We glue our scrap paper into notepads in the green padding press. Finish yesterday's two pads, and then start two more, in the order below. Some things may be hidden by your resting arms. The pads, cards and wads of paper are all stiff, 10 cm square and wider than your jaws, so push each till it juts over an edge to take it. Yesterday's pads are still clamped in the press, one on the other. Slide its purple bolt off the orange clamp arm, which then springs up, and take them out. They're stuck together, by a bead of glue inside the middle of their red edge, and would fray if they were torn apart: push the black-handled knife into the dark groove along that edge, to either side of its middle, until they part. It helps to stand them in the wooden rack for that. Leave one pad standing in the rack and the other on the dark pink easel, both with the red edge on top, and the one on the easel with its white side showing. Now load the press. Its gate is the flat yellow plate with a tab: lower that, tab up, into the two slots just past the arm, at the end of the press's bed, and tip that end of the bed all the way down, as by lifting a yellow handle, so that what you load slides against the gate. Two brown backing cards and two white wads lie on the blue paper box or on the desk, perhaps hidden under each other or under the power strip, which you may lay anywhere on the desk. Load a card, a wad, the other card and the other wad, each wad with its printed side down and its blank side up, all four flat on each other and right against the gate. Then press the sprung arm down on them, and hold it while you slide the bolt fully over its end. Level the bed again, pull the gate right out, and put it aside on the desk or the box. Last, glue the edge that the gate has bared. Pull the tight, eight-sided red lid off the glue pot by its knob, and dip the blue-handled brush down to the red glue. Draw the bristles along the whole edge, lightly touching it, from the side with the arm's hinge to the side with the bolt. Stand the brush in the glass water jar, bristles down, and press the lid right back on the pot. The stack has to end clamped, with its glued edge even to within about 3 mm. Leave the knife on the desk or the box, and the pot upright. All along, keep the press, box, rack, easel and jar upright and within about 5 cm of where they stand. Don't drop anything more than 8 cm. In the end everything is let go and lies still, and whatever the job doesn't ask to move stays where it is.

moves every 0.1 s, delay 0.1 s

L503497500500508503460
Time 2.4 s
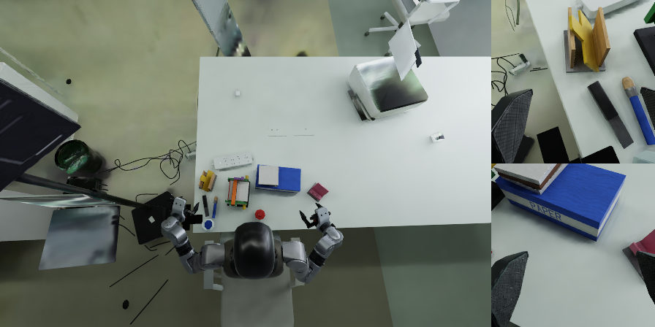C573 R580756272464556575592507539083e568741205 L442761281528562573594495468082e454743213

L506494500501515506460
L508492500501521508466
L509492499501522508484
L509492499501522508494e480481498
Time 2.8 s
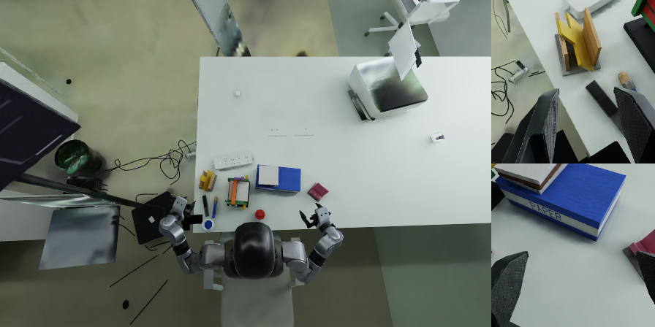C573 R580756272464556575592507539083e568741205 L444759281536564568588502452038e450741213

L509492499501522508500e479479498
L510492500501522507500
L510492501502521507500
L509492500502522507500
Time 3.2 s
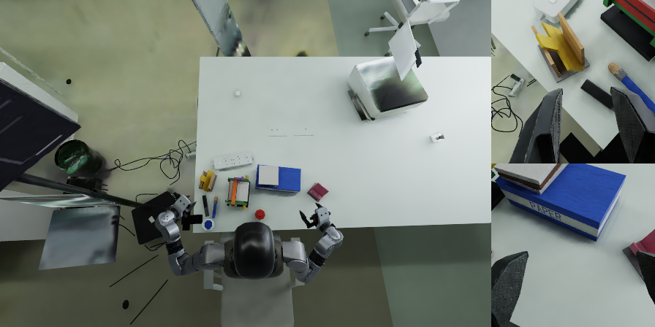C573 R580756272464556575592507539083e568741205 L447756280546568558571511431035e444734213

L509492499501522508500e484479506
L508493499501522508500e483476506
L510494499501521507500
L510494501502521506500
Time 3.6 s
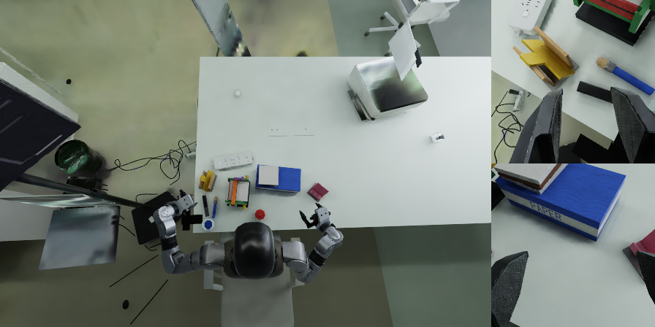C573 R580756272464556575592507539083e568741205 L450754280553572544548518414035e439728216

L509494501502521507500
L507495500502521508500e489479512
L507496499501521508500e489476512
L508496500501521508500
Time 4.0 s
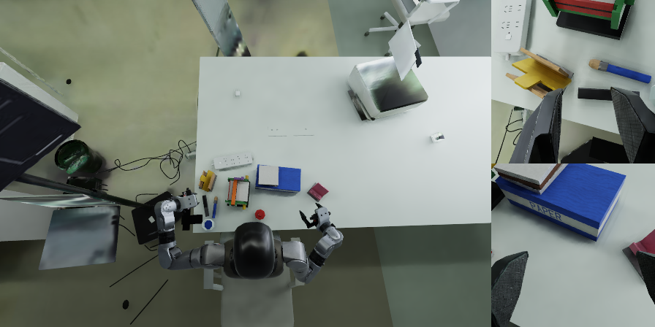C573 R580756272464556575592507539083e568741205 L453753280556576533525522406035e436724220

L509496501502521506500
L507498500501521507500
L505500499501521509500e496485516
L504502499501520510500e497483516
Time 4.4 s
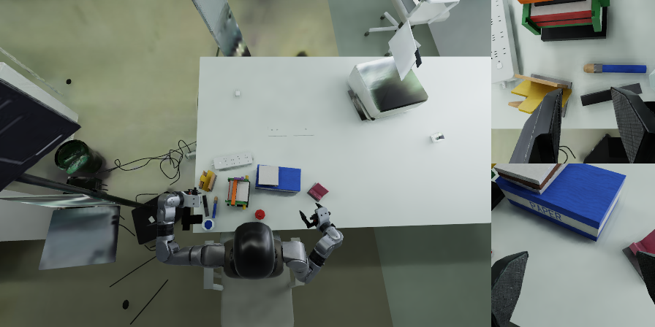C573 R580756272464556575592507539083e568741205 L457751280556581518494526404035e434719226

L505502499501520509500
L507502501501521506500
L504504500501521508500
L502507499501520510500e502495517
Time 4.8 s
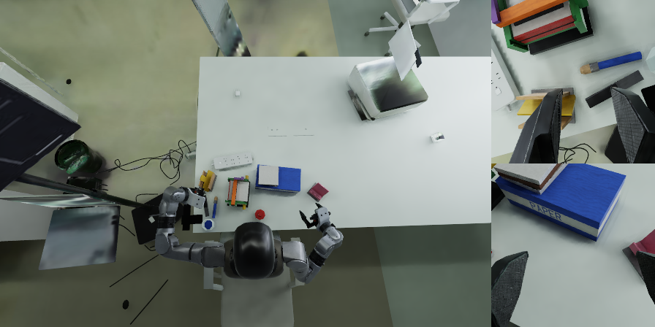C573 R580756272464556575592507539083e568741205 L460752280551586505466526410035e434716233

L502508499501520510500e502491517
L502509500501520510500
L501511501501520509500
L500513500501520509500
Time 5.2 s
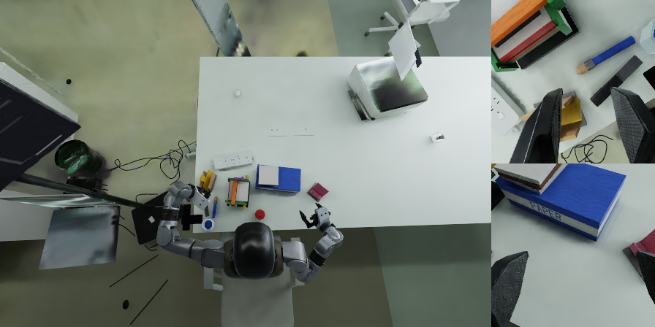C573 R580756272464556575592507539083e568741205 L462754280543590496444523421035e435715238

L500515500501521509500
L499517500501521509500
L497518501501521510500
L495521502501520510500
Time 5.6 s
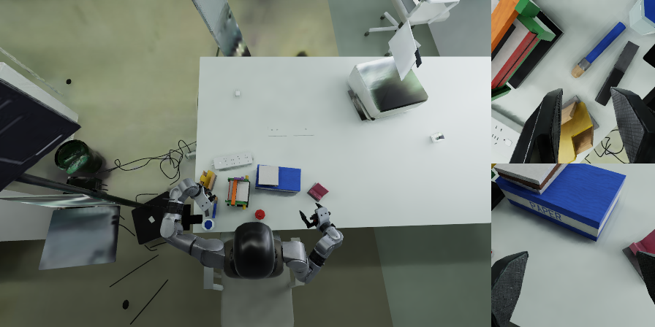C573 R580756272464556575592507539083e568741205 L464760280530594486421516441035e438715245

L493523503502520510500
L489528503502520510500
L486529504503520509500e512505516
L487521504503513507500e507498512
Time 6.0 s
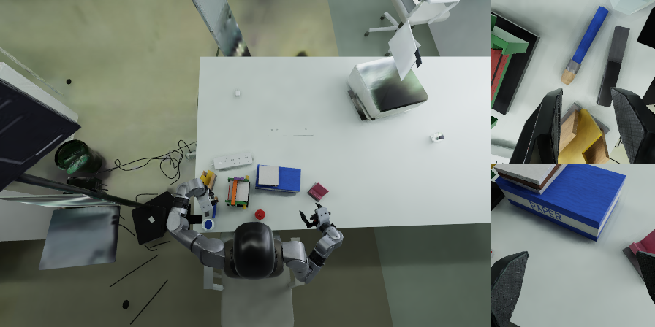C573 R580756272464556575592507539083e568741205 L463769280516597481407508464035e442719251

L485517503502508506500
L488516502501505503500
L487515504501504503500
L489511505502503502500
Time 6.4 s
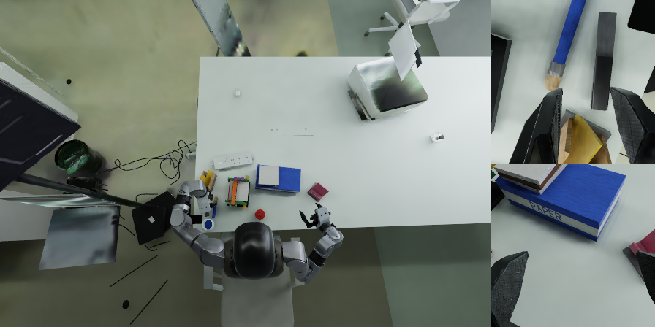C573 R580756272464556575592507539083e568741205 L459777279509598480403504476035e444720253

L490508505502503502500
L492506505502502502500
L493506504
L494505505502501502500e501494505
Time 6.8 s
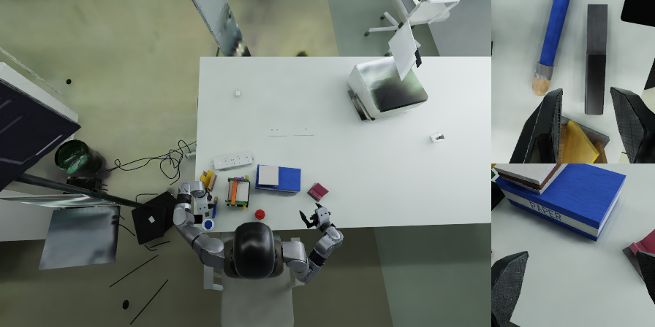C573 R580756272464556575592507539083e568741205 L457780280507598481402502480035e446722255

L494505504e501493506
L493505504501502503500
L494503503
L495499504
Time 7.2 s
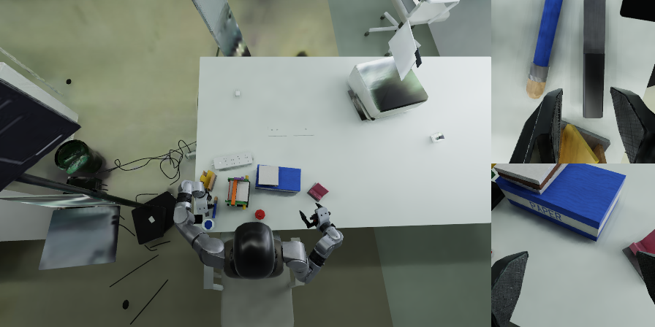C573 R580756272464556575592507539083e568741205 L455783280505598481402502482035e447721256

L498498504
L499497505
L498497505
L499497505
L499498505
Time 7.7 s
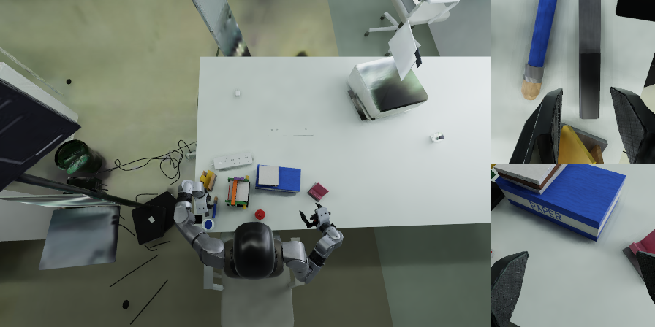C573 R580756272464556575592507539083e568741205 L455783280505598481402501482035e447721256

L499497505
L499497505
L499497505
L498497505
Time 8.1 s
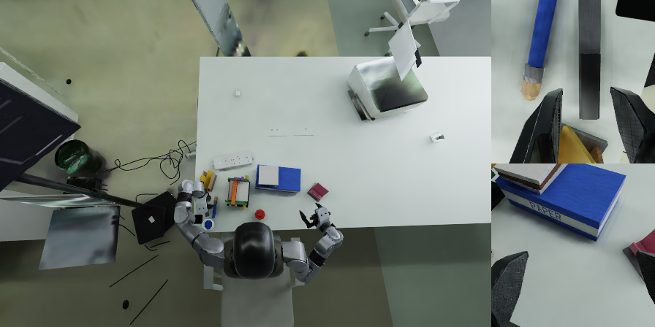C573 R580756272464556575592507539083e568741205 L455784280505598481402501482035e447721256

L498497505
L498497505
L497505502
L497511500501499501500
L496514499
L497509502
L496507503
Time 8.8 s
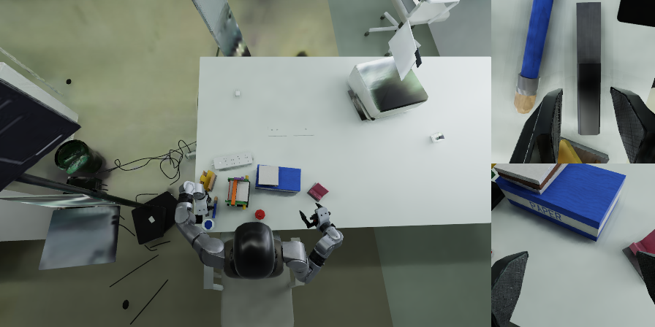C573 R580756272464556575592507539083e568741205 L454788278505598480402501482035e448722256

L498506504501498501500
L498507503
L498507502
L497506502
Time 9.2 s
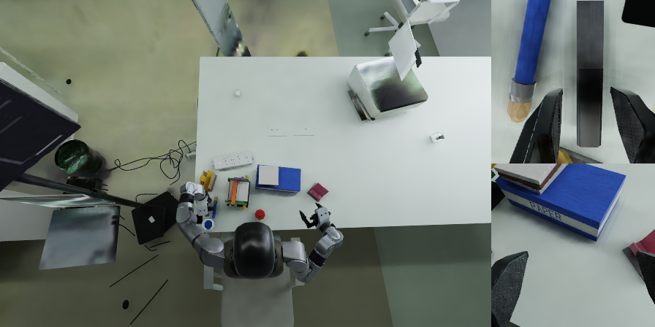C573 R580756272464556575592507539083e568741205 L455791278505598480402501481035e448723256

L498505502e501496504
L497505503e501495504
L498502503501499500465
L498500503501499500465
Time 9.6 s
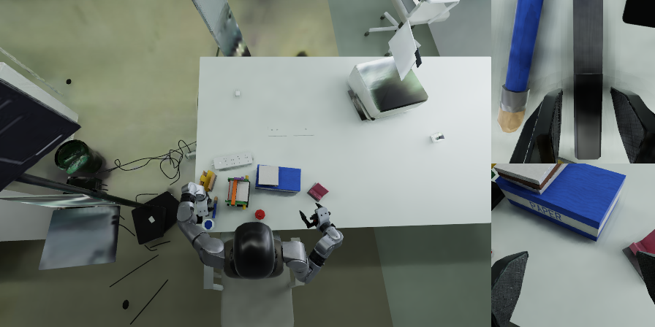C573 R580756272464556575592507539083e568741205 L454793277504598480402500482028e449723257

L498498505501499501480
L497498505502499501481
L497498505502499501481
L498498505502500501481
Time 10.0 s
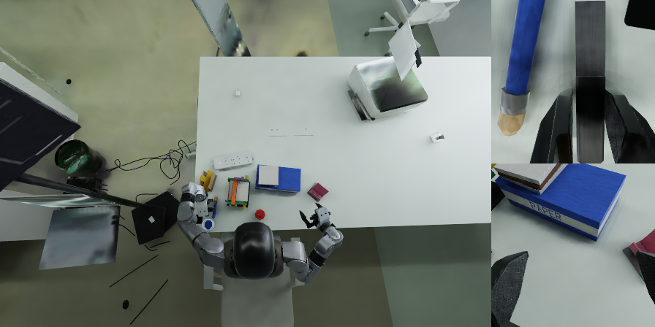C573 R580756272464556575592507539083e568741205 L454793277505598480402501481020e449723257

L498498505
L497498505
L497498505
L497498505
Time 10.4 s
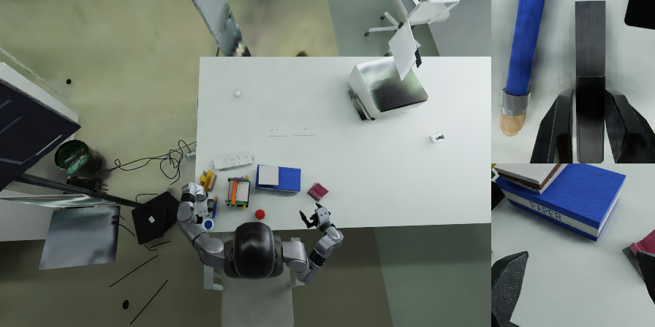C573 R580756272464556575592507539083e568741205 L455793277505598480402501482020e449723257

L497498505
L497498505
L497498505
L498498505
L497498505
L497498505
L497498505
L498498504
L498498504
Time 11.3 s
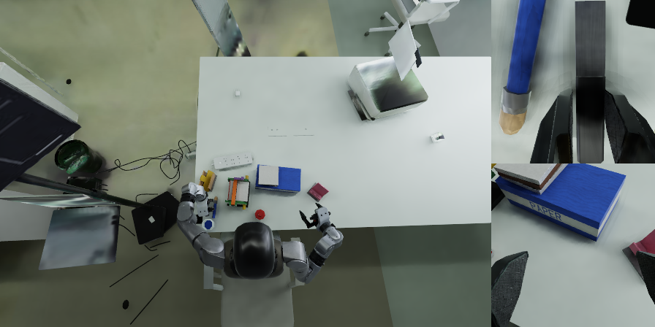C573 R580756272464556575592507539083e568741205 L455793277505598480402502481020e449723257

L498498504
L497498504
L497498504
L498485503501495501490
L498472503501492501490
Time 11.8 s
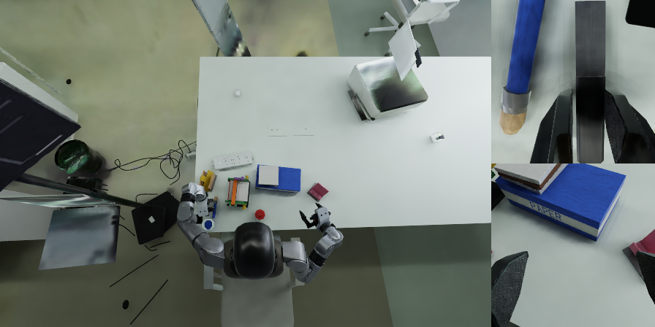C573 R580756272464556575592507539083e568741205 L454793277504598480402500481020e448723256

L504473504501485498490
L507481506502481497490
L506488506502477498490
L504489506502477498490
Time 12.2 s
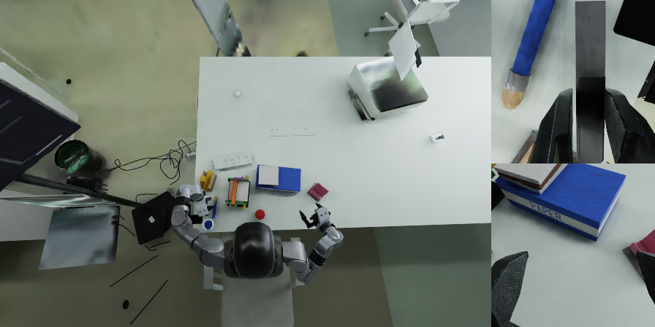C573 R580756272464556575592507539083e568741205 L453786276506598480407499464020e444721252

L505489507502476498490
L504490506502476498490
L504490505502476499490
L504490505502477499490
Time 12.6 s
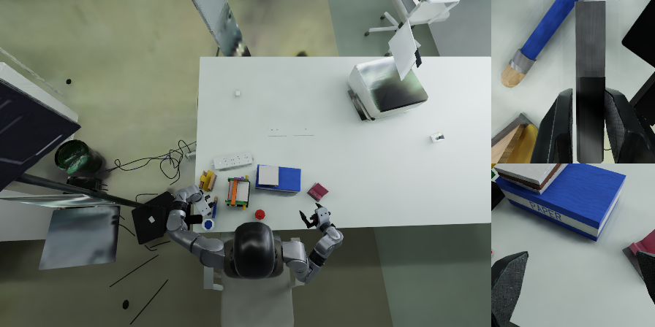C573 R580756272464556575592507539083e568741205 L453784276511598483418499443020e441720248

L503489506502477499490
L503489506502476498490
L502489506502476498490
L502489507502476499490
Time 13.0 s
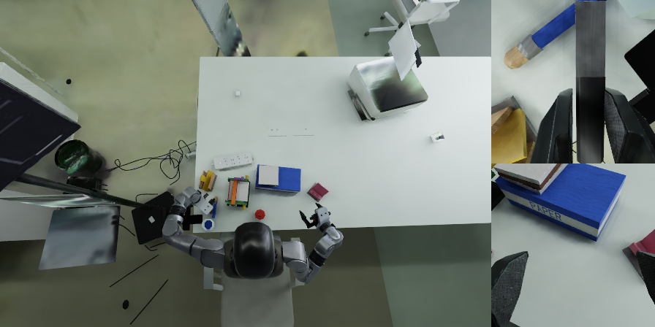C573 R580756272464556575592507539083e568741205 L454783276515598486436499423020e438718243

L502490507502476499490
L501490507502476499490
L500490507502476499490
L500490507502476499490
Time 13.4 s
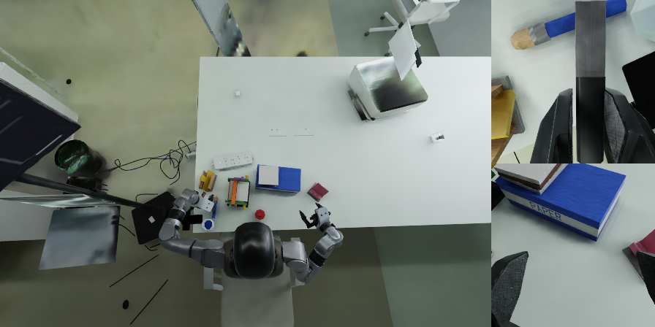C573 R580756272464556575592507539083e568741205 L454780275518598491463498407020e436716239

L500491507502476499490
L500491507502476500490
L500492507502476500490
L498493506502476500490
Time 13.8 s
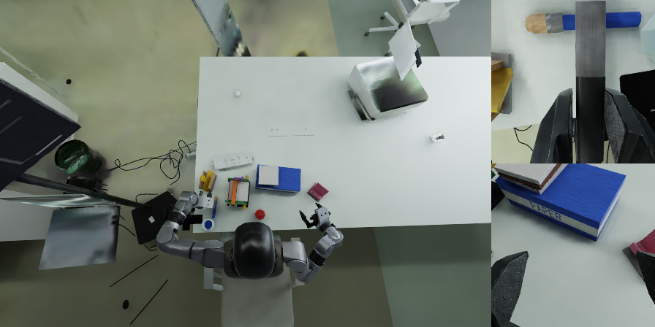C573 R580756272464556575592507539083e568741205 L454779276520598496490498400020e435714236

L498494506502476500490
L497494506502476500490
L498495506502476500490e500505494
L497496506502476500490e500507495
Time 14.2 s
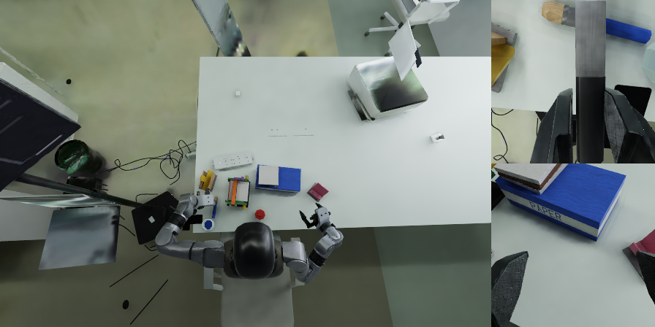C573 R580756272464556575592507539083e568741205 L454779275520598502518498402020e434714235

L497497508503476501490
L497498509503476501490
L498502506502476500490
L498505505502476500490
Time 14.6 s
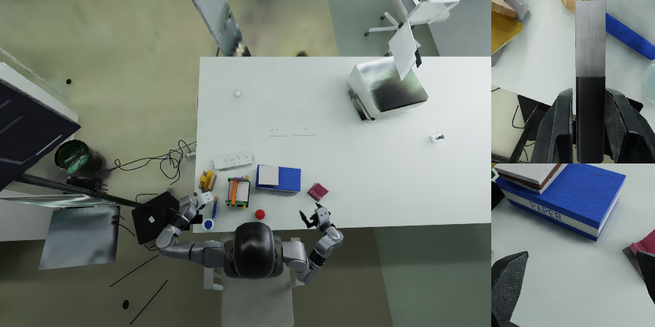C573 R580756272464556575592507539083e568741205 L454780276518598508545499411020e435717233

L497511505502476500490
L496516506502477500490
L495511506502484500490
L494509505502491501490
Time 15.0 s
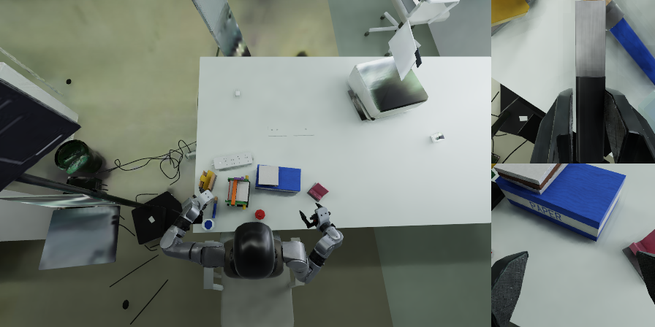C573 R580756272464556575592507539083e568741205 L454785276516598512567499426020e436723233

L496509505502496501490
L498511505502497500490
L497509504
L496507504
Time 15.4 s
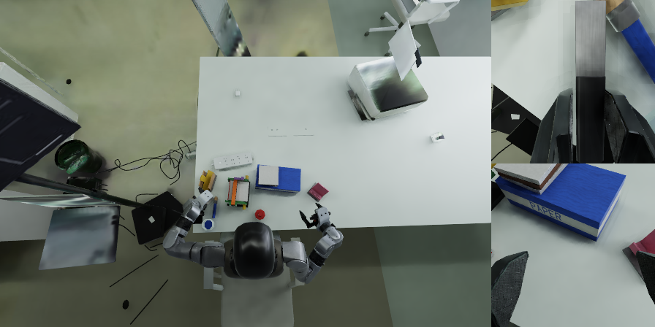C573 R580756272464556575592507539083e568741205 L454789276516598513572498430020e438726232

L497507504
L498507504
L497507504
L497505504
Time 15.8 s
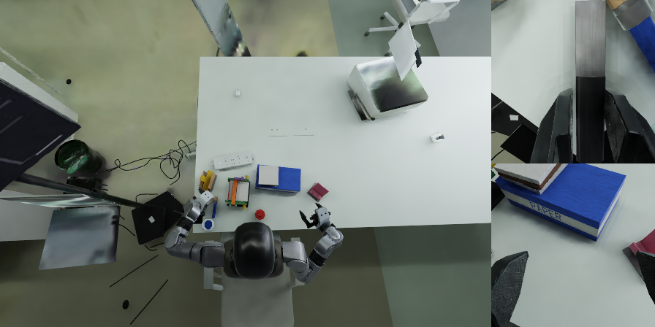C573 R580756272464556575592507539083e568741205 L454792276515598514572498431020e439727232

L497502504501500501517
L497499504501500501517
L498499503501500501514
L498498504
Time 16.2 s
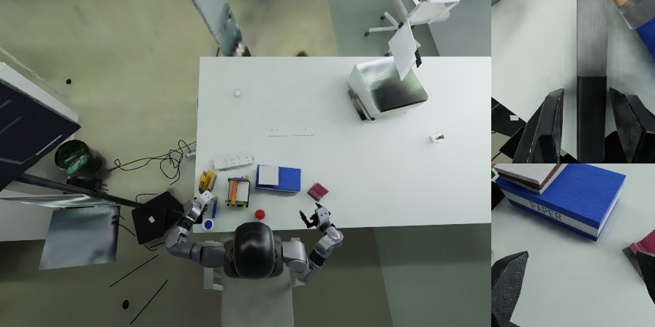C573 R580756272464556575592507539083e568741205 L453793276515598514572499431034e439728233

L498498504
L498498503
L498498504
L498498504
L498498504
L498499503
L498499503
L499499503
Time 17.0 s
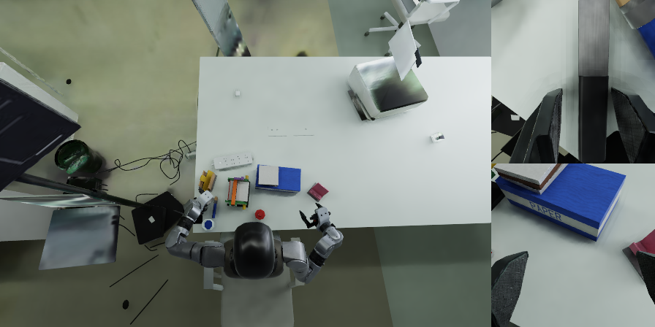C573 R580756272464556575592507539083e568741205 L453793276515598514572499431035e439728233

L500499503
L499499502
L499498502
L499498502
L499498502
L499499502
L499499502
L499498502
R486501507501494500460 L498485501501502502500
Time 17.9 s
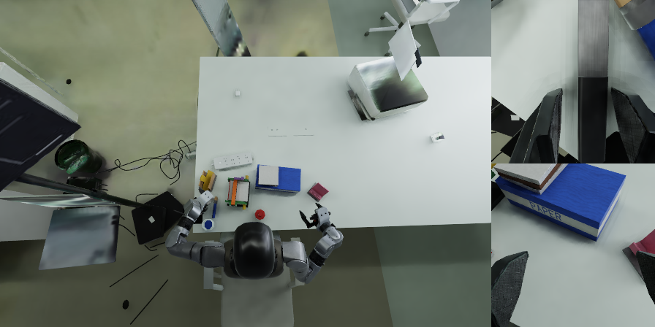C573 R580756272464556575592507539083e568741205 L453793276515598514572499430035e439728233

R473501513501488500460 L496472499500503503500
R469501515501486500465 L497468498500504502500
R467502515501485500484e510498508 L502475499499508503500
R464503516501485500494e511498510 L504480502499512505500
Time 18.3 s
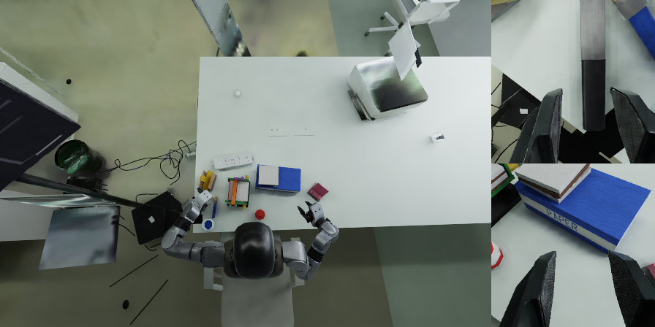C573 R572756276454555570586507551036e569742208 L452786276511598513569502427035e437723233

R465502515501485501500 L503485501498512506500
R464502515501485501500 L500488500497513508511
R463502515501485501500 L500488502497514508511
R467503514500486500500 L499489502498513508506
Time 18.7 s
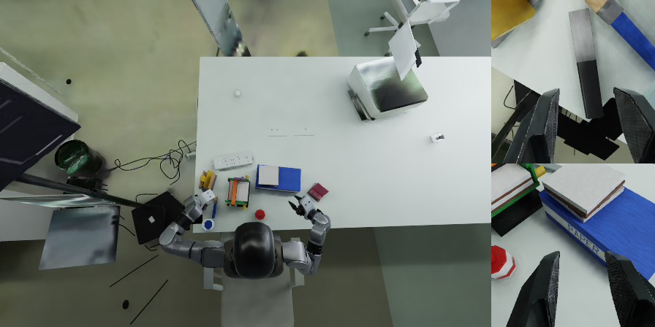C573 R559756282442553562575506566033e572742213 L454780277507599510556504417043e436719236

R468504514500486500500 L498491503498513508500
R466505515500485500500 L498490505498514509500
R468505513500486500500 L498490507498513509500
R467504514500486499500 L498492508497513509500
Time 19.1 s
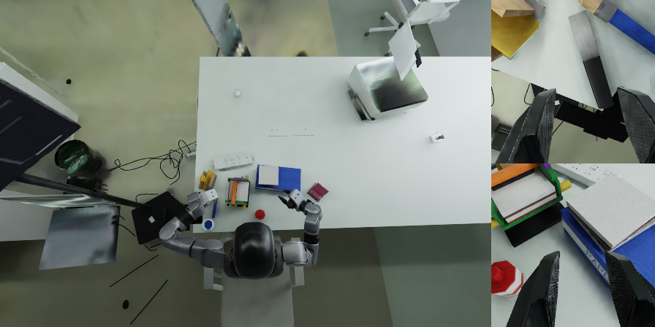C573 R549757287433552553564505577033e573743221 L454777279501600507543506410046e436716240

R465504515501485499500 L498493510497514509500
R468503514501486499500 L498494511498513508500
R468505513501485500500 L498496513498513508500
R466504515501485500500 L498495518498513508500
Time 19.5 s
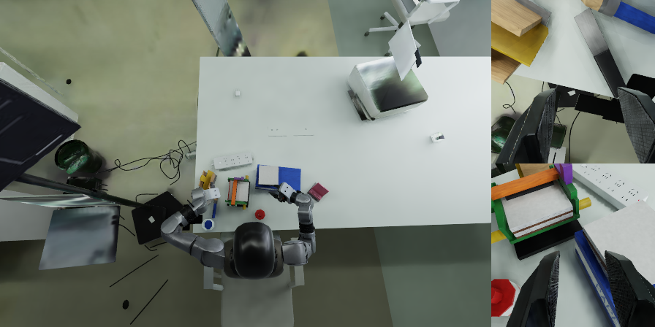C573 R537757293424551541550504587033e572744231 L454774282492600505527507404046e438714246

R468503514501486500500 L498495519498513508500
R466504513500485500500 L497496520498513508500
R464503514501484500500 L498497523498514508500
R467503514501485500500 L498497524499513508500
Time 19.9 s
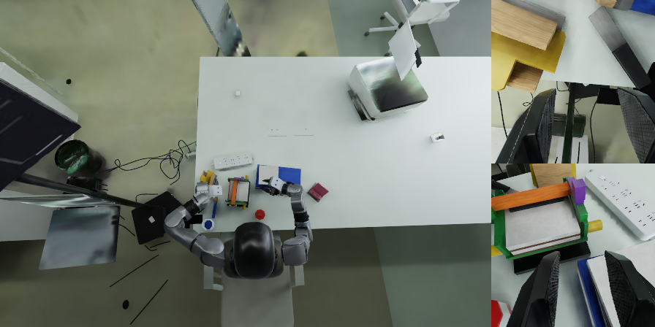C573 R526758299419551529535503594033e569743242 L454772288484599504510506401046e440713251

R468503513501485499500 L497497525499512508500
R470502513501486499500 L496497525499511508500
R472501512502487500500 L497497525499511507500
R478502509501490500500 L496497520499508506500
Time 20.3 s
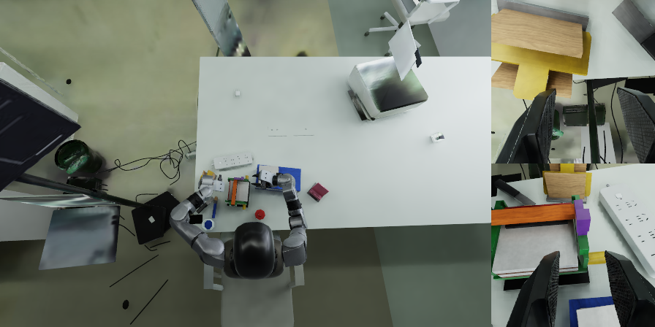C573 R515759304415551514518501598033e563740253 L455772296477597505493503400046e445713257

R487500505501494500500 L497497518500507505500
R494498502501497500500e501493507 L497496518500507504500
R497496501e504495504 L498496517500506504500
R495493502 L498495516501505504500
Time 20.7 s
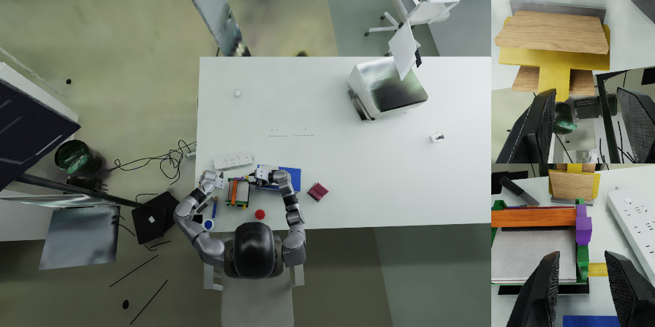C573 R510761306415551507510502599033e560737258 L455772301472596505483500401046e448713261

R494492503 L498496513501504503500e508493508
R496492503 L498495512501503502500e506492507
R497493503 L500497510501502501500
R497493503 L501499508500502501500
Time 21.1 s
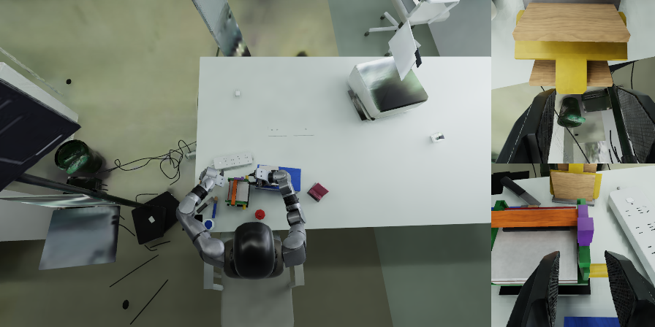C573 R510761305414551507509503600033e561737258 L454772306468595507476499403046e451712263

R497493503 L501496509501502501500
R497493503 L500495510501502501500
R497493503 L500495508
R498494502 L501496506
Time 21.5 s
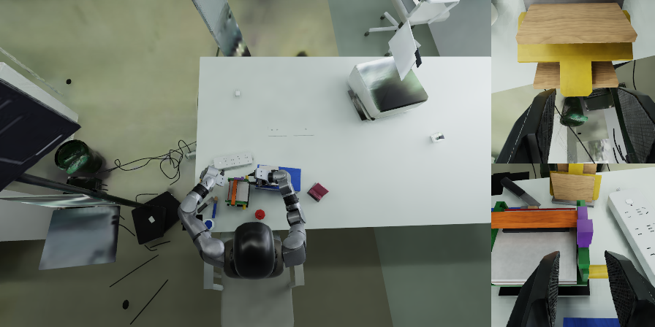C573 R510761306414551507509502600033e561737258 L454772307467594506474497403046e453712264

R498496502 L501495505
R499497501 L502495505
R499498501 L502495505
L502495505
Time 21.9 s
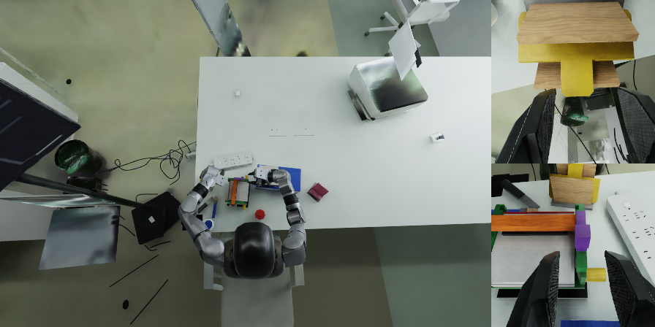C573 R509760306414551507509501600033e561736259 L454772307467594506474497404046e453712265

L502495505
L502495505
L501497504
L500498502
hold
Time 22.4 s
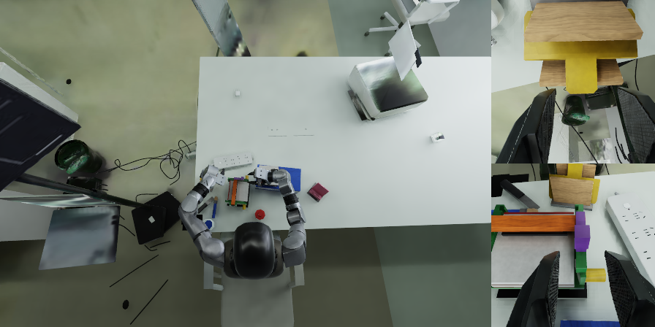C573 R509760306414551507508501600033e561736259 L454772308467594507474498404046e453711265

hold
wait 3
L499507502
L498513502501500501500
L497516502
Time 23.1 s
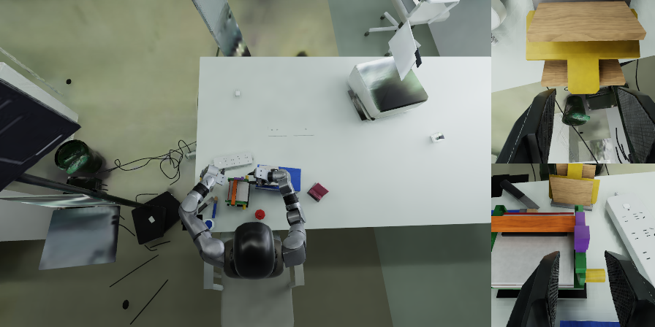C573 R509760306414551507508501600033e561736259 L454772309467594508474499403046e454712265

L498513501
L496511501
L495510500
L495510500
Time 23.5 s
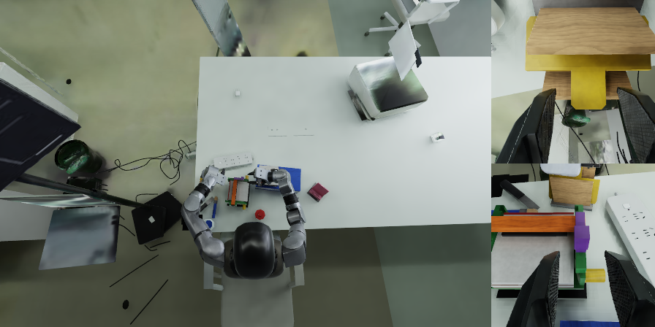C573 R509760306414551507508501600033e561736259 L454776309467594509474500403046e455714266

L495510499
L496508499
L496507499
L497507499
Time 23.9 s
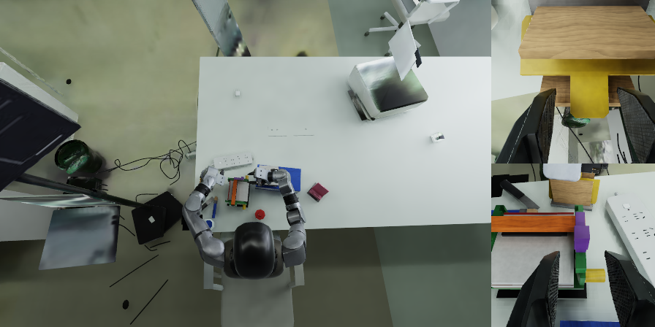C573 R509760306414551507508501600033e561736259 L453779310467594509474500403046e456716266

L497506499499501501460
L498504499499501501460
L499503498499501501469
L499503498500501501472
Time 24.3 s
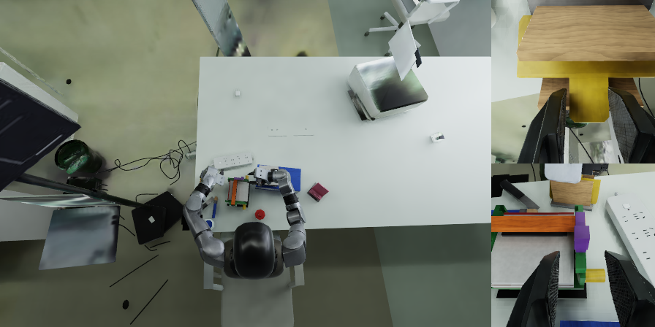C573 R509759306414551507508501600033e561736259 L453780310467594509474500403029e456716266

L499503498500501501472
L498503498500501501472
L498503498
L498503498
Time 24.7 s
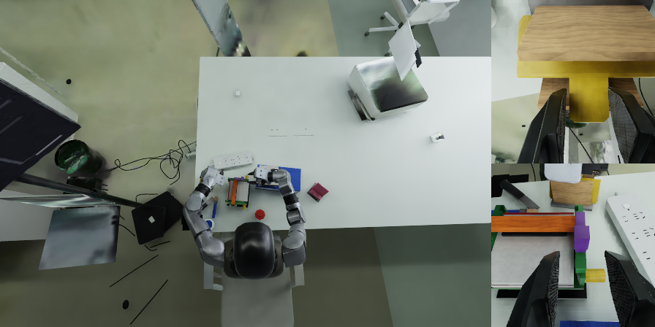C573 R509759306414551507508501600033e561736259 L453780310467594509474500403029e456716266

L498503498
L498503498
L498504498
L498503498
L498503498
L499503498
L498503498
L498503498
L498503498
L498503498
L498503498
L497496497
L496489496
L496482495
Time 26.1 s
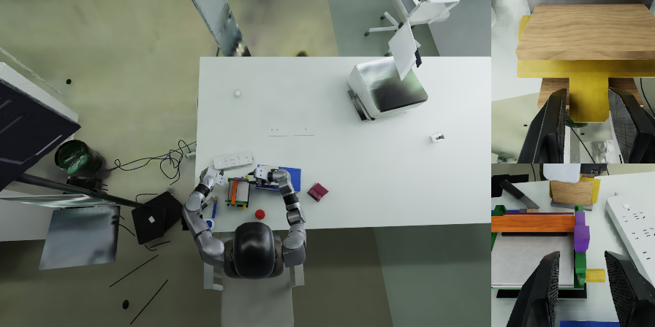C573 R509759306414551507508501600033e561736259 L452779309467594509473500404029e455715265

L497478497
L500484499
L502492500
L502496502
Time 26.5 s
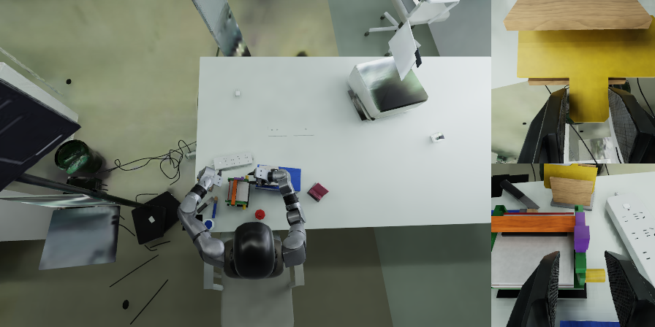C573 R509759306414551507508501600033e561736259 L451774308466594509473499404029e452712264

L500495503
L500495503
L501496502
L500496502
L500496503
L500496503
L501496502
L501496502
L501496503
L501496503
L501496502
L497494488
L493492474
L496493478
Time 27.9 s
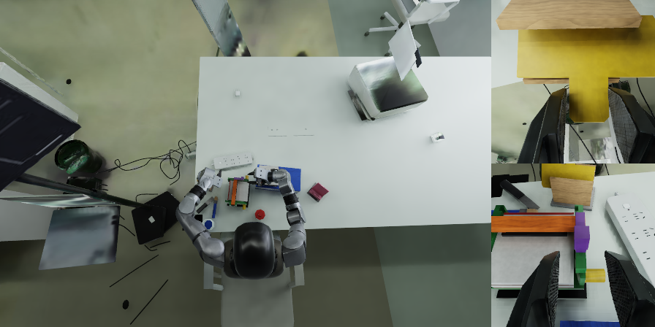C573 R509759306414551507508501600033e561736259 L449774305466594509474499404029e450712262

L502494477
L498494472
L497494477
L501493477
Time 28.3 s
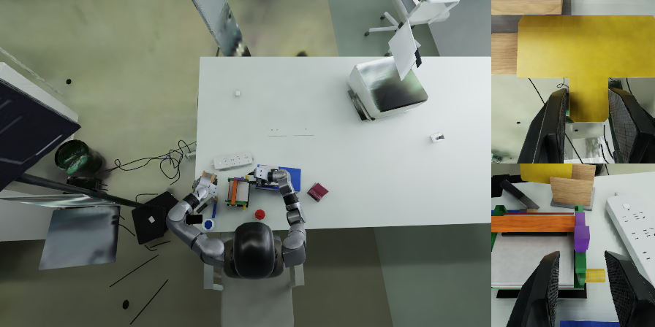C573 R509759306414551507508501600033e561736259 L446772294466594507475498403029e442709255

L499491473501501498490
L497492477
L507480476499498492490
L511468470498495486490
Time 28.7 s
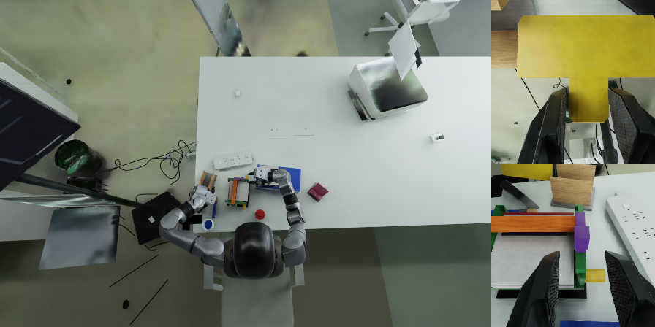C573 R509759306414551507508501600033e561736259 L444770286466594507475499403029e438706249

L515461462497492481490
L524463464497493478490
L527471470498492477490
L527479475499490477490
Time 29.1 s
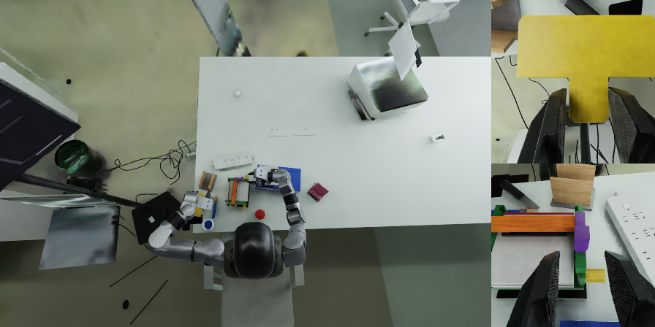C573 R509759306414551507508501600033e561736259 L446756274485599504486501401029e434695234

L528490482500490478490
L528497487502489479490
L528505490502488479490
L528511489501487479490
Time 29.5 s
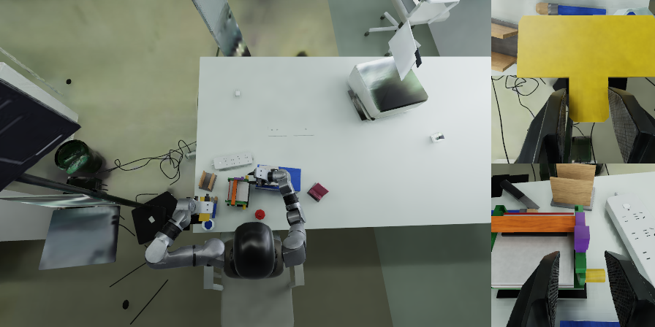C573 R509759306414551507508501600033e561736259 L454753268509599506500506400029e435690226

L528515486499487479490
L528515483498486479490
L528514476495486480490
L529512471492486480490
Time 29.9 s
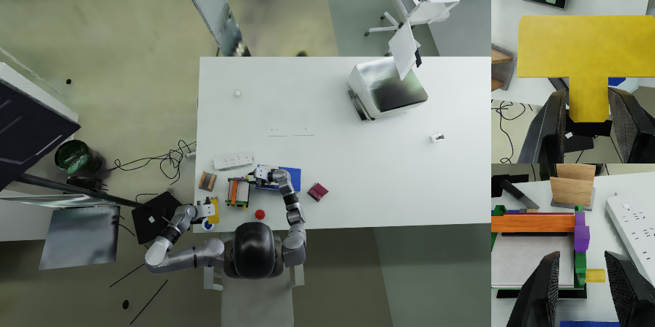C573 R509759306414551507508501600033e561736259 L462758264530595510517505402029e436688223

L530512468491484483490
L531512467491482485490
L532517473494479488490
L532521479496477490490
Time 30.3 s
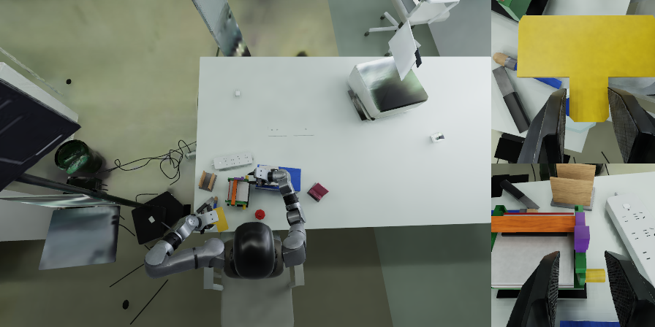C573 R509759306414551507508501600033e561736259 L471762254544589511536493407029e436688221

L532527488499477493490
L530530494501476495490
L525530499503477497490
L518527501503479498490
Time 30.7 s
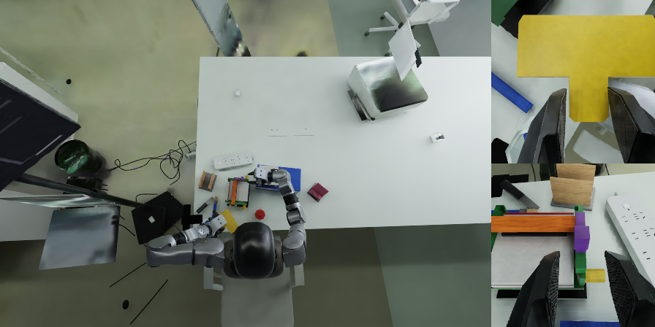C573 R509759306414551507508501600033e561736259 L481771251546586522555492417029e434695228

L512523502503483499490
L506514500501489500490e501524504
L505511500501492500490e501521500
L506510502502493500490
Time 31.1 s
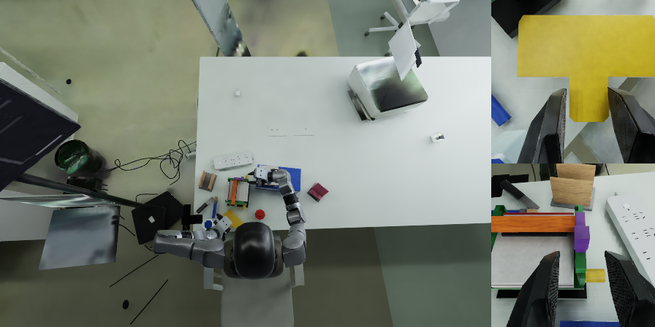C573 R509759306414551507508501600033e561736259 L487780252541584536571495430029e434709236

L509510504503494499490
L507509501501494499490
L506508499500495499490
L506507498500495499490
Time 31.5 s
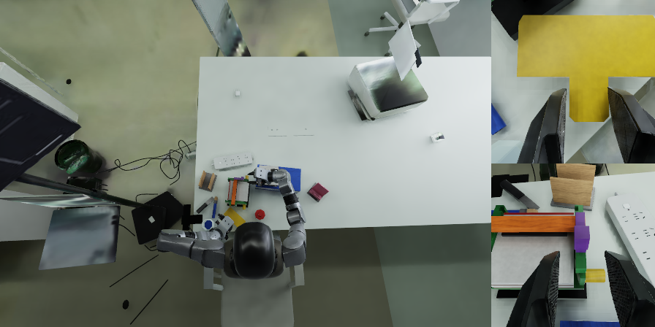C573 R509759306414551507508501600033e561736259 L489783254538582543576499434029e435715236

L506506497500496498490
L507506497500496498490
L506505497500497498490
L506502496
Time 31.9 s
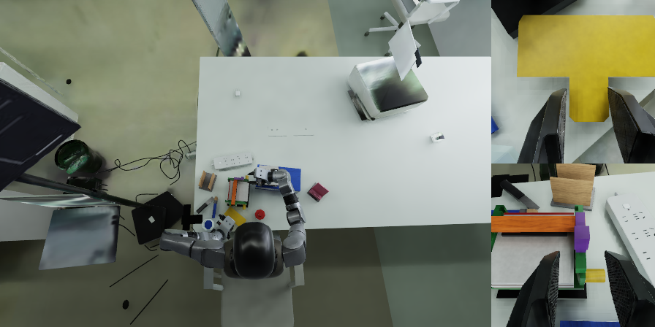C573 R509759306414551507508501600033e561736259 L490786255536581546579500438029e436719237

L504500496
L505499494
L505500494
L505500494
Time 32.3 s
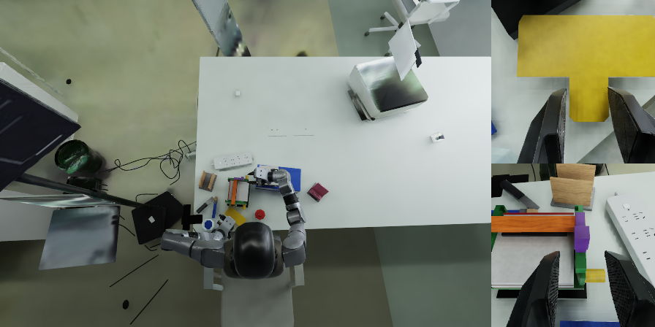C573 R509759306414551507508501600033e561736259 L490786255535581547580501440029e436720237

L505499494498500498490
L505499494498500498490
L505499494497500498490
L506499493497501497490
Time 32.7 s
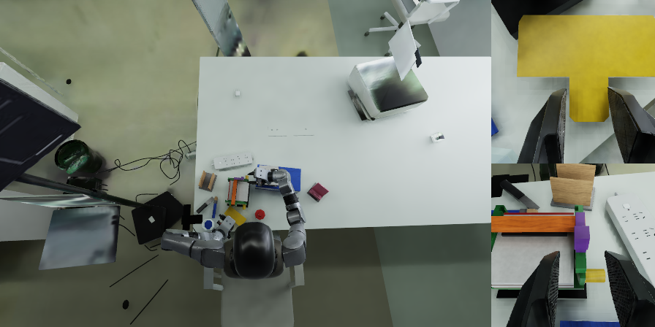C573 R509759306414551507508501600033e561736259 L490786256534581548580502440029e436721237

L506499492497501497490
L505499493497500498490
L504499493497500498490
L505500492497500498490
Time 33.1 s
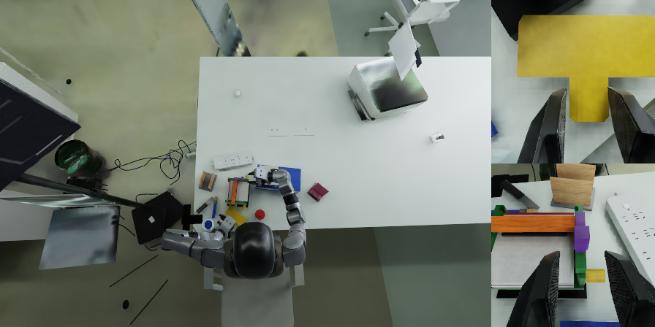C573 R509759306414551507508501600033e561736259 L490786256535581548580502439029e437721237

L505504492497501497490
L505508491496500497490
L505510492496500497490
L506506492497500497490
L505506493497501497490
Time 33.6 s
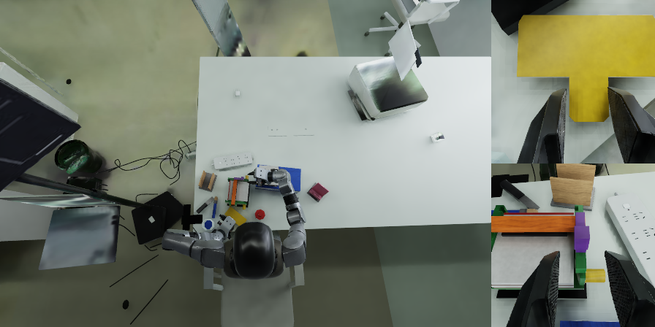C573 R509759306414551507508501600033e561736259 L490789255535581547580501440029e437722237

L506506492497501497490
L506507492497501497490
L506507492496501497490
L505505493497501497490
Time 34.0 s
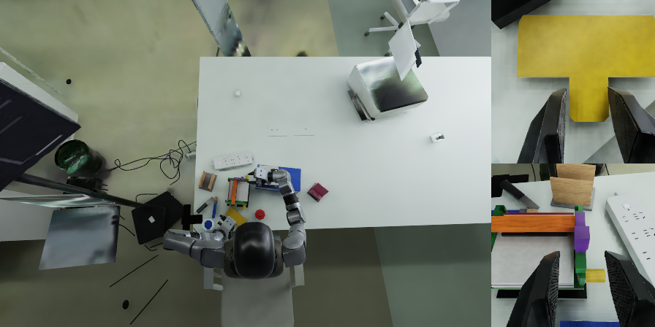C573 R509759306414551507508501600033e561736259 L490791255536581546580499439029e438724237

L505502493497500497516
L505500493497500497516
L505500492497500497513
L505500492497500498500
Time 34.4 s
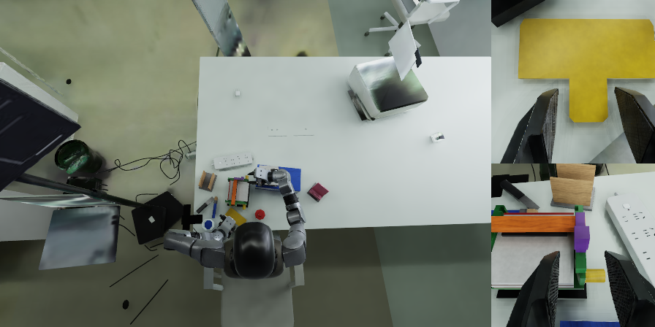C573 R509759306414551507508501600033e561736259 L490792255537581546579498439043e438724237

L504500492497500498500
L505500492497500498500
L505500492497500498500
L504500492497500498500
L504500492497501498500
L505500492497501498500
L504500492497500498500
L504500492497500498500
L504500493498500498500
L504500493497500498500
L505500493497501498500
L505500493497501498500
L504500492497500498500
L505500492497500498500
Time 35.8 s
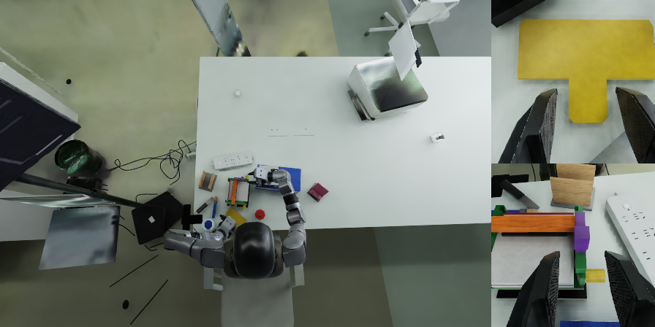C573 R509759306414551507508501600033e561736259 L491792255537581546580498439044e438724237

L504500492497500498500
L505500492497500498500
L505500492497500498500
L504500492497500498500
R492505501 L503493490497501498500
R483510502501500500500 L502486489497501498500
R486510502 L503488489497501498500
R489511502 L503487488497501498500
R488510502 L502487488498501498500
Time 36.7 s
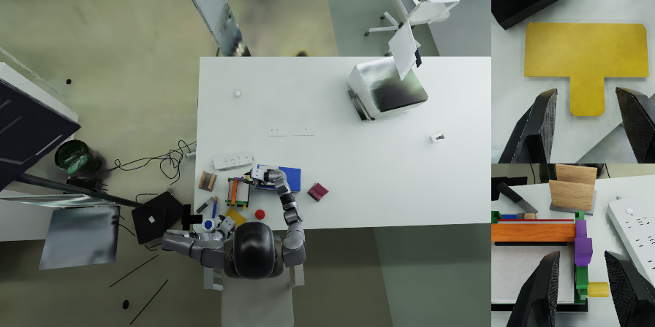C573 R505762307414550507508500600033e558737259 L490789254536581546580498440044e437721236

R489508501 L502488489498501498500
R495505501501500499467 L505493490497501497500
R499503500501500499467 L505497491497501498500
R500502500501500499482 L504499491497501498500
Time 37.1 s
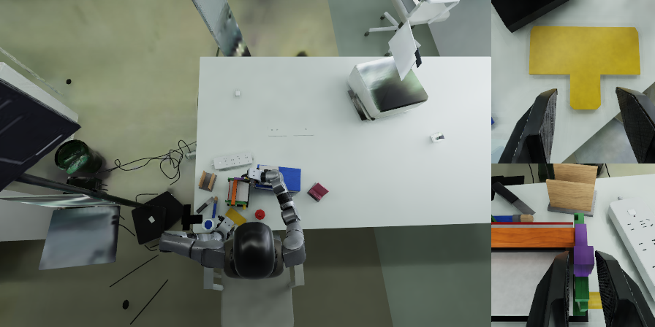C573 R502764307414550508509500600016e556737260 L489785254537581546580498440044e436719235

R499501499500500499487 L504500491497501498500
R499501499500500499487 L504499491497501498500
R499501499500499500487 L504499492497500498500
R503501498 L504499492497500498500
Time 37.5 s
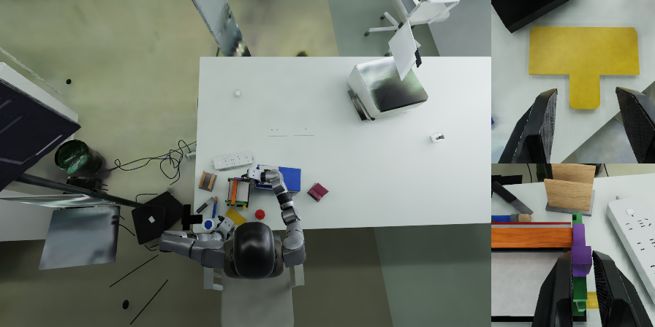C573 R502764307414551508509500600014e556737260 L489785253537581546580498439044e436719235

R507501498 L504500492497500498500
R507501499 L504500492497501498500
R508501499 L504500492497501498500
R508501499 L504500492497500498500
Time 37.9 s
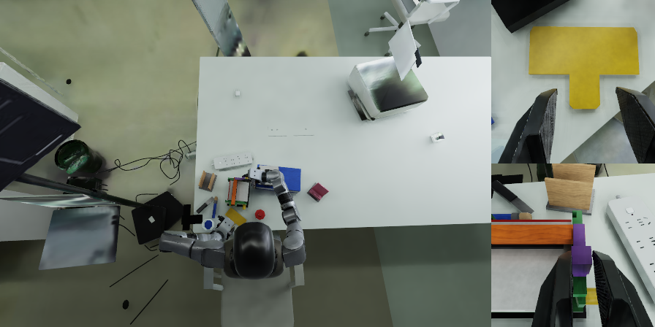C573 R503764307414550508509500600014e556737260 L489785253537581546580498439044e436719235

R509501499 L503500492497500498500
R507501499 L504500492497500498500
R507501499 L504500492497501498500
R507501499 L503500491497501499500
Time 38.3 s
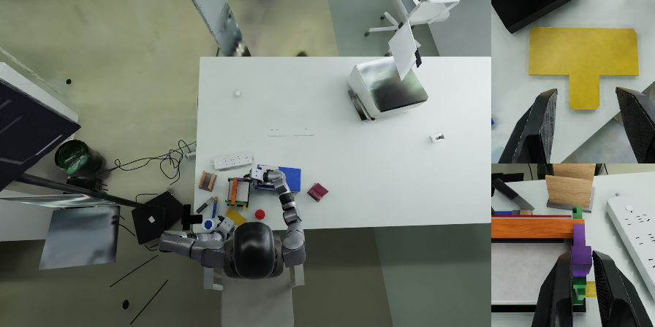C573 R505764307414550508509500600014e557737259 L489785253537581546580498440044e436719235

R508501499 L503500491497501499500
R507501499 L503500492497501499500
R505501499 L504500492497500498500
R504501499 L504500492497500498500
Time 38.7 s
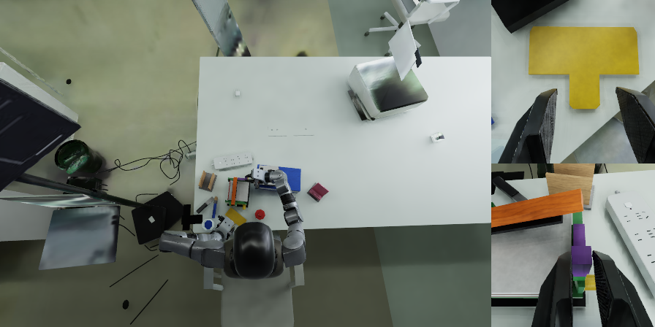C573 R506764307414550508509500600014e558737259 L489785253537581546579498439044e436719235

R503501499500500499517 L504500491497500498500
R502501499500500499517 L504500492497500498500
R502501500500500499513 L504500492497500498500
R502502500 L504500492497501498500
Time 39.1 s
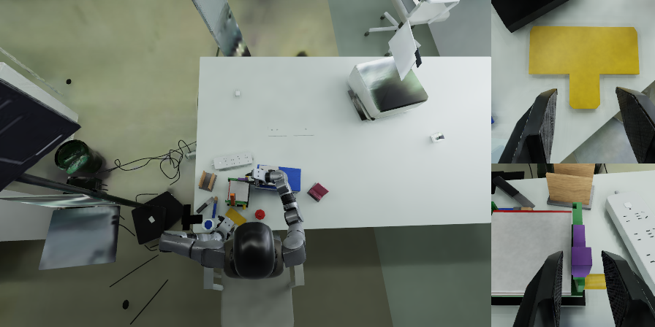C573 R507764307414550508509499600029e559737259 L489785253537581546580498439044e436719235

R502502499 L504500492497501498500
R502502500 L504500492497501498500
R502502500 L504500492497500498500
R502502500 L504500492497500498500
R502502499 L503500492497500498500
R502502500 L504500492497501498500
R502502500 L504500492497501498500
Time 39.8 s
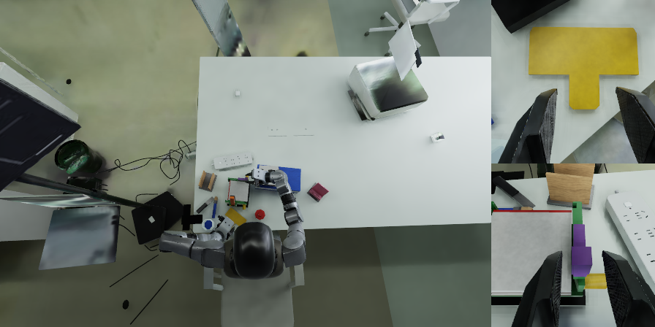C573 R507764307414550508509499600029e559737259 L489785253537581546580498439044e436719235

R502502500 L503500492497501499500
R502502500 L503500492497500499500
R502502499 L503500492497500499500
L504500491497500498500
L504500491497501498500
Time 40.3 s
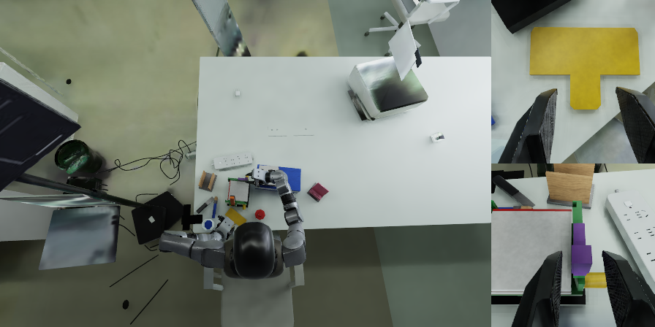C573 R507764307414550508509499600029e559737259 L489785254537581546580498439044e435718235

L504500491497501498500
L504500492497501498500
L504500492497500498500
L504500492497500498500
L504500492497500498500
R509494496500502501500 L500487499497499493509
R518488492500503503500 L496475506496498488509
R523481490500504504500 L495465513496497485505
R514483495500503504500 L501475508496498487500
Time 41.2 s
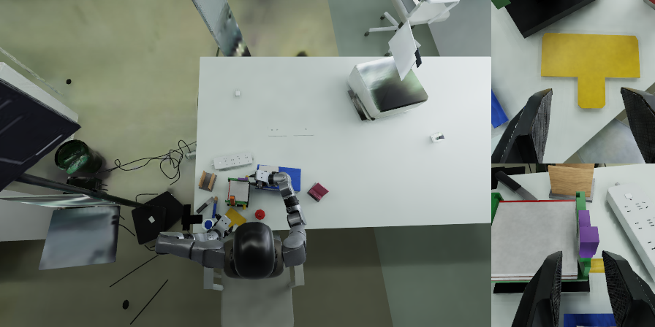C573 R512763305414551510511500599029e562738255 L487780256541579546580493441051e434712234

R512490491500506505500 L501475509496498486500
R513496485499510506500 L498472512496498484500
R514497486500511505500 L495471514498497485500
R512497482502511503471 L499476510497498483500
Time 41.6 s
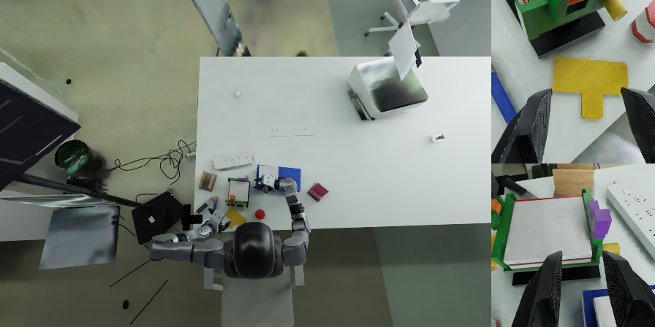C573 R517762299413547516519503598029e567741247 L484771261551574545580480443052e433702231

R514502475502512501471 L499480509496499482500
R513503474502511500485 L496483510497498485500
R501511485504511504500 L496487509496498484500
R491523493505511507500 L496490507495499482500
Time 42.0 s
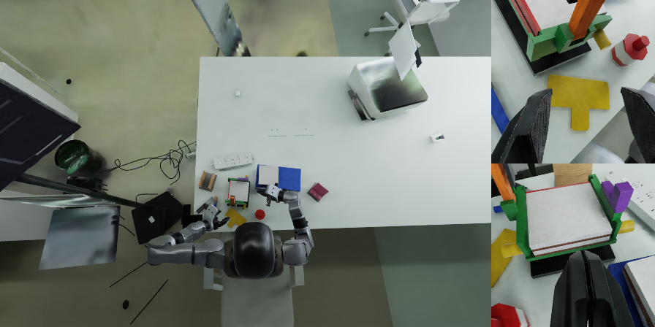C573 R521764290415545527532503595000e569745234 L484764264563565542575463445052e433697229

R490523497505508506500 L496494506496499485500
R486524502504505504500 L495496509495500484500
R481525506503503505500 L493498512494501481500
R478522504501502504500 L486500520493501479500
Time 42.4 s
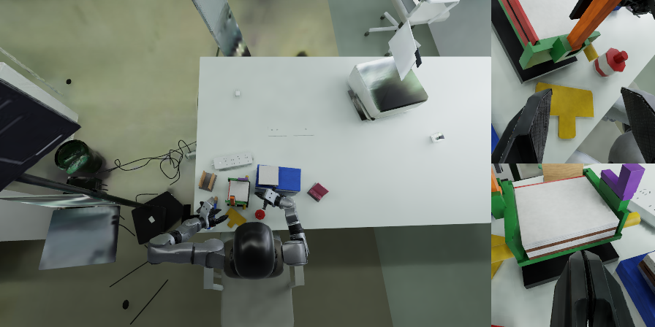C573 R517771290415537538541500591000e565747228 L483762266576553538565445447052e433699230

R480515501 L481500525493501478500
R481508499 L476498532492499480500
R481504499500499501500 L473497536492497481500
R486503498 L477496530494496486500
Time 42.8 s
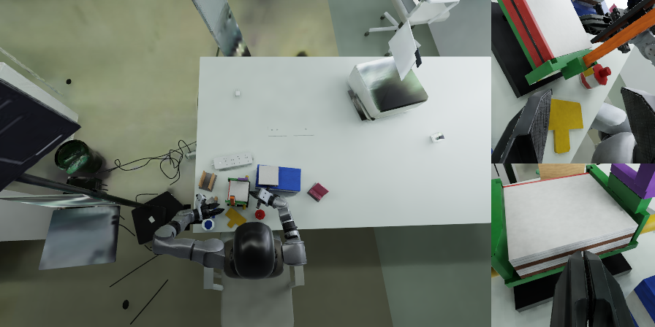C573 R511776292415535540542500591000e560749230 L479763274588536530547426452052e434707236

R484501497 L477498529493493487500e505523510
R481500498 L477498530491492485500e508527511
R478500498 L481501527489488485500
R478500498 L484504520489486487500
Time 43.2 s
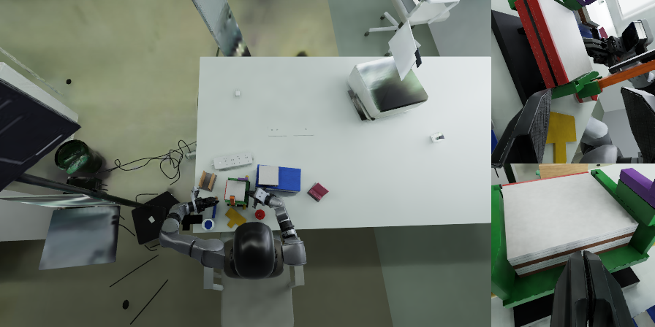C573 R506776292415535540542499591000e558749231 L473765282592524532535413464052e436716241

R485501497 L490509507488483488500
R491502497 L496511501489484489500
R495502497 L498507500493487492500
R496501497 L501502504497490493500
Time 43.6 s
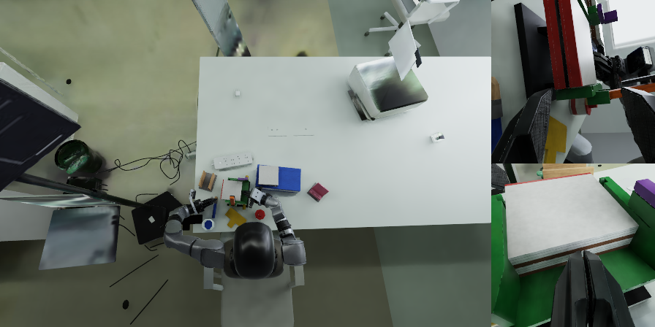C573 R503776293415535539542499591000e556749232 L471770283588520543528405485052e438722240

R496500497 L502501503498492495500
R496500497 L501502501498493495500
R496500497 L500501501499494496500
R495500497 L500500502499494497500
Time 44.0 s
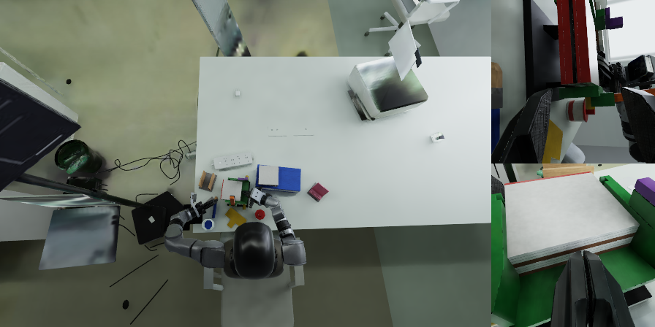C573 R503776293415535539542499591000e556749232 L472772282586518548525404491052e438725237

R496500497 L499500502499495497500
R498500498 L501499502499495497500
R499500499 L499500502499495497500
R499500499 L499500501499495497500
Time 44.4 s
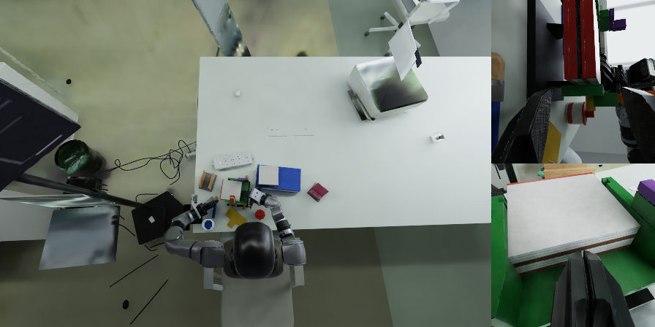C573 R502776292415535539541500591000e555749232 L473774281584517552523403495052e438726234

R498501498 L499498503500497498500e502506493
R498500498 L498497503e501505494
R498500498 L498497503
R499500499 L497497504
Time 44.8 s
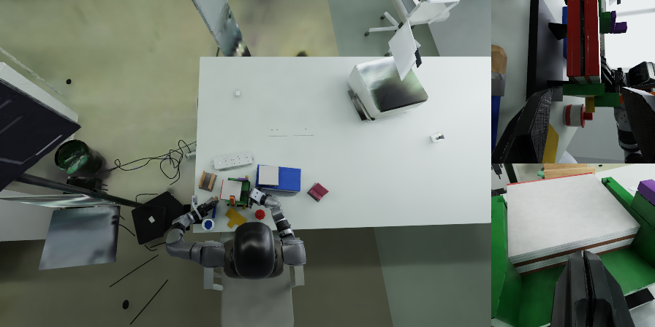C573 R502776292415535539541500591000e555749232 L473774281583516554521402497052e439728232

R499501499 L498498502
R499500498 L498498502
R498501498 L498497502
R498500498 L498498502
L498498502
L498498502
L498498502
L498498502
L498498502
L499497502
R506486497503500507500 L504498510501500499500
R513473494505500513500 L510499519501502499500
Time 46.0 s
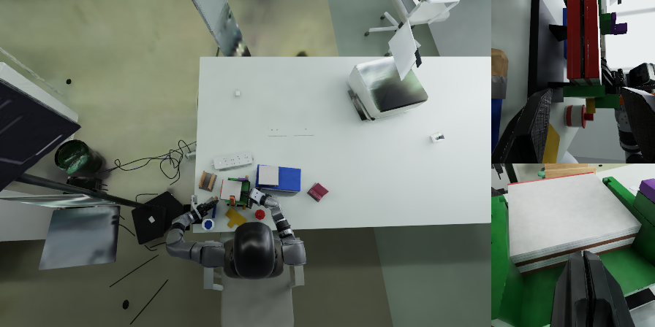C573 R502775292415534539542500591000e556749231 L473774281583516554521402497052e439728232

R513471494505500513500 L509500519
R515470496506501512500 L507503512
R514470496506500512500 L507503508e507510500
R514471496506500512500 L508501508e507511498
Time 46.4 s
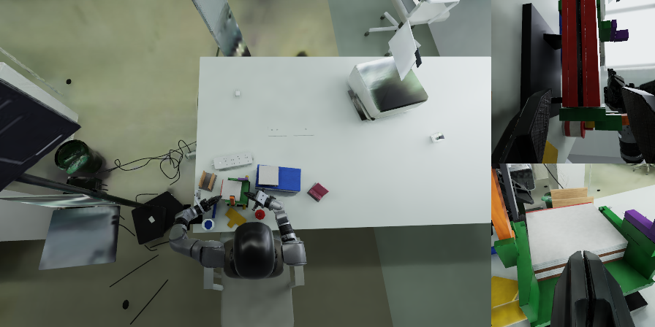C573 R506766289411519541542501591000e557749227 L478774286584516552521402496052e441730236

R511479497504500508500 L504498507
R507489499502500504500 L504497510
R504496500 L508498510
R503500500 L511498510
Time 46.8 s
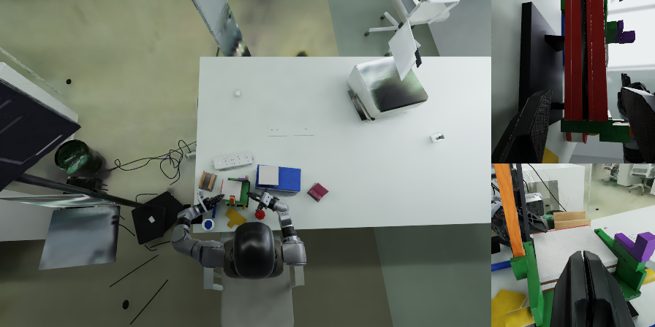C573 R508760288409509541542501591000e559749224 L480775288584517552522402497052e443733236

R502500501 L505497507
R502501501 L502496504501500499485
R502501501 L500495503502500498485e503504498
R502501500 L500496503502500498490e503505498
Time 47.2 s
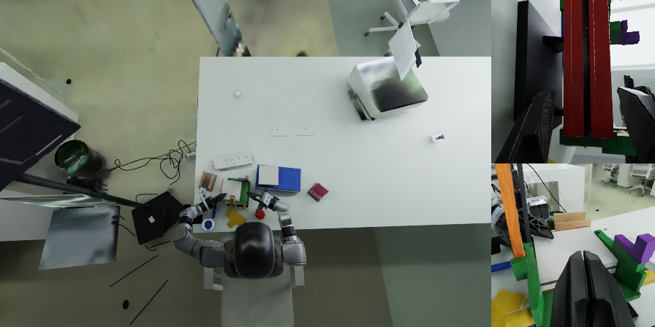C573 R508760288409509541541500591000e559749224 L483776290584517551522402497042e444734237

R502500500 L498496503
R502500500 L497496503
R502500500 L499496502
R503501501 L499496502
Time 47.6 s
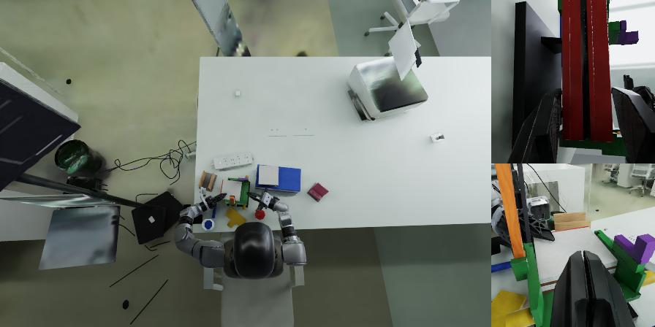C573 R508760288409508541541500591000e559749224 L483776290584516551521402496037e445735236

R503501501 L499493502501499499480
R502501500 L499490502501499499480
L500489502500499499484
L499492502500499498485
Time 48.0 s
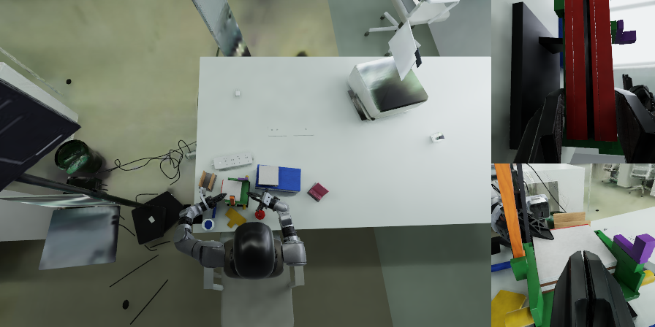C573 R509760288409508541542500591000e559749224 L483775290584516551522403495032e445735236

L499492502500498498486
L498491503
L498489503
L498490503e500502495
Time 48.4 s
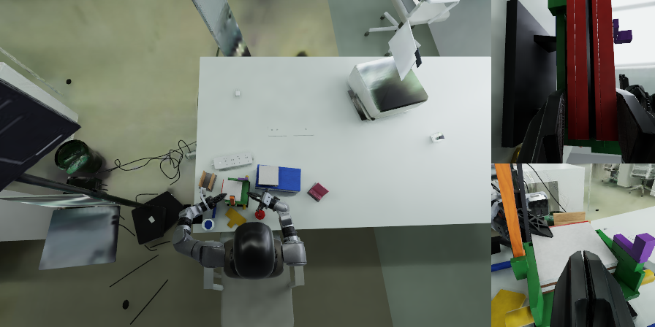C573 R509760288409509541542500591000e559749224 L483773289585517551521402496030e444734235

L497492503e502503495
L497494504502499500489
L497495504502500500489
L498496503502499499489
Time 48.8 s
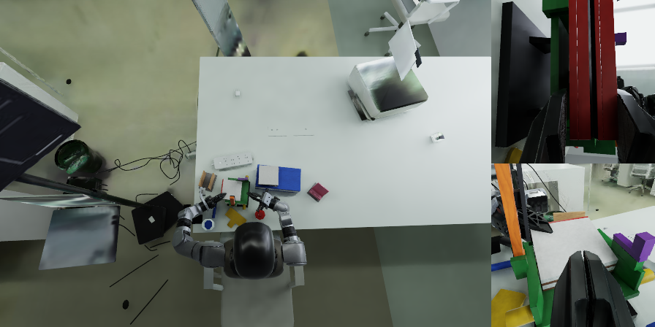C573 R509760288409509541542501591000e559749224 L483772290584516551521402497028e444735233

L499496503
L499496503
L499496503
L499496503
L499496503
L499496503
L499496502
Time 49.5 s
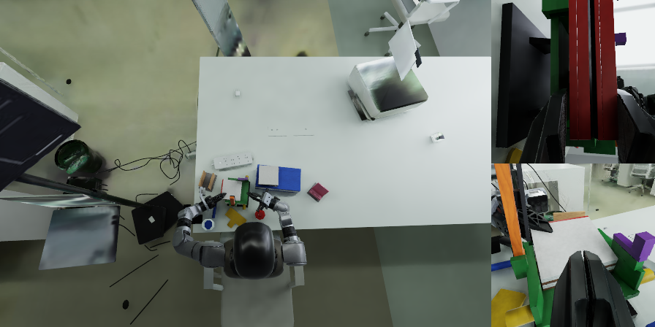C573 R509760288409509541542501591000e559749224 L483772290584516551521402497028e444735233

L499497502
L500497502
L500497502
L499497502
L499497502
L500497502
L500497502
L499497502
L500497502
L492490502
L485484503
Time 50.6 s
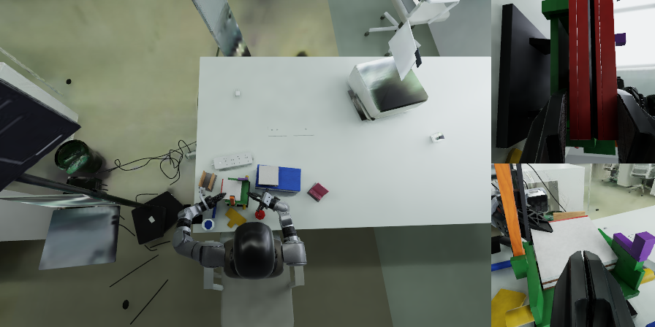C573 R509760288409509541542501591000e559749224 L482772290584516552521402496028e443734233

L478472503
L477462503501500497490
L480460508502501501490
L486463512502501505490e493486502
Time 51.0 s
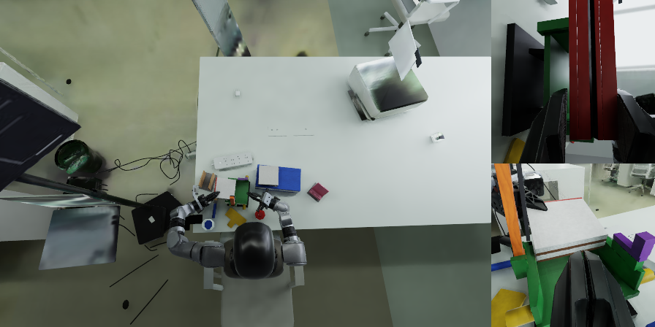C573 R509760288409509541542501591000e559749224 L474765291583520552525403497028e440729233

L491469520503501512490e496490506
L494472523504502517490
L493477525504503521490
L491478525504502521490
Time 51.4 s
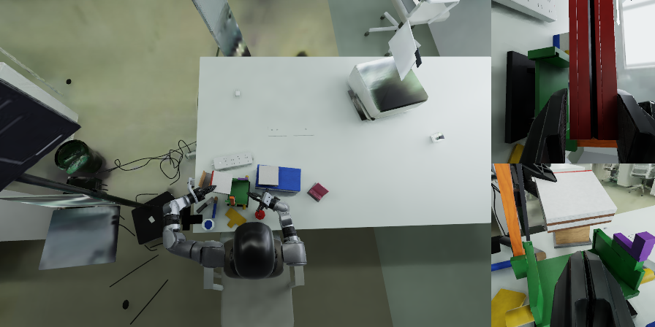C573 R509760288409509541542501591000e559749224 L471756297580532551541409493028e438724236

L488479524504502521490
L486484521503502522490
L483488518503501523490e502487517
L482490516503501522490e503487515
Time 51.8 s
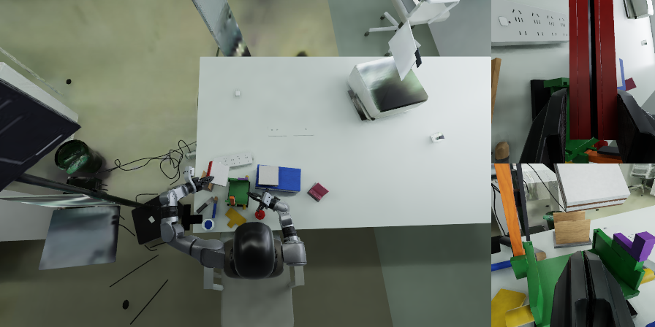C573 R509760288409509541542501591000e559749224 L468749306572547551561422487028e437719242

L481491514503501522490
L481491512504501522490
L480498506503501524490
L482499504504502524490
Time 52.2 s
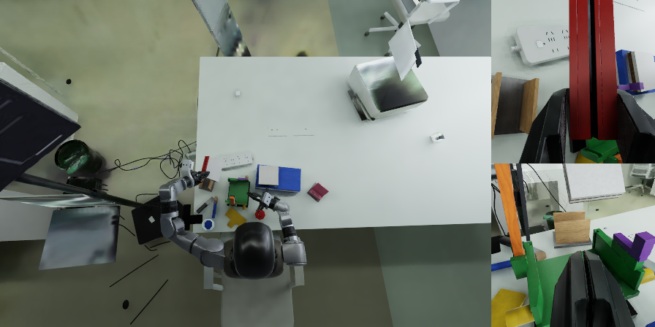C573 R509760288409509541542501591000e559749224 L461747311556565552581445482028e438714247

L485500501505502523490
L486502498505502523490
L489503494505502522490
L492501494506502520490
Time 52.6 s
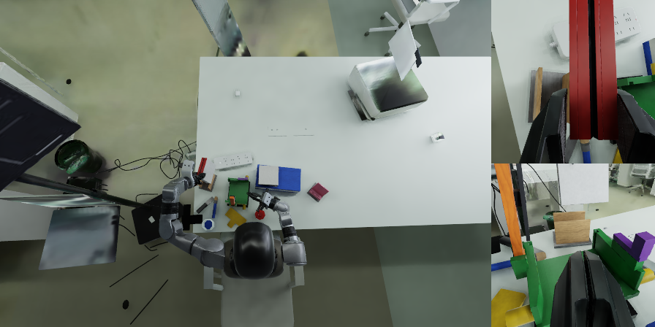C573 R509760288409509541542501591000e559749224 L456751310537577552593470478028e437713245

L495498496506501515490
L500495498506501510490
L499495499505501508490
L498496499504501507490
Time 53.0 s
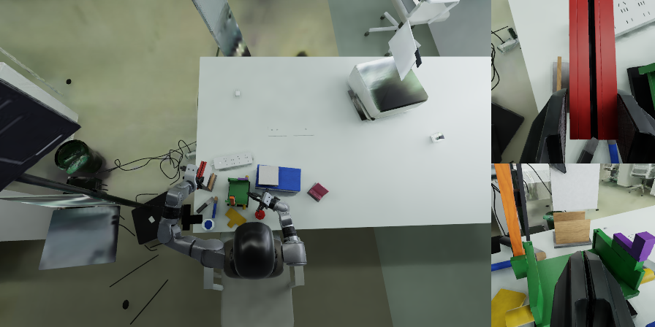C573 R509760288409509541542501591000e559749224 L454754307523581554596489475028e436714242

L498496499504501507490
L498496498504500507490
L498497498504500507490
L499495501504500504490
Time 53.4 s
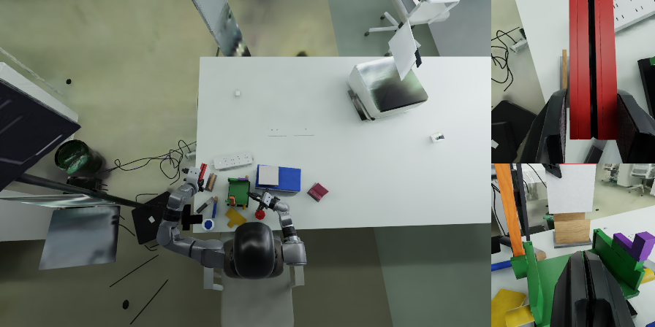C573 R509760288409509541542501591000e559749224 L454755304517582555596498474028e435714240

L499493503504500502490
L498492504503499500490
L498492503
L498492503
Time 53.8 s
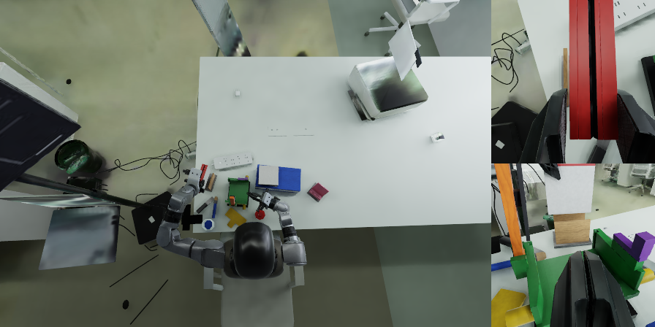C573 R509760288409509541542501591000e559749224 L454756304515582556596501473028e435714239

L497493503
L497494503
L498494503
L497494503
L497494503
L498494503
L497494503
L498494503
L498494503
L497494503
L498494503
L498494503
L498503502
L498513501
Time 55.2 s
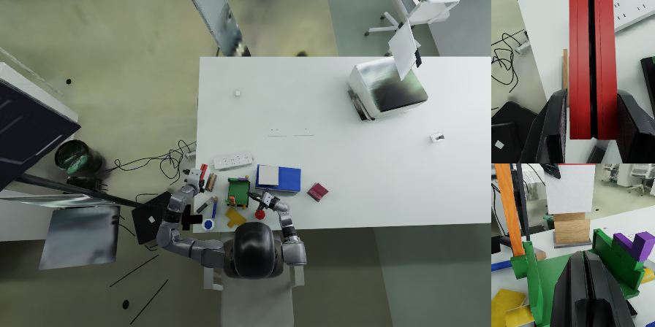C573 R509760288409509541542501591000e559749224 L454756304515581556596501474028e435715238

L498521502
L497522503503500500490
L497513505503500500490
L495511505503500501490
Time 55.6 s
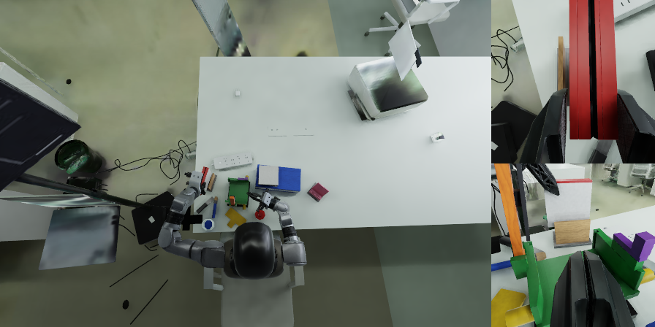C573 R509760288409509541542501591000e559749224 L454764303516581556596499474028e436718237

L496511505
L496513504
L496509504
L496507504
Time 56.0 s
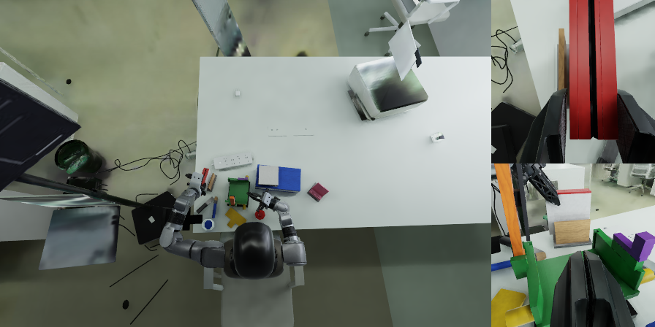C573 R509760288409509541542501591000e559749224 L454769303516581557596499474028e436721236

L497506504
L497506504
L497504503
L497503503
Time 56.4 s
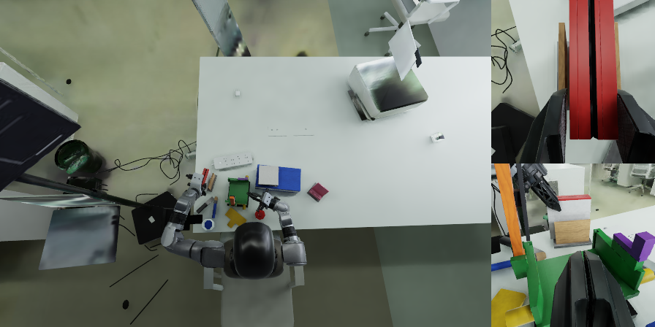C573 R509760288409509541542501591000e559749224 L453772303516581557596500474028e437722236

L498504503
L498503503
L498502502500499500523
L498502500500499500523
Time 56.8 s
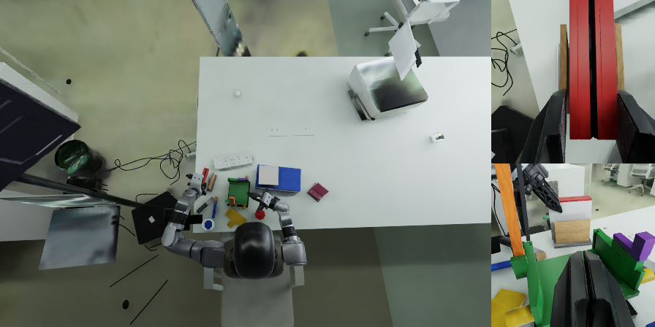C573 R509760288409509541542501591000e559749224 L453773304516580558596500473028e437723236

L498501500500499501516
L498499501
L498498501
L499498501
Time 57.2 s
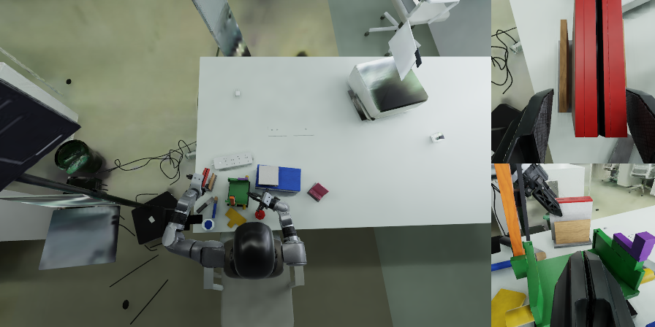C573 R509760288409509541542501591000e559749224 L453774304515580558597500474049e437723236

L499498501
L498498501
L499498501
L499498501
L498498502
L498498502
L498498501
L498498501
L498498502
L498498502
L498498502
L498498501
L498498501
L499498501
L499498501500500500467
L499498501500500500467
L497494502500500500479
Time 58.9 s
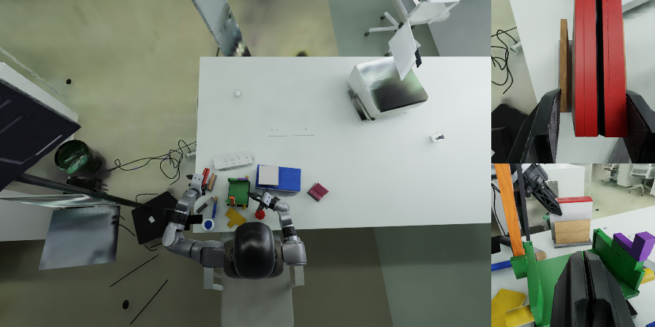C573 R509760288409509541542501591000e559749224 L453774304515580558597500474033e437723236

L495490502500500500489
L495494502500500500489
L496498503501500500489
L498502504
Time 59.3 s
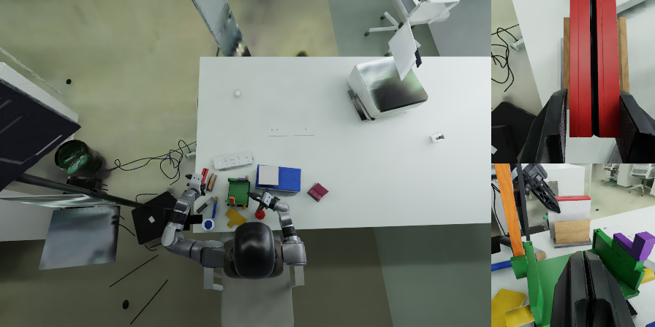C573 R509760288409509541542501591000e559749224 L452774303515581556597500474028e437723236

L499504504
L499503503502500501519
L498502500501500501519
L498501499500500501514
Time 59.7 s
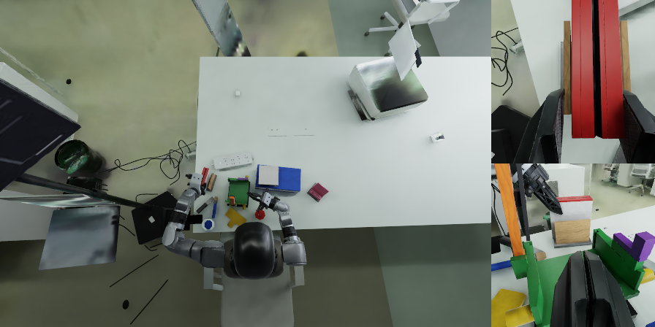C573 R509760288409509541542501591000e559749224 L452775305516580558596500474038e437723237

hold
L498499501
L498499501
L498499501
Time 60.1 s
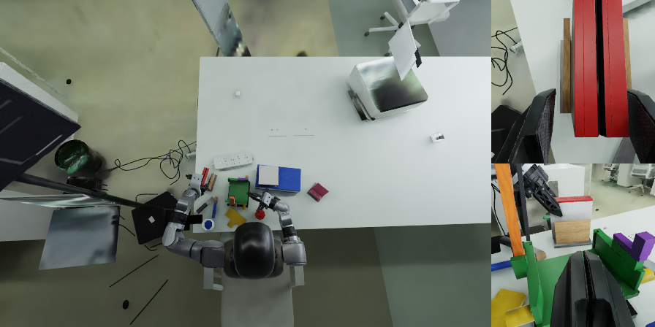C573 R509760288409509541542501591000e559749224 L452775304516580558596500474046e437723236

L498500500
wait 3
L498484488
L497468476
L501475467502504497500
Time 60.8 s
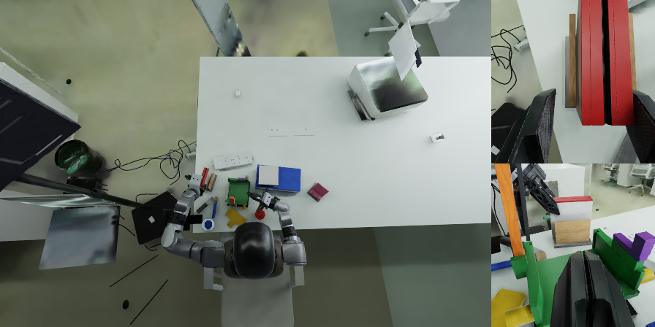C573 R509760288409509541542501591000e559749224 L450773301513581557597502474046e436722234

L506490466506509495500
L505497474508510494500
L503500481512513496500
L501505482513516496500
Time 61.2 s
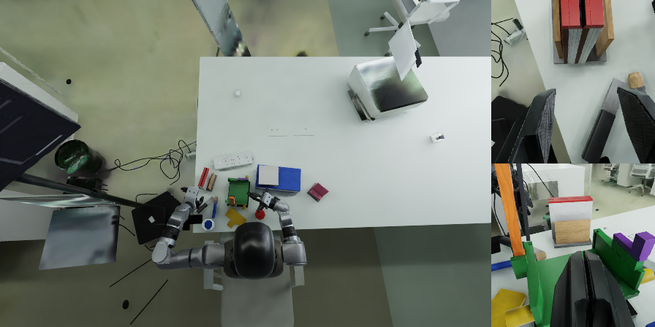C573 R509760288409509541542501591000e559749224 L449772287522579557594498467046e433715221

L499514479513518496490
L498517479512518496490e509522480
L499513485508513498494
L498516483505512499500
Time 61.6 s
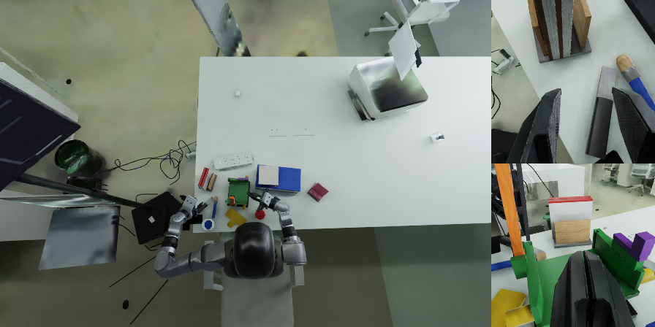C573 R509760288409509541542501591000e559749224 L449776281538568563587498450037e435718214

L498516483505511499500
L498518482505510498500
L498512486503508499500
L499511488501507499500
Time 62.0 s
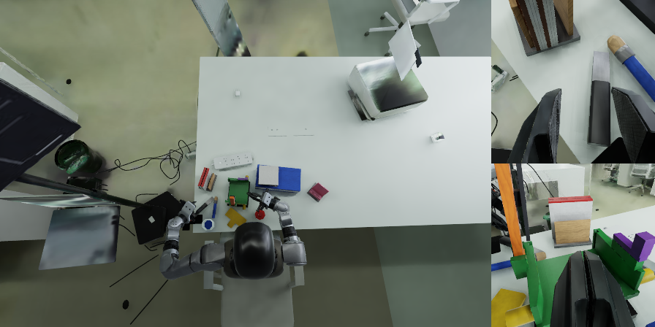C573 R509760288409509541542501591000e559749224 L449781277547563562580500440037e438725212

L499510488501506498500
L500511488501505498500
L499510489501505499500
L499509489501505499500
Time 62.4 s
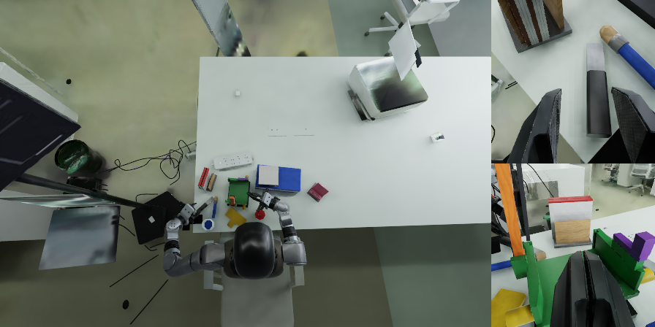C573 R509760288409509541542501591000e559749224 L449783275552560561575501434037e440728214

L499509489501505499500
L500509488501504499500
L500507491
L500505493
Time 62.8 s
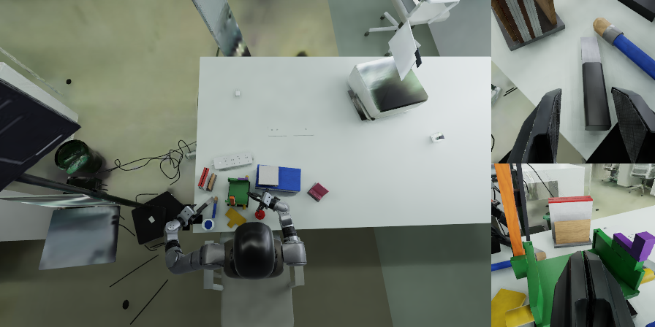C573 R509760288409509541542501591000e559749224 L449785273556557560572503430037e441731215

L501503494
L501503495
L501503495
L501503495
L501503495
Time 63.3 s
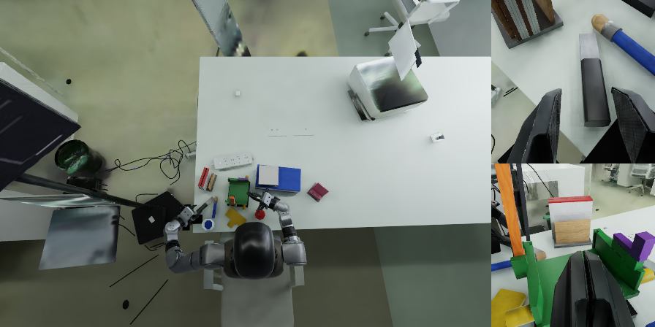C573 R509760288409509541542501591000e559749224 L448786273556557559571503429037e441732216

L502503495
L502502495
L501502495
L501503495
L501503495
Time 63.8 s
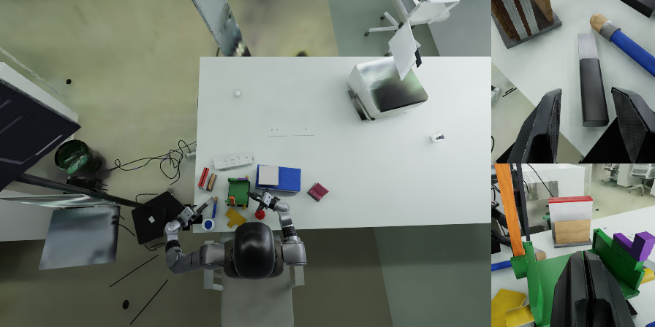C573 R509760288409509541542501591000e559749224 L448786273557557559571503429037e441732216

L501502496
L501502495
L501503495
L501503495
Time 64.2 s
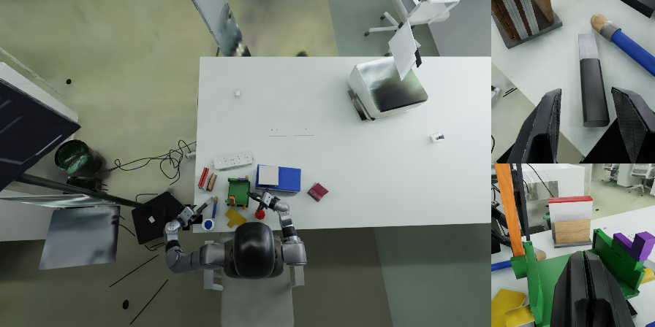C573 R509760288409509541542501591000e559749224 L448786273557557559571503429037e441732216

L501503495
L501502495
L501502495
L507507499497499498500
L512511501497499498500
L514513503497498498500
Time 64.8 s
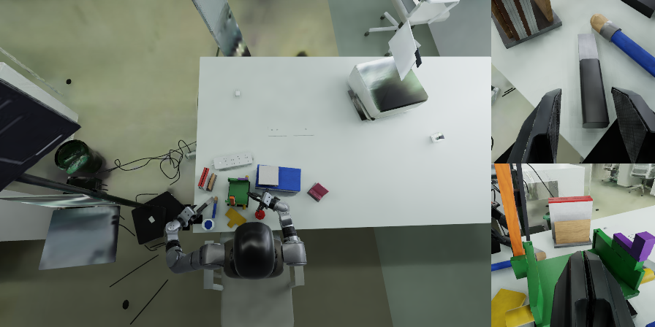C573 R509760288409509541542501591000e559749224 L449787273557557559571502430037e442732216

L510511500497499499500
L508509500
L507508500
L507509500
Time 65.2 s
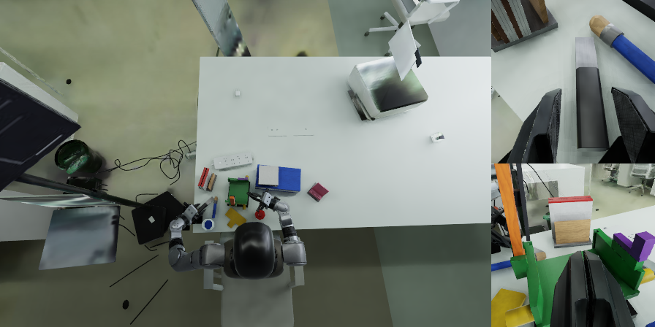C573 R509760288409509541542501591000e559749224 L453789275557557559572501430037e443734217

L505509500
L505509499
L505508499
L505507498
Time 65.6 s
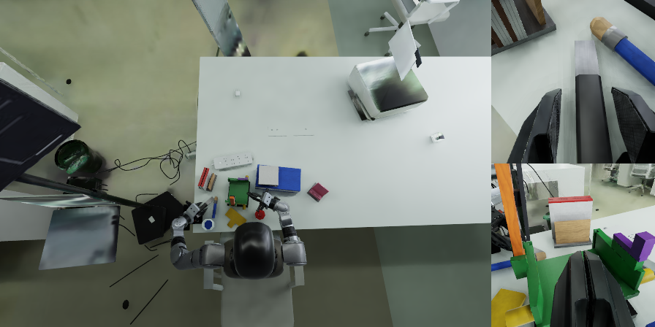C573 R509760288409509541542501591000e559749224 L454791277557557559572501430037e444736219

L503506497498499499463
L502504496498499499463
L501503496499500499478
L501503496498500499481
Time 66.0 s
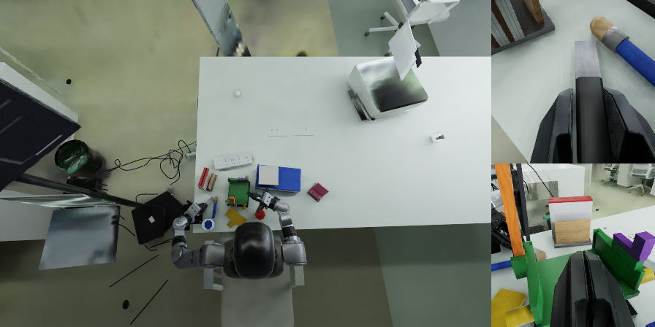C573 R509760288409509541542501591000e559749224 L455792278557557559572501431020e444736219

L501504495498500499481
L501504495498500499481
L501504495
L501503495
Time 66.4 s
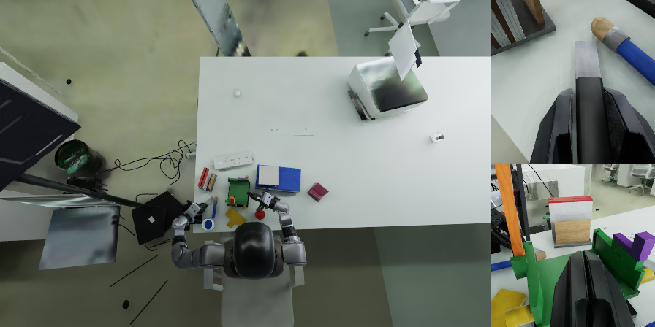C573 R509760288409509541542501591000e559749224 L455792278557557559572501430020e444736220

L502504495
L502504495
L502504495
L502503495
L502503495
L502504495
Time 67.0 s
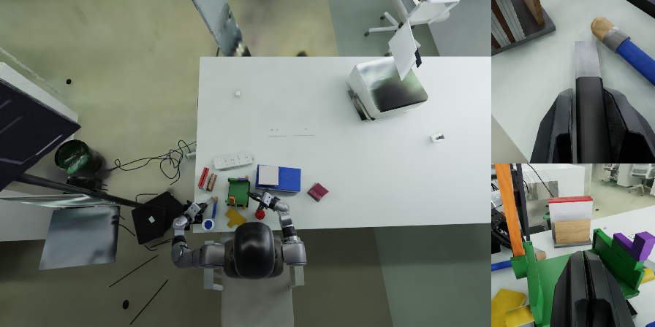C573 R509760288409509541542501591000e559749224 L455792278557557559572501430020e444736220

L501504495
L501504495
L501504495
L501503495
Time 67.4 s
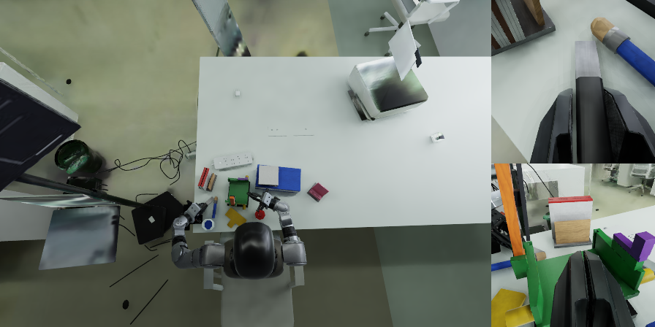C573 R509760288409509541542501591000e559749224 L455792278557557559572501430020e444736220

L501503495
L495483492498502502490
L489462488499504505490
L489443498501509508490
L494435514505513509490
L496439519505514512490
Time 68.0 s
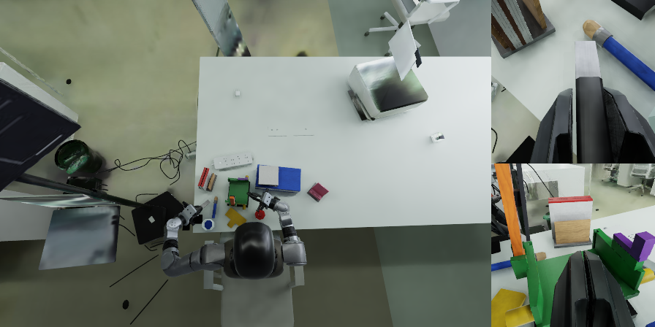C573 R509760288409509541542501591000e559749224 L450780274555565553565506424020e438724214

L496444517504514512490
L499451517502515512490
L500456518502515512490
L503466519500516512490e498484518
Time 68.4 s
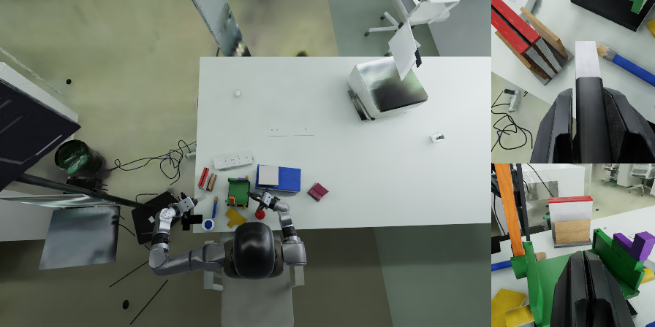C573 R509760288409509541542501591000e559749224 L448762279553573543547518414020e433709219

L505473519500516512490e499491521
L506482517498517513490
L507493509494516513490
L506493507496514515490
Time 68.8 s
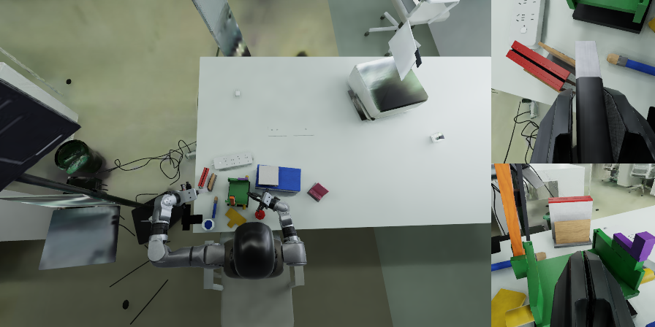C573 R509760288409509541542501591000e559749224 L451752287551578536527525407020e432705225

L503495503498512517490
L501494500501509519490
L499491502505505520490
L497492504507502521490
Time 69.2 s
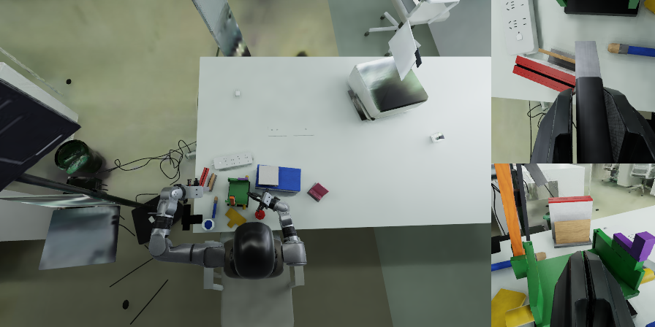C573 R509760288409509541542501591000e559749224 L453748289538588527505528404020e433704231

L498492507509501520490
L498493509510500520490
L496496508509498521490
L495498509509498522490
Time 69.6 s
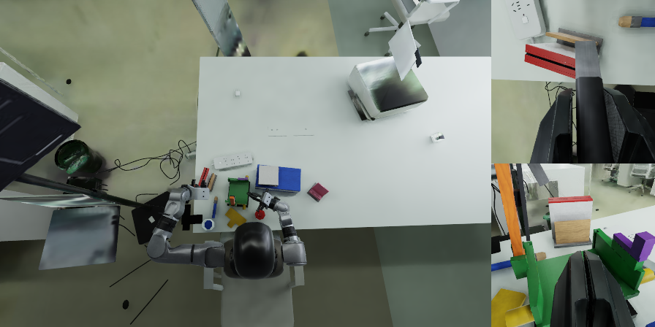C573 R509760288409509541542501591000e559749224 L453747291517592535495536407020e433699231

L494500509509497522490
L493503508507497523490
L492503508507496523490
L491503508506496524490
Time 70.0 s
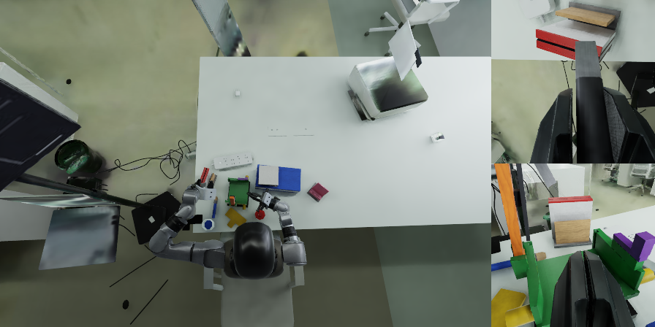C573 R509760288409509541542501591000e559749224 L453747293497590543486542410020e433703234

L491504507506496523490
L493502505505497516490
L494503503504497511490
L495503503503498508490
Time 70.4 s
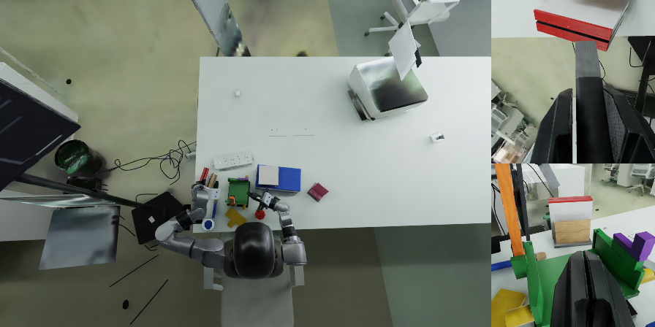C573 R509760288409509541542501591000e559749224 L452749296473583548478543413020e435709241

L497504505504499508490
L496502505503499506490
L497499504503499504490e502496506
L498497503e501493504
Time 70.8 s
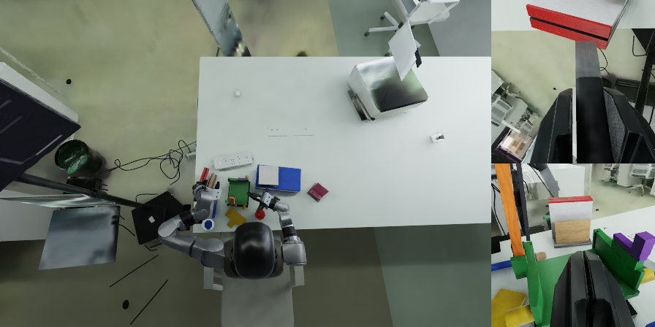C573 R509760288409509541542501591000e559749224 L451751296466580549475543413020e436711243

L499499501
L499502499
L499498501
L500498502
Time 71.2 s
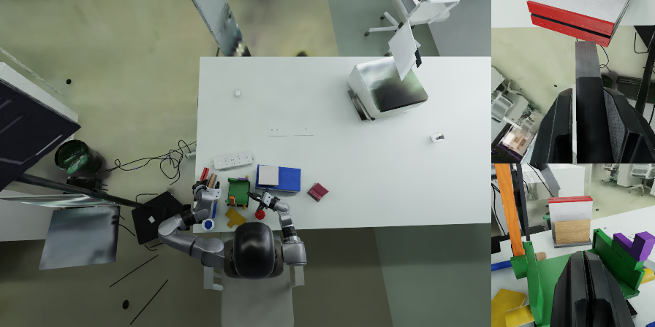C573 R509760288409509541542501591000e559749224 L451751296465579550475544413020e436710244

L499497502
L499497502
L500497502
L500497502
L499497502
L500497502
L500497502
L500500503
L500503503
L500505504
L499504504503500500490
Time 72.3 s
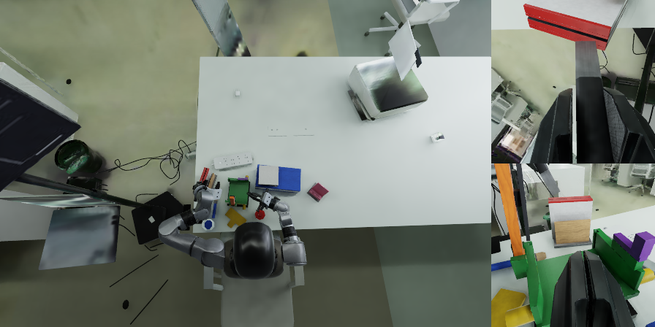C573 R509760288409509541542501591000e559749224 L451752296465580549476543413020e436711244

L499501504
L499499504
L499497504
L500497504
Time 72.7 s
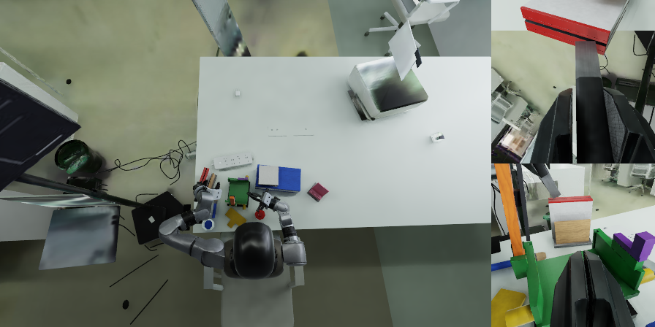C573 R509760288409509541542501591000e559749224 L451753296466580550476544413020e437712244

L500497503
L500497503
L499497503
L499497503
L499497503
L499497503
L500497503
L499497503
L499497503
L498497503
L498497503
L498500503
L497502503
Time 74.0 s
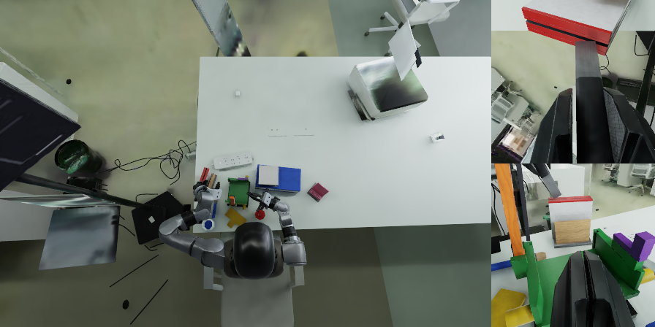C573 R509760288409509541542501591000e559749224 L451754297466579550475544414020e437712244

L498504503
L499506503
L500507502
L500509501
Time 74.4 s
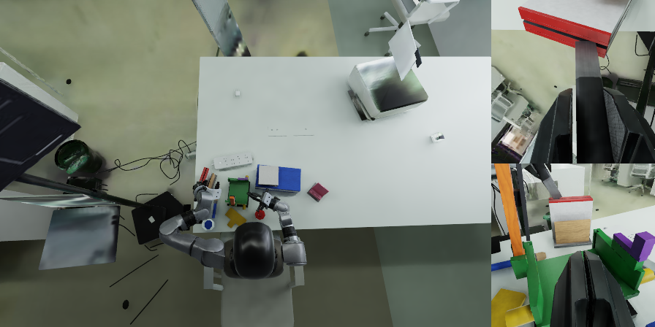C573 R509760288409509541542501591000e559749224 L450755297465579551476545414020e437713244

L501509500e501500503
L500506502e501499504
L500507502
L499508500
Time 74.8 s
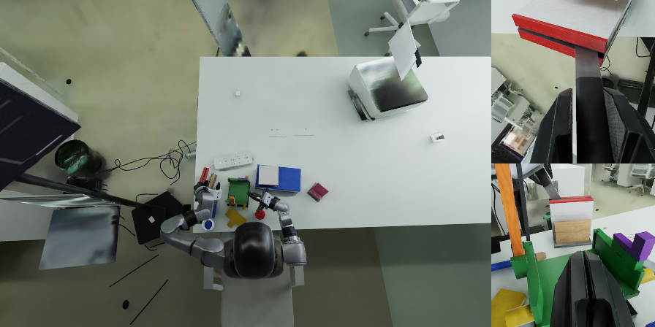C573 R509760288409509541542501591000e559749224 L451758297466579551475545414020e437713245

L500506501
L500502502
L500500503
L500499502
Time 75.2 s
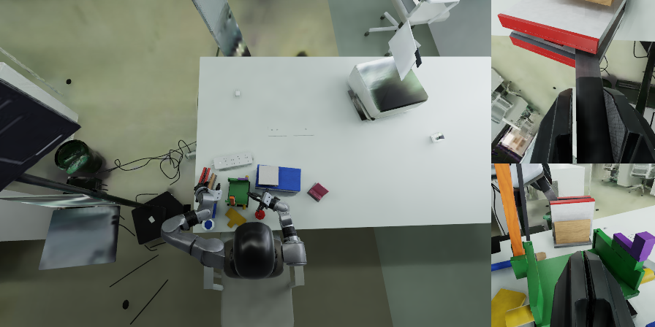C573 R509760288409509541542501591000e559749224 L451761297465579550476544414020e437714245

L500499502
L500498502
L500498503
L500498503
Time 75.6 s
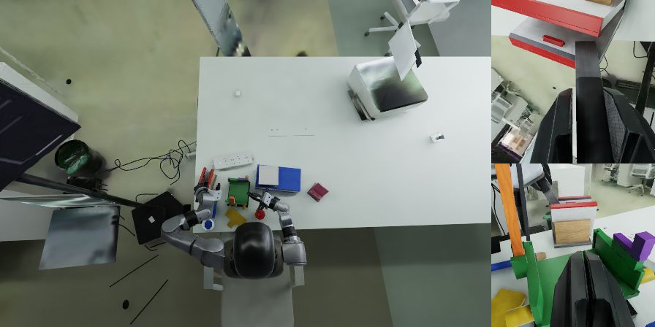C573 R509760288409509541542501591000e559749224 L451761297465579550476544414020e437714245

L500498502
L500498502
L501498502
L500498502
L500498502
L501498502
L501488497
L502479491
L501471481501500497490
L500469475502499493490
L502484473502496485490
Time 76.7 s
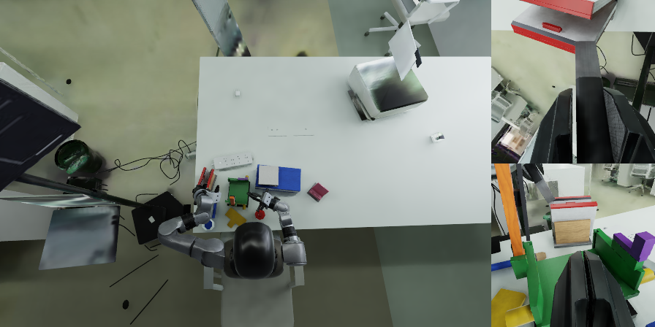C573 R509760288409509541542501591000e559749224 L450755292465580549477544413020e436710242

L508499478502495479490
L509505486502495480490
L508501493503496484490
L508500496504497486490
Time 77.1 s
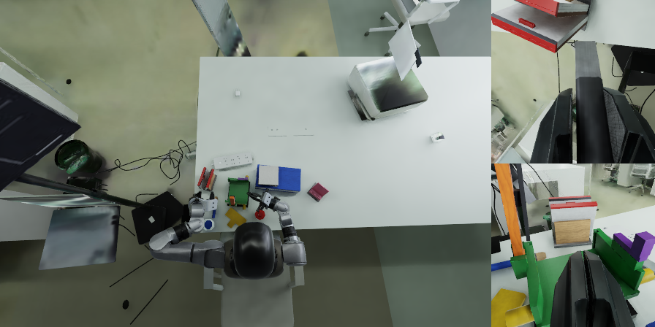C573 R509760288409509541542501591000e559749224 L450755282479586546493546411020e433701232

L506501495503496487490
L506505492502495483490e516450497
L506508490502493479490
L508511490502490474490
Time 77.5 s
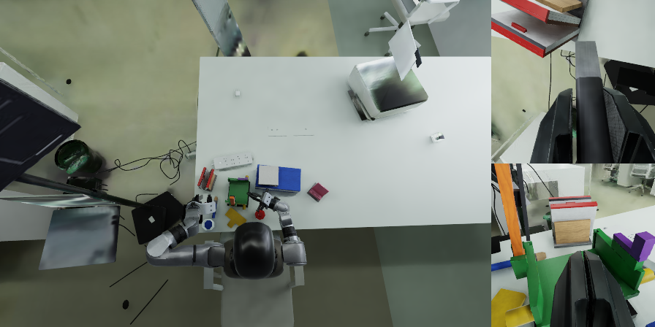C573 R509760288409509541542501591000e559749224 L450757278489588546503547412020e435689229

L510514491503490472490
L502518487500489475490
L499518488500490477490
L497519492500490477490
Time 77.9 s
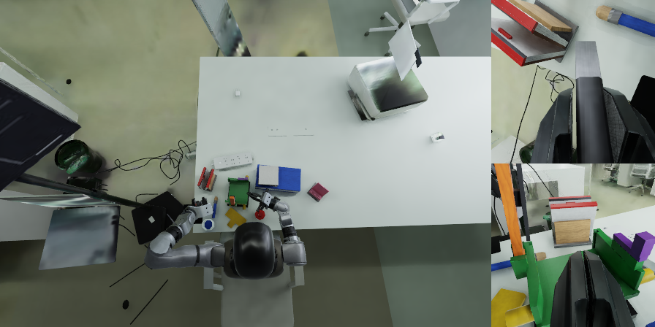C573 R509760288409509541542501591000e559749224 L453762275510587548526544414020e438683228

L497520494500490477490
L496520497500491478490
L495520498499491478490
L494521501499491479490
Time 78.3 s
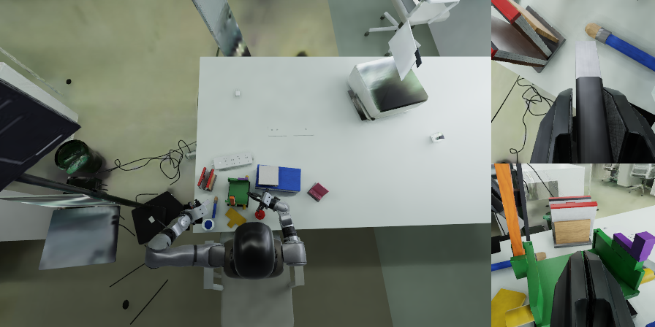C573 R509760288409509541542501591000e559749224 L453769273530582549546533418020e435691227

L493521503500490479490
L493522505500490479490
L491523506500491480490
L490523508500491480490
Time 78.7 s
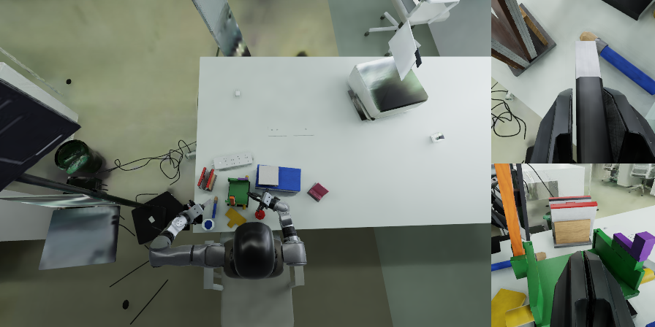C573 R509760288409509541542501591000e559749224 L454778274546571552561517423020e433706226

L489522509501491482490
L488513508501493489490
L489509507501495494490
L493509506501497496490
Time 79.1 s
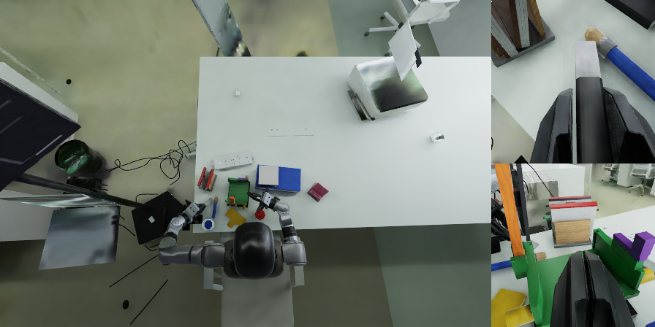C573 R509760288409509541542501591000e559749224 L454785276556562556569503428020e435721226

L497511506501497496490
L494507504501497498490
L495505503
L497505503
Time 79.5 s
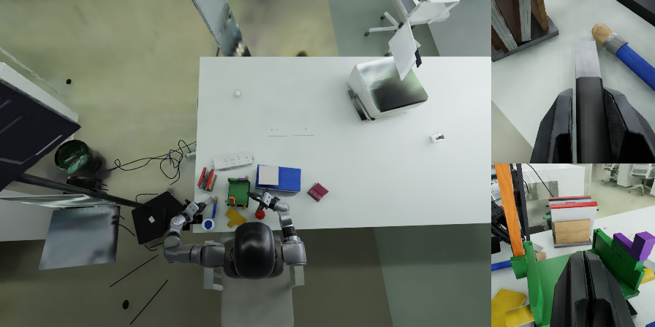C573 R509760288409509541542501591000e559749224 L454789278558558557571499429020e438727227

L498505504
L498506503
L498507502
L498505501
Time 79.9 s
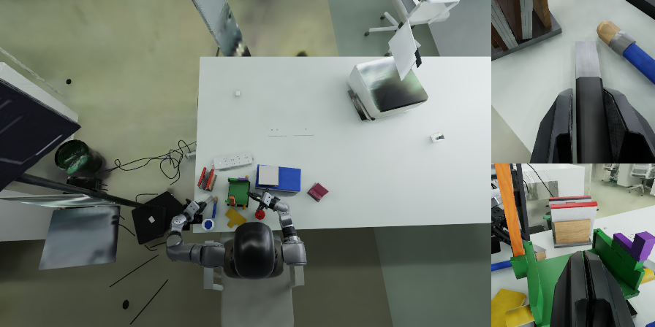C573 R509760288409509541542501591000e559749224 L454791279557558558572499430020e439730228

L497502500500500501517
L498502498499500501517
L498502498499500501514
L498502498
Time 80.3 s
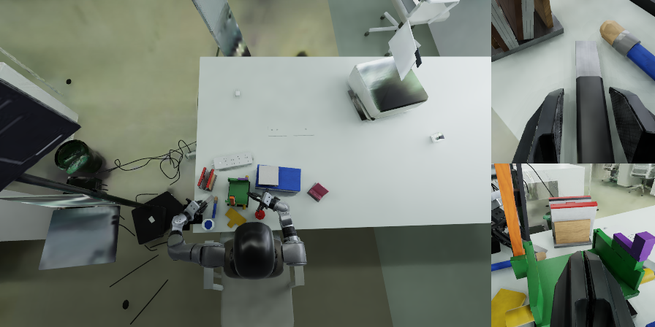C573 R509760288409509541542501591000e559749224 L454792280557557559572500430033e440731229

L498501498
L498501498
L498501498
L497502498
L497502498
L498501498
L498501499
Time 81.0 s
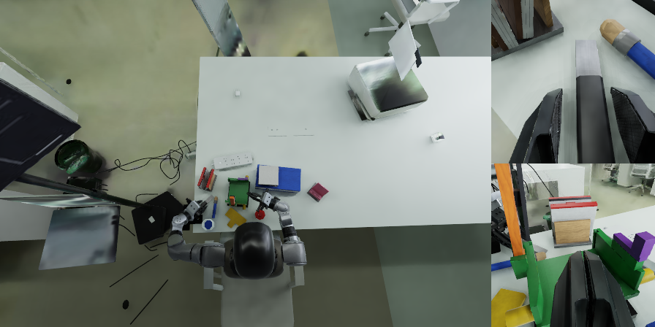C573 R509760288409509541542501591000e559749224 L454792280557557558572500430035e440731229

L498501499
L497501498
L498501498
L498501498
L497502498
L497501498
L497501497
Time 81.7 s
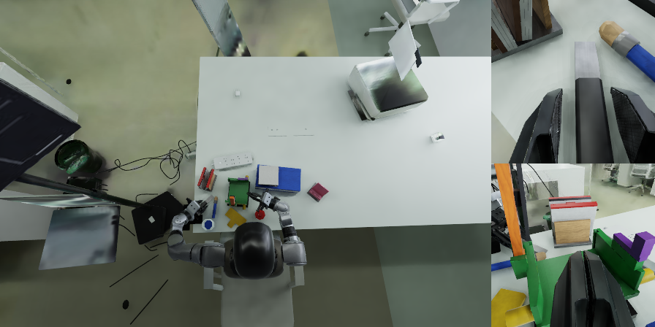C573 R509760288409509541542501591000e559749224 L454792280558557558571500430035e440731229

L497501498
L497501498
L496501498
L497501498
L496501498
L491485493500498501500
L486469488501496501500
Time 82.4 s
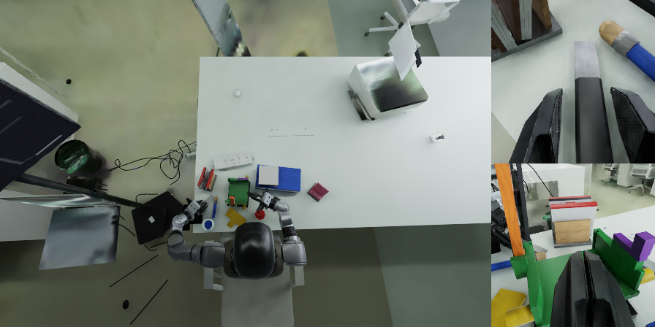C573 R509760288409509541542501591000e559749224 L454791279557558558571500430035e440730228

L491468498506492497500
L499473515511487492500
L498479523514484491487
L495480521514483492487
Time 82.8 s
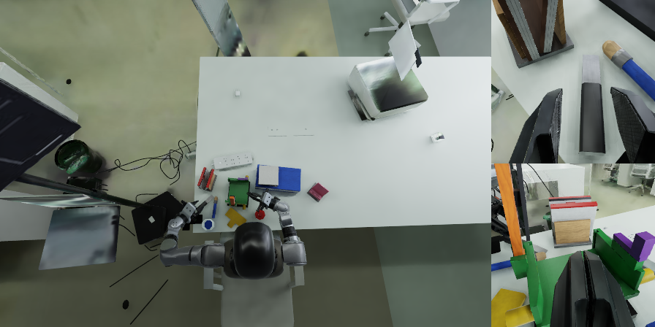C573 R509760288409509541542501591000e559749224 L451782280553552567578502437033e436723224

L494480521514483492492
L494479520513483493500
L493480520513483492500
L494480519513483492500
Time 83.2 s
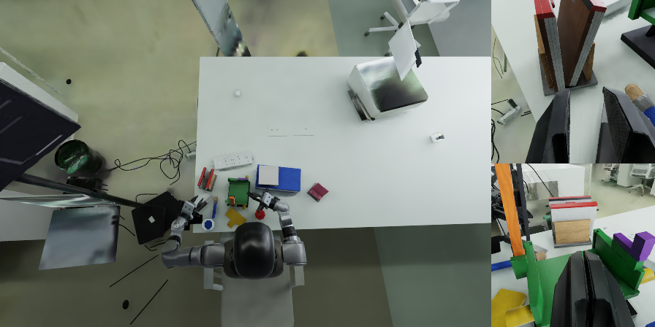C573 R509760288409509541542501591000e559749224 L451777286544538581587503451023e437725223

L493480519514483492500
L493480519513483493500
L494487512509489495500
L496493505504495498500
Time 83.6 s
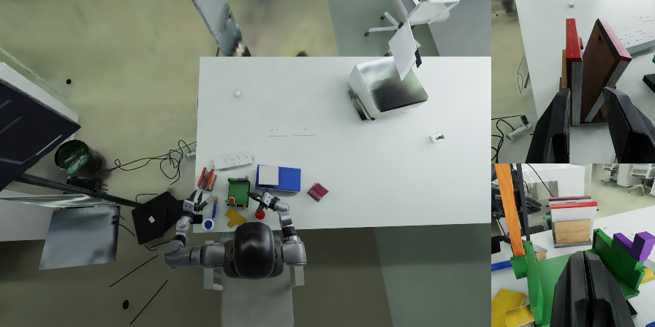C573 R509760288409509541542501591000e559749224 L450770294528519594596500471023e439729222

L497498501
L496499500
L497499500
L497499500
L497499499
L497499499
L497499500
L496500500
L496500499
L496500499
L497500499
L497500499
L494501503500499501500
L492501506500499502500
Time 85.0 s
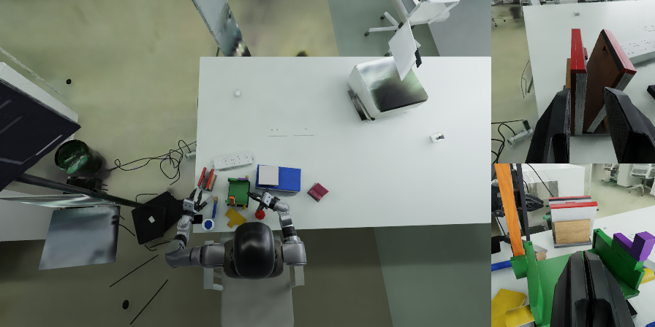C573 R509760288409509541542501591000e559749224 L449769295527516595596500473023e439730222

L493503512
L497504513
L499504511
L499504509
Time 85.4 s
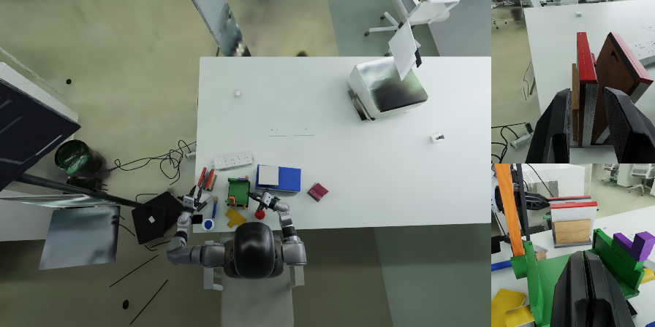C573 R509760288409509541542501591000e559749224 L449769299526516595596501473023e440731225

L499504508
L500504507
L500503506
L500503506
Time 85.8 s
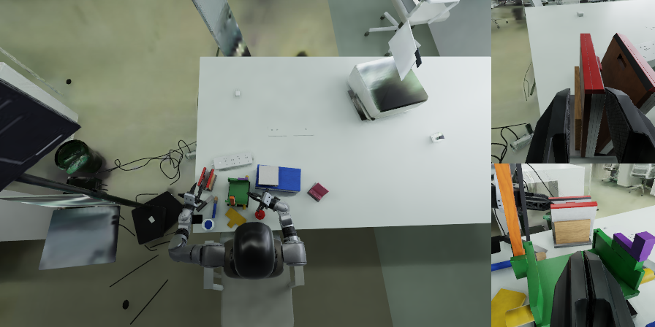C573 R509760288409509541542501591000e559749224 L449770302525516595597501474023e441732227

L500503505
L500503504
L500502502500500501477
L500502501500500501477
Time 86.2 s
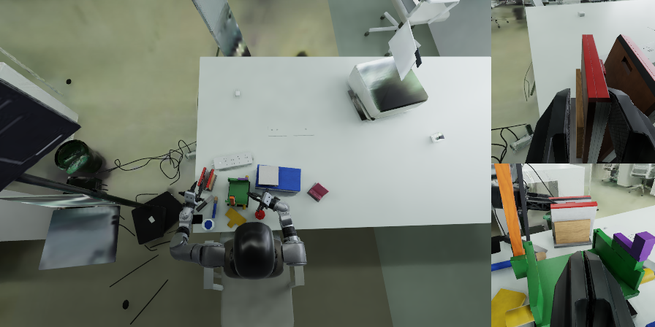C573 R509760288409509541542501591000e559749224 L449770304525516595597501475023e442733228

L498501500500499501487
L498501499499499500487
L498501499499499500487
L498501499
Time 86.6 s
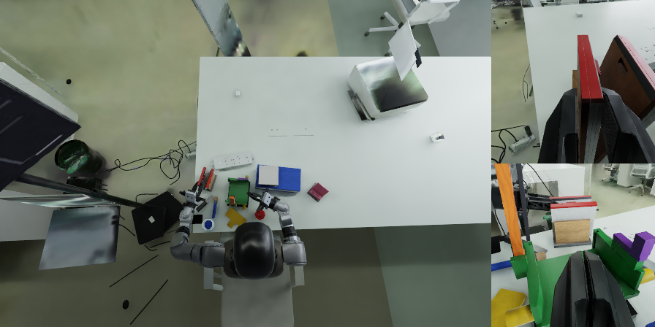C573 R509760288409509541542501591000e559749224 L450770305526516595596501474014e442733229

L497501499
L497501499
L497502499
L498502499
L497501499
L497502499
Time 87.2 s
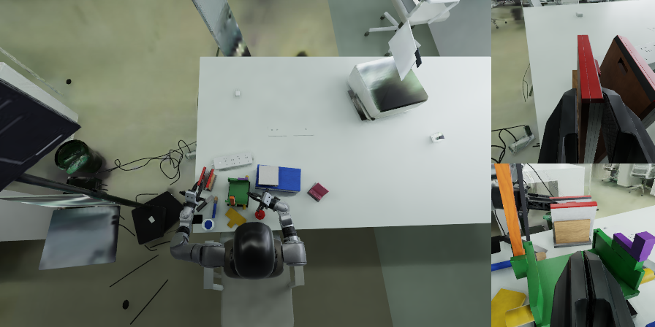C573 R509760288409509541542501591000e559749224 L450770305526516595596501474014e442733229

L498502499
L497501499
L498501499
L498501499
L498502499
L497502499
L497501499
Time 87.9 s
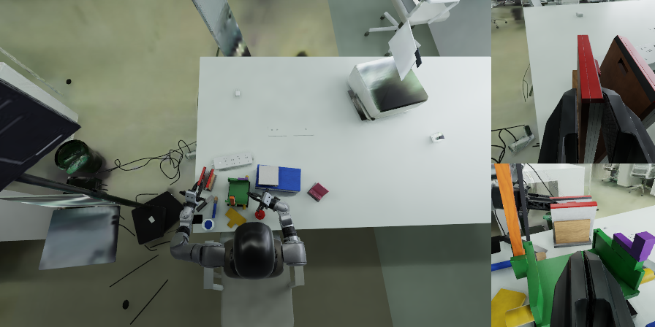C573 R509760288409509541542501591000e559749224 L450770305526516595597501474014e442733229

R512494494502501496540 L497489498
R525489488505501492540 L498477499
R532484485507500490533 L500468500
R532481485507499490513 L502464503
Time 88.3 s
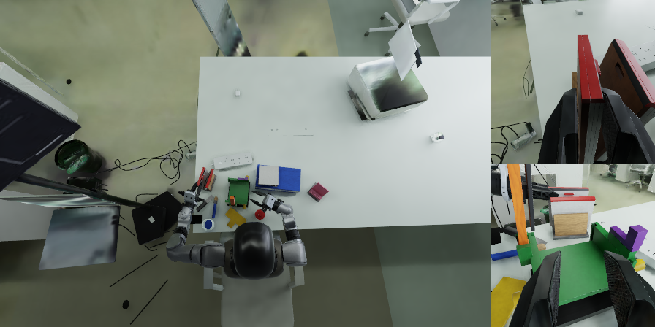C573 R514759285410514542542496591036e563747220 L450767304526519595596502473014e439729227

R532480484507499489500 L501462503502500498490
R531481484507499489500 L501464503
R528479488507496490500 L504466513502505502490
R525478492507492490500 L507467523501509505490
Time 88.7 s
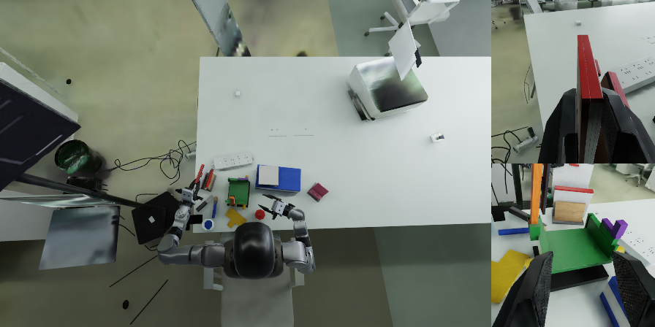C573 R525753279412523541538483591044e571743214 L450755305527519594596503472014e434719227

R521481495505492492500 L506473524501510506490
R524477500506491491500 L513472525500513507490
R530472505507489490500 L521468529499516510490
R529473510507491488500 L525466526500515511490
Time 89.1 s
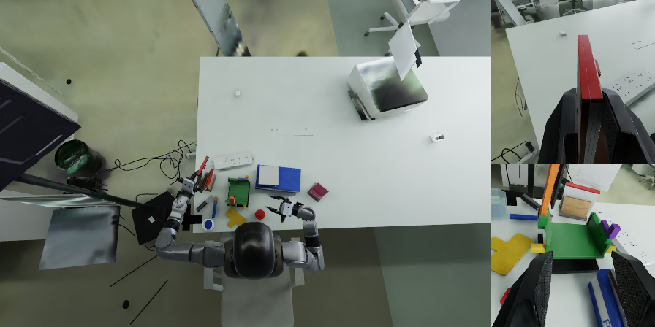C573 R533745277410531532524472593044e578738217 L456745314540520589590509457014e434715232

R526479514504495488500 L526473518499513511490
R523483516503498488500 L526478513499512509490
R520487519502500487500 L530476511500512509490
R517489520501502487500e518473520 L533478507500512508490
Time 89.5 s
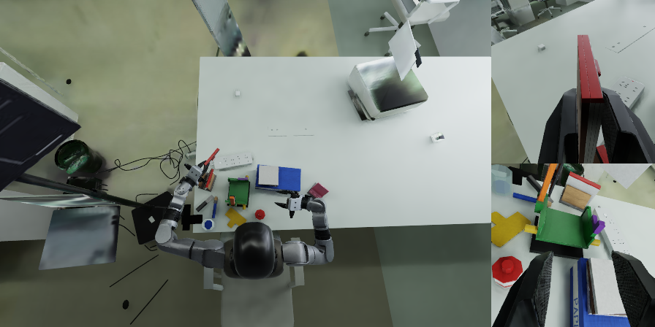C573 R540738280413541526510464593044e585733225 L464736320552525582580518444014e434711238

R516491522501502486500e517470520 L536480504499512508490
R511494516500502492500 L525486503500508505490
R507496510500503498500 L525488500500508505490
R505498505500503500500 L530486498500509506490
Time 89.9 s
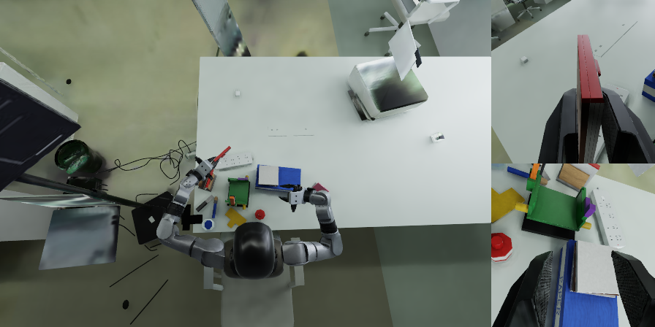C573 R544735286420554525503462592044e590725232 L476730322560531574570525433014e436709243

R505497505501503500500 L539481497501512507490
R505497505e504491499 L527487498501508505490e505501512
R505497505e505490498 L526490495501508505490e505502510
R505497504 L530487493502509505490
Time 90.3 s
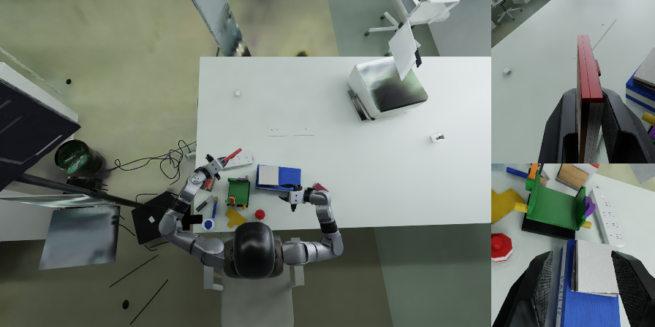C573 R544736286420555525504463593044e591724232 L488727320566538565558528424014e438708248

R504496505 L538482490503511506490
R505496505 L527486493502508504490
R505496505 L526493490501508505490
R505496505 L529494486501509505490
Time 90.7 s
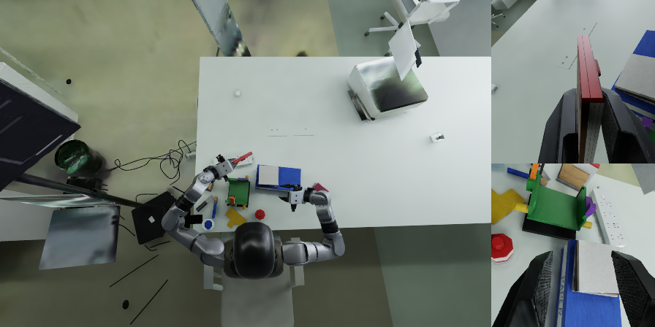C573 R544736286420554525504463593044e591723231 L499724317571542557547532418014e441708253

R505496505 L538492482501512506490
R505496505 L525493488501508505490
R505496505 L524497485501508505490
R505496505e503493500 L526500480501509506490
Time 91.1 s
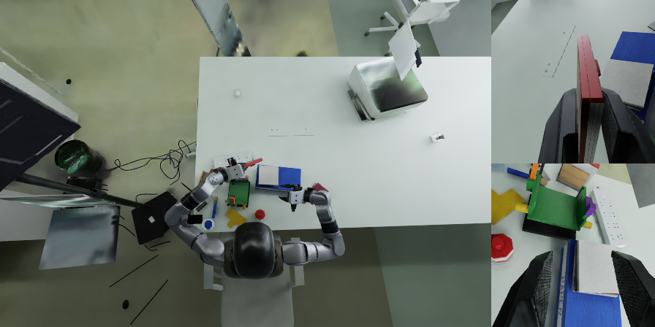C573 R544736286420554525504463593044e591723231 L508723312574546549536535413014e443706256

R504496504e503493499 L533499475502512506490
R502497502 L522498483501508504490
L519502481501509504490
L519505477501510505490
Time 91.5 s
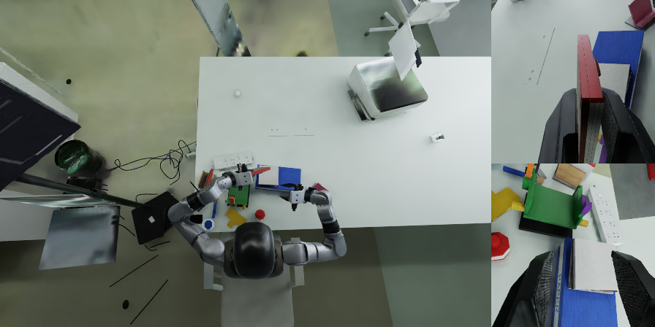C573 R545735287420554527505462592044e592721231 L517725304575553540522537410014e446705260

L522505473501512506490
L515502481501509504490e508503508
L510503485501507503490e506505505
L507503487502506503490
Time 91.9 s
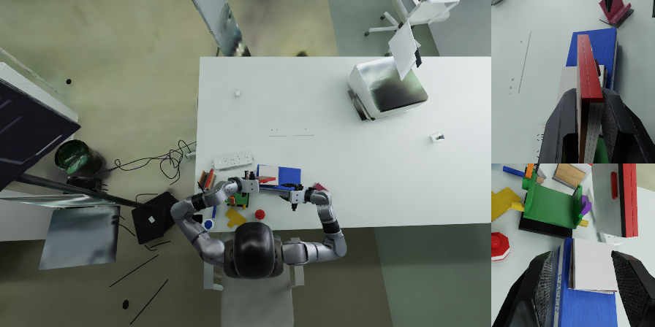C573 R545735287420554527505462592044e592721231 L523729295575559529508536407014e448705262

L506500489503506503490
L506501490502505502490
L505501492502505502490
L505500493502504501490
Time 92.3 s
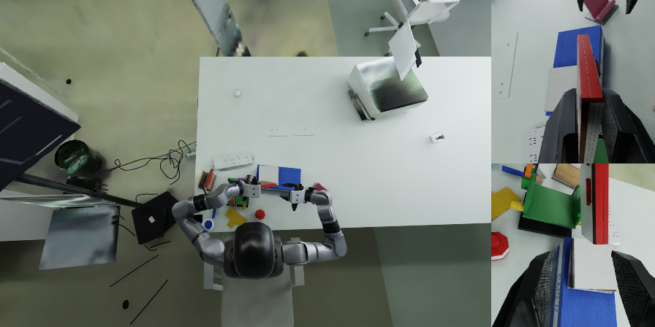C573 R545735287420554527506462592044e592721231 L524731290575562525500537407014e449707263

L504499495502503501490
L504497496502503500490
L504498497502502500490
L504497497502503500490
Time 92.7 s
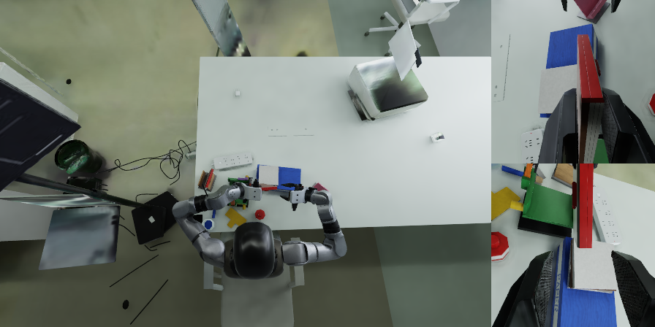C573 R545735287421554527506462592044e592721231 L525732288574563522496536407014e449707263

L504498497502503500490
L503497499
L503495500
L503495501
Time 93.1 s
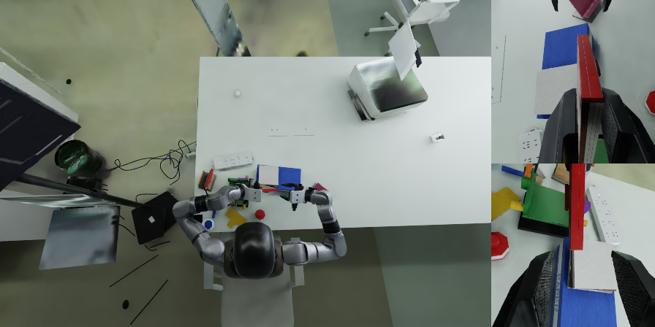C573 R545735287421554527506462592044e592721231 L525733287574564520494536407014e450707263

L503495501
L503494502
L503494502
L503494502
L503494502
L503494502
L502495502
L501497502
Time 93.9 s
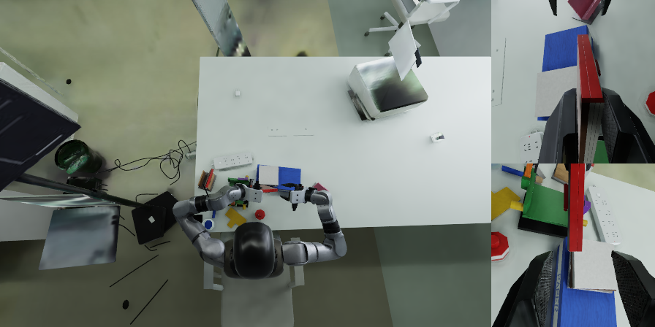C573 R545735287421554527506462592044e592721231 L525733286574564520493537407014e450707263

L501498501
hold
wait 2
R492508502
R485513504499500501500
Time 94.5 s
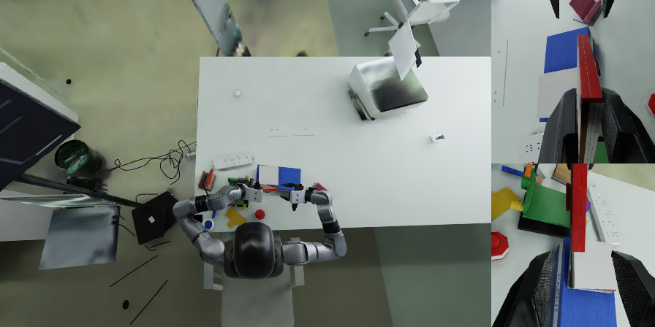C573 R545735288420554528506462592044e592721231 L526732287575563520493538408014e450707263

R482516504
R485514503
R487512502
R488509502
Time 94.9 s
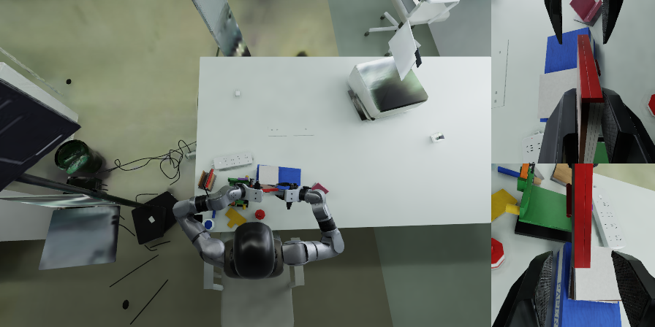C573 R540739289420554527507463592044e591723233 L526732287575563521493538408014e450707263

R490507502
R491506502
R492505501
R493505501
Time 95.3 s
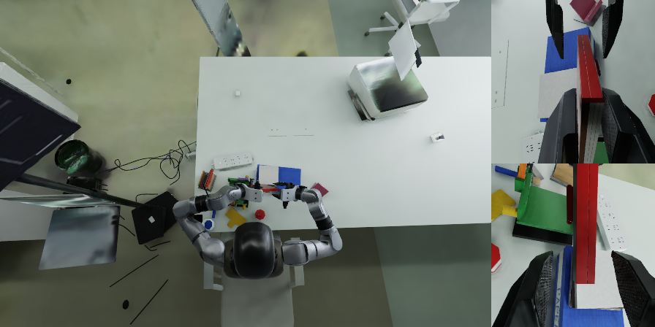C573 R537741290420554527506463593044e590724235 L526732287575563521493538408014e450707263

R493504501
R493503501
R494503501
R495502500500500501460
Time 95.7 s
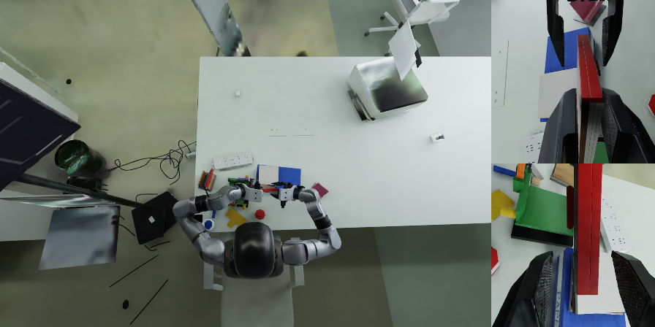C573 R536743291420554527506463593044e589725236 L526732287575563521493538408014e450707263

R496501500501500501460
R497500500501500501471
R497500499500499500487
R498500499500499500487
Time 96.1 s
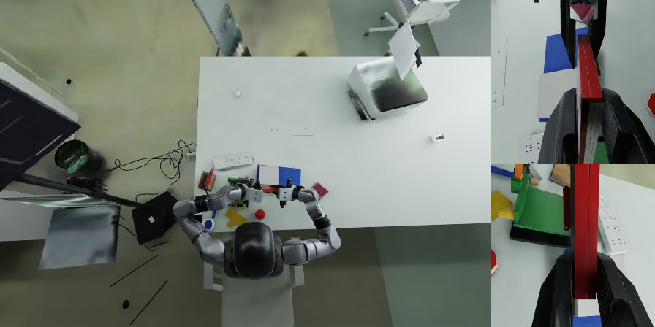C573 R535743291420554528507463593014e589726236 L526732287575563520493538408014e450707263

R498500499500499500487
R497500499
R497500499
R498500499
R498500499
R498500499
R497500499
R497500499
R498500499
R498500499
R497500499
R498500499
R498500499
R498500499
R498500499 L500500500500500500523
R498500499 L500499500500500500523
R498500499 L500500499499500501518
R498499500 L499502498
L488494494
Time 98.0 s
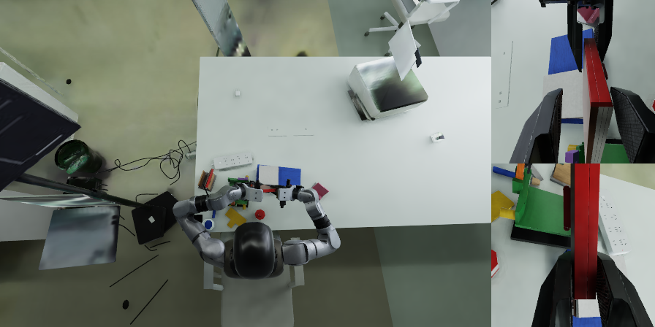C573 R535743291420554527507463593014e589726236 L526731288575562522494540408035e449706263

L477485490
L468486484499501498500
L467491479499501494500
L478497482498502495500
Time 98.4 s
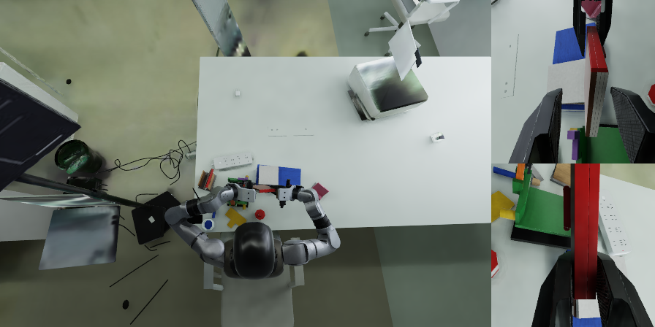C573 R534743291420554527507463593014e589726236 L517727286575561525498540408036e443703256

R515501500498505497490 L485500476499502491500
R531502500496511494490 L484506472498501487500
R532501500496511494490 L484508474498499488500
R532498502496511494490 L495499470500501485511
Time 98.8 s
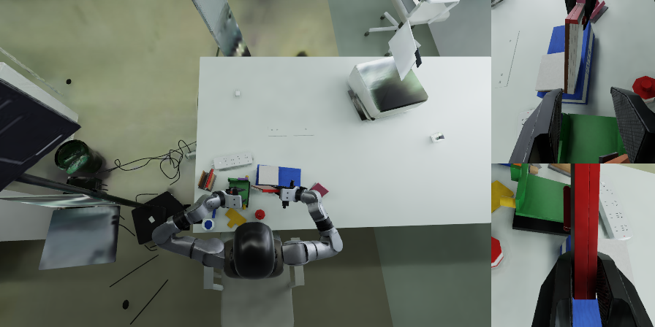C573 R539745290424557530510466593014e590724234 L508729281579556526505537407036e435702241

R536498502495512493490 L498499467499500484511
R534500501495511493490 L498502469498500486506
R536500502496512493490 L500500466497500485500
R539500502496513493490 L497504462494498485500
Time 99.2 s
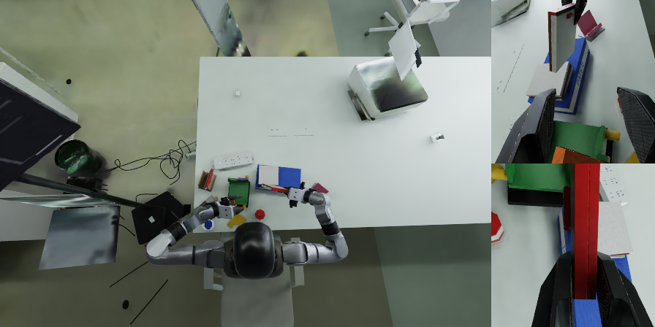C573 R551745290433565536520470593014e593720229 L505730272586542529514535407046e434693229

R537500501496512493490 L495507463492497487500
R538500502496512493490 L491511466491495489500
R541502501495513492490 L484519468489492492500
R539503501495513492490 L481522471488491495500
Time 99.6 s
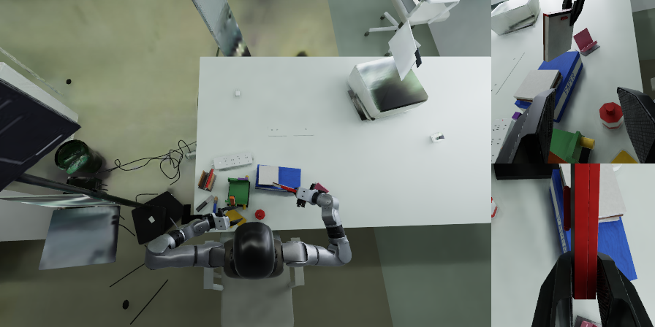C573 R564746289445573540532474591014e594716226 L502732261590529533526527407046e436688227

R540503501495513492490 L481527476488490498500
R542504501495513491490 L480533482488488500500
R540505500495512491490 L482534485488489502500
R540507499495513491490e500498499 L484538487488488503500
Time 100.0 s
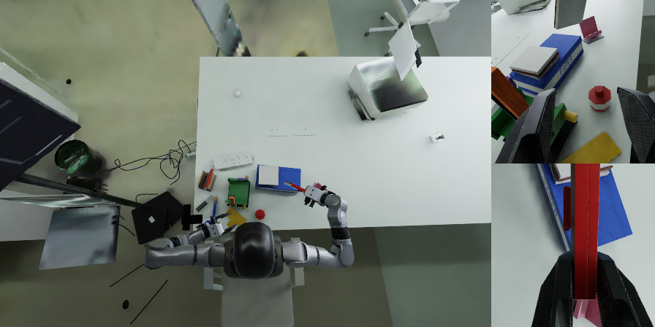C573 R577748289458580542543477587014e595714224 L495741256585529543539518410046e435691227

R541509499495514491490e500499499 L486541489489487503500
R539509499496513492490 L488541489489488503500
R539513497495513492490 L490542489489488504500
R540517496494513491490 L492544488488488504500
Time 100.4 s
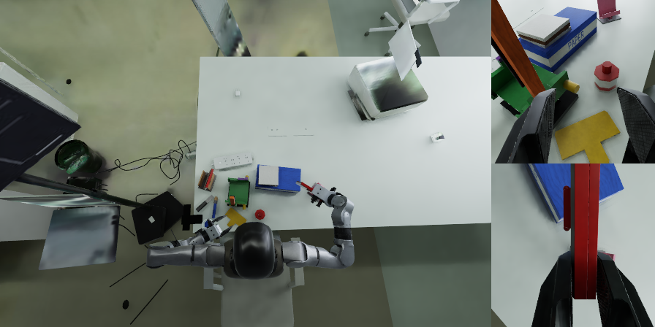C573 R589751288471585543553477582014e595713224 L490752256577534554553512416046e433700225

R538518496494512491490 L494543487489488503500
R535523495495510492490 L495544486489489503500e502530484
R532527494496508493490 L497543486489489502500e505531482
R530528494497507494490 L497540489491489503500
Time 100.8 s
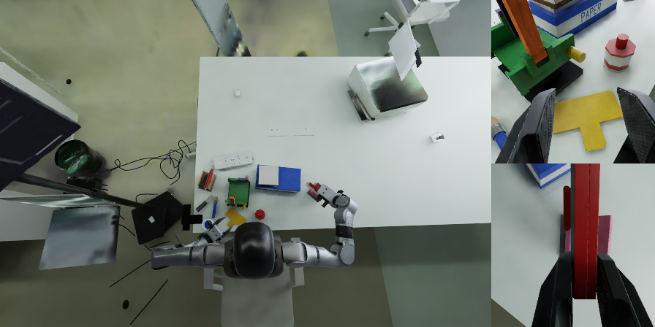C573 R600758287483590540562478576014e595714225 L489766255567540563566507425046e433711222

R522521494497505495490 L498529492493493502500
R514510496498503496490 L499527488492494502500
R507503497499501498490 L500525486492494501500
R505500499 L502524485492495500500
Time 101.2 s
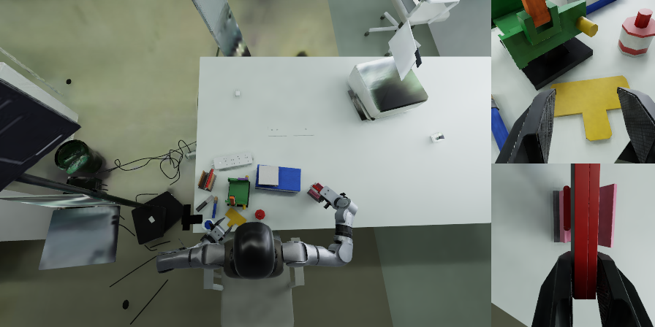C573 R606765286489592538564477573014e594716226 L488775256559542569574507433046e435719218

R505499499 L501521485492496500500
R504499499 L502518485492497500500
R504500499 L503515484492498499500
R504499499 L504514483493499499500
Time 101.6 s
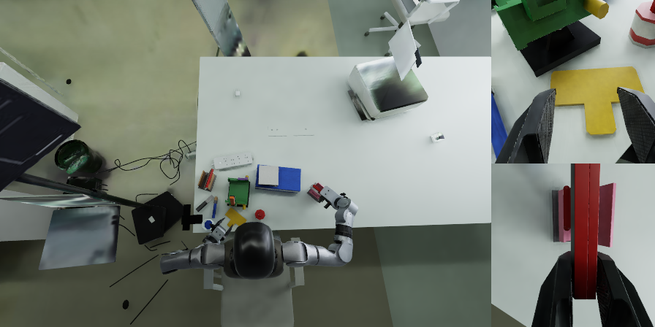C573 R606765286489591539564477573014e594716226 L487780256554544572578506437046e437724217

R504499498 L504513483493499499500
R504499498 L504511484493500499500
R503499498 L505510484493500499500
R503499499 L505511484493500499500
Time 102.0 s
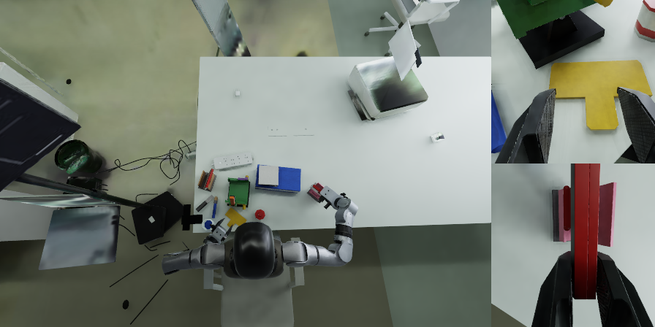C573 R606765286489592539564477573014e594716226 L487783256552545573580506440046e438726216

R503499499 L505510484494500499500
R504499499 L505508483494501499500
R504499499 L505506483494502498500
R504499499 L506504484494502498500
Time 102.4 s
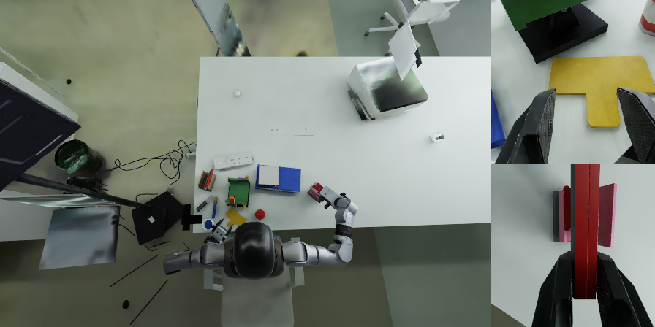C573 R606765286488592539564477573014e594716226 L487784256550546574581506442046e438727216

R504499498 L507504484494502498500
R504499498 L507504484494502498500
R504499499 L507504483494502498500
R504499500 L507504483494502498500
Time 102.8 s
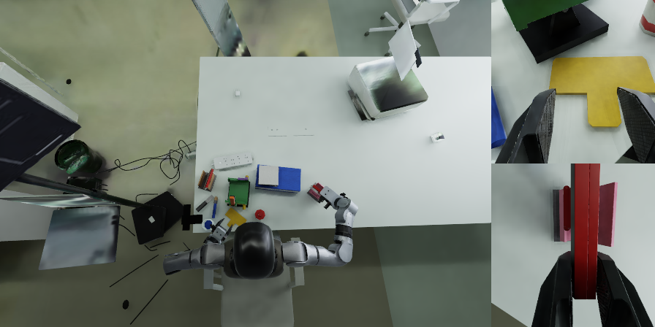C573 R606765285489592538564477573014e594716226 L487784256550545574581506442046e439727216

R504499499 L507504483494502498500
R503499499 L507504484494502498500
R502499499 L507504484494502498500
R502499499 L506503488495502498500
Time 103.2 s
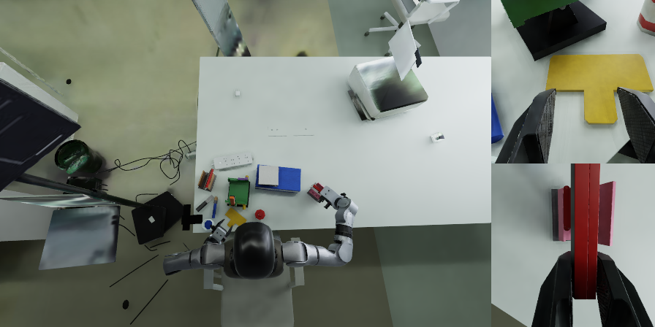C573 R606765286489592539564477573014e594716226 L487784255550546573581505442046e439727215

R502499499 L505503489496502499500
R503499499 L505503489496502499500
R503499499 L504503490496502499500
R503499499 L504502490496502499500
R502499499 L504502490496502499500
R502499499 L504502490496502499500
R502499499 L503503490496502499500
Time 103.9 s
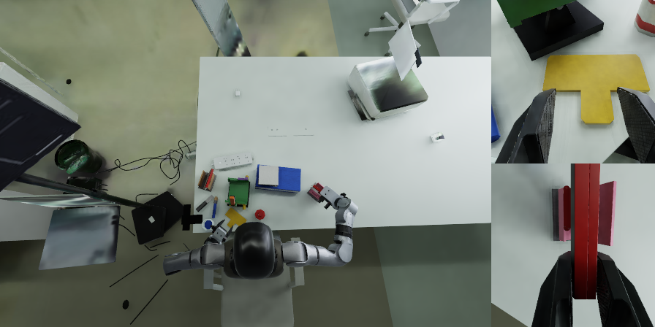C573 R606765285489592538564477573014e594716226 L487784255550546573581504441046e439727215

R502498500 L503503490496502499500
R503499500 L503503490496501499500
R503499500 L503503490496501499500
R503499500 L503503490496501500500
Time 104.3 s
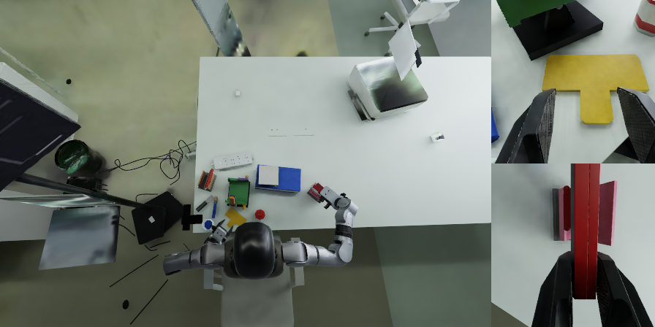C573 R606765285489592538564477573014e594716226 L487784255551546573581504441046e439727215

R502499500 L503503490496502499500
R502499500 L503503489496502499500
R502499500 L503503490497502499500
R502499500 L503503490497501500500
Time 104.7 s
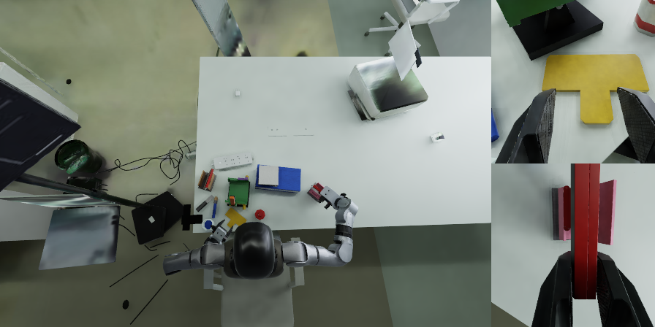C573 R606765285489592538565477573014e594716226 L487784255551546573581504441046e439727215

R502499500 L503503490496501500500
R502499500 L504503490496501499500
L505502489496502499500
L504503489496502499500
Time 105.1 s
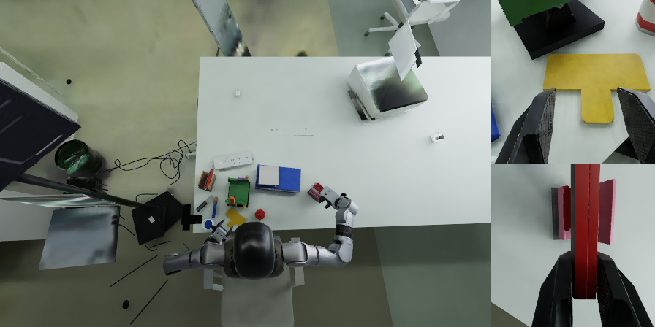C573 R607765285489592538565477573014e594716226 L487785255550547573581504442046e439727215

L504503489496502499500
L503503490496502499500
L503503490497502499500
R500509501 L503503490497502499500
R500519502 L503502490497502499500
R500523501 L504502490496502499500
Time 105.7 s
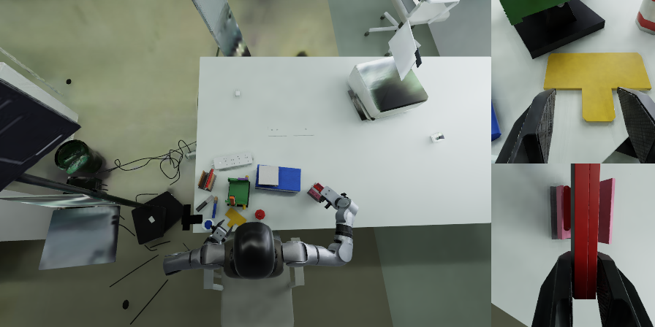C573 R607766286490592539564476573014e594716226 L487785255550547573581504442046e439727215

R500523498 L505502490496502499500
R500514498500500500517 L504502490496502499500
R499507499500500500517 L504503490496502499500
R499503499500500500513 L504503490496502499500
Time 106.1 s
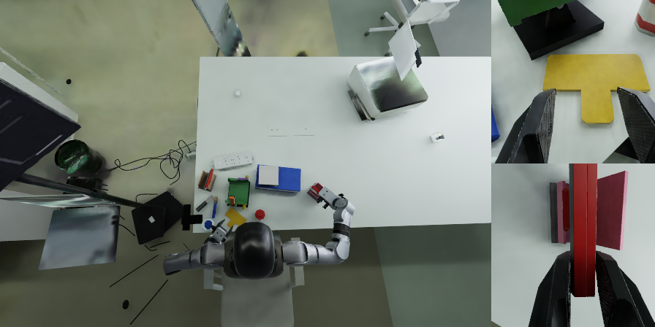C573 R607772286490592539564476573017e593719227 L487785255550546573581504441046e439727215

R499504498 L503503490497501499500
R499504498 L503503490497501499500
R498503498 L503503490497501500500
R498503498 L504502489496502499500
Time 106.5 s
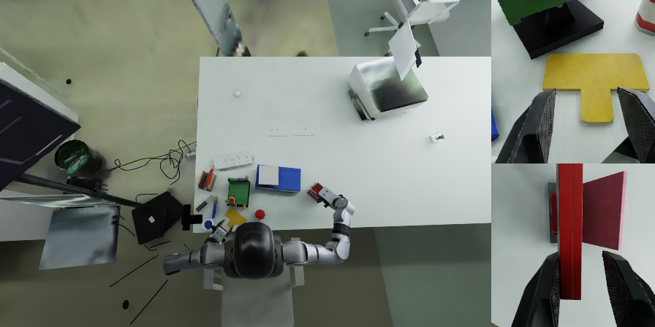C573 R607772286490591539564476573030e593719228 L487785255550546573581504441046e439727215

R502504503 L504502489496502499500
R506504507 L504502489496502499500
R509505508 L504503490496502499500
R508507504 L503503489496502499500
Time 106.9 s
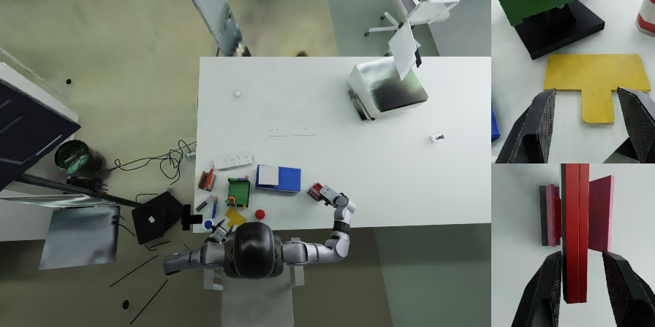C573 R609771289490591541564474573030e593720230 L487785255550546573581504442046e439727215

R506507502 L504503489496502499500
R502507499 L503503490496502500500
R501506500 L503503490496502500500
R501505501 L503503489496502500500
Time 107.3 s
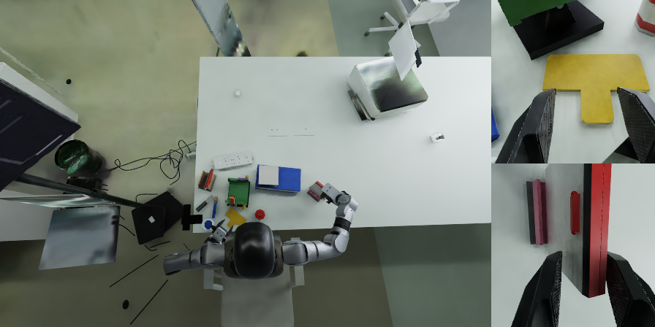C573 R611772291491591540564475572030e592720234 L487785255550546573581504442046e439727215

R501505502 L503502490497502499500
R501506501 L503502490497502499500
R501506501 L503502490496502499500
R501505500 L503503489496502499500
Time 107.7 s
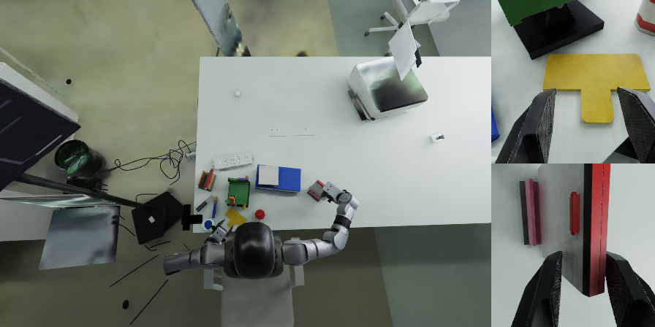C573 R613772293491591540564475572030e591720237 L487785255550547573581504441046e439727215

R499505499499500501531 L504503489496501499500
R498505498499500501531 L504503490497502499500
R497504498499500501517 L504503490497502499500
R497504499 L504503490496502499500
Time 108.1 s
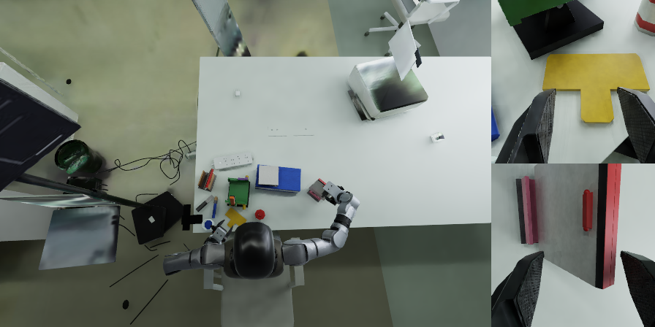C573 R614772293491591540564475572059e591720238 L487785255550547573581504441046e439727215

R497504499 L504502490496501499500
R497503499 L504502490496501499500
R497503499 L504502490496502499500
R497503499 L503503490496502500500
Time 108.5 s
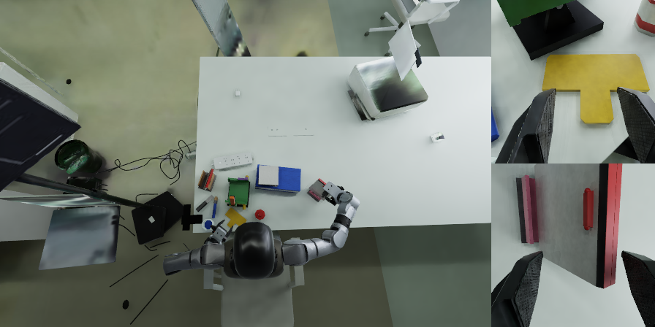C573 R614772292491591539565475572060e591720238 L487785255551546573581504441046e439727215

R497504499 L503503489497502500500
R497504499 L503503490497502500500
R497503499 L503503490496501499500
R497503499 L504502489496502499500
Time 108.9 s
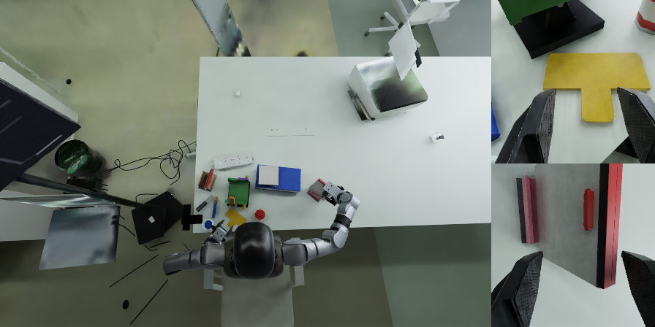C573 R614772293491591539564475572060e591720238 L487785255550547573581504441046e439727215

R497503499 L504502490496502499500
R497503499 L504502490497502499500
R497503499 L503503490497502499500
R498503499 L503503490496502499500
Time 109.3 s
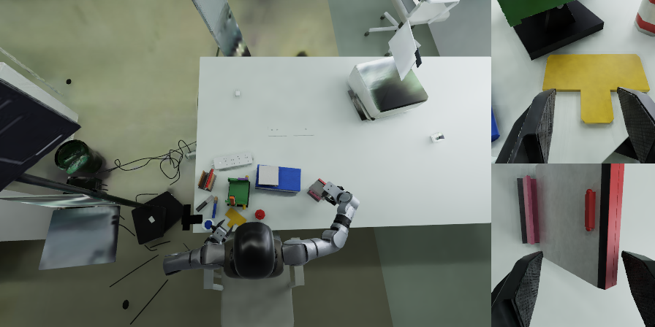C573 R613773292491592539564475572060e591720238 L487785255550547573581504441046e438727215

R498503500 L504503489496502499500
R498503500 L504502490496501499500
R498502500 L504502490497501499500
R498502500 L504502490496502499500
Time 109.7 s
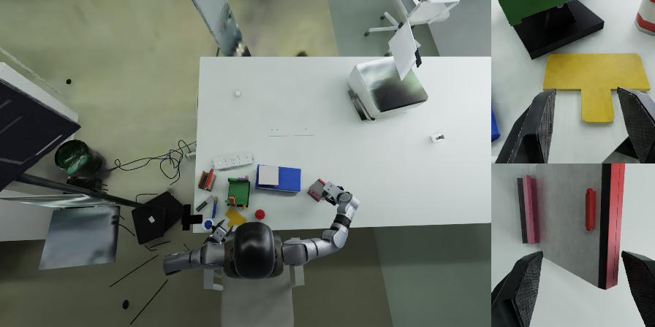C573 R613773292491592539565476572060e591720238 L487785255550547573581504441046e439727215

R498502500 L504503490496502499500
R498502500 L504503489496502499500
R498502500 L504503490497502499500
R498502500 L504503490497502499500
R498502500 L503503489496501499500
L504502490496501499500
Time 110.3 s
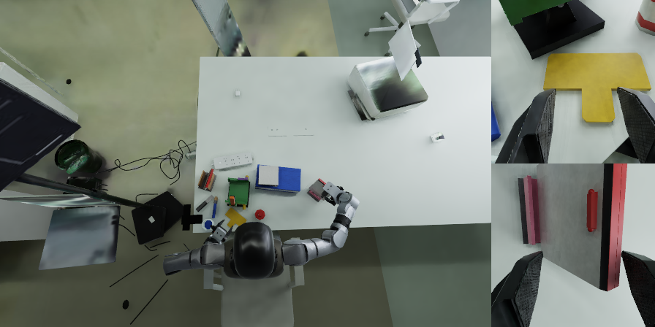C573 R613773292490592539565476573060e591720238 L487785255550547573581504441046e439727215

L504502490496502499500
L504502490496502499500
L504503489496502499500
L503503490497502500500
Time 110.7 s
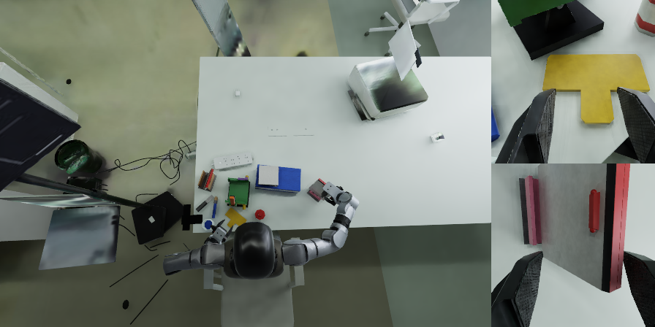C573 R613773292490592539564476573060e591720238 L487784255550546573581504441046e439727215

R502489500 L506512487495503500500
R504481499 L509519485493504500500
R505478499 L509521484492505500500
R504480498 L506517487493504500500
R502483497 L505513489495503500500
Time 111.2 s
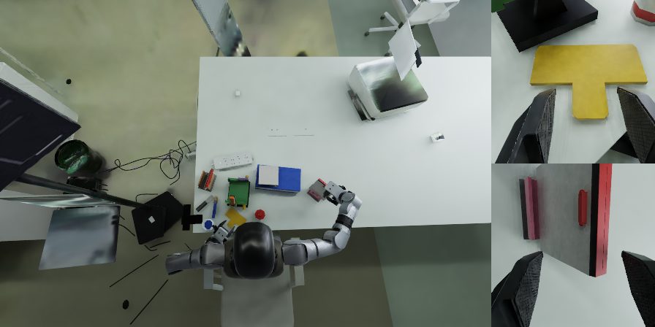C573 R614768292490592539564476573060e592718237 L489789254552549570579503439046e440730215

R501484497 L505510490496502499500
R501486498 L505509490496502499500
R501488498 L505507491496501499500
R502490499 L504506491496501499500
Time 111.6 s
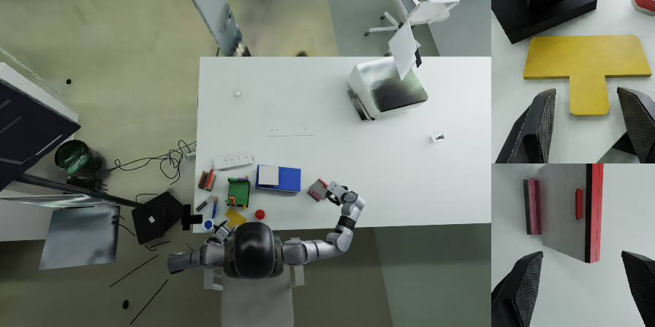C573 R614764291490592538564476573060e593716235 L490791254552549569579502439046e441732215

R502491499 L504506491496502499500
R502493499 L504506490496502499500
R502494499 L505506490496502499500
R501496500 L504507490497502499500
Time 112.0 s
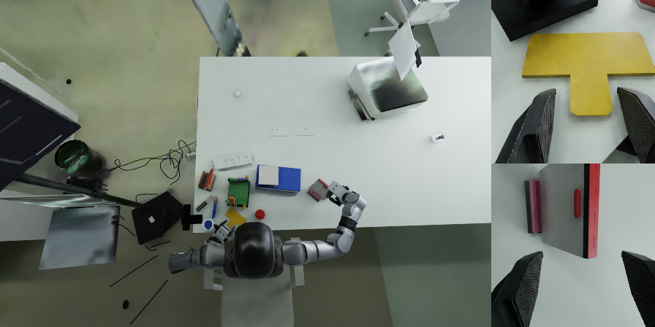C573 R614762291490592539564476573060e594715234 L490793254552550569579502439046e442732216

R502497499 L504506490497502499500
R502497499 L504505489497502499460
R502497499 L504504489496502499460
R502497500 L504504489496502499468
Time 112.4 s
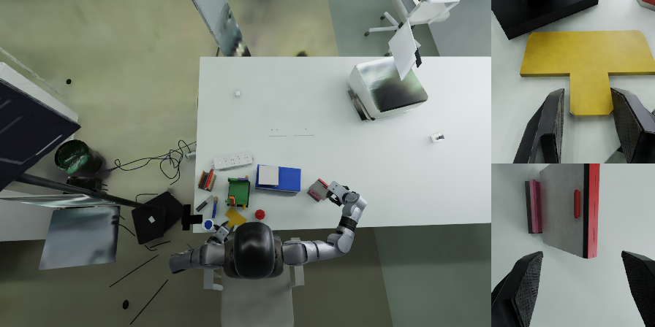C573 R614762291490592539564476573060e594715234 L490793254552549570579502439031e443733216

R502497500 L504504488496502500472
R502497499 L504504489496502500472
R502497499 L504504489496502500472
R502497499 L504504488496502499490
R502497500 L503504488496502499490
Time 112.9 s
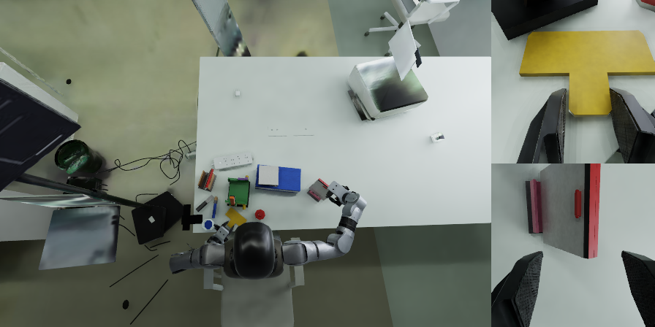C573 R614762290490592539564477573060e594715234 L490793254552549570579502439030e443733216

R503497500 L503504489496502500490
R503497500 L504504488496502500490
R502497499 L504504488496502500490
R502498499 L503504488496502500490
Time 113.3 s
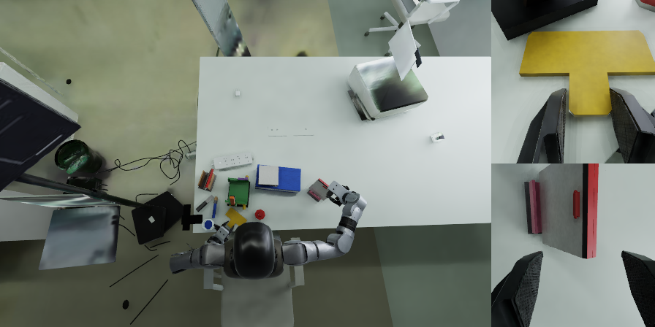C573 R614762291490591539565476573060e594715234 L490793254553549570579502439030e443733216

R502497500 L503504488496502500490
R502497500 L503504489496502500490
R502497499 L503504489496502500490
R502498499 L503504489496502499490
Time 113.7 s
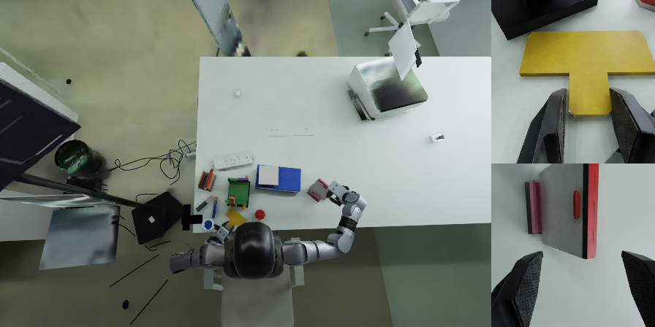C573 R614762291490592539564476573060e594715234 L490793254553549570579502439030e443733216

R502497500 L503504488496502500490
R503497500 L503504488496502500490
R502497500 L504504488496502500490
R503497500 L503504488496502500490
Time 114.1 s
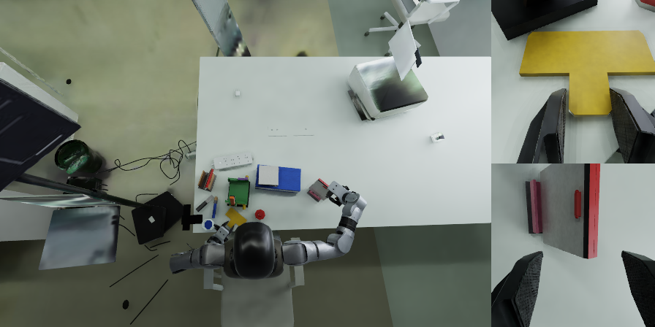C573 R614762290490592539564477573060e594715234 L490793254553549570579502439030e443733216

R502497500 L503504489496502500490
R502497499 L503504488496502500490
R502498499 L503504488496502500490
R502498499 L503504489496502500490
R502497500 L503504489496502500490
R502497500 L503504488496502500490
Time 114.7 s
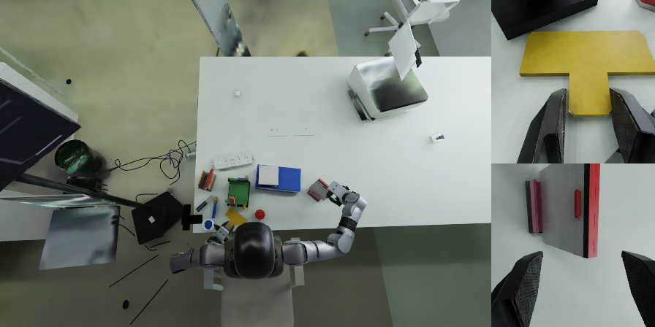C573 R614762290490592539564477573060e594715234 L490793254553549570579502439030e442733216

R487498499502498504470 L502489487495502501490
R473498499503496508470 L501474486493502502490
R462497501505495511483 L504462486493503501490
R471496503504496509500 L509471488494502499490
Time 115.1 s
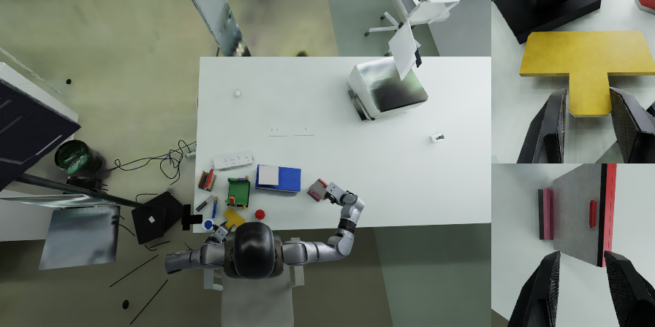C573 R609762289484591539563479575032e594715232 L488788254551553568579504439030e439727216

R471496502504496509500 L505472487493503501490
R468497501504496510500 L499469485490504504490
R460498499505495512500 L496463484489504506490
R472496501504497509500 L502473486490502502490
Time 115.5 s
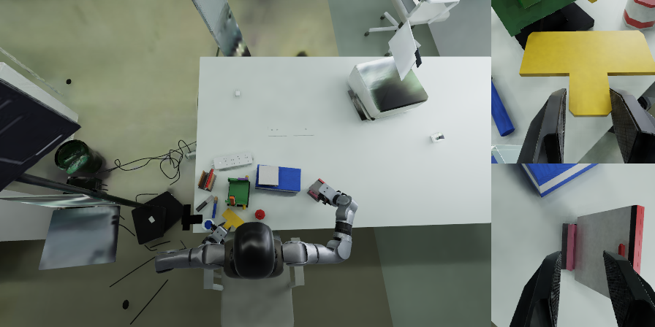C573 R597763289471586541561484577031e593718228 L486776252550559564576505435030e434714219

R471496501504496510500 L500475489490504502490
R467497501504495511500 L494474492488507504490
R462498499505495513500 L491471492487508505490
R461497499505494514500 L493474498487510502490
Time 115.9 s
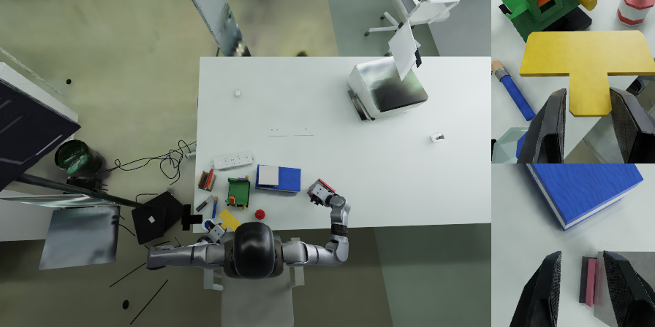C573 R585762290457580543559488580031e592721226 L482767250548569554571506430030e433698224

R460497498505494515500 L492479502487512501490
R467497499505494512500 L492485503489510500490
R465498499505493514500 L490488507490513501490
R462499498505492516500 L484490513490517503490
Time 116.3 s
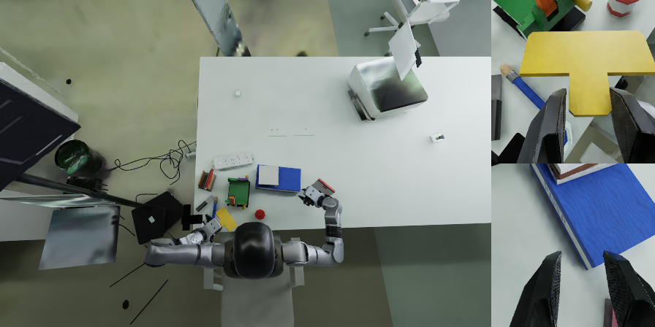C573 R572762290442569544555493583031e590726224 L479759253552576539559501419030e439682228

R472498498504494512500 L483498504489510504490
R476498498504494512500 L478505497484508506490
R473498497505493515500 L477500508489513507490
R469499498506491519500 L475491526495518510490
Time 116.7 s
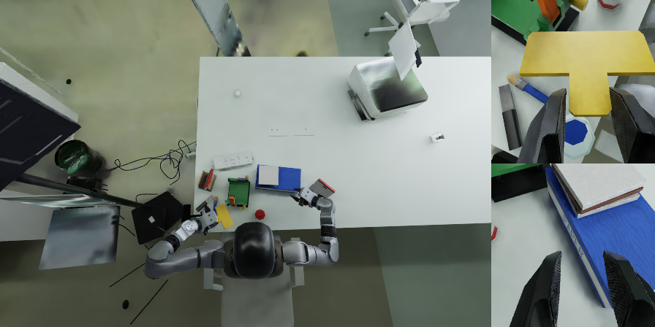C573 R562762290429556543549496587031e587730225 L474756258554581524543497410030e439681222

R471499497506490520500 L476487530498519512490
R475499497506490520500 L477483532500518515490
R477499496506491519500 L478482532502517517490
R480500496506491519500 L482484526503512516490
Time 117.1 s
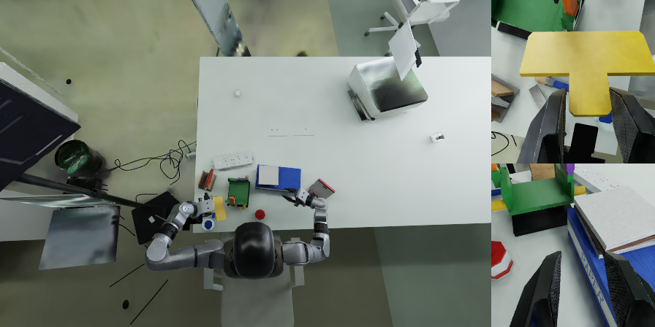C573 R553762290415537539541499591031e582736228 L469752267550586511523499403030e436686225

R481500496506491519500 L485486520503507515490
R489500497504494513500 L488488516502505513490
R495501496501497506500 L491489516503505512490
R498500497e506495501 L492487519504505516490
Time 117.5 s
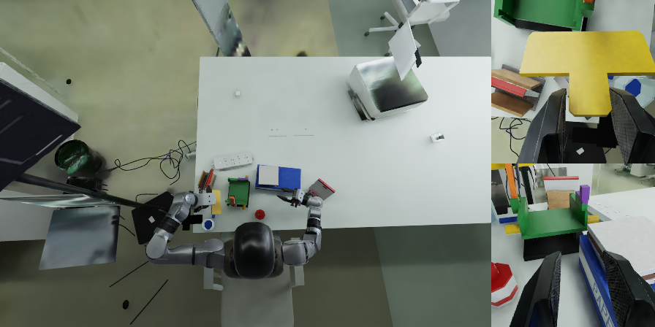C573 R546762290407515532533500595031e576741234 L466747276537593508507506400030e434693231

R497499498e508494501 L493484523504506521490
R498500498 L497485524504505524490
R497499498 L498488523504502526490
L502495518501499526490
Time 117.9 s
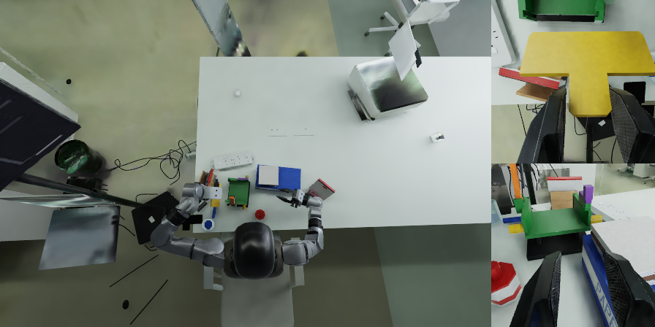C573 R546762289406514531531501595031e578739234 L467742284517598511493512401030e436699242

L506499517501498525490e524482543
L509507513498496525490
L511515510495495525490
Re506494502 L512517510495494524490
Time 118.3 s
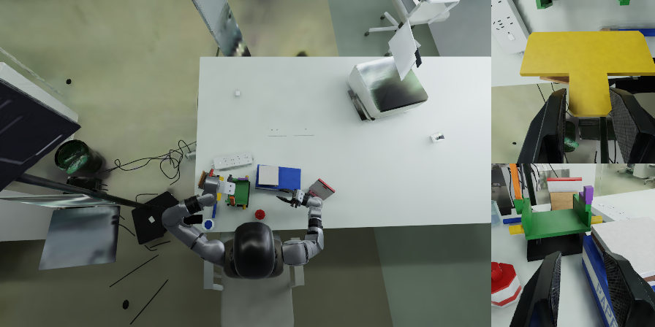C573 R546762289406514531531501595031e578739234 L474741291489598514485513402029e446695258

Re507494502 L510514511496493521490
L508510510498493517490
L506507508498494513490
L505505506498494509490
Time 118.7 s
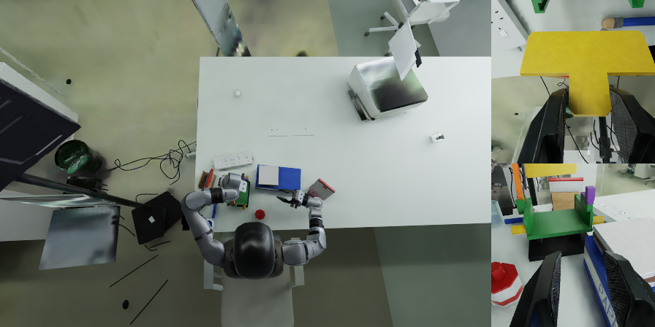C573 R546762289406514530531501595031e580738234 L480746294465593510484505401029e462693269

L504503505499495507490
L503501505500496506490
L503500504500497505490e519492502
L503499504500497504490e517491501
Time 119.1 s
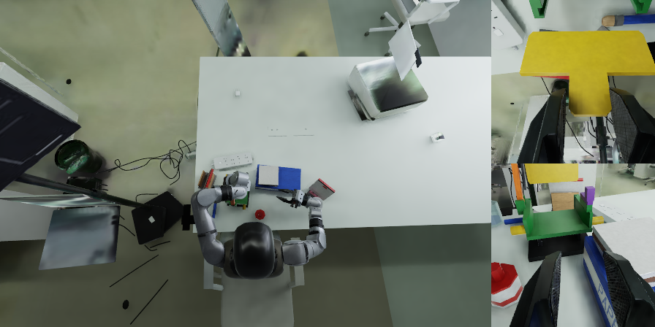C573 R546762289406514531531501595031e580737234 L482748296456590508486502401029e470693272

Re504495503 L502500502499496504490
Re505495503 L501501503499496504490
L502499504500497504490
L501498504501497503490
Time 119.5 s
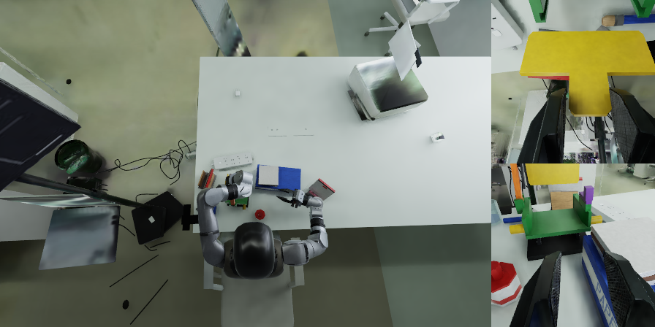C573 R546762289406514531531500595031e581736234 L484749296452588506487499401029e475692273

L500497502501498502490e508493499
L499496502e505492498
L498496501
L498497501
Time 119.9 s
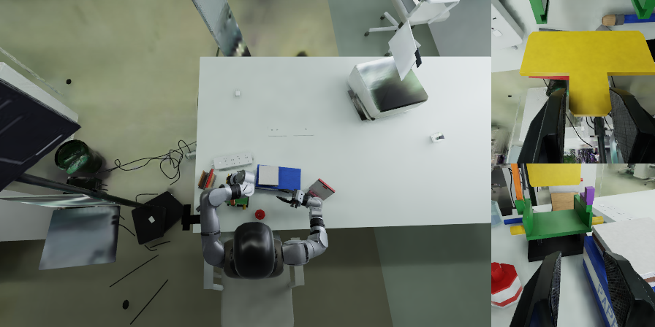C573 R546762289406514531531501595031e581736234 L484750297450587505487499401029e478691273

L499496502
L499496502
L499496502
L498496502
L498496502
L499496502
L499496502
L498496502
L498496502
L498500500502497500490
L498503498502497499490
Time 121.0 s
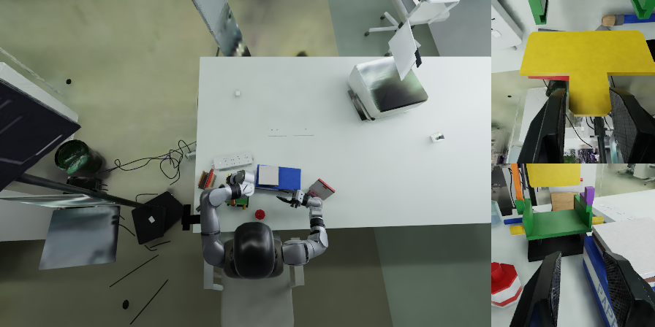C573 R546762289406514531531501595031e581736234 L484750297450587505487498401029e478691273

L499505497502497499490
L500501499502497499490
L500501500502497500490e505495499
L500502499502497499490e505495499
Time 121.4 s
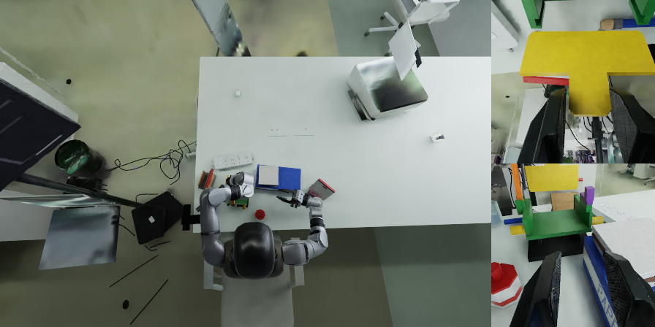C573 R546762289406514531531501595031e581736234 L484752296451587506488500401029e478693273

L498504497501496500490
L497504498501496500490
L497501499501497500490
L498498500
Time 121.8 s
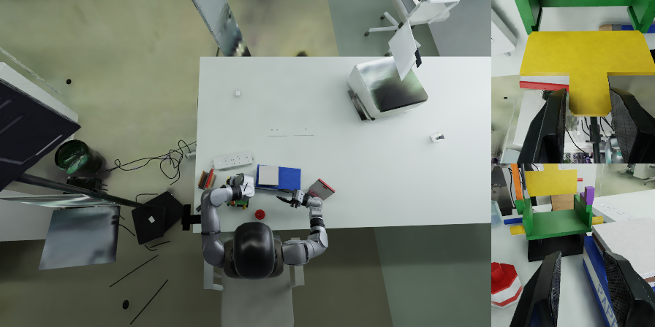C573 R546762289406514531531501595031e581736234 L484755294452588505490500401029e479692273

L499497501
L499497502
L499497502
L499496502
L499496502
L499496502
L499496502
L499496502
L499497501
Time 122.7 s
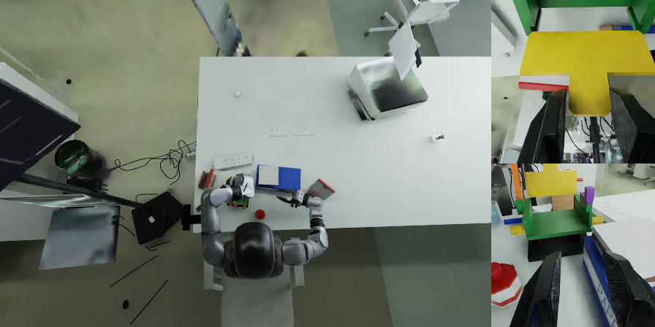C573 R546762289406514531531501595031e581736234 L484755294452588505490500401029e479693273

L499498501
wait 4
L500502499500501500490
L501505498
L501505498
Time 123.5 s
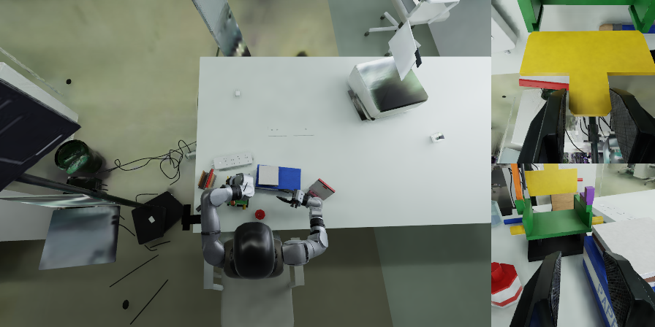C573 R546762289406514531531501595031e581736234 L484754295452588505491501400029e479692273

L501503498
L502501499
L501501499
L501501499
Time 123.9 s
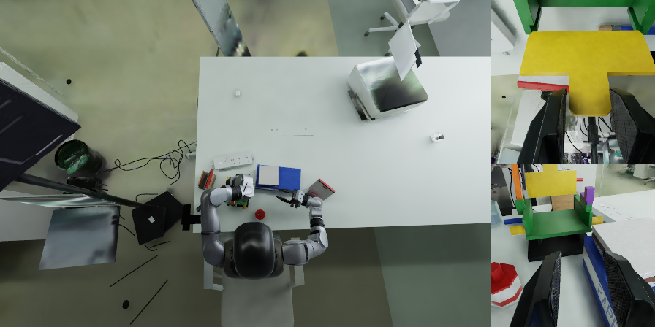C573 R546762289406514531531501595031e581736234 L484755294452588505491501400029e478693273

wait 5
L501501500499501499490
L501502500
hold
hold
hold
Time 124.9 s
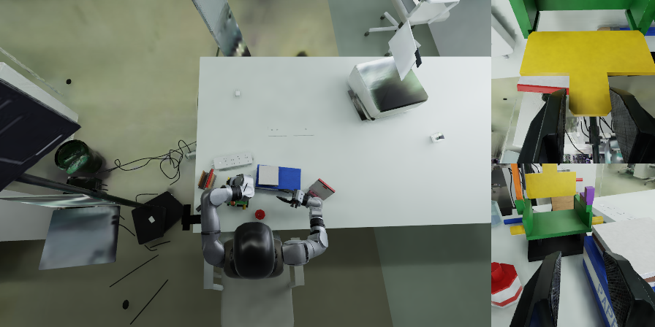C573 R546762289406514531531501595031e581736234 L484755294453588505490500401029e478693273

hold
hold
L499500501
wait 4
L499502500
L499504500
L500505500
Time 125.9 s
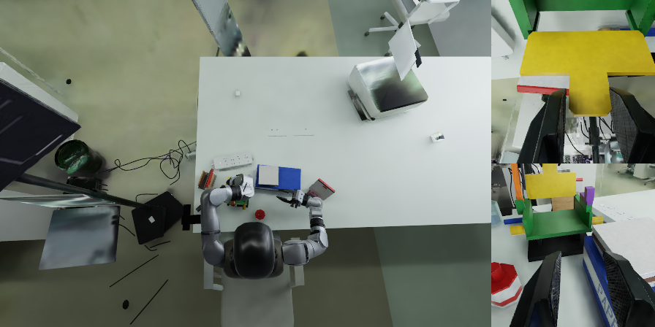C573 R546762289406514531531501595031e581736234 L484756294453588504490500401030e478693273

L500505501
L500505501
L500506501
L500504501
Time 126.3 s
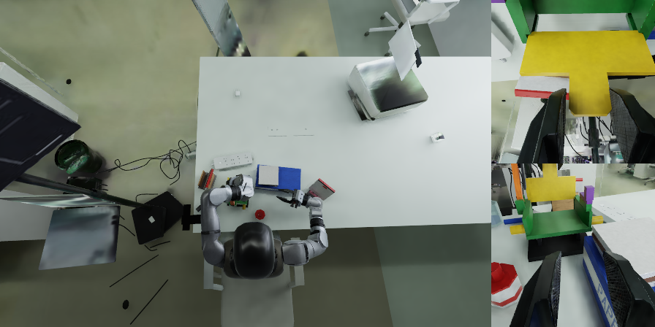C573 R546762289406514531531501595031e581736234 L484758294453588504490500400030e478695273

L501502501
hold
hold
hold
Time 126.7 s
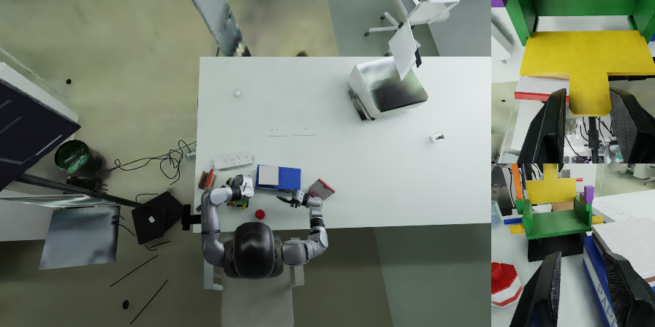C573 R546762289406514531531501595031e581736234 L484759294453588504491500400030e478696273

hold
hold
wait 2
L499505500
L499509500500501500490
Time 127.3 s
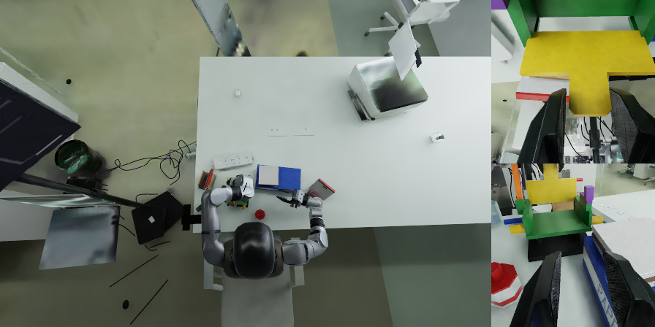C573 R546762289406514531531501595031e581736234 L484759294453588505490500401030e478696274

L499512501
L500512501500501499490
L500516500
L500521500499502498490
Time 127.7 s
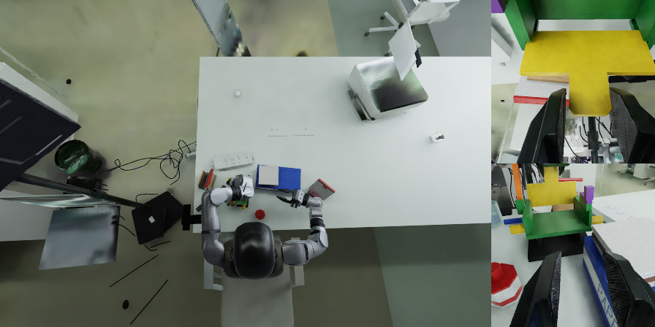C573 R546762289406514531531501595031e581736234 L484760294453588504492500400030e478698274

L496522501500503493490
L494524501499504487490
L495526501500505484490
L498525500500506483490
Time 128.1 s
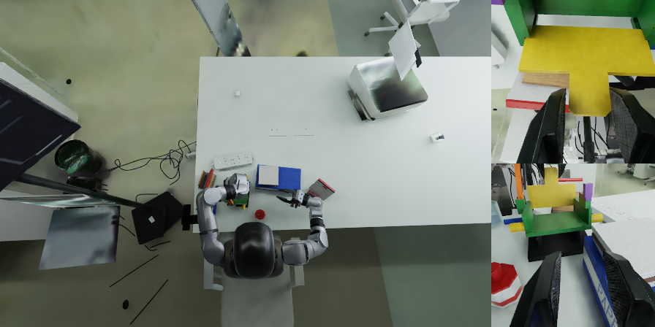C573 R546762289406514531531501595031e581736234 L481762295462592501495499400030e471699273

L500525500500506483490
L501525500500506483490
L505521500501507489490
L507520499502507489490
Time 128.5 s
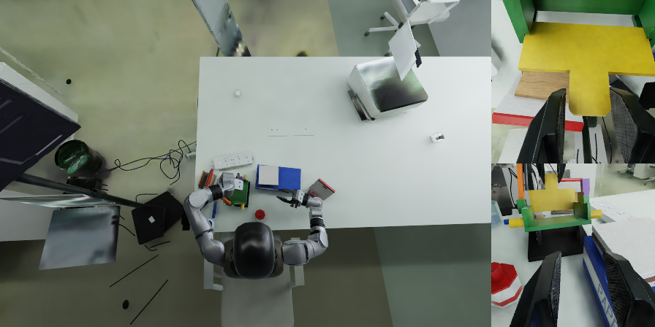C573 R546762289406514531531501595031e581736234 L477766295479598499496498400030e460701270

L507520499502506489490
L508521499501506487490
L509520499501506487490
L510520499501505487490
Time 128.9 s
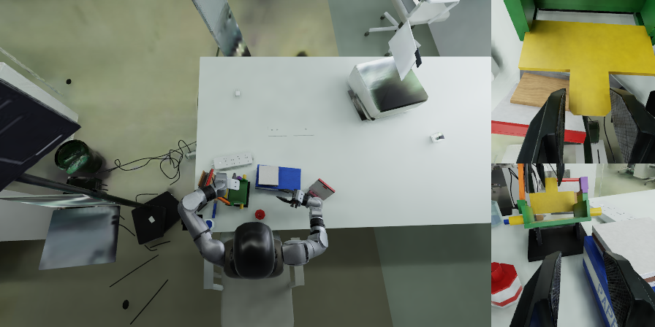C573 R546762289406514531531501595031e581736234 L475769295489599499495499400030e455702267

L512519498501505488490
L512518498501505490514
L512517499502504493513
L500500500500500500511
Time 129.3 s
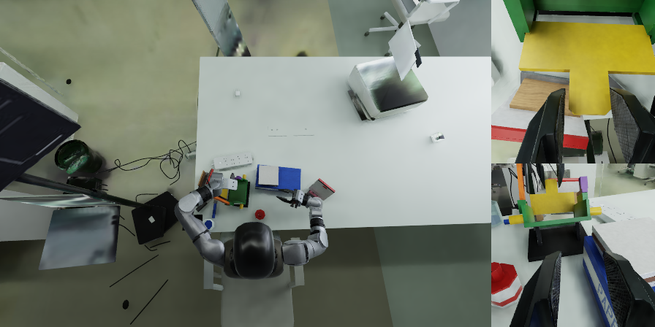C573 R546762289406514531531501595031e581736234 L474770295495600499493499400036e452703265

L500500500500500500500
L498493501
L500505495
L503500499
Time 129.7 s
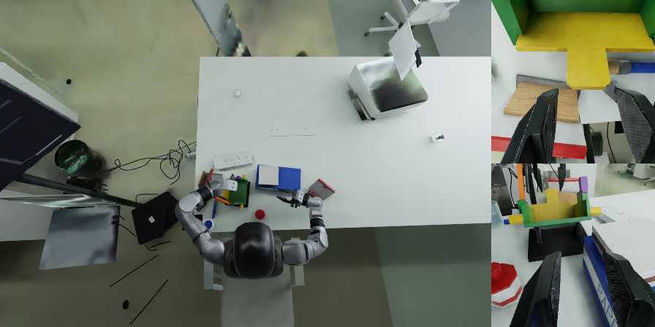C573 R546762289406514531531501595031e581736234 L474772295495600499493498400042e452704265

L503500499
L503499500
R499500508503499493470 L502484500500499498500
R498499515506498487470 L501469500501498497500
R497499515506497487485 L503467499500498496500
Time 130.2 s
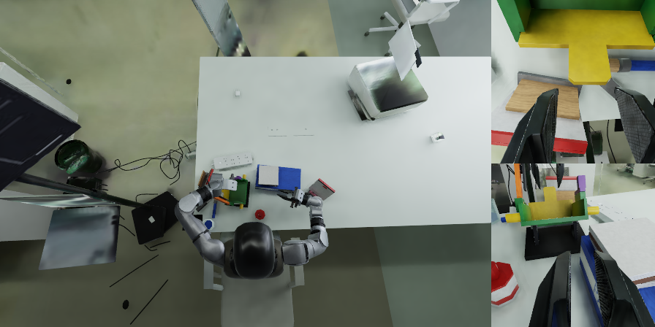C573 R546761291406517531531497595008e582736236 L473769295495600500494500400042e452703265

R496500517506497485500 L499471500500494490500
R496499521507497482500 L494473502500490485500
R495499524508496479500 L491472505502487481500
R495500524508497479500 L494473507503487480500
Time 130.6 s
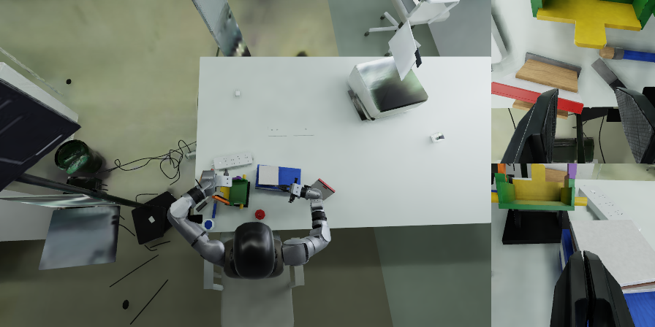C573 R545760298410533529525482595000e583732241 L470759296504600501504501400042e447697260

R496500524508497478500 L494476506504487480500
R497500525508497478500 L495479504504487481500
R497500526508497478500 L496483503506487481470
R497501526508497478500 L498486502507487481470
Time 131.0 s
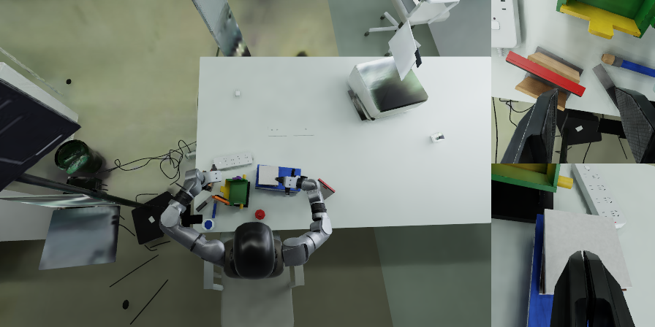C573 R543759307420552530514467594000e583728248 L465752297523597507522502403036e441696252

R498501525509497478500 L499490501509487481482
R498501526509497478500 L501492500510487481500
R497502525509497479500 L502495497511487482500
R496502525509497479500 L503496496512488482500
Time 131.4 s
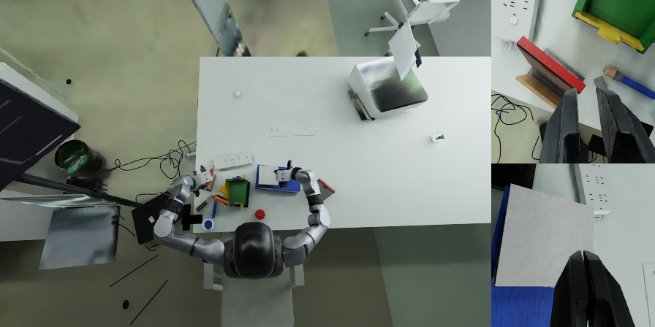C573 R542758317435568533499455589000e580724256 L461752296538590521540504409013e437696244

R497503524509498478500 L504498494512488482500
R496503524509498478500 L504498493513487482500
R496505522510497478500 L504498490512486483500
R496507521510497478500 L504497488512486483500
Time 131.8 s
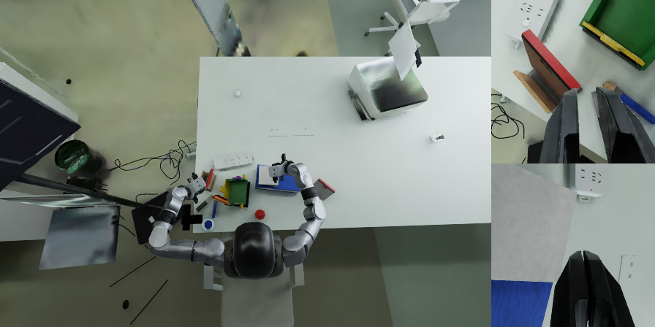C573 R540759324451578538484449585000e576721262 L459753293547581536554506416013e434695235

R495511518510497478500 L504495485512485483500
R493514517510497478500 L503495484511484483500
R494522511508498484500 L505492482510484482500
R496528507505500491500 L505492480510484482500
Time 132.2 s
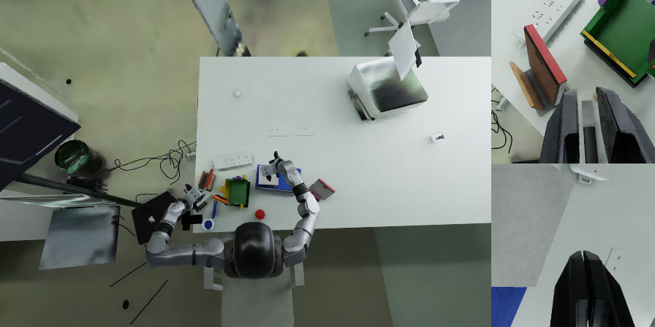C573 R537764330471585545465447577000e569721267 L459754286552565555570504429013e434692227

R499518504503501496500 L505490477509483483500
R500507503 L506489476508482483500
R500499503 L508488474507482483500
R499498503 L510489472507483483500
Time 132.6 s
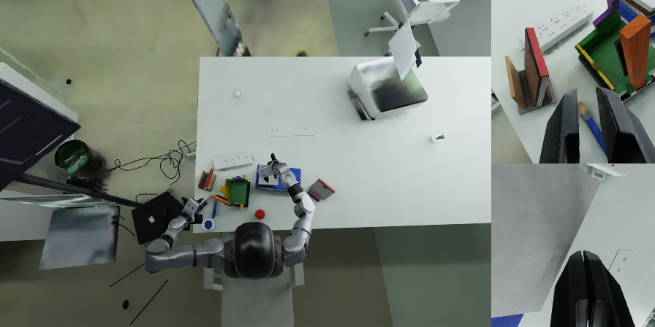C573 R537770330476585547462448576000e566723267 L462752278551549571583496444013e435691224

R498498503 L512490471506484483500
R498497502 L513491474504486484500
R497497502 L510492477503488487500
R496497502 L507494481502490490500
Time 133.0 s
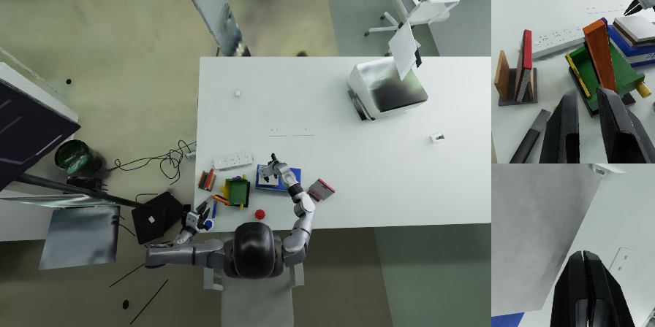C573 R538771330477585547463448577000e566723267 L465750270546537581589485456013e434695225

R498497503 L505496483501492492500
R498497503 L504497485500493494500
R497497502 L504498487499495495500
R496496502 L503498490499496496500e499505493
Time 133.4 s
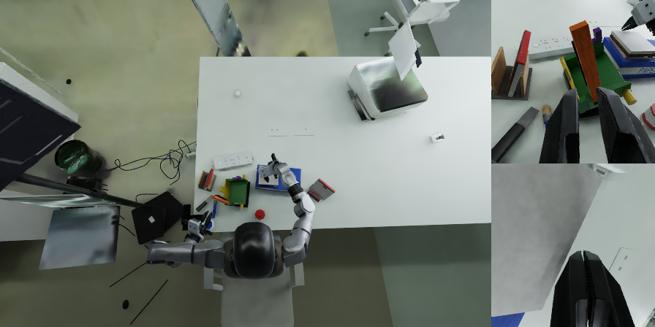C573 R538771330477585547463448577000e566723267 L468748265541529587591478465013e433701227

R496496502 L502499492499496496500e500503493
R497497502 L502497495500496496500
R498497503 L503495498502497496500
R498497502 L502498494499497496500
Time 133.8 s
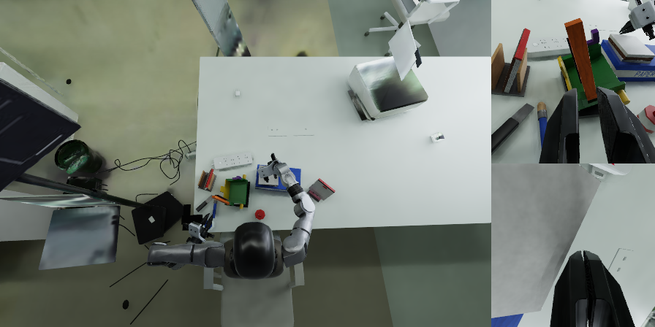C573 R537771330477585547462447576000e566723267 L469748263539527588591475467013e432703225

R498497502 L502500493498497497500
R497497502 L500500494498497498500
R497497502 L500501495498498499500
R497497502 L499501496497499499500
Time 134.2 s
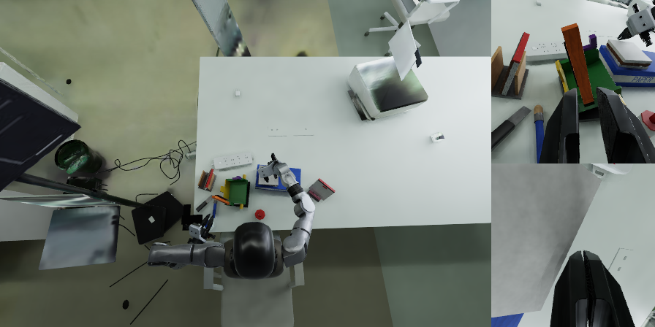C573 R537771330477585547462448576000e566723267 L470747262538524589591473468013e432704225

R497497502 L499502496497499499500
R497497502 L498503495496498499500
R497497502 L497503496496497499500
R498497502 L497503496496497499500
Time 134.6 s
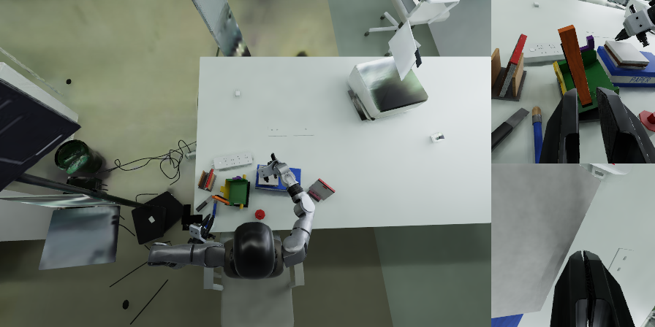C573 R537771330477585547462447576000e566723267 L471747262539523589591473467013e432704225

R499498502 L498503496496498499500
L498503496496498499500
L498503496496498499500
L497503496496497499500
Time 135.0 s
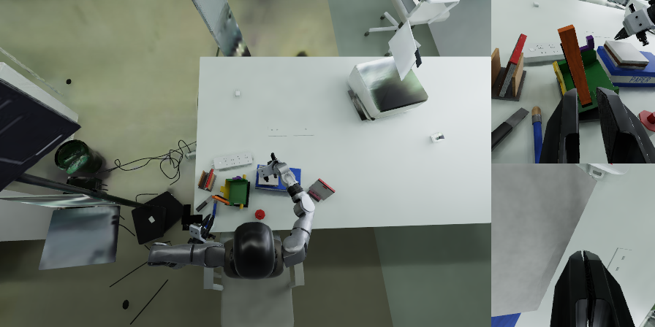C573 R537770331477585547462447576000e566723267 L471747262539523589591473467013e432704225

L497503496496497499500
L498501497497498499500
L498501498498498499500
L498501498498498500500
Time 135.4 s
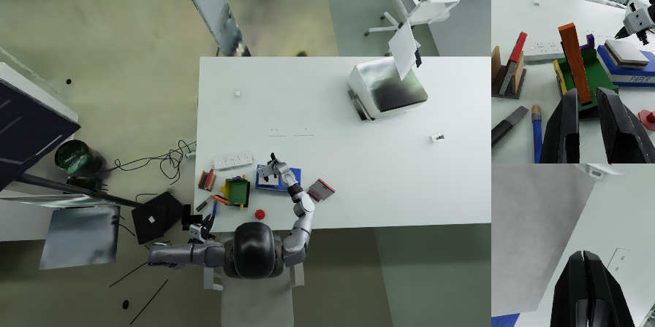C573 R537770331477585548462447576000e566723267 L471747262539524589591473468013e432704225

L498501498
L498502498
L499501497
L499501497
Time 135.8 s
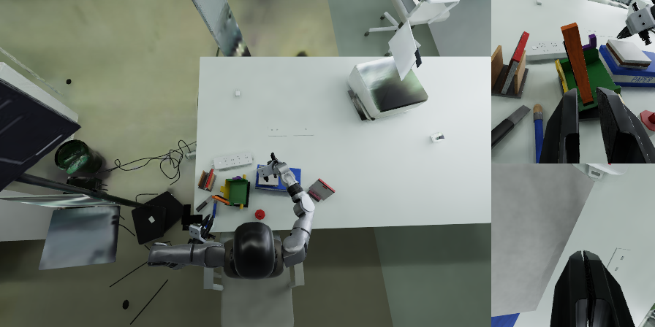C573 R537770331477585548462447576000e566723267 L470747262538525589591473469013e432704225

L499501497
L500501497
L500501498
L500501498
R499501495 L499501497
R498502490 L499501497
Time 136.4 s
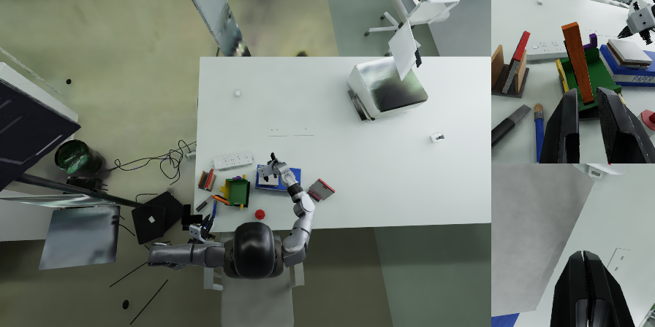C573 R537770331477585548462447576000e566723267 L470747262537525589591473469013e432704225

R498502486 L499501497
R501501485 L499501498
R501501484 L499501497
R501502483 L499501497
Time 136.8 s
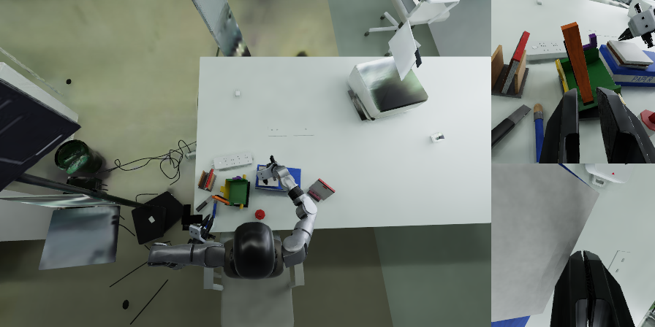C573 R536770327476584548462446575000e569724265 L470747262538525589591473469013e432704225

R501502484 L499501497
R501502486 L499501498
R502503488 L499501498
R502503491 L499501498
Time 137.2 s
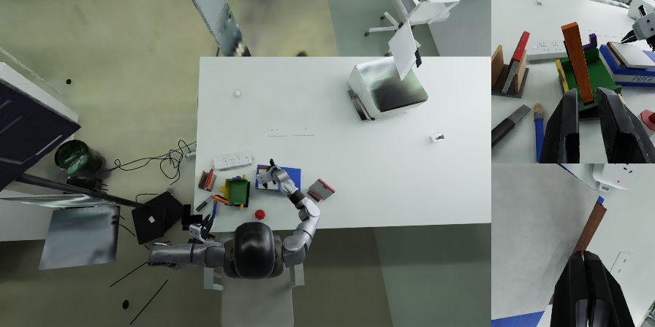C573 R535769323476584549462445575000e572725262 L470747262538525589591473469013e432704225

R503504492 L499501497
R503504492 L499501497
R503504491 L499501497
R503504490 L499501498
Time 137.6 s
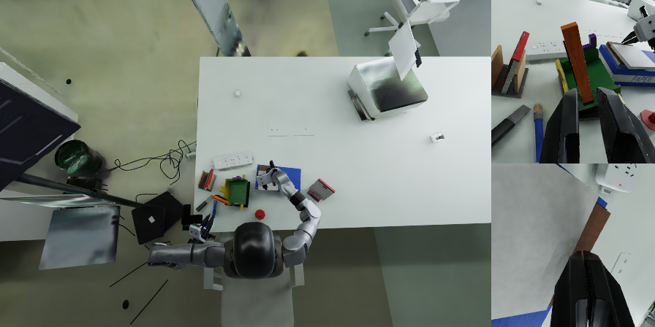C573 R535769321475584549462445575000e573726261 L470747262538525589591473469013e432704225

R503504490 L499501498
R504504493 L499501497
R504504495 L499501497
R504505496 L499501497
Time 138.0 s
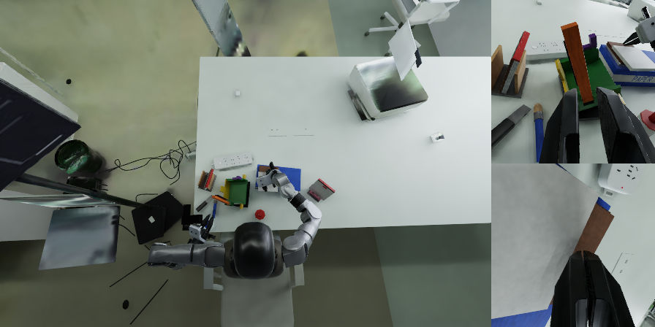C573 R535769319475584549462445574000e574726260 L470747262538525589591473469013e432704225

R504505496 L499501498
R504505496 L499501498
R504505496 L499501497
R504505496 L499501497
R504505496 L499501497
R503504496 L499501498
R502503497 L499501498
R502503498 L499501497
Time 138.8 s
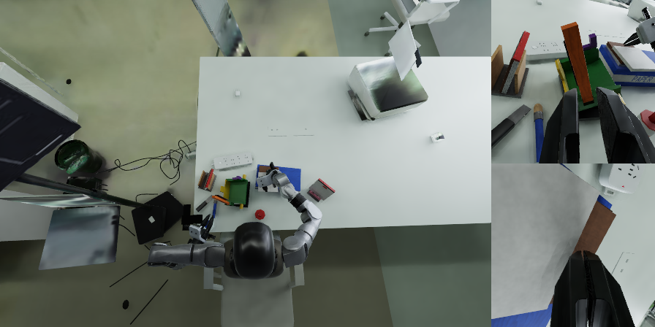C573 R535769319476584549462445575000e574727260 L470747262538525589591473469013e432704225

R502503498 L499501497
R502503498 L499501497
R502503498 L499501498
R502503498 L499501498
R502503498 L499501498
R502503498 L499501497
R501502498 L499501497
R501502499 L499501497
L499501498
L499501498
L499501498
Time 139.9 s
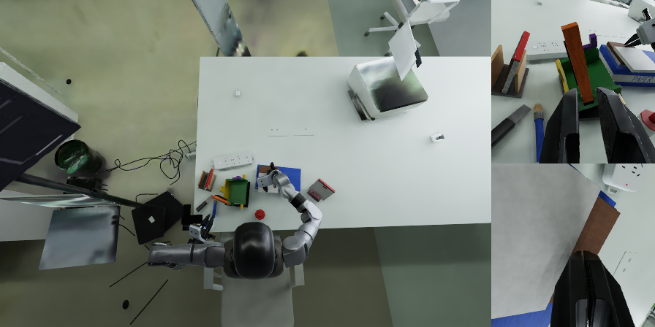C573 R536770319476584549462446575000e574727260 L470747262538525589591473469013e432704225

L499501497
L499501497
L499501497
R500496505 L499501498
R499492512 L499501498
R499479511 L499501497
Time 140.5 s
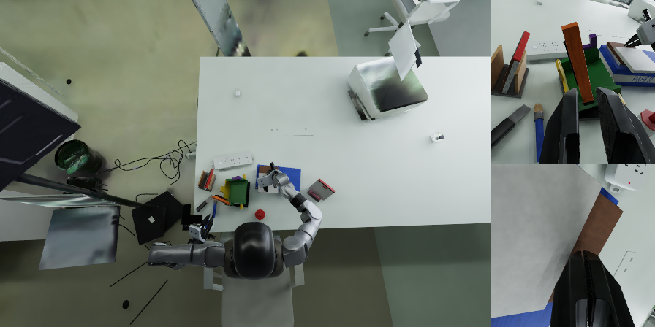C573 R537770319478585547462448576000e574726260 L470747262538525589591473469013e432704225

R496465509 L499501497
R498454491508499505500 L499501497
R499449477514499508500 L499501498
R499455467516498509500 L499501497
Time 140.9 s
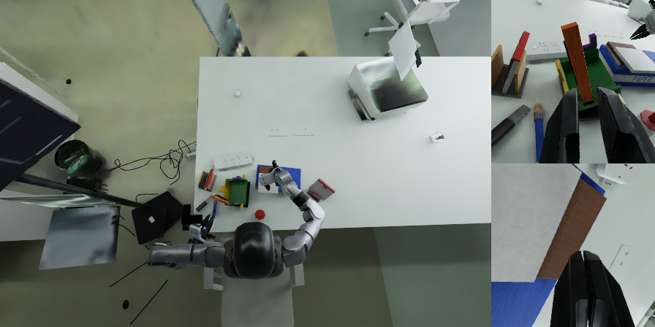C573 R539763317477585548462447576000e577723259 L470747262538525589591473469013e432704225

R496460469516497510500 L499501497
R499466474516498509500 L499501497
R501472473516499508540 L499501498
R503478471516499508540 L499501498
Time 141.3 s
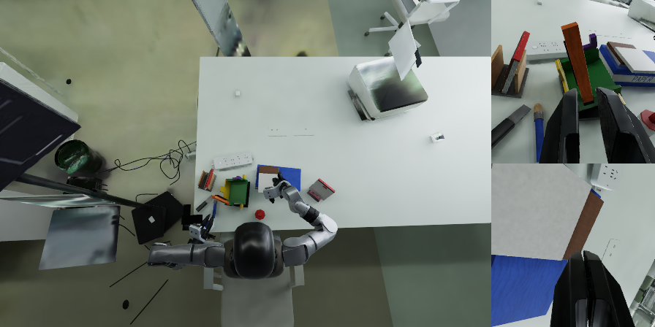C573 R541754304470577557466436569006e587722246 L470747262538525589591473469013e432704225

R504481472516499507532 L499501497
R505487473518498507512e512493451 L499501497
R505493474519498508500e508491447 L499501497
R506496477518498507500 L499501498
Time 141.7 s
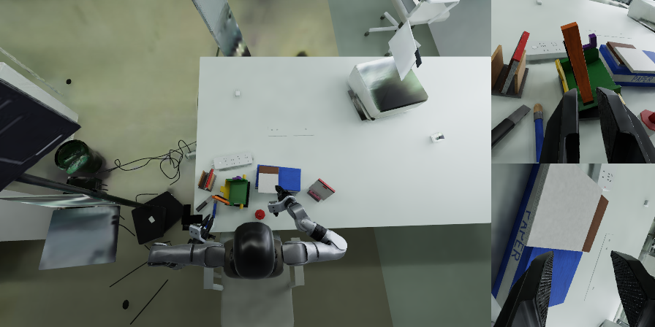C573 R544754292467569564471428563043e592720232 L470747262538525589591473469013e432704225

R504502484520497507500 L499501498
R504511489519497507500 L499501498
R505519489517498507500 L499501497
R501513492511498505500 L499501497
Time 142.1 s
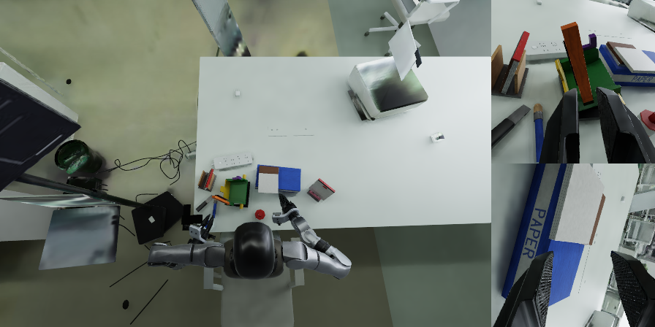C573 R548759283462551577478414546043e592717216 L470747262538525589591473469013e432704225

R499513497508498504500 L499501497
R498513501507498504500 L499501498
R499515502506499504500 L499501498
R499513500505499503500 L499501497
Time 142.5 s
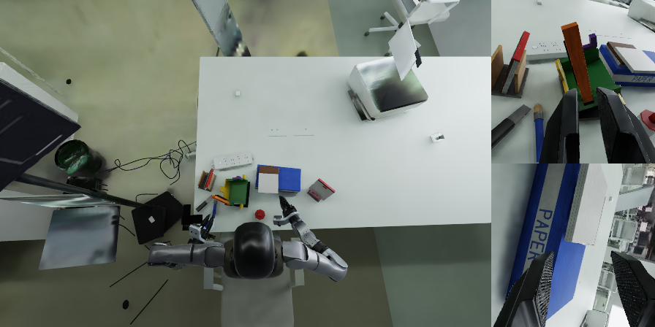C573 R549764283459543581480410538043e591720213 L470747262538525589591473469013e432704225

R498510500504499503500 L499501497
R498508500504499503500 L499501497
R497506500504499503500 L499501498
R497505499503499502500 L499501498
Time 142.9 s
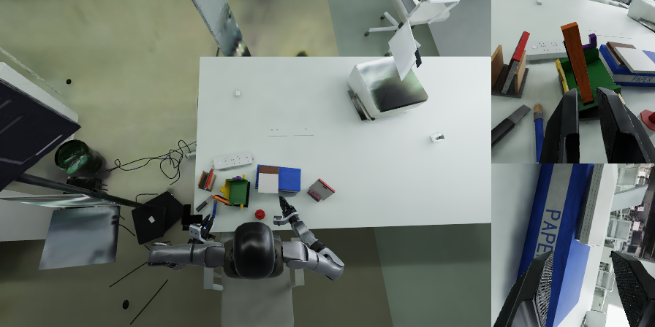C573 R550769283458538582483407533043e589724214 L470747262538525589591473469013e432704225

R497503499503499502500 L499501497
R497503500503499502500 L499501497
R497503500503499503500 L499501497
R497502500502499502500 L499501498
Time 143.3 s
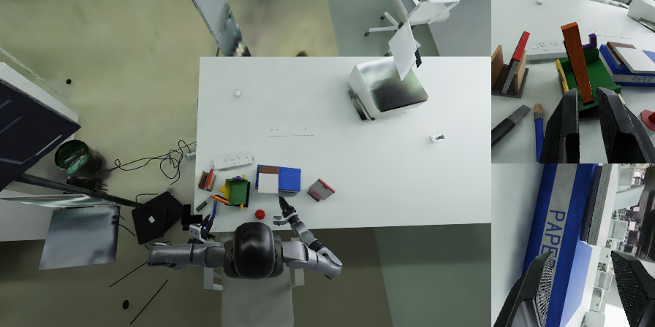C573 R550771284457535583483406531043e588726214 L470747262538525589591473469013e432704225

R497500499 L499501498
R497497499 L499501498
R497497499 L499501497
R497497499e497502496 L499501497
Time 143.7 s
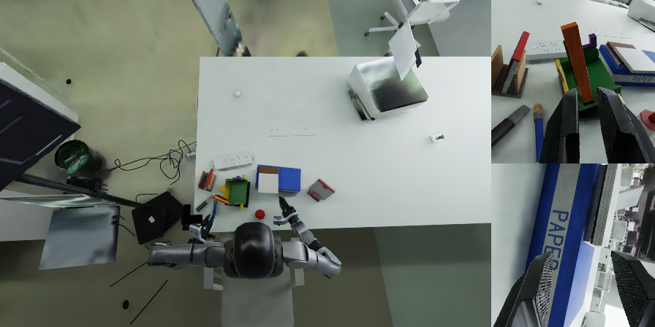C573 R550772284457535583483406531043e588727214 L470747262538525589591473469013e432704225

R497497499e497502496 L499501497
R497497500 L499501498
R498497499 L499501498
R498497499 L499501497
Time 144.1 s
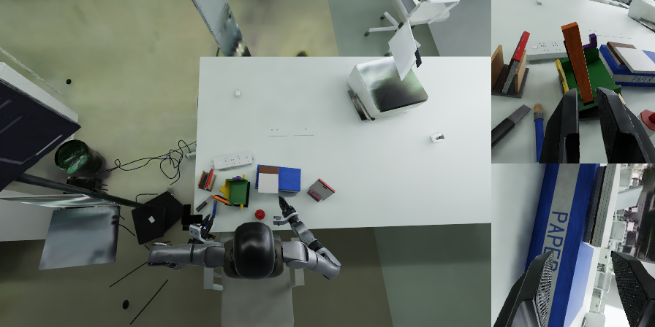C573 R550772284456535583484406531043e587727214 L470747262538525589591473469013e432704225

R498497499 L499501497
R497497499 L499501497
R497497499 L499501498
R497497499 L499501498
R497497499 L499501497
R492496509507501505500 L499501497
R487495518513501508500 L499501497
R486498522511501507500 L499501498
R488501518507500504500 L499501498
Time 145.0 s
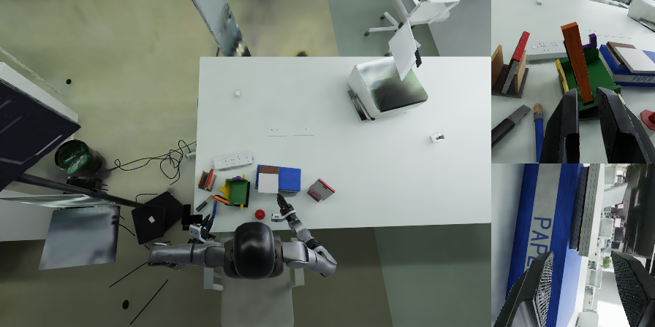C573 R547771288456524587490403521043e585731216 L470747262538525589591473469013e432704225

R489501517503500502500 L499501497
R489500518 L499501497
R492500513 L499501497
R495501508 L499501498
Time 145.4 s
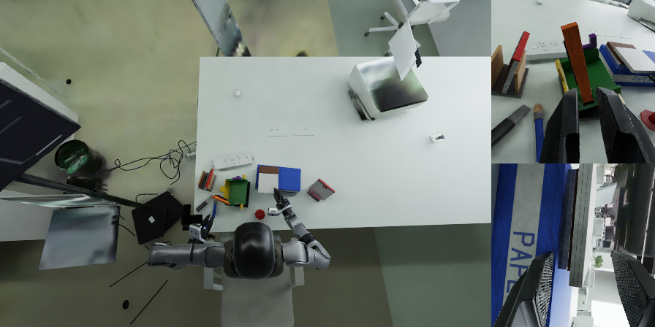C573 R543770295455519588492402517043e582736220 L470747262538525589591473469013e432704225

R498501503500500500472 L499501498
R498499502500500500472 L499501497
R499499501500500500484 L499501497
R498498501 L499501497
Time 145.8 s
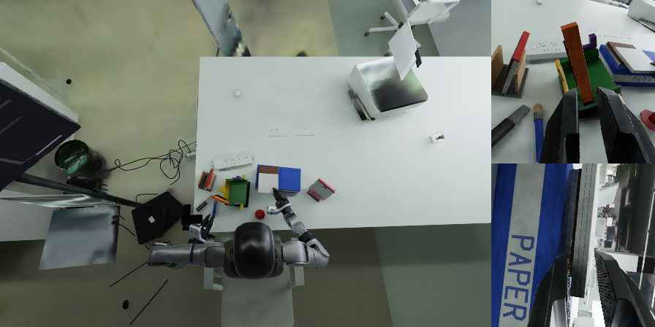C573 R542771296456520587492402518017e581737221 L470747262538525589591473469013e432704225

R498498500 L499501498
R498498500 L499501498
R498498500 L499501498
R498494500501499501485 L499501497
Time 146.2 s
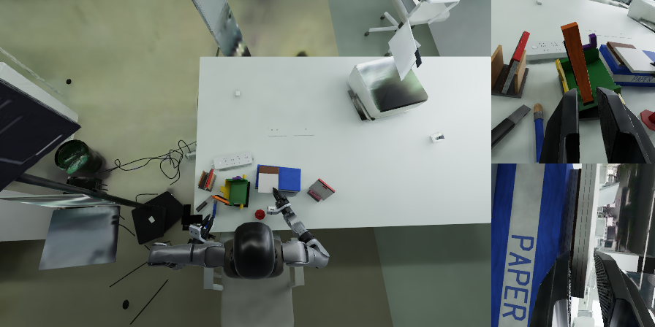C573 R542771296456520587492402518016e581737221 L470747262538525589591473469013e432704225

R498489500501499501485 L499501497
R500492499498499499489 L499501498
R501495497496500499492 L499501498
R501487498497500499492 L499501498
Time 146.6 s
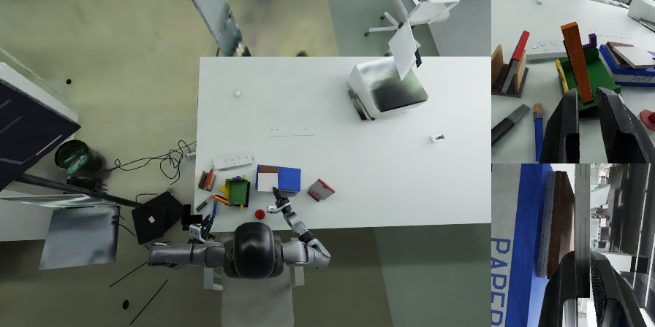C573 R541766297455516588493401514009e582736221 L470747262538525589591473469013e432704225

R501479499498500500492 L499501498
R501482500 L499501498
R500487502 L499501498
R500494502 L499501498
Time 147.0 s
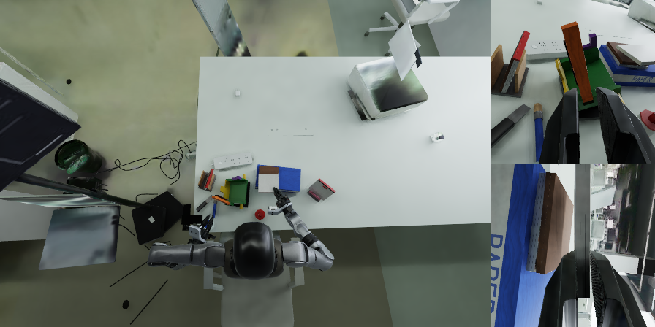C573 R542762296455520587491402519009e584733220 L470747262538525589591473469013e432704225

R501496502
R501497502
R500497502
R500497501
R500497501
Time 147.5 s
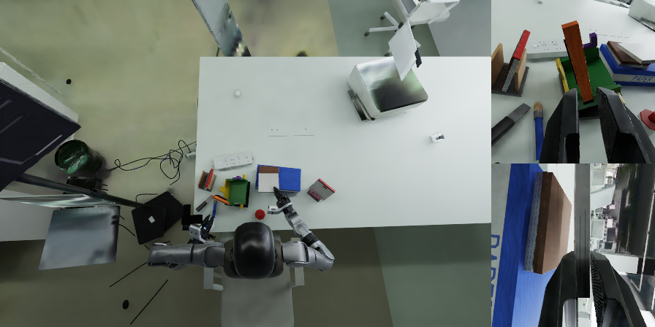C573 R542762296455520587492402518009e584733220 L470747261537525589591473470013e432704225

R500497501
R500497501
R500497501
R500497501
R500497501
R500498501
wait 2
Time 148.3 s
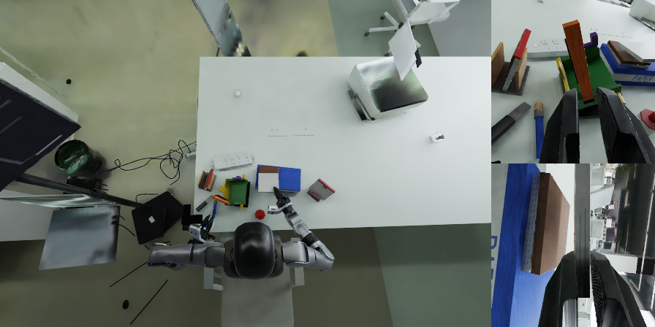C573 R542762296455520587492402518009e584733220 L470747261537526589591472470013e432704225

hold
R516486499503504501492
R531474498506507502492
R540478497507508503492
R540488499507507504492
R538499499505506503492
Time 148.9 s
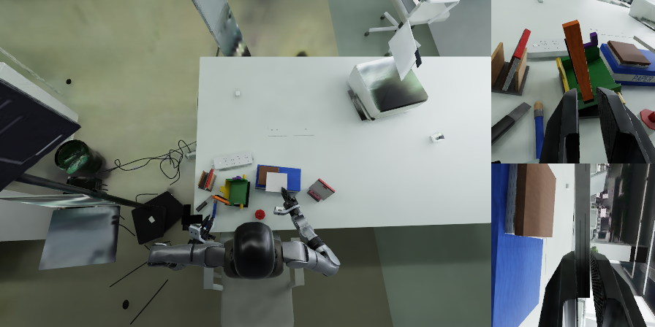C573 R552756294461514591495401513009e587728216 L470747261537526589591472470013e432704225

R539509499504506502492
R538514498504506501492
R536518497503506501492
R526513498502505501492
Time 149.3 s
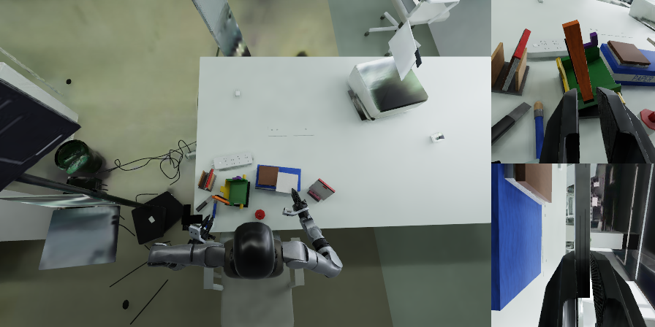C573 R563758293466509594497400508009e588726215 L470747261537526589591472470013e432704225

R519515498502505501492
R514516498503505501492
R513518498503504500492
R511516498502503499492
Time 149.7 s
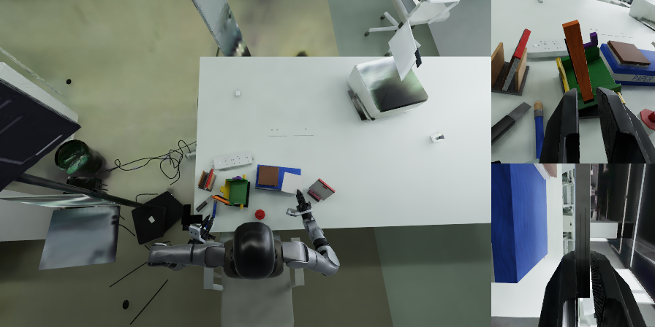C573 R571763293473503596500400503009e587729216 L470747261537526589591472470013e432704225

R509514497
R507511497500502500492
R506510498500502500492
R505508498
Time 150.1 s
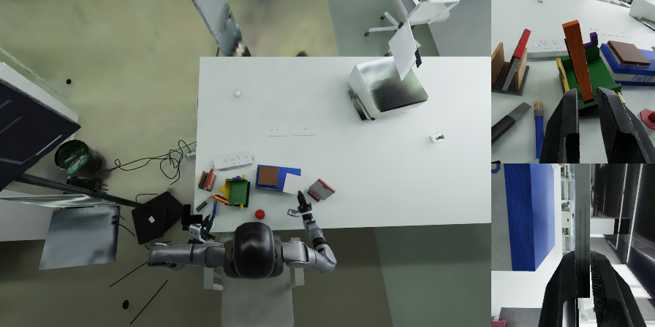C573 R573767293475501597500400501009e585732217 L470747261537526589591472470013e432704225

R505508498500502499492
R504508498
R504508499501502500492
R504506499
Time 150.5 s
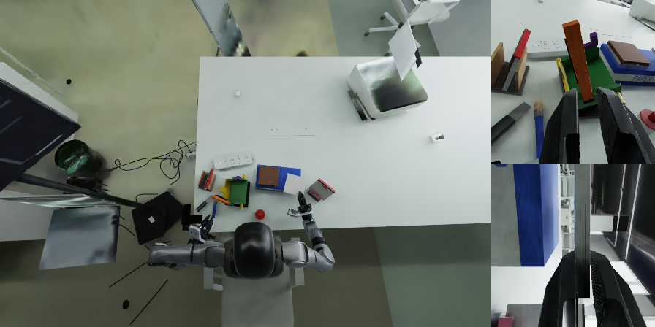C573 R574769292477500597500400500009e584733218 L470747261537526589591472470013e432704225

R503505498
R502503498
R501502499
R501502499
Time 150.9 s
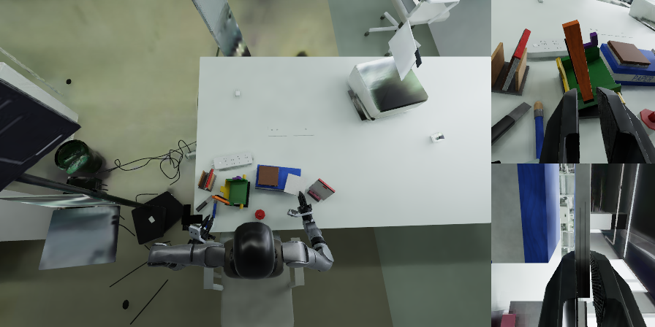C573 R575770292478499598500400499009e584734219 L470747261537526589591472470013e432704225

R501502499
R501502499
R501502499
R501502499
R501502499
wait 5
R500504500
R499507500
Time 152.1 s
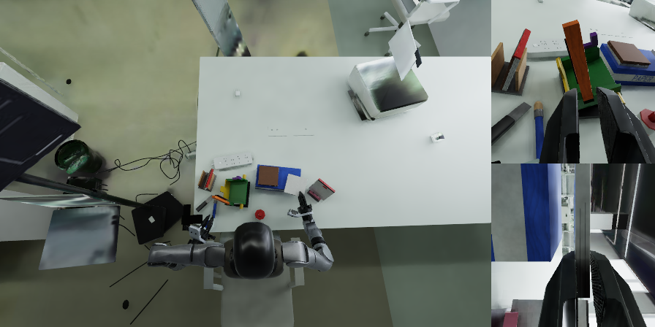C573 R575770292478500598500400500009e583734219 L470747261537526589591472470013e432704225

R499509500
R499508499500499500492
R500506499
R500506499
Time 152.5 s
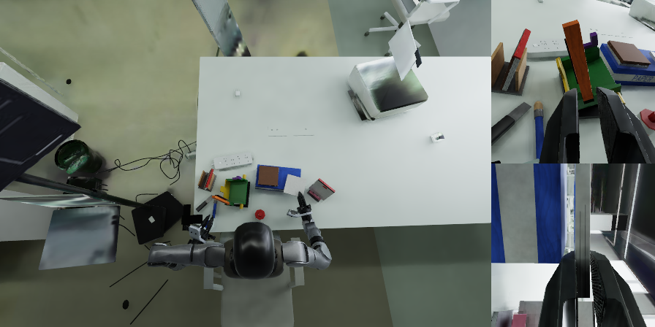C573 R575773292477499597499400499009e582735220 L470747261537526589591472470013e432704225

R499506500
R499507500
R499506499
R500503499500500500527
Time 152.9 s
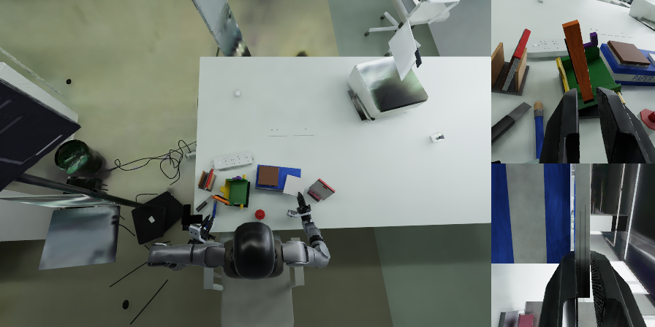C573 R575774292477499597499400499009e582736222 L470747261537526589591472470013e432704225

R499501500500500500527
R499501500499499500520
hold
hold
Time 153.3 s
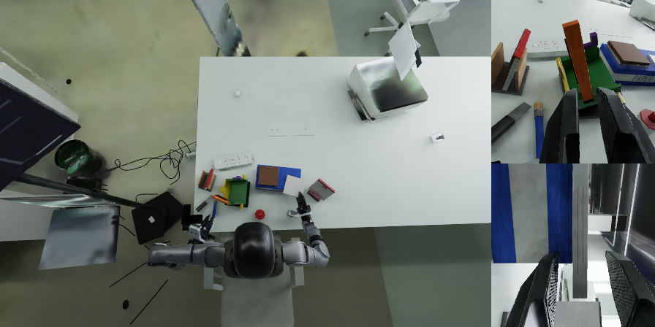C573 R575775292477499597500400499035e581737222 L470747261537526589591472470013e432704225

hold
hold
hold
hold
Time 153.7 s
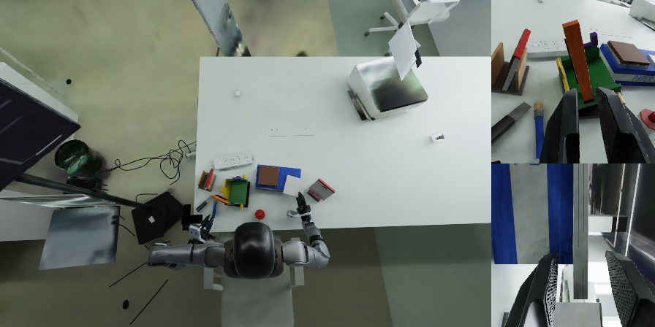C573 R575775292476499597500400499035e581737222 L470747261537526589591472470013e432704225

hold
hold
R504501486
R508501471
R507499471
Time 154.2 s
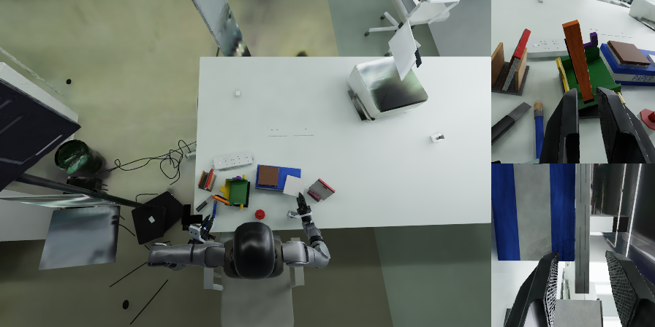C573 R576775289476500597499400500035e582736221 L470747261537526589591472470013e432704225

R504489473
R502480471500500500500
R491465484496500499500
R478452504493499498500
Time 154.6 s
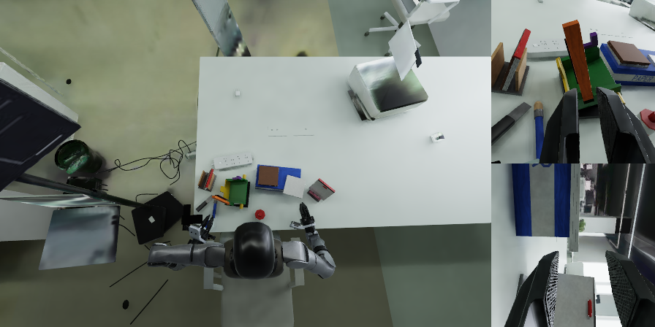C573 R577773277476504597498400504035e585730213 L470747261537526589591472470013e432704225

R465449527490498497466
R460455539488498496465
R464468540489499496480
R470479534489499496500
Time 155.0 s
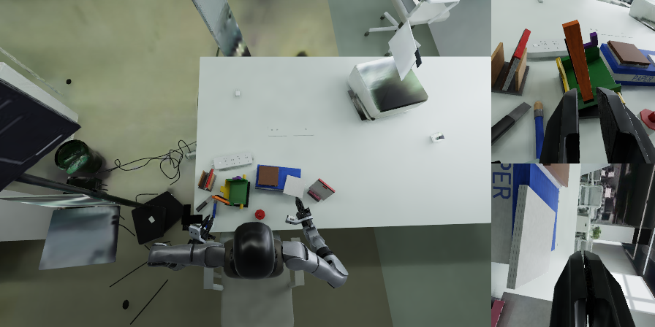C573 R568759284473518595492402516000e589719208 L470747261537526589591472470013e432704225

R475486530488500496500
R484492518491500498500
R485497518490500498500
R482499523489499496500
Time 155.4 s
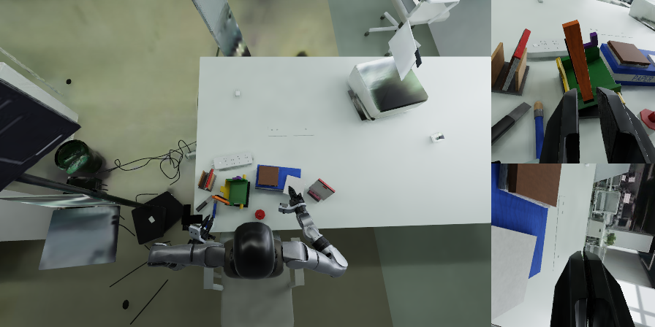C573 R559753296472530591487405528000e591721216 L470747261537526589591472470013e432704225

R477497530488498495500
R478503528485499495500
R480508529483499495500
R484509525484500495500
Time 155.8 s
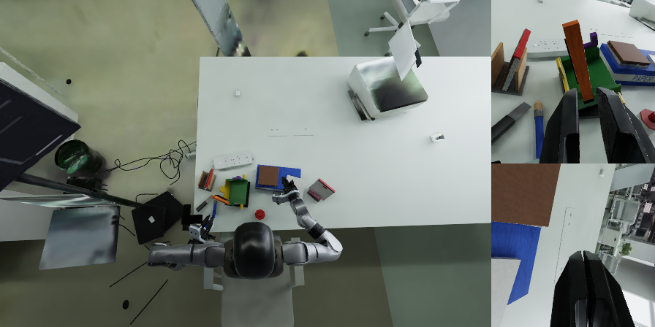C573 R550751308471546584480411542000e589726232 L470747261537526589591472470013e432704225

R485512525483499494500
R485514528481499494500
R489511522486499495500
R491515520485498495500
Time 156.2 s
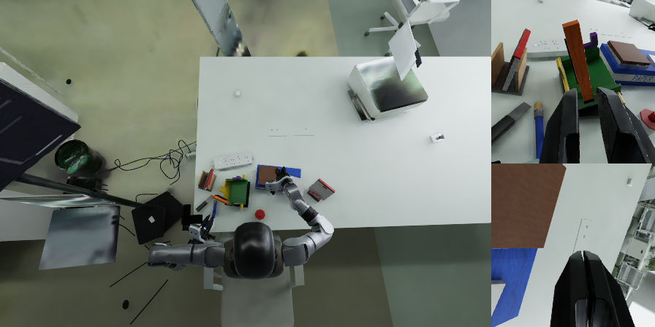C573 R543754318473564572473423558000e583727248 L470747261537526589591472470013e432704225

R489515523483498494500
R487515527480497493500
R492519522479497492500
R498514513486498495500
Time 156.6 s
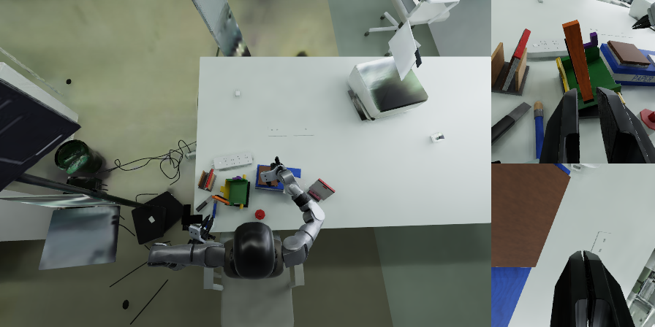C573 R539759325476577559466436569000e576725260 L470747261537526589591472470013e432704225

R499513510488499496500
R496511509489498497500
R493509510490498498500
R498509506494499499500
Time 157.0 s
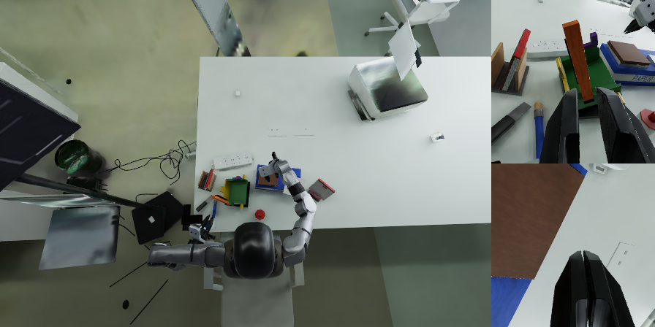C573 R539766329481589541460454580000e567721268 L470747261537526589591472470013e432704225

R498507504
R495504504500499501500
R493500505
R493498505
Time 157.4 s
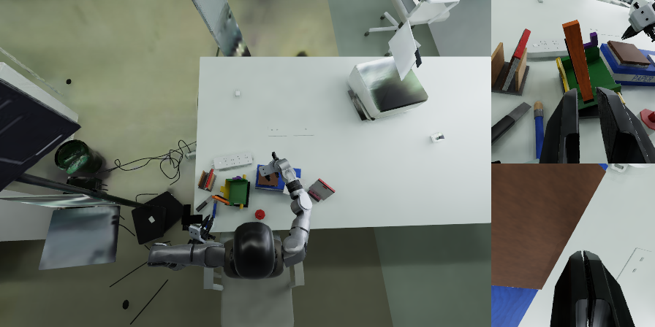C573 R540771329483592536459460582000e563720270 L470747261537526589591472470013e432704225

R493498505
R493498505502499501500
R493499505
R493497505
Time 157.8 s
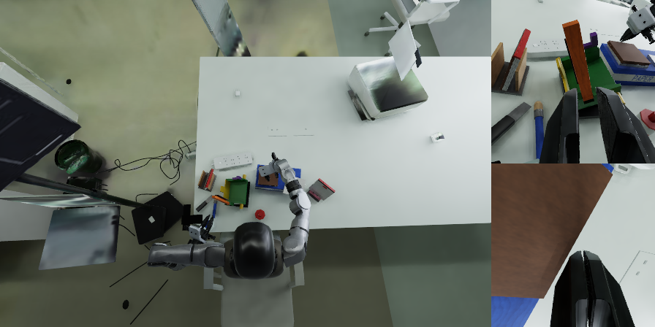C573 R540773329482592535460460583000e562721270 L470747261537526589591472470013e432704225

R493495505
R493493505
R493493505
R492493505
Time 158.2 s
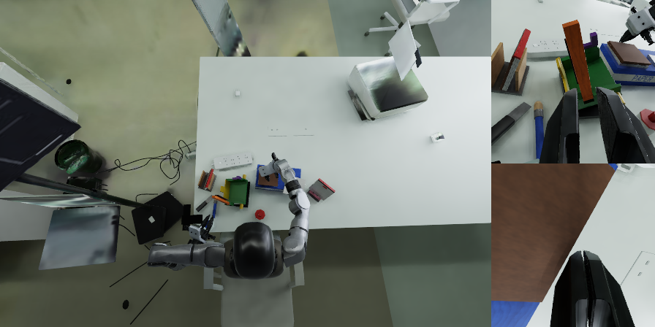C573 R540774329482592535460461583000e561721270 L470747261537526589591472470013e432704225

R492492505
R492492505
R492492505
R493492505
R493492505
R492492505
R492492505
R493492505
R492492505
R490490503502498501500
R487487501503497501500
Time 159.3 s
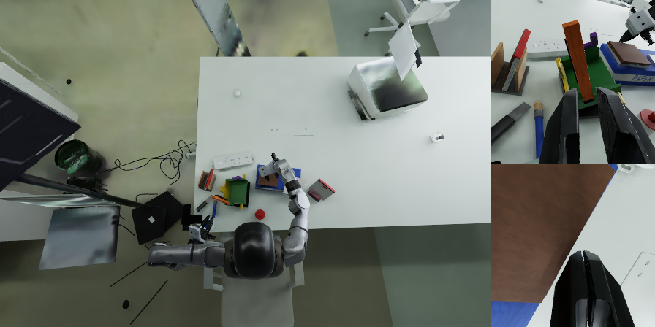C573 R540774329482592535460461583000e561721270 L470747261537526589591472470013e432704225

R487488498503497501500
R491490496503498501500
R492490495503499501500
R492491496
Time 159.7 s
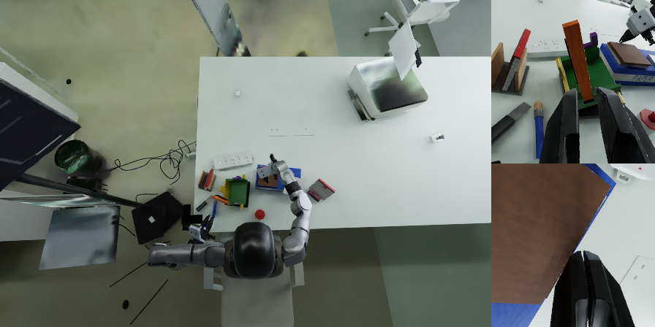C573 R538773327482592536458460581000e563722269 L470747261537526589591472470013e432704225

R492492497
R494492500
R495492500
R495493500
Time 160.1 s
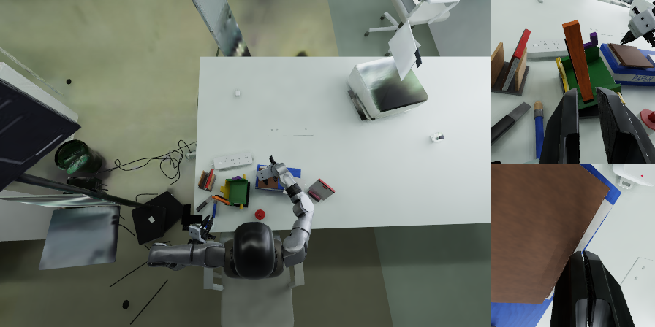C573 R537772325482591536458460581000e566723267 L470747261537526589591472470013e432704225

R495493499
R495493498
R495493500
R495493502
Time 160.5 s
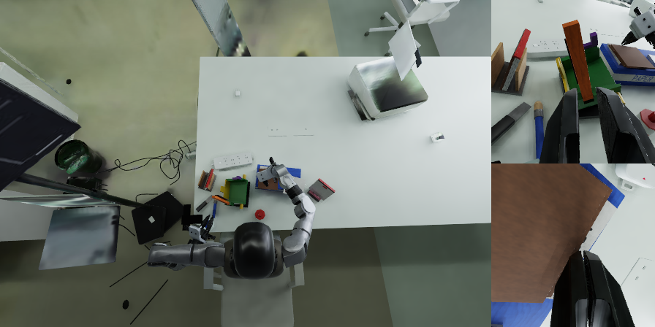C573 R537772323482591536458459581000e567724266 L470747261537526589591472470013e432704225

R496493504
R495493504
R496493504
R496493504
R495493504
R496493505
R496493505
R496493505
R496493505
R496493505
R496494504
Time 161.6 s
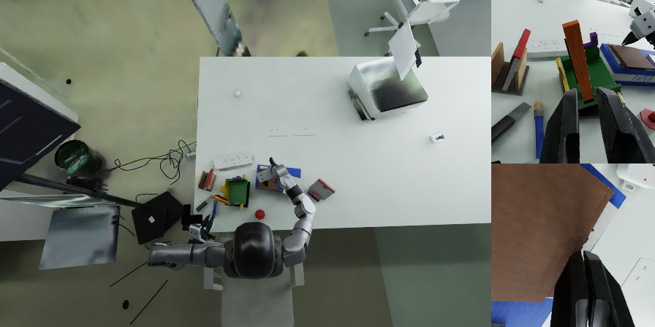C573 R537772323482591536458459581000e567724266 L470747261537526589591472470013e432704225

R496496503
R496496502
R497496502
R497496502
R497496502
R497496502
R497496502
R497496502
R497497502
R498497502
R498498501
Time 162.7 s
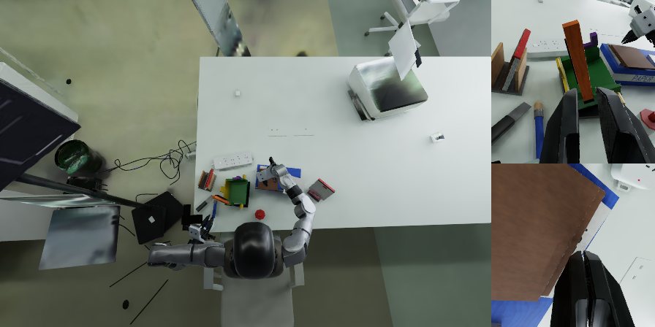C573 R536771323481591537458459581000e567724266 L470747261537526589591472470013e432704225

R498498501
R498498501
R499499501
R499499501
R498499501
R499499501
R499499501
R499499501
hold
R499502500499501500500
R498505499
R499504495
R500503492
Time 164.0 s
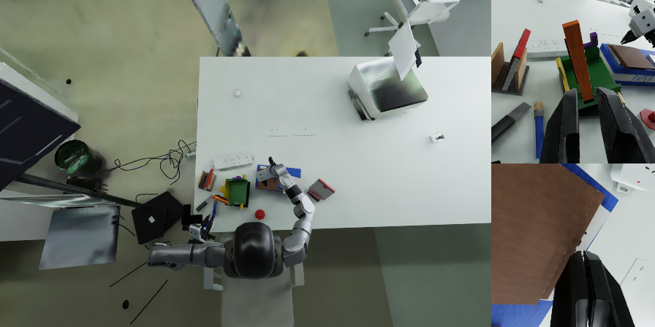C573 R536772323481591537458459581000e566724266 L470747261537526589591472470013e432704225

R500502489
R500501489
R500501489
R500501492
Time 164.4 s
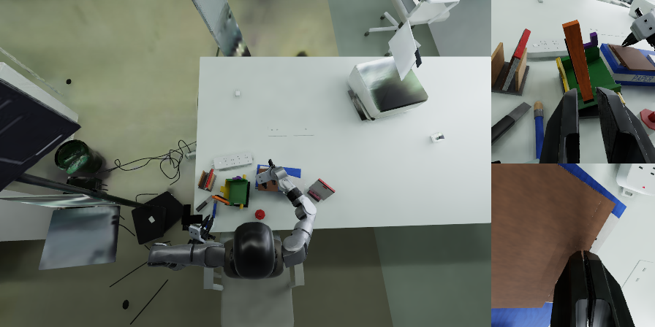C573 R535772320481591537458459581000e568726264 L470747261537526589591472470013e432704225

R501501494
R501501494
R502501493
R502501492
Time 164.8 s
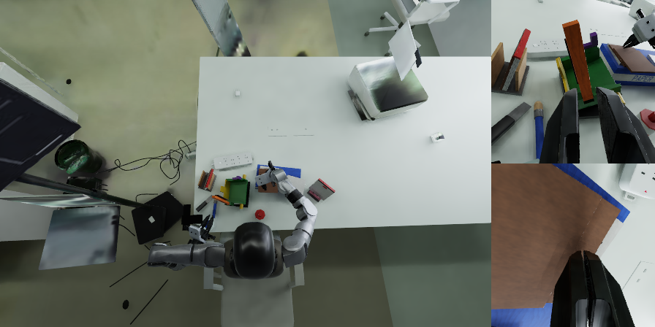C573 R535772318481591537458458581000e569726263 L470747261537526589591472470013e432704225

R501501492
R501501494
R501502496
R502502498
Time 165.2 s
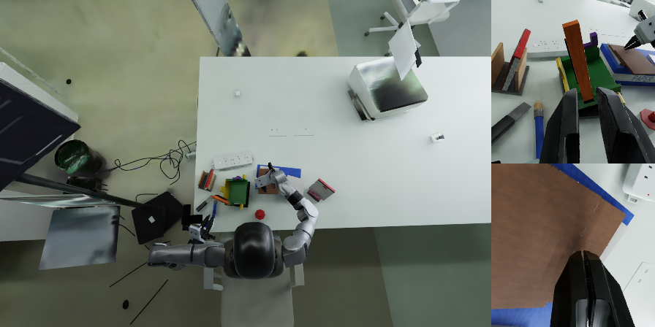C573 R535772316481591537458458581000e570727262 L470747261537526589591472470013e432704225

R502502498
R502502498
R502502498
R502502498
R502502498
R502501499
R502501499
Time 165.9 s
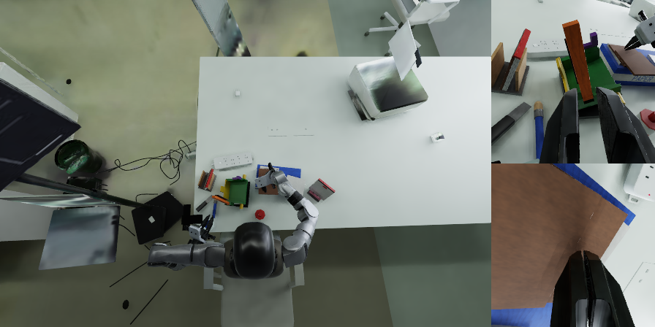C573 R535772316481591537458459581000e571727262 L470747261537526589591472470013e432704225

R501501499
R501501499
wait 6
R500497506
R499492513
R499482511
R498475505
R515465496506497505500
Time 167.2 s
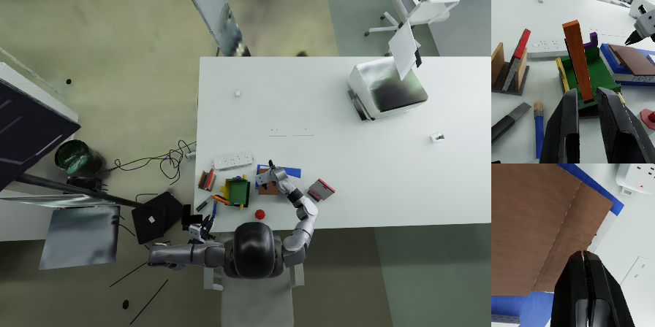C573 R536769319482591537458459581000e571725263 L470747261537526589591472470013e432704225

R531457492512495510500
R533462485514493511539
R519469482514491513539
R517474481514492512528
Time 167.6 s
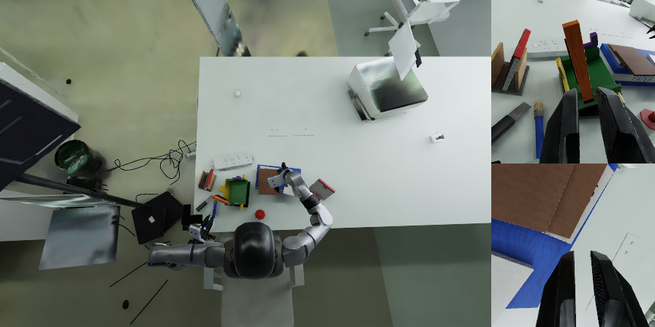C573 R549758314475586545459449575021e583721254 L470747261537526589591472470013e432704225

R511479488510494509508
R509483485511494509500
R513489479512495510500
R520492472513495510500
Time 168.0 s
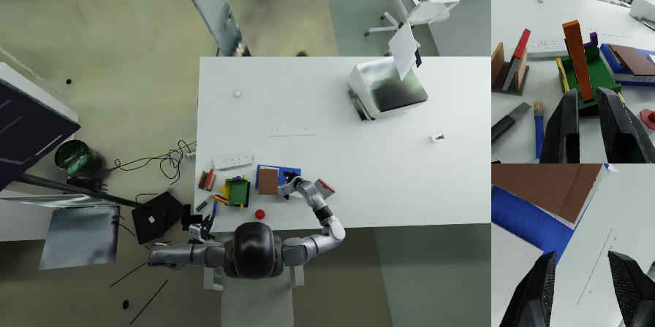C573 R556755307465577553460437567039e591716242 L470747261537526589591472470013e432704225

R508486485511495509500e508489472
R504491485512494509500e504497474
R505500480514495510500
R511510470514495509500
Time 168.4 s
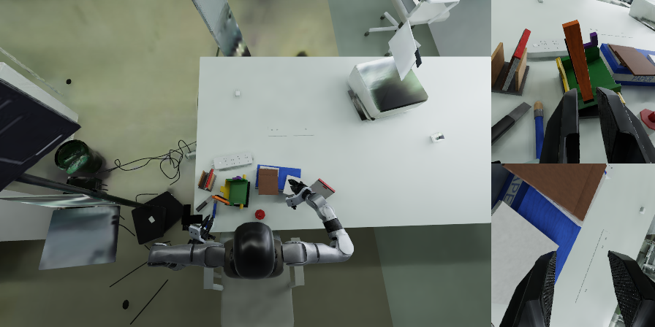C573 R560755298455567559464426557039e594713229 L470747261537526589591472470013e432704225

R503512475515495510500
R498518476515494509500
R495523477513495508500
R497520481507496505500
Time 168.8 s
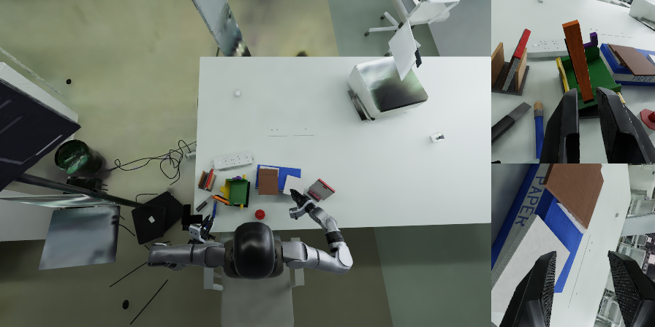C573 R561760289445550567470413540039e593716219 L470747261537526589591472470013e432704225

R494519486505497504500
R492519489504497504500
R490520490503498505500
R492518490502498504500
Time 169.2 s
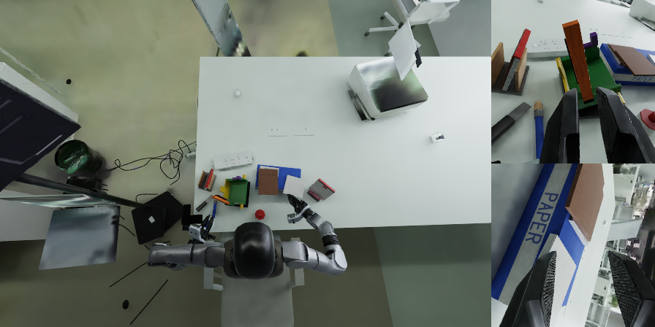C573 R558765285440540569473409530039e591722217 L470747261537526589591472470013e432704225

R494515491501499504500
R495512492501499503500
R496510493
R496509493500499502500
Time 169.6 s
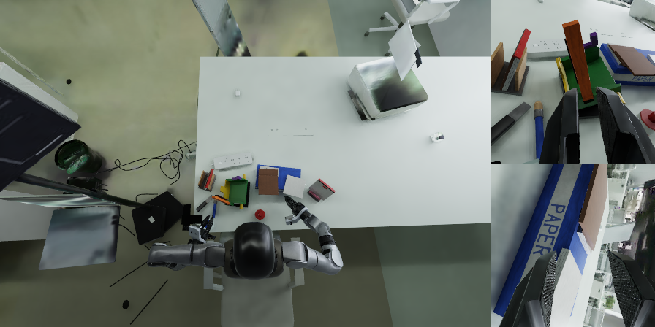C573 R556769284437536569475407526039e589726217 L470747261537526589591472470013e432704225

R497508494500500503500
R497508494
R497508494500500503500
R497507494
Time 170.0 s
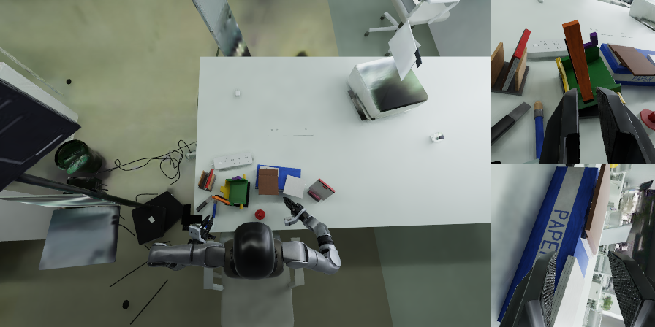C573 R555771283436534569476406524039e588728217 L470747261537526589591472470013e432704225

R498506495
R499504495
R499503496
R499503496
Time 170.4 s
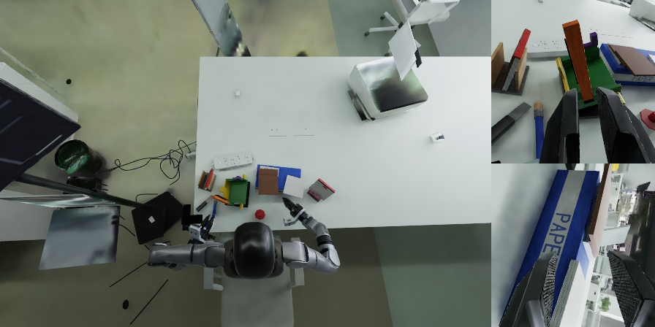C573 R554772283435533569476406523039e587728217 L470747261537526589591472470013e432704225

R500503496
R500503496
R499503496
R499503496
R499502496
R499502496
R499502496
R499502496
R499502496
R499502496
R499501498
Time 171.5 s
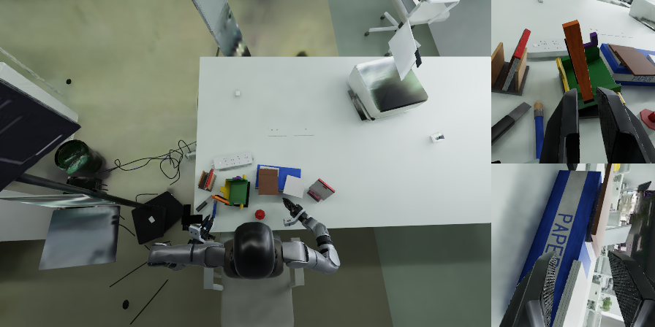C573 R554773282435533569477406524039e587729217 L470747261537526589591472470013e432704225

hold
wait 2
R491500508503500504500
R482501517507499508500
R478502520506499507500
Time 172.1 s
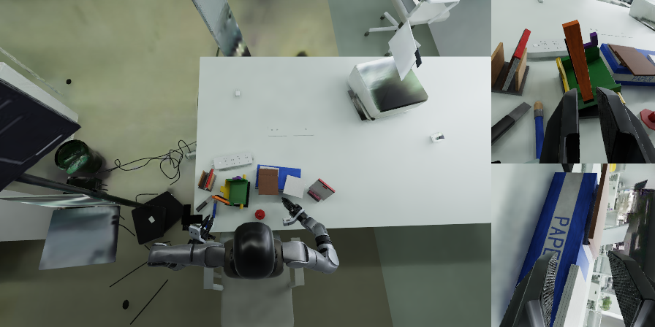C573 R552772284434528570481404521039e586730218 L470747261537526589591472470013e432704225

R480505517504499505500
R482504515
R483504516
R489504510
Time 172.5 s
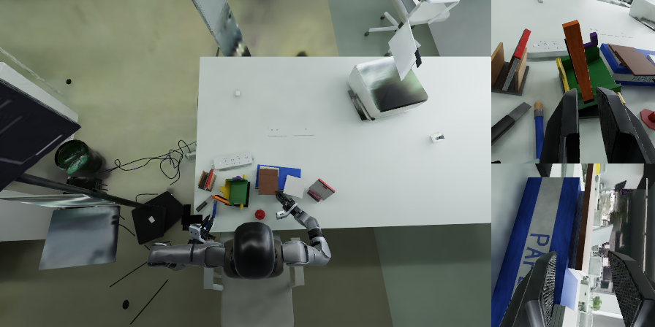C573 R545772292432519571488402515039e582736224 L470747261537526589591472470013e432704225

R493503506
R497502502499500499472
R498501502499499499472
R499500501500499499484
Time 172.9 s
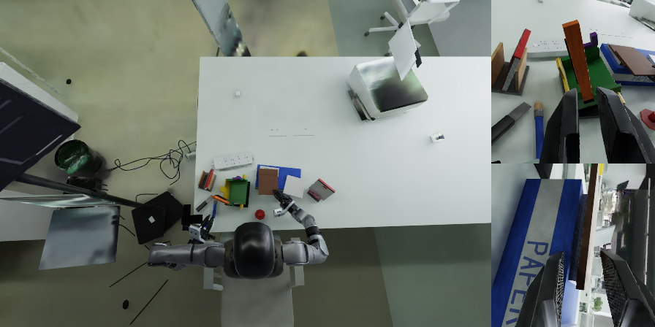C573 R542773294432520571487402516020e581737226 L470747261537526589591472470013e432704225

hold
hold
hold
hold
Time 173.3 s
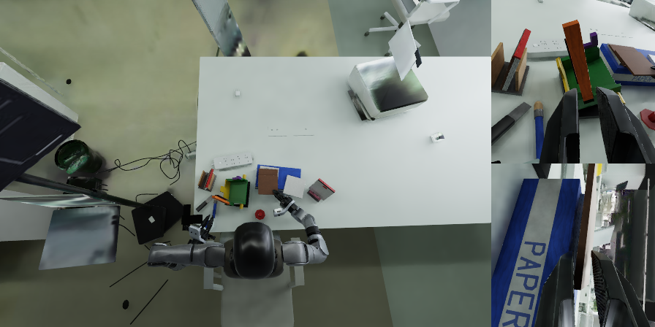C573 R542773294432520571487402515012e581737226 L470747261537526589591472470013e432704225

R499497499499500499489
R499492499499500499489
R501492499498500499492
R503495498497500498495
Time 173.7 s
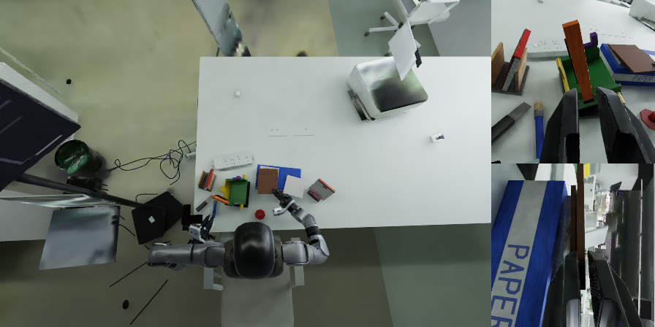C573 R541769295431517571489401513006e582737225 L470747261537526589591472470013e432704225

R503489498497500498500
R502482498
R501485499
R500490501
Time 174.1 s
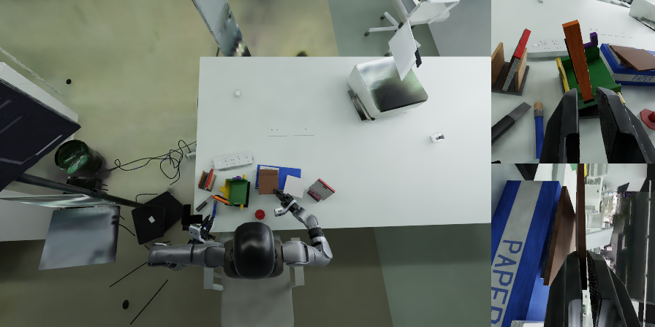C573 R542766293432522570486402517005e583735224 L470747261537526589591472470013e432704225

R500493503
R501496502
R501496502
R501497502
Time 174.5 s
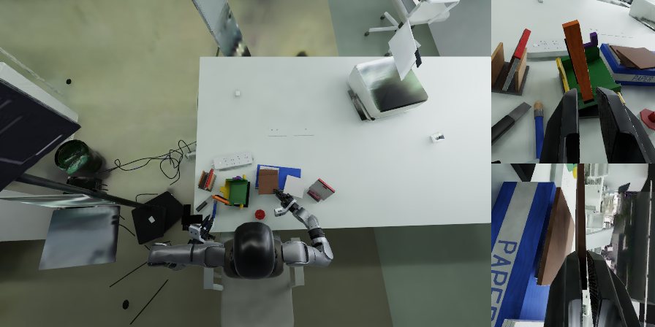C573 R542765293432522570486402517005e584734223 L470747261537526589591472470013e432704225

R501497502
R501497502
R501497502
R501497502
R501497502
R501497501
R501498501
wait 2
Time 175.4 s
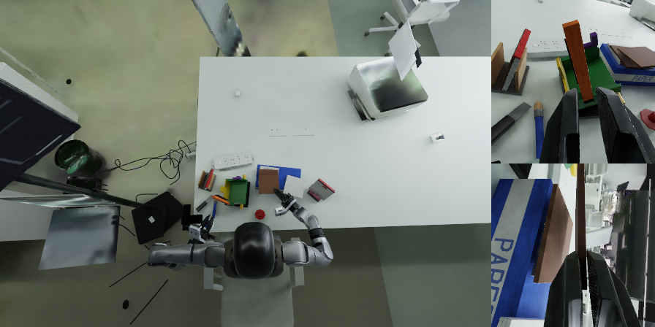C573 R542764294432521570487402516005e584734223 L470747261537526589591472470013e432704225

hold
R489487492503501493496
R478475484506502487496
R471473481508501484496
R473478486509501486496
R479486489507501488496
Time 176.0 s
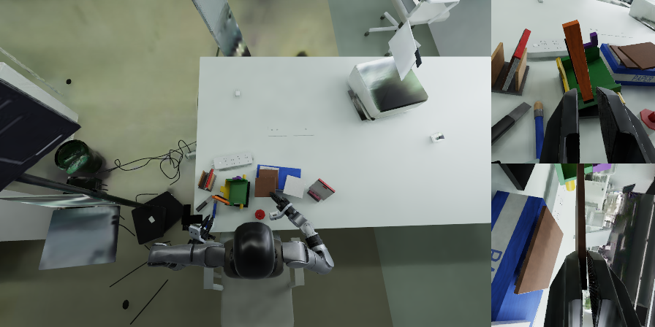C573 R536758289436527572474404512005e583733215 L470747261537526589591472470013e432704225

R486493492504501492496
R488499492503501493496
R489504492502501494496
R488504491502500494496
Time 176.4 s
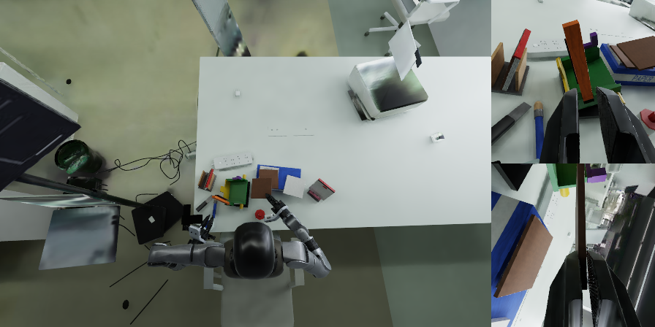C573 R531756286440529575464407508005e581735212 L470747261537526589591472470013e432704225

R489503492502500495496
R490503493502500495496
R492503494501500496496
R492502494501499497496
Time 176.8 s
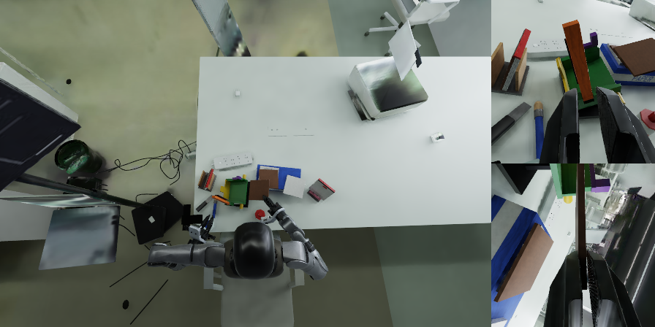C573 R528757285443531576458409506005e578736210 L470747261537526589591472470013e432704225

R492502494501499497496
R492502494
R493502495501500498496
R495501496
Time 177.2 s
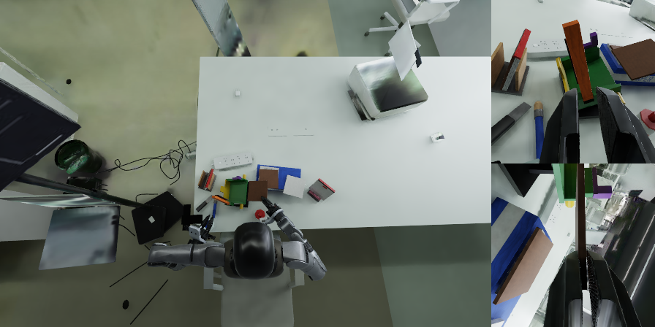C573 R527758284444532576455411504005e577737210 L470747261537526589591472470013e432704225

R496500496
R496500496
R496499497
R496499497
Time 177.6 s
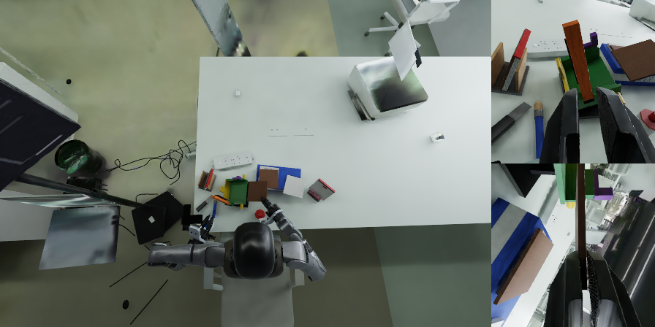C573 R526758283444533576454411504005e577737209 L470747261537526589591472470013e432704225

R496499497
R496499497
R496500497
R497500497
R498500498
R498500498
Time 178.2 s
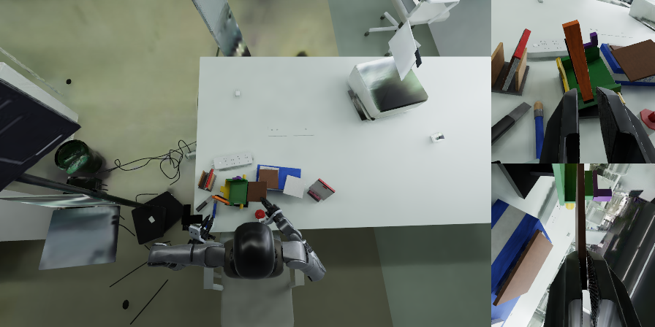C573 R526758283444533576454411504005e576737209 L470747261537526589591472470013e432704225

R498500499
R498500499
R498499499
R498500498
R498500499
R498499499
R498499498
R498500498
R496503500499500500496
R493507501498501500496
R492510501497501500496
R492511500496501500496
R488513500
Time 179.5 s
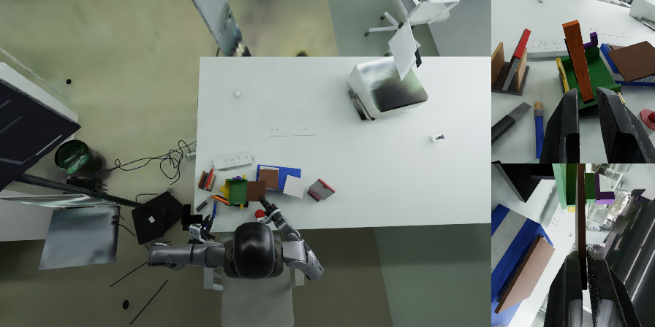C573 R524760284445534576454411506005e574739210 L470747261537526589591472470013e432704225

R483515500
R480516499
R478516498
R478513498
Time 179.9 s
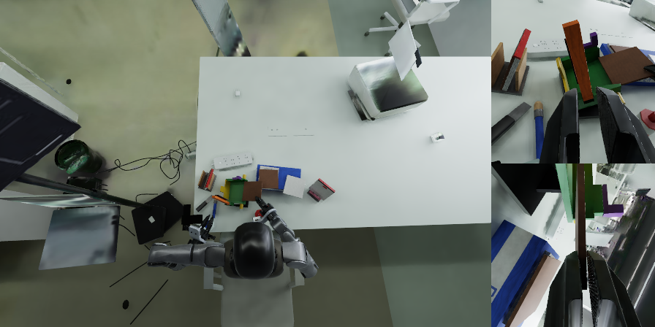C573 R519764285446535576454411509005e570742212 L470747261537526589591472470013e432704225

R480511498
R484509498e496504508
R489506498e501502509
R490504498
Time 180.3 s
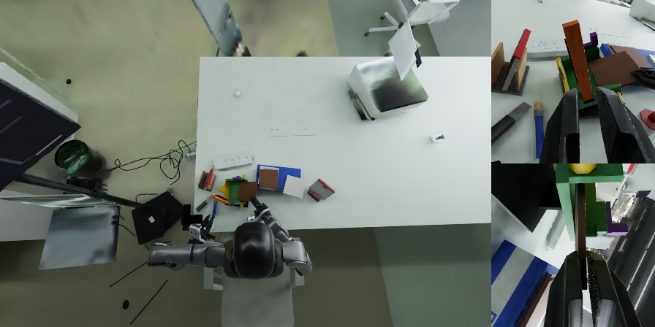C573 R514768285445536576454412508005e566745213 L470747261537526589591472470013e432704225

R490504498
R491505498
R491505498
R492504498e502501508
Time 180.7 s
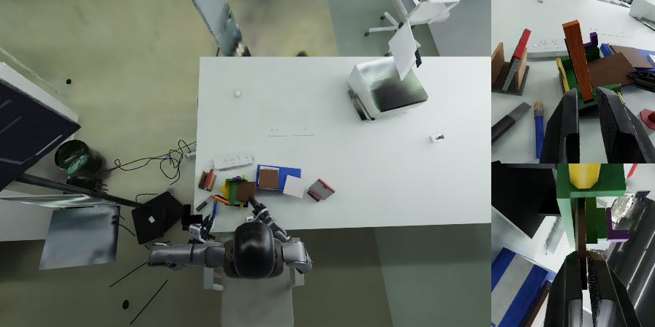C573 R512769285445535576454411508005e566745215 L470747261537526589591472470013e432704225

R492504498e503501509
R492504498
R494505497
R495505497499500500525
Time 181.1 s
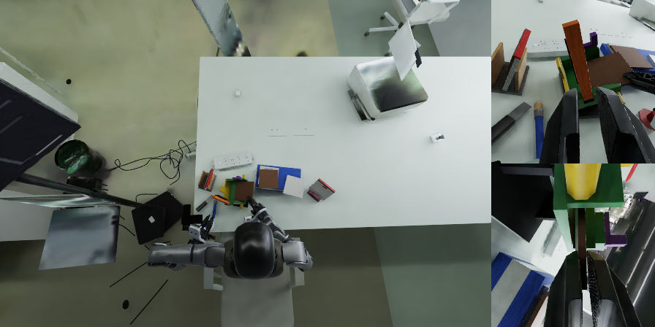C573 R510769285445534576454412507005e567745217 L470747261537526589591472470013e432704225

R496505497499499500525
R496503497499499500517e502500503
R495499497
R496499497
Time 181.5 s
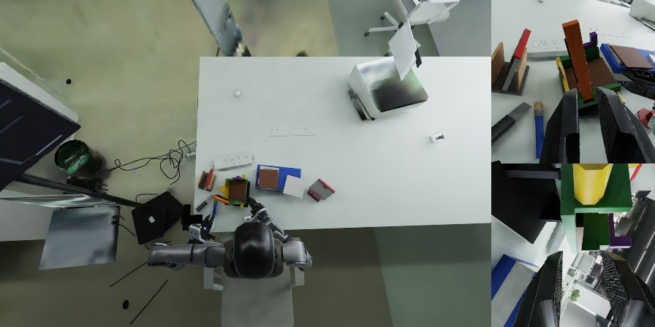C573 R510771285446535576454412508028e567746218 L470747261537526589591472470013e432704225

R496500497
R496500497
R496500497
R496500497
R496500497
R496500497
R496500497
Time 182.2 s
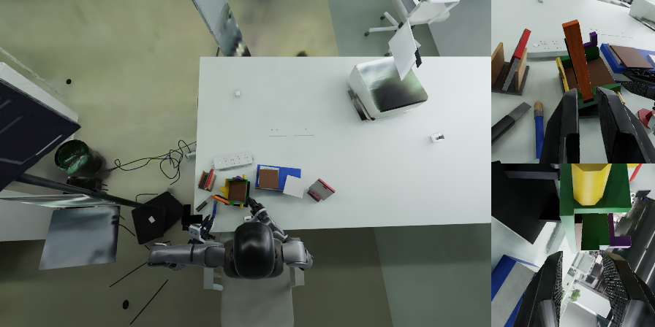C573 R510771285446535576454412508029e567746218 L470747261537526589591472470013e432704225

R497500498
R497500498
R497500498
R497499498
R498499498
R498499498
R497499498
R497499499
R497499498
R498500498
R498499498
R503485496499502503500
R508469494497504506500
R521470493497505508500
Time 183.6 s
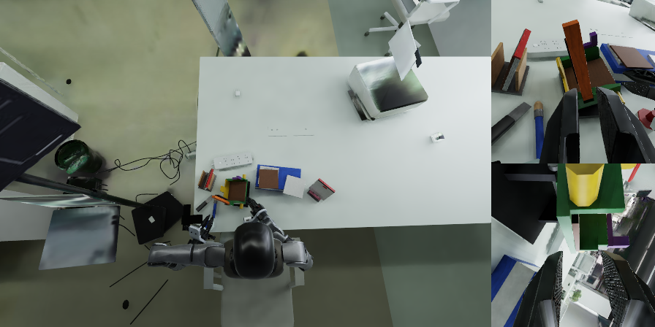C573 R511769284446536576455411510029e568745217 L470747261537526589591472470013e432704225

R531479494498505508500
R534488494498504506500
R534491497499504506515
R536494498499503506515
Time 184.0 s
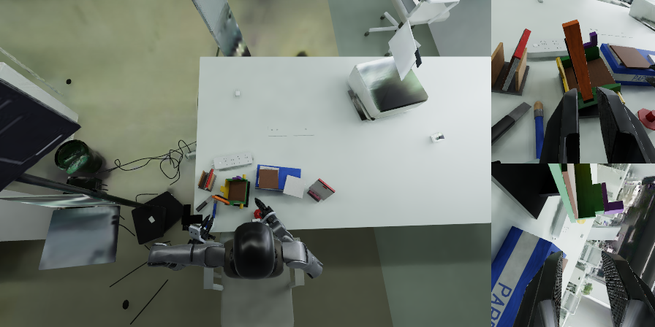C573 R522763281448535578462409516032e576738212 L470747261537526589591472470013e432704225

R537497498499503505508
R538499498499503505500
R539501498499503505500
R539504498499503504500
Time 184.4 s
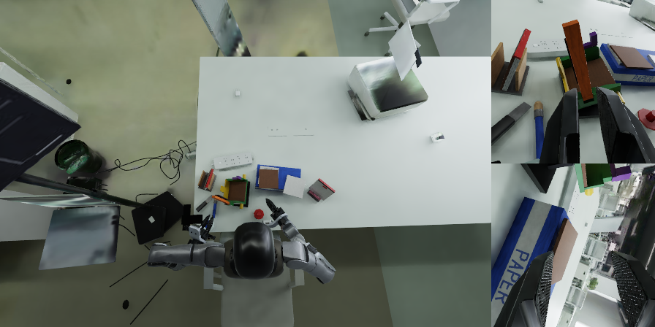C573 R533762280449534579467407518043e583731209 L470747261537526589591472470013e432704225

R540505499499503503500
R541506499499503503500
R541507499499503503500
R541508499499503503500
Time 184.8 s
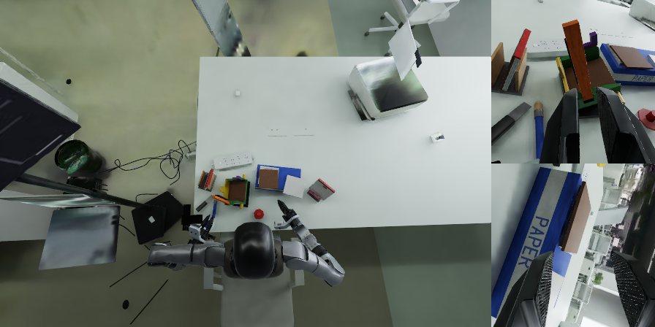C573 R549765279450533580472406521043e588722209 L470747261537526589591472470013e432704225

R542509499499503503500
R542510498498503502500
R542512498498503502500
R543512498498503502500
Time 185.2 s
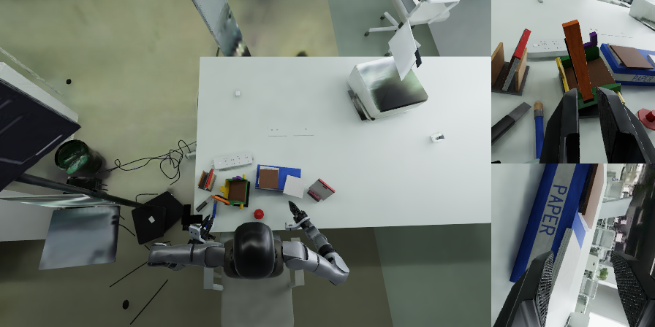C573 R562768278451532581476406523043e591718211 L470747261537526589591472470013e432704225

R541512498498503502500
R529510497497503501500
R524510497497503501500
R522509498498503501500
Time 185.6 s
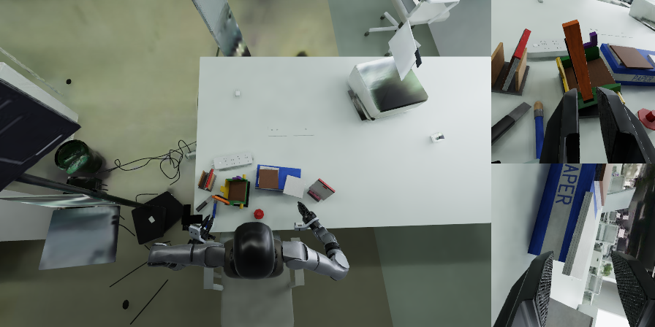C573 R573771278452532582479405525043e591719214 L470747261537526589591472470013e432704225

R523510498498503501500
R520510497498502501500
R517508497
R514507496
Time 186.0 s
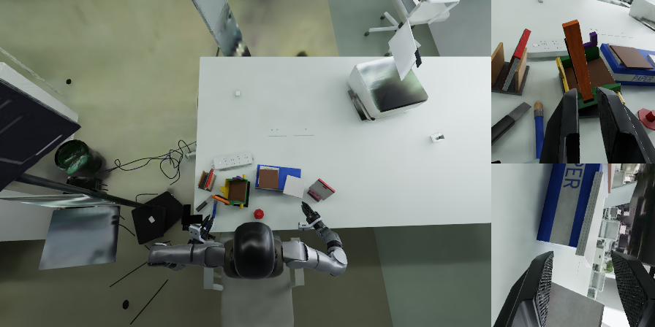C573 R579774278453531583483405526043e591721217 L470747261537526589591472470013e432704225

R512506496498502499500
R511505497
R511504498
R511504499498501500500
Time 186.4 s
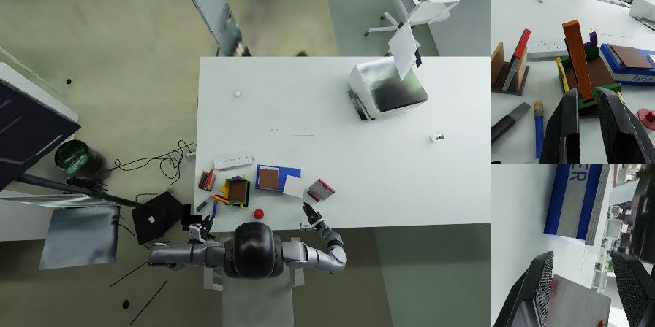C573 R581775277453531583483405527043e591723219 L470747261537526589591472470013e432704225

R511504498
R509504497
R507504497
R506502498
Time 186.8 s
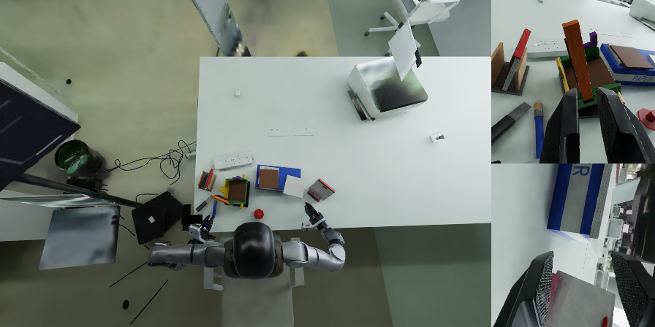C573 R583776277453532582485405528043e591724220 L470747261537526589591472470013e432704225

R505501499
R505501499
R505501499
R506501498
R505501499
R506501499
R506501499
R505501499
R505501498
R505501498
R506501499
R499500510504502501500
R493500521507502503500
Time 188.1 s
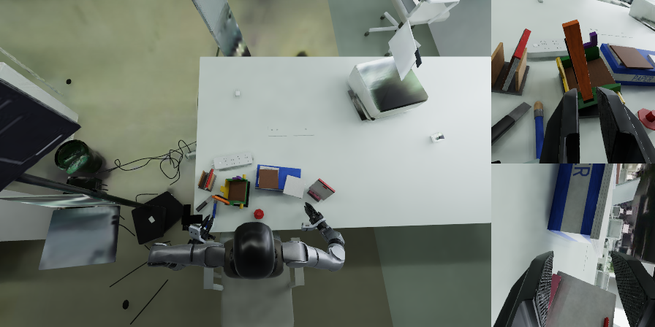C573 R582776278453531583485405527043e590724221 L470747261537526589591472470013e432704225

R490500526508502503500
R492501524505502501500
R493502521502502499500
R494502520
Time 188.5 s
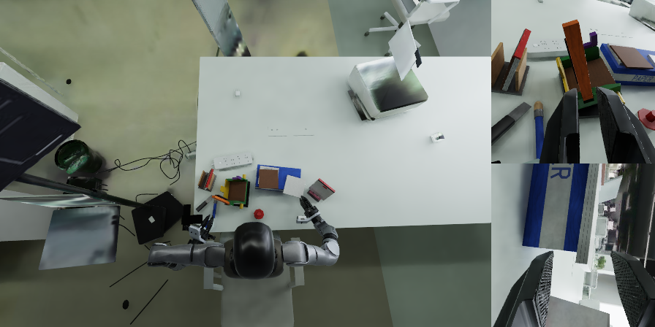C573 R577776287452521585490402518043e588729225 L470747261537526589591472470013e432704225

R497501515
R500500511
R503500505500502499472
R504499503500502500472
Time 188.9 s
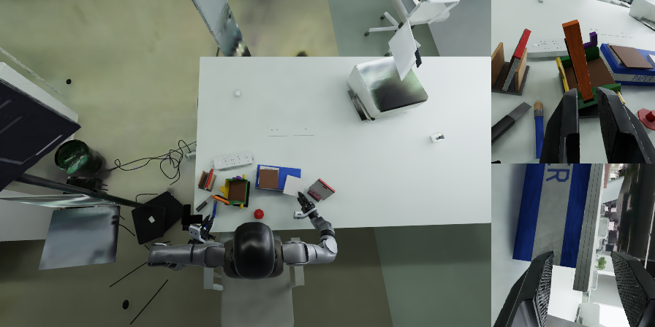C573 R574776291452521585489402519043e587731227 L470747261537526589591472470013e432704225

R505499502500502500484
R505501501
R505501501
R505501501
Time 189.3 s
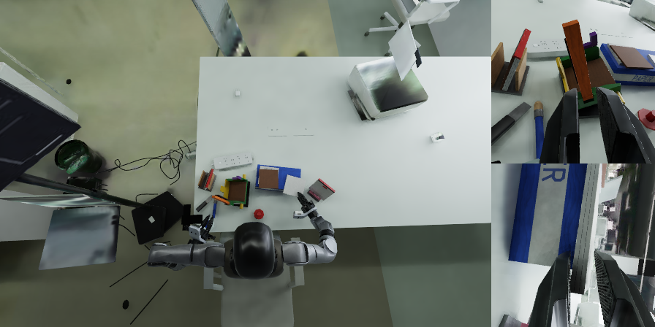C573 R574776292452520586490402518017e587731227 L470747261537526589591472470013e432704225

R506501501
R505497501500501499484
R505492501499501499484
R505493499497501497488
R506495497496501496491
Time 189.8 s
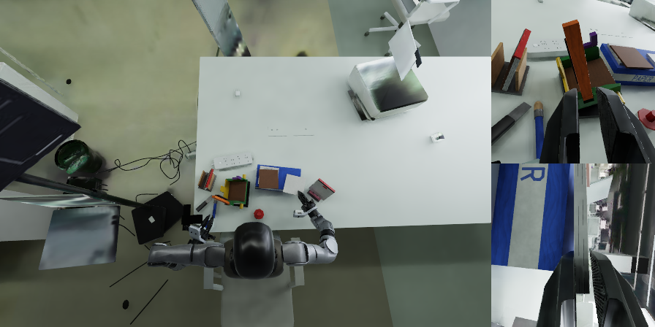C573 R574772293452515586493401513011e587730227 L470747261537526589591472470013e432704225

R506489498497501497492
R505482498497501498492
R505485500
R504490503
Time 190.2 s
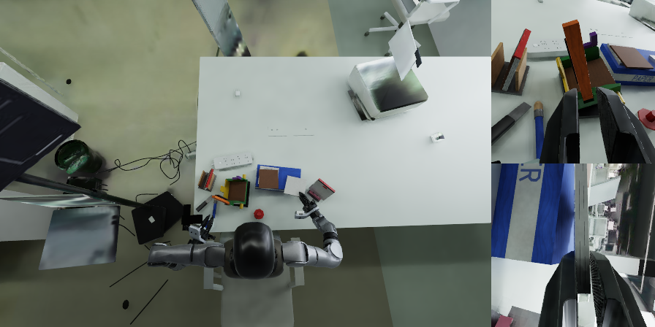C573 R574769291452521585490402519009e590726223 L470747261537526589591472470013e432704225

R505493506
R505495504
R506496504
R506496504
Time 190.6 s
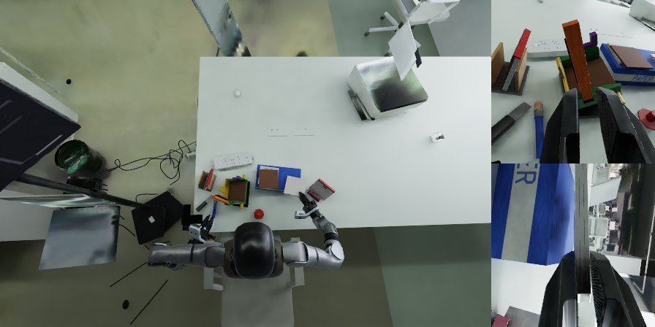C573 R574768291452522585490402520009e590725222 L470747261537526589591472470013e432704225

R506496503
R506496503
R506496503
R506496503
R506496503
R506496503
R506497503
R506497503
R505498502
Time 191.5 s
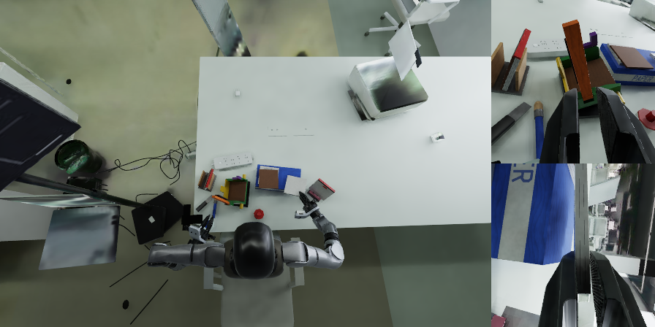C573 R574767291452521585490402519009e590724222 L470747261537526589591472470013e432704225

R505498502
R493481497501499494492
R480464491502496490492
R464462493504494490492
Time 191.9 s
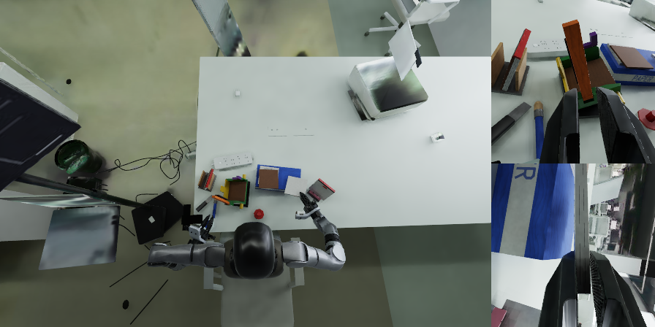C573 R574766289453526585485403521009e591722220 L470747261537526589591472470013e432704225

R457470501507494492492
R458481501506495492492
R472489499504496493492
R472493498503496493492
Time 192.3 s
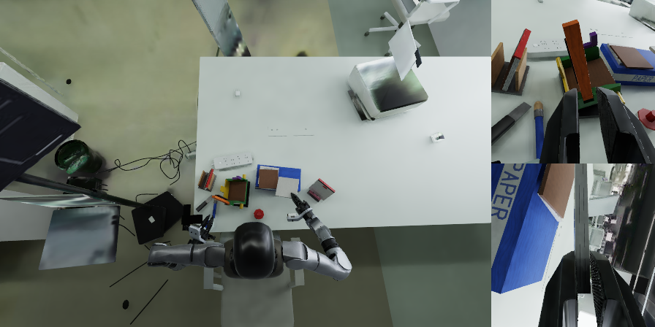C573 R562757288450527582475405517009e592716214 L470747261537526589591472470013e432704225

R467496497503496493492
R459496495503495492492
R469497495502496494492
R469498495502496494492
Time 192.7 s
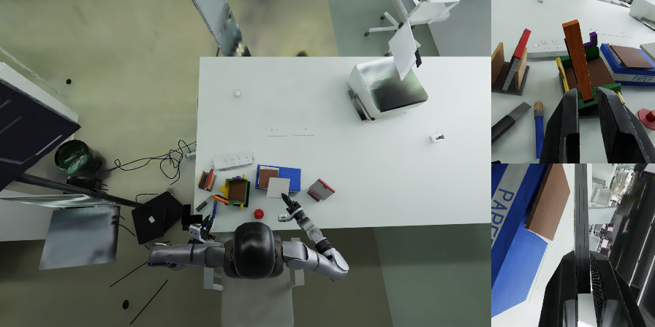C573 R549756287448530580466407513009e591720213 L470747261537526589591472470013e432704225

R465500495502495493492
R460499495503495492492
R470500494502496493492
R475500494501496494492
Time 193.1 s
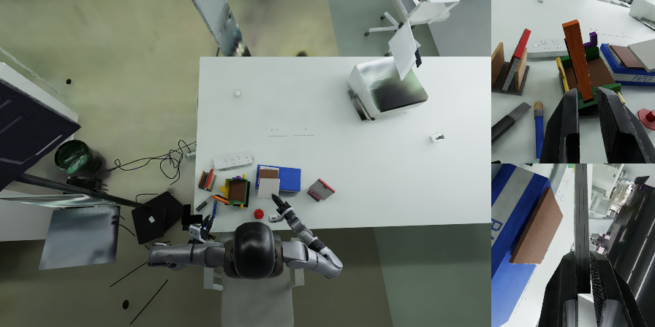C573 R539756286447532579459409510009e588726214 L470747261537526589591472470013e432704225

R477500495501497495492
R477499496502497497492
R481499496502497497492
R484499497501497497492
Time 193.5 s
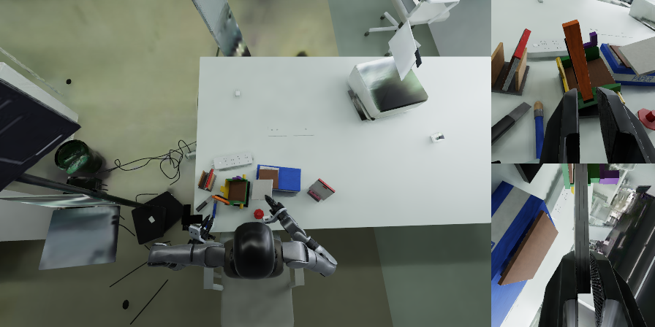C573 R531756285447535577453412508009e585731215 L470747261537526589591472470013e432704225

R486498497501498498492
R487497497
R489497497502498499492
R489497497
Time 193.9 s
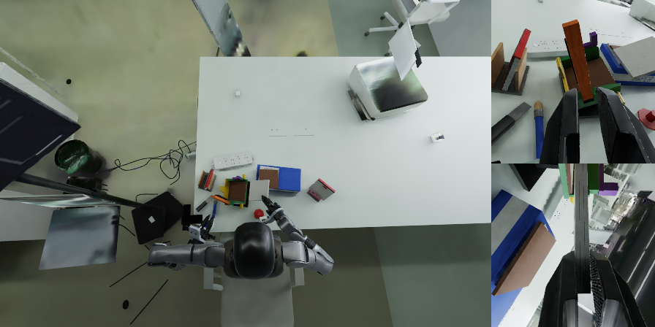C573 R527757285447537576450414507009e583734216 L470747261537526589591472470013e432704225

R490497497
R489497498501498500492
R491497498
R492496498
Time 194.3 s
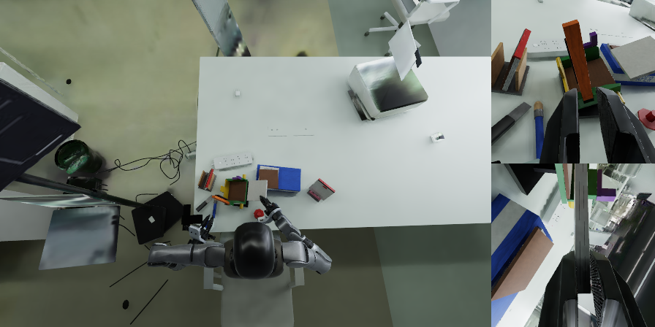C573 R525757284447537576449414506009e582735217 L470747261537526589591472470013e432704225

R494496498
R495496498
R495496498
R495496498
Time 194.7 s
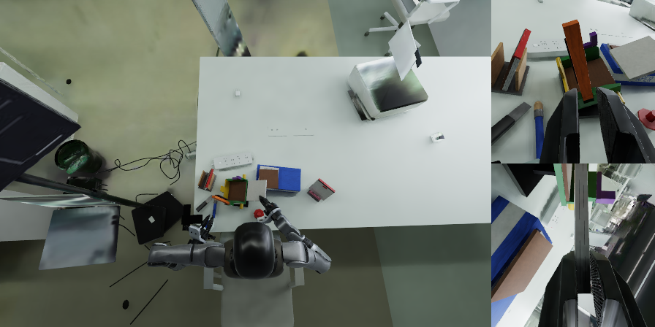C573 R524757284447538576448415506009e582735217 L470747261537526589591472470013e432704225

R495496498
R495496498
R495496498
R497497499
R498498499
hold
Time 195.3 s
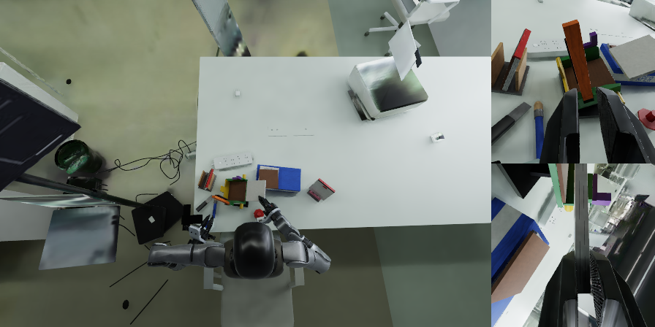C573 R523756284446537575449414505009e581736217 L470747261537526589591472470013e432704225

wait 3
R496505501501500499492
R492511502502501498492
R488516502
R485517502
R483516501
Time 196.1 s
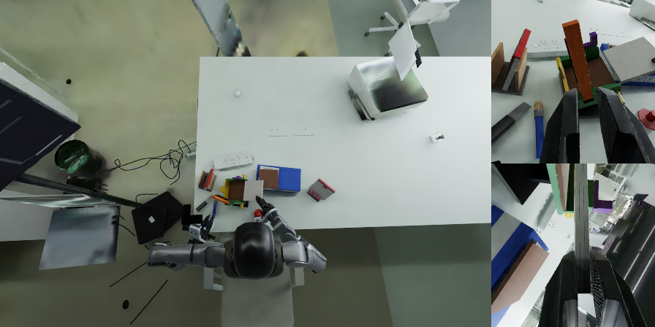C573 R520759284447536576448415504009e578739217 L470747261537526589591472470013e432704225

R482515501
R483514501
R485513501
R487511500
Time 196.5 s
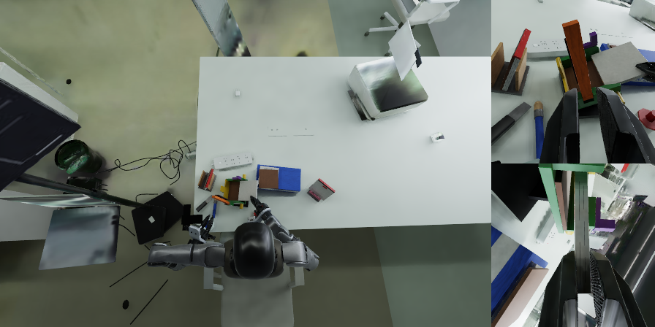C573 R514764285447536577448415503009e572743219 L470747261537526589591472470013e432704225

R492507500e499502509
R493505500e501501511
R494506499
R494507499
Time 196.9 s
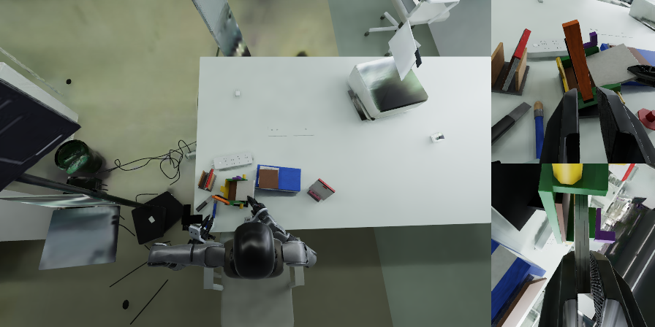C573 R511765285446536576446416502009e571744221 L470747261537526589591472470013e432704225

R494505500
R494504500
R494504500e500501509
R494504500e501500511
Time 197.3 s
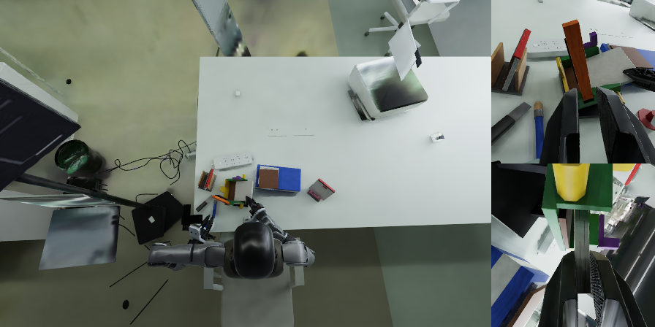C573 R509767285447536576447415503009e569745222 L470747261537526589591472470013e432704225

R496503500
R499504499499500501527
R500502499499500501527
R500501500500500501520
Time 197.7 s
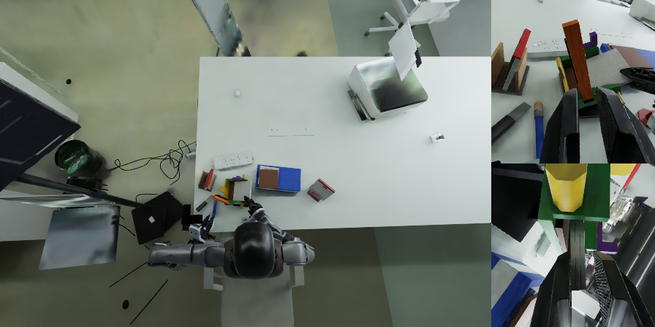C573 R507768285446536576448415503024e569745224 L470747261537526589591472470013e432704225

hold
R500502500
R500503499
R500503499
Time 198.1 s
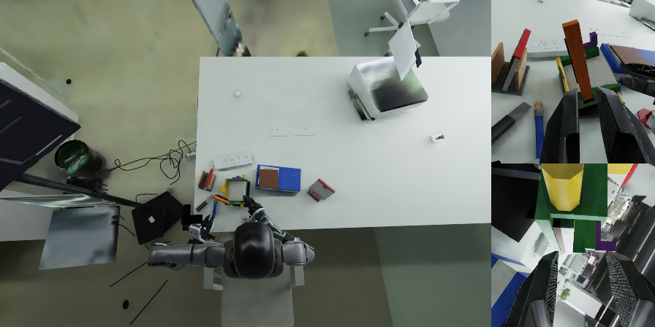C573 R507768286446535577448414503035e569745224 L470747261537526589591472470013e432704225

R500502499
R500502499
R500502499
R500502499
R500502499
R500502499
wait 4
R510488506496501499500
R520475512493501498500
R522473523489502498500
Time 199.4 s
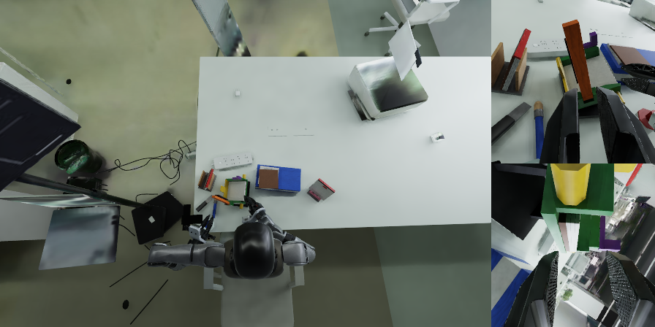C573 R508768286447537576447415504035e570745225 L470747261537526589591472470013e432704225

R520480529486504499500
R516490526487504499500
R519496527486504498465
R521497530485505498465
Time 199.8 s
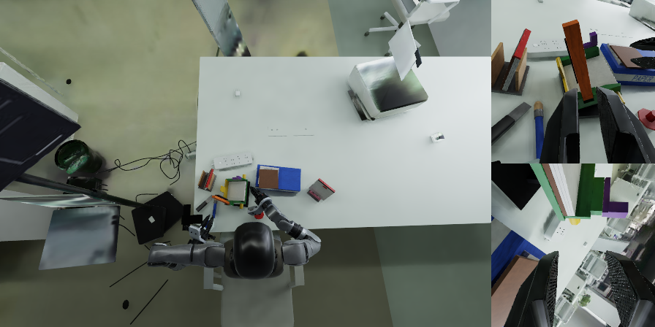C573 R516761295451550571445419520028e575741235 L470747261537526589591472470013e432704225

R520498528486505498480
R521501528486505498500
R523503532485505497500
R521502530487505498500
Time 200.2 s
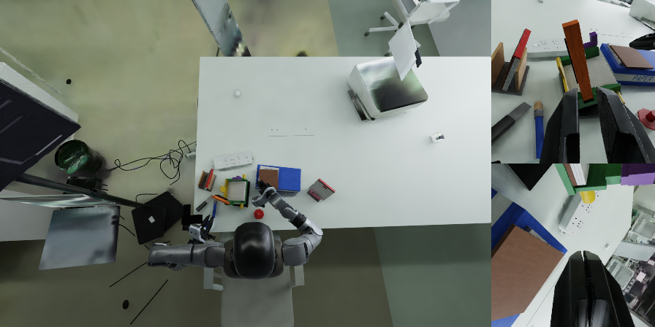C573 R521761303455562564444424534000e577738243 L470747261537526589591472470013e432704225

R521504530486506498500
R523506532486506498500
R522504531488506498500
R521506527488505499500
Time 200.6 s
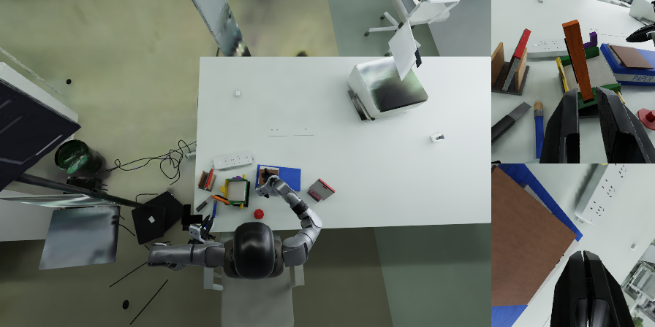C573 R529764314461575553443435550000e575732254 L470747261537526589591472470013e432704225

R518505525489505499500
R515504524491504500500
R513504519492503500500
R510501515495503500500
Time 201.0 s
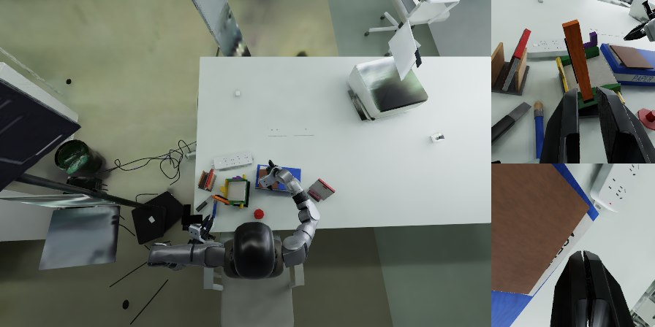C573 R535767322466583544444444561000e572728260 L470747261537526589591472470013e432704225

R506501511498502501500
R503501508
R501500507500501502500
R500498508
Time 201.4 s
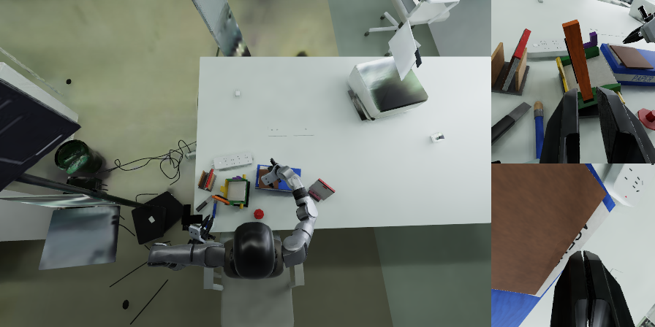C573 R537771323467585540444448565000e570726263 L470747261537526589591472470013e432704225

R500497508
R501497508
R500496508
R500497507
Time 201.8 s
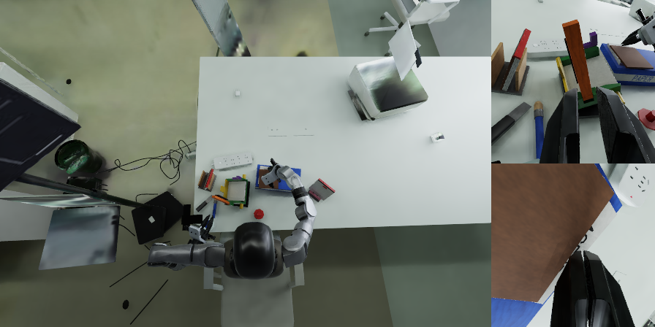C573 R537773324467586540445448565000e569726264 L470747261537526589591472470013e432704225

R500496506
R500495506
R500494505
R500494504
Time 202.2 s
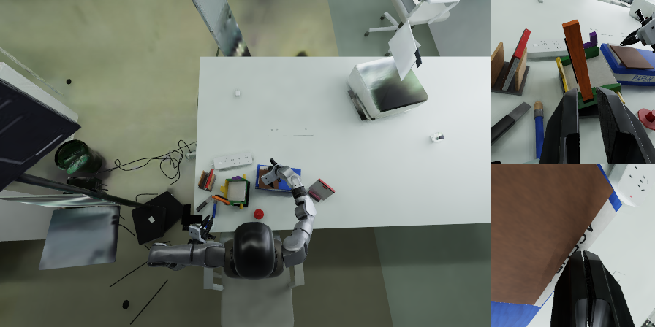C573 R537773325466585540445447565000e568726264 L470747261537526589591472470013e432704225

R500494504
R501494504
R501495504
R501495504
R501495504
R501494504
R501495504
R501495504
R501495504
R501494504
R500495500500502501500
R499495496
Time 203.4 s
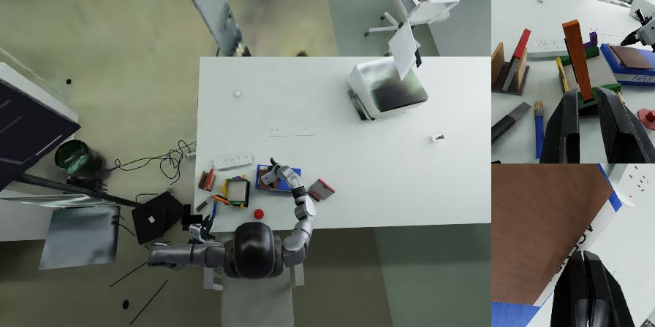C573 R537773324466585540445447565000e568726264 L470747261537526589591472470013e432704225

R499495493
R499495493
R500494495
R500495498
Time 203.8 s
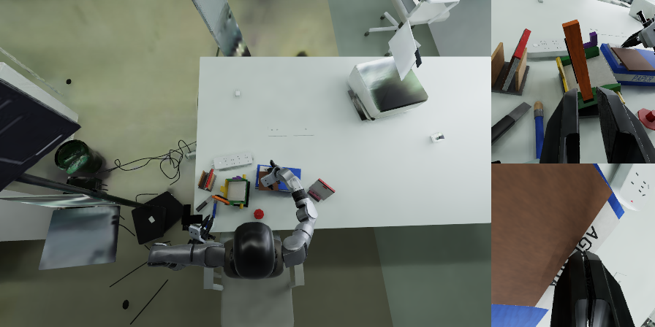C573 R536773322466585541446447565000e570728261 L470747261537526589591472470013e432704225

R500495499
R501495499
R501495497
R502495497
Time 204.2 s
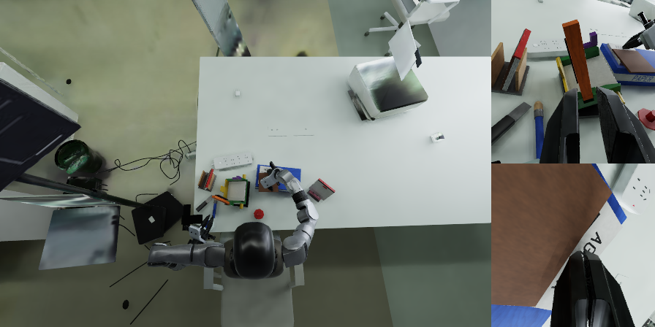C573 R536773320466585540445447565000e571729260 L470747261537526589591472470013e432704225

R502495499
R501495501
R502495503
R502495503
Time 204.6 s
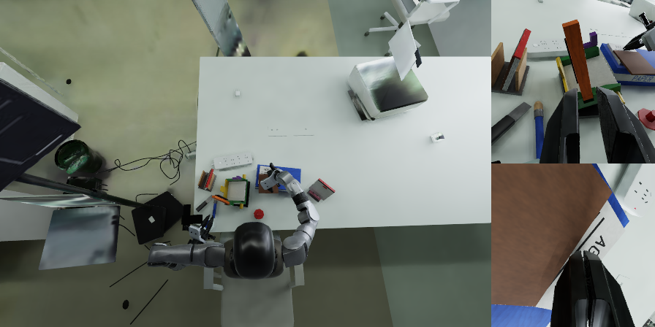C573 R536773318466585540445448565000e572729259 L470747261537526589591472470013e432704225

R502495503
R502495503
R502495503
R502495503
R501496504
R500496503
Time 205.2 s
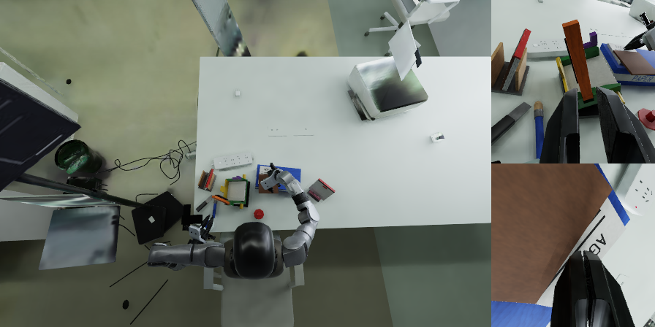C573 R536773318467585540446448566000e572729259 L470747261537526589591472470013e432704225

R500497503
R500496503
R500497503
R500497503
R500497503
R500496503
R500496503
R500497502
R500497502
R500494508
R500491513
R500482511
R498475504
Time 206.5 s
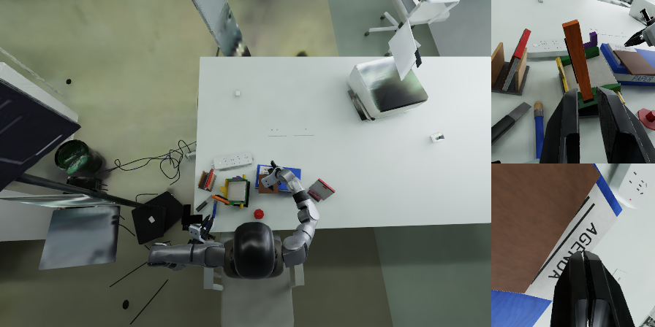C573 R537771321467585541446447566000e572728260 L470747261537526589591472470013e432704225

R514465497505497505500
R531457495509495510500
R534462488510492512539
R525468484510491513539
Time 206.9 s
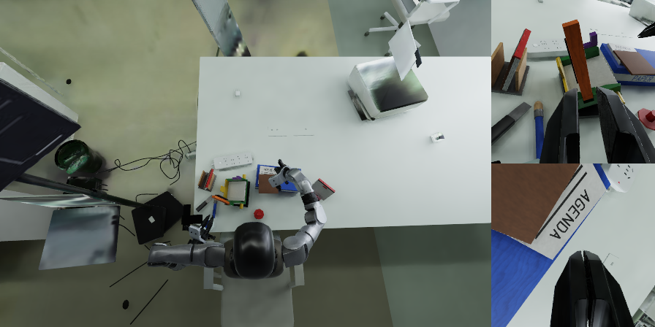C573 R546761319462582544447442562006e579724257 L470747261537526589591472470013e432704225

R522474483510492512528
R522480479510492512508
R522485476510492512500
R523490473510493512500
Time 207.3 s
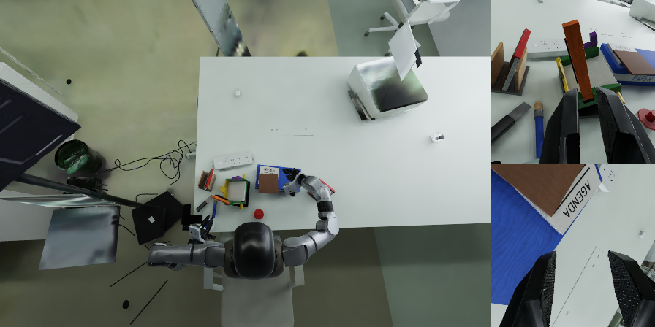C573 R556755311449572547450430552039e587721247 L470747261537526589591472470013e432704225

R518496472511493512500
R515504470511493511500
R513509470510493510500
R506516473510493510500
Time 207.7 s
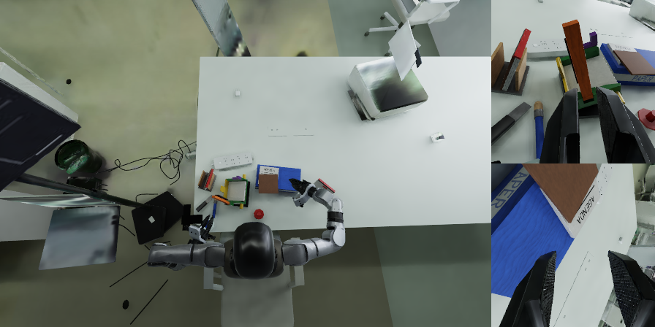C573 R561756301437560549456420541039e591720238 L470747261537526589591472470013e432704225

R499524475510494510500
R497527477508494508500
R500519484505496504500
R498517489503497503500
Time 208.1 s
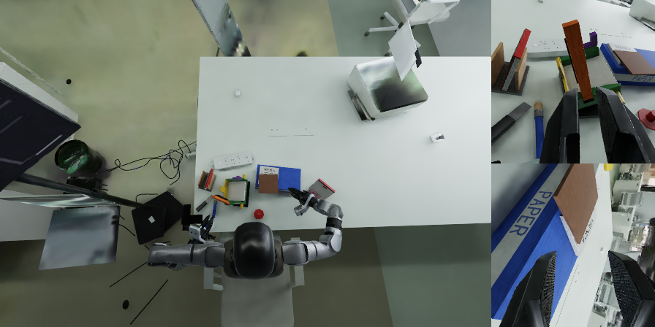C573 R560764292425543550465410526039e589726233 L470747261537526589591472470013e432704225

R494518492503498504500
R492519493502498503500
R494516494502498502500
R495513495502499502500
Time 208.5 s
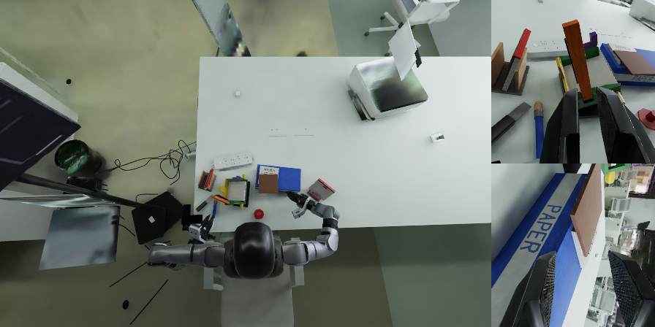C573 R558769290422537550469407520039e587729233 L470747261537526589591472470013e432704225

R496511495501499502500
R497509496
R498508496500499501500
R498508497500499502500
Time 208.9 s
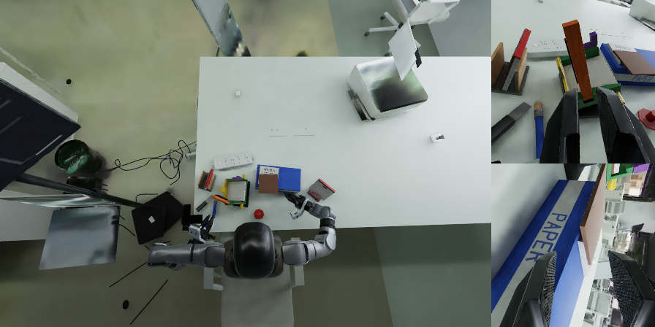C573 R556772289420535549470406518039e586731234 L470747261537526589591472470013e432704225

R498508496
R498508496500500501500
R499507496
R500505496
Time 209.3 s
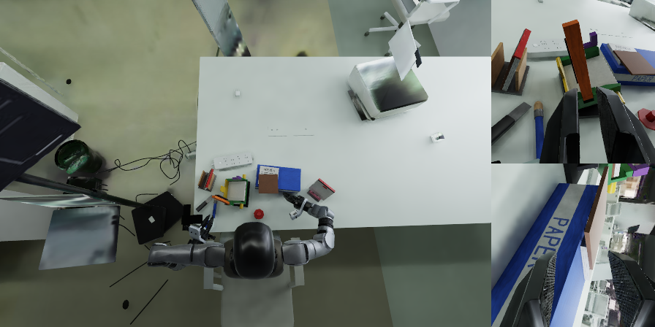C573 R555773289419532549472405516039e585732235 L470747261537526589591472470013e432704225

R501504496
R501503497
R500502498
R500502498
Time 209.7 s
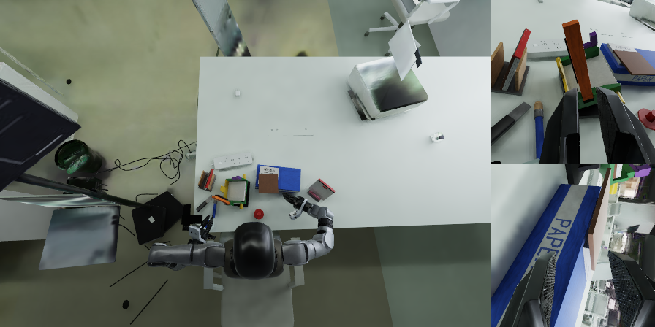C573 R555774288419532549472405515039e585732235 L470747261537526589591472470013e432704225

R500503497
R500503497
R501502498
R501502497
R501503497
R501502497
R501503497
R501502498
R491503503501500505500
R481503509504500511500
R478504510503500509500
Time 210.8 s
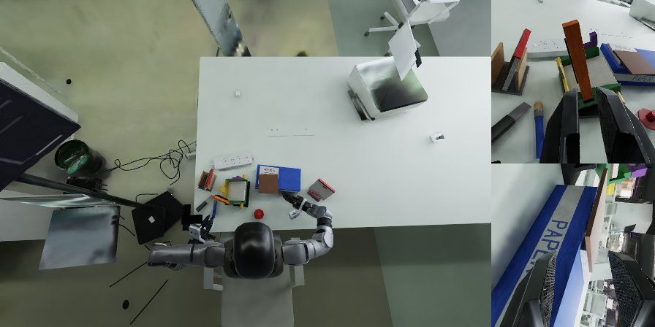C573 R554773289418530549474405515039e585732235 L470747261537526589591472470013e432704225

R481506508501500505500
R482504507
R482504508
R487503506
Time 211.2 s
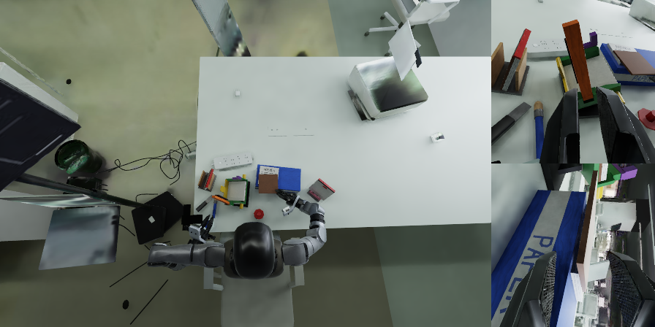C573 R546774293416520550483402510039e580736240 L470747261537526589591472470013e432704225

R492500505
R497500502499500500472e501498502
R498500500499500501472
R499501499499500501484
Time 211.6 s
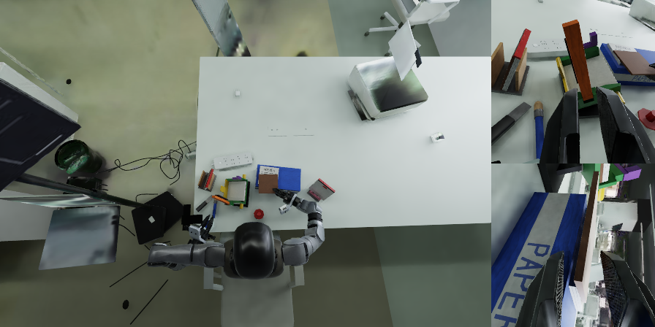C573 R542774295416521550482402511020e579737241 L470747261537526589591472470013e432704225

R500502499
R500502499
R500502498
R500502498
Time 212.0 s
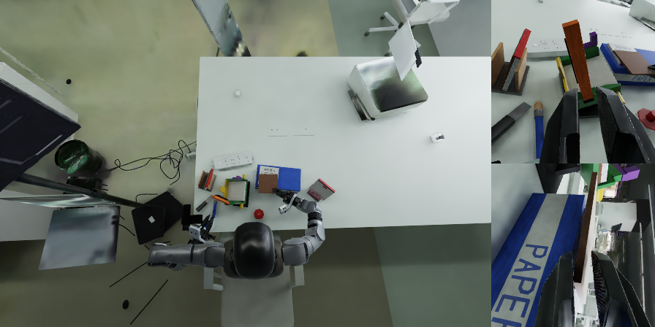C573 R542774296416520550483402511012e579736241 L470747261537526589591472470013e432704225

R500498498499500500489
R500493498499500499489
R502495496498500497493
R504497495496500497500
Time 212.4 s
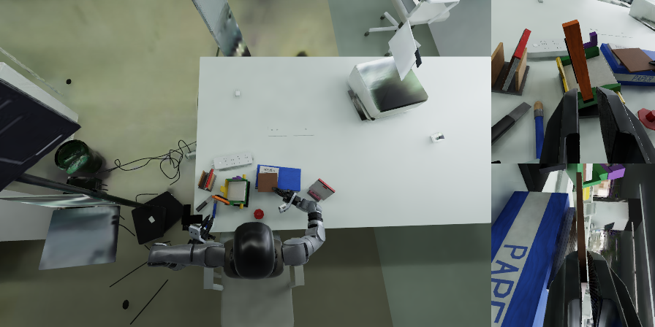C573 R541770297415516551486401508005e579736240 L470747261537526589591472470013e432704225

R503490496497500498500
R502482496497500498500
R501486497
R500490499
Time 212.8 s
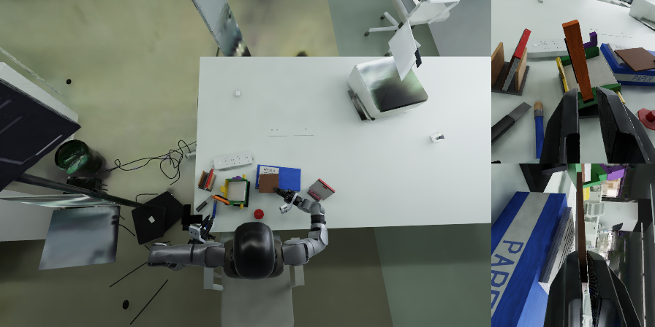C573 R542767295416522550481402511005e581735237 L470747261537526589591472470013e432704225

R500496500
hold
hold
hold
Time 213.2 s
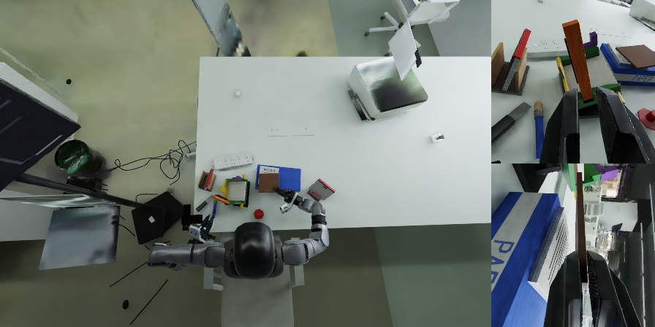C573 R542765296416521550482402511005e582735237 L470747261537526589591472470013e432704225

hold
hold
hold
hold
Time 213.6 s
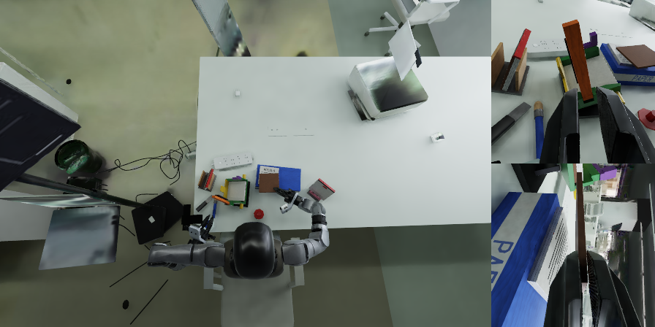C573 R542765295416521550482402511005e582735236 L470747261537526589591472470013e432704225

hold
R489486492502501494496
R477472485503501488496
R469464484506501487496
R469467489507501489496
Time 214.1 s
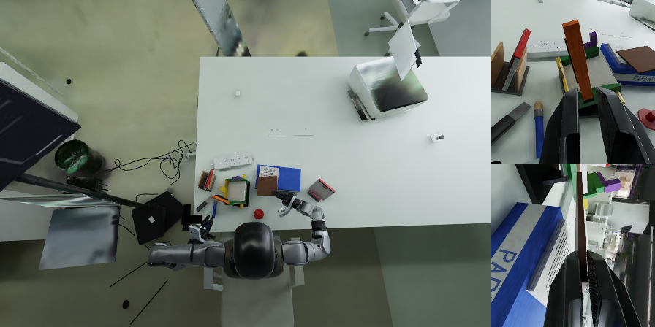C573 R538762291419530550472405512005e583735229 L470747261537526589591472470013e432704225

R476478490506502491496
R484486493504502494496
R487493494503501494496
R488498494502501494496
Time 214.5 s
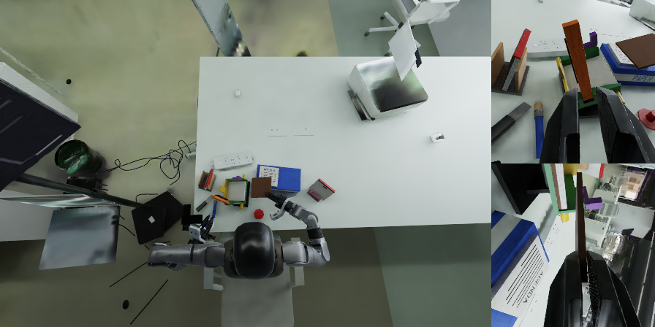C573 R530755287423536553462408507005e582737223 L470747261537526589591472470013e432704225

R487501493502501495496
R489502494501501495496
R491502495501501496496
R492502496501500497496
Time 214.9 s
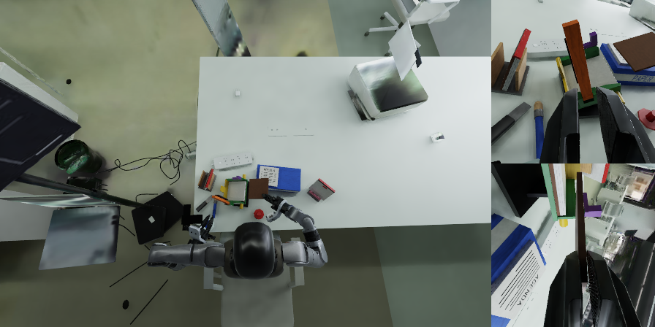C573 R527754286426540554456410505005e580738221 L470747261537526589591472470013e432704225

R493502496501500497496
R493502496
R493501496501501498496
R493502496501501498496
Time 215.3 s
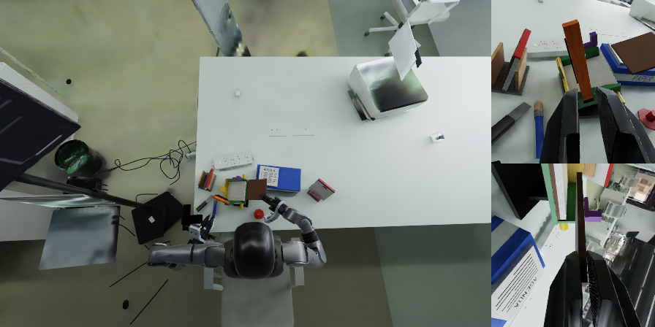C573 R525755285427542555453412504005e579739221 L470747261537526589591472470013e432704225

R495501497
R497501498
R498501498
R498501499
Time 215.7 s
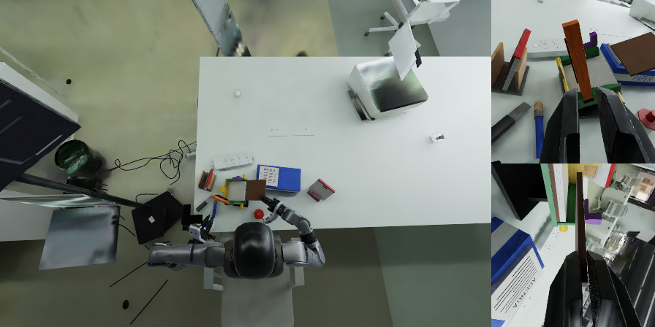C573 R524755284429542556451413504005e578739220 L470747261537526589591472470013e432704225

R498501499
R498501499
R498501499
R498501499
R498501499
R498501499
R498501499
R498500499
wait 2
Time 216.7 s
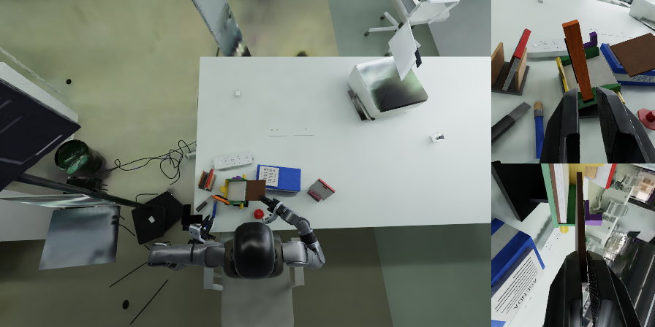C573 R523755284429543556451413504005e578740220 L470747261537526589591472470013e432704225

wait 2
R495506500
R491512501500500499496
R486516502
R484516502
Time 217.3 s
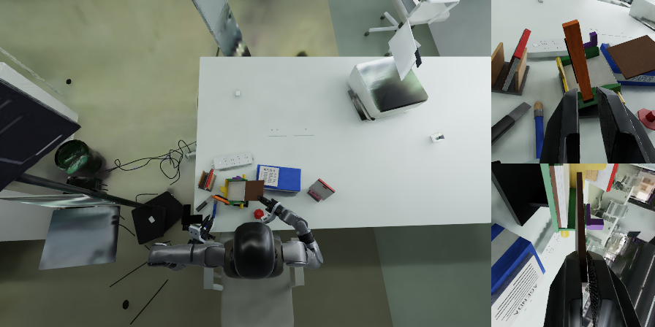C573 R521757284429543556451413504005e576741220 L470747261537526589591472470013e432704225

R481515502
R481515501
R482513501
R484512500
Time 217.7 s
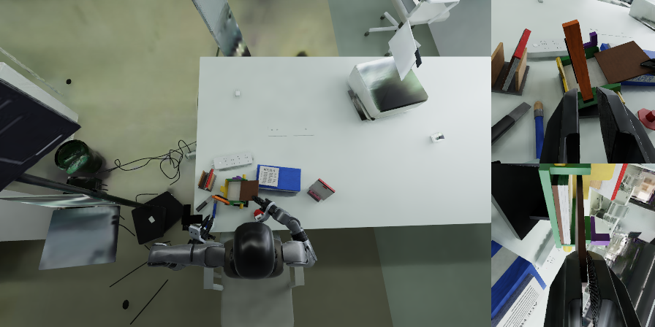C573 R515762285429543556451413504005e571744221 L470747261537526589591472470013e432704225

R486509501
R491506500
R492504500
R492503500
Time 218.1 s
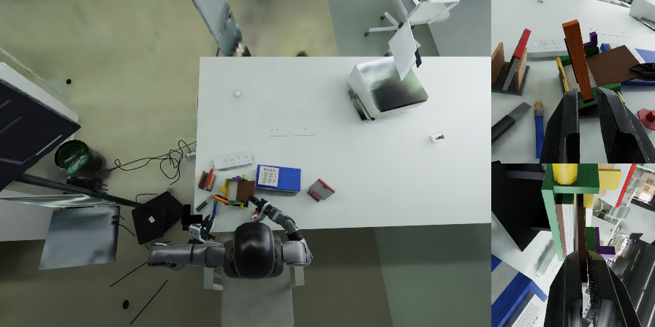C573 R511765285429544556450414504005e568746221 L470747261537526589591472470013e432704225

R492503500
R492503500
R493503500
R493503500
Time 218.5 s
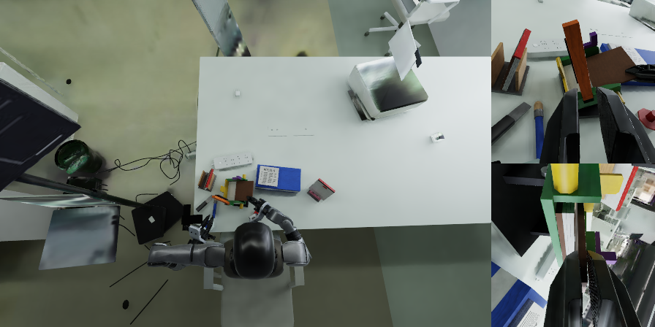C573 R509766285429544556450414504005e566746222 L470747261537526589591472470013e432704225

R493503500
R494502500
R496501499500499501527
R497500499500499501527
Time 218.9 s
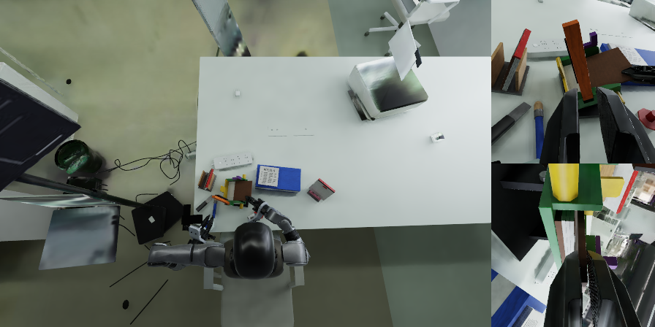C573 R508767285429544556450414504009e565747222 L470747261537526589591472470013e432704225

R497500499500499501519
R498500499
R497500499
R497499499
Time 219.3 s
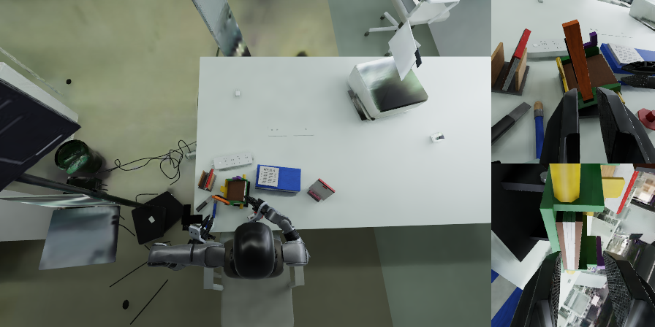C573 R508768285429544556450413504031e565747222 L470747261537526589591472470013e432704225

R498499499
R498499499
R497499499
R497499499
R497499499
R498499499
R497499499
R497499499
R498499499
R497499499
R497499499
R498499499
R498499499
R497499499
R506487508498502500500
R514476516496504500500
R515476526493507501500
R513486533491509501500
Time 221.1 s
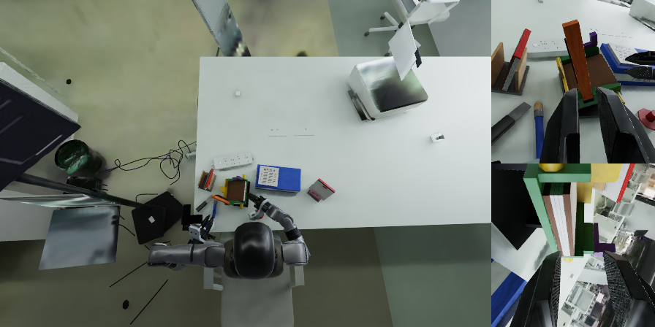C573 R511763289432546557450414509031e565747225 L470747261537526589591472470013e432704225

R511495534490510502500
R513499535489512502470
R514500536489513501470
R513499532490511501484
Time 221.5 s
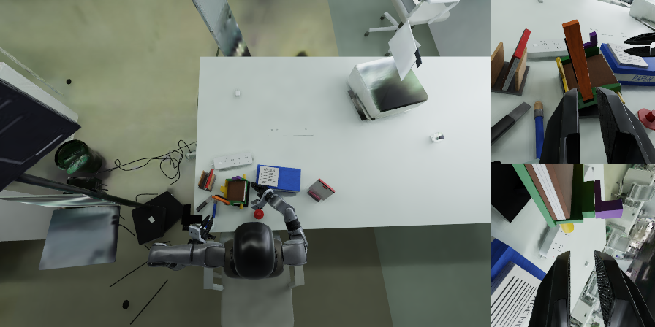C573 R515760302439551560453415524008e564747235 L470747261537526589591472470013e432704225

R514500533489511501500
R515500535488513501500
R512500528490511501500
R513503526489512501500
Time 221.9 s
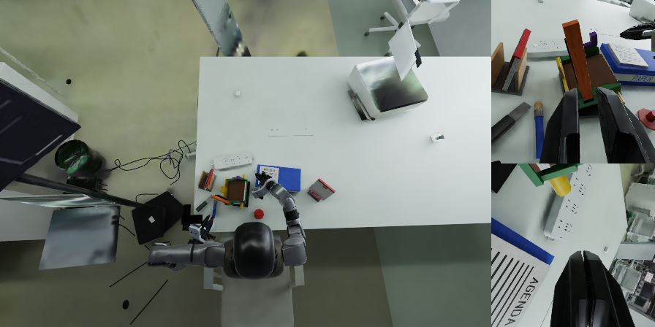C573 R520760313447558561458419541000e562745245 L470747261537526589591472470013e432704225

R516503529488513501500
R518503531487516501500
R519506528486517501500
R519508523486517501500
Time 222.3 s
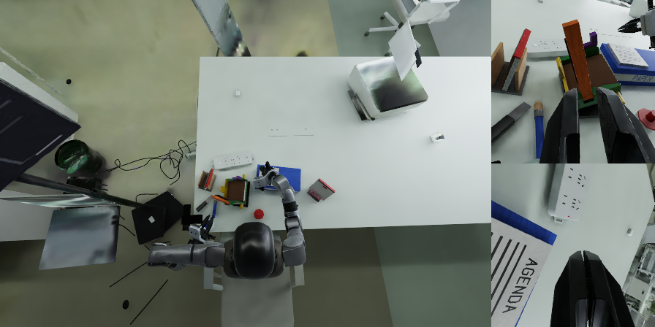C573 R526761323456567560467426559000e559741253 L470747261537526589591472470013e432704225

R521509521486517501500
R521510517486517501500
R521510514486517500500
R519511510487515500500
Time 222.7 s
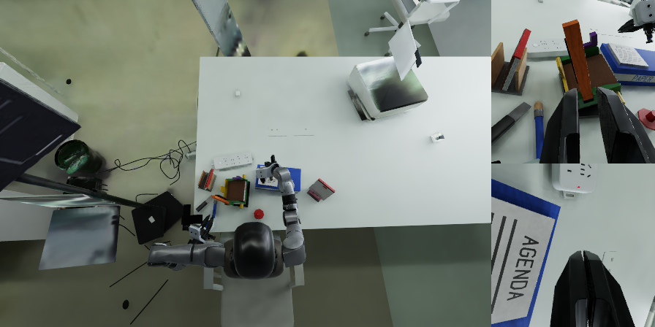C573 R533766329467577555482438576000e557737259 L470747261537526589591472470013e432704225

R516509508489513500500
R512507507492510500500
R507505505496506500500
R503504504498503499500
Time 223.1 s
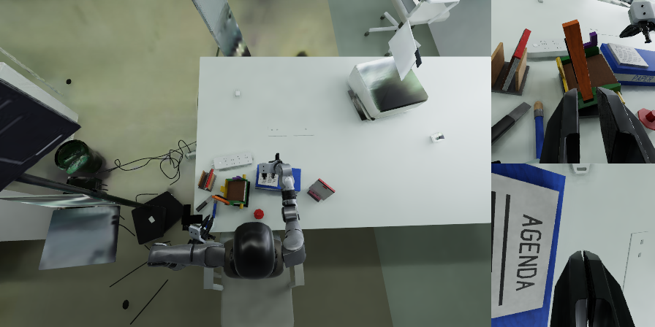C573 R538770330474584548495449586000e555734262 L470747261537526589591472470013e432704225

R500502505
R500501505
R499499505
R498498505
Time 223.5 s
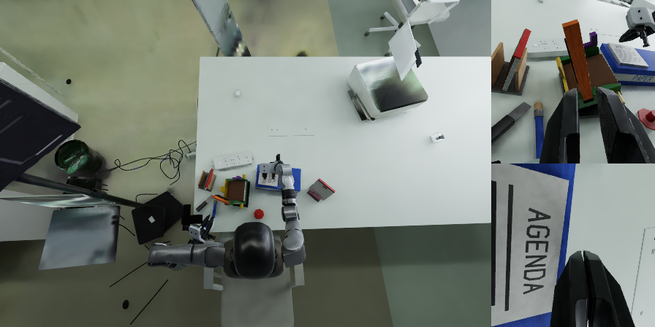C573 R540774330476585546498452588000e555734263 L470747261537526589591472470013e432704225

R498499505502500500500
R498499504
R498497504
R499495505
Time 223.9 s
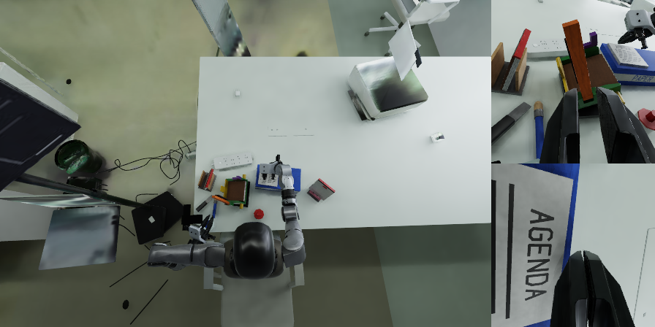C573 R539775330476585546498452588000e555734263 L470747261537526589591472470013e432704225

R499495505
R498495504
R498493505
R498493505
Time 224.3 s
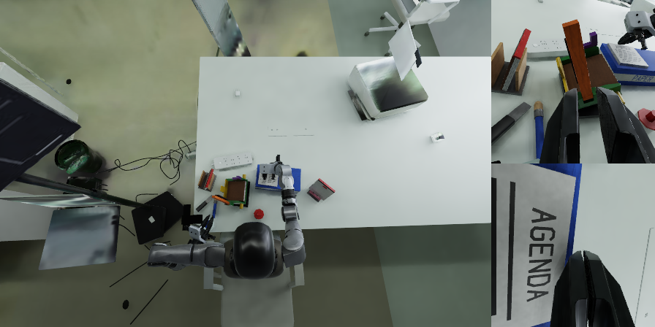C573 R540776330476585546499452588000e555734263 L470747261537526589591472470013e432704225

R498493505
R498493505
R498493505
R498493505
R498494505
R499495503
R499497502
hold
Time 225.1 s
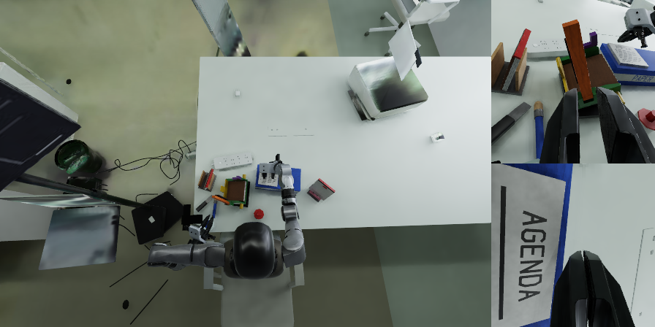C573 R539775331476585547498451587000e555734263 L470747261537526589591472470013e432704225

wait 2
R499501495
R498504490
R497503485
R497500484
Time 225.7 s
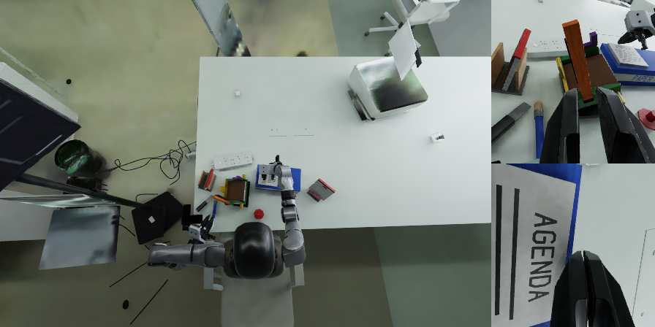C573 R539775329476585548498450587000e555736261 L470747261537526589591472470013e432704225

R497499483
R497500483
R498500488
R498501488
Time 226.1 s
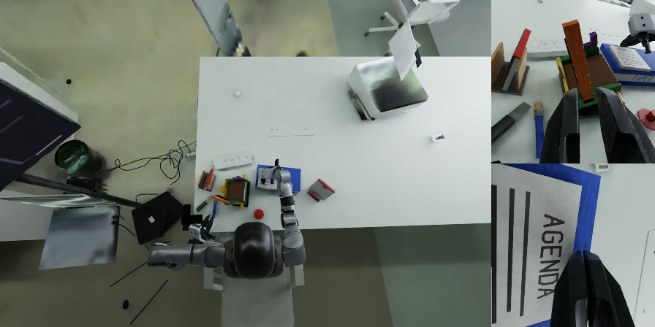C573 R538774324476584549498449586000e555740256 L470747261537526589591472470013e432704225

R499503488
R499503487
R499503490
R499503491
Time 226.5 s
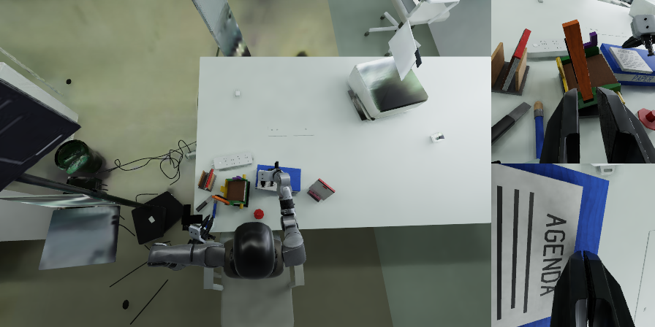C573 R537774321476583550498448586000e555742253 L470747261537526589591472470013e432704225

R499504491
R499504490
R499504490
R499505490497500500500
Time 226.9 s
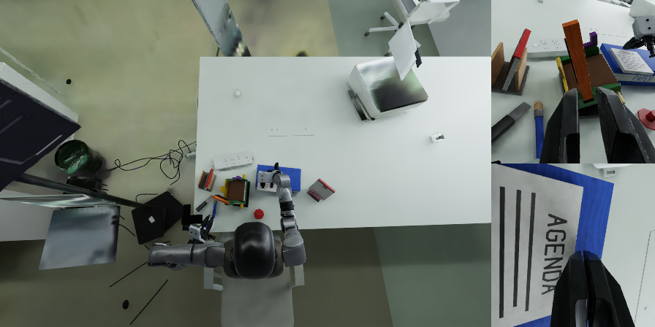C573 R537774320476583550498448585000e555743252 L470747261537526589591472470013e432704225

R499505491497500500500
R499505492
R500505494
R500505494
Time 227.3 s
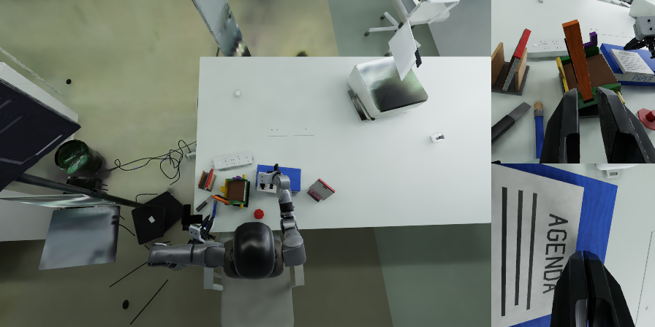C573 R537773318476583550498448586000e555743251 L470747261537526589591472470013e432704225

R500505495
R500505495
R500506495
R500505495
R500505495
R500505495
R500506495
R500505495
R500505496
R500505496
R500498498
R500490500
R500483500
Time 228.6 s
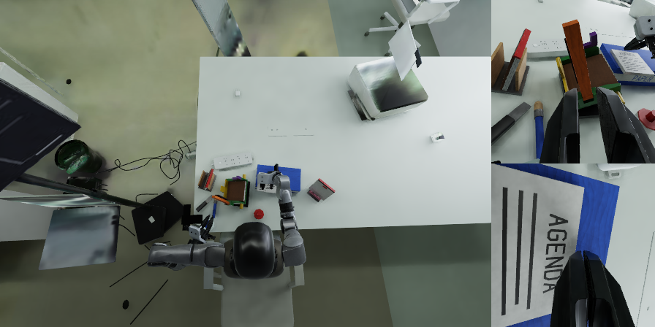C573 R537773318476584548497450587000e555743251 L470747261537526589591472470013e432704225

R501478501
R504469486507496501500
R505460471514492502500
R504462464518490502540
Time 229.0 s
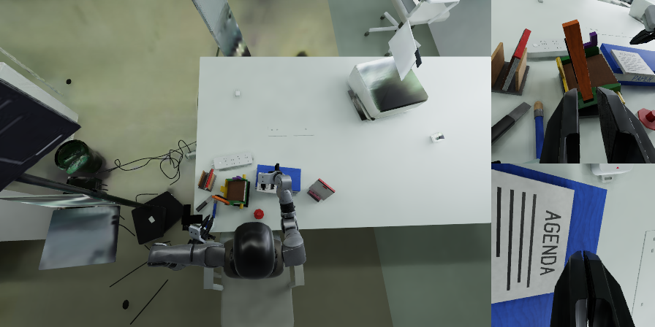C573 R537766314474583549496449586000e556743249 L470747261537526589591472470013e432704225

R502467465518490503540e525507462
R503475466516491503532e527503462
R501483464515491504512
R500490462515491505500
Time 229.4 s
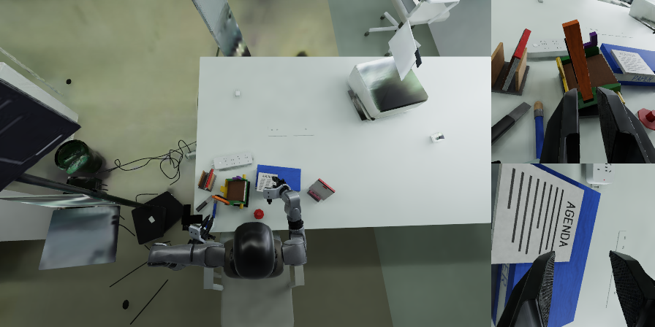C573 R540757301467573561488433574042e564746234 L470747261537526589591472470013e432704225

R503493467515492503500
R504500470516491503500
R505509471518490503500
R505511476514491502500
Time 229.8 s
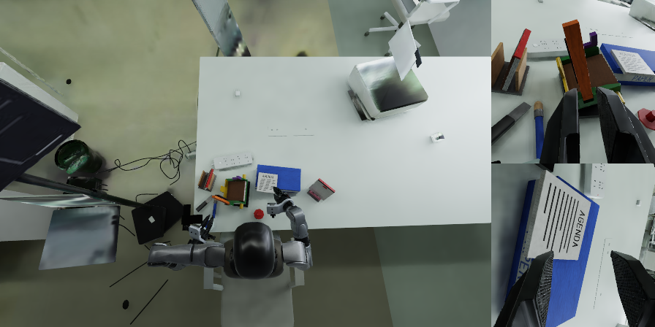C573 R541757289459560569485421560043e568744216 L470747261537526589591472470013e432704225

R504518483514491503500
R504524489514492503500
R506530488511493502500
R504527493509494501500
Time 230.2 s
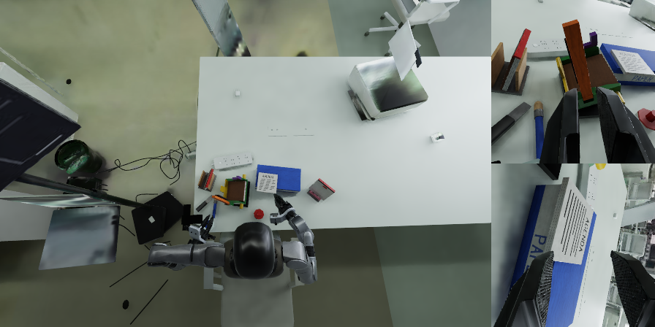C573 R542763284450545574482411542043e570740206 L470747261537526589591472470013e432704225

R504523497507496501500
R504521499504497500500
R503518498503497500500
R503515498502498500500
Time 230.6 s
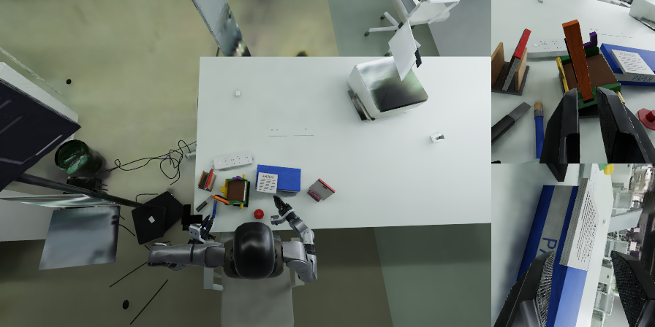C573 R543770284445537575480407532043e570740207 L470747261537526589591472470013e432704225

R503513497501499501500
R504511497501499501500
R504510497
R504509498500499500500
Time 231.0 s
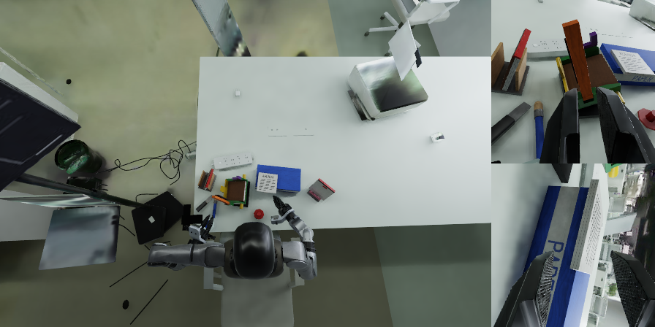C573 R542773285443534575480406528043e571741209 L470747261537526589591472470013e432704225

R503509498501500500500
R503509497
R504507496
R504504497
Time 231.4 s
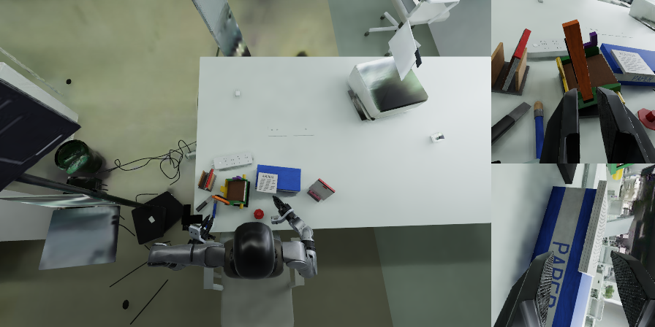C573 R542775285442533575479405525043e571742211 L470747261537526589591472470013e432704225

R503502497
R503502497
R503502497
R503502497
R503502497
R503502498
R502501499
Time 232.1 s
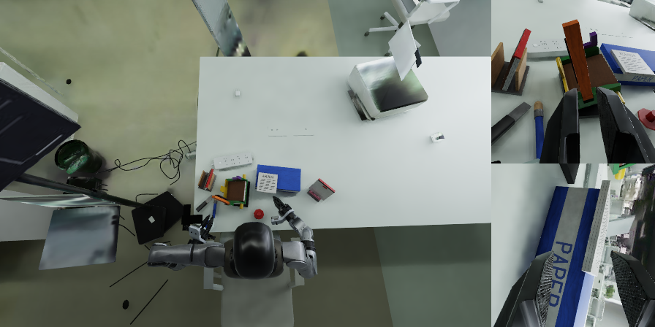C573 R543776284442533575479406526043e571742210 L470747261537526589591472470013e432704225

hold
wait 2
R497500510503501503500
R492500521506501505500
R488501524505501504500
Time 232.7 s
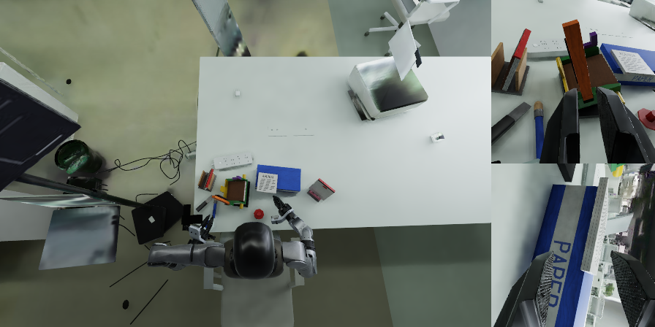C573 R542775287442530576482404524043e570742212 L470747261537526589591472470013e432704225

R487503520502501502500
R486503517
R486503517
R490503512
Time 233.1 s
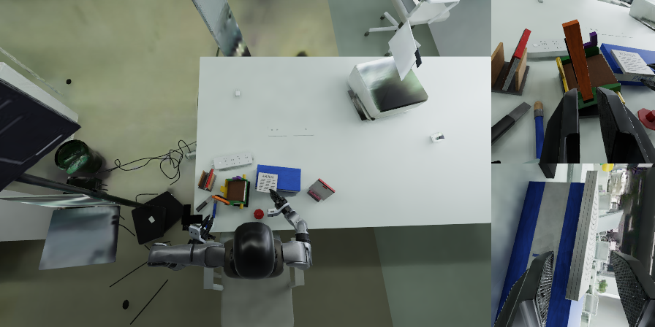C573 R538775295443524578486403520043e568745218 L470747261537526589591472470013e432704225

R493503507
R496502502499499499473
R497501501500499500473
R498500501500499500485
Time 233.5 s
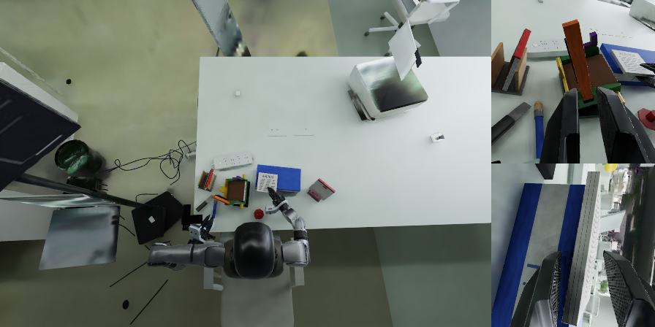C573 R536776297443525578486403521025e566746221 L470747261537526589591472470013e432704225

R498501501
R498501500
R498501500
R498496500500499499482
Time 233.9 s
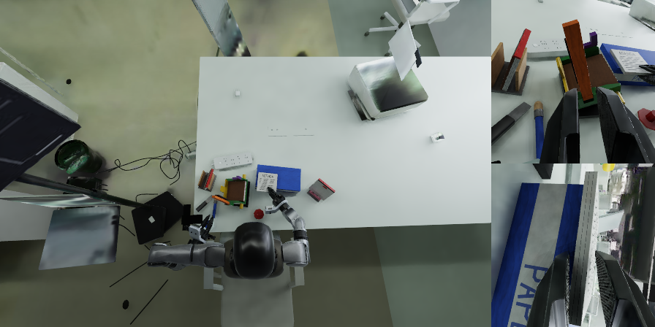C573 R536776297443524578486403520018e566746221 L470747261537526589591472470013e432704225

R498490499500499499482
R500493498497499497489
R500491497497499498490
R500487497497499498491
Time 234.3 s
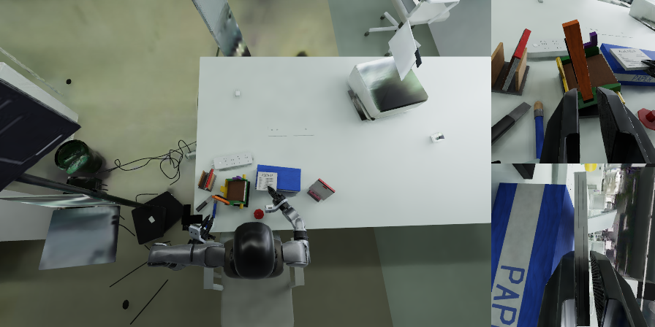C573 R535770298442521579488402517010e567746220 L470747261537526589591472470013e432704225

R500481497498499498492
R500484498499499499492
R499488500
R499494501
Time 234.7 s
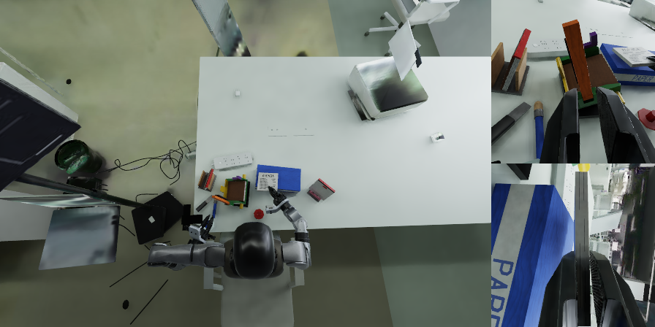C573 R536767297443526578486403521009e567746218 L470747261537526589591472470013e432704225

R499497500
R499497500
R499497501
R499497501
R499497501
R499497501
R499497501
R499497501
R499497501
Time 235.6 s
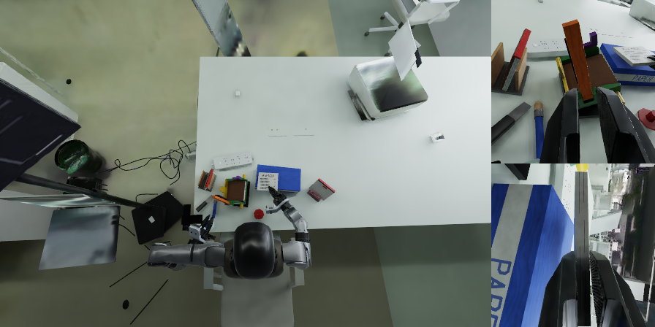C573 R536766297443526578486403521009e567746218 L470747261537526589591472470013e432704225

R499498500
hold
hold
hold
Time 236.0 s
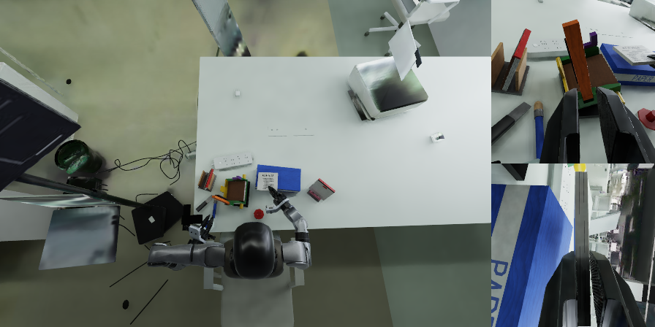C573 R536766297442525578486403521009e568745218 L470747261537526589591472470013e432704225

hold
R502491498498499508492
R504483496496499516492
R506479494493499521492
R506480494491499522492
R505482495489498522492
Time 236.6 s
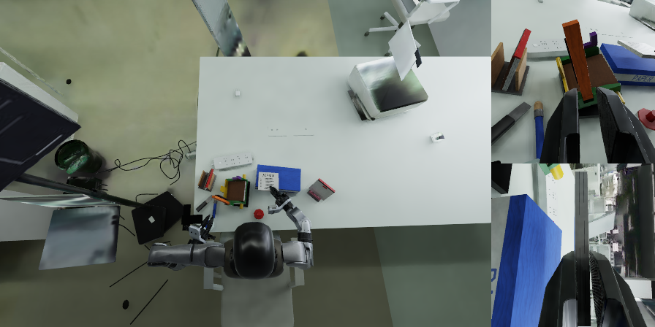C573 R537760296437518576502403525009e569745218 L470747261537526589591472470013e432704225

R504483496489498522492
R504485497488498521492
R502486498487498521492
R501489498486498520492
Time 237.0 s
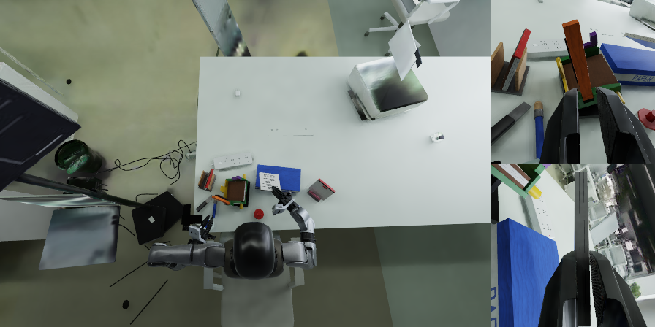C573 R538755295433512573523409536009e572743218 L470747261537526589591472470013e432704225

R501491499485499520492
R501493499484499519492
R501494499484499519492
R500495499484499518492
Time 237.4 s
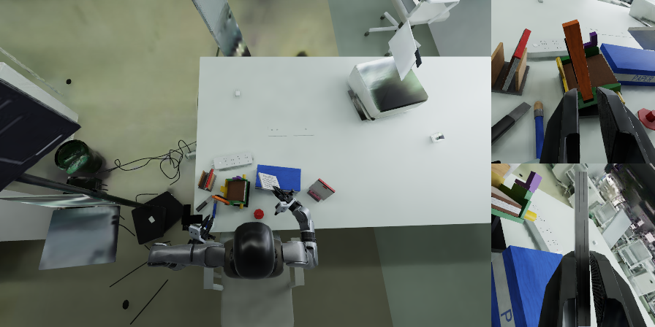C573 R538751294429506570544427552009e573743219 L470747261537526589591472470013e432704225

R499495499483499518492
R499496498482499517492
R499497498482499517492
R499498498482500517492
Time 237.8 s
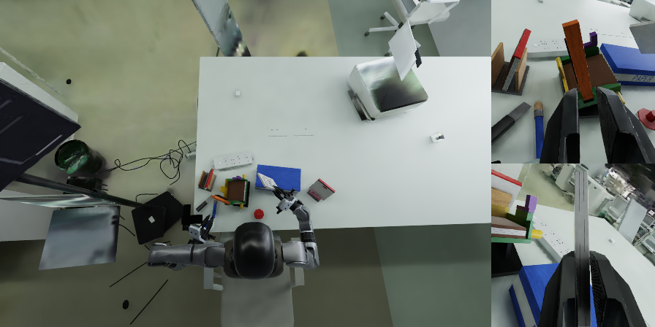C573 R538749294427504568557450564009e574742218 L470747261537526589591472470013e432704225

R499498499483500516492
R498499498482501516492
R498499498482501516492
R498500497482501516492
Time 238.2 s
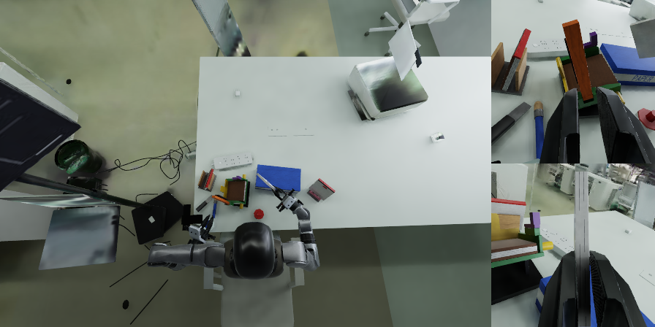C573 R538749294427503569566476571009e574742217 L470747261537526589591472470013e432704225

R498500497482501515492
R498500497482502515492
R498499497481503515492
R499499497482503515492
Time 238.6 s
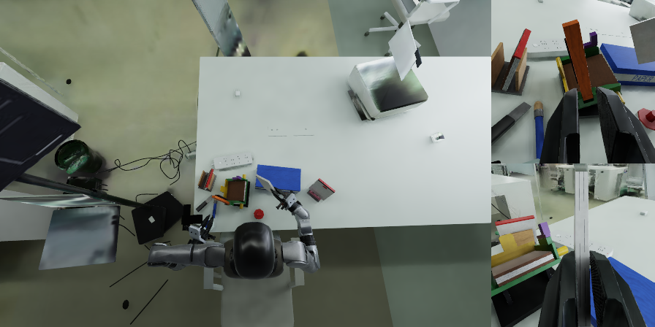C573 R537749293428504569570505572009e574741215 L470747261537526589591472470013e432704225

R498500497482504515492
R499500497482505514492
R498500496481505514492
R497500495481505514492
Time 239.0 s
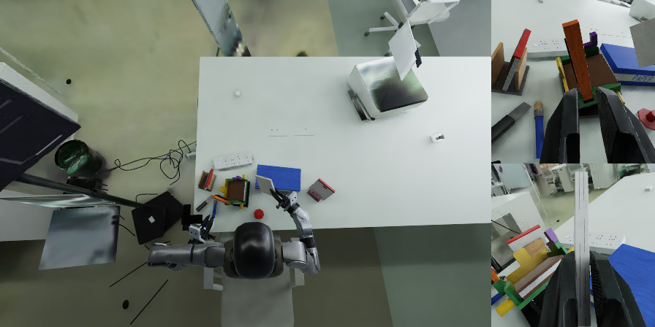C573 R536749292431506572570530565009e574741213 L470747261537526589591472470013e432704225

R496501495482506514492
R495502495482506513492
R494502495481506513492
R493503495481506512492
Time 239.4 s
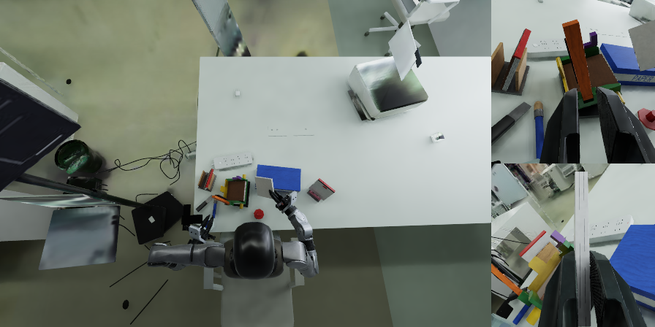C573 R535750290436513576567557548009e572741211 L470747261537526589591472470013e432704225

R491504495481506512492
R489505496480505512492
R488506496480505512492
R487505497481504511492
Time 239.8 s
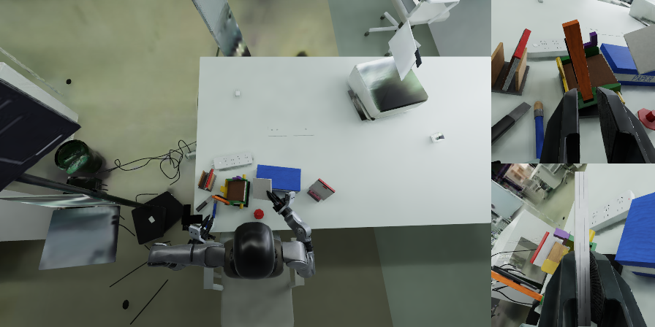C573 R532751289440522577561575527009e569743211 L470747261537526589591472470013e432704225

R487505498483503509492
R488504498486502508492
R489504498489502507492
R491504499491502506492
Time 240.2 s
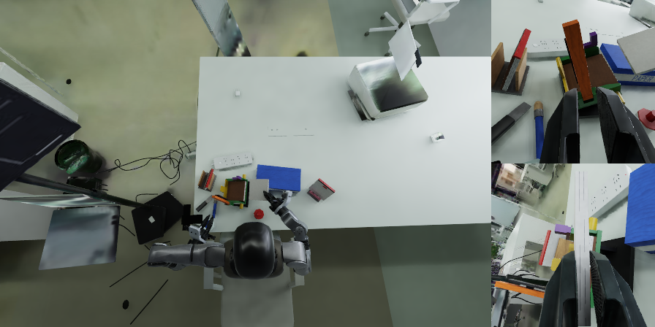C573 R528753289441530575554584508009e566745213 L470747261537526589591472470013e432704225

R492504499493501505492
R493504500493501504492
R493503500493501504492
R493502500493501505492
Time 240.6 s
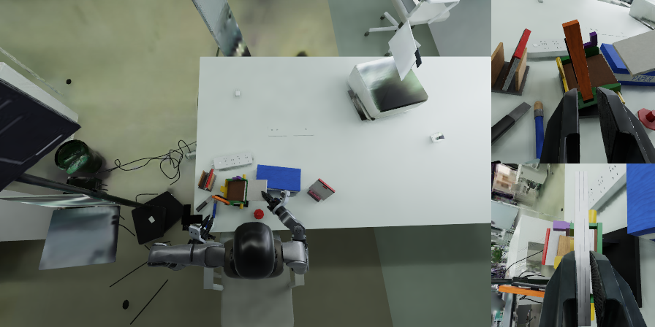C573 R526754289441534573550587500009e564746214 L470747261537526589591472470013e432704225

R495502499496501504492
R496501499498500503492e493502500
R497500499
R498501499
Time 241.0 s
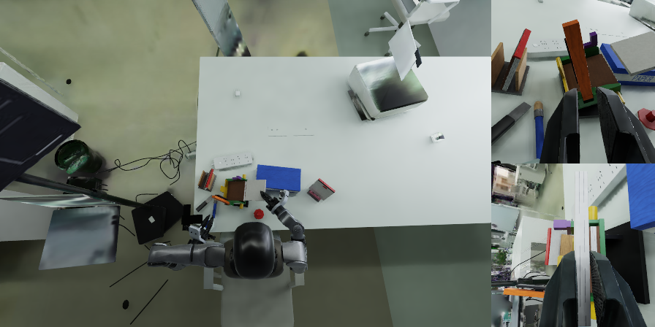C573 R525754289441535572547588495009e563746214 L470747261537526589591472470013e432704225

hold
hold
hold
R494506501
R489511502501500500492
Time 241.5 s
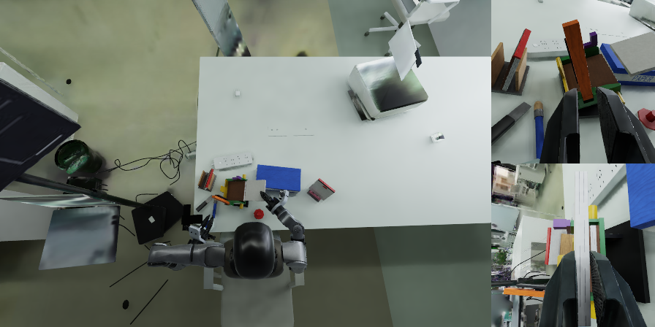C573 R525755289441536572547588495009e562747214 L470747261537526589591472470013e432704225

R484514502
R482514502
R479514501
R478513501
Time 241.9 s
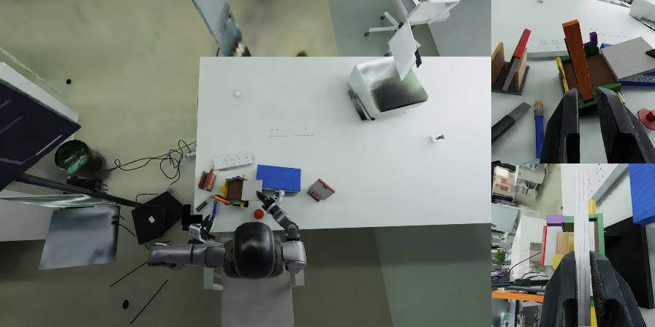C573 R520759290441536573547588495009e558747214 L470747261537526589591472470013e432704225

R485508500
R485507500
R485506500
R485506501
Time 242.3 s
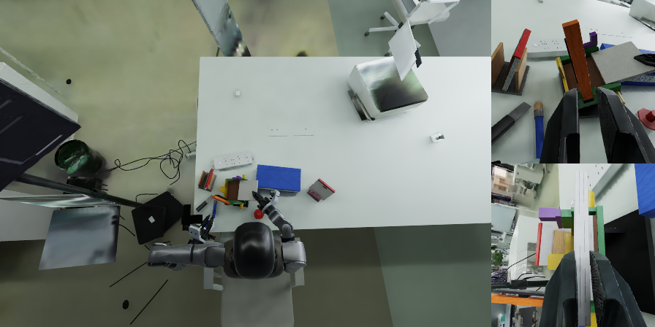C573 R516763290442536573548588495009e555748214 L470747261537526589591472470013e432704225

R490503501
R491503501
R491503500
R491503500
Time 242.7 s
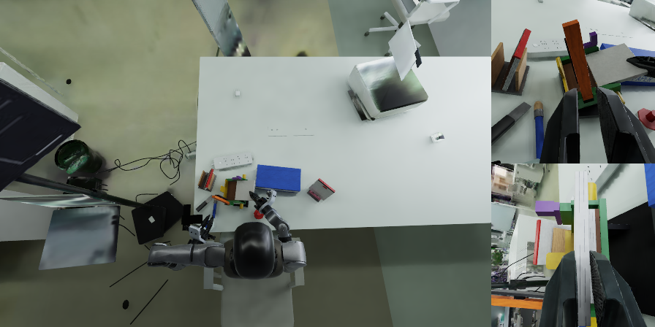C573 R512765290441536572548588495009e552748215 L470747261537526589591472470013e432704225

R492502500
R493502501
R492502501
R492502500
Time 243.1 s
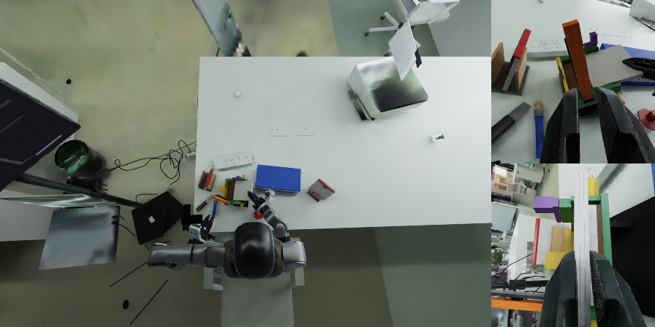C573 R511766291441536572548588495009e551748215 L470747261537526589591472470013e432704225

R494502500
R496500500500500501525
R497500500500500501525
R497499499500499501518
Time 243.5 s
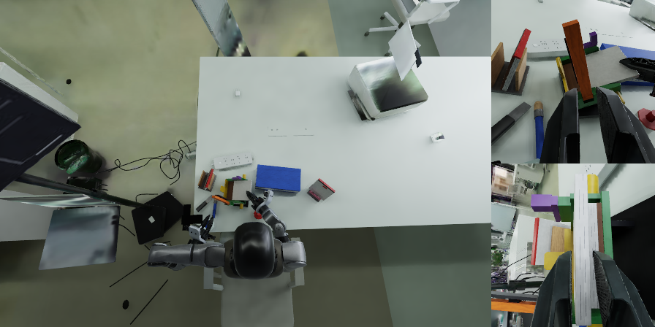C573 R509767291441536573547588495023e550748215 L470747261537526589591472470013e432704225

R497499499
R496499499
R496499499
R496499498
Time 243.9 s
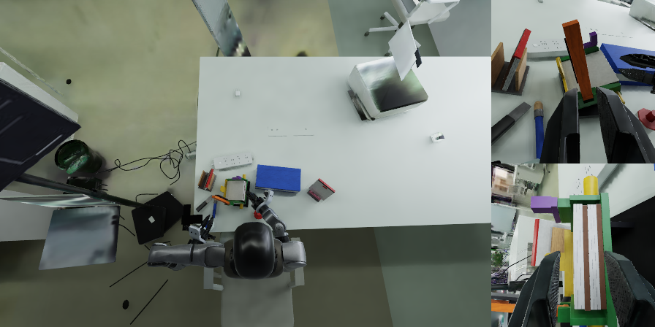C573 R509767291441536573547588495033e550749215 L470747261537526589591472470013e432704225

R496499498
R496499498
R496499498
R496499498
R496499498
R497499498
R498499499
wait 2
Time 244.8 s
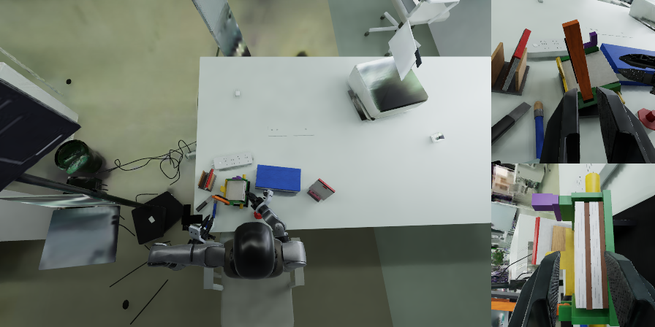C573 R509767291441536572547588495033e551749216 L470747261537526589591472470013e432705225

R504492501502497498500 L504502507502493499500
R509484502503493495500 L507504513505486499500
R507485506505488492500 L512503518508484499500
R503491509505486490500 L511501521509484501500
R498497510505484489468 L508501526507489501500
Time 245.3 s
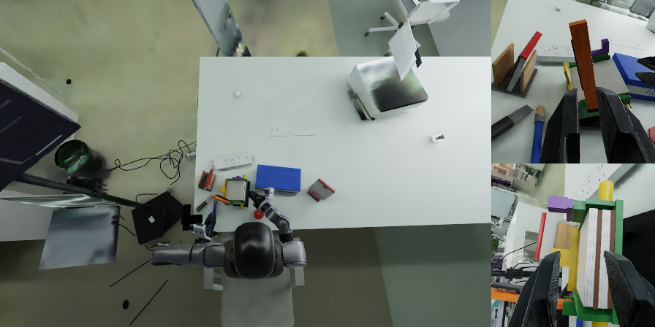C573 R510762292435536567553585505033e555749220 L472749265522522595595471484013e433712225

R498501510505484489468 L506502530505493501500
R499502511505484489482 L503504535502496501500
R498501513505484489500 L504505536
R498500516504484489500 L504505536497499500500
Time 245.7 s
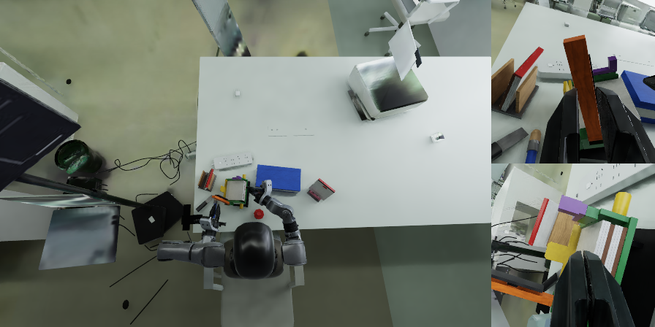C573 R508761296428541556561576524000e561748233 L475750276515515598596473489013e435719228

R497499517504484488500 L505507535495500500500
R495498524504485489500 L507510534492501500500e502500514
R492496531505486489500 L509513534490502500500e503500514
R498500524503493493500 L511515534489502499500
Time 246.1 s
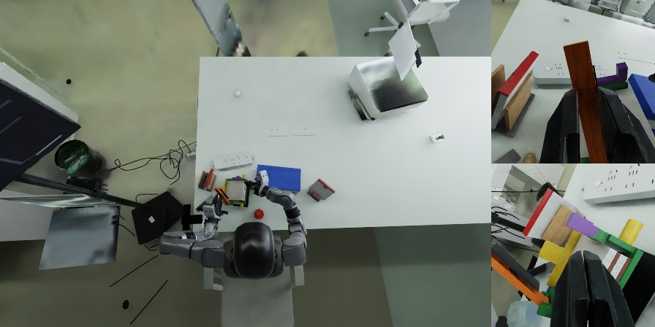C573 R505758303423547542563565543000e563743247 L477753288516522596596474490013e436719235

R503503512500499496500 L512517533489502500500
R506502506 L513520529489502500500
R505497507 L514523526490502501500
R504496507 L509514518494501500500
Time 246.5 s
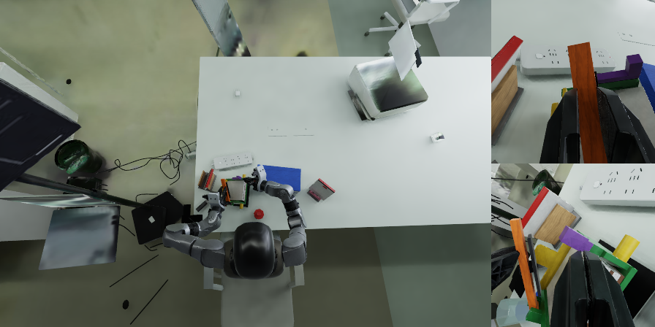C573 R504760306423551538564562546000e562740254 L482760297519535592596473490013e438721241

R504496507 L508513514495501500500
R504495507 L508512513495501500500
R504495507 L509513513495501500500
R504495507 L507511510496500500500
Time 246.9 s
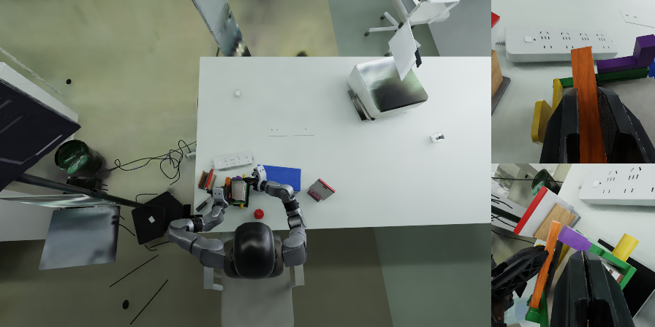C573 R504760306423551538564562546000e562740254 L486767300522543587596473490013e441723245

R504495507 L505508507497500500500
R504495507 L504506506
R504495507 L503503506499500500500
R504496506 L502502505
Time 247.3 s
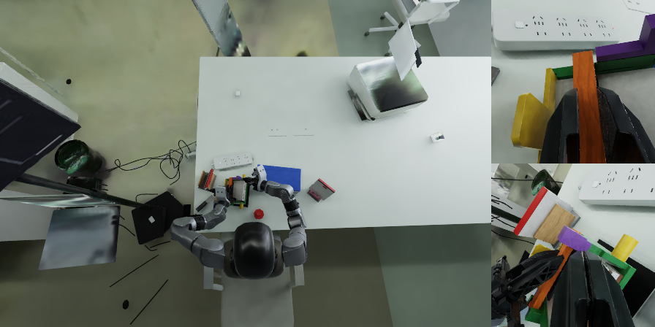C573 R504760306423551539564562546000e562740254 L488771301523547585595472490013e442725246

R503497505 L502502504498500500500
R501498503 L502503504
R501499502 L503504502e502504499
R501499502 L503505502498500500500
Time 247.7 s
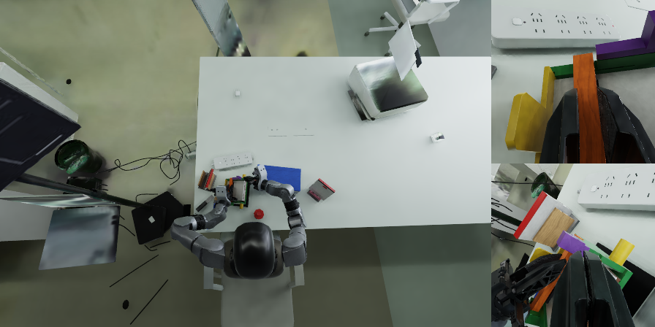C573 R505759307423551540564561546000e563739254 L489772301523548584595472490013e443726247

R501499502 L504506501497501501500
R501499502 L504506500497502502500
L504506500497501501500
R501499502 L504506499497501501500
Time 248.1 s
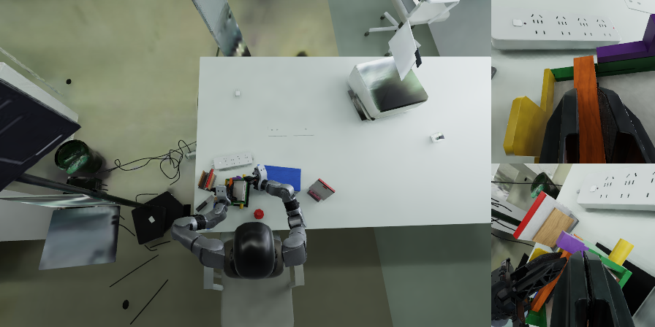C573 R505759307424551540564561545000e562739254 L489772302523548585595471490013e443726246

L504506499497501501500
L504506499497501501500
L504506499497501501500
L504506499497501501500
L504506499497501501500
L504506499497501501500
L504506499497501501500
L504506498497501501500
L504506498497501501500
L504506499497501501500
L504506499497501501500
R493503500 L504506498497501501500
R486506501 L504506498497501501500
R487506501 L504506499497501501500
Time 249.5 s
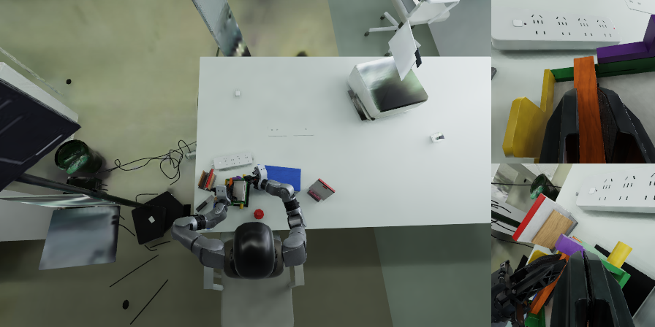C573 R504759308424551541565561545000e562739254 L489772302523548585595471491013e443726246

R488507500 L504506499497501501500
R488507500 L504506498497501501500
R489505499 L504506498497501501500
R490505499 L504506498497501501500
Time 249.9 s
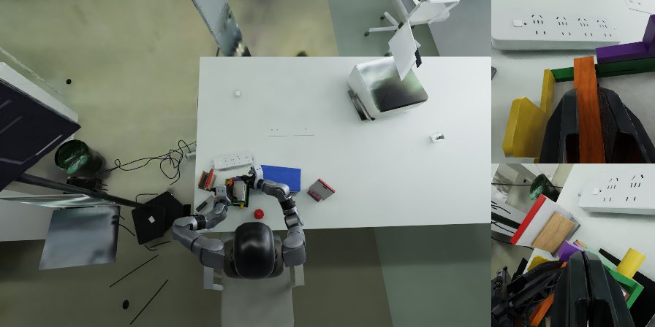C573 R501761309424551541565561545000e559740255 L489772302523548585595471491013e443726246

R490505498 L504506498497501501500
R490505498 L504506499497502501500
R492503498 L504506499497502501500
R493503498 L504506498497501501500
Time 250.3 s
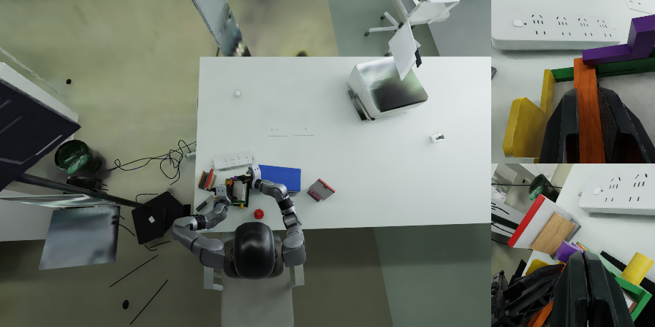C573 R498763309424551541565561545000e557740255 L489772302523548585595471491013e443726246

R492503498 L504506498497501501500
R492503498 L504506498497501501500
R491503498 L504506499497501501500
R492503497 L504506499497501501500
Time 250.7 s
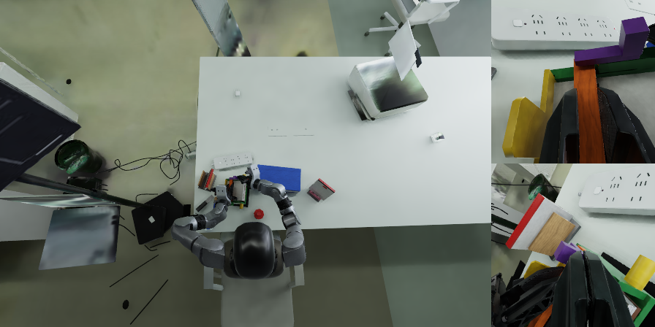C573 R497764309425551541566561545000e556740256 L489772302523548585595471491013e443726246

R493502497 L504506498497501501500
R493501496 L504506498497501501500
R493501495 L504506498497501501500
R493501494 L504506499497502501500
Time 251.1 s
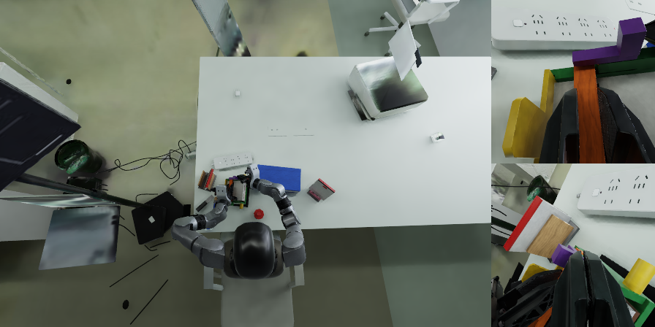C573 R497764310425551542566560545000e556740256 L489772302523548585595471491013e443726246

R493501494 L504506498497502501500
R493501494 L504506498497501501500
R493501494 L504506498497501501500
R493501494 L503506499497501501500
R493501494 L504506498497501501500
R494501494 L504506498497502501500
R494501495 L504506498497502501500
R494501495 L504506498497501501500
R494500495 L504506498497501501500
R494500495 L504506498497501501500
R494500495 L504506498497502501500
R494501495 L504506498497502501500
R506492494502495500500 L501499497497501501500
R518483494504492499500 L499491496497501501500
R517481493503492500500 L500490496497501500500
R513486495505491499500 L502482488496502498500
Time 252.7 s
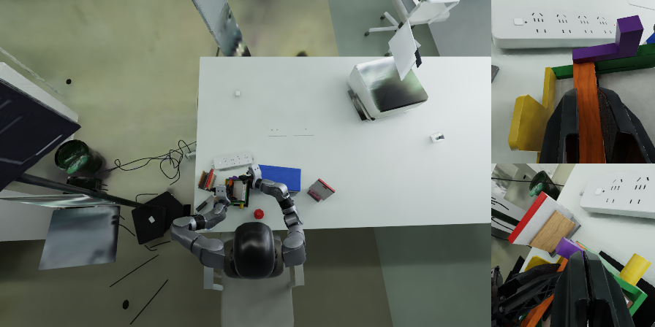C573 R500761309424551539565558550000e559739256 L488771301523551583596473490013e442724246

R508489494508488498500 L503472483495502497500
R508493495509489496500 L505470483496502497500
R506495495509488496500 L513475477493504494525
R505494496511487496500 L515480471490505493525
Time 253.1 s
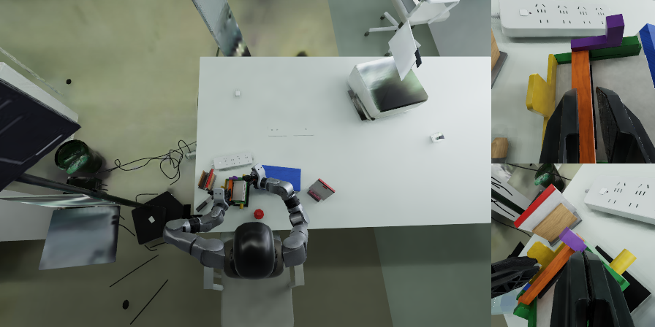C573 R503758307421550534560553561000e564736257 L487766295524556579596472491013e438718244

R506495498509490496500 L513484476492505494515
R505496497510489496540 L516488473491506494500
R506495498511487496540 L517491469488507493500
R506496500510490497531 L514492475490506494500
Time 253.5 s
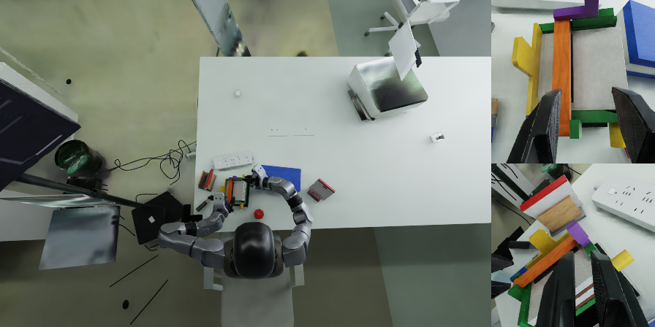C573 R505757306418550528552544574011e567733259 L490763285530564570594466491037e436713241

R505497499509490497511 L516497476490506494500
R506497499509490497500 L516501477491505494500e499502495
R507496501509490496500 L515502477491505494500e499503494
R506497501509491496500 L513504486493504495500
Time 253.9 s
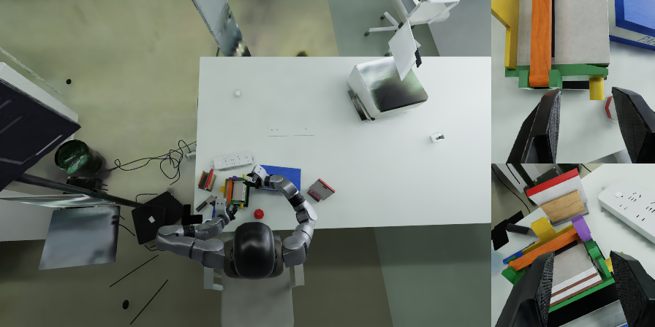C573 R506756305417551521542532585042e570730260 L493763274538572558591459491037e435711239

R506498502508493497500 L513504495496504496500
R506498502507494497500 L511506498496503497500
R505497503506495498500 L509506499497502497500
R504497503505496498500 L507504500498502498500
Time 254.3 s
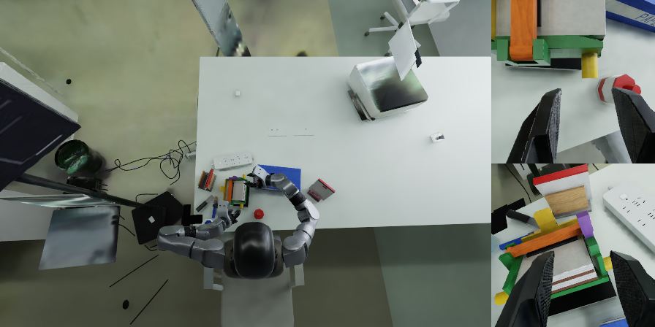C573 R507755304416553516532523592042e571728261 L497767269543576549589455492037e435713238

R504498504504498499500 L507502500
R506497503507494497500 L505500501
R508496503510490496500 L504498503
R507496503510491496500 L502497504
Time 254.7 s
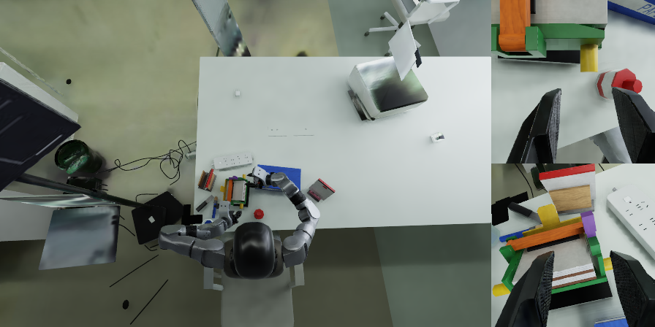C573 R508754303416554512525517596042e572726262 L498769268544577546588454492037e435715239

R507497503510490496500 L503496503
R507496502511489496500 L503496503
R507496504510491496500 L503496503
R505497504506496498500 L503496503
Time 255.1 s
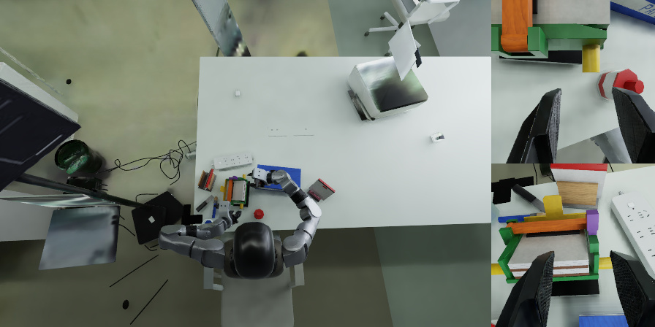C573 R509753303418556506511504599042e572724263 L498769268544577546589454493037e435715239

R504498505 L503496503
R504498505 L503496503
R504498505 L503496503
R504498505 L503496503
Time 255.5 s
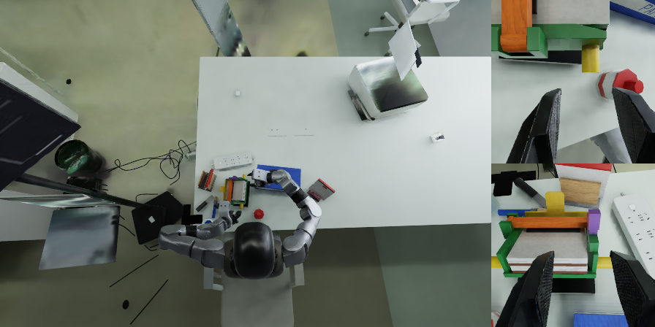C573 R509753303418557505507501600042e573723263 L498769268544577546588454492037e435715239

R504498505 L502497501
R504498505 L502498501
R504498505 L502498501
R504498505 L502498501
R503498504 L502498501
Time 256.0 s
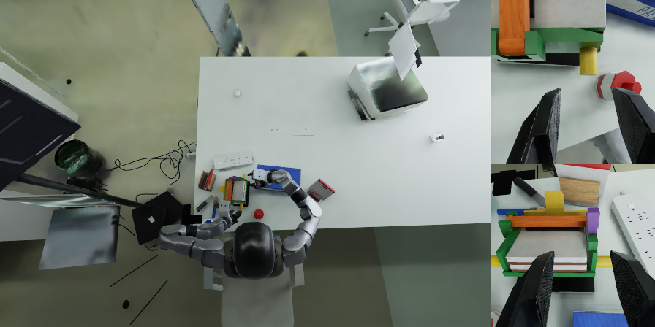C573 R509753303418558506508501600042e573723263 L498768269544577546588454492037e435715239

R502498504 L501498501
R501499502 L501498501
L501498501
L501498501
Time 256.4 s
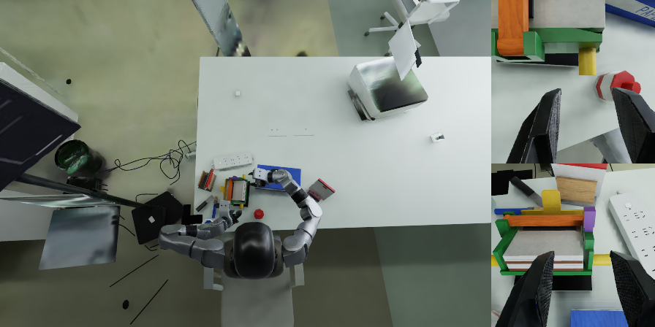C573 R510753304418558507509501600042e573723263 L499768269545576546588454492037e436715239

L501498501
hold
hold
hold
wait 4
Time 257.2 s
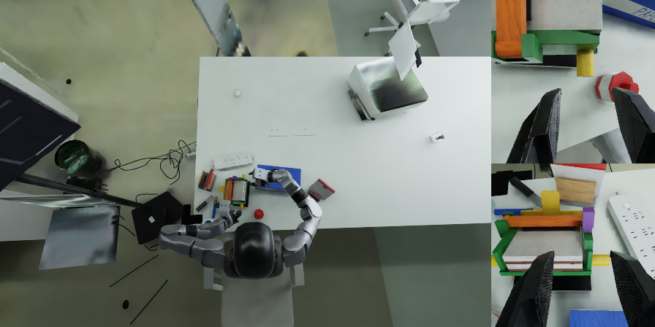C573 R510753304418557507509500600042e573723263 L499768269545576547588453491037e436715240

hold
L504507507
L509514514500500499500
L509518516
L507518514
L507517512
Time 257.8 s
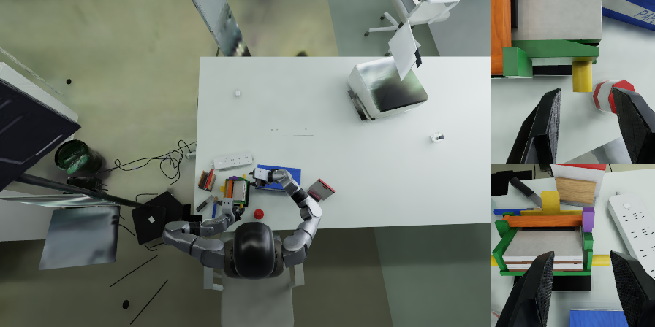C573 R510753304418557507509500600042e573723263 L502772272546576546587452491037e438719243

L507516512
L503511509500499501463
L500505505500499500463
L500501502500500500477
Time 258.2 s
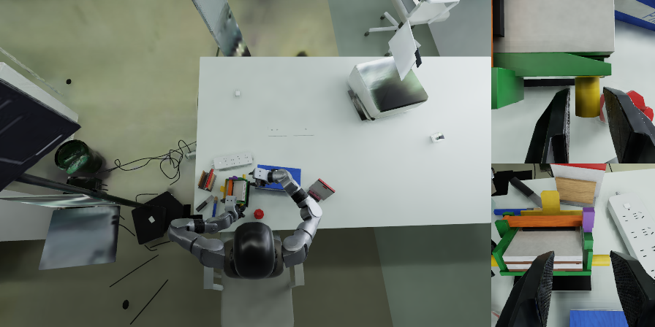C573 R510753304418557507509500600042e573723263 L504776275545576546588453492020e441723245

L502499502501500499485
L501499502501500499485
L501499502501500499485
L502501501501500505490
L503503501501500510490
L504504501501500514490
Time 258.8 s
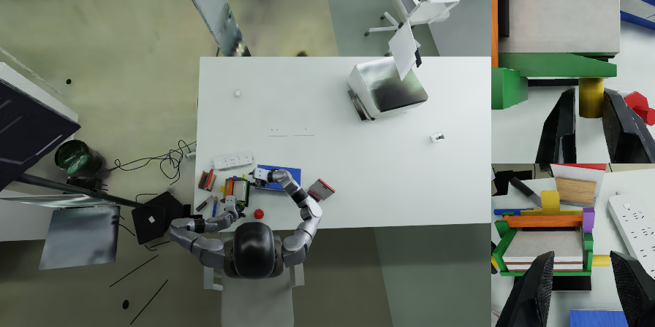C573 R510753304418557507509500600042e573723263 L504777275542578547589456492016e442724246

L503504502502500515490e514516508
L503505503502501515490e516516507
L503505504502501516490
L503505506502501516490
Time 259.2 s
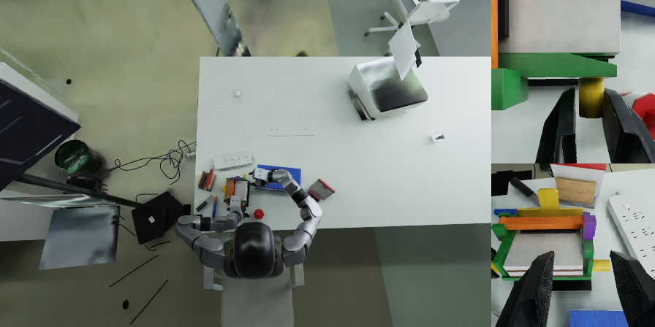C573 R510753304418557507509500600042e573723263 L505778275528584547596473492016e447729250

L502505508502500516490
L503505509502500515490
L502506509502500515490
L500504508502500510490
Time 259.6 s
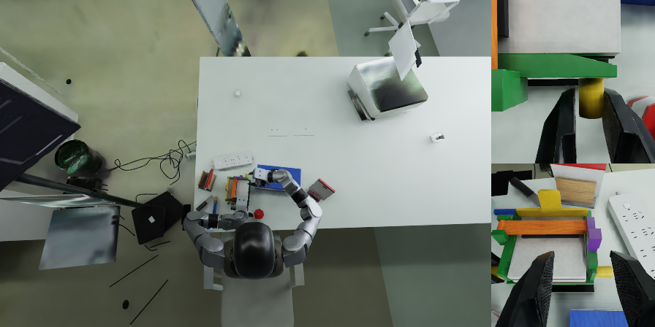C573 R510753304418557507509500600042e573723263 L507780277511587548599492491016e454733254

L500505507502500510490
L500505507501500511490e514507503
L498505507501500509490e511507501
L499503506501500505490
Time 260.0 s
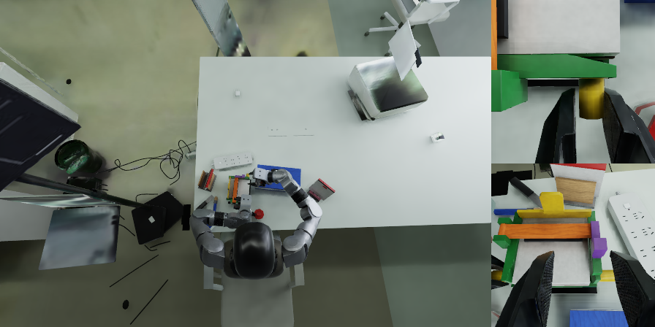C573 R510753304418557507509500600042e573723263 L507781278501587549600503491016e459734256

L498502504501501500519
L498501504501500497519
L499498504501500494515
L504494504502500492500
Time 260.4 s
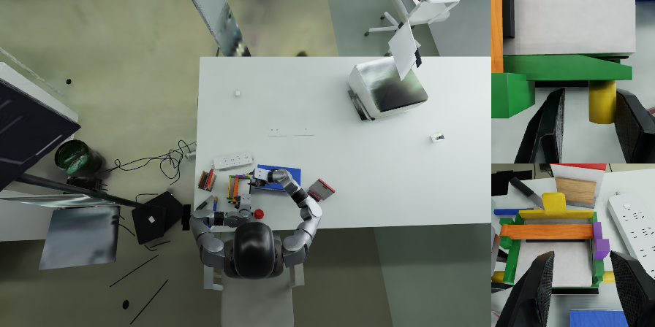C573 R510753304418557507509500600042e573723263 L506782279500587549599506491032e459735256

L503495504502500495500
L503496503501500497500
L503497503
L502498503
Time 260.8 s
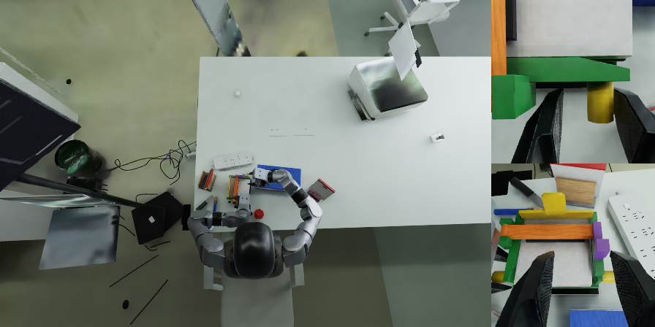C573 R510753304418557507509500600042e573723263 L506781279505587549600500490034e457734255

L502498503
L502498503
L502498503
L502498503
L502498503
L502498503
L502498503
L502498503
L501498503
R486500494500500502500 L500489495502501498500
R473499488500500504500 L500481488502503497500
R467499484500500505500 L500477484502504497500
R470510485500500504500 L496486482502507495500
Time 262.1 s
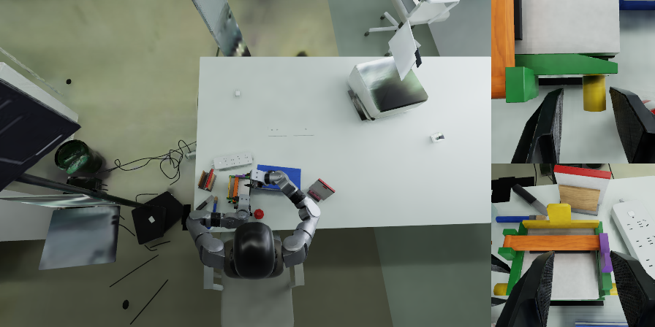C573 R505753302417555507509500600042e571725263 L507777277508586550599497489034e455733254

R473523486 L492494483503509493500
R476529488 L490499483503511492500
R486520494 L493500479503515490500
R494510498 L492500476504518488500
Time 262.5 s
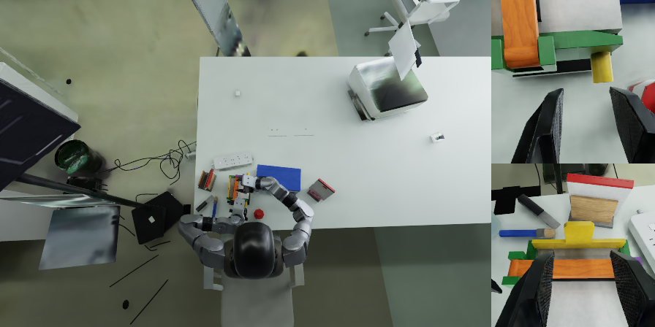C573 R495759297415552507509501600042e567730262 L503775273520583552597489480034e447729249

R498503499 L492500473504520487500
R498501498 L495500472504521487500
R498501498 L498499472504521487532
R498501498 L499500473505521489532
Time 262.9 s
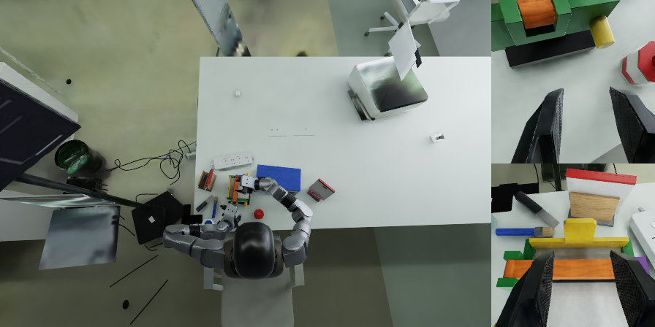C573 R495760297415553508509501600042e566731262 L499775266542576549588477459040e437720239

R498501498 L501501475505521492520
R498501498 L503501475505521494500
R498501497 L507499475506520499500
R498501498 L509498474508519503500
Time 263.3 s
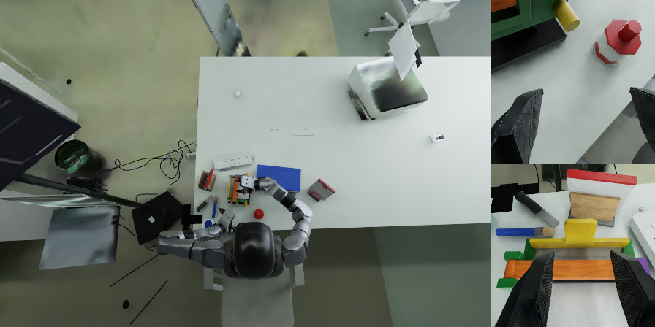C573 R495760297415553508509501600042e566731262 L499774260560568543575473439066e434715235

L508499476512514501500
L506500478514510498500
L514507489516508495500
L523512500516509494500e510532495
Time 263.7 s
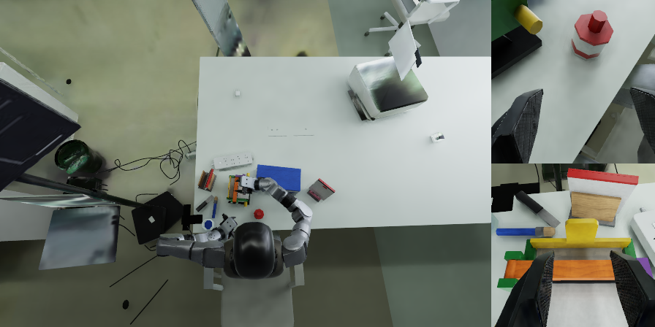C573 R494760297415553507509501600042e566731262 L503773254568559542561484423066e434717232

L516512500510506497500e508524496
L511512503507505500500
L513510504505506500500
L516511502504506500500
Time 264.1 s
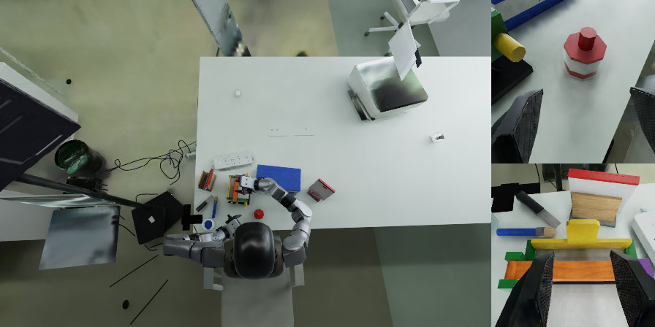C573 R494761297415553507509501600042e565731262 L510776257575548545555493416066e438725232

L509511499502504501500
L507509497501503501500
L507508497501503501500
L507507497501503501500
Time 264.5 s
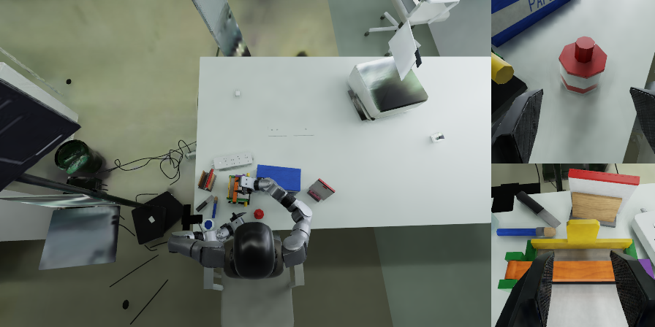C573 R494761296415553507509501600042e565731262 L514778259577545544551497414066e441730234

L506508496500503501500
L504507496
L504506496500502500500
L504506495
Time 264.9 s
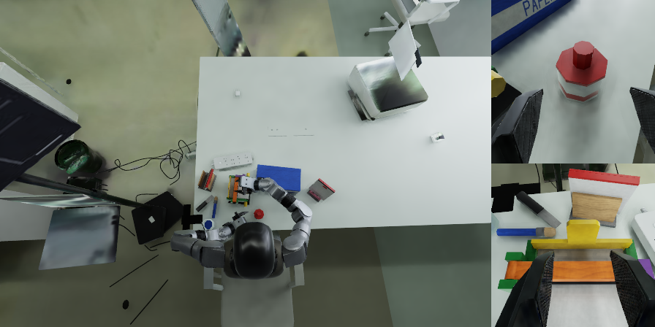C573 R494761296415553507509501600042e565731262 L517779260579544543549499413066e442732236

L505505495500502500500
L504504495
L502504495
L500503494
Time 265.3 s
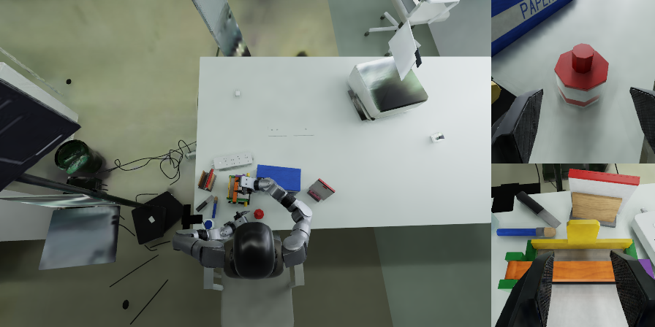C573 R494761296415553507509501600042e565731262 L518780261579543543548500412066e444733236

L500503493
L500503493
L500503493
L500503493
L500503493
L500503493
L500503493
L500503493
L500503494
L500503494
L500503494
R493505501500500501500 L500502494
R486509502 L500502493
R483512504 L500502493
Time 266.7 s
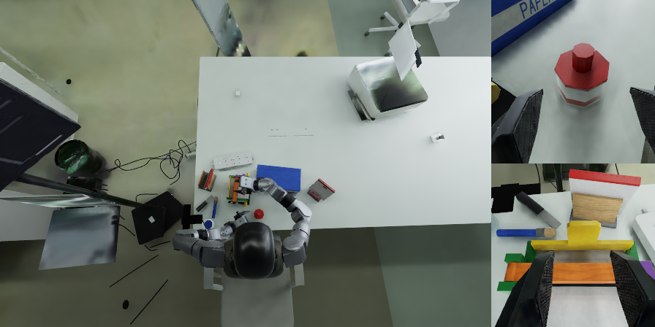C573 R492761296415552507508501600042e564731262 L518780261579543543547500412066e444734236

R485512505 L500502493
R490509504 L500502494
R494506503 L500502494
R498503502500500500460 L500501495
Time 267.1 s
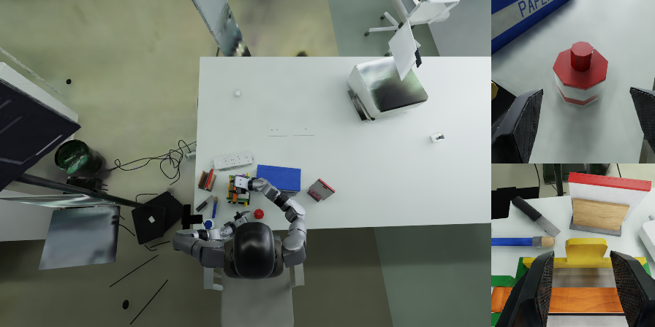C573 R487765297415552507509501600042e559733263 L518780260579544543547500412066e444734236

R499501501500500500460 L500501495
R500501499500499500472 L500501495
R500501499500499500472 L500502496
R500500499500499500472 L500502496
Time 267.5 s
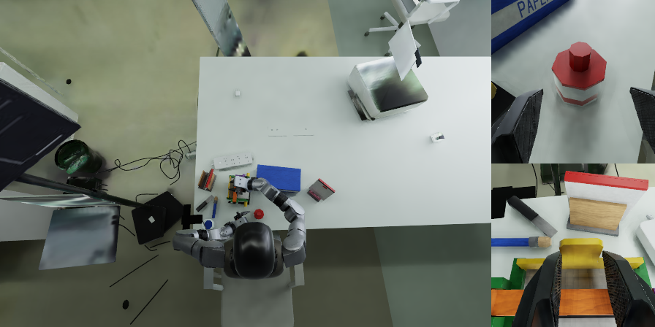C573 R487765298415552508509500600030e558733263 L518780260579544542547500412066e444734236

R499492499 L500501497
R498484499 L500501497
R499475499 L500501497
R499469500 L500501497
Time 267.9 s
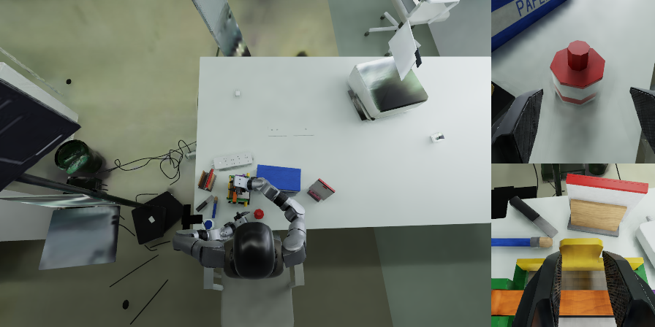C573 R487763298415553507509500600030e559732264 L518780260579544542547500412066e444734236

R499468500 L500501498
R499468500
R499478500
R500490500
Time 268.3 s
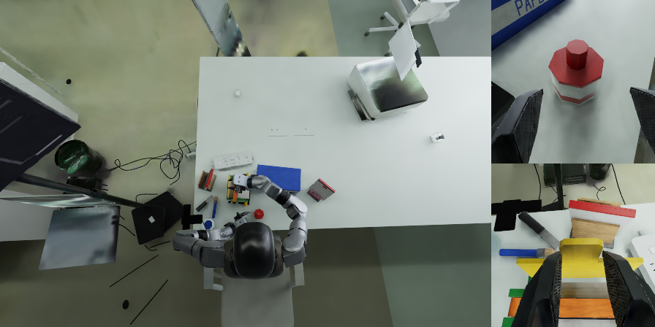C573 R486752297415552506507500600030e560728266 L518781259579544542547499412066e444734236

R501497501
R501497502
R501497502
R501497502
R501498502
R501497502
R500498501
R500498501
R500498501
R500498501
R500498501
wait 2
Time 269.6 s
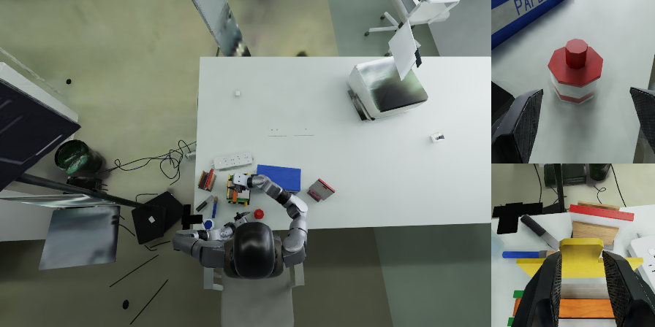C573 R486751297415552506508501600030e560727267 L518781259579544542547499412066e444734236

hold
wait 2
R499485500501499496490
R497470499502498492490
R499471496504496485490
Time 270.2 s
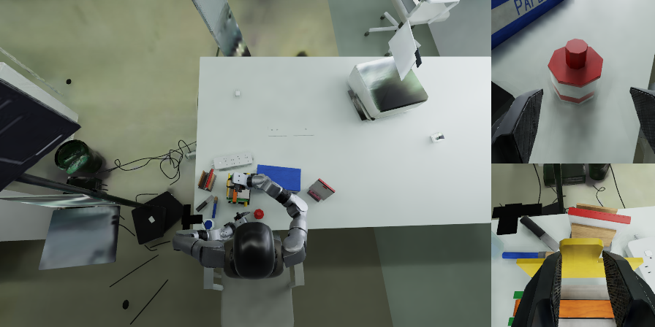C573 R486749298415553507508500600030e560726267 L518781259579544542547499412066e444734236

R502482492504495481490
R512494490504494478490
R519501488503494477490
R529507484504494477490
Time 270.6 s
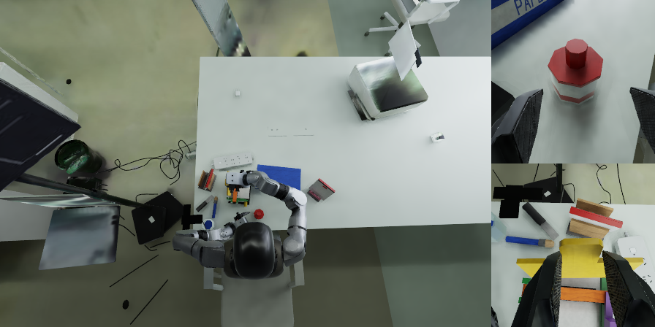C573 R486738297427568507500491600030e556714274 L518781259579544542547499412066e444734236

R536510483504495477490
R541514483504495479490
R540515484503495482490
R537515485503496485490
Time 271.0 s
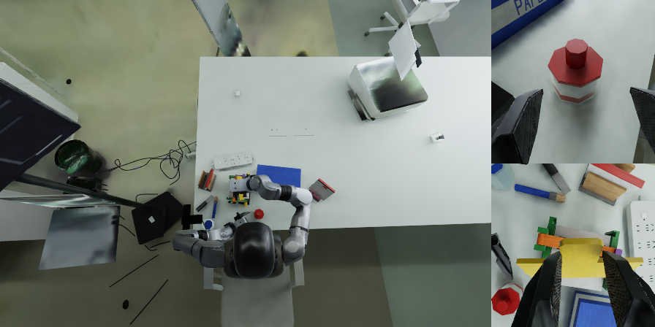C573 R499741290449586506489486598030e560706274 L518781259579544542547499412066e444734236

R535515487503496486490
R536516487503496487490
R538517488503496487490
R527513491501498491490
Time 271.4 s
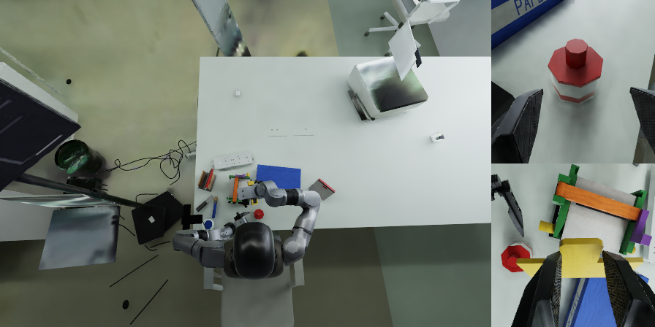C573 R512745285463593507480485597030e566703272 L518781259579544542547499412066e444734236

R526514492501498491490
R530517492502498490490
R538519491503498488490
R526515493502498492490
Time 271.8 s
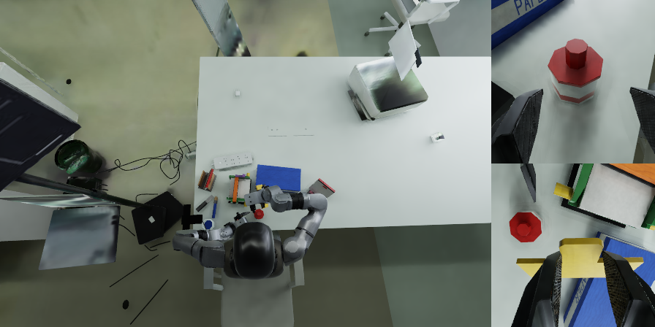C573 R522750281474596508475486596030e572701270 L518781259579544542547499412066e444734236

R526515493502498492490
R529518493502497491490
R537521492503497489490
R526516494502498493490
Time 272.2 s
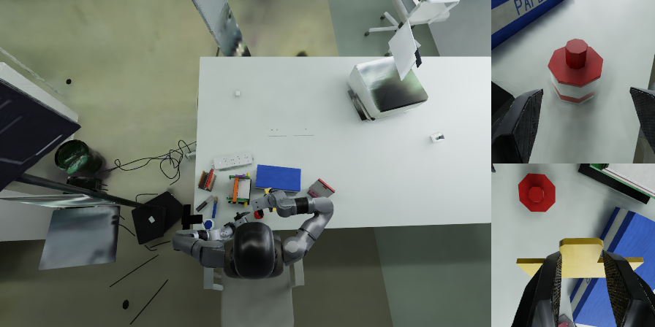C573 R532755278485598510470486594030e577700266 L518781259579544542547499412066e444734236

R526517493502498492490
R529519493502498491490
R537523491503497489490
R527518493502498492490
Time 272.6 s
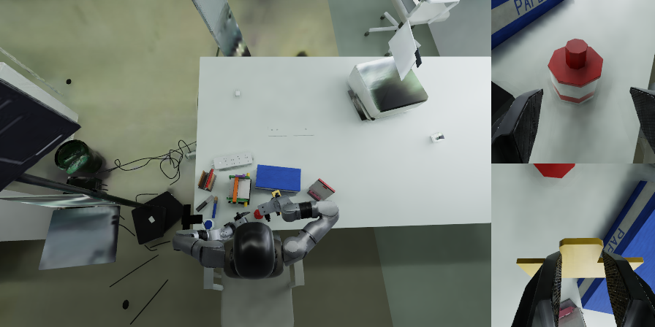C573 R542760275494599512466486593030e581699262 L518781259579544542547499412066e444734236

R527519492501497492490
R531521492502497490490
R538525491502497488490
R527519492501498491490
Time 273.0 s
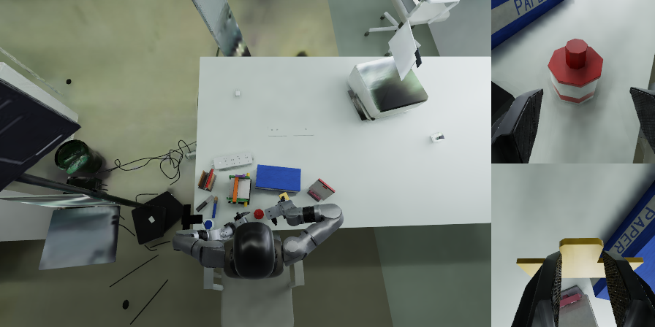C573 R552766273504599516461487591030e584699259 L518781259579544542547499412066e444734236

R529519492501498490490
R533522492502497488490
R539526491503497486490
R530520493502498489490
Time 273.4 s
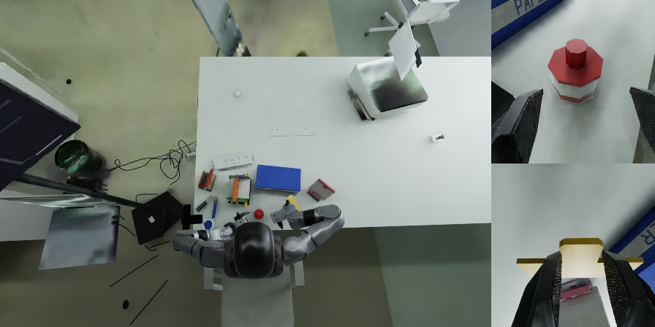C573 R561772270514597518456489589030e585701258 L518781259579544542547499412066e444734236

R529520493502497488490
R529521493502496487490
R531522493502496487490
R528517495502497488490
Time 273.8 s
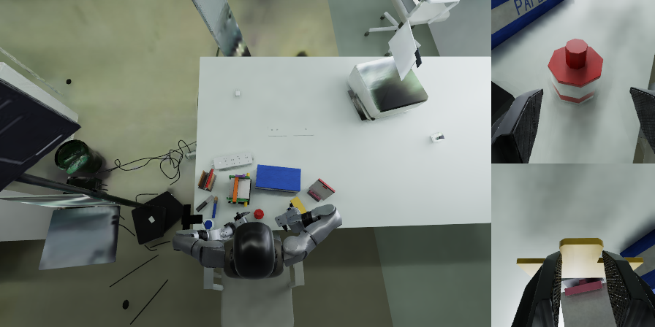C573 R569779269525594522451492587030e584706259 L518781259579544542547499412066e444734236

R524515495502498489490
R520513495502498490490
R518511496501498491490
R516509497501498492490
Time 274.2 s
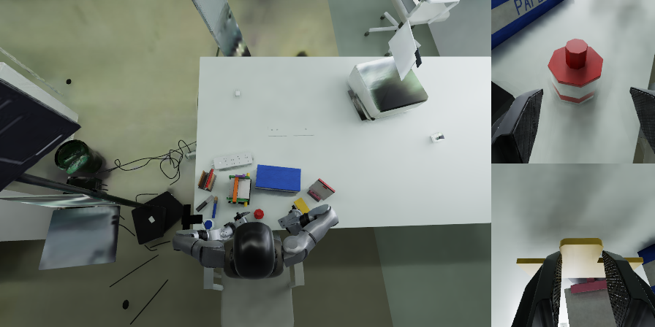C573 R575784268533591526448495585030e583711259 L518781259579544542547499412066e444734236

R514508496500498493490
R513507494500499493490
R512506495500499494490
R512506494500499494490
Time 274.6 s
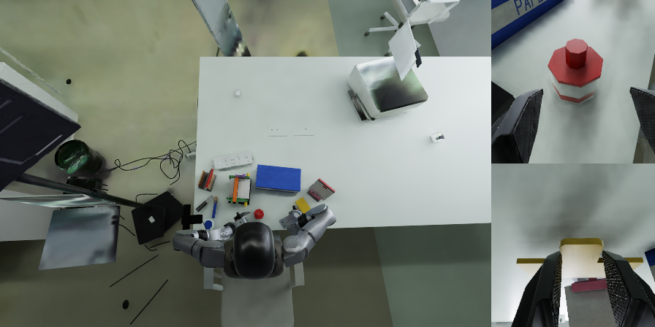C573 R577786268538588528446496584030e581714260 L518781259579544542547499412066e444734236

R512505495500498494490
R511505494499498494490
R510504495499499496490
R508503494499499497490
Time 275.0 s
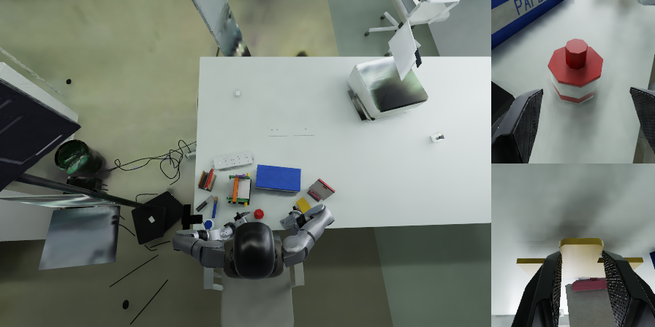C573 R578787268540587530445497584030e581716260 L518781259579544542547499412066e444734236

R507503494499499497490
R507502494498500497490
R507502494498500497490
R507502494498500498490
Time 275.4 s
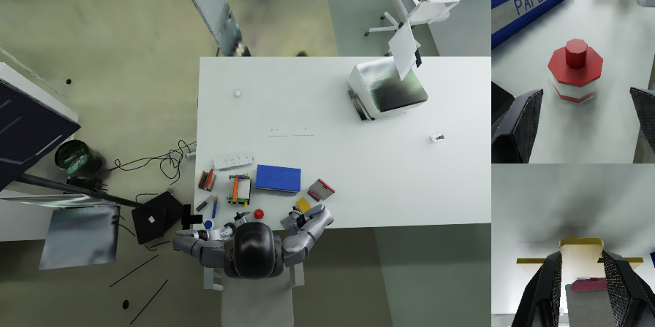C573 R578787268541586530445497583030e580716260 L518781259579544542547499412066e444734236

R507502494
R507502494
R507501494498500497490
R507501494498500497490
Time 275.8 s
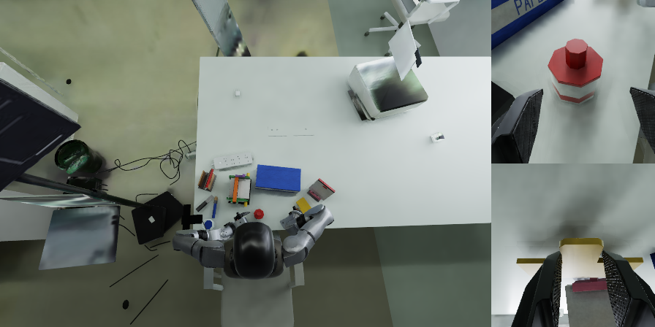C573 R578788268541586530445497583030e580716260 L518781259579544542547499412066e444734236

R508501494499500497490
R507502494
R507502493498500497490
R506502493498500498490
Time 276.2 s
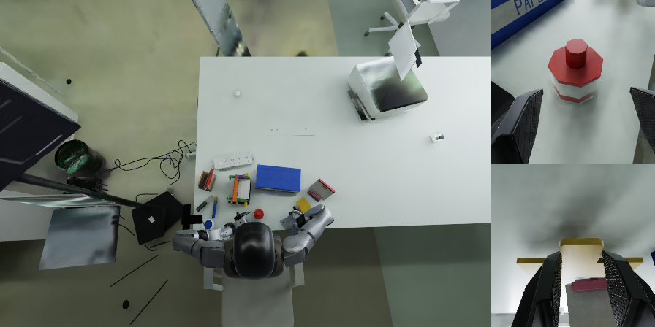C573 R579787269541586530445497584030e580716260 L518781259579544542547499412066e444734236

R506502493498499498490
R506502494498499498490
R507502493498500497490
R507506493497500497490
R507509493497500497490
R507510493497499497490
R507509493497499497490
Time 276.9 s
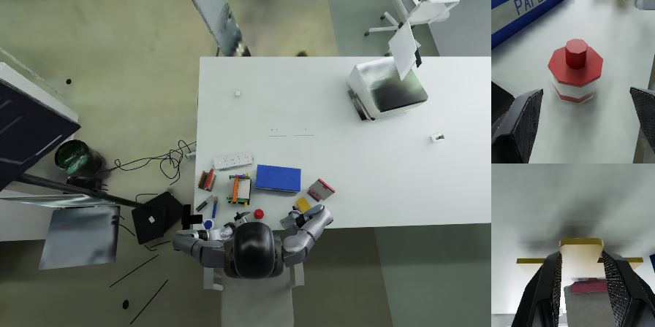C573 R578789269541586530445497583030e580717260 L518781259579544542547499412066e444734236

R507507493497499497490
R507508492497500497490
R507508492497500497490
R507508493498500497490
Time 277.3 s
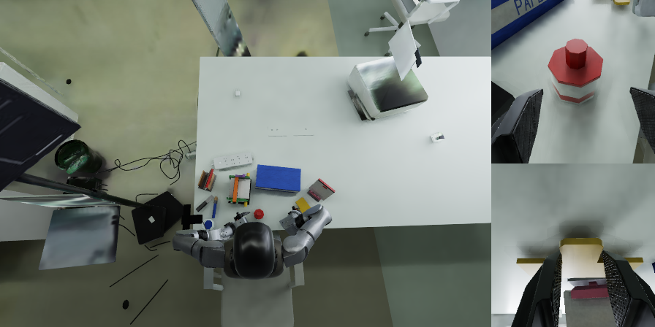C573 R578791269541586530444498583030e579718260 L518781259579544542547499412066e444734236

R507506493498499497490
R507505493498499497514
R507503493498499497513
R507503493498500497510
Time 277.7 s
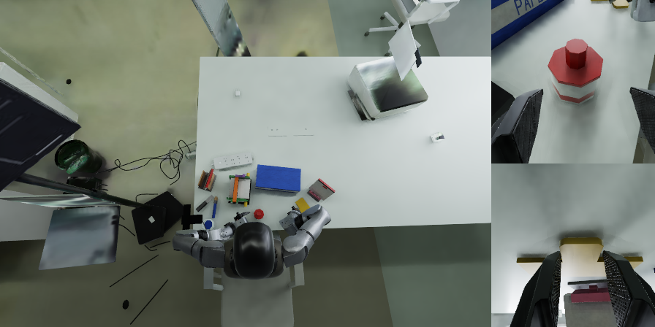C573 R578792269542586530444498583035e579720260 L518781259579544542547499412066e444734236

R507503492498500498500
R507502492498500498500
R507502493498499498500
R507502493497499497500
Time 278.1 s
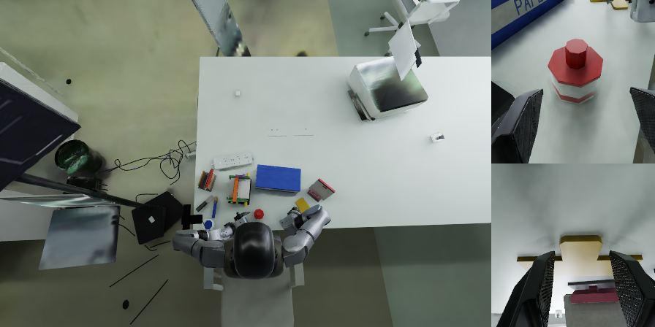C573 R578792269542586530444498583041e579720260 L518781259579544542547499412066e444734236

R507502493497499497500
R508502493498500497500
R507502492498500498500
R507502493498500498500
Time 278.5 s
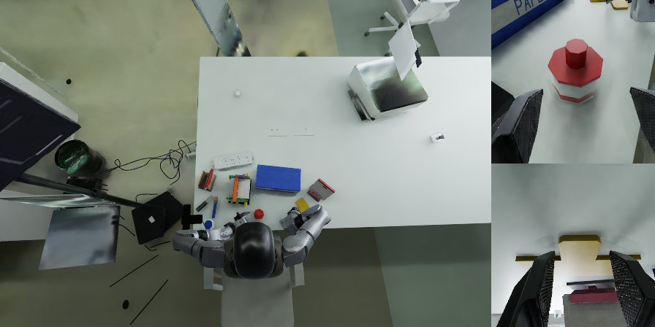C573 R578792269542586530444498583041e579720260 L518781259579544542547499412066e444734236

R507502493498500497500
R507502492498500497500
R507502493498500497500
R507502493498499498500
R507502493498499498500
R507502492498499498500
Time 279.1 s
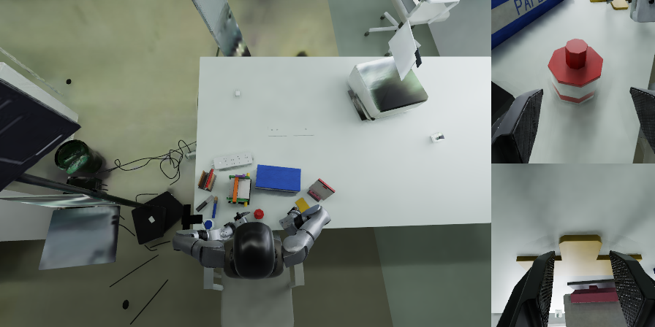C573 R578792269542586530444498583041e579720260 L518781259579544542547499412066e444734236

R507502492498500497500
R508502492497500497500
R501486490496500499500
R493470487496500502500
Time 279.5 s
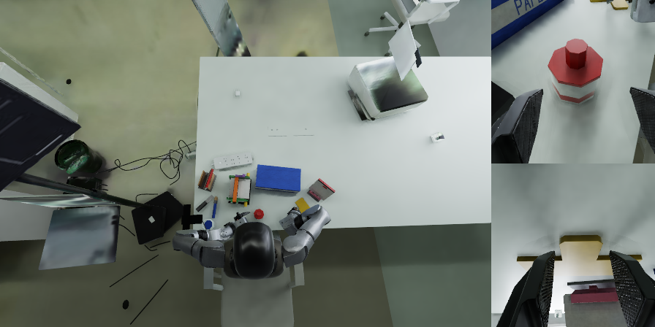C573 R578791269541586530444498583041e579719260 L518781259579544542547499412066e444734236

R488471485492502508500
R485482484489503513500
R482491487487504517496
R477494488487503519500
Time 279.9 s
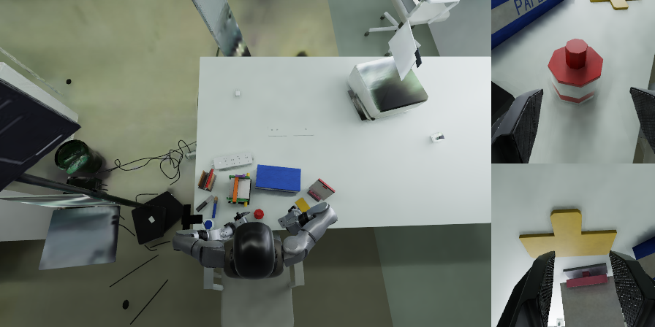C573 R573781269532591525447495585040e582709260 L518781259579544542547499412066e444734236

R475495491488503520500
R473495492488502521500
R475495492488503521500
R477495493488503520500
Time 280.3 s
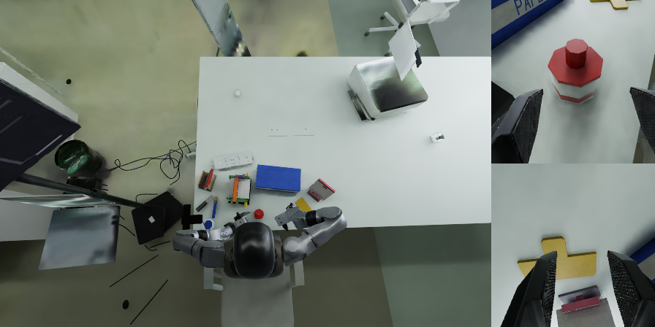C573 R564778269508599514452491587038e587699255 L518781259579544542547499412066e444734236

R478497492488503520500
R478497493488503520500
R479497494488504519500
R479498494488504519500
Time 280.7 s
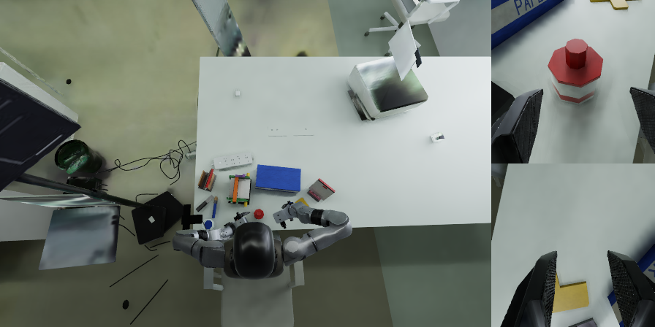C573 R555775268483599503458490590038e589696251 L518781259579544542547499412066e444734236

R480499495488504519500
R481500496489505519500
R481501497489505519500
R480501498489505519500
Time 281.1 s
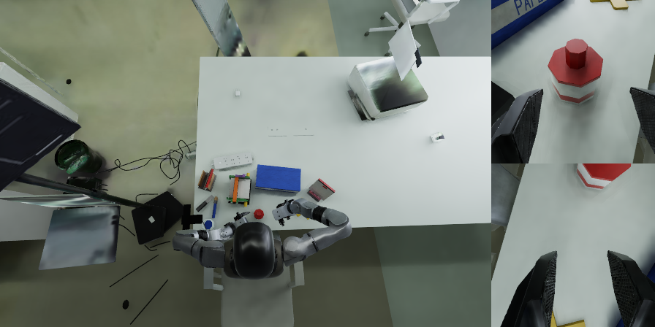C573 R547774267460591493464492593038e589698251 L518781259579544542547499412066e444734236

R480501499489504519500
R481502499490505519500
R483502499491505518500e498523502
R487502500492504515500
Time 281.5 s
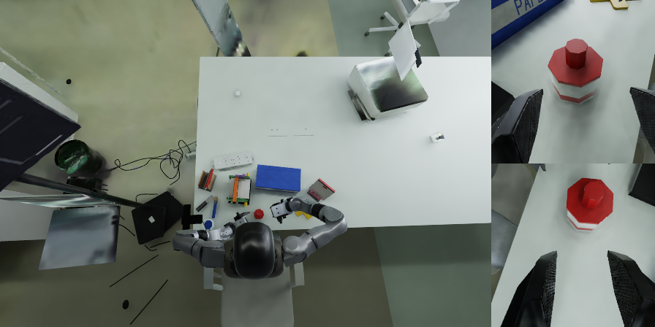C573 R539775267439577485470495595038e588703254 L518781259579544542547499412066e444734236

R490502502494503512500
R495501502496502507500
R497503499496502505500
R497504498496502505500
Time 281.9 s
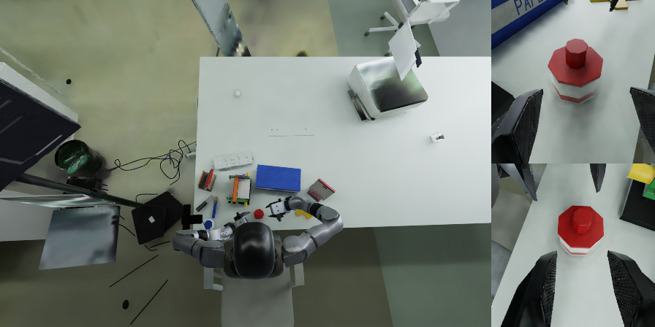C573 R534774267428567482473496596038e587709254 L518781259579544542547499412066e444734236

R497505497495502505500
R499504498496502504500
R499504498496502504500
R498504498496502504500
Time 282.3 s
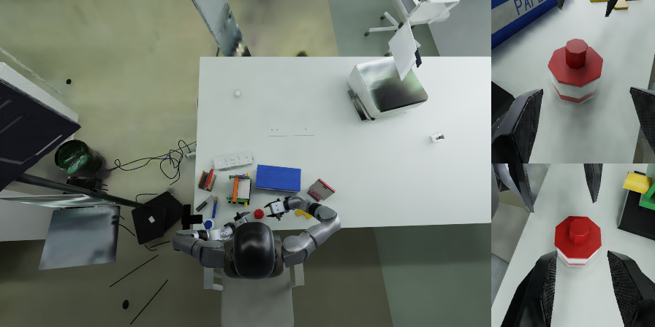C573 R532775267423561481474497597038e586712255 L518781259579544542547499412066e444734236

R498504498496502504500
R501504498497501502500
R503504497
R504504497
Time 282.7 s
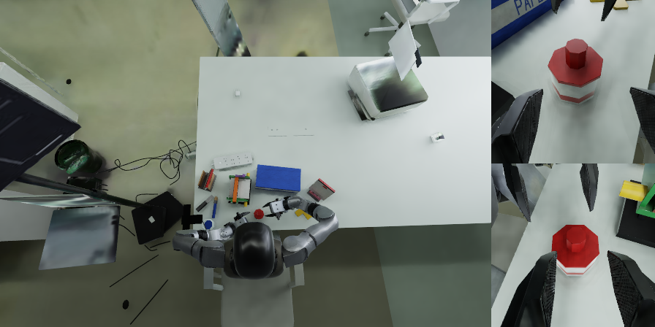C573 R530775268419556481475498597038e585714255 L518781259579544542547499412066e444734236

R504505496
R504505496
R504505496
R504504496
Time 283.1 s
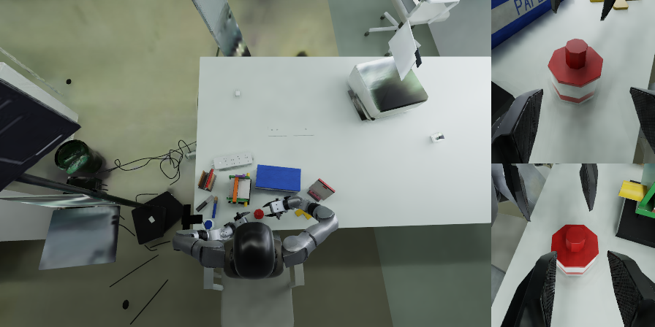C573 R530775268419556481475498597038e585715255 L518781259579544542547499412066e444734236

R504504496
R504504496
R504504496
R504504496
R503504497
R503504497
R503504497
R503504497
R503504497
R503504497
R503503497
R503503497
R503503497
R503503497
R500506495 L503506504501501501500
R498508494 L507512508
R495510494498500498500 L509516511
R495511494 L509516513
R498508495 L505511510
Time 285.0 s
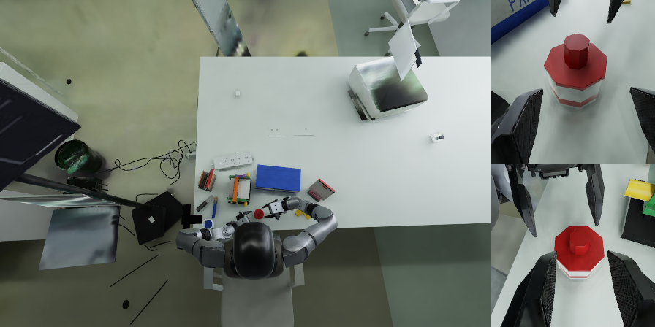C573 R529776267419556480475499597038e584716256 L521784261580545541545500411066e446736237

R497508495 L506508509
R495508494 L508506509
R495508494 L509505508
R496508495 L506505508
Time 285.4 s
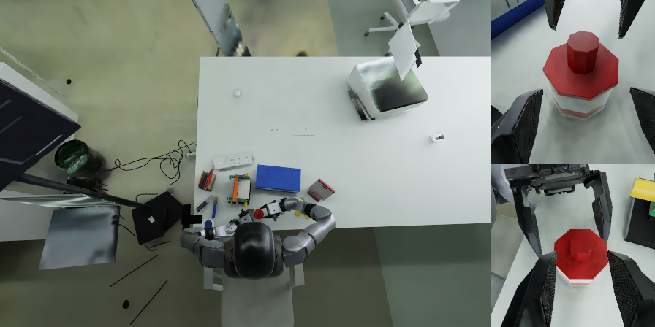C573 R527778266420556480475500597038e583717256 L524787263580544541545500411066e450739238

R497508495 L505504507
R497507495 L505503506
R499507497 L505503505
R499506496 L505503505
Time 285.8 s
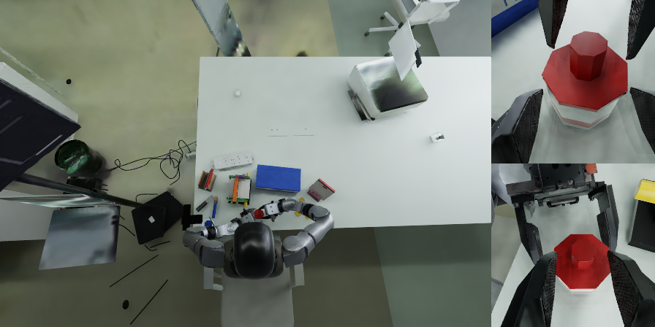C573 R525780265420556479475500597038e582718257 L526789265580545541546501411066e452741239

R499506496 L504502505
R499506496 L504501505
R498506496 L505501505
R500506496499500499463 L504501504501499500460
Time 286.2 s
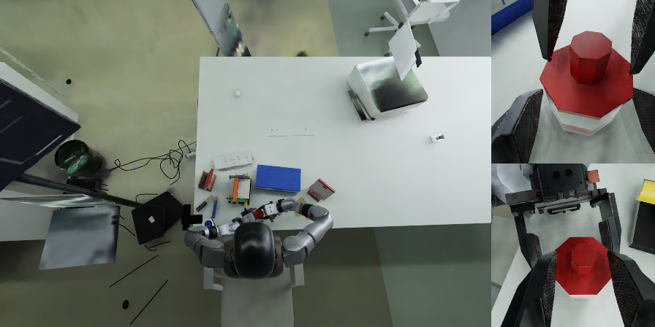C573 R524780265420556480475500597038e582719257 L527790265579545541546501411066e453741239

R501505497499500499463 L502500504501499500460
R502504497500500499479 L501499503501499500460
R502503498500500498484 L501499502500500500460
R502503498500500498484 L501499502500500500460
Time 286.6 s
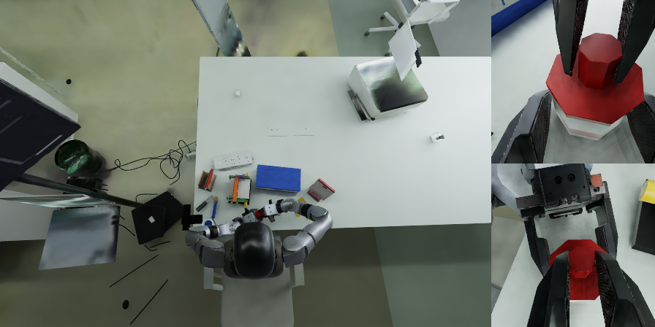C573 R523781264420556479475501597018e581720257 L528790266579545542546501411051e454742239

R502503498500500499484 L502499502500500500460
R502503498 L501499502
R502503498 L501499502
R502503498 L501499502
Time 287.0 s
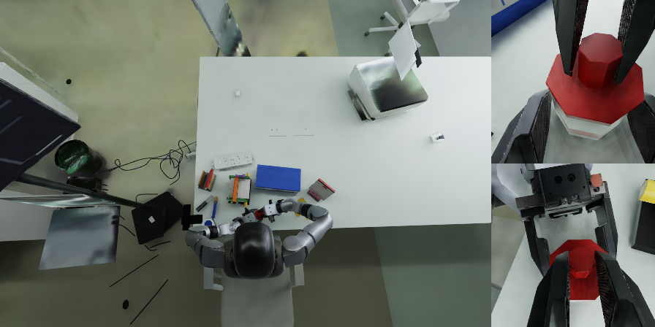C573 R523781264420556480476500597018e582720257 L528790266579545542546501411051e454742239

R502503498 L501499502
R501503498 L501499502
R501503499 L501499502
R501503499 L501499502
R501503498
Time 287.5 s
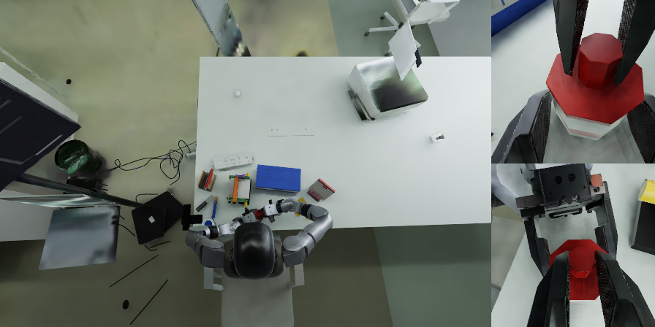C573 R523781264420556480476500597018e582719257 L528790266579545541546501411051e454742239

R501503498
R501503498
R501503498
R501503498
R501503498
R501499498 L499501500
R501495498 L499502500
R501491498 L498503500500500501490
R500487498 L497503499
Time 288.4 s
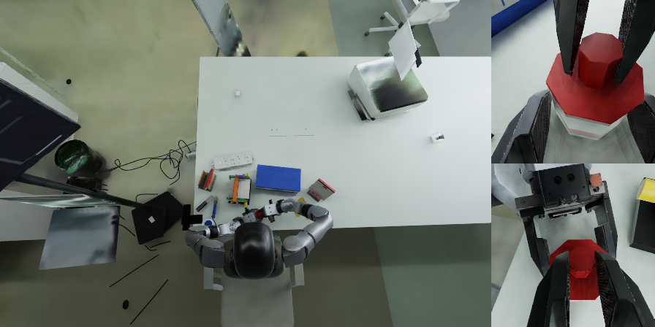C573 R524781265420557481477500597018e582719257 L528790266579545541546501411051e454742239

R498486498 L496503499
R498487498 L496503499
R499489500 L497503499
R499491501 L497503499
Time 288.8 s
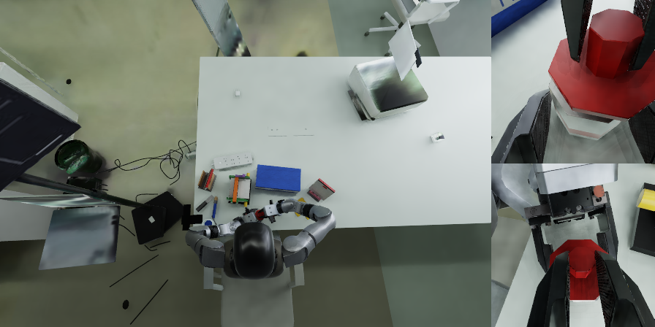C573 R524778264421558480476501597018e583716257 L528790266579545541546501411051e455742240

R499492501 L498503499
R499491501 L498502499
R499490502 L498502499
R498490502 L498503498
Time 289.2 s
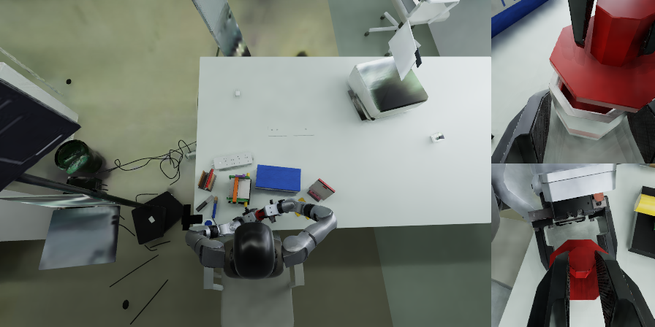C573 R524776264421558480476501597018e584715257 L528790266579545542546501411051e454742240

R498492501 L498502498
R499494501 L498502498
R499495501 L498502498
R499496502 L498502498
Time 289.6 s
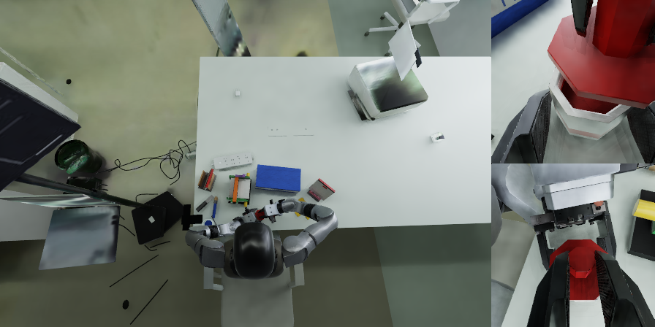C573 R524775264421557480476501597018e584714257 L528790266579545542546501411051e454742240

R499496502 L498502498
R499496502 L498502498
R499496502 L499503498
R499496502 L499502498
R499496502 L499502499
R499496502 L499502499
R499496502 L499502498
R499497501 L499502499
R499498501 L499502499
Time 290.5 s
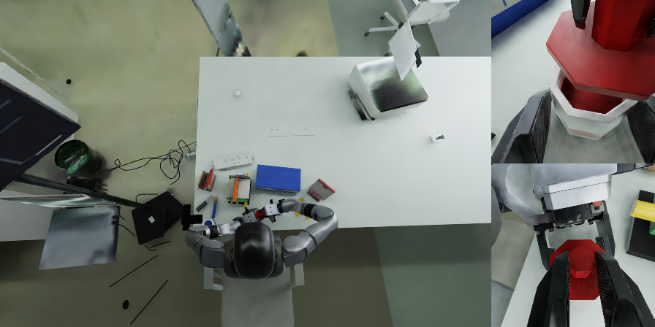C573 R524774264421557480476501597018e584713257 L528790266579545542546501411051e454742239

R499498501 L499502498
R499498501 L499502498
R499498501 L499502499
L499502498
L499502499
L499502499
L499502498
R514499505 L499502498500500501514
R529499509 L499502499500500501514
R525500508 L500502499499500501512
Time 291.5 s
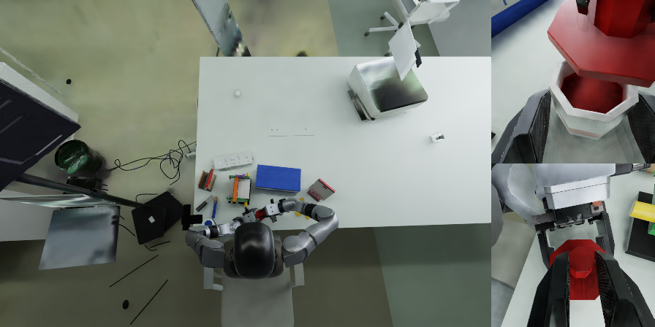C573 R524774264420557479475501597018e585713256 L528790266579545542546501411052e454742239

R526500507 L502500498
R531500508 L502499498
R526501508 L503498499
R527500510 L495489493
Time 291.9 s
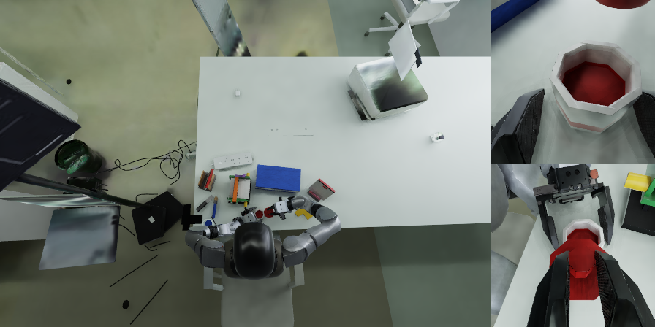C573 R536774267420556479475501597018e587713254 L527791266578547542547502411063e454741239

R533500510 L488480487
R527501509 L492481487
R514501506 L496480486501504498500
R504501502 L492479486502506501500
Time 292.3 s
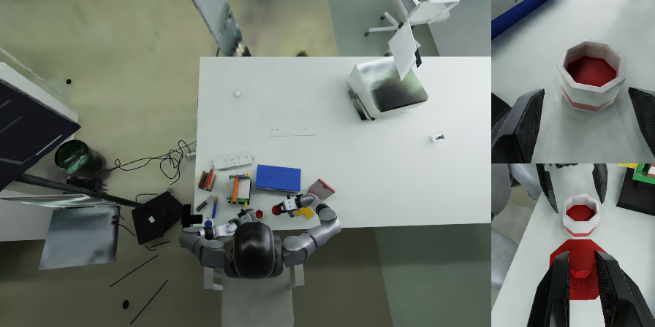C573 R545773270420556479475501597018e587714253 L522787264577547542547502412063e448737239

R501502500 L488477486504512504500
R501502500 L491478486505516505500
R501502499 L493479487505519506500
R502502500 L493480488505520507500
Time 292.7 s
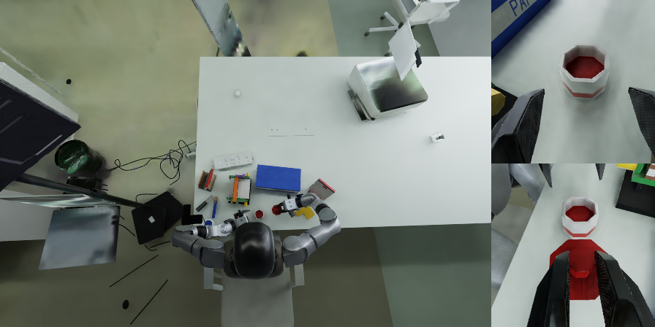C573 R545773270420556479475500597018e587715253 L517780261579551535535509407063e443730240

R502502500 L495477494505521508500
R502502500 L497474499505521508500
R501502500 L496472504505521508500e494475508
R502502500 L494472508504520508500e495476506
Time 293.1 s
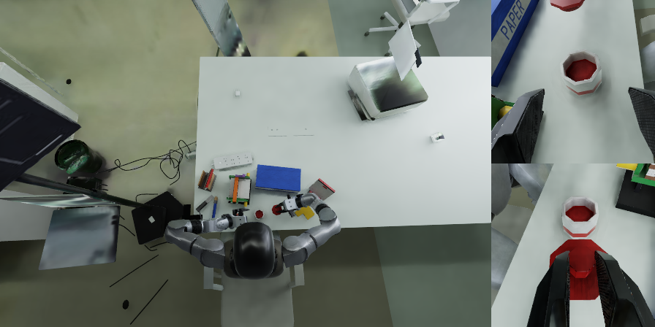C573 R545773270420556479475500597018e587715253 L514772261580557519510519402064e439720244

R502502500 L491472512505520508469
R501502500 L488472514506520509469
R501502499 L484475513506520509481
R501502499 L482477513506520508500
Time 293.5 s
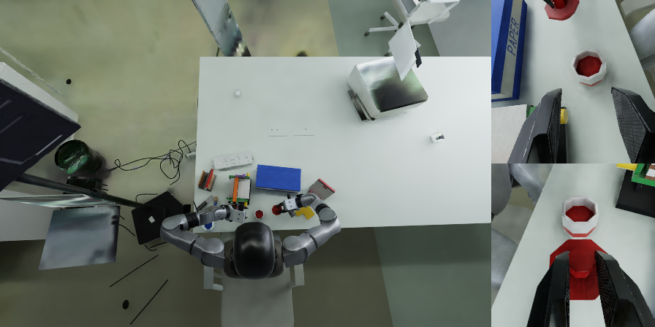C573 R545773270420556479475500597018e587715253 L510763265575566504483525405035e438711246

R502502500 L479481514506519508500
R502502500 L476483515507519509500
R502502500 L473486515508520509500
R502502500 L472488515509520509500
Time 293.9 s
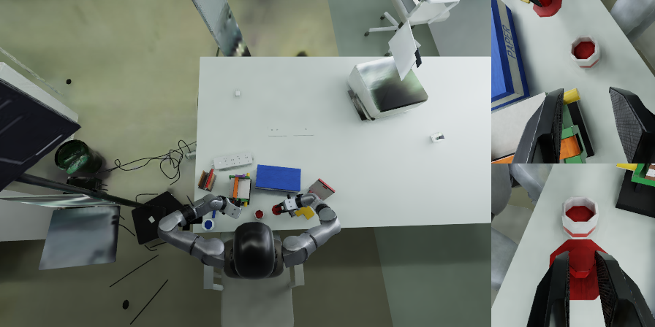C573 R545773270420556479475500597018e587715253 L502757269567573490458526413033e437705247

R502502500 L470492514509520510500
R502502500 L469495513509520510500
R502502500 L469499512509520510500
R502502500 L470502510509520509500
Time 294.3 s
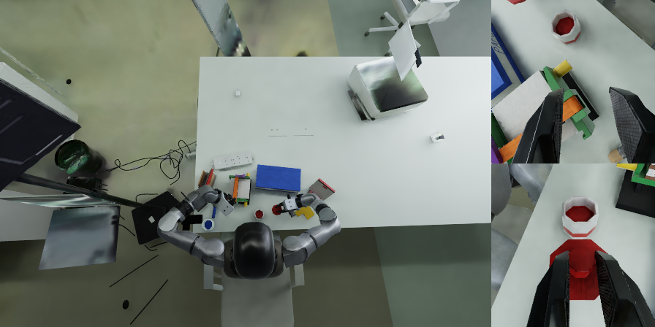C573 R545773270420556479475500597018e587715253 L492755272555582481435526428033e438703248

R502502500 L470505508509520509500
R502502500 L470508507509520509500
R502502500 L471511505509520509500
R502502500 L472514504509520509500
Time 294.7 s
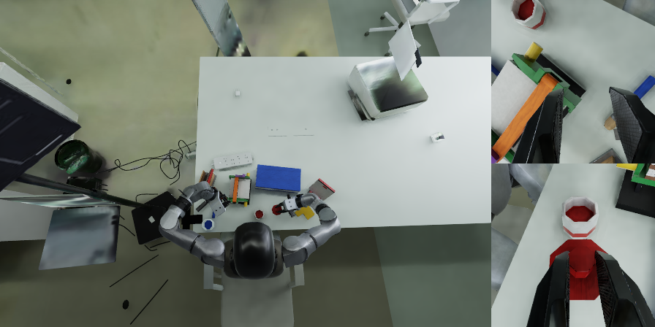C573 R545773270420556479475500597018e587715253 L482759273540589476417523449033e439705250

R502502500 L474518501508519510500e502511502
R502502499 L476521499508519510500e501512501
R501502499 L479522499509520510500
L481523500510520509500
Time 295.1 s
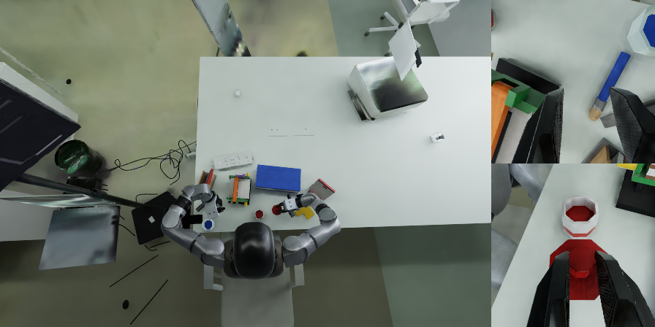C573 R545773270420556479475500597018e587715253 L473767270524594475405516472033e439708251

L485524498509518509500
L489521497508516508500
L493517499507514506500
L496509502505508504500
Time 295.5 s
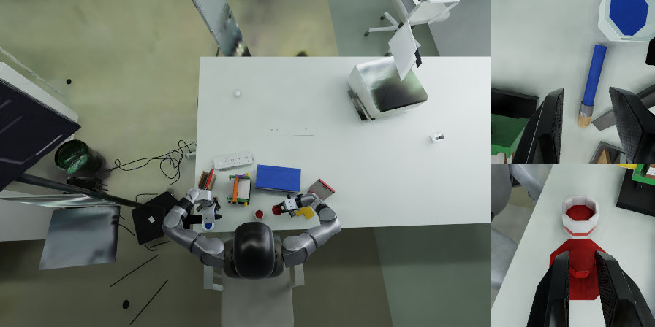C573 R545773270420556479475501597018e587715253 L469774268511597478401509492033e440711250

L497507503504506503500
L498507502504505503500
L498508501504506503500
L499506502503505502500
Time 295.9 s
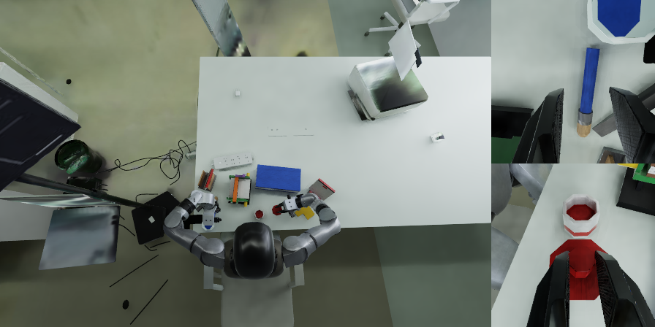C573 R545773270420556479475501597018e587715253 L467778267504598481400505502033e440713250

L500505503503504502500
L499504503503503502500
L499504502503503502500
L499504502502503502500
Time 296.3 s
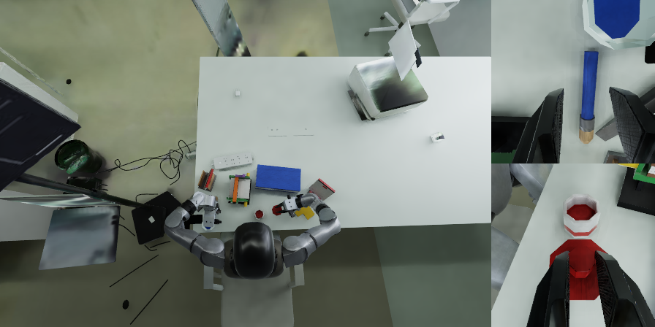C573 R545773270420556479475501597018e587715253 L467781266501599483400502508033e440714250

L499504502502503501500
L499502503
L499501503
L499499503
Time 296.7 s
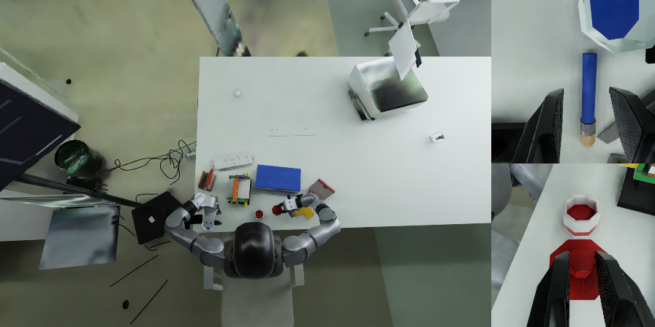C573 R545773270420556479475501597018e587715253 L467782265499599484401501511033e440715250

L500499503
L500499503
L499499503
L499499503
L499499503
L499499503
L499499503
L499499503
L500499503
L500499502
hold
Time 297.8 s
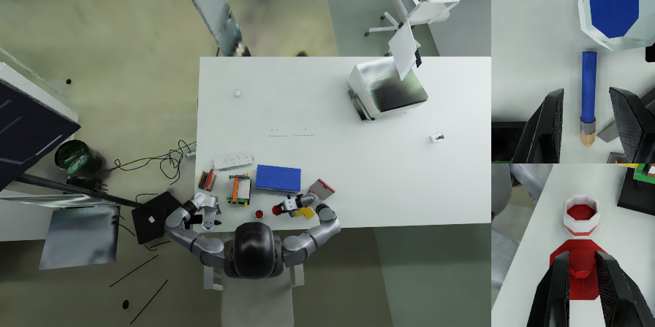C573 R545773270420556479475501597018e587715253 L467782266499599484401501511033e440715250

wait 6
L498513499
L496525497500500501500
L495529496
L496525497
L497517497
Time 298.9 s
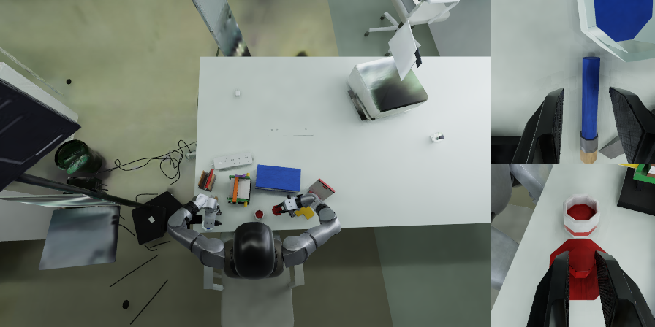C573 R545773270420556479475501597018e587715253 L467789265499599485401501511033e441719250

L498512497
L498506497500500501467
L499504497499500501467
L499502497499500500481
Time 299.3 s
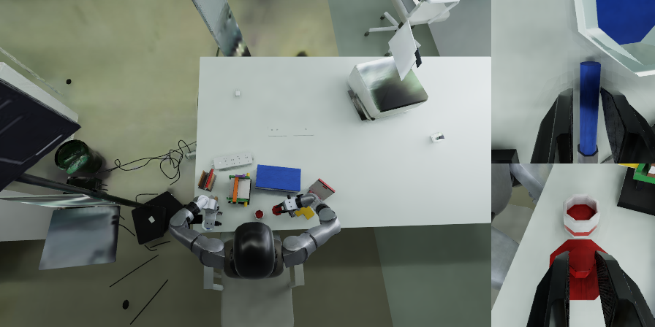C573 R545773270420556479475501597018e587715253 L466793265498599486401500511016e442721250

L500501497499500500488
L500501497499500500488
L500502496499500500488
L499493497
L499484497
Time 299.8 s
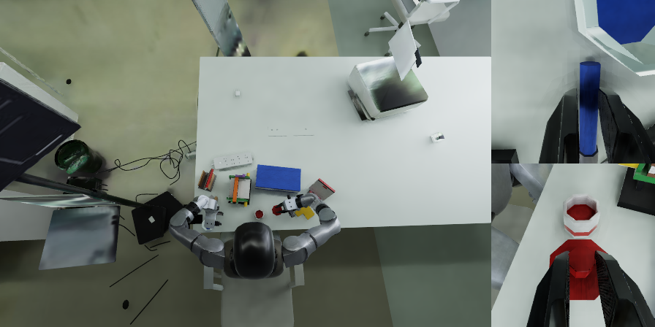C573 R545773270420556479475501597018e587715253 L466793265498599486401499511013e442720250

L501477496
L504475496
L504484496
L504493496
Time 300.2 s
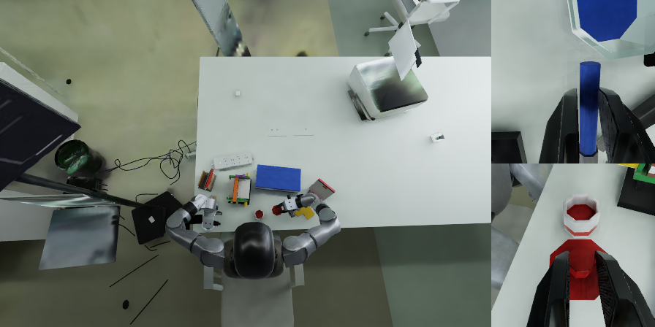C573 R545773270420556479475501597018e587715253 L465786265497599486401498511013e440717249

L503498497
L501499498
L501499498
L501499498
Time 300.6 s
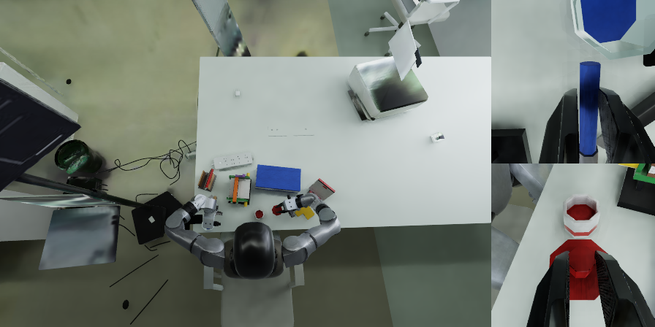C573 R545773270420556479475501597018e587715253 L466785265497599486401499511013e440716249

L501499498
L501499498
L501499498
hold
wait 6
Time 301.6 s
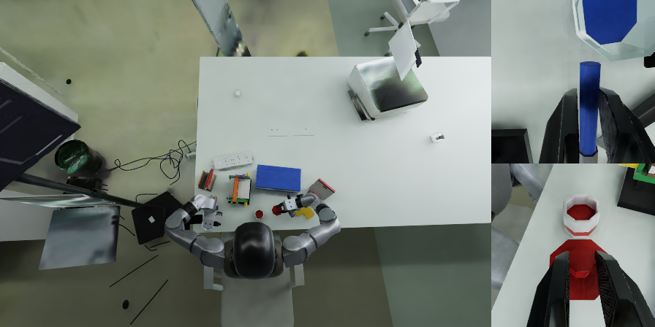C573 R545773270420556479475501597018e587715253 L466784265498599485401500511013e440716249

R505500501 L502486503500499499490
R509499503 L504472507499498499490
R511499505500501499490 L507462508498498498490
R511498506 L517463503496495494490
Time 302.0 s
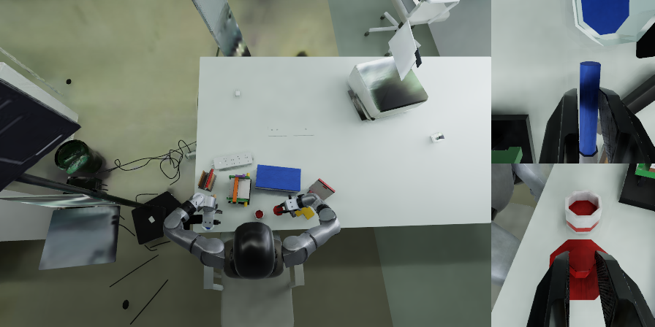C573 R547774270420557479475502597018e587715252 L466778267498599486400499509013e439713249

R511498505 L525467498494492492490
R511499505 L530469496493490491490
R507499504 L520480497495493494490
R503498504 L522483497494491493490
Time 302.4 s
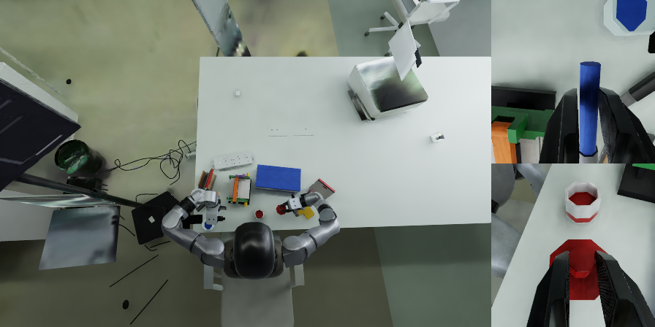C573 R551774271421557479475502597018e587716252 L474766268507598481400508500013e439708251

R501498503 L527481498494489492490
R501499502 L530480499494489491490
R500499502 L534481499493488490490
R500499502 L537481500493486489490
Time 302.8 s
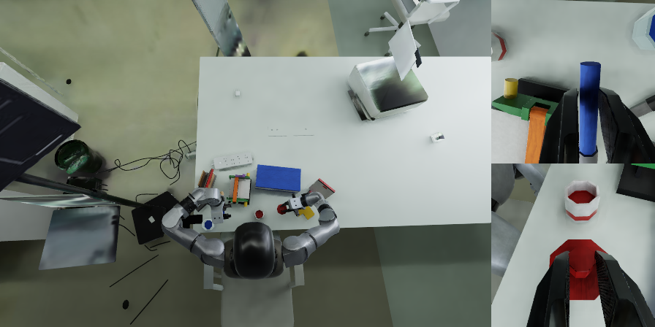C573 R551774271421557479476502597018e586717252 L481761267517596477402515489013e440707252

L530484501494489491490
L531485502494488491490
L536484502493486489490
L541484503492483487490
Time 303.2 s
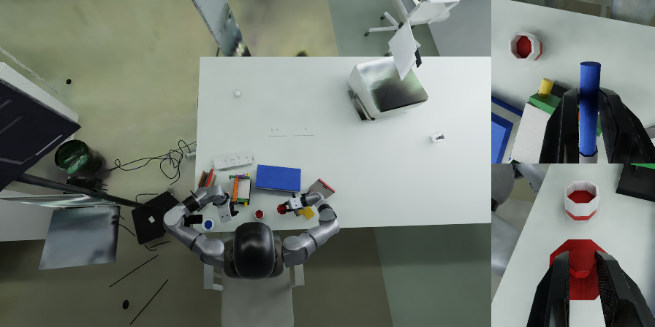C573 R551774271421557479476502597018e586717252 L493755267532591472407523471013e441707254

L541485503492482486490
L539487503492482486490
L537489503492482487490
L535492503492482487490
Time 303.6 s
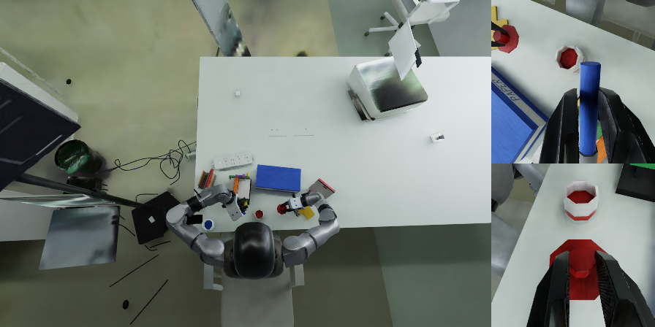C573 R551774271420557479476502597018e586717252 L504751267548583472418532452013e443708256

L534493503492482487490
L531494503492482487490
L530494504492482487490
L527496504492482486490
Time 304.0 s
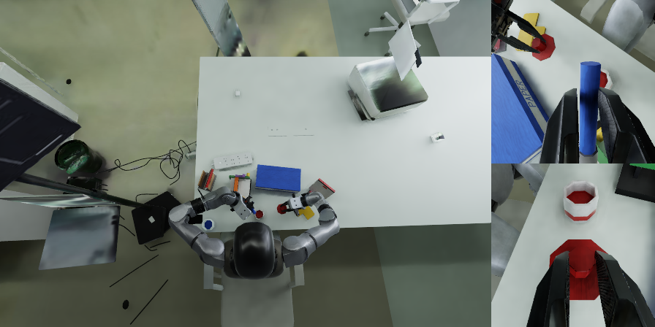C573 R551774271420557479476502597018e586717252 L517749267567570477439536429013e444712257

L526497504493482486490
L524498504493482487490
L523498503493483487490
L521499503493483487490
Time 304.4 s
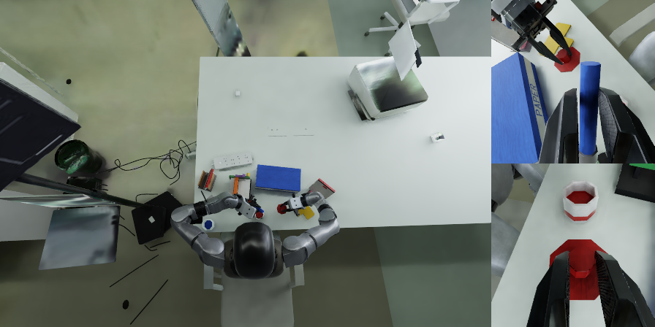C573 R551774271420557479476502597018e586717252 L525750268581557487462534414013e445717256

L519500503493483486490
L517500504493483486490
L516501504493483486490
L514501503494483487490
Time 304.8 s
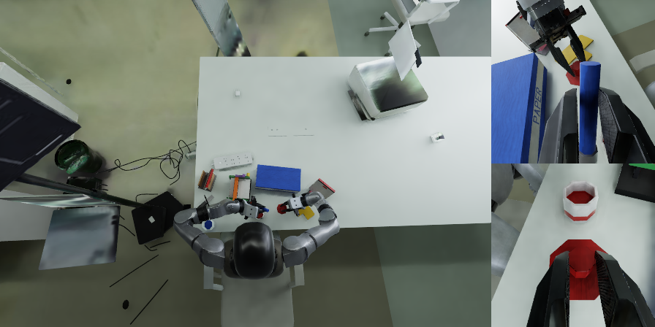C573 R551773271420557479476501597018e586717252 L531752268590543500487528405013e446724253

L512501502494483487490
L510502502493483487490e506526479
L510502501493484486490e508527477
L507499504498489491490
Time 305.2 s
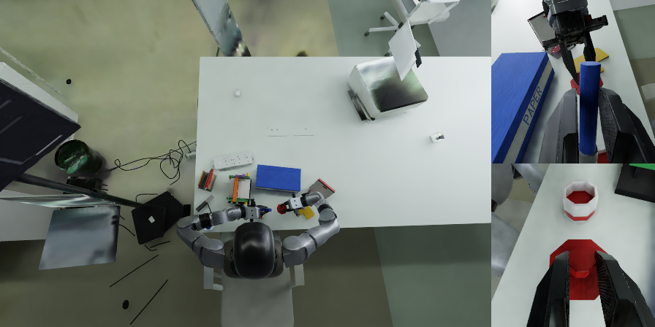C573 R551773271420557479476501597018e586717252 L534754268593533514509518402014e447731248

L504499505500490492490
L504499502499490492490
L505501500497489491490
L505498499499494494490
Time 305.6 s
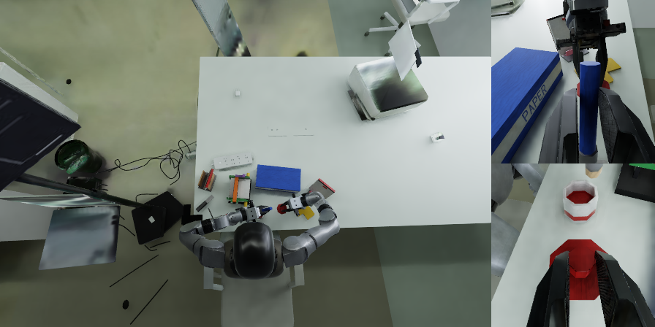C573 R551773271420557479476501597018e586717252 L535756269593525527525510404014e449737242

L504499498499494494490
L504500498498493493490
L505501498497491491490
L505499498499493492490
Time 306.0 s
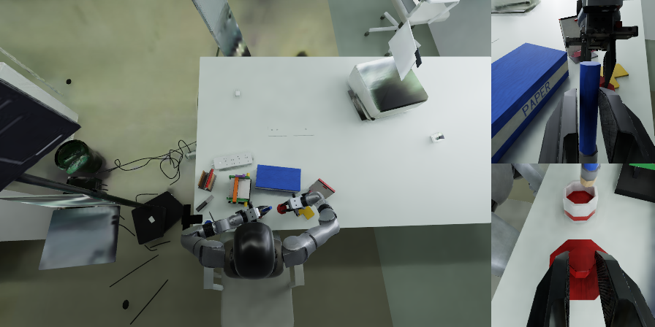C573 R551773271420557479476501597018e586717252 L536758270591520537537503407014e450740237

L504498497500497495490
L504496496
L504496495
L504495495
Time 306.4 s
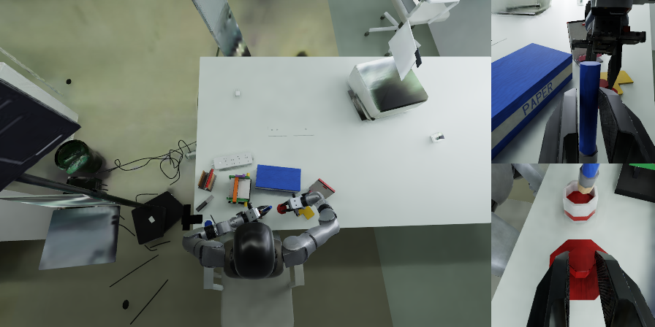C573 R551773271420557479476501597018e586717252 L536758271589517542542500409014e452741235

L504495495
L504496495
L504496495
L504496495
L504496495
L504496495
L504496495
L503497497
L502498498
hold
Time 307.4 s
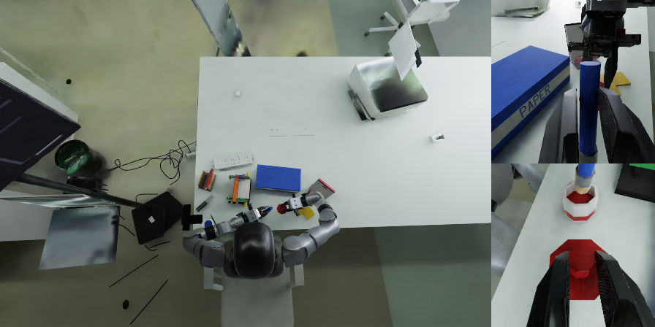C573 R551773271420557479476501597018e586717252 L536757270590516541542500409014e452742235

hold
L498505499501500501490
L496512499
L495516498
L495517498
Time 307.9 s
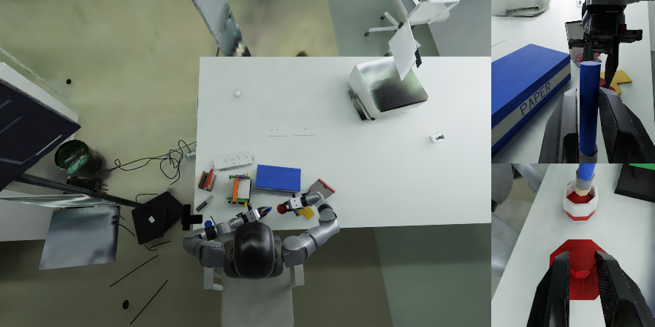C573 R551773271420557479476501597018e586717252 L536759270590516541542501409014e452742234

L497510498
L498509498500500501490
L498510497
L498511498
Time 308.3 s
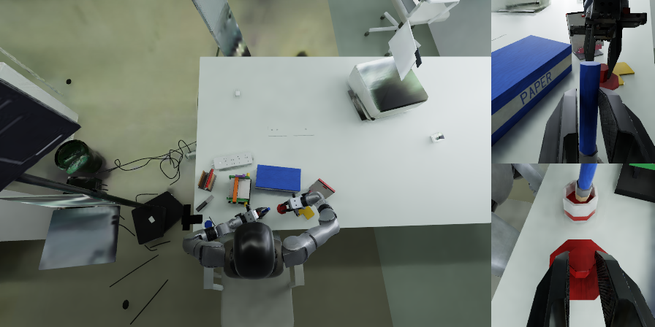C573 R551773271420557479476501597018e586717252 L534764269589517542542501409014e452742233

L499507498
L499506498
L498507498
L498508498
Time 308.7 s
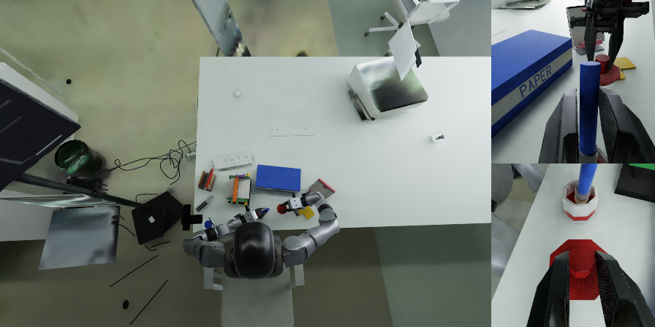C573 R551773271420557479476501597018e586717252 L533766269589517542543502410014e452743232

L498508497
L499506497
L500504498
L500503498
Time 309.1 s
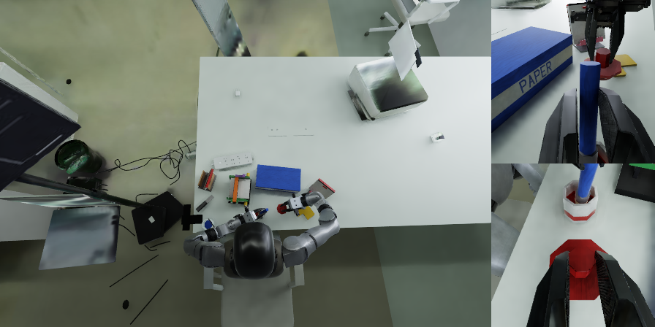C573 R551773271420557479476501597018e586717252 L533768269589516542543502410014e453743232

L500503498
L500502498
L500502498
L501502498
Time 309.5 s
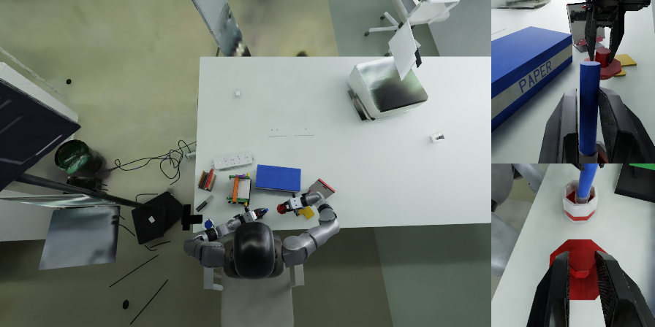C573 R551773271420557479476501597018e586717252 L533768269589516542543502410014e453743232

L501502498
L501502498
L500502498
L500502498
L501502498
L501502498
L501502498
L505489500
L509475501
L509466502499499499490
L505465503497497497490
L489468504496492493490
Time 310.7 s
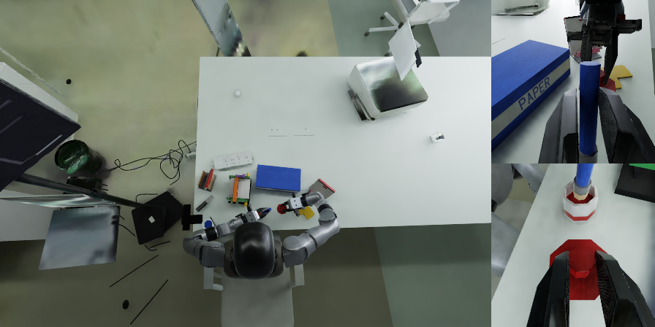C573 R551773271420557479476501597018e586717252 L535761269590516541542502409014e452742233

L475471504494487489490
L466474505494484487490e483489471
L465471506496485486490e485487471
L471476507497488489490
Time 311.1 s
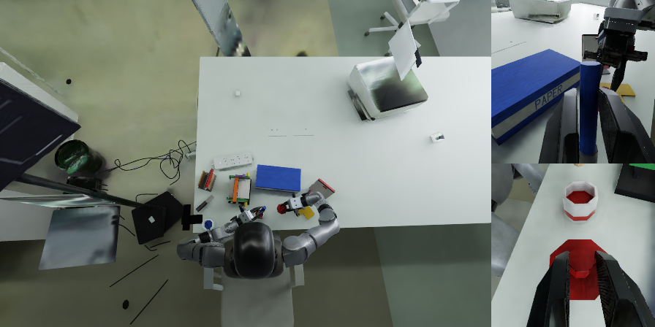C573 R551773271420557479476501597018e586717252 L527752270584510554555490417013e446738227

L470479508498489489490
L466481508497488489490
L463484508497488489490
L463484510497488489490
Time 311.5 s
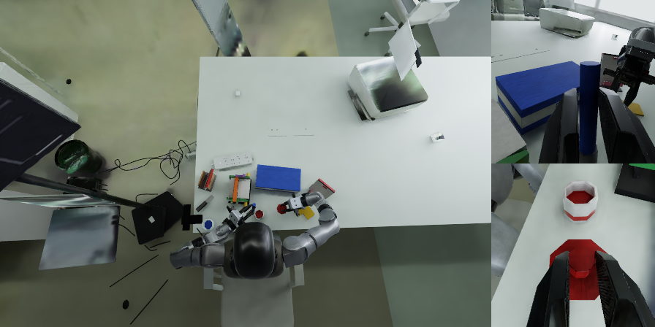C573 R551773271420557479476501597018e586717252 L516746272575504566565480427013e442733220

L461485511497488489490
L459488511497488490490
L458490511497488490490
L457492512497487490490
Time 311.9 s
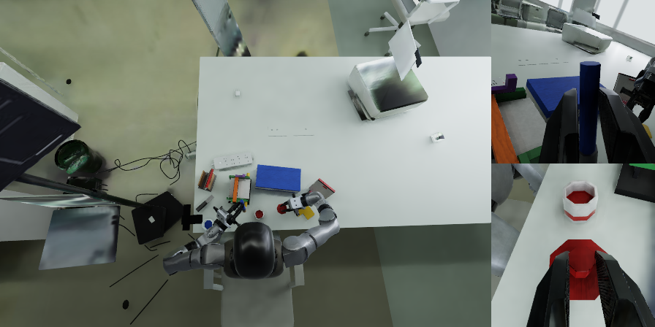C573 R551773271420557479476501597018e586717252 L504742275567499574571470436013e438727216

L456494513497487490490
L456496513497487490490
L455498513496487490490e498490492
L458499512496487491490e499492492
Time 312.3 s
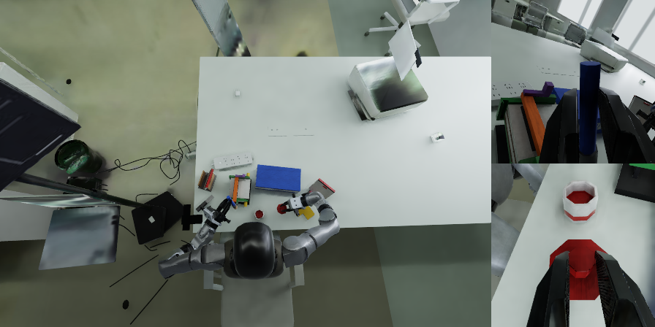C573 R551773271420557479476501597018e586717252 L488740279553494585575457450013e436721214

L458501514496486491490
L458503515497486490490
L464506512497488492490
L464510512496486491490
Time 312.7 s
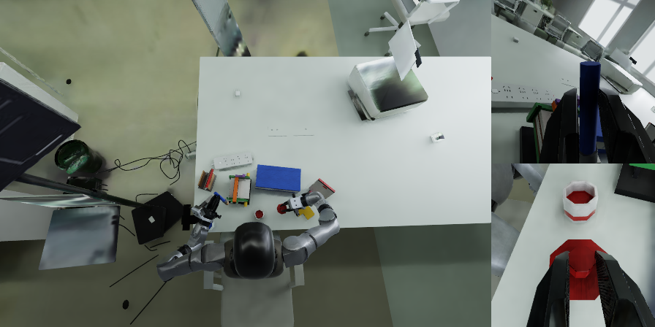C573 R551773271420557479476501597018e586717252 L477740283540493591576446463013e436720212

L463513513495484489490
L464517513494482487490
L469519512494482487490
L478522510494482487490
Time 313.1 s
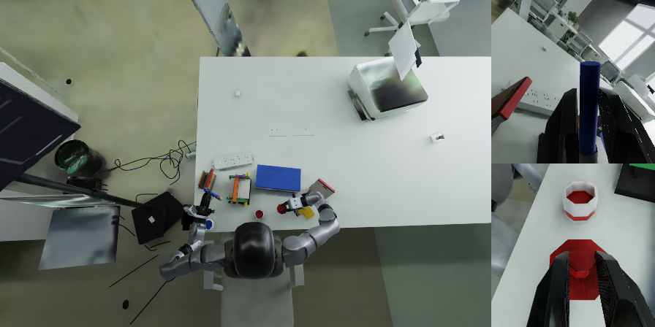C573 R551773271420557479476501597018e586717252 L464744288519494598571432483013e438724212

L483525509493481487490
L493526506493483489490
L499524503494486491490
L503518501496490494490
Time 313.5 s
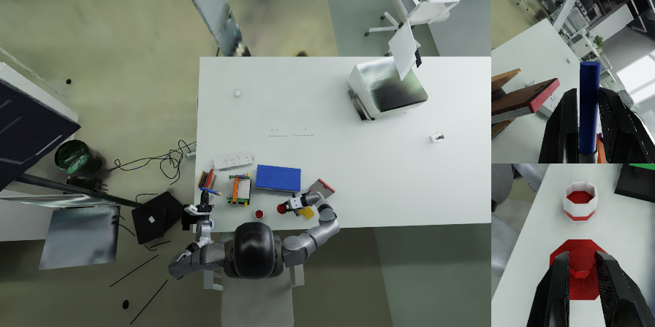C573 R551773271420557479476501597018e586717252 L460752292496501600559419503013e443732212

L502512500497494498490
L503508499498497500490
L505506498e509507496
L507506498500499500490e510508495
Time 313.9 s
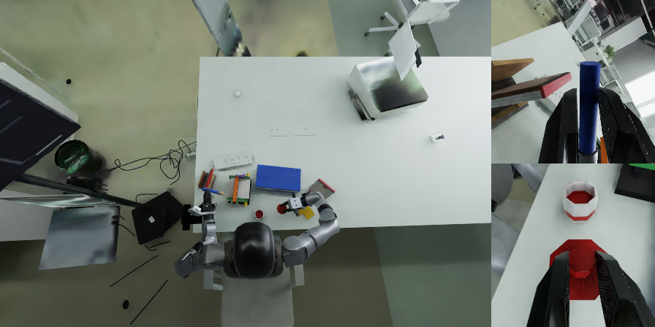C573 R551773271420557479476501597018e586717252 L461757292488505599554416510014e447738212

L506505499
L505505499499499501490
L506505499
L505503499
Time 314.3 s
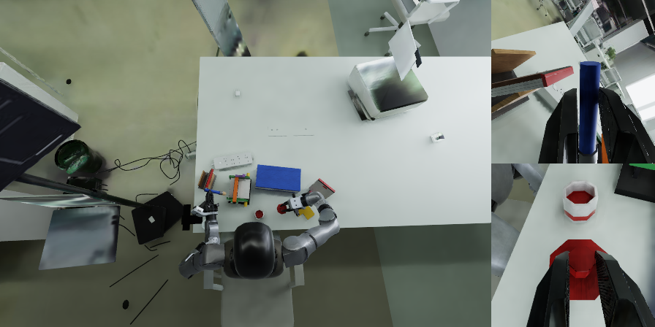C573 R551773271420557479476501597018e586717252 L463758291486505599552416512014e450740211

L503501499
hold
hold
hold
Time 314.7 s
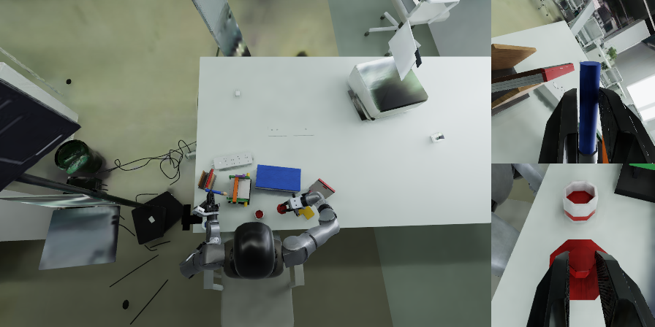C573 R551773271420557479476501597018e586717252 L464759291486506599553416512014e451740211

L504505497
L508509495500499501490
L509510495
L509508496
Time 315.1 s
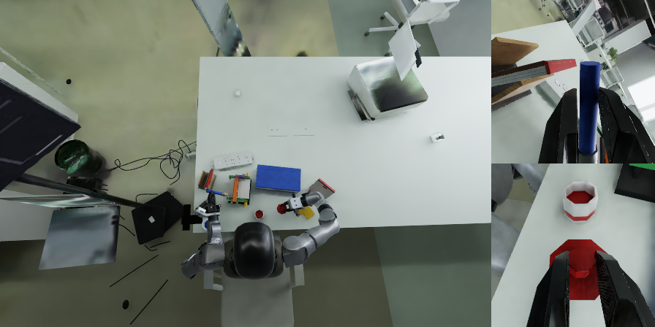C573 R551773271420557479476501597018e586717252 L465761290485506599553416513014e453742211

L508506497
L508505498
L506503501
L505501504
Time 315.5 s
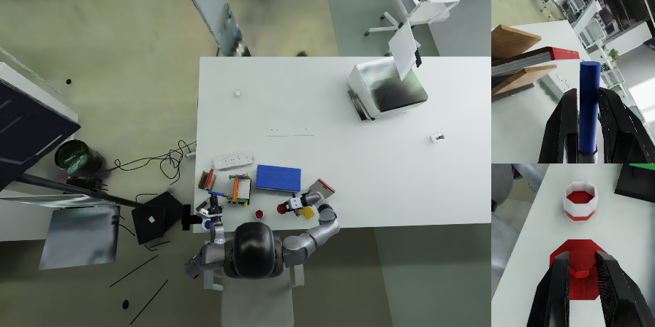C573 R551773271420557479476501597018e586717252 L467763290484506599553416514014e456743211

L504500506
L504501506
L503501507
L503501509
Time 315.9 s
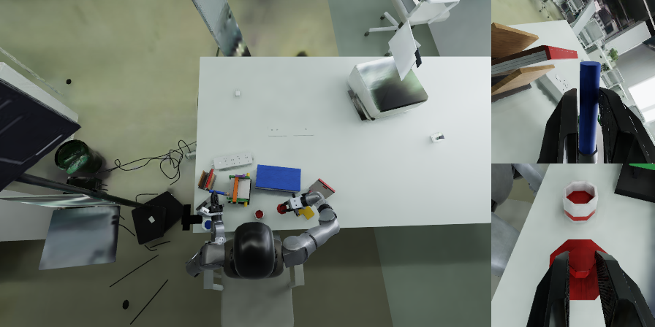C573 R551773271420557479476501597018e586717252 L468763291484505599553416513014e456744212

L502501511
L502502511
L502503511
L501503511
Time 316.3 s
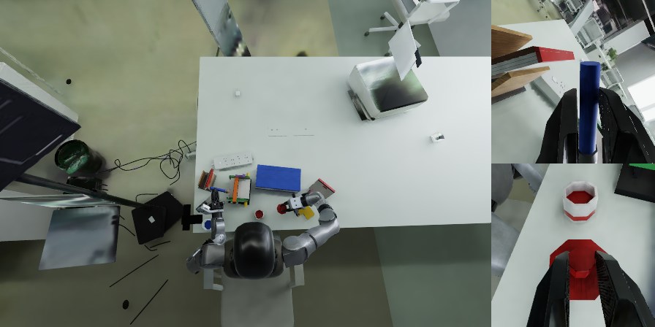C573 R551773271420557479476501597018e586717252 L469763295485505599554417512014e456745215

L501502511
L501502512
L502502512
L501502512
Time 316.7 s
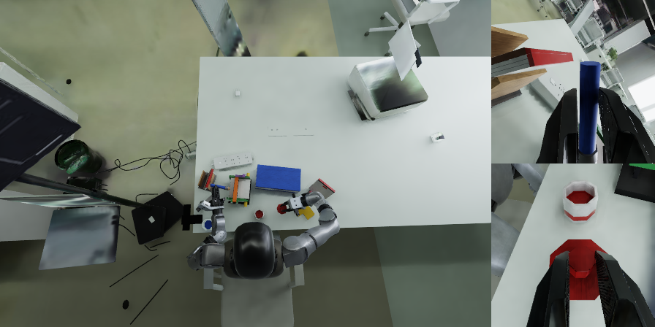C573 R551773271420557479476501597018e586717252 L469763299485505599554417512014e457746218

L501502511
L501502512
L501502512
L501502512
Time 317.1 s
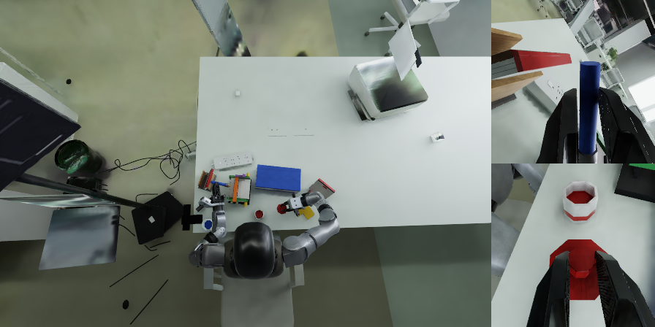C573 R551773271420557479476501597018e586717252 L469763303485505599554417512014e458747221

L501502512e506503506
L501502512e507503507
L501500509
L501497508
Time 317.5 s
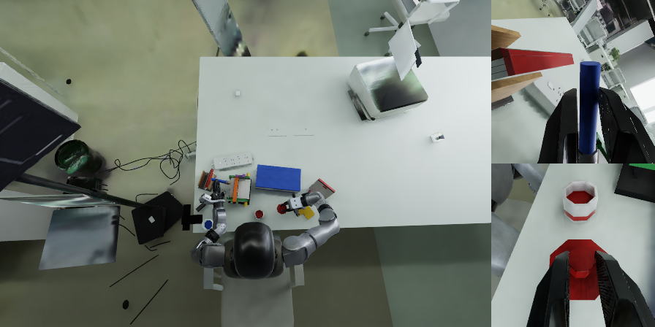C573 R551773271420557479476501597018e586717252 L469764306484506599553416514014e459748223

L502498508
L502498509
L502499509
L502500509
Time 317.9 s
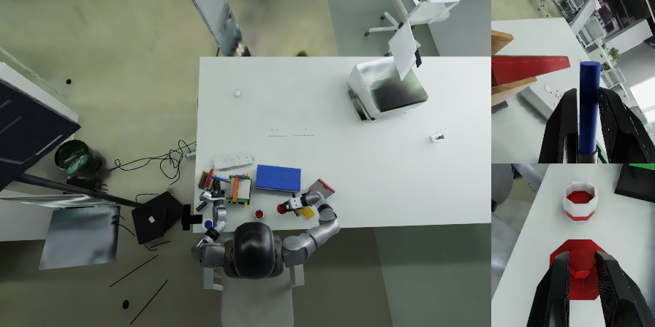C573 R551773271420557479476501597018e586717252 L470763309485506599554417513014e460748225

L501500509
L501500506
L501499504
L500499503
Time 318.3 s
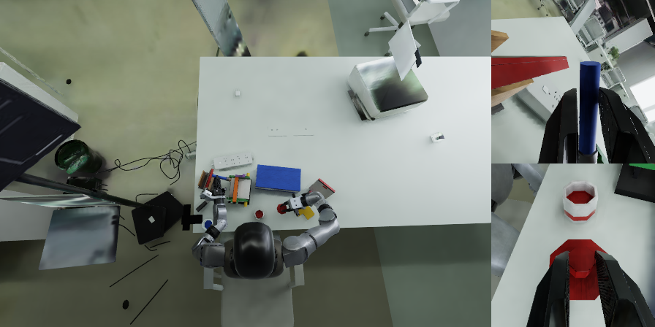C573 R551773271420557479476501597018e586717252 L470764311485506599554417513014e460748227

L500499503
L500499503
L500499503
L500498503
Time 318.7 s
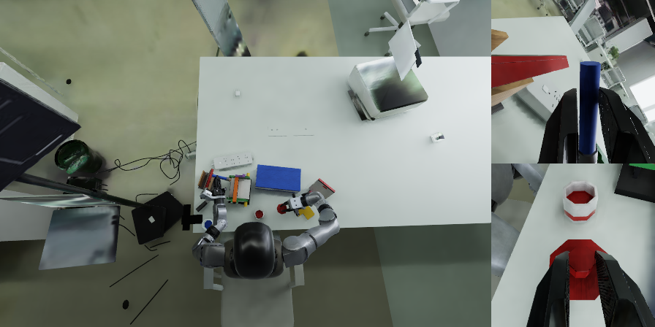C573 R551773271420557479476501597018e586717252 L470764311485506599554417513014e460748227

L500498503
L500498503
L500498503
L500498503
L500498502
L500498502
L500498501
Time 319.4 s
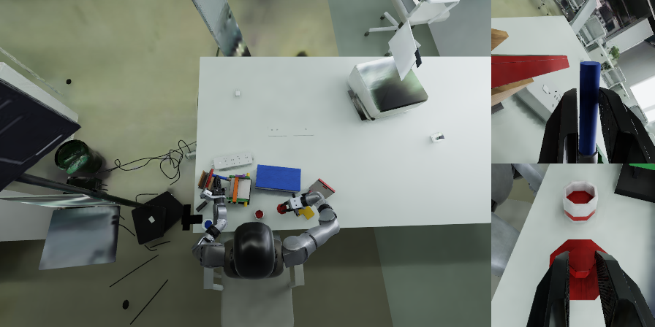C573 R551773271420557479476501597018e586717252 L470764311485506599554417513014e460748227

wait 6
L496495499
L491491498
L486486496501501501490
L483485495499501502490
L486483489497501509490
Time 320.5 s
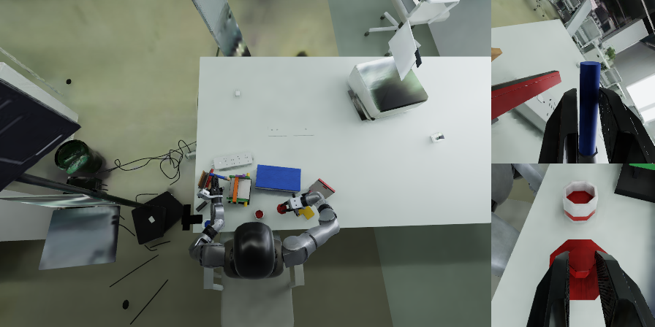C573 R551773271420557479476501597018e586717252 L467759311486504599555417511014e457746226

L494480485496502516490
L499476474497503521490
L502476466497504521490
L502480460497504519490
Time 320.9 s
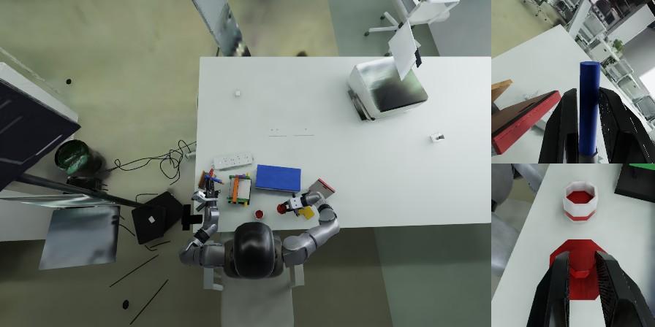C573 R551773271420557479476501597018e586717252 L463752305488506599569429513014e448740221

L501482460498504517490
L500485465499503514490e490478471
L499487465500503514490e494478470
L498489463500502516490
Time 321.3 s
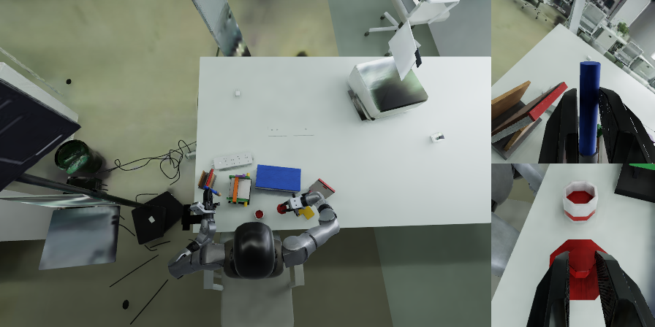C573 R551773271420557479476501597018e586717252 L463748291492508599582444511014e442731211

L498491463499503516490
L498493462500503516490
L497497462499503516490
L498500466499503515490
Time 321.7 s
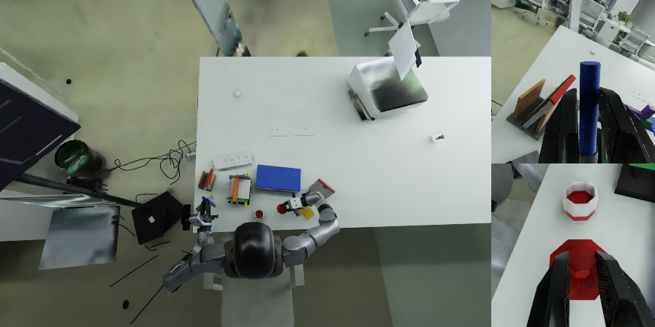C573 R551773271420557479476501597018e586717252 L462746278494508599592461509014e441722202

L498503472499503515490
L498506476499503514490
L498509478498502513490
L498509480497501511490e508493486
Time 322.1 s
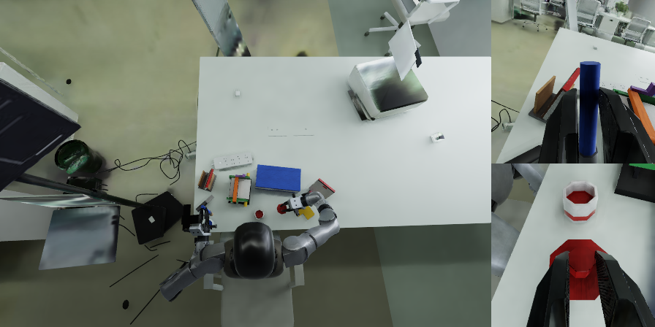C573 R551773271420557479476501597018e586717252 L461746269496507600597477505014e442717197

L499507486497500507490
L499508490497501507490
L499510491497501507490
L499513490496501508490
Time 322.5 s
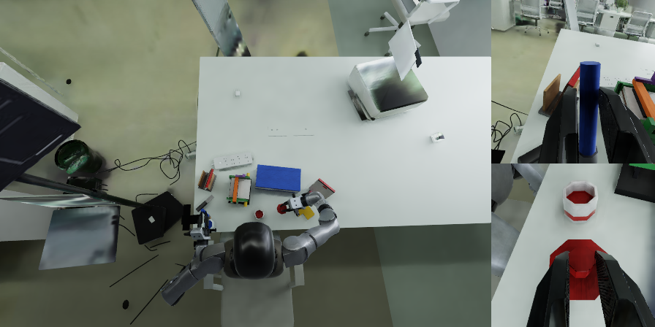C573 R551773271420557479476501597018e586717252 L461747266497506600599486504014e444716194

L499513489496501508490
L499513489496501508490
L498513489495500508490
L498510491496500506490
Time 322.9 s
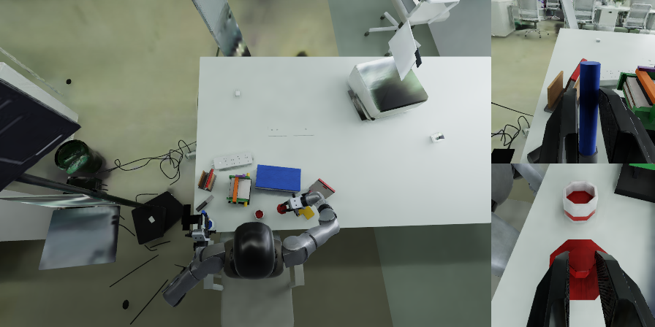C573 R551773271420557479476501597018e586717252 L461750264498506600600494502014e445717193

L498508492496500503490
L498506493497499501490
L498505494497499500490
L498505494497499500490
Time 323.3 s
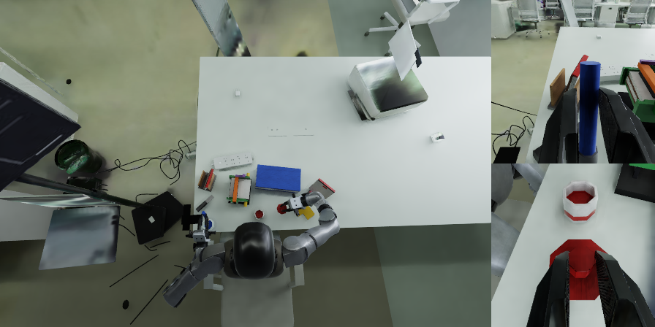C573 R551773271420557479476501597018e586717252 L461751264498507600600498502014e445717193

L499505494497499501490
L498505494497499501490
L499505494497499500490
L498505494496499500490
L498505494496499500490
L498505494496499500490
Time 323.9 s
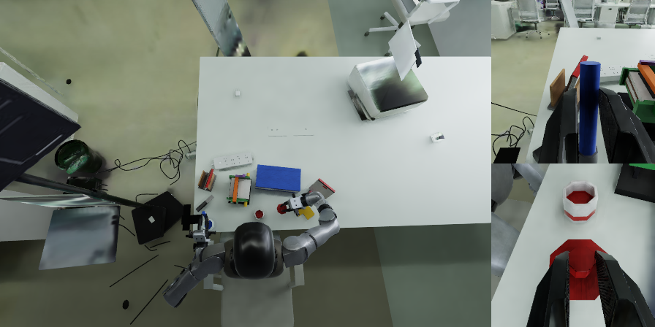C573 R551773271420557479476501597018e586717252 L461750264499507600600498502014e445717193

L498506494497499500490
L498506494497499500490
L496515490496497501490
L495523486494496501490
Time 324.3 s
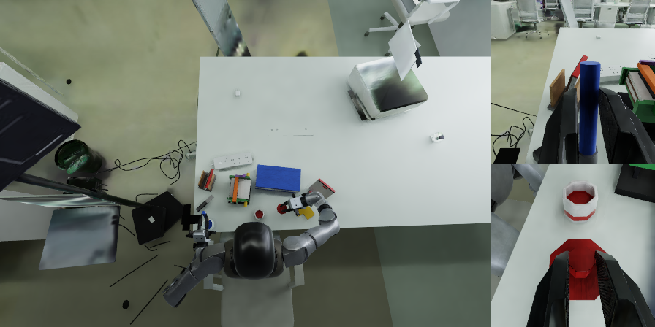C573 R551773271420557479476501597018e586717252 L461751264498507600600498502014e445718193

L497529484494498501490
L499531484495499501490
L500530484496500500490
L500527484496500500490
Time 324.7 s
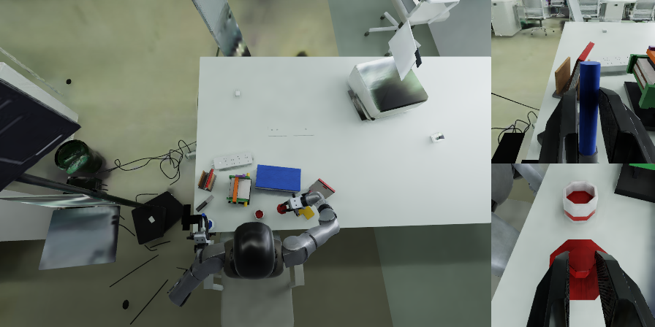C573 R551773271420557479476501597018e586717252 L460757262495508600600499505014e448722192

L500523485496500500490
L499516488496499500490
L499514488496500500490
L500514489496500500490
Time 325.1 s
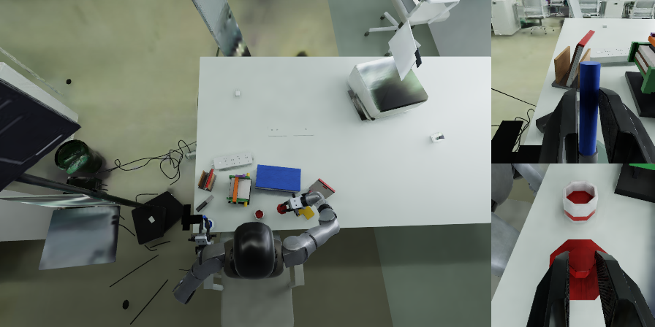C573 R551773271420557479476501597018e586717252 L460764260496508600600499504014e451727193

L499515489496499500490
L499514488496499500490
L499514488496499500490
L499514488496499499490
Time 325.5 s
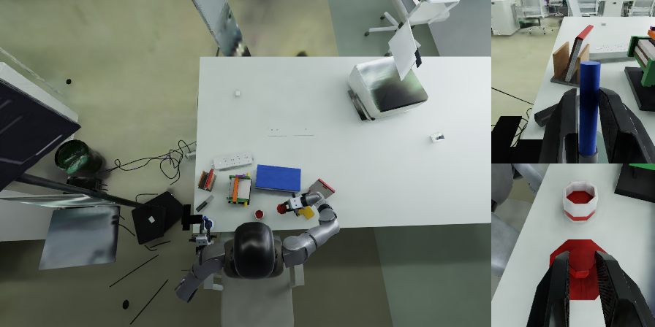C573 R551773271420557479476501597018e586717252 L460767259496508600600500504014e452729193

L499512489496499499490
L498509490496499499538
L498507490495498500537
L498506490495498500529
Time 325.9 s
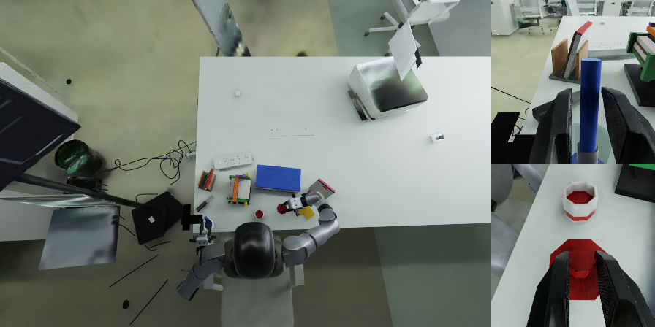C573 R551773271420557479476501597018e586717252 L460768258497507600600499503031e453731194

L498506491496499500510
L498506492496499500500
L498506491496499500500
L499506491496499500500
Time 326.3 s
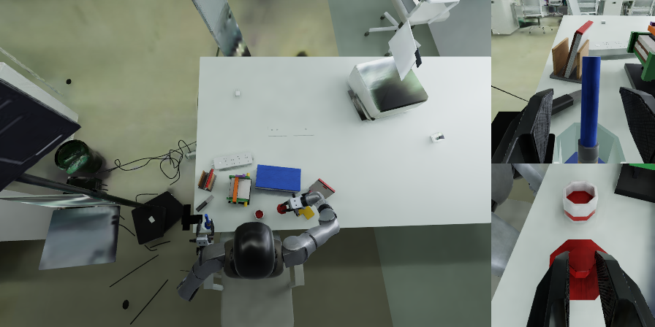C573 R551773271420557479476501597018e586717252 L460768258497508600600499503050e453731194

L499506491496499500500
L498506491496499500500
L498506491496499500500
L498506491496499500500
L499506491496499500500
L499505491496499500500
L498505491496499500500
L498506491496499500500
L498506491496499500500
L498506491496499500500
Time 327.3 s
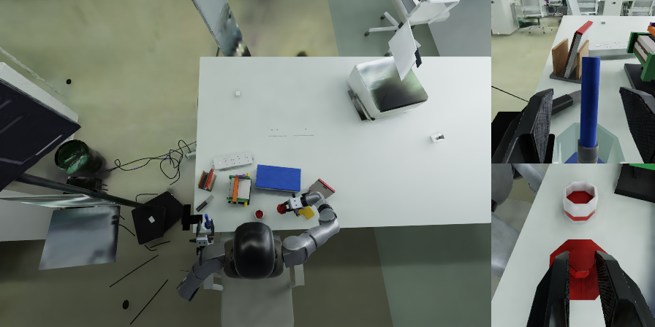C573 R551773271420557479476501597018e587716252 L460768258497508600600499503050e453730193

L498506491496499500500
L498506491496499500500
L499506491496499500500
L499505491496499500500
R487494497501500501490 L500499478496499500500
R474489493 L501492464496500500500
R466487488500498501490 L503487458497501500500
R462495485498497501490 L507485474497506500500
R460501485 L510485488495511501500
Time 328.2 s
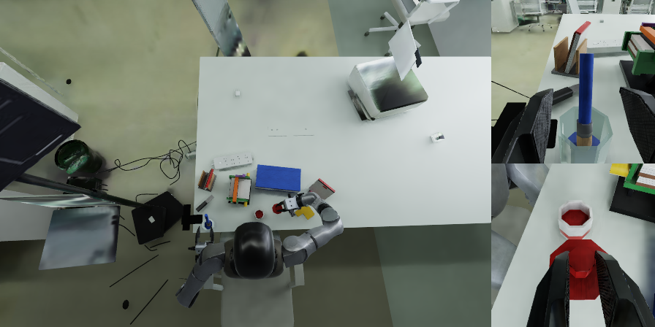C573 R543770270420557481476499597018e588711252 L461765250498509600600499502050e454726190

R463503487 L511487496495513501500
R464509487500498500490 L513490500494513501500
R464515488 L514491503494514500500
R466517489 L513492503493514500500
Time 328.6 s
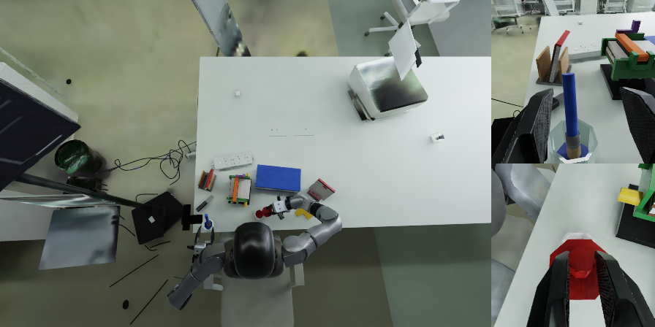C573 R530771267420556479475499597018e586711255 L465759250514511598599501486050e448719191

R481511493e495513501 L514492505493516500500e484480511
R493505496e500508497 L515492507493518501500e482479516
R497500500 L516493510494520501500
R497498500 L516496510494520502500
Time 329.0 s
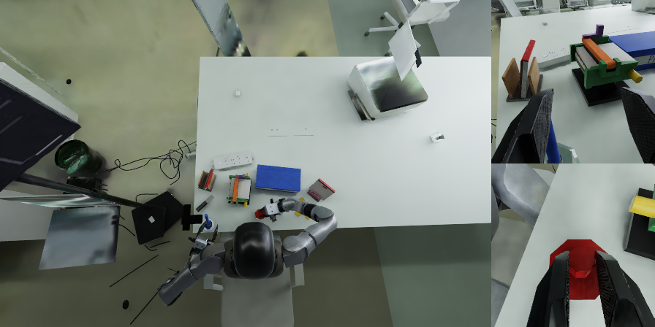C573 R524775265420557480475500597018e584715256 L471754254538514592592502462050e441713196

R498498498 L509501504494511501500
R498498498 L507505502493510501500
R498499498 L507507502493510501500
R498499498 L507507503493511502500
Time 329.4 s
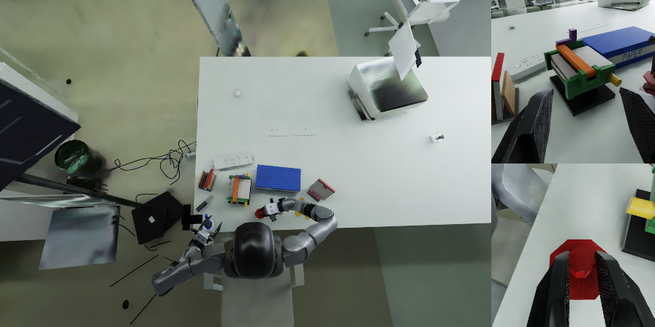C573 R524775265420557480475499597018e584715256 L476752258555517582583504444050e436709204

R498499498 L503507499494506501500
R498499498 L501507499494505501500
R498499498 L501508499494504501500
R498499498 L501508500495504501500
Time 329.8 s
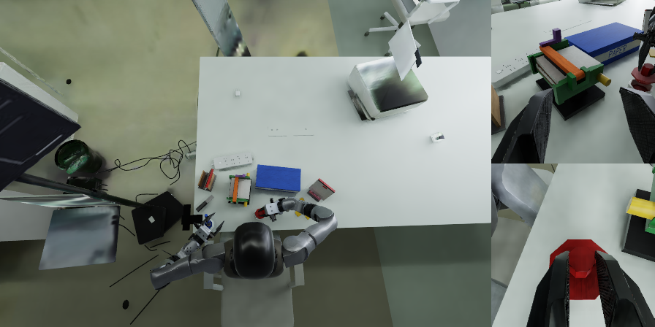C573 R524775265420557480475499597018e584715256 L479752260564520574576503435050e435708209

R498499498 L501508499495504501500
R498499499 L500508499495504501500
L500508499494504502500
L500508500495504501500
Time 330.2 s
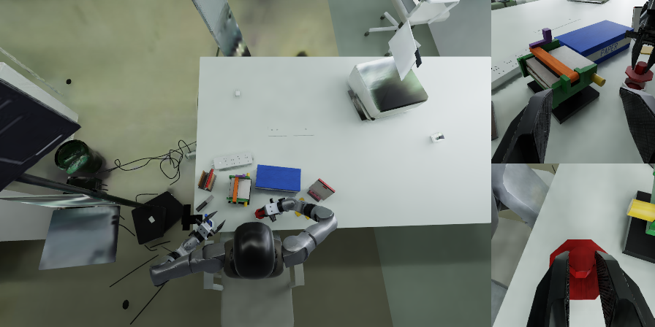C573 R524775265420557479474499597018e584715256 L481753261569521569570503429050e434708211

L499507498495502501500
L497506497496499501500
L495507496496498501500
L496505497497498501500
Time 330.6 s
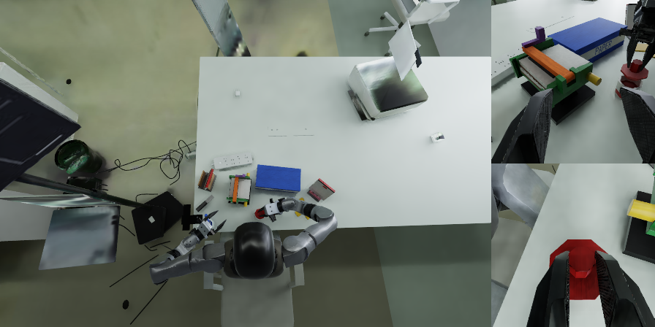C573 R524775265420557479474499597018e584715256 L482753262572523566567502426050e434708212

L496505497497498501500
L495506497497498501500
L496505497497498501500
L496505497497498501500
L496505497497498501500
L496505497497499501500
L496505497497499501500
L496504498
L496504498
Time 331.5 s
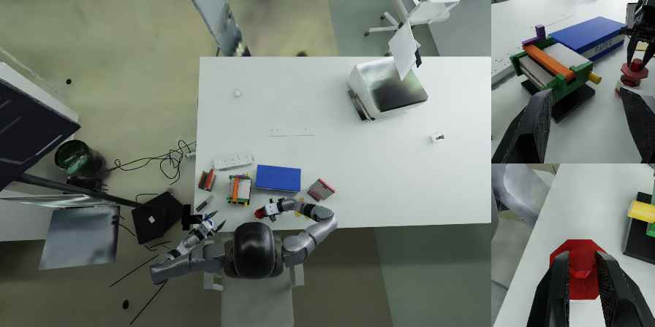C573 R523775265420556479474499597018e584715256 L481753261571523566568501426050e434708212

L497504498
L497504498
L497504498
L497504498
L497504498
L497504498
L497503498
L498502499
hold
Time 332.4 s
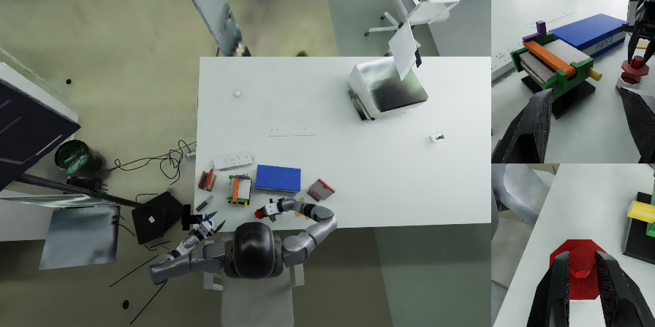C573 R523775265420556479474499597018e584715256 L481754261571525566568500427050e434708212

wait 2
R500502500501499500490
R500505500
R500506500
R501506500
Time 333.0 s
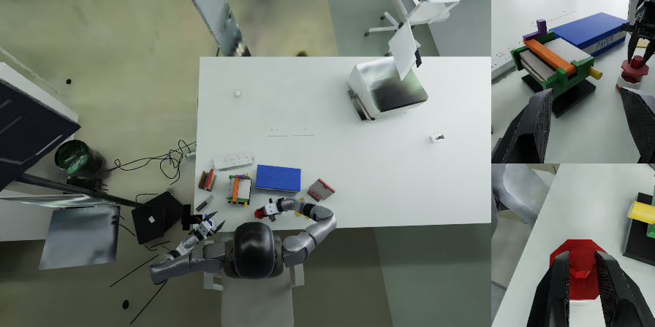C573 R523775265420556479473499596018e584716256 L480755261571525566568500427050e434708212

R501506499
R500507499
R501505499
R501503500
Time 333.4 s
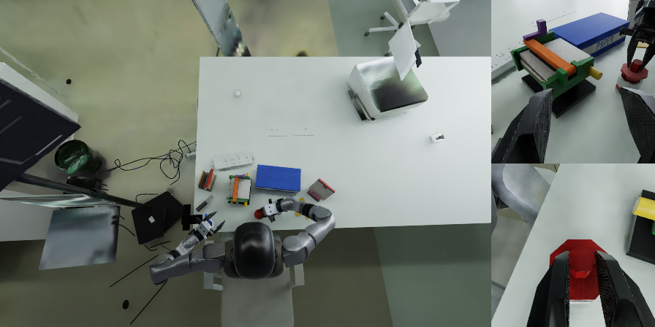C573 R523777265420556478473499596018e583717256 L480754261571525566568500427050e434708212

R502501500
R502501500
R501501500
R501501500
R502501500
R502502500
R502501500
R502501500
hold
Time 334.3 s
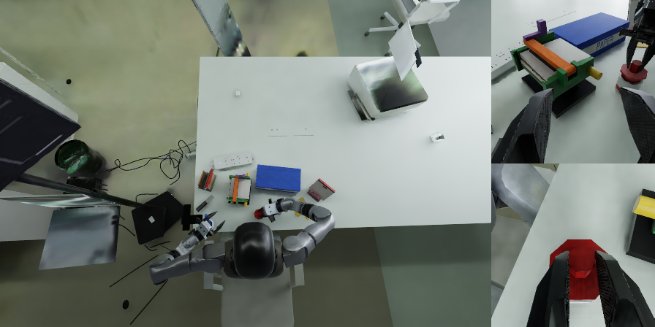C573 R523777265420557478473499596018e583718256 L480754261571525566568500427050e434708212

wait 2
R501504500
R500506500
R501508501
R502507500
R503507499500500499490
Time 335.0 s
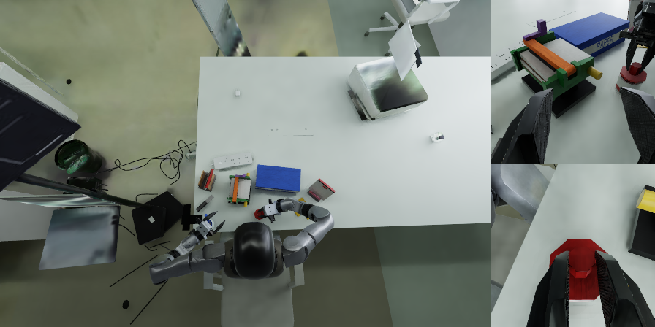C573 R523779265420556478473499596018e583719256 L480754261571525566568500427050e434708212

R503507499
R504508499499500497490
R504509498499500497490
R504508498499500497490
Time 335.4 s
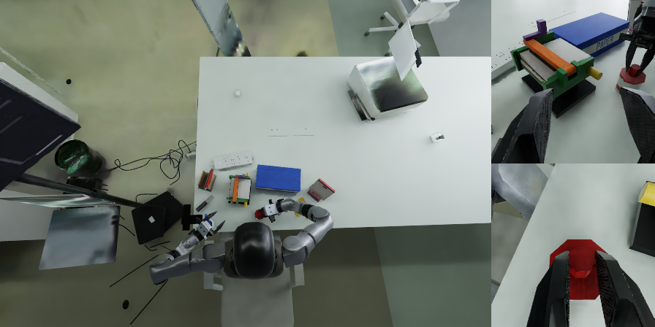C573 R524780265421557479473498596018e582720256 L480754261571525566568500427050e434708212

R504509497499500497490
R504508497498500497490
R504508498498500497490
R504507497498501497490
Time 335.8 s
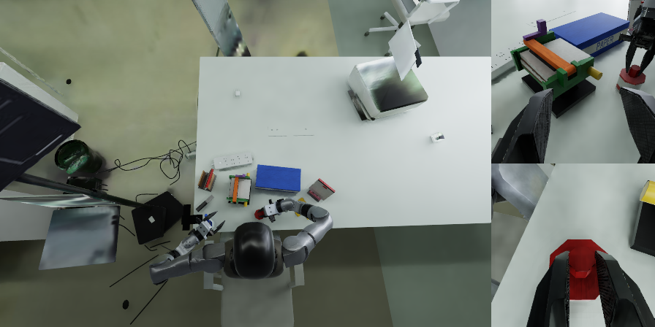C573 R523781265420556478472498596018e582720256 L480754261571525566568500427050e434708212

R504507497499501496490
R504507497499501496490
R505508498499501497490
R505508498498500497490
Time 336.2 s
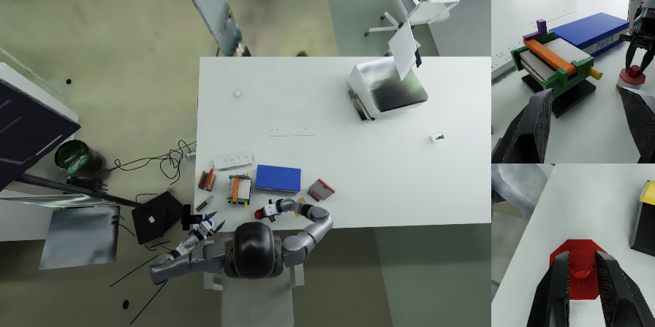C573 R523781265420557478473498596018e582720256 L480754261571525566568500427050e434708212

R505507498499500497490
R504507497498500497490
R504507497498500496490
R505507498498501496490
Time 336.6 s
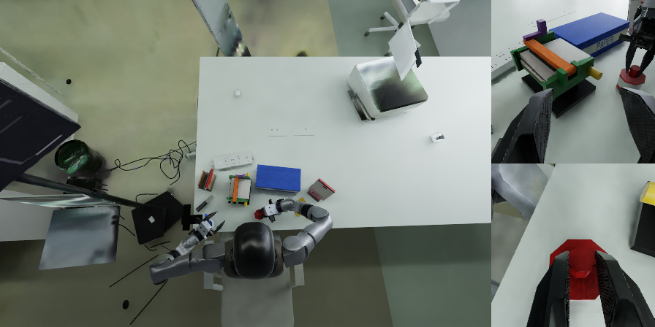C573 R523781265420556478472498596018e582720256 L480754261571525566568500427050e434708212

R504507498499501496490
R505507498499501496490
R505507498499501496490
R505507498499500497490
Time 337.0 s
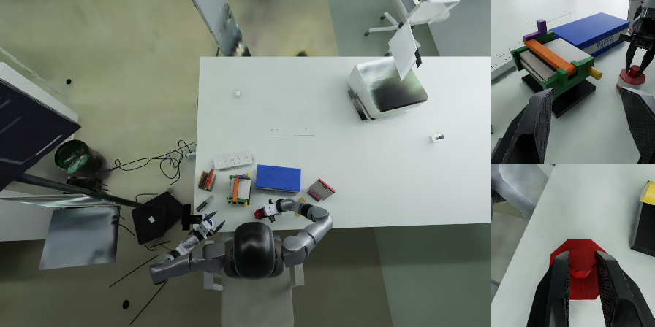C573 R523781265420557478473498596018e582720256 L480754261571525566568500427050e434708212

R505507498499500497490
R503504499499500497490
R500500499498500497490
R501501500498501497517
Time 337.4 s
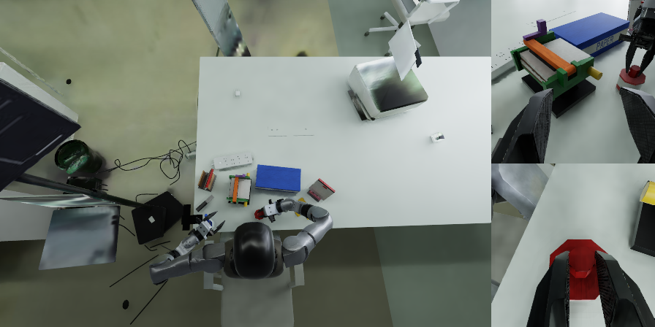C573 R523781265421557478472499596018e582720256 L480754261571525566568500427050e434708212

R502501500499501497517
R502501500499501498514
hold
hold
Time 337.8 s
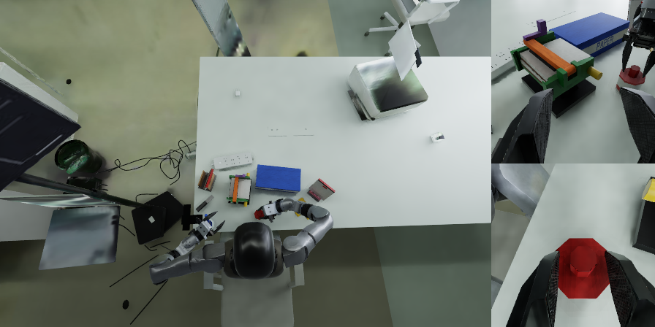C573 R523781264422559478472500596034e582719257 L480754261571525566568500427050e434708212

hold
hold
hold
hold
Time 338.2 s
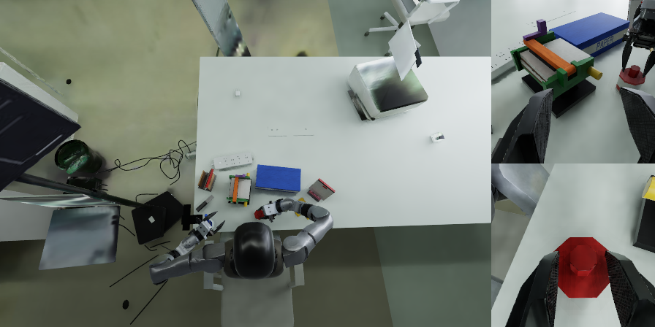C573 R524781264422559478473501596034e582718256 L480754261571525566568500427050e434708212

R507481504
R514462509501501499500
R507463519500504495500
R494475525499507492500
R489486528499508491500
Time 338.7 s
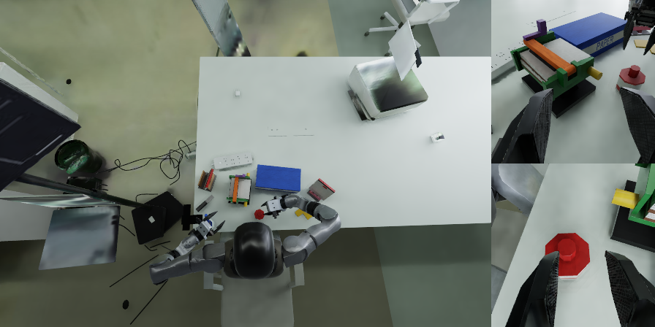C573 R527771270424563482477500597034e585710256 L480754261571525566568500427050e434708212

R492492532500510489466
R492495536501511488466e490497512
R492496533501510490481e489500512
R492499537501510489500
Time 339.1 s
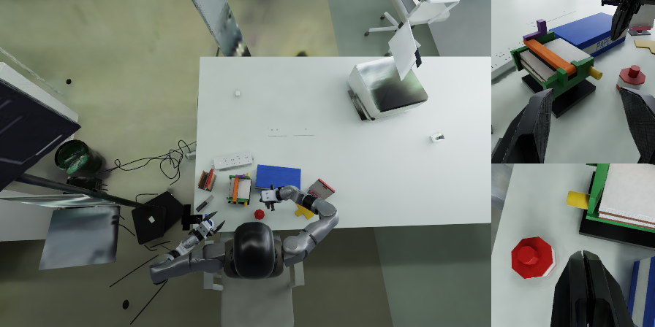C573 R524768281432573489487503599000e582707261 L480754261571525566568500427050e434708212

R492502540502510489500
R493504539502510489500
R498502526502508493500
R498502523502507495500
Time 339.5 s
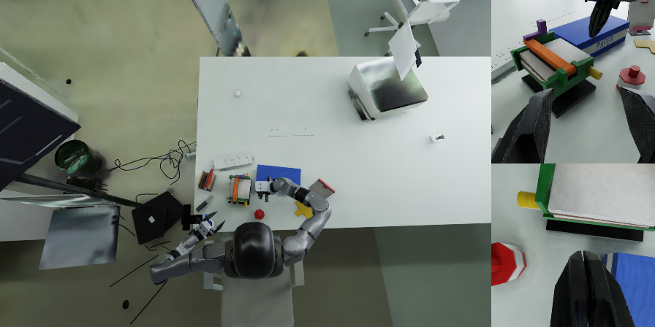C573 R521769292441581495497503600000e576707266 L480754261571525566568500427050e434708212

R497502522502506496500
R496502524503505495500
R497500521503505496500
R497500518503504497500
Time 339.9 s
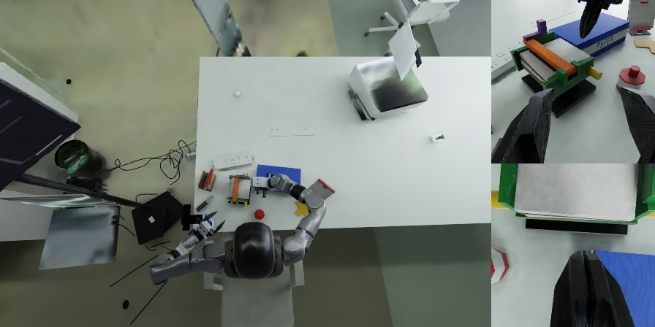C573 R521771297447585499503503600000e572708269 L480754261571525566568500427050e434708212

R497500515502503498500
R497498514502502498500
R498498513502502498500
R498498511502502499500
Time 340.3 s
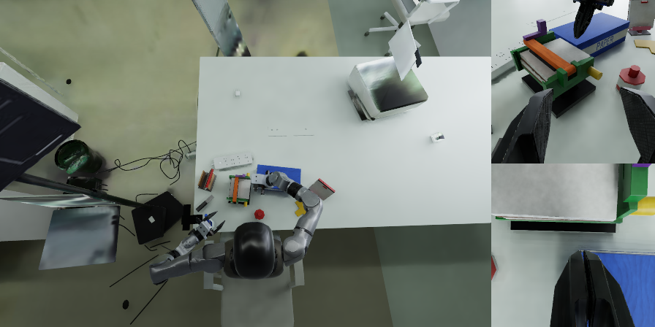C573 R520772301450586502506502600000e569708271 L480754261571525566568500427050e434708212

R497498511502502499500
R497498511502502499500
R497497509
R498497507
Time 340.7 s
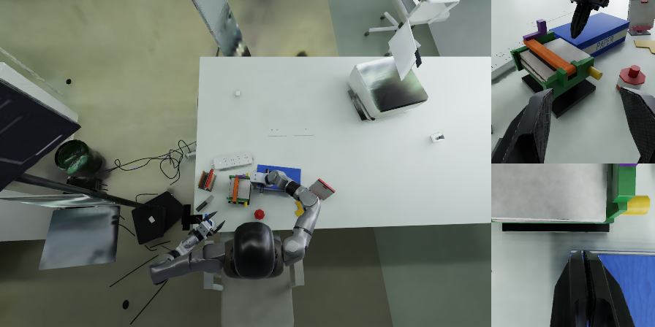C573 R520773303451587503508501600000e567709271 L480754261571525566568500427050e434708212

R498496505
R497496505
R497496505
R497496505
R497496505
R497496505
R497496504
R497496504
R497496504
R498496505
R498496505
R498496504
R498496504
R492501506502500496500
R486506507502500493500
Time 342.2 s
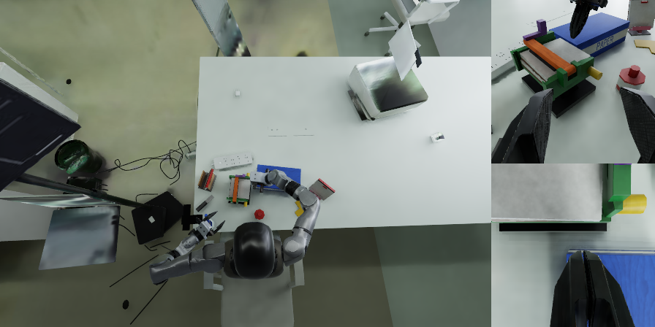C573 R520773304452588503509501600000e566709272 L480754261571525566568500427050e434708212

R488511508502501492500
R496513508502502494500
R500508508502502497500
R499508506
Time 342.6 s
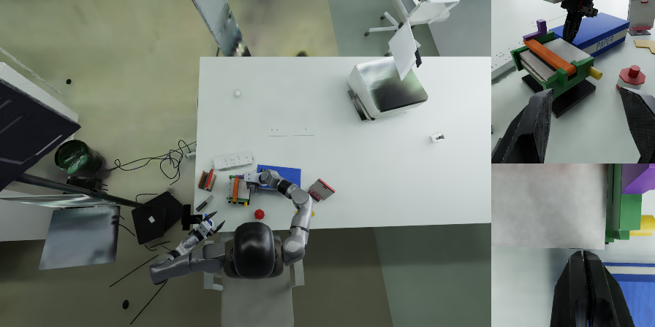C573 R515777304458591503508501600000e560711274 L480754261571525566568500427050e434708212

R498508504
R497507503
R498502503
R496500503
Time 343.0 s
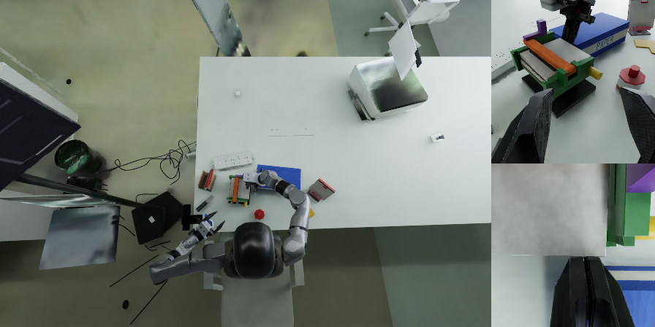C573 R515779304459591503509501600000e558713274 L480754261571525566568500427050e434708212

R495499502
R494498502501499501500
R493497502
R491497502
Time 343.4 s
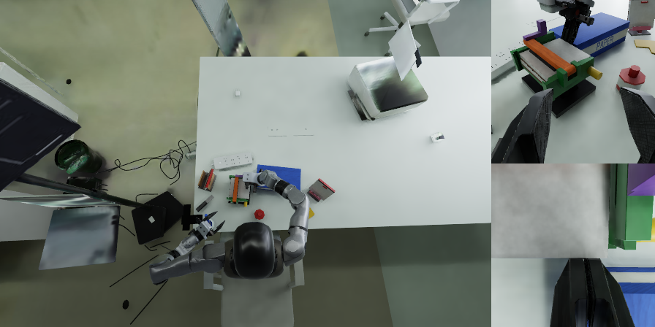C573 R514780305459591504510500600000e557713274 L480754261571525566568500427050e434708212

R492497502
R493496503502498502500
R493496502502498502500
R493496502502498502500
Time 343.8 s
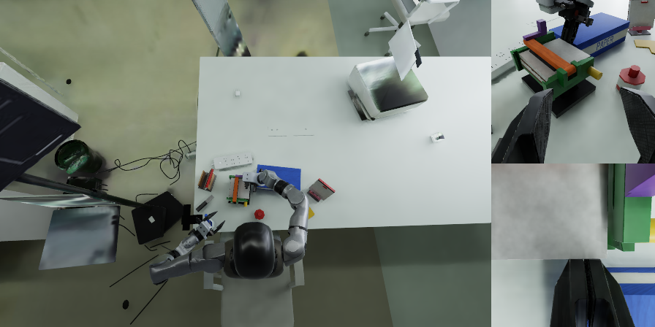C573 R514780305460591504510500599000e557713274 L480754261571525566568500427050e434708212

R493496502502498502500
R493495502501498502500
R493496502
R493496503502498502500
R493496503502498502500
R493496502502498502500
R493496502502498502500
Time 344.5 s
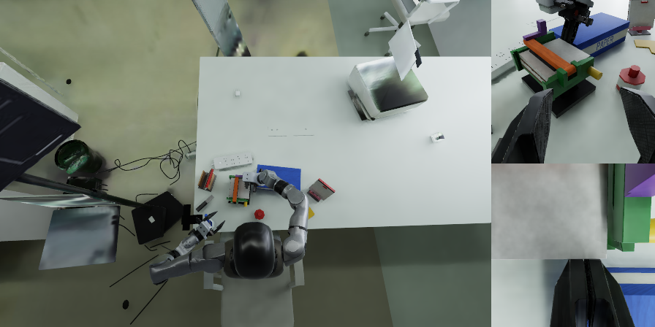C573 R514780305460591504510500600000e557713274 L480754261571525566568500427050e434708212

R493495502502498502500
R493496502
R497496502
R501495503502499501500
R503491503
R506488503
R508479503
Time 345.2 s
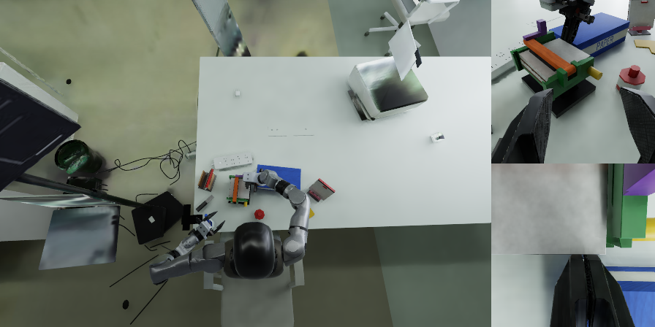C573 R515779305459591504509500600000e558713274 L480754261571525566568500427050e434708212

R508473501
R513470497500500503540
R518471492500500507540
R516478490500499509539
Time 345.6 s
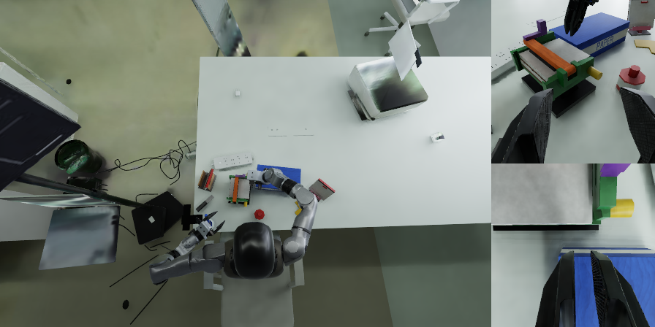C573 R519771305459591505509499600011e563707273 L480754261571525566568500427050e434708212

R508484491501498509519
R502491493501497508506
R503492496501498507500
R502493498501499506500
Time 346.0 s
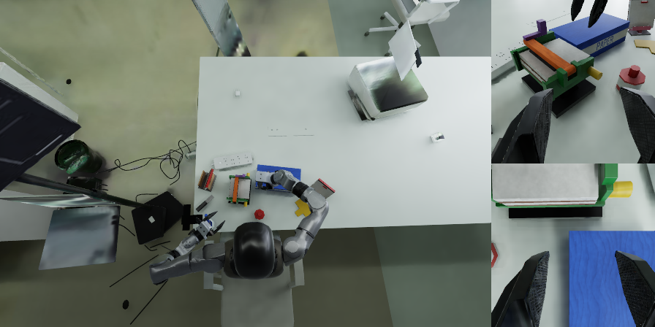C573 R526766302451587505510500599050e573704269 L480754261571525566568500427050e434708212

R502494499501499504500
R502495500501499504500
R503495500501500504500
R503495500502500504500
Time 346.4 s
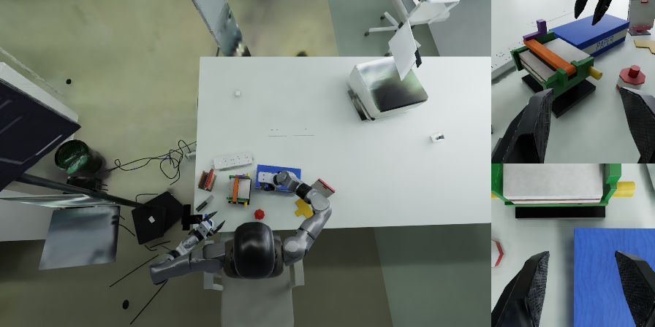C573 R528765301447585505510501600050e576703267 L480754261571525566568500427050e434708212

R503495500502500503500
R500496501
R499497502
R499497502
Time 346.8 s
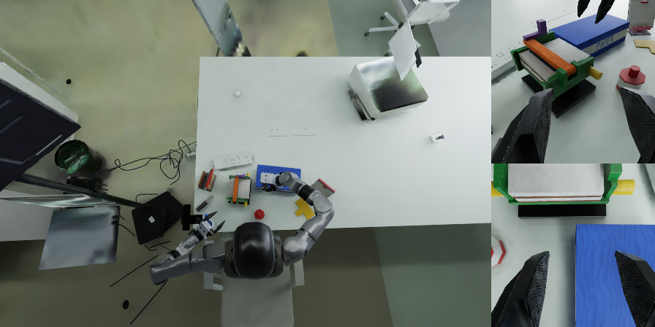C573 R529764300445583505510500600050e578703265 L480754261571525566568500427050e434708212

R499497502
R499498503
R499498503
R500498503
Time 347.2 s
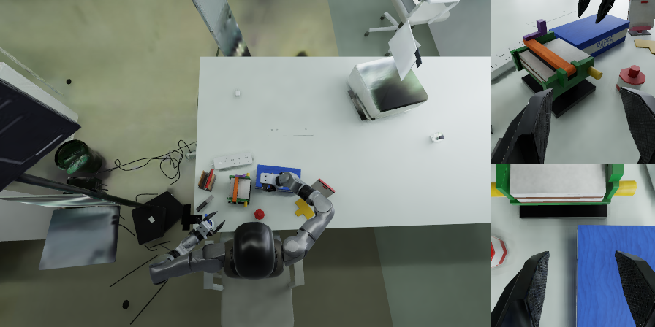C573 R529764300445583505509500600050e578703265 L480754261571525566568500427050e434708212

R499498503
R499498503
R500498503
R499498503
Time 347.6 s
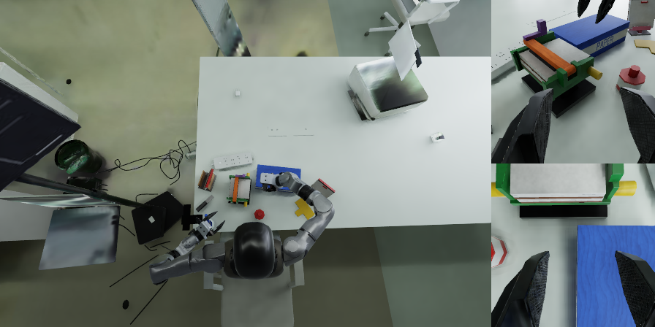C573 R529764300445583505509500600050e578703265 L480754261571525566568500427050e434708212

R499498503
R500498503
R499498503
R499498503
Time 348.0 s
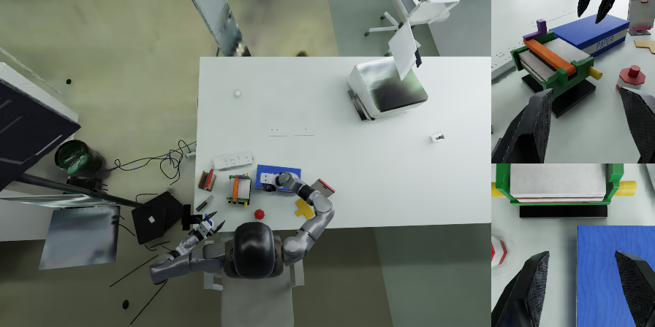C573 R529764300444583505509500600050e578703265 L480754261571525566568500427050e434708212

R500498503
R499498503
R499498503
R499498503
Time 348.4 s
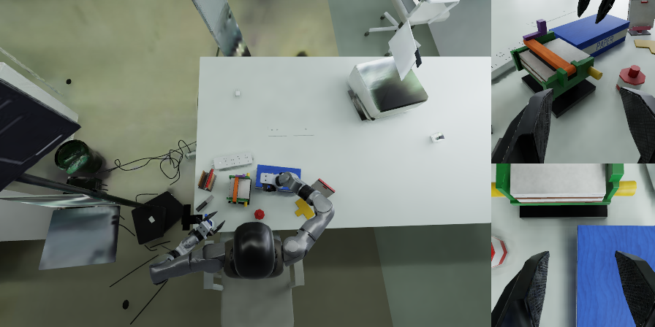C573 R529764300444583505509500600050e578703265 L480754261571525566568500427050e434708212

R499498503
R499498503
R499498503
R499498503
done
